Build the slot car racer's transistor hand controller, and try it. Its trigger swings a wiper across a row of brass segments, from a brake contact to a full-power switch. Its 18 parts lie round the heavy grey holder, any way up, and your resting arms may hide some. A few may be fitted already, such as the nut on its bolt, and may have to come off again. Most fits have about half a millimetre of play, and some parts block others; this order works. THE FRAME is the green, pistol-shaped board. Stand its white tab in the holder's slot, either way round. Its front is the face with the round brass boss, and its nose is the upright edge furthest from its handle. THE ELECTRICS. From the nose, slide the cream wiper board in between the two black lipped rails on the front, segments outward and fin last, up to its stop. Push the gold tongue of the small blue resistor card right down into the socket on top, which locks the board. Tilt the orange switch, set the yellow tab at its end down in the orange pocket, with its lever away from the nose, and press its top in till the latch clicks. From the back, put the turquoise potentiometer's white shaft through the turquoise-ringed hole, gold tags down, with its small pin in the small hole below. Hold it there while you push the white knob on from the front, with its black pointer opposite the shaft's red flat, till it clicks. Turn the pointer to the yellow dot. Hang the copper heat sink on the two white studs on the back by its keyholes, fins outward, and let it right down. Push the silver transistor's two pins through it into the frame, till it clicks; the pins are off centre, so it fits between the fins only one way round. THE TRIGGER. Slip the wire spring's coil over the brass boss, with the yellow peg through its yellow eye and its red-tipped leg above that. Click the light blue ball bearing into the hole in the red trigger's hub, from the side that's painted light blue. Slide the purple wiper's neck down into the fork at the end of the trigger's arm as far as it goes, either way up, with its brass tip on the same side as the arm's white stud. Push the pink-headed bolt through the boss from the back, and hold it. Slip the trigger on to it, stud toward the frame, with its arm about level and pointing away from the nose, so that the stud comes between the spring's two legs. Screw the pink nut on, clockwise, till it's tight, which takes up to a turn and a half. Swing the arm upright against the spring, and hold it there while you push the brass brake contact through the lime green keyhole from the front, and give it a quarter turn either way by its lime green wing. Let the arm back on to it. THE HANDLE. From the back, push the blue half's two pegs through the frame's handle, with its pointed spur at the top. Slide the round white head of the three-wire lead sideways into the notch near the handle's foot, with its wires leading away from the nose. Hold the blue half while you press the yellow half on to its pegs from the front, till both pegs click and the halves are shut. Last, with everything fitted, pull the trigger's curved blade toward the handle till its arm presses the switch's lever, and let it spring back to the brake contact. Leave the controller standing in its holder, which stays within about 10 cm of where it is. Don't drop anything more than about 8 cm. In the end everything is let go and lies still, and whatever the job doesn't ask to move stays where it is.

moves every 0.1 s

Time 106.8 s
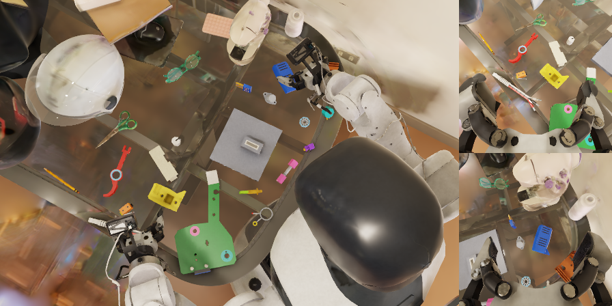C581 R538829365444558559573501568121e622823275 L433825259472558577594501534120e508811163

L504504501495504495491
L509509502491508489491
L508509503489509488484
L508509503488509489489
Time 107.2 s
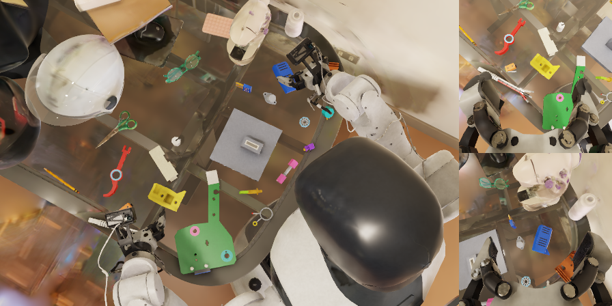C581 R538829365444558559573501568121e622823275 L437829259489570571596490525106e496809163

L509509504488509489484e446479488
L509509504489509488490e444473487
L507511500489508491490
L505510500491506493494
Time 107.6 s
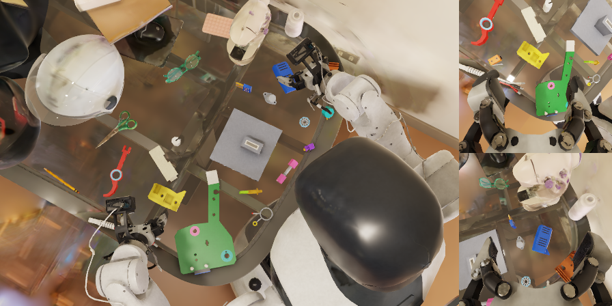C581 R538829365444558559573501568121e622823275 L441832260508580560596478516091e478802160

L506508502493506493492e468479498
L506508503493506493494e465474496
L508514502490506493488
L512518504489506492490
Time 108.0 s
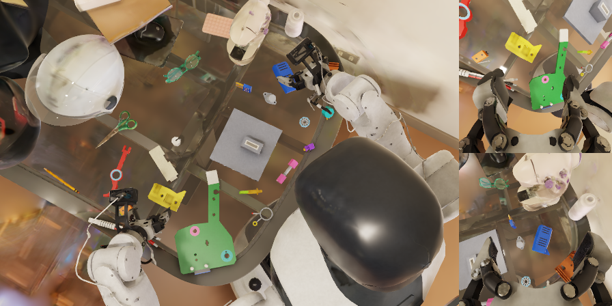C581 R538829365444558559573501568121e622823275 L445837261522584549594469511079e466795162

L514521506490506493484e472484513
L514523508491504495489e475483511
L514528506492502499494
L516529508494501502500
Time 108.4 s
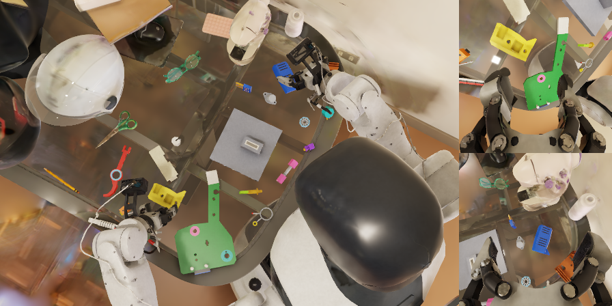C581 R538829365444558559573501568121e622823275 L450847264527588538594466511066e459792166

L518530510495500504500e495500508
L519530511497499505500e494499507
L515524506497499505500
L519523505496500506500
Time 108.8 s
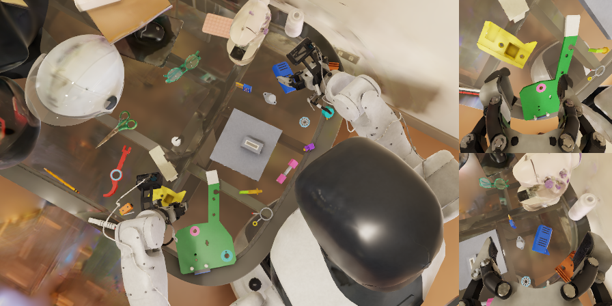C581 R538829365444558559573501568121e622823275 L455858267519592533596475515066e458794169

L523525507495500508500
L524521507496501505500e499506511
L527517503494503505500e496503513
L527517498491505509500
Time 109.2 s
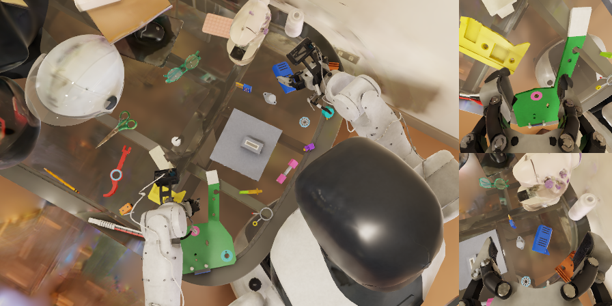C581 R538829365444558559573501568121e622823275 L463867268509596525598487515066e458797174

L523510500495504505500
L524504498494505503500
L521502494491505505500e492499518
L527502496492506504500e490498520
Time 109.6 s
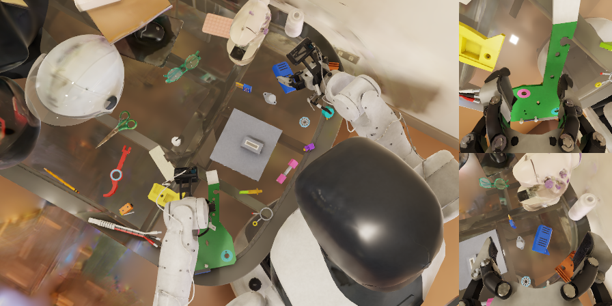C581 R538829365444558559573501568121e622823275 L473869266504599513599494510066e458799180

L512500499496505503500
L511500498497504502500
L512500497496503503500
L514501497496503502500e489493516
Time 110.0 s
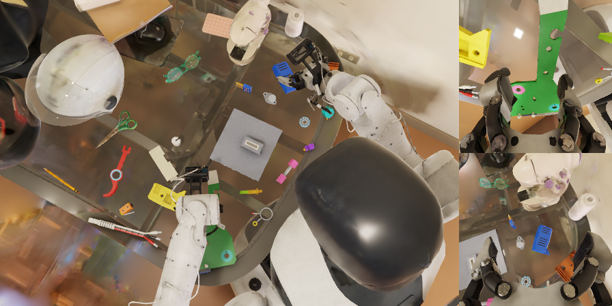C581 R538829365444558559573501568121e622823275 L478870264501600507600498506066e456799185

L511500499497503502500e485489516
L504499498497503503500
L506499498497502502500
L507500499498502501500
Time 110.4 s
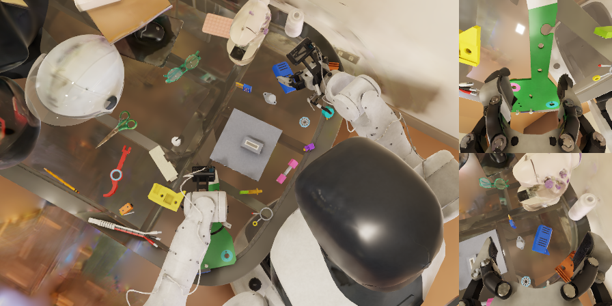C581 R538829365444558559573501568121e622823275 L480870263498600503600502503066e453796189

L507500499498502501500e490491513
L506500499498502501500e487487515
L500500500499502502500
hold
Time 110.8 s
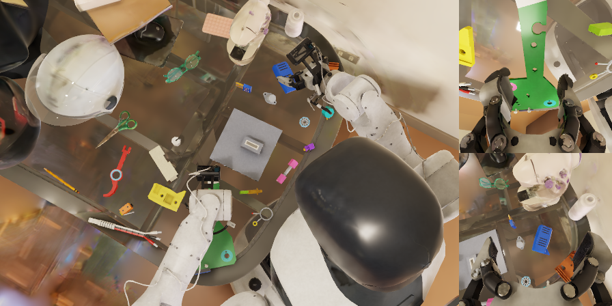C581 R538829365444558559573501568121e622823275 L482870263498600501600502500066e450794193

hold
hold
hold
L499509500499500499490
L499516500499500499490
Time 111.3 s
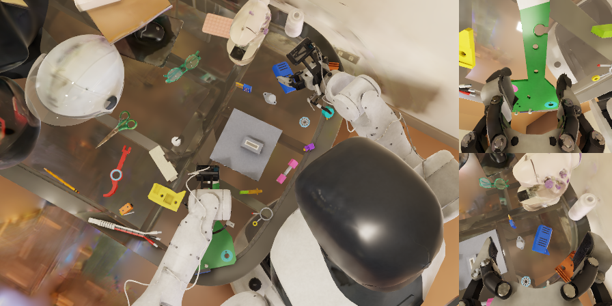C581 R538829365444558559573501568121e622823275 L481872263498600501600502500060e450794193

L501516498499499498494
L502513498e495494506
L501511499e493492508
L496509499
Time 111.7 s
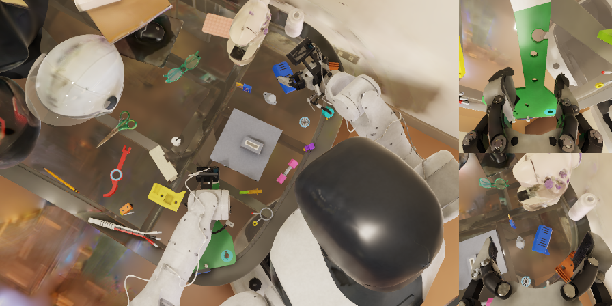C581 R538829365444558559573501568121e622823275 L482877263499600500600501501056e449793195

L499507499
L501506499
L502506500e496495506
L502507499e495494507
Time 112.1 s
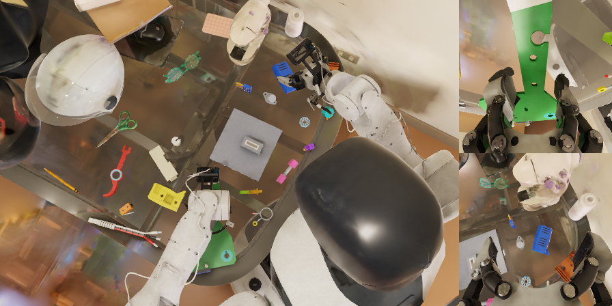C581 R538829365444558559573501568121e622823275 L482879263500600500600500501056e449792196

L498506500
L499506499
L501503499499501500460
L502501499499501499460
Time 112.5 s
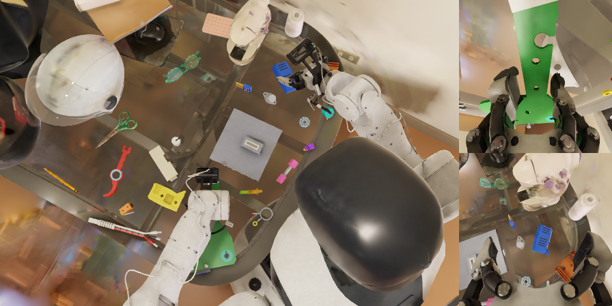C581 R538829365444558559573501568121e622823275 L481881263499600500600501501040e448792197

L501500500500500499460
L501500501500500500465
L501500500500500500465
L501500500500500500465
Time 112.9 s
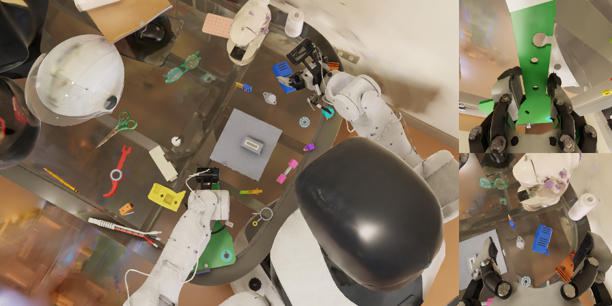C581 R538829365444558559573501568121e622823275 L482881263499600499600501501035e448792197

hold
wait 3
L501490500
L501480500
L498474502
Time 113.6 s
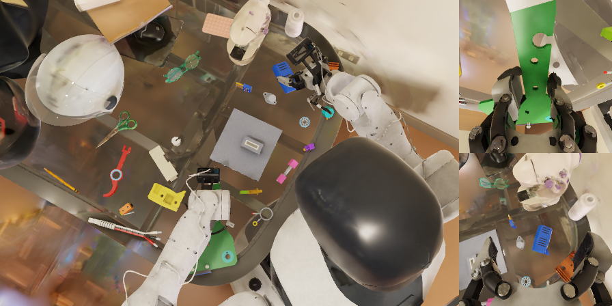C581 R538829365444558559573501568121e622823275 L482876262500600499600500501035e447790197

L497473502
L498483502e491487503
L498493502e494491503
L497499500
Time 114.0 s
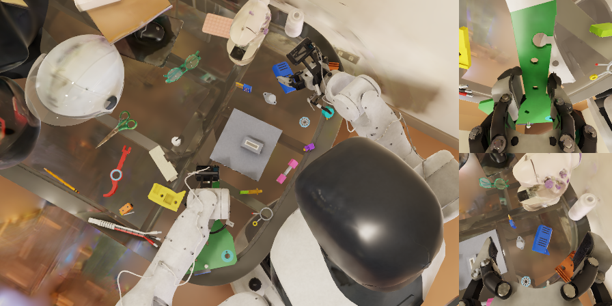C581 R538829365444558559573501568121e622823275 L482871263500600500600500501035e445787197

L498499500
hold
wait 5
R498502486497498504475 L506492510504499498490
R497504472494497507475 L513483521508497497490
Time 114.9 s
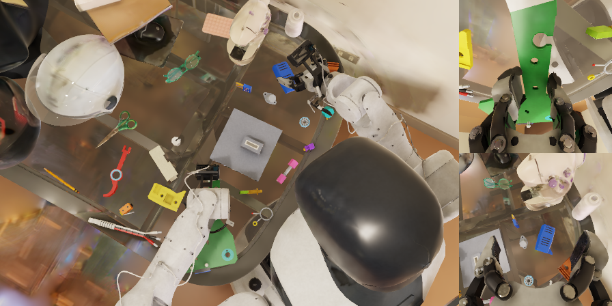C581 R538829363442557558573504569113e622823274 L483870264500600501600500501035e445787197

R497506465492496508483 L516478528510497497490
R499504477495497505500 L512486519506498497490
R499504478495498505474 L512485520507498497490e496494508
R497504471493497507474 L514481524509497497490e496494509
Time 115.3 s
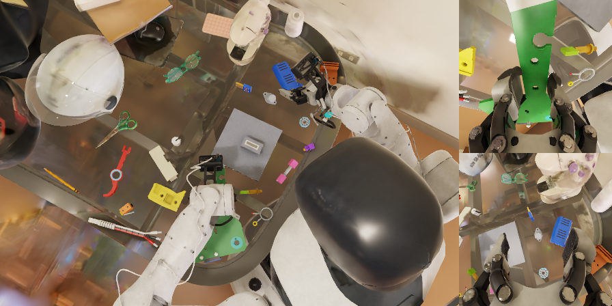C581 R536830350433556549568518571080e625822264 L488862274504599513600495506035e445786199

R497506465492496508483 L515477528510498497490
R499504478495498505500 L512486518506499497490
R499504479495498505474 L512485520507498497490
R497503473494497507474 L514481524508497497490
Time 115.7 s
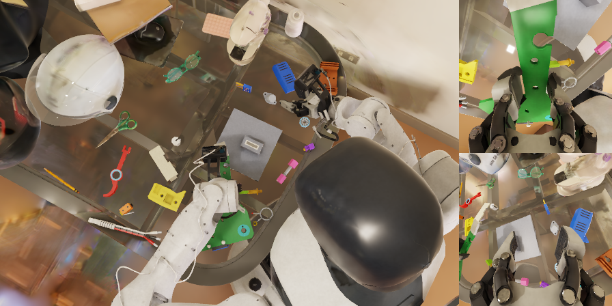C581 R535832342427554542563528572062e627821257 L492857281507597522599491508035e445786201

R497506468492496507483 L518477529510497496490
R499505479494498504500 L512485519507498497490
R499504480495498505481 L512485518507498497490
R497503474493496507481 L516482522508497497490
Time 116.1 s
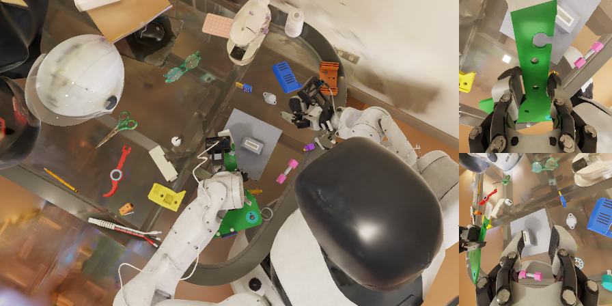C581 R534833330420550533555542572034e630818249 L497849291509594534598486511035e446788204

R497506469491496507487 L519477528510497496490
R498504481495498504500 L512485519507498497490
R497505480495497505500 L511485518506498497490
R495504474493496507500 L515482523508497497490
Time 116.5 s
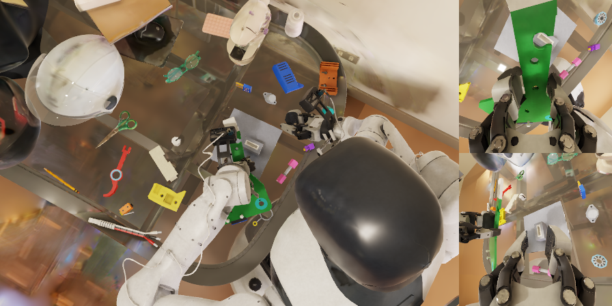C581 R532834321414545525548552571027e632815243 L502842299511589544597481512035e448790208

R496507469490496507500 L518476529510497496490e514516511
R497505480494498504500 L512484518507499497490e512515505
R496506478493497505500 L507495506502500498490
R493506469490495508500 L502500501
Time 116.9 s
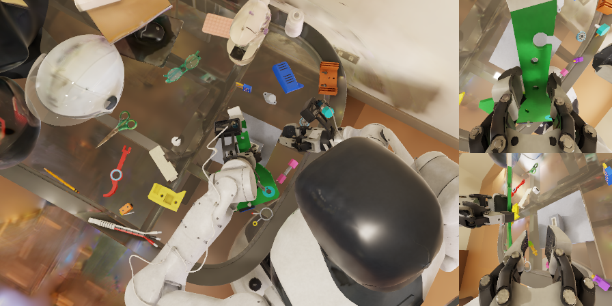C581 R530836311409539515539563567027e633812239 L506837305513585550597478512035e451794210

R495507471491495507500 L501499501
R495507472491495507500
R494506472491495507500 Le505507498
R495507474491496506500 Le506508498
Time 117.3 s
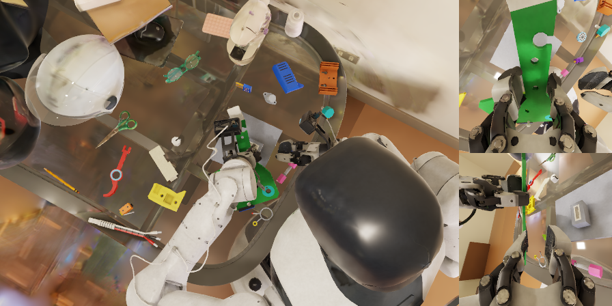C581 R528838299405531504527575561027e634810236 L506837305513585550597478512035e452795210

R497504485495498504500 L502500500
R497503487496498503500
R497502486495498503500
R497503486495498503500
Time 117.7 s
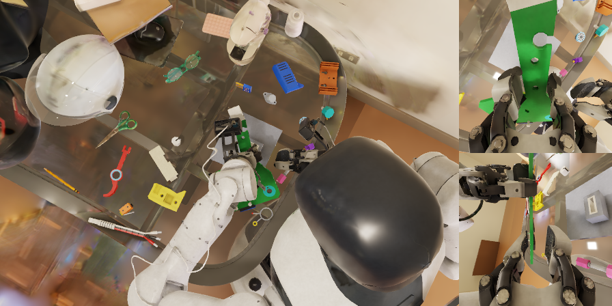C581 R527839294404526500521580557027e635809235 L506837305513585550597478512035e453796209

R498503489496498503500
R498502491497498502500
R498502493498499502500
R498501493498499502500 Le504505498
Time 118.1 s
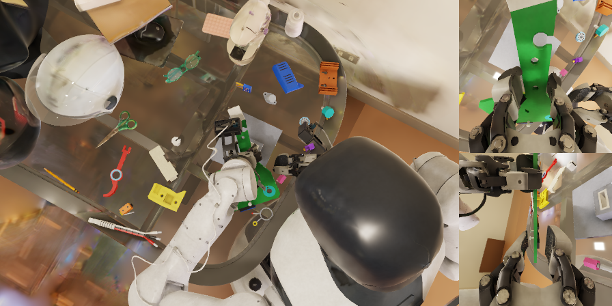C581 R526840291403523497518582554027e635808234 L506837305513585550597478512035e453796209

R499502493497499501500 Le505506498
R499501493498499501500
R499502493498499501500
R499501496
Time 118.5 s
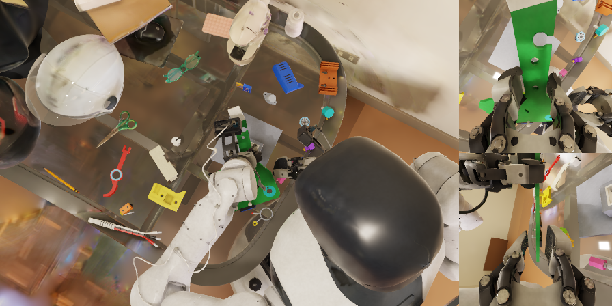C581 R525840289402522495516584552027e635808234 L506837305513585550597478512035e454797209

hold
hold
hold
hold
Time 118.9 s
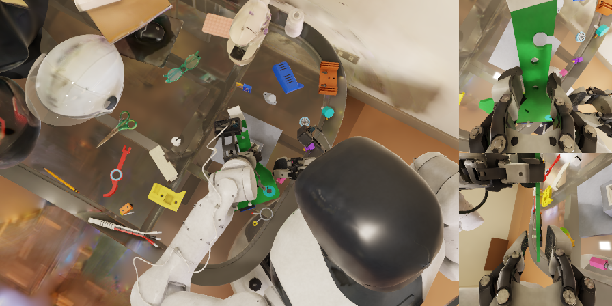C581 R525840288402521495516584552027e634808234 L506837305513585550597478512035e454797209

R489503499
R478505498
R473504499
R475503500501500502500
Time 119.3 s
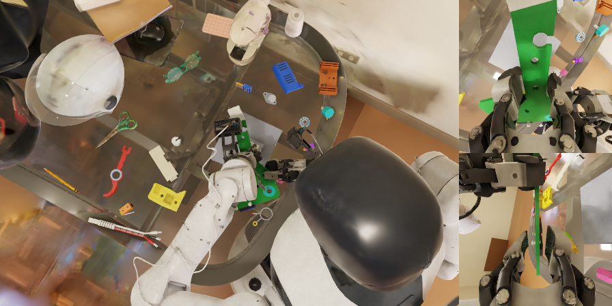C581 R519842288403522495516584552027e630811235 L506837305513585550597478512035e454797209

R482502500
R486502500
R487502500
R488502501
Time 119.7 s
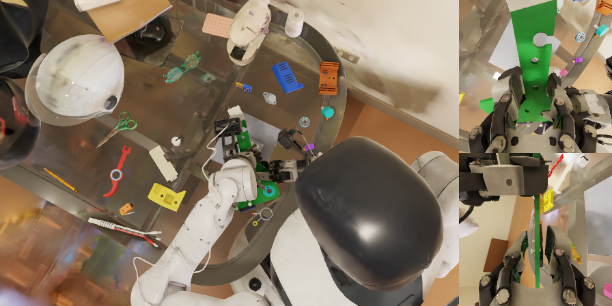C581 R512844287402521495515584552027e626813236 L506837305513585550597478512035e454797209

R491501501
R492501501
R493501500
R493501500
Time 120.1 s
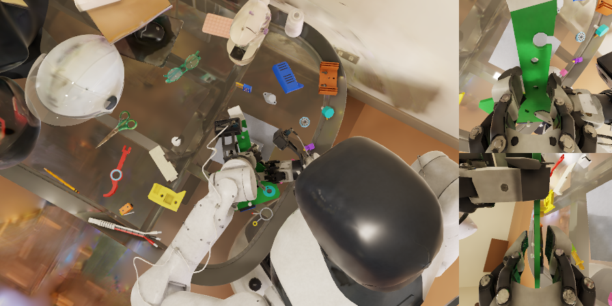C581 R509844287402520495515584552027e623814236 L506837305513585550597478512035e454797209

R493501501
R493500501
R496500501500501500474
R498500501500501500474
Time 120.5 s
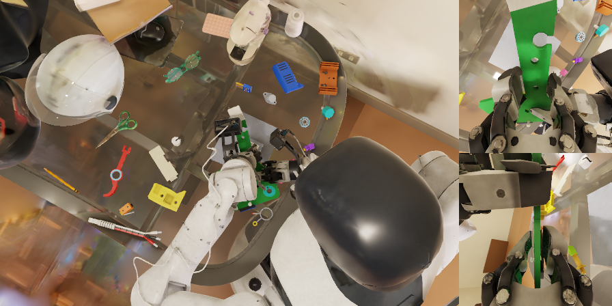C581 R507845287402521495515584552011e622815236 L506837305513585550597478512035e454797209

R499500501500500500485
R500499500500500500495
R500499500500500500495
R500499500500500500495
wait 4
L500500500500500500514
L500500500500500500514
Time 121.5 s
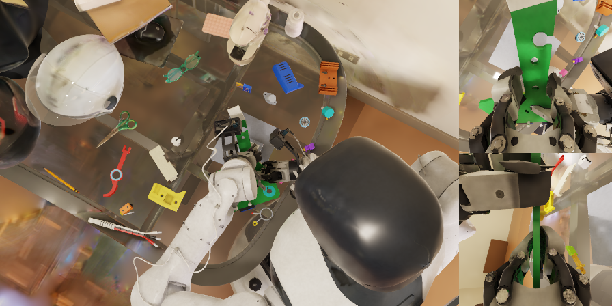C581 R507844287402521495515584552006e622815236 L506837305513585550597478512040e454797209

L500500500500500500513
hold
hold
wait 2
L498489493
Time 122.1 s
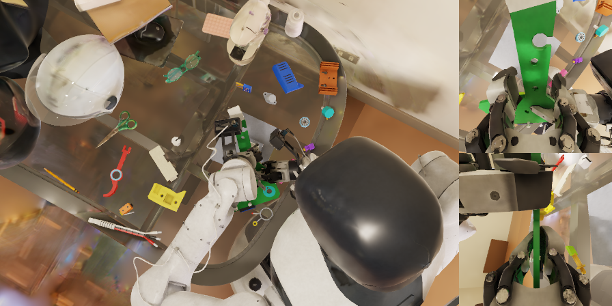C581 R507844287402521495515584552006e622815236 L506837304513585550597478512048e454797209

L497477486
L494469484
L493469484
L495481492
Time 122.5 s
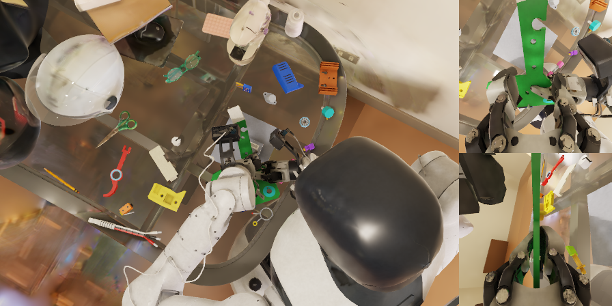C581 R507844287402521495515584552006e622815236 L505826298514585550597477512048e450793206

L497493499
hold
hold
R513503506502502505495 L486507496497498496506
R526506512504505511495 L473513492493497493506
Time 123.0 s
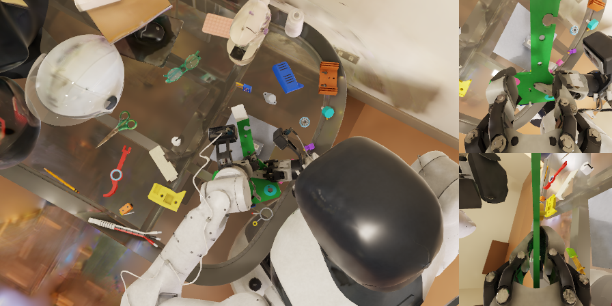C581 R510843289401514497510584554006e624814236 L502827297517586548596474513052e449792204

R533513513503506509495 L466517492492495493500
R530512511500505507495 L467518494492495493506
R528509512499504506495 L467521495491495493506
R526509511499503505495 L468520496492495494500e493490492
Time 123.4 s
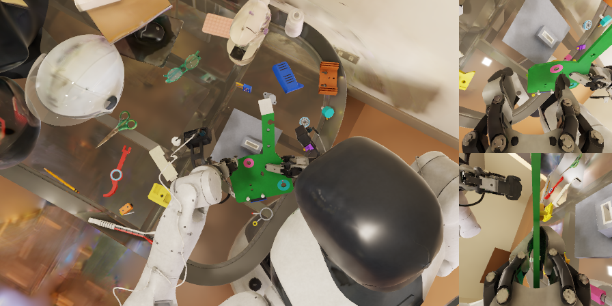C581 R520846293400503504504584555006e629813236 L492833295523589540592467520058e449792198

R529507513497502504495e523498516 L472521498492495496500e492489497
R532506515494501503495e529497522 L473522501493495498500
R535506515494499503495 L476524502493496498500
R521506508497499501495 L486515501495498498500
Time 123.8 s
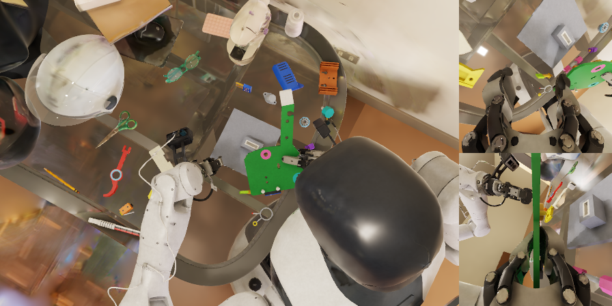C581 R533847299400495506499588548006e639811244 L481842294525591532589465530059e447789198

R517506508496499500495 L488518503495497499500
R519502508494499500495 L485526506495495501500e499498512
R521503510494499500495 L483530506494495501500e499497513
R521503510494499500495e520493519 L484530507494495502500
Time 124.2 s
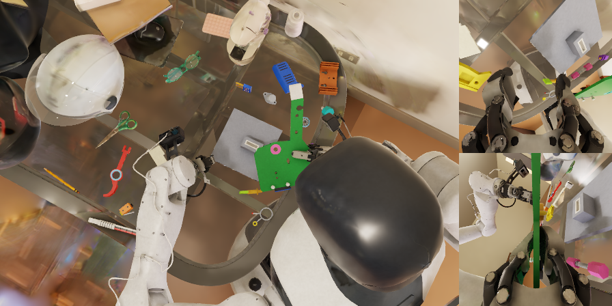C581 R540847303400494505497591541006e645809249 L475851296523594526587468538059e447789202

R523504510494498500495e520492520 L485532509495495503500
R522504509494498500495 L487532507495495503500
R526503512491498500495 L493519504497497502500
R530501516488498500495 L498506502
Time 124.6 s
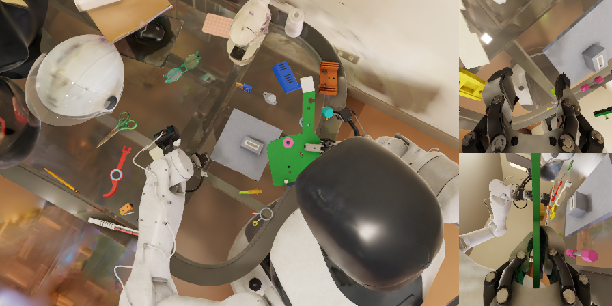C581 R550847308400493504494595529006e652806257 L470861298518596523586473544059e449791206

R527500517487498500495
R522499515487498501495
R515496514486499502495e506495510 Le496494502
R511494515485500502495e502498505 Le496494502
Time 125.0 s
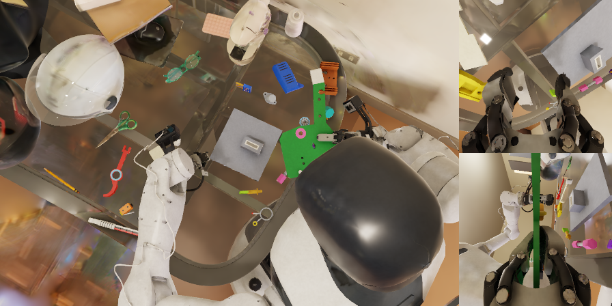C581 R558845315401491505491599509006e658802265 L471861299519596523586473544059e448791207

R505488517484501504495 L498501499
R501487517483502504495
R497488512486502504495
R495489507489501503495
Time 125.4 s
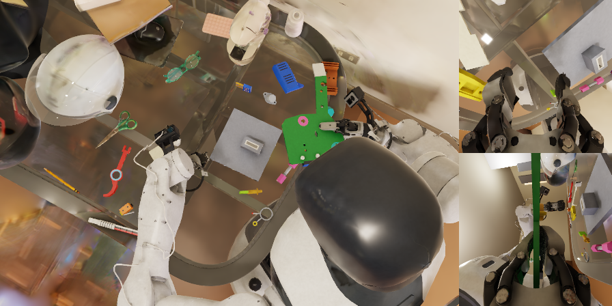C581 R558840321401487511485598487006e658801266 L471861299518596523586473544059e448790207

R494491506490501503495
R495490507490501503495
R492489507490502503495
R490488508490502504495
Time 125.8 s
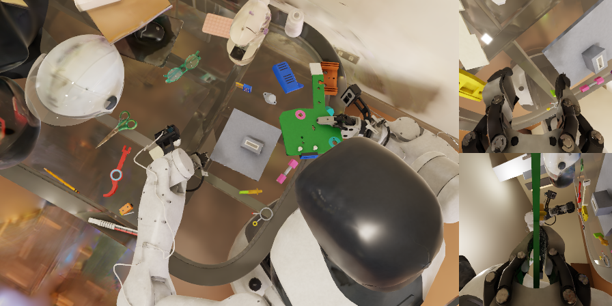C581 R555836324402484516480594473006e658801266 L471861299518596523586473544059e448790207

R489488507489502504495 Le496495501
R489488507489502504495 Le496494501
R487486507489503504495e495505492
R485485507488503504495e493506491
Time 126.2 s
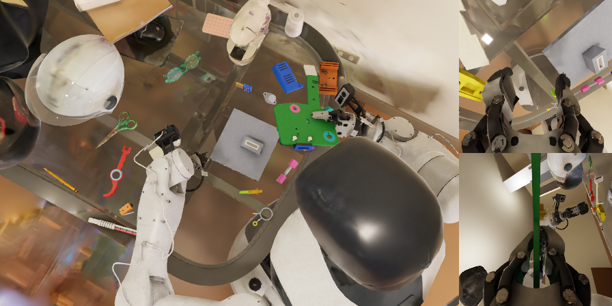C581 R550832327404483522475587457006e657803265 L470861299518596523586474544059e447789207

R485483508489504505495
R485483509489504505495
R483484507488503505495
R482483506488503505495
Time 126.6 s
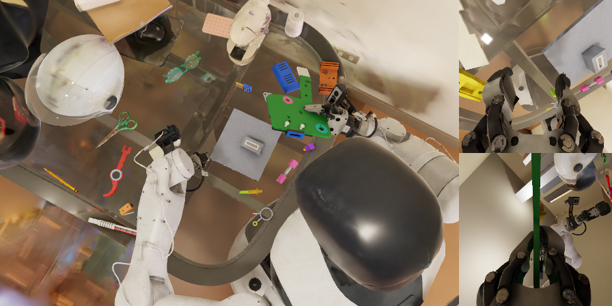C581 R544826330407482531467576445006e654805262 L471861299518596523586473544059e447789207

R481483506488503504495
R481483506488503504495
R482484505489503505495
R483485503489503504495
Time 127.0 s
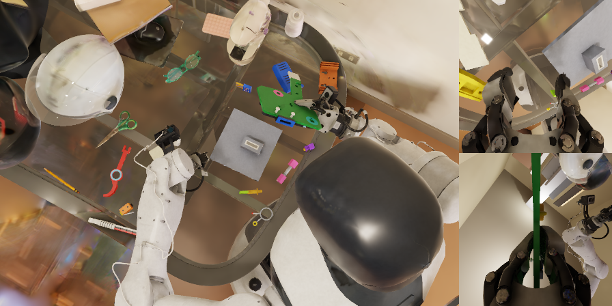C581 R537821333409484539460564434006e651808261 L471861299518596523586473544059e447789207

R484486503489503504495
R484485503490503504495
R484487502490502503495
R484488501490502503495
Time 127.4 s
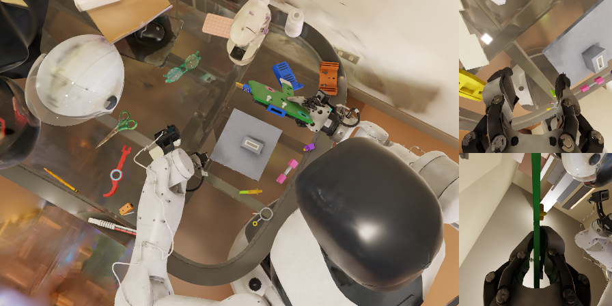C581 R531817334412488545455551426006e647810258 L471861299518596523586473544059e447789207

R485488501491502503495
R485488501491502503495
R480488500488502503495
R476487498485502503495
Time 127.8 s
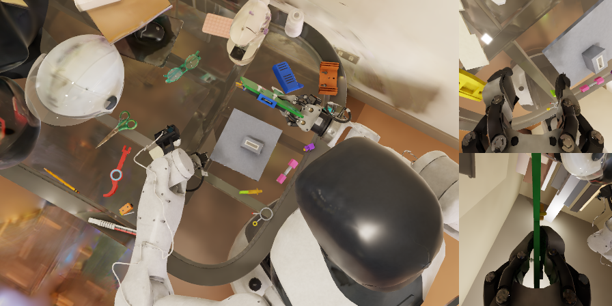C581 R524814335414495550451536420006e641814256 L471861299518596523586473544059e447789207

R475487494485502502495e473512487
R476489492486501501495e473511487
R478494489488500501495
R480496488489499500495
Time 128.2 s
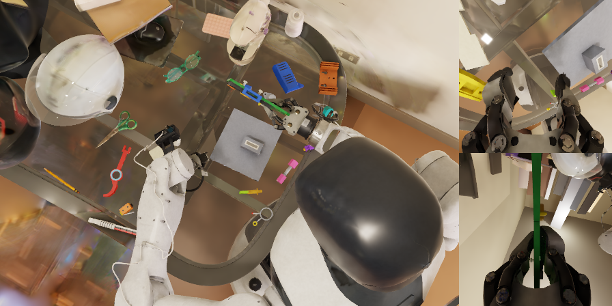C581 R515813331415506552450520415006e632818252 L471861299518596523586473544059e447789207

R479502482488498498495
R479503479489497497495
R483503481492497498495
R486501485494498499495
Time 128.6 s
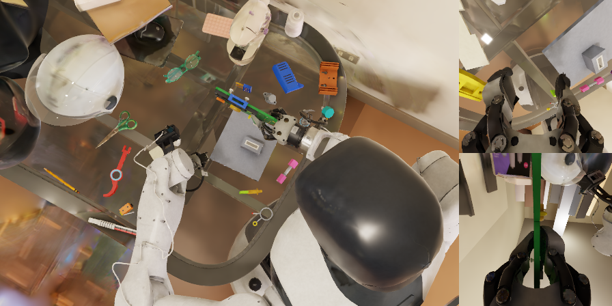C581 R509815324414517547454509412006e627819250 L471861299518596523586473544059e447788207

R488502487495498499495
R489501489495498499495
R491501492496498499495 Le497496501
R493499493497499499495 Le497496501
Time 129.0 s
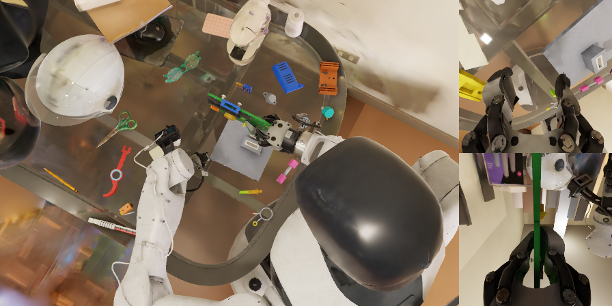C581 R505817320413523544456504410006e624820249 L471861299518596523586473544059e446788207

R494499495
R495499496499499500495
R495500496498499500495
R495500496498499500495
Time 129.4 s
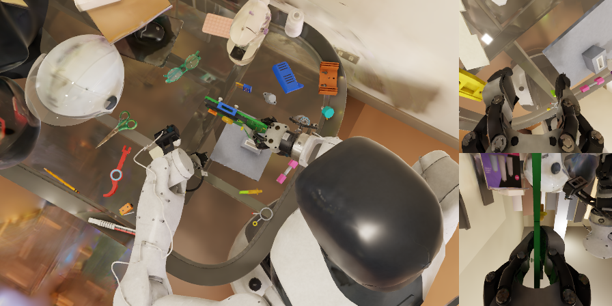C581 R503818318413525542457501410006e622820248 L470861299518596523586473544059e446788207

R495500496498499500495
R496500497
R497499498
R499498500
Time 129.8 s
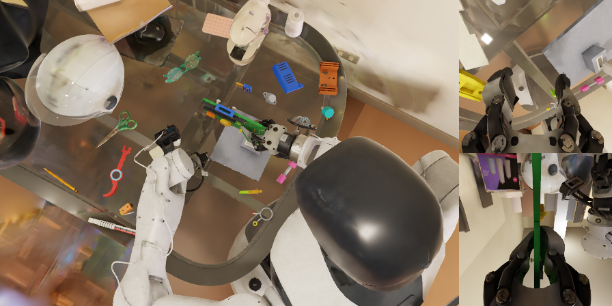C581 R502818317413527541457500410006e621820248 L471861299518596523586473544059e446788208

R499498501
R499498501
hold
hold
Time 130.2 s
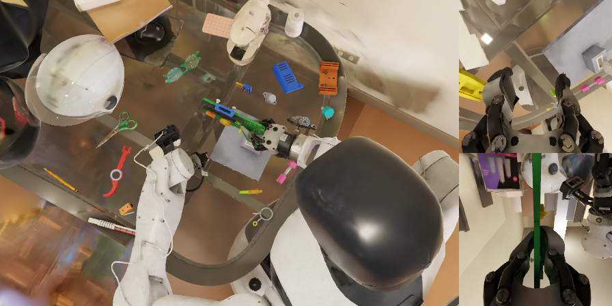C581 R502818317413526541457500410006e621820248 L471861299518596523586473544059e446787207

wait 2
R500502500
R500505501
R500507501
R501507500
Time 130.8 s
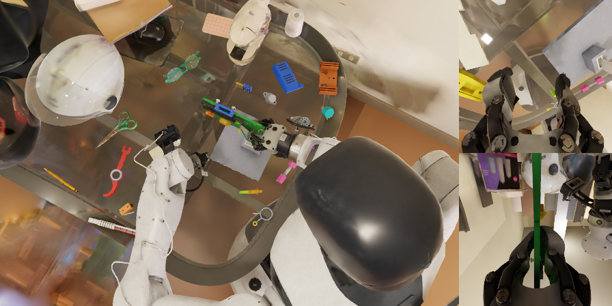C581 R502819317413526541457500410006e621820248 L471861299518596523586473544059e446787207

R501506500
R501507499
R501506499
R501506499
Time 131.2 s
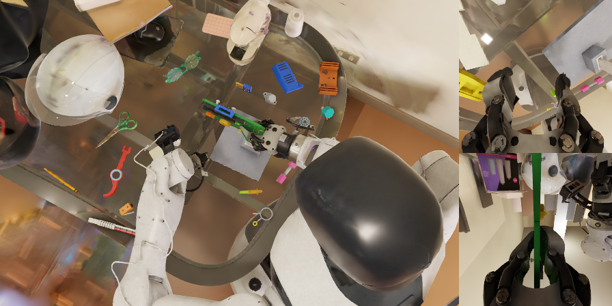C581 R502821317413526541457500410006e622820248 L471861299518596523586473544059e446787207

R501506500
R501507500
R501507500
R501505499
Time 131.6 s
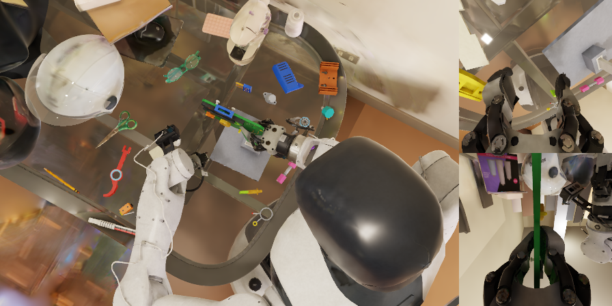C581 R502822317413525541457500410006e622820248 L471861299518596523586473544059e446787207

R501502499
R501502499
R501502499
R501502499
R501502499
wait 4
R500506500
R500511500
R500513500
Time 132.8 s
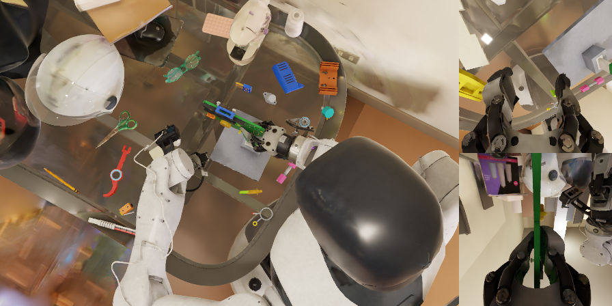C581 R502825317413526541457500410006e623820248 L471861299518596523586473544059e446787207

R500512500
R500508500
R500506500
R499506500
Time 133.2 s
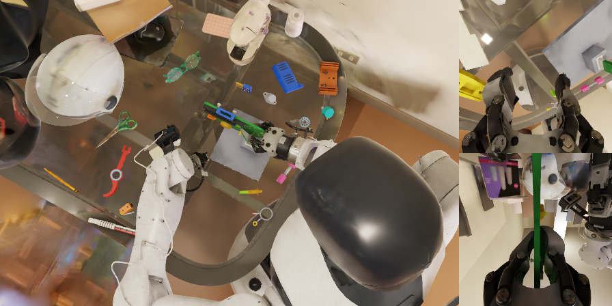C581 R502828317413526541457500410006e623819248 L471861299518596523586473544059e446787207

R499506500
R499505500
R500504500
R500503500
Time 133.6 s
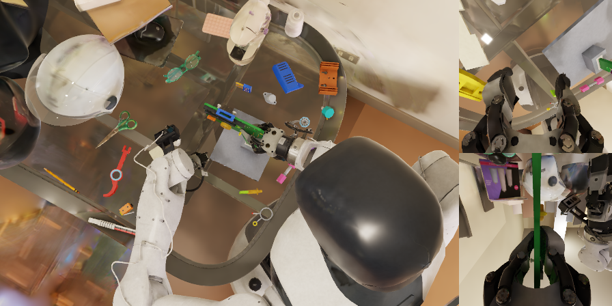C581 R502831317413526541457500410006e623819248 L471861299518596523586473544059e446787207

R499503500
R499504500
R499503500
R500503500
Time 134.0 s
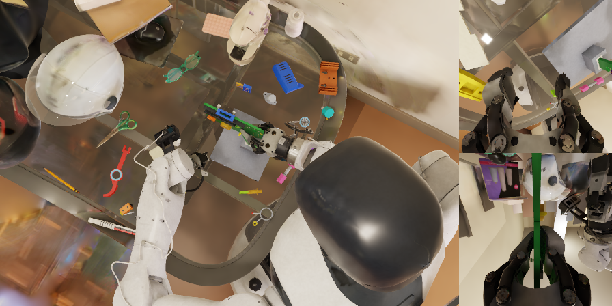C581 R502831317413525542457500410006e623819248 L471861299518596523586473544059e446787208

R500503500
R500503500
R500503500
R500503500
R500503499
R500502499
R500502499
R500502499
R500502499
R500502500
R500502500
R500501500 L488504498494499501500
R500500500 L475508496488498502500
R500500500500499500522 L468509498485498503506
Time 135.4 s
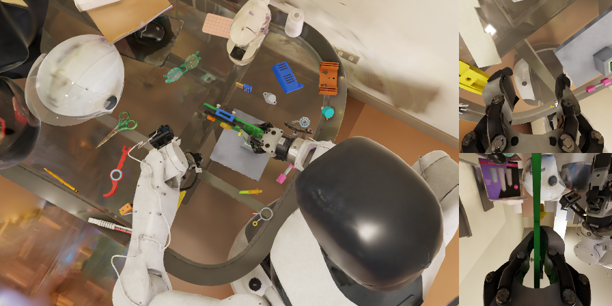C581 R502831317412526541458500409008e623820248 L464863297516598512585480548060e446786213

R500500500500499500522 L469509498485497503506
R501498501500500500517 L469510498486497503507
R500495502 L469510497486497503500
R511490496 L469510497485497503506e509485539
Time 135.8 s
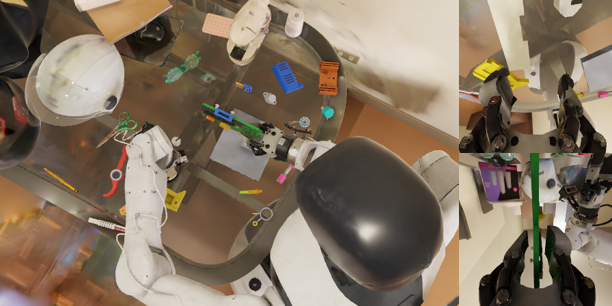C581 R503832316412527540458500409026e624819248 L452867295513599492584493554068e448783224

R523488491 L470509498485497503500e514484543
R518494492 L478504499491499503500
R516495493 L492501500497499502500
R517493492
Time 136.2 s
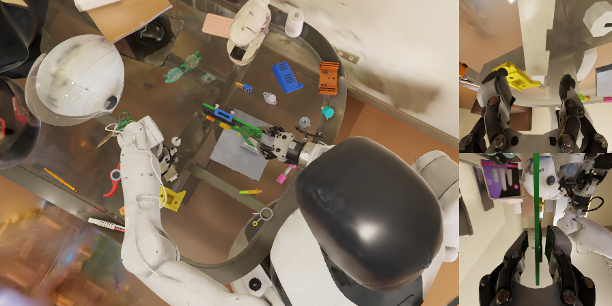C581 R510829313412526540458500409026e631816245 L445869294511598482583502556072e451779234

R519494492 L502500501
R511496495 L502500501e498491504
R509496496 L502500501e497489505
R509495496 L496499499
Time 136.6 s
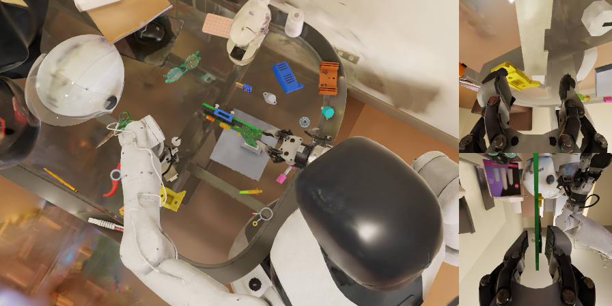C581 R515828311412526540458500409026e636812242 L446869294510598481583502556072e450777235

R509496496
R508497497
R507497498
R506497498
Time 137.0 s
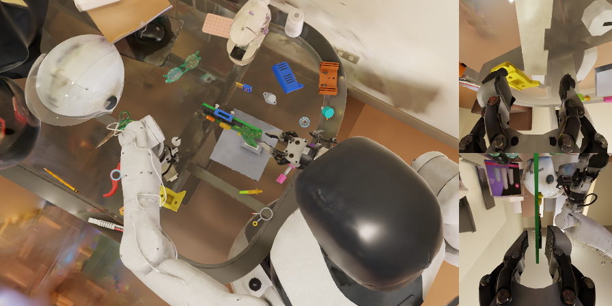C581 R518827309412526540458500409026e639810241 L446869294511598481583502556072e450776235

R505496498 Le498489504
R505496498 Le498489505
R505497499 L496500499
R503498500
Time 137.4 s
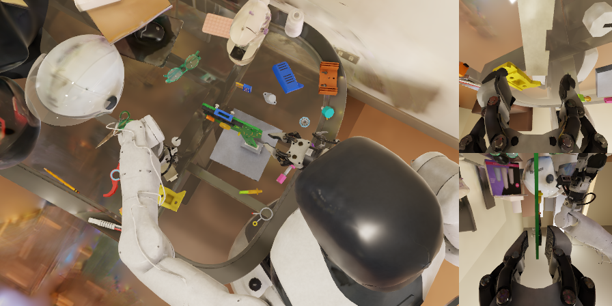C581 R520827309412526540458500409026e641808240 L445869294510598481583502556072e450774236

R501498500 L502501500
R500498500
R500498500
R500498501
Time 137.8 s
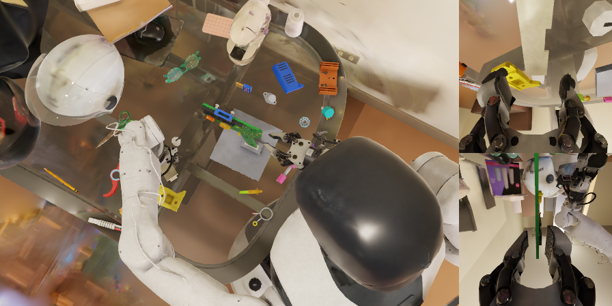C581 R520827309412526541458500409026e641808240 L446869294511598481583502556072e450774236

R500498501
hold
hold
hold
hold
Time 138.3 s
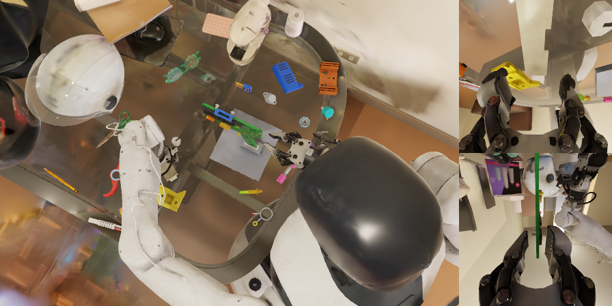C581 R520826309412526541458500409026e641808240 L446869294511598481583502556072e450774236

L501509498501500499490
L502516497501500499490
L503516495500500499493
L503513497
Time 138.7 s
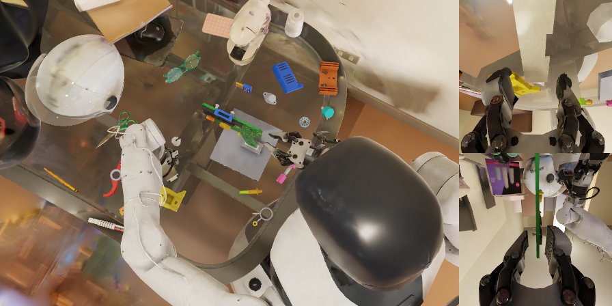C581 R520826309412526541458500409026e641808240 L446874294511598483583501556062e451776236

L503511498
L503510497
L502507498
L501507498e501498503
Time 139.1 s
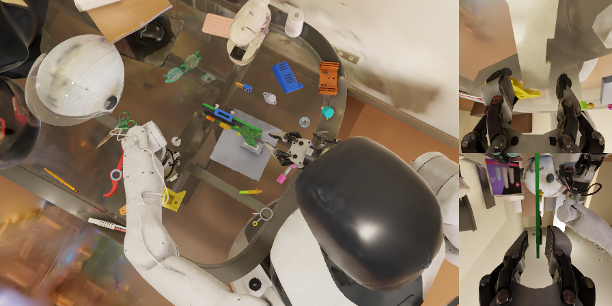C581 R520826309412526541458500409026e641808240 L447877293511598483583500556062e452778236

L501507498e501498504
L498506497
L500505498
L502506498
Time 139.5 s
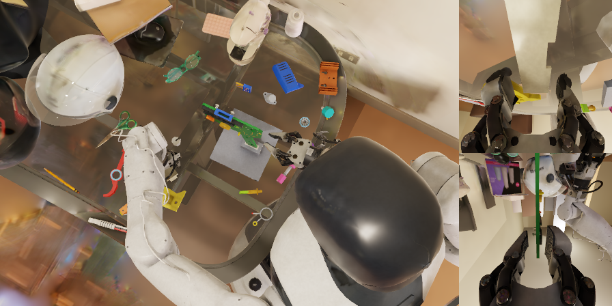C581 R520826309412526541458500409026e641808240 L447879293511598483583500556062e452777237

L502504498500500500460
L501502499500500500460
L500501499499500500460
L500501498499500500460
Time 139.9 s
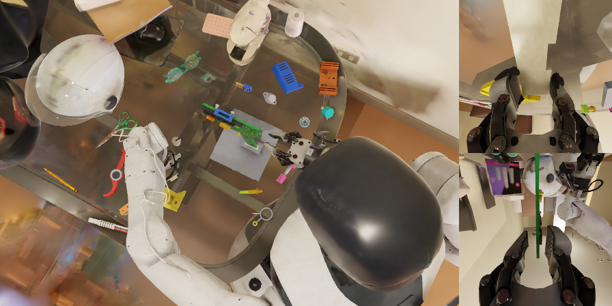C581 R520826309412526541458500409026e641808240 L447880293511598483583500556042e453778238

L500501498500500500460
L500501498500500500460
L500501498
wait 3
R512505495502493502500 L500486499
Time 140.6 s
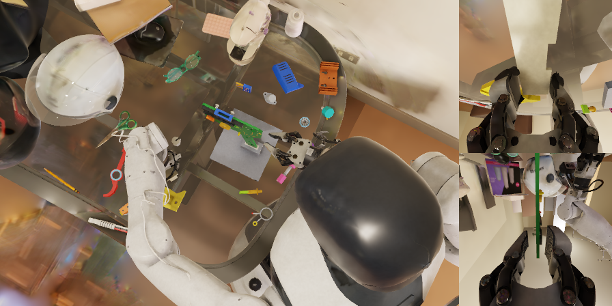C581 R520826308411524539460500408026e642808241 L447879292511598482583501556042e452777237

R524510491504486503500 L500471499
R524514495503490499500 L498472504
R518508501503491499500 L498473507506501503490
R515501504503487501500 L498471507509501505490
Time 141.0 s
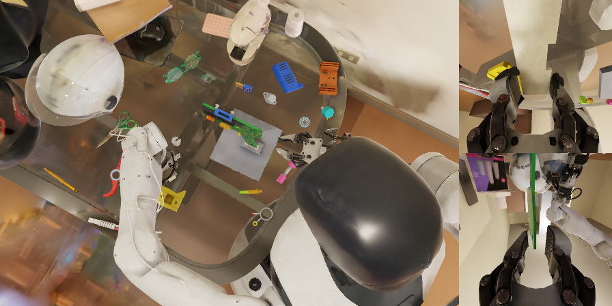C581 R528828306405521524476503403026e652803249 L447870292509599485583501556042e447772232

R513493517505485500500 L497473508510501505490
R508484528506485501500 L499480509510501505490
R504486523505492501500 L500489506506501503490
R500486524504494500500 L500490505505501502490
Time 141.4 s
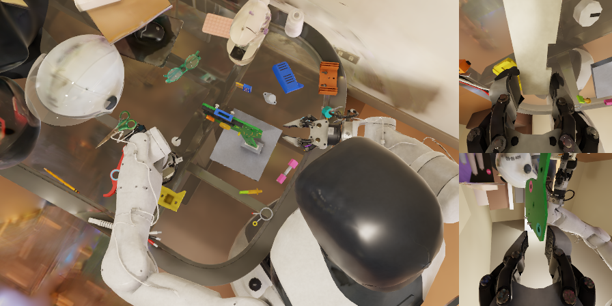C581 R531824314402519508493508401026e655804263 L446864294503600495583500556042e442768225

R497482524503491500500 L498490506506501503490
R496476533505491500500 L498488506507501504490
R497483524504494500500 L499490505505501503490
R493482522505494500500 L498485507509501505490
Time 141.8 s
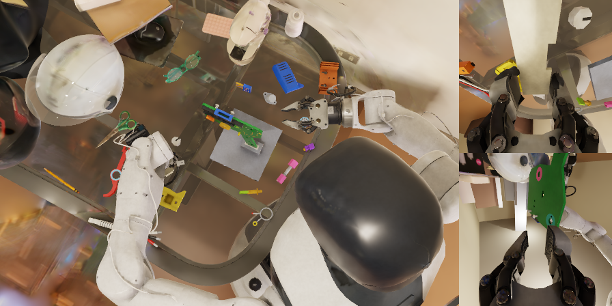C581 R529816323402519497505512401026e653806277 L445861295498600503583500555042e440767220

R488480522504492499500 L496479510515501509490
R481474522505492498500 L497476510517502510490
R476474517506493497500e487491554 L500477509517502509490
R472475510506493497500e484490550 L499478509516502509490
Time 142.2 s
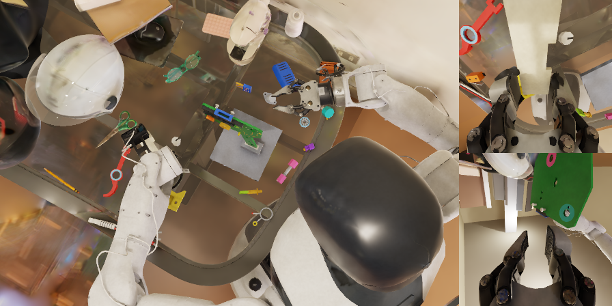C581 R521807330403523488516517403026e648805295 L443853299484595526584500554042e437766210

R470478505506494496500 L499479507514502508490
R475482502505496497500 L500484506510501506490
R474483499505497497500 L500486505510501505490
R470484496504497496500 L499485507511501506490
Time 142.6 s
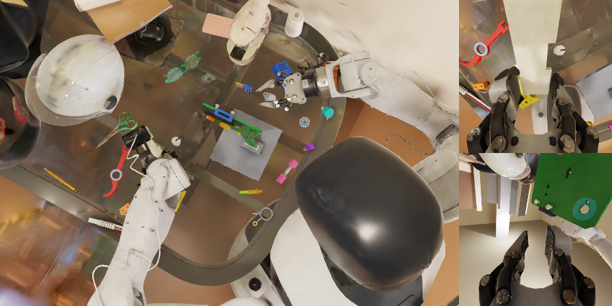C581 R511801331406530485523523405026e639804307 L442847301476588540585499553042e436766203

R466480494505496497500 L498484506511501507490
R467481493505497497500 L499480507514502508490
R468483491504498497500e466498522 L498478508516502509490
R468485489504497497500e465496520 L498478507516501509490
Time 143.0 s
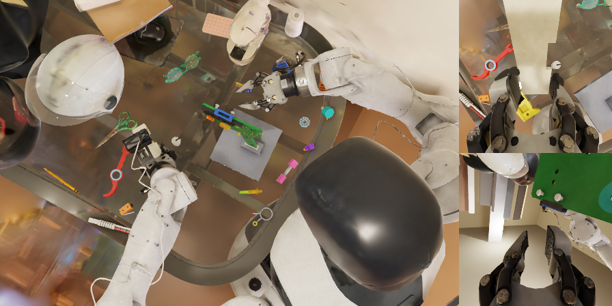C581 R499794328408536484527527408026e625805316 L440839304466574557586500551042e437767196

R468486490504497496500 L499477508516501510490
R468486489504498496500 L498477507517501510490
R469486488504499497500 L498478507517502509490e506513483
R470487487504499497500 L498479507516502509490e506514485
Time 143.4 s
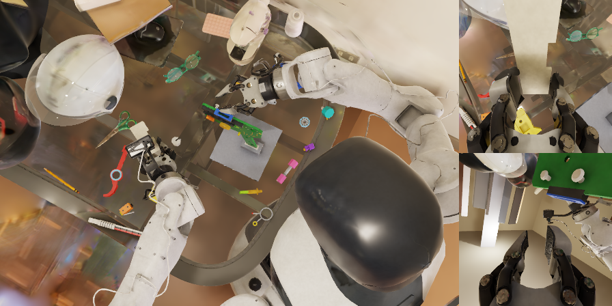C581 R487790324411543484531530410026e610803322 L439830308458553574587500550042e438771190

R470488487504498496500 L498479507516501509490
R468487487504498496500 L499481506514501508490
R466486486504498496500 L499485504511501507490
R465486485504498496500 L499485505510501506490
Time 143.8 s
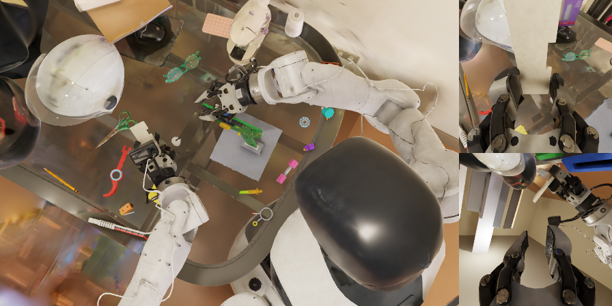C581 R474785319414549485535533412026e595799325 L438823310454533582587501549042e440774187

R476490490503499497500 L498490504507500504490
R476490490503499497500 L499489505507500504490
R471490489504499496500 L499486506510501505490
R466487485504499495500 L498484506511501506490e507514496
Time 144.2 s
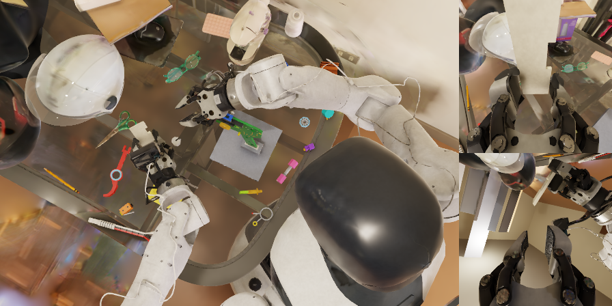C581 R465782316417554486537535414026e583794325 L437819311453522585588501548042e441776187

R476491490503499497500 L498490504507500504490e506512496
R476490489503499497500 L498491504507500504490
R471490489504499496500 L498486505510501506490
R466486485505498496500 L498485506511501506490
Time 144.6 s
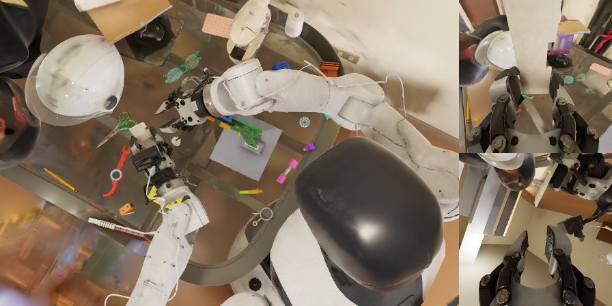C581 R453777311420559488541538417026e570785324 L436814313452506588588503548042e443781186

R477491490503499496500 L499490504507500504490
R490496495 L498486506510501505490
R497500499 L497478508515501509490
R499501499e503494505 L496479507515501509490e511520504
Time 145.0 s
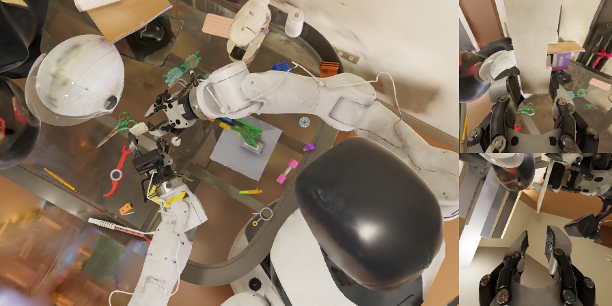C581 R449775309422562488542538417026e564780323 L436807315454487588588504547042e445785187

R499501498e504494506 L498483506512501507490e511519504
L496487504510500505490
L498491503506500503490
L498492503505500503490
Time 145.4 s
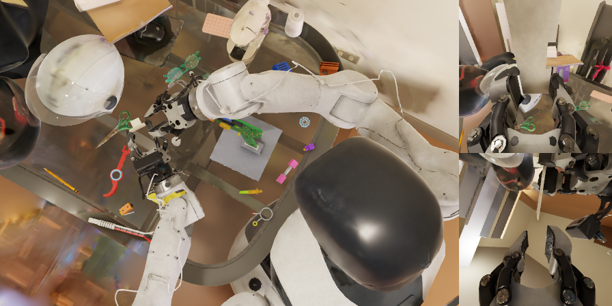C581 R449775309422562489542538418026e565779324 L435803316456474586588505547042e448790188

L499490503506500504490
L499491504506500503490
Re504495505 L499491504506500502490
Re504494506 L499491503506501503490
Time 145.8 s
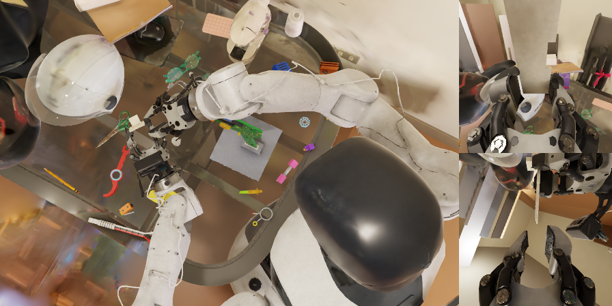C581 R448776309422562488542538418026e565778324 L435800317457465584588505547042e449792190

R501500502 L499491503505501503490
L498492502504500503490
L500493502503500501490e505506502
L500495502e504505500
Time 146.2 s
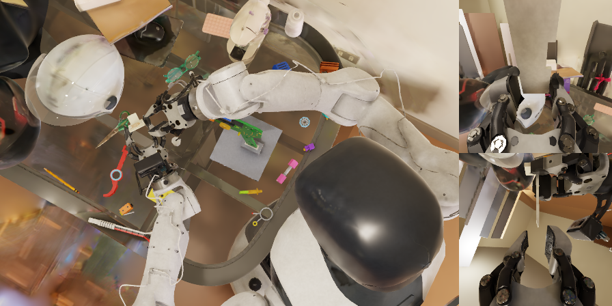C581 R449776309422562489542538418026e565778325 L434799317459461582588506547042e450793191

L500498501
L500497501
L500497501
L500497501
L500498501
L500498501
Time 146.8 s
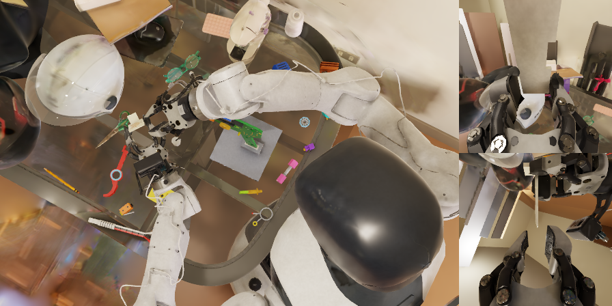C581 R449776309422562489542538418026e565778325 L434798317458461582588505547042e451794191

hold
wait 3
R492505499
R486509499
R488510498
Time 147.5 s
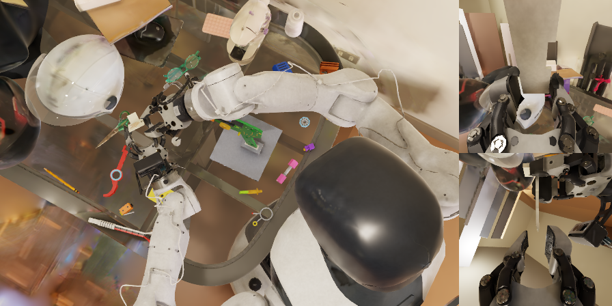C581 R445778309422562489542538417026e564777324 L434798318458461582588505547042e451794191

R490508498
R491507498
R492507498
R494505499
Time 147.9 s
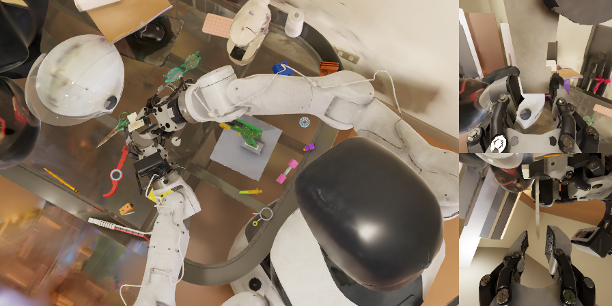C581 R442780308422562489542538417026e562777323 L434798318458461582588505547042e451794191

R495504499
R495504499
R494504498
R494505498
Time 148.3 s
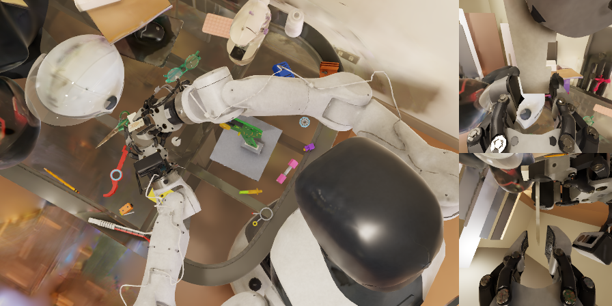C581 R440782308422562489542538417026e561777322 L434798318458461582588505547042e451794191

R496503498
R498502499501500500474
R499501499501500500474
R499500499500500500485
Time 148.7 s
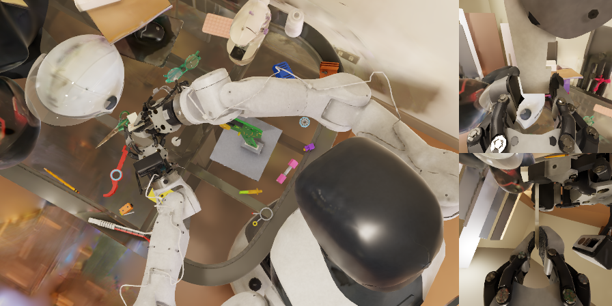C581 R440782308422562489542538418005e561777321 L434798318458461582588505547042e451794191

hold
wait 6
L500500500500500501514
L500500500500500501514
L501500500500500500512
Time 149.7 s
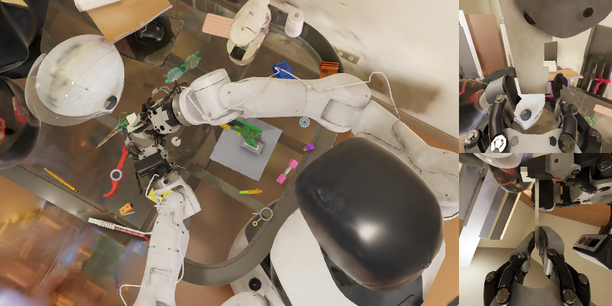C581 R439782308422562489542538418005e560777321 L434798318459460582588505547053e451794191

hold
hold
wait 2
L504505491
L508508484
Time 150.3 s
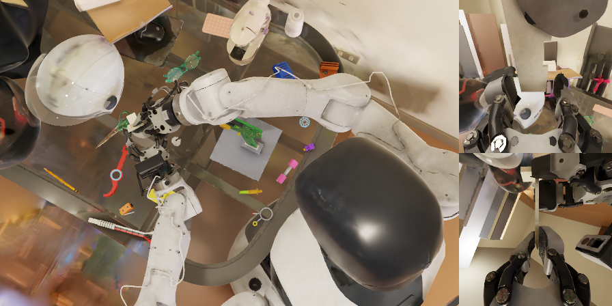C581 R439782308422562489542538418005e560777321 L436798316459460582588505547054e451794190

L508510481
L504507489
L503506491
L504504490
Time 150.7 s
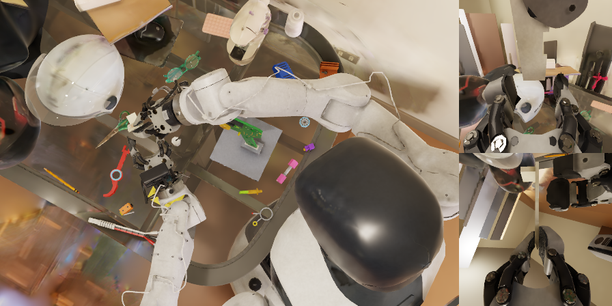C581 R439782308422562489542538418005e560777321 L438801311458460582588505547054e452794187

L504505490
L503504492e505503491
L502504493e505504492
L502503494
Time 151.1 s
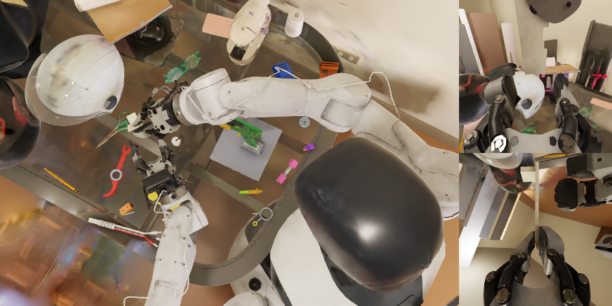C581 R439782308422562489542538418005e560777321 L439802308458461582588505547054e453795184

L503502495
L502501494
L501501494
L500501497
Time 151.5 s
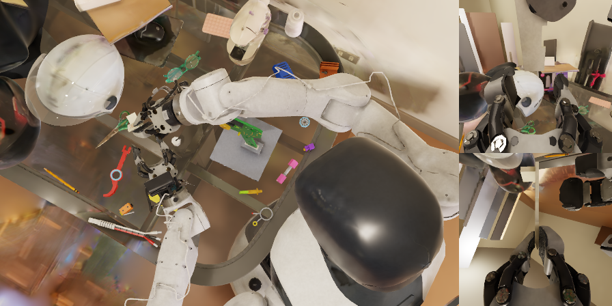C581 R439782308422562489542538418005e561777321 L440803307458461582588505547054e453795183

hold
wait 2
R507501505506496502496
R513502510513492504496
R516504513515491504496
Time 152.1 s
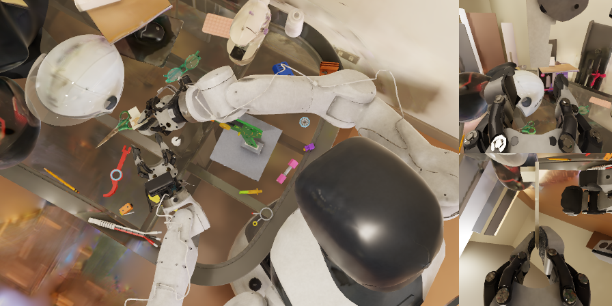C581 R442782310421560490545547424005e564778324 L440803306458460582588505547054e453795183

R516505511515490504496
R515504512515490504496
R516505513515491504496
R516504512515491504496
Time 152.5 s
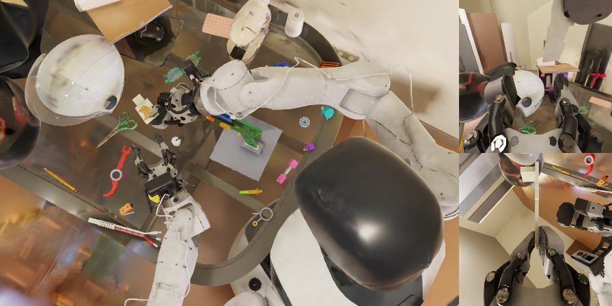C581 R449784315418557492552566446005e573778329 L440803306458460582588505547054e453794183

R516504512515490504496
R514504510513491503496 L491492508497503500495
R512503510511493503496 L481483516493505500495
R510501508510494503496e518486512 L476474520493506500500e485480498
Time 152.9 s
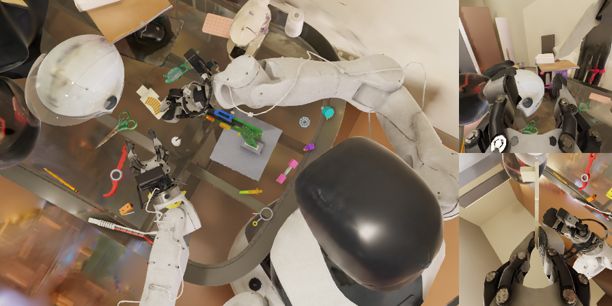C581 R454785319416554491553577465005e581777333 L435801310462467587590508542050e450790182

R511502508510494502496e519483512 L477473520494506500493e487482499
R511501509511494502496 L476475519494506500493
R511502509510494503496 L476474520493506500500
R507502505506496502496 L484483512496503501500
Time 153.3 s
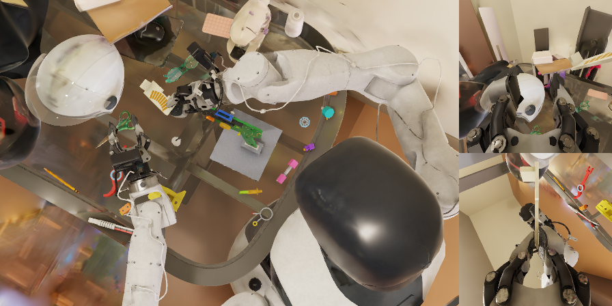C581 R458786322415552492553583480005e588773337 L427793318470476592594510534043e445783183

R507502506506496501496e511487506 L485482512496503501494
R508501505509494502496e514483507 L482483517493506500494
R510501510511494503496 L475474520493506500500
R506501506506496502496 L483482512496503500500
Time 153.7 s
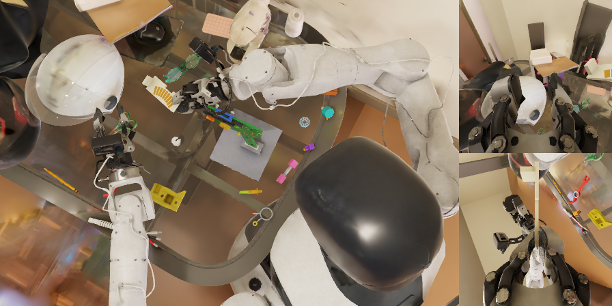C581 R461786324414550491551586493005e593769339 L420786324477484596596513525038e442778185

R508502507507496502496 L485482514495504501493
R511501508511493503496 L484483520491507500493
R511502508510494502496 L482478518493505500500e495495514
R511502509511494502496 L486478519493506500500e496496518
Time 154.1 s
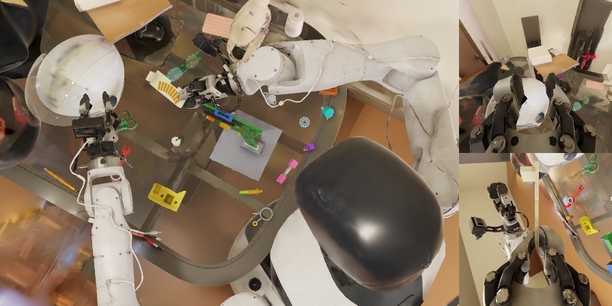C581 R465787327413548490548588509005e598766340 L415781330485496599598515515031e440774190

R513502510513491504496 L489481523489509499500
R516503513515490504496 L490479525488510499500
R517504514515491504496 L494479524489510500500
R516503513515491504496 L503486523488510500500
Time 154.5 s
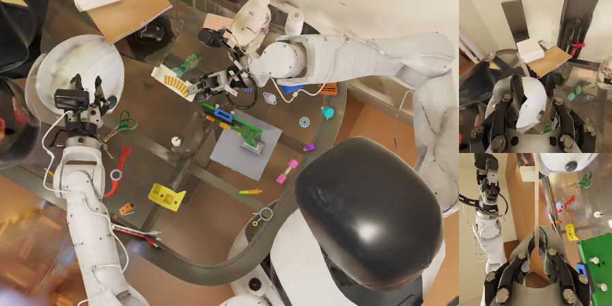C581 R471788332411545487539586533005e605763341 L412776339500515599599515498031e438770201

R516503513515491503496 L508489522487510499500
R510502508509495502496 L515491518487511499500
R504501503 L517493515487511499500
L523496510486511500500
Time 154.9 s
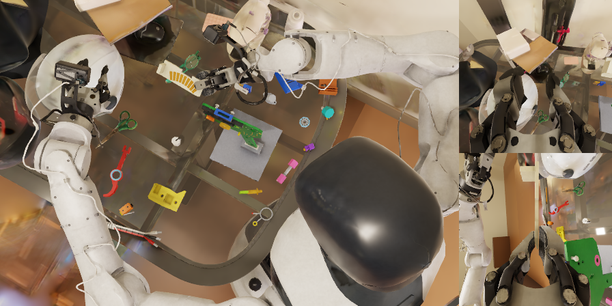C581 R474788334411544487534583544005e608762341 L418775345516534593597511480031e437764213

L527498507486512500500
L532500501487512499500
L535503498487511499500
L523502498492507500500
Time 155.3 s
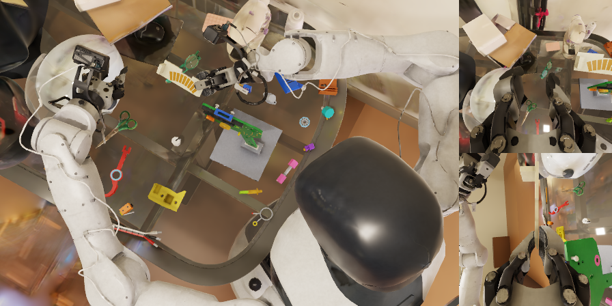C581 R474788334411544487534583544005e609762341 L429777344529549582593504465031e438759220

L523502497493506500500
L526505493491507500500
L530504495491508500500
L518501498495505500500e503501507
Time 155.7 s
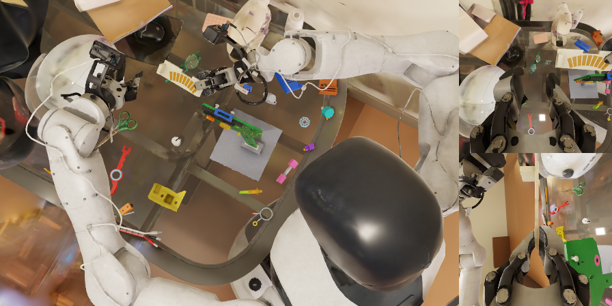C581 R474788334411544487534583544005e609762341 L439778342536559572590499456031e439757223

L515501498496504500500e503502506
L515502497496504500500
L516503497496504500500
L514501498497504500500
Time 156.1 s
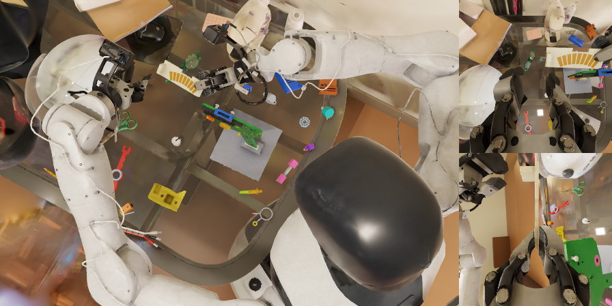C581 R474788334411544487534583544005e609762341 L444779340540562567588496452031e439758225

L512501499497503500500
L510501499498503500500
L508501499498502500500
L508501499498502500500
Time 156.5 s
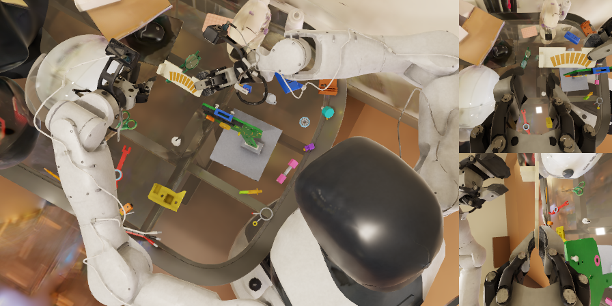C581 R474788334411544487534583544005e609762341 L447780340542564564586494449031e440757226

L508500499498502500500
L509501499498502500500
L506500500
L505500501
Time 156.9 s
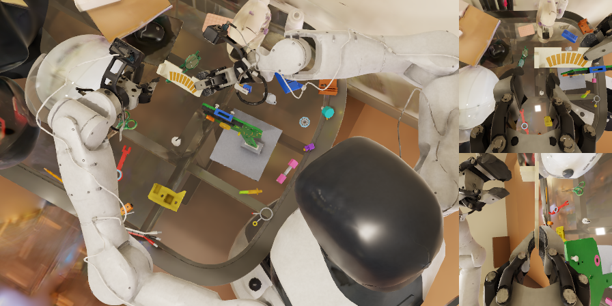C581 R474788334411544487534583544005e609762341 L448780339543565562585493448031e440757226

L503499501
L503500501
L502500500
L502500500
L502499500
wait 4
L504506506
L507510510500501501500
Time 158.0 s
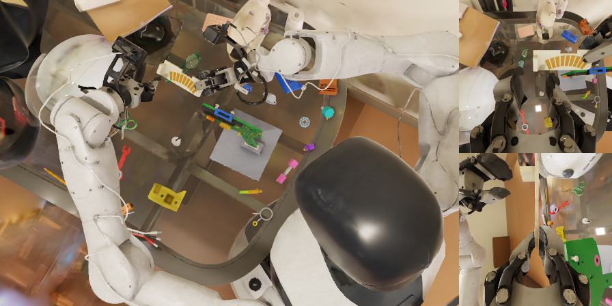C581 R474788334411544487534583544005e609762341 L450781341543566562585494448031e440757227

L507511509
L504509507
L503509507
L503508506
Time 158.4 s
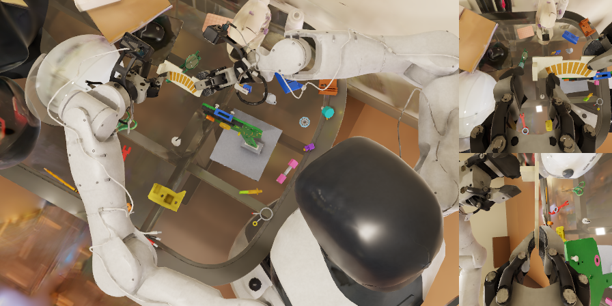C581 R474788334411544487534583544005e609762341 L452784344543566562585494447031e442758230

L502506503
L501505503
L501506503
L502506504
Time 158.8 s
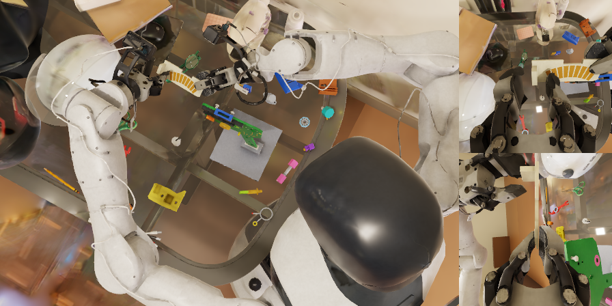C581 R474788334411544487534583544005e609762341 L453786345543566561584494447031e443758231

L502506504
L501505503
L500504501500500500469
L499503500500500500469
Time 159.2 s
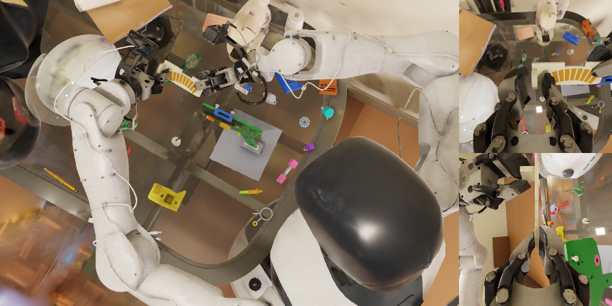C581 R474788334411544487534583544005e609762341 L454787346543566562585494447013e443759232

L499502500500500500481
L500502500500500500492
L500502500500500500493
L500501500500500500493
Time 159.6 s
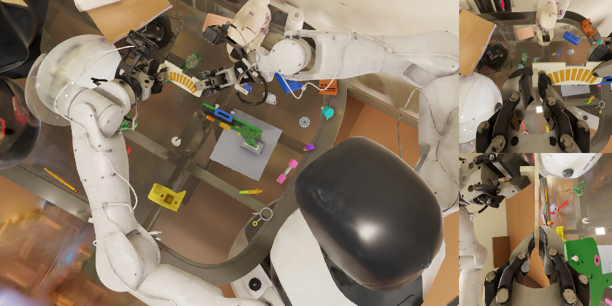C581 R474789334411544487534583544005e609762341 L454787346543566562585494447008e443759232

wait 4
R499499500500500500514
R499499500500500500514
R500499500500500500511
hold
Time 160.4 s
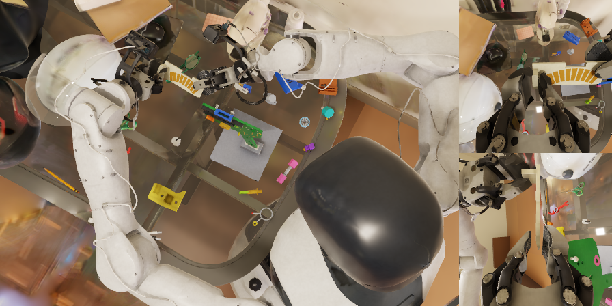C581 R474788335411544487534583544017e609762341 L454788346543566561584494447008e443759232

hold
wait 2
R510496501
R518492502
R519490505
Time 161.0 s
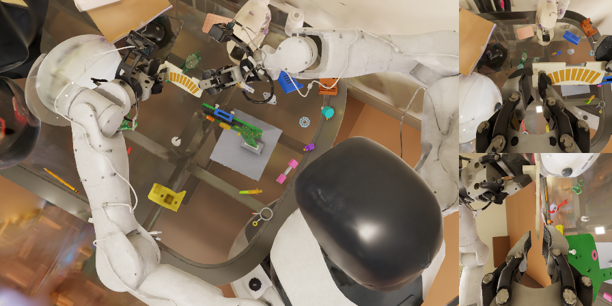C581 R479786335411544487534583544017e612761341 L454788346543566561585494447008e443759232

R511494503
R509495502
R509495501
R509495503
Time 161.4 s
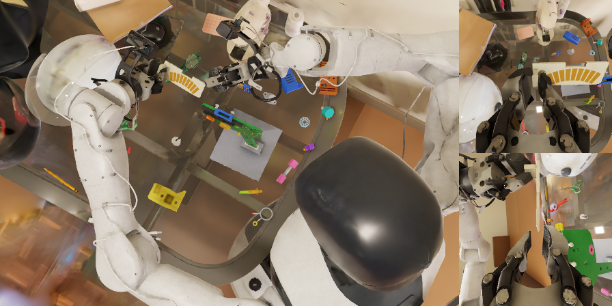C581 R482784335411544487534583544017e616760340 L454787346543566561585494447008e443759232

R508496502
R507497502
R507496502
R507497502
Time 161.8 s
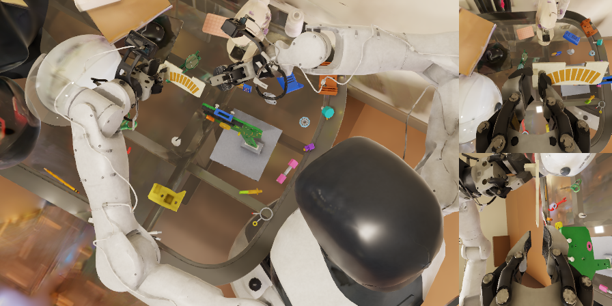C581 R485783336411544487534583544017e619760340 L454787346543566562585494447008e443759232

R506496502
R504498501
R502498501
hold
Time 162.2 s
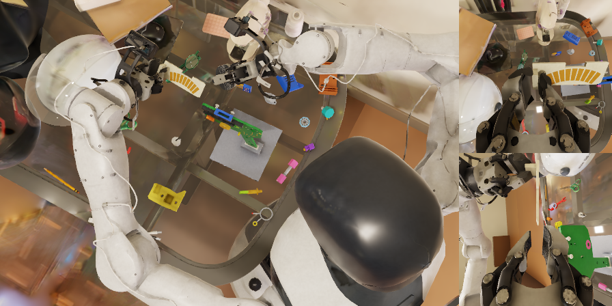C581 R486782336411544487534583544017e621759340 L454787346543566562585494447008e443760232

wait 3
R506514503505499499507 L497505499504499497493
R513527506509499498507 L494510497508499494493
R517537506510499497505 L489517494509499492493
R511526504507499498500 L492513495506499495493
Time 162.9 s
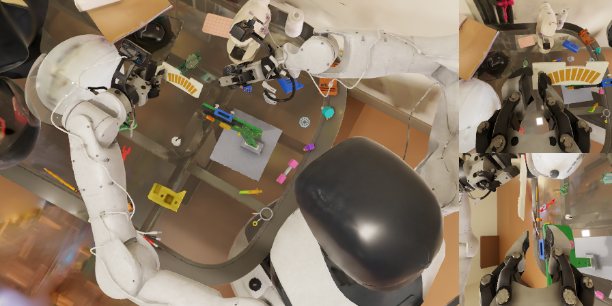C581 R491791339412547491535576554023e624760339 L452790346547556568584494447008e442764227

R511525504507499498508 L495510496504499496493
R513529505510499498507 L497506497505499496493
R516537506510499497505 L494509497505499496493
R511526503506499498500e508510496 L496508497503500498493
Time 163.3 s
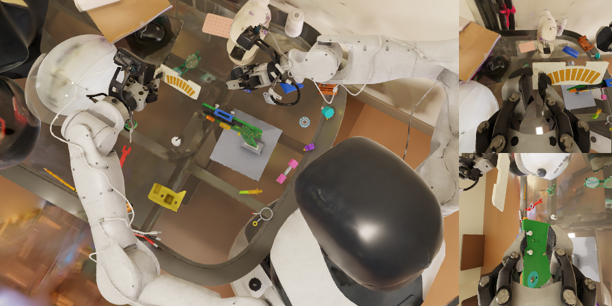C581 R495801341413550495536568564030e627761338 L451792345549549572585493447008e441768224

R511526504507499498507e508511496 L495508497503499497493
R513530505509499499507 L494507497504499496493
R516537506510499498505 L493510496505499496493
R511526503506500498500 L495507498503499497493
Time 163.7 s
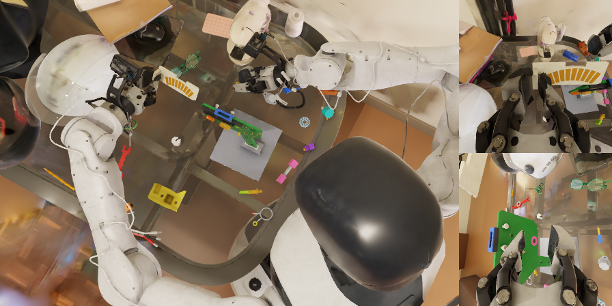C581 R500813343414552501536558573037e631765336 L450794345551541576584493447008e442771222

R509525503506500498507 L495508497502499497493
R510530506510499498506 L495507497504499497493
R514538506510499497500 L494510496505499497493
R510526504506500498500 L495508497503499497493
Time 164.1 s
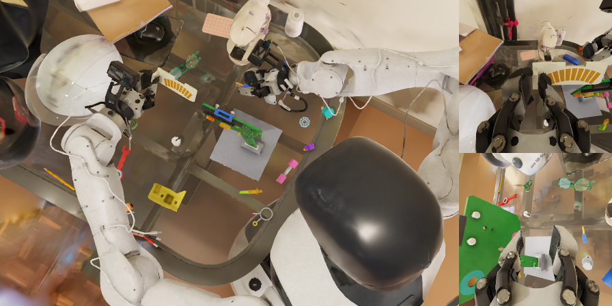C581 R504823346416553507537547580042e632767335 L449796344552534578585493447008e442774220

R510526504506500498500 L495507497503499497493
R510531507509500498500 L495507497505499497493e499502494
R513540507510500497500e502515496 L495510497505499496493e499503494
R508528503506500498500e501513496 L495510496
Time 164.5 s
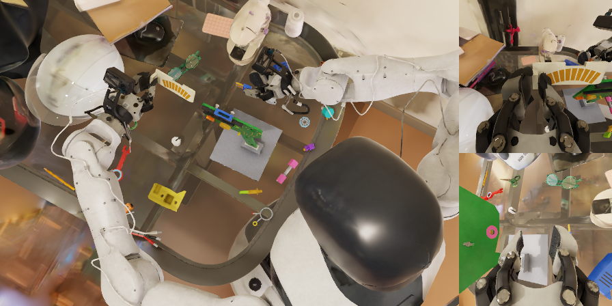C581 R508834349417554514538536585042e632770334 L447797344553527581585492447008e442776219

R507527503506500498500 L495510496504498497493
R507530507510500498500 L495511496508498495493
R510539506510500497500 L494516494509498494493
R507529502506500498500 L495512496506498495493
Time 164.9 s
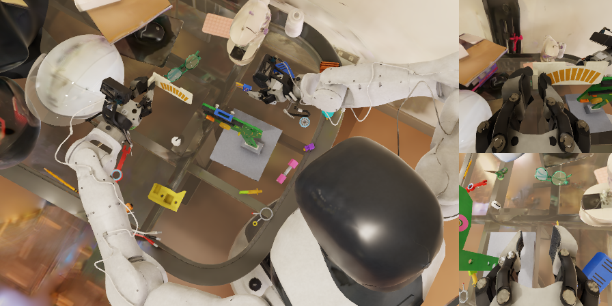C581 R511845351418553521538524589042e631774334 L446800342552515584585493449008e444780217

R507528503506500498500 L498509497504499496493
R507532506509500498500 L499507498505499497493e500500498
R510540506510500497500 L498509497505498497493e499500498
R507528503506500498500 L498510496
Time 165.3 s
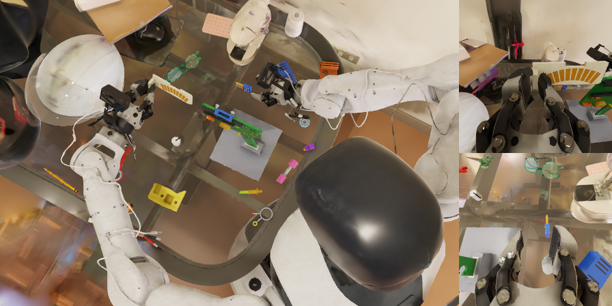C581 R513857354419552528539512591042e628779333 L445801342551506586586493450008e445781217

R507528503506500498500e496516495 L497508497502499498493
R507531506509500498500e494519494 L498508497505499498493
R509538505509500497500 L498510497505498497493
R506527503506500498500 L499508498503499497493
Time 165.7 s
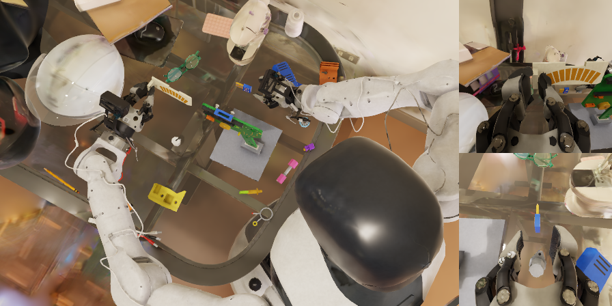C581 R516867357421550534540500592042e626784331 L445803341550499587587494450008e446784217

R503514500 L501514496508498496493e505506502
R501504498 L503518495512496495493e509512504
R500502498 L505524495507497497493
R500502498 L506519497505498497493
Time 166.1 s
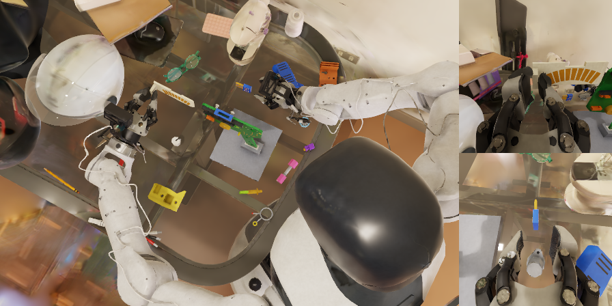C581 R516869358421551535540499592042e625785331 L446808340546484588588496453008e449788218

R500502498 L505514498505498498493
R500501498 L506515497504498498493
R500501498 L504513497504498499493
L504511498503499499493
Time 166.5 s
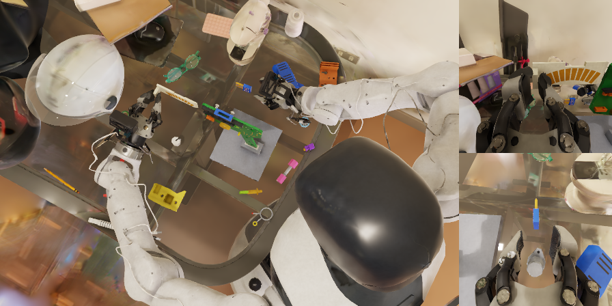C581 R516870357421551535540499592042e625785331 L447811339543477587589498455008e451791220

L503510498502499499493e502500505
L503509498502499499493e501499504
L504509498501499500493
L503508499502499500493
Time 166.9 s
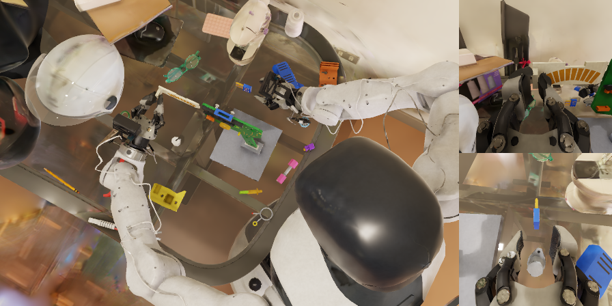C581 R516870357421551535540499592042e625785331 L448813339541473587590499457008e452791222

L503506499
L501506499
L500503499
L500503499
L500503499
L500503499
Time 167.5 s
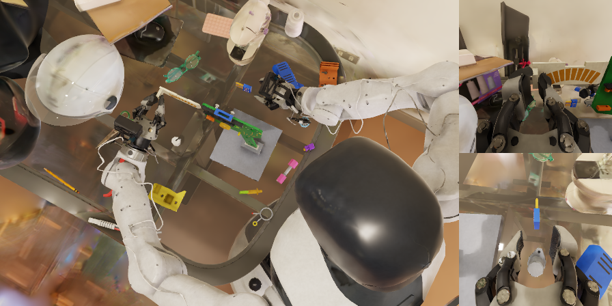C581 R516870357421551534539499592042e625785331 L449814339541473587590499457008e453792223

L501502499
hold
hold
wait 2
L502500500
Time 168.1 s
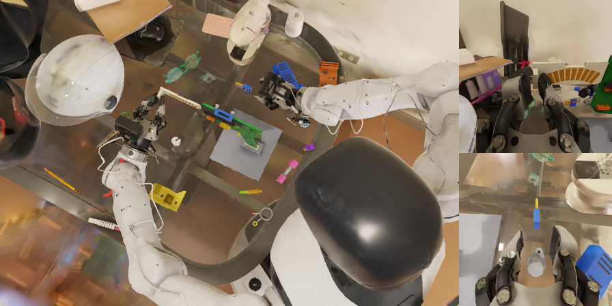C581 R516870357421551534539499592042e625785331 L449815339541473587590499457008e453792222

L504500499499501500493
L503500499
hold
hold
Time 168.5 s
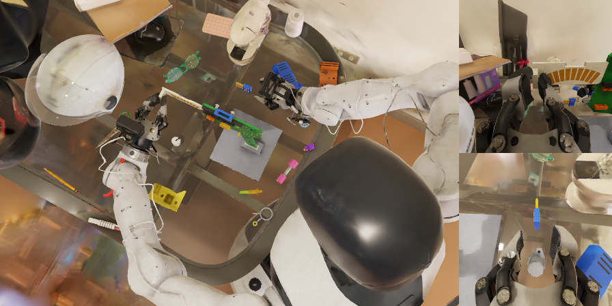C581 R516870357421551535539499592042e625785331 L450815338542474587590499456008e453792221

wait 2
L501499499
L502499498
L503499498
L503499499
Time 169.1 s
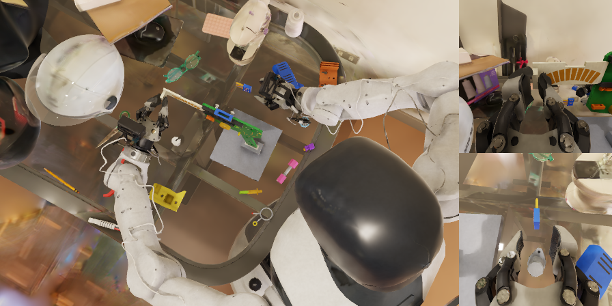C581 R516870357421551535540499592042e625785331 L451815338542474587590498456008e452792220

L503499499
L502499498
L502499498
L502499498
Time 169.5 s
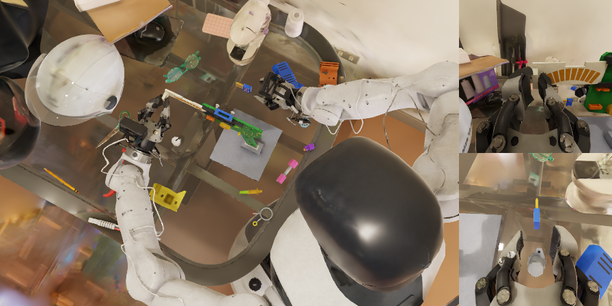C581 R516870357421551535540499592042e625785331 L452815337542474587590498456008e452792219

L502500499
hold
hold
hold
L504499498
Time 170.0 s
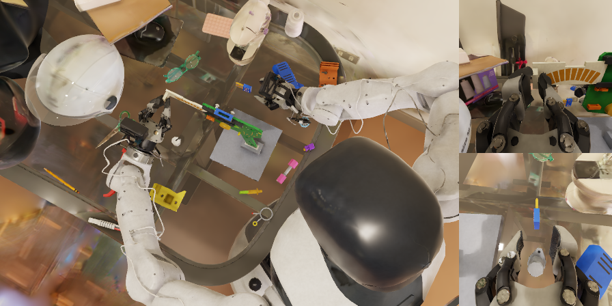C581 R516870357421551535539499592042e625785331 L453815337542474587590499456008e452792218

L508499496
L511499495
L511499495
L510498495
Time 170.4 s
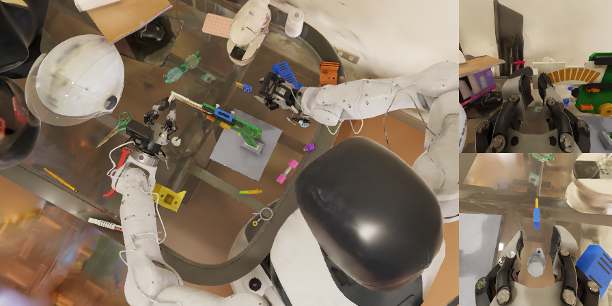C581 R516870357421551535539499592042e625785331 L457815335542474587590499456008e451793214

L508498495
L506498496
L503499498
L503499499
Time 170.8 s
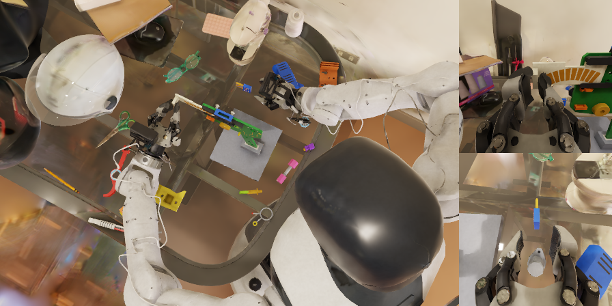C581 R516870357421551535539499592042e625785331 L459814334542474587590499456008e451793211

L504498498501500501493
L505498497
L505498497
L503499499
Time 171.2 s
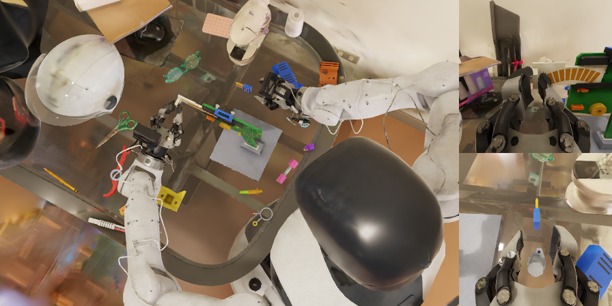C581 R516870357421551535539499592042e625785331 L461814333542474587590500456008e450793210

hold
hold
hold
L504499498
L508499496
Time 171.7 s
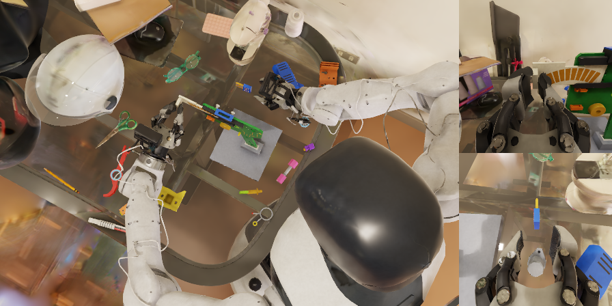C581 R516870357421551535539499592042e625785331 L462814332542474587590500456008e450793209

L510499495
L510499495
L509499495
L508500496
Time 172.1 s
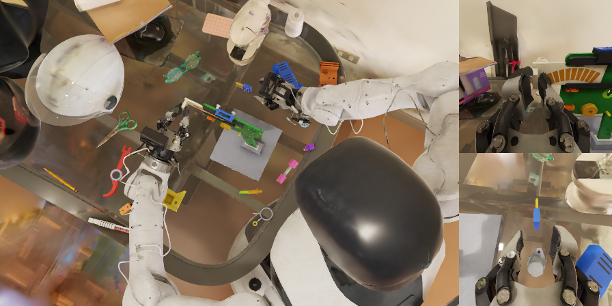C581 R516870357421551535539499592042e625785331 L466814331542474587590500456008e450793206

L507500497
L504500498
L503500498
L504500497
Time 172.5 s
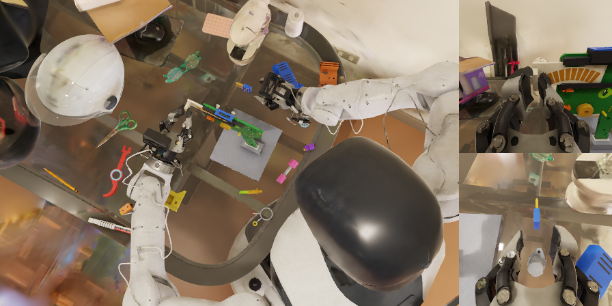C581 R516870357421551535539499592042e625785331 L467814330542473587590500456008e450794205

L506500497
L505500497
L503500499
hold
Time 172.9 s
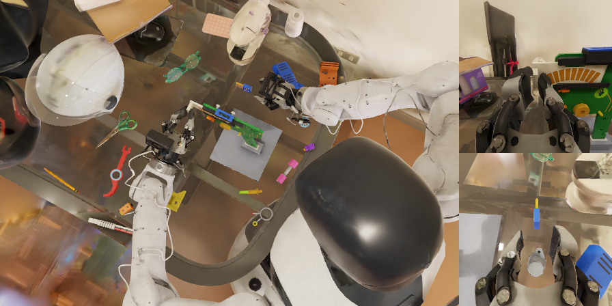C581 R516870357421551535539499592042e625785331 L469814329542473587590500456008e450794204

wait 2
L505499498
L510499495
L512500494
L511501494
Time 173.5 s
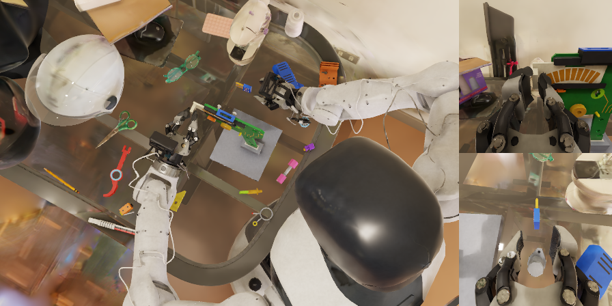C581 R516870357421551534539499592042e625785331 L471814328542473587590500457008e450794202

L513501494
L515502494
L509501495
L504501497
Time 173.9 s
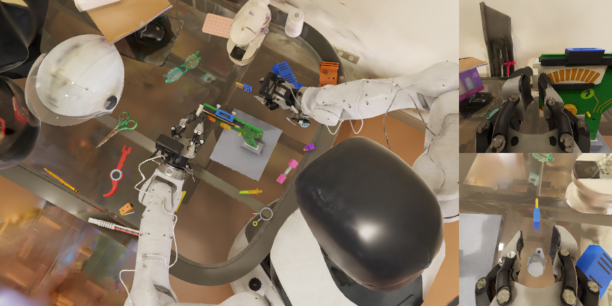C581 R516870357421551534539499592042e625785331 L475814326542473587590500456008e450794200

L504501497
L506500497
L507500497
L507501497
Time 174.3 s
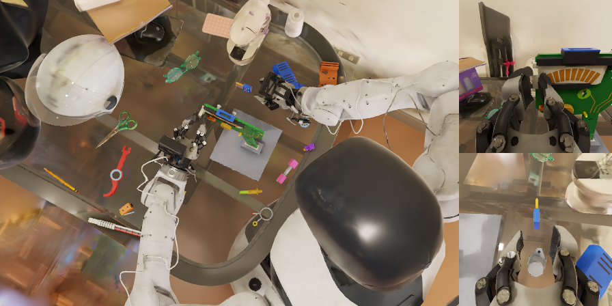C581 R516870357421551534539499592042e625785331 L477814325542473587590500457008e450794199

L504501497
L504501498
L503501499
L502501499
L502501499
L502501499
L502501499
L502501499
L502501499
L502501499
L502501500
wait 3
R493505503500500500492
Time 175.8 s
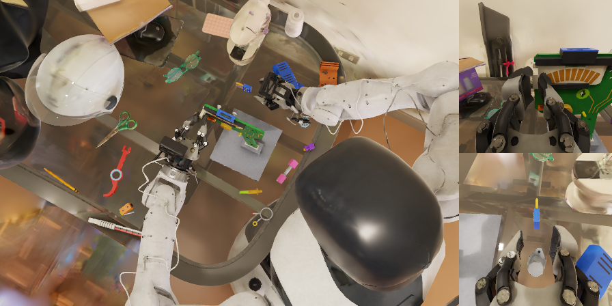C581 R516870357421551534539499592042e625785331 L477814325542473587590500457008e450794199

R487508505500501501492
R487507505500501501494
R490507504500500500495
R491506504
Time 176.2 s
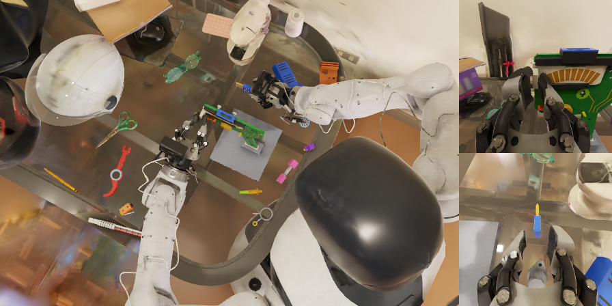C581 R511873359421550535540499592033e620788331 L477814325542473587590500457008e450794199

R492505504
R495504503
R496504503
R496504502
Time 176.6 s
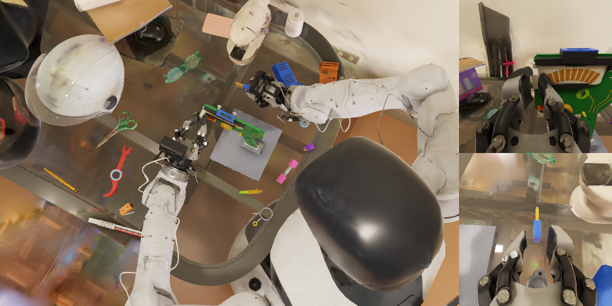C581 R509874360421550535540499592032e617790331 L477814325542473587590500457008e450794199

R495503502
R495504503
R496503502
R498501501500501500469
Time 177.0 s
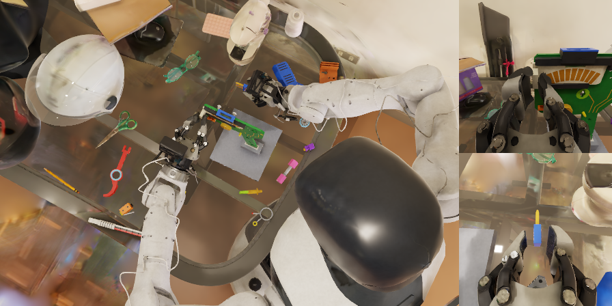C581 R507875361421550535540499592025e615790331 L477814325542473587590500457008e450794199

R500500501500501500469
R500500500500500500481
R500500500500500500490
R500500500500500500491
R500500500500500500491
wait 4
R500485500 L500501500
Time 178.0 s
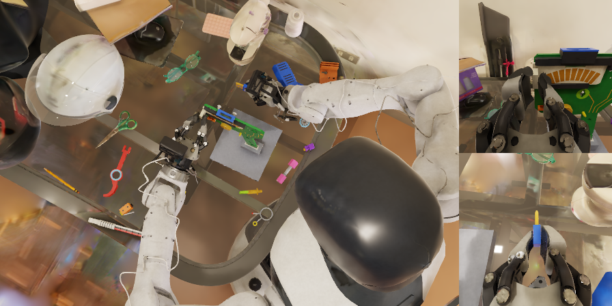C581 R507875361421550535540499592011e615791331 L477814325542473587590500457008e450794199

R500470500 L499501501
R500467503
R502467503504496499491 L499501501500500500514
R506465502507493497491 L499501501500500500514
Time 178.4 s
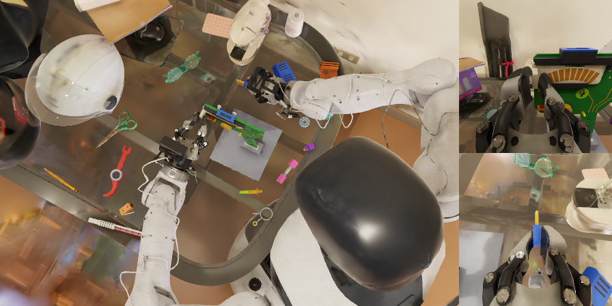C581 R508863360421551534537496593011e621784333 L478814325543473586590499456014e450794199

R505472503506494499491 L499501501500500500511
R507472503507492498491e518485501 L490502490
R512470501510488495491 L484505478
R508475505508493497491 L486505481
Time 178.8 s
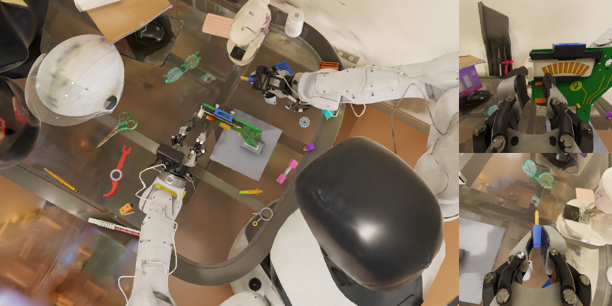C581 R511852361419551529524484596011e628777334 L475816320543473586590499455021e449793196

R508475504508493497491 L487507484496498500500
R511471500511488495491 L485508481493497499500
R508475504508492497491 L486507485495497500500
R508475504508493497491 L485508487492495499505
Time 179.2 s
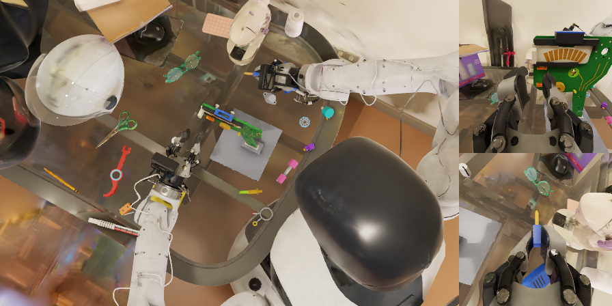C581 R514843361418552524510472595011e633770334 L471820314540481590591495459021e448789189

R511471501510489495491 L480511486486493498505
R508476504508492497491 L484507489490495500500
R507476504508492498491 L485506489490495500500
R510472500511488495491 L481511487486493498500
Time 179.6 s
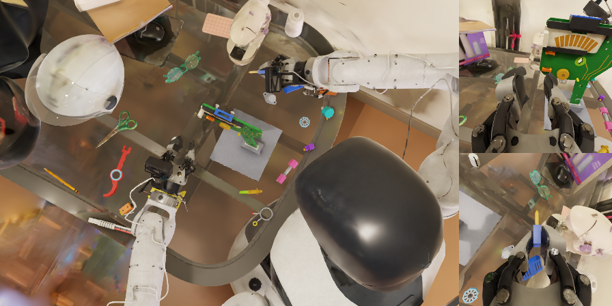C581 R518834360418554519494460591011e638765332 L465825309532497595594486468025e446784182

R511465502513488495491 L477513483483492498507e497482476
R509464501513487496491e516491492 L478512484483492499507e498482479
R508467500513487495491e514493492 L477512484483492499507
R508468500513488495491 L477512483483492499500
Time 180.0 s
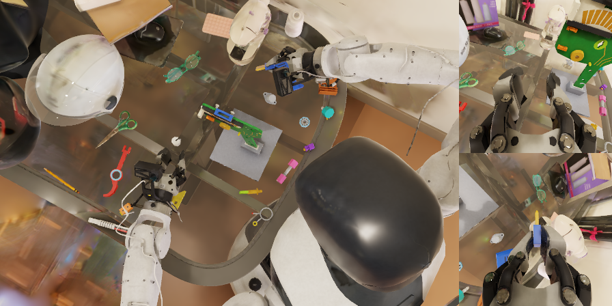C581 R522821360420558513473446580011e644761330 L457832302522522595596477483033e445776174

R506470497513487495491 L477512483483492499506
R505470497513486496491 L477512484483492499505
R504472496513486496491 L477511485483492499506
R503473495513487495491 L477510486483492499500
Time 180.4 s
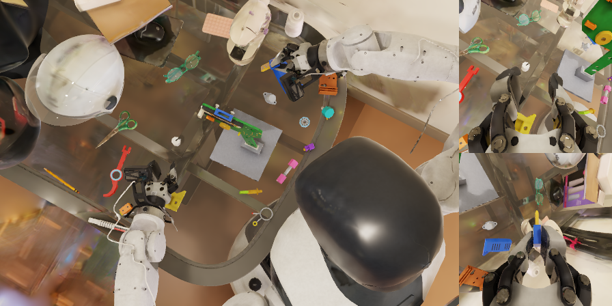C581 R524811357422563507454436561011e646758329 L449840295513546588596472501040e443770171

R501475493513487495491 L476510486483492499505
R500475492514486496491 L476510486484492499500
R500478490513486495491 L476510486484492499506
R499479489513486495491 L476510486483492499500
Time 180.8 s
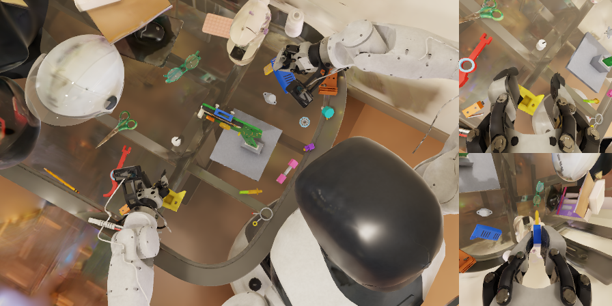C581 R525803354427568504438431538011e646755329 L441847287506567574594472518046e443767171

R496480488513486495491 L475510486483492499506
R495481487513486495491 L474510487484492499500
R494483486513485495491 L476511488484492499505
R494485486513485495491 L475511488483492499500e499512512
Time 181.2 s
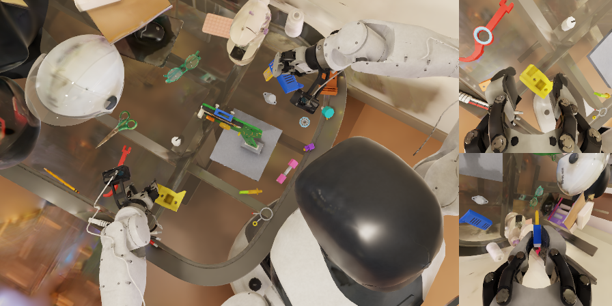C581 R523797348432573503427432511011e643753331 L433853280501585553591477535052e442768174

R492487486513486495491 L476511487483492499505e499513514
R491488486513486495491 L476511487484491499500
R489489485513486495491 L476512487484491499506
R489491485513486495491 L477512487484491498500
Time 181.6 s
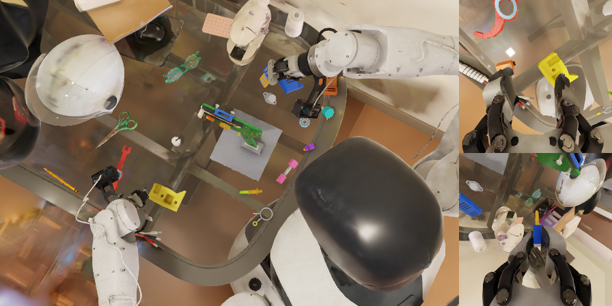C581 R520793344436577504423437487011e638750333 L426859273499594533587484548057e441772180

R488494485513485495491e481475506 L477513487483491498506
R487495485512485494491e480470505 L476513487483492499500
R486495487513486494491 L477512487483492499506
R484496488513487494491 L477512486483491499500
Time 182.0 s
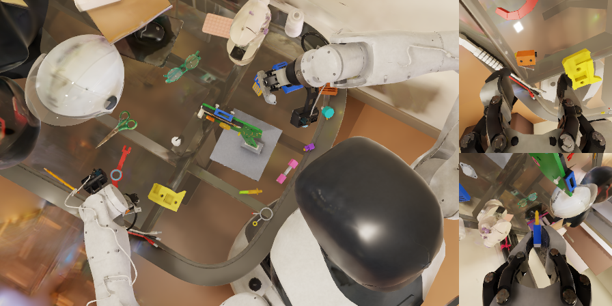C581 R514791337442582505425450458011e628739336 L417866265500600504580498560065e440776191

R483499486513486494491 L485506494490494499500
R482500486513486494491e470468499 L493501501498497500500
R481502486513486494491e468464496 L497498502
R481502488514486494491 L497499501
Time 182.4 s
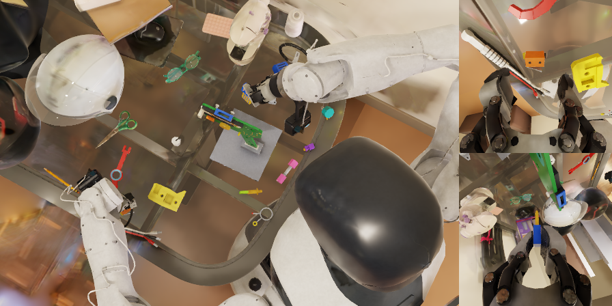C581 R507791331447584509431463438011e618730336 L414867264500600498578501563067e440777196

R480503488513486494491 L498499501
R479504487513486494491 L498499501
R487502492508492497491e477476490 L498499501
R489502493507493497491e479475487 L498499500e497493501
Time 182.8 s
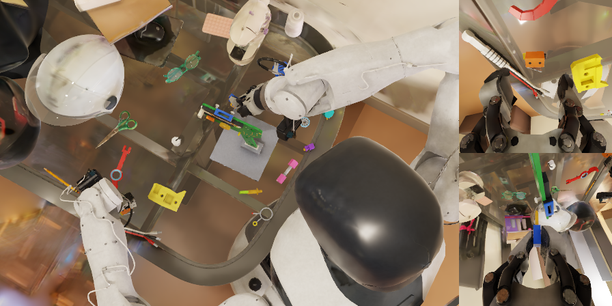C581 R499793325451586513442479421011e605720334 L414867265500600499577500563067e440777196

R489501496509492496491 Le497492502
R487501493509492496491 L497499499
R493500496505496498491
R494501497504496498491
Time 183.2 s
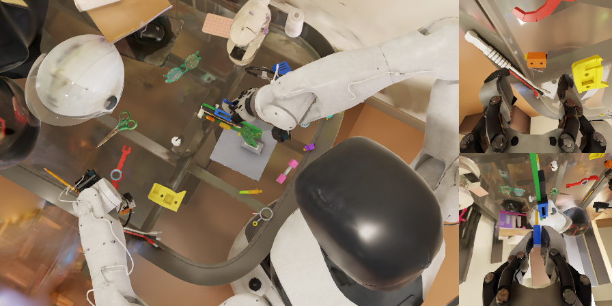C581 R495794323454587517449489415011e598715330 L414867264500600499577501564067e439775196

R494501497504496498491e488485488
R493500497504496498491e487484487
R495499500504497499491
R495500499504497499491
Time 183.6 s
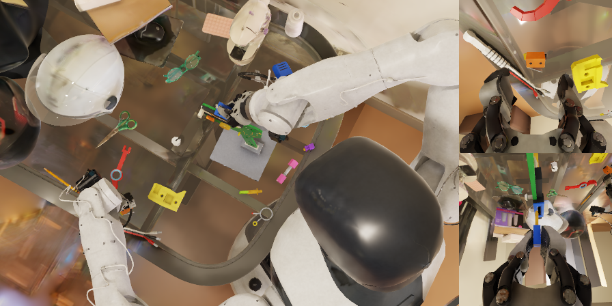C581 R493794321454587518454495412011e593711327 L414867265500600499577501563067e439775196

R496501498503497499491 Le497494502
R495500498503497499491 Le497493502
R496500499503498499491e492490490 L498499499
R498499500e494491491
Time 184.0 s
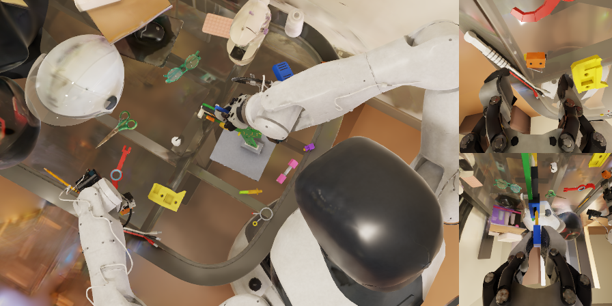C581 R491795320455587520457498410011e590709325 L414867265500600499577501563067e439774197

R500498502
R500499502
hold
hold
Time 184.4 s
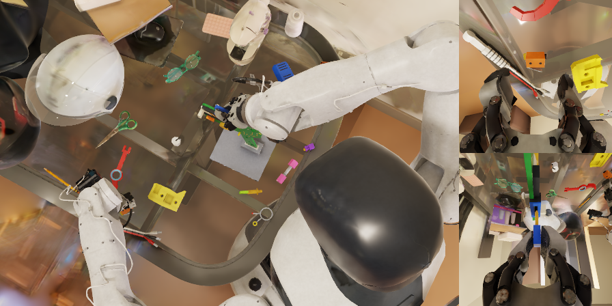C581 R491794320455587520457499410011e590708324 L414867265500600499577501564067e439773197

hold
hold
R500502501
R500504502499500500491
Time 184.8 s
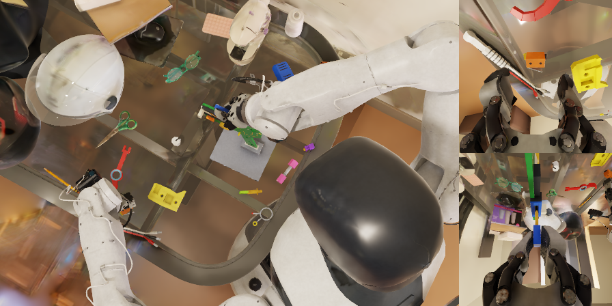C581 R491794320455587520457499410011e590708324 L414867265500600499577501564067e439773197

R500504501
R500502501
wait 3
R501502499
R501503499
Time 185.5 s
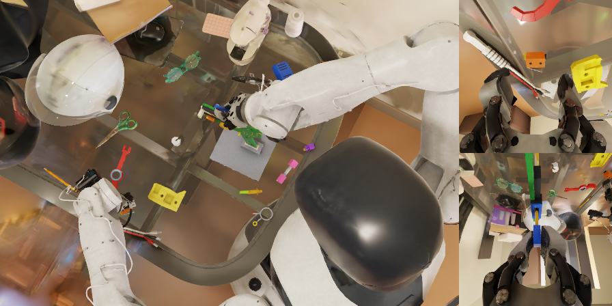C581 R491795321455587520457498410011e590709324 L414867265500600499577501564067e439773197

R501504500
R500504500
R500504500
R501504500
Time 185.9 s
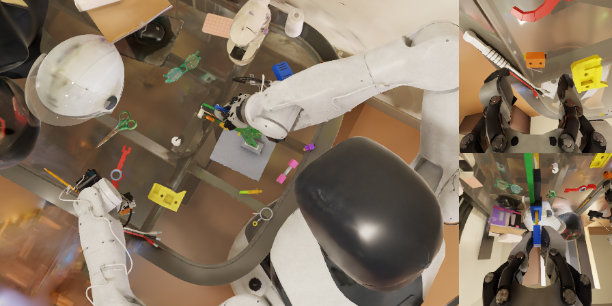C581 R491797321455587520457498410011e590709325 L414867265500600499577501564067e439773197

R501503500
R500502500e498496496
R500501500e498496496
hold
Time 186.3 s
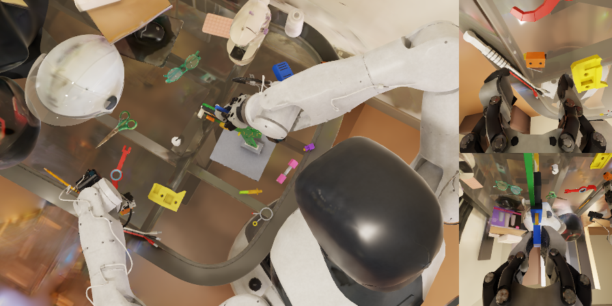C581 R491797321455587519457498410011e589709324 L414867265500600499577501564067e439773197

hold
hold
R500504500
R500507500
R501508500
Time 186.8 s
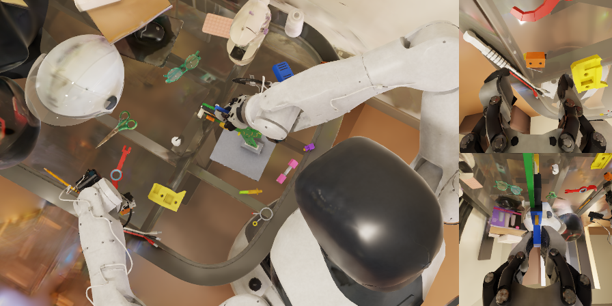C581 R491799321455587520457498410011e589709324 L414867265500600499577501564067e439773197

R500507500
R500507500
R500508500501500499491
R500506500e494497496
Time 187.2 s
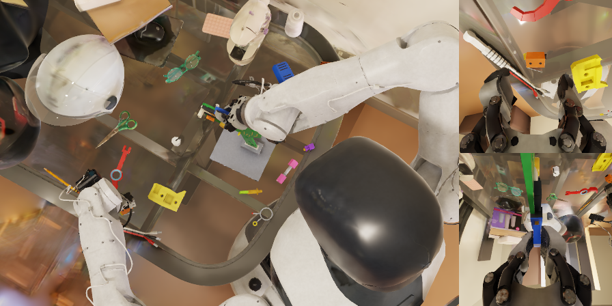C581 R491801321455587520457499410011e588710324 L414867265500600499577501564067e439773197

R500505500
R500503501
R500503500
R500504500
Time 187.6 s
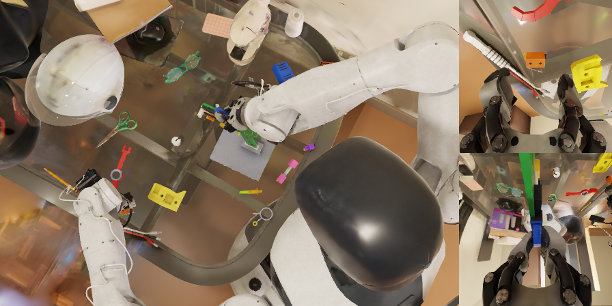C581 R491802321455587520457499410011e587710324 L414867265500600499577501564067e439773197

R500503500
hold
hold
hold
L500509499500501500490
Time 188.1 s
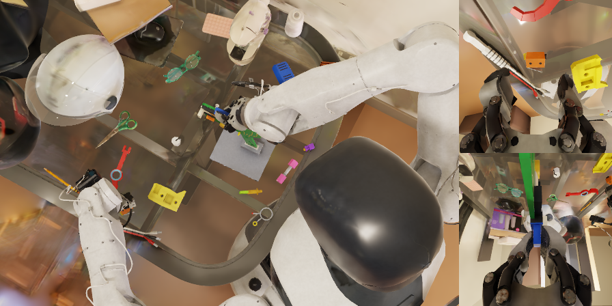C581 R491803321455587521457499410011e586710324 L414867265500600499577501563065e439774197

L501516499500501500490
L503517498500500500494
L502515498
L501513499
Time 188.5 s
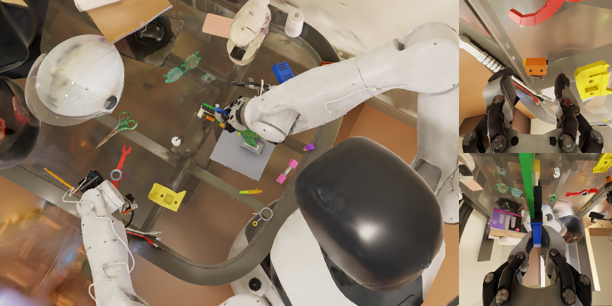C581 R491803321455587521457499410011e586710324 L414872264499600500577501563058e439775197

L502512499
L502509499
L501508499
L501507500
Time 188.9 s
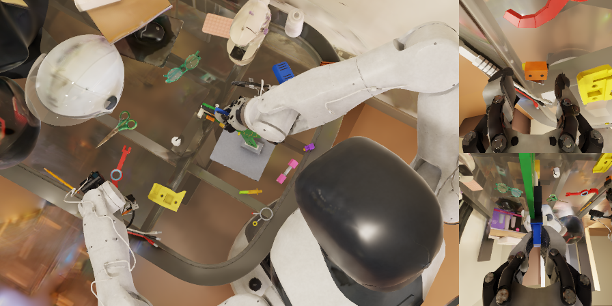C581 R491803321455587521457499410011e586710324 L414875264499600500577501563058e440777199

L502508500
L502508499
L501508499
L501505499500501500460
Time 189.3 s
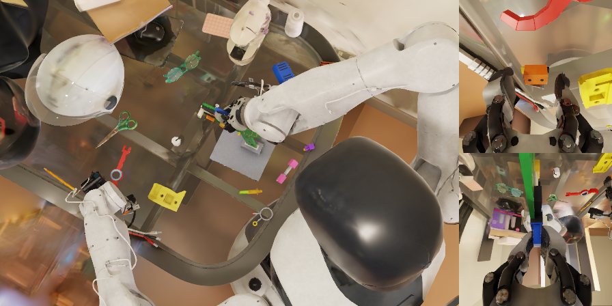C581 R491803321455587521457499410011e586710324 L414877264499600500577501563058e440778199

L501503499500501500460
L501502499500500500460
L501501499499500500467
L501501499499500500467
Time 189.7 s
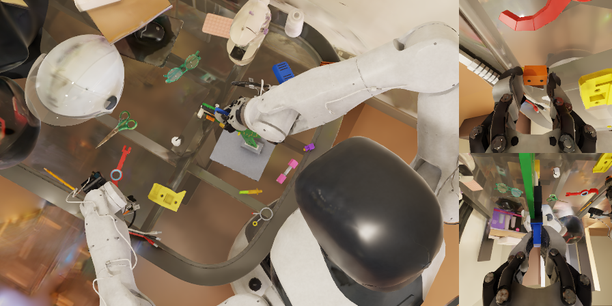C581 R491803321455587521457499410011e586710324 L414878264499600500578501563033e440778199

L501501499500500500467
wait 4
R501501500500500500514 L501486500
R501501500500500500514 L501471500
R501501500500500500512 L498470503
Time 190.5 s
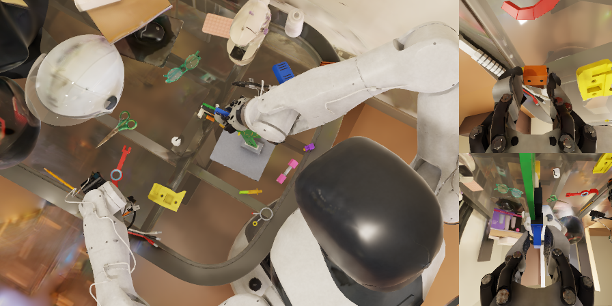C581 R491803321455587521457499410022e587710324 L415872264499600499578501563034e439776197

R507486497 L504473510506499497490
R514474494 L512474513509498493490
R521472500499500501506 L516476517512498491490
R526479507498500500506 L520482520515497489490
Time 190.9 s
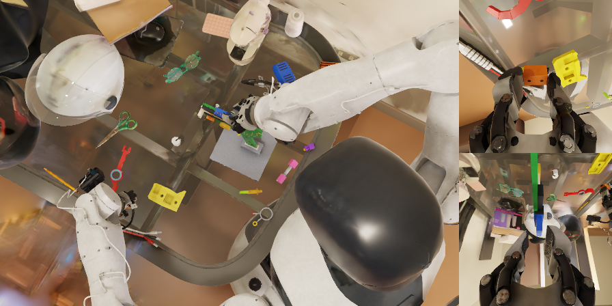C581 R498796320456588519457498410027e595706323 L421863270510599513575483564034e439773192

R530491516498500500516 L518487517513497490490
R530499521498500501513 L514490513510498492490
R532504522497501500508 L514490513510498493490
R521502514 L508493508507499496490
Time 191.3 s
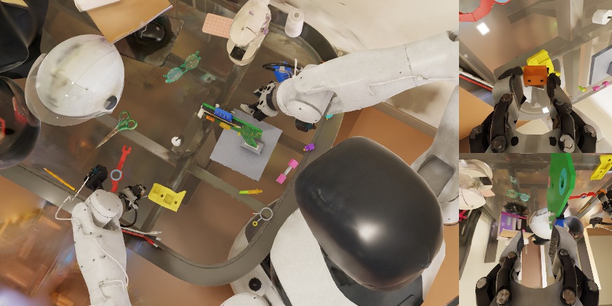C581 R509796327456588516457495410040e608707324 L427859275521594528570466563034e439773188

R520502514498501500513 L509493509507499495490
R526504517497500500513 L514490514510498492490
R526505518497501500508 L513490513510498493490
R525508517497504501513 L513491512510498493490
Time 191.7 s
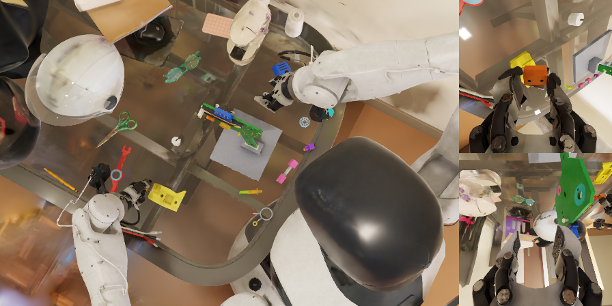C581 R518798333456589513457492410054e618709325 L433856281529587540564451559034e440774186

R527511517497505501512 L516489515512497491490e505509491
R523510513497504501508 L513491512509498493490e505509493
R522513512497506501500 L514491512509498493490
R525518513497508502500 L517489516511498491490
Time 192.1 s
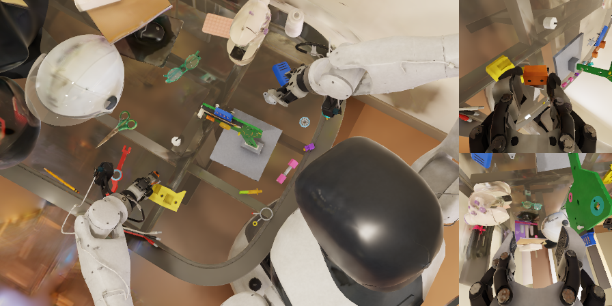C581 R528803339456589513450487414064e627714325 L439852286537576553556436553034e442777183

R523517512497508501500 L515491514510498492490
R522519510496509501500 L514492513510498493490
R522522511497511502500 L515491514510498493490
R523525510496512502500 L516491513510498492490
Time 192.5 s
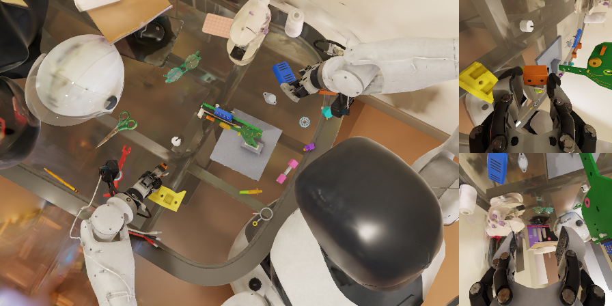C581 R537812344456589515439483423064e635720326 L445849292543563564546423544033e443780182

R522527507496512502500 L516490514510498492490
R521529507496513502500 L516490514511498492490
R520528505496513502500e517526502 L515490514510498492490
R519527504496514502500e517527501 L517490516511497491490
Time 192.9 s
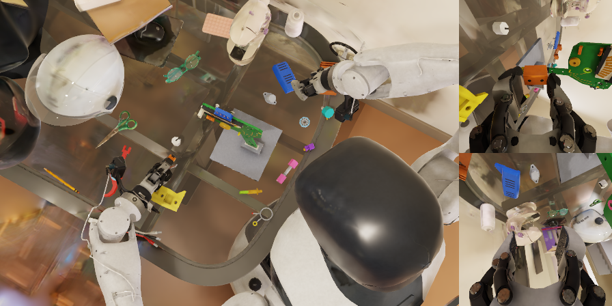C581 R545822347457588519426478436064e641729327 L452844297548547574535413533033e446784182

R518528503496514503500 L520487519514497489490
R518528502496515503500 L523487520515497488490e515525504
R518528501496516504500 L522487520515496488490e517527505
R517527498496517505500 L521486520516496487490
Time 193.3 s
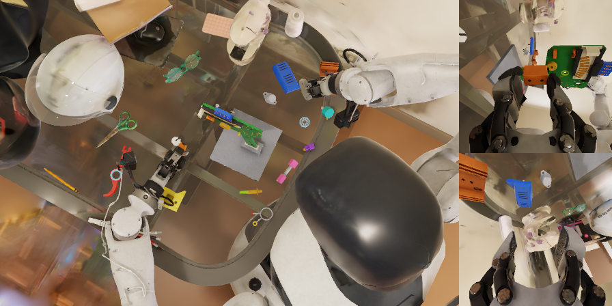C581 R552833349457586525416471455064e647739326 L461839305550522584519403514033e451792184

R517526497497517505500 L521487519515497487490
R515525495497517505500 L521487520514497488490
R515524494497518505500 L522486520515496488490
R512519494498515505500 L522486520515496488490
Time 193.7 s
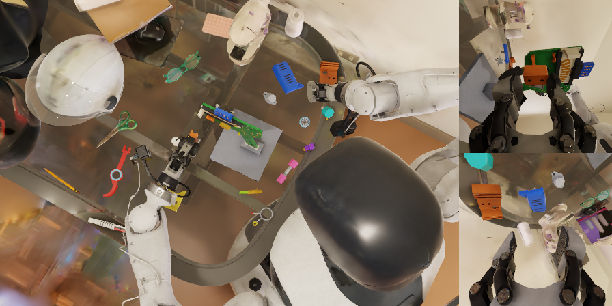C581 R558842349458584534410463477064e652749324 L470833313548494588501400493033e459802190

R508514494498511504500 L522488520515497488490
R506511495499510503500 L521487520515497488490
R506510496499510503500 L521487521515496488490
R506510494499509504500 L512491513509498493490e524516517
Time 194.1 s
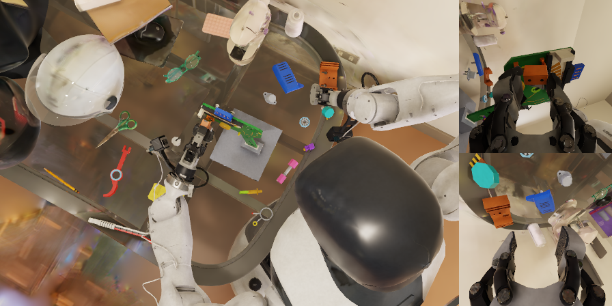C581 R561847347459582539409458491064e652752324 L479828320542470586486405473033e468810198

R506509494500510504500 L503497505502499497490e514508506
R507510493499510504500 L494498501
R505510493499509504500 L498499500
R505509494500510504500 L499498500
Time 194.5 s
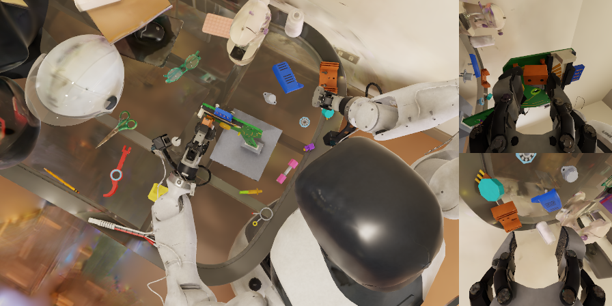C581 R564850346460580545412453505064e651754325 L479828321540469586485405473033e471811199

R505509493500511503500 L499498500
R505510491500511503500
R504509491500510504500
R505509491499509504500e493509505
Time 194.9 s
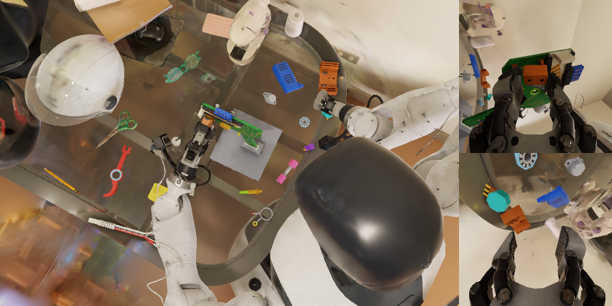C581 R566854343463577552417448518064e646756329 L479827321540468586485405472033e471811199

R504508492500509504500 Le506503501
R504507493500509504500 Le507504501
R504508492500509503500
R505509492500513505500
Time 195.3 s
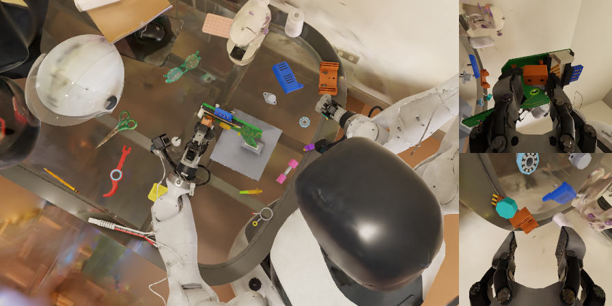C581 R568856341466574558424442530064e642760331 L479827321540468586485405472033e472812199

R506512489500516507500
R507514487500517506500
R507514486500517506500
R503509490500509504500e491518500
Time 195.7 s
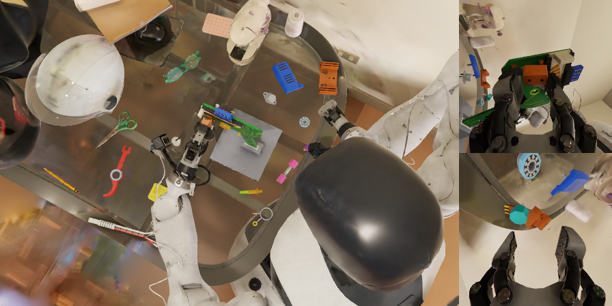C581 R570861337474571565439435546064e634768334 L478827321540468586485405472033e472812199

R503508491500508503500e495517498
R505507494501511504500
R504508492500510504500 Le506503502
R502505495500506503500 Le506503502
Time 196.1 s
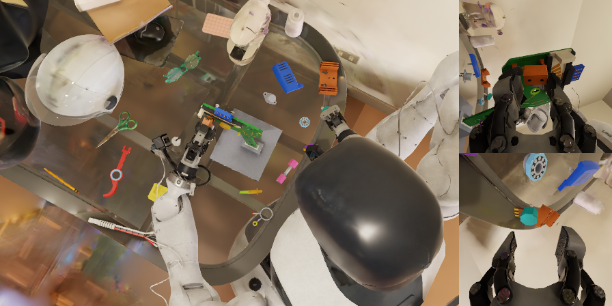C581 R572863334479569569449432553064e631774333 L479827321540468586485405472033e473813199

R501504497500505502500
R501504497500506502500
R501504496500506503500e514518487
R502504496501506503500e531526474
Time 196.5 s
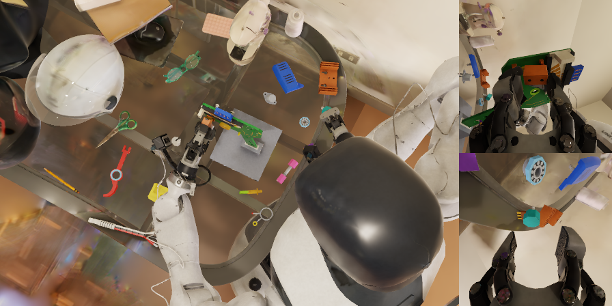C581 R572864333481568571455430555064e633779331 L479827321540468586485405472033e474813199

R507506496500507502500
R509507495499508502500e526523471
R504503498500504501500
R504502499
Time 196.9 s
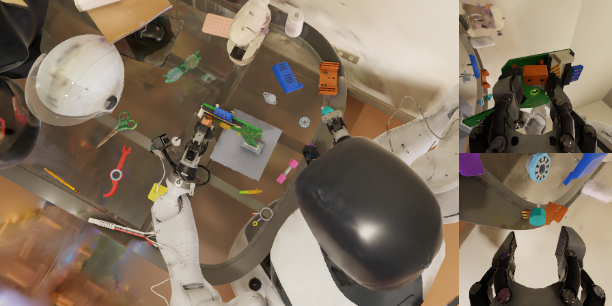C581 R573866331485568572461429558064e642787321 L479827321540468586485405472033e474813199

hold
hold
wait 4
L501502501500500501490
L502504502
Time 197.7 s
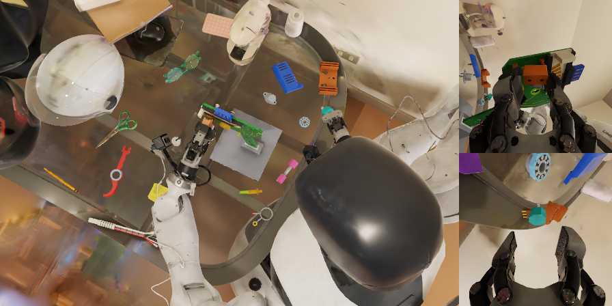C581 R574866332485568572461429558064e642787321 L479828321540469586485405472033e474813199

L500503502
L500501502
hold
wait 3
L500501500498500501490
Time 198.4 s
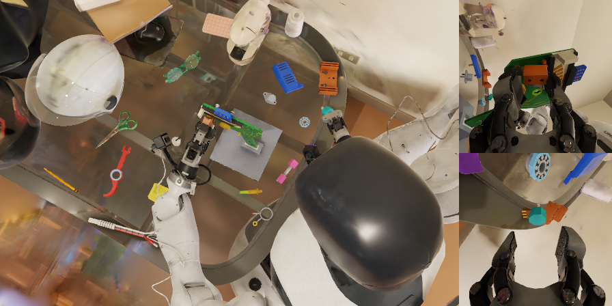C581 R574866332485568572461429558064e642787321 L479828322540469586486405473033e474813200

L500502501497500502490
L500502500497501502490
L500503500496501502490
L500502501494500503490
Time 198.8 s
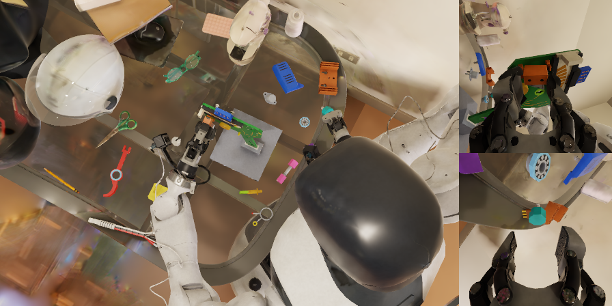C581 R574866332485568572461429558064e642787321 L479829322542475587488403478033e473812199

L500501501492500504490
L500501500495500503490
L500502499
L499502499
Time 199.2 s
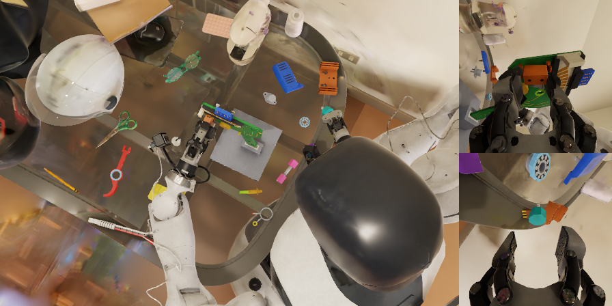C581 R574866332485568572461429558064e642787321 L479829322543480588491402482033e471811196

L499502499
L499502499
L499502499
L499502499
L500502499
L500502499
L500502500
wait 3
L500501501496500501490
L500501501493500503490
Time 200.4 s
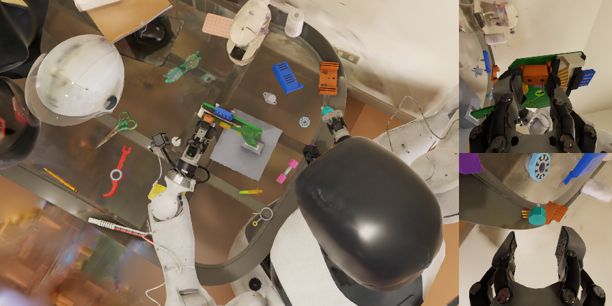C581 R574866332485568572461429558064e642787321 L479829323543484589492401486033e470811195

L501500501492500504490
L501500501492500504490
L501500501492500504490
L501501502493500504490
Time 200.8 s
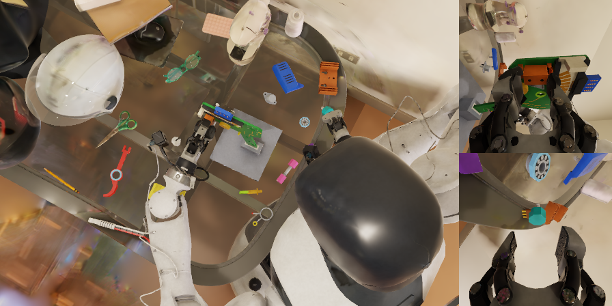C581 R574866332485568572461429558064e642787321 L480829323543496590498400496033e467809192

L502501502493500503490
L502501502493500503490
L501501501496500502490
hold
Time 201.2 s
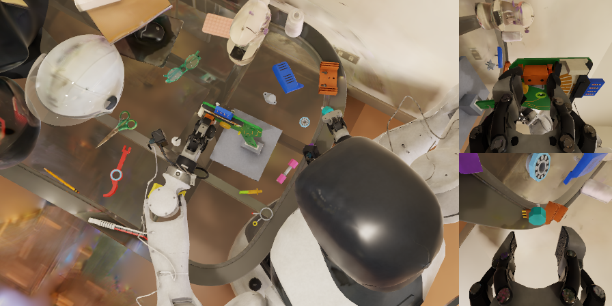C581 R574866332485568572461429558064e642787321 L480829324543503590500400503033e465807191

hold
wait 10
R501500501501501501494 L501501500
R501501501502501501494 L500500499
R502502499 L500500499499500501514
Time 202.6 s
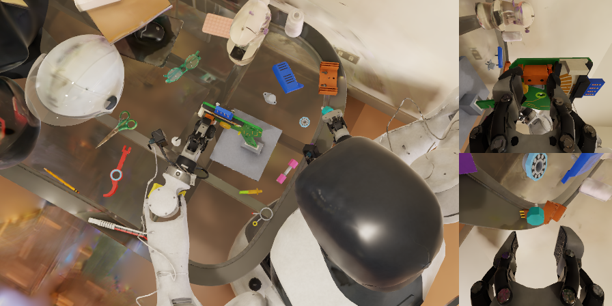C581 R574866332485566573462428557059e643788320 L480829324543503590501400503033e465807191

R501502499e499499501 L500501499500500500510
Re498497504 L500500500500500500509
L502497501
L502496501
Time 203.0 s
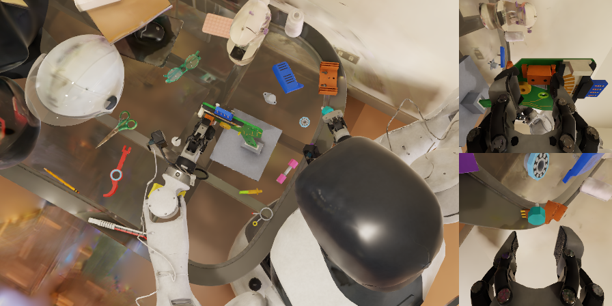C581 R574866332485566573462428557059e643788320 L480830323543505590501400505043e465807191

L502496501
L502496501
L501496501
L497497493
L493497486
L491500484
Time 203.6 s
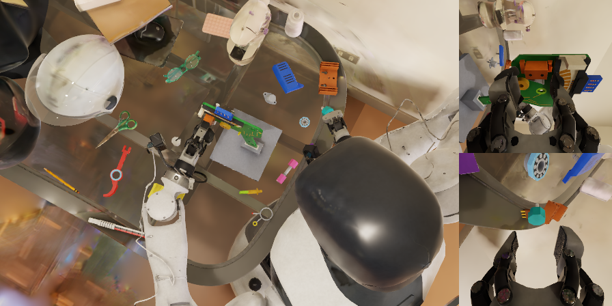C581 R574866332485566573462428557059e643789320 L479829320544504590501400504043e464806188

L494500490
L496500492
L496499491
L495499491
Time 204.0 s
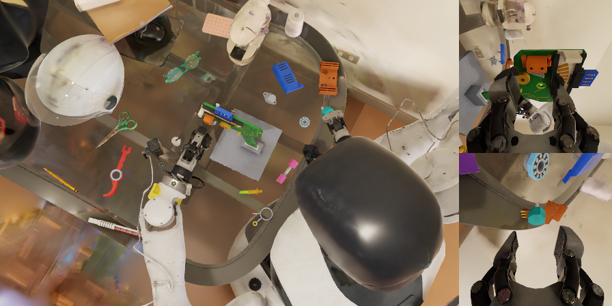C581 R574866332485566573462428557059e643789320 L477829317543504590501400504043e464805186

L496499493
Re506501494 L496499494
Re507502493 L496499494
R502501499 L496500494
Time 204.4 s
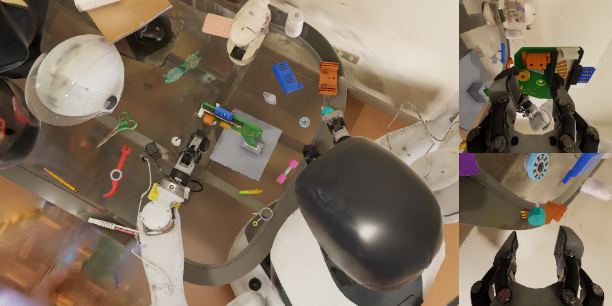C581 R574866332485566573462428558059e644789318 L476829315543504590501400504043e463804183

L497500494
L498500496
L498499498
hold
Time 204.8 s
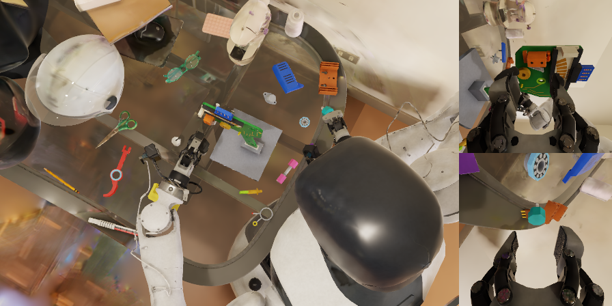C581 R574866332485566573462428557059e644789318 L475829314543504590501400504043e463804182

hold
hold
hold
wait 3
R499506506499499500490
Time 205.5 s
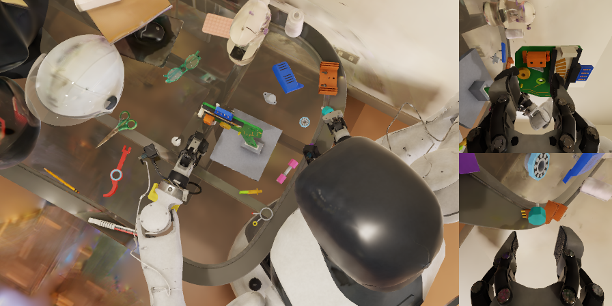C581 R574867332484567573462428558057e644789318 L475828314543504590501400504043e463804182

R498511512499499500490
R499509514501500500494
R498507511
R497507508
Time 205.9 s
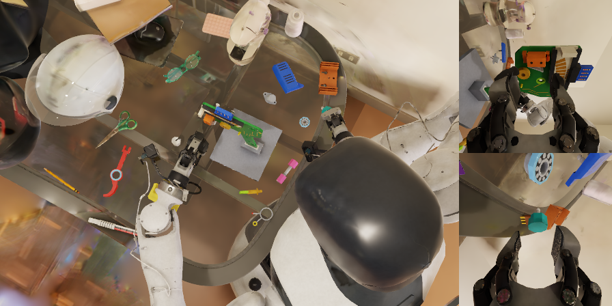C581 R573870336484567573461428557050e644789318 L475828314543504590501400504043e463804182

R497506508
R498504506e502504495
R498503505e503504494
R500505503
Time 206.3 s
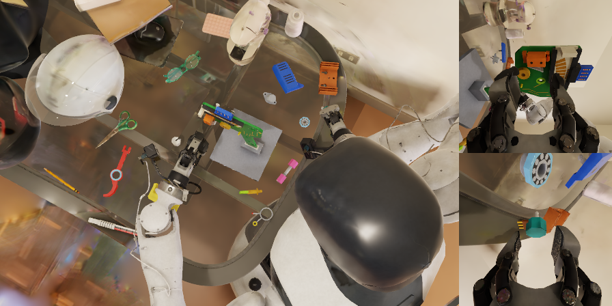C581 R573872339484566573461428557050e644790317 L475828314543504590501400504043e463804182

R499505504
R498505504
R498504504
R499502502500500500460
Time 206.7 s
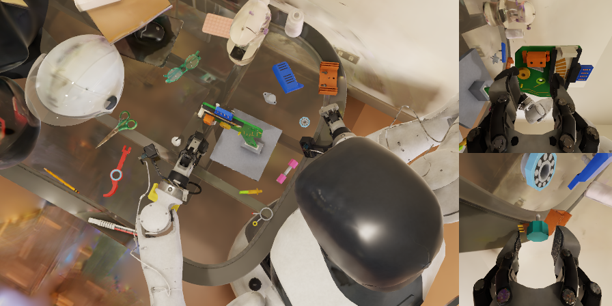C581 R572874340484566573461428557044e644791317 L475828314543504590501400504043e463804182

R499500501500500500460
R499500500500500500463
R499500500500500500469
R499500500500500500469
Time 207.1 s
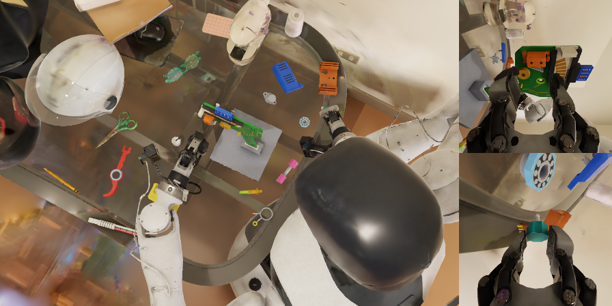C581 R572874340484566573461428557032e644791317 L475828314543504590501400504043e463803182

R499500500500500500469
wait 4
R500485500 L497507501495500505500
R500470500 L494513501490501511500
R499473502 L494509502493502509500
R494477501500496503490 L494509503492502509500
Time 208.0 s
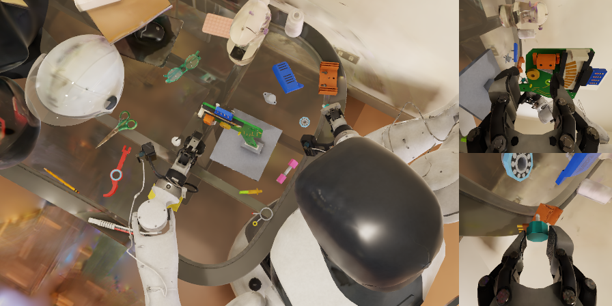C581 R572865340483567573461428557032e646787318 L473833314544518588512402514043e460801183

R491476499499492505490 L492517502488502512500
R490478499500490505490 L490515502488502515500
R491484499501491505490 L491515503488502515500
R491489498500491505490 L491515503488503514505
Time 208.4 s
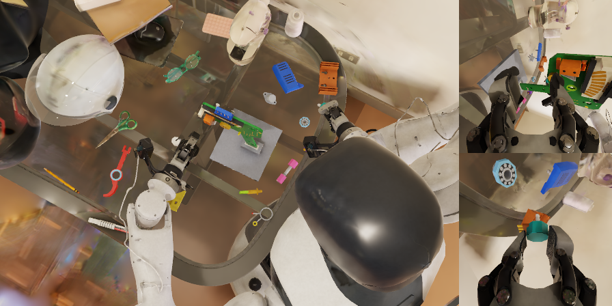C581 R567858339469565569459425552032e651780318 L469841314540542581532410531044e455798186

R491490498499491504490 L491515503487503514505
R488487497500487505490 L490515503487502515500
R484484496500484508490 L491514503488502515500e495497517
R485484496500483508490 L492514504488503514500e496498520
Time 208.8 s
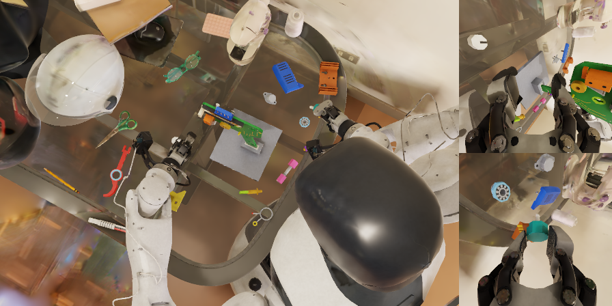C581 R561853337449562560456422544032e656772317 L465848314531565570550427546048e452795192

R485484497500483508490 L494514505488503513500
R484484497500483508490 L491515504487502514500
R484484499500484508490 L491516504487502514500
R484483500500484508490 L492516504487503514505
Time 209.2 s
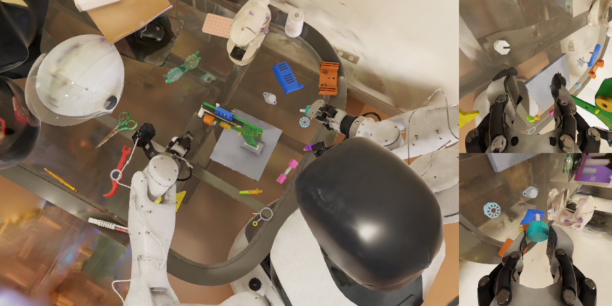C581 R554848335429556543456417534032e659765315 L461855315518582555564448556048e450793201

R484483499501483508490 L492516504487503514505
R484483499501483508490 L491515504488503514505
R484484499501484508490 L491515504488503514500
R484483500501484508490 L491516504487502514500
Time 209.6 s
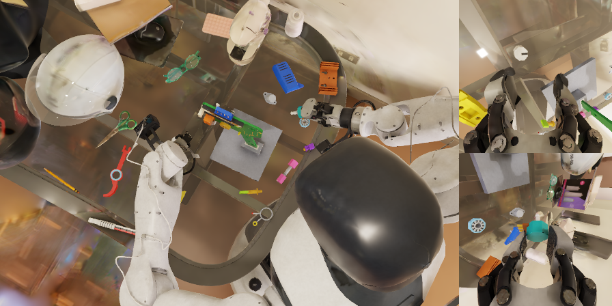C581 R547841333415546523459412524032e660762315 L457862315502592538574473561054e449790213

R484484499500483508490 L491516504487502515500
R483483499500483508490 L490516504487503515500
R482483499500483508490 L490516503487503514500
R482483498500483509490 L494509503492501509500e510500521
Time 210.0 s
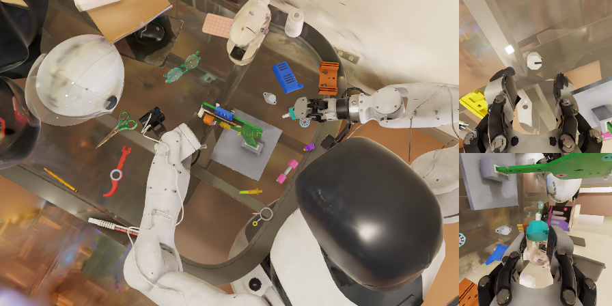C581 R541836331408538503463409516032e659763316 L454868315487597522579497561054e451787225

R482483499501484509490 L498502503497500503500e507504507
R482484498500484509490
R482483498500483509490
R482484498500483508490
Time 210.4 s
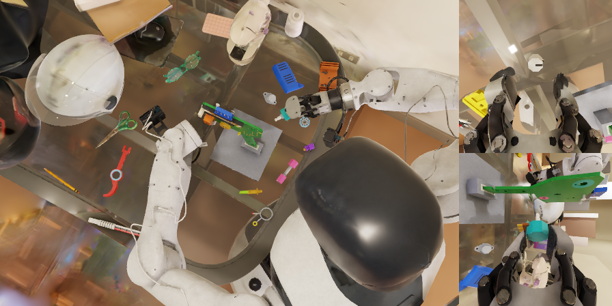C581 R533829329406525476473404508032e654769320 L453869316484597520579500562054e453788227

R481483498500483509490e482524509
R481483498500483509490e479526509
R482485498500484508490
R482485497500484508490
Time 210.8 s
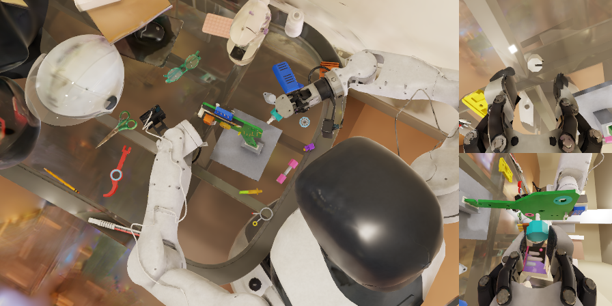C581 R526823327413514453483402503032e645778324 L453869316484597520579500561054e453788227

R482483497500483509490
R488489500500490506490
R489491501500492505490 Le503505497
R490490498500490505490 Le503506497
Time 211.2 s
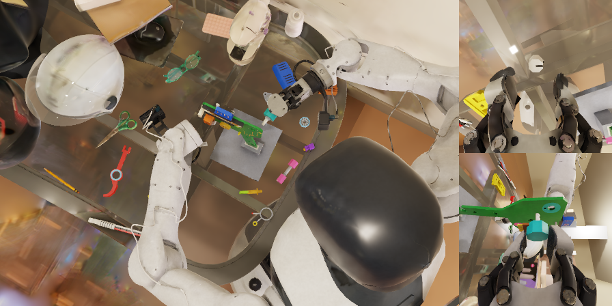C581 R522819326420507440489401502032e636783327 L453869316483597520579501561054e453789227

R488488498500490506490
R493493500500494504490
R494495500500495503490
R495495499500495503490
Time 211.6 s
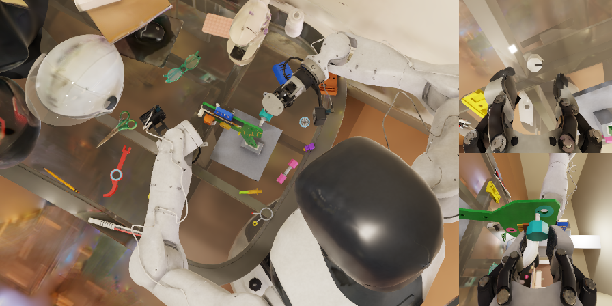C581 R518816325428502431495400501032e628786329 L453869316484597520579500561054e454790227

R494494499500495503490
R495495500500496502490
R495494500500496502490
R495494499500495503490
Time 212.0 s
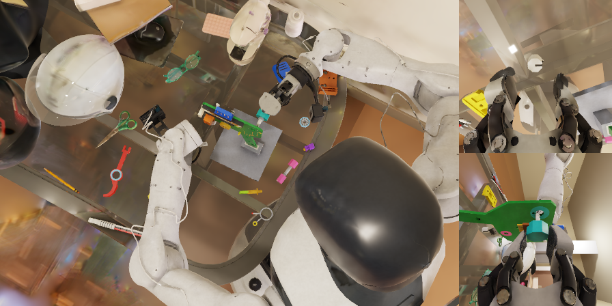C581 R517814324432500427498400501032e623787331 L453869316484597520579500562054e454790227

R495495499500495503490 Le503505497
R496497500 Le503506497
R499498501
hold
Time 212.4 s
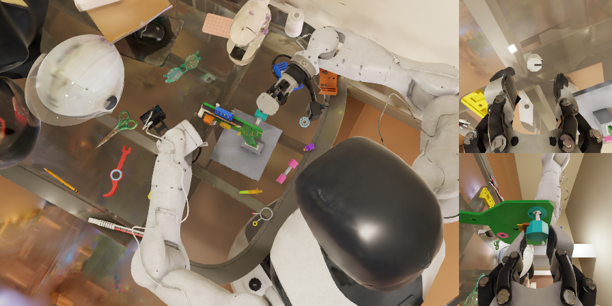C581 R515814324435499424500400501032e620788331 L453869316484597520579500561054e455791227

hold
hold
hold
hold
hold
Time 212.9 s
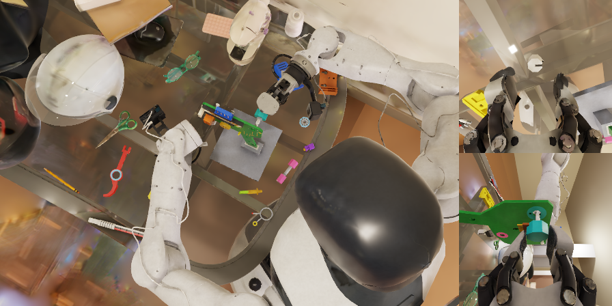C581 R515813324435499424500400501032e620788331 L453869316484597520579500562054e455791226

R497500496
R495500493500501500490
R495501492
R498503494
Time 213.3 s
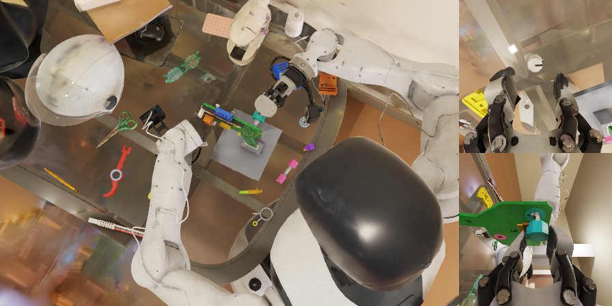C581 R514813322434499425501400501032e621788331 L453869316484597520579500561054e455791226

R498503495
R497502494
R497502493
R496502493500501499490
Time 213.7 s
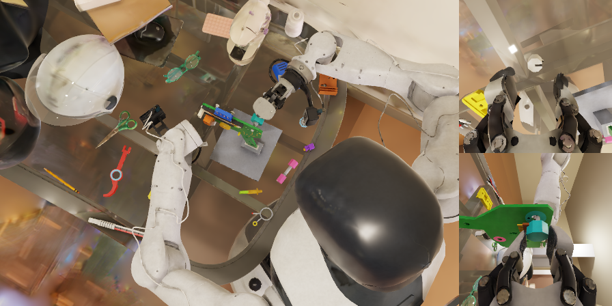C581 R513813321434499425501400501032e621788331 L453869316484597520579500561054e455791226

R497502495e501496502
R500502497
hold
hold
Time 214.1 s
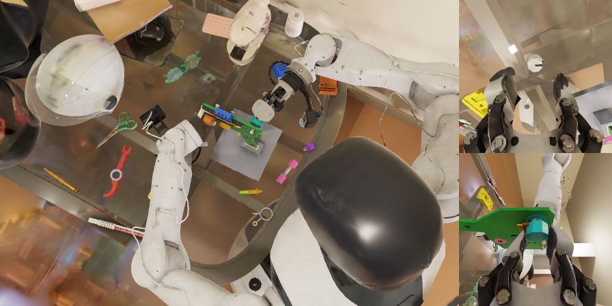C581 R512813320433499426500400501032e621787331 L453869316484597520579500561054e455791226

hold
R499501499
R498500497
R498500496
R499501496
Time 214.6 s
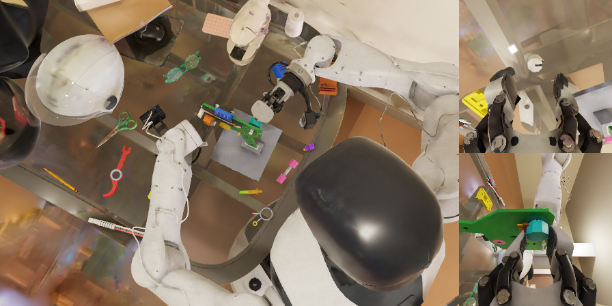C581 R512813319433499426500400501032e621787331 L453869316484597520579500561054e455791226

R499502496
R499502496
R498501495
R498501495
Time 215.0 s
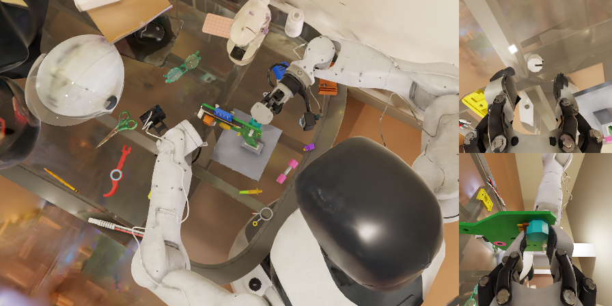C581 R511814318433499426500400501032e621787331 L453869316484597520579500561054e455791227

R498500497
hold
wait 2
L498509501500500500493
L497515502500500500493
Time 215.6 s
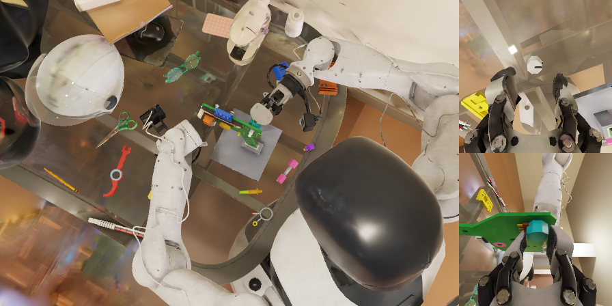C581 R511814317433499426500400501032e621787331 L453871317484597520579500561050e456792227

L498515501500499500495
L498512502
L498511502
L498510501
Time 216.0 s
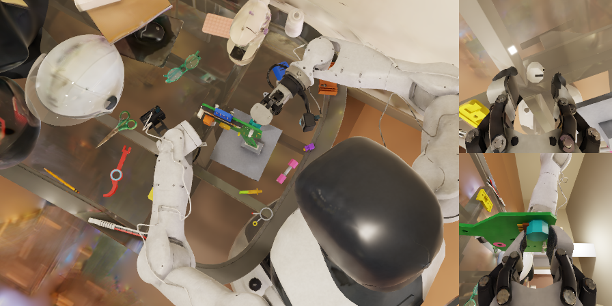C581 R511814317433499426500400501032e621787331 L452876317484597520579500562047e458794228

L499507500
L499506501
L499506501e506506501
L499506501e507506501
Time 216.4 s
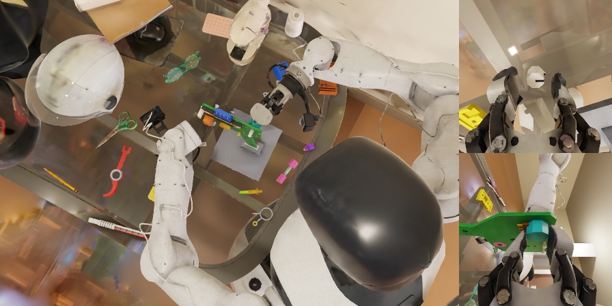C581 R511814317433499426500400501032e621787331 L452878318484597520579500561047e460795229

L500507500
L499506500
L499503500500500500460
L499501500500500500460
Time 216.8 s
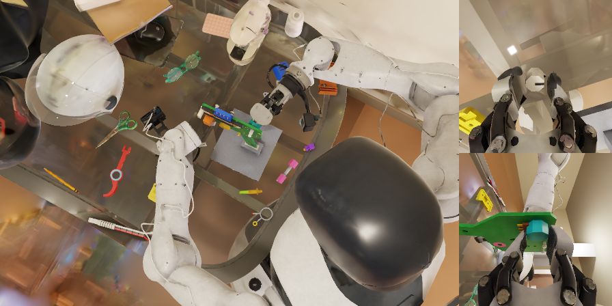C581 R511814317433499426500400501032e621787331 L452880318484597520579500562031e461796229

L499500501500500500465
L499500501500500500474
L499500500500500501474
L499500500500500501474
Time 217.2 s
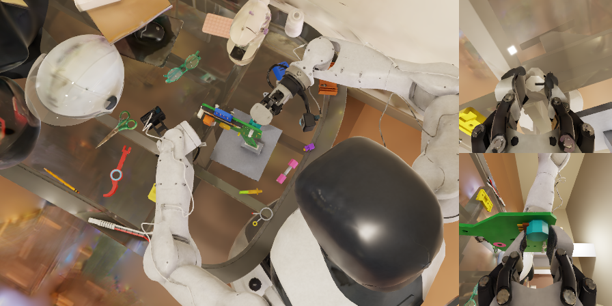C581 R511814317433499426500400501032e621787331 L451880318484597520579500562026e461796229

hold
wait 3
R501500500 L500485500
R501500501 L501470499501500499490
R501500501 L499470502
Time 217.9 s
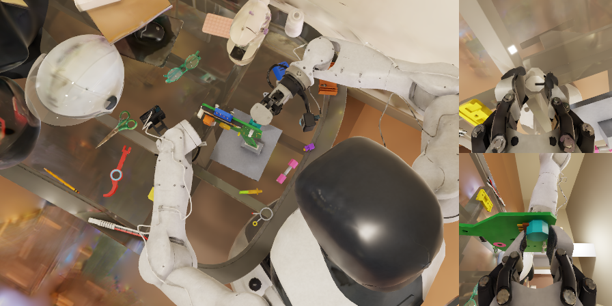C581 R511814317433499426500400501032e621787331 L452873318484597520579500561026e458794227

L504472501505498497490
L511470498507497494490
L517471495511496490490
L522475494514496488490e502519461
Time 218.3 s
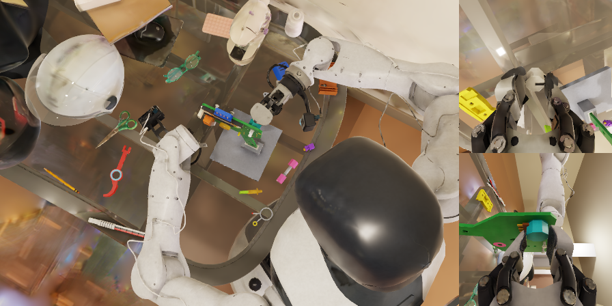C581 R511814317433499426500400501032e621787331 L457862317493595532576485564026e455795219

L523478492515495488490e509524459
L524479492515495487490
L523478492515495487490
L522478492515495488490
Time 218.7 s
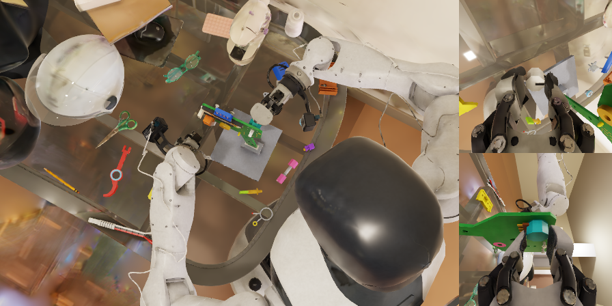C581 R511814317433499426500400501032e621787331 L467853315506585552566458562026e459803204

L522479492514495488490
L522479492514496488490
L521478492514496488490e530518468
Re500495503 L522479492514495488490e535518470
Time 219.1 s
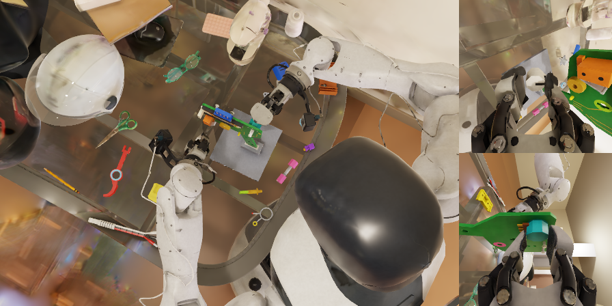C581 R511814317433499426500400501032e621787331 L476844313515571568554436554026e469809191

Re500495503 L523479493515494487490
L523479492515495487490
L522479491514495487490
L522479492514495487490
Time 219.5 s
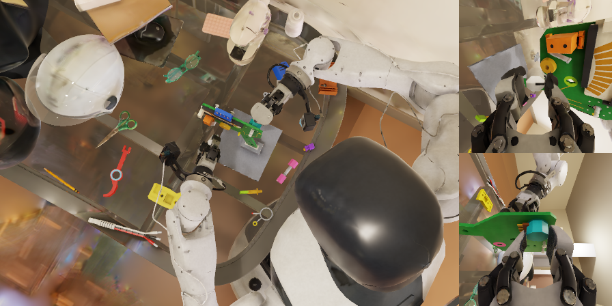C581 R511814318433499426500400501032e621786332 L484836311521554581540419543026e481814182

L522478492514495487490
L522479492514495488490
L522479492514495488490
L522479492514495487490
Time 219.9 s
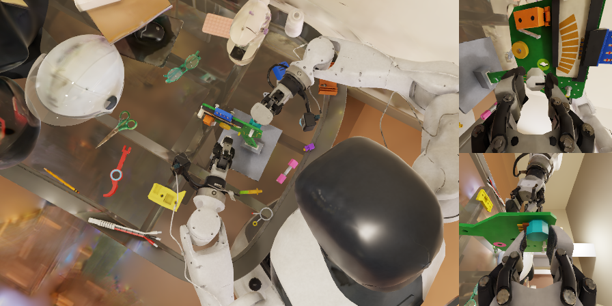C581 R511814317433499426500400501032e621786332 L493826309523532592523406527026e495815173

L513488494508497492490
L511491495506498493490
L512486496509497493490
L513487495509497493490
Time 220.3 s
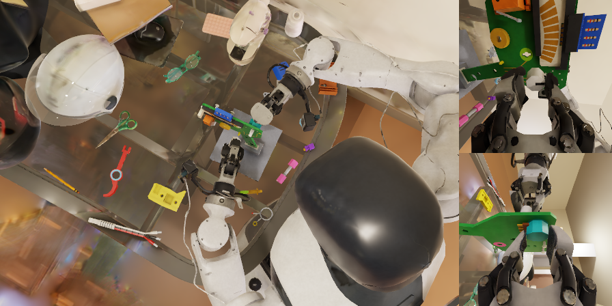C581 R511814317433499426500400501032e621786332 L499819307521515597510401513026e505814169

L509494496504499495490
L507494497503499496490e515498498
L507492498504498496490e516498498
L506493498505498496490
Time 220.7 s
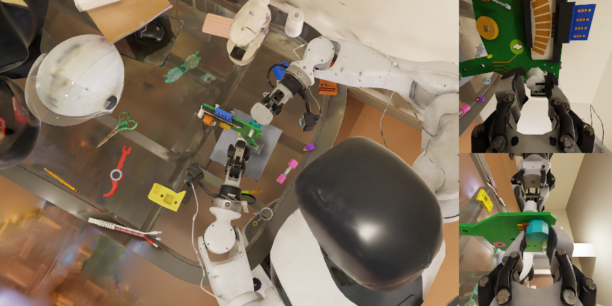C581 R511814317433499426500400501032e621786332 L502816306520507598504400507026e511813167

Re500495503 L505495498504499497490
Re500495503 L505497498502499497490
L504497498502499497490
L505495499503499497490
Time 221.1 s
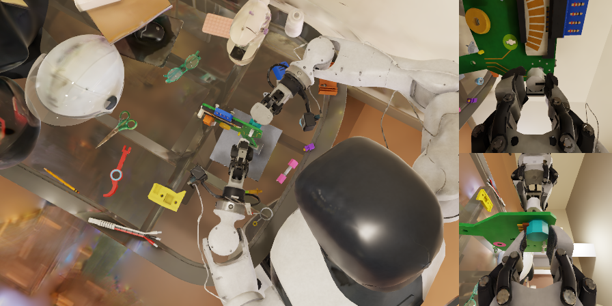C581 R511814318433499426500400501032e621785332 L504815305519503598500400503026e513812166

L504495499503499498490
L503498499
L501500499
hold
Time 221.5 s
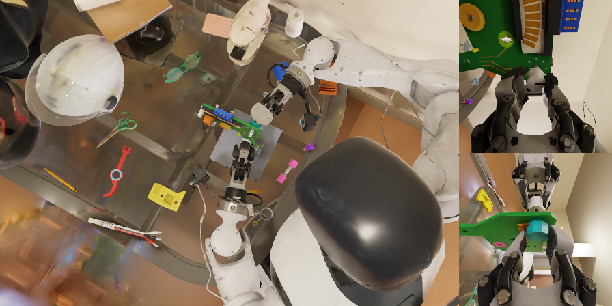C581 R511814317433499426500400501032e621785332 L505814305518500598499400501026e515812166

hold
hold
L502499501501501499490
L503498503
L504499505500502500490
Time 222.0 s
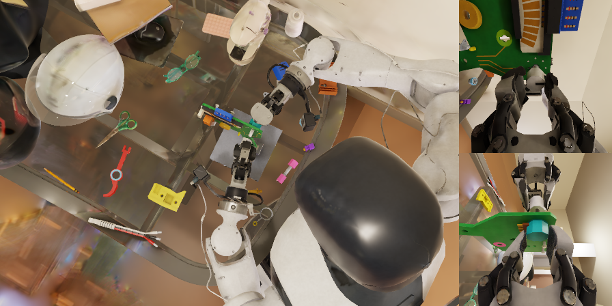C581 R511814317433499426500400501032e621785332 L506813305519499598498400500026e515812166

L502499503
hold
hold
hold
L501500502
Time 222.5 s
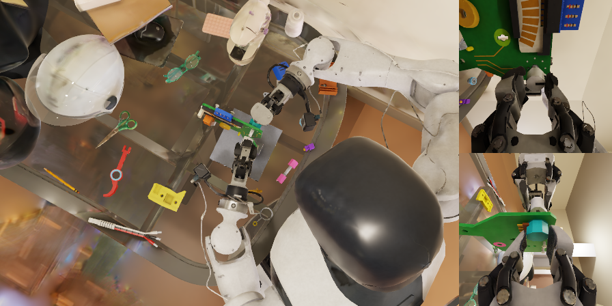C581 R511814317433499426500400501032e621785332 L506813306520500598498400500026e514813167

L501500503
L502501503
L501501504
L501500504
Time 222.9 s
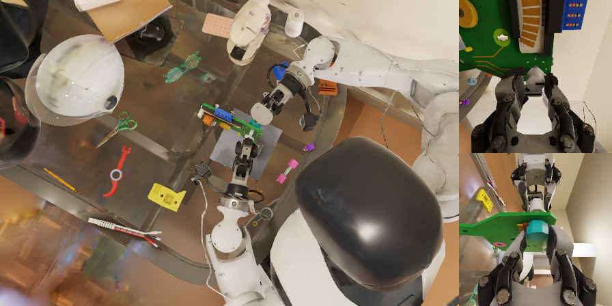C581 R511814317433499426500400501032e621785332 L507813307520500598498400500026e514813168

L501500504
L501500502
hold
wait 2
L502500504
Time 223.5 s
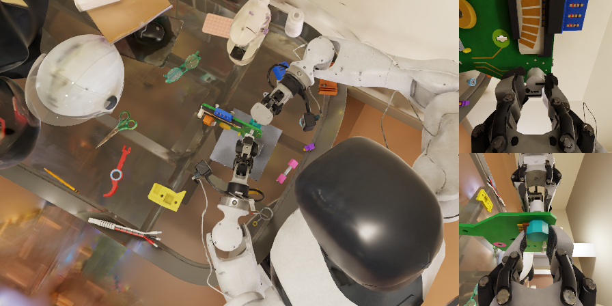C581 R511814317433499426500400501032e621785332 L507813308520500598498400500026e514814169

L504500507501501500490
R500500498 L505500506
R500499496500499500490 L505499504
R500499494 L505499503
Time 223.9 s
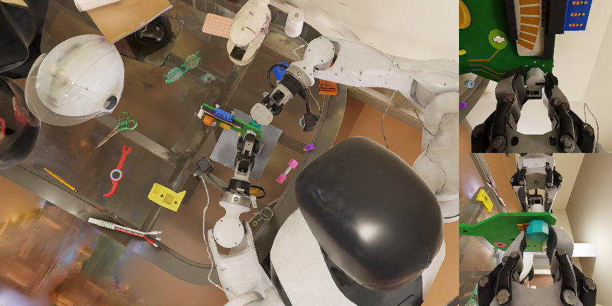C581 R511814317433499426500400501032e621785332 L508813310521499598498400499026e514814171

R500499493499498500490 L505499502500501499490
R500499492 L506499502
R500499491499497501490 L506498502
R500499490499497501490 L506498502501502499490
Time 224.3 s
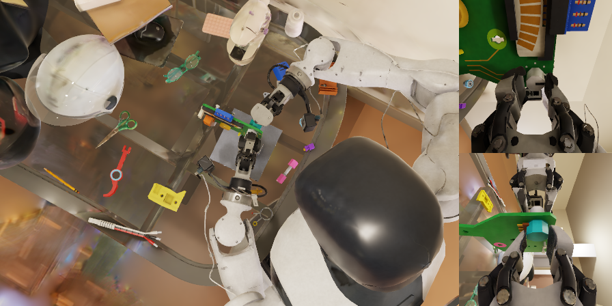C581 R512814317433499425500400501032e621785332 L509813311521499598498400500026e515815172

R500499489499497501490 L506498502
R500499488499497500490 L506498502
R500499487499496500490 L507498501
R500499487499496501490 L507498501
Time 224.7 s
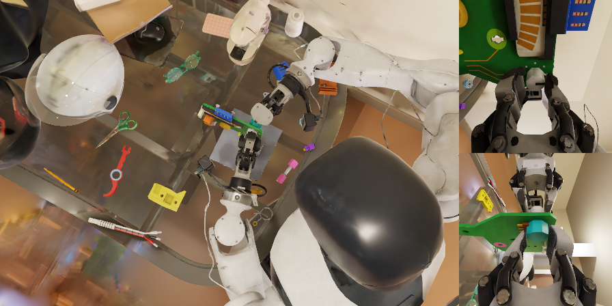C581 R512814317433499426500400501032e621785332 L509813311521499598498400499026e514815172

R500499487499496501490 L507498501
R500499487499496501490 L507498501
R500499487499496501490 L507498501
R500499487499496500490 L506498501
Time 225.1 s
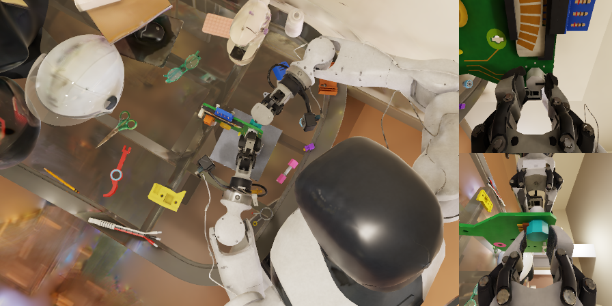C581 R512814317433499425500400501032e621785333 L509813311521499598498400499026e514815172

R499499487499497500490 L506498501
R499499487499497501490 L506498501
R500499487499496501490 L507498501
R500499487499496501490 L507498501
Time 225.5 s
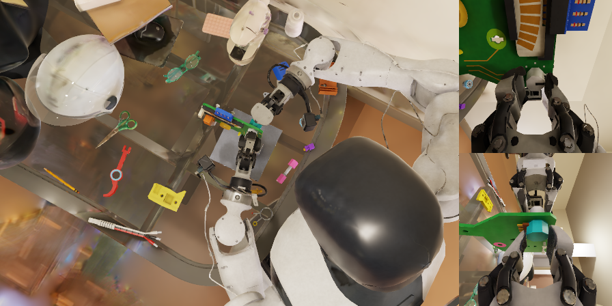C581 R512814317433499425500400501032e621785333 L509813311521499598498400499026e514815172

R500499487499496500490 L507498501
R499499487499497500490 L506498501
R499499487499497501490 L506498501
R500499487499496501490 L507498500
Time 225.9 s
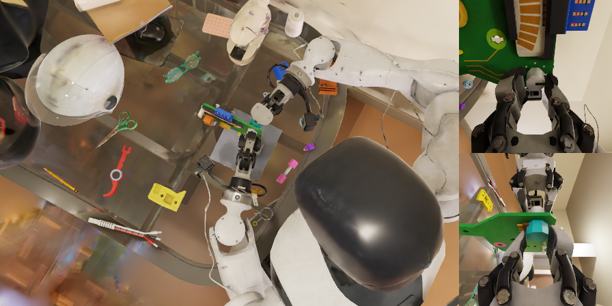C581 R512814317433499426500400501032e621785333 L509813311521499598498400499026e515815172

R500499487499496501490 L507498500
R500499490499497500490 L505498501
R499499493499498500490 L503499501
R499499495500499500490 L502499501500501500490
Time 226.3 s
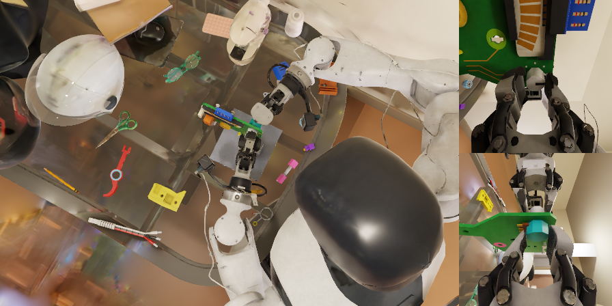C581 R512814318433499426500400501032e621785333 L509813312521499598497400499026e514815172

R500500497 L501500501
R500500499500500500490 L501500500
R500500500 L500500500500500500490
R499500501 L499500500
R499500502 L499501500
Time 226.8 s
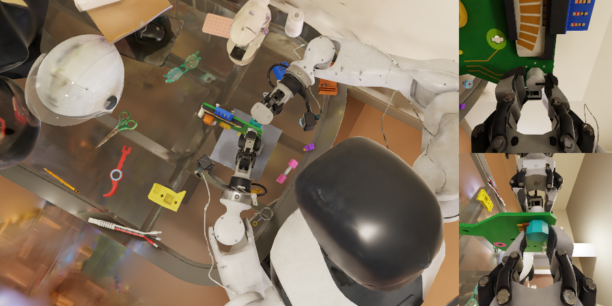C581 R512814318433499426500400501032e621785333 L509813312521499598498400499026e514815172

hold
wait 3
R500500500
R500500498 L500500499500501500490
R500499498
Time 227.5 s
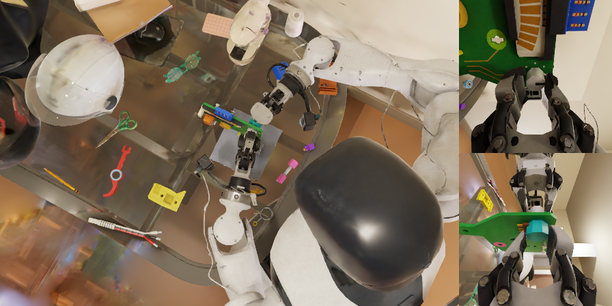C581 R511814318433500426500400501032e621785333 L509813312521499598497400499026e514815172

hold
hold
hold
L501500500503501508490
L501500500506501514490
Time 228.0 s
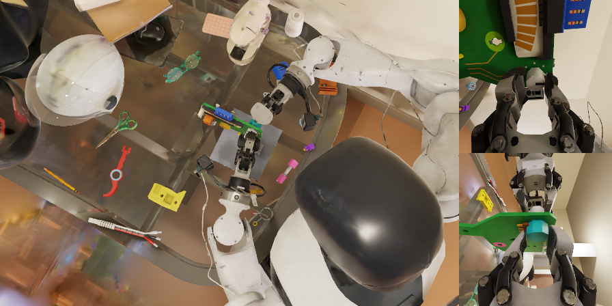C581 R511814318433500426500400501032e621785333 L509813311522498598502400498026e513815172

L500500500508500516490
L500500500509500516490
L500500500508500516490
L500500501508500516490
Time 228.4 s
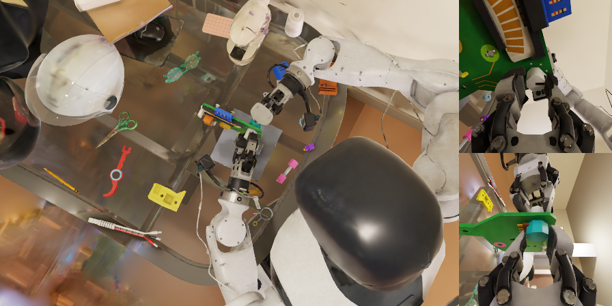C581 R511814317433500426500400501032e621785333 L509813311524491597529405485026e509815172

L500499501509500517490
L500499501509500517490
L500499500508500516490
L500499500508500516490
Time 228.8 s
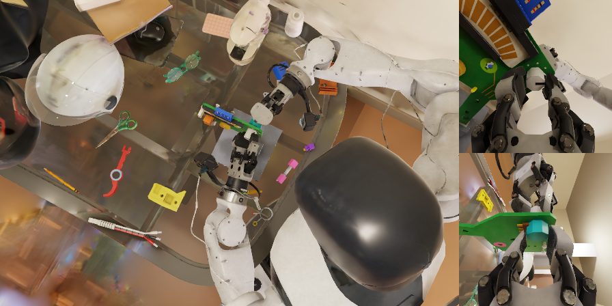C581 R511813317433499426500400501032e621785333 L509813311526486595551418474026e506816173

L500499500509500516490
L500499501509500516490e500502505
L500499501508500516490e500502505
L500499501508500515490
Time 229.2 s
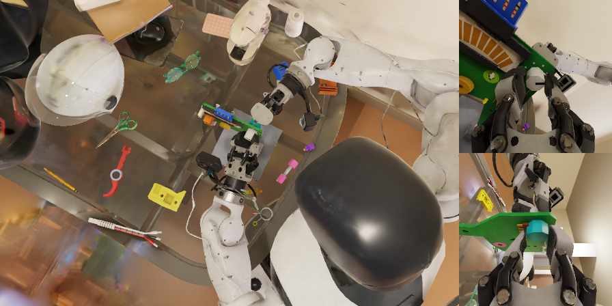C581 R512813317433499426500400501032e621785333 L509813311530481593568436465026e505816175

L500499501509500516490
L500499500509500516490
L500499500509500516490
L500499500509500516490
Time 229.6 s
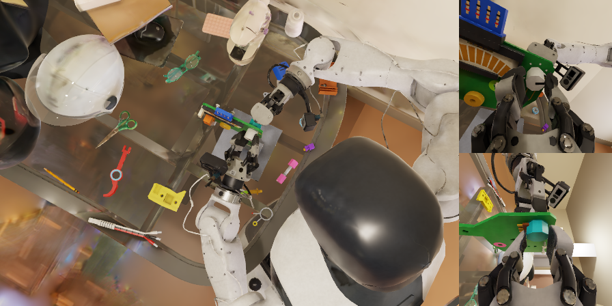C581 R512813317433499426500400501032e621785333 L510813311535477591581459458026e503817176

L500499500508500516490
L500499500508500516490
L500499500509500516490e480499503
L501499500509500516490e477498502
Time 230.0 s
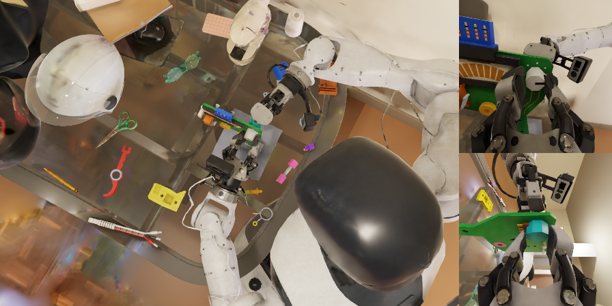C581 R511813317433499426500400501032e621785333 L509813311540476588588485456026e498817178

L501499500508501516490
L501499500508501515490
L501499500505501509490
hold
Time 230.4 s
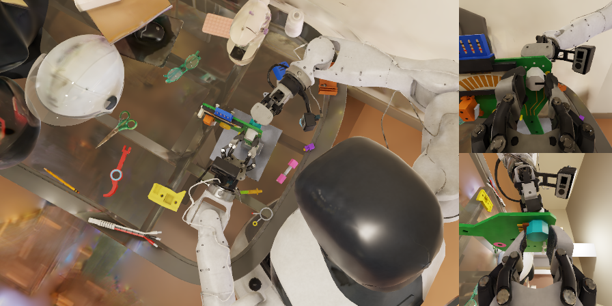C581 R511813317433499426500400501032e621785333 L509813311545475586589503455026e493816179

hold
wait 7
R500501500500500500514 L501499500500500500514
R500501500500500500510 L501499500500500500514
R500500500500500500508 L500499500500500500512
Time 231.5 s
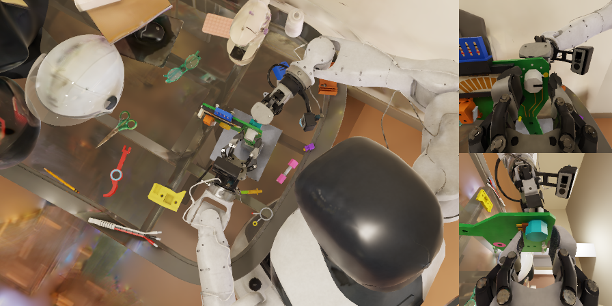C581 R511813317433499426500400501041e621785333 L510813311545475586589503454038e493816179

hold
hold
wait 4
R509501510 L493504487
R518501521 L486508475
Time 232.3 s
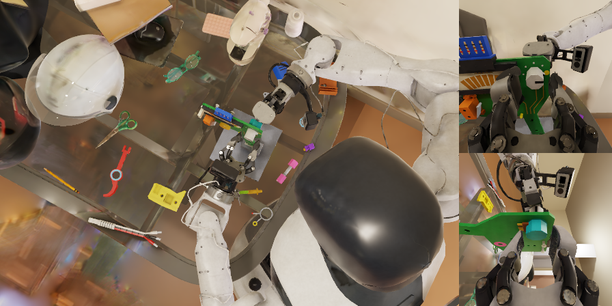C581 R514813319434499425500400501041e622784332 L508814308545475586589503454039e492816177

R514501519 L489508480
R513505515501504497500 L484510487496499501507
R516509514502505495500 L476512487493499502507
R514509512502504496500 L480511490494499503505
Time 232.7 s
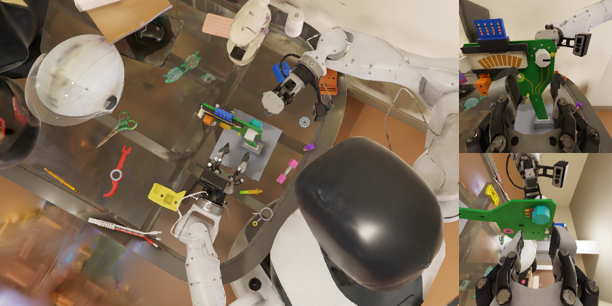C581 R519815326430503428496400500041e626782332 L500818302544481588590502456045e488813171

R511511507502505494511 L479511496493500504515e481492495
R511514505503507492511 L474515500490500504514e476491498
R515517506503508491508 L467518501489499506509
R510511503502505494500 L478511500493499504500
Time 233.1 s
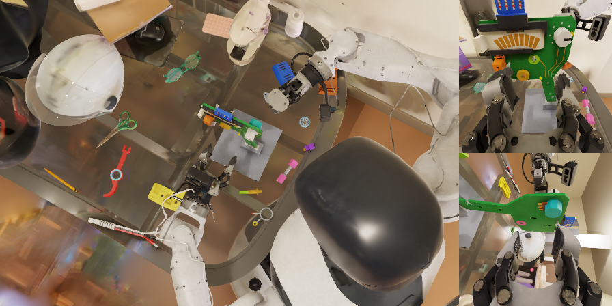C581 R523820328425513435486401496051e633779331 L490824302544495590590501456059e481809170

R510512503502505494508 L477511500493499504511
R510514504503507492508 L473516501490499504511e477490502
R513517505503508490505 L465518501489499506507e472487503
R509511502502505494500 L478512500493500504500
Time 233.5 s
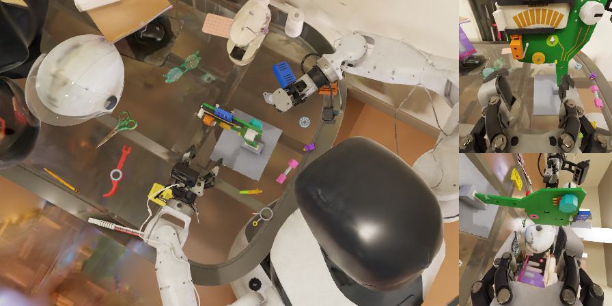C581 R527825330421524443475403494058e639776329 L480829302542509590591501458070e474806171

R510511502502505494509 L478512500493500504500
R511515504502507492509 L473517500490499504500
R513517505503507491506 L465519501489498505500
R509512502502505494500 L476513501493499504500e479488505
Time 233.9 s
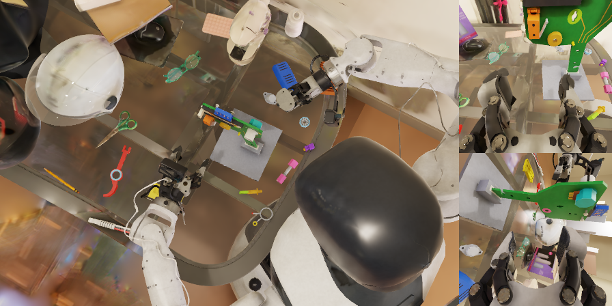C581 R530830332419534451465407493066e643774327 L469836302540522589591500459070e468804173

R509510502502505494508 L475512500493499504500e478487505
R511513504503506492508 L473518498490500505500
R513515505503507491505 L467520499489499505500
R509510502502505494500 L477513500493499503500
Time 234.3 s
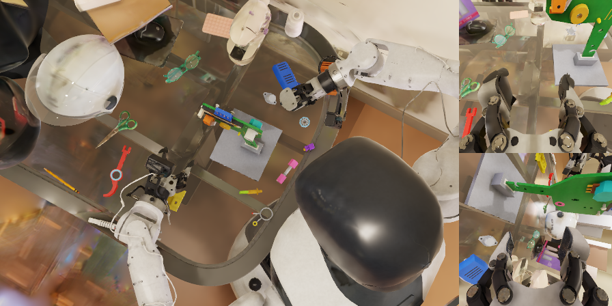C581 R534835334419544460455411493074e647771325 L459842302537535586592500460070e462800176

R510510502502505494508 L477512498492499504500e485489507
R511513504503506492508 L473516496490500504500e482487509
R513515505504506491506 L466518496489499506500
R509510502503504494500 L477513498493499504500
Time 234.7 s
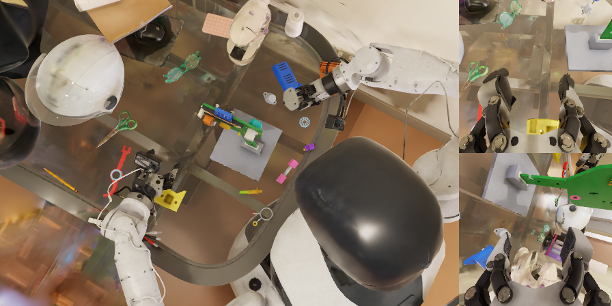C581 R537839336421553468446416493081e650769324 L449848301534547581592500461070e457797179

R510510503503504494508 L477512496493499503500
R512512505504506491508 L472516493490499504500e486489511
R514514506504507490505 L466517493489498505500e484487513
R509508502502504494500 L476511496493499504500
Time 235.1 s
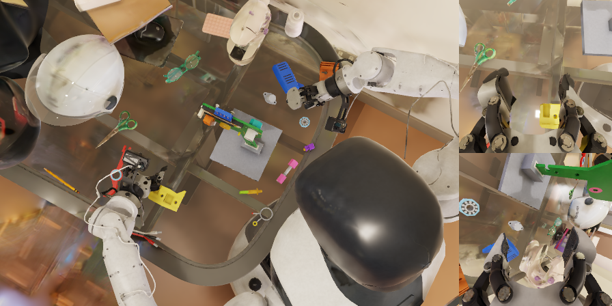C581 R542844338426564478436423494088e652767322 L438854298530559575593500463070e452794183

R509508503503503494500 L478511495493499504500
R512511506504505492500 L473515492490498505500
R513512507505506491500 L467517491489498505500
R509508504503504493500 L478510495494499503500e491491511
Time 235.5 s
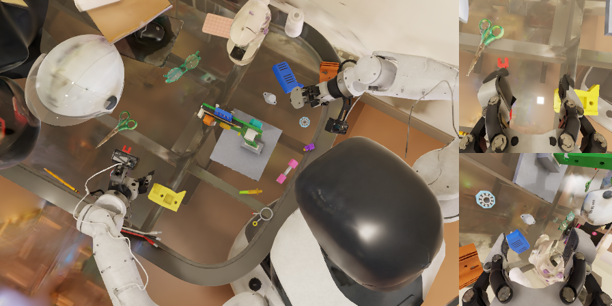C581 R546848340433572486427431494088e653766321 L427860295524570568594501465070e450792188

R509507503503503493500 L478510494494498503500e491490509
R511509506505504492500 L472514489491497505500
R513511507505505491500 L466516487489496506500
R510508504503503493500 L478511493493498504500
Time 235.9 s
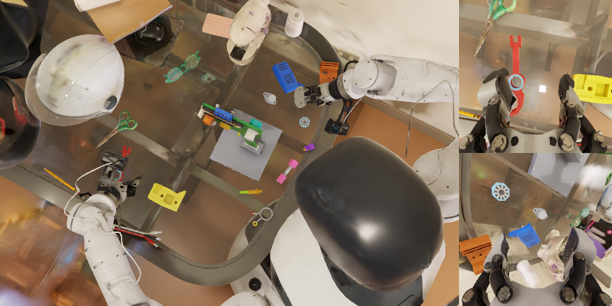C581 R550852343441580494420441495088e654766321 L416865291517579560595503469070e447789192

R507505503503502495500 L478511494494498503500
R506505504503502495500 L473514490492497504500
R507505503502502495500 L467515488490496506500e494492518
R504503502502502497500 L478510493493497504500e494491514
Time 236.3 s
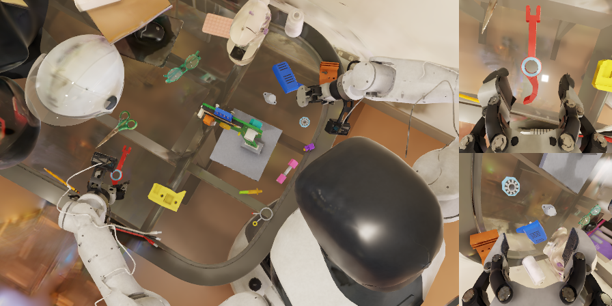C581 R553854344446584499416446495088e653766321 L406871287509585551596506473070e446788197

R506505503503502495500 L491503498497499502500
R509508504503503493500
R514512507506505489500
R519514510508506485500
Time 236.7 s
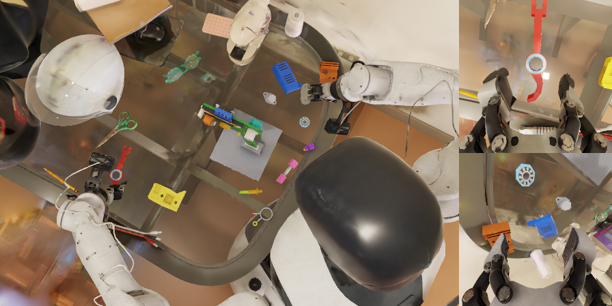C581 R557856347456589507410456497088e653766322 L404871287508586550596506473070e445787198

R520516508508506483500
R519516509508506484500 Le496493501
R510510503504503491500 Le495492501
R510509503503502492500 L499500498
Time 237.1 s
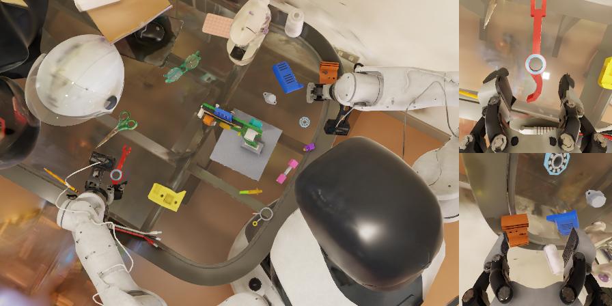C581 R565862351478595521403477501088e649770324 L405871287508586550596507473070e444785199

R514510506505504490500
R512510505505504490500
R506505503503501494500
R505502507503501495500
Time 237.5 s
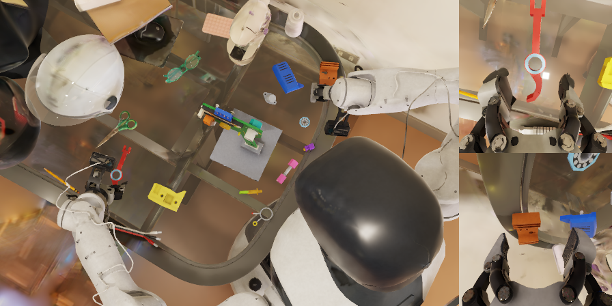C581 R569865353489596526401488504088e644769328 L405871287508586550596506473070e444785198

R507504506503502495500
R506504505503502495500 Le496493502
R505504504502501496500 Le496492502
R505504503502501496500
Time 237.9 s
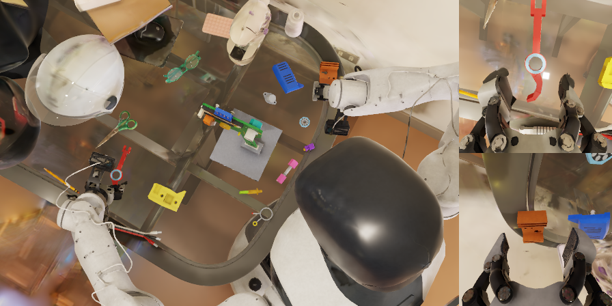C581 R571867354496595530400494506088e641767331 L405871287508586550596507473070e443783198

R506503503502501496500
R505503503502501496500
R504503504502501496500
R502502502
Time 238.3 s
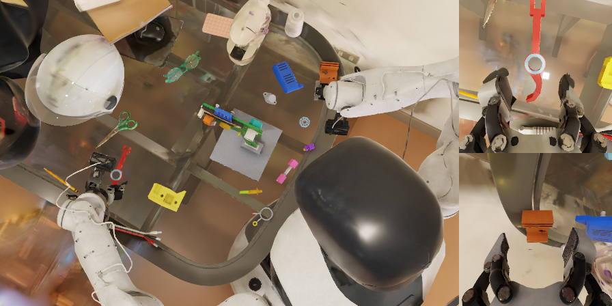C581 R573868355501595532400499507088e638766333 L405871287508586550596506473070e443783199

hold
hold
hold
hold
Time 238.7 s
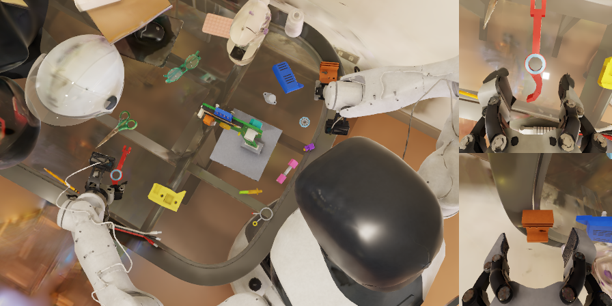C581 R573868356502595533400499507088e637766333 L405871287508586550596506473070e443783199

R500509503500501500492 L500508505499503498490
R500516506500501500492 L501514508498505496490
R501515504500500500494 L502513508497504496494
R502513503500500499495e488496506 L500510506498502498500
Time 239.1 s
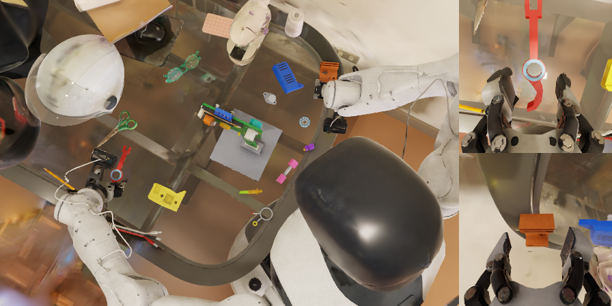C581 R573873357502594533400499508081e635767334 L405875289515587547594502467060e444785208

R501512503e486493507 L500509506
R501508506 L502508505
R500506504 L502506503499501499500
R500506502 L502505502e501496513
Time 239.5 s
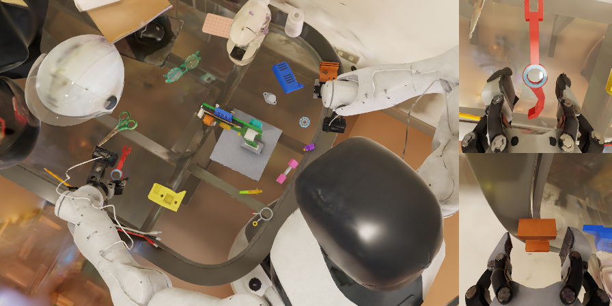C581 R573876359502594533400500508078e631766336 L406878291516587547594501466060e446785214

R500506500e491494505 L501506503e500496511
R501507500e489492505 L500507501
R501505503 L501506502
R501505503 L501505502
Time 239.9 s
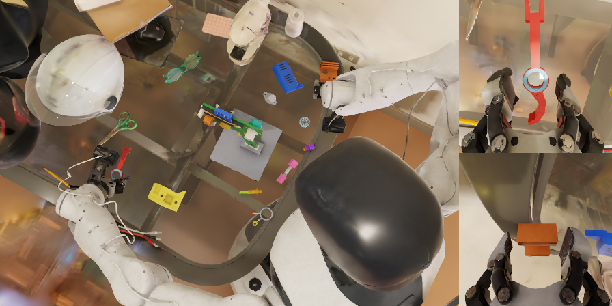C581 R573878360502594533400500508078e627765337 L406880292516587546594501466060e446784217

R500503501500500500460 L502504502500500500460
R500502499500500500460e496497502 L501502501500500500460
R500501499500500500460e497496502 L501501500500500500460
R500501499500499500460 L502501500500500500461
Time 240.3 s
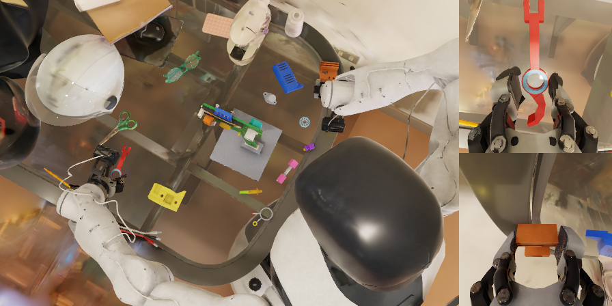C581 R573878360503594533400500508061e626764338 L406880292516587547594501466039e447785218

R500501499499500501460 L502501500500500500461
R500501499499500501460 L501502499500500499461
R501501499
R501501498
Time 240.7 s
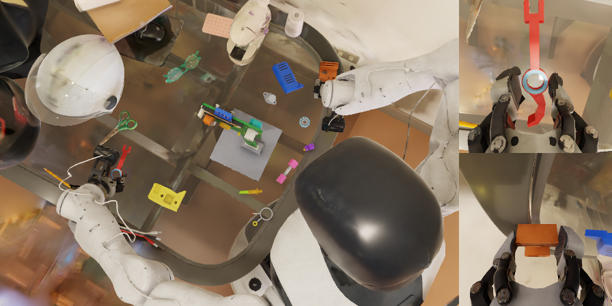C581 R573878360502594533400499508061e627764338 L406880293516587547594500466039e447785218

R501501498
R501501498
R501501498
R501501498
R501501498
R501501499
R501501499
R501501499
R501501499
R501501499
R501501499
R501489499 L500489499
R501476499 L500476499
R497467503 L499467501
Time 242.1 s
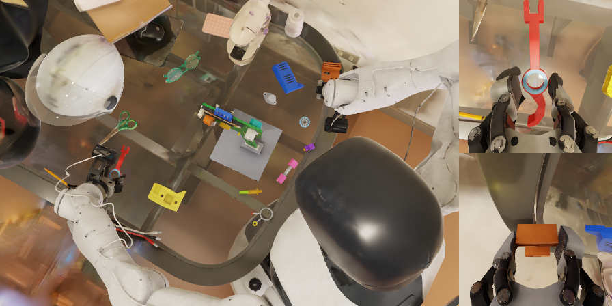C581 R574874358503595531400500508061e629761337 L406875292516588546594500467039e444783213

R496465505e508478499 L501466502
R496477505e502484500 L501480502
R497489507 L500492502
R498497504 L500499502
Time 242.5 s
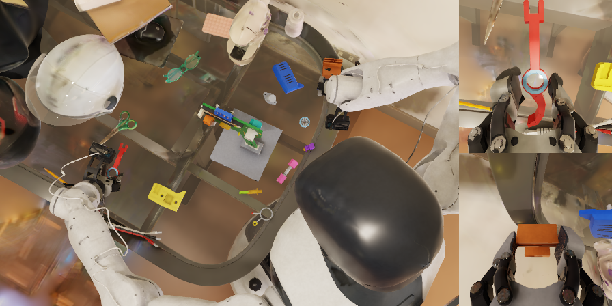C581 R573867359502595532400499508061e631757337 L406868292516587546594500466039e442780208

R498497504 L500499502
R498497504 L500499502
R498497504 L500499502
R498498503
R499499502
hold
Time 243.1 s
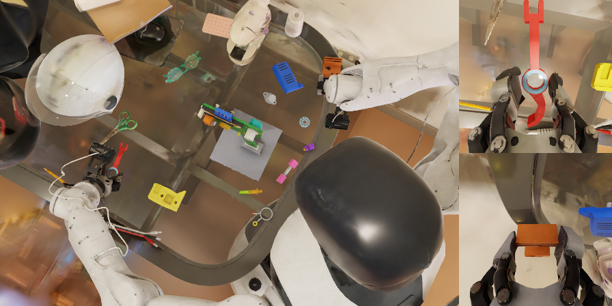C581 R573866360502595533400499508061e632756336 L406868292516587547594500466039e442780207

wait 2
R492494497498497504490 L515500496499503500490
R485489494496494508490 L529502492499507500490
R483486492494494510490 L537504489499509500490
R483486492494494510490e509485496 L537505487499509500490
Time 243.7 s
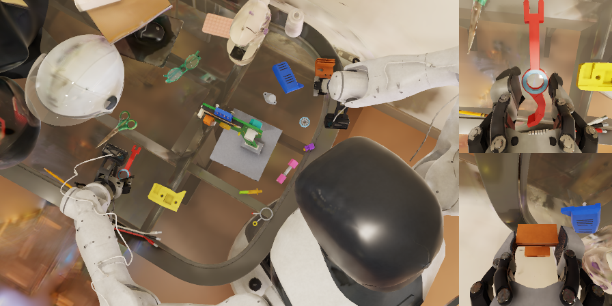C581 R567862357489596526401488501061e635754335 L416868290520587545591501458039e441780201

R483486492494494510490e507485496 L538504487499509499490
R484485493495494510490 L538505487498508499490
R483486493495494510490 L537504487498508499490
R483486491494494510490 L538503487499509499490e497492486
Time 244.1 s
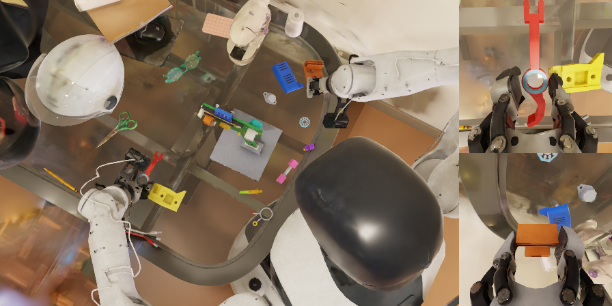C581 R560857354473595517404474493061e638750333 L431869286526587541585499448039e441779195

R483486491494494510490 L536503487500508500490e497492487
R484486492494494510490 L537501488500508500490
R484487492494494510490 L538500488500508499490
R484487494495495510490 L538501487499508499490
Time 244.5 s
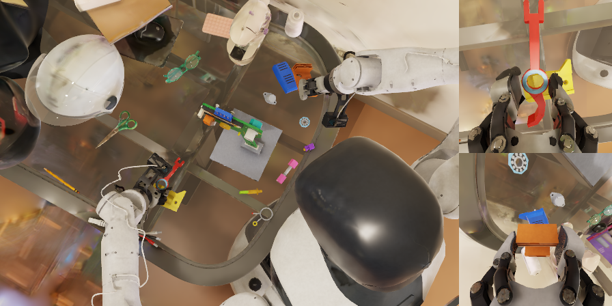C581 R552851350458591506410459487061e641749332 L446869282531587538579499439039e440777190

R484487493495494510490 L537500487500508500490
R483486493494494510490 L537499487500508499490
R483486493494494510490 L538498487500508499490
R490492497497497506490 L523500491500505500490
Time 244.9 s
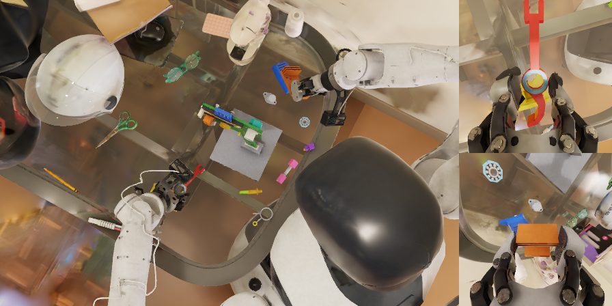C581 R546846347446584495417446483061e642749331 L459868279535587536572499431039e441776187

R487490494496495508490 L523500491500504499490
R479483489492492512490 L526499490501505500490
R475480488491491514490 L535499488501507499490
R474481489492491515490 L535498488501507499490
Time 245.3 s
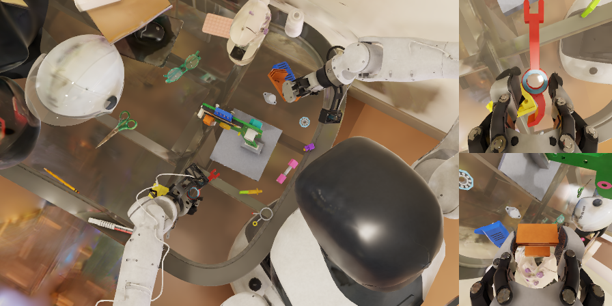C581 R537838344433572480431430481061e640749332 L470867276538586535567501425039e441776185

R475482488491490515490 L535502488501507499490
R476482487491490514490 L536506488500507499490
R475482488492491514490 L525517491500504499490
R475482487491491514490 L513524495
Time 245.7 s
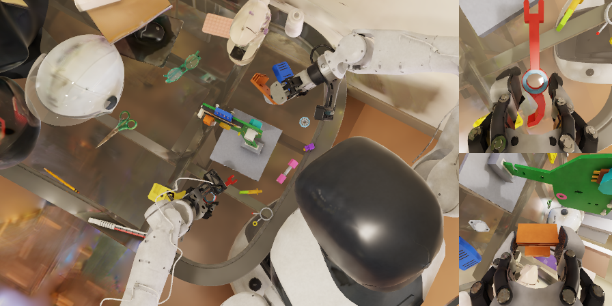C581 R526830339423552462451415482061e634751336 L480871273541585533561502421039e442778184

R475483487491490514490 L504519496
R475483487491490514490e477517508 L502508497
R475483487491490514490e476519507 L501501498
R474482487491491515490 L501501498
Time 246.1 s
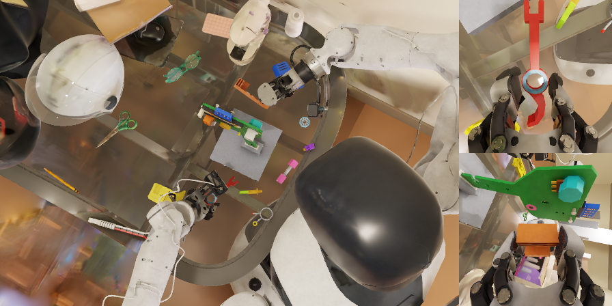C581 R516821334421529446473405488061e624757339 L481874273541585533561501421039e443779185

R484491492495495508490 L501501498
R487493493495495507490 L501501498
R486489492494494509490
R483489492495494509490
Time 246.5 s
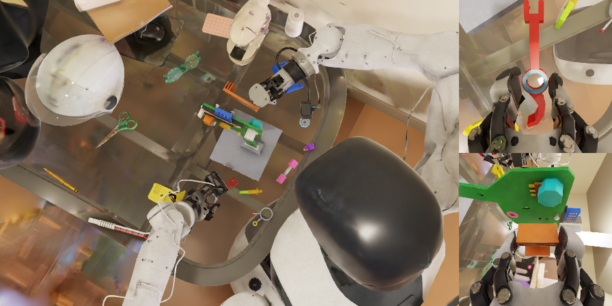C581 R510817331423515438486401493061e617761340 L481874272541585533561501421039e443780185

R491495495497497505490
R493496496497497504490
R493495495497497504490
R491494495497497505490
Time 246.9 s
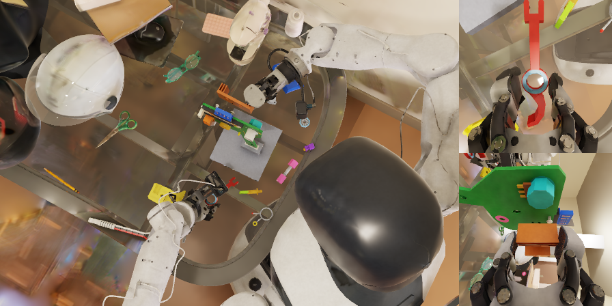C581 R506814329425508434493400496061e612764341 L481874272541585533561501421039e443779185

R493495496497497504490
R495497497498498503490
R496497497498498503490
R496497497498498503490
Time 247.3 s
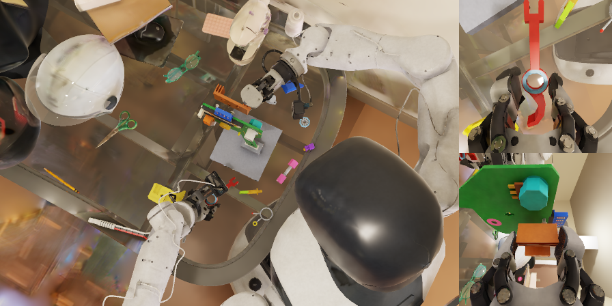C581 R504813328427502432498400499061e609766340 L481874272541585533561501421039e443779185

R495497497498498502490
R496497497498499502490
R498499498
hold
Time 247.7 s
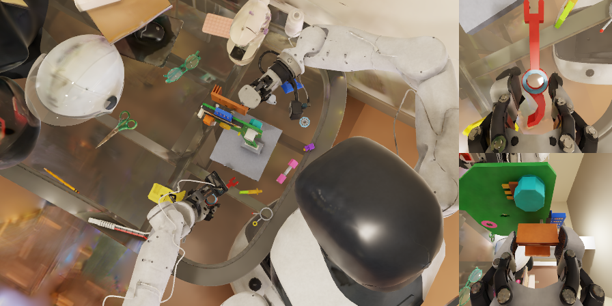C581 R503812328428500431500400501061e607767340 L481874272541585533561501421039e443779185

hold
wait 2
R498500497500499500490
R496501495
R496501494501499499490
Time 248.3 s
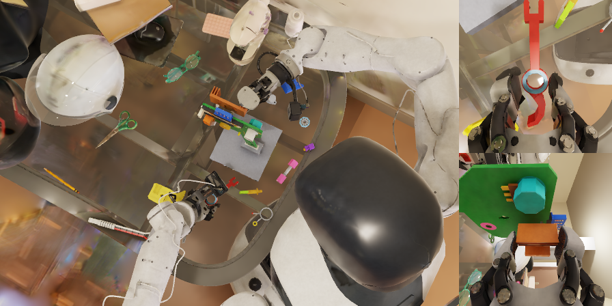C581 R502812327428500430500400501061e606767340 L481874272541585533561501421039e443779185

R498501497
hold
hold
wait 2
R499500498
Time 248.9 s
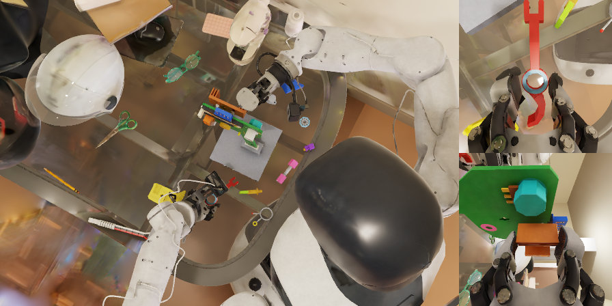C581 R501812326428501430499400500061e606767340 L481874272541585533561501421039e443779185

R499501497
R498500496
R498500496
R498500495
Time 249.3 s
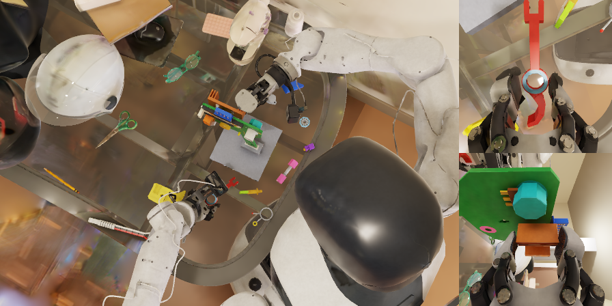C581 R501812325428501430499400500061e606767340 L481874272541585533561501421039e443779185

R499500495
R499500497
hold
hold
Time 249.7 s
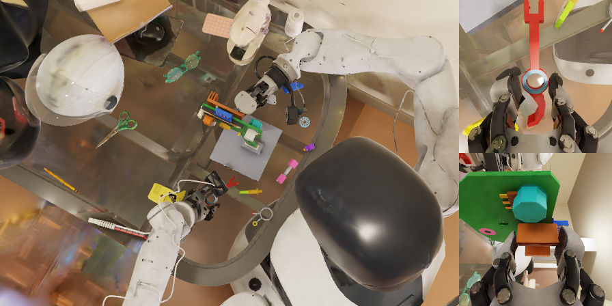C581 R500812324429501430499400500061e606767340 L481874272541585533561501421039e443779185

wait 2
R499500498
R498500496
R498500495
R498500495
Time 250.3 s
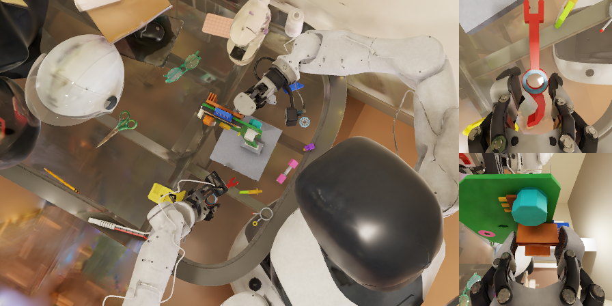C581 R500812323428501430499400500061e605767340 L481874272541585533561501421039e443779185

R499500497
hold
hold
hold
hold
R500501500
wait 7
R500502500
R500503500
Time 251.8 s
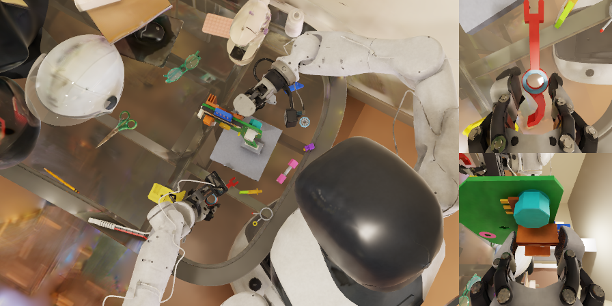C581 R500813322429501430499400500061e605767340 L481874272541585533561501421039e443779185

R500504500
R501505500
R501505500
R500506500
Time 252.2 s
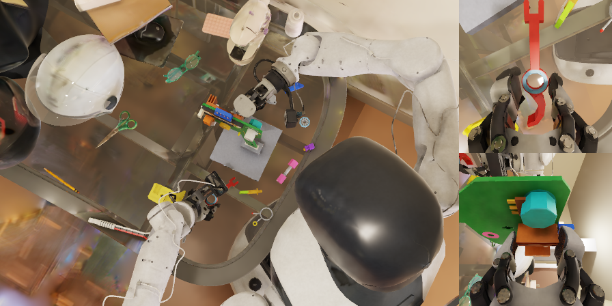C581 R500814322429501430499400500061e605768340 L481874272541585533561501421039e443779185

R500504500
hold
hold
hold
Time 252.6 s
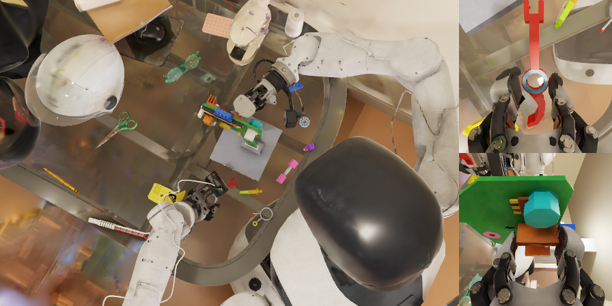C581 R500815322429501430499400500061e604768340 L481874272541585533561501421039e443780185

R500501500500500500514 L500505500
R500501500500500500514 L500510500
R500501500500500499512 L500513500
L501513501500501500490
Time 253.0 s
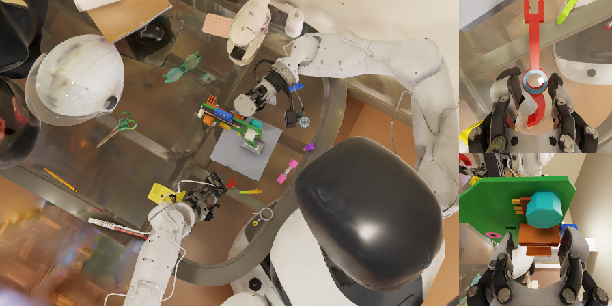C581 R500815322429501430498400500073e604769340 L481877272541585533561501421039e443781186

L501511501
L502508500
R509499509 L501504500
R519499518
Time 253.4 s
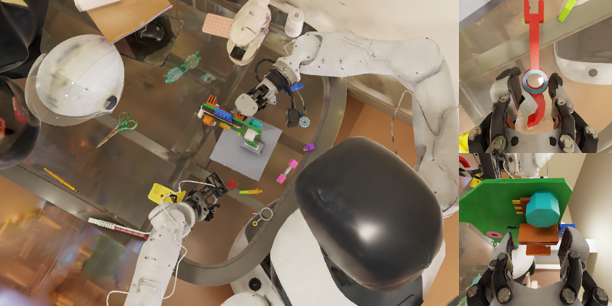C581 R502815324429501429498400500073e605768340 L481880272541585532560501420039e444782187

R519501522498503499500 L501501500500500500514
R515504518496505498500 L501501500500500500514
R513509513492508496500 L501501500500500500512
R513513512489512494500
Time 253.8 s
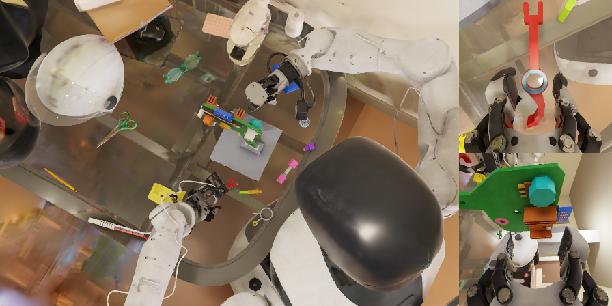C581 R508817331423499436495400508073e611769340 L481880272541585532560501420051e444782187

R510513506489511494500
R507511503491508496500
R505509502492507496500 L495491497
R505510503492507496500 L491481493
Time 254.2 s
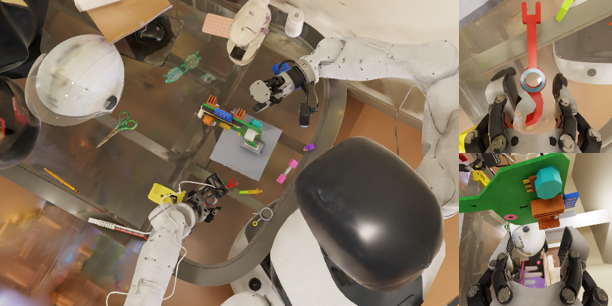C581 R510821333416496447491403521073e617771339 L481878271541585532560501420051e443781186

R507512504490510495496 L486474492
R507515505488513493500 L486473493
R509516504486513493495 L491483497
R509515503486513493500e520507493 L496493500
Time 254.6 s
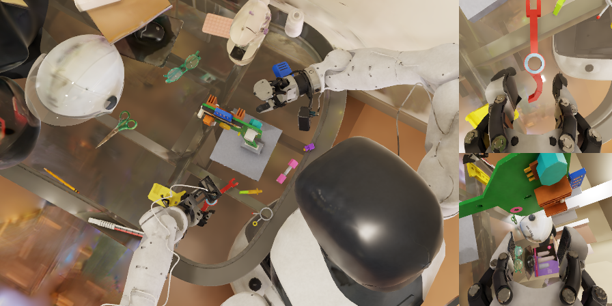C581 R513826335407496463488409539069e623772337 L477871269541585532561501420051e442776181

R509517504487513493500e520507492 L500498501
R508515504487513494500 L499498501
R507515504486513493500 L499498501
R508515504486513493500 L499498501
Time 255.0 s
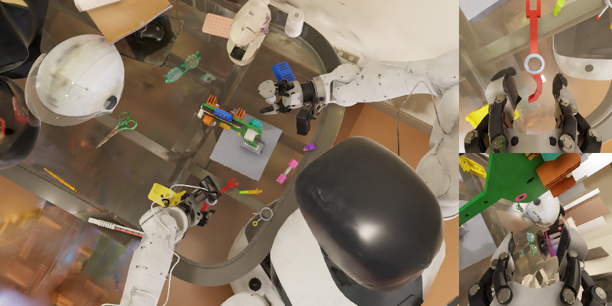C581 R515832337402500482489419557068e629773334 L477871269541585532561501420051e442776181

R509516504487513493494
R509516503487513493494
R508516503486513493495
R508516503486513494500
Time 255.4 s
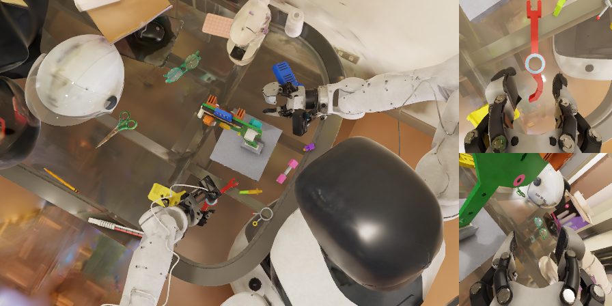C581 R518838339400508500495432573062e634774333 L477870269541585532561501420051e442775181

R508516503487513494500
R508515504487513493500
R508514504486513493500
R507514504487513494500
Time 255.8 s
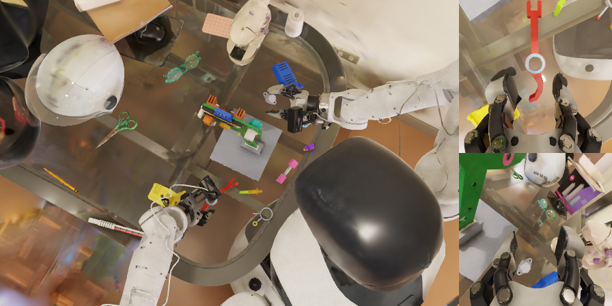C581 R521845342403520517504447585062e636774331 L476870269541585532561501420051e442775181

R507514503487513494494
R507515503487512494494
R508514504487513494494e506505495
R508515505487513494500e505505495
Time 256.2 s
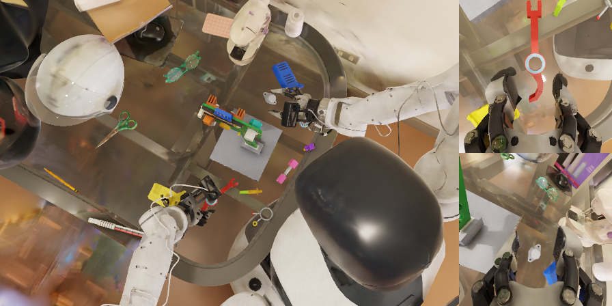C581 R524851343410533530517463591055e638775330 L476870269541585532561501420051e442775181

R508514504487513494500
R507514504487513493500
R506514503487513494500
R505514503487513494500
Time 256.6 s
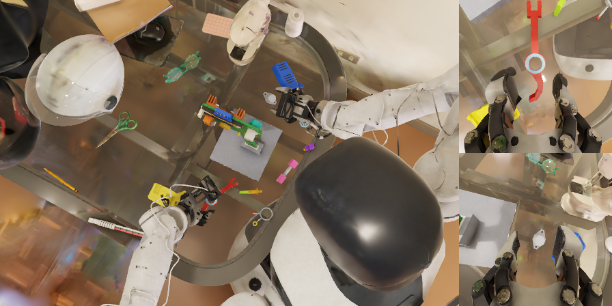C581 R528857346421548539532478592055e637777330 L476870269541585532561501420051e442775181

R506514502487512494495
R505513503487512494495
R505513503488512494495
R503510502490510496500
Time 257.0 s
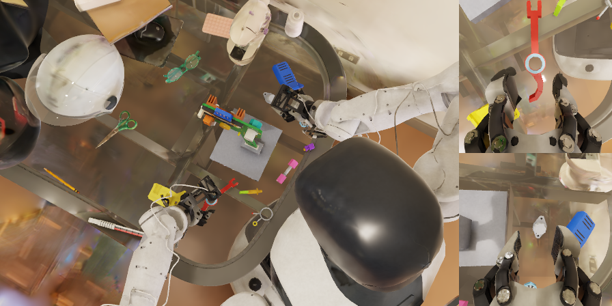C581 R530862347432560542545489588050e636778330 L476870269541585532561501420051e442775181

R503508501492508497500
R502505501496504498500
R501504501497503498500
R502505501496504498500
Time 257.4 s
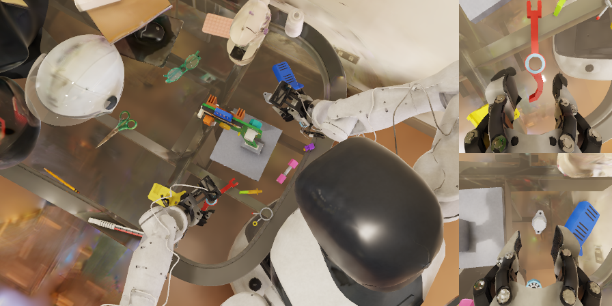C581 R532865347439567542553494585049e635779330 L476870269541585532561501420051e442775181

R502505502495505498500
R502505502495505498500
R502505502495505498500e500506498 Le498496502
R501504501496504498500e500506497 Le498496502
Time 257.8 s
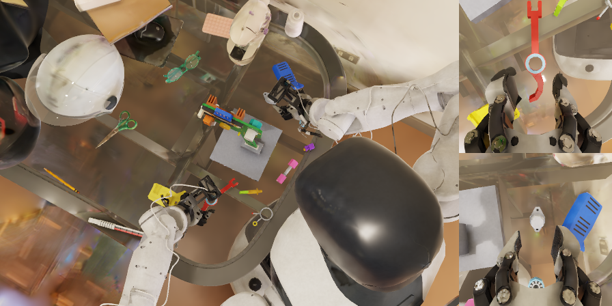C581 R532867348444571542558498581049e634780330 L476870269541585532561501420051e441775182

R501503500
hold
hold
hold
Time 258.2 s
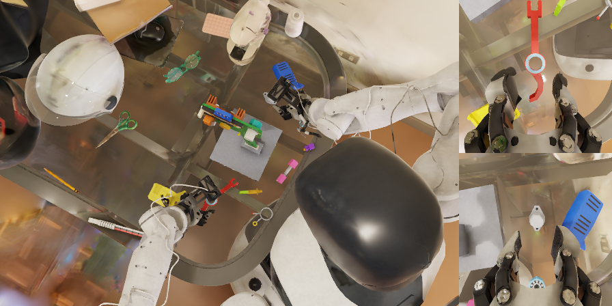C581 R533867348445572542559499581049e634780330 L476870269541585532561501420051e441775182

hold
hold
hold
R494506504500499501488
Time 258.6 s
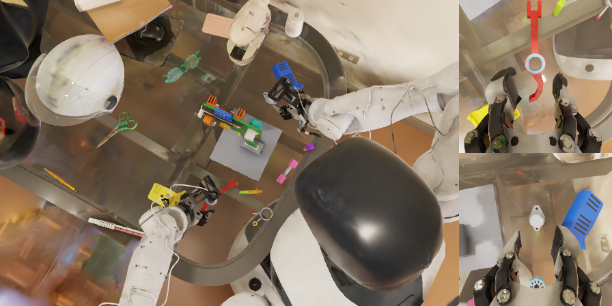C581 R532868348444572541559499581047e634781330 L476870269541585532560501420051e441775182

R490511506500499501488
R492511506500500500492
R494509505
R494508505
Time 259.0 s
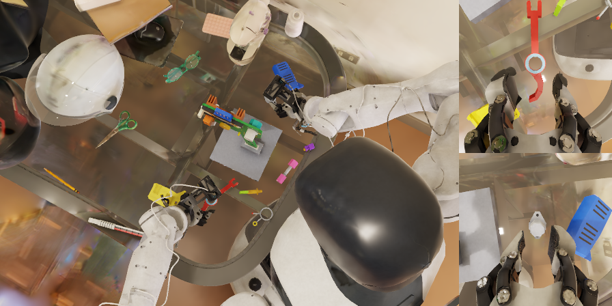C581 R529872351444572541559499581037e630783330 L476870269541585532561501420051e441774182

R495507504
R496505502
R497504502
R496504503
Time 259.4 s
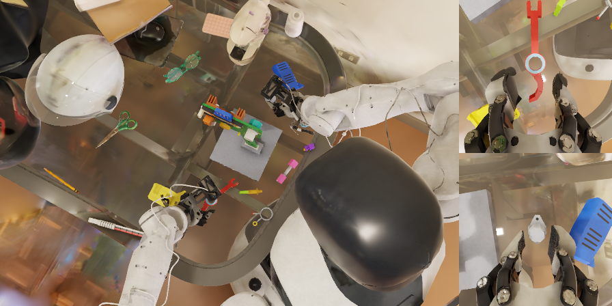C581 R528874352444572541559499581037e628784330 L476870269541585532561501420051e441774182

R496505503
R496505503
R497503502
R499501501500500500463
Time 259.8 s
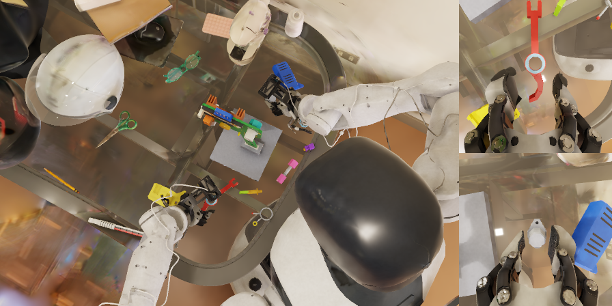C581 R526875353444572541559499581037e626785331 L476870269541585532561501420051e441774182

R500500500500500500463
R500500500500500500476
R500500500500500500476
R500500500500500500476
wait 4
R500482500
R499463499
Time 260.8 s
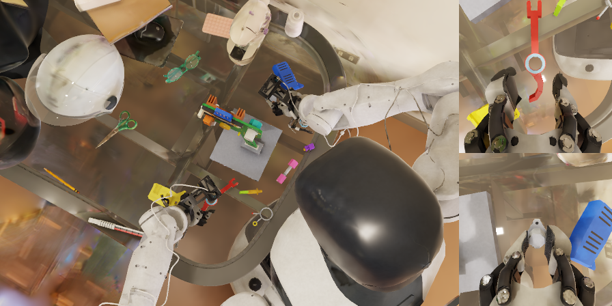C581 R527872352445573541559499581025e628783331 L476870269541585532561501420051e441774182

R495453499496498503490
R491455497491496505490
R491458497487496505490
R488460495485496506490
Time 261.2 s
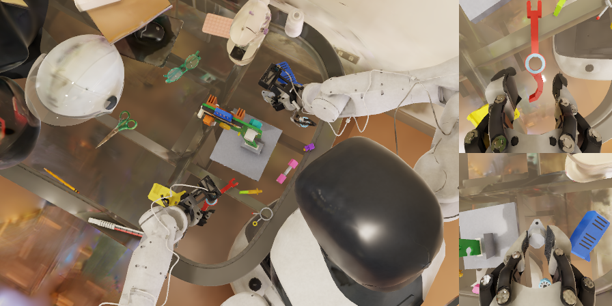C581 R523855349438575525554516583025e633776332 L476870269541585532561501420051e441774182

R488461496484495507490e511491498
R488462495484495507490e508494498
R490464497483496506490
R489465495483495506490
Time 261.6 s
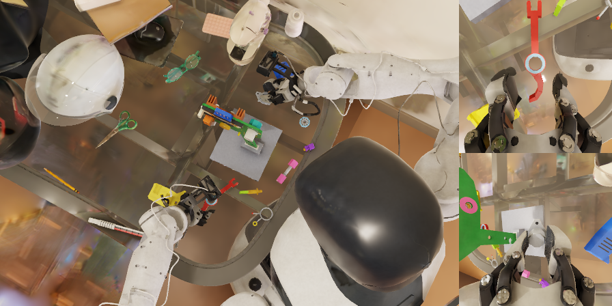C581 R519841344431572500544542579025e635773332 L476870269541585532561501420051e441774182

R488466498484496506490
R488469497484496506490
R487472495484495506490
R487475495484495506490
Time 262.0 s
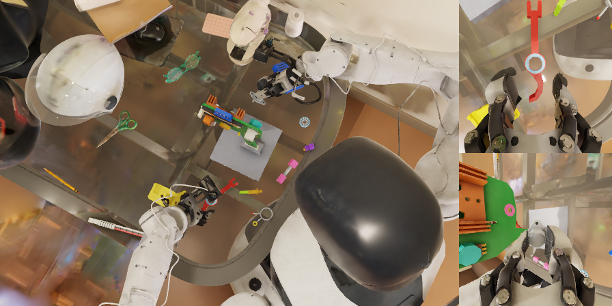C581 R514829342426563478534564569025e633772333 L476870269541585532561501420051e441774182

R486479496483495506490
R486481496483495506490
R485485496483496506490
R485488495483495506490e479516502
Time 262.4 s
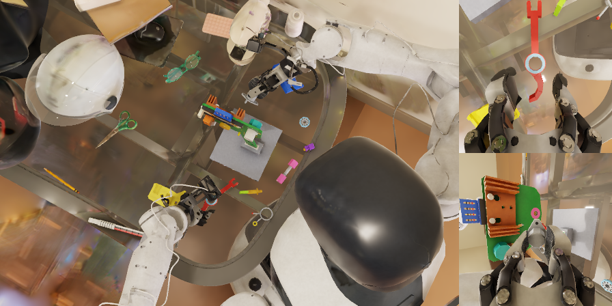C581 R508822339423548458523582552025e626775335 L476870269541585532561501420051e441774182

R486492495483495505490e476519500
R485493495482495505490
R484496495482495506490
R484498495482495506490
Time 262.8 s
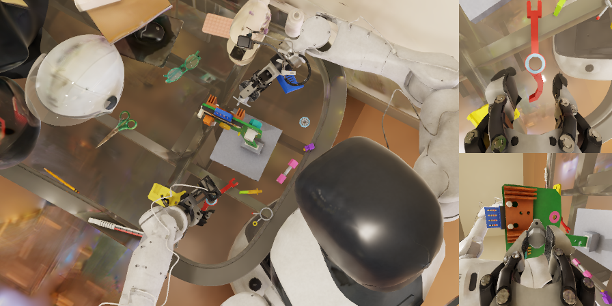C581 R502819336424529442512594531025e615782335 L476870269541585532561501420051e441774182

R491500498490498503490
R491500499492498502490
R491497498490497503490
R490499496489497503490
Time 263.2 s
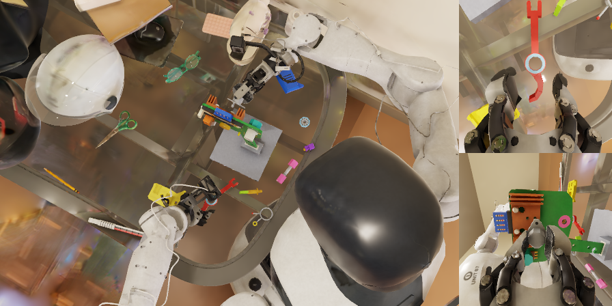C581 R499818335426517435507598517025e607786334 L476870269541585532561501420051e441774182

R494500498493499502490
R495500499495499502490
R495499498494498502490
R494499498493498502490
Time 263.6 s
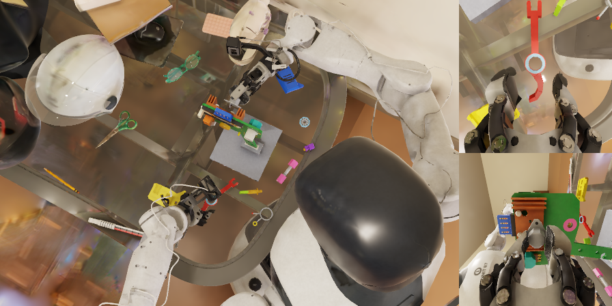C581 R497818335427509433504599509025e602788333 L476870269541585532561501420051e441774182

R493499498493498503490
R493499498493498503490
R496500499496499501490
hold
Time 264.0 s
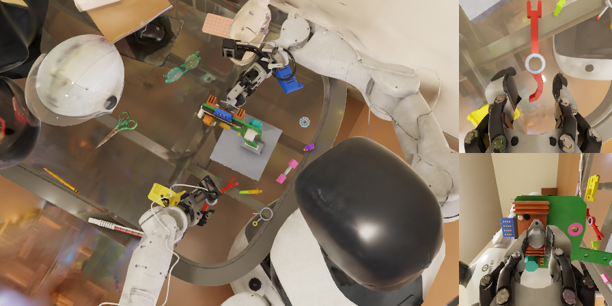C581 R495818334428501430501600501025e595790331 L476870269541585532561501420051e441774182

hold
hold
R499500499
R497501496500499499490
R496501494
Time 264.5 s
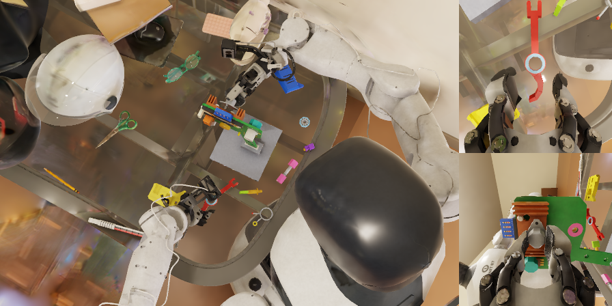C581 R494818333429502430502600501025e595790331 L476870269541585532561501420051e441774182

R497500496
R498500498
R499500499
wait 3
R499500498
R499500497
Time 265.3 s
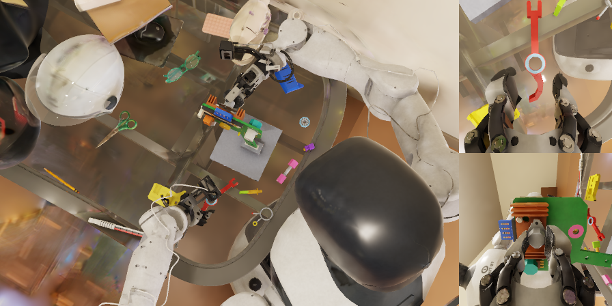C581 R493818332429502430502600501025e594790331 L476870269541585532561501420051e441774182

R498500496
R499500496
R499501496
R499501496
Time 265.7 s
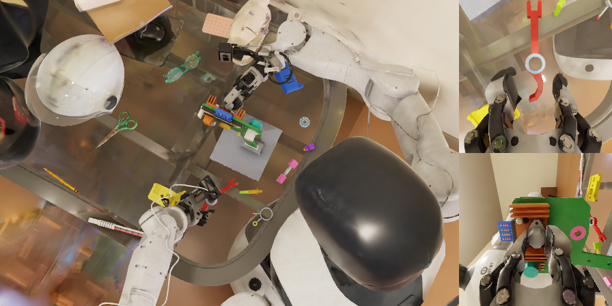C581 R492818331429502430502600501025e595790331 L476870269541585532561501420051e441774182

R500501497
hold
hold
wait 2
R499500498
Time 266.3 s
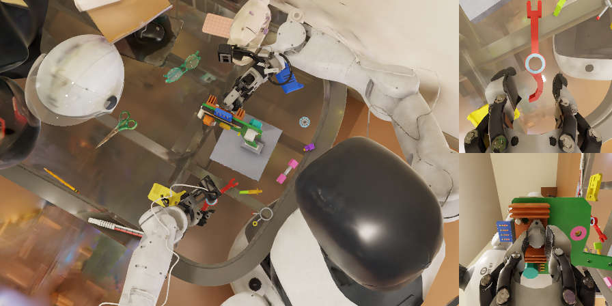C581 R492818330429502430502600501025e595791331 L476870269541585532561501420051e441774182

R498500496
R498500494
R498500494
R499500496
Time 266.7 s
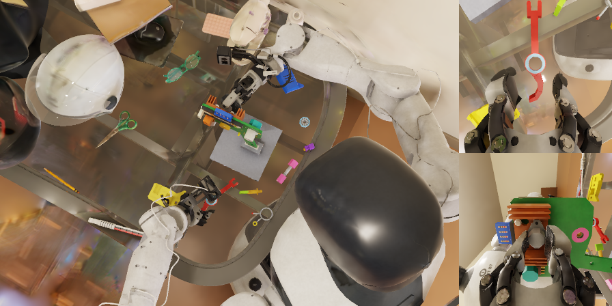C581 R491818329429502430502600501025e596791331 L476870269541585532561501420051e441774182

R499500497
R499500498
R499500498
R499500498
R500500498
R500500498
R500500498
R500500498
R500500498
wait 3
R500500499500499501514
R500500499500499501514
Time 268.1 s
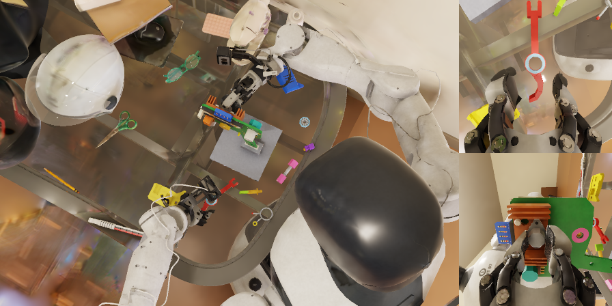C581 R491818328430501429501600501031e596791331 L476870269541585532561501420051e441774182

R499500499500500500512
R500500504
R501501503
R501501502
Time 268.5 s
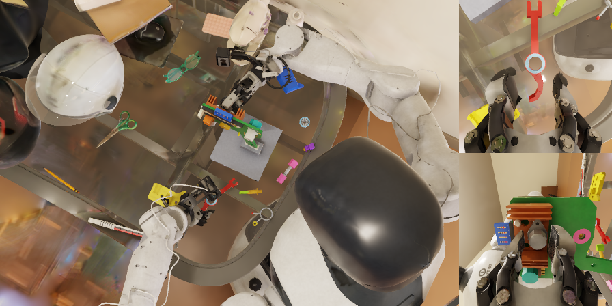C581 R491818327429502429501600501037e596791331 L476870269541585532561501420051e441774182

R501500502
R510500511
R520499520
R524500522504499498500
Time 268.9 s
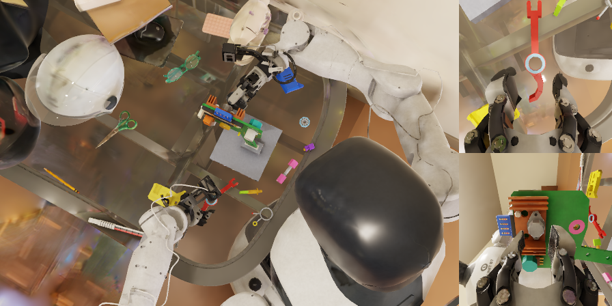C581 R497818332430503429502600502037e598790331 L476870269541585532561501420051e441774182

R523500516507498497500
R525501508512496495507
R528503502516495492507
R527502499518494492509
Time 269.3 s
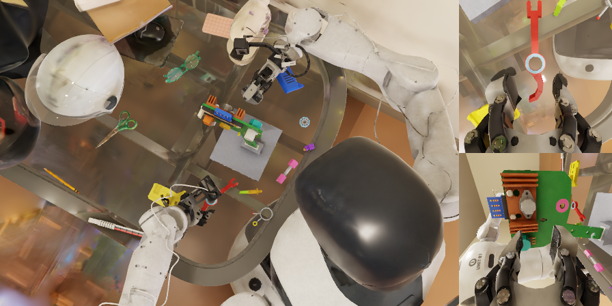C581 R507820335435522427511597520044e606784335 L476870269541585532561501420051e441774182

R526502497518493492506
R525502496517494492508
R524502497517494492506
R525505497517494492508e520475506
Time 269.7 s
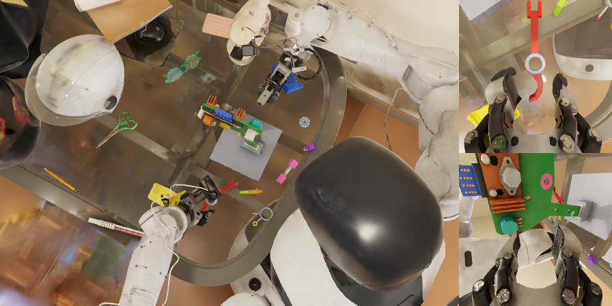C581 R517822333446547430519588544053e615777337 L476870269541585532561501420051e441774182

R524507497517494492505e518475505
R525512498518493491507
R524513498518493492505
R523516498517494492505
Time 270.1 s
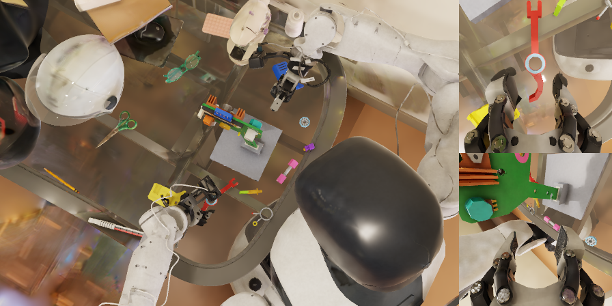C581 R527828333459570441524571566061e621770338 L476870269541585532561501420051e441774182

R523518498517494492500
R523521498517493492500
R522523498517493492500
R521527498516494492500
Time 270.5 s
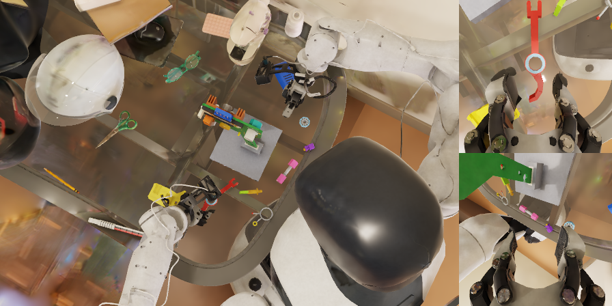C581 R537837333474587457525549584062e625767337 L476870269541585532561501420051e441774182

R521529498516494492500
R513518498510496495500
R512518497509496496500
R515526501513495494500e499496501
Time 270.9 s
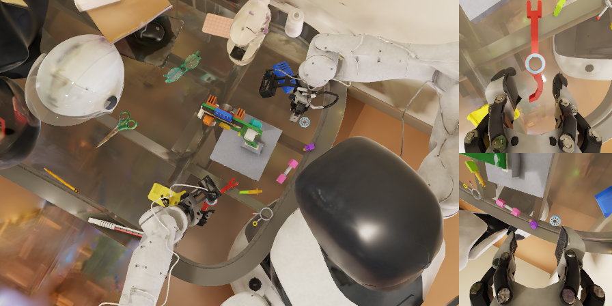C581 R543847333484595472523531592062e627767337 L476870269541585532561501420051e441774182

R514522497509496495500e498496501
R512520498509496495500
R512521501511496495500
R512521497510495495500
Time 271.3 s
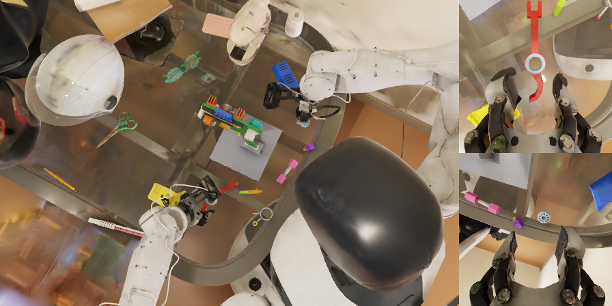C581 R548856334492599487520515597062e626767337 L476870269541585532561501420051e441774182

R507513496505497497500
R506510496504498498500
R506511499505498498500
R506512497504497497500
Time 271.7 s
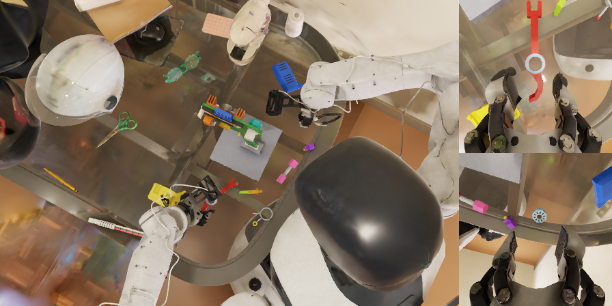C581 R551860333496600493518508598062e625767337 L476870269541585532561501420051e441774182

R504509498504498498500
R503507498503499498500
R503506497503499499500
R503506498503498499500
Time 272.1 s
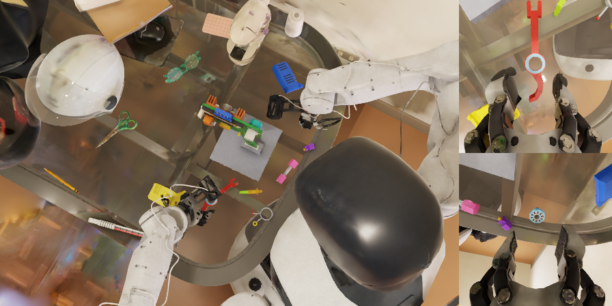C581 R553863333499600499516501599062e624768338 L476870269541585532561501420051e441774182

R504506498502498499500
R503506499502499498500
R501504498
R500502498
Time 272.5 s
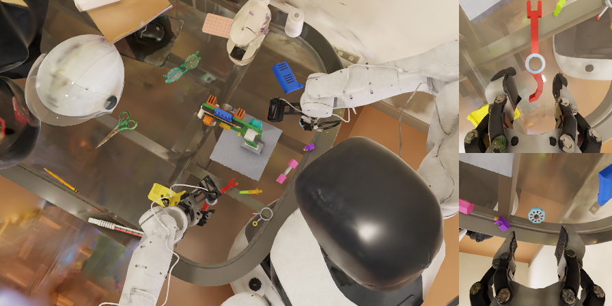C581 R554865333501600501514499599062e623769338 L476870269541585532561501420051e441774182

hold
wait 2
R499510499500500500491
R499517499500500500491
R501516499499500500494
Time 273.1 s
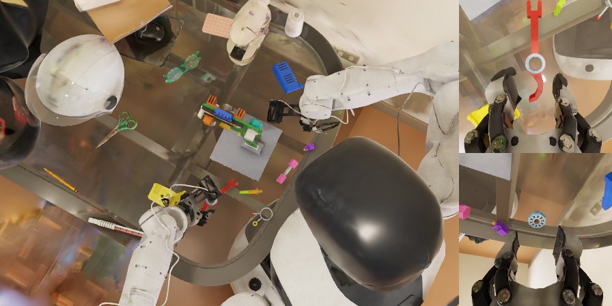C581 R554869333501600501514499599055e622770338 L476870269541585532561501420051e441774182

R500513499
R500511500
R500510499
R500507499
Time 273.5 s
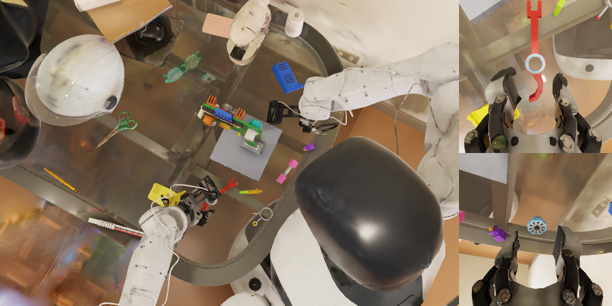C581 R554873333501600501515499599055e621772337 L476870269541585532561501420051e441774182

R500506499
R500507500
R500507500
R500507500
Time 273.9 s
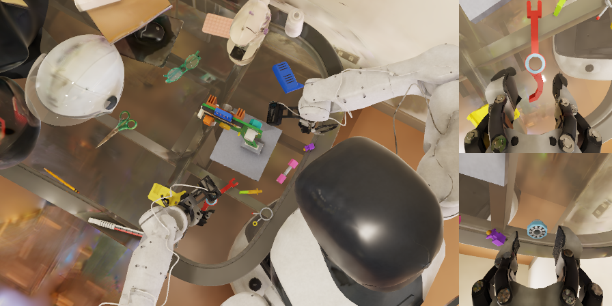C581 R554875333501600501515499599055e620773337 L476870269541585532561501420051e441774182

R500505500
R500503499500500500460
R499501499500500500460
R499500500500500500460
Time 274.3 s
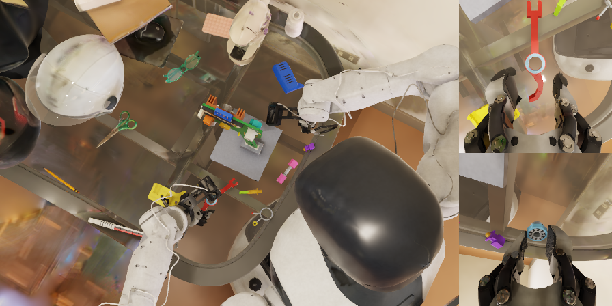C581 R554877333501600501514499599029e619774337 L476870269541585532561501420051e441774182

R500500500500500500472
R500500500500500500472
R500500500500500500472
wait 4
Re493488505
Re484476509
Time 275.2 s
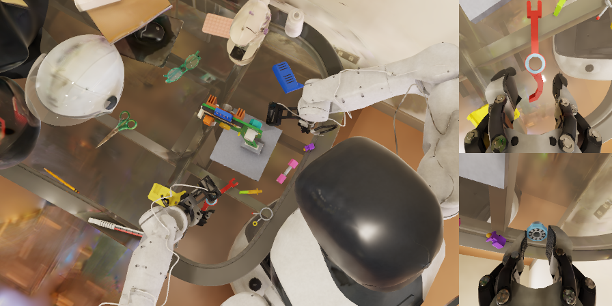C581 R553877332501600500515500599029e618771338 L476870269541585532561501420051e441774182

Re479471510
R502500502e476470508
R502500502e473467507
R503500503e472468505
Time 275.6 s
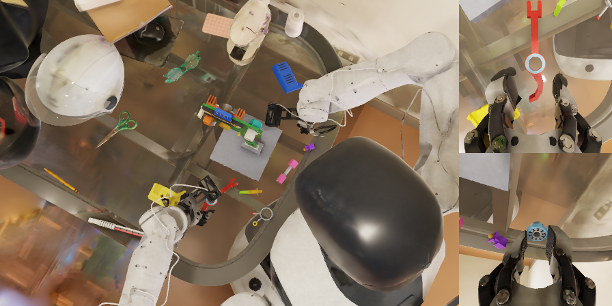C581 R553877332500600500514500599029e609761341 L476870269541585532561501420051e441774182

R504500504e471469503
R505500504e470470501
R505500505e469471498
R506500505e468472496
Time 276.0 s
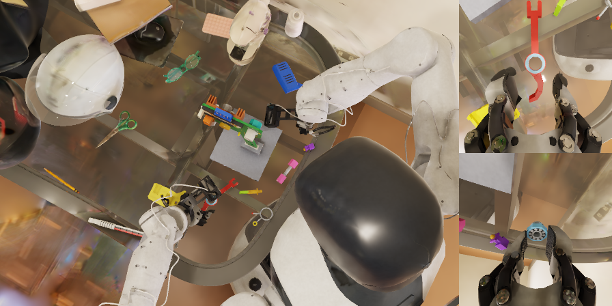C581 R552876331500600500513500599029e598752341 L476870269541585532561501420051e441774182

R507500505e472476495
R508500506
R509500506
R509500506
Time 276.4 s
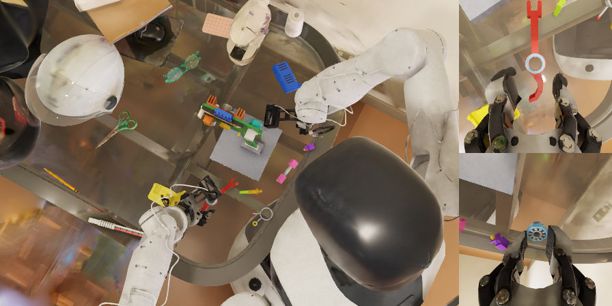C581 R551877331500600500512500599029e593747340 L476870269541585532561501420051e441774182

R508500506501503499490
R508500506501503499490
R509500506501503499490
R509500506
R508500506
R508500506
R509500506
R509500506
R508500506
R508500506
R509481506 L497490507503493499500
R509462505501502498490 L493480514506486497500
R505450505499500497490 L492476517507484497500
R506451501496498494490 L492476517507484497500
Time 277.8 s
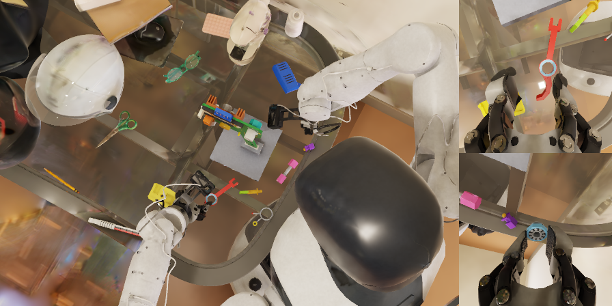C581 R555864328506600495510505599029e595738339 L474863275536581547575505434051e441771178

R509454495493497491490 L493476516507484496500
R510456492491495489490 L493476516507484496500
R510457490491495489490 L493476516507485496500
R509457490491496489490 L494475517507485496500
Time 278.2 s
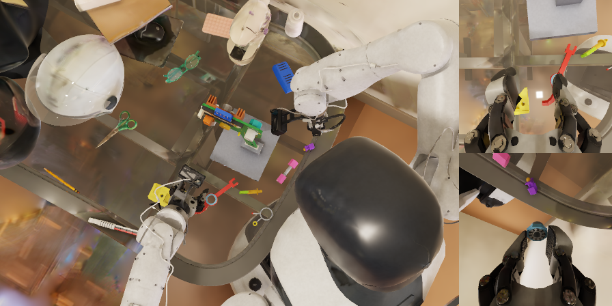C581 R559849322522596482501518598029e595730337 L471854281529574560587506451051e441769175

R506465492493497491490 L493475517507484497500
R503473496496499494490 L494475517508484497500
R504477496496499494490 L494476516508484496500
R504477495495499494490 L493476516507484496500
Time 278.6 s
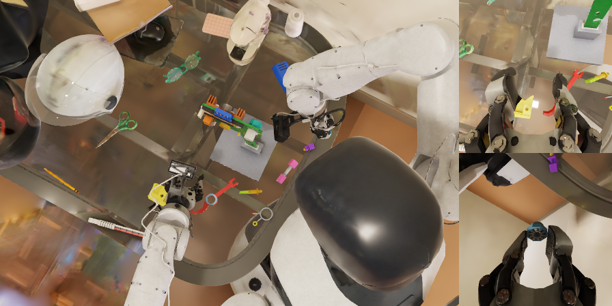C581 R563837316537589473495530595029e593726335 L466843289514565575597505477051e442767172

R503476493495499494490 L493476517507485496500
R503475492495499494490 L494475517507485497500
R503475491495499494490 L495475517507484496500e503511500
R503475490494499494490e486480487 L497474518508485496500e504514502
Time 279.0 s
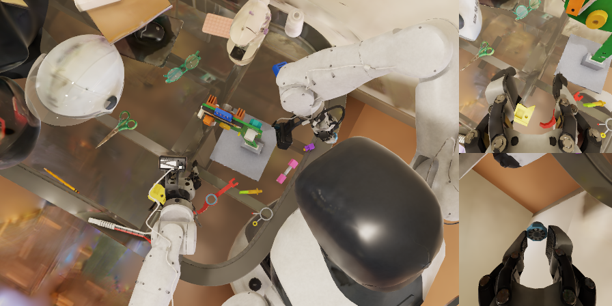C581 R565828310548581468492541591029e590724333 L462833296498557582600502501051e442769172

R501473486493498493490e480478483 L499486511505491497500
R501470485493496492490 L503495504
R499477488495498494490
R495479484494498496490e479482481
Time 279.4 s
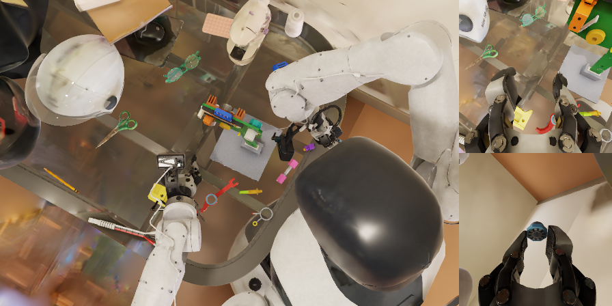C581 R565818303560571463488553584029e583720329 L462831298495555584600500506051e443771173

R493477477491496495490e473481477
R494484488497499497490
R490489487497500499490
R486487480494498499490e478489479
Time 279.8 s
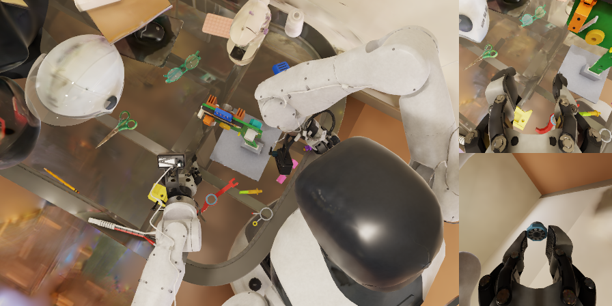C581 R563812296567564462483563575029e575717324 L462831298495554584600500506051e443771173

R480490473492496501490e471490475
R477495476495497502490
R473500477495498504490
R471505477495498506490e477500481
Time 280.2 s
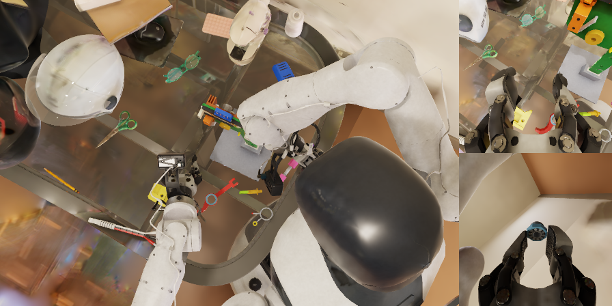C581 R554811285569562462472571565029e566718318 L462831298495554584600500506051e443771173

R481504486498501504490e483494481
R480507490500500505490
R473512490500499508490
R479509491500501506490
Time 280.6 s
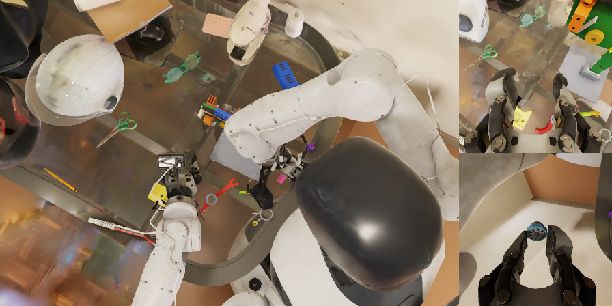C581 R546815280566566464461571559029e559720314 L462831298495554584600500506051e443771173

R479512495501500507490
R473519496502498510490
R477515495501500508490
R478517499502500508490e495507499
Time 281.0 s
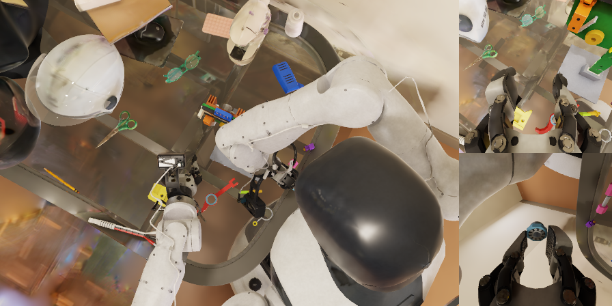C581 R538822277561573469449566555029e555723312 L462831298495554584600500506051e443771173

R474522502503499511490e495510501
R475521499502499511490
R479520502503500510490
R480521505504500510490
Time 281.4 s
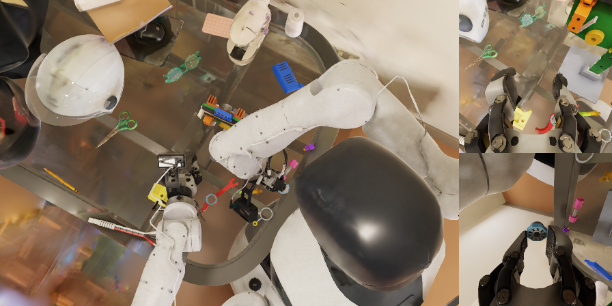C581 R530831277551582475435556552029e553728312 L462831298495554584600500506051e443771173

R480521506504500510490e499512506
R480521506504500510490e500516509
R480523505503500510490
R479525507504499511490
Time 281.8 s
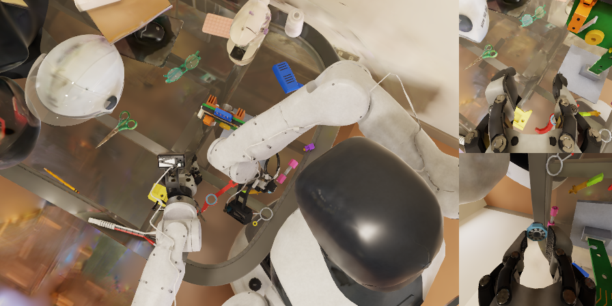C581 R521840278539590482424542550029e552735315 L462831298495554584600500506051e443771173

R479526510505499511490
R480526511505499511490e500515505
R481525510504499511490e501517506
R482523506502499510490
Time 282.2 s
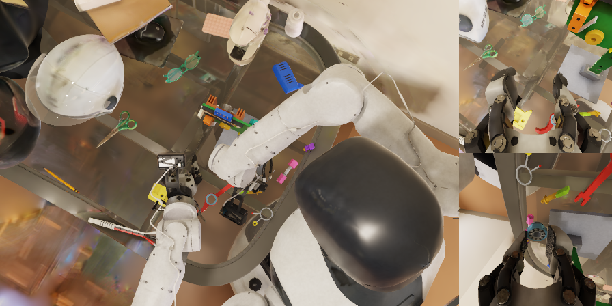C581 R512851280524597489415526546029e551742316 L462831298495554584600500506051e443771173

R482522508503499509490
R483522509504499509490
R480524508505499510490e497517499
R477525507505498510490e497521499
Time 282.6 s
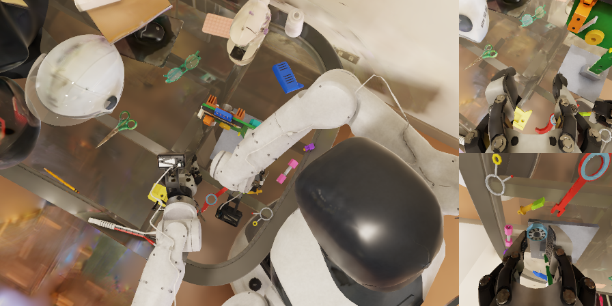C581 R503860281509599495410510542029e550749315 L462831298495554584600500506051e443771173

R481521505502499508490
R480518503502499507490
R476518502504499507490
R475514497503499505490e492518488
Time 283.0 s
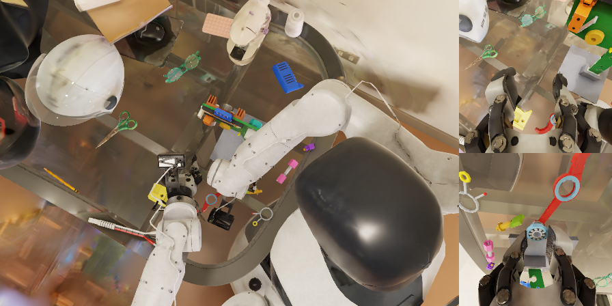C581 R494867280498600499408499538029e547757313 L462831298495554584600500506051e443771173

R477509495502500503490e493519489
R479504492
R482501491
R485500495
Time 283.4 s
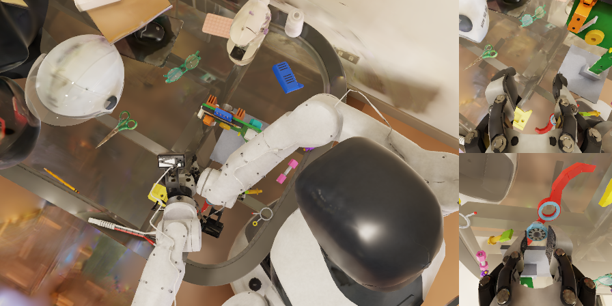C581 R486869275496600499407497538029e545764308 L462831298495554584600500506051e443771173

R488500498e498511493
R493499502e501508499
R498500502
R500499505
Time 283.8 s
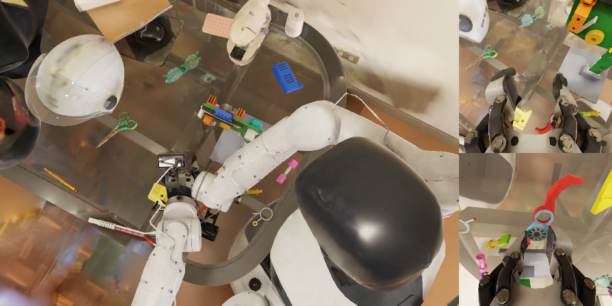C581 R484869273496600499407497538029e544767306 L462831298495554584600500506051e443771173

R500499507
R500499507
R499499505
R499499502
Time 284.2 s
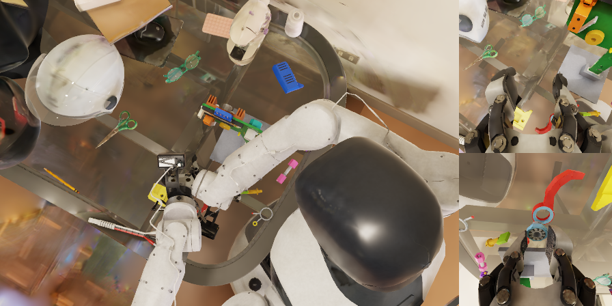C581 R484869274496600500408497538029e544766306 L462831298495554584600500506051e443771173

R500500501
hold
hold
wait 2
R514500507500502500490
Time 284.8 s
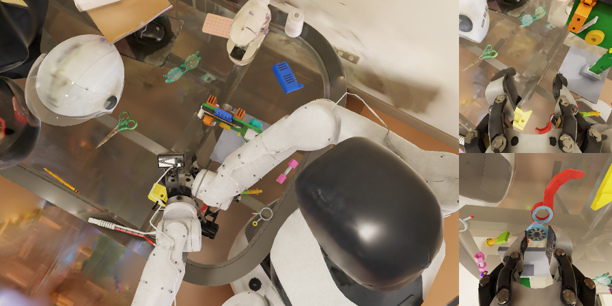C581 R484869275496600500408496539029e545766307 L462831298495554584600500506051e443771173

R527500513500503500490
R535500517500504499490
R524499511e517501521
R524499511500502499490e518502521
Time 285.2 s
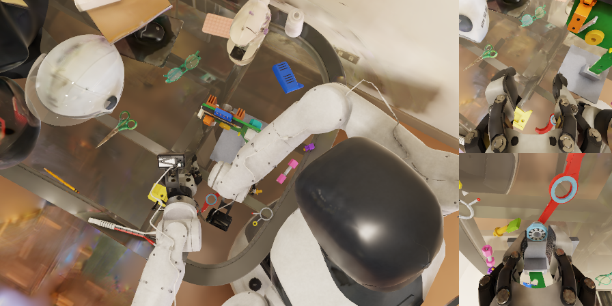C581 R495869280497600501410497543029e551764317 L462831298495554584600500506051e443771173

R529500511499504500490
R533500514500504500490
R532499516500504501490
R533498517499505502490
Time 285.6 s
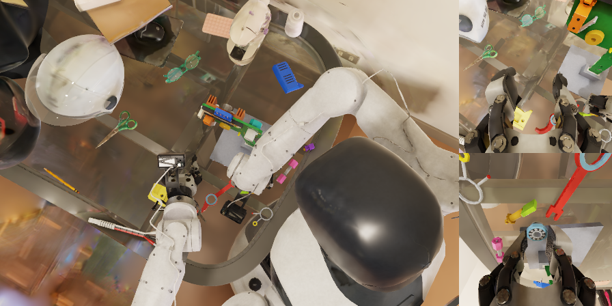C581 R507869286495600500413496549029e560762325 L462831298495554584600500506051e443771173

R524499513500504502490
R523498513500505504490
R527496515499507507490
R523498513499506504490
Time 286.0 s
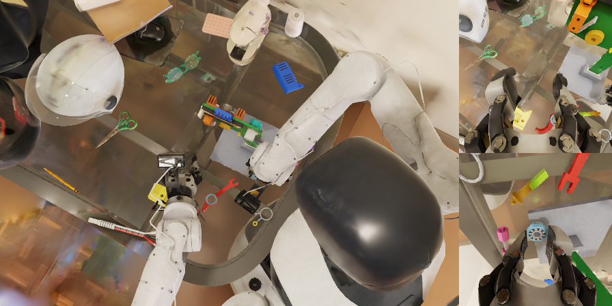C581 R517868291489599500418490556029e571759333 L462831298495554584600500506051e443771173

R522497513499507506490
R524495517498509511490
R522497513499507506490e529491512
R516497509499505505490e521493507
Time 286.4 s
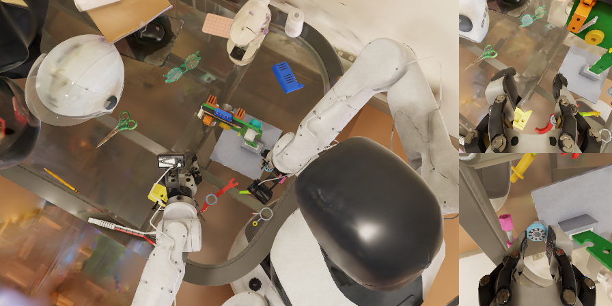C581 R524867297478598501425483564029e583757338 L462831298495554584600500506051e443771173

R511495509499505508490
R517496512499507508490
R516496511499508508490
R514497511498507507490
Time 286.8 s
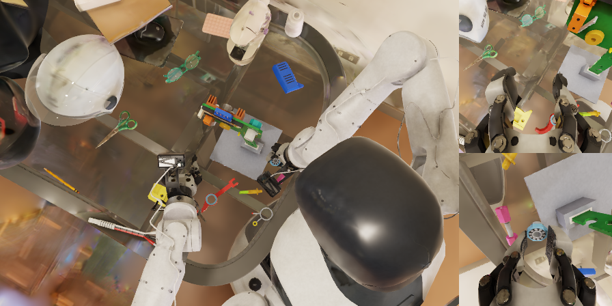C581 R529865301466594502434475571029e595756341 L462831298495554584600500506051e443771173

R513496510498507507490
R512496511499507508490
R512496509499506508490
R514493515498509510490
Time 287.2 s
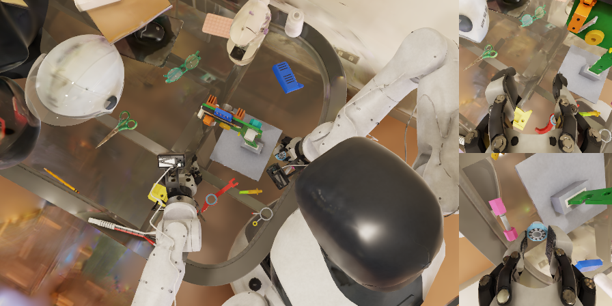C581 R534863305455589504445469578029e607756341 L462831298495554584600500506051e443771173

R516490520497512513490
R517488524496514513490
R516487524495515512490
R512484527495515512490
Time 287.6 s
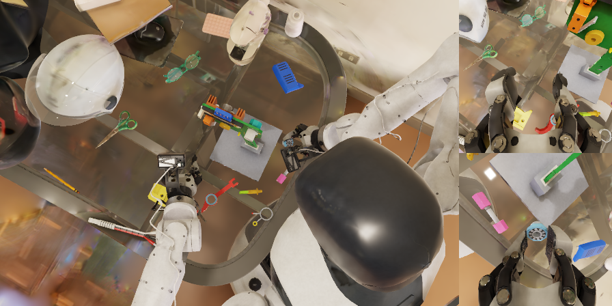C581 R539858314440580509467466588029e628756338 L462831298495554584600500506051e443771173

R511483529495515512490
R508481531494515512490
R507480532493515511490
R505478535493516511490
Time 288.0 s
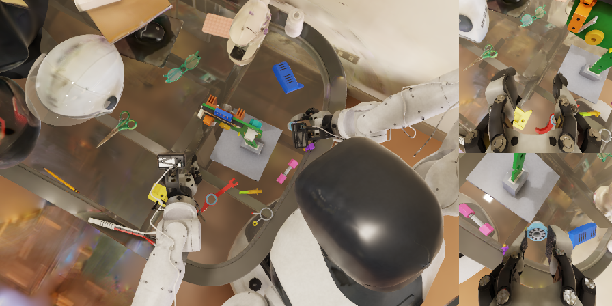C581 R543850326431570515491472596029e645756329 L462831298495554584600500506051e443771173

R503476537493516511490
R501475538493515510490
R500473539492515510490
R499472539492516510490
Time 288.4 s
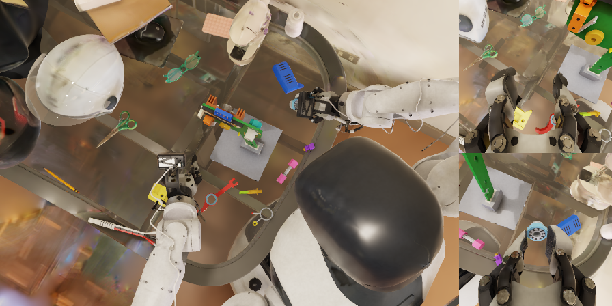C581 R543841340425563522516484597029e654757322 L462831298495554584600500506051e443771173

R499473539492516510490
R499473538492515510490
R500473539493515510490
R500483524496509506490
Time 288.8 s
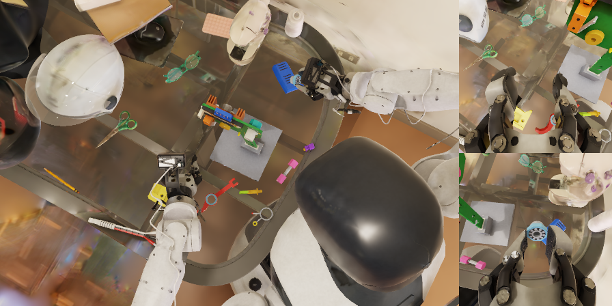C581 R543831353423556531537499593029e658757318 L462831298495554584600500506051e443771173

R500493508500502502490
hold
hold
hold
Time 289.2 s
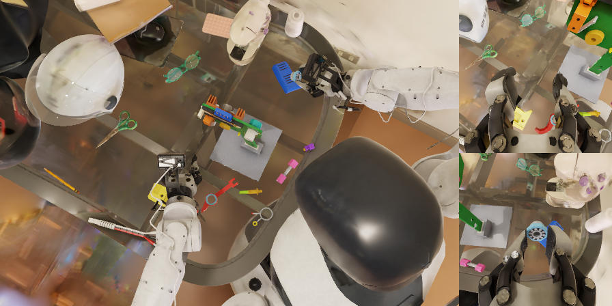C581 R543830355423555532537499593029e658757318 L462831298495554584600500506051e443770172

hold
R501508488497497498490 L489494495
R503517475495493496490 L479487491
R504522467493492495490 L470482489
R503515479495495497490 L480487494
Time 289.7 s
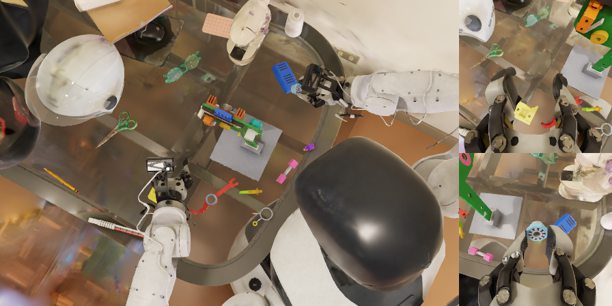C581 R544836346423560522530504595029e658758318 L456827295496555584600499505051e443764169

R502515479496495497490 L480487494
R503519473495493496490 L476485491
R504523466493491495490 L468482489
R503515479496495496490 L479488493
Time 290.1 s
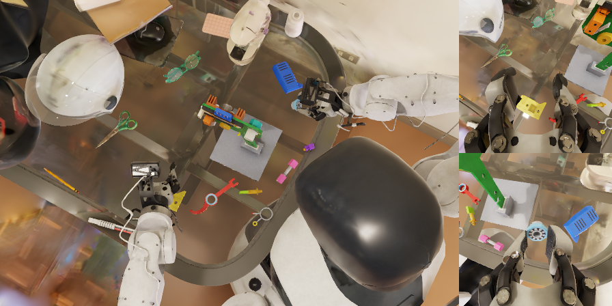C581 R545842336425565511521509597029e656757320 L448822292496555584600499505051e443757165

R502514479497495496490 L478487493
R500516471496493496490 L474484490
R500518467495493496490 L468482489
R498516467496493496490 L469482489
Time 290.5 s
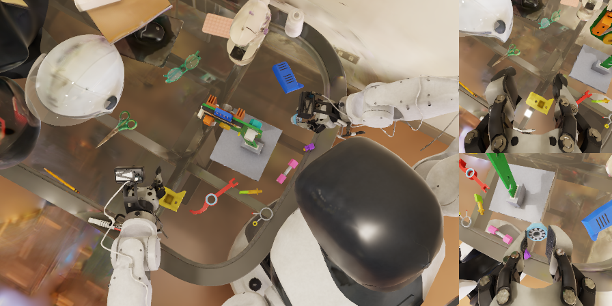C581 R544847326427569502514512598029e652757323 L440816288497555584600499505051e445750162

R495514465497494496490 L468480489
R494512466498494497490 L468481489500500502500
R492510464499494497490 L480488494
R490509464500495497490 L491495498
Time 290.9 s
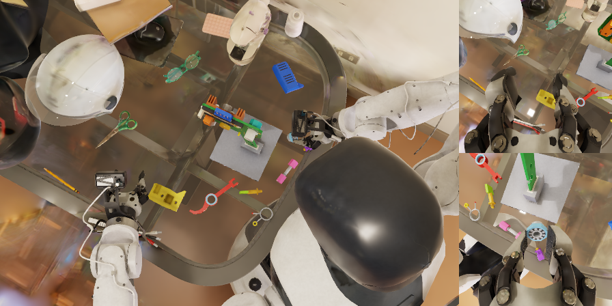C581 R541852314431572496508513599029e645757329 L431811285496555584600500505051e446745159

R488507462499495497490 L498498500
R486505463500496498490 L498498500
R483503464502496498490 L498498500
R482503462502496498490 L498499500
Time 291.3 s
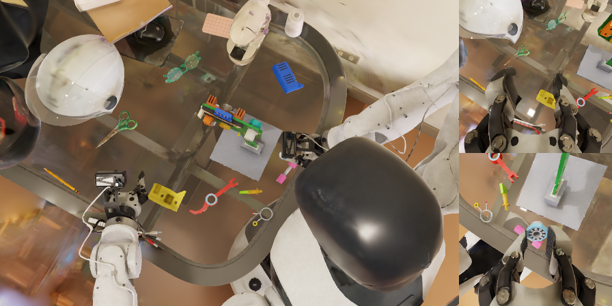C581 R535853301433574495504510599029e632760336 L431811285496555584600500505051e446745159

R489502473501497499490
R488501473501497498490
R482502473502498497490
R479500467502496498490
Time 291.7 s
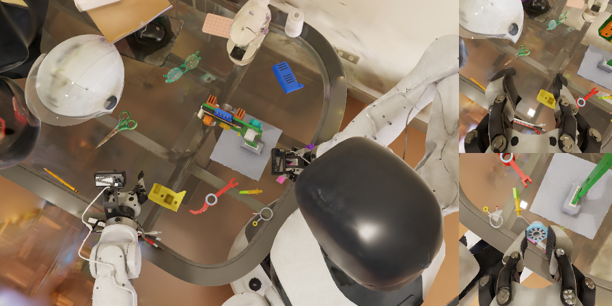C581 R529854292436576496502507600029e618764339 L430811285496555584600500505051e446745159

R478503470502496497490
R476504471502497495490
R478503476502497495490
R476505478502497494490
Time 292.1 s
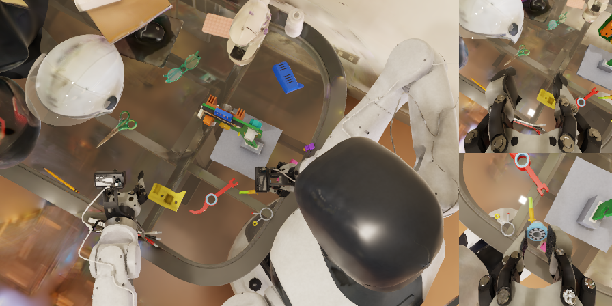C581 R521855282442581497498503600029e600769340 L430811285496555584600500505051e446745159

R472508480502497492490
R475505483502497494490
R473506487502498492490
R470510488502498488490
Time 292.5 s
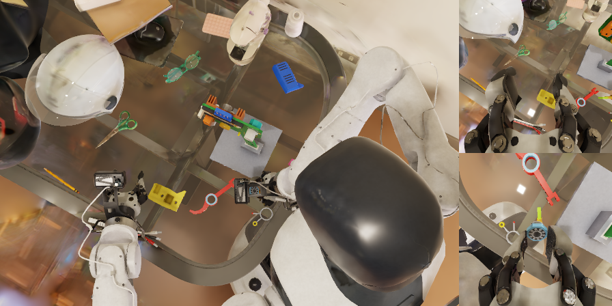C581 R511859276453588497495501600029e583770336 L430811285496555584600500505051e446745159

R471506490502498492490
R470507495502498491490
R469512496502498487490e455489477
R468508498502498490490e460490477
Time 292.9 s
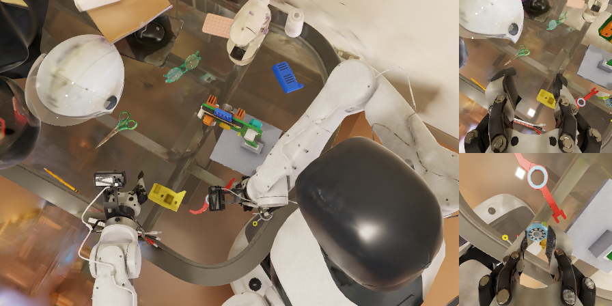C581 R499862273468595497492500600029e566768328 L430811285496555584600500505051e446745159

R469508499502498489490
R471511500502499488490
R470508499502499490490
R483506499501499494490
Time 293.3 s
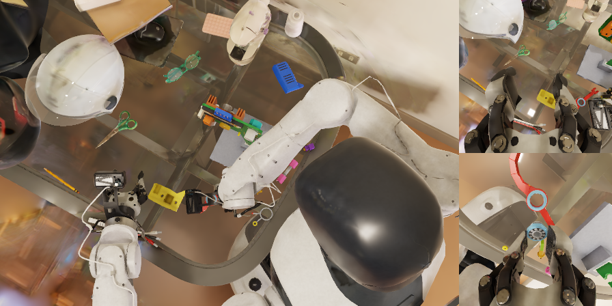C581 R489865273482598499490499599029e553767318 L430811285496555584600500505051e446745159

R487505499501500495490
R489507499501500494490
R486506497501499495490
R490506498500499495490
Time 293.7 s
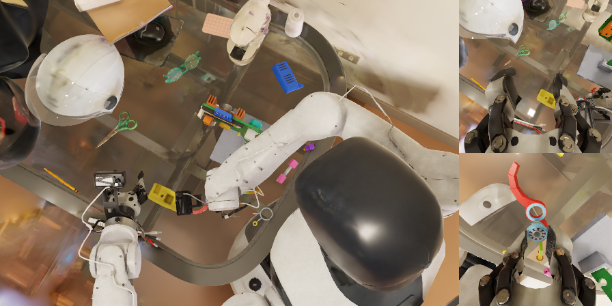C581 R484867273490599500488499599029e548768311 L430811285496555584600500505051e446745159

R492504498500500496490
R493504499501500497490
R495503498500500497490e497512491
R495503498e499513492
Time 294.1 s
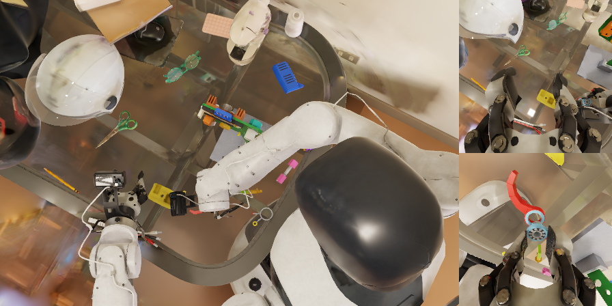C581 R481868273494600501488499599029e545770307 L430811285496555584600500505051e446745159

R495504496499500498490
R495503497500499497490
R497502498
R499502499
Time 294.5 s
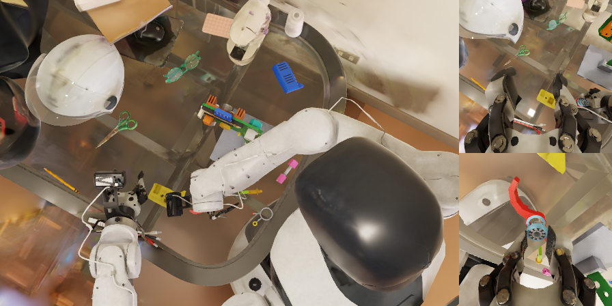C581 R479869273497600500488499599029e544772304 L430811285496555584600500505051e446745159

R501501499e502506500
R501501498e502506500
R501501498
hold
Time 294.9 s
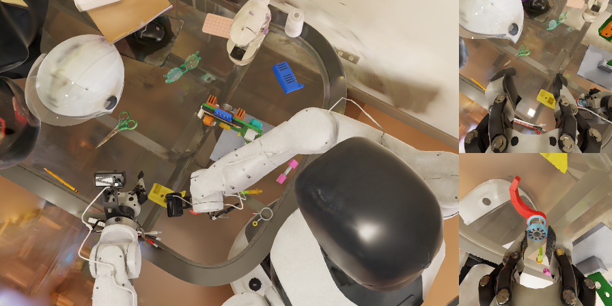C581 R480869272497600500487500599029e545773304 L430811285496555584600500505051e446745159

hold
hold
hold
hold
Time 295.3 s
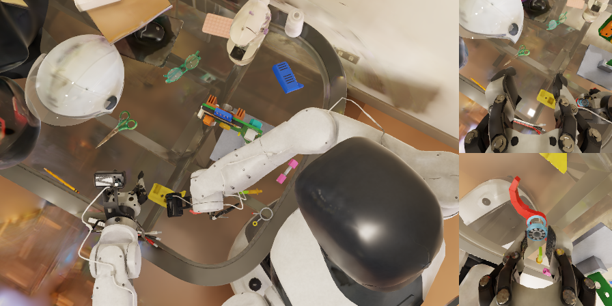C581 R480869272497600500487499599029e545774303 L430811285496555584600500505051e446745159

hold
R501503500
R501505499500500498490
R501507500
R500504499
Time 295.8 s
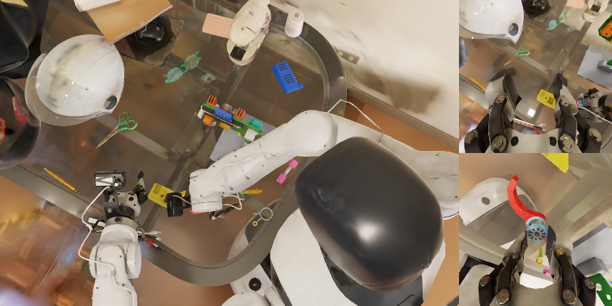C581 R480871272499600500488500599029e544775302 L430811285496555584600500505051e446745159

R500502499
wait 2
R500501498
R500503498
R500504499
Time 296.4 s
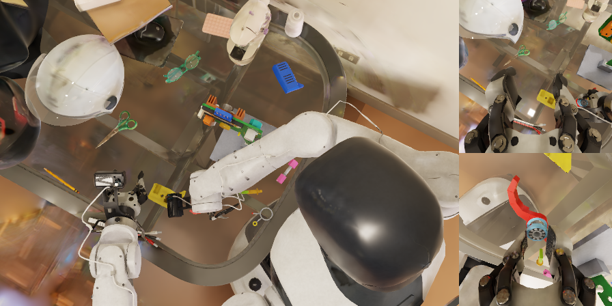C581 R480872272499600500488500599029e544775302 L430811285496555584600500505051e446745159

R500504500
R500504499
R500504499e503511498
R500502499e503510499
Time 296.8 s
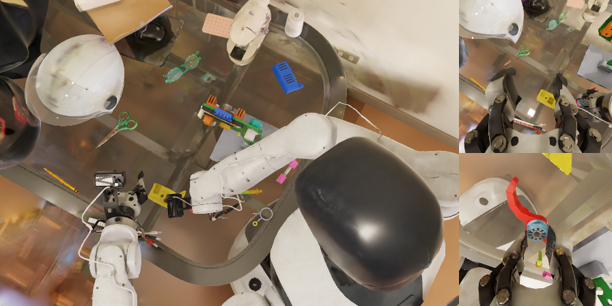C581 R480873272498600501487499599029e545777301 L430811285496555584600500505051e446745159

R501501498
hold
hold
hold
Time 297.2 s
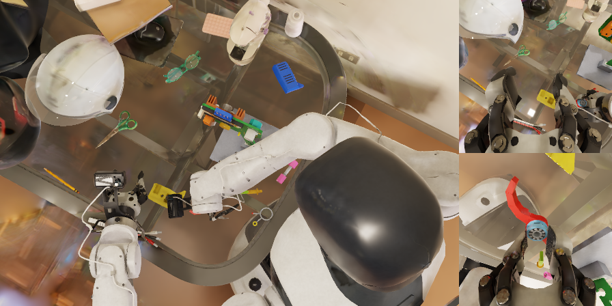C581 R480873272499600500487500599029e545778301 L430811285496555584600500505051e446745159

R500503500
R499505500
R499504499
R500503500
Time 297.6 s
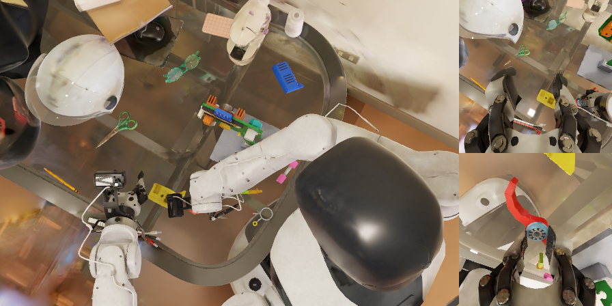C581 R480875272499600500488500599029e545779301 L430811285496555584600500505051e446745159

R501503500
R501502500e503507499
R501502500e502507499
R502502500
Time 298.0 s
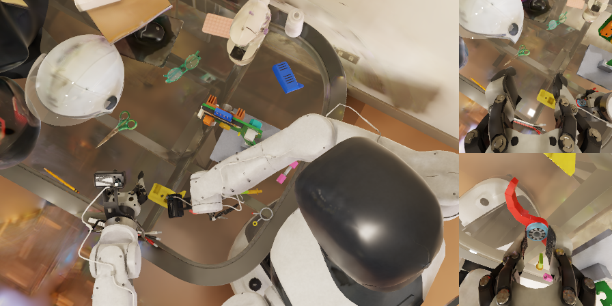C581 R480875272498600500487500599029e546780301 L430811285496555584600500505051e446745159

R501502500
R501502500
R501502500
R502502500
R502502500
R501502500
R501502500
R501502500
R502502500
R502502500
R501502500500500499514
R501502500500500499510
R502502500500500500509
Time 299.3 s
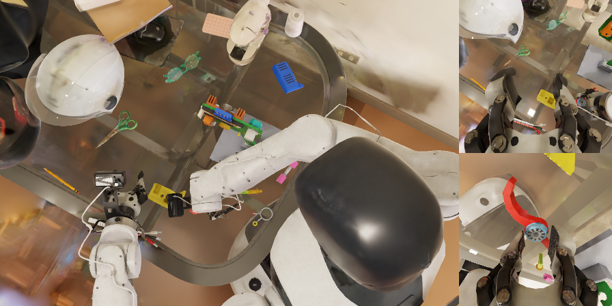C581 R480875272499600500487500599038e546781300 L430811285496555584600500505051e446745159

hold
hold
hold
R500485501
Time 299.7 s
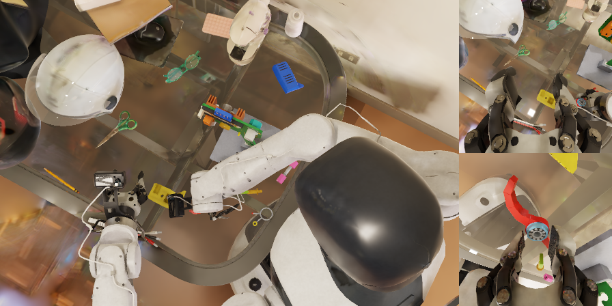C581 R481875272499600500487500599038e546780301 L430811285496555584600500505051e446745159

R500470500
R510470497501500499505
R521478494501499498505
R530491491500498496513
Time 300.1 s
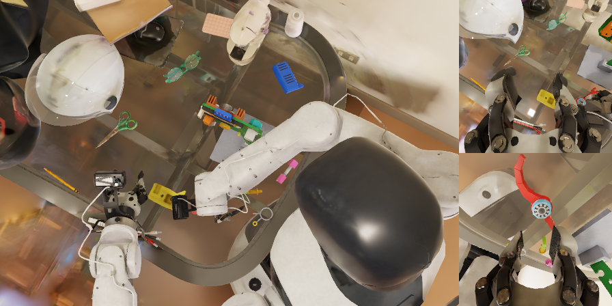C581 R486865270502600501487499599044e547775307 L430811285496555584600500505051e446745159

R533499491500498496511
R537504490501498496507
R526503493501499497500
R525502493501499497511
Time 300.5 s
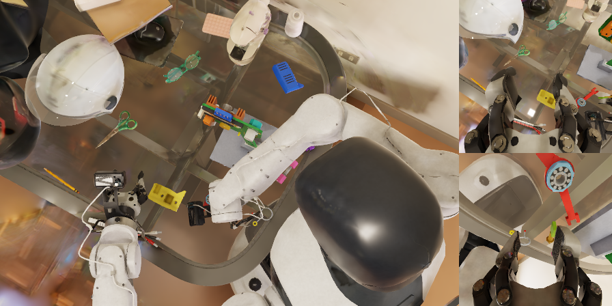C581 R498866267506600502486499599054e550775311 L430811285496555584600500505051e446745159

R531503491501499496511
R536504490500498496507
R526503493500498497500e503495506
R521503494500499498510e500494503
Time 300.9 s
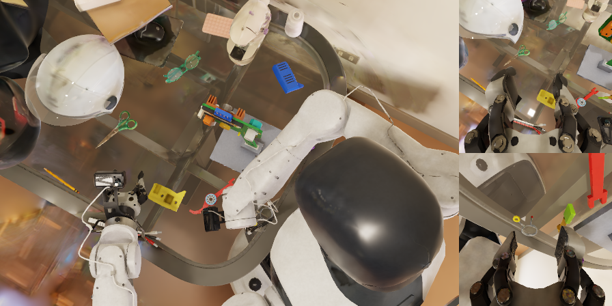C581 R509867264511599502484499599062e552775314 L430811285496555584600500505051e446745159

R518501495501499498510
R519501495501499498507
R515501496
R512501497500499499500
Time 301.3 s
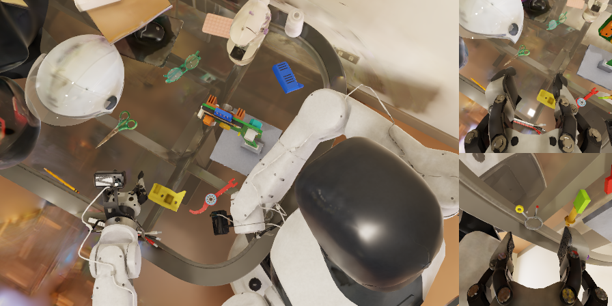C581 R516868262513599504483498599072e552774314 L430811285496555584600500505051e446745159

R510501498
R509501498500500499500
R508501498
R507501497500500499500
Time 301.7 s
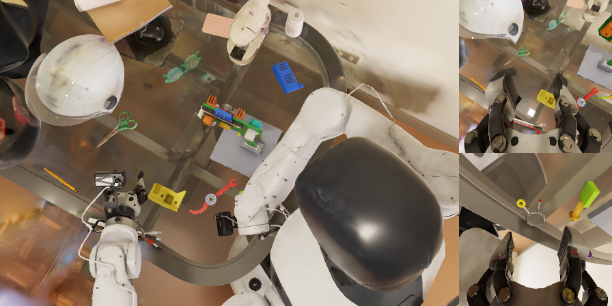C581 R519868261514599504483498599072e553774315 L430811285496555584600500505051e446745159

R507502497
R507501497500499499500
R505501498e498496499
R502500499
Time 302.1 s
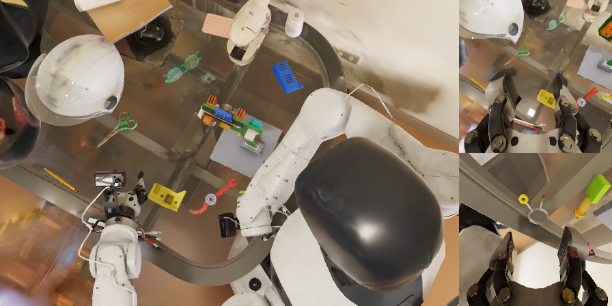C581 R521869260515599504483498598072e553774315 L430811285496555584600500505051e446745159

hold
hold
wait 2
R502509500500500500492
R503516501500500500492
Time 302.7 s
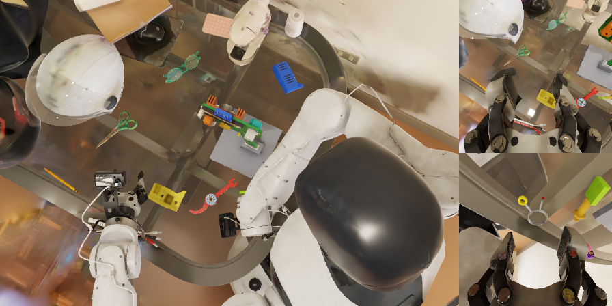C581 R521870260515599505482498598067e553774315 L430811285496555584600500505051e446745159

R504516501500500499494
R503513500
R502512500
R503511500
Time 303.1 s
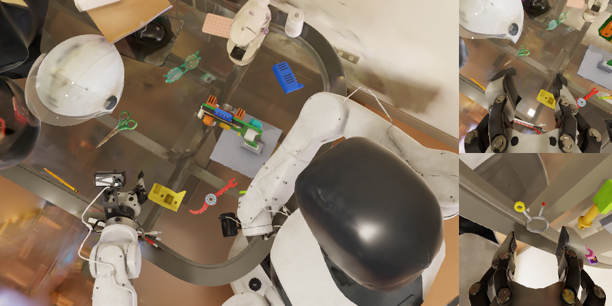C581 R522875261516599505482498598064e553777314 L430811285496555584600500505051e446745159

R502508500
R502507500
R501507500
R501507500
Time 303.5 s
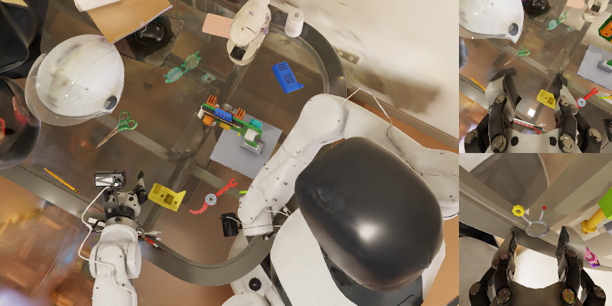C581 R522878261516599505482498598064e553779313 L430811285496555584600500505051e446745159

R501507500
R501506500
R501503499500500500460e504507500
R500501499500500500460e503506500
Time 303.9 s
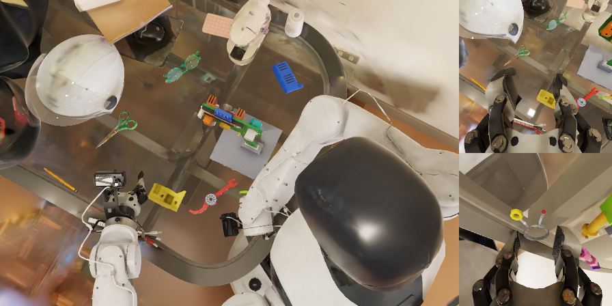C581 R522880261515599505482498598052e554780313 L430811285496555584600500505051e446745159

R501501499500501500460
R501501500500500500464
R501500500500500500464
R501500500500500500464
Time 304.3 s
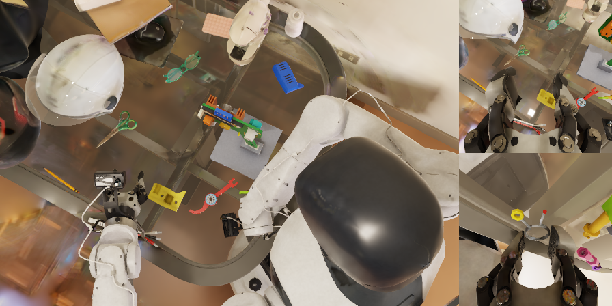C581 R523880261515599505482498598037e554781313 L430811285496555584600500505051e446745159

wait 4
R500485500
R500470501
R497472501
R497473506499495504490
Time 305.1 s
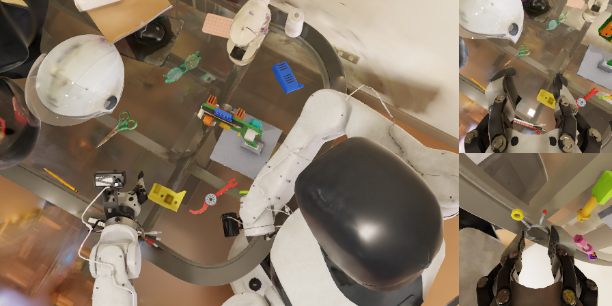C581 R523871261515599505481498598037e555776316 L430811285496555584600500505051e446745159

R500469509499491506490
R499468515499488510490
R499470517498485512490
R501472518498484512490
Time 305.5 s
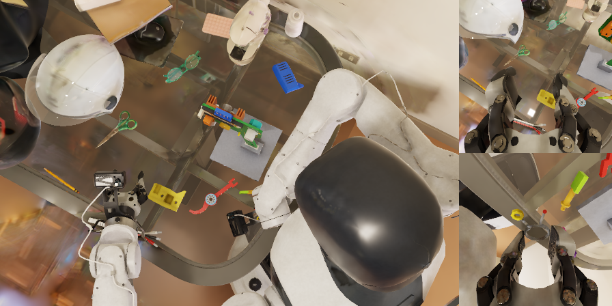C581 R523859266501600503464497593037e560766325 L430811285496555584600500505051e446745159

R500473518498484512490
R500478515499487509490
R501483513500491507490e516477512
R501486511499491507490
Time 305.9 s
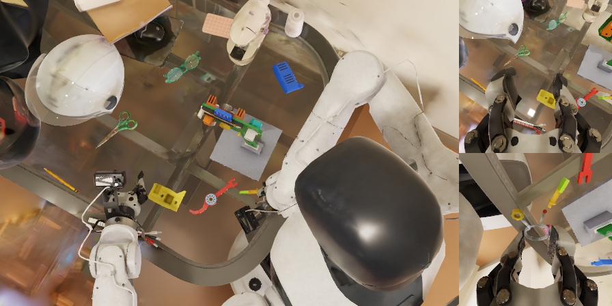C581 R524852271488599500448494585037e568757332 L430811285496555584600500505051e446745159

R501486512499491507490
R501486512499492507490
R500487511499492506490
R501489510500493506490 L515503500499501494500
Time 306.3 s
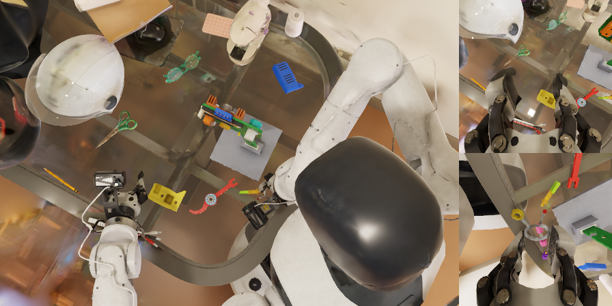C581 R524847275479598496439490579037e576751336 L431811285497555584600499505051e446745159

R500489509500494506490 L530506500499501487500
R501492506499495504490 L531506501499502488500
R500489510499493506490 L531508500499502488500
R501486513498490509490 L535508500499502486500
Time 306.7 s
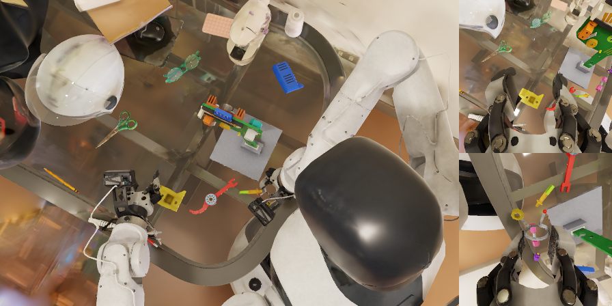C581 R524843278471595491432486572037e584747338 L443813285508555583598481503051e446746160

R501488513499492508490 L531508500499502488500
R501489513499493508490 L531507500499502488495
R500489513498491510490 L535508500499502485495
R501491513498493508490 L532508499499503487500
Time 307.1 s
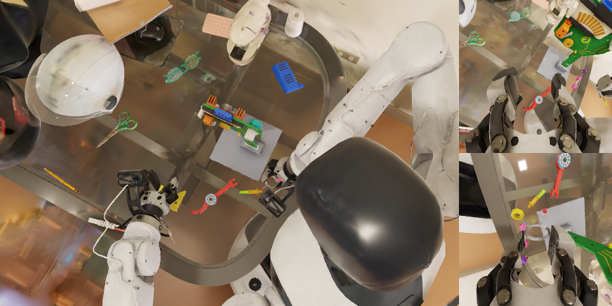C581 R524839282461591485426479564037e596744340 L454815285519554582594465502047e445748161

R502492512498494508490 L531508499499502488500
R500492512498493509490 L535508500499502486500
R501494511499495507490 L531507500499502488500
R501495512498494509490 L530507500499502488500
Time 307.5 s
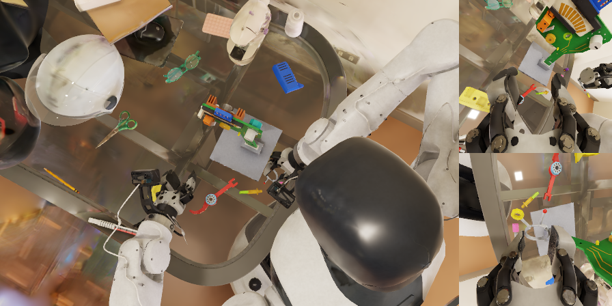C581 R524836287451584477423471557037e609743341 L467818285531550581585448499047e444752162

R501494513497492511490 L535507500498502485500
R502496514498495508490 L532507499498502487500
R502495514498495509490 L531507499499502488495
R502493514497492512490 L535507500499502486495
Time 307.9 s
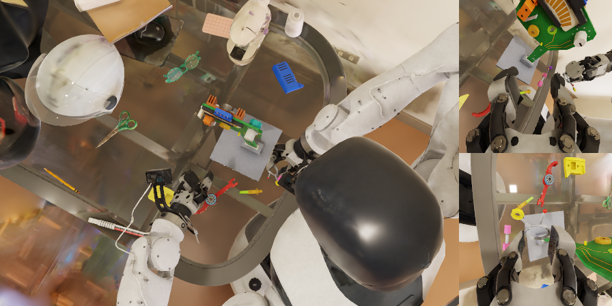C581 R525833291442575468422461549037e620744339 L480820286542544579574433499044e444757164

R503495515497495509490 L531506500499502487500
R503495515497495509490 L531506500499502487500
R504492514497492511490 L533508500499502486500
R504495514498494509490 L529507499499502488500
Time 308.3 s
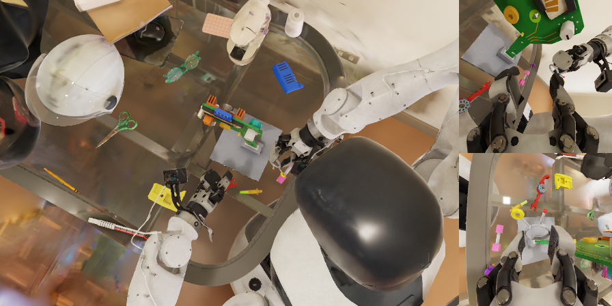C581 R526831296436565458424452543037e630746337 L493822286552536577560420497042e444765167

R505494514498495509490 L529507499499501488500e506524503
R507492514497493511490 L533508500499501486500e508529504
R506494514497494509490 L529507500498501487500
R504496511498496507490 L528507500498502487495
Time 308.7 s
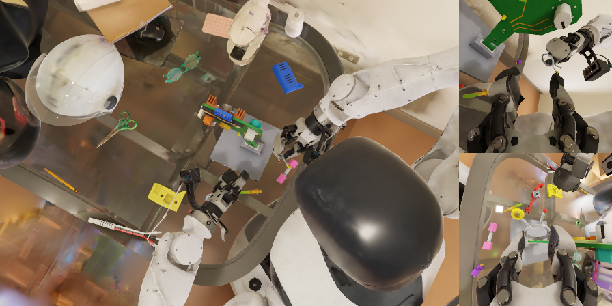C581 R528828300432554450427443538037e635748335 L504824286559528576545411497041e446774169

R504497507499497507490 L533508500499502486495
R503498506499498505490 L530508499499501488500
R503498506498497505490e499499500 L529507500499501487500
R503497506498496506490 L533507500499502485500
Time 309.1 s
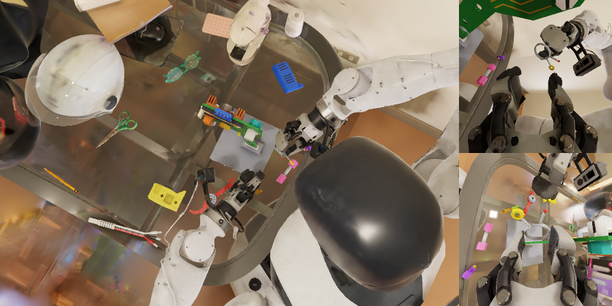C581 R529826302430546445431438536037e636749334 L517826286565516574528404497038e449783172

R504498506499497504490 L529508499498502488500
R503498505499497507490 L526507499498501489500
R503498505499496509490 L525506500499501489500
R503501505499497507490 L524506499499501490500
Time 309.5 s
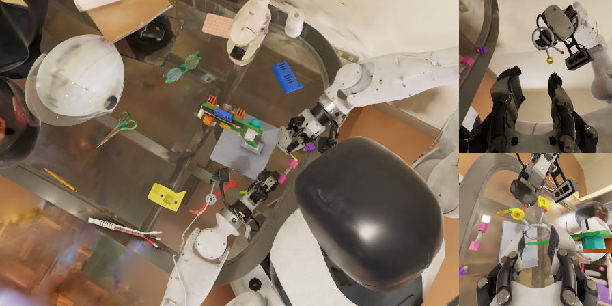C581 R531825304429538441436431534037e636750335 L527829287568507573513401498038e453791174

R502500504499498506490 L519505500499501492500
R501500502499498504490 L512504500499501495500
R501501502500498509490 L505503499e506506498
R500501501500497515490 Le504503496
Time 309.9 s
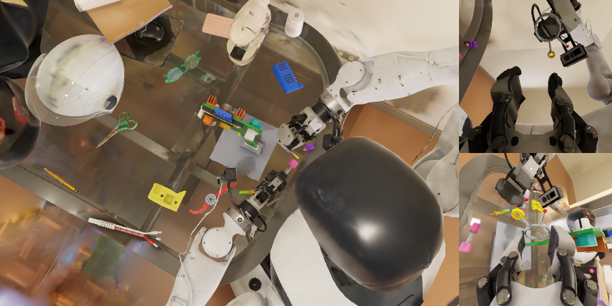C581 R531825305426528439444424532037e635753335 L531830286569504572507400498038e456795175

R500507498499498515490
R498509496499500513490
R499508495499500510490
R499507496499500508490
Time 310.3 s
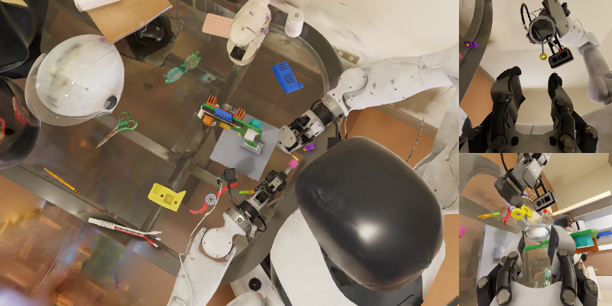C581 R531827304423513438459415533037e631759336 L531830286569504572507400499038e457795175

R498506497500500507490
R498505496500500508490
R498505496500500508490
R498505497499500506490
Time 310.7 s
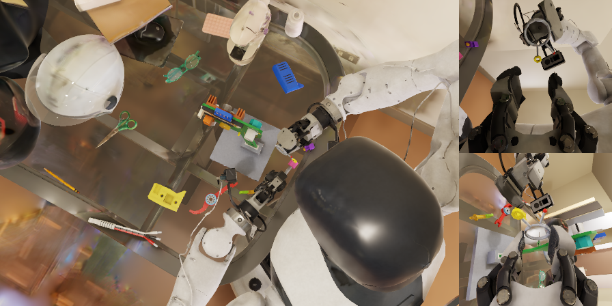C581 R530829303421505439469411533037e629763337 L531830286569504572507400499038e457795175

R498503498499500503490
hold
hold
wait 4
L506500507
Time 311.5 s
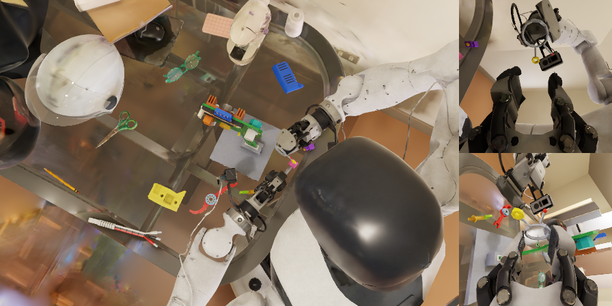C581 R530830302421503439470411534037e627764337 L532830287569504572507400499038e457796175

L511500512500499500500
L510498511
L509499509
L507500508
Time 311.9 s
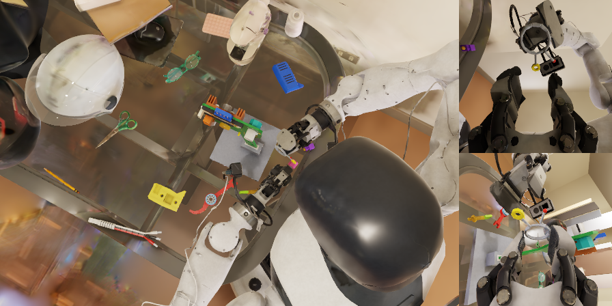C581 R530830302421503439471411534037e627764337 L535830291568504573507400499038e459799178

L507499507
L505500505
L504500505
L503500505
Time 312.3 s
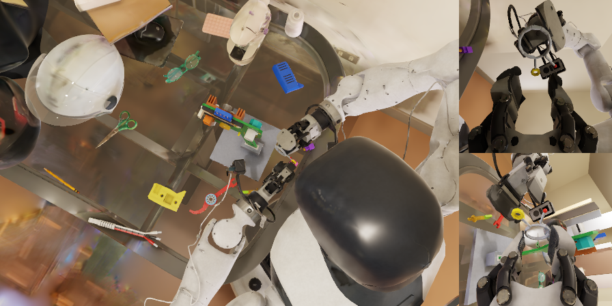C581 R530830302421503439471411534037e627764337 L537830293568504573507400499038e460801180

L504500505
L504500504
L504500504
L502500503500499500462
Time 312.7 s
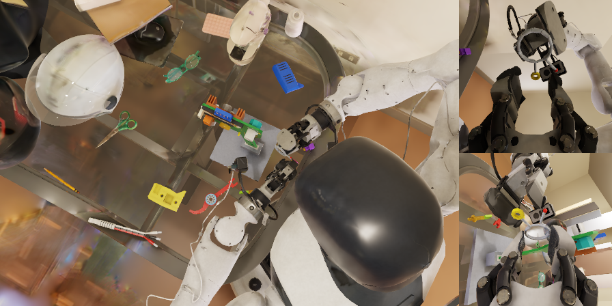C581 R530830302421503439471411534037e627764337 L539830294568504573507400499031e461802181

L501499501500499500462
L501499500500500500475
L501499499500500500487
L501499499500500500487
L501499499500500500487
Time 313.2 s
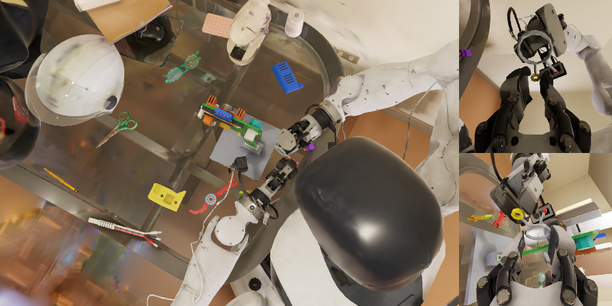C581 R530830302421503438471411534037e627764337 L539830295568504574507400499013e461802181

hold
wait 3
R500500501500500500514
R500500501500500500514
R500500501500500500512
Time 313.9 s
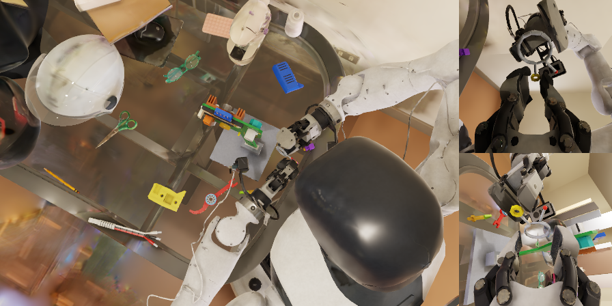C581 R530830303421503439471410534048e627764337 L539829294568504573507400499013e461802181

L499502501
L499502501
L499501501
hold
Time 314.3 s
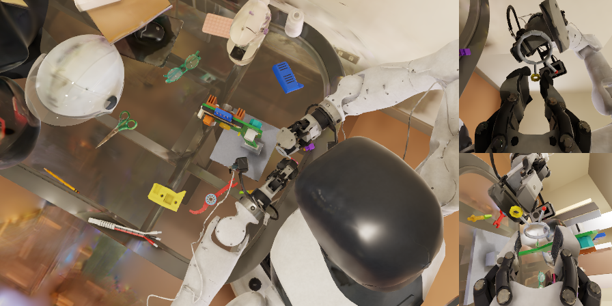C581 R530830303421503438471410534049e628764337 L539830294568504573507400499013e461802181

R507500505
R513499509
R514500512
R508500508
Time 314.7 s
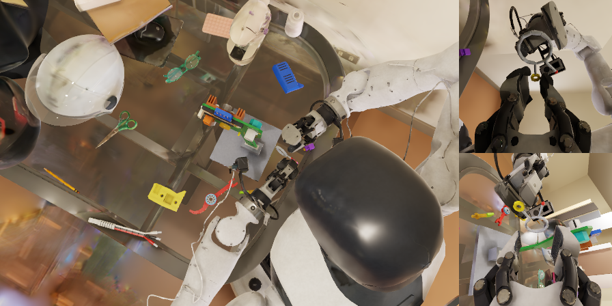C581 R534829305422503438471410533049e630764336 L539830294568504573507400499013e461802181

R507501507
R508500506
R508501506
R506500505
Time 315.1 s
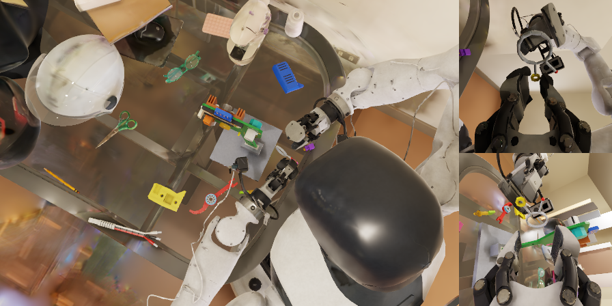C581 R536829307422503438471410533049e632763336 L539830295568504573507400499013e461802181

R506500505
R506500506
R506501506
R504501504
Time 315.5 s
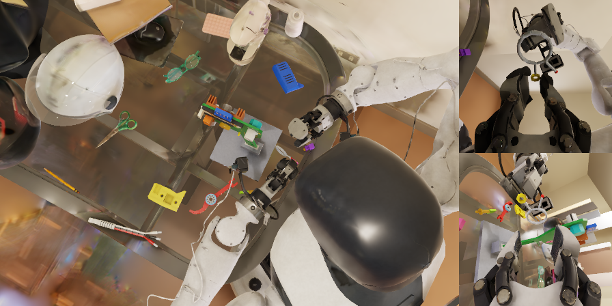C581 R538829309422503438471410533049e633763335 L539830295568504573507400499013e461802181

R502500502
hold
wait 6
R501501504495505499500 L489500490
R501503508490509499500 L478500480
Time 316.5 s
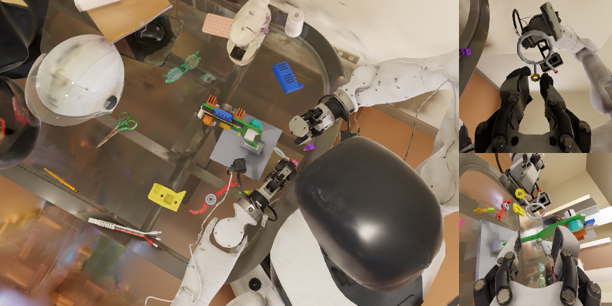C581 R538829311419500442472412539049e634763335 L536830292568503574506400499013e460800180

R502504506491508499500 L477502478
R502504506491508499500 L474505491501497502490
R501503509489509499500 L469508502502494503490
R502504506490508499500 L472510505502494503490
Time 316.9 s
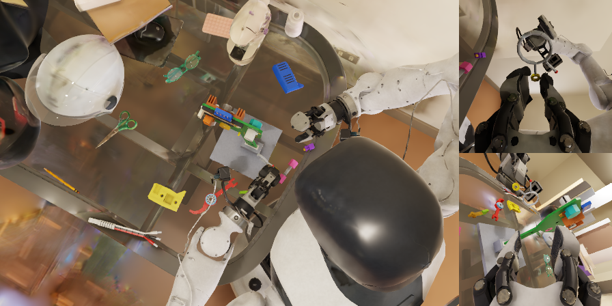C581 R539830314412494453477419554049e635766334 L525831290564503577509400497013e457796175

R501505506491508498500 L475511510502494503490
R501504507490508499500 L473512516503493503490
R501503507490508499500 L473510519503493503490e508510504
R502504507491508499500 L474508522503493503490e509511506
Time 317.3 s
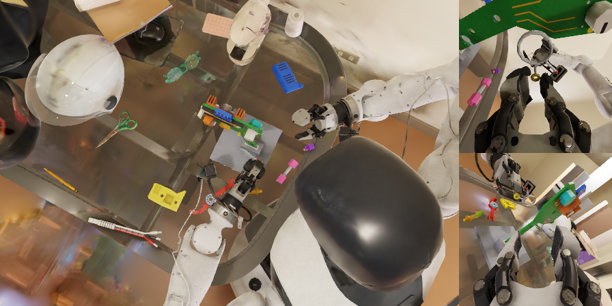C581 R539831317407489465482428567049e637768333 L515835297556503583513401494013e458798177

R501504507490508499500 L474508524503493503490
R501504506490508499500 L474507525503493503490
R501503506490508499500 L474505527503493503490
R502503507490508499500 L474504528503493503490
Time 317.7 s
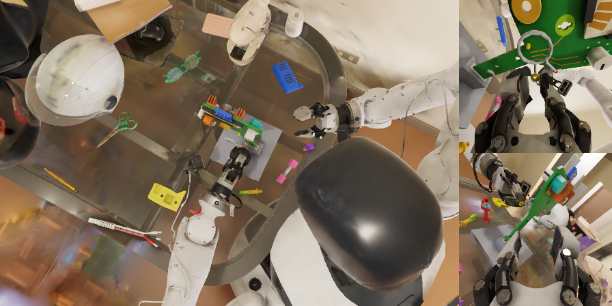C581 R540832320403487478490439578049e638770331 L504838307547502588518402493013e461802181

R502503507490508499500 L475504527503493503490
R502504508488510498500 L486502516502496502490e507508508
R501504509485512498500 L496500505e505505502
R502505510485513498500
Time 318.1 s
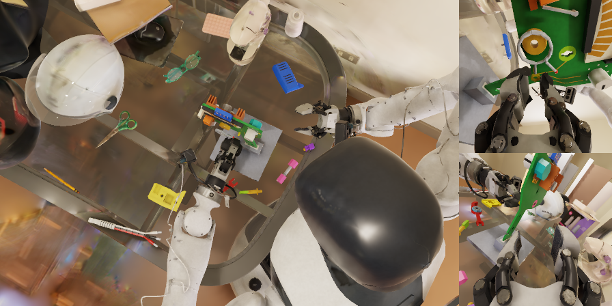C581 R540834324401486496502454589049e640772330 L499839312542501591520402491013e463804184

R502505510485512498500
R502505510485512499505
R501505510485513499505
R501504507487510499500
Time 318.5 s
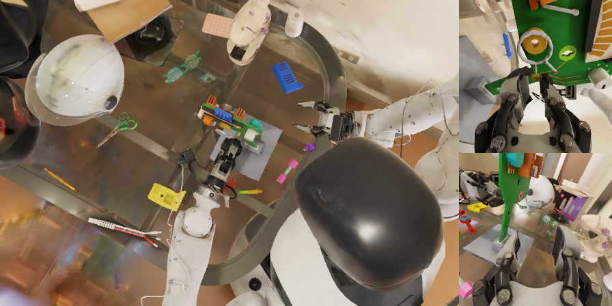C581 R541836329402489516518474595053e642773328 L499839312543501590520402491013e463804184

R501503505490508499500
R501503506491507499500
R501503505491507499500
R501503505492507499500
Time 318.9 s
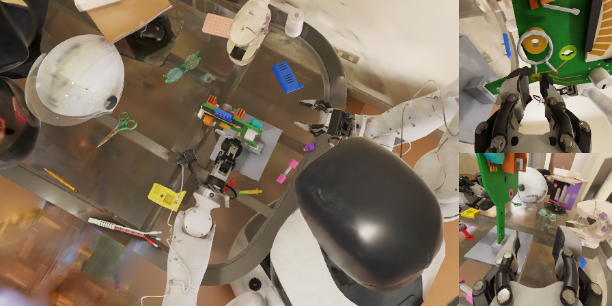C581 R541837331404493527528486595053e643774327 L499839312543501590520402491013e463804184

R501504504492507498500
R501504504491507498500
R501503504491507499500
R501503504492507499500
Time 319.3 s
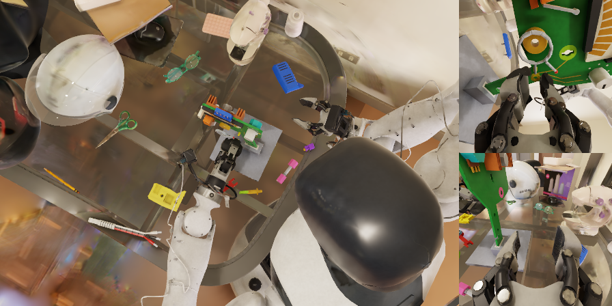C581 R542838333407499538538497593053e644774327 L499839312543501590520402491013e463804184

R501503503492507499500
R501503503492506499500
R501503503492506499500
R501503503492507499500
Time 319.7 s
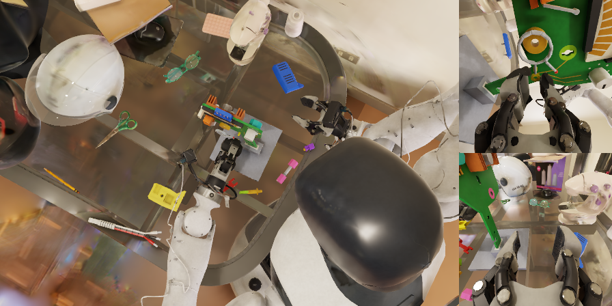C581 R542839335411505546547506588053e644774326 L499839312543501590520402491013e463804184

R500503501491507499500
R500504501491506499500
R500504502492506499500
R501502501496504499500
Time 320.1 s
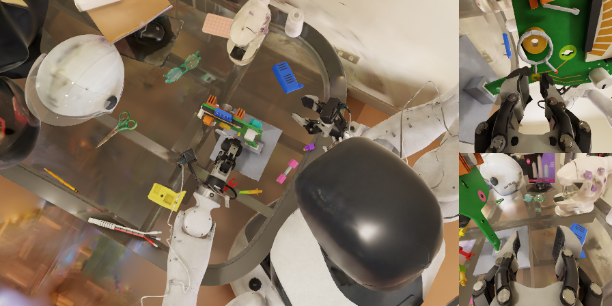C581 R543840336416512553554515583053e645774326 L500839312543501590520402491013e463804184

hold
hold
hold
R501504501493505499500
R501506503486510498500
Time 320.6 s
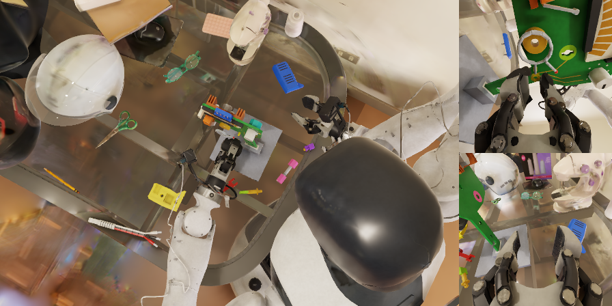C581 R543842336419517557559520578053e645775326 L499839312543501590520402491013e463804184

R500506501484512498500
R500505500485512498500
R500505498485511498500
R499505497485511498500
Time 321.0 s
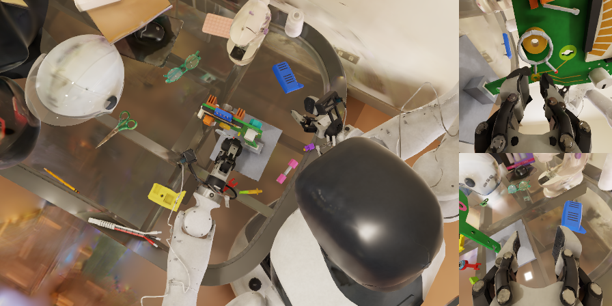C581 R544845337432534564573533560053e644776326 L499839312543501590520402491013e463804184

R499506496485511498500
R498505495485511498500
R498505494485510498500
R498505493485510498500
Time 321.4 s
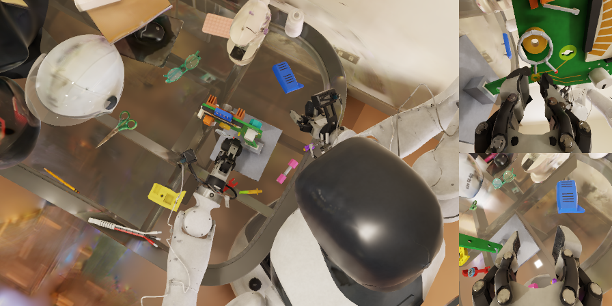C581 R545848335444552565583541539053e642778326 L499839312543501590520402491013e463804184

R499506492486510498500
R498506491486510498500
R498507490486509498500
R498506490486509498500
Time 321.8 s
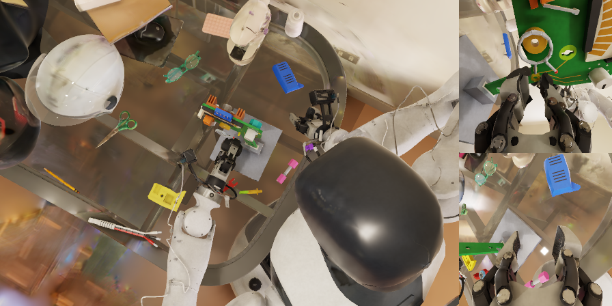C581 R545851332456567560589543517053e639780327 L499839312543501590520402491013e463804184

R498507488486509498500
R498506488487509498500e486503506
R498507486487509497500e485502507
R497506487487508498500
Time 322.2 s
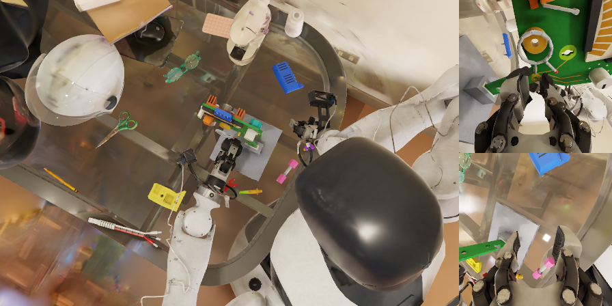C581 R546855326467580550592540496053e635782329 L499839312543501590520402491013e463804184

R497507486486509498500
R498508485486510497500
R498509482485509497500
R498510481484509497500
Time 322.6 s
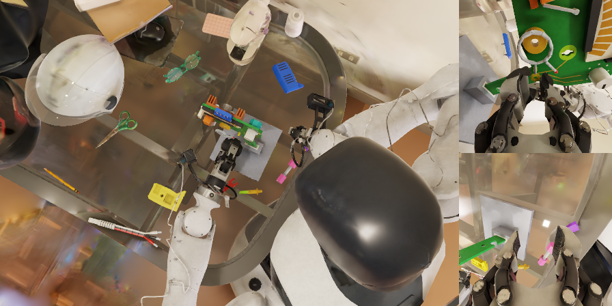C581 R546858319477591534591532475053e631784330 L499839312543501590520402491013e463804184

R499511482484510497500e487499506
R499511482485510497500e487498506
R499510484485510496500
R498510482484510496500
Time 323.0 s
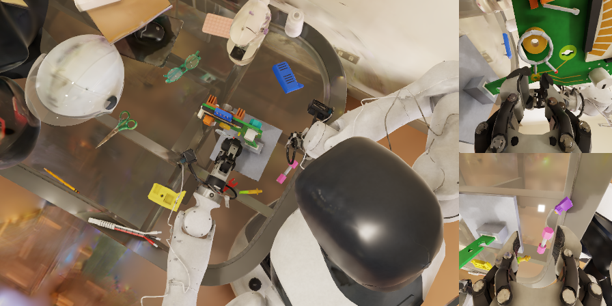C581 R546863311487598514588519456053e627784331 L499839312543501590520402491013e463804184

R497505491491506499500
R498505492493505499500
R500507489490506498500
R499507488490506498500e494498503
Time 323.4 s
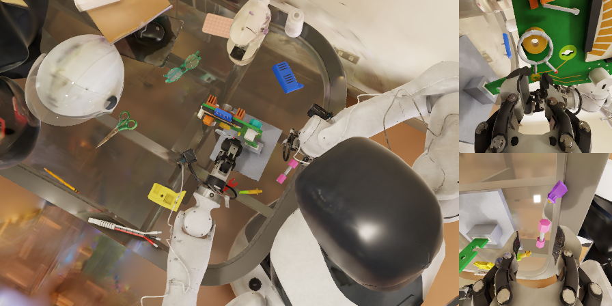C581 R546865306490599502584510446053e626785331 L499839312543501590520402491013e463804184

R499504494495504499500e495496504
R499503496496502499500
R500503495495503499500
R500503495495503499500
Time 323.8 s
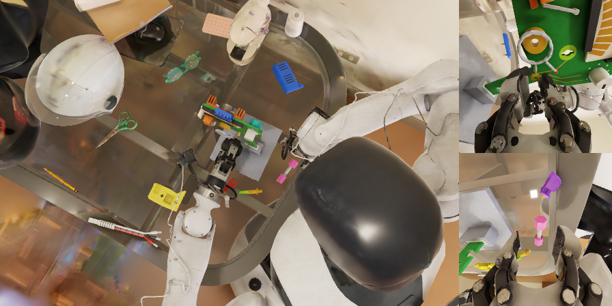C581 R546867304491600495581504442053e624784332 L499839312543501590520402491013e463804184

R499503495496503499500
R499503494496503499500
R499503494495502499500
R499503495496502499500
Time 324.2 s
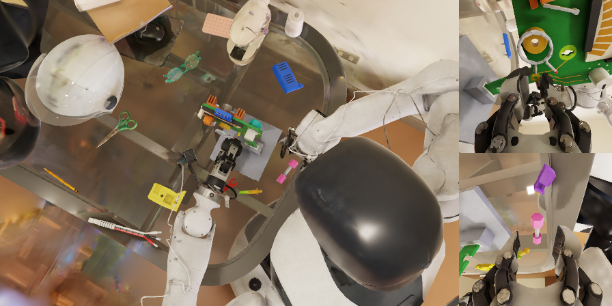C581 R546868302493599489579499439053e624785332 L499839312543501590520402491013e463804184

R499502498
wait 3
L501500502
L502500504500501500490
L502500506
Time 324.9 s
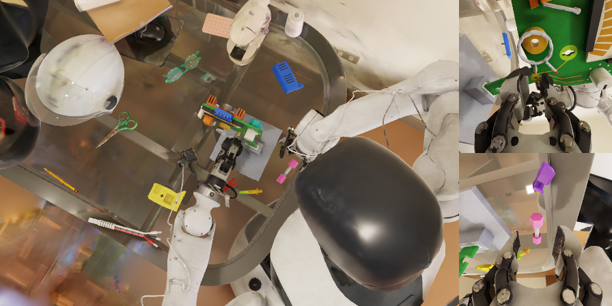C581 R546868301493599488579498438053e624785332 L500839313543501590520403491013e463804185

L502500507
L502500507500501499490
L502500505
L500499503
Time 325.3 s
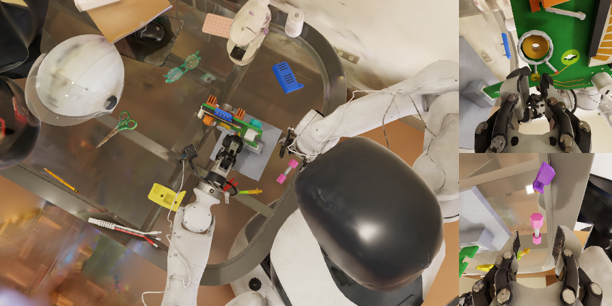C581 R546868301493599488579498438053e624785332 L500839315544501590520402491013e463805187

hold
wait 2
L502499501501501499490
L502499502
L502500504
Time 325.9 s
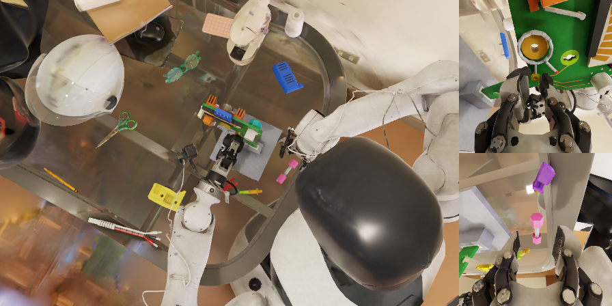C581 R546868301493599488579498438053e624785332 L501839315545500589519402490013e463805187

L502500504
L502500504
L502500504
L502500504
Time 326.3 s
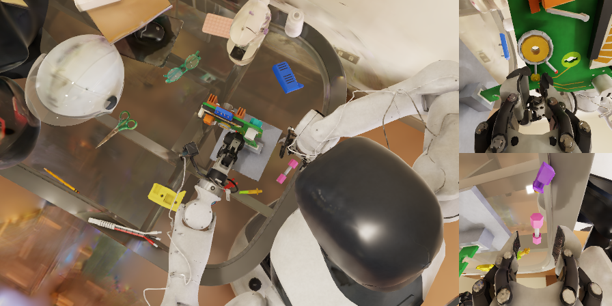C581 R546868301493599488579498438053e624785332 L501839317545500589519402490013e464806188

L502500502
hold
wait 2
R499510498499500501495 L500500500500500500514
R498520497499500502495 L500500500500500500508
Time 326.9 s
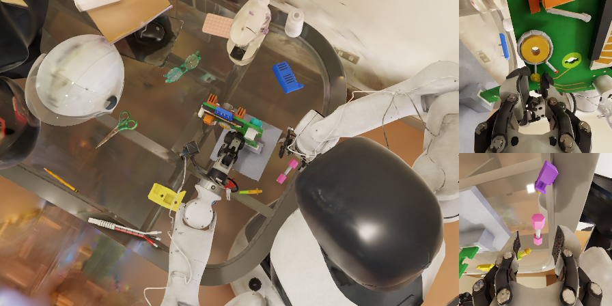C581 R545870301491599488578499438051e623786331 L502839317545500589519402490018e464806188

R500521496500500501494 L496500492500500500506
R501516497 L493500486
R500511497 L491501483
R500507498 L494500490
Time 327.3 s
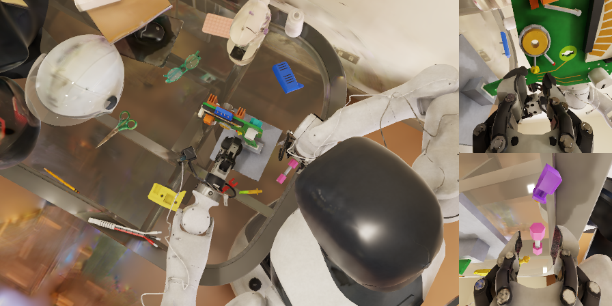C581 R545876301491599488578500438047e623788330 L500839313545500589519402490021e462804185

R500505498 L495500492
R500505499 L495499492
R500505499 L494500491
R500504499 L495500492
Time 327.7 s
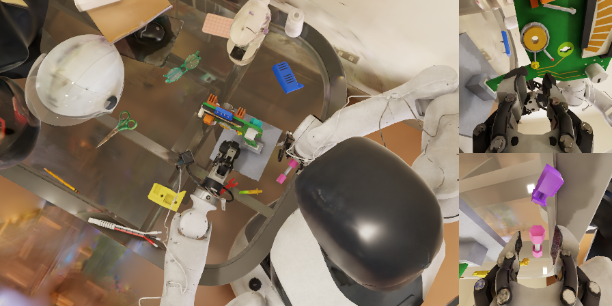C581 R544878300491599488578500438047e622789330 L498839310545500589519402490021e462803183

R500504499 L496500493
R500504499 L496500494
R500504499 L496499494
R500503499 L496499494
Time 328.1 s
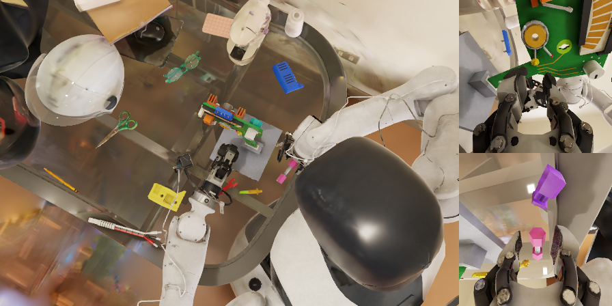C581 R544879300491599488578500438047e622790330 L497839308545500589519402490021e461802182

R500502499499500500460 L497500496
R500501499499500500460 L498500498
R501500500500500500466
R500500500500500500477
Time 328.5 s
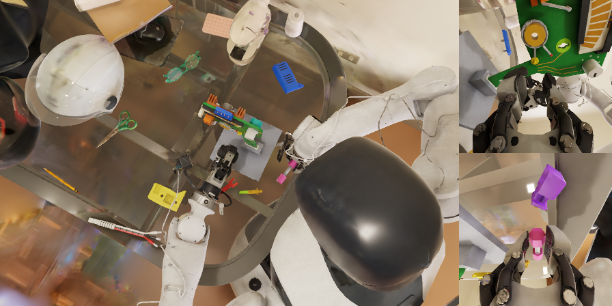C581 R544879300491599488578499438024e622790330 L497839307545500589519402490021e461802181

R500500500500500500477
R501500500500500500477
hold
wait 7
R499485500 L501500498501502506504
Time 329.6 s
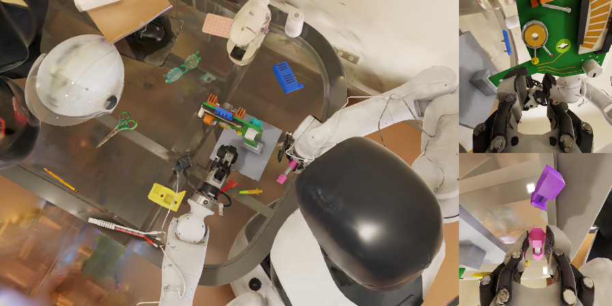C581 R545879300491599487578499438024e622789330 L497839307546500589520403490021e461801181

R499470501 L501501495502504512500
R496467504500499502490 L499500496501504512500
R489471512499497505490 L499500496501504512506
R484472518498496507490 L501500495502505514506
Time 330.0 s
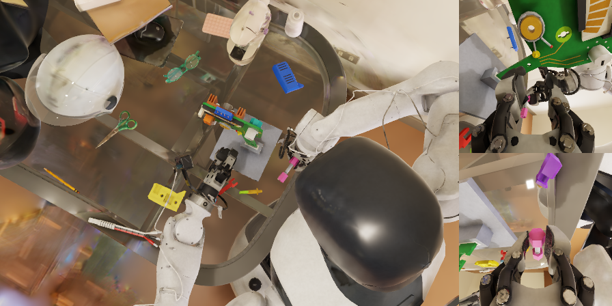C581 R543867301488598485580500440024e624785332 L497840304550507586536408486028e458799180

R483474521499497507490 L500500495502504512500
R482477522498497508490 L500500496502504511505
R479479524497496509490 L501500496502504511500
R477479529498496509490e499484507 L500500496502504511500
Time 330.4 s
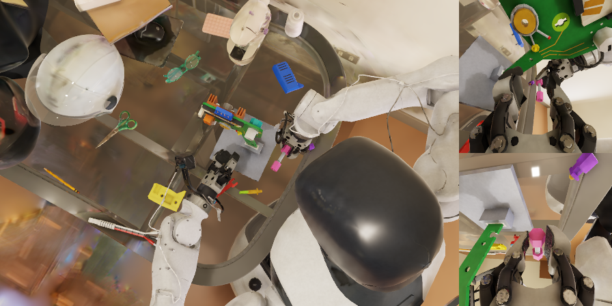C581 R536859309478595479583507445024e626780333 L498840302554513583550416481033e456796179

R484485521499497506490e497485507 L500500498501502508500
R485485521499497506490 L500500498501502508505
R482482522497495508490 L502500497502503510505
R478478529497496509490 L501500497502504512500
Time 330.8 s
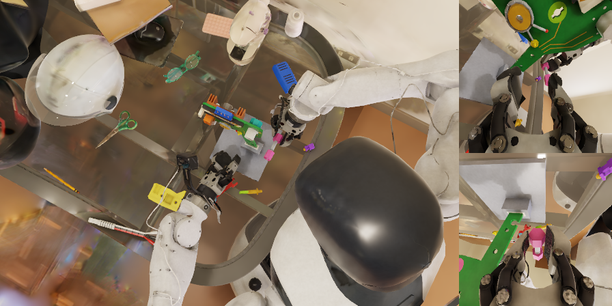C581 R529852317470592473586514451024e625776335 L498841301555519581560424477038e454794178

R484485521499498506490e494486506 L501499499502503508500
R492493510e495486506 L502499498503503511500
R498498503 L503500497504505516500
R499499502 L504499497505506518500
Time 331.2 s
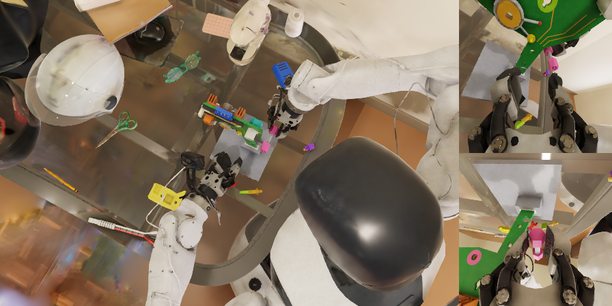C581 R526850320467590473586516452024e624773337 L499841299556526579572438470038e453792177

R498499501 L504499498506505519500e500498496
R498499501e497489504 L506499498506505518500e501500496
R498499501e496487505 L506498499506505517500
R500499502 L505498499507504518500
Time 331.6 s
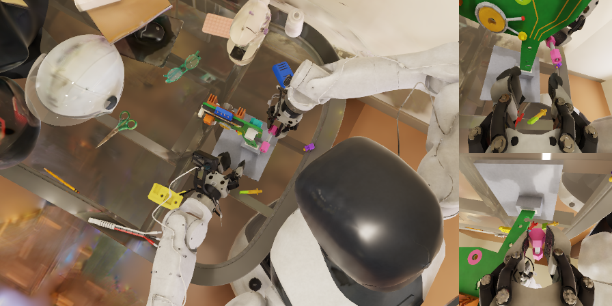C581 R526849321467590473586517452024e623770337 L500841299553534578583462460038e453791176

L505498499508504518500
L507498499508505517500
L506499498507505517500
Re496486504 L505497499508505517500
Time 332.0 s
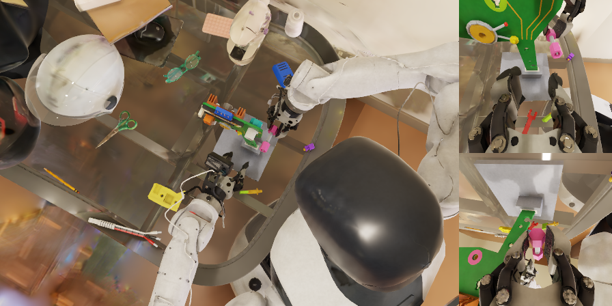C581 R526849320467590473586517451024e623770338 L502841298548539578587490452038e452790176

Re495485504 L505497499509505517500
L506497499510505516500
L506498498510505516500
L506498498510505516500
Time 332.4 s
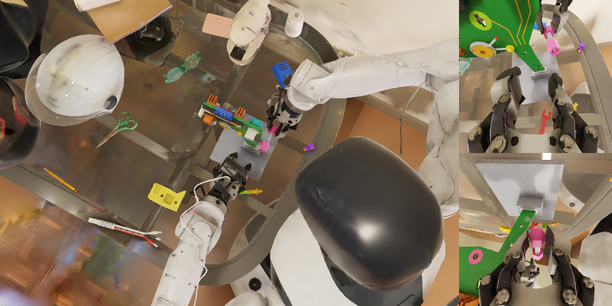C581 R526849321467590473586517452024e622767338 L504840298544539581582518446038e452789175

L506498498510505515500
Re496488503 L507499498510505515500e504504497
Re495487503 L507500498510506515500e505505497
L509499500510506514500
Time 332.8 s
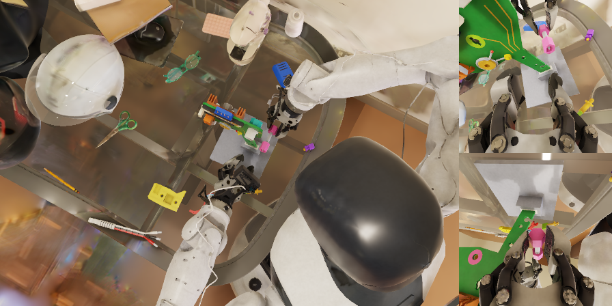C581 R526849321467590473586517452024e621764339 L505840297542537583570545444038e453790174

L509499502511505515500
L511501501511506515500
L512501501511507514500
Re496490502 L511502502511507514500
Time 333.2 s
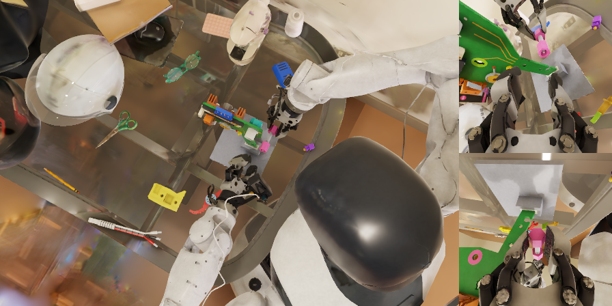C581 R526849321467590473586517452024e621764339 L509840298541533585553567448038e453791175

Re496489502 L511503503511507515500
L511503503510506513500
L509502503509505511500
L508502502507505509500
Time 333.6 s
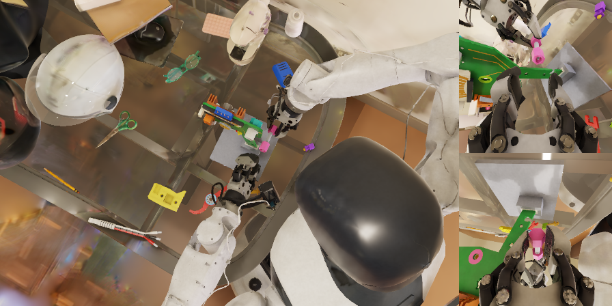C581 R526849321467590473586517452024e620761340 L512841298542529586535582455038e454793176

L505502501504503505500
Re496491502 L504501502504502505500
Re496490502 L505501502506503507500
L506501502506504508500
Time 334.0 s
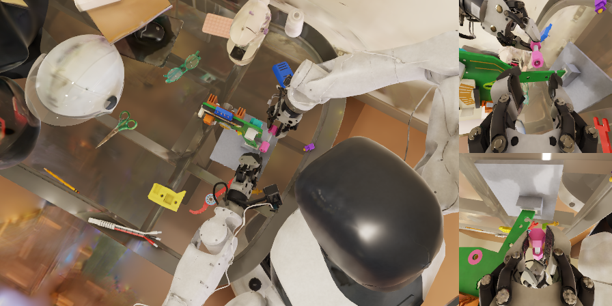C581 R526849321467590473586517452024e619760340 L514842299543527586525588460038e454794178

L506502502505504506500
L504501502503502503500
L502501501
hold
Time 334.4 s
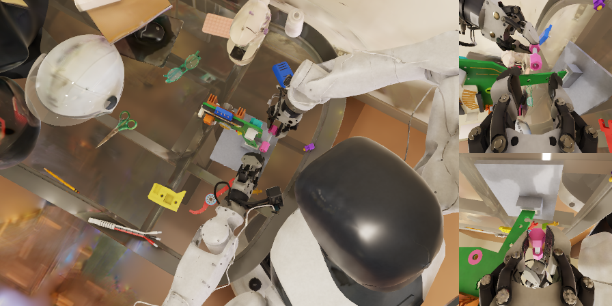C581 R526849321467590473586517452024e619759340 L515842299544526586520590462038e455794178

hold
hold
hold
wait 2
Le490492509
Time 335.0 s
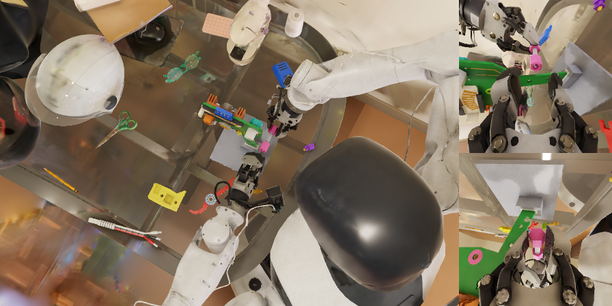C581 R526849321467590473586517452024e619759340 L515842299544526586521590462038e454794179

Le481485518
Le478480523
Le479479525
L496500500e479476528
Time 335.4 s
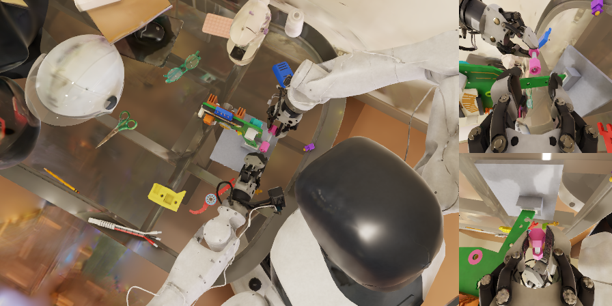C581 R526849321467590473586517452024e619759340 L517842299545526585520590462038e448789187

L493500501e479474531
L493501500e480472534
L494502500e482471537
L495502499e484470540
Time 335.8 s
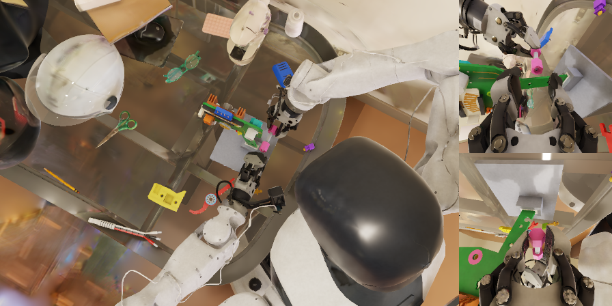C581 R526849321467590473586517452024e619759340 L517841300545525586521590463038e443783195

L494503499
L494503498
L494502499e494486516
L496501499e495488515
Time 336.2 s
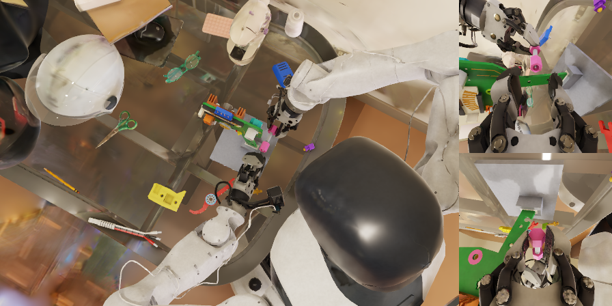C581 R526849321467590473586517452024e619759340 L516842299544526586520590462038e441779200

hold
hold
hold
hold
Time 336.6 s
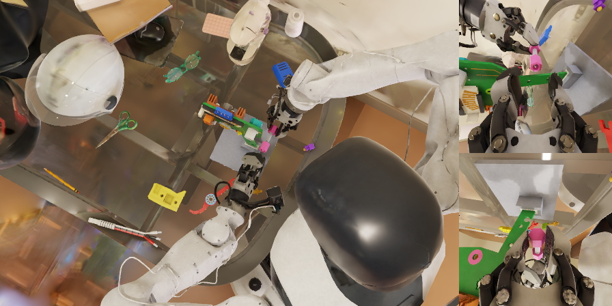C581 R526849321467590473586517452024e619759340 L515842299544526586520590462038e440777202

hold
hold
hold
hold
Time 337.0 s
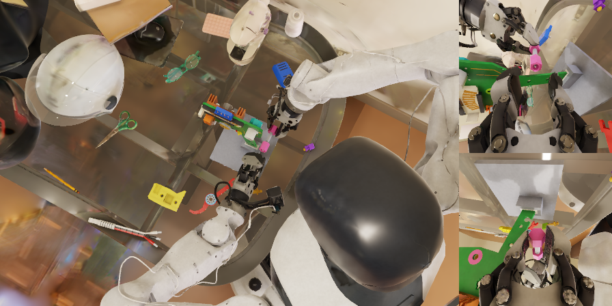C581 R526849321467590473586517452024e619759340 L515842299544526586520590462038e440777202

L503503508501500500500
L506505515502499501500
L505506514
L505505511
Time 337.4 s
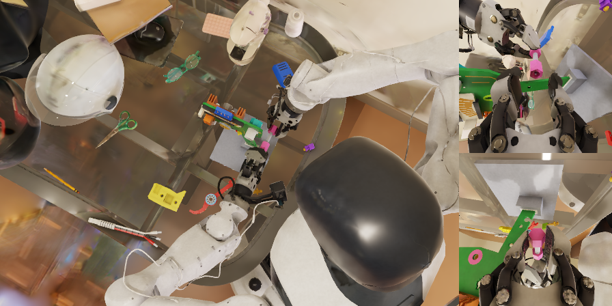C581 R526849321467590473586517452024e619759340 L518843304543525587520591464038e442780206

L504504510501500501500
L503503509
L502503506
L501503505
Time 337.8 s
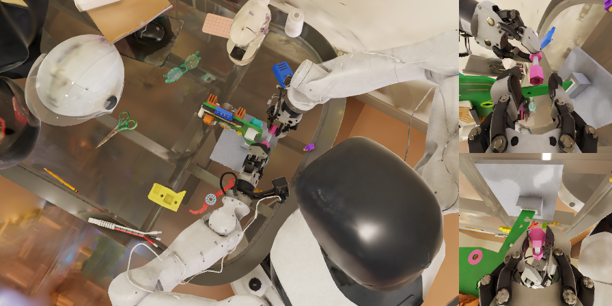C581 R526849321467590473586517452024e619759340 L519844307544524587519592465038e443781209

L501503505
L501503506
L501503506
L502503505
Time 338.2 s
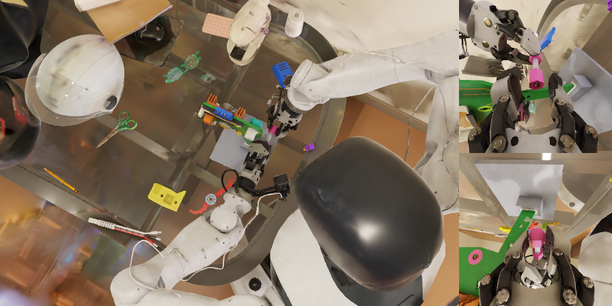C581 R526849321467590473586517452024e619759340 L520845309544524587519592465038e444782211

L501502503500499500461
L499501501500499500461
L499501500500500500474
L499501500500500500478
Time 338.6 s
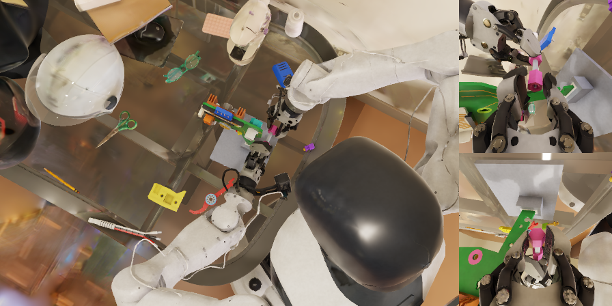C581 R526849321467590473586517452024e619759340 L520845309543524587519592465022e444783211

L499501500500500500479
L499501500500500500479
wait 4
L499500500491495482490
L499500500482489464490
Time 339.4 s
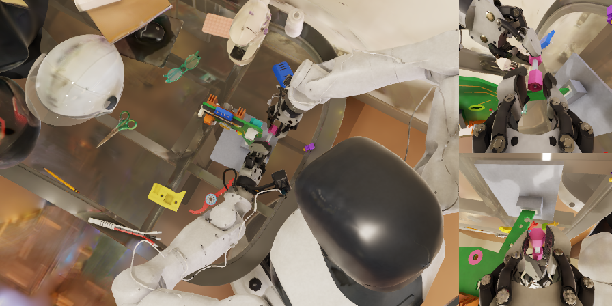C581 R526849321467590473586517452024e619759340 L520845309543524587537583458022e444784210

L499500500479487458490
L499500499479487458490
L499500499480488458490
L499500499480488457490
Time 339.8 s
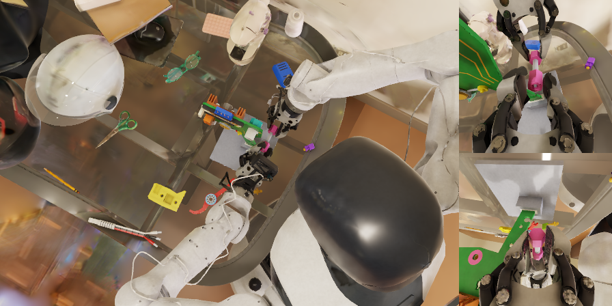C581 R526849321467590473586517452024e619759340 L520845309543524587579537451022e446788204

L499500499479487457490
L499500500479487458490
L500500499479488458490
L500499499480488458490
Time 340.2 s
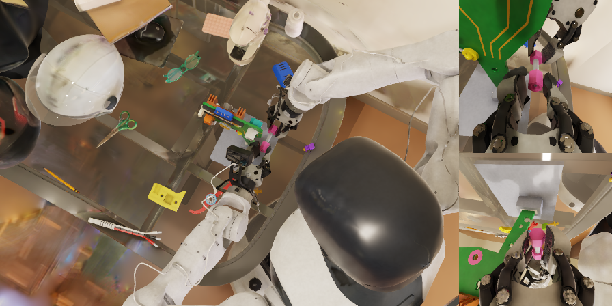C581 R526849321467590473586517452024e619759340 L520845309542525587586460470022e449793197

L500499500480487458490
L500499500479487457490
L500499500479488457490
L501499500480488458490
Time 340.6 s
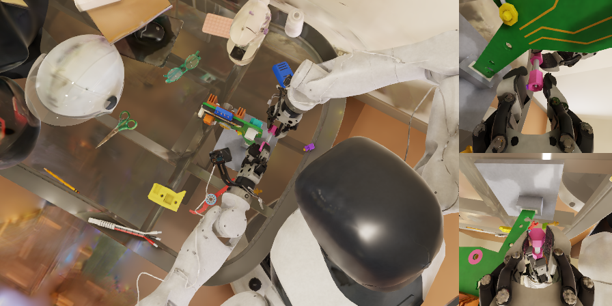C581 R526849321467590473586517452024e619759340 L520845309542526587546411504022e453796192

L501499500480488458490
L501499500480488458490
L501499500480488458490
L501499500480488457490
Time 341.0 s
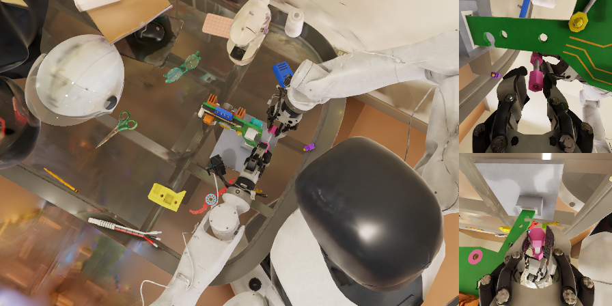C581 R526849321467590473586517452024e619759340 L519845309542526587483408536022e456800188

L501498500480487457490
L501498500479487458490
L500498500480488458490
L500498501480488458490
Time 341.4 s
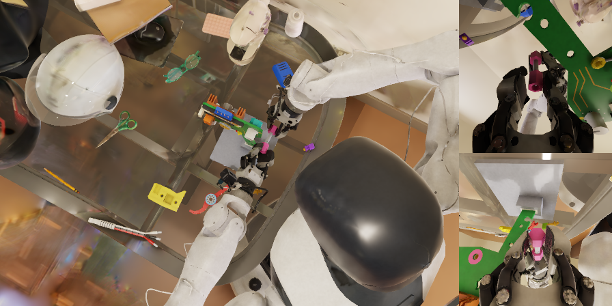C581 R526849321467590473586517452024e619759340 L519845308543526587428452550022e461803184

L500498501480488458490
L500498501480487458490
L500498501480487457490
L499498501480487457490
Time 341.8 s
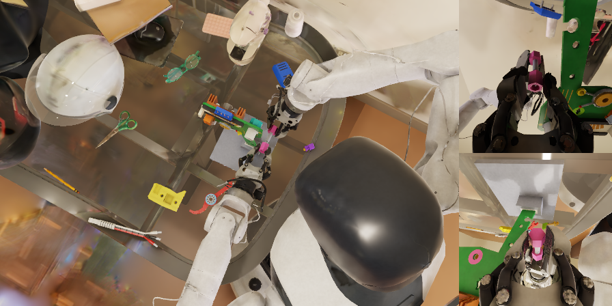C581 R526849321467590473586517452024e619759340 L519845308543525586410520539022e467806181

L499498501480488458490
L499498501479488458490
L499499501480488460490
L499499501481488462490
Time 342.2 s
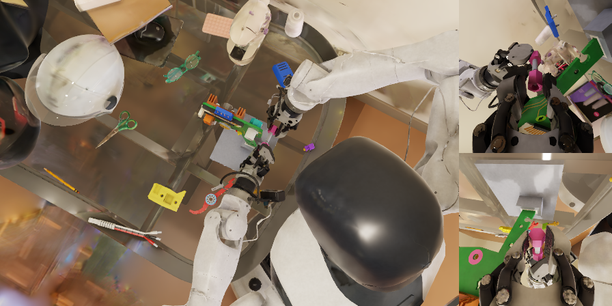C581 R526849321467590473586517452024e619759340 L520845308544525586437577510022e475810178

L499499500486491471490
L498499500490493479490e529510492
L498498499495496489490e529508491
L496497497499498496490
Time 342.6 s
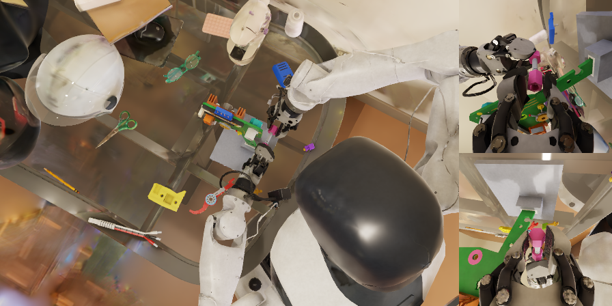C581 R526849321467590473586517452024e619759340 L519845307544525586458591496022e483812175

L497498498
L498498500e512503497
L499498500e512503498
L498498501
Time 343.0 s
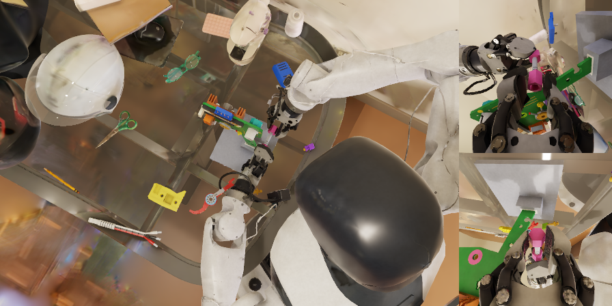C581 R526849321467590473586517452024e619759340 L519845307544525586458591496022e486813173

L499499501
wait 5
L495497493
L492495485
L489497483499501502490e509495484
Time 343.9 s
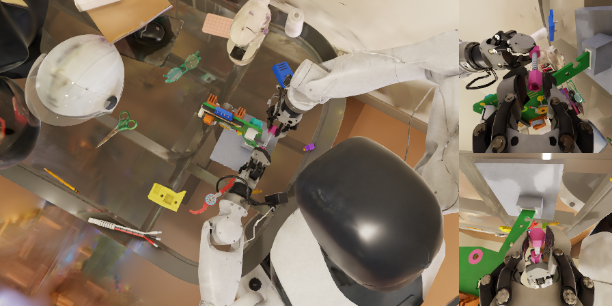C581 R526849321467590473586517452024e618759340 L516844304544525586457590496022e485812171

L491500485498503504490e512498488
L488503489496506507490
Re497493501 L486506492495510510490
R502492506504501507490e513491498 L482509495495512513490e487501511
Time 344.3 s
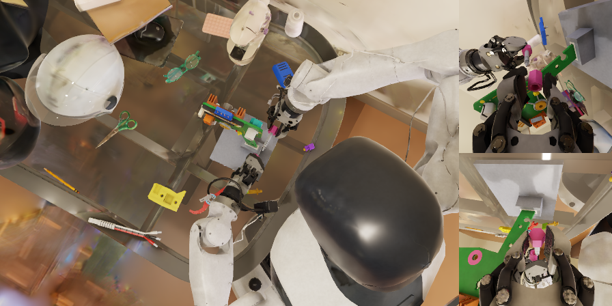C581 R526849321465590474586519452024e620758340 L512846299549535580446584496022e484811170

R503483513509502513490 L481511497494513514490e490503515
R506479516510503515490 L481511499494512513490
R505479514510503515490 L482510500495512513490
R505480514510503515490 L483512498494513514490
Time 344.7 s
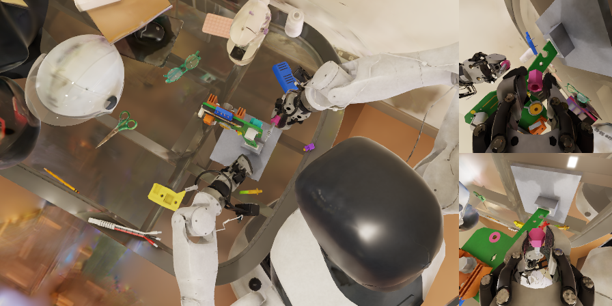C581 R528841327446584489577543454024e633757336 L504851299554551567431573500022e478811177

R505480513510502516490 L484512497494513514490e486500520
R503482513510503516490 L483511498494513513490e489501520
R501485513510503515490 L484510499494512512490
R499490511509502515490 L483510499495513513490
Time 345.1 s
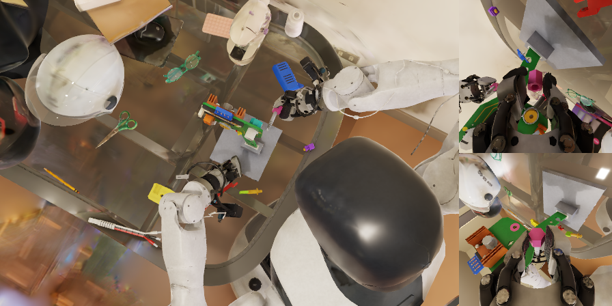C581 R528834334428570503563567461024e644758330 L498856297554566552420559508022e472810185

R498492512509502515490 L484512497494513514490
R495497511509503514490 L482512497494513514490
R493499511509503514490 L483511497494513513490
R490503511510502514490 L482512497494513513490
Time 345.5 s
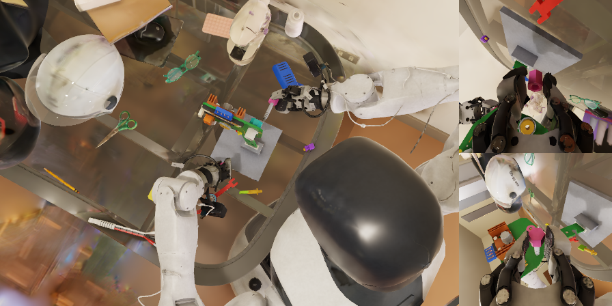C581 R524831339415550516544584470024e646760328 L491860296548580537412544520022e465807193

R487506511510502514490 L483512497494513514490
R487509507508502512490 L484512498494512514490
R489511505506501509490 L485511498494513513490e482486522
R489510505506501508490 L485512497493513513490e481483522
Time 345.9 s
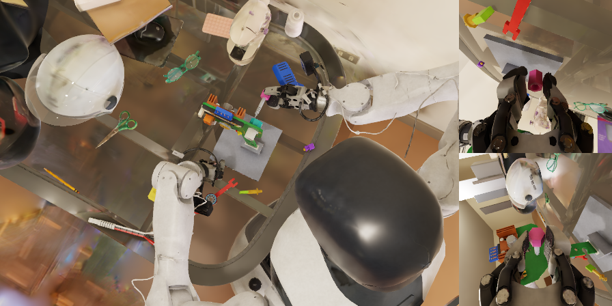C581 R519833343408532524528594480024e639765332 L484865296537590522410529532022e460804201

R488508506506501509490 L481512496493513514490
R481510506508501512490 L482512496494513514490
R477511508510502514490 L484512497494512513490
R484510502506501508490 L491507498496508507490e488485514
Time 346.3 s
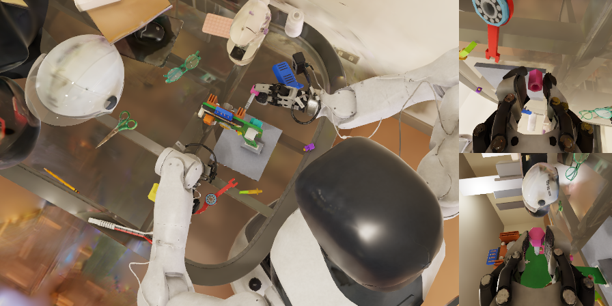C581 R512835347405513529511599491024e628773335 L477869295523597510412516545022e457800209

R486509499504500505490 L491507498496508508490e486483515
R484504499505500507490 L482510495494510512490
R488504498503500505490 L489508496495508508490
R491503495 L495505498497505505490
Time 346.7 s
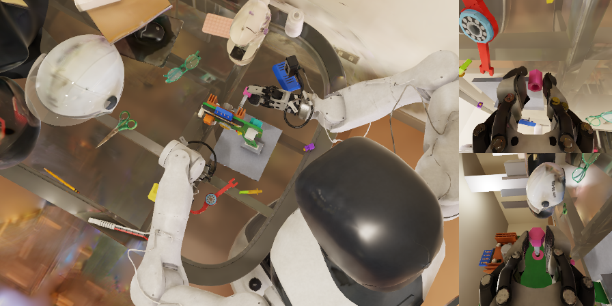C581 R507837347405505530504600496024e622778335 L473872294512599503416509554022e454795214

R490500494e499510497 L495505497498504505490e492487509
R489499492e499511496 L495505497498504504490e490485509
R493500494 L492503497497504504490
R495501495 L494503497498503503490
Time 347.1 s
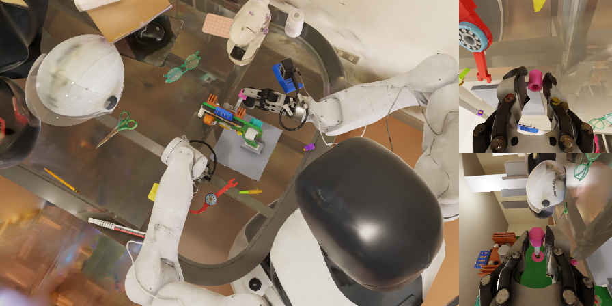C581 R504837344405505530504600496024e621781334 L471873294507600500419506558022e451792217

R494500495 L497503498498502503490
R494500496 L498503497498502503490e495490507
R494500496 L498503498498503503490e493487508
R495500496e500507497 L494503497499503503490
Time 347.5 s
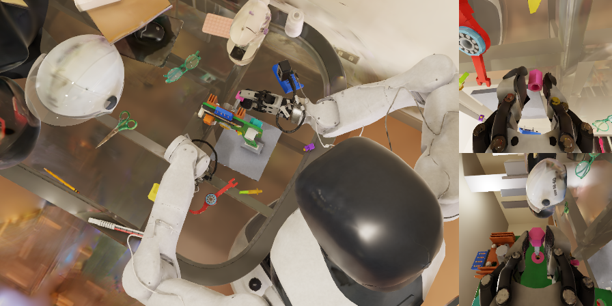C581 R502837343405505530504600496024e620782334 L470874294504600499420504560022e450789220

R497500497e502507497 L496502497
L498502497
L499501497
L499501497
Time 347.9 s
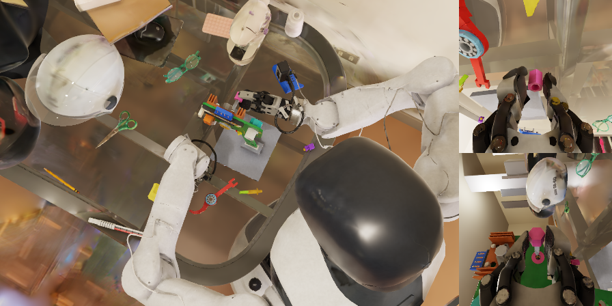C581 R501837343405505530504600496024e620783334 L469874294503600499421504561022e450789220

L499501497
L500501498
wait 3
R498499497501499501490
R497500495
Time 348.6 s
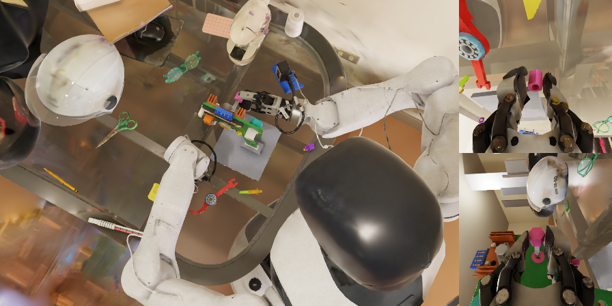C581 R501837342405504530503600497024e620783334 L469874293503600498421504561022e450789219

R496501493501499501490
R496501492501498501490
R496501492
R496501493501498501490
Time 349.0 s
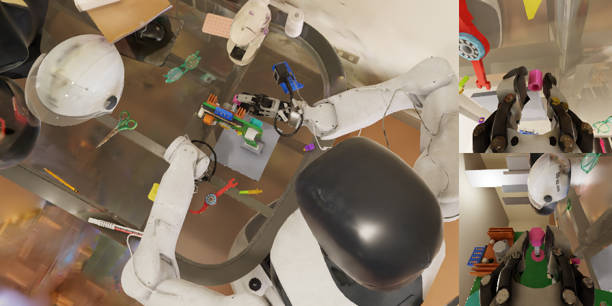C581 R500837340404502528502600498024e619784333 L469874293503600498421504561022e450789219

R497502494e502508496
R499502497e503507496
hold
hold
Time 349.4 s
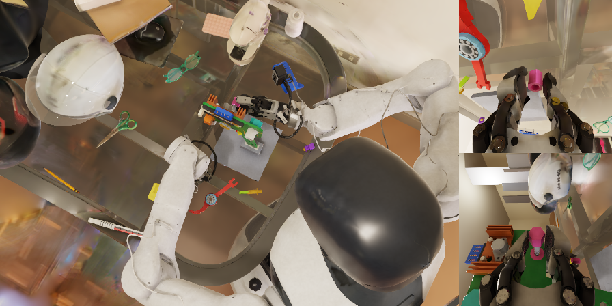C581 R499837339404502527501600499024e619786332 L469874293503600498421504561022e450789219

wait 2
R499501498
R498500497
R498500496
R497499495
R497500495
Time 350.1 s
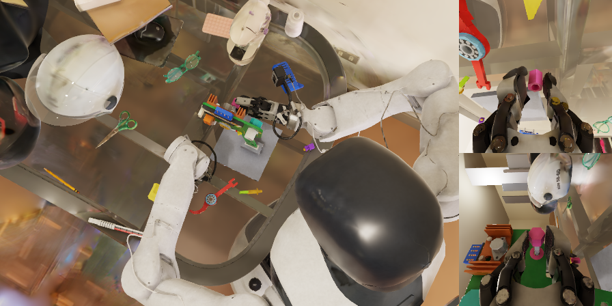C581 R499837338404502527502600499024e619786332 L469874293503600498421504561022e450789219

R497500494
R498500494
R497500494e502506497
R497500493e502506496
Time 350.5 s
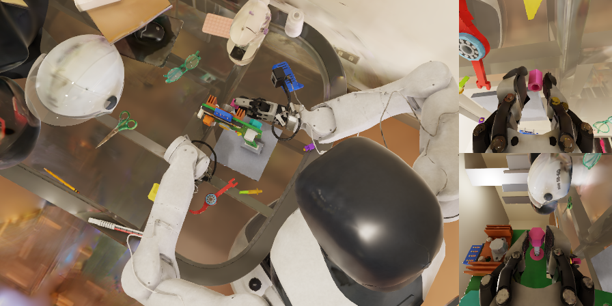C581 R498837338404502528502600499024e619787332 L469874293503600498421504561022e450789219

R497500491
R497500490
R497500493
R498500496
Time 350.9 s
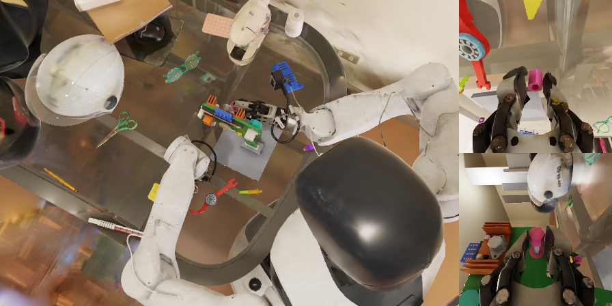C581 R497837336404502527501600499024e619788331 L469874293503600498421504561022e450789219

R499500497
R499500497
R499500498
R499500498
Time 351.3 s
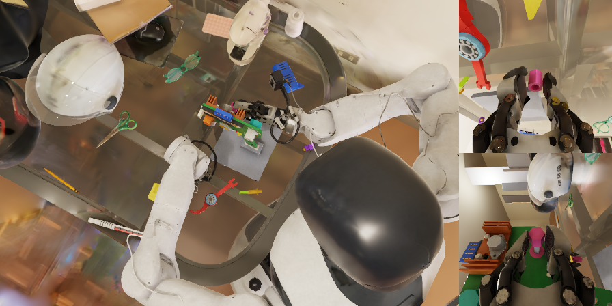C581 R497837335404502527501600499024e619788331 L469874293503600498421504561022e450789219

hold
hold
R498500495
R496500492
R497500494
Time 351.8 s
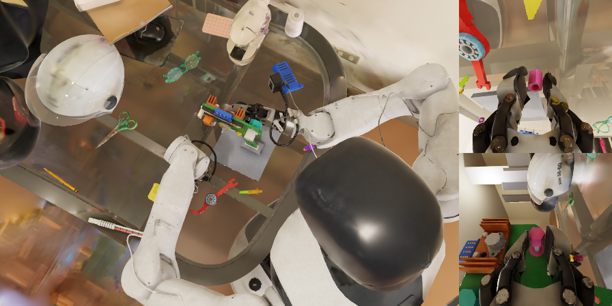C581 R496837333404502527501600499024e618789331 L469874293503600498421504561022e450789219

R498500495
R498500495501501500490
R497500494
R497500494
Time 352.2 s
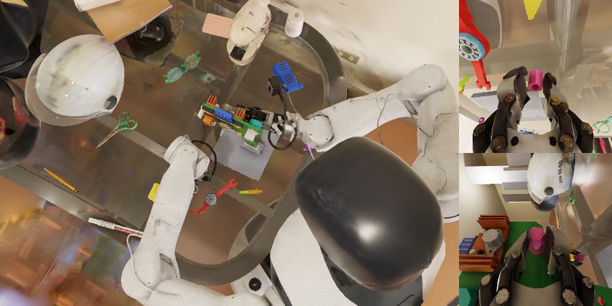C581 R495837331404501527501600500024e617790331 L469874293503600498421504561022e450789219

R498500495
R497500495501500500490
R498500497
hold
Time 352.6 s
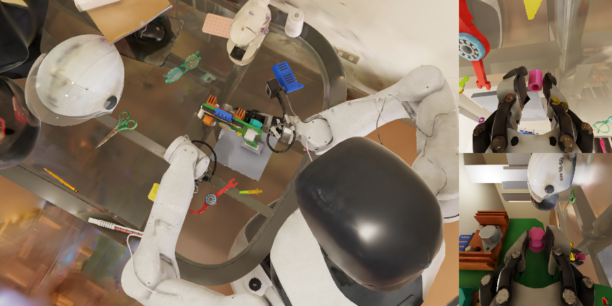C581 R494837329404501527501600500024e616790331 L469874293503600498421504561022e450789219

hold
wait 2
R500500501500501500514 L500505500500499500490
R500500500500501500514 L500509500500498499490
R500500500500500500513 L501512500500497499490
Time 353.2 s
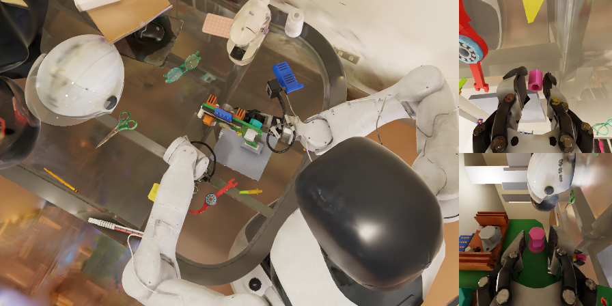C581 R494837329404501528501600501035e617790331 L469876293503600498420504560022e450789219

L501513500500497499490
R510500498 L502511500e499497504
R520500495 L501508500e498495505
R519502495498497499500 L499502502
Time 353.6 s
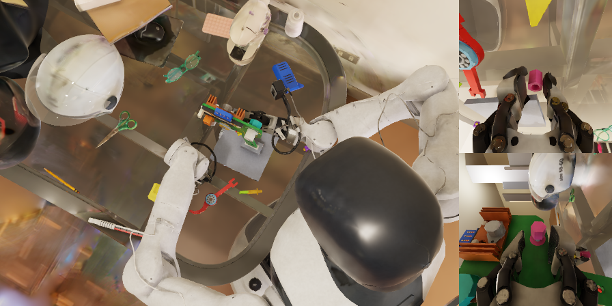C581 R498837328404501527501600501037e619790330 L470880293505600498419505558022e450789220

R511502498497494498500
R506499502496491497500 L500501500500500500514
R505498503495489496500 L500501500500500500514
R503498505496489496500 L500501500500500500512
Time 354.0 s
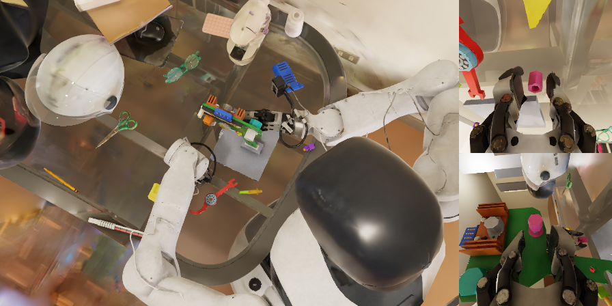C581 R501838327401506514506600494037e623785332 L469880293504600498419505558032e450789221

R501498505497490497500
R501498505497491497500 L500485501e492489500
R501499505497491497500 L500471501e488482499
R500499506496490496500 L503468497500504503500
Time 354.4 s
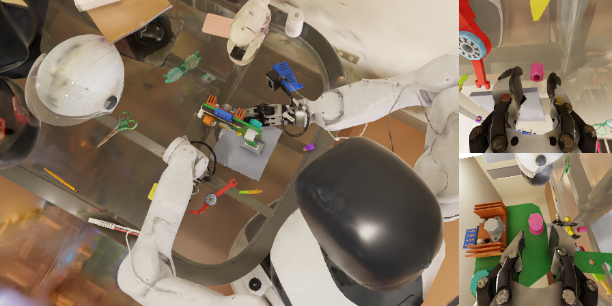C581 R501837328401512497512599489037e624780334 L470874293504600498419505558034e448785221

R500499506495488496500 L512475491499507504500
R499497507496489497500 L523486483498511504500
R498498507496490497500 L528493480497513505500e496489506
R498498504497492497500 L526497481497511504500e497488510
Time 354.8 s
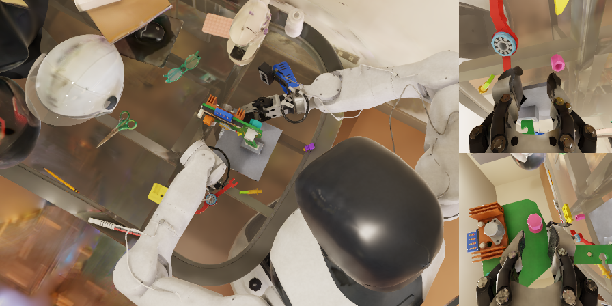C581 R502837329403516480520597484037e623778335 L478869286497600494427502569034e446782221

R498498505498494498500 L522497484497510504500
R498498503498495499500 L519498485497509504500
R498499503499497499500 L519498488498509503500
R499499502499497499500 L516498490498507502500e499486514
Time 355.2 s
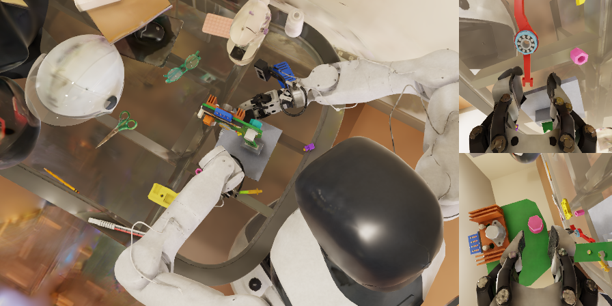C581 R501837330405518473523596483037e621777336 L486868281492599491436502576034e447780224

R499499501 L512498492498505502500e498481516
R499499502500498500500 L506498496499505502500
R499499502498495498500 L504499498
R498498503497492497500 L502499499e498487508
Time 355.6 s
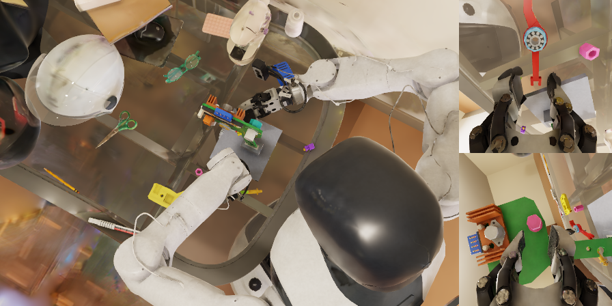C581 R501837330408519467526595482037e618777336 L489868279490599490439502579034e447776228

R497497505495488497500 Le498484509
R497498506493484495500 L498498501
R496498508493484494505
R495497509494484495505
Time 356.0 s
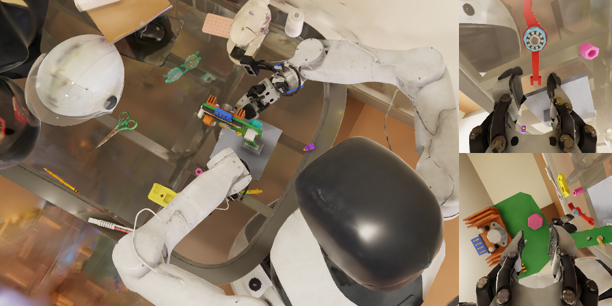C581 R501836331420521444538590479039e607778337 L488868279490599490439502579034e446773231

R495498507494483495500 Le499487508
R495498508493483495500 Le499485509
R495499506496491497500 L497499501
R496503504
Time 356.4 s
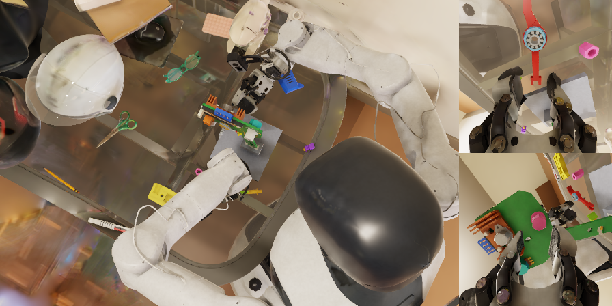C581 R500835333432520429546587480041e591781335 L488868279490599490440501580034e446770232

R500502501
hold
hold
hold
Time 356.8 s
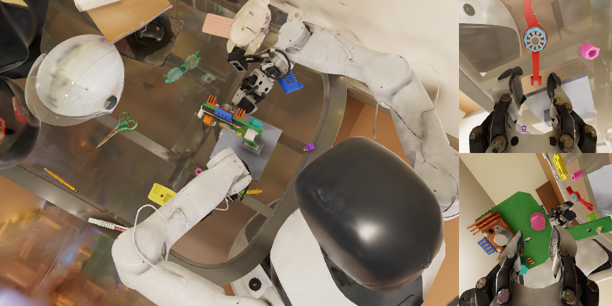C581 R500835333432520429546587480041e591781335 L488868279490599490439502580034e446770232

hold
hold
hold
R496502496500500501500
R493504493499501502500
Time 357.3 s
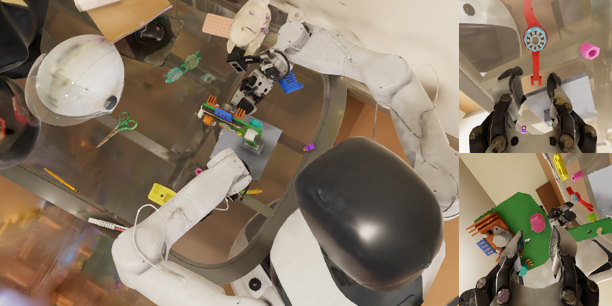C581 R499836332432519430545587480041e591781335 L488868279490599490439502580034e446769233

R492504492499501503500
R494503494
R495501495
R495500496
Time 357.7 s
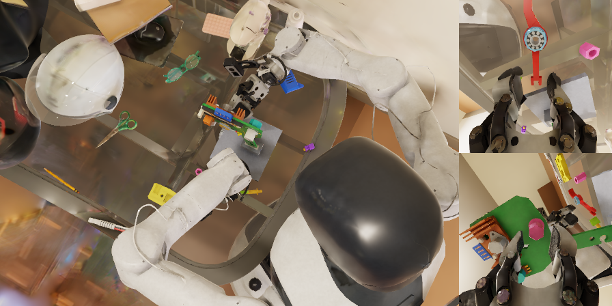C581 R496837330431518430544587479041e590783334 L488868279490599490439502580034e446769233

R495500495
R495500495
R496500496
R498500498499500501460
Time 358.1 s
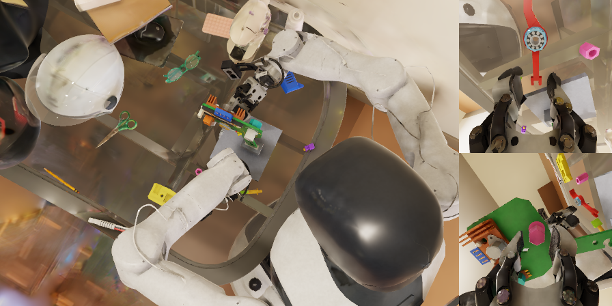C581 R495837328431517430543588479035e589783333 L488868279490599490439502580034e446769233

R499500500499500501460
R500500501500500500472
R500500501501500500478
R500500501501500500478
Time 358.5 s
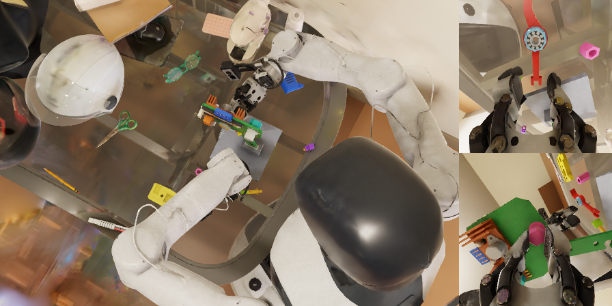C581 R494837328431517430543588479023e589784333 L488868279490599490439502580034e446769233

R500500501500500500478
hold
hold
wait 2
R499500497500501499490
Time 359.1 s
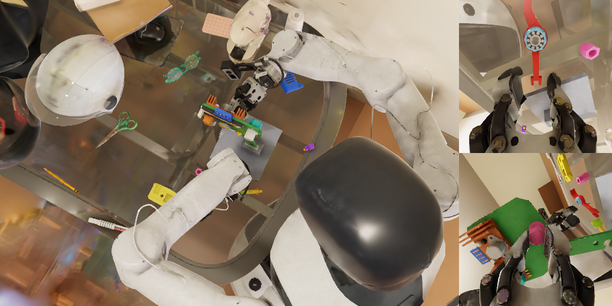C581 R495837328431517430543588478023e589783333 L488868279490599490439502580034e446769233

R498500495501502498490
R497500494
R498500493500500498490
R498500494
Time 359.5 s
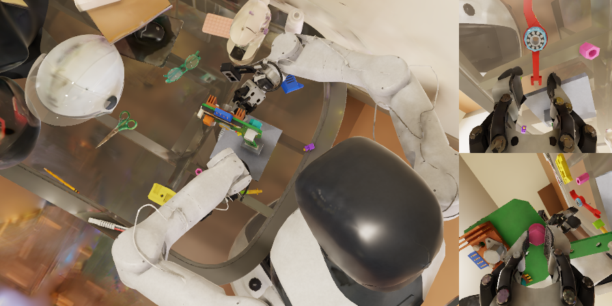C581 R494837326430519431545587478023e591782334 L488868279490599490439502580034e446769233

R498500495
R499500495
R499500495
R499500496
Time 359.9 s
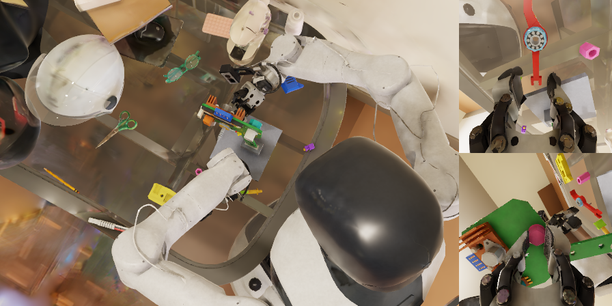C581 R493837325430519431545586478023e592782335 L488868279490599490439502580034e446769233

R500500497
hold
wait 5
R500500499 L498508499497500506494
R500500500500500501490 L496515497494500511494
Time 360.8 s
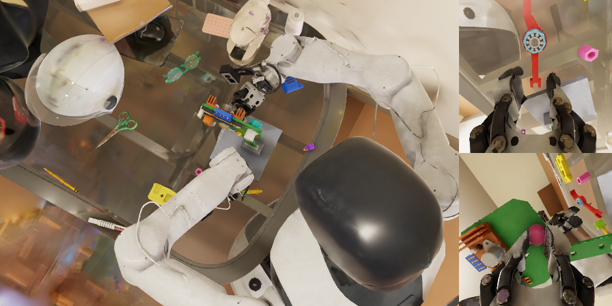C581 R493837325430519431545587478023e592782335 L488869279485598488439500580031e448770235

L497514497494500509500
L497513498496500505500e511499516
L496512498497500503500e509496513
L494509499498500504500
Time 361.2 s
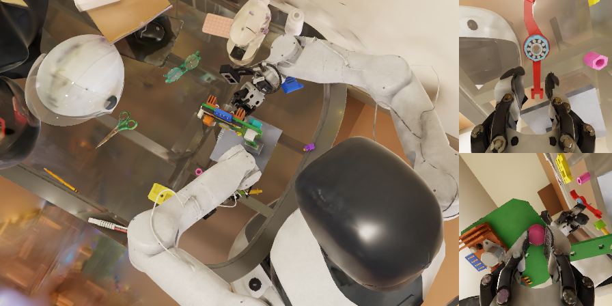C581 R493837325430519431545587478023e592782335 L487874278478596482440501580029e452771241

L495506499
L497506499
L498507499
L498507498e503497504
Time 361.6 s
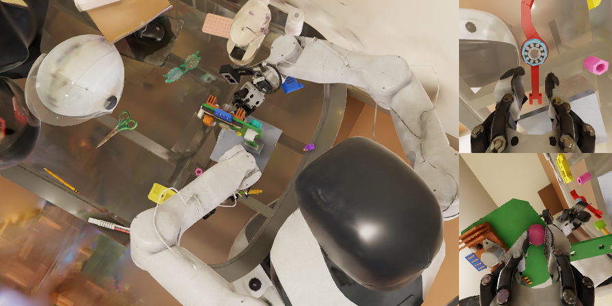C581 R493837325430519431545587478023e592782335 L486877277477596482439500579029e453772242

L498506498e502496505
L495505500
L497503500
L499502500500500500471
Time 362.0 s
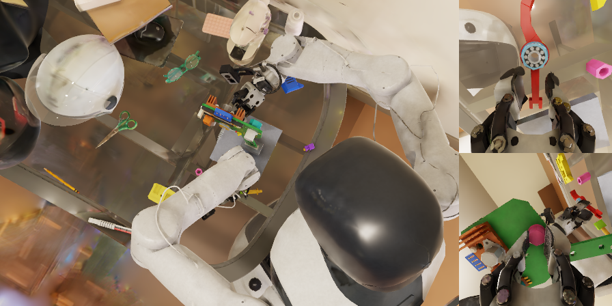C581 R493837325430519431545587478023e592782335 L486878277476595482439500579023e454771243

L500501499500500500471
L499501499500500500483
L499501499500500500489
L499501499500500500489
L499501499500500500489
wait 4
L499485500
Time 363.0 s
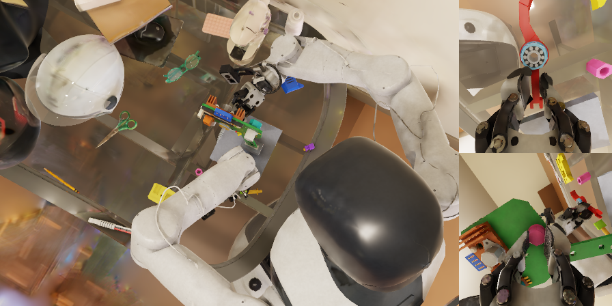C581 R493837325430519431545587478023e592782335 L486878277476595482439500580011e453770243

L499469500
L500465506505502501490
L500471508508504501490
L501476509513506500490
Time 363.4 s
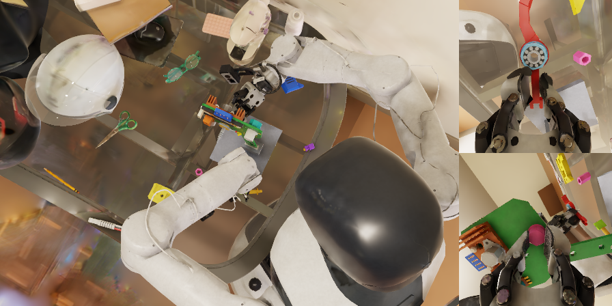C581 R493837325430519431545587478023e592782335 L486867278475596490442494581011e450764241

L501476512518508500490
L502482507515507500490e490478492
L501488504510505500490e495482497
L498491506509505501490
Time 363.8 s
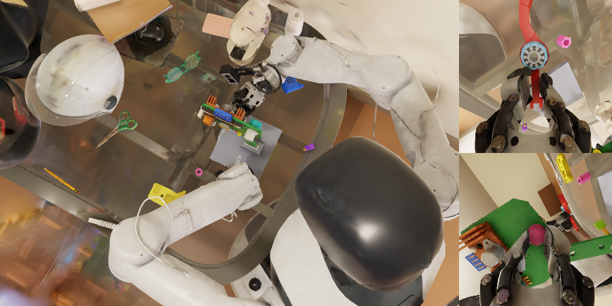C581 R493837325430519431545587478023e592782335 L486860282475596511450477583011e446757237

L499491506510505501490
L501489507513506501490
L501486508516507501490
L501485508517508501490
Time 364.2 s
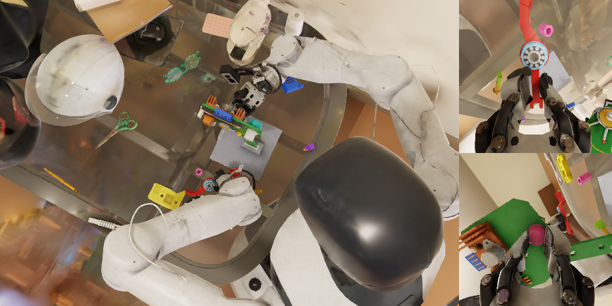C581 R493837325430519431545587478023e592782335 L486856286476591533458459581011e443755233

L501486507517508500490
L501486507516508500490
L501486507516507501490
L501486508517507501490
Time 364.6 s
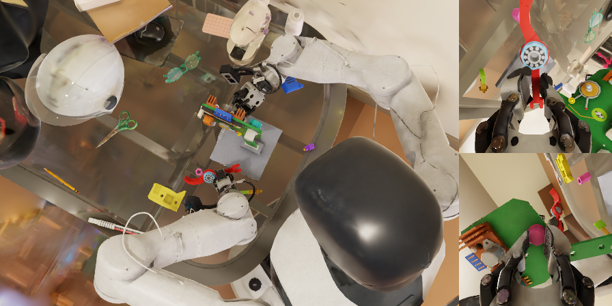C581 R493837325430519431545587478023e592782335 L487850290480579558468439572011e440753228

L501487507516508500490
L500487507516508501490
L499486508517507501490
L500488507516507500490e495506486
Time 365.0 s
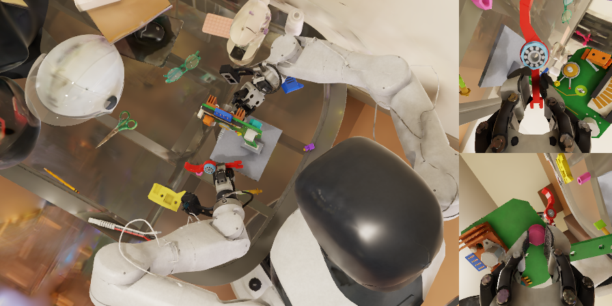C581 R493837325430519431545587478023e592782335 L488843295488562578476422558011e439753224

L500489506516507501490e496509485
L498489507517507501490
L499489507516507501490
L498489507516507501490
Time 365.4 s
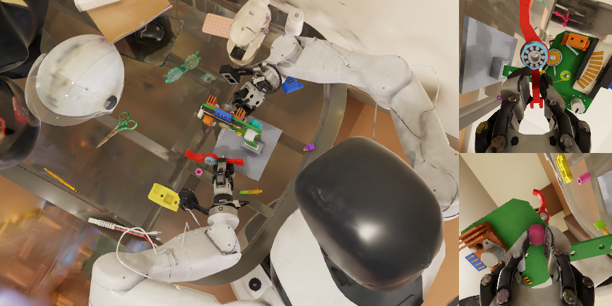C581 R493837325430519431545587478023e592782335 L489837298498540592483410539011e437757219

L499488508517507501490e497515483
L497489508516507501490e498519479
L497489509516506500490
L497487510517506500490
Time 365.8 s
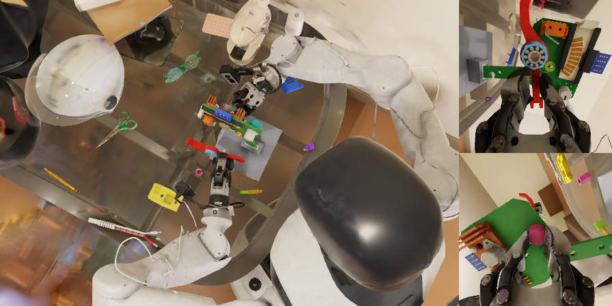C581 R493837325430519431545587478023e592782335 L490831301508517598486403518011e437763213

L499487510518507501490e502520487
L500493507510504501490e501515488
L495500502
L498499501
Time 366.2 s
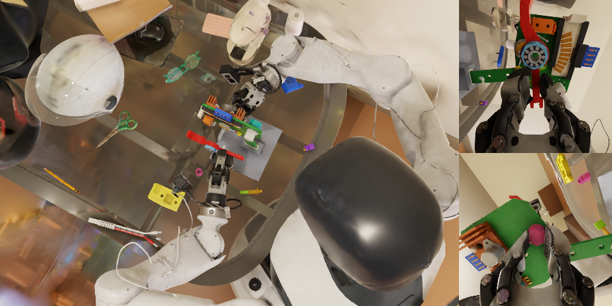C581 R493837325430519431545587478023e592782335 L490829303513505599488401507011e438767210

L499498501
L499498501
L499498501
L500499501
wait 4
L502506499501501500490
L504513498501501501490
L504517498
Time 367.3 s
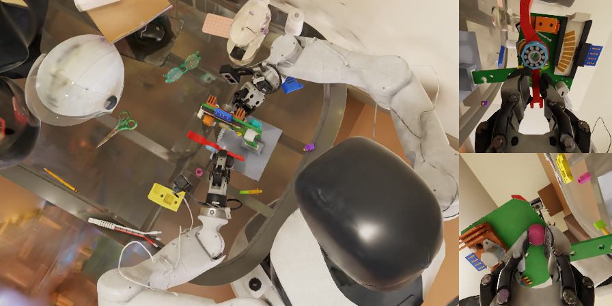C581 R493837325430519431545587478023e592782335 L490832303513504599488401506011e438770211

L505515498499501501490e504517488
L504511498e503516483
L500507501
L501503504
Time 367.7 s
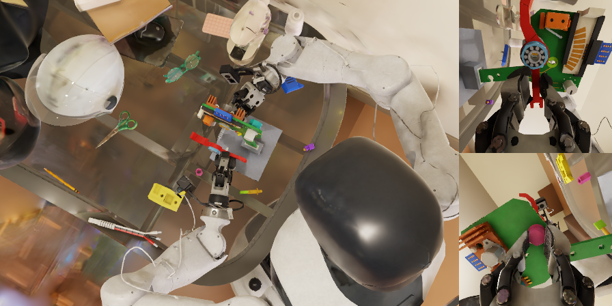C581 R493837325430519431545587478023e592782335 L492835303514505599489401506011e439774207

L502501506
L502501505e502508492
L503501505e503510490
L500501505
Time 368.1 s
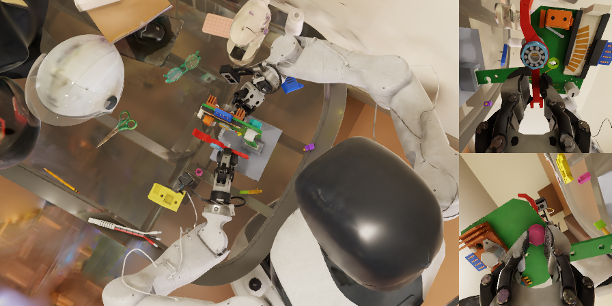C581 R493837325430519431545587478023e592782335 L493835305514505599489401506011e440777206

L500501504
L501501502
Le501503496
Le501503495
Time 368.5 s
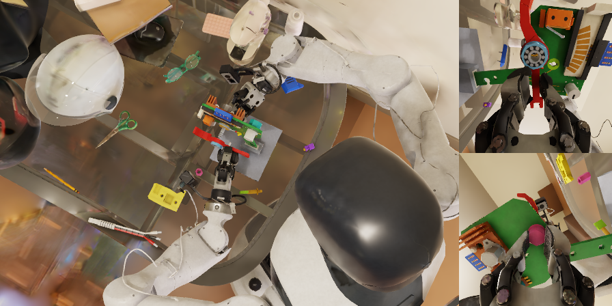C581 R493837325430519431545587478023e592782335 L494835306514505599489401506011e440777206

L498501499
L499501499
hold
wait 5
L499501500500501501490
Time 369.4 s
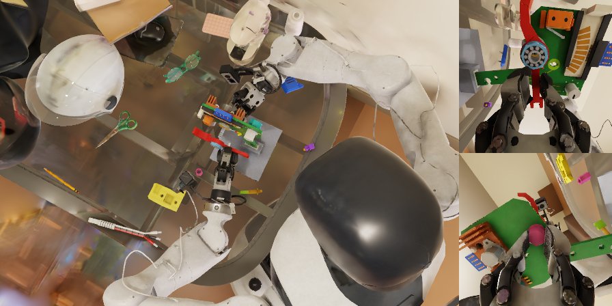C581 R493837325430519431545587478023e592782335 L493835306514505599489401507011e440778205

L499501501499502501490
L499500502
L500499503
L501500503e502506494
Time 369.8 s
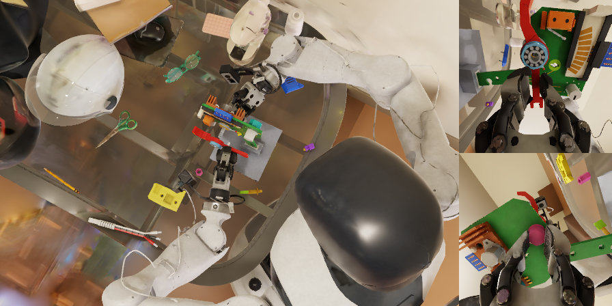C581 R493837325430519431545587478023e592782335 L493835307516506599490401508011e440777205

L502500504e503507493
hold
hold
hold
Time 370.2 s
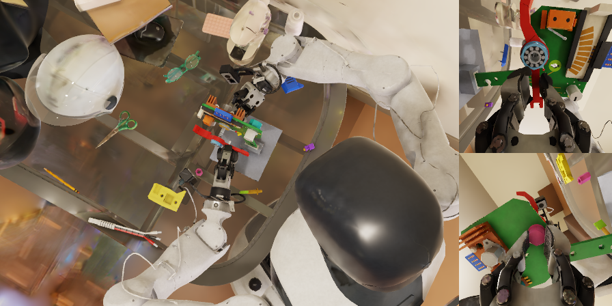C581 R493837325430519431545587478023e592782335 L493835307516506599490401508011e441779204

hold
L501500500
hold
L501500501
L502499503
L502500503
L503500503e502506495
L502500502e502505494
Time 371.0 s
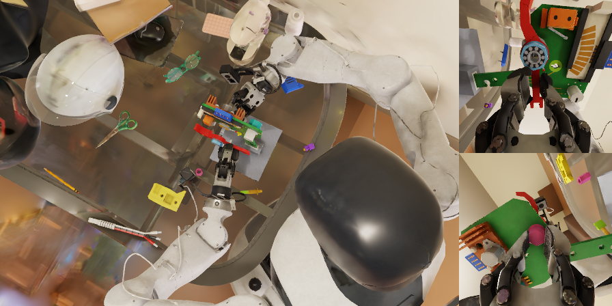C581 R493837325430519431545587478023e592782335 L494835308516506599490401508011e441780203

L500500501
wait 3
L499499499
L498499499
hold
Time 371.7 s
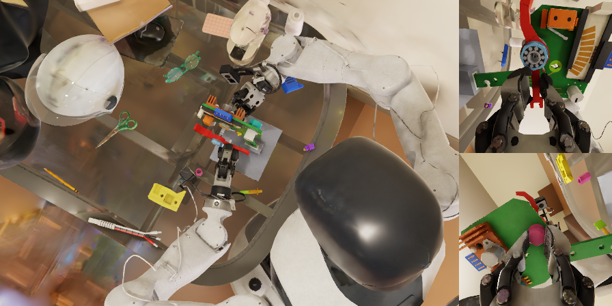C581 R493837325430519431545587478023e592782335 L494835308516506599490401508011e441780202

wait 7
L500499500
hold
hold
hold
hold
L501499501
L501499502
L501499503
L502500503
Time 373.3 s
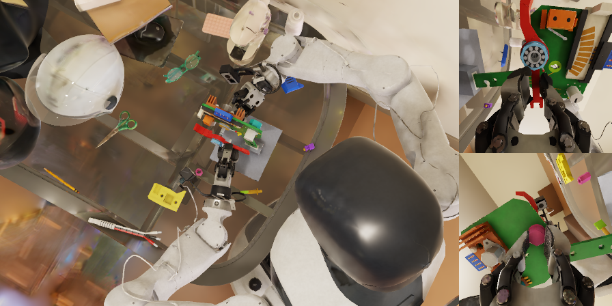C581 R493837325430519431545587478023e592782335 L494835308516506599490401508011e441780202

L502500503
L501500502
hold
hold
L501500502
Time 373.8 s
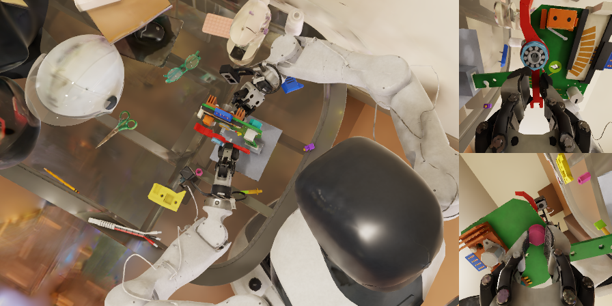C581 R493837325430519431545587478023e592782335 L494835309516506599490401508011e441780203

L502500503
L502500503
L502500503
hold
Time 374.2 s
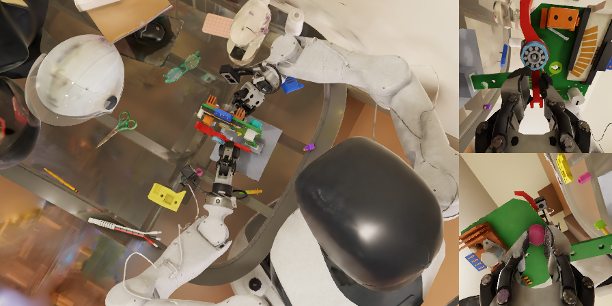C581 R493837325430519431545587478023e592782335 L495835310516506599490401508011e442781204

hold
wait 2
L501500503
L502500505
L503500506
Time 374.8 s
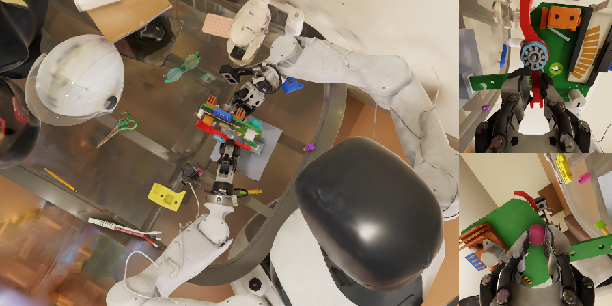C581 R493837325430519431545587478023e592782335 L495835311516506599490401508011e442781205

L503500506
L503500506
L503500506
L502500504e503506498
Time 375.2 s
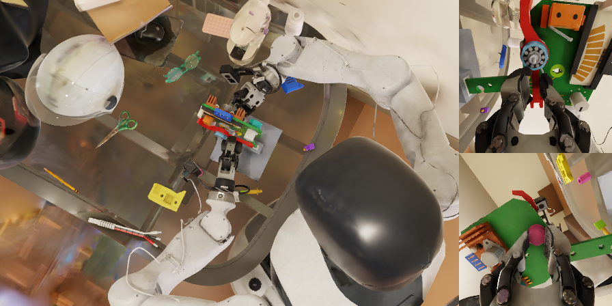C581 R493837325430519431545587478023e592782335 L497835314516506599490401508011e443782207

L502500503e503506497
L501500502
L502500503
L502500504
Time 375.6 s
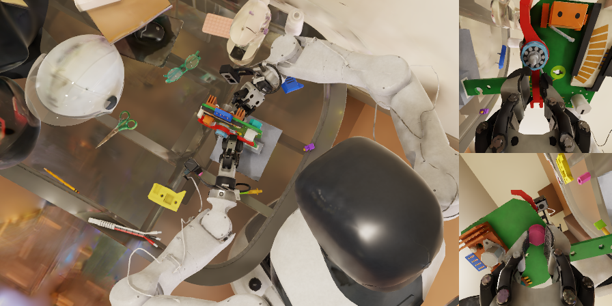C581 R493837325430519431545587478023e592782335 L497835315516506599490401508011e443783206

L502500502
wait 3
L501500501
L500500500
L500500500501500500514
L500500500501500500514
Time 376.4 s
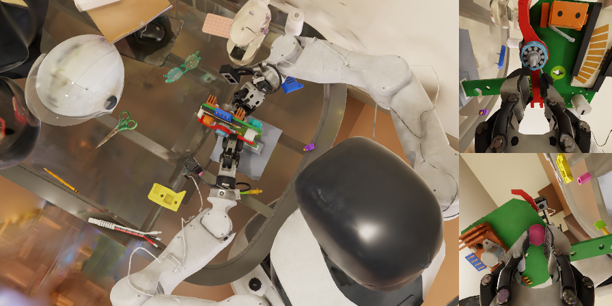C581 R493837325430519431545587478023e592782335 L497835315516505599490401507017e444784207

L500500500500500500512
L500502498
L500502498
hold
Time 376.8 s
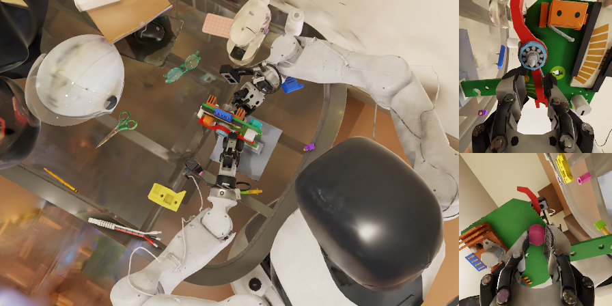C581 R493837325430519431545587478023e592782335 L497835315516505599490401507024e444783206

hold
L497500487
L495499474
L495503474497499499500
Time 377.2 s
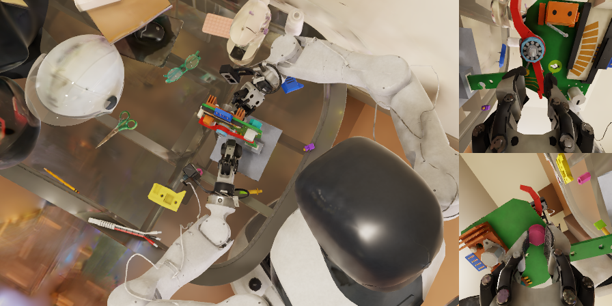C581 R493837325430519431545587478023e592782335 L496835309516506599491401507024e442782202

L495504480494497498500
L493507485490495496509
L492509486487494495509
L494507491488494496510
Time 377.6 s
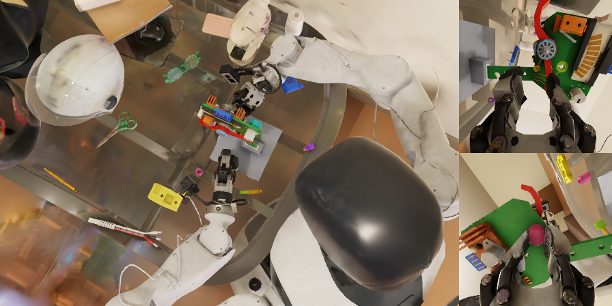C581 R493837325430519431545587478023e592782335 L493839303509520598484404521033e441779197

L495505495490495497505
L496504497491496497506
L494504498492495497500
L493506498489494496510e499497495
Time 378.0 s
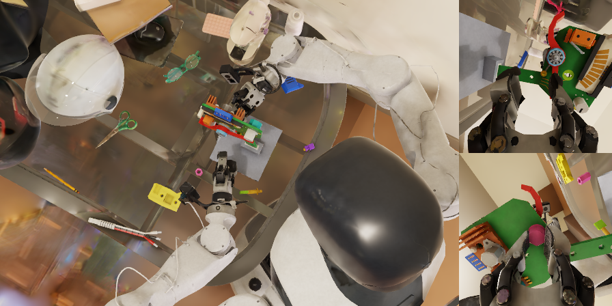C581 R493837325430519431545587478023e592782335 L490842301503534594478409534041e440777196

L491509497485493495508
L491508497485492495509
L491508498485492495505
L491508499485492495500
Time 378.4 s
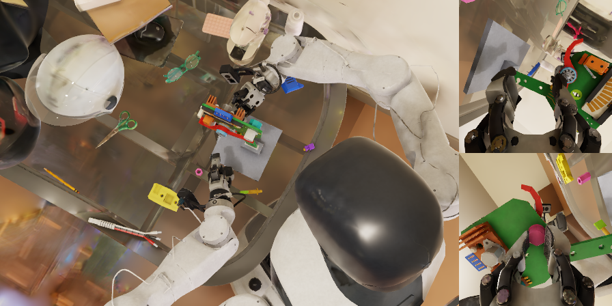C581 R493837325430519431545587478023e592782335 L486848299496556583466421551051e439775196

L491507500485492495500
L492507501485493495500
L491507501486493495500
L489508502486492495500
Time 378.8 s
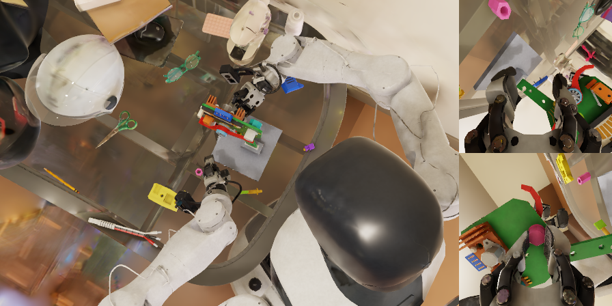C581 R493837325430519431545587478023e592782335 L482853297492574567454438564051e439774199

L489509502485492495500
L489508502485492495500
L488509502485492496500
L488510502485492496500
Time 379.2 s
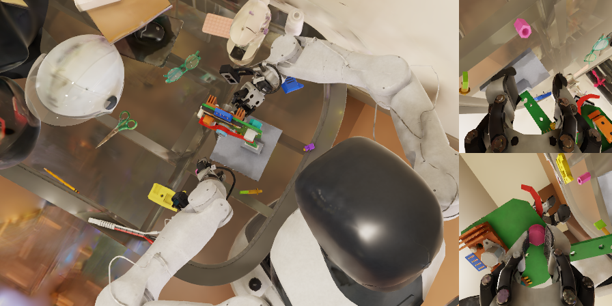C581 R493837325430519431545587478023e592782335 L478858295492587549443456569051e439774204

L489509503485492495500
L489509503485492495500
L489510503485492496500
L490510502486493496500
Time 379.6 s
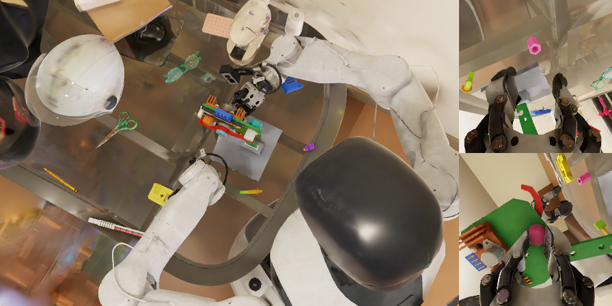C581 R493837325430519431545587478023e592782335 L474864294495597523431480570051e440775213

L491508503489494497500
L492506503491495498500
L497503502495497498500
L497502502496498498500
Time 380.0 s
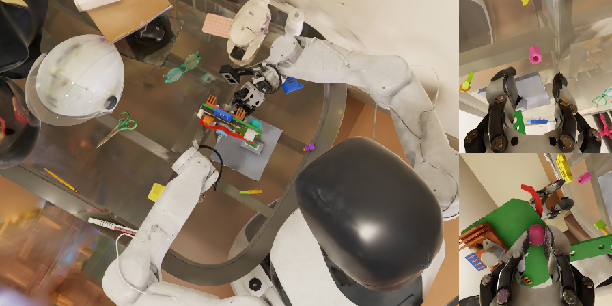C581 R493837325430519431545587478023e592782335 L472866294497599512427490567051e442775218

L497503501495497498500
L496503502495497499500
L497503502495497499500
L497503502494497498500
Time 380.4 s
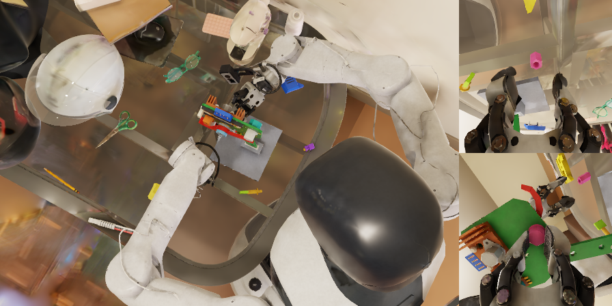C581 R493837325430519431545587478023e592782335 L470868293499600503424497565051e443776221

L498502502496498498500
L498500503
hold
L501499502
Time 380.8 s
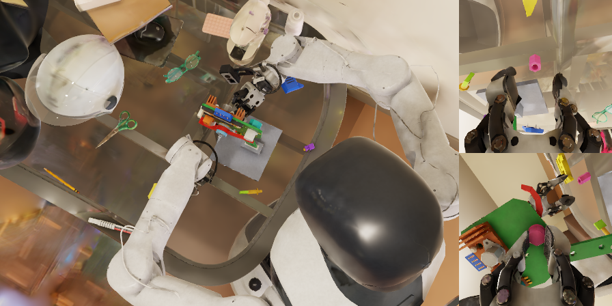C581 R493837325430519431545587478023e592782335 L469869293500600501423500563051e444776222

L502499502
L502499502
hold
hold
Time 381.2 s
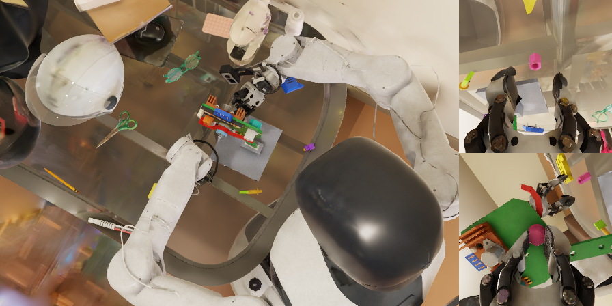C581 R493837325430519431545587478023e592782335 L470869294500600501423500564051e444777223

hold
L500509500500500500491
L500516500500500500491
L501517497499500500494
L501515497
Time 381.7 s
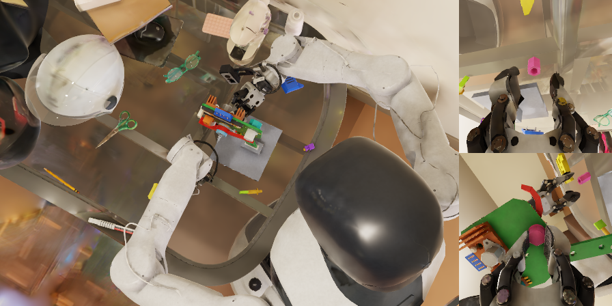C581 R493837325430519431545587478023e592782335 L470873294500600501423499563043e445778224

L501513499
L501512498
L501509498
L501507498
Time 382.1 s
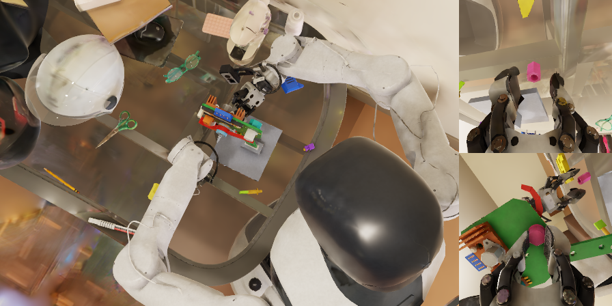C581 R493837325430519431545587478023e592782335 L470876294500600501423500563043e446780224

L501507498
L501508498
L500508498
L501508498
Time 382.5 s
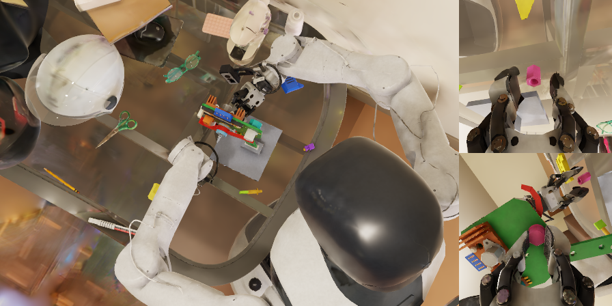C581 R493837325430519431545587478023e592782335 L470879294500600501423499563043e447780225

L501505498500500500460
L501503498500500499460
L500502499500500500470
L500502498499500500480
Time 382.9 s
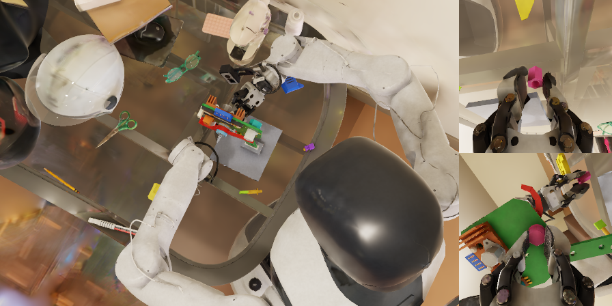C581 R493837325430519431545587478023e592782335 L470879294501600501423500564021e447781225

L500502498499500500480
L500502498500500500480
L500502498
L500502498
L500502498
L500502498
L500502498
L500502498
L500502498
L500502498
L500502498
L500502498
L500502498
L500502498
L500502498
L500486498
L500470498
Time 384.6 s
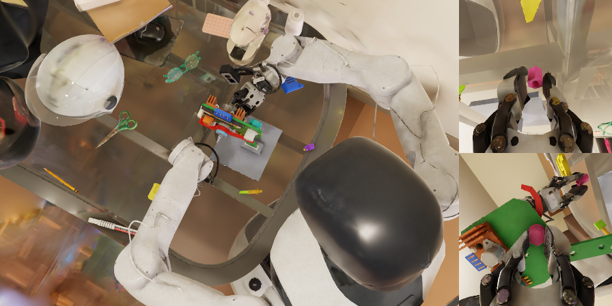C581 R493837325430519431545587478023e592782335 L470876293501600500423500563021e446780224

L501466504504499497490
L502471506508499495490
L502481503509499495490
L503485503510499495490
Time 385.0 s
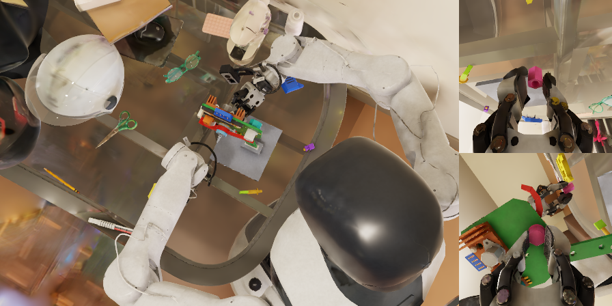C581 R493837325430519431545587478023e592782335 L471866295507599511422499562021e442776217

L503488502509498494490
L503489502508498494490
L503490503509499494490
L504491502510499494490
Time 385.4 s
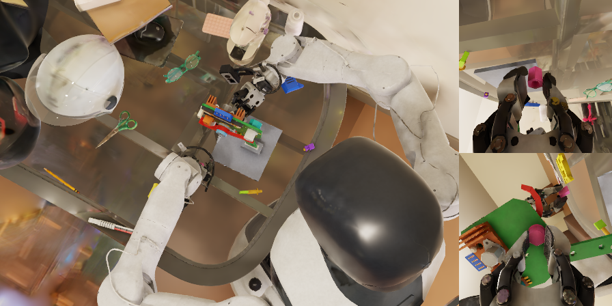C581 R493837325430519431545587478023e592782335 L472862297515596524420497561021e440774209

L504492501510498494490
L504491501509498494490
L505489502512498492490
L505487504515498490490
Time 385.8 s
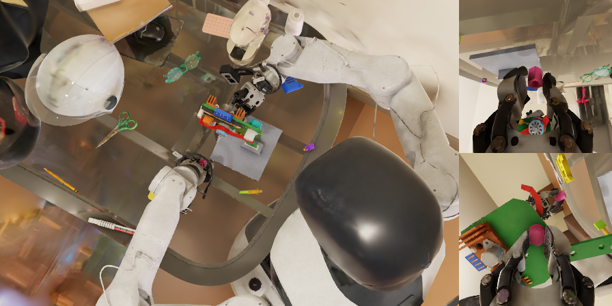C581 R493837325430519431545587478023e592782335 L474858298524588540418496558021e439774201

L505487502516497489490
L506487503516497489490
L506487502516497489490
L505487502516498489490
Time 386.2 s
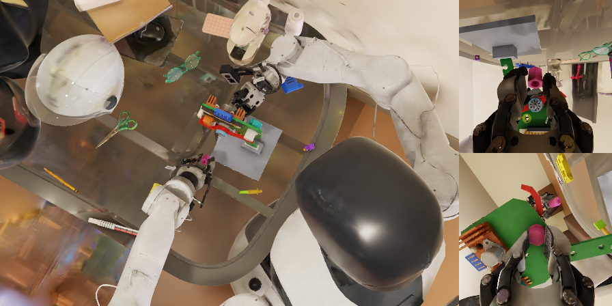C581 R493837325430519431545587478023e592782335 L477852301535571561416496554021e439774191

L505488502516498490490
L505488502515497490490
L504488502515497489490
L503488503516497489490
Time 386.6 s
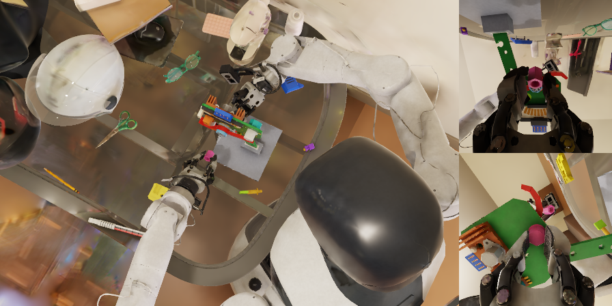C581 R493837325430519431545587478023e592782335 L480845303542548577414496550021e440775186

L503489503516496490490
L504490503515497490490
L506489503515498489490
L505488504516497489490
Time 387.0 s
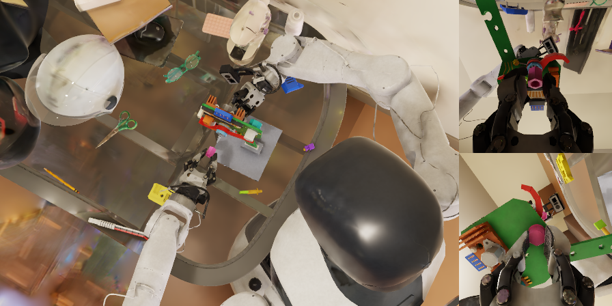C581 R493837325430519431545587478023e592782335 L481840304544522587411499546021e443780185

L506489504516497489490
L506489504516497489490
L503495502509498494490
hold
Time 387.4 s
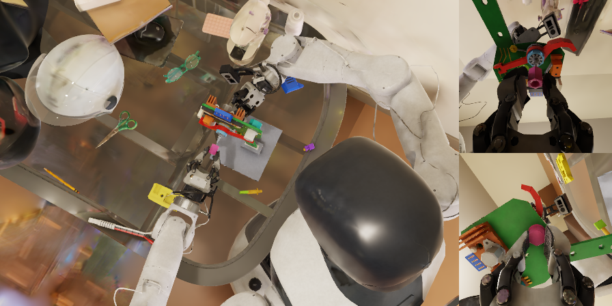C581 R493837325430519431545587478023e592782335 L483836305543502590410501543021e446786187

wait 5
L502499502
L503499504501500499490
L503498505
L501499503
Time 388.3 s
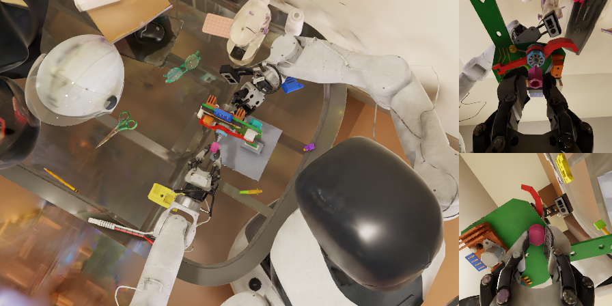C581 R493837325430519431545587478023e592782335 L484836307543501590410501543021e446786188

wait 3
L501500502
L501500503
L501500504
L501500504
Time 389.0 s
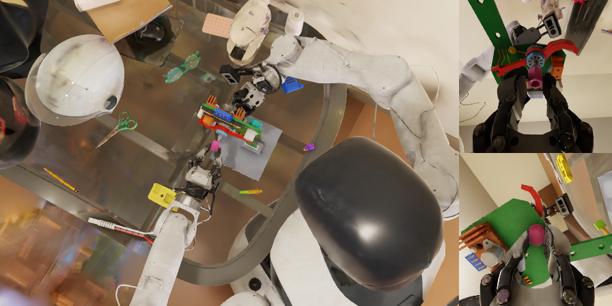C581 R493837325430519431545587478023e592782335 L485836308543501590410502543021e446787189

L502499504
L501499504
L501499504
L501500504
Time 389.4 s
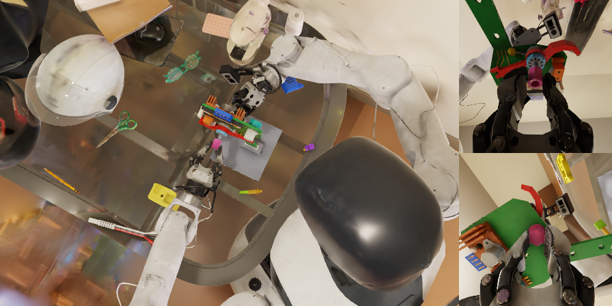C581 R493837325430519431545587478023e592782335 L485836309543501590410502543021e446788190

L501500504
L501500504
L501499504
L502499504
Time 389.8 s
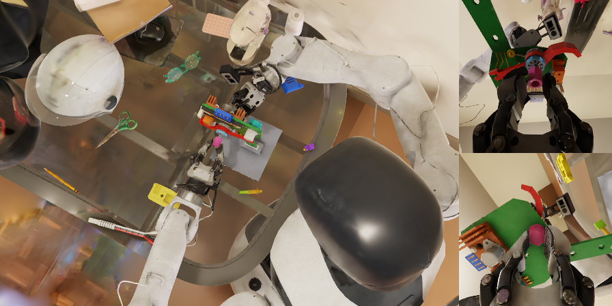C581 R493837325430519431545587478023e592782335 L486836311543501590410502543021e446788191

L501499502
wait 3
L501499502
L502499503
L502500504
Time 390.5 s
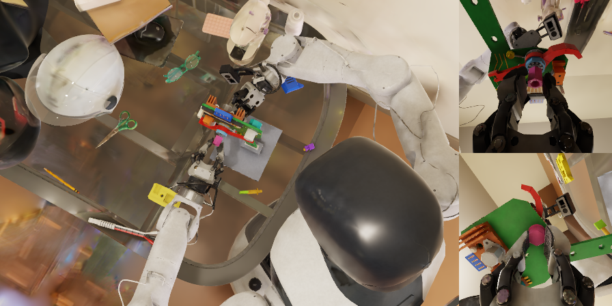C581 R493837325430519431545587478023e592782335 L486836312543501590410501543021e447789191

L502500504501499499490
L502499503
hold
hold
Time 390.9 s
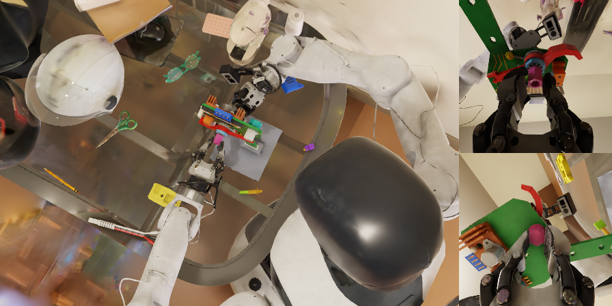C581 R493837325430519431545587478023e592782335 L486836312542500591409502542021e447789192

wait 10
L501499501503500506490
L502500501506500512490
L502499501507500515490
L502499501507500515490
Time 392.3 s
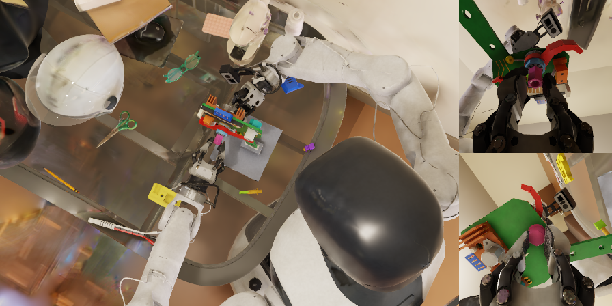C581 R493837325430519431545587478023e592782335 L487836312542500591411483541021e447789192

L502499501507500515490
L502499501507500514490
L501499501507500514490
L501499501508500515490
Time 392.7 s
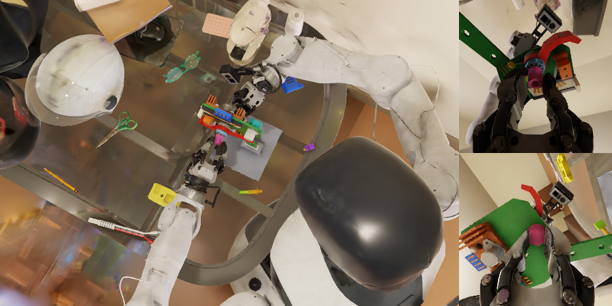C581 R493837325430519431545587478023e592782335 L487836312542500591416463539021e447789192

L501500501508500515490
L501500501507500514490
L501500501507500515490
L501500501507500515490
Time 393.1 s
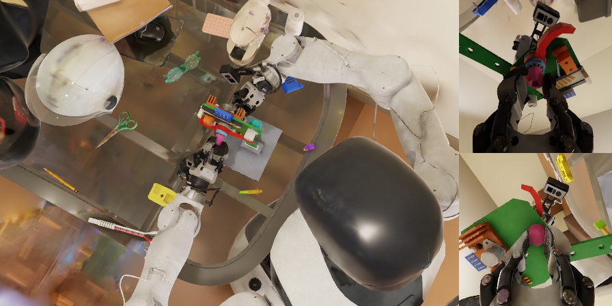C581 R493837325430519431545587478023e592782335 L487836312542499591428439533021e446788193

L501500501507499514490
L501500501508499515490
L501500501507500515490
L501500501507500514490
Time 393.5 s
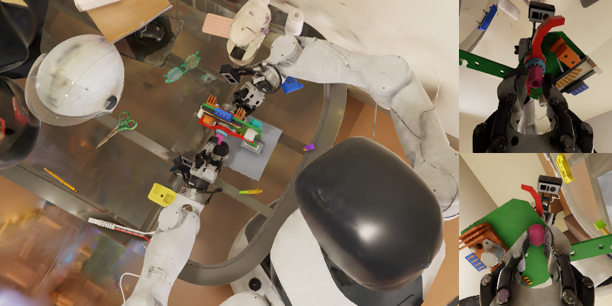C581 R493837325430519431545587478023e592782335 L487836312541499591443421525021e446788194

L501499501507500515490
L501500501507500515490
L501500501507500514490e501502500
L501500501508500514490e502503499
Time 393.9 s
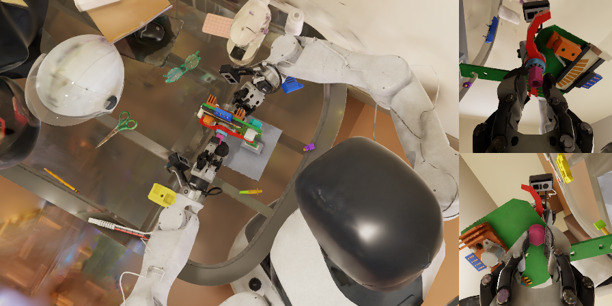C581 R493837325430519431545587478023e592782335 L487836312542498591462409516021e446788195

L501500501508499514490
L501500501507499515490
L501500501507499514490
L501499501507500514490
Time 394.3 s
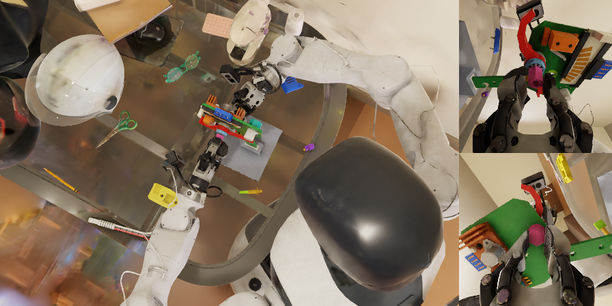C581 R493837325430519431545587478023e592782335 L487836312541497591483402505021e446788195

L501500501507500515490
L501500501507500515490
L501500501507500514490
L501500501507500514490e503505497
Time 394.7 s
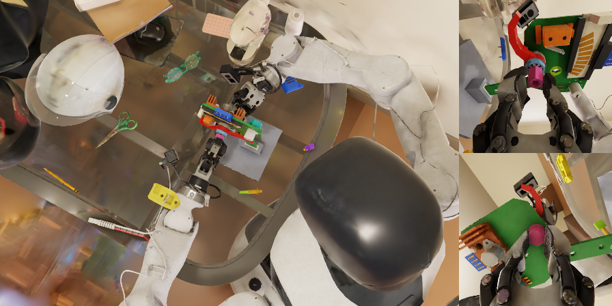C581 R493837325430519431545587478023e592782335 L488836312542497591505400495021e446788195

L501500501507499514490e504506496
L500500501508499514490
L501500501507499514490
L500500501507500514490
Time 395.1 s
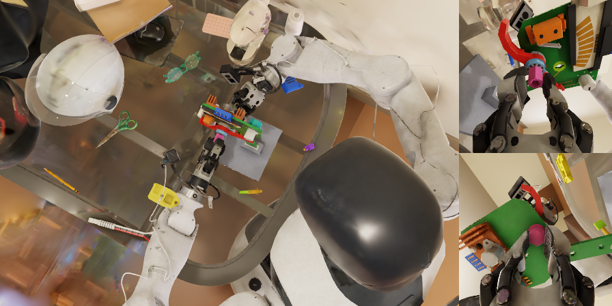C581 R493837325430519431545587478023e592782335 L488837312542497591524404485020e447789194

L500499501507500514490
L500499501507499515490
L500500501507499514490
L500500501508499514490
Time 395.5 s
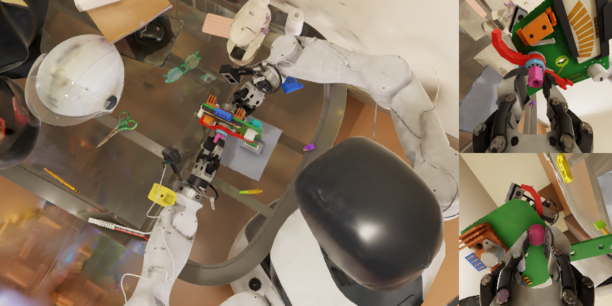C581 R493837325430519431545587478023e592782335 L488837312543497590547415475020e447790194

L500500501508500514490
L500499501507500514490
L500499501507499515490
L500499501507499515490
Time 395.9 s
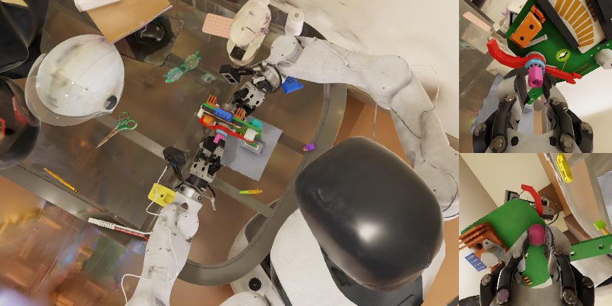C581 R493837325430519431545587478023e592782335 L488837312543496590564431467020e448790194

L500499501504499508490
hold
hold
hold
L500499501504500506490
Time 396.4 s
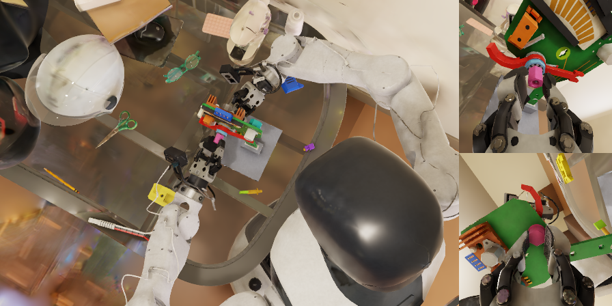C581 R493837325430519431545587478023e592782335 L488837312543496590568436465020e448790194

L500499501507500512490
L500499501507500514490
L500499501507499515490
L500499501507499515490
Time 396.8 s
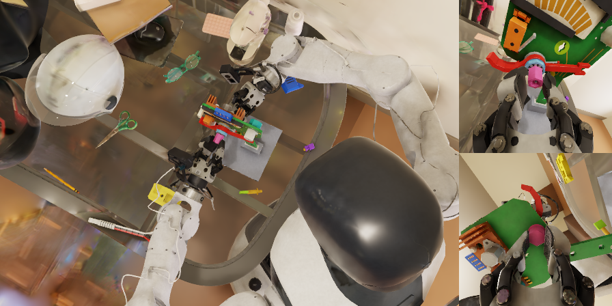C581 R493837325430519431545587478023e592782335 L488837312544496590580455459020e448790194

L500499501507500514490
L500499501508500515490
L500499501508500515490
L500499501507500514490
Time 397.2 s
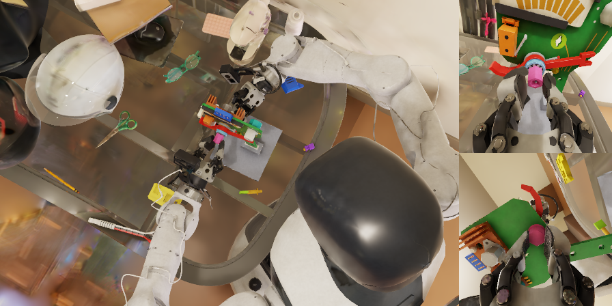C581 R493837325430519431545587478023e592782335 L487837313544496590587478456020e447790194

L500499501507499514490
L500499501508499515490
L500499501508500515490
L500499501507500515490
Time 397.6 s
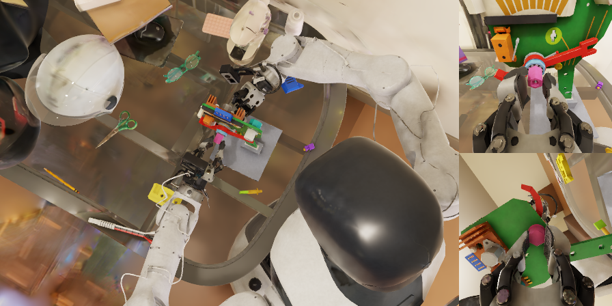C581 R493837325430519431545587478023e592782335 L487837313545496589589502455020e447790194

L500499501507500515490
L500499501507500515490
L500499501507500514490
L500499501507499514490
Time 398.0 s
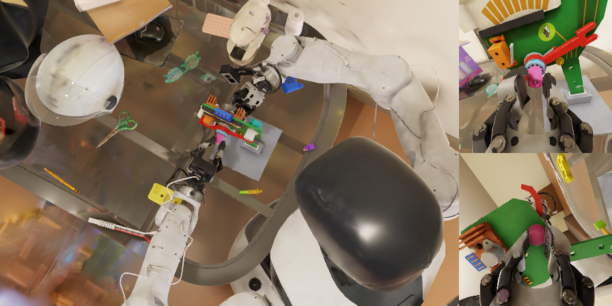C581 R493837325430519431545587478023e592782335 L487837313545497589587526457020e447789195

L500499501508499515490
L500498501508500515490
L500498501507500515490
L500499501507500515490
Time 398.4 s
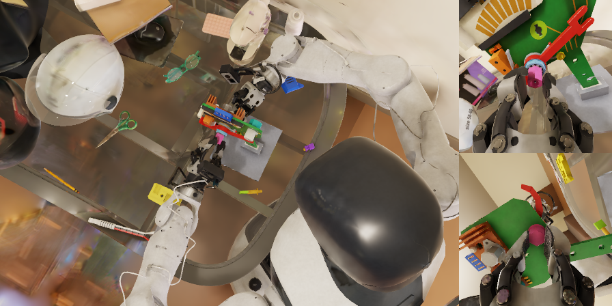C581 R493837325430519431545587478023e592782335 L487837313545497589578549462020e446788195

L500498501507500515490
L500498501507500515490
L500498501507499515490
L500498501508499514490
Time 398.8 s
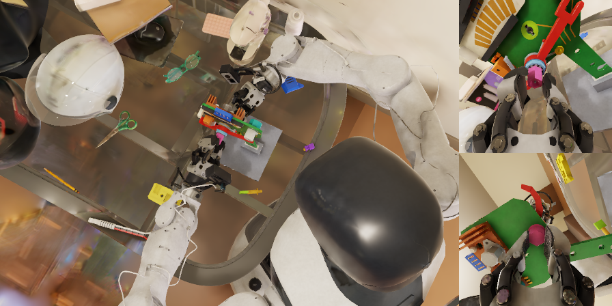C581 R493837325430519431545587478023e592782335 L487837313545498589565569468020e446787196

L501498501508500514490
L501499501507500515490
L501498501507500515490
L501498501507500514490
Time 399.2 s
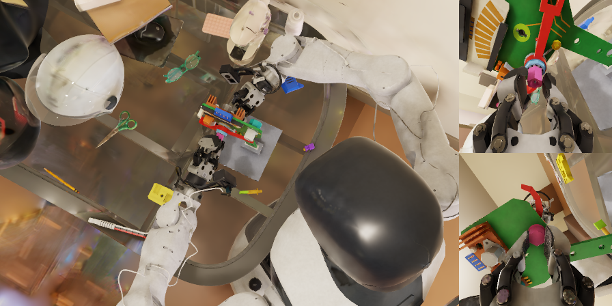C581 R493837325430519431545587478023e592782335 L487837313546499589549584476020e445787196

L501498501507500514490
L501498501508500515490
L501498501508500515490
L501498501507500514490
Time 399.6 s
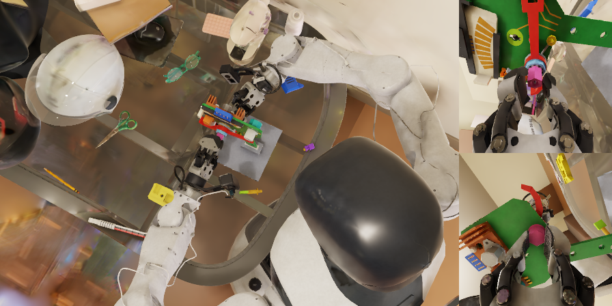C581 R493837325430519431545587478023e592782335 L487837313546499589529595486020e444786197

L501498501506499513490
L501498501507499513490
L501498501507500513490
L501498501507500513490
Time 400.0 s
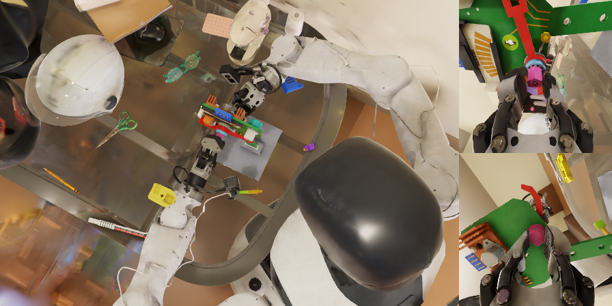C581 R493837325430519431545587478023e592782335 L487837313545500589509599496020e444785197

L501498501506500513490
L501498501508500515490
L501498501509500518490
L501498501506500510490
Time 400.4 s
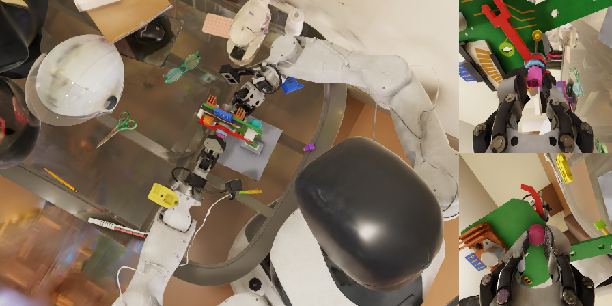C581 R493837325430519431545587478023e592782335 L487837313545500589487599506020e444785197

L501498501
L501498501
L501498501
L501498501
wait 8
L501498501500500500514
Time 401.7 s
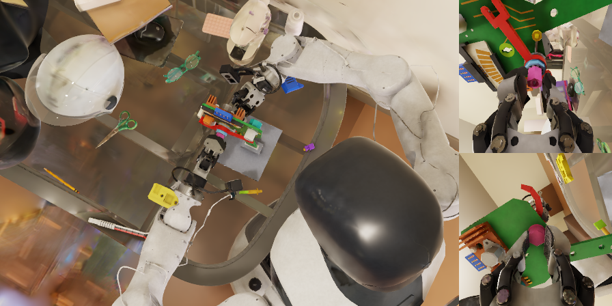C581 R493837325430519431545587478023e592782335 L487837313545500589486599507021e444785198

L501498501500500500514
L501498500500500500512
L499502499
L499502499
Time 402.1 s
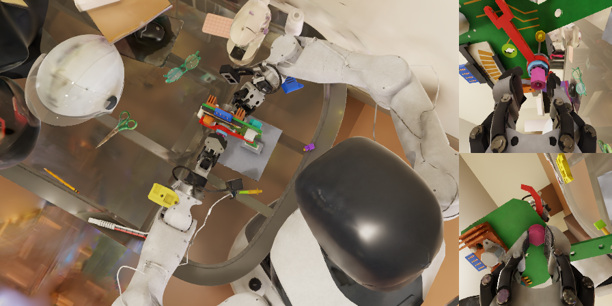C581 R493837325430519431545587478023e592782335 L487836314545499589487599507033e444785198

L499503499
L499502499
L499502499497500494500
L500502499494500487500
L500502499493500485500
L502501499493501485500
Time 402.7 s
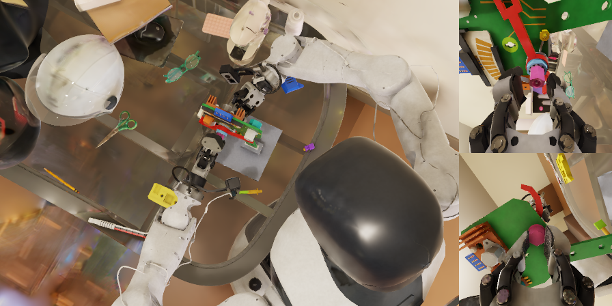C581 R493837325430519431545587478023e592782335 L486836314545499589504600499033e444785198

L502501500492501486500
L501501500492501486500
L501499500493500485500
L500499500494500485500
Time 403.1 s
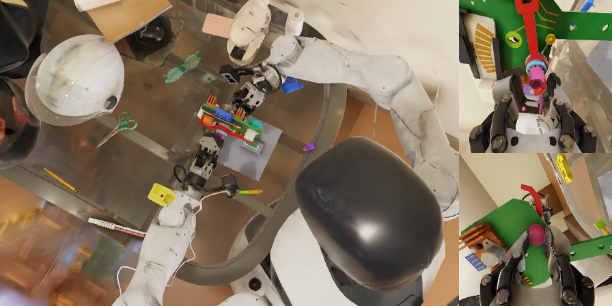C581 R493837325430519431545587478023e592782335 L487837313545499589526596488033e444785197

L501501500493500485500
L500501501493500485500
L501500501493501485500
L501500501493501485500
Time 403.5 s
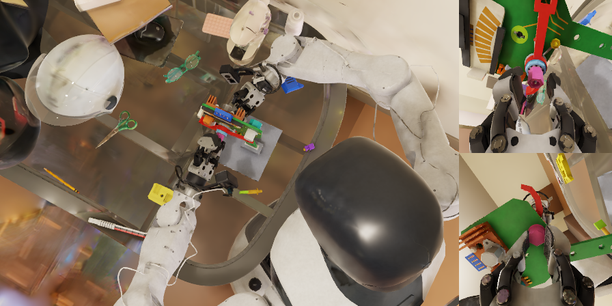C581 R493837325430519431545587478023e592782335 L487837313546499589546586478033e444786197

L501500501493500485500
L501500500493500485500
L502500500493500485500
L501500501493500485500
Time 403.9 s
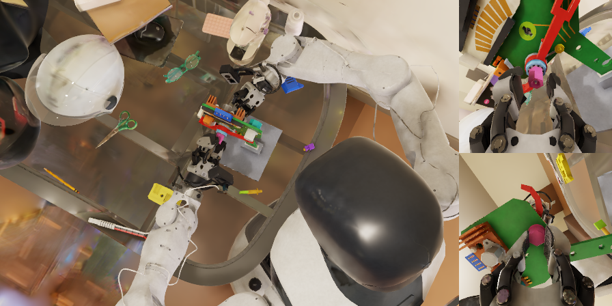C581 R493837325430519431545587478023e592782335 L487837313545498589564571469033e445787196

L501500501493501485500
L501500501493501485500
L501500500493500485500
L501500500493500485500
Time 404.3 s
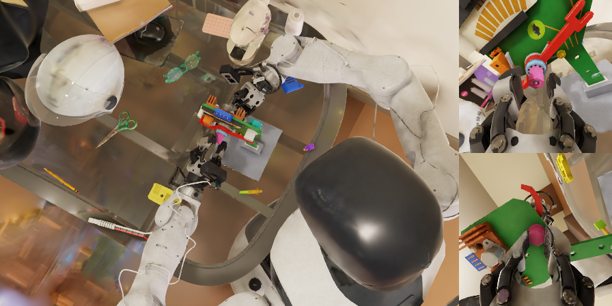C581 R493837325430519431545587478023e592782335 L487837313545498589577551462033e445787196

L502499500493500485500
L501499501493500485500
L502499500494501485500
L502499500494501485500
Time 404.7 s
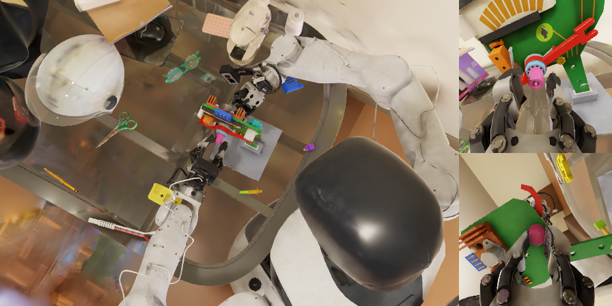C581 R493837325430519431545587478023e592782335 L487837313545497589586529458033e446788196

L501500501493500485500
L501500501493500485500
L502500501493500485500
L501501500492500485500
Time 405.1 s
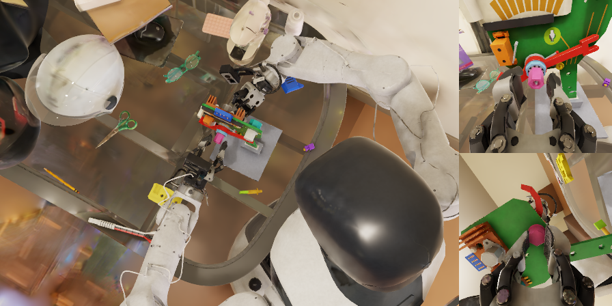C581 R493837325430519431545587478023e592782335 L487837313544496590590505456033e446789196

L501500500493501485500
L502499500493501485500
L501500501493500485500
L502500500493500485500
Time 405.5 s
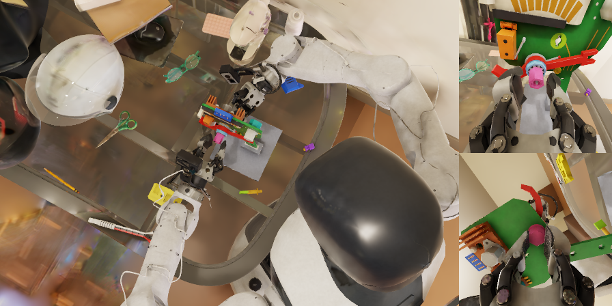C581 R493837325430519431545587478023e592782335 L487837313544496590588480456033e447789195

L502500500493501485500
L502500500493501485500
L501500501493500485500
L502500501493500485500
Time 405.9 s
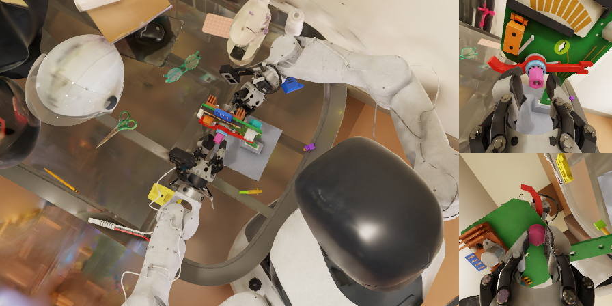C581 R493837325430519431545587478023e592782335 L487837313543496590580457459033e447790195

L502500500493501485500
L502499500493501485500
L501500500492500486500
L502500500493501485500
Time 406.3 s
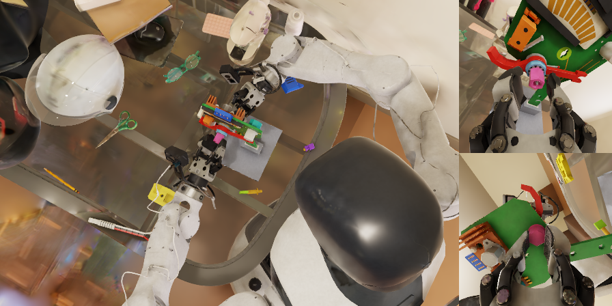C581 R493837325430519431545587478023e592782335 L488837313543496590568436465033e447790195

L502499500493501485500
L501501500492500486500
L503499499493501485500
L502499499493501485500
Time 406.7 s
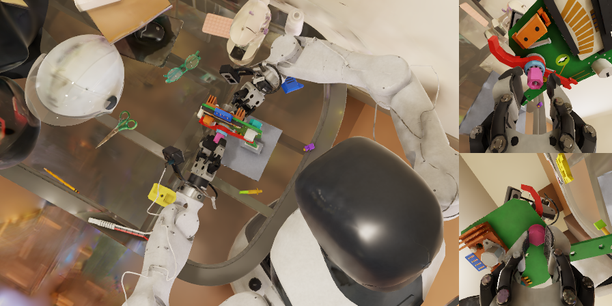C581 R493837325430519431545587478023e592782335 L488837313542496591551419472033e447790195

L501500500493501486500
L502499500493501486500
L501499500496501492500
hold
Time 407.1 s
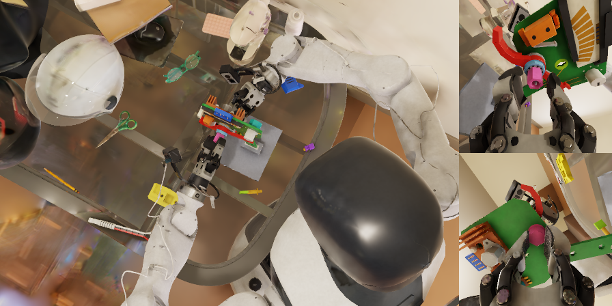C581 R493837325430519431545587478023e592782335 L488836313542496590538410478033e447789195

hold
hold
L500500500497500493500
L500500500494500487500
L501500500493500486500
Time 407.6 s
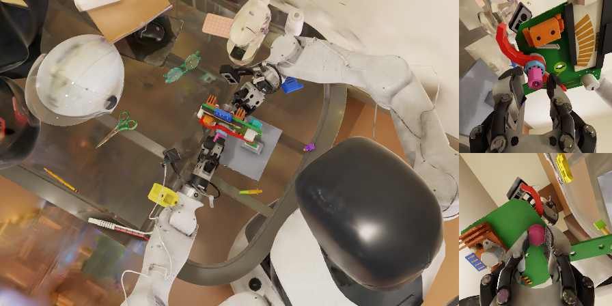C581 R493837325430519431545587478023e592782335 L488836313542496591529406483033e447789196

L502500500493501486500
L502499499493501485500
L501499500493501485500
L502499500493501485500
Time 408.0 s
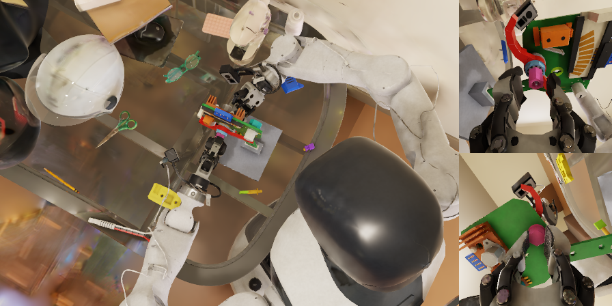C581 R493837325430519431545587478023e592782335 L488836313541497591505400494033e446789196

L502499500493501486500e503503496
L502499499493501486500e503504495
L500498499493500484500
L501499500493500485500
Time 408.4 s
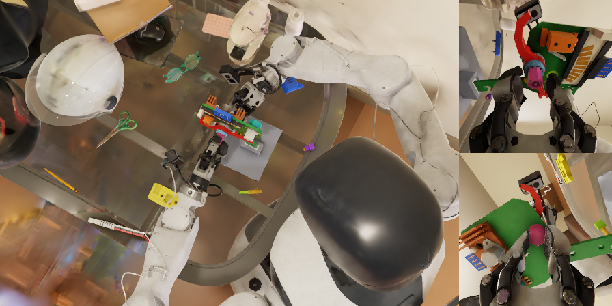C581 R493837325430519431545587478023e592782335 L488836313541497591483402505033e447789195

L502500500493500485500
L501499500493500485500
L501499499493501485500
L501499500493501486500
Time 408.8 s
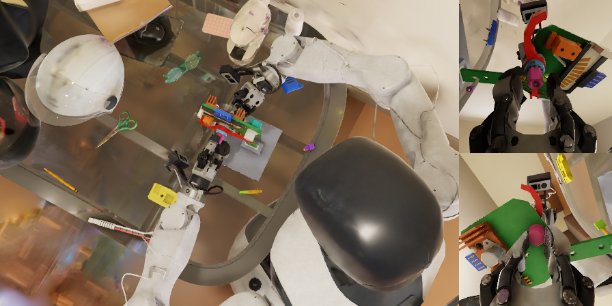C581 R493837325430519431545587478023e592782335 L488836313541498591462409515033e447790194

L501499500493500487500
L501498500494500487500
L501499499494501486500
L501500500494501486500
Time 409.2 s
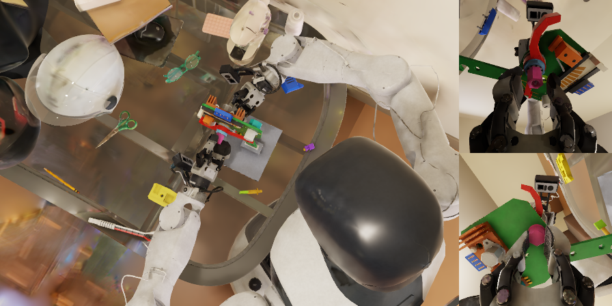C581 R493837325430519431545587478023e592782335 L488836313542499591445420524033e447790193

L500500500494500487500
L501499500493500485500
L502499500492501482500
L501499500495501489466
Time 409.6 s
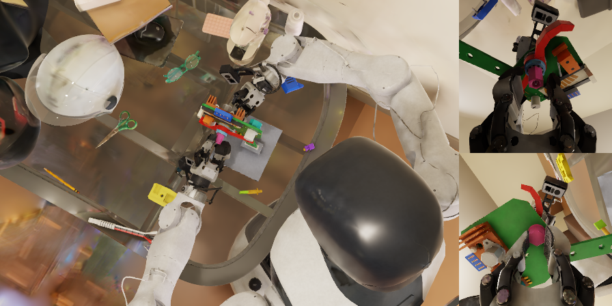C581 R493837325430519431545587478023e592782335 L488836313542499591430436531027e448790193

L500499500499500497466
L500500500500500500479
L500500500500500500480
L501500500500500500480
L501500500503500506490
L501500500505500511490
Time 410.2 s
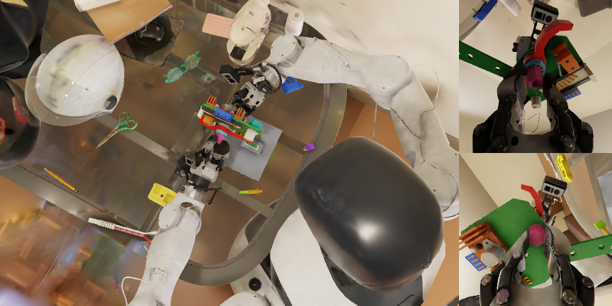C581 R493837325430519431545587478023e592782335 L488836313542499591433432530021e448790193

L501500500506499513490
L500500501507499513490
L501500500506500513490
L500500501506500513490
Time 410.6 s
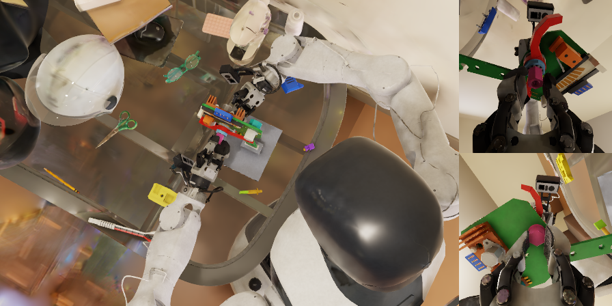C581 R493837325430519431545587478023e592782335 L488836313541498591447418523021e448790193

L500500501506500513490
L500500500507500514490
L500500501507500514490
L500500501507500513490
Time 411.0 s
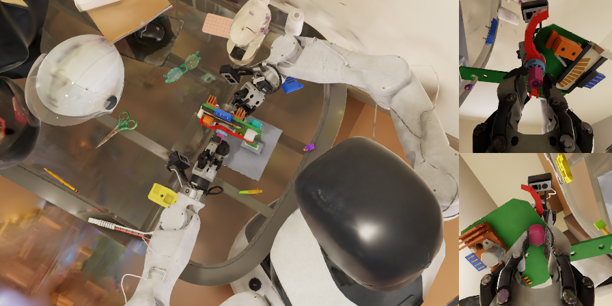C581 R493837325430519431545587478023e592782335 L488836313542498591465407514021e447790194

L500500501506500513490
L500500501506499513490
L500500501507499513490e502503499
L500500501507500513490e503503498
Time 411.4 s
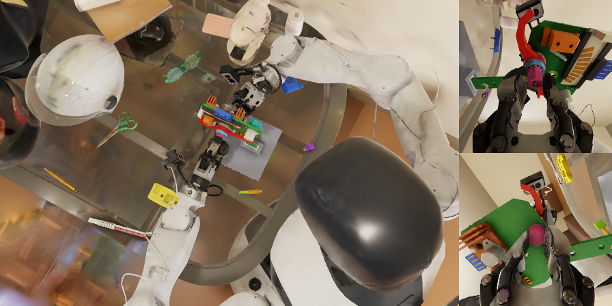C581 R493837325430519431545587478023e592782335 L488836313542498591484401505021e447790194

L500500501507500513490
L500500501506499513490
L500500501506499513490
L500500501507499513490
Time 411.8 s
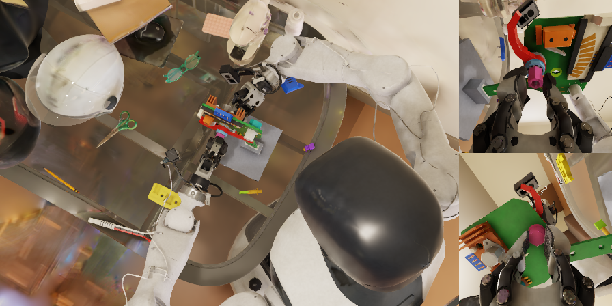C581 R493837325430519431545587478023e592782335 L488836313542497591504400495021e448790194

L499500500508500514490
L499500501508500515490
L500500501508499516490
L499500501508499516490
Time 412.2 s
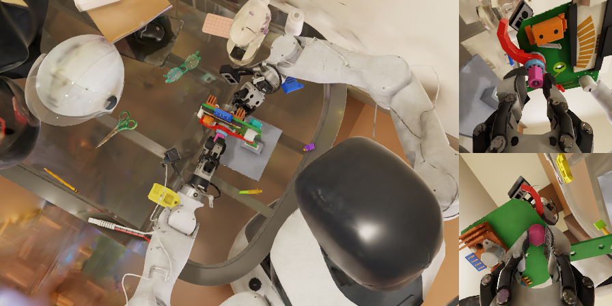C581 R493837325430519431545587478023e592782335 L488837313542497590527405484021e448791194

L500500501508499516490
L499499502508499516490
L499499502505500509490
Le503504498
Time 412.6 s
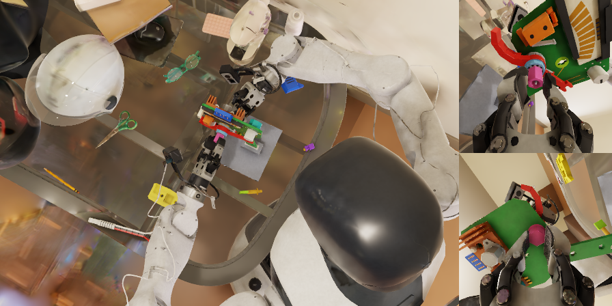C581 R493837325430519431545587478023e592782335 L488837313543496590543413476021e448791194

Le503504497
hold
L500499501503499505490
L499499501505499511490
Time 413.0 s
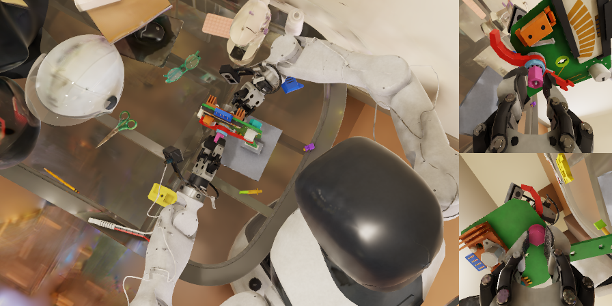C581 R493837325430519431545587478023e592782335 L488837313543496590547416474021e449792193

L499499501506499513490
L499499501507499513490
L499499501507499513490
L499499501507500512490
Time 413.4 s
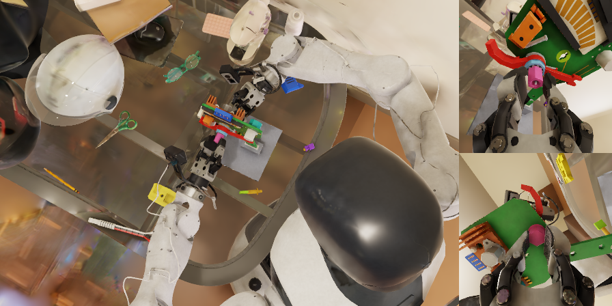C581 R493837325430519431545587478023e592782335 L488837313543496590561428468021e449792193

L499499501507500512490
L499499501507499513490
L499499501506499513490
L499499501506499513490
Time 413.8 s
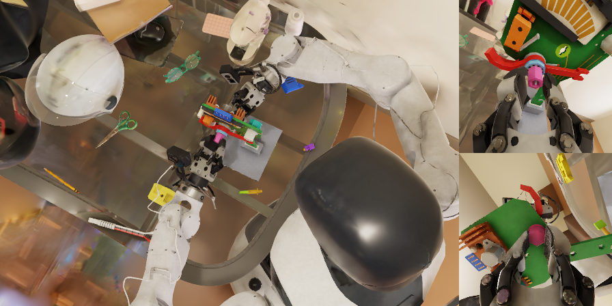C581 R493837325430519431545587478023e592782335 L488837313544496590575446461021e449792193

L499499501507500513490
L499499501507500513490
L499499501507499513490
L499499501507499513490
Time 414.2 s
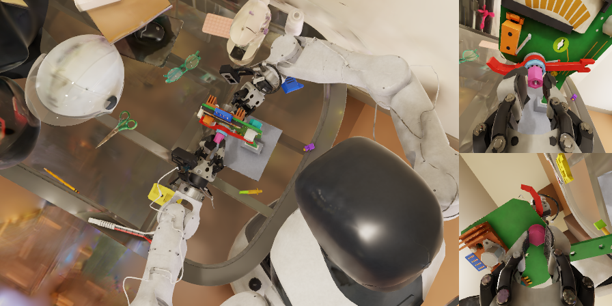C581 R493837325430519431545587478023e592782335 L488837313544496590584466457021e449792193

L499498501507499513490
L499498501506500513490
L499498501506500513490
L499498501507500514490
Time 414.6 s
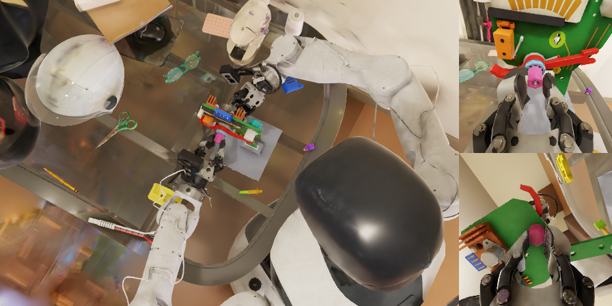C581 R493837325430519431545587478023e592782335 L488837313545497589589487455021e449792193

L499498501508499515490
L499498501508499516490
L499498501508500516490
L499498501509500516490
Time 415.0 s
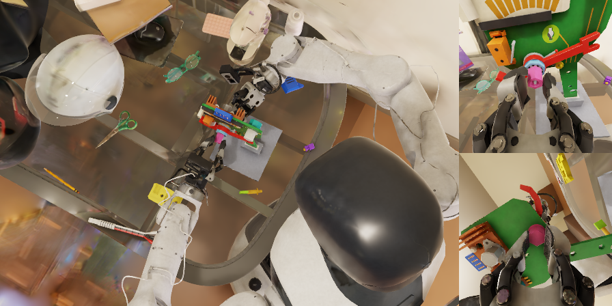C581 R493837325430519431545587478023e592782335 L488838313545497589589514456021e448791193

L499498501509500516490
L499498501508499516490
L500498501505499509490
L500498501502500502490
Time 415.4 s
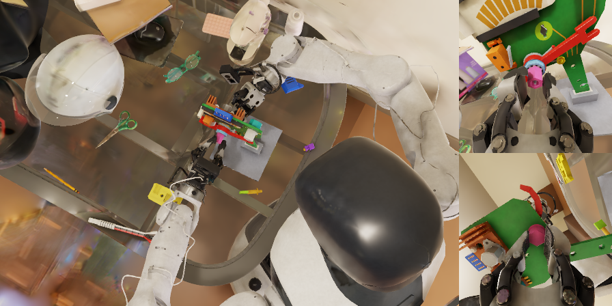C581 R493837325430519431545587478023e592782335 L488838313545497589585532458021e448791194

L500498501
L500498501
L500498500
L500498500
L500498501
L500498501
L500498500
L500498500
L500498500
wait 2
L500498501503500506490
L500498501506500512490
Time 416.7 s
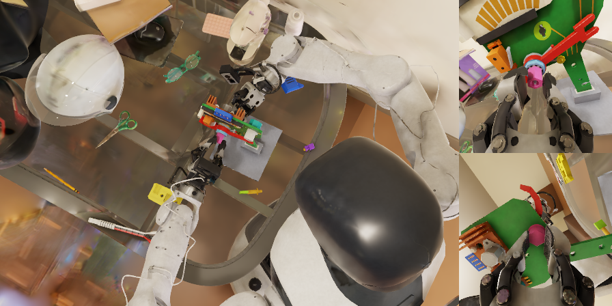C581 R493837325430519431545587478023e592782335 L487838313545497589583538459021e448791194

L500498501507500514490
L500498500507499513490
L500498500506499513490
L500498500506500513490
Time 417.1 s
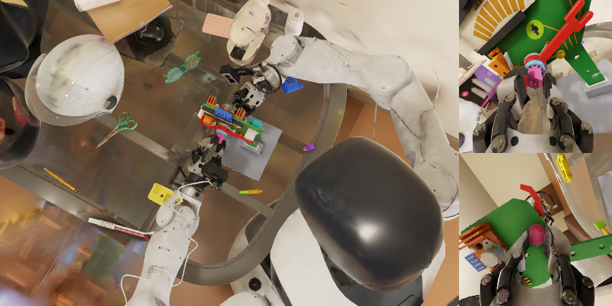C581 R493837325430519431544587478023e592782335 L487837313545498589574557464021e448790194

L500498500507500514490
L500498501507500514490
L500499501507500514490
L499499501507500514490
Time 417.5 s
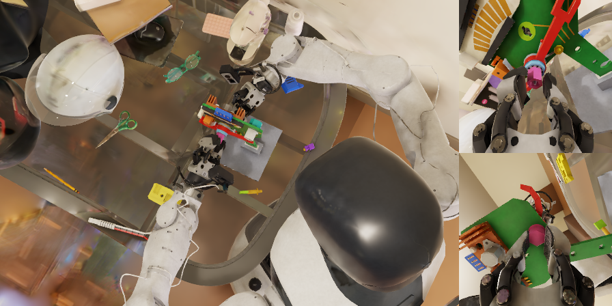C581 R493837325430519431544587478023e592782335 L487837313546498589561574470022e447789194

L499499501507500514490
L499499501507500514490
L499499501507499514490
L499499501506499514490
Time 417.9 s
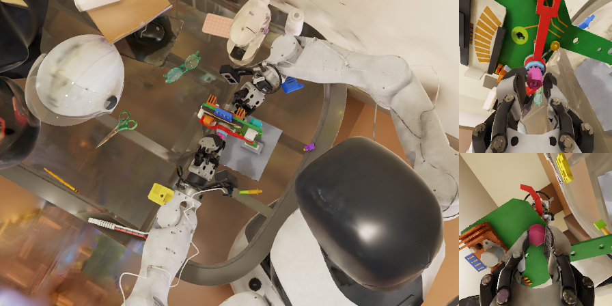C581 R493837325430519431544587478023e592782335 L488837313546498589545587478023e446789195

L499499502506499513490
L498499502507499513490
L498499502507499514490
L498499502507499514490
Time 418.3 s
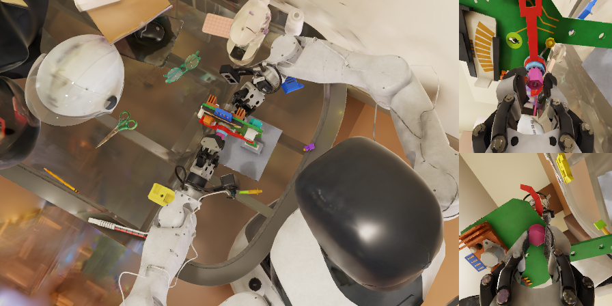C581 R493837325430519431544587478023e592782335 L488837313547499588527596487023e446788195

L498499502511498522490
L497498502515498530490
L497498502512498525490
L497498502509498518490
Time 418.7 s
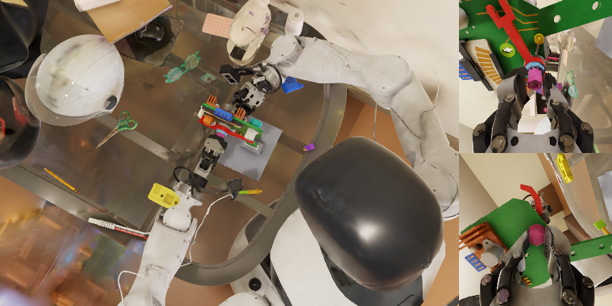C581 R493837325430519431544587478023e592782335 L488837313546501589491600504021e445787195

L497498502505499509490
L498497502
L497497502
L497497502
L497497502
L497497502
L498498502
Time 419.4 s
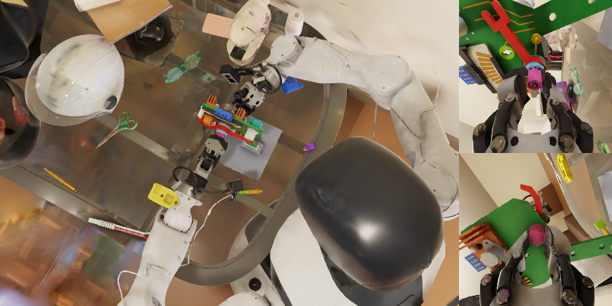C581 R493837325430519431544587478023e592782335 L488837313546501589486599506021e445787195

L498498502
L498498502
L498498502
L498498502
L498498502
L498498502
L498498502
L498498502
L498498502
L498498502501499500514
L498498502501499500514
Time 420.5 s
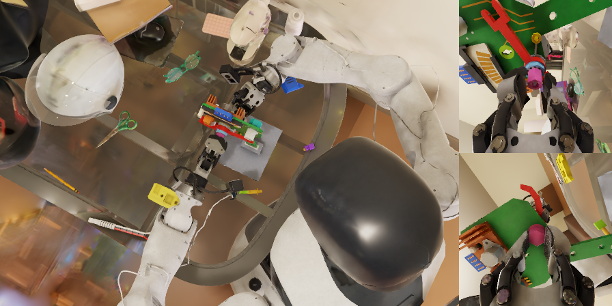C581 R493837325430519431544587478023e592782335 L487837313546501589486599506022e445787196

L499498501501499500512
L502504498
L503505498
L503505498
L503504497
L503504497496501493500
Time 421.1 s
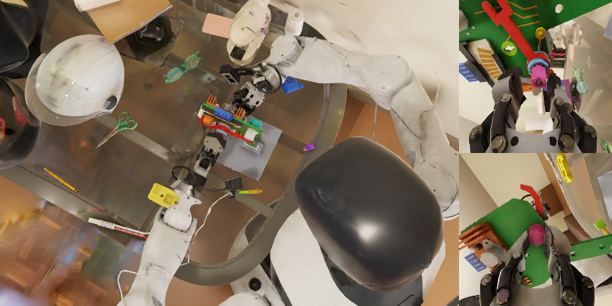C581 R493837325430519431544587478023e592782335 L486836314544499590488599507034e445787196

L502504498492501487500
L501504498492501485500
L501503498492501485500
L501503499492501485500
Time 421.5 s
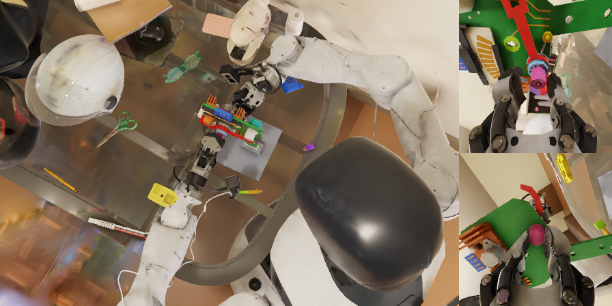C581 R493837325430519431544587478023e592782335 L487836314545499589510599496034e445787196

L501503499492501485500
L500503499492500485500
L500502499492500485500
L501502499492501485500
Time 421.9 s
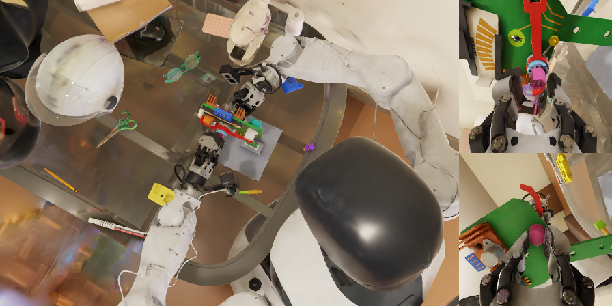C581 R493837325430519431544587478023e592782335 L487836314545499589532593485034e445787196

L501502499493501485500
L500503499493500485500
L500503499492500485500
L500503499492500485500
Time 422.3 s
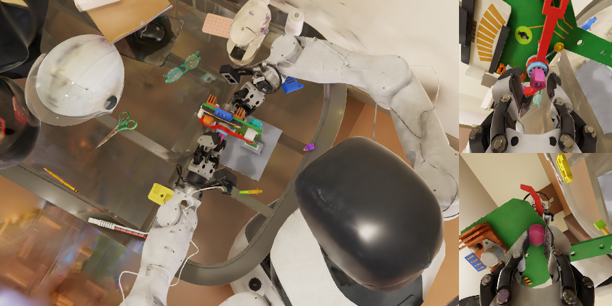C581 R493837325430519431544587478023e592782335 L487836314545498589552582476034e446788195

L500503498492501485500
L500503498492501485500
L499503499492500485500
L500503499492500485500
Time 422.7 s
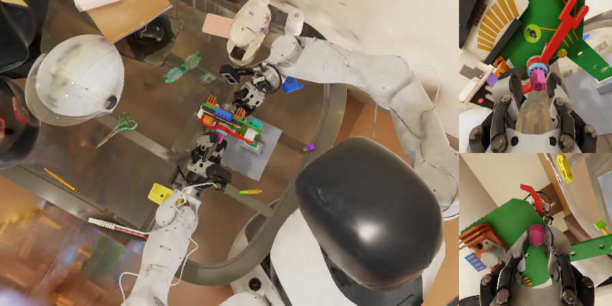C581 R493837325430519431544587478023e592782335 L487836314545497589569565467034e447789195

L501504498492500485500
L500504498492500485500
L500504498492501485500
L500503499492501485500
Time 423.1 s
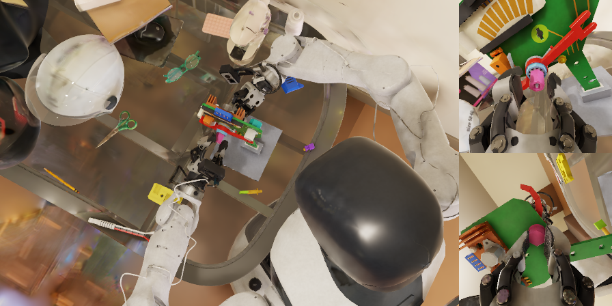C581 R493837325430519431544587478023e592782335 L487836314545497589581544461034e447790195

L500503499492500485500
L500503498492500485500
L501503498492501485500
L501503498492501485500
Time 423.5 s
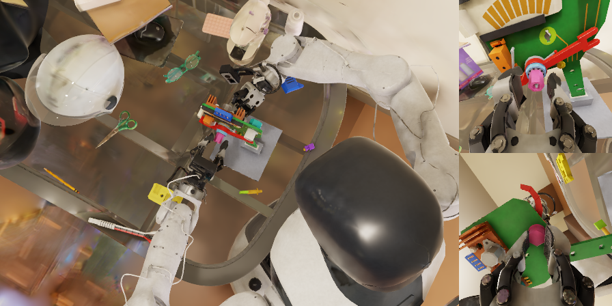C581 R493837325430519431544587478023e592782335 L488836314545496589588521457034e448790194

L500503499492500485500
L500504499492500485500
L501503498492500485500
L500504498492500485500
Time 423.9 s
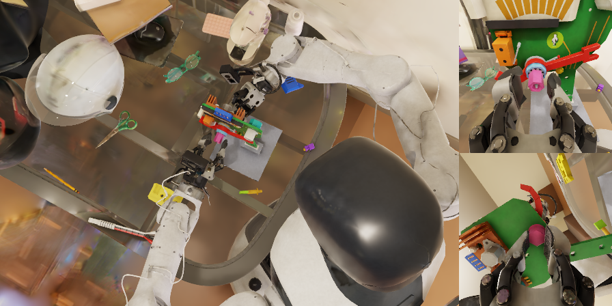C581 R493837325430519431544587478023e592782335 L488836314544496590590499456034e448791194

L501503498492501484500
L500503498492501485500
L500503498492501485500
L500503498492500485500
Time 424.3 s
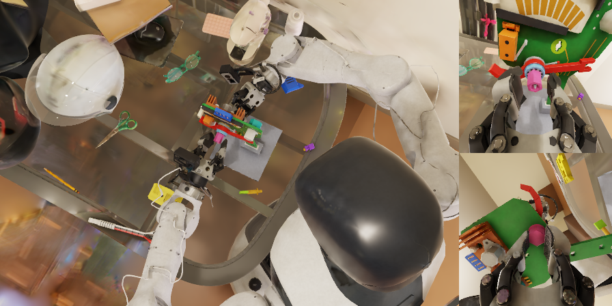C581 R493837325430519431544587478023e592782335 L488836314544495590585471457034e448791194

L500504498492500485500
L502503498492501485500
L502503499492501485500
L501502499495501491500
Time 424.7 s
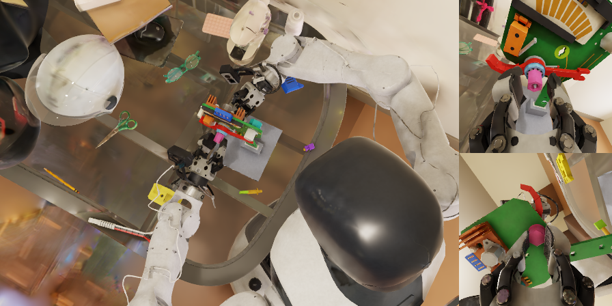C581 R493837325430519431544587478023e592782335 L488836314543495590577449460034e449792194

L501503498
L500503498
L499503499
L500503499
L500502499
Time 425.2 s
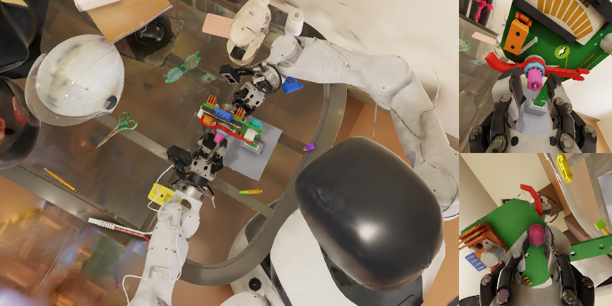C581 R493837325430519431544587478023e592782335 L488836314544495590576448460034e449792194

L500502499
L500502499
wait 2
L500500499497500494500
L500500499494500487500
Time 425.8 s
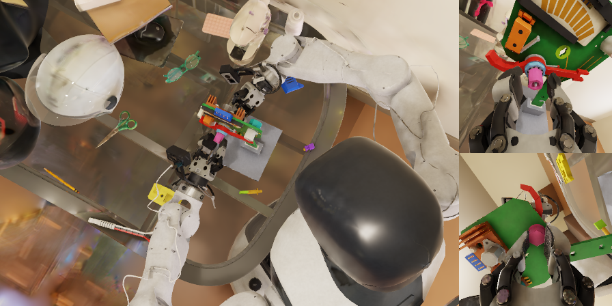C581 R493837325430519431544587478023e592782335 L488837314543495590572442462034e449792194

L501500499492500485500
L501500499492500485500
L502499499493501485500
L501499499493501485500
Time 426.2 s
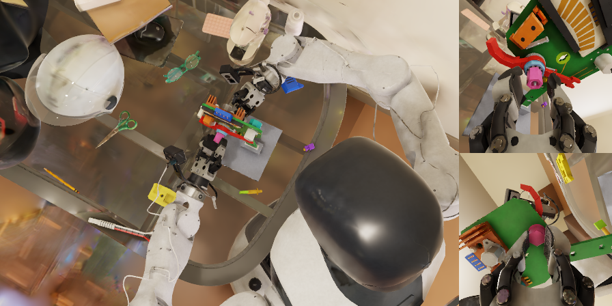C581 R493837325430519431544587478023e592782335 L488837313543496590557423470034e449792193

L500499500493501486500
L500499500494500487500
L500499500494500487500
L501499500494501487500
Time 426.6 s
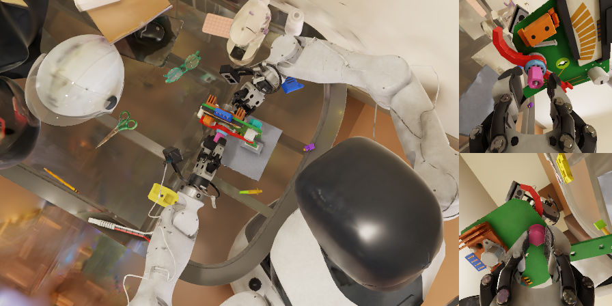C581 R493837325430519431544587478023e592782335 L488837313542496591542412477034e449792194

L500498500494501487500
L500498500494500487500
L500498500492501485500
L501498499491501482500
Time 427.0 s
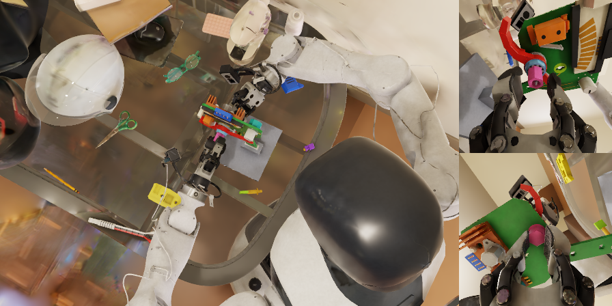C581 R493837325430519431544587478023e592782335 L488837313542497591518402488034e448791194

L499498500495500490465
L500499500499500498465
L499499500500500500478
L499499500500500500479
L499499500500500500480
L499499500500500500480
L499499500503500506490
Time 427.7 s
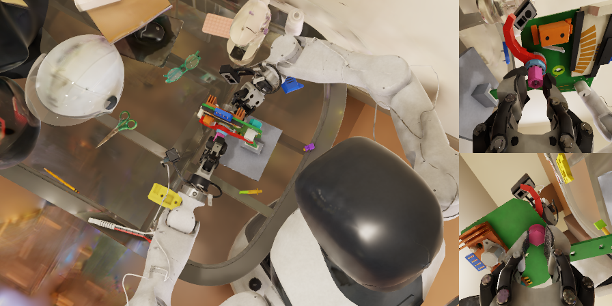C581 R493837325430519431544587478023e592782335 L488837313542497591512401491021e448791194

L499499500506500512490
L499499500507500513490
L499499501507500513490
L499499501507500513490
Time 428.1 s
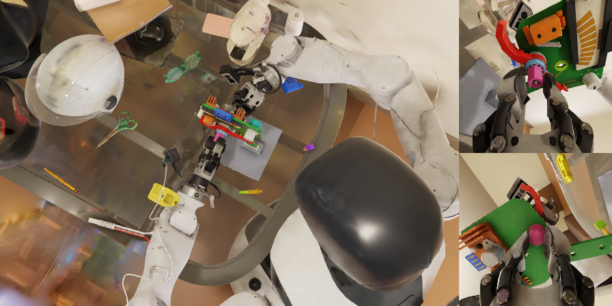C581 R493837325430519431544587478023e592782335 L488837313543497590532407482022e448791194

L499498501507499513490
L499498501507499513490e504505496
L499498501507500513490
L499498502507499513490
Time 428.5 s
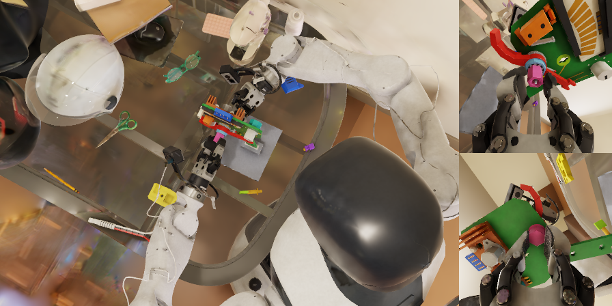C581 R493837325430519431544587478023e592782335 L488837313543497590550418473023e449792193

L499498502508499513490
L499498502508499512490
L499498502507500512490
L500498502507499513490
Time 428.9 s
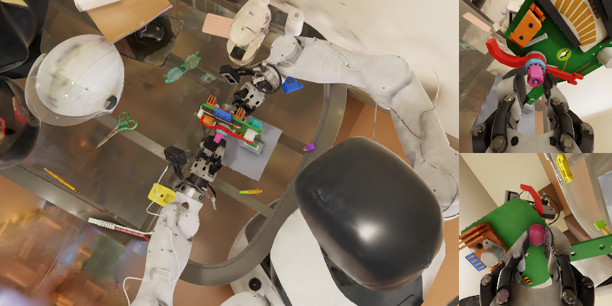C581 R493837325430519431544587478023e592782335 L488837313543496590565432466023e449792193

L500497502507499513490
L500497502507499513490
L500497502507500513490
L500497502507500513490
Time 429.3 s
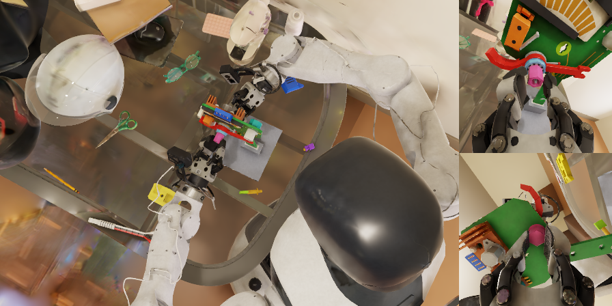C581 R493837325430519431544587478023e592782335 L488838313544497590577449461022e449792193

L500497502507500513490
L500497502512500521490
L500497502516500530490
L500497502513499525490
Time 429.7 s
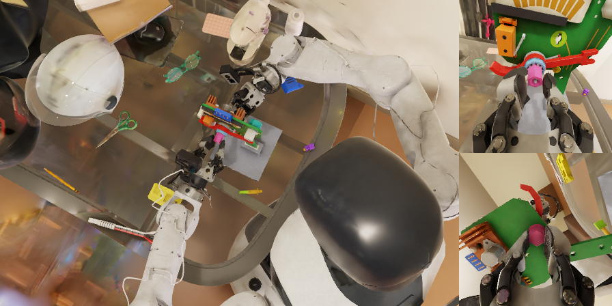C581 R493837325430519431544587478023e592782335 L488838313544497590588484456021e449792193

L500497502510499518490
L501497502506500509490
L501497502502501503490
L501497502
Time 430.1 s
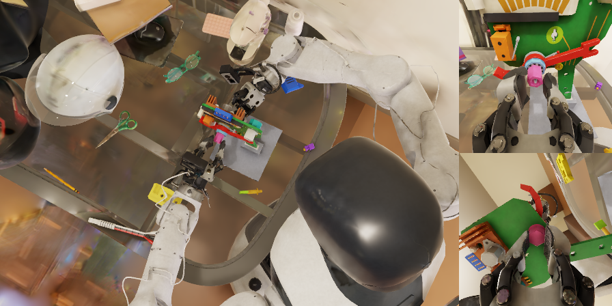C581 R493837325430519431544587478023e592782335 L487838313544497590589498455022e449792193

L501497502
L501497502
L501497502
L501497502
L501497502
L501497502
L501497502
L501497502
L501497502
L501497502
R501500500500500500514 L501497502501500500514
R501500500500500500514 L501497502501500500514
R501500500500500500512 L501497502501500500512
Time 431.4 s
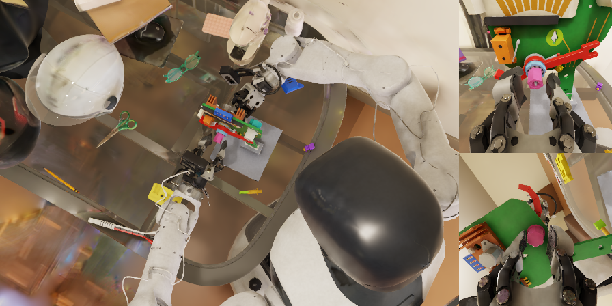C581 R493838324430519431545587478034e592782334 L488837313545496589589498455033e449792193

R500499502
R500499502
hold
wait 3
R511497510 L495501489
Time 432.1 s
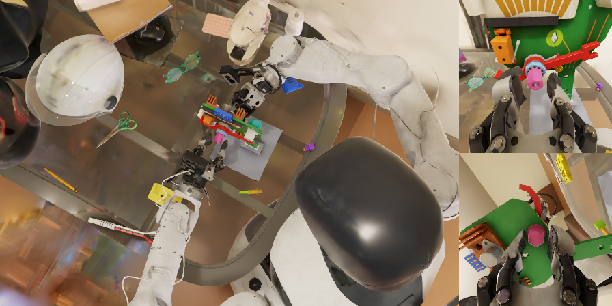C581 R493837325430519431545587478035e592782334 L488837314545496589589499455035e449792193

R521494520 L490501479
R529490521504498499500 L486503473
R532487514506495499500 L487504473
R533483503508492499506 L493504483
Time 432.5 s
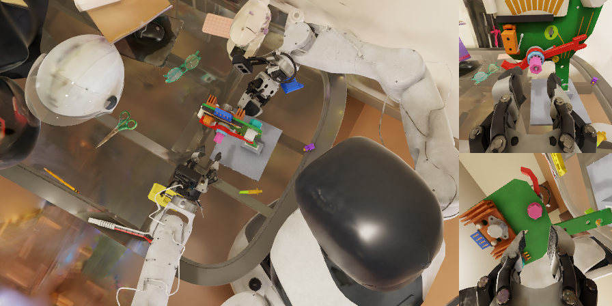C581 R505833331434523429547587485036e599777337 L483837304545496589589499455035e447788187

R532483496509491499506 L498503493
R527483494508491500500
R527484494509491500505 L500502499
R530483492510490499505 L499502499
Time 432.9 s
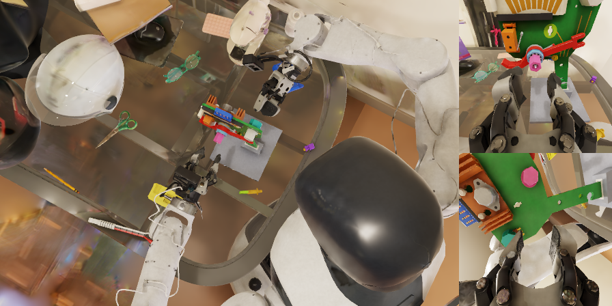C581 R517827328444533424548587502043e609768340 L483837304545496589589499455035e447788187

R528484494509491499500 L499502498
R529486495510490499505 L499502499
R534489495511488499500
R524491498508492500500
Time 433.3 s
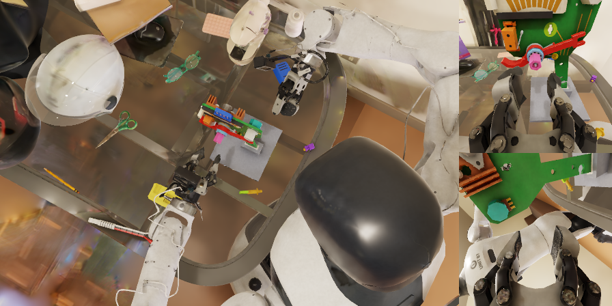C581 R529823326456544422548585521048e616760340 L483837303545496589589499455035e447788186

R524496500509491499500
R531501500512487498500e508480500
R533505504513486499500e506480500
R532510507513486499500
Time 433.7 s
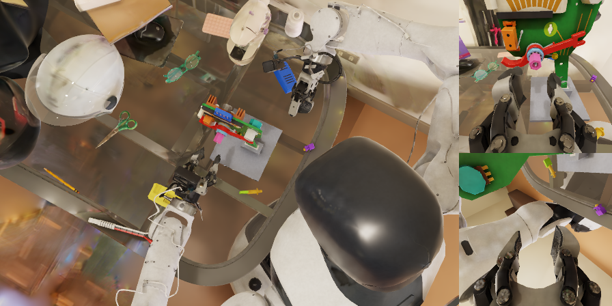C581 R541824326471557424543579543048e620754340 L483837303545496589589499455035e447788186

R530517509513486498500
R528521510513486498500
R526522509513486498500
R524520506513486499500e498485500
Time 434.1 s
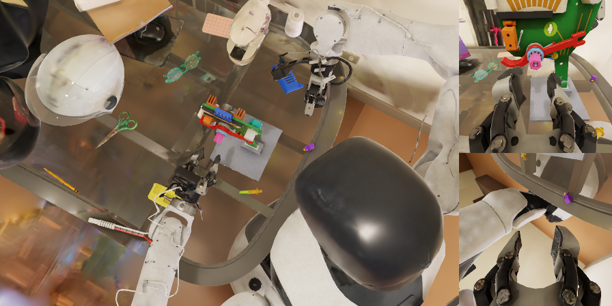C581 R552832330487572432534568565048e620752340 L483837303545496589589499455035e447788186

R521517503513486499500e498482500
R522516501513486498500
R519514497513486498500
R518512494513486499500
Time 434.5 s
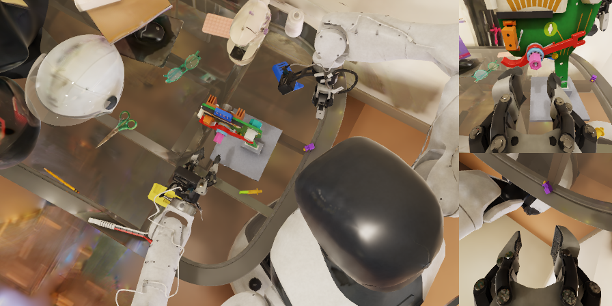C581 R559839331500582443522555580048e620747340 L483837303545496589589499455035e447788186

R515510492513486499500e501484498
R514510490512486499500e498483498
R513511491513485498500
R512514491513485498500
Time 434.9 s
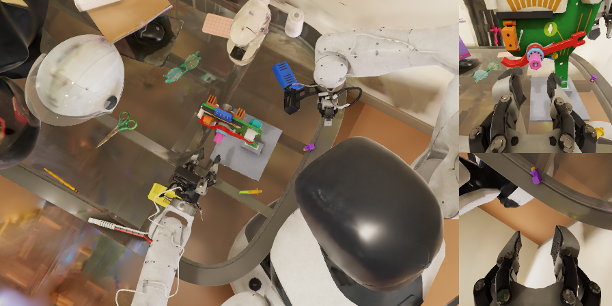C581 R566844328512592464503536593048e620742339 L483837303545496589589499455035e447788186

R510518491513485499500
R509520492512485499500
R507524492512485498500
R506527493512486498500
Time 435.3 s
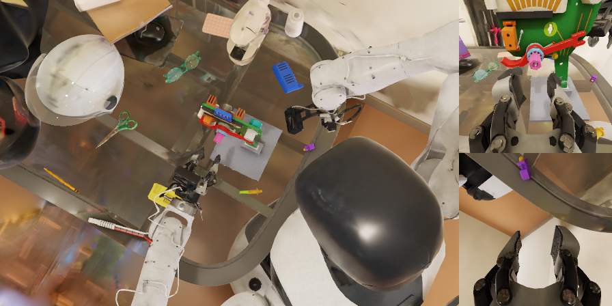C581 R568853326519597486484517597048e615742340 L483837303545496589589499455035e447788186

R505524492509488498500
R503520493507490498500
R501519495507491499500
R501519494507492499500
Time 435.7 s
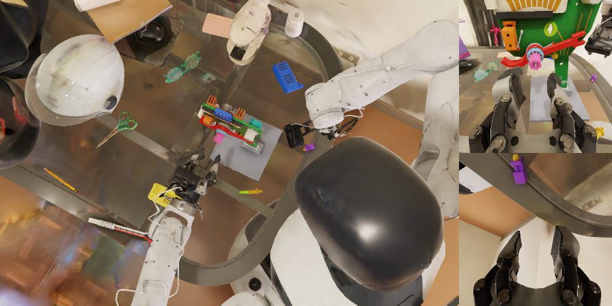C581 R569861325521598501471506596048e606745341 L483837303545496589589499455035e447788186

R497520490507491498500
R491522487508490498500
R483517482506492499500
R479511480503494499500
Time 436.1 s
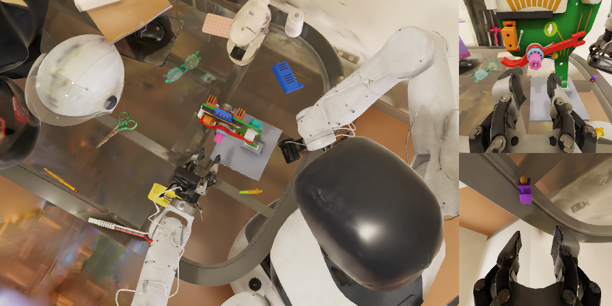C581 R564868319523597513461497592048e594750341 L483837303545496589589499455035e447788186

R484505487501497500500
R486503489
R486501490
R485500489
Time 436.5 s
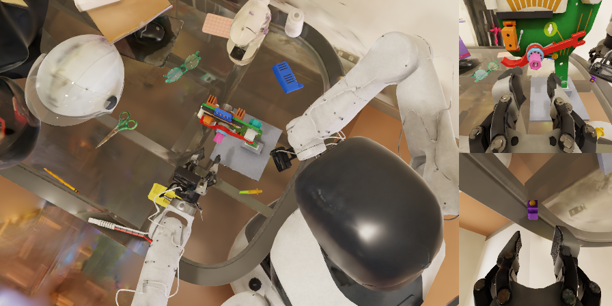C581 R559869315522597513460497592048e588752340 L483837303545496589589499455035e447788186

R488500491
R490500493
R492501494
R493501495
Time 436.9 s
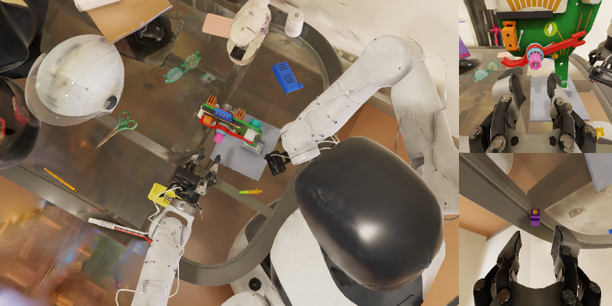C581 R554869312522597513460497591048e584754339 L483837303545496589589499455035e447788186

R495500496
R495500496
R495500496
R495500496
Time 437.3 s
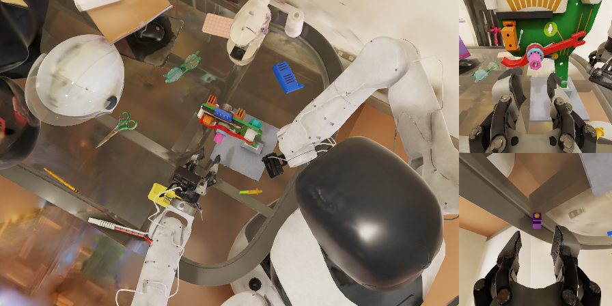C581 R552869311522597513460497591048e582754338 L483837303545496589589499455035e447788186

R496500498
hold
hold
hold
hold
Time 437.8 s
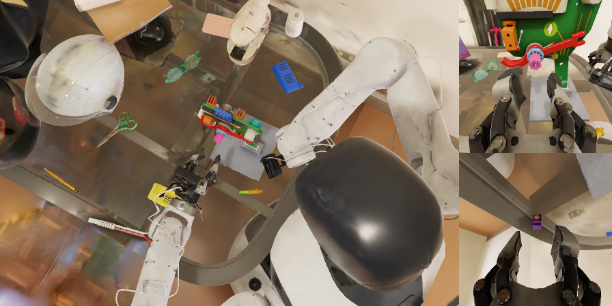C581 R552869310522597513460497591048e581755338 L483837303545496589589499455035e447788186

R502509501499500499490
R504515502499501499490
R505514502499501499493
R504512502
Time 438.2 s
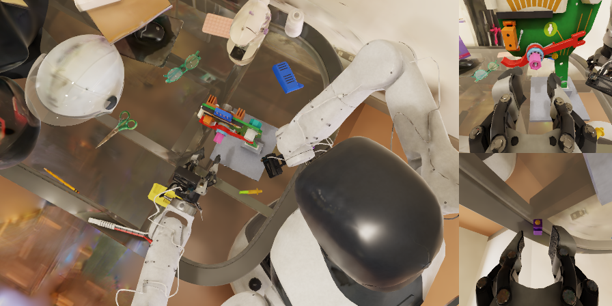C581 R553873311523596512460498592039e581757338 L483837303545496589589499455035e447788186

R503511502
R504510501
R502506500
R502506501
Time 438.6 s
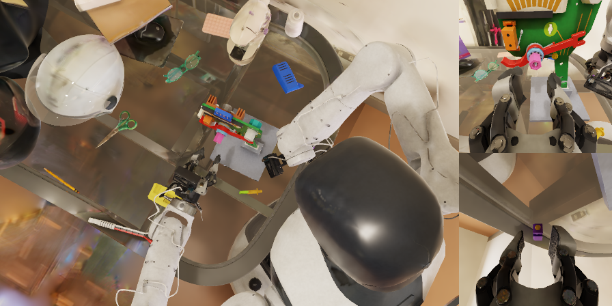C581 R554876311524596512461498592039e581760337 L483837303545496589589499455035e447788186

R501506501
R502507501
R502507501
R502505501
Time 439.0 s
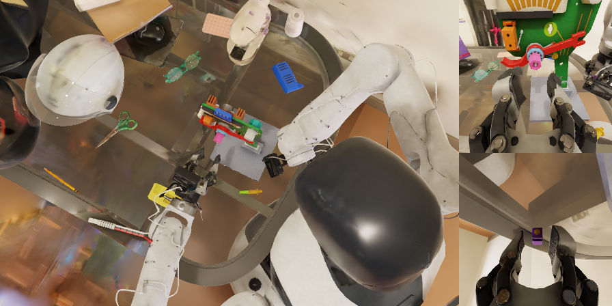C581 R554878312524596512461498592039e581761337 L483837303545496589589499455035e447788186

R501502500500500499461
R500501500500500499461
R500501500500500500475
R500500500500500500486
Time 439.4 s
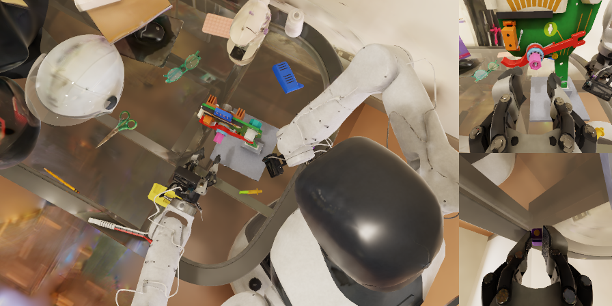C581 R554879312524596512461499592015e581761337 L483837303545496589589499455035e447788186

R500500500500500500486
R500500500500500500486
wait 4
R500490500 L512505492498502503500
R500480500 L524511484495504507500
R499473501 L530514479494505508500
R499482502 L519509485497503504500
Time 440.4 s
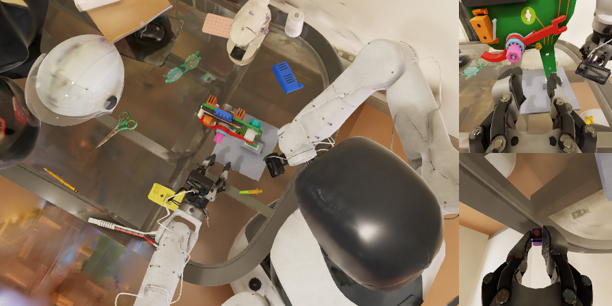C581 R555872311525596512461499592015e582757338 L491841298549505587587503451035e446786184

R500486500500504501490 L520509485497503504500
R502486498499506500490 L524512482495504507500
R501484497499506500490 L530513479494505508500
R500490499499504500490 L519508486497503505500
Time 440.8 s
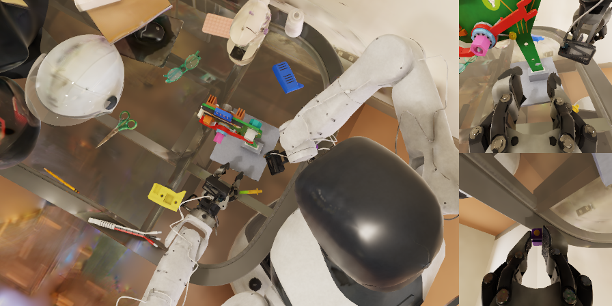C581 R555867310525596509467500594015e585754339 L500846292552515584584508446035e446785181

R501493499499505500490 L520508485497503505500
R502493498499506500490 L524512482495504508500
R502492497499507500490 L531513479494505508500
R501495498499505500490 L520508486497503504500
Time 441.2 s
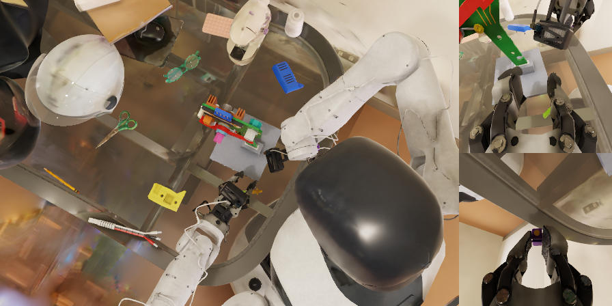C581 R556865309526597505475502597015e588753340 L509851286555525580580513441035e446784180

R501495498499505500490 L520508485497503504500
R502494497499506499490 L524512482495504507500
R502493497499507499490 L531513479494505508500
R501495499500504500490 L520507486497503505500
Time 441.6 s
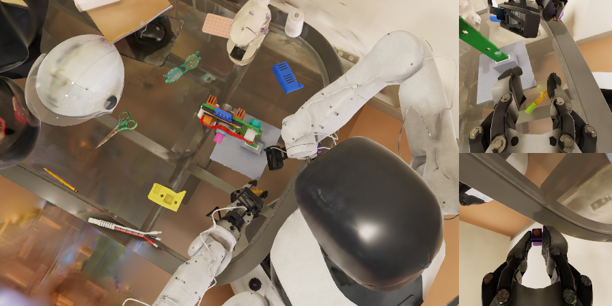C581 R557863308527596501483504598015e590753340 L518856280556536575575517436035e447784179

R503492495498509500490 L510501494
R506489490496517499490 L502500499
R506488489496520499490
R506488489496519500490
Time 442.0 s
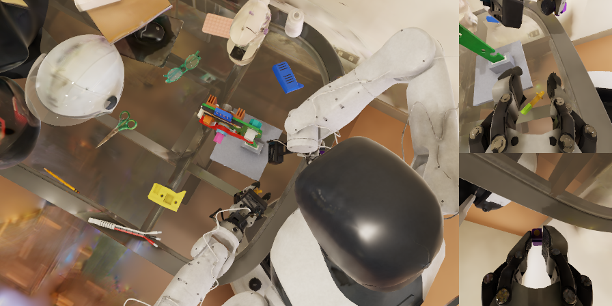C581 R559859304527596491505508600015e596753341 L519856279556536575575517436035e447784179

R505489488496519500490
R505490489496519499490
R504491488496518499490
R503492488496519500490
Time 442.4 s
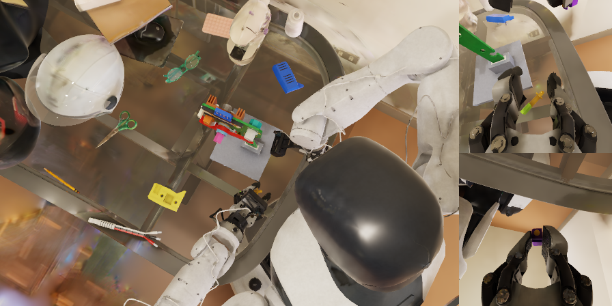C581 R561856299524595479532513594015e605755342 L519856279556536575575517436035e447785179

R502492488495519500490
R502493489495519499490
R501494489496519499490
R500495488496519499490
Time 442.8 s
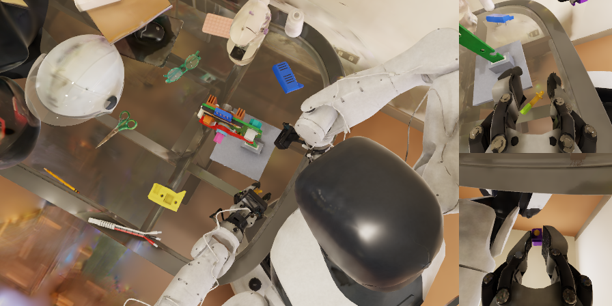C581 R561853295517593468557518581015e614758341 L519856279556536575575517436035e447785179

R499496488495519500490
R498497488495519500490e519503496
R498497488495520499490e517502496
R498498490496519499490
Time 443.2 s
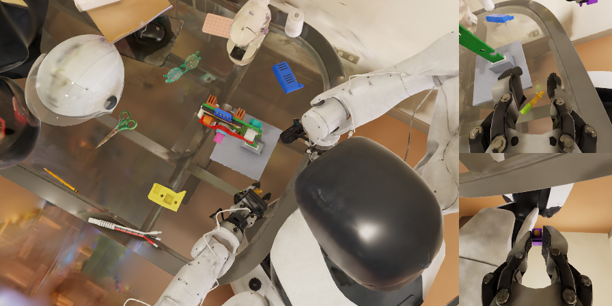C581 R560852290507591458577522560015e622760339 L519856279556536575575517436035e447785179

R496499491496519499490
R495499490495519499490
R493500491495519499490
R492501492495519499490e510501496
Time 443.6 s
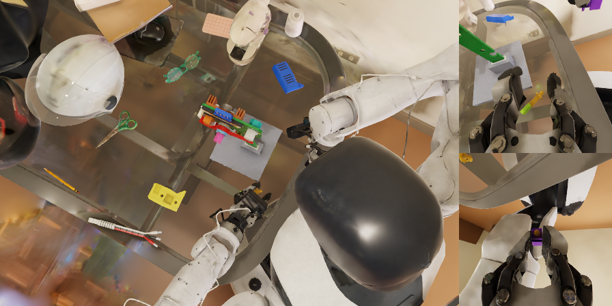C581 R558852287496588452591524535015e629765336 L519856279556536575575517436035e447785179

R490502494496519499490e507498498
R490502498497519499490
R487502498496519499490
R486503498495519499490
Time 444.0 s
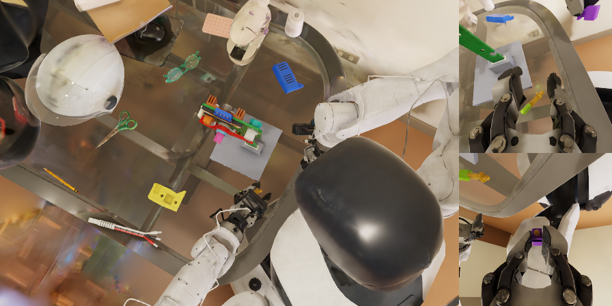C581 R552853285483585450597524508015e632766335 L519856279556536575575517436035e447785179

R483505500495519500490e498499501
R482506502496519499490e495497503
R482506505497518498490
R479506504496518499490
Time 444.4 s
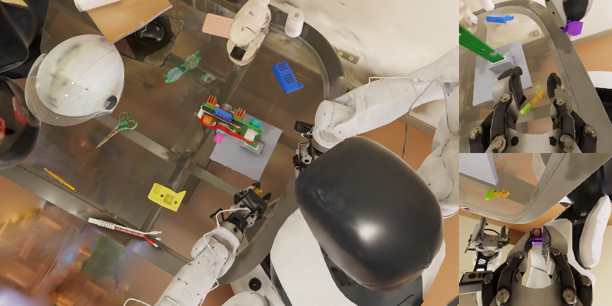C581 R545855286470583452595522479015e631767335 L519856279556536575575517436035e447785179

R478507504496518500490
R477507505496518500490
R478507504496517499490
R481506503496514499490
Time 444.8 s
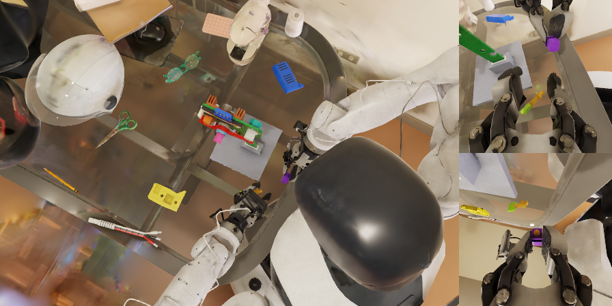C581 R536858288459580457587520455015e629771335 L519856279556536575575517436035e447785179

R485504502497511500490
R492502501499506500490
R493502500499505500490
R491501501498506500490
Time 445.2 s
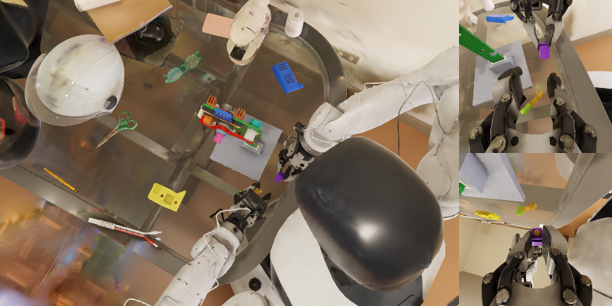C581 R532859289455580459582518445015e627773335 L519856279556536575575517436035e447785179

R492502501498506500490
R493501502499505500490
R494501501499504500490
R493501501499504500490
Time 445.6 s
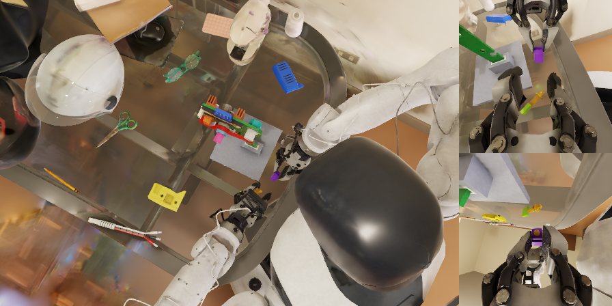C581 R529860290452579461577517439015e626774335 L519856279556536575575517436035e447785179

R494501501499505500490
R495501500499503500490
R497500499
hold
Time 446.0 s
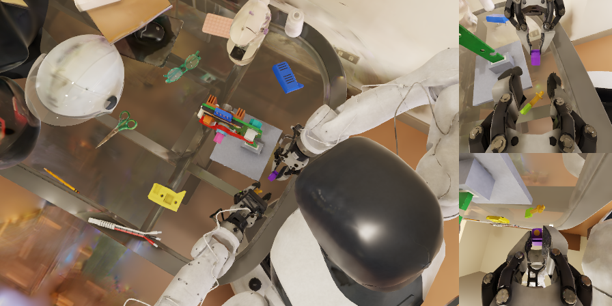C581 R528860290451579462575516436015e626775335 L519856279556536575575517436035e447785179

hold
hold
L505503506
L509507512
L508507511
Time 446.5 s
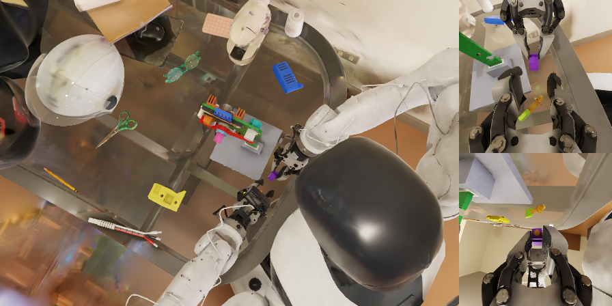C581 R528860290451579462575516436015e625775335 L522857281556536575575517436035e448787181

L505506509
L504506509
L503505509
L501504506
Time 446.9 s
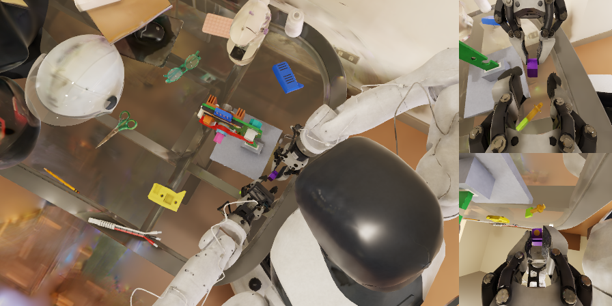C581 R528860290451579462575516436015e625775335 L524859284556536575575517436035e449790184

L500503505
L500503506
L501503506
L500503506
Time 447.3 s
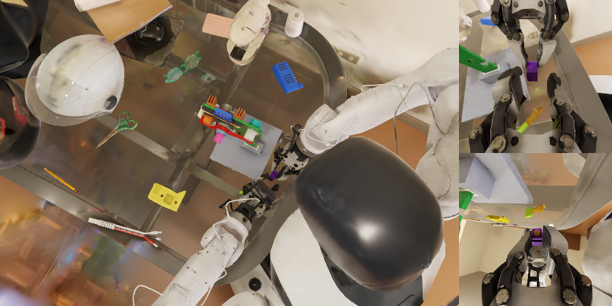C581 R528860290451579462575516436015e625775335 L526860286556536574575517436035e450792186

L500503506
L499502505500500501465
L498501503500499501465
L497501502500499501477
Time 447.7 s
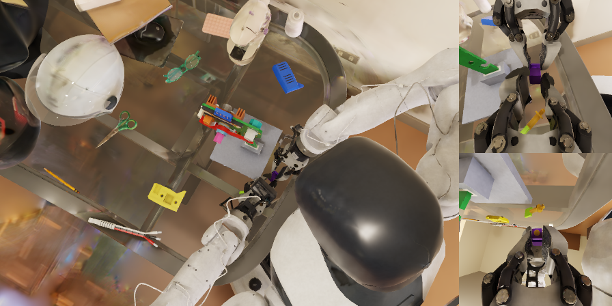C581 R528860290452579462575516436015e625775335 L526860287556536575575518436015e450792187

L499501500500500500485
L499501500500500500485
L499501500500500500485
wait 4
R500500501500501500514
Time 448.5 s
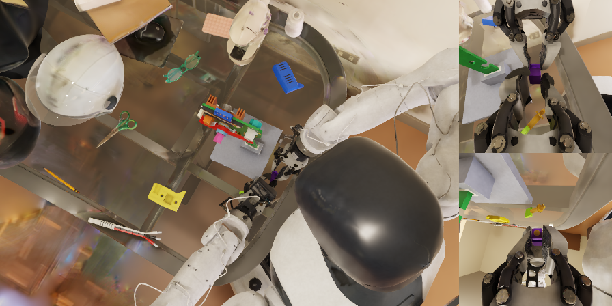C581 R528860290451579462575516436016e625775335 L526860287556536575575518436015e450792187

R500500501500501500514
R501500500500500500512
R502501498
R502501499
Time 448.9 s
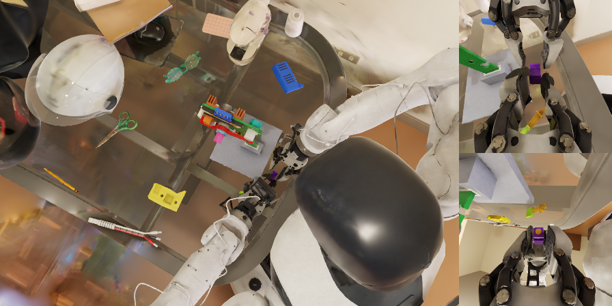C581 R528860290451579463575516436028e626774335 L525860287556536575575518436015e450792187

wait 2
R506491503
R511482507
R513477512
R512477513
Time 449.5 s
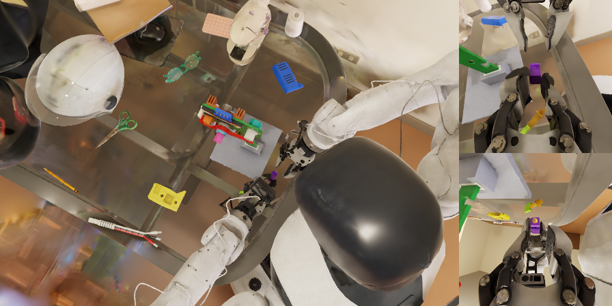C581 R533854292452579462576516436028e631771334 L525860287556536575575518436015e450792187

R506486509
R501494505
R500499501
R499499501
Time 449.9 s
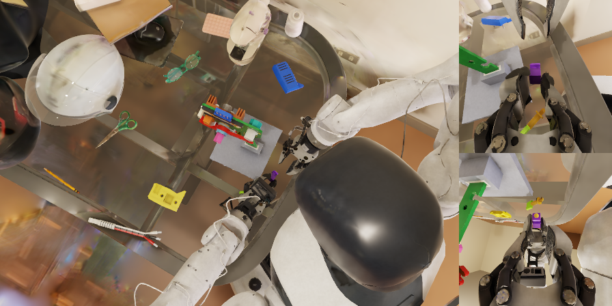C581 R534851294451579462575516436028e635769333 L525860287556536575575518436015e450792187

hold
hold
R498490513499499506490
R497481524499499511490
R497479533500500512493
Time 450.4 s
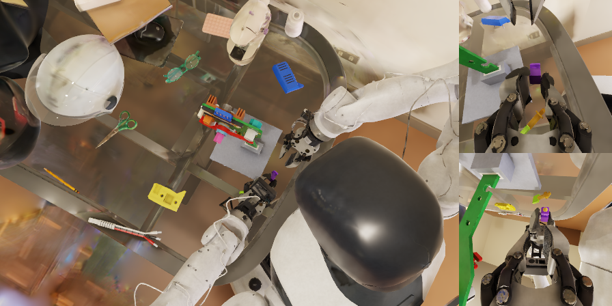C581 R533846299444573460574523437019e638767332 L525860287556536575575518436015e450792186

R495477534499499515489 L495487507500497493490
R493475539498499517490 L490475514501493485490
R488483539498500516486 L486470517502492484490
R482490536499500515492 L487473515501493485490
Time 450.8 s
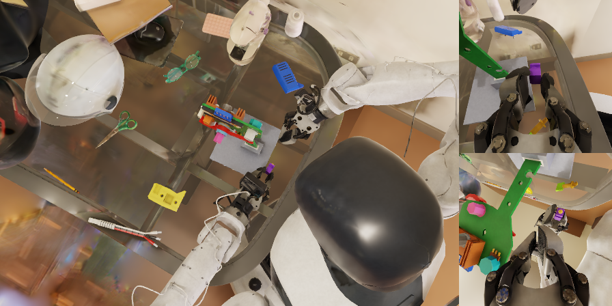C581 R528838313429556457568538438001e641766331 L522851292555524580582503443015e450792185

R486497523499499510500 L491481511501495490490
R482503518499499508500 L492483510501496491490
R475506519499499510500 L491480511501495488490
R472508520499499511500 L490478512501495488490
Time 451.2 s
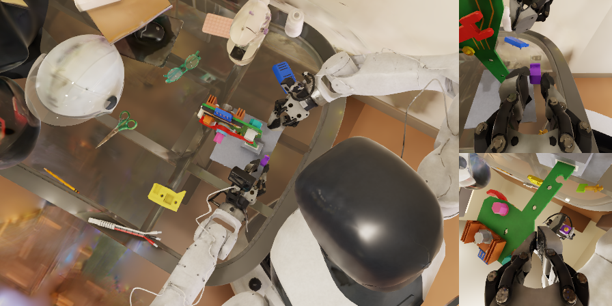C581 R520838321422544455563547438000e634769334 L519843297552515584585489449015e450792185

R472512518499499509500 L489476513501494487490
R470514515499499509500 L487471516502492484490
R481510508499499505500 L492481511501495490490
R482511508499499505500 L493481511501496490490
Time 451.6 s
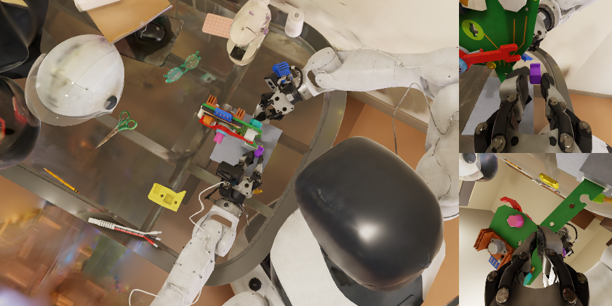C581 R510841327419534453558553438000e622775336 L515834301547505588586474456015e451792184

R475511513499499508500 L490473514501494485490
R481510508499499505500 L493479511502495490490
R480511506499499504500 L499492504501499497490
R476511506499499505500
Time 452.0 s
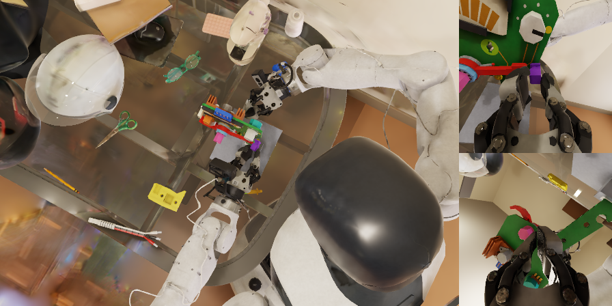C581 R501845331417527452554557438000e611781336 L512828304543500591585465460015e451793184

R474511505500500505500
R482509504500500504500
R485507499
R487506496
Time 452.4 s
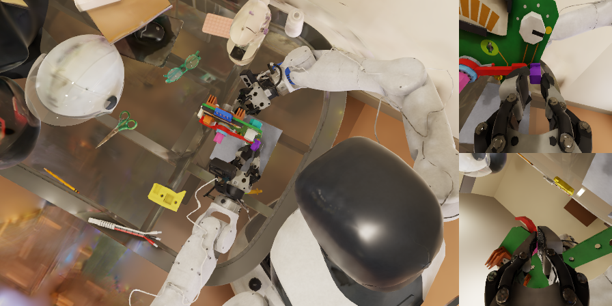C581 R495847332416523451552560439000e602786334 L512828304543499590585465460015e451793184

R488504494
R491503496
R493502496
R494502497
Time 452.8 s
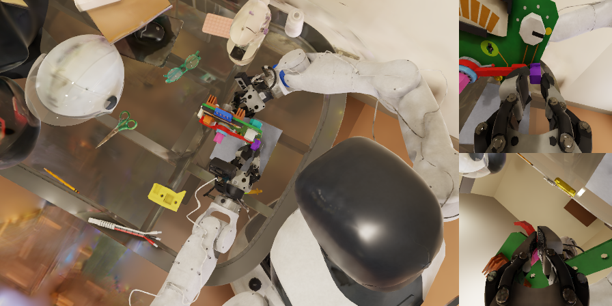C581 R490848330416523451552560439000e599787333 L512828305543499590585465460015e451793184

R494502497
R494503497
R494503497499500501500
R496502498
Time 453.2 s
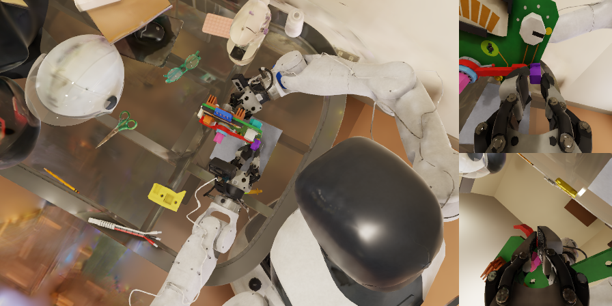C581 R488849329416522451551560438000e597788332 L512828305543499590585465460015e451793184

R498501499
hold
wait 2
L498500500
L497500500
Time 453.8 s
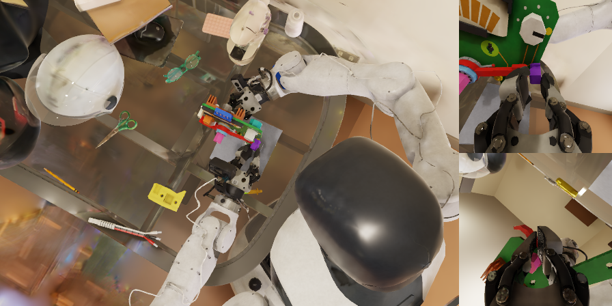C581 R488849329415522451551560438000e596788332 L512828305543499590585465460015e451793184

L497501500
L498501500
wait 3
L498500500
L496501500
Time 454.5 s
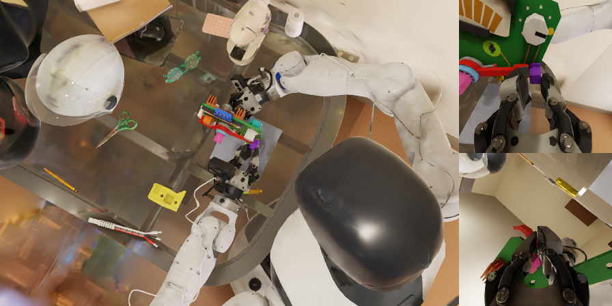C581 R488849329415522451551560438000e596788332 L512828305543499590585465460015e451792184

L496501501
L496502501
L497501501
L497502501
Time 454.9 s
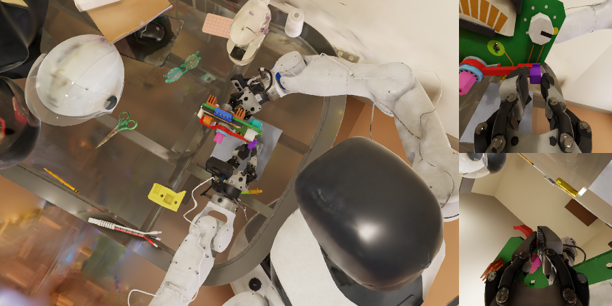C581 R488849329415522451551560438000e596788332 L510829305543499590585465460015e451792185

L498501501
hold
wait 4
L498501501
L495502502
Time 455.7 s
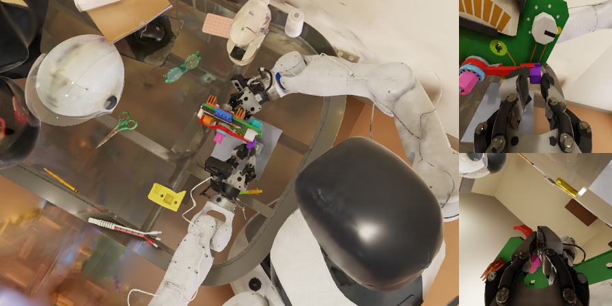C581 R488849329415522451551560438000e596788332 L509829306543499590585465460015e451792185

L494502503
L494502503
L495502502
L496502502
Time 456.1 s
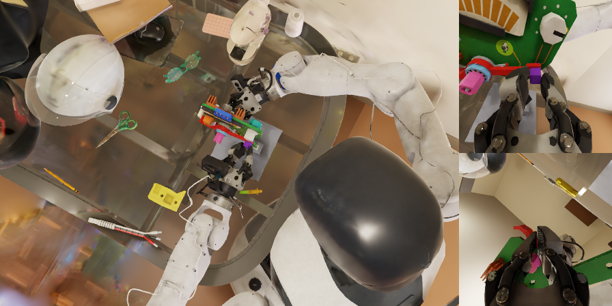C581 R488849329415522451551560438000e596788332 L508830306543499590585465460015e450792185

L495502502
L494502502
L494502502
L495502502
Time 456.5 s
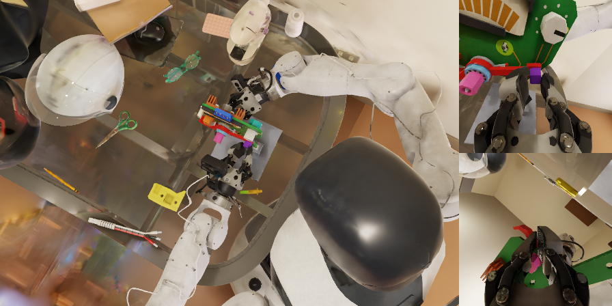C581 R488849329415522451551560438000e596788332 L507830307544499590584465459015e450792186

L495502502
L495502502
L495502501
L495501501
L495502501
L495502501
L495502501
L495502501
L495502501
L495502501
L495502501
L495496502497499494490
L495491502494500488490
L493487503493500485490
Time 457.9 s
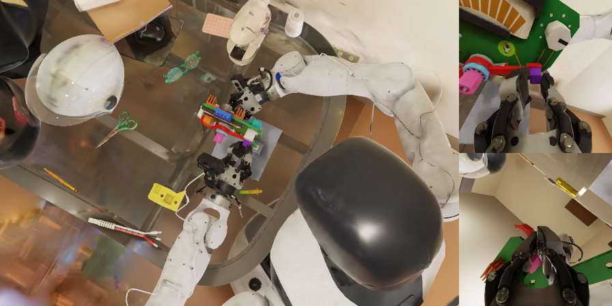C581 R488849329415522451551560438000e596788332 L507828307544499590579452461015e450792185

L492486504493500485490
L491487504492499485490
L490488504492499485490
L489489504493500485490
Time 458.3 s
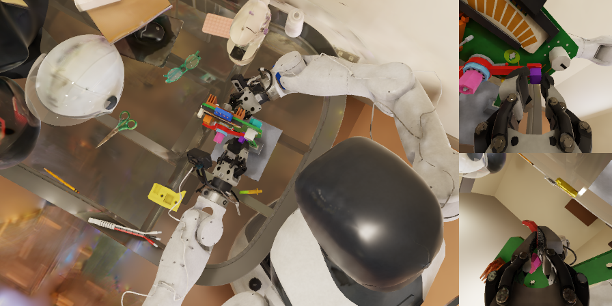C581 R488849329415522451551560438000e596788332 L504823309544499590565431468015e449790185

L488490504493500485490
L488491505492499485490
L488492505492499485490
L487493505492500485490
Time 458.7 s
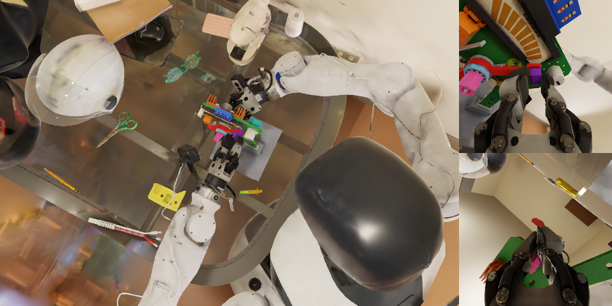C581 R488849329415522451551560438000e596788332 L500819311543498590546414477015e447788185

L487494505492500485490
L486495505492500485490
L486496505492500485490
L485497505492499485490
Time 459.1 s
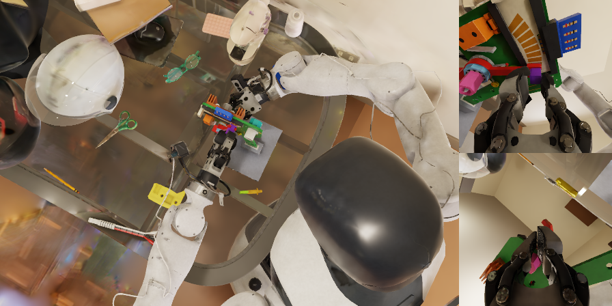C581 R488849329415522451551560438000e596788332 L496816313544499590527405486015e446787185

L486498505492499485490
L491500503495500492490
L492501503496500494490
L492501503495500491490
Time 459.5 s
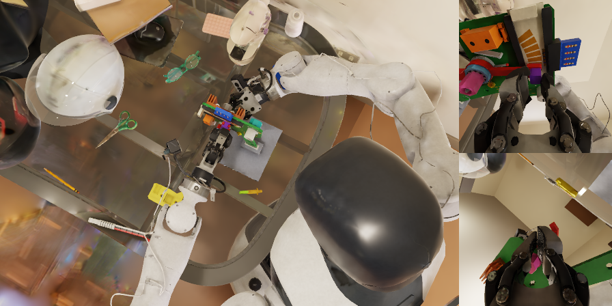C581 R488849329415522451551560438000e596788332 L492815315543499590509401495015e446786186

L491501503495500491490
L495502502497500495490
L496502502497500496490
L496502502496500494490
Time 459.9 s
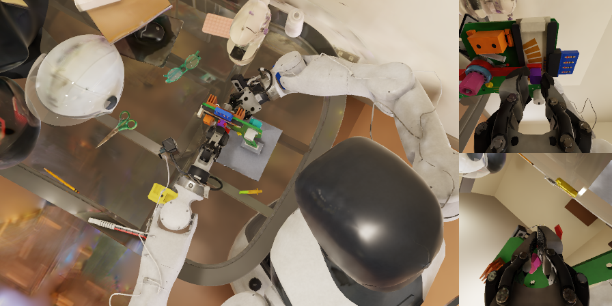C581 R488849329415522451551560438000e596788332 L489815316543499590499400499015e446786187

L495502502496500494490
L495502502497500494490
L496502501498500495490
L498502501
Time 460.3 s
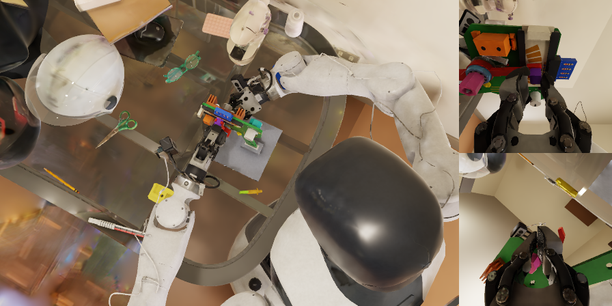C581 R488849329415522451551560438000e596788332 L487815316543499590492400503015e446786187

L500502500
L500502499
L501502499
L501502499
L501502499
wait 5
R494502496
R487503493
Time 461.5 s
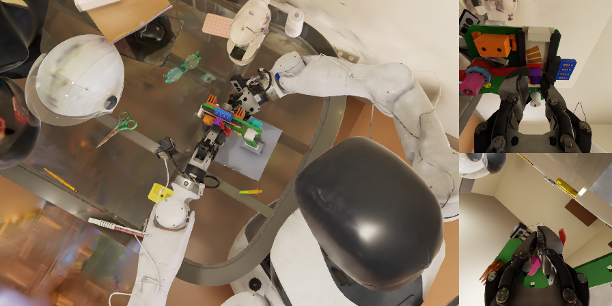C581 R486850328416522451551560438000e595789332 L487815317543499590491400503015e446786187

R485504491
R487503493
R490503495
R492502496
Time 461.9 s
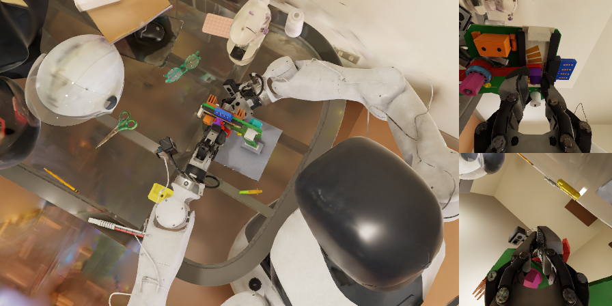C581 R482851325416521451551560438000e591790330 L487815316543499590491400503015e446786187

R493502497
R494502497
R494502497
R496502498
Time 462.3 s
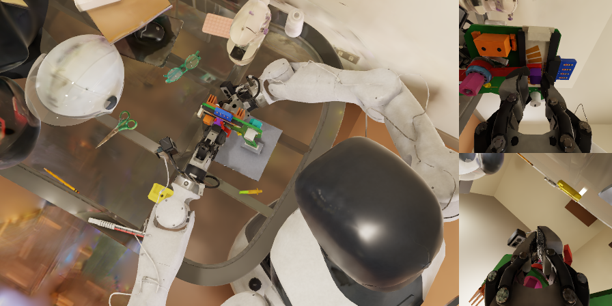C581 R479851324416521451551560438000e589791329 L487815316543499590491400503015e446786187

R499501498
R502500498
R502500498
hold
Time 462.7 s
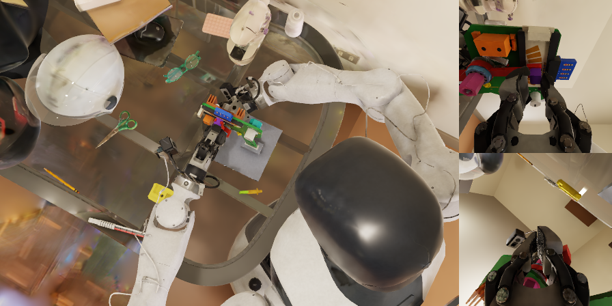C581 R480851323416521451551560438000e590791329 L487815316543499590491400503015e446786187

hold
hold
L500501500499500501514
L500501500499500501514
L499501500500500500512
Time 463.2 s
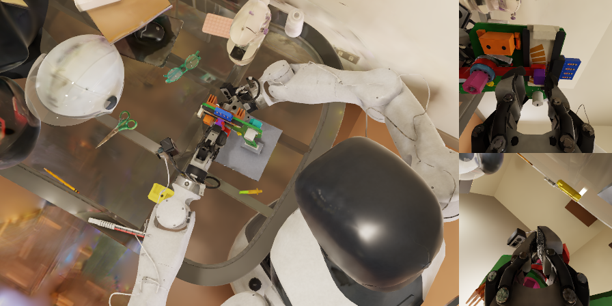C581 R480851323415521451551560438000e590791329 L487816316543500590492400504027e446786187

L499496501
L500496501
L501496501
L500497501
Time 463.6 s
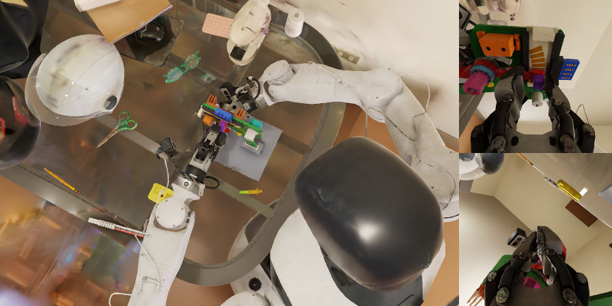C581 R479851323415521451551560438000e590791329 L487816316543500590492400504028e446786187

L494498489
L489499476
L488505474501500504500
L493509479502500507500
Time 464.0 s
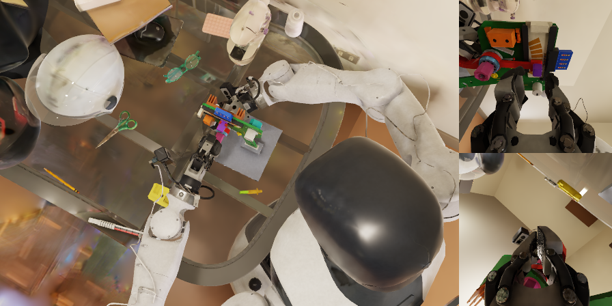C581 R479851323415521451551560438000e590791329 L484816309543499590495400501028e445782181

L498511487503501509500
L501513491503501509500
L500512494503500509500
L501513494503500509500
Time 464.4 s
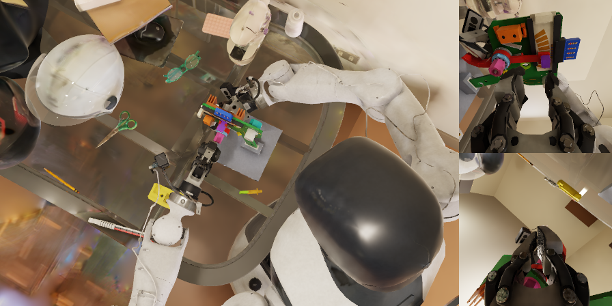C581 R480851323415521451551560438000e590791329 L484820305544500590509400496028e445782180

L503516494505501513507
L504520494506502517507
L505522495507503517507
L505521495507503517500
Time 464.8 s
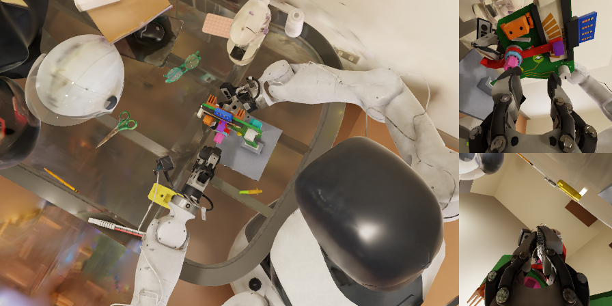C581 R480851323415521451551560438000e590791329 L486827303547503588532406485036e446784180

L506521494507503517500
L506520493508504516500
L506520493508505516500
L505520494508505516500
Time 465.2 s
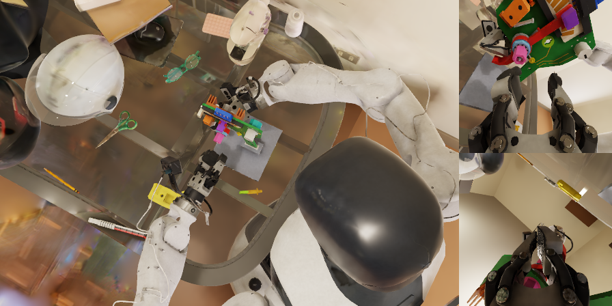C581 R480851323415521451551560438000e590791329 L489834301552504585553420472037e448787182

L505518494508506515500
L505517494508507515500
L504517494509508515500
L504517493509509515500
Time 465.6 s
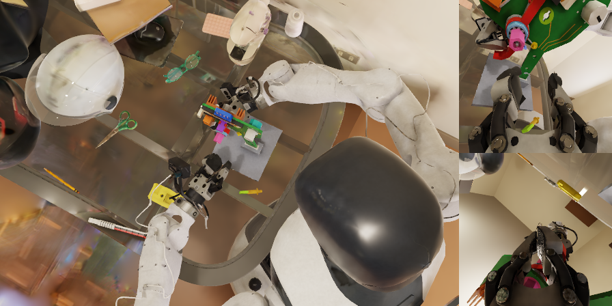C581 R480851323415521451551560438000e590791329 L492841298561506579565438455037e449790184

L504518494508509514500
L505518494507509514500
L504518495507510514500
L504517495507512513500
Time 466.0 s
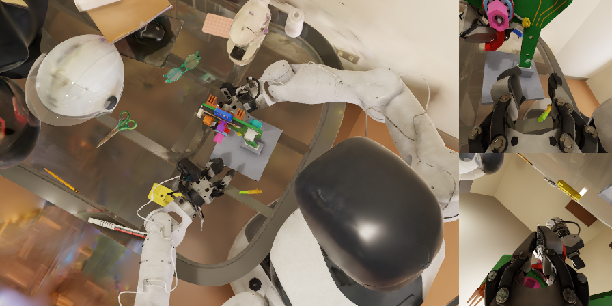C581 R480851323415521451551560438000e590791329 L495849294570512570567458439037e450792188

L503518496507512513500e497500520
L503519496507512513500e495498522
L504520494505514513500
L505519494505514513500
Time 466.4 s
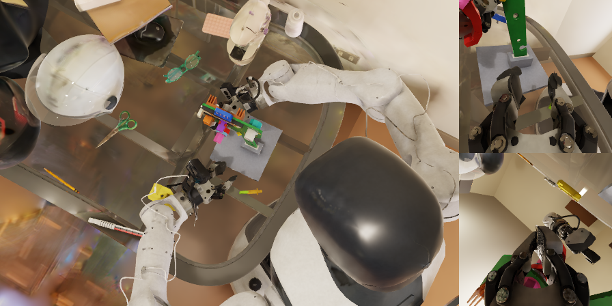C581 R480851323415521451551560438000e590791329 L497856292580520557560477424037e449792195

L503517493505514512500
L503516491503515512500e494492522
L502515490502515512500e491487522
L501514489502516513500
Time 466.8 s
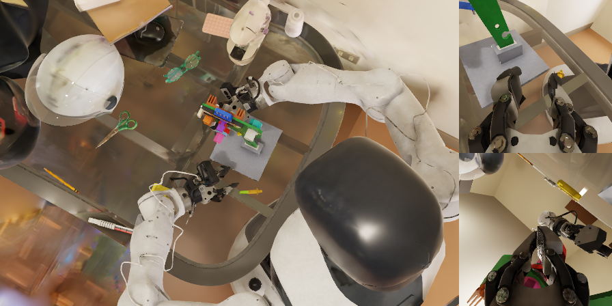C581 R480851323415521451551560438000e590791329 L498863287586532540545490411037e447790203

L500513487502516513500
L500510487501516512500
L500509487500515511500
L501506489500512509500e493484517
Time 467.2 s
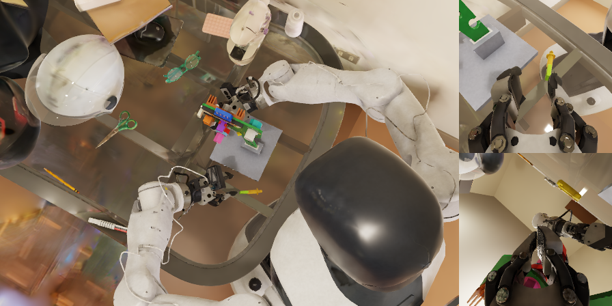C581 R480851323415521451551560438000e590791329 L498868282586546523527497404037e446787208

L501505490500510507500e493484516
L500504493500507505500
L501503495500505503500
L501503495500505504500
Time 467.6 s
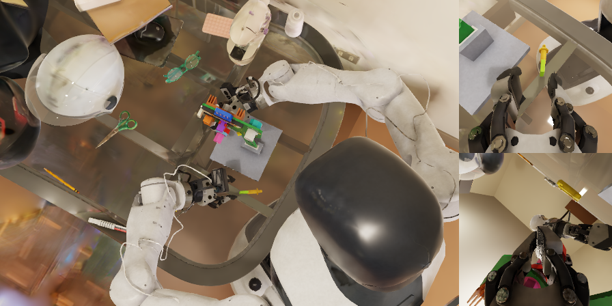C581 R480851323415521451551560438000e590791329 L498869279584552515518499402037e444783212

L501503494500506504500e497489511
L500503494500506504500e497488513
L499504493499506504500
L500503494499506504500
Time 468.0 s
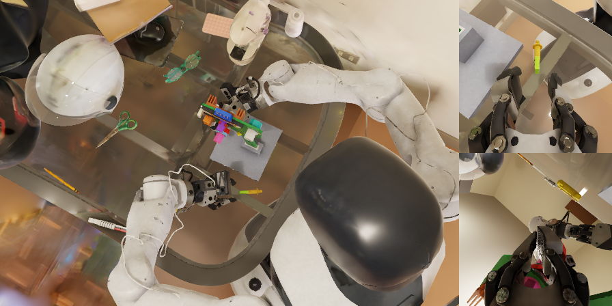C581 R480851323415521451551560438000e590791329 L498871277582556508510499401037e443780215

L501502497500504503500
hold
hold
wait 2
L506506500500500501493
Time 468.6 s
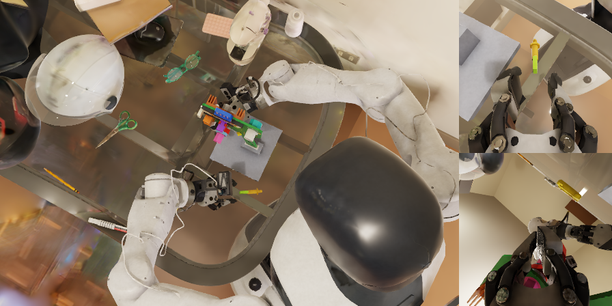C581 R480851323415521451551560438000e590791329 L498871276581558507508500400036e443779216

L512510501500500501493
L514509500499500500495
L511507500
L508507501e502497509
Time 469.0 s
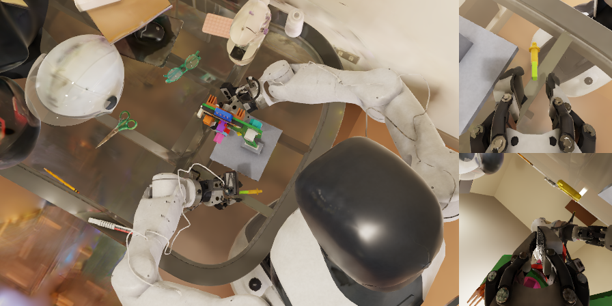C581 R480851323415521451551560438000e590791329 L503875277581559506508499400031e444781217

L507506501e501496511
L503505499
L502504500
L504504501
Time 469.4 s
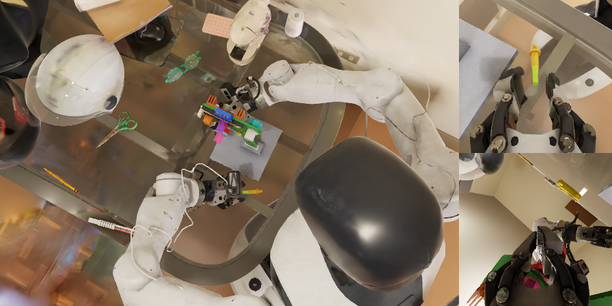C581 R480851323415521451551560438000e590791329 L505876277581559506508499400031e445781220

L505505500
L505505499e501498506
L504504500e501496507
L501503499500500501469
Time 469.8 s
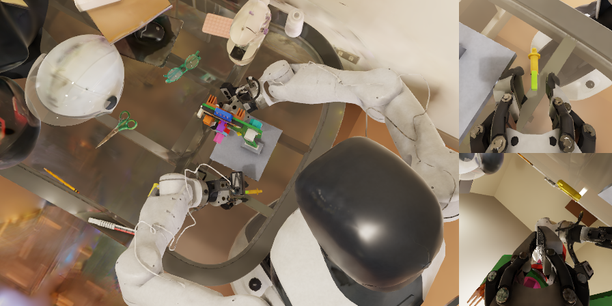C581 R480851323415521451551560438000e590791329 L507878277581559506508499400025e446780222

L499501500500500501469
L499500500500500501481
L499500500500500500493
L499500500500500500493
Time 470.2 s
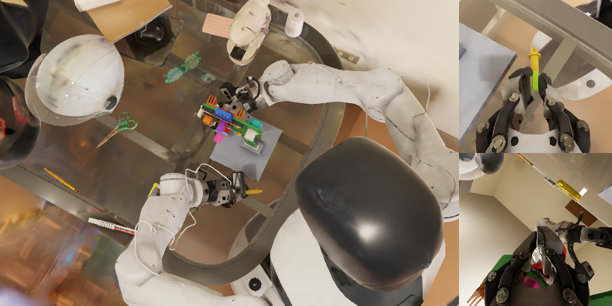C581 R480851323415521451551560438000e590791329 L507878277580559506508500400008e446780222

L499501500500500500493
hold
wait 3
L500482500
L500465500
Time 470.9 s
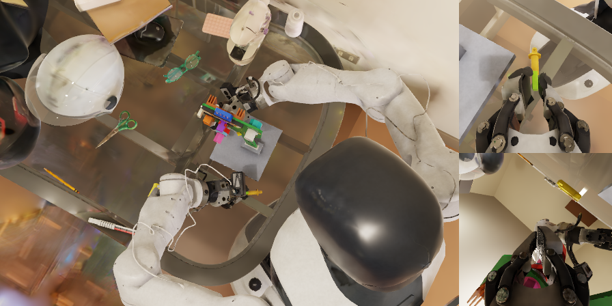C581 R480851323415521451551560438000e590791329 L507874276580559506508499400008e444778220

L499457507501494499493
L500460510501490499493
L500464511502486499493e487478478
L500466514502483498493e489479477
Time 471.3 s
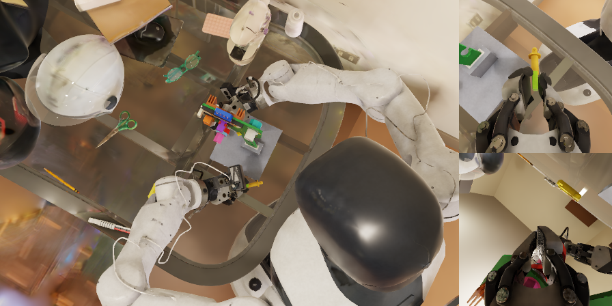C581 R480851323415521451551560438000e590791329 L507859281579558520525500403008e439770211

L497469511501482498493
L495470510502482498493
L493467511502482498493
L491467511502482498493
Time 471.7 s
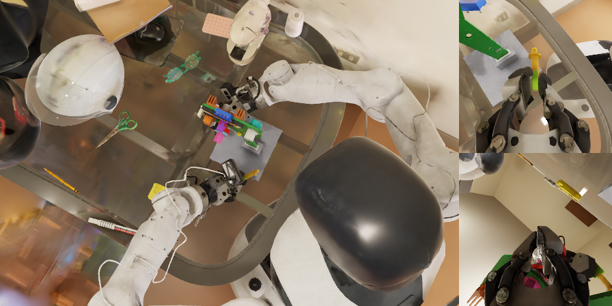C581 R480851323415521451551560438000e590791329 L504848286572555542550500413008e436764200

L489467512502482498493
L487467511502482498493
L486469515502482498493
L487472518502482498493
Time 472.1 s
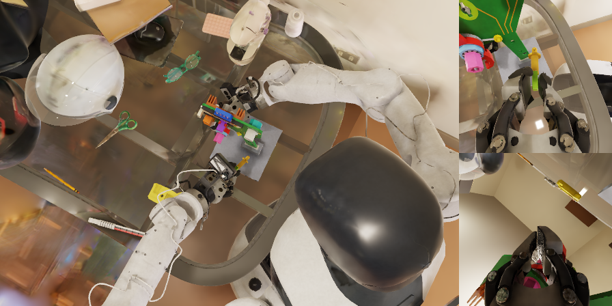C581 R480851323415521451551560438000e590791329 L499836291560553561571500430008e436760191

L487476523502482498493
L488478526501482498493
L491484521501487499493
L496488513501492500493
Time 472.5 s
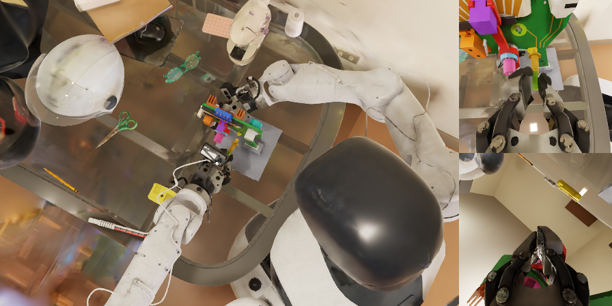C581 R480851323415521451551560438000e590791329 L494830300546551573585499448008e436760190

L498492509501495500493
L499493508501496499493
L499494507501497499493
L500495506501497500493
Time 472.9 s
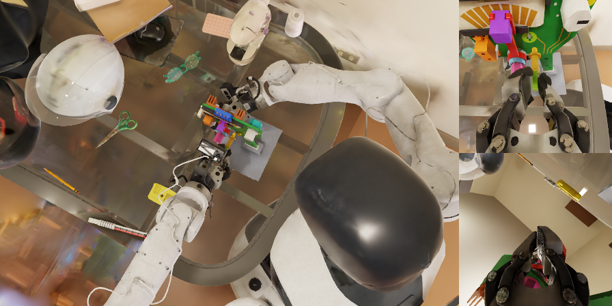C581 R480851323415521451551560438000e590791329 L492828303541550576588499453008e435760191

L500496505500497500493
L500496505500498499493
L499495505501498499493
L499496504
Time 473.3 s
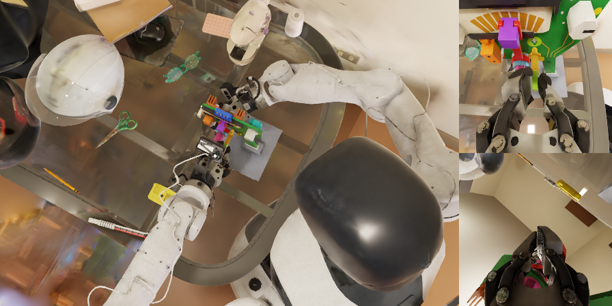C581 R480851323415521451551560438000e590791329 L492827305539549578590499456008e435760191

L500498502
L501498501
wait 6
L502500502
L503500504500501500493
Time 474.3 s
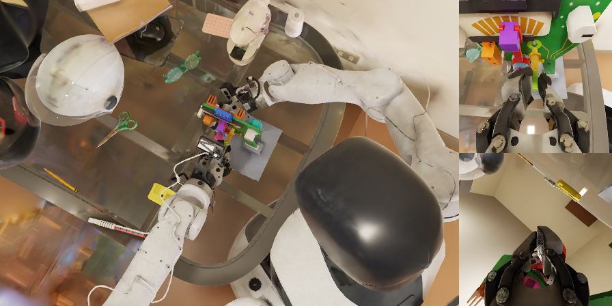C581 R480851323415521451551560438000e590791329 L493826306539549578590498456008e435760192

L502500506501502500493
L499501504
L498500502
hold
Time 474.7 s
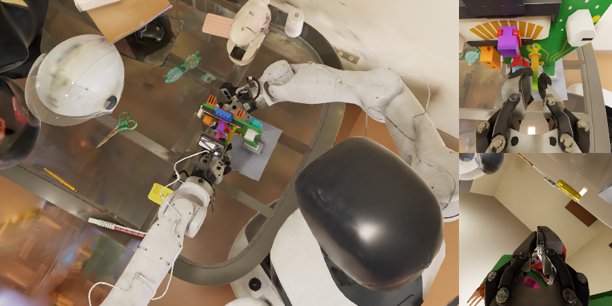C581 R480851323415521451551560438000e590791329 L493826307540548578589498455008e435761193

hold
L499500502
L500500503
L500500504
L499501504
L500500504
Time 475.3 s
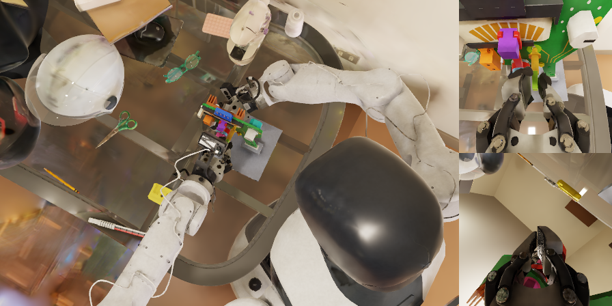C581 R480851323415521451551560438000e590791329 L493826308540548578589499454008e435761194

L500500504
L500499503
L500499502
hold
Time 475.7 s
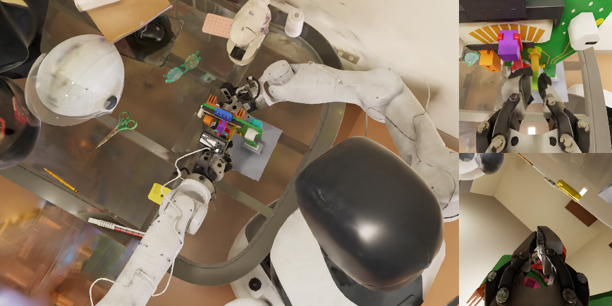C581 R480851323415521451551560438000e590791329 L493826308540548578589499455008e435761195

hold
L500499502
L501499504499499500493
L502499504
L502499504
L502500504
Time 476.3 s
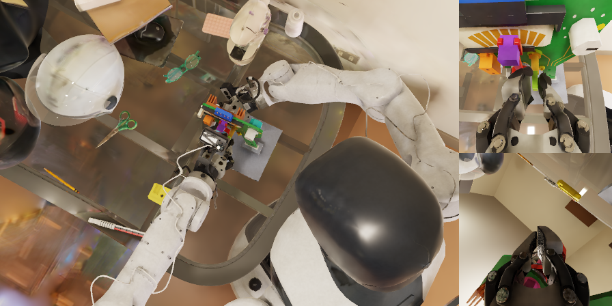C581 R480851323415521451551560438000e590791329 L494826310540549577589498455008e435761197

L503500504
L502500503
hold
hold
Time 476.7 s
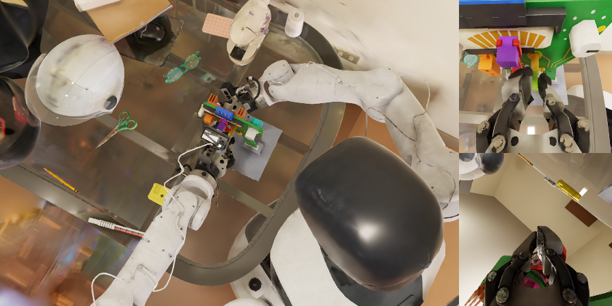C581 R480851323415521451551560438000e590791329 L495826311540549578589498455008e435762198

hold
L500500500503500508493
L500500500507500515493
L501500500509500517493
L501500499509500517493
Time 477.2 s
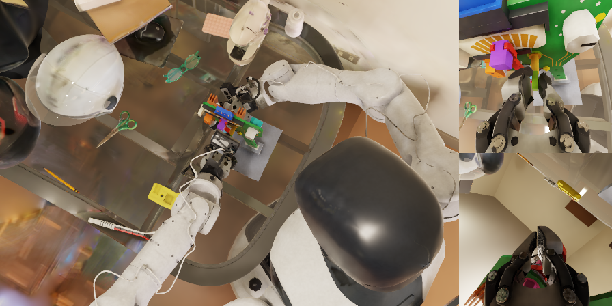C581 R480851323415521451551560438000e590791329 L495826311530548582587521456008e435762199

L501500499508500517493
L501500499508500517493
L501500500508501517493
L501500499508501516493
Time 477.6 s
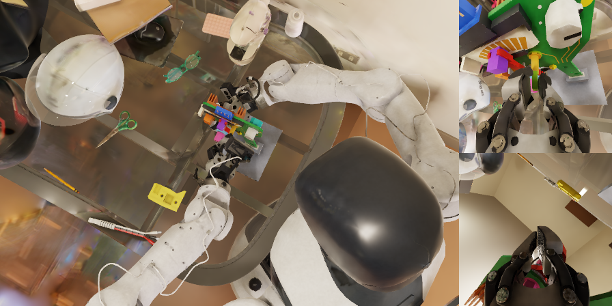C581 R480851323415521451551560438000e590791329 L494826311518544588579547460008e436763202

L501500499509500516493
L501500499509500517493
L502501499508501517493
L502501499508501517493
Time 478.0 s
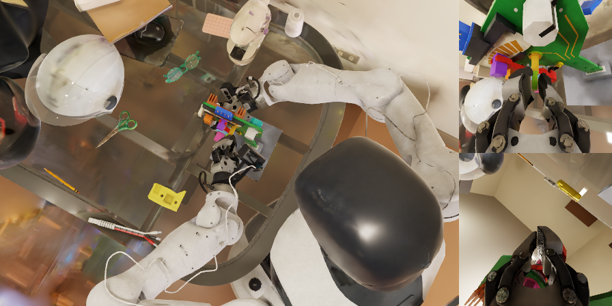C581 R480851323415521451551560438000e590791329 L494826311508536593564570467008e436764207

L502501499508501517493
L502501500508500517493
L501501500508500517493
L501501499509501517493e505515505
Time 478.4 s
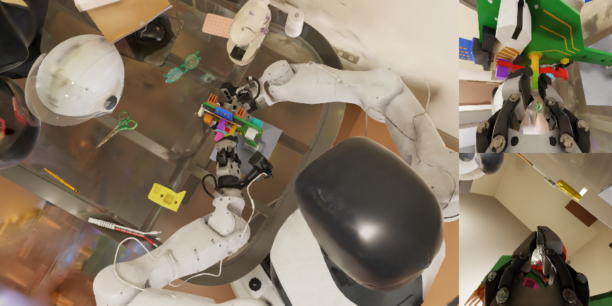C581 R480851323415521451551560438000e590791329 L494826311501525597543587477008e438767213

L501501499509501517493e505518501
L501502499508500516493
L501502500508500516493
L501502500508501516493
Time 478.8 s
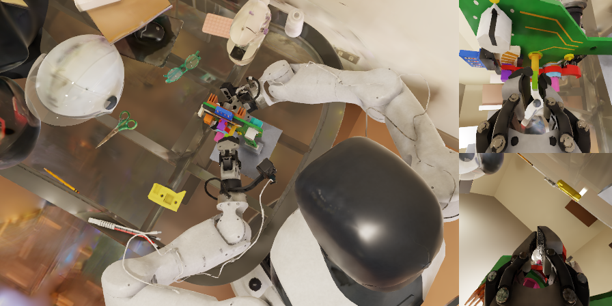C581 R480851323415521451551560438000e590791329 L494826311497514599523596487008e440772215

L501502500508501516493
L501502500508500516493
L501502500504500509493
L500502500e501504496
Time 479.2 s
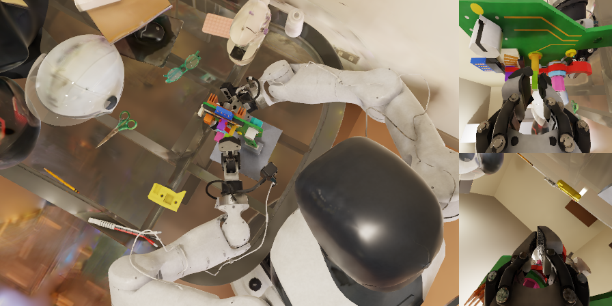C581 R480851323415521451551560438000e590791329 L494826311495504600504600497008e442776217

L500501499e500502495
hold
hold
hold
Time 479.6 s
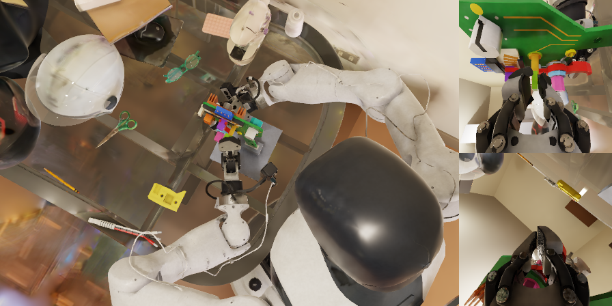C581 R480851323415521451551560438000e589791329 L494826311496504600504600496008e442777216

R495500503 L500501500500500500514
R491500505 L500501500500500500514
R488500506 L500500486500500500511
R487499506 L501499472
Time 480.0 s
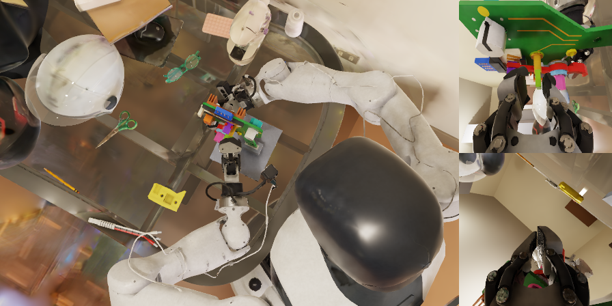C581 R476852324416522451551559438000e585792327 L495825308496503600503600498020e441776214

R487499506 L497506468495500500500
R487499506 L493509473492501501500
R487499506 L485512480488503503509
R488499506 L480515484484504503509
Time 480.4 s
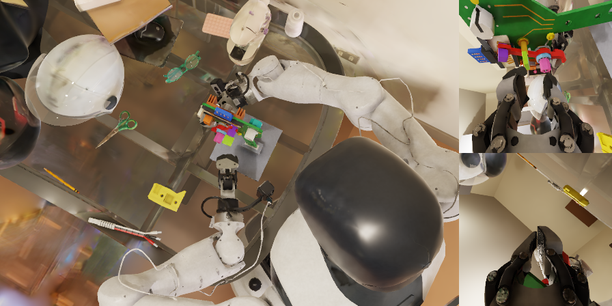C581 R472852326416522451551559438000e579792325 L492831298500517598501598483026e438770206

R499497510 L476515488483504504512
R511496513 L477514489483505504508e492470475
R521493518 L476514490483505505510e495473475
R525491519 L475514490483504505507
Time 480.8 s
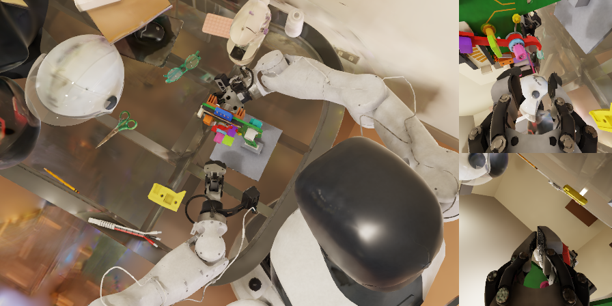C581 R477850331416522451552559438000e581791326 L483838293505543590493590458039e435759197

R516493513 L476514490483504504510
R505496506 L476513490484504504507
R499497501 L475513491484504505510
R499497502 L474515491483504505507
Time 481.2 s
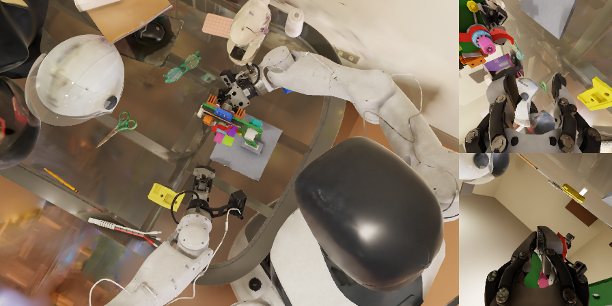C581 R480850333416522451552559438000e585790328 L475846288509565576485576437050e434751193

R499497502 L474515492483505505510
R499497502 L474515492483505505506
R499498502 L474515492483504505510
R499499501 L475515491483504505507
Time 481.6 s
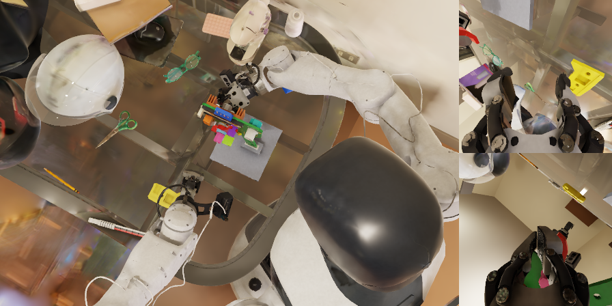C581 R479849333416522451551559438000e585790328 L466853283509583555475556421062e434746195

L475516491483505505510
L476516492483505505507
L475516492483505505510
L475516491483505505507
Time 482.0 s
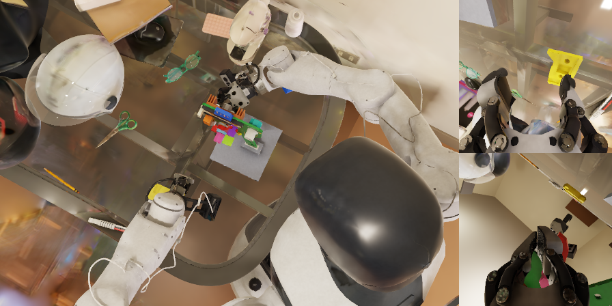C581 R479849333416522451551560438000e585790328 L457860278507595532466532412074e435743204

L476516492484504504510
L481513494487503504507
L484511495490503504500
L491507496494502502500
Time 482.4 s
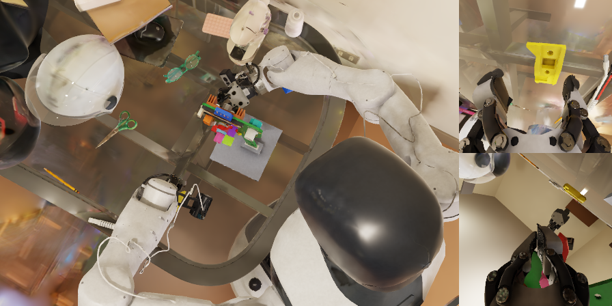C581 R479849333415522451551560438000e585790328 L451864275504599515461515409082e436743214

L492506496495501501507
L492506496494502501506
L492506497494502502500
L493505498495501502500
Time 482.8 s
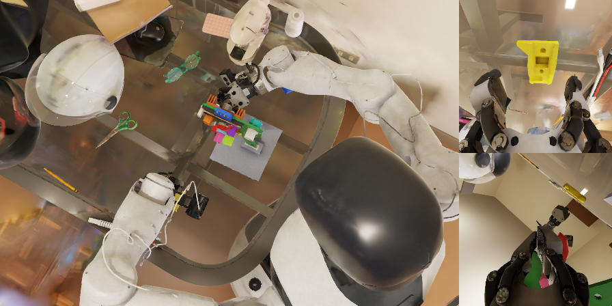C581 R479849333415522451551560438000e585790328 L448866274503600507459508409087e437743218

L494505497496501501500
L494505497497501501500
L494505497496501501500
L495504497496501501500
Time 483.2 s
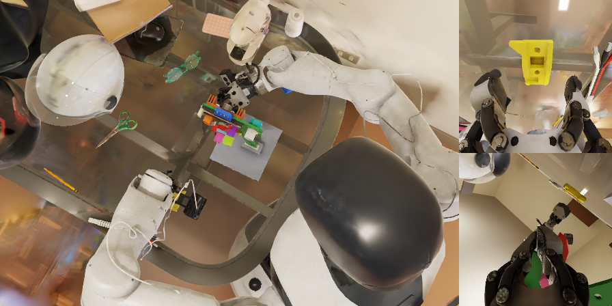C581 R479849333415522451551560438000e585790328 L447868272503600502458503409087e438743221

L496503499
L498502499e503496507
Le502496506
L497499501
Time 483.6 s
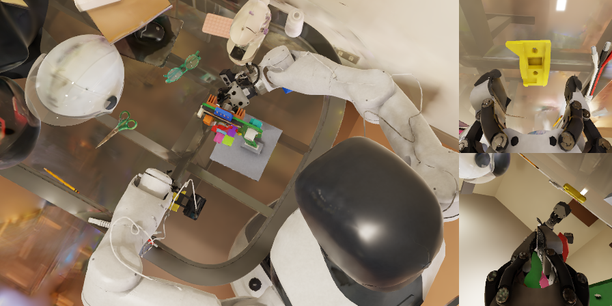C581 R479849333415522451551560438000e585790328 L446869272502600500457501410087e439743223

L498499501
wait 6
L499509501500500501491
L498517502500500501491
L500517500500500500494
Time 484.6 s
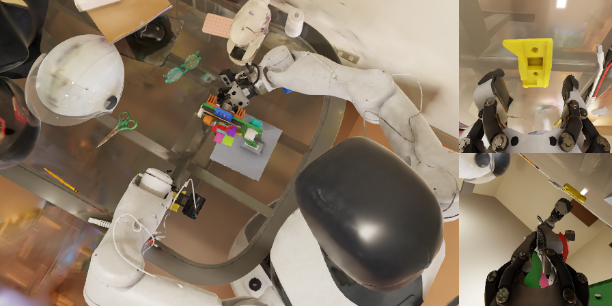C581 R479849333415522451551560438000e585790328 L445872273501600501457501410079e439745225

L501513500
L501511500
L501511500
L500508500
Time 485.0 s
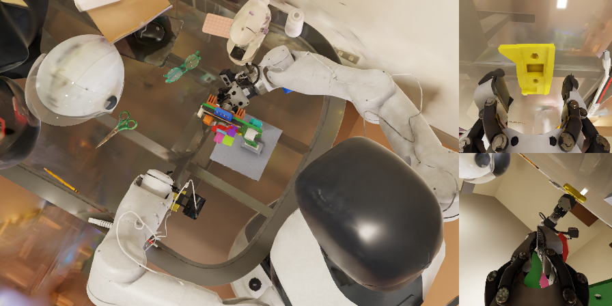C581 R479849333415522451551560438000e585790328 L445876273501600501457501410079e440748226

L500506500
L501506500
L502507500
L501507500
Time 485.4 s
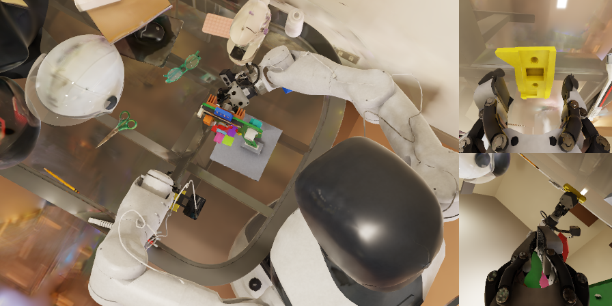C581 R479849333415522451551560438000e585790328 L445878273501600501457501410079e440749227

L501506500
L501504500500501500460
L501502501500501500460
L501501500500500500460
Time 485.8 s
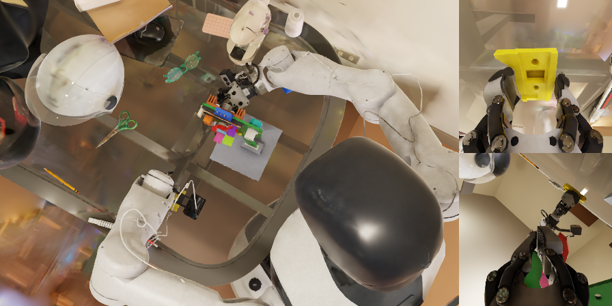C581 R479849333415522451551560438000e585790328 L445880273500600501457501410057e440750228

L501501499500500500460
L501501499500500500460
L501501499500500500460
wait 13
R514495502496502498523 L502489499
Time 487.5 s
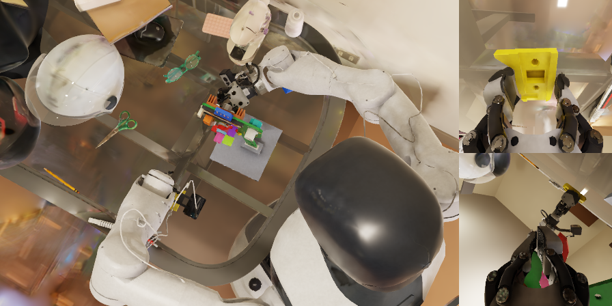C581 R480849333415521451551559437002e586790329 L445879273500600501457501410057e440750227

R528490504492504497523 L502478499
R537487507491505497518 L500470501
R525490504494503499500 L500479501
R525490503493502499523 L506484502500499495490
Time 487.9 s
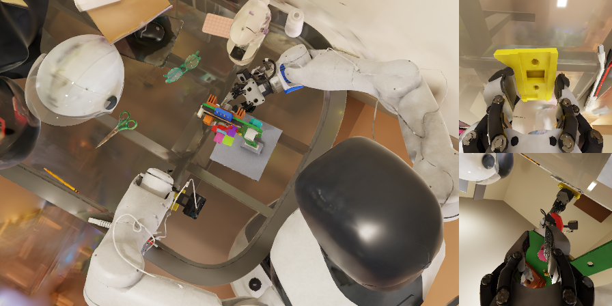C581 R491845334414519454549550429026e601787333 L446871273502600501457502410057e439744224

R530489503491503498523 L511483501500498492490
R537489506490505497515 L511480503501497492490
R524492503494503498500 L508487503501498495490
R524493498494502499523 L512489504502498492490
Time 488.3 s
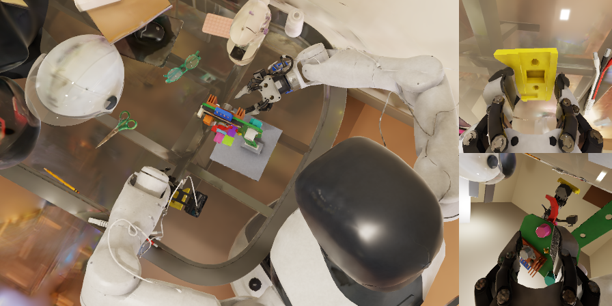C581 R502841336412517456547540421049e613784334 L450865273512599502460506409057e438741222

R529490495492502500523 L520488504502497488490
R534491497491503499515 L520487506502496487490
R533492491491502499510 L520488506501497487490
R534493485491501500508 L520488506501496487490
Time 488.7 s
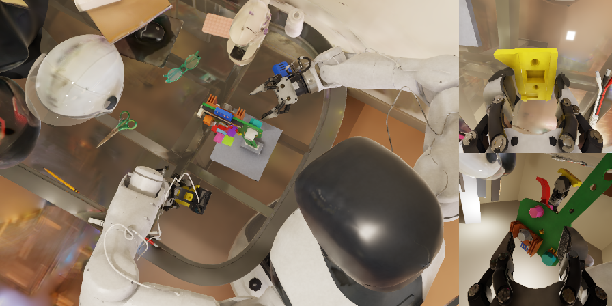C581 R514837333410512457544531416071e624781333 L459861275530595504465515407057e438741219

R532494483492500501505 L519489506502496488490
R530495480493500502500 L518489505502497488490
R528495476493500502500 L519489504501497487490
R529496473492499502500 L519489505501496487490
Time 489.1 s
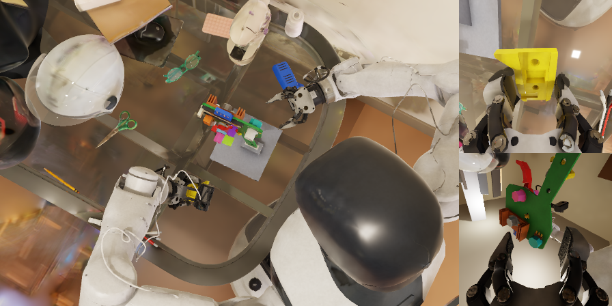C581 R525834325410504456544524413074e634779331 L468856277546588507473522406057e437742218

R519497483495499501500 L511493503501497492490
R517499481496499502500 L516491504501497490490
R519497475496499503500 L526486506502496484490
R515501480497499501500 L517490504501497488490
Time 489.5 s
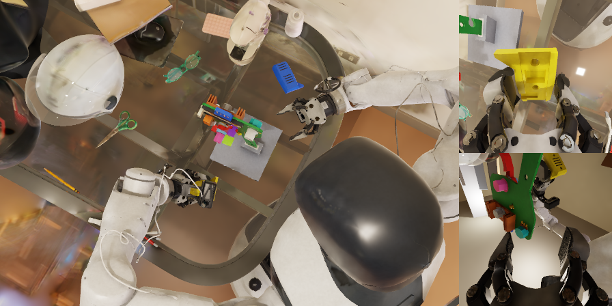C581 R532833318411499455544520413074e639778328 L476852278560579511481527406057e436744217

R515499480497499502500 L516491503501496488490
R519496474496499503500 L524486506501495484490
R520499466495498502500 L529484506501495482490
R517499464496499503500 L526485506502496483490
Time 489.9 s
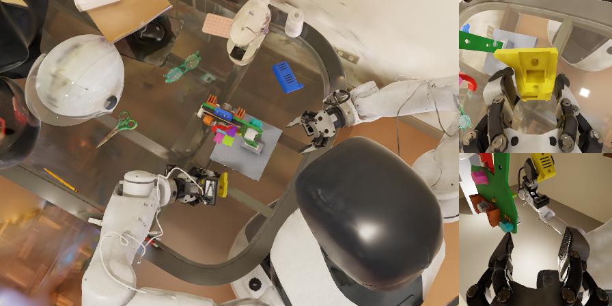C581 R538832307412493454544519412074e643777326 L486846280575564516493531405057e436748216

R511499472498499502500 L518490504502497488490
R498502473502501499500 L519490504501496487490
R485503473506503498500 L525485505501495483490
R489501477503501499500 L518490503501497488490
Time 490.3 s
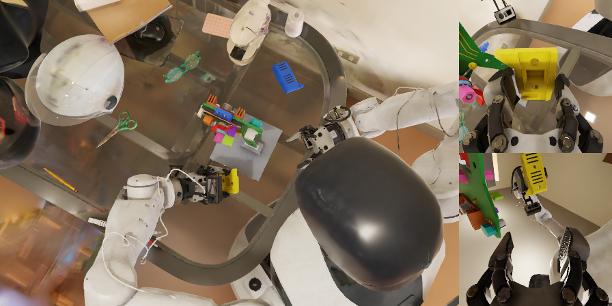C581 R536832297411496456543522412074e645777325 L495842282585548521504533406057e436752216

R497500489 L519490504501497488490
R501501497 L525485507502496483490
R501501498 L532483506502496480490
R501501498 L531484505501495480490
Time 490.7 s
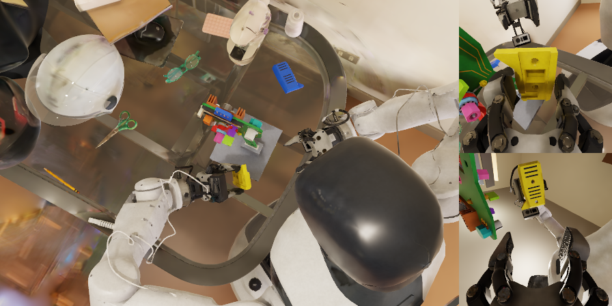C581 R536832296411496455543522412074e644778325 L503836284592529526516533407057e437757216

L531484505501495480490
L532484505501495481490
L520490503501498489490
L518490502501499489490
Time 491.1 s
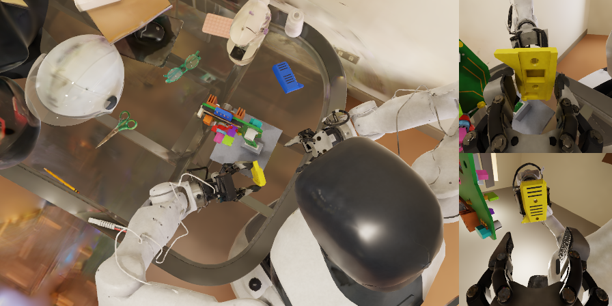C581 R536832296411496455543522412074e644778325 L515830286595505532530529409057e439766217

L518488504501497487490
L520490503501497488490
L512494501501498493490
L510494501501499494490
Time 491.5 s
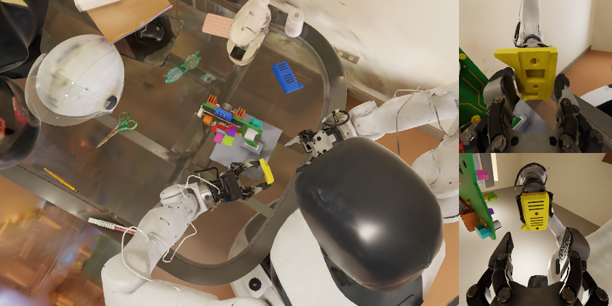C581 R536832295411496455543522412074e644778325 L521827287593492536536526411057e440770218

L510493502500499493490
L510493503500499493490
L508495502501499495490
L506496502501499496490
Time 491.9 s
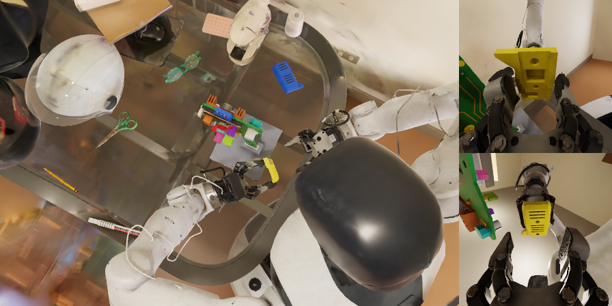C581 R536832295411496455543522412074e644778325 L524825288592485537539523411057e442773219

L505496502500499496490
L505496502500499496490
L505496502501499496490
L505496501501499497490
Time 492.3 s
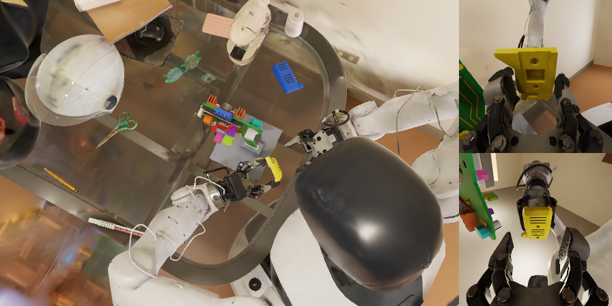C581 R536832295411496455543522412074e644778325 L526824288590481538542522412057e442775220

L503497501
L502497501
L501498501
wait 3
R492499496
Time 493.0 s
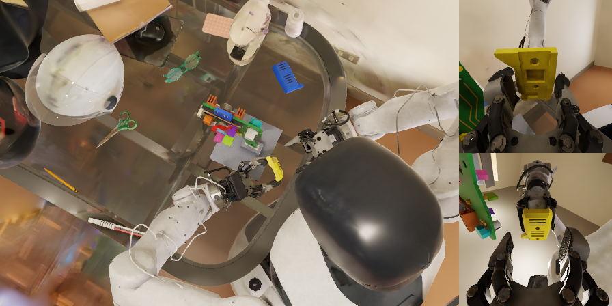C581 R536833295411496455543522412074e644778325 L527823289590480538542522412057e443776220

R485499493
R486498493499500501500
R489498495
R490499496
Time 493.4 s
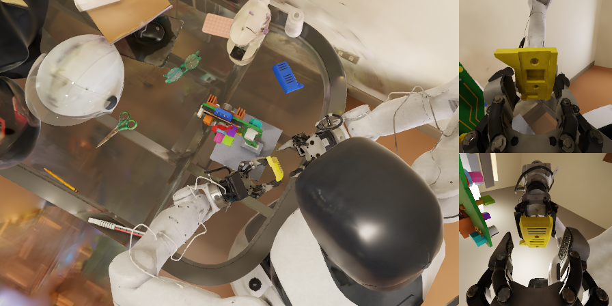C581 R531832293411495455543522412074e641780326 L527823289590480538542522412057e443776220

R490499497
R493499498
R494499499
R494499499
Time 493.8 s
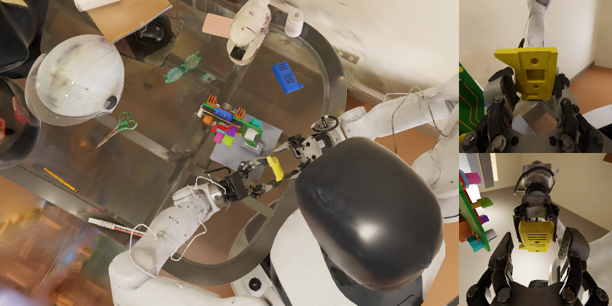C581 R528832291411495455543522412074e640781326 L527823289590480538542522412057e443776220

R493499498
R493499498
R495499498
R498499500500500501460
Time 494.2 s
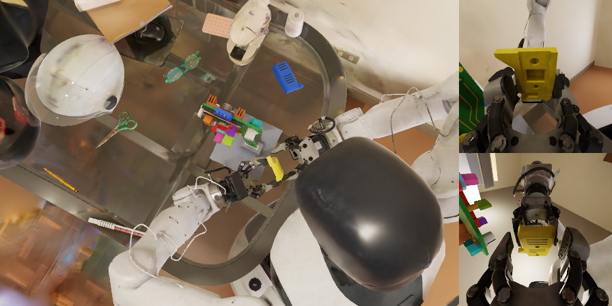C581 R526832290411495455543522412068e639782327 L527823289590480538542522412057e443776220

R499499501500500501460
R499499501500501500460
R499500500500501500460
R499500501500500500460
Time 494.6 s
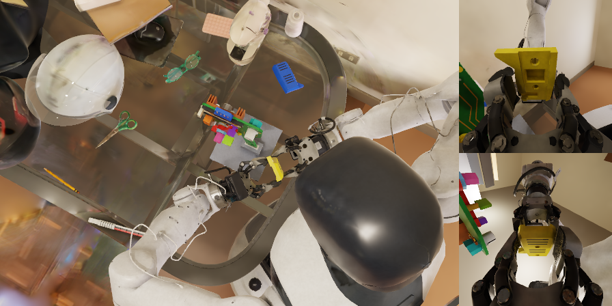C581 R526832290411495456542522412055e639782326 L527823289590480538542522412057e443776220

R499500501500500500460
R500500500
hold
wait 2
L500500500500500500514
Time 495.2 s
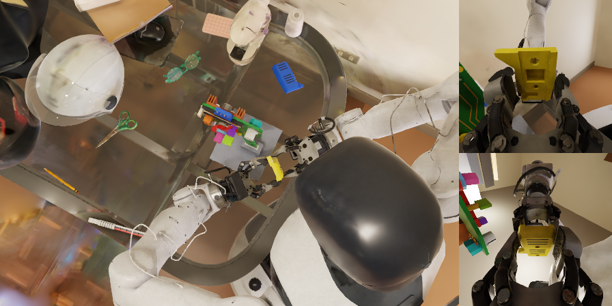C581 R526832291411495456542522412055e638782326 L527823289590480538542522412057e443776220

L500500500500500500514
L500500500500500500513
hold
hold
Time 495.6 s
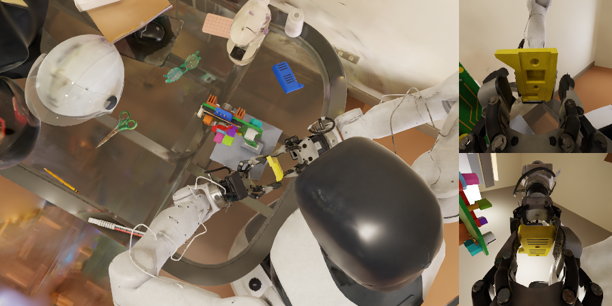C581 R526832290410495456542522412055e638782326 L527823289590479538542522412070e443776220

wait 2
L492502496
L485504494
L481506494
L488505497
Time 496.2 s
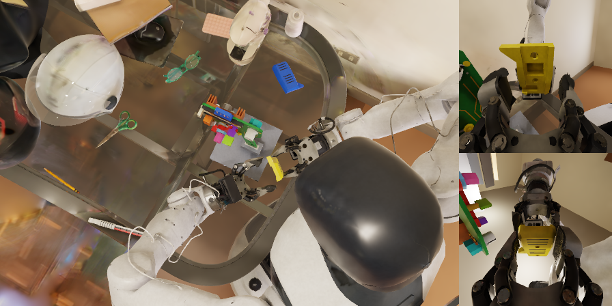C581 R526832291410495456542522412055e639782326 L522824287590479538542522412070e442775218

L491504497
L490503496
L489504496
L491503498
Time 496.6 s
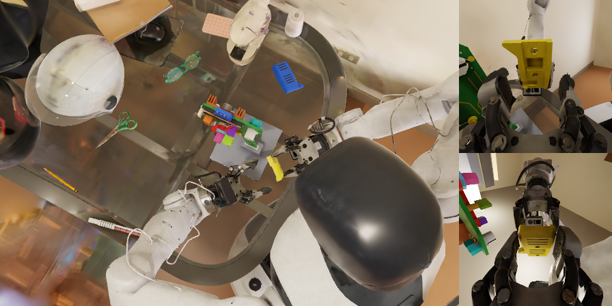C581 R526832291410495456542522412055e639782326 L520824285590479538542522412070e442775217

L492503498
L492503498e499504492
L492503498e499504491
L492502499
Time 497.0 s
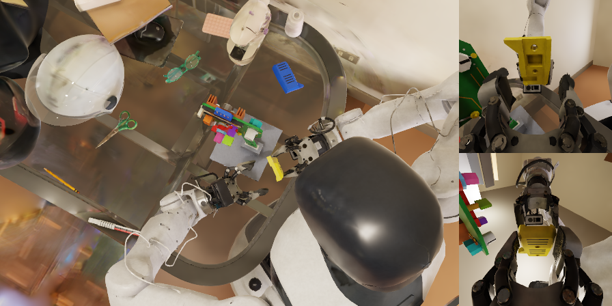C581 R526832290410495456542522412055e639782326 L517825284590479538542522412070e441776215

L495502499
L497502500
L498501500
L498501500
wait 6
L486506496499501506500
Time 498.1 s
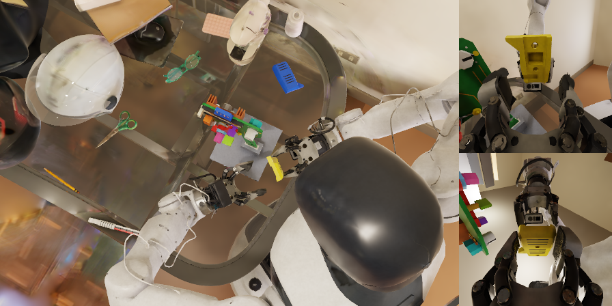C581 R526832290410495456542522412055e639782326 L516825284590479538542522412070e441776214

L473511492498502512500
L471510494498501512500
R496506498501502494490 L472510494498502512500
R492513495502504488490 L469512492497503514500
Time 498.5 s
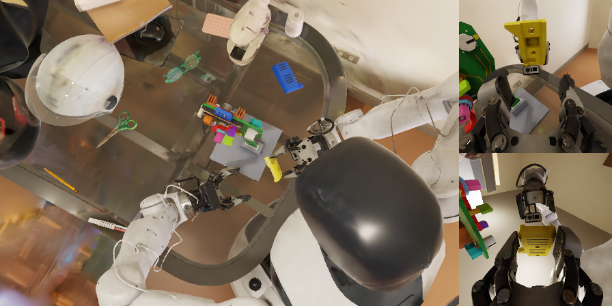C581 R525835290409501458542520411055e639782326 L505831280594497535534525409070e438769211

R493510495502503489490 L471510494498502513500
R493509494502503489490 L471510494498502513495
R491512495502504486490 L469512492498502514495
R492509494501503489490 L471510494498501512500e496489490
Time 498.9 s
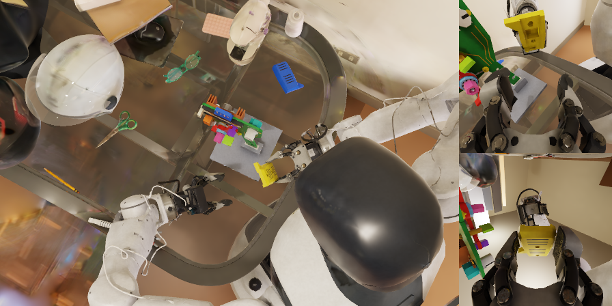C581 R522840288409519462540515410055e639781327 L493835277594516531526528408066e436763208

R492509494501504489490 L471510493498502512500
R491513494502504487490 L468511493498502514500
R491508492502503489490 L471509495498501513500
R491508493502503489490 L472510494498502512500
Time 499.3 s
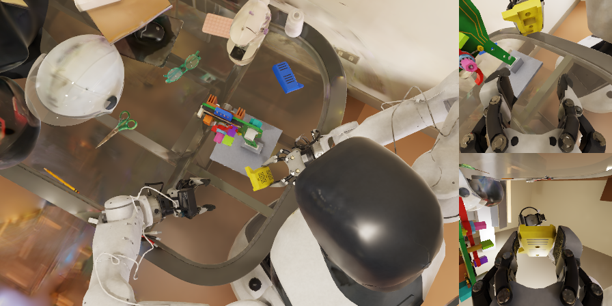C581 R520846286412537469537510408055e637781327 L482840274590533528518529406065e435759205

R490511493501504487490 L469512492498503514500
R490508494501503490490 L471510494498502512500
R490508493502503490490 L471509494498501512495
R490511493502504487490 L468511491498502514495
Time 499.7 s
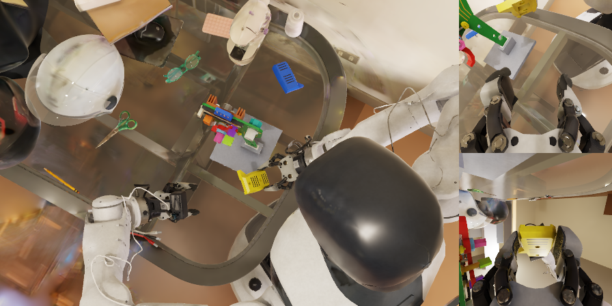C581 R517851284419553475533506406055e632784329 L470845270584550523510528405063e435755204

R491507492501503489490 L471509493498502513500
R490507493502502490490 L471509494498502512500
R489511494502503487490 L468511492498502514500
R489509493502503489490 L471510493498502512500
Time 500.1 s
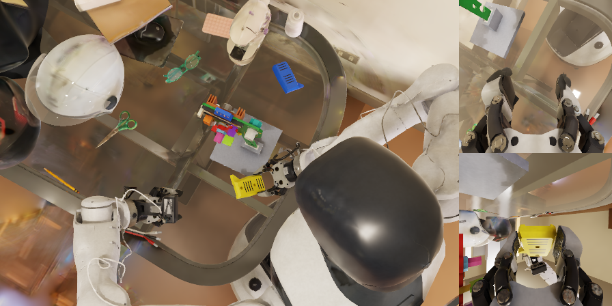C581 R514856281429568480529502404055e623787330 L458849267574565519502526403061e434752204

R489509494502503489490 L472509493498502512500
R490512494502504487490 L469511492497503514500
R490508494502503490490 L473509494498502512500
R490509493502503489490 L472509494498502512495
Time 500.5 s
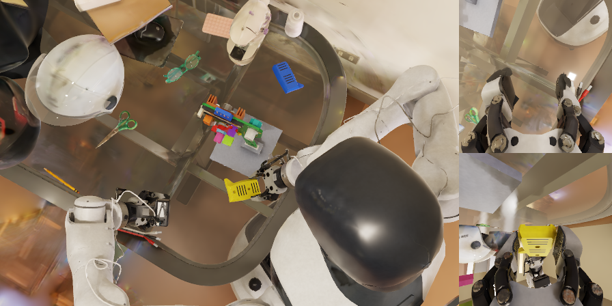C581 R511861279441580485524500403055e611791331 L447854264562577514494522403060e434750204

R490513494502504487490 L468511491498502514495
R489509494501503490490 L472509493498502512500
R490509495502503489490 L472509493498502512500
R490512495502504486490 L468512492497503514500
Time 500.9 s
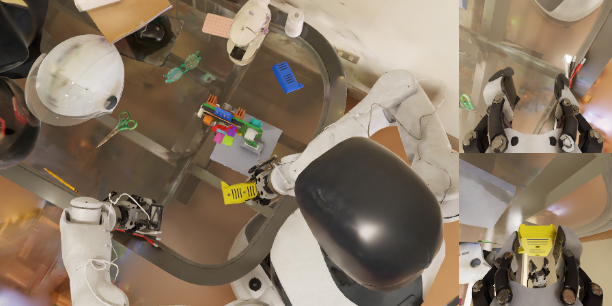C581 R508867276457590490519498402055e598794329 L434858260547588510487517402056e434748203

R489509494502503489490 L473509493498502512500
R489510495502504489490 L473509493498502512500
R490512494502504487490 L469511492498503514500
R489509494502503489490 L473510493498503512500
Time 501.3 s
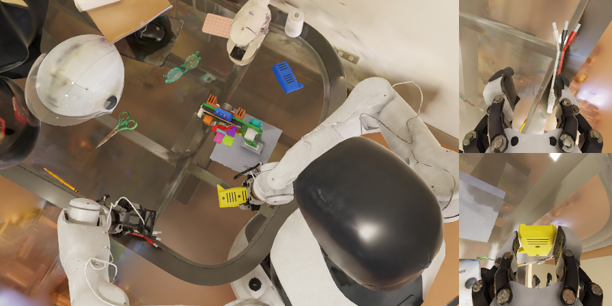C581 R505872274473596494513498401055e585796325 L422863256530595506482512402056e434748204

R492504498501502495490 L474509494498503511494
R496500500 L472509493497502512494
L474509493497502512500
L486506496499502506500
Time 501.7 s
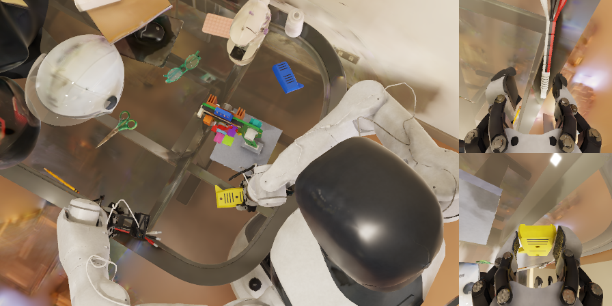C581 R504873274475597495512498401055e582796323 L412866254515599502477505403051e434748205

L489505496499502505500
L487506496499501506500
L488506496499501506500
L491505497499501504500
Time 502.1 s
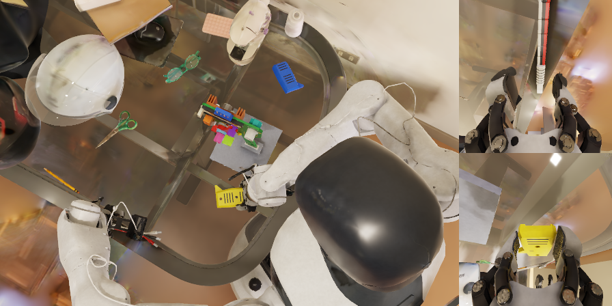C581 R504873274475597495512498401055e582796323 L407868252508600501476503403051e434748205

L492503497498501503500
L493503498499501503500
L494503499499501503500
L495503498499501503500
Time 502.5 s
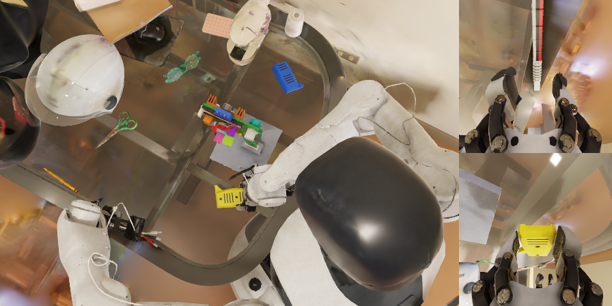C581 R504872274475597495512498401055e582796323 L404869252504600499475500403051e434749206

L495502499499501503500
L496503498
L498502499500501501500
hold
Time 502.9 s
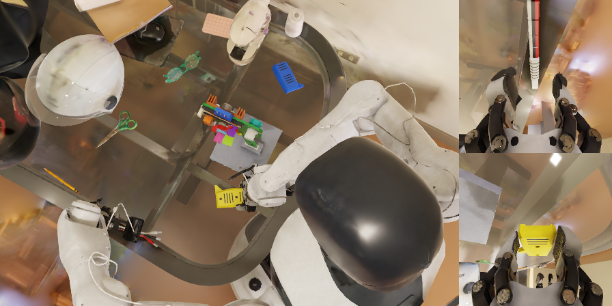C581 R504872274475597495512498401055e582796323 L403869251502600499474499403051e435749206

hold
hold
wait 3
R500506500 L500510501501500502489
R500512500 L500520501501500503489
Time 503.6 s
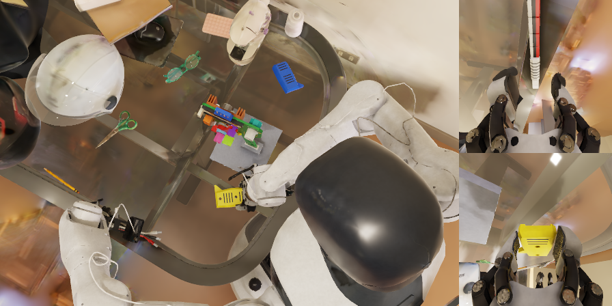C581 R503873274475597495512498401055e582796323 L402872251499600500474500403044e435750207

R501517500 L502523499500500501490
R502517500 L501519500501500500495
R502513500 L500517501
R502510499 L501516500
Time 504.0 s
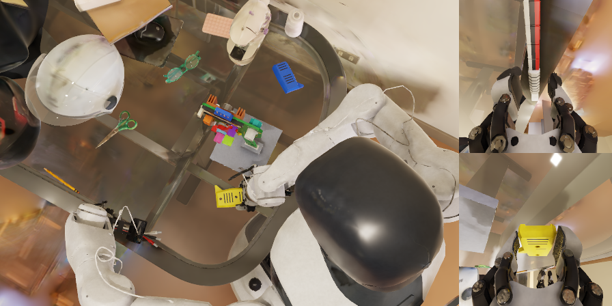C581 R504878274475597495512498401055e582798322 L402879251499600501474501403037e435755209

R501506499 L501510501
R501503499 L500504501
R500502499501500500514 L500500502
R500502499501500500514
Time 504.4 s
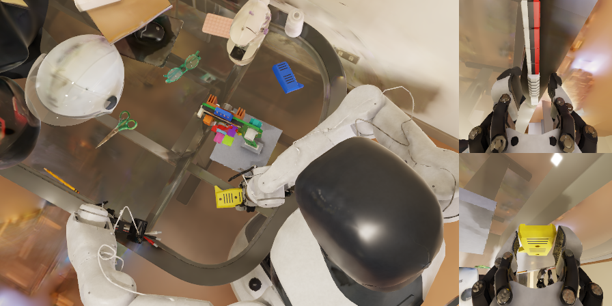C581 R503879274475597496512499401060e582798321 L402881251499600501474500403037e435756210

R501502499500500500512
R502501500
hold
hold
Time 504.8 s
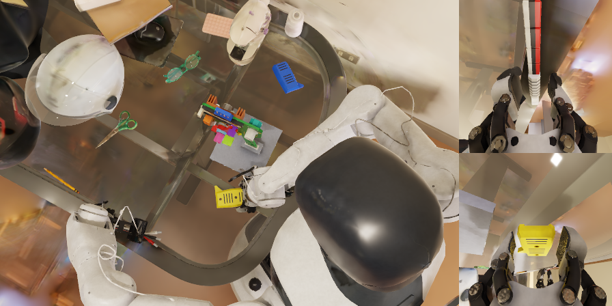C581 R504880273475597496512499401067e582798321 L402881251499600501474501403037e435756210

hold
R502492501
R504485501
R503482502
R501489502
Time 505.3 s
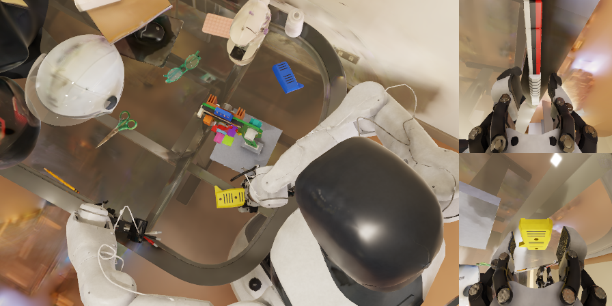C581 R505875273475597496512499401067e583797323 L402881251499600501474501403037e435756210

R501491501
R502491501
R501490501
R500491502
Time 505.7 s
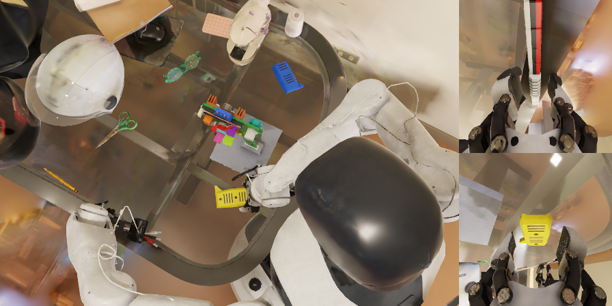C581 R506872273475597496512499401067e583796324 L402881251499600501474501403037e435756210

R500492502
R501493502
R501493501
R500494501
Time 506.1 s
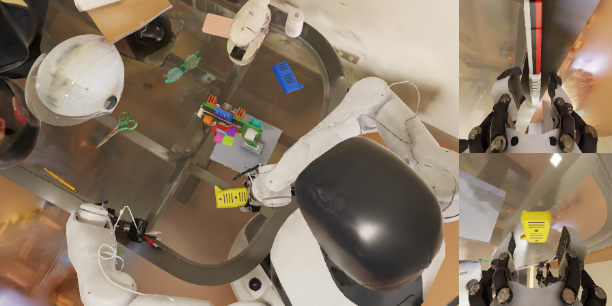C581 R507870274475597496512499401067e584795325 L402881251499600501474501403037e435756210

R500496501 L500500500500500500463
R500498501 L500500500500500500463
L500500500500500500476
L500500500500500500484
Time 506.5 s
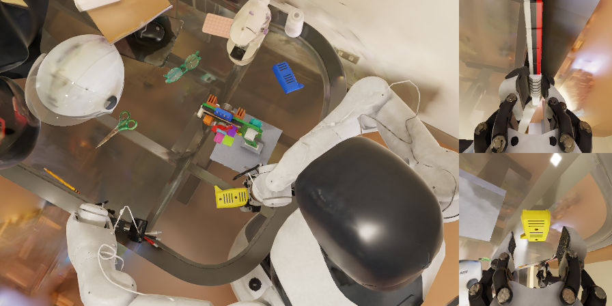C581 R507869274475597496512499401067e585794325 L402881251499600501474501403016e435756210

L500500500500500500484
L500500500500500500484
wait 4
R505493511502497506500 L501485500
R510487522504495512500 L501470501
R512488522504496511500 L498469502
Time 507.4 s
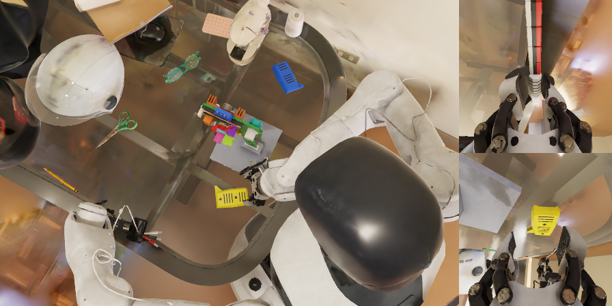C581 R509866279465594498515503401067e592792329 L403874251499600501474500403016e435752207

R514488521504496511493 L505471505504503499490
R514485524505494514493 L512469507507506497490
R513489521504496510495 L511475507507504497490
R513489520503496509495 L513478510508505496490
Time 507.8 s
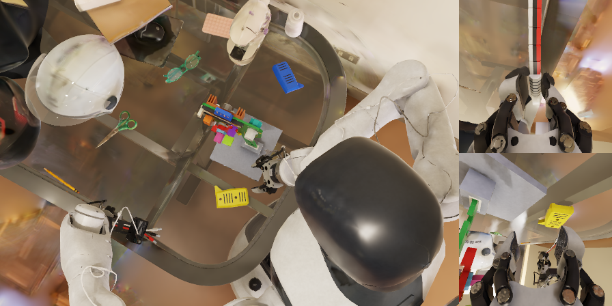C581 R513860288450587500521512403060e607787333 L408864254503600509468509406016e434745199

R512486522504495513495 L519477512511508495490
R513489522504496511500 L517479511510506496490
R514489521504496510494 L518479511510506496490
R513486524505495513495 L521477513511508495490
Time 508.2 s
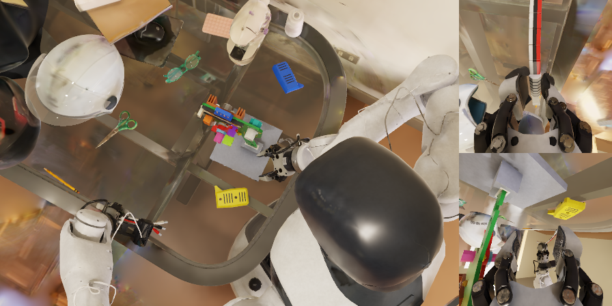C581 R517854296435576501525522406054e622781334 L416855259512597522460525412016e435742191

R513489521504497510500 L518480511509506495490
R512493516502498507500 L517479511510506496490
R508492513502497507500 L520476514512508495490
R507494513503497505500 L518479512510506496490
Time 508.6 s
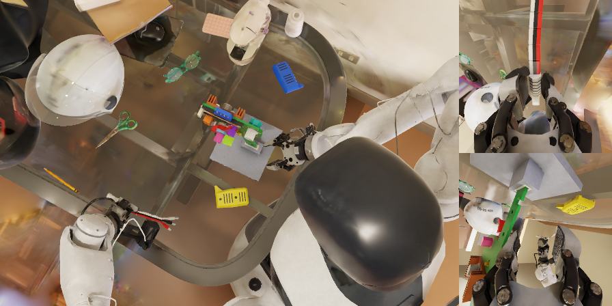C581 R521850303427568501526529408052e634776332 L424847264521592534453540421016e436741184

R507494512503497506500 L517479512510506496490
R507492513503497507500 L521476514512508495490
R508496512502498505500 L517479512510506496490
R506495512502498506494 L517479511509506496490
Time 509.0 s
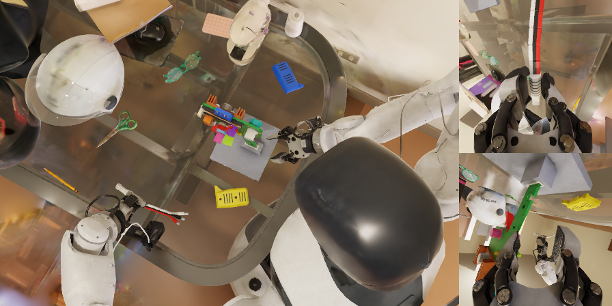C581 R523847307420561500526534410052e640773329 L432839269531585544449553432016e437741179

R506493513503497507494 L520476513511508495490
R506495512503498505500 L517479512510506496490
R505495512502498505500 L517479512510506496490
R505493512503497506500 L521476513512508495490
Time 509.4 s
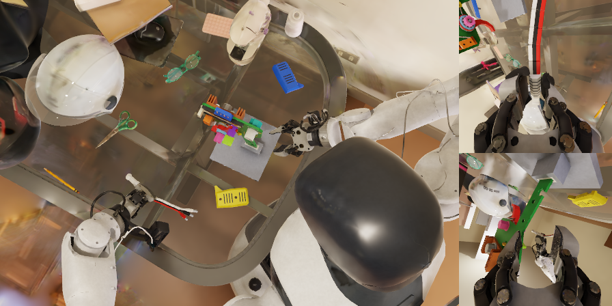C581 R525844312415553499527540412047e644770327 L440830274541575552447566447016e438742177

R506495512503498505500 L518479511510506495490
R506490515504496507493 L518479511509506495490
R506485520506494510493 L521477513511508495490
R506488521506495509495 L518480511509507496490
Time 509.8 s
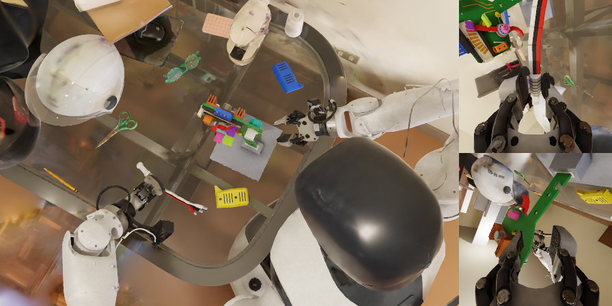C581 R527839318410543496527549417041e648768325 L448821279551564557447576462016e438742177

R504488520506495508494 L518481510509506496490
R502485520507494510495 L522477513511508495490
R501486518507495508500 L519481511509507495490
R500487517507495507500 L518481511509507496490
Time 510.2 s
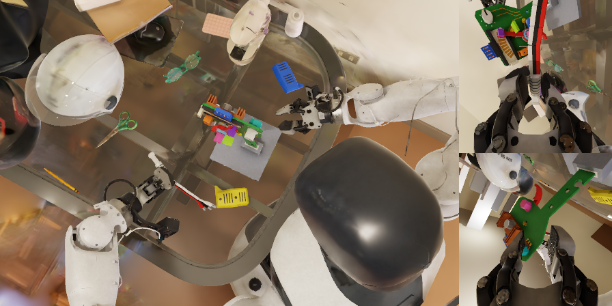C581 R528833325406532492527559424037e650767325 L456813284561552559450584478016e437742179

R498484516508494508500 L520478512511507495490
R498487515507495507500 L518481511509506496490
R495487513507494506500 L519482510509507496490
R492484513509493507500 L522477512511508495490
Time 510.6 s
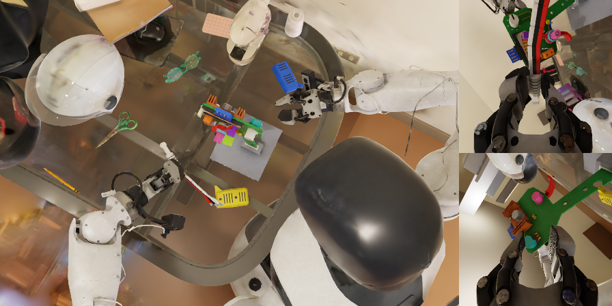C581 R527827330404523486526569433037e648766325 L464804289571539559454589496016e437741182

R493486512508495506500 L517481511509506496490
R491486510508495505500 L517482511509506496490
R489484509509493505500 L520478513511508495490
R489485508508494505500 L517481511509507496490
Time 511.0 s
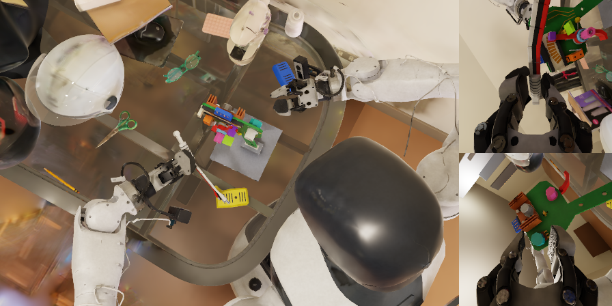C581 R523821334403517481525579444037e645767328 L473795293579526556461591513016e435741188

R485483509511494505500 L519479512510507495490
R480479509514492505500 L525473515513509493490
R476472509516490507500 L529470517515511493490
R475472507517490507500 L528471517515511494490
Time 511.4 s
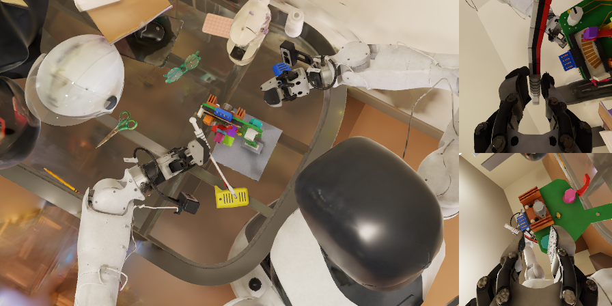C581 R516813337405514473524590463037e640766331 L483784299587508548473589535016e434742196

R475472504517490507500 L516484510508506497490e499513513
R476472501517490508500 L505496504e499514499
R477472498516490508500 L497500500
R478473495516491507500 L498500500
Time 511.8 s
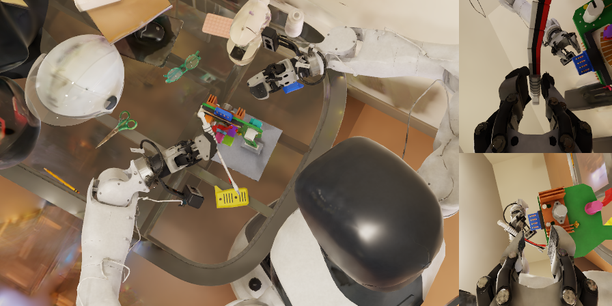C581 R507802338408512463517598489037e632765335 L486781301589505545475588540016e434746199

R478472492516491508500 L498500500
R479471489515490508500 L498500501
R479472486515490508500 L498500500e500510495
R480472484515490509500 Le500511495
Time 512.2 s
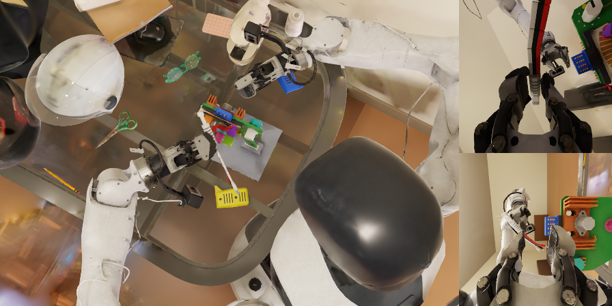C581 R498791333412511453506599512037e624762338 L486781301589505545475588540016e434747198

R481473481515490509500
R482473480515491508500e480487506
R488482486509494505500e487489504
R489485487508494505500
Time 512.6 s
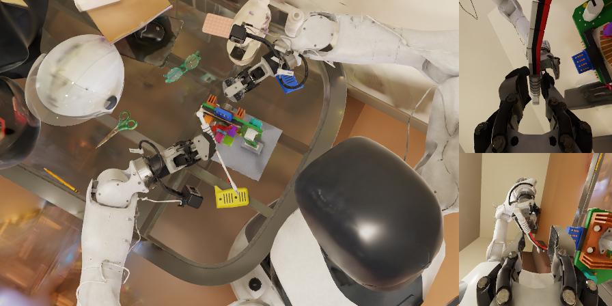C581 R492782327416510446493596529037e618759340 L486781301589504545475588540016e434748198

R489486486510494505500 Le500510496
R488483485510494505500 Le500511496
R492489492505496503500
R494492494504497502500
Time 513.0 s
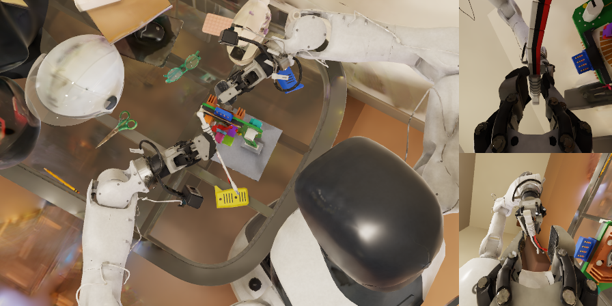C581 R489777323420511442486592538037e614756341 L486781301589504545475588540016e434750197

R494493494505497502500
R494491492505497503500
R495493494504497503500
R496495495503498502500 Le500509497
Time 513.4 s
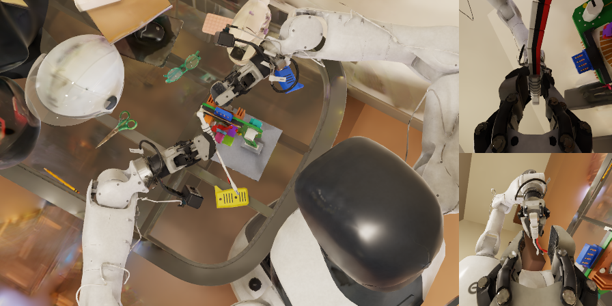C581 R487774320421512439481589542037e611755341 L486781301589505545475588540016e434751197

R496496496503498501500 Le500509497
R496496496503498501500
R497496496503498501500
R497497496502498501500
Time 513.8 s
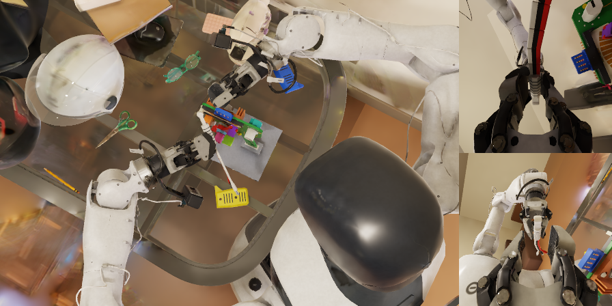C581 R486772319423513438478587545037e610754342 L486781301589505545475588540016e434752196

R497498497
R498499498
hold
hold
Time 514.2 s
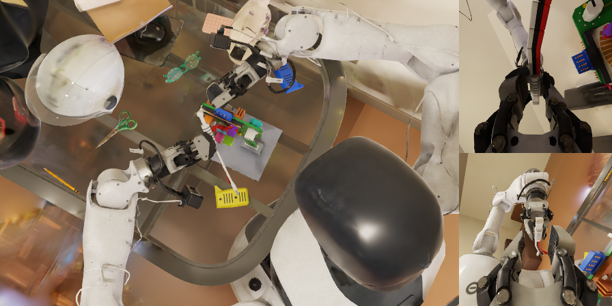C581 R485771319423513438478586545037e609754342 L486781301589505545475588540016e434753196

hold
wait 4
R494504495499500501500
R489506490497499502500
R490507489496499501500
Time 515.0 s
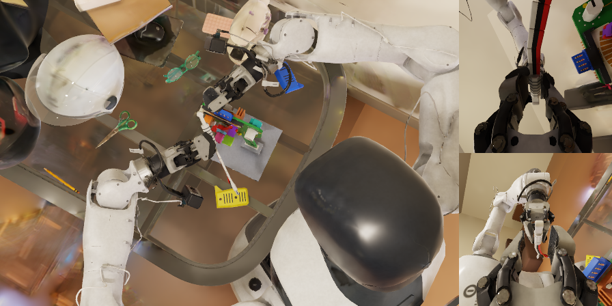C581 R482772316423510437476587543037e606755342 L486781301589505545475588540016e434753196

R492505492
R493503494
R493503494499499500500
R495503496
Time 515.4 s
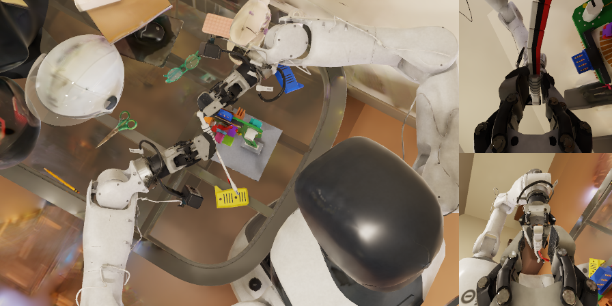C581 R480773314424509436475588542037e604756342 L486781301589505545475588540016e434753196

R496502496
R496502496
R495502495
R495502495
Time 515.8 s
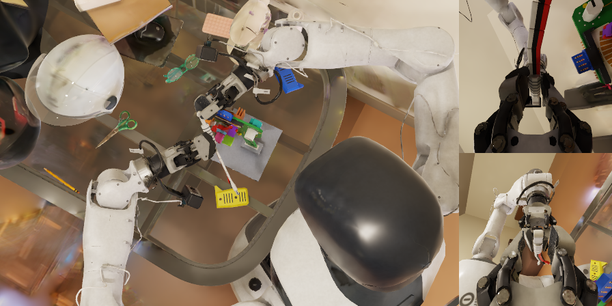C581 R478773312424509436475588541037e602757342 L486781301589505545475588540016e434753196

R496502497
R498502499499500500464
R499502500499500500464
R500501500500500500477
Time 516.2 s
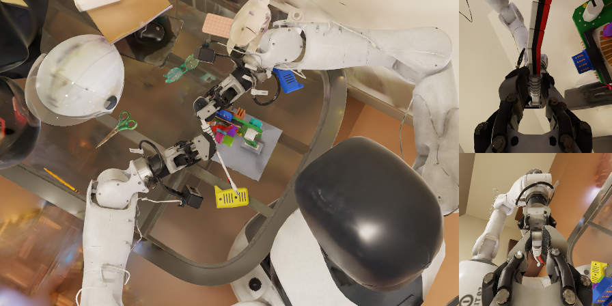C581 R477774312424508436475588541014e601757342 L486781301589505545475588540016e434753196

R500501500500500500487
R500501500500500500487
R500500500500500500487
R500500500
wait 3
L500500501500500499514
L500500501500500499514
L500501500500500500512
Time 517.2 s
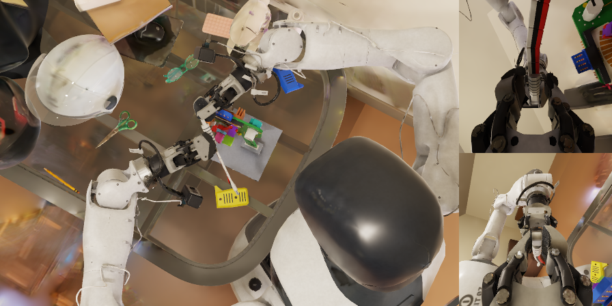C581 R477774312424508436475588541014e601757342 L485781301589504546475588540028e434753196

hold
hold
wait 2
L491499495
L483498491
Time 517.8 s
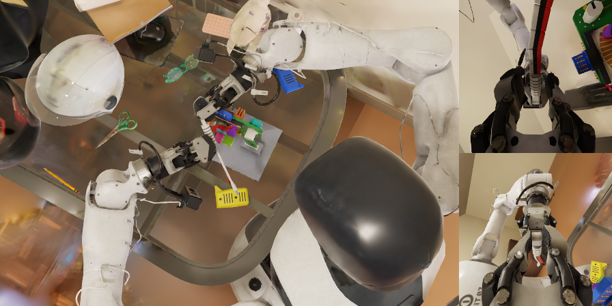C581 R477774312424508436475588541014e601757342 L484781299589504545476588540029e434753196

L478499492
L486499496
L489499496
L489499495
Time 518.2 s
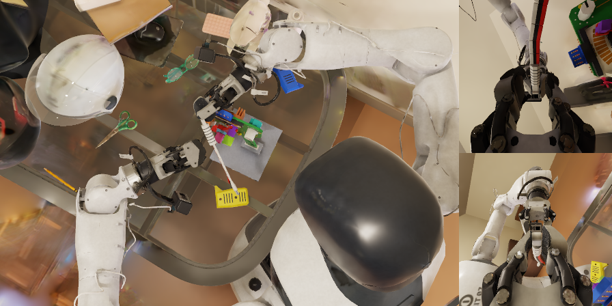C581 R477774312424508436475588541014e601757342 L479781297589504545476588540029e434753193

L488499496e501507494
L490499497e501508494
L491500497
L492500497
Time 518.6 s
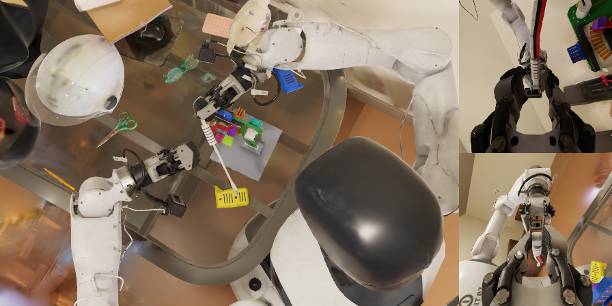C581 R477774312424508436475588541014e601757342 L476781295589504545476588540029e435755192

L493500498
L493500498
L493500498
L495500498
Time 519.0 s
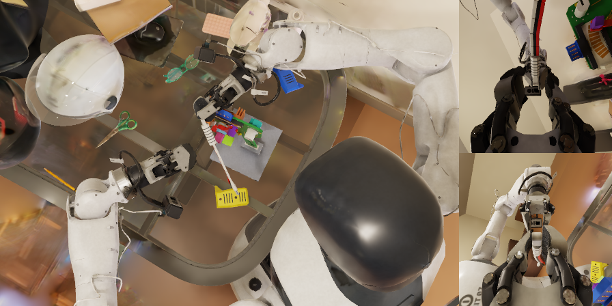C581 R477774312424508436475588541014e601757342 L474781295589504545476588540029e435754191

L497500499
hold
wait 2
R504507496502503493490
R507513492504505487490
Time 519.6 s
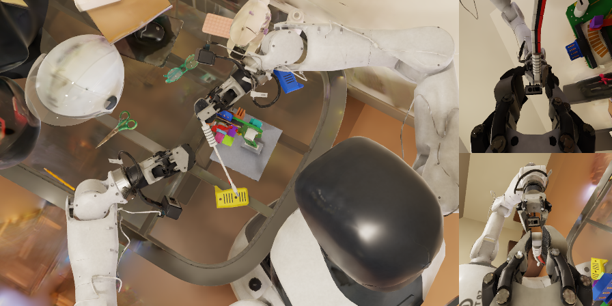C581 R478776311423515438483589543014e602755342 L474781294589504545476588540029e435754191

R510513489506505485490
R509513489506505485490
R510513489505505485490 L511503495495498506500
R510513490505505484490 L522505490489497512500
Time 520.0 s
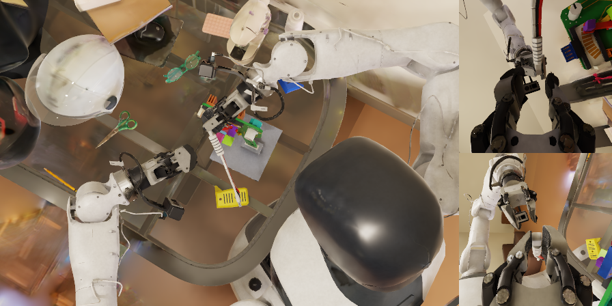C581 R481782307424537446507587549014e606749342 L476782294587512547469589534029e435753188

R509512490506506484490 L528502486487498513508
R509512489506506485490 L527501485487498513508
R509513487505505485490 L523501483487498514505
R509513488505504484490 L520499482487498514500
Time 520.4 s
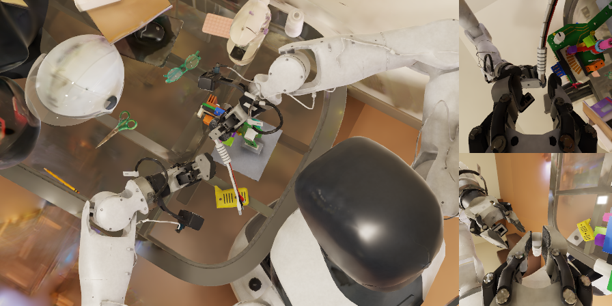C581 R485788303431558456532579553014e605743341 L484785287580539545451586513036e437748180

R508513489506504485490 L516499484488497514500
R508513489506505485490 L514501486488498514500
R505507493503503491490 L513506493488498514500
R501500497 L512508499489498513500
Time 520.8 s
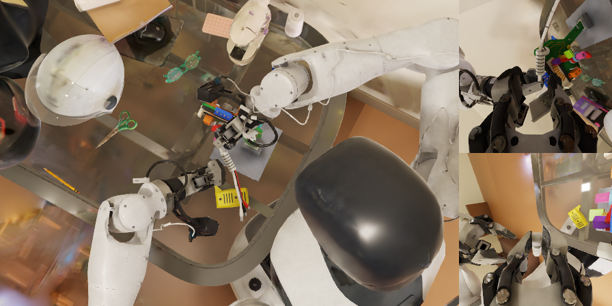C581 R488792299440570463546569555014e601739340 L489787283568561540435576495036e437745178

L511506501493500509500
L508505502495500506500
L506506502495500505500
L506505502496500505500
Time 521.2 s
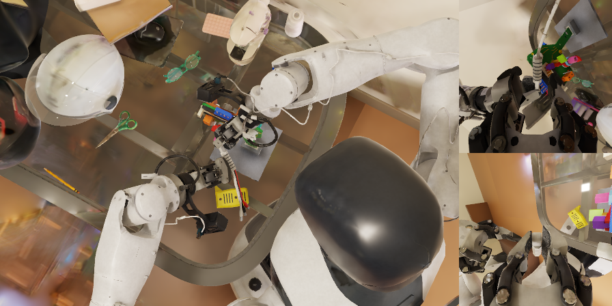C581 R488792299439570463546569555014e601739340 L491790284562570535429569488036e436743183

L505505502497500504500
L505505502497500504500
L504505502496500504500
L505505502497500504500
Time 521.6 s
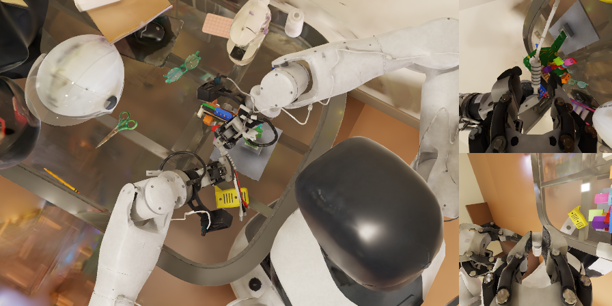C581 R488792299439570463547569555014e601738340 L492791284559574532426565484036e436742187

L503504501498500503500
L502502500
hold
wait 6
L505506503
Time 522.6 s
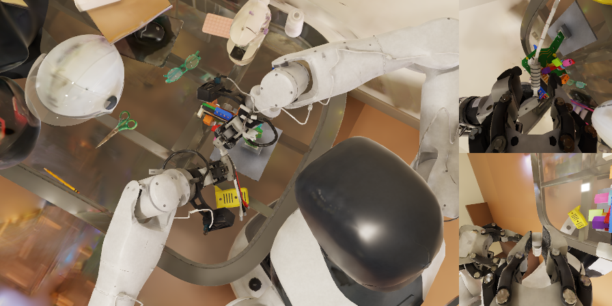C581 R488792299439570463547569555014e601738340 L493792285557576531424563483036e435742189

L508511505
L508512503
L507510502
L506509503
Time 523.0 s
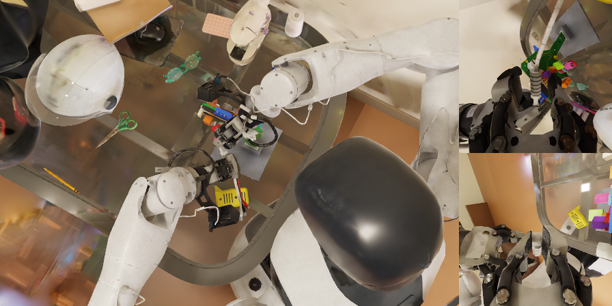C581 R488792299439570463547569555014e601738340 L496796286557576531424563483036e435743191

L506508502
L504506502
L503505501
L503505502
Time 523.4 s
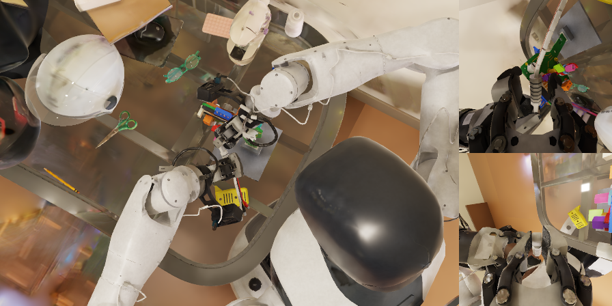C581 R488792299439570463547569555014e601738340 L497798287557576531424563483036e435743193

L503505502
L504506502
L503505501
L502503500500500500463
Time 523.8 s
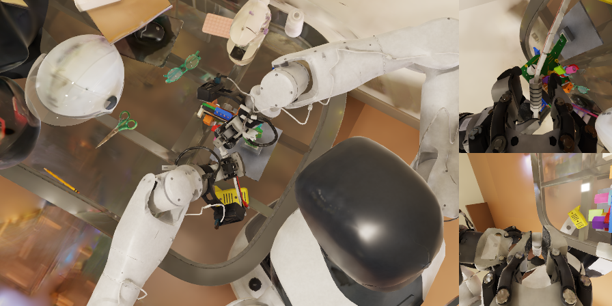C581 R488792299439570463547569555014e601738340 L499800288557576531424563483030e434744194

L500501500501500500463
L500501500500500500476
L500500500500500500482
L500500500500500500483
L500500500500500500483
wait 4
R500500500500500500514
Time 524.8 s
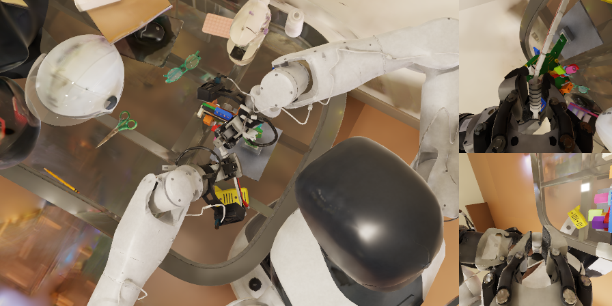C581 R488792299440571463547569555015e601738340 L499800288557576531424563484018e434744194

R500500500500500500514
R500500500500500500512
hold
hold
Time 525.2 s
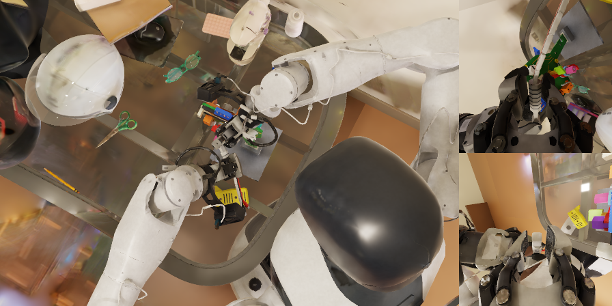C581 R488792299440571463547569555027e602738340 L499800288557576531424563484018e434744194

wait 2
R507492504
R514485508
R517480511
R517479510
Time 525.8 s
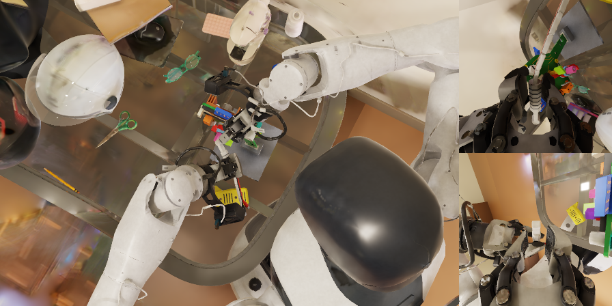C581 R493786302440571463547569555027e607737340 L499800288557576531424563484018e434744194

R510487506
R503495502
hold
hold
hold
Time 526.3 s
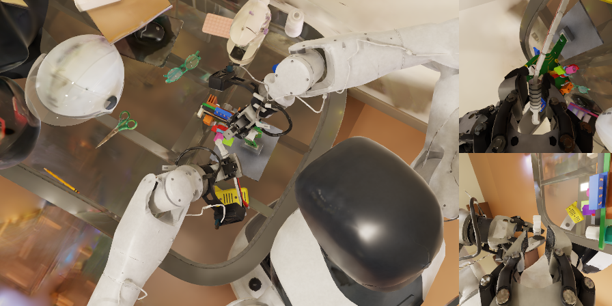C581 R494784303439570463547569555027e610736339 L499800288557576531424563484018e434744194

R509508510503503500517
R518515520506506500517
R523519524507508499511
R515513514505506499500
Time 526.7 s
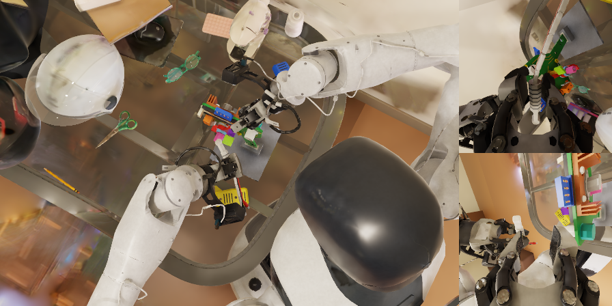C581 R501789310437573474551564557043e618737339 L499800288557576531424563484018e434744194

R515513514505505500516
R519516519506507500516
R523519524507509499511
R515512514504505500500
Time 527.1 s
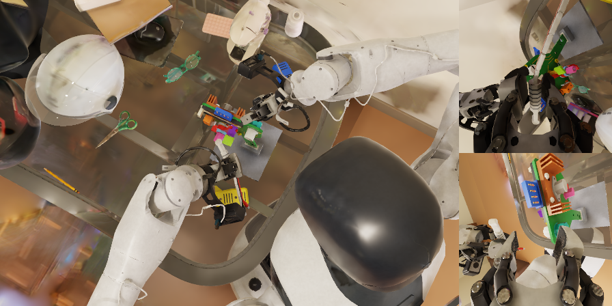C581 R508795318436575486557559557058e625740337 L499800288557576531424563484018e434744194

R514513514504504500517
R517518519506506500517
R518519518505507499511
R518521516504506499516
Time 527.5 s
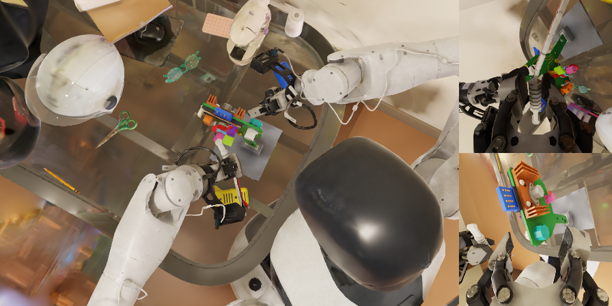C581 R514801325435576497561555557077e632743335 L499800288557576531424563484018e434744194

R518524519505506500514
R518525518505507500509
R517526517505507499500
R517528517505506499500
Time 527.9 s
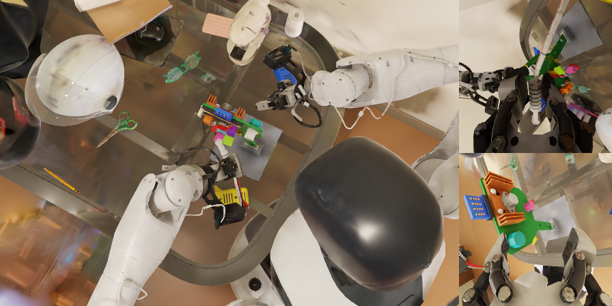C581 R520810333435575510566550556088e637747333 L499800288557576531424563484018e434744194

R518530518504506499500
R512520510502504499500
R510519509502504499500e503501498
R510521513504504500500e503502499
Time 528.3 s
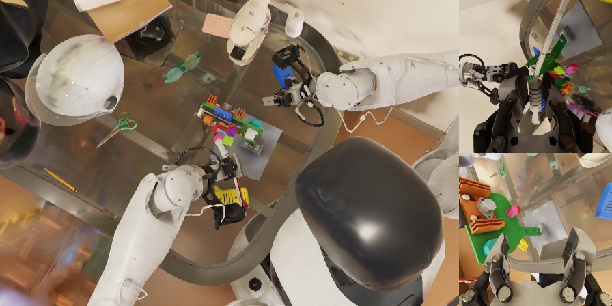C581 R525819338436575518570547554088e640749332 L499800288557576531424563484018e434744194

R513526515504505499500
R514527516504505499500
R514529515503505499500
R514531515503505499500
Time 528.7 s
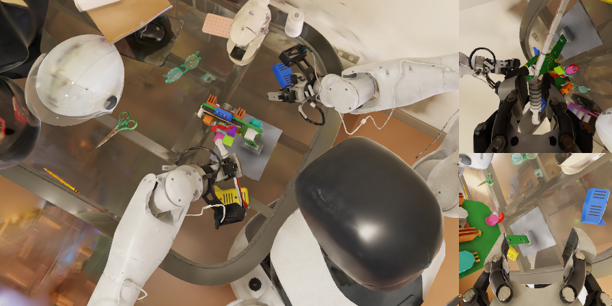C581 R529828345438573527574543552088e641752332 L499800288557576531424563484018e434744194

R513531515504505499500
R514532514504505499500
R513533514503505499500
R514535515503505499500
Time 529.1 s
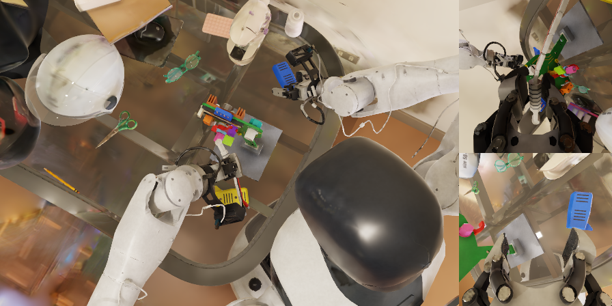C581 R534840352440571536577540549088e640755332 L499800288557576531424563484018e434744194

R514535515504505499500
R510525509502503499500
R509524508502503499500
R510527514504504500500
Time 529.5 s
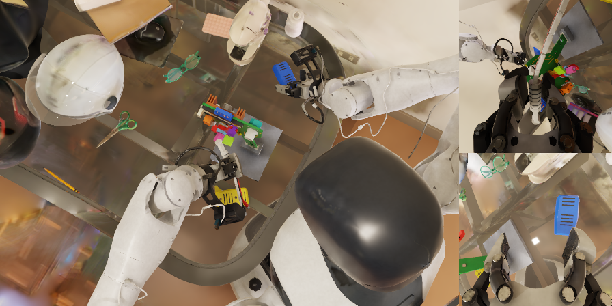C581 R538850357442569543580538546088e638759334 L499800288557576531424563484018e434744194

R513533514504505499500
R511525509503503498500
R508521506502502499500
R506518507502503500500
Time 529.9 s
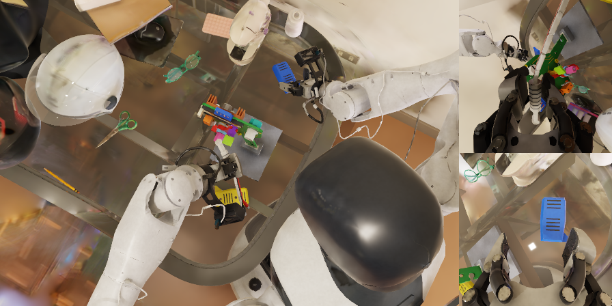C581 R541858362445567549583535544088e634762335 L499800288557576531424563484018e434744194

R507518506501503499500
R505514505501502499500
R504511505
R503510503501501500500
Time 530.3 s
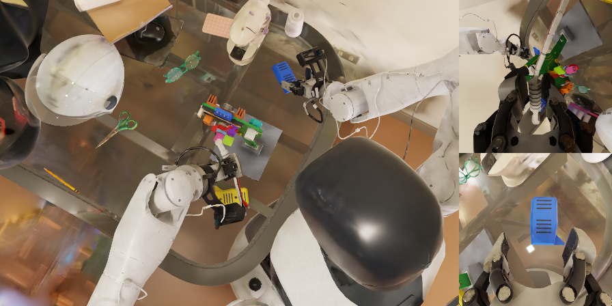C581 R543863364447567551584534543088e633764335 L499800288557576531424563484018e434744194

R503508503
R502508502501501500500
R502507503
R502507501
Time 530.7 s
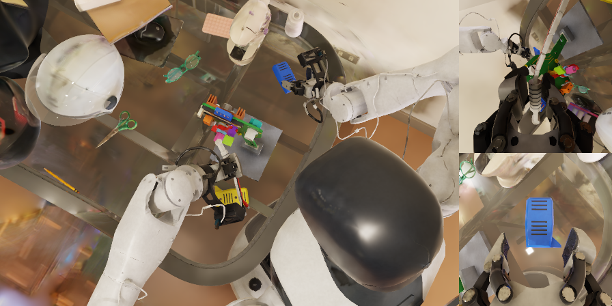C581 R544866365447566553584534542088e631766335 L499800288557576531424563484018e434744194

R502506502501501500500
R501504500
R500502499
hold
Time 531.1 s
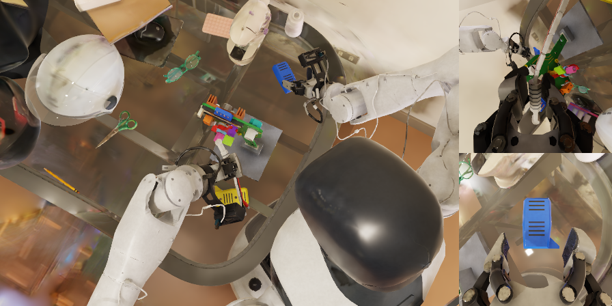C581 R545867366448566554585533542088e630767336 L499800288557576531424563484018e434744194

hold
R495508504499500500492
R491513507499500501492
R492512506500500501494
R494510505
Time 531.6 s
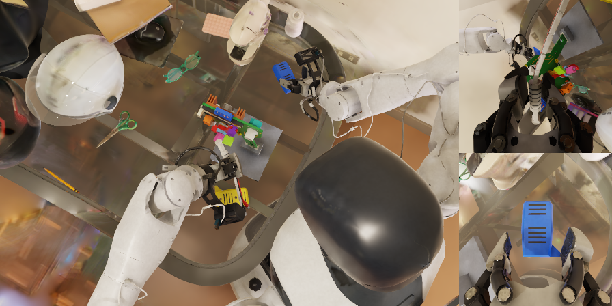C581 R542871368447565554584534541081e627769336 L499800288557576531424563484018e434744194

R494509505
R494508504
R496506502
R497505502
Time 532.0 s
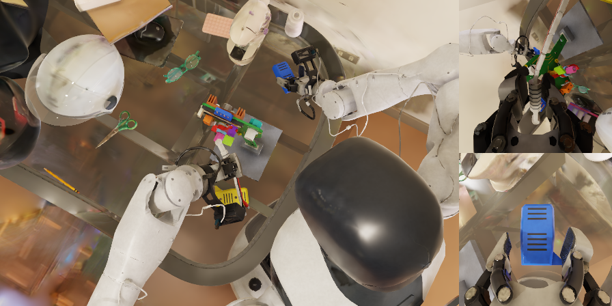C581 R540873370447565554584534541081e624771337 L499800288557576531424563484018e434744194

R497505503
R496505503
R496505503
R497504502
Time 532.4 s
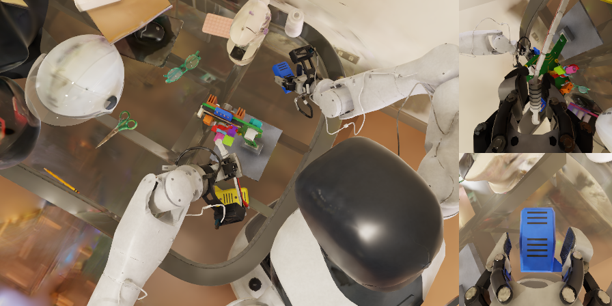C581 R539874371447565554584534541081e622772337 L499800288557576531424563484018e434744194

R499503500499500500460
R499502499499500500460
R500501499500500500460
R500501500500500500460
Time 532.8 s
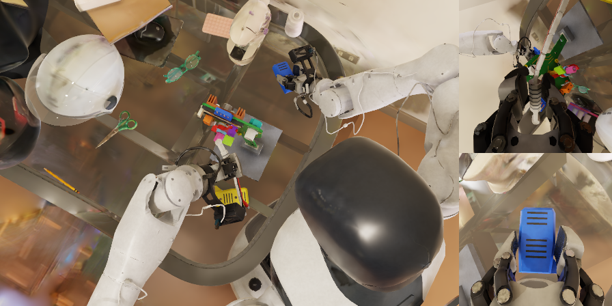C581 R539875371447566554584534541059e622772337 L499800288557576531424563484018e434744194

R500501499500500500460
R500501499500500500460
hold
hold
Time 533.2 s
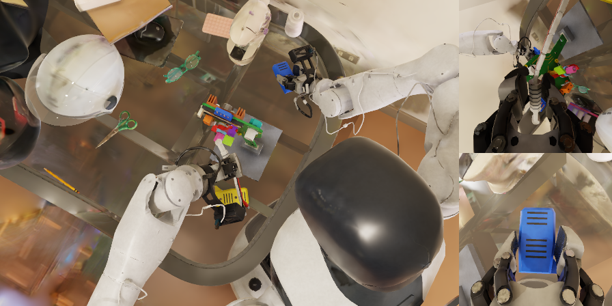C581 R538875371447565554584534541059e622772337 L499800288557576531424563484018e434744194

hold
hold
R500490499 L502515501500499496490
R500480499 L504529502500497491490
R499471502 L505540500498496489490
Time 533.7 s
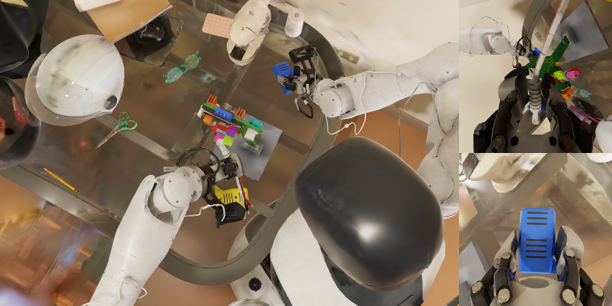C581 R539871370447566553585534541059e624770337 L500807289561572533429569483018e434747194

R499478504 L503528499498497492490
R498483500497501501490 L504527498498497492490
R499484495493502500490 L506531500499496489490
R498483496494502500490 L506532498498496490490
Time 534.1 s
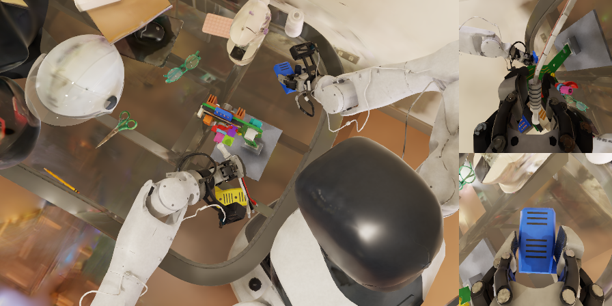C581 R539865368449570549585536538059e627766337 L502818289568563536439577480018e434753194

R497487496494502500490 L507533497499494488490
R498491493492503500490 L510534496501492485490
R498493497495502500490 L506527494500494490490
R497493497495502500490 L508524494500494489490
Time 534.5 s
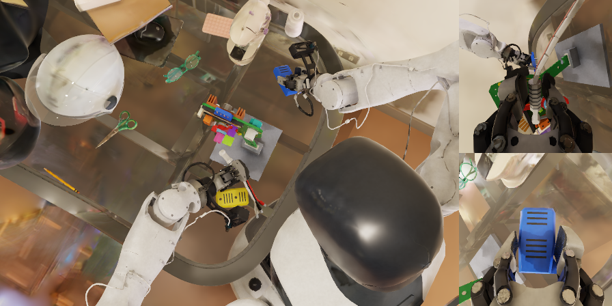C581 R538864365451575544587538532059e629764337 L505828289574551544455586477018e435760193

R498494493492502500490 L510524496503492485490
R496493487487503500490 L513533494502490484490
R497493485484504499490 L515533497502489484490
R495492484483504499490 L518534501502490484490
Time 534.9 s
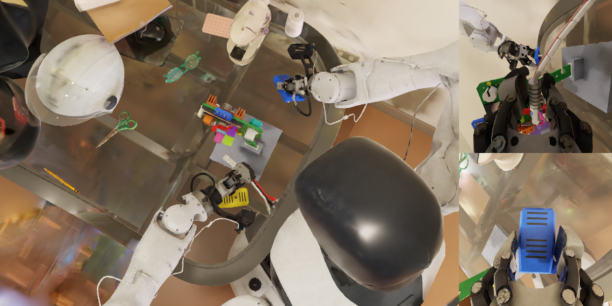C581 R538863359454583531589541521059e629762337 L509836289576533556475594478018e437768193

R496492485484504499490 L520536503502490485490
R497494492490503500490 L514526501501494490490
R496495496494502500490 L515525502501494491490
R497496496493502499490 L515527509502492489490
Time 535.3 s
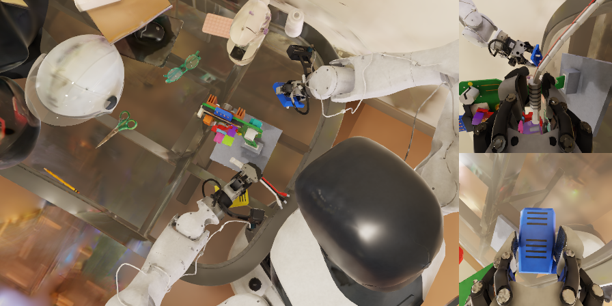C581 R537862352457589516590542509059e629761337 L516847292573516566496598481018e442781199

R496495497495502500490 L517527506501493489490
R497495498495502500490 L516527508502493490490
R497496495493502499490 L517529510503491489490
R497496497495502500490 L516526507502493490490
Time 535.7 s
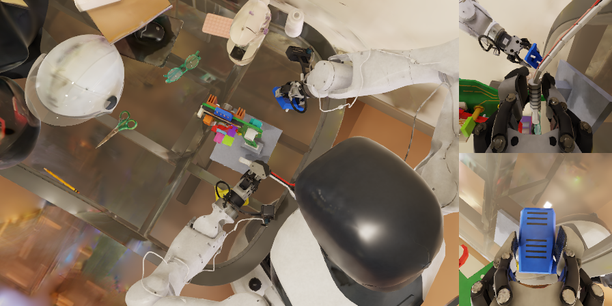C581 R536861350458591508591542503059e627761338 L522857296567502574513598486018e451794204

R494495492491503499490 L509516502500497495490
R493496484484504497490 L502506501
R490494483482504497490 L499501500e504505490
R490495485483505496490 Le504505488
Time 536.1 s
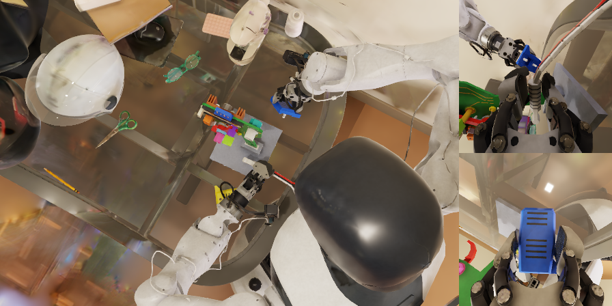C581 R534860342463592489593536489059e623761339 L524859297566500575516598486018e455799204

R489496486484505496490 L498501499
R487496486484505496490
R486496487484505495490
R485496487484504494490e470496505
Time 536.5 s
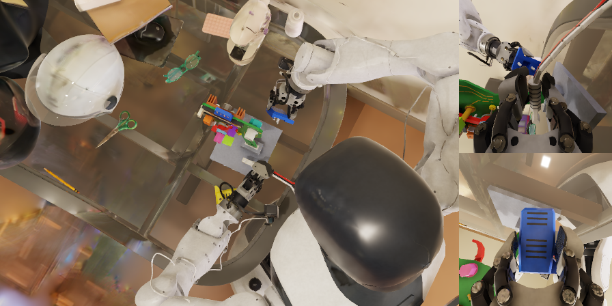C581 R530859336467590472593526476059e617762340 L524860297566500575516598486018e455799203

R484497488485504494490e466495504 Le504504490
R485497491486504493490 Le504505490
R483497491485505492490
R481498489484505492490
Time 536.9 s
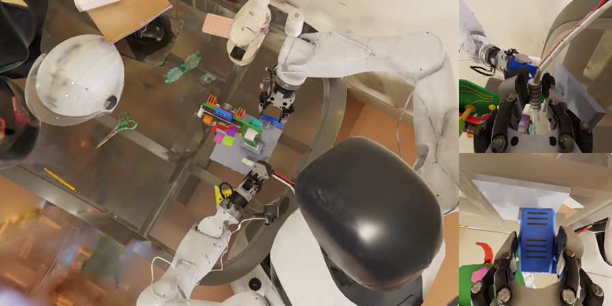C581 R523858330475583450593507465059e602762341 L524860297566500575516598486018e456800201

R481498489486504493490e459499496
R484498491488504494490e462496495
R489499497492502494490
R494499501496501497490 Le504504492
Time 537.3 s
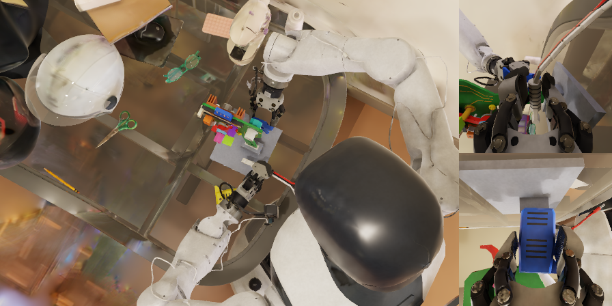C581 R517857326479576438592493461059e588763339 L524860297566500575516598486018e456801201

R495500499497501498490 Le504504491
R495499498495502497490e481495495
R494499497495502497490e478495494
R496500501498501497490
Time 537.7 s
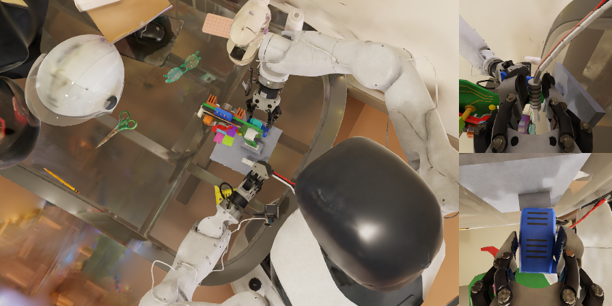C581 R515857324480572433591487460059e582763337 L524860297566500575516598486018e457801199

R496499501497501498490
R495498499496501498490
R496500499497501497490
R498500501 Le503503493
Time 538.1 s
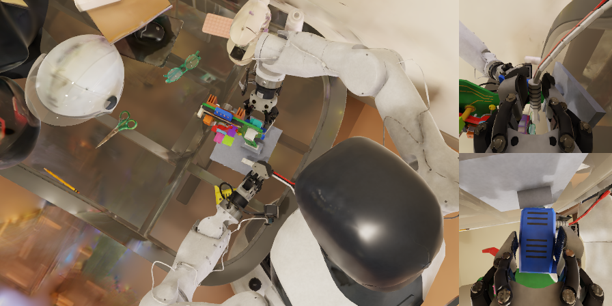C581 R514857322481568429590482459059e576763335 L524860297566500575516598486018e457802199

R499499503 Le503503494
R499498503e496496499
R499498502e496496499
R500498503
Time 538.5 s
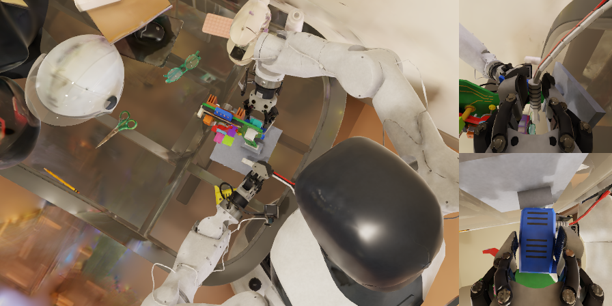C581 R514857322482569430590482459059e574762334 L524860297566500575516598486018e458802198

R499498503
R499499502
hold
hold
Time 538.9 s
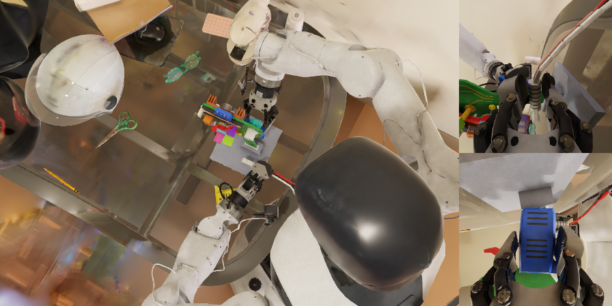C581 R513857323482569430590482459059e574762334 L524860297566500575516598486018e458802198

hold
hold
hold
R499500498
R498501496499501501490
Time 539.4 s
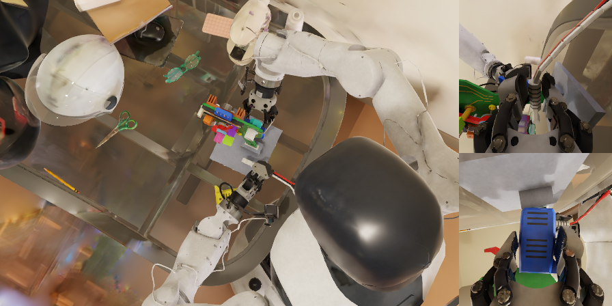C581 R513857323481569430589482459059e574762334 L524860297566500575516598486018e458802198

R499501496
R500501498e495497498
Re495497498
R502501501
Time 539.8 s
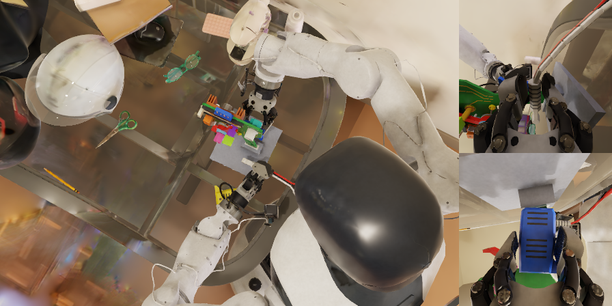C581 R513857322480568429589483459059e573761334 L524860297566500575516598486018e458802198

hold
hold
hold
hold
R500500498
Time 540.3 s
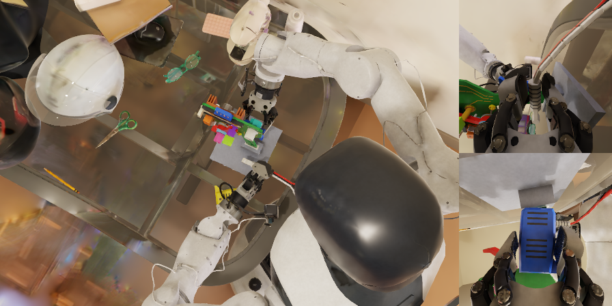C581 R513857322481568429589483459059e573761334 L524860297566500575516598486018e458802198

R499500497
R498500496
R497500496e488493495
R497500495e486492493
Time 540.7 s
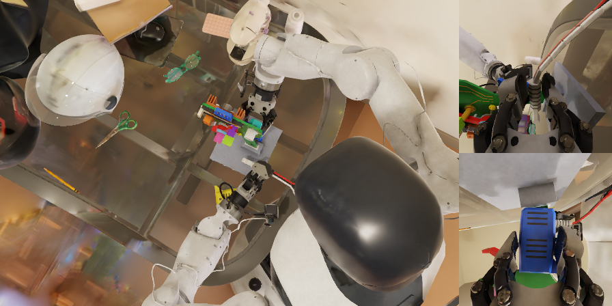C581 R512857321480568429589483458059e571760333 L524860297566500575516598486018e458802198

R500500496
R499500497
hold
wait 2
R498500496
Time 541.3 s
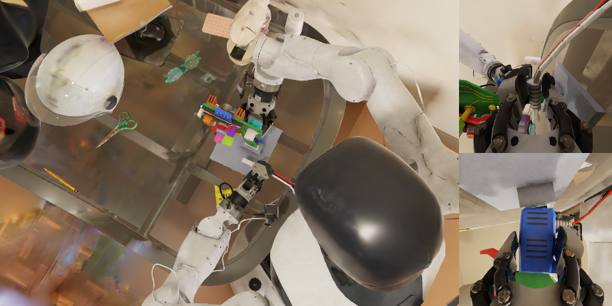C581 R512857320481568430589482458059e569759332 L524860297566500575516598486018e458802198

R497500494
R496500492
R496499492e490494494
R497499495e489493493
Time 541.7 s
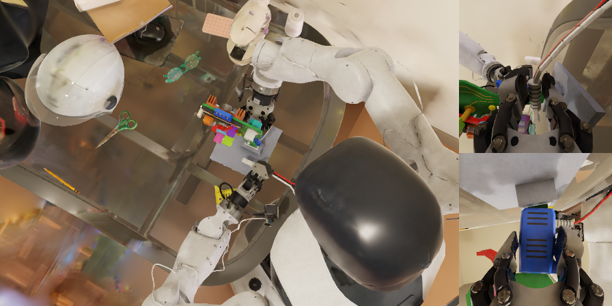C581 R511857317480568429589483458059e568758331 L524860297566500575516598486018e458802198

R498500496
R498500497
R498499496
R498499496
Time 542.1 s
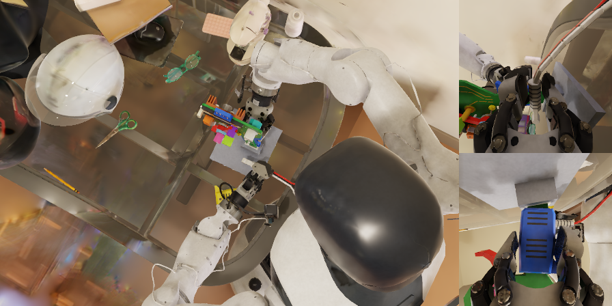C581 R511857317481569430589482458058e566756330 L524860297566500575516598486018e458802198

R498500496e493497496
R498500497e494498496
R498500497
R498500497
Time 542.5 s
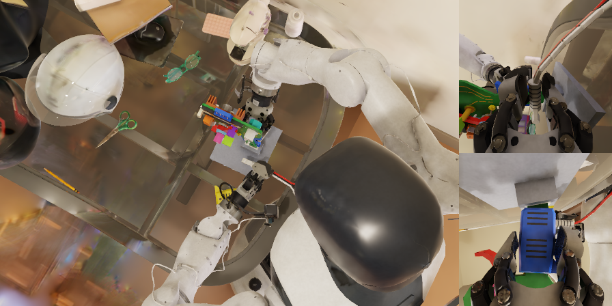C581 R510857317481569430589482458058e565756329 L524860297566500575516598486018e458802198

R498500497
R498500497
R498500497
R498500497
R498500497
R498500497
R498500497
R498500497
R498499496
R498499495501500500490
R498499496
R498499496
R498500497
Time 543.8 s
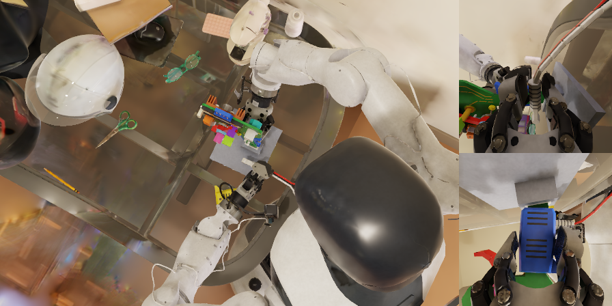C581 R510857316481570431589483458058e564755329 L524860297566500575516598486018e458803198

R498500497
R498500497
R498500497
R498500497
R498500497
R498500497
R498500497
R498500497
R498500497
R498500497
R499500498 L504499507
L507498512
R499500499 L508497515
L506497513
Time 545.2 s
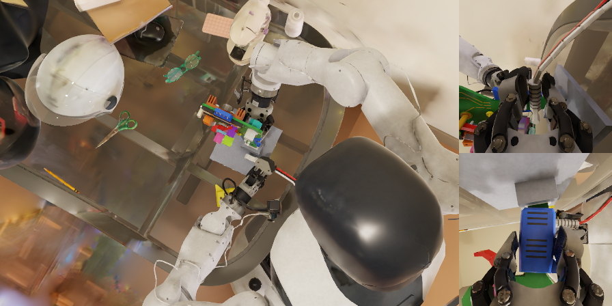C581 R510857317481569431589483458058e564755329 L526859300566500575516598486018e459803200

R500500499e492498495 L504498511
Re491497494 L504498508
L502500508
L502501507
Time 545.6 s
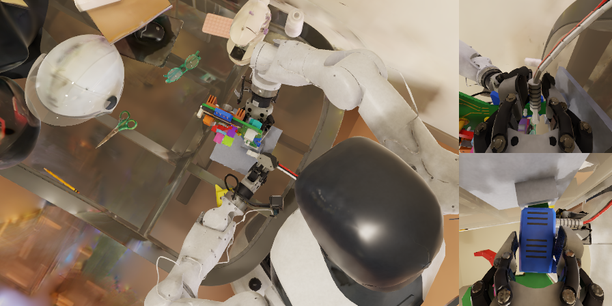C581 R510857316481569430589483458058e562754328 L527859303566500575516598486018e460804202

L501501507
L501501507500501499490
Re493498494 L501501507
Re493498494 L500501504
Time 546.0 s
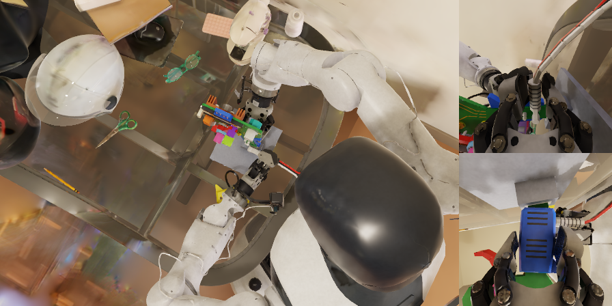C581 R510857316480569430589483458058e561754327 L528859305567499574517598486018e461805204

L500502501
L499502500
L499502500
L500502500
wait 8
L500502502
L501503505500501501490
L501503504
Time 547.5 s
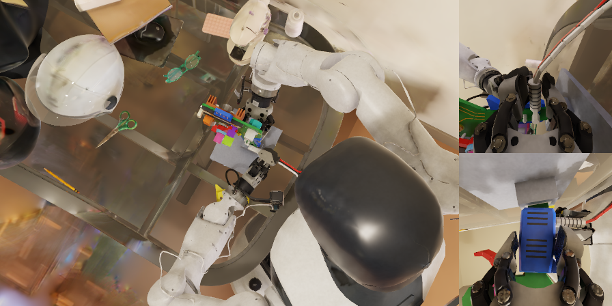C581 R510857317481569431589483458058e561754326 L528859306567499574516598486018e462805205

L500503502
L500503500
L500503500
L500503500
L500503500
L500503499
L500503499
L500503499
L500503499
L500503499
L500503499
L500503499
L500503499
L500503500
L501503502
L502503503
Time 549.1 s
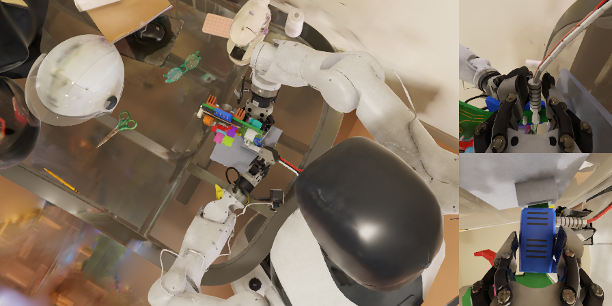C581 R510857317481569431589483458058e561754326 L529859307567499574516598487018e462805206

L502503503
L502503503
L500500500
L500500500
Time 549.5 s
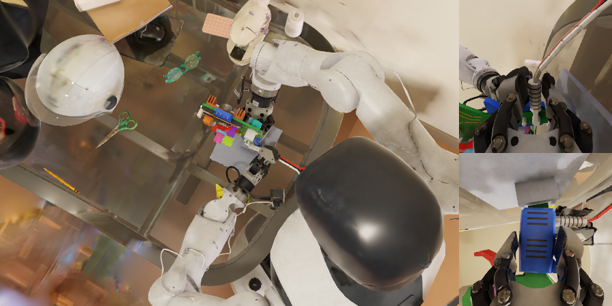C581 R510857317481569431589483458058e561754326 L529859308567500574516598486018e462805206

L497499495
L499499496
L500499497
L502498499
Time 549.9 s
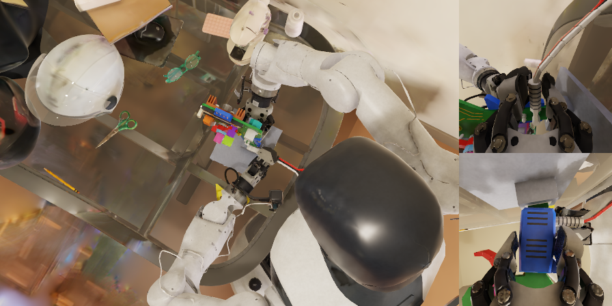C581 R510857317481569431589483458058e561754326 L528860307567500574516598485018e462805205

L501498499
L501499499
hold
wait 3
L500500498499501501490
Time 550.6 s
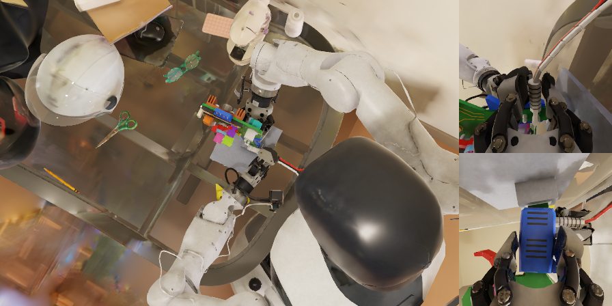C581 R510857317481569431589483458058e561754326 L528859306567500574516598485018e461805205

L500500497497501501490
L500499497498503501490
L500499499499504501490
hold
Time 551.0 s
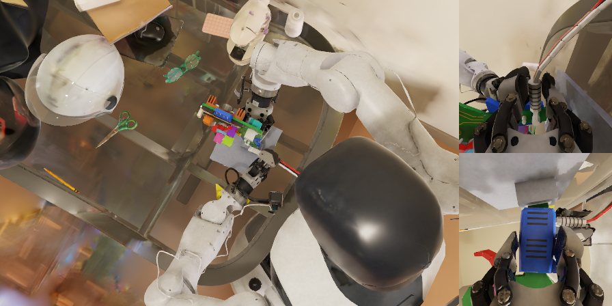C581 R510857317481569431589483458058e561754326 L529859305570503571514597482018e460804205

L498500501
hold
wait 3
L500500503
L501501505499501500490
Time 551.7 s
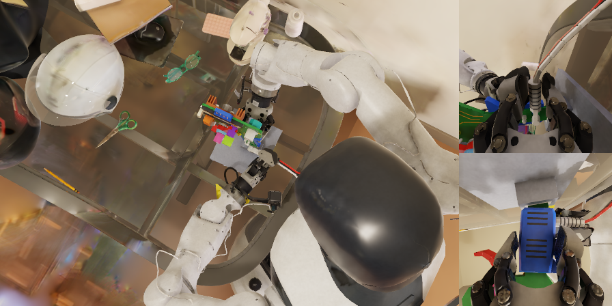C581 R510857317481569431589483458058e561754326 L528860305571504571513597482018e460803206

L502501505
L501500503
hold
hold
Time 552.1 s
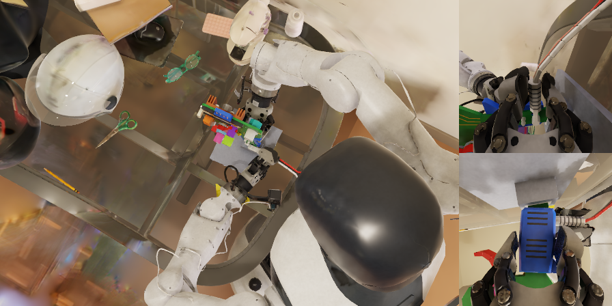C581 R510857317481569431589483458058e561754326 L529860306571504570513597481018e460804207

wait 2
L501499502
L501499502
L501499503
L501500504
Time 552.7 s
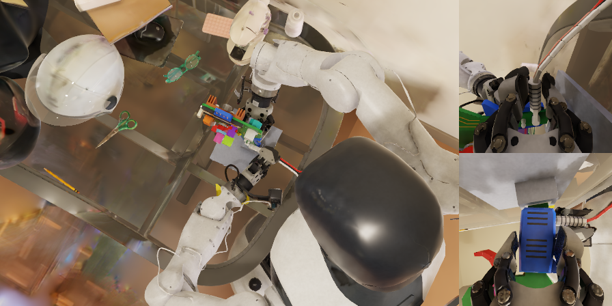C581 R510857317481569431589483458058e561754326 L529860307571504570513597481018e461804207

L502499504
L502500504
L501500503
hold
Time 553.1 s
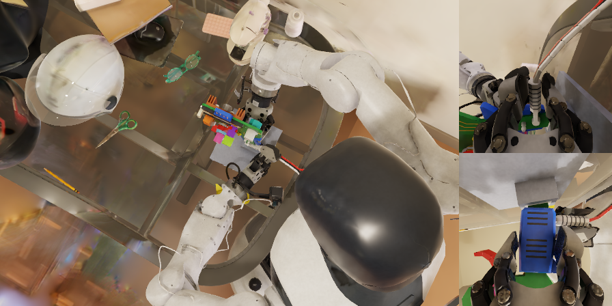C581 R510857317481569431589483458058e561754326 L530860308571504570513597481018e461804208

hold
hold
L501500502500499500490
L502500504500498500490
L502499504
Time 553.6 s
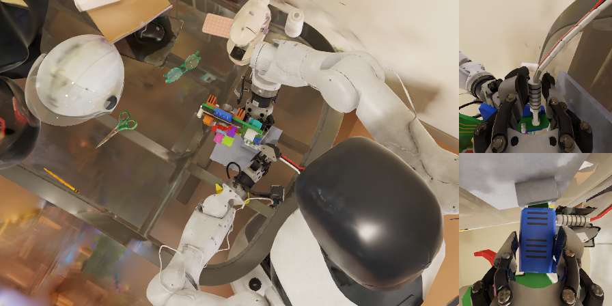C581 R510857317481569431589483458058e561754326 L530860309570504571513597481018e461804208

L501499502
hold
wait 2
L500499500500500500514
L500499500500500500512
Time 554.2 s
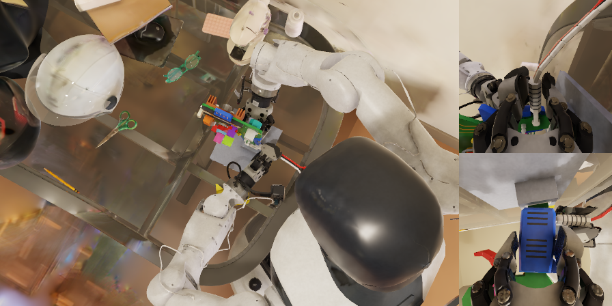C581 R510857317481569431589483458058e561754326 L530860310570504571514597481023e462804208

L500500500500500500510
hold
hold
hold
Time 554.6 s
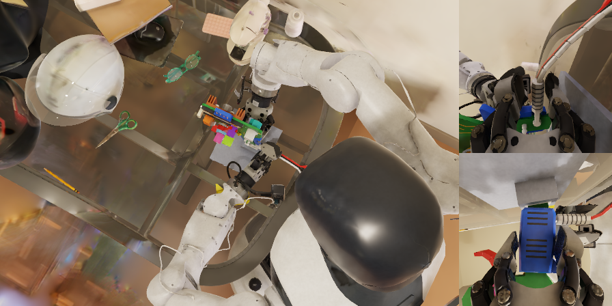C581 R510857317481569431589483458058e561754326 L530859310570504571514597481029e461804208

hold
L491500490
L482499480
L479500478496499501506
L484499481493498502506
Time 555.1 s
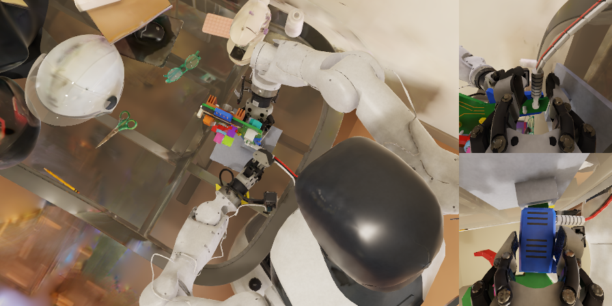C581 R510857317481569431589483458058e561754326 L524860303569507572513597478032e457801203

L487496483489497503515
L486495483485497504512
L490494487487497504513
L493494491490497504507
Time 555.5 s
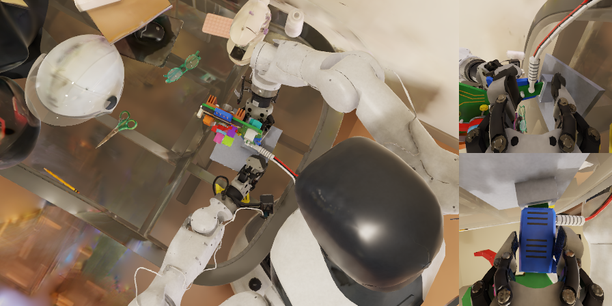C581 R510857317481569431589483458058e560754326 L519859298565525572509592461049e450793195

L496496492490498503510
L495496492490498503507
L492496490486497504516
L491496488483496505512
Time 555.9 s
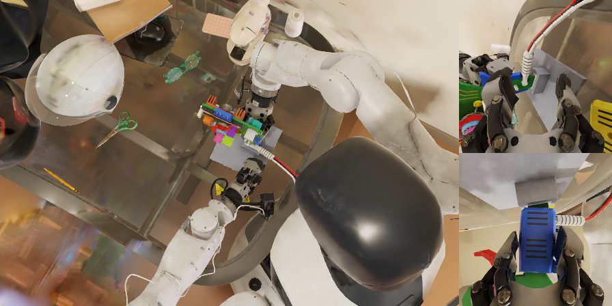C581 R510857317481569431589483458058e560754326 L516859294560542568506582444064e446788192

L490494489483496506519
L489495489483496506513
L487497489483496506516
L487499490483496506510
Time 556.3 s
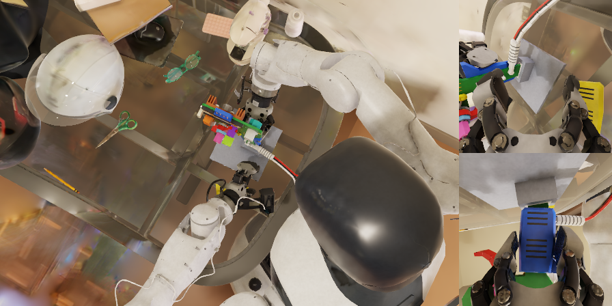C581 R510857317481569431589483458058e560754326 L512860288551564557504565424084e443783191

L486501490483496506506
L486502490483496506500
L484504490483496506500
L485505491483496506500
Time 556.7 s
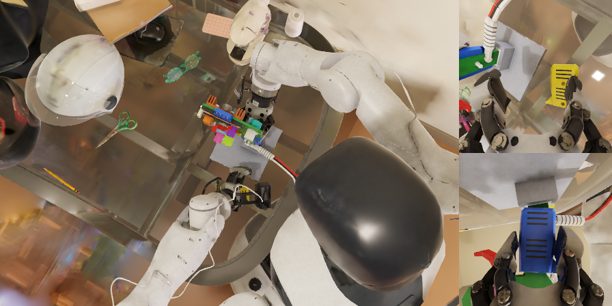C581 R510857317481569431589483458058e560754326 L505862282542581540504542410088e442781193

L484507491483496506500
L483509492483496506500e497495520
L483509493485496506500e496493522
L484508494487498505500
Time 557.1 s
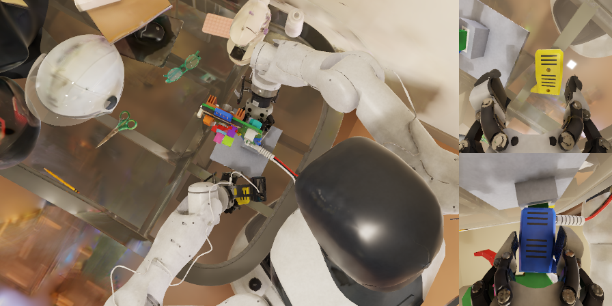C581 R510857317481569431589483458058e560754326 L499866278534592521508520402088e441780200

L488507494489498504500
L493504497494499503500
L495503497495499502500e497491512
L494504496494499502500e496488514
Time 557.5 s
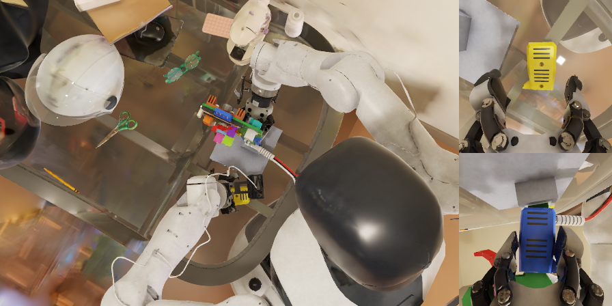C581 R510857317481569431589483458058e560754326 L497868276531594512509510401088e441778205

L492504498495499503500
L494503498496499502500
L495503497495499502500
L495503497495499502500e498490513
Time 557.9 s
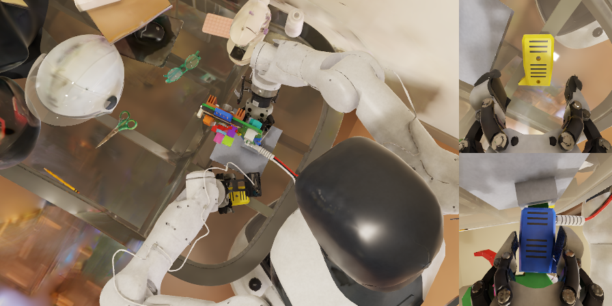C581 R510857317481569431589483458058e560754326 L494869275528596506511503401088e440776209

L495503497496499502500e497487515
L495502498497500502500
L497501500
hold
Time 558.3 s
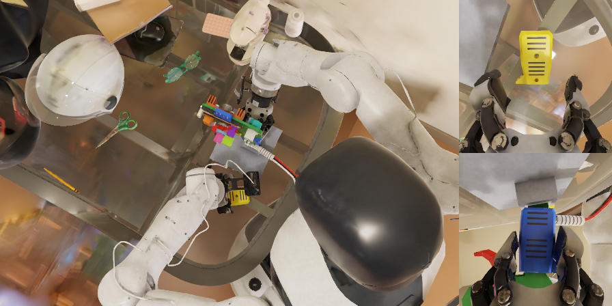C581 R510857317481569431589483458058e560754326 L493869274527596503511500401088e440774212

hold
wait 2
L502508499500500500491
L503515499500501499491
L504515497499501499493
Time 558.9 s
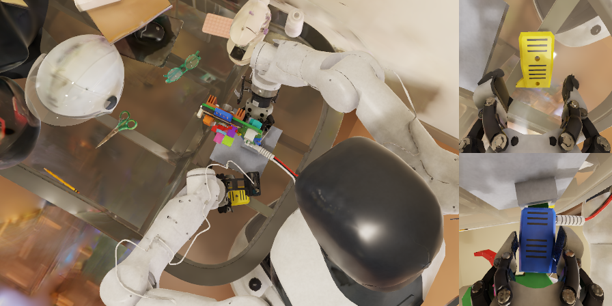C581 R510857317481569431589483458058e560754326 L494873274527596503510500401080e441775213

L503513498e501498510
L503511499e501496511
L500509500
L500507500
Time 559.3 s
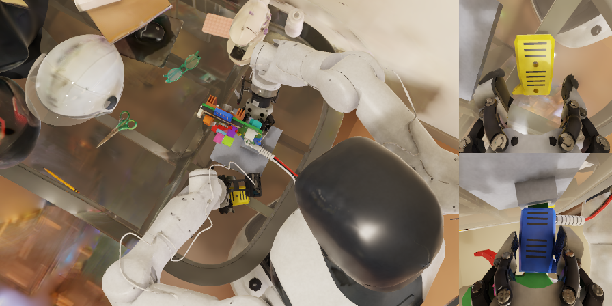C581 R510857317481569431589483458058e560754326 L495876274527596502510499401079e441775216

L502506500
L503506499
L503506499e501496508
L502507499e501495509
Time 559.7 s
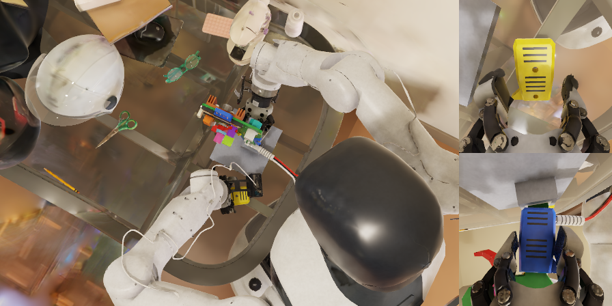C581 R510857317481569431589483458058e560754326 L496879274527596502510499401079e442775218

L500505500
L500503500500500500460
L500501500500500500460
L500501500500500500460
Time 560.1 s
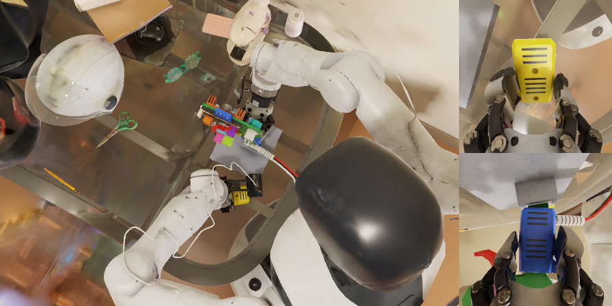C581 R510857317481569431589483458058e560754326 L496880274527596502510499401053e442774219

L500501500500500500460
L500501499500500500460
L500501499500500500460
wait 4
L500486499
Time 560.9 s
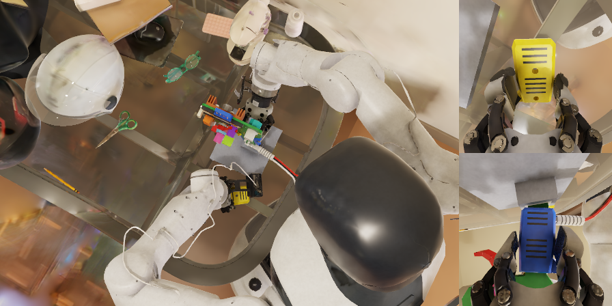C581 R510857317481569431589483458058e560754326 L496879274527596502510499401053e442774219

L500471499
L500470504503502501490
L500478507506504502490
L502485507508507504490e496486501
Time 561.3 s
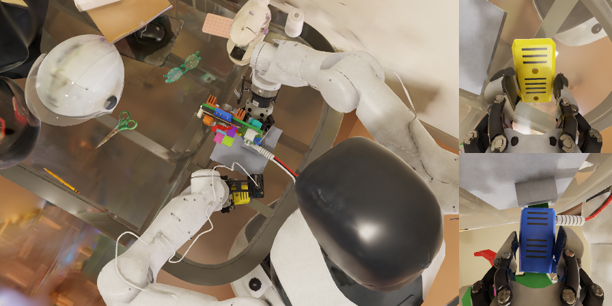C581 R510857317481569431589483458058e560754326 L495871274525597505507504400054e440769217

L502486509510509506490e497486502
L503489508510509505490
L503492506509508504490
L502494505508508504490
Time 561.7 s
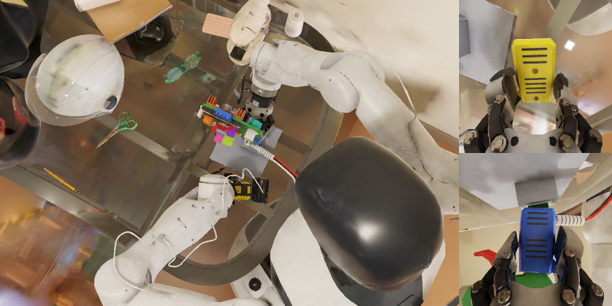C581 R510857317481569431589483458058e560754326 L496867278518597516493517402054e439767217

L503494506508508504490
L503495506508507504490
L503496505508507504490
L502496505508507504490
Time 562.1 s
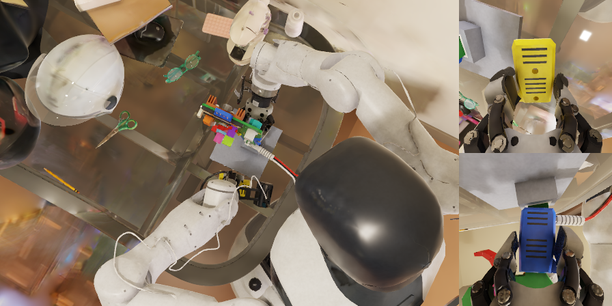C581 R510857317481569431589483458058e560754326 L497866280514596525482528406054e439766217

L502496505508507504490
L503495507510509506490
L503495508512511507490
L504495509513512507490
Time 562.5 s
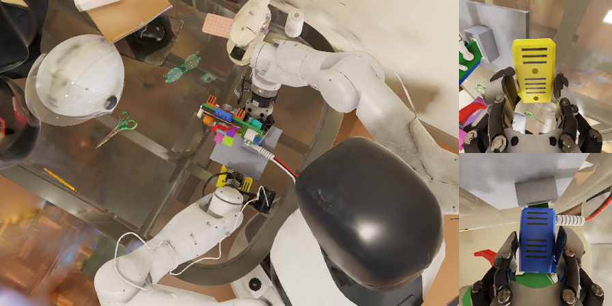C581 R510857317481569431589483458058e560754326 L497865284510592538466539415054e438766216

L505495508513512506490
L505495508512512506490
L505496507512512507490
L505496509513512507490
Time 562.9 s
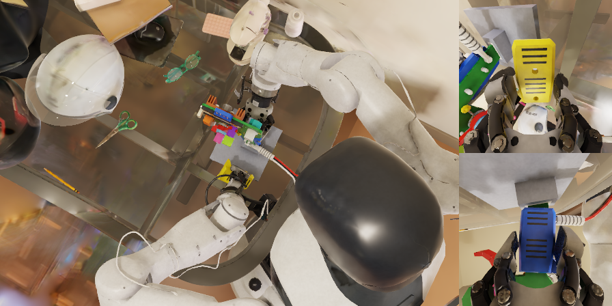C581 R510857317481569431589483458058e560754326 L498863288509584554448550431053e439766217

L505496508513512507490
L504495508512512507490
L504496508512512507490
L503496510513512507490
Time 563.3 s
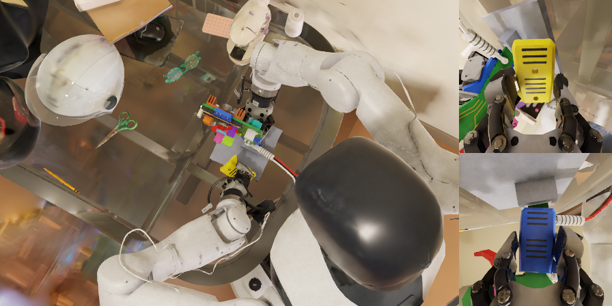C581 R510857317481569431589483458058e560754326 L500861292511574567432555451053e439766218

L502496509513512508490
L501496509513512508490
L502496509513512507490
L501497510512511507490
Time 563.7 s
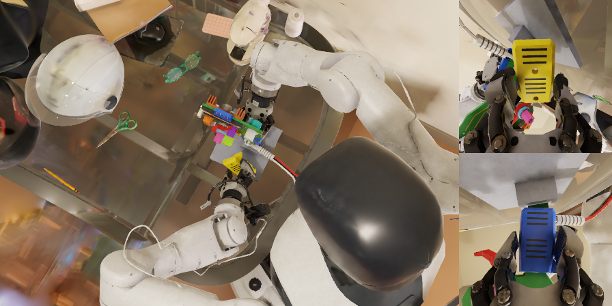C581 R510857317481569431589483458058e560754326 L501859296517561577419554475053e440766221

L502497510512511508490
L502496510513511508490
L502496510513512507490
L502496510513512507490
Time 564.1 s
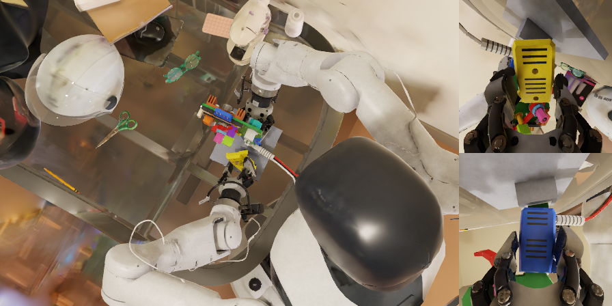C581 R510857317481569431589483458058e560754326 L502858300525548584412547499053e441766225

L501496510513511508490
L502496510513511508490e509497522
L502497509513512507490e512495527
L501497506508508505490
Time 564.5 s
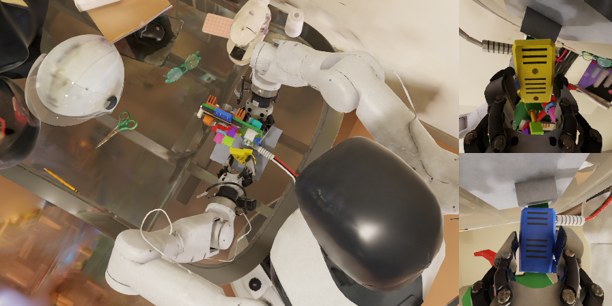C581 R510857317481569431589483458058e560754326 L503856303534536587409537520053e445766232

L499498506507506505490
L502496507508507505490e511497520
L502498507508507505490e514496524
L503497506508508505490
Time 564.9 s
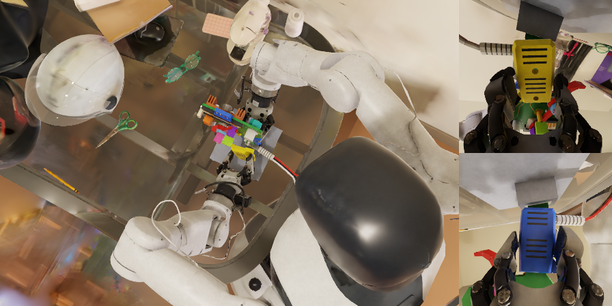C581 R510857317481569431589483458058e560754326 L504855305540529587410528533053e448765239

L501497506508508505490
L500497506508507504490e514498519
L501498505506505503490e516497521
L502499502503503502490
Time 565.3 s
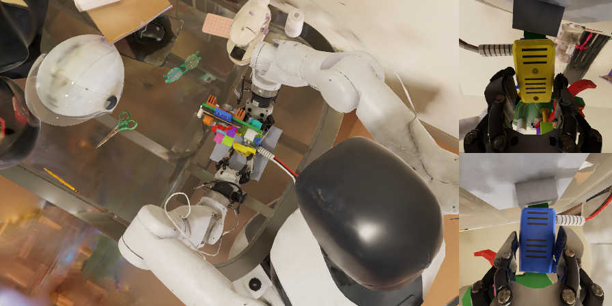C581 R510857317481569431589483458058e560754326 L505855307546524586412520542053e453765244

hold
hold
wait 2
L501499503
L502499505499500500490
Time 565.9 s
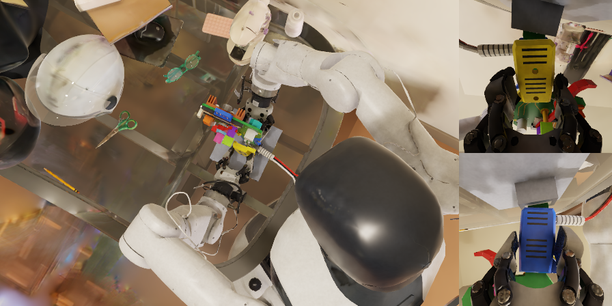C581 R510857317481569431589483458058e560754326 L505855308546524586411520542053e453765245

L503498507e511492515
L503497506499501500490e513491517
L504499501
hold
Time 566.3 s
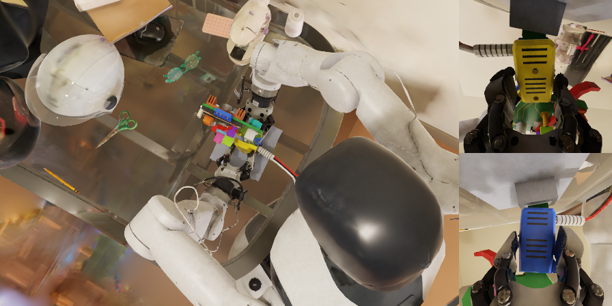C581 R510857317481569431589483458058e560754326 L505854309547525585412520543053e457763249

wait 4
L501499502
L501499503
L502500504
L502500505e508499507
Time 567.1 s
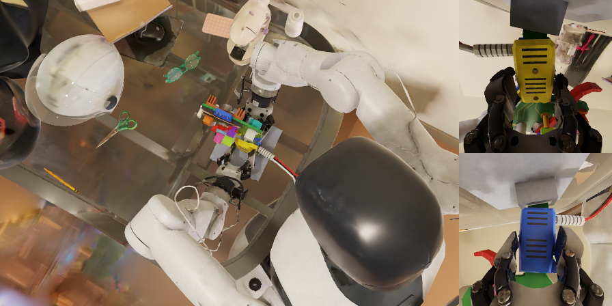C581 R510857317481569431589483458058e560754326 L506854310547525585412520543053e457762250

L502500505e508499508
L502500504
L500500502
hold
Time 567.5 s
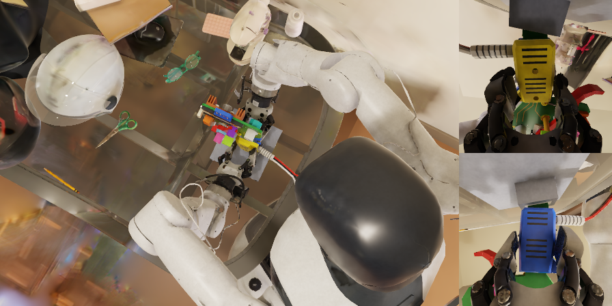C581 R510857317481569431589483458058e560754326 L507854311547525585412520543053e459762252

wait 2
R499499498 L501499503
R498499496499500500490 L502499505
R497498494498500501490 L503498506
R496498492 L503498506
R496497492497500501490 L502498506
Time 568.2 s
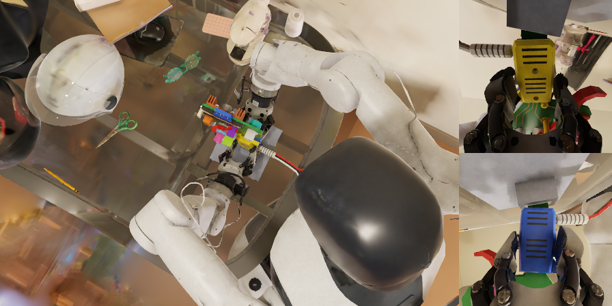C581 R510857317481569431589483458058e560754326 L507854313547526585412520543053e459762252

R496497492497500501490e492501494 L502497505502500500490
R496497492497500501490e491501493 L502496505
R496498492 L502496505
R496498492 L503495506e505499505
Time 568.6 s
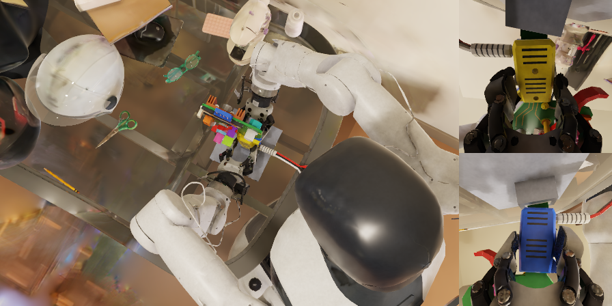C581 R510857316481569430589483458058e559754325 L507854313547525585412520543053e460762252

R496498492 L503495506e505499505
R496498492 L502495506
R496498492 L502495506
R496498492 L502495505
R496498492 L502495505
R496498492 L502495505
R496498492 L502495505
R496498492 L502495506
R496498492 L502495505
R496498492 L502495505
R496498492 L502495505
R496498492 L502495505
R496498492 L502495505
R497498495 L501497503
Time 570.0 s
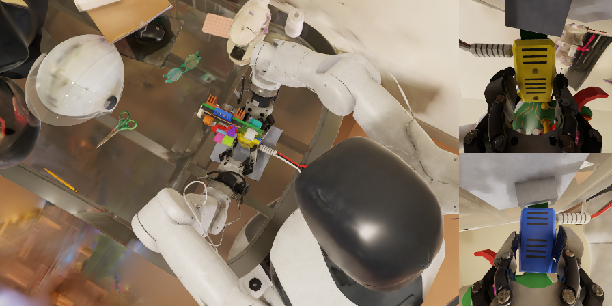C581 R510857317481569430589483458058e559754325 L507854313546525585412520542053e461762253

R499499498499500500490 L501498502500500500490
R499499498499500500514 L501498502500500500514
R499499498499500500512 L501498502501500500512
R499499498499500500511 L501498502501500500511
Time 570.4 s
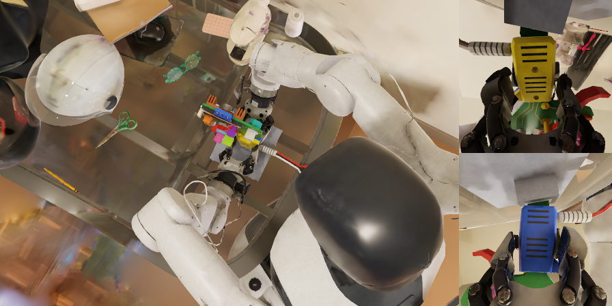C581 R510856316481568429589483459068e558754325 L508853314546525585412520543064e461761253

hold
hold
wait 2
R505504509 L497500493
R509506516 L494500488
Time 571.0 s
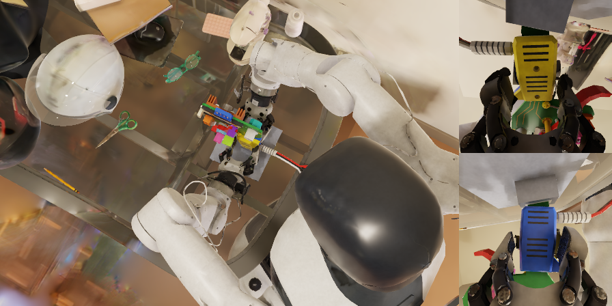C581 R511857318481568429590482459069e559756325 L507853313547525585412519543065e460761253

R511507518 L491500486
R508505513 L493500490
R504503507501501500460e499501499 L496500495499500500460
R502501503501500500460e497498498 L497500498499500500460
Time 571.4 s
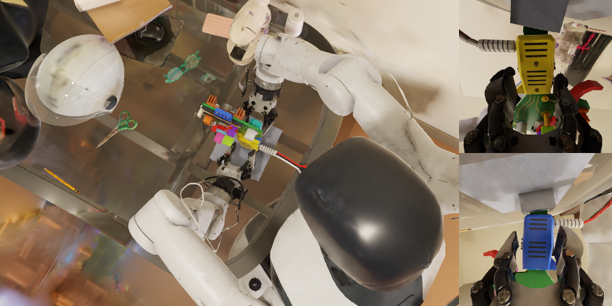C581 R513859322480568430589483458048e560758326 L506853310547525585412520543043e459761252

R502500501501499499460 L497500499500500500460
R501500501501500500462 L498501498500500500466
R500500501501500500474 L498501499500499500478
R500499501500500500490 L498501499500499500493
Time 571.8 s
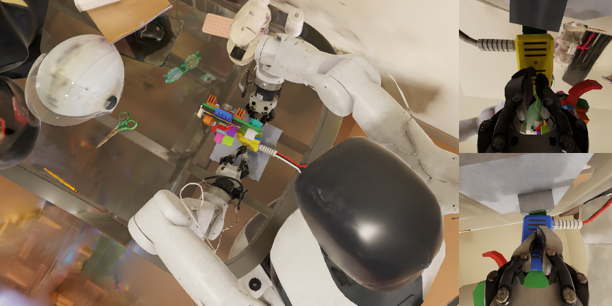C581 R513859322481569430589483458000e560758326 L505853310547525585412520543000e459761252

hold
hold
hold
R499501497 L501500502
R497501494 L503500506
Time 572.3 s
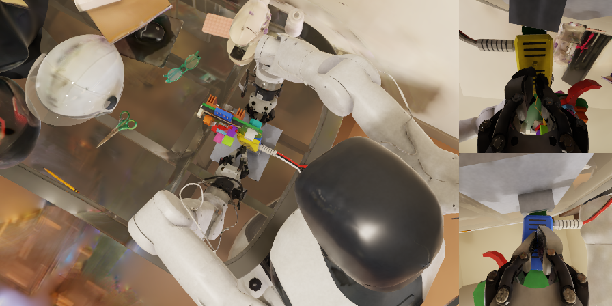C581 R513859321481569430589482458000e560758326 L505853310546525585411520542000e459761252

R496499492 L504499507
R495497492498500501500 L504497506
R495496493 L503496505501501500500
R494496491497500502500 L503495505
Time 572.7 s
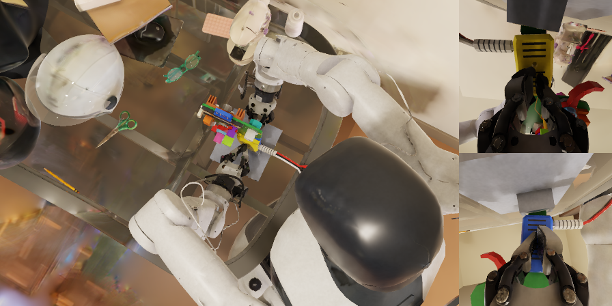C581 R513859320481569430589482458000e559757325 L506853311546525585411520542000e459761252

R493495489497500502500 L503495506502500499500
R492495487496500502500 L504494507
R491495487496501502500 L504493507
R491495487496501502500 L504493507
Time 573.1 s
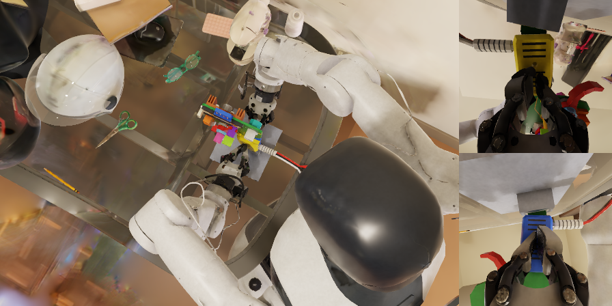C581 R513859320481569430589483458000e559757325 L506853311546525585411520542000e459761252

R491495487496500502500 L504493507
R491495487495500502500 L504493507
R491495487495500502500 L504493507
R491495487496501502500 L504493507
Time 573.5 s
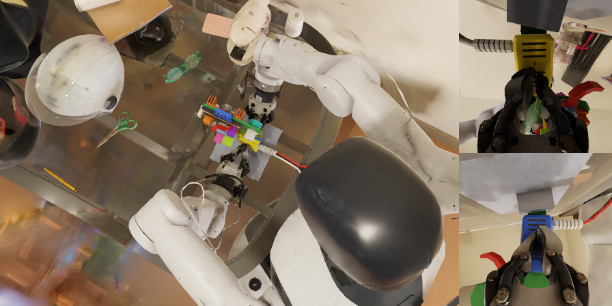C581 R513859320481569430589482459000e559757325 L506853311546525585411520542000e459761252

R491495487496501502500 L504493507
R491495487496500502500 L504494507
R491495487496500503500 L504493507
R491495487496500503500 L504493507
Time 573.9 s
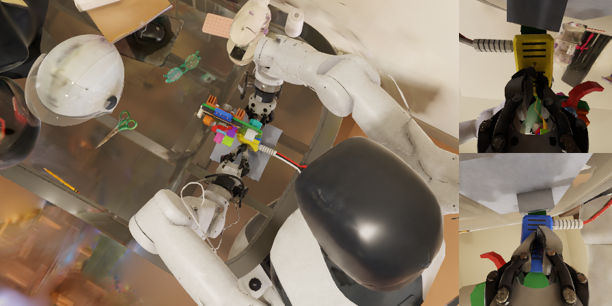C581 R513859320481569430589483458000e559757325 L506853311546525585411520542000e459761252

R491495487496500502500 L504493507
R491495487496501502500 L504493507
R491495487496501502500 L504493507
R491495487496500502500 L504493507
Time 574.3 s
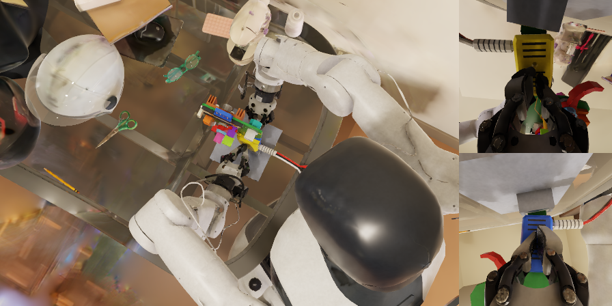C581 R513859320481569430589482458000e559757325 L506853311546525585411520542000e459761252

R491495487496500502500 L504493507
R491495487496500502500 L504493507
R498496500497500502500 L497496493
R504497512 L491498480501501500500
R509498523499501500500 L486504475497500500500
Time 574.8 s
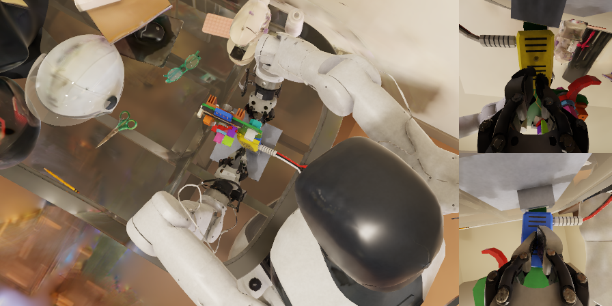C581 R514858323480567428590483459000e561759326 L504852307547524585412520543000e458760251

R515501531503501499500 L486504479494498499500
R512492527 L486500488491497497500
R509483523 L485499492487495496500
R505474521 L484496498485494495500
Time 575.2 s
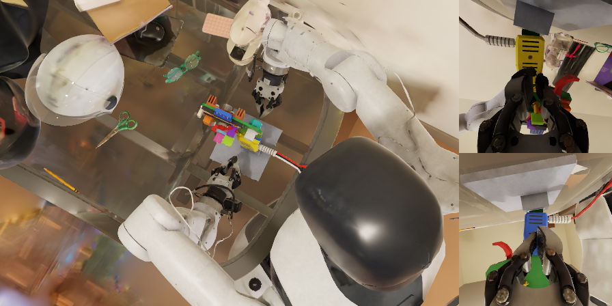C581 R518853332480568429589483458000e564759328 L498854301544535583411530534000e455755249

R504471520 L486495501483494493500
R502481512 L486495504485494493500
R501493505e507496505 L487495505486493493500
Re507500504 L487497507487492491500
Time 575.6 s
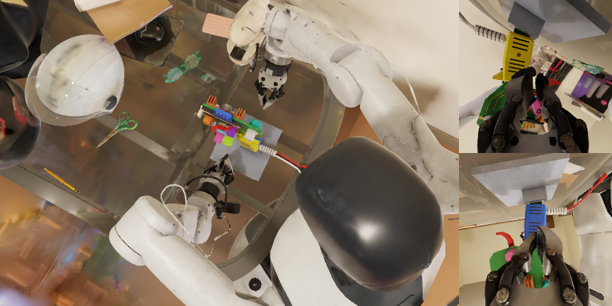C581 R520848336481569430589483458000e565755330 L493853302540549577413546516000e453745247

R498498500 L488498508488492490500
R498498500 L486500509489491489500
R500499501 L485500511490491488500
L486500512491492488500
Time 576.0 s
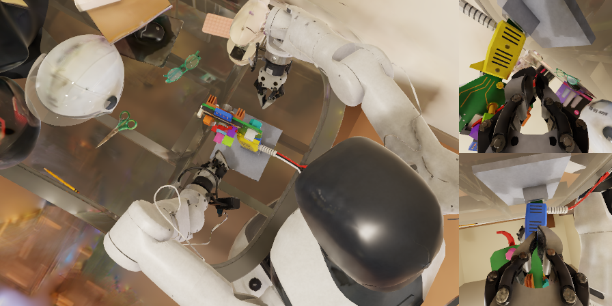C581 R519847336480569430589483458000e566755330 L488855304540556573422562496000e451742245

L486500512491493487500
L487497511492495487500
L487495511493497487500
L489492510494501486500
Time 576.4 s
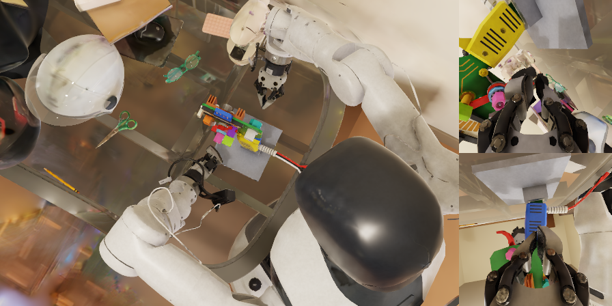C581 R519847336480568430589483458000e566755330 L484854307548556568436575483000e449742242

L490490510495503486500
L490490509497503487500e486513482
L492490509498504486500e485518479
L491491510499501485500
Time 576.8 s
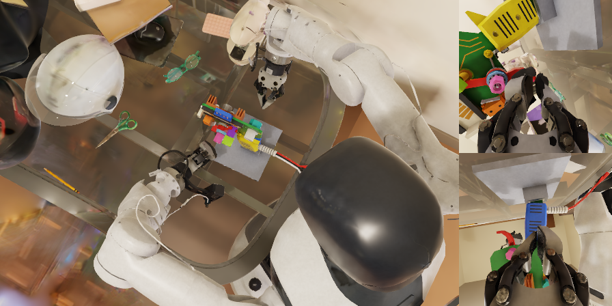C581 R519847336480568430589483458000e566755330 L481850309562548562452586481000e445747236

Re505501503 L491493511501500485500
Re505501503 L491497511502499483500e492538482
R498499500 L490499511502497482500e494545480
L490501511502495485500
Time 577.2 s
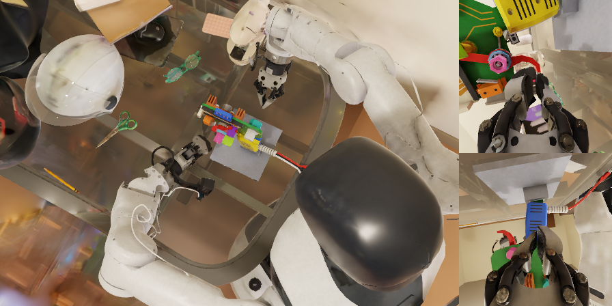C581 R519847337480568430589483458000e567755331 L478848313571531563474595482000e443761231

L493502509503496489500
L495502507503496491500
L497502507502496491500e503528489
L497501508502496489500e507533488
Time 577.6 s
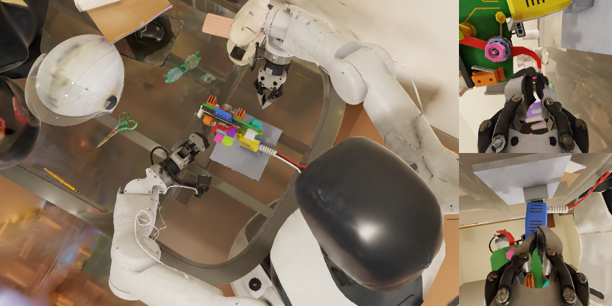C581 R519847337480568430589483458000e567755331 L477849316571519568489598483000e444771228

L493500509503494487500
L493502508503494489500
L498503505502497494500
L499502504501498495500
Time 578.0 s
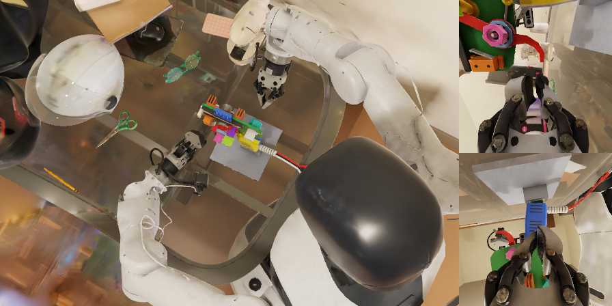C581 R519847337480568430589483458000e567755331 L474849318569508572503599486000e448781226

L498500506502498493500
L498501506502497492500
L497503506502496493500
L498502505501497494500e512518498
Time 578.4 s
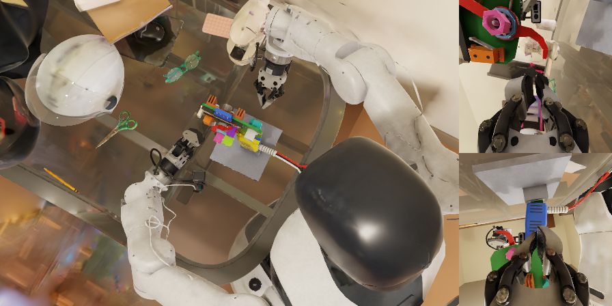C581 R519847337480568430589483458000e567755331 L473849320566500575512599489000e452787226

L499501503501499497500e507512497
L499498502
L500499502
hold
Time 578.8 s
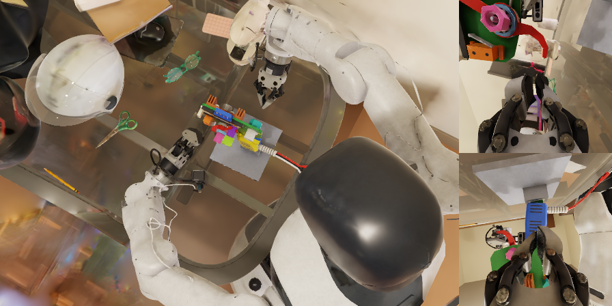C581 R519847337480568430589483458000e567755331 L473850320566498575515598490000e453790226

hold
hold
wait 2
L508500509
L515501518499499499500
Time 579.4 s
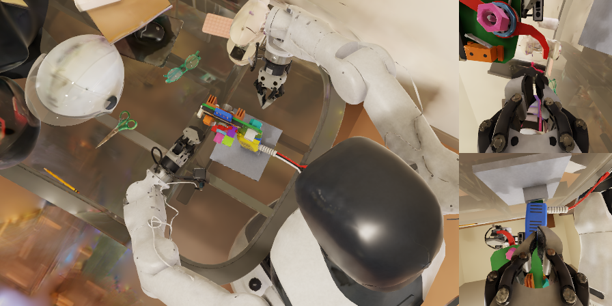C581 R519847337480568430589483458000e567755331 L475850323565498576515598490000e454790227

L520501519
L519500515
L518500505
L518499496
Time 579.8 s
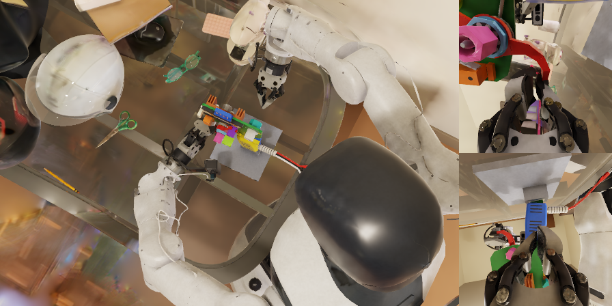C581 R519847337480568430589483458000e567755331 L482850328564498577516598489000e456790229

L516499491
L517499490
L512500494e495501491
L510501494e497503490
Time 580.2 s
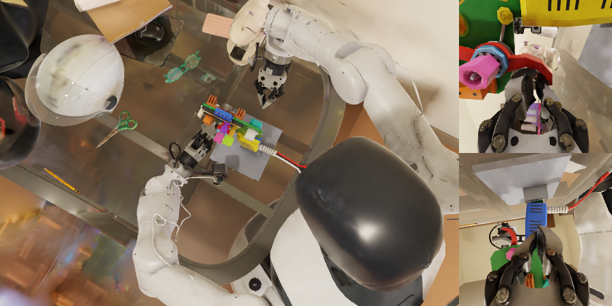C581 R519847337480568430589483458000e567755331 L487850325565499576515598489000e453789227

L510500494
L513500493
L510501495
L508501495
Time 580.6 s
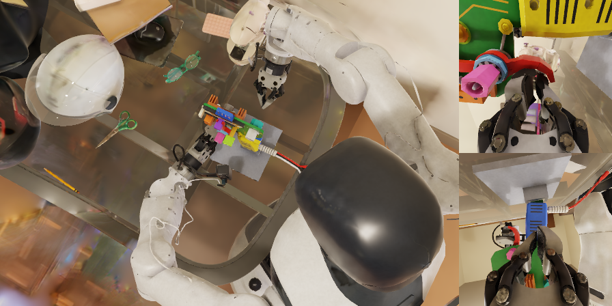C581 R519847337480568430589483458000e567755331 L489850324564498577516598489000e452789225

L508500495
L510500495499502500500e499503492
L510500495e499504491
L508499496
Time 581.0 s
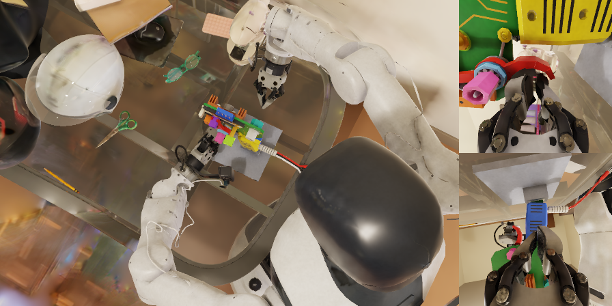C581 R519847337480568430589483458000e567755331 L491850323564499577515598488000e452789223

L509499496
L507500496
L506500496
L506501496
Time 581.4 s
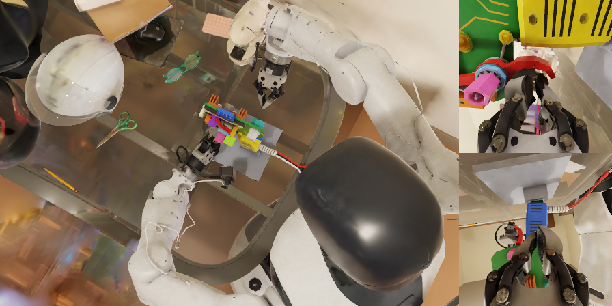C581 R519847337480568430589483458000e567755331 L492850323564499577516598489000e451789222

L505501497
L505501497
L505501497
L505501497
L505500498
L503500499
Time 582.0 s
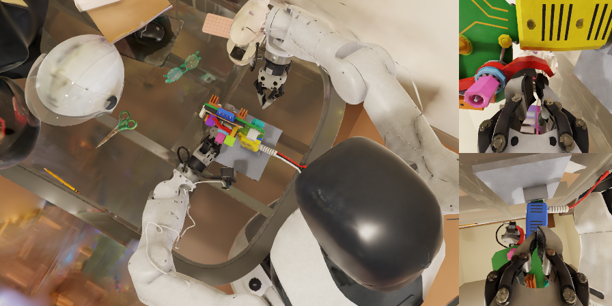C581 R519847337480568430589483458000e567755331 L493850322565499576516598488000e451789222

hold
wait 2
L502500499
L503500499
L503500499
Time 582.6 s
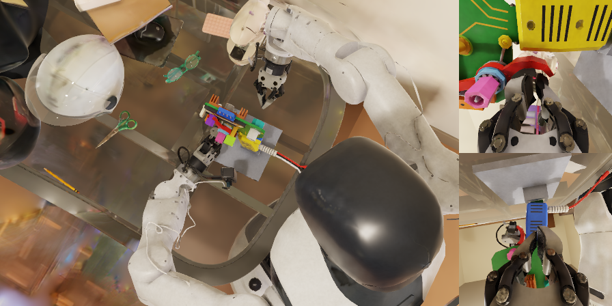C581 R519847337480568430589483458000e567755331 L493850322565499576516598488000e452789222

L503500499
L503500499
L503500499
L503500499
L503500499
L503500499
L503500499
L503500499
L503500499
L503500499
L503500499
L503500499
L489500505
L475500511
L468499516
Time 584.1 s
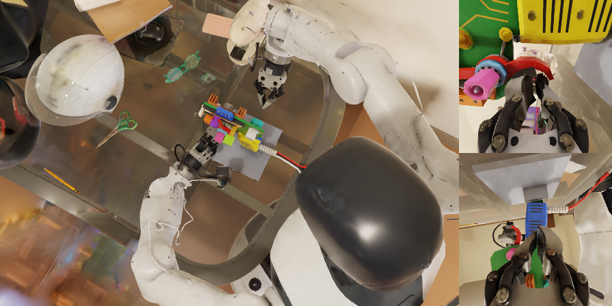C581 R519847337480568430589483458000e567755331 L489850323567498574516598488000e453791224

L462498513501497501500
L460499507501497501500
R500500500500500499514 L463500496501497501514
R500500500500500499505 L470500488500497501505
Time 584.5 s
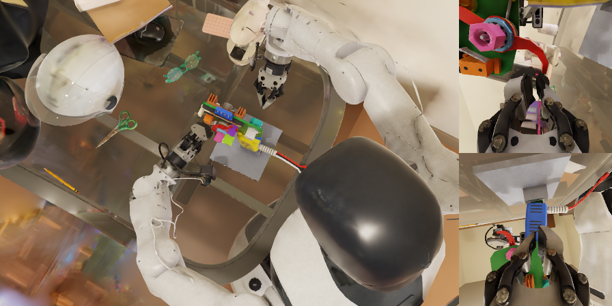C581 R519847337480569430589483458005e567756331 L478850323567498574516598489004e456792226

L475500486
L482498492
R500500499500499500540 L485498494501498501540
R500500499500500500540 L485498494501498501540
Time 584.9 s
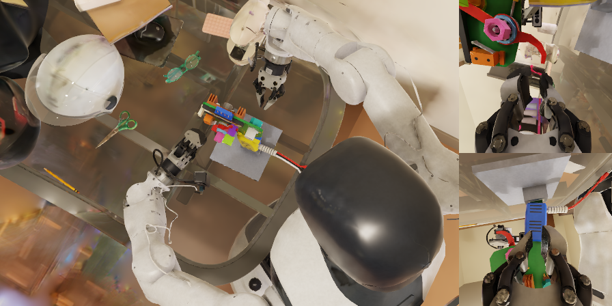C581 R519847336481569430589483458022e567756331 L475850319567498574515598489022e454792223

R500500500500500500537 L482499494500497501537
R500500500500500500518 L484499496500497500518
R500500501500500500507 L487498497500498500508e500503492
L487499498e499503492
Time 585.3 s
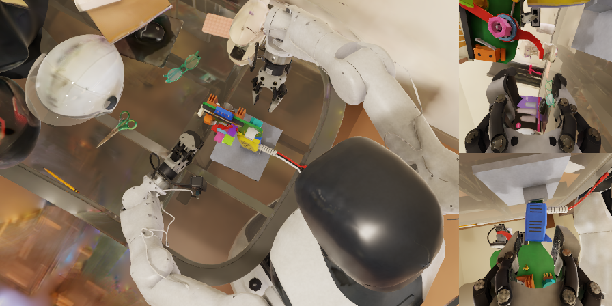C581 R519847336481569430589483458049e567756331 L472850316568499573515598488049e453792221

L485497499501496500500
L487499498500497500500
L487499497
L488499499
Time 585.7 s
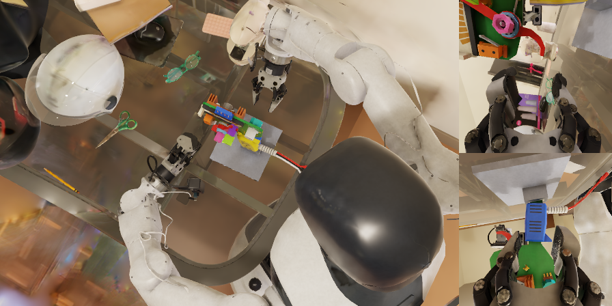C581 R519847336481569430589483458049e567756331 L471850314567498574515598489050e453793219

L489499501500497501500
L490499502500497501500
L491498502
L492498502
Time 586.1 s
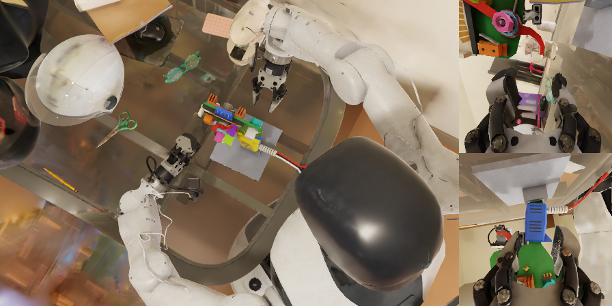C581 R519847336481569430589482458049e567756331 L470850314567498574515598488050e452792219

L492498502
L494499502
L496499501
L498499501
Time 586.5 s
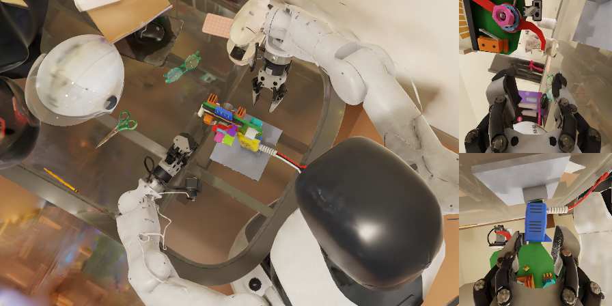C581 R519847336481569430589482458049e567756331 L468850315566499575515598489050e452792218

hold
hold
hold
hold
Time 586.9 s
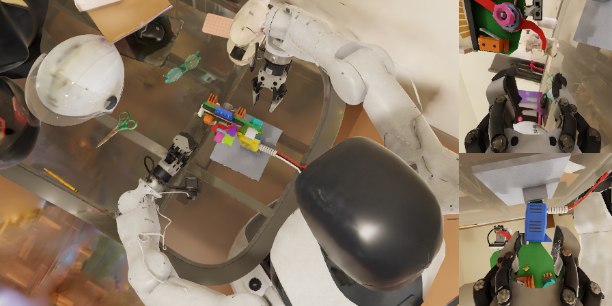C581 R519847336481569430589482458049e567756331 L468850315565499576515598489050e452792218

hold
hold
hold
hold
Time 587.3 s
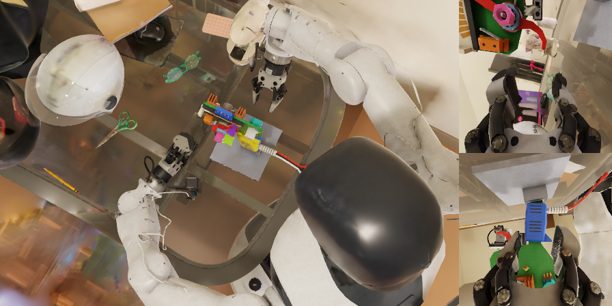C581 R519847336481569430589482458049e567756331 L468850315565499576515598489050e452792218

hold
hold
hold
hold
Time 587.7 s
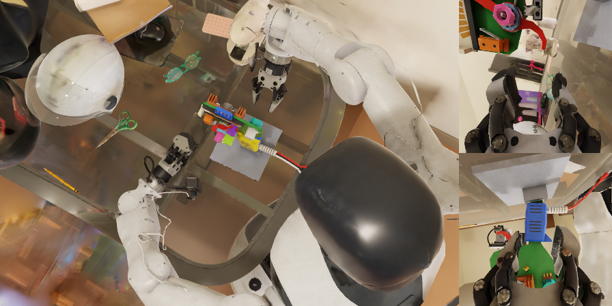C581 R519847336481569430589482458049e567756331 L468850315565499576515598489050e452792218

done
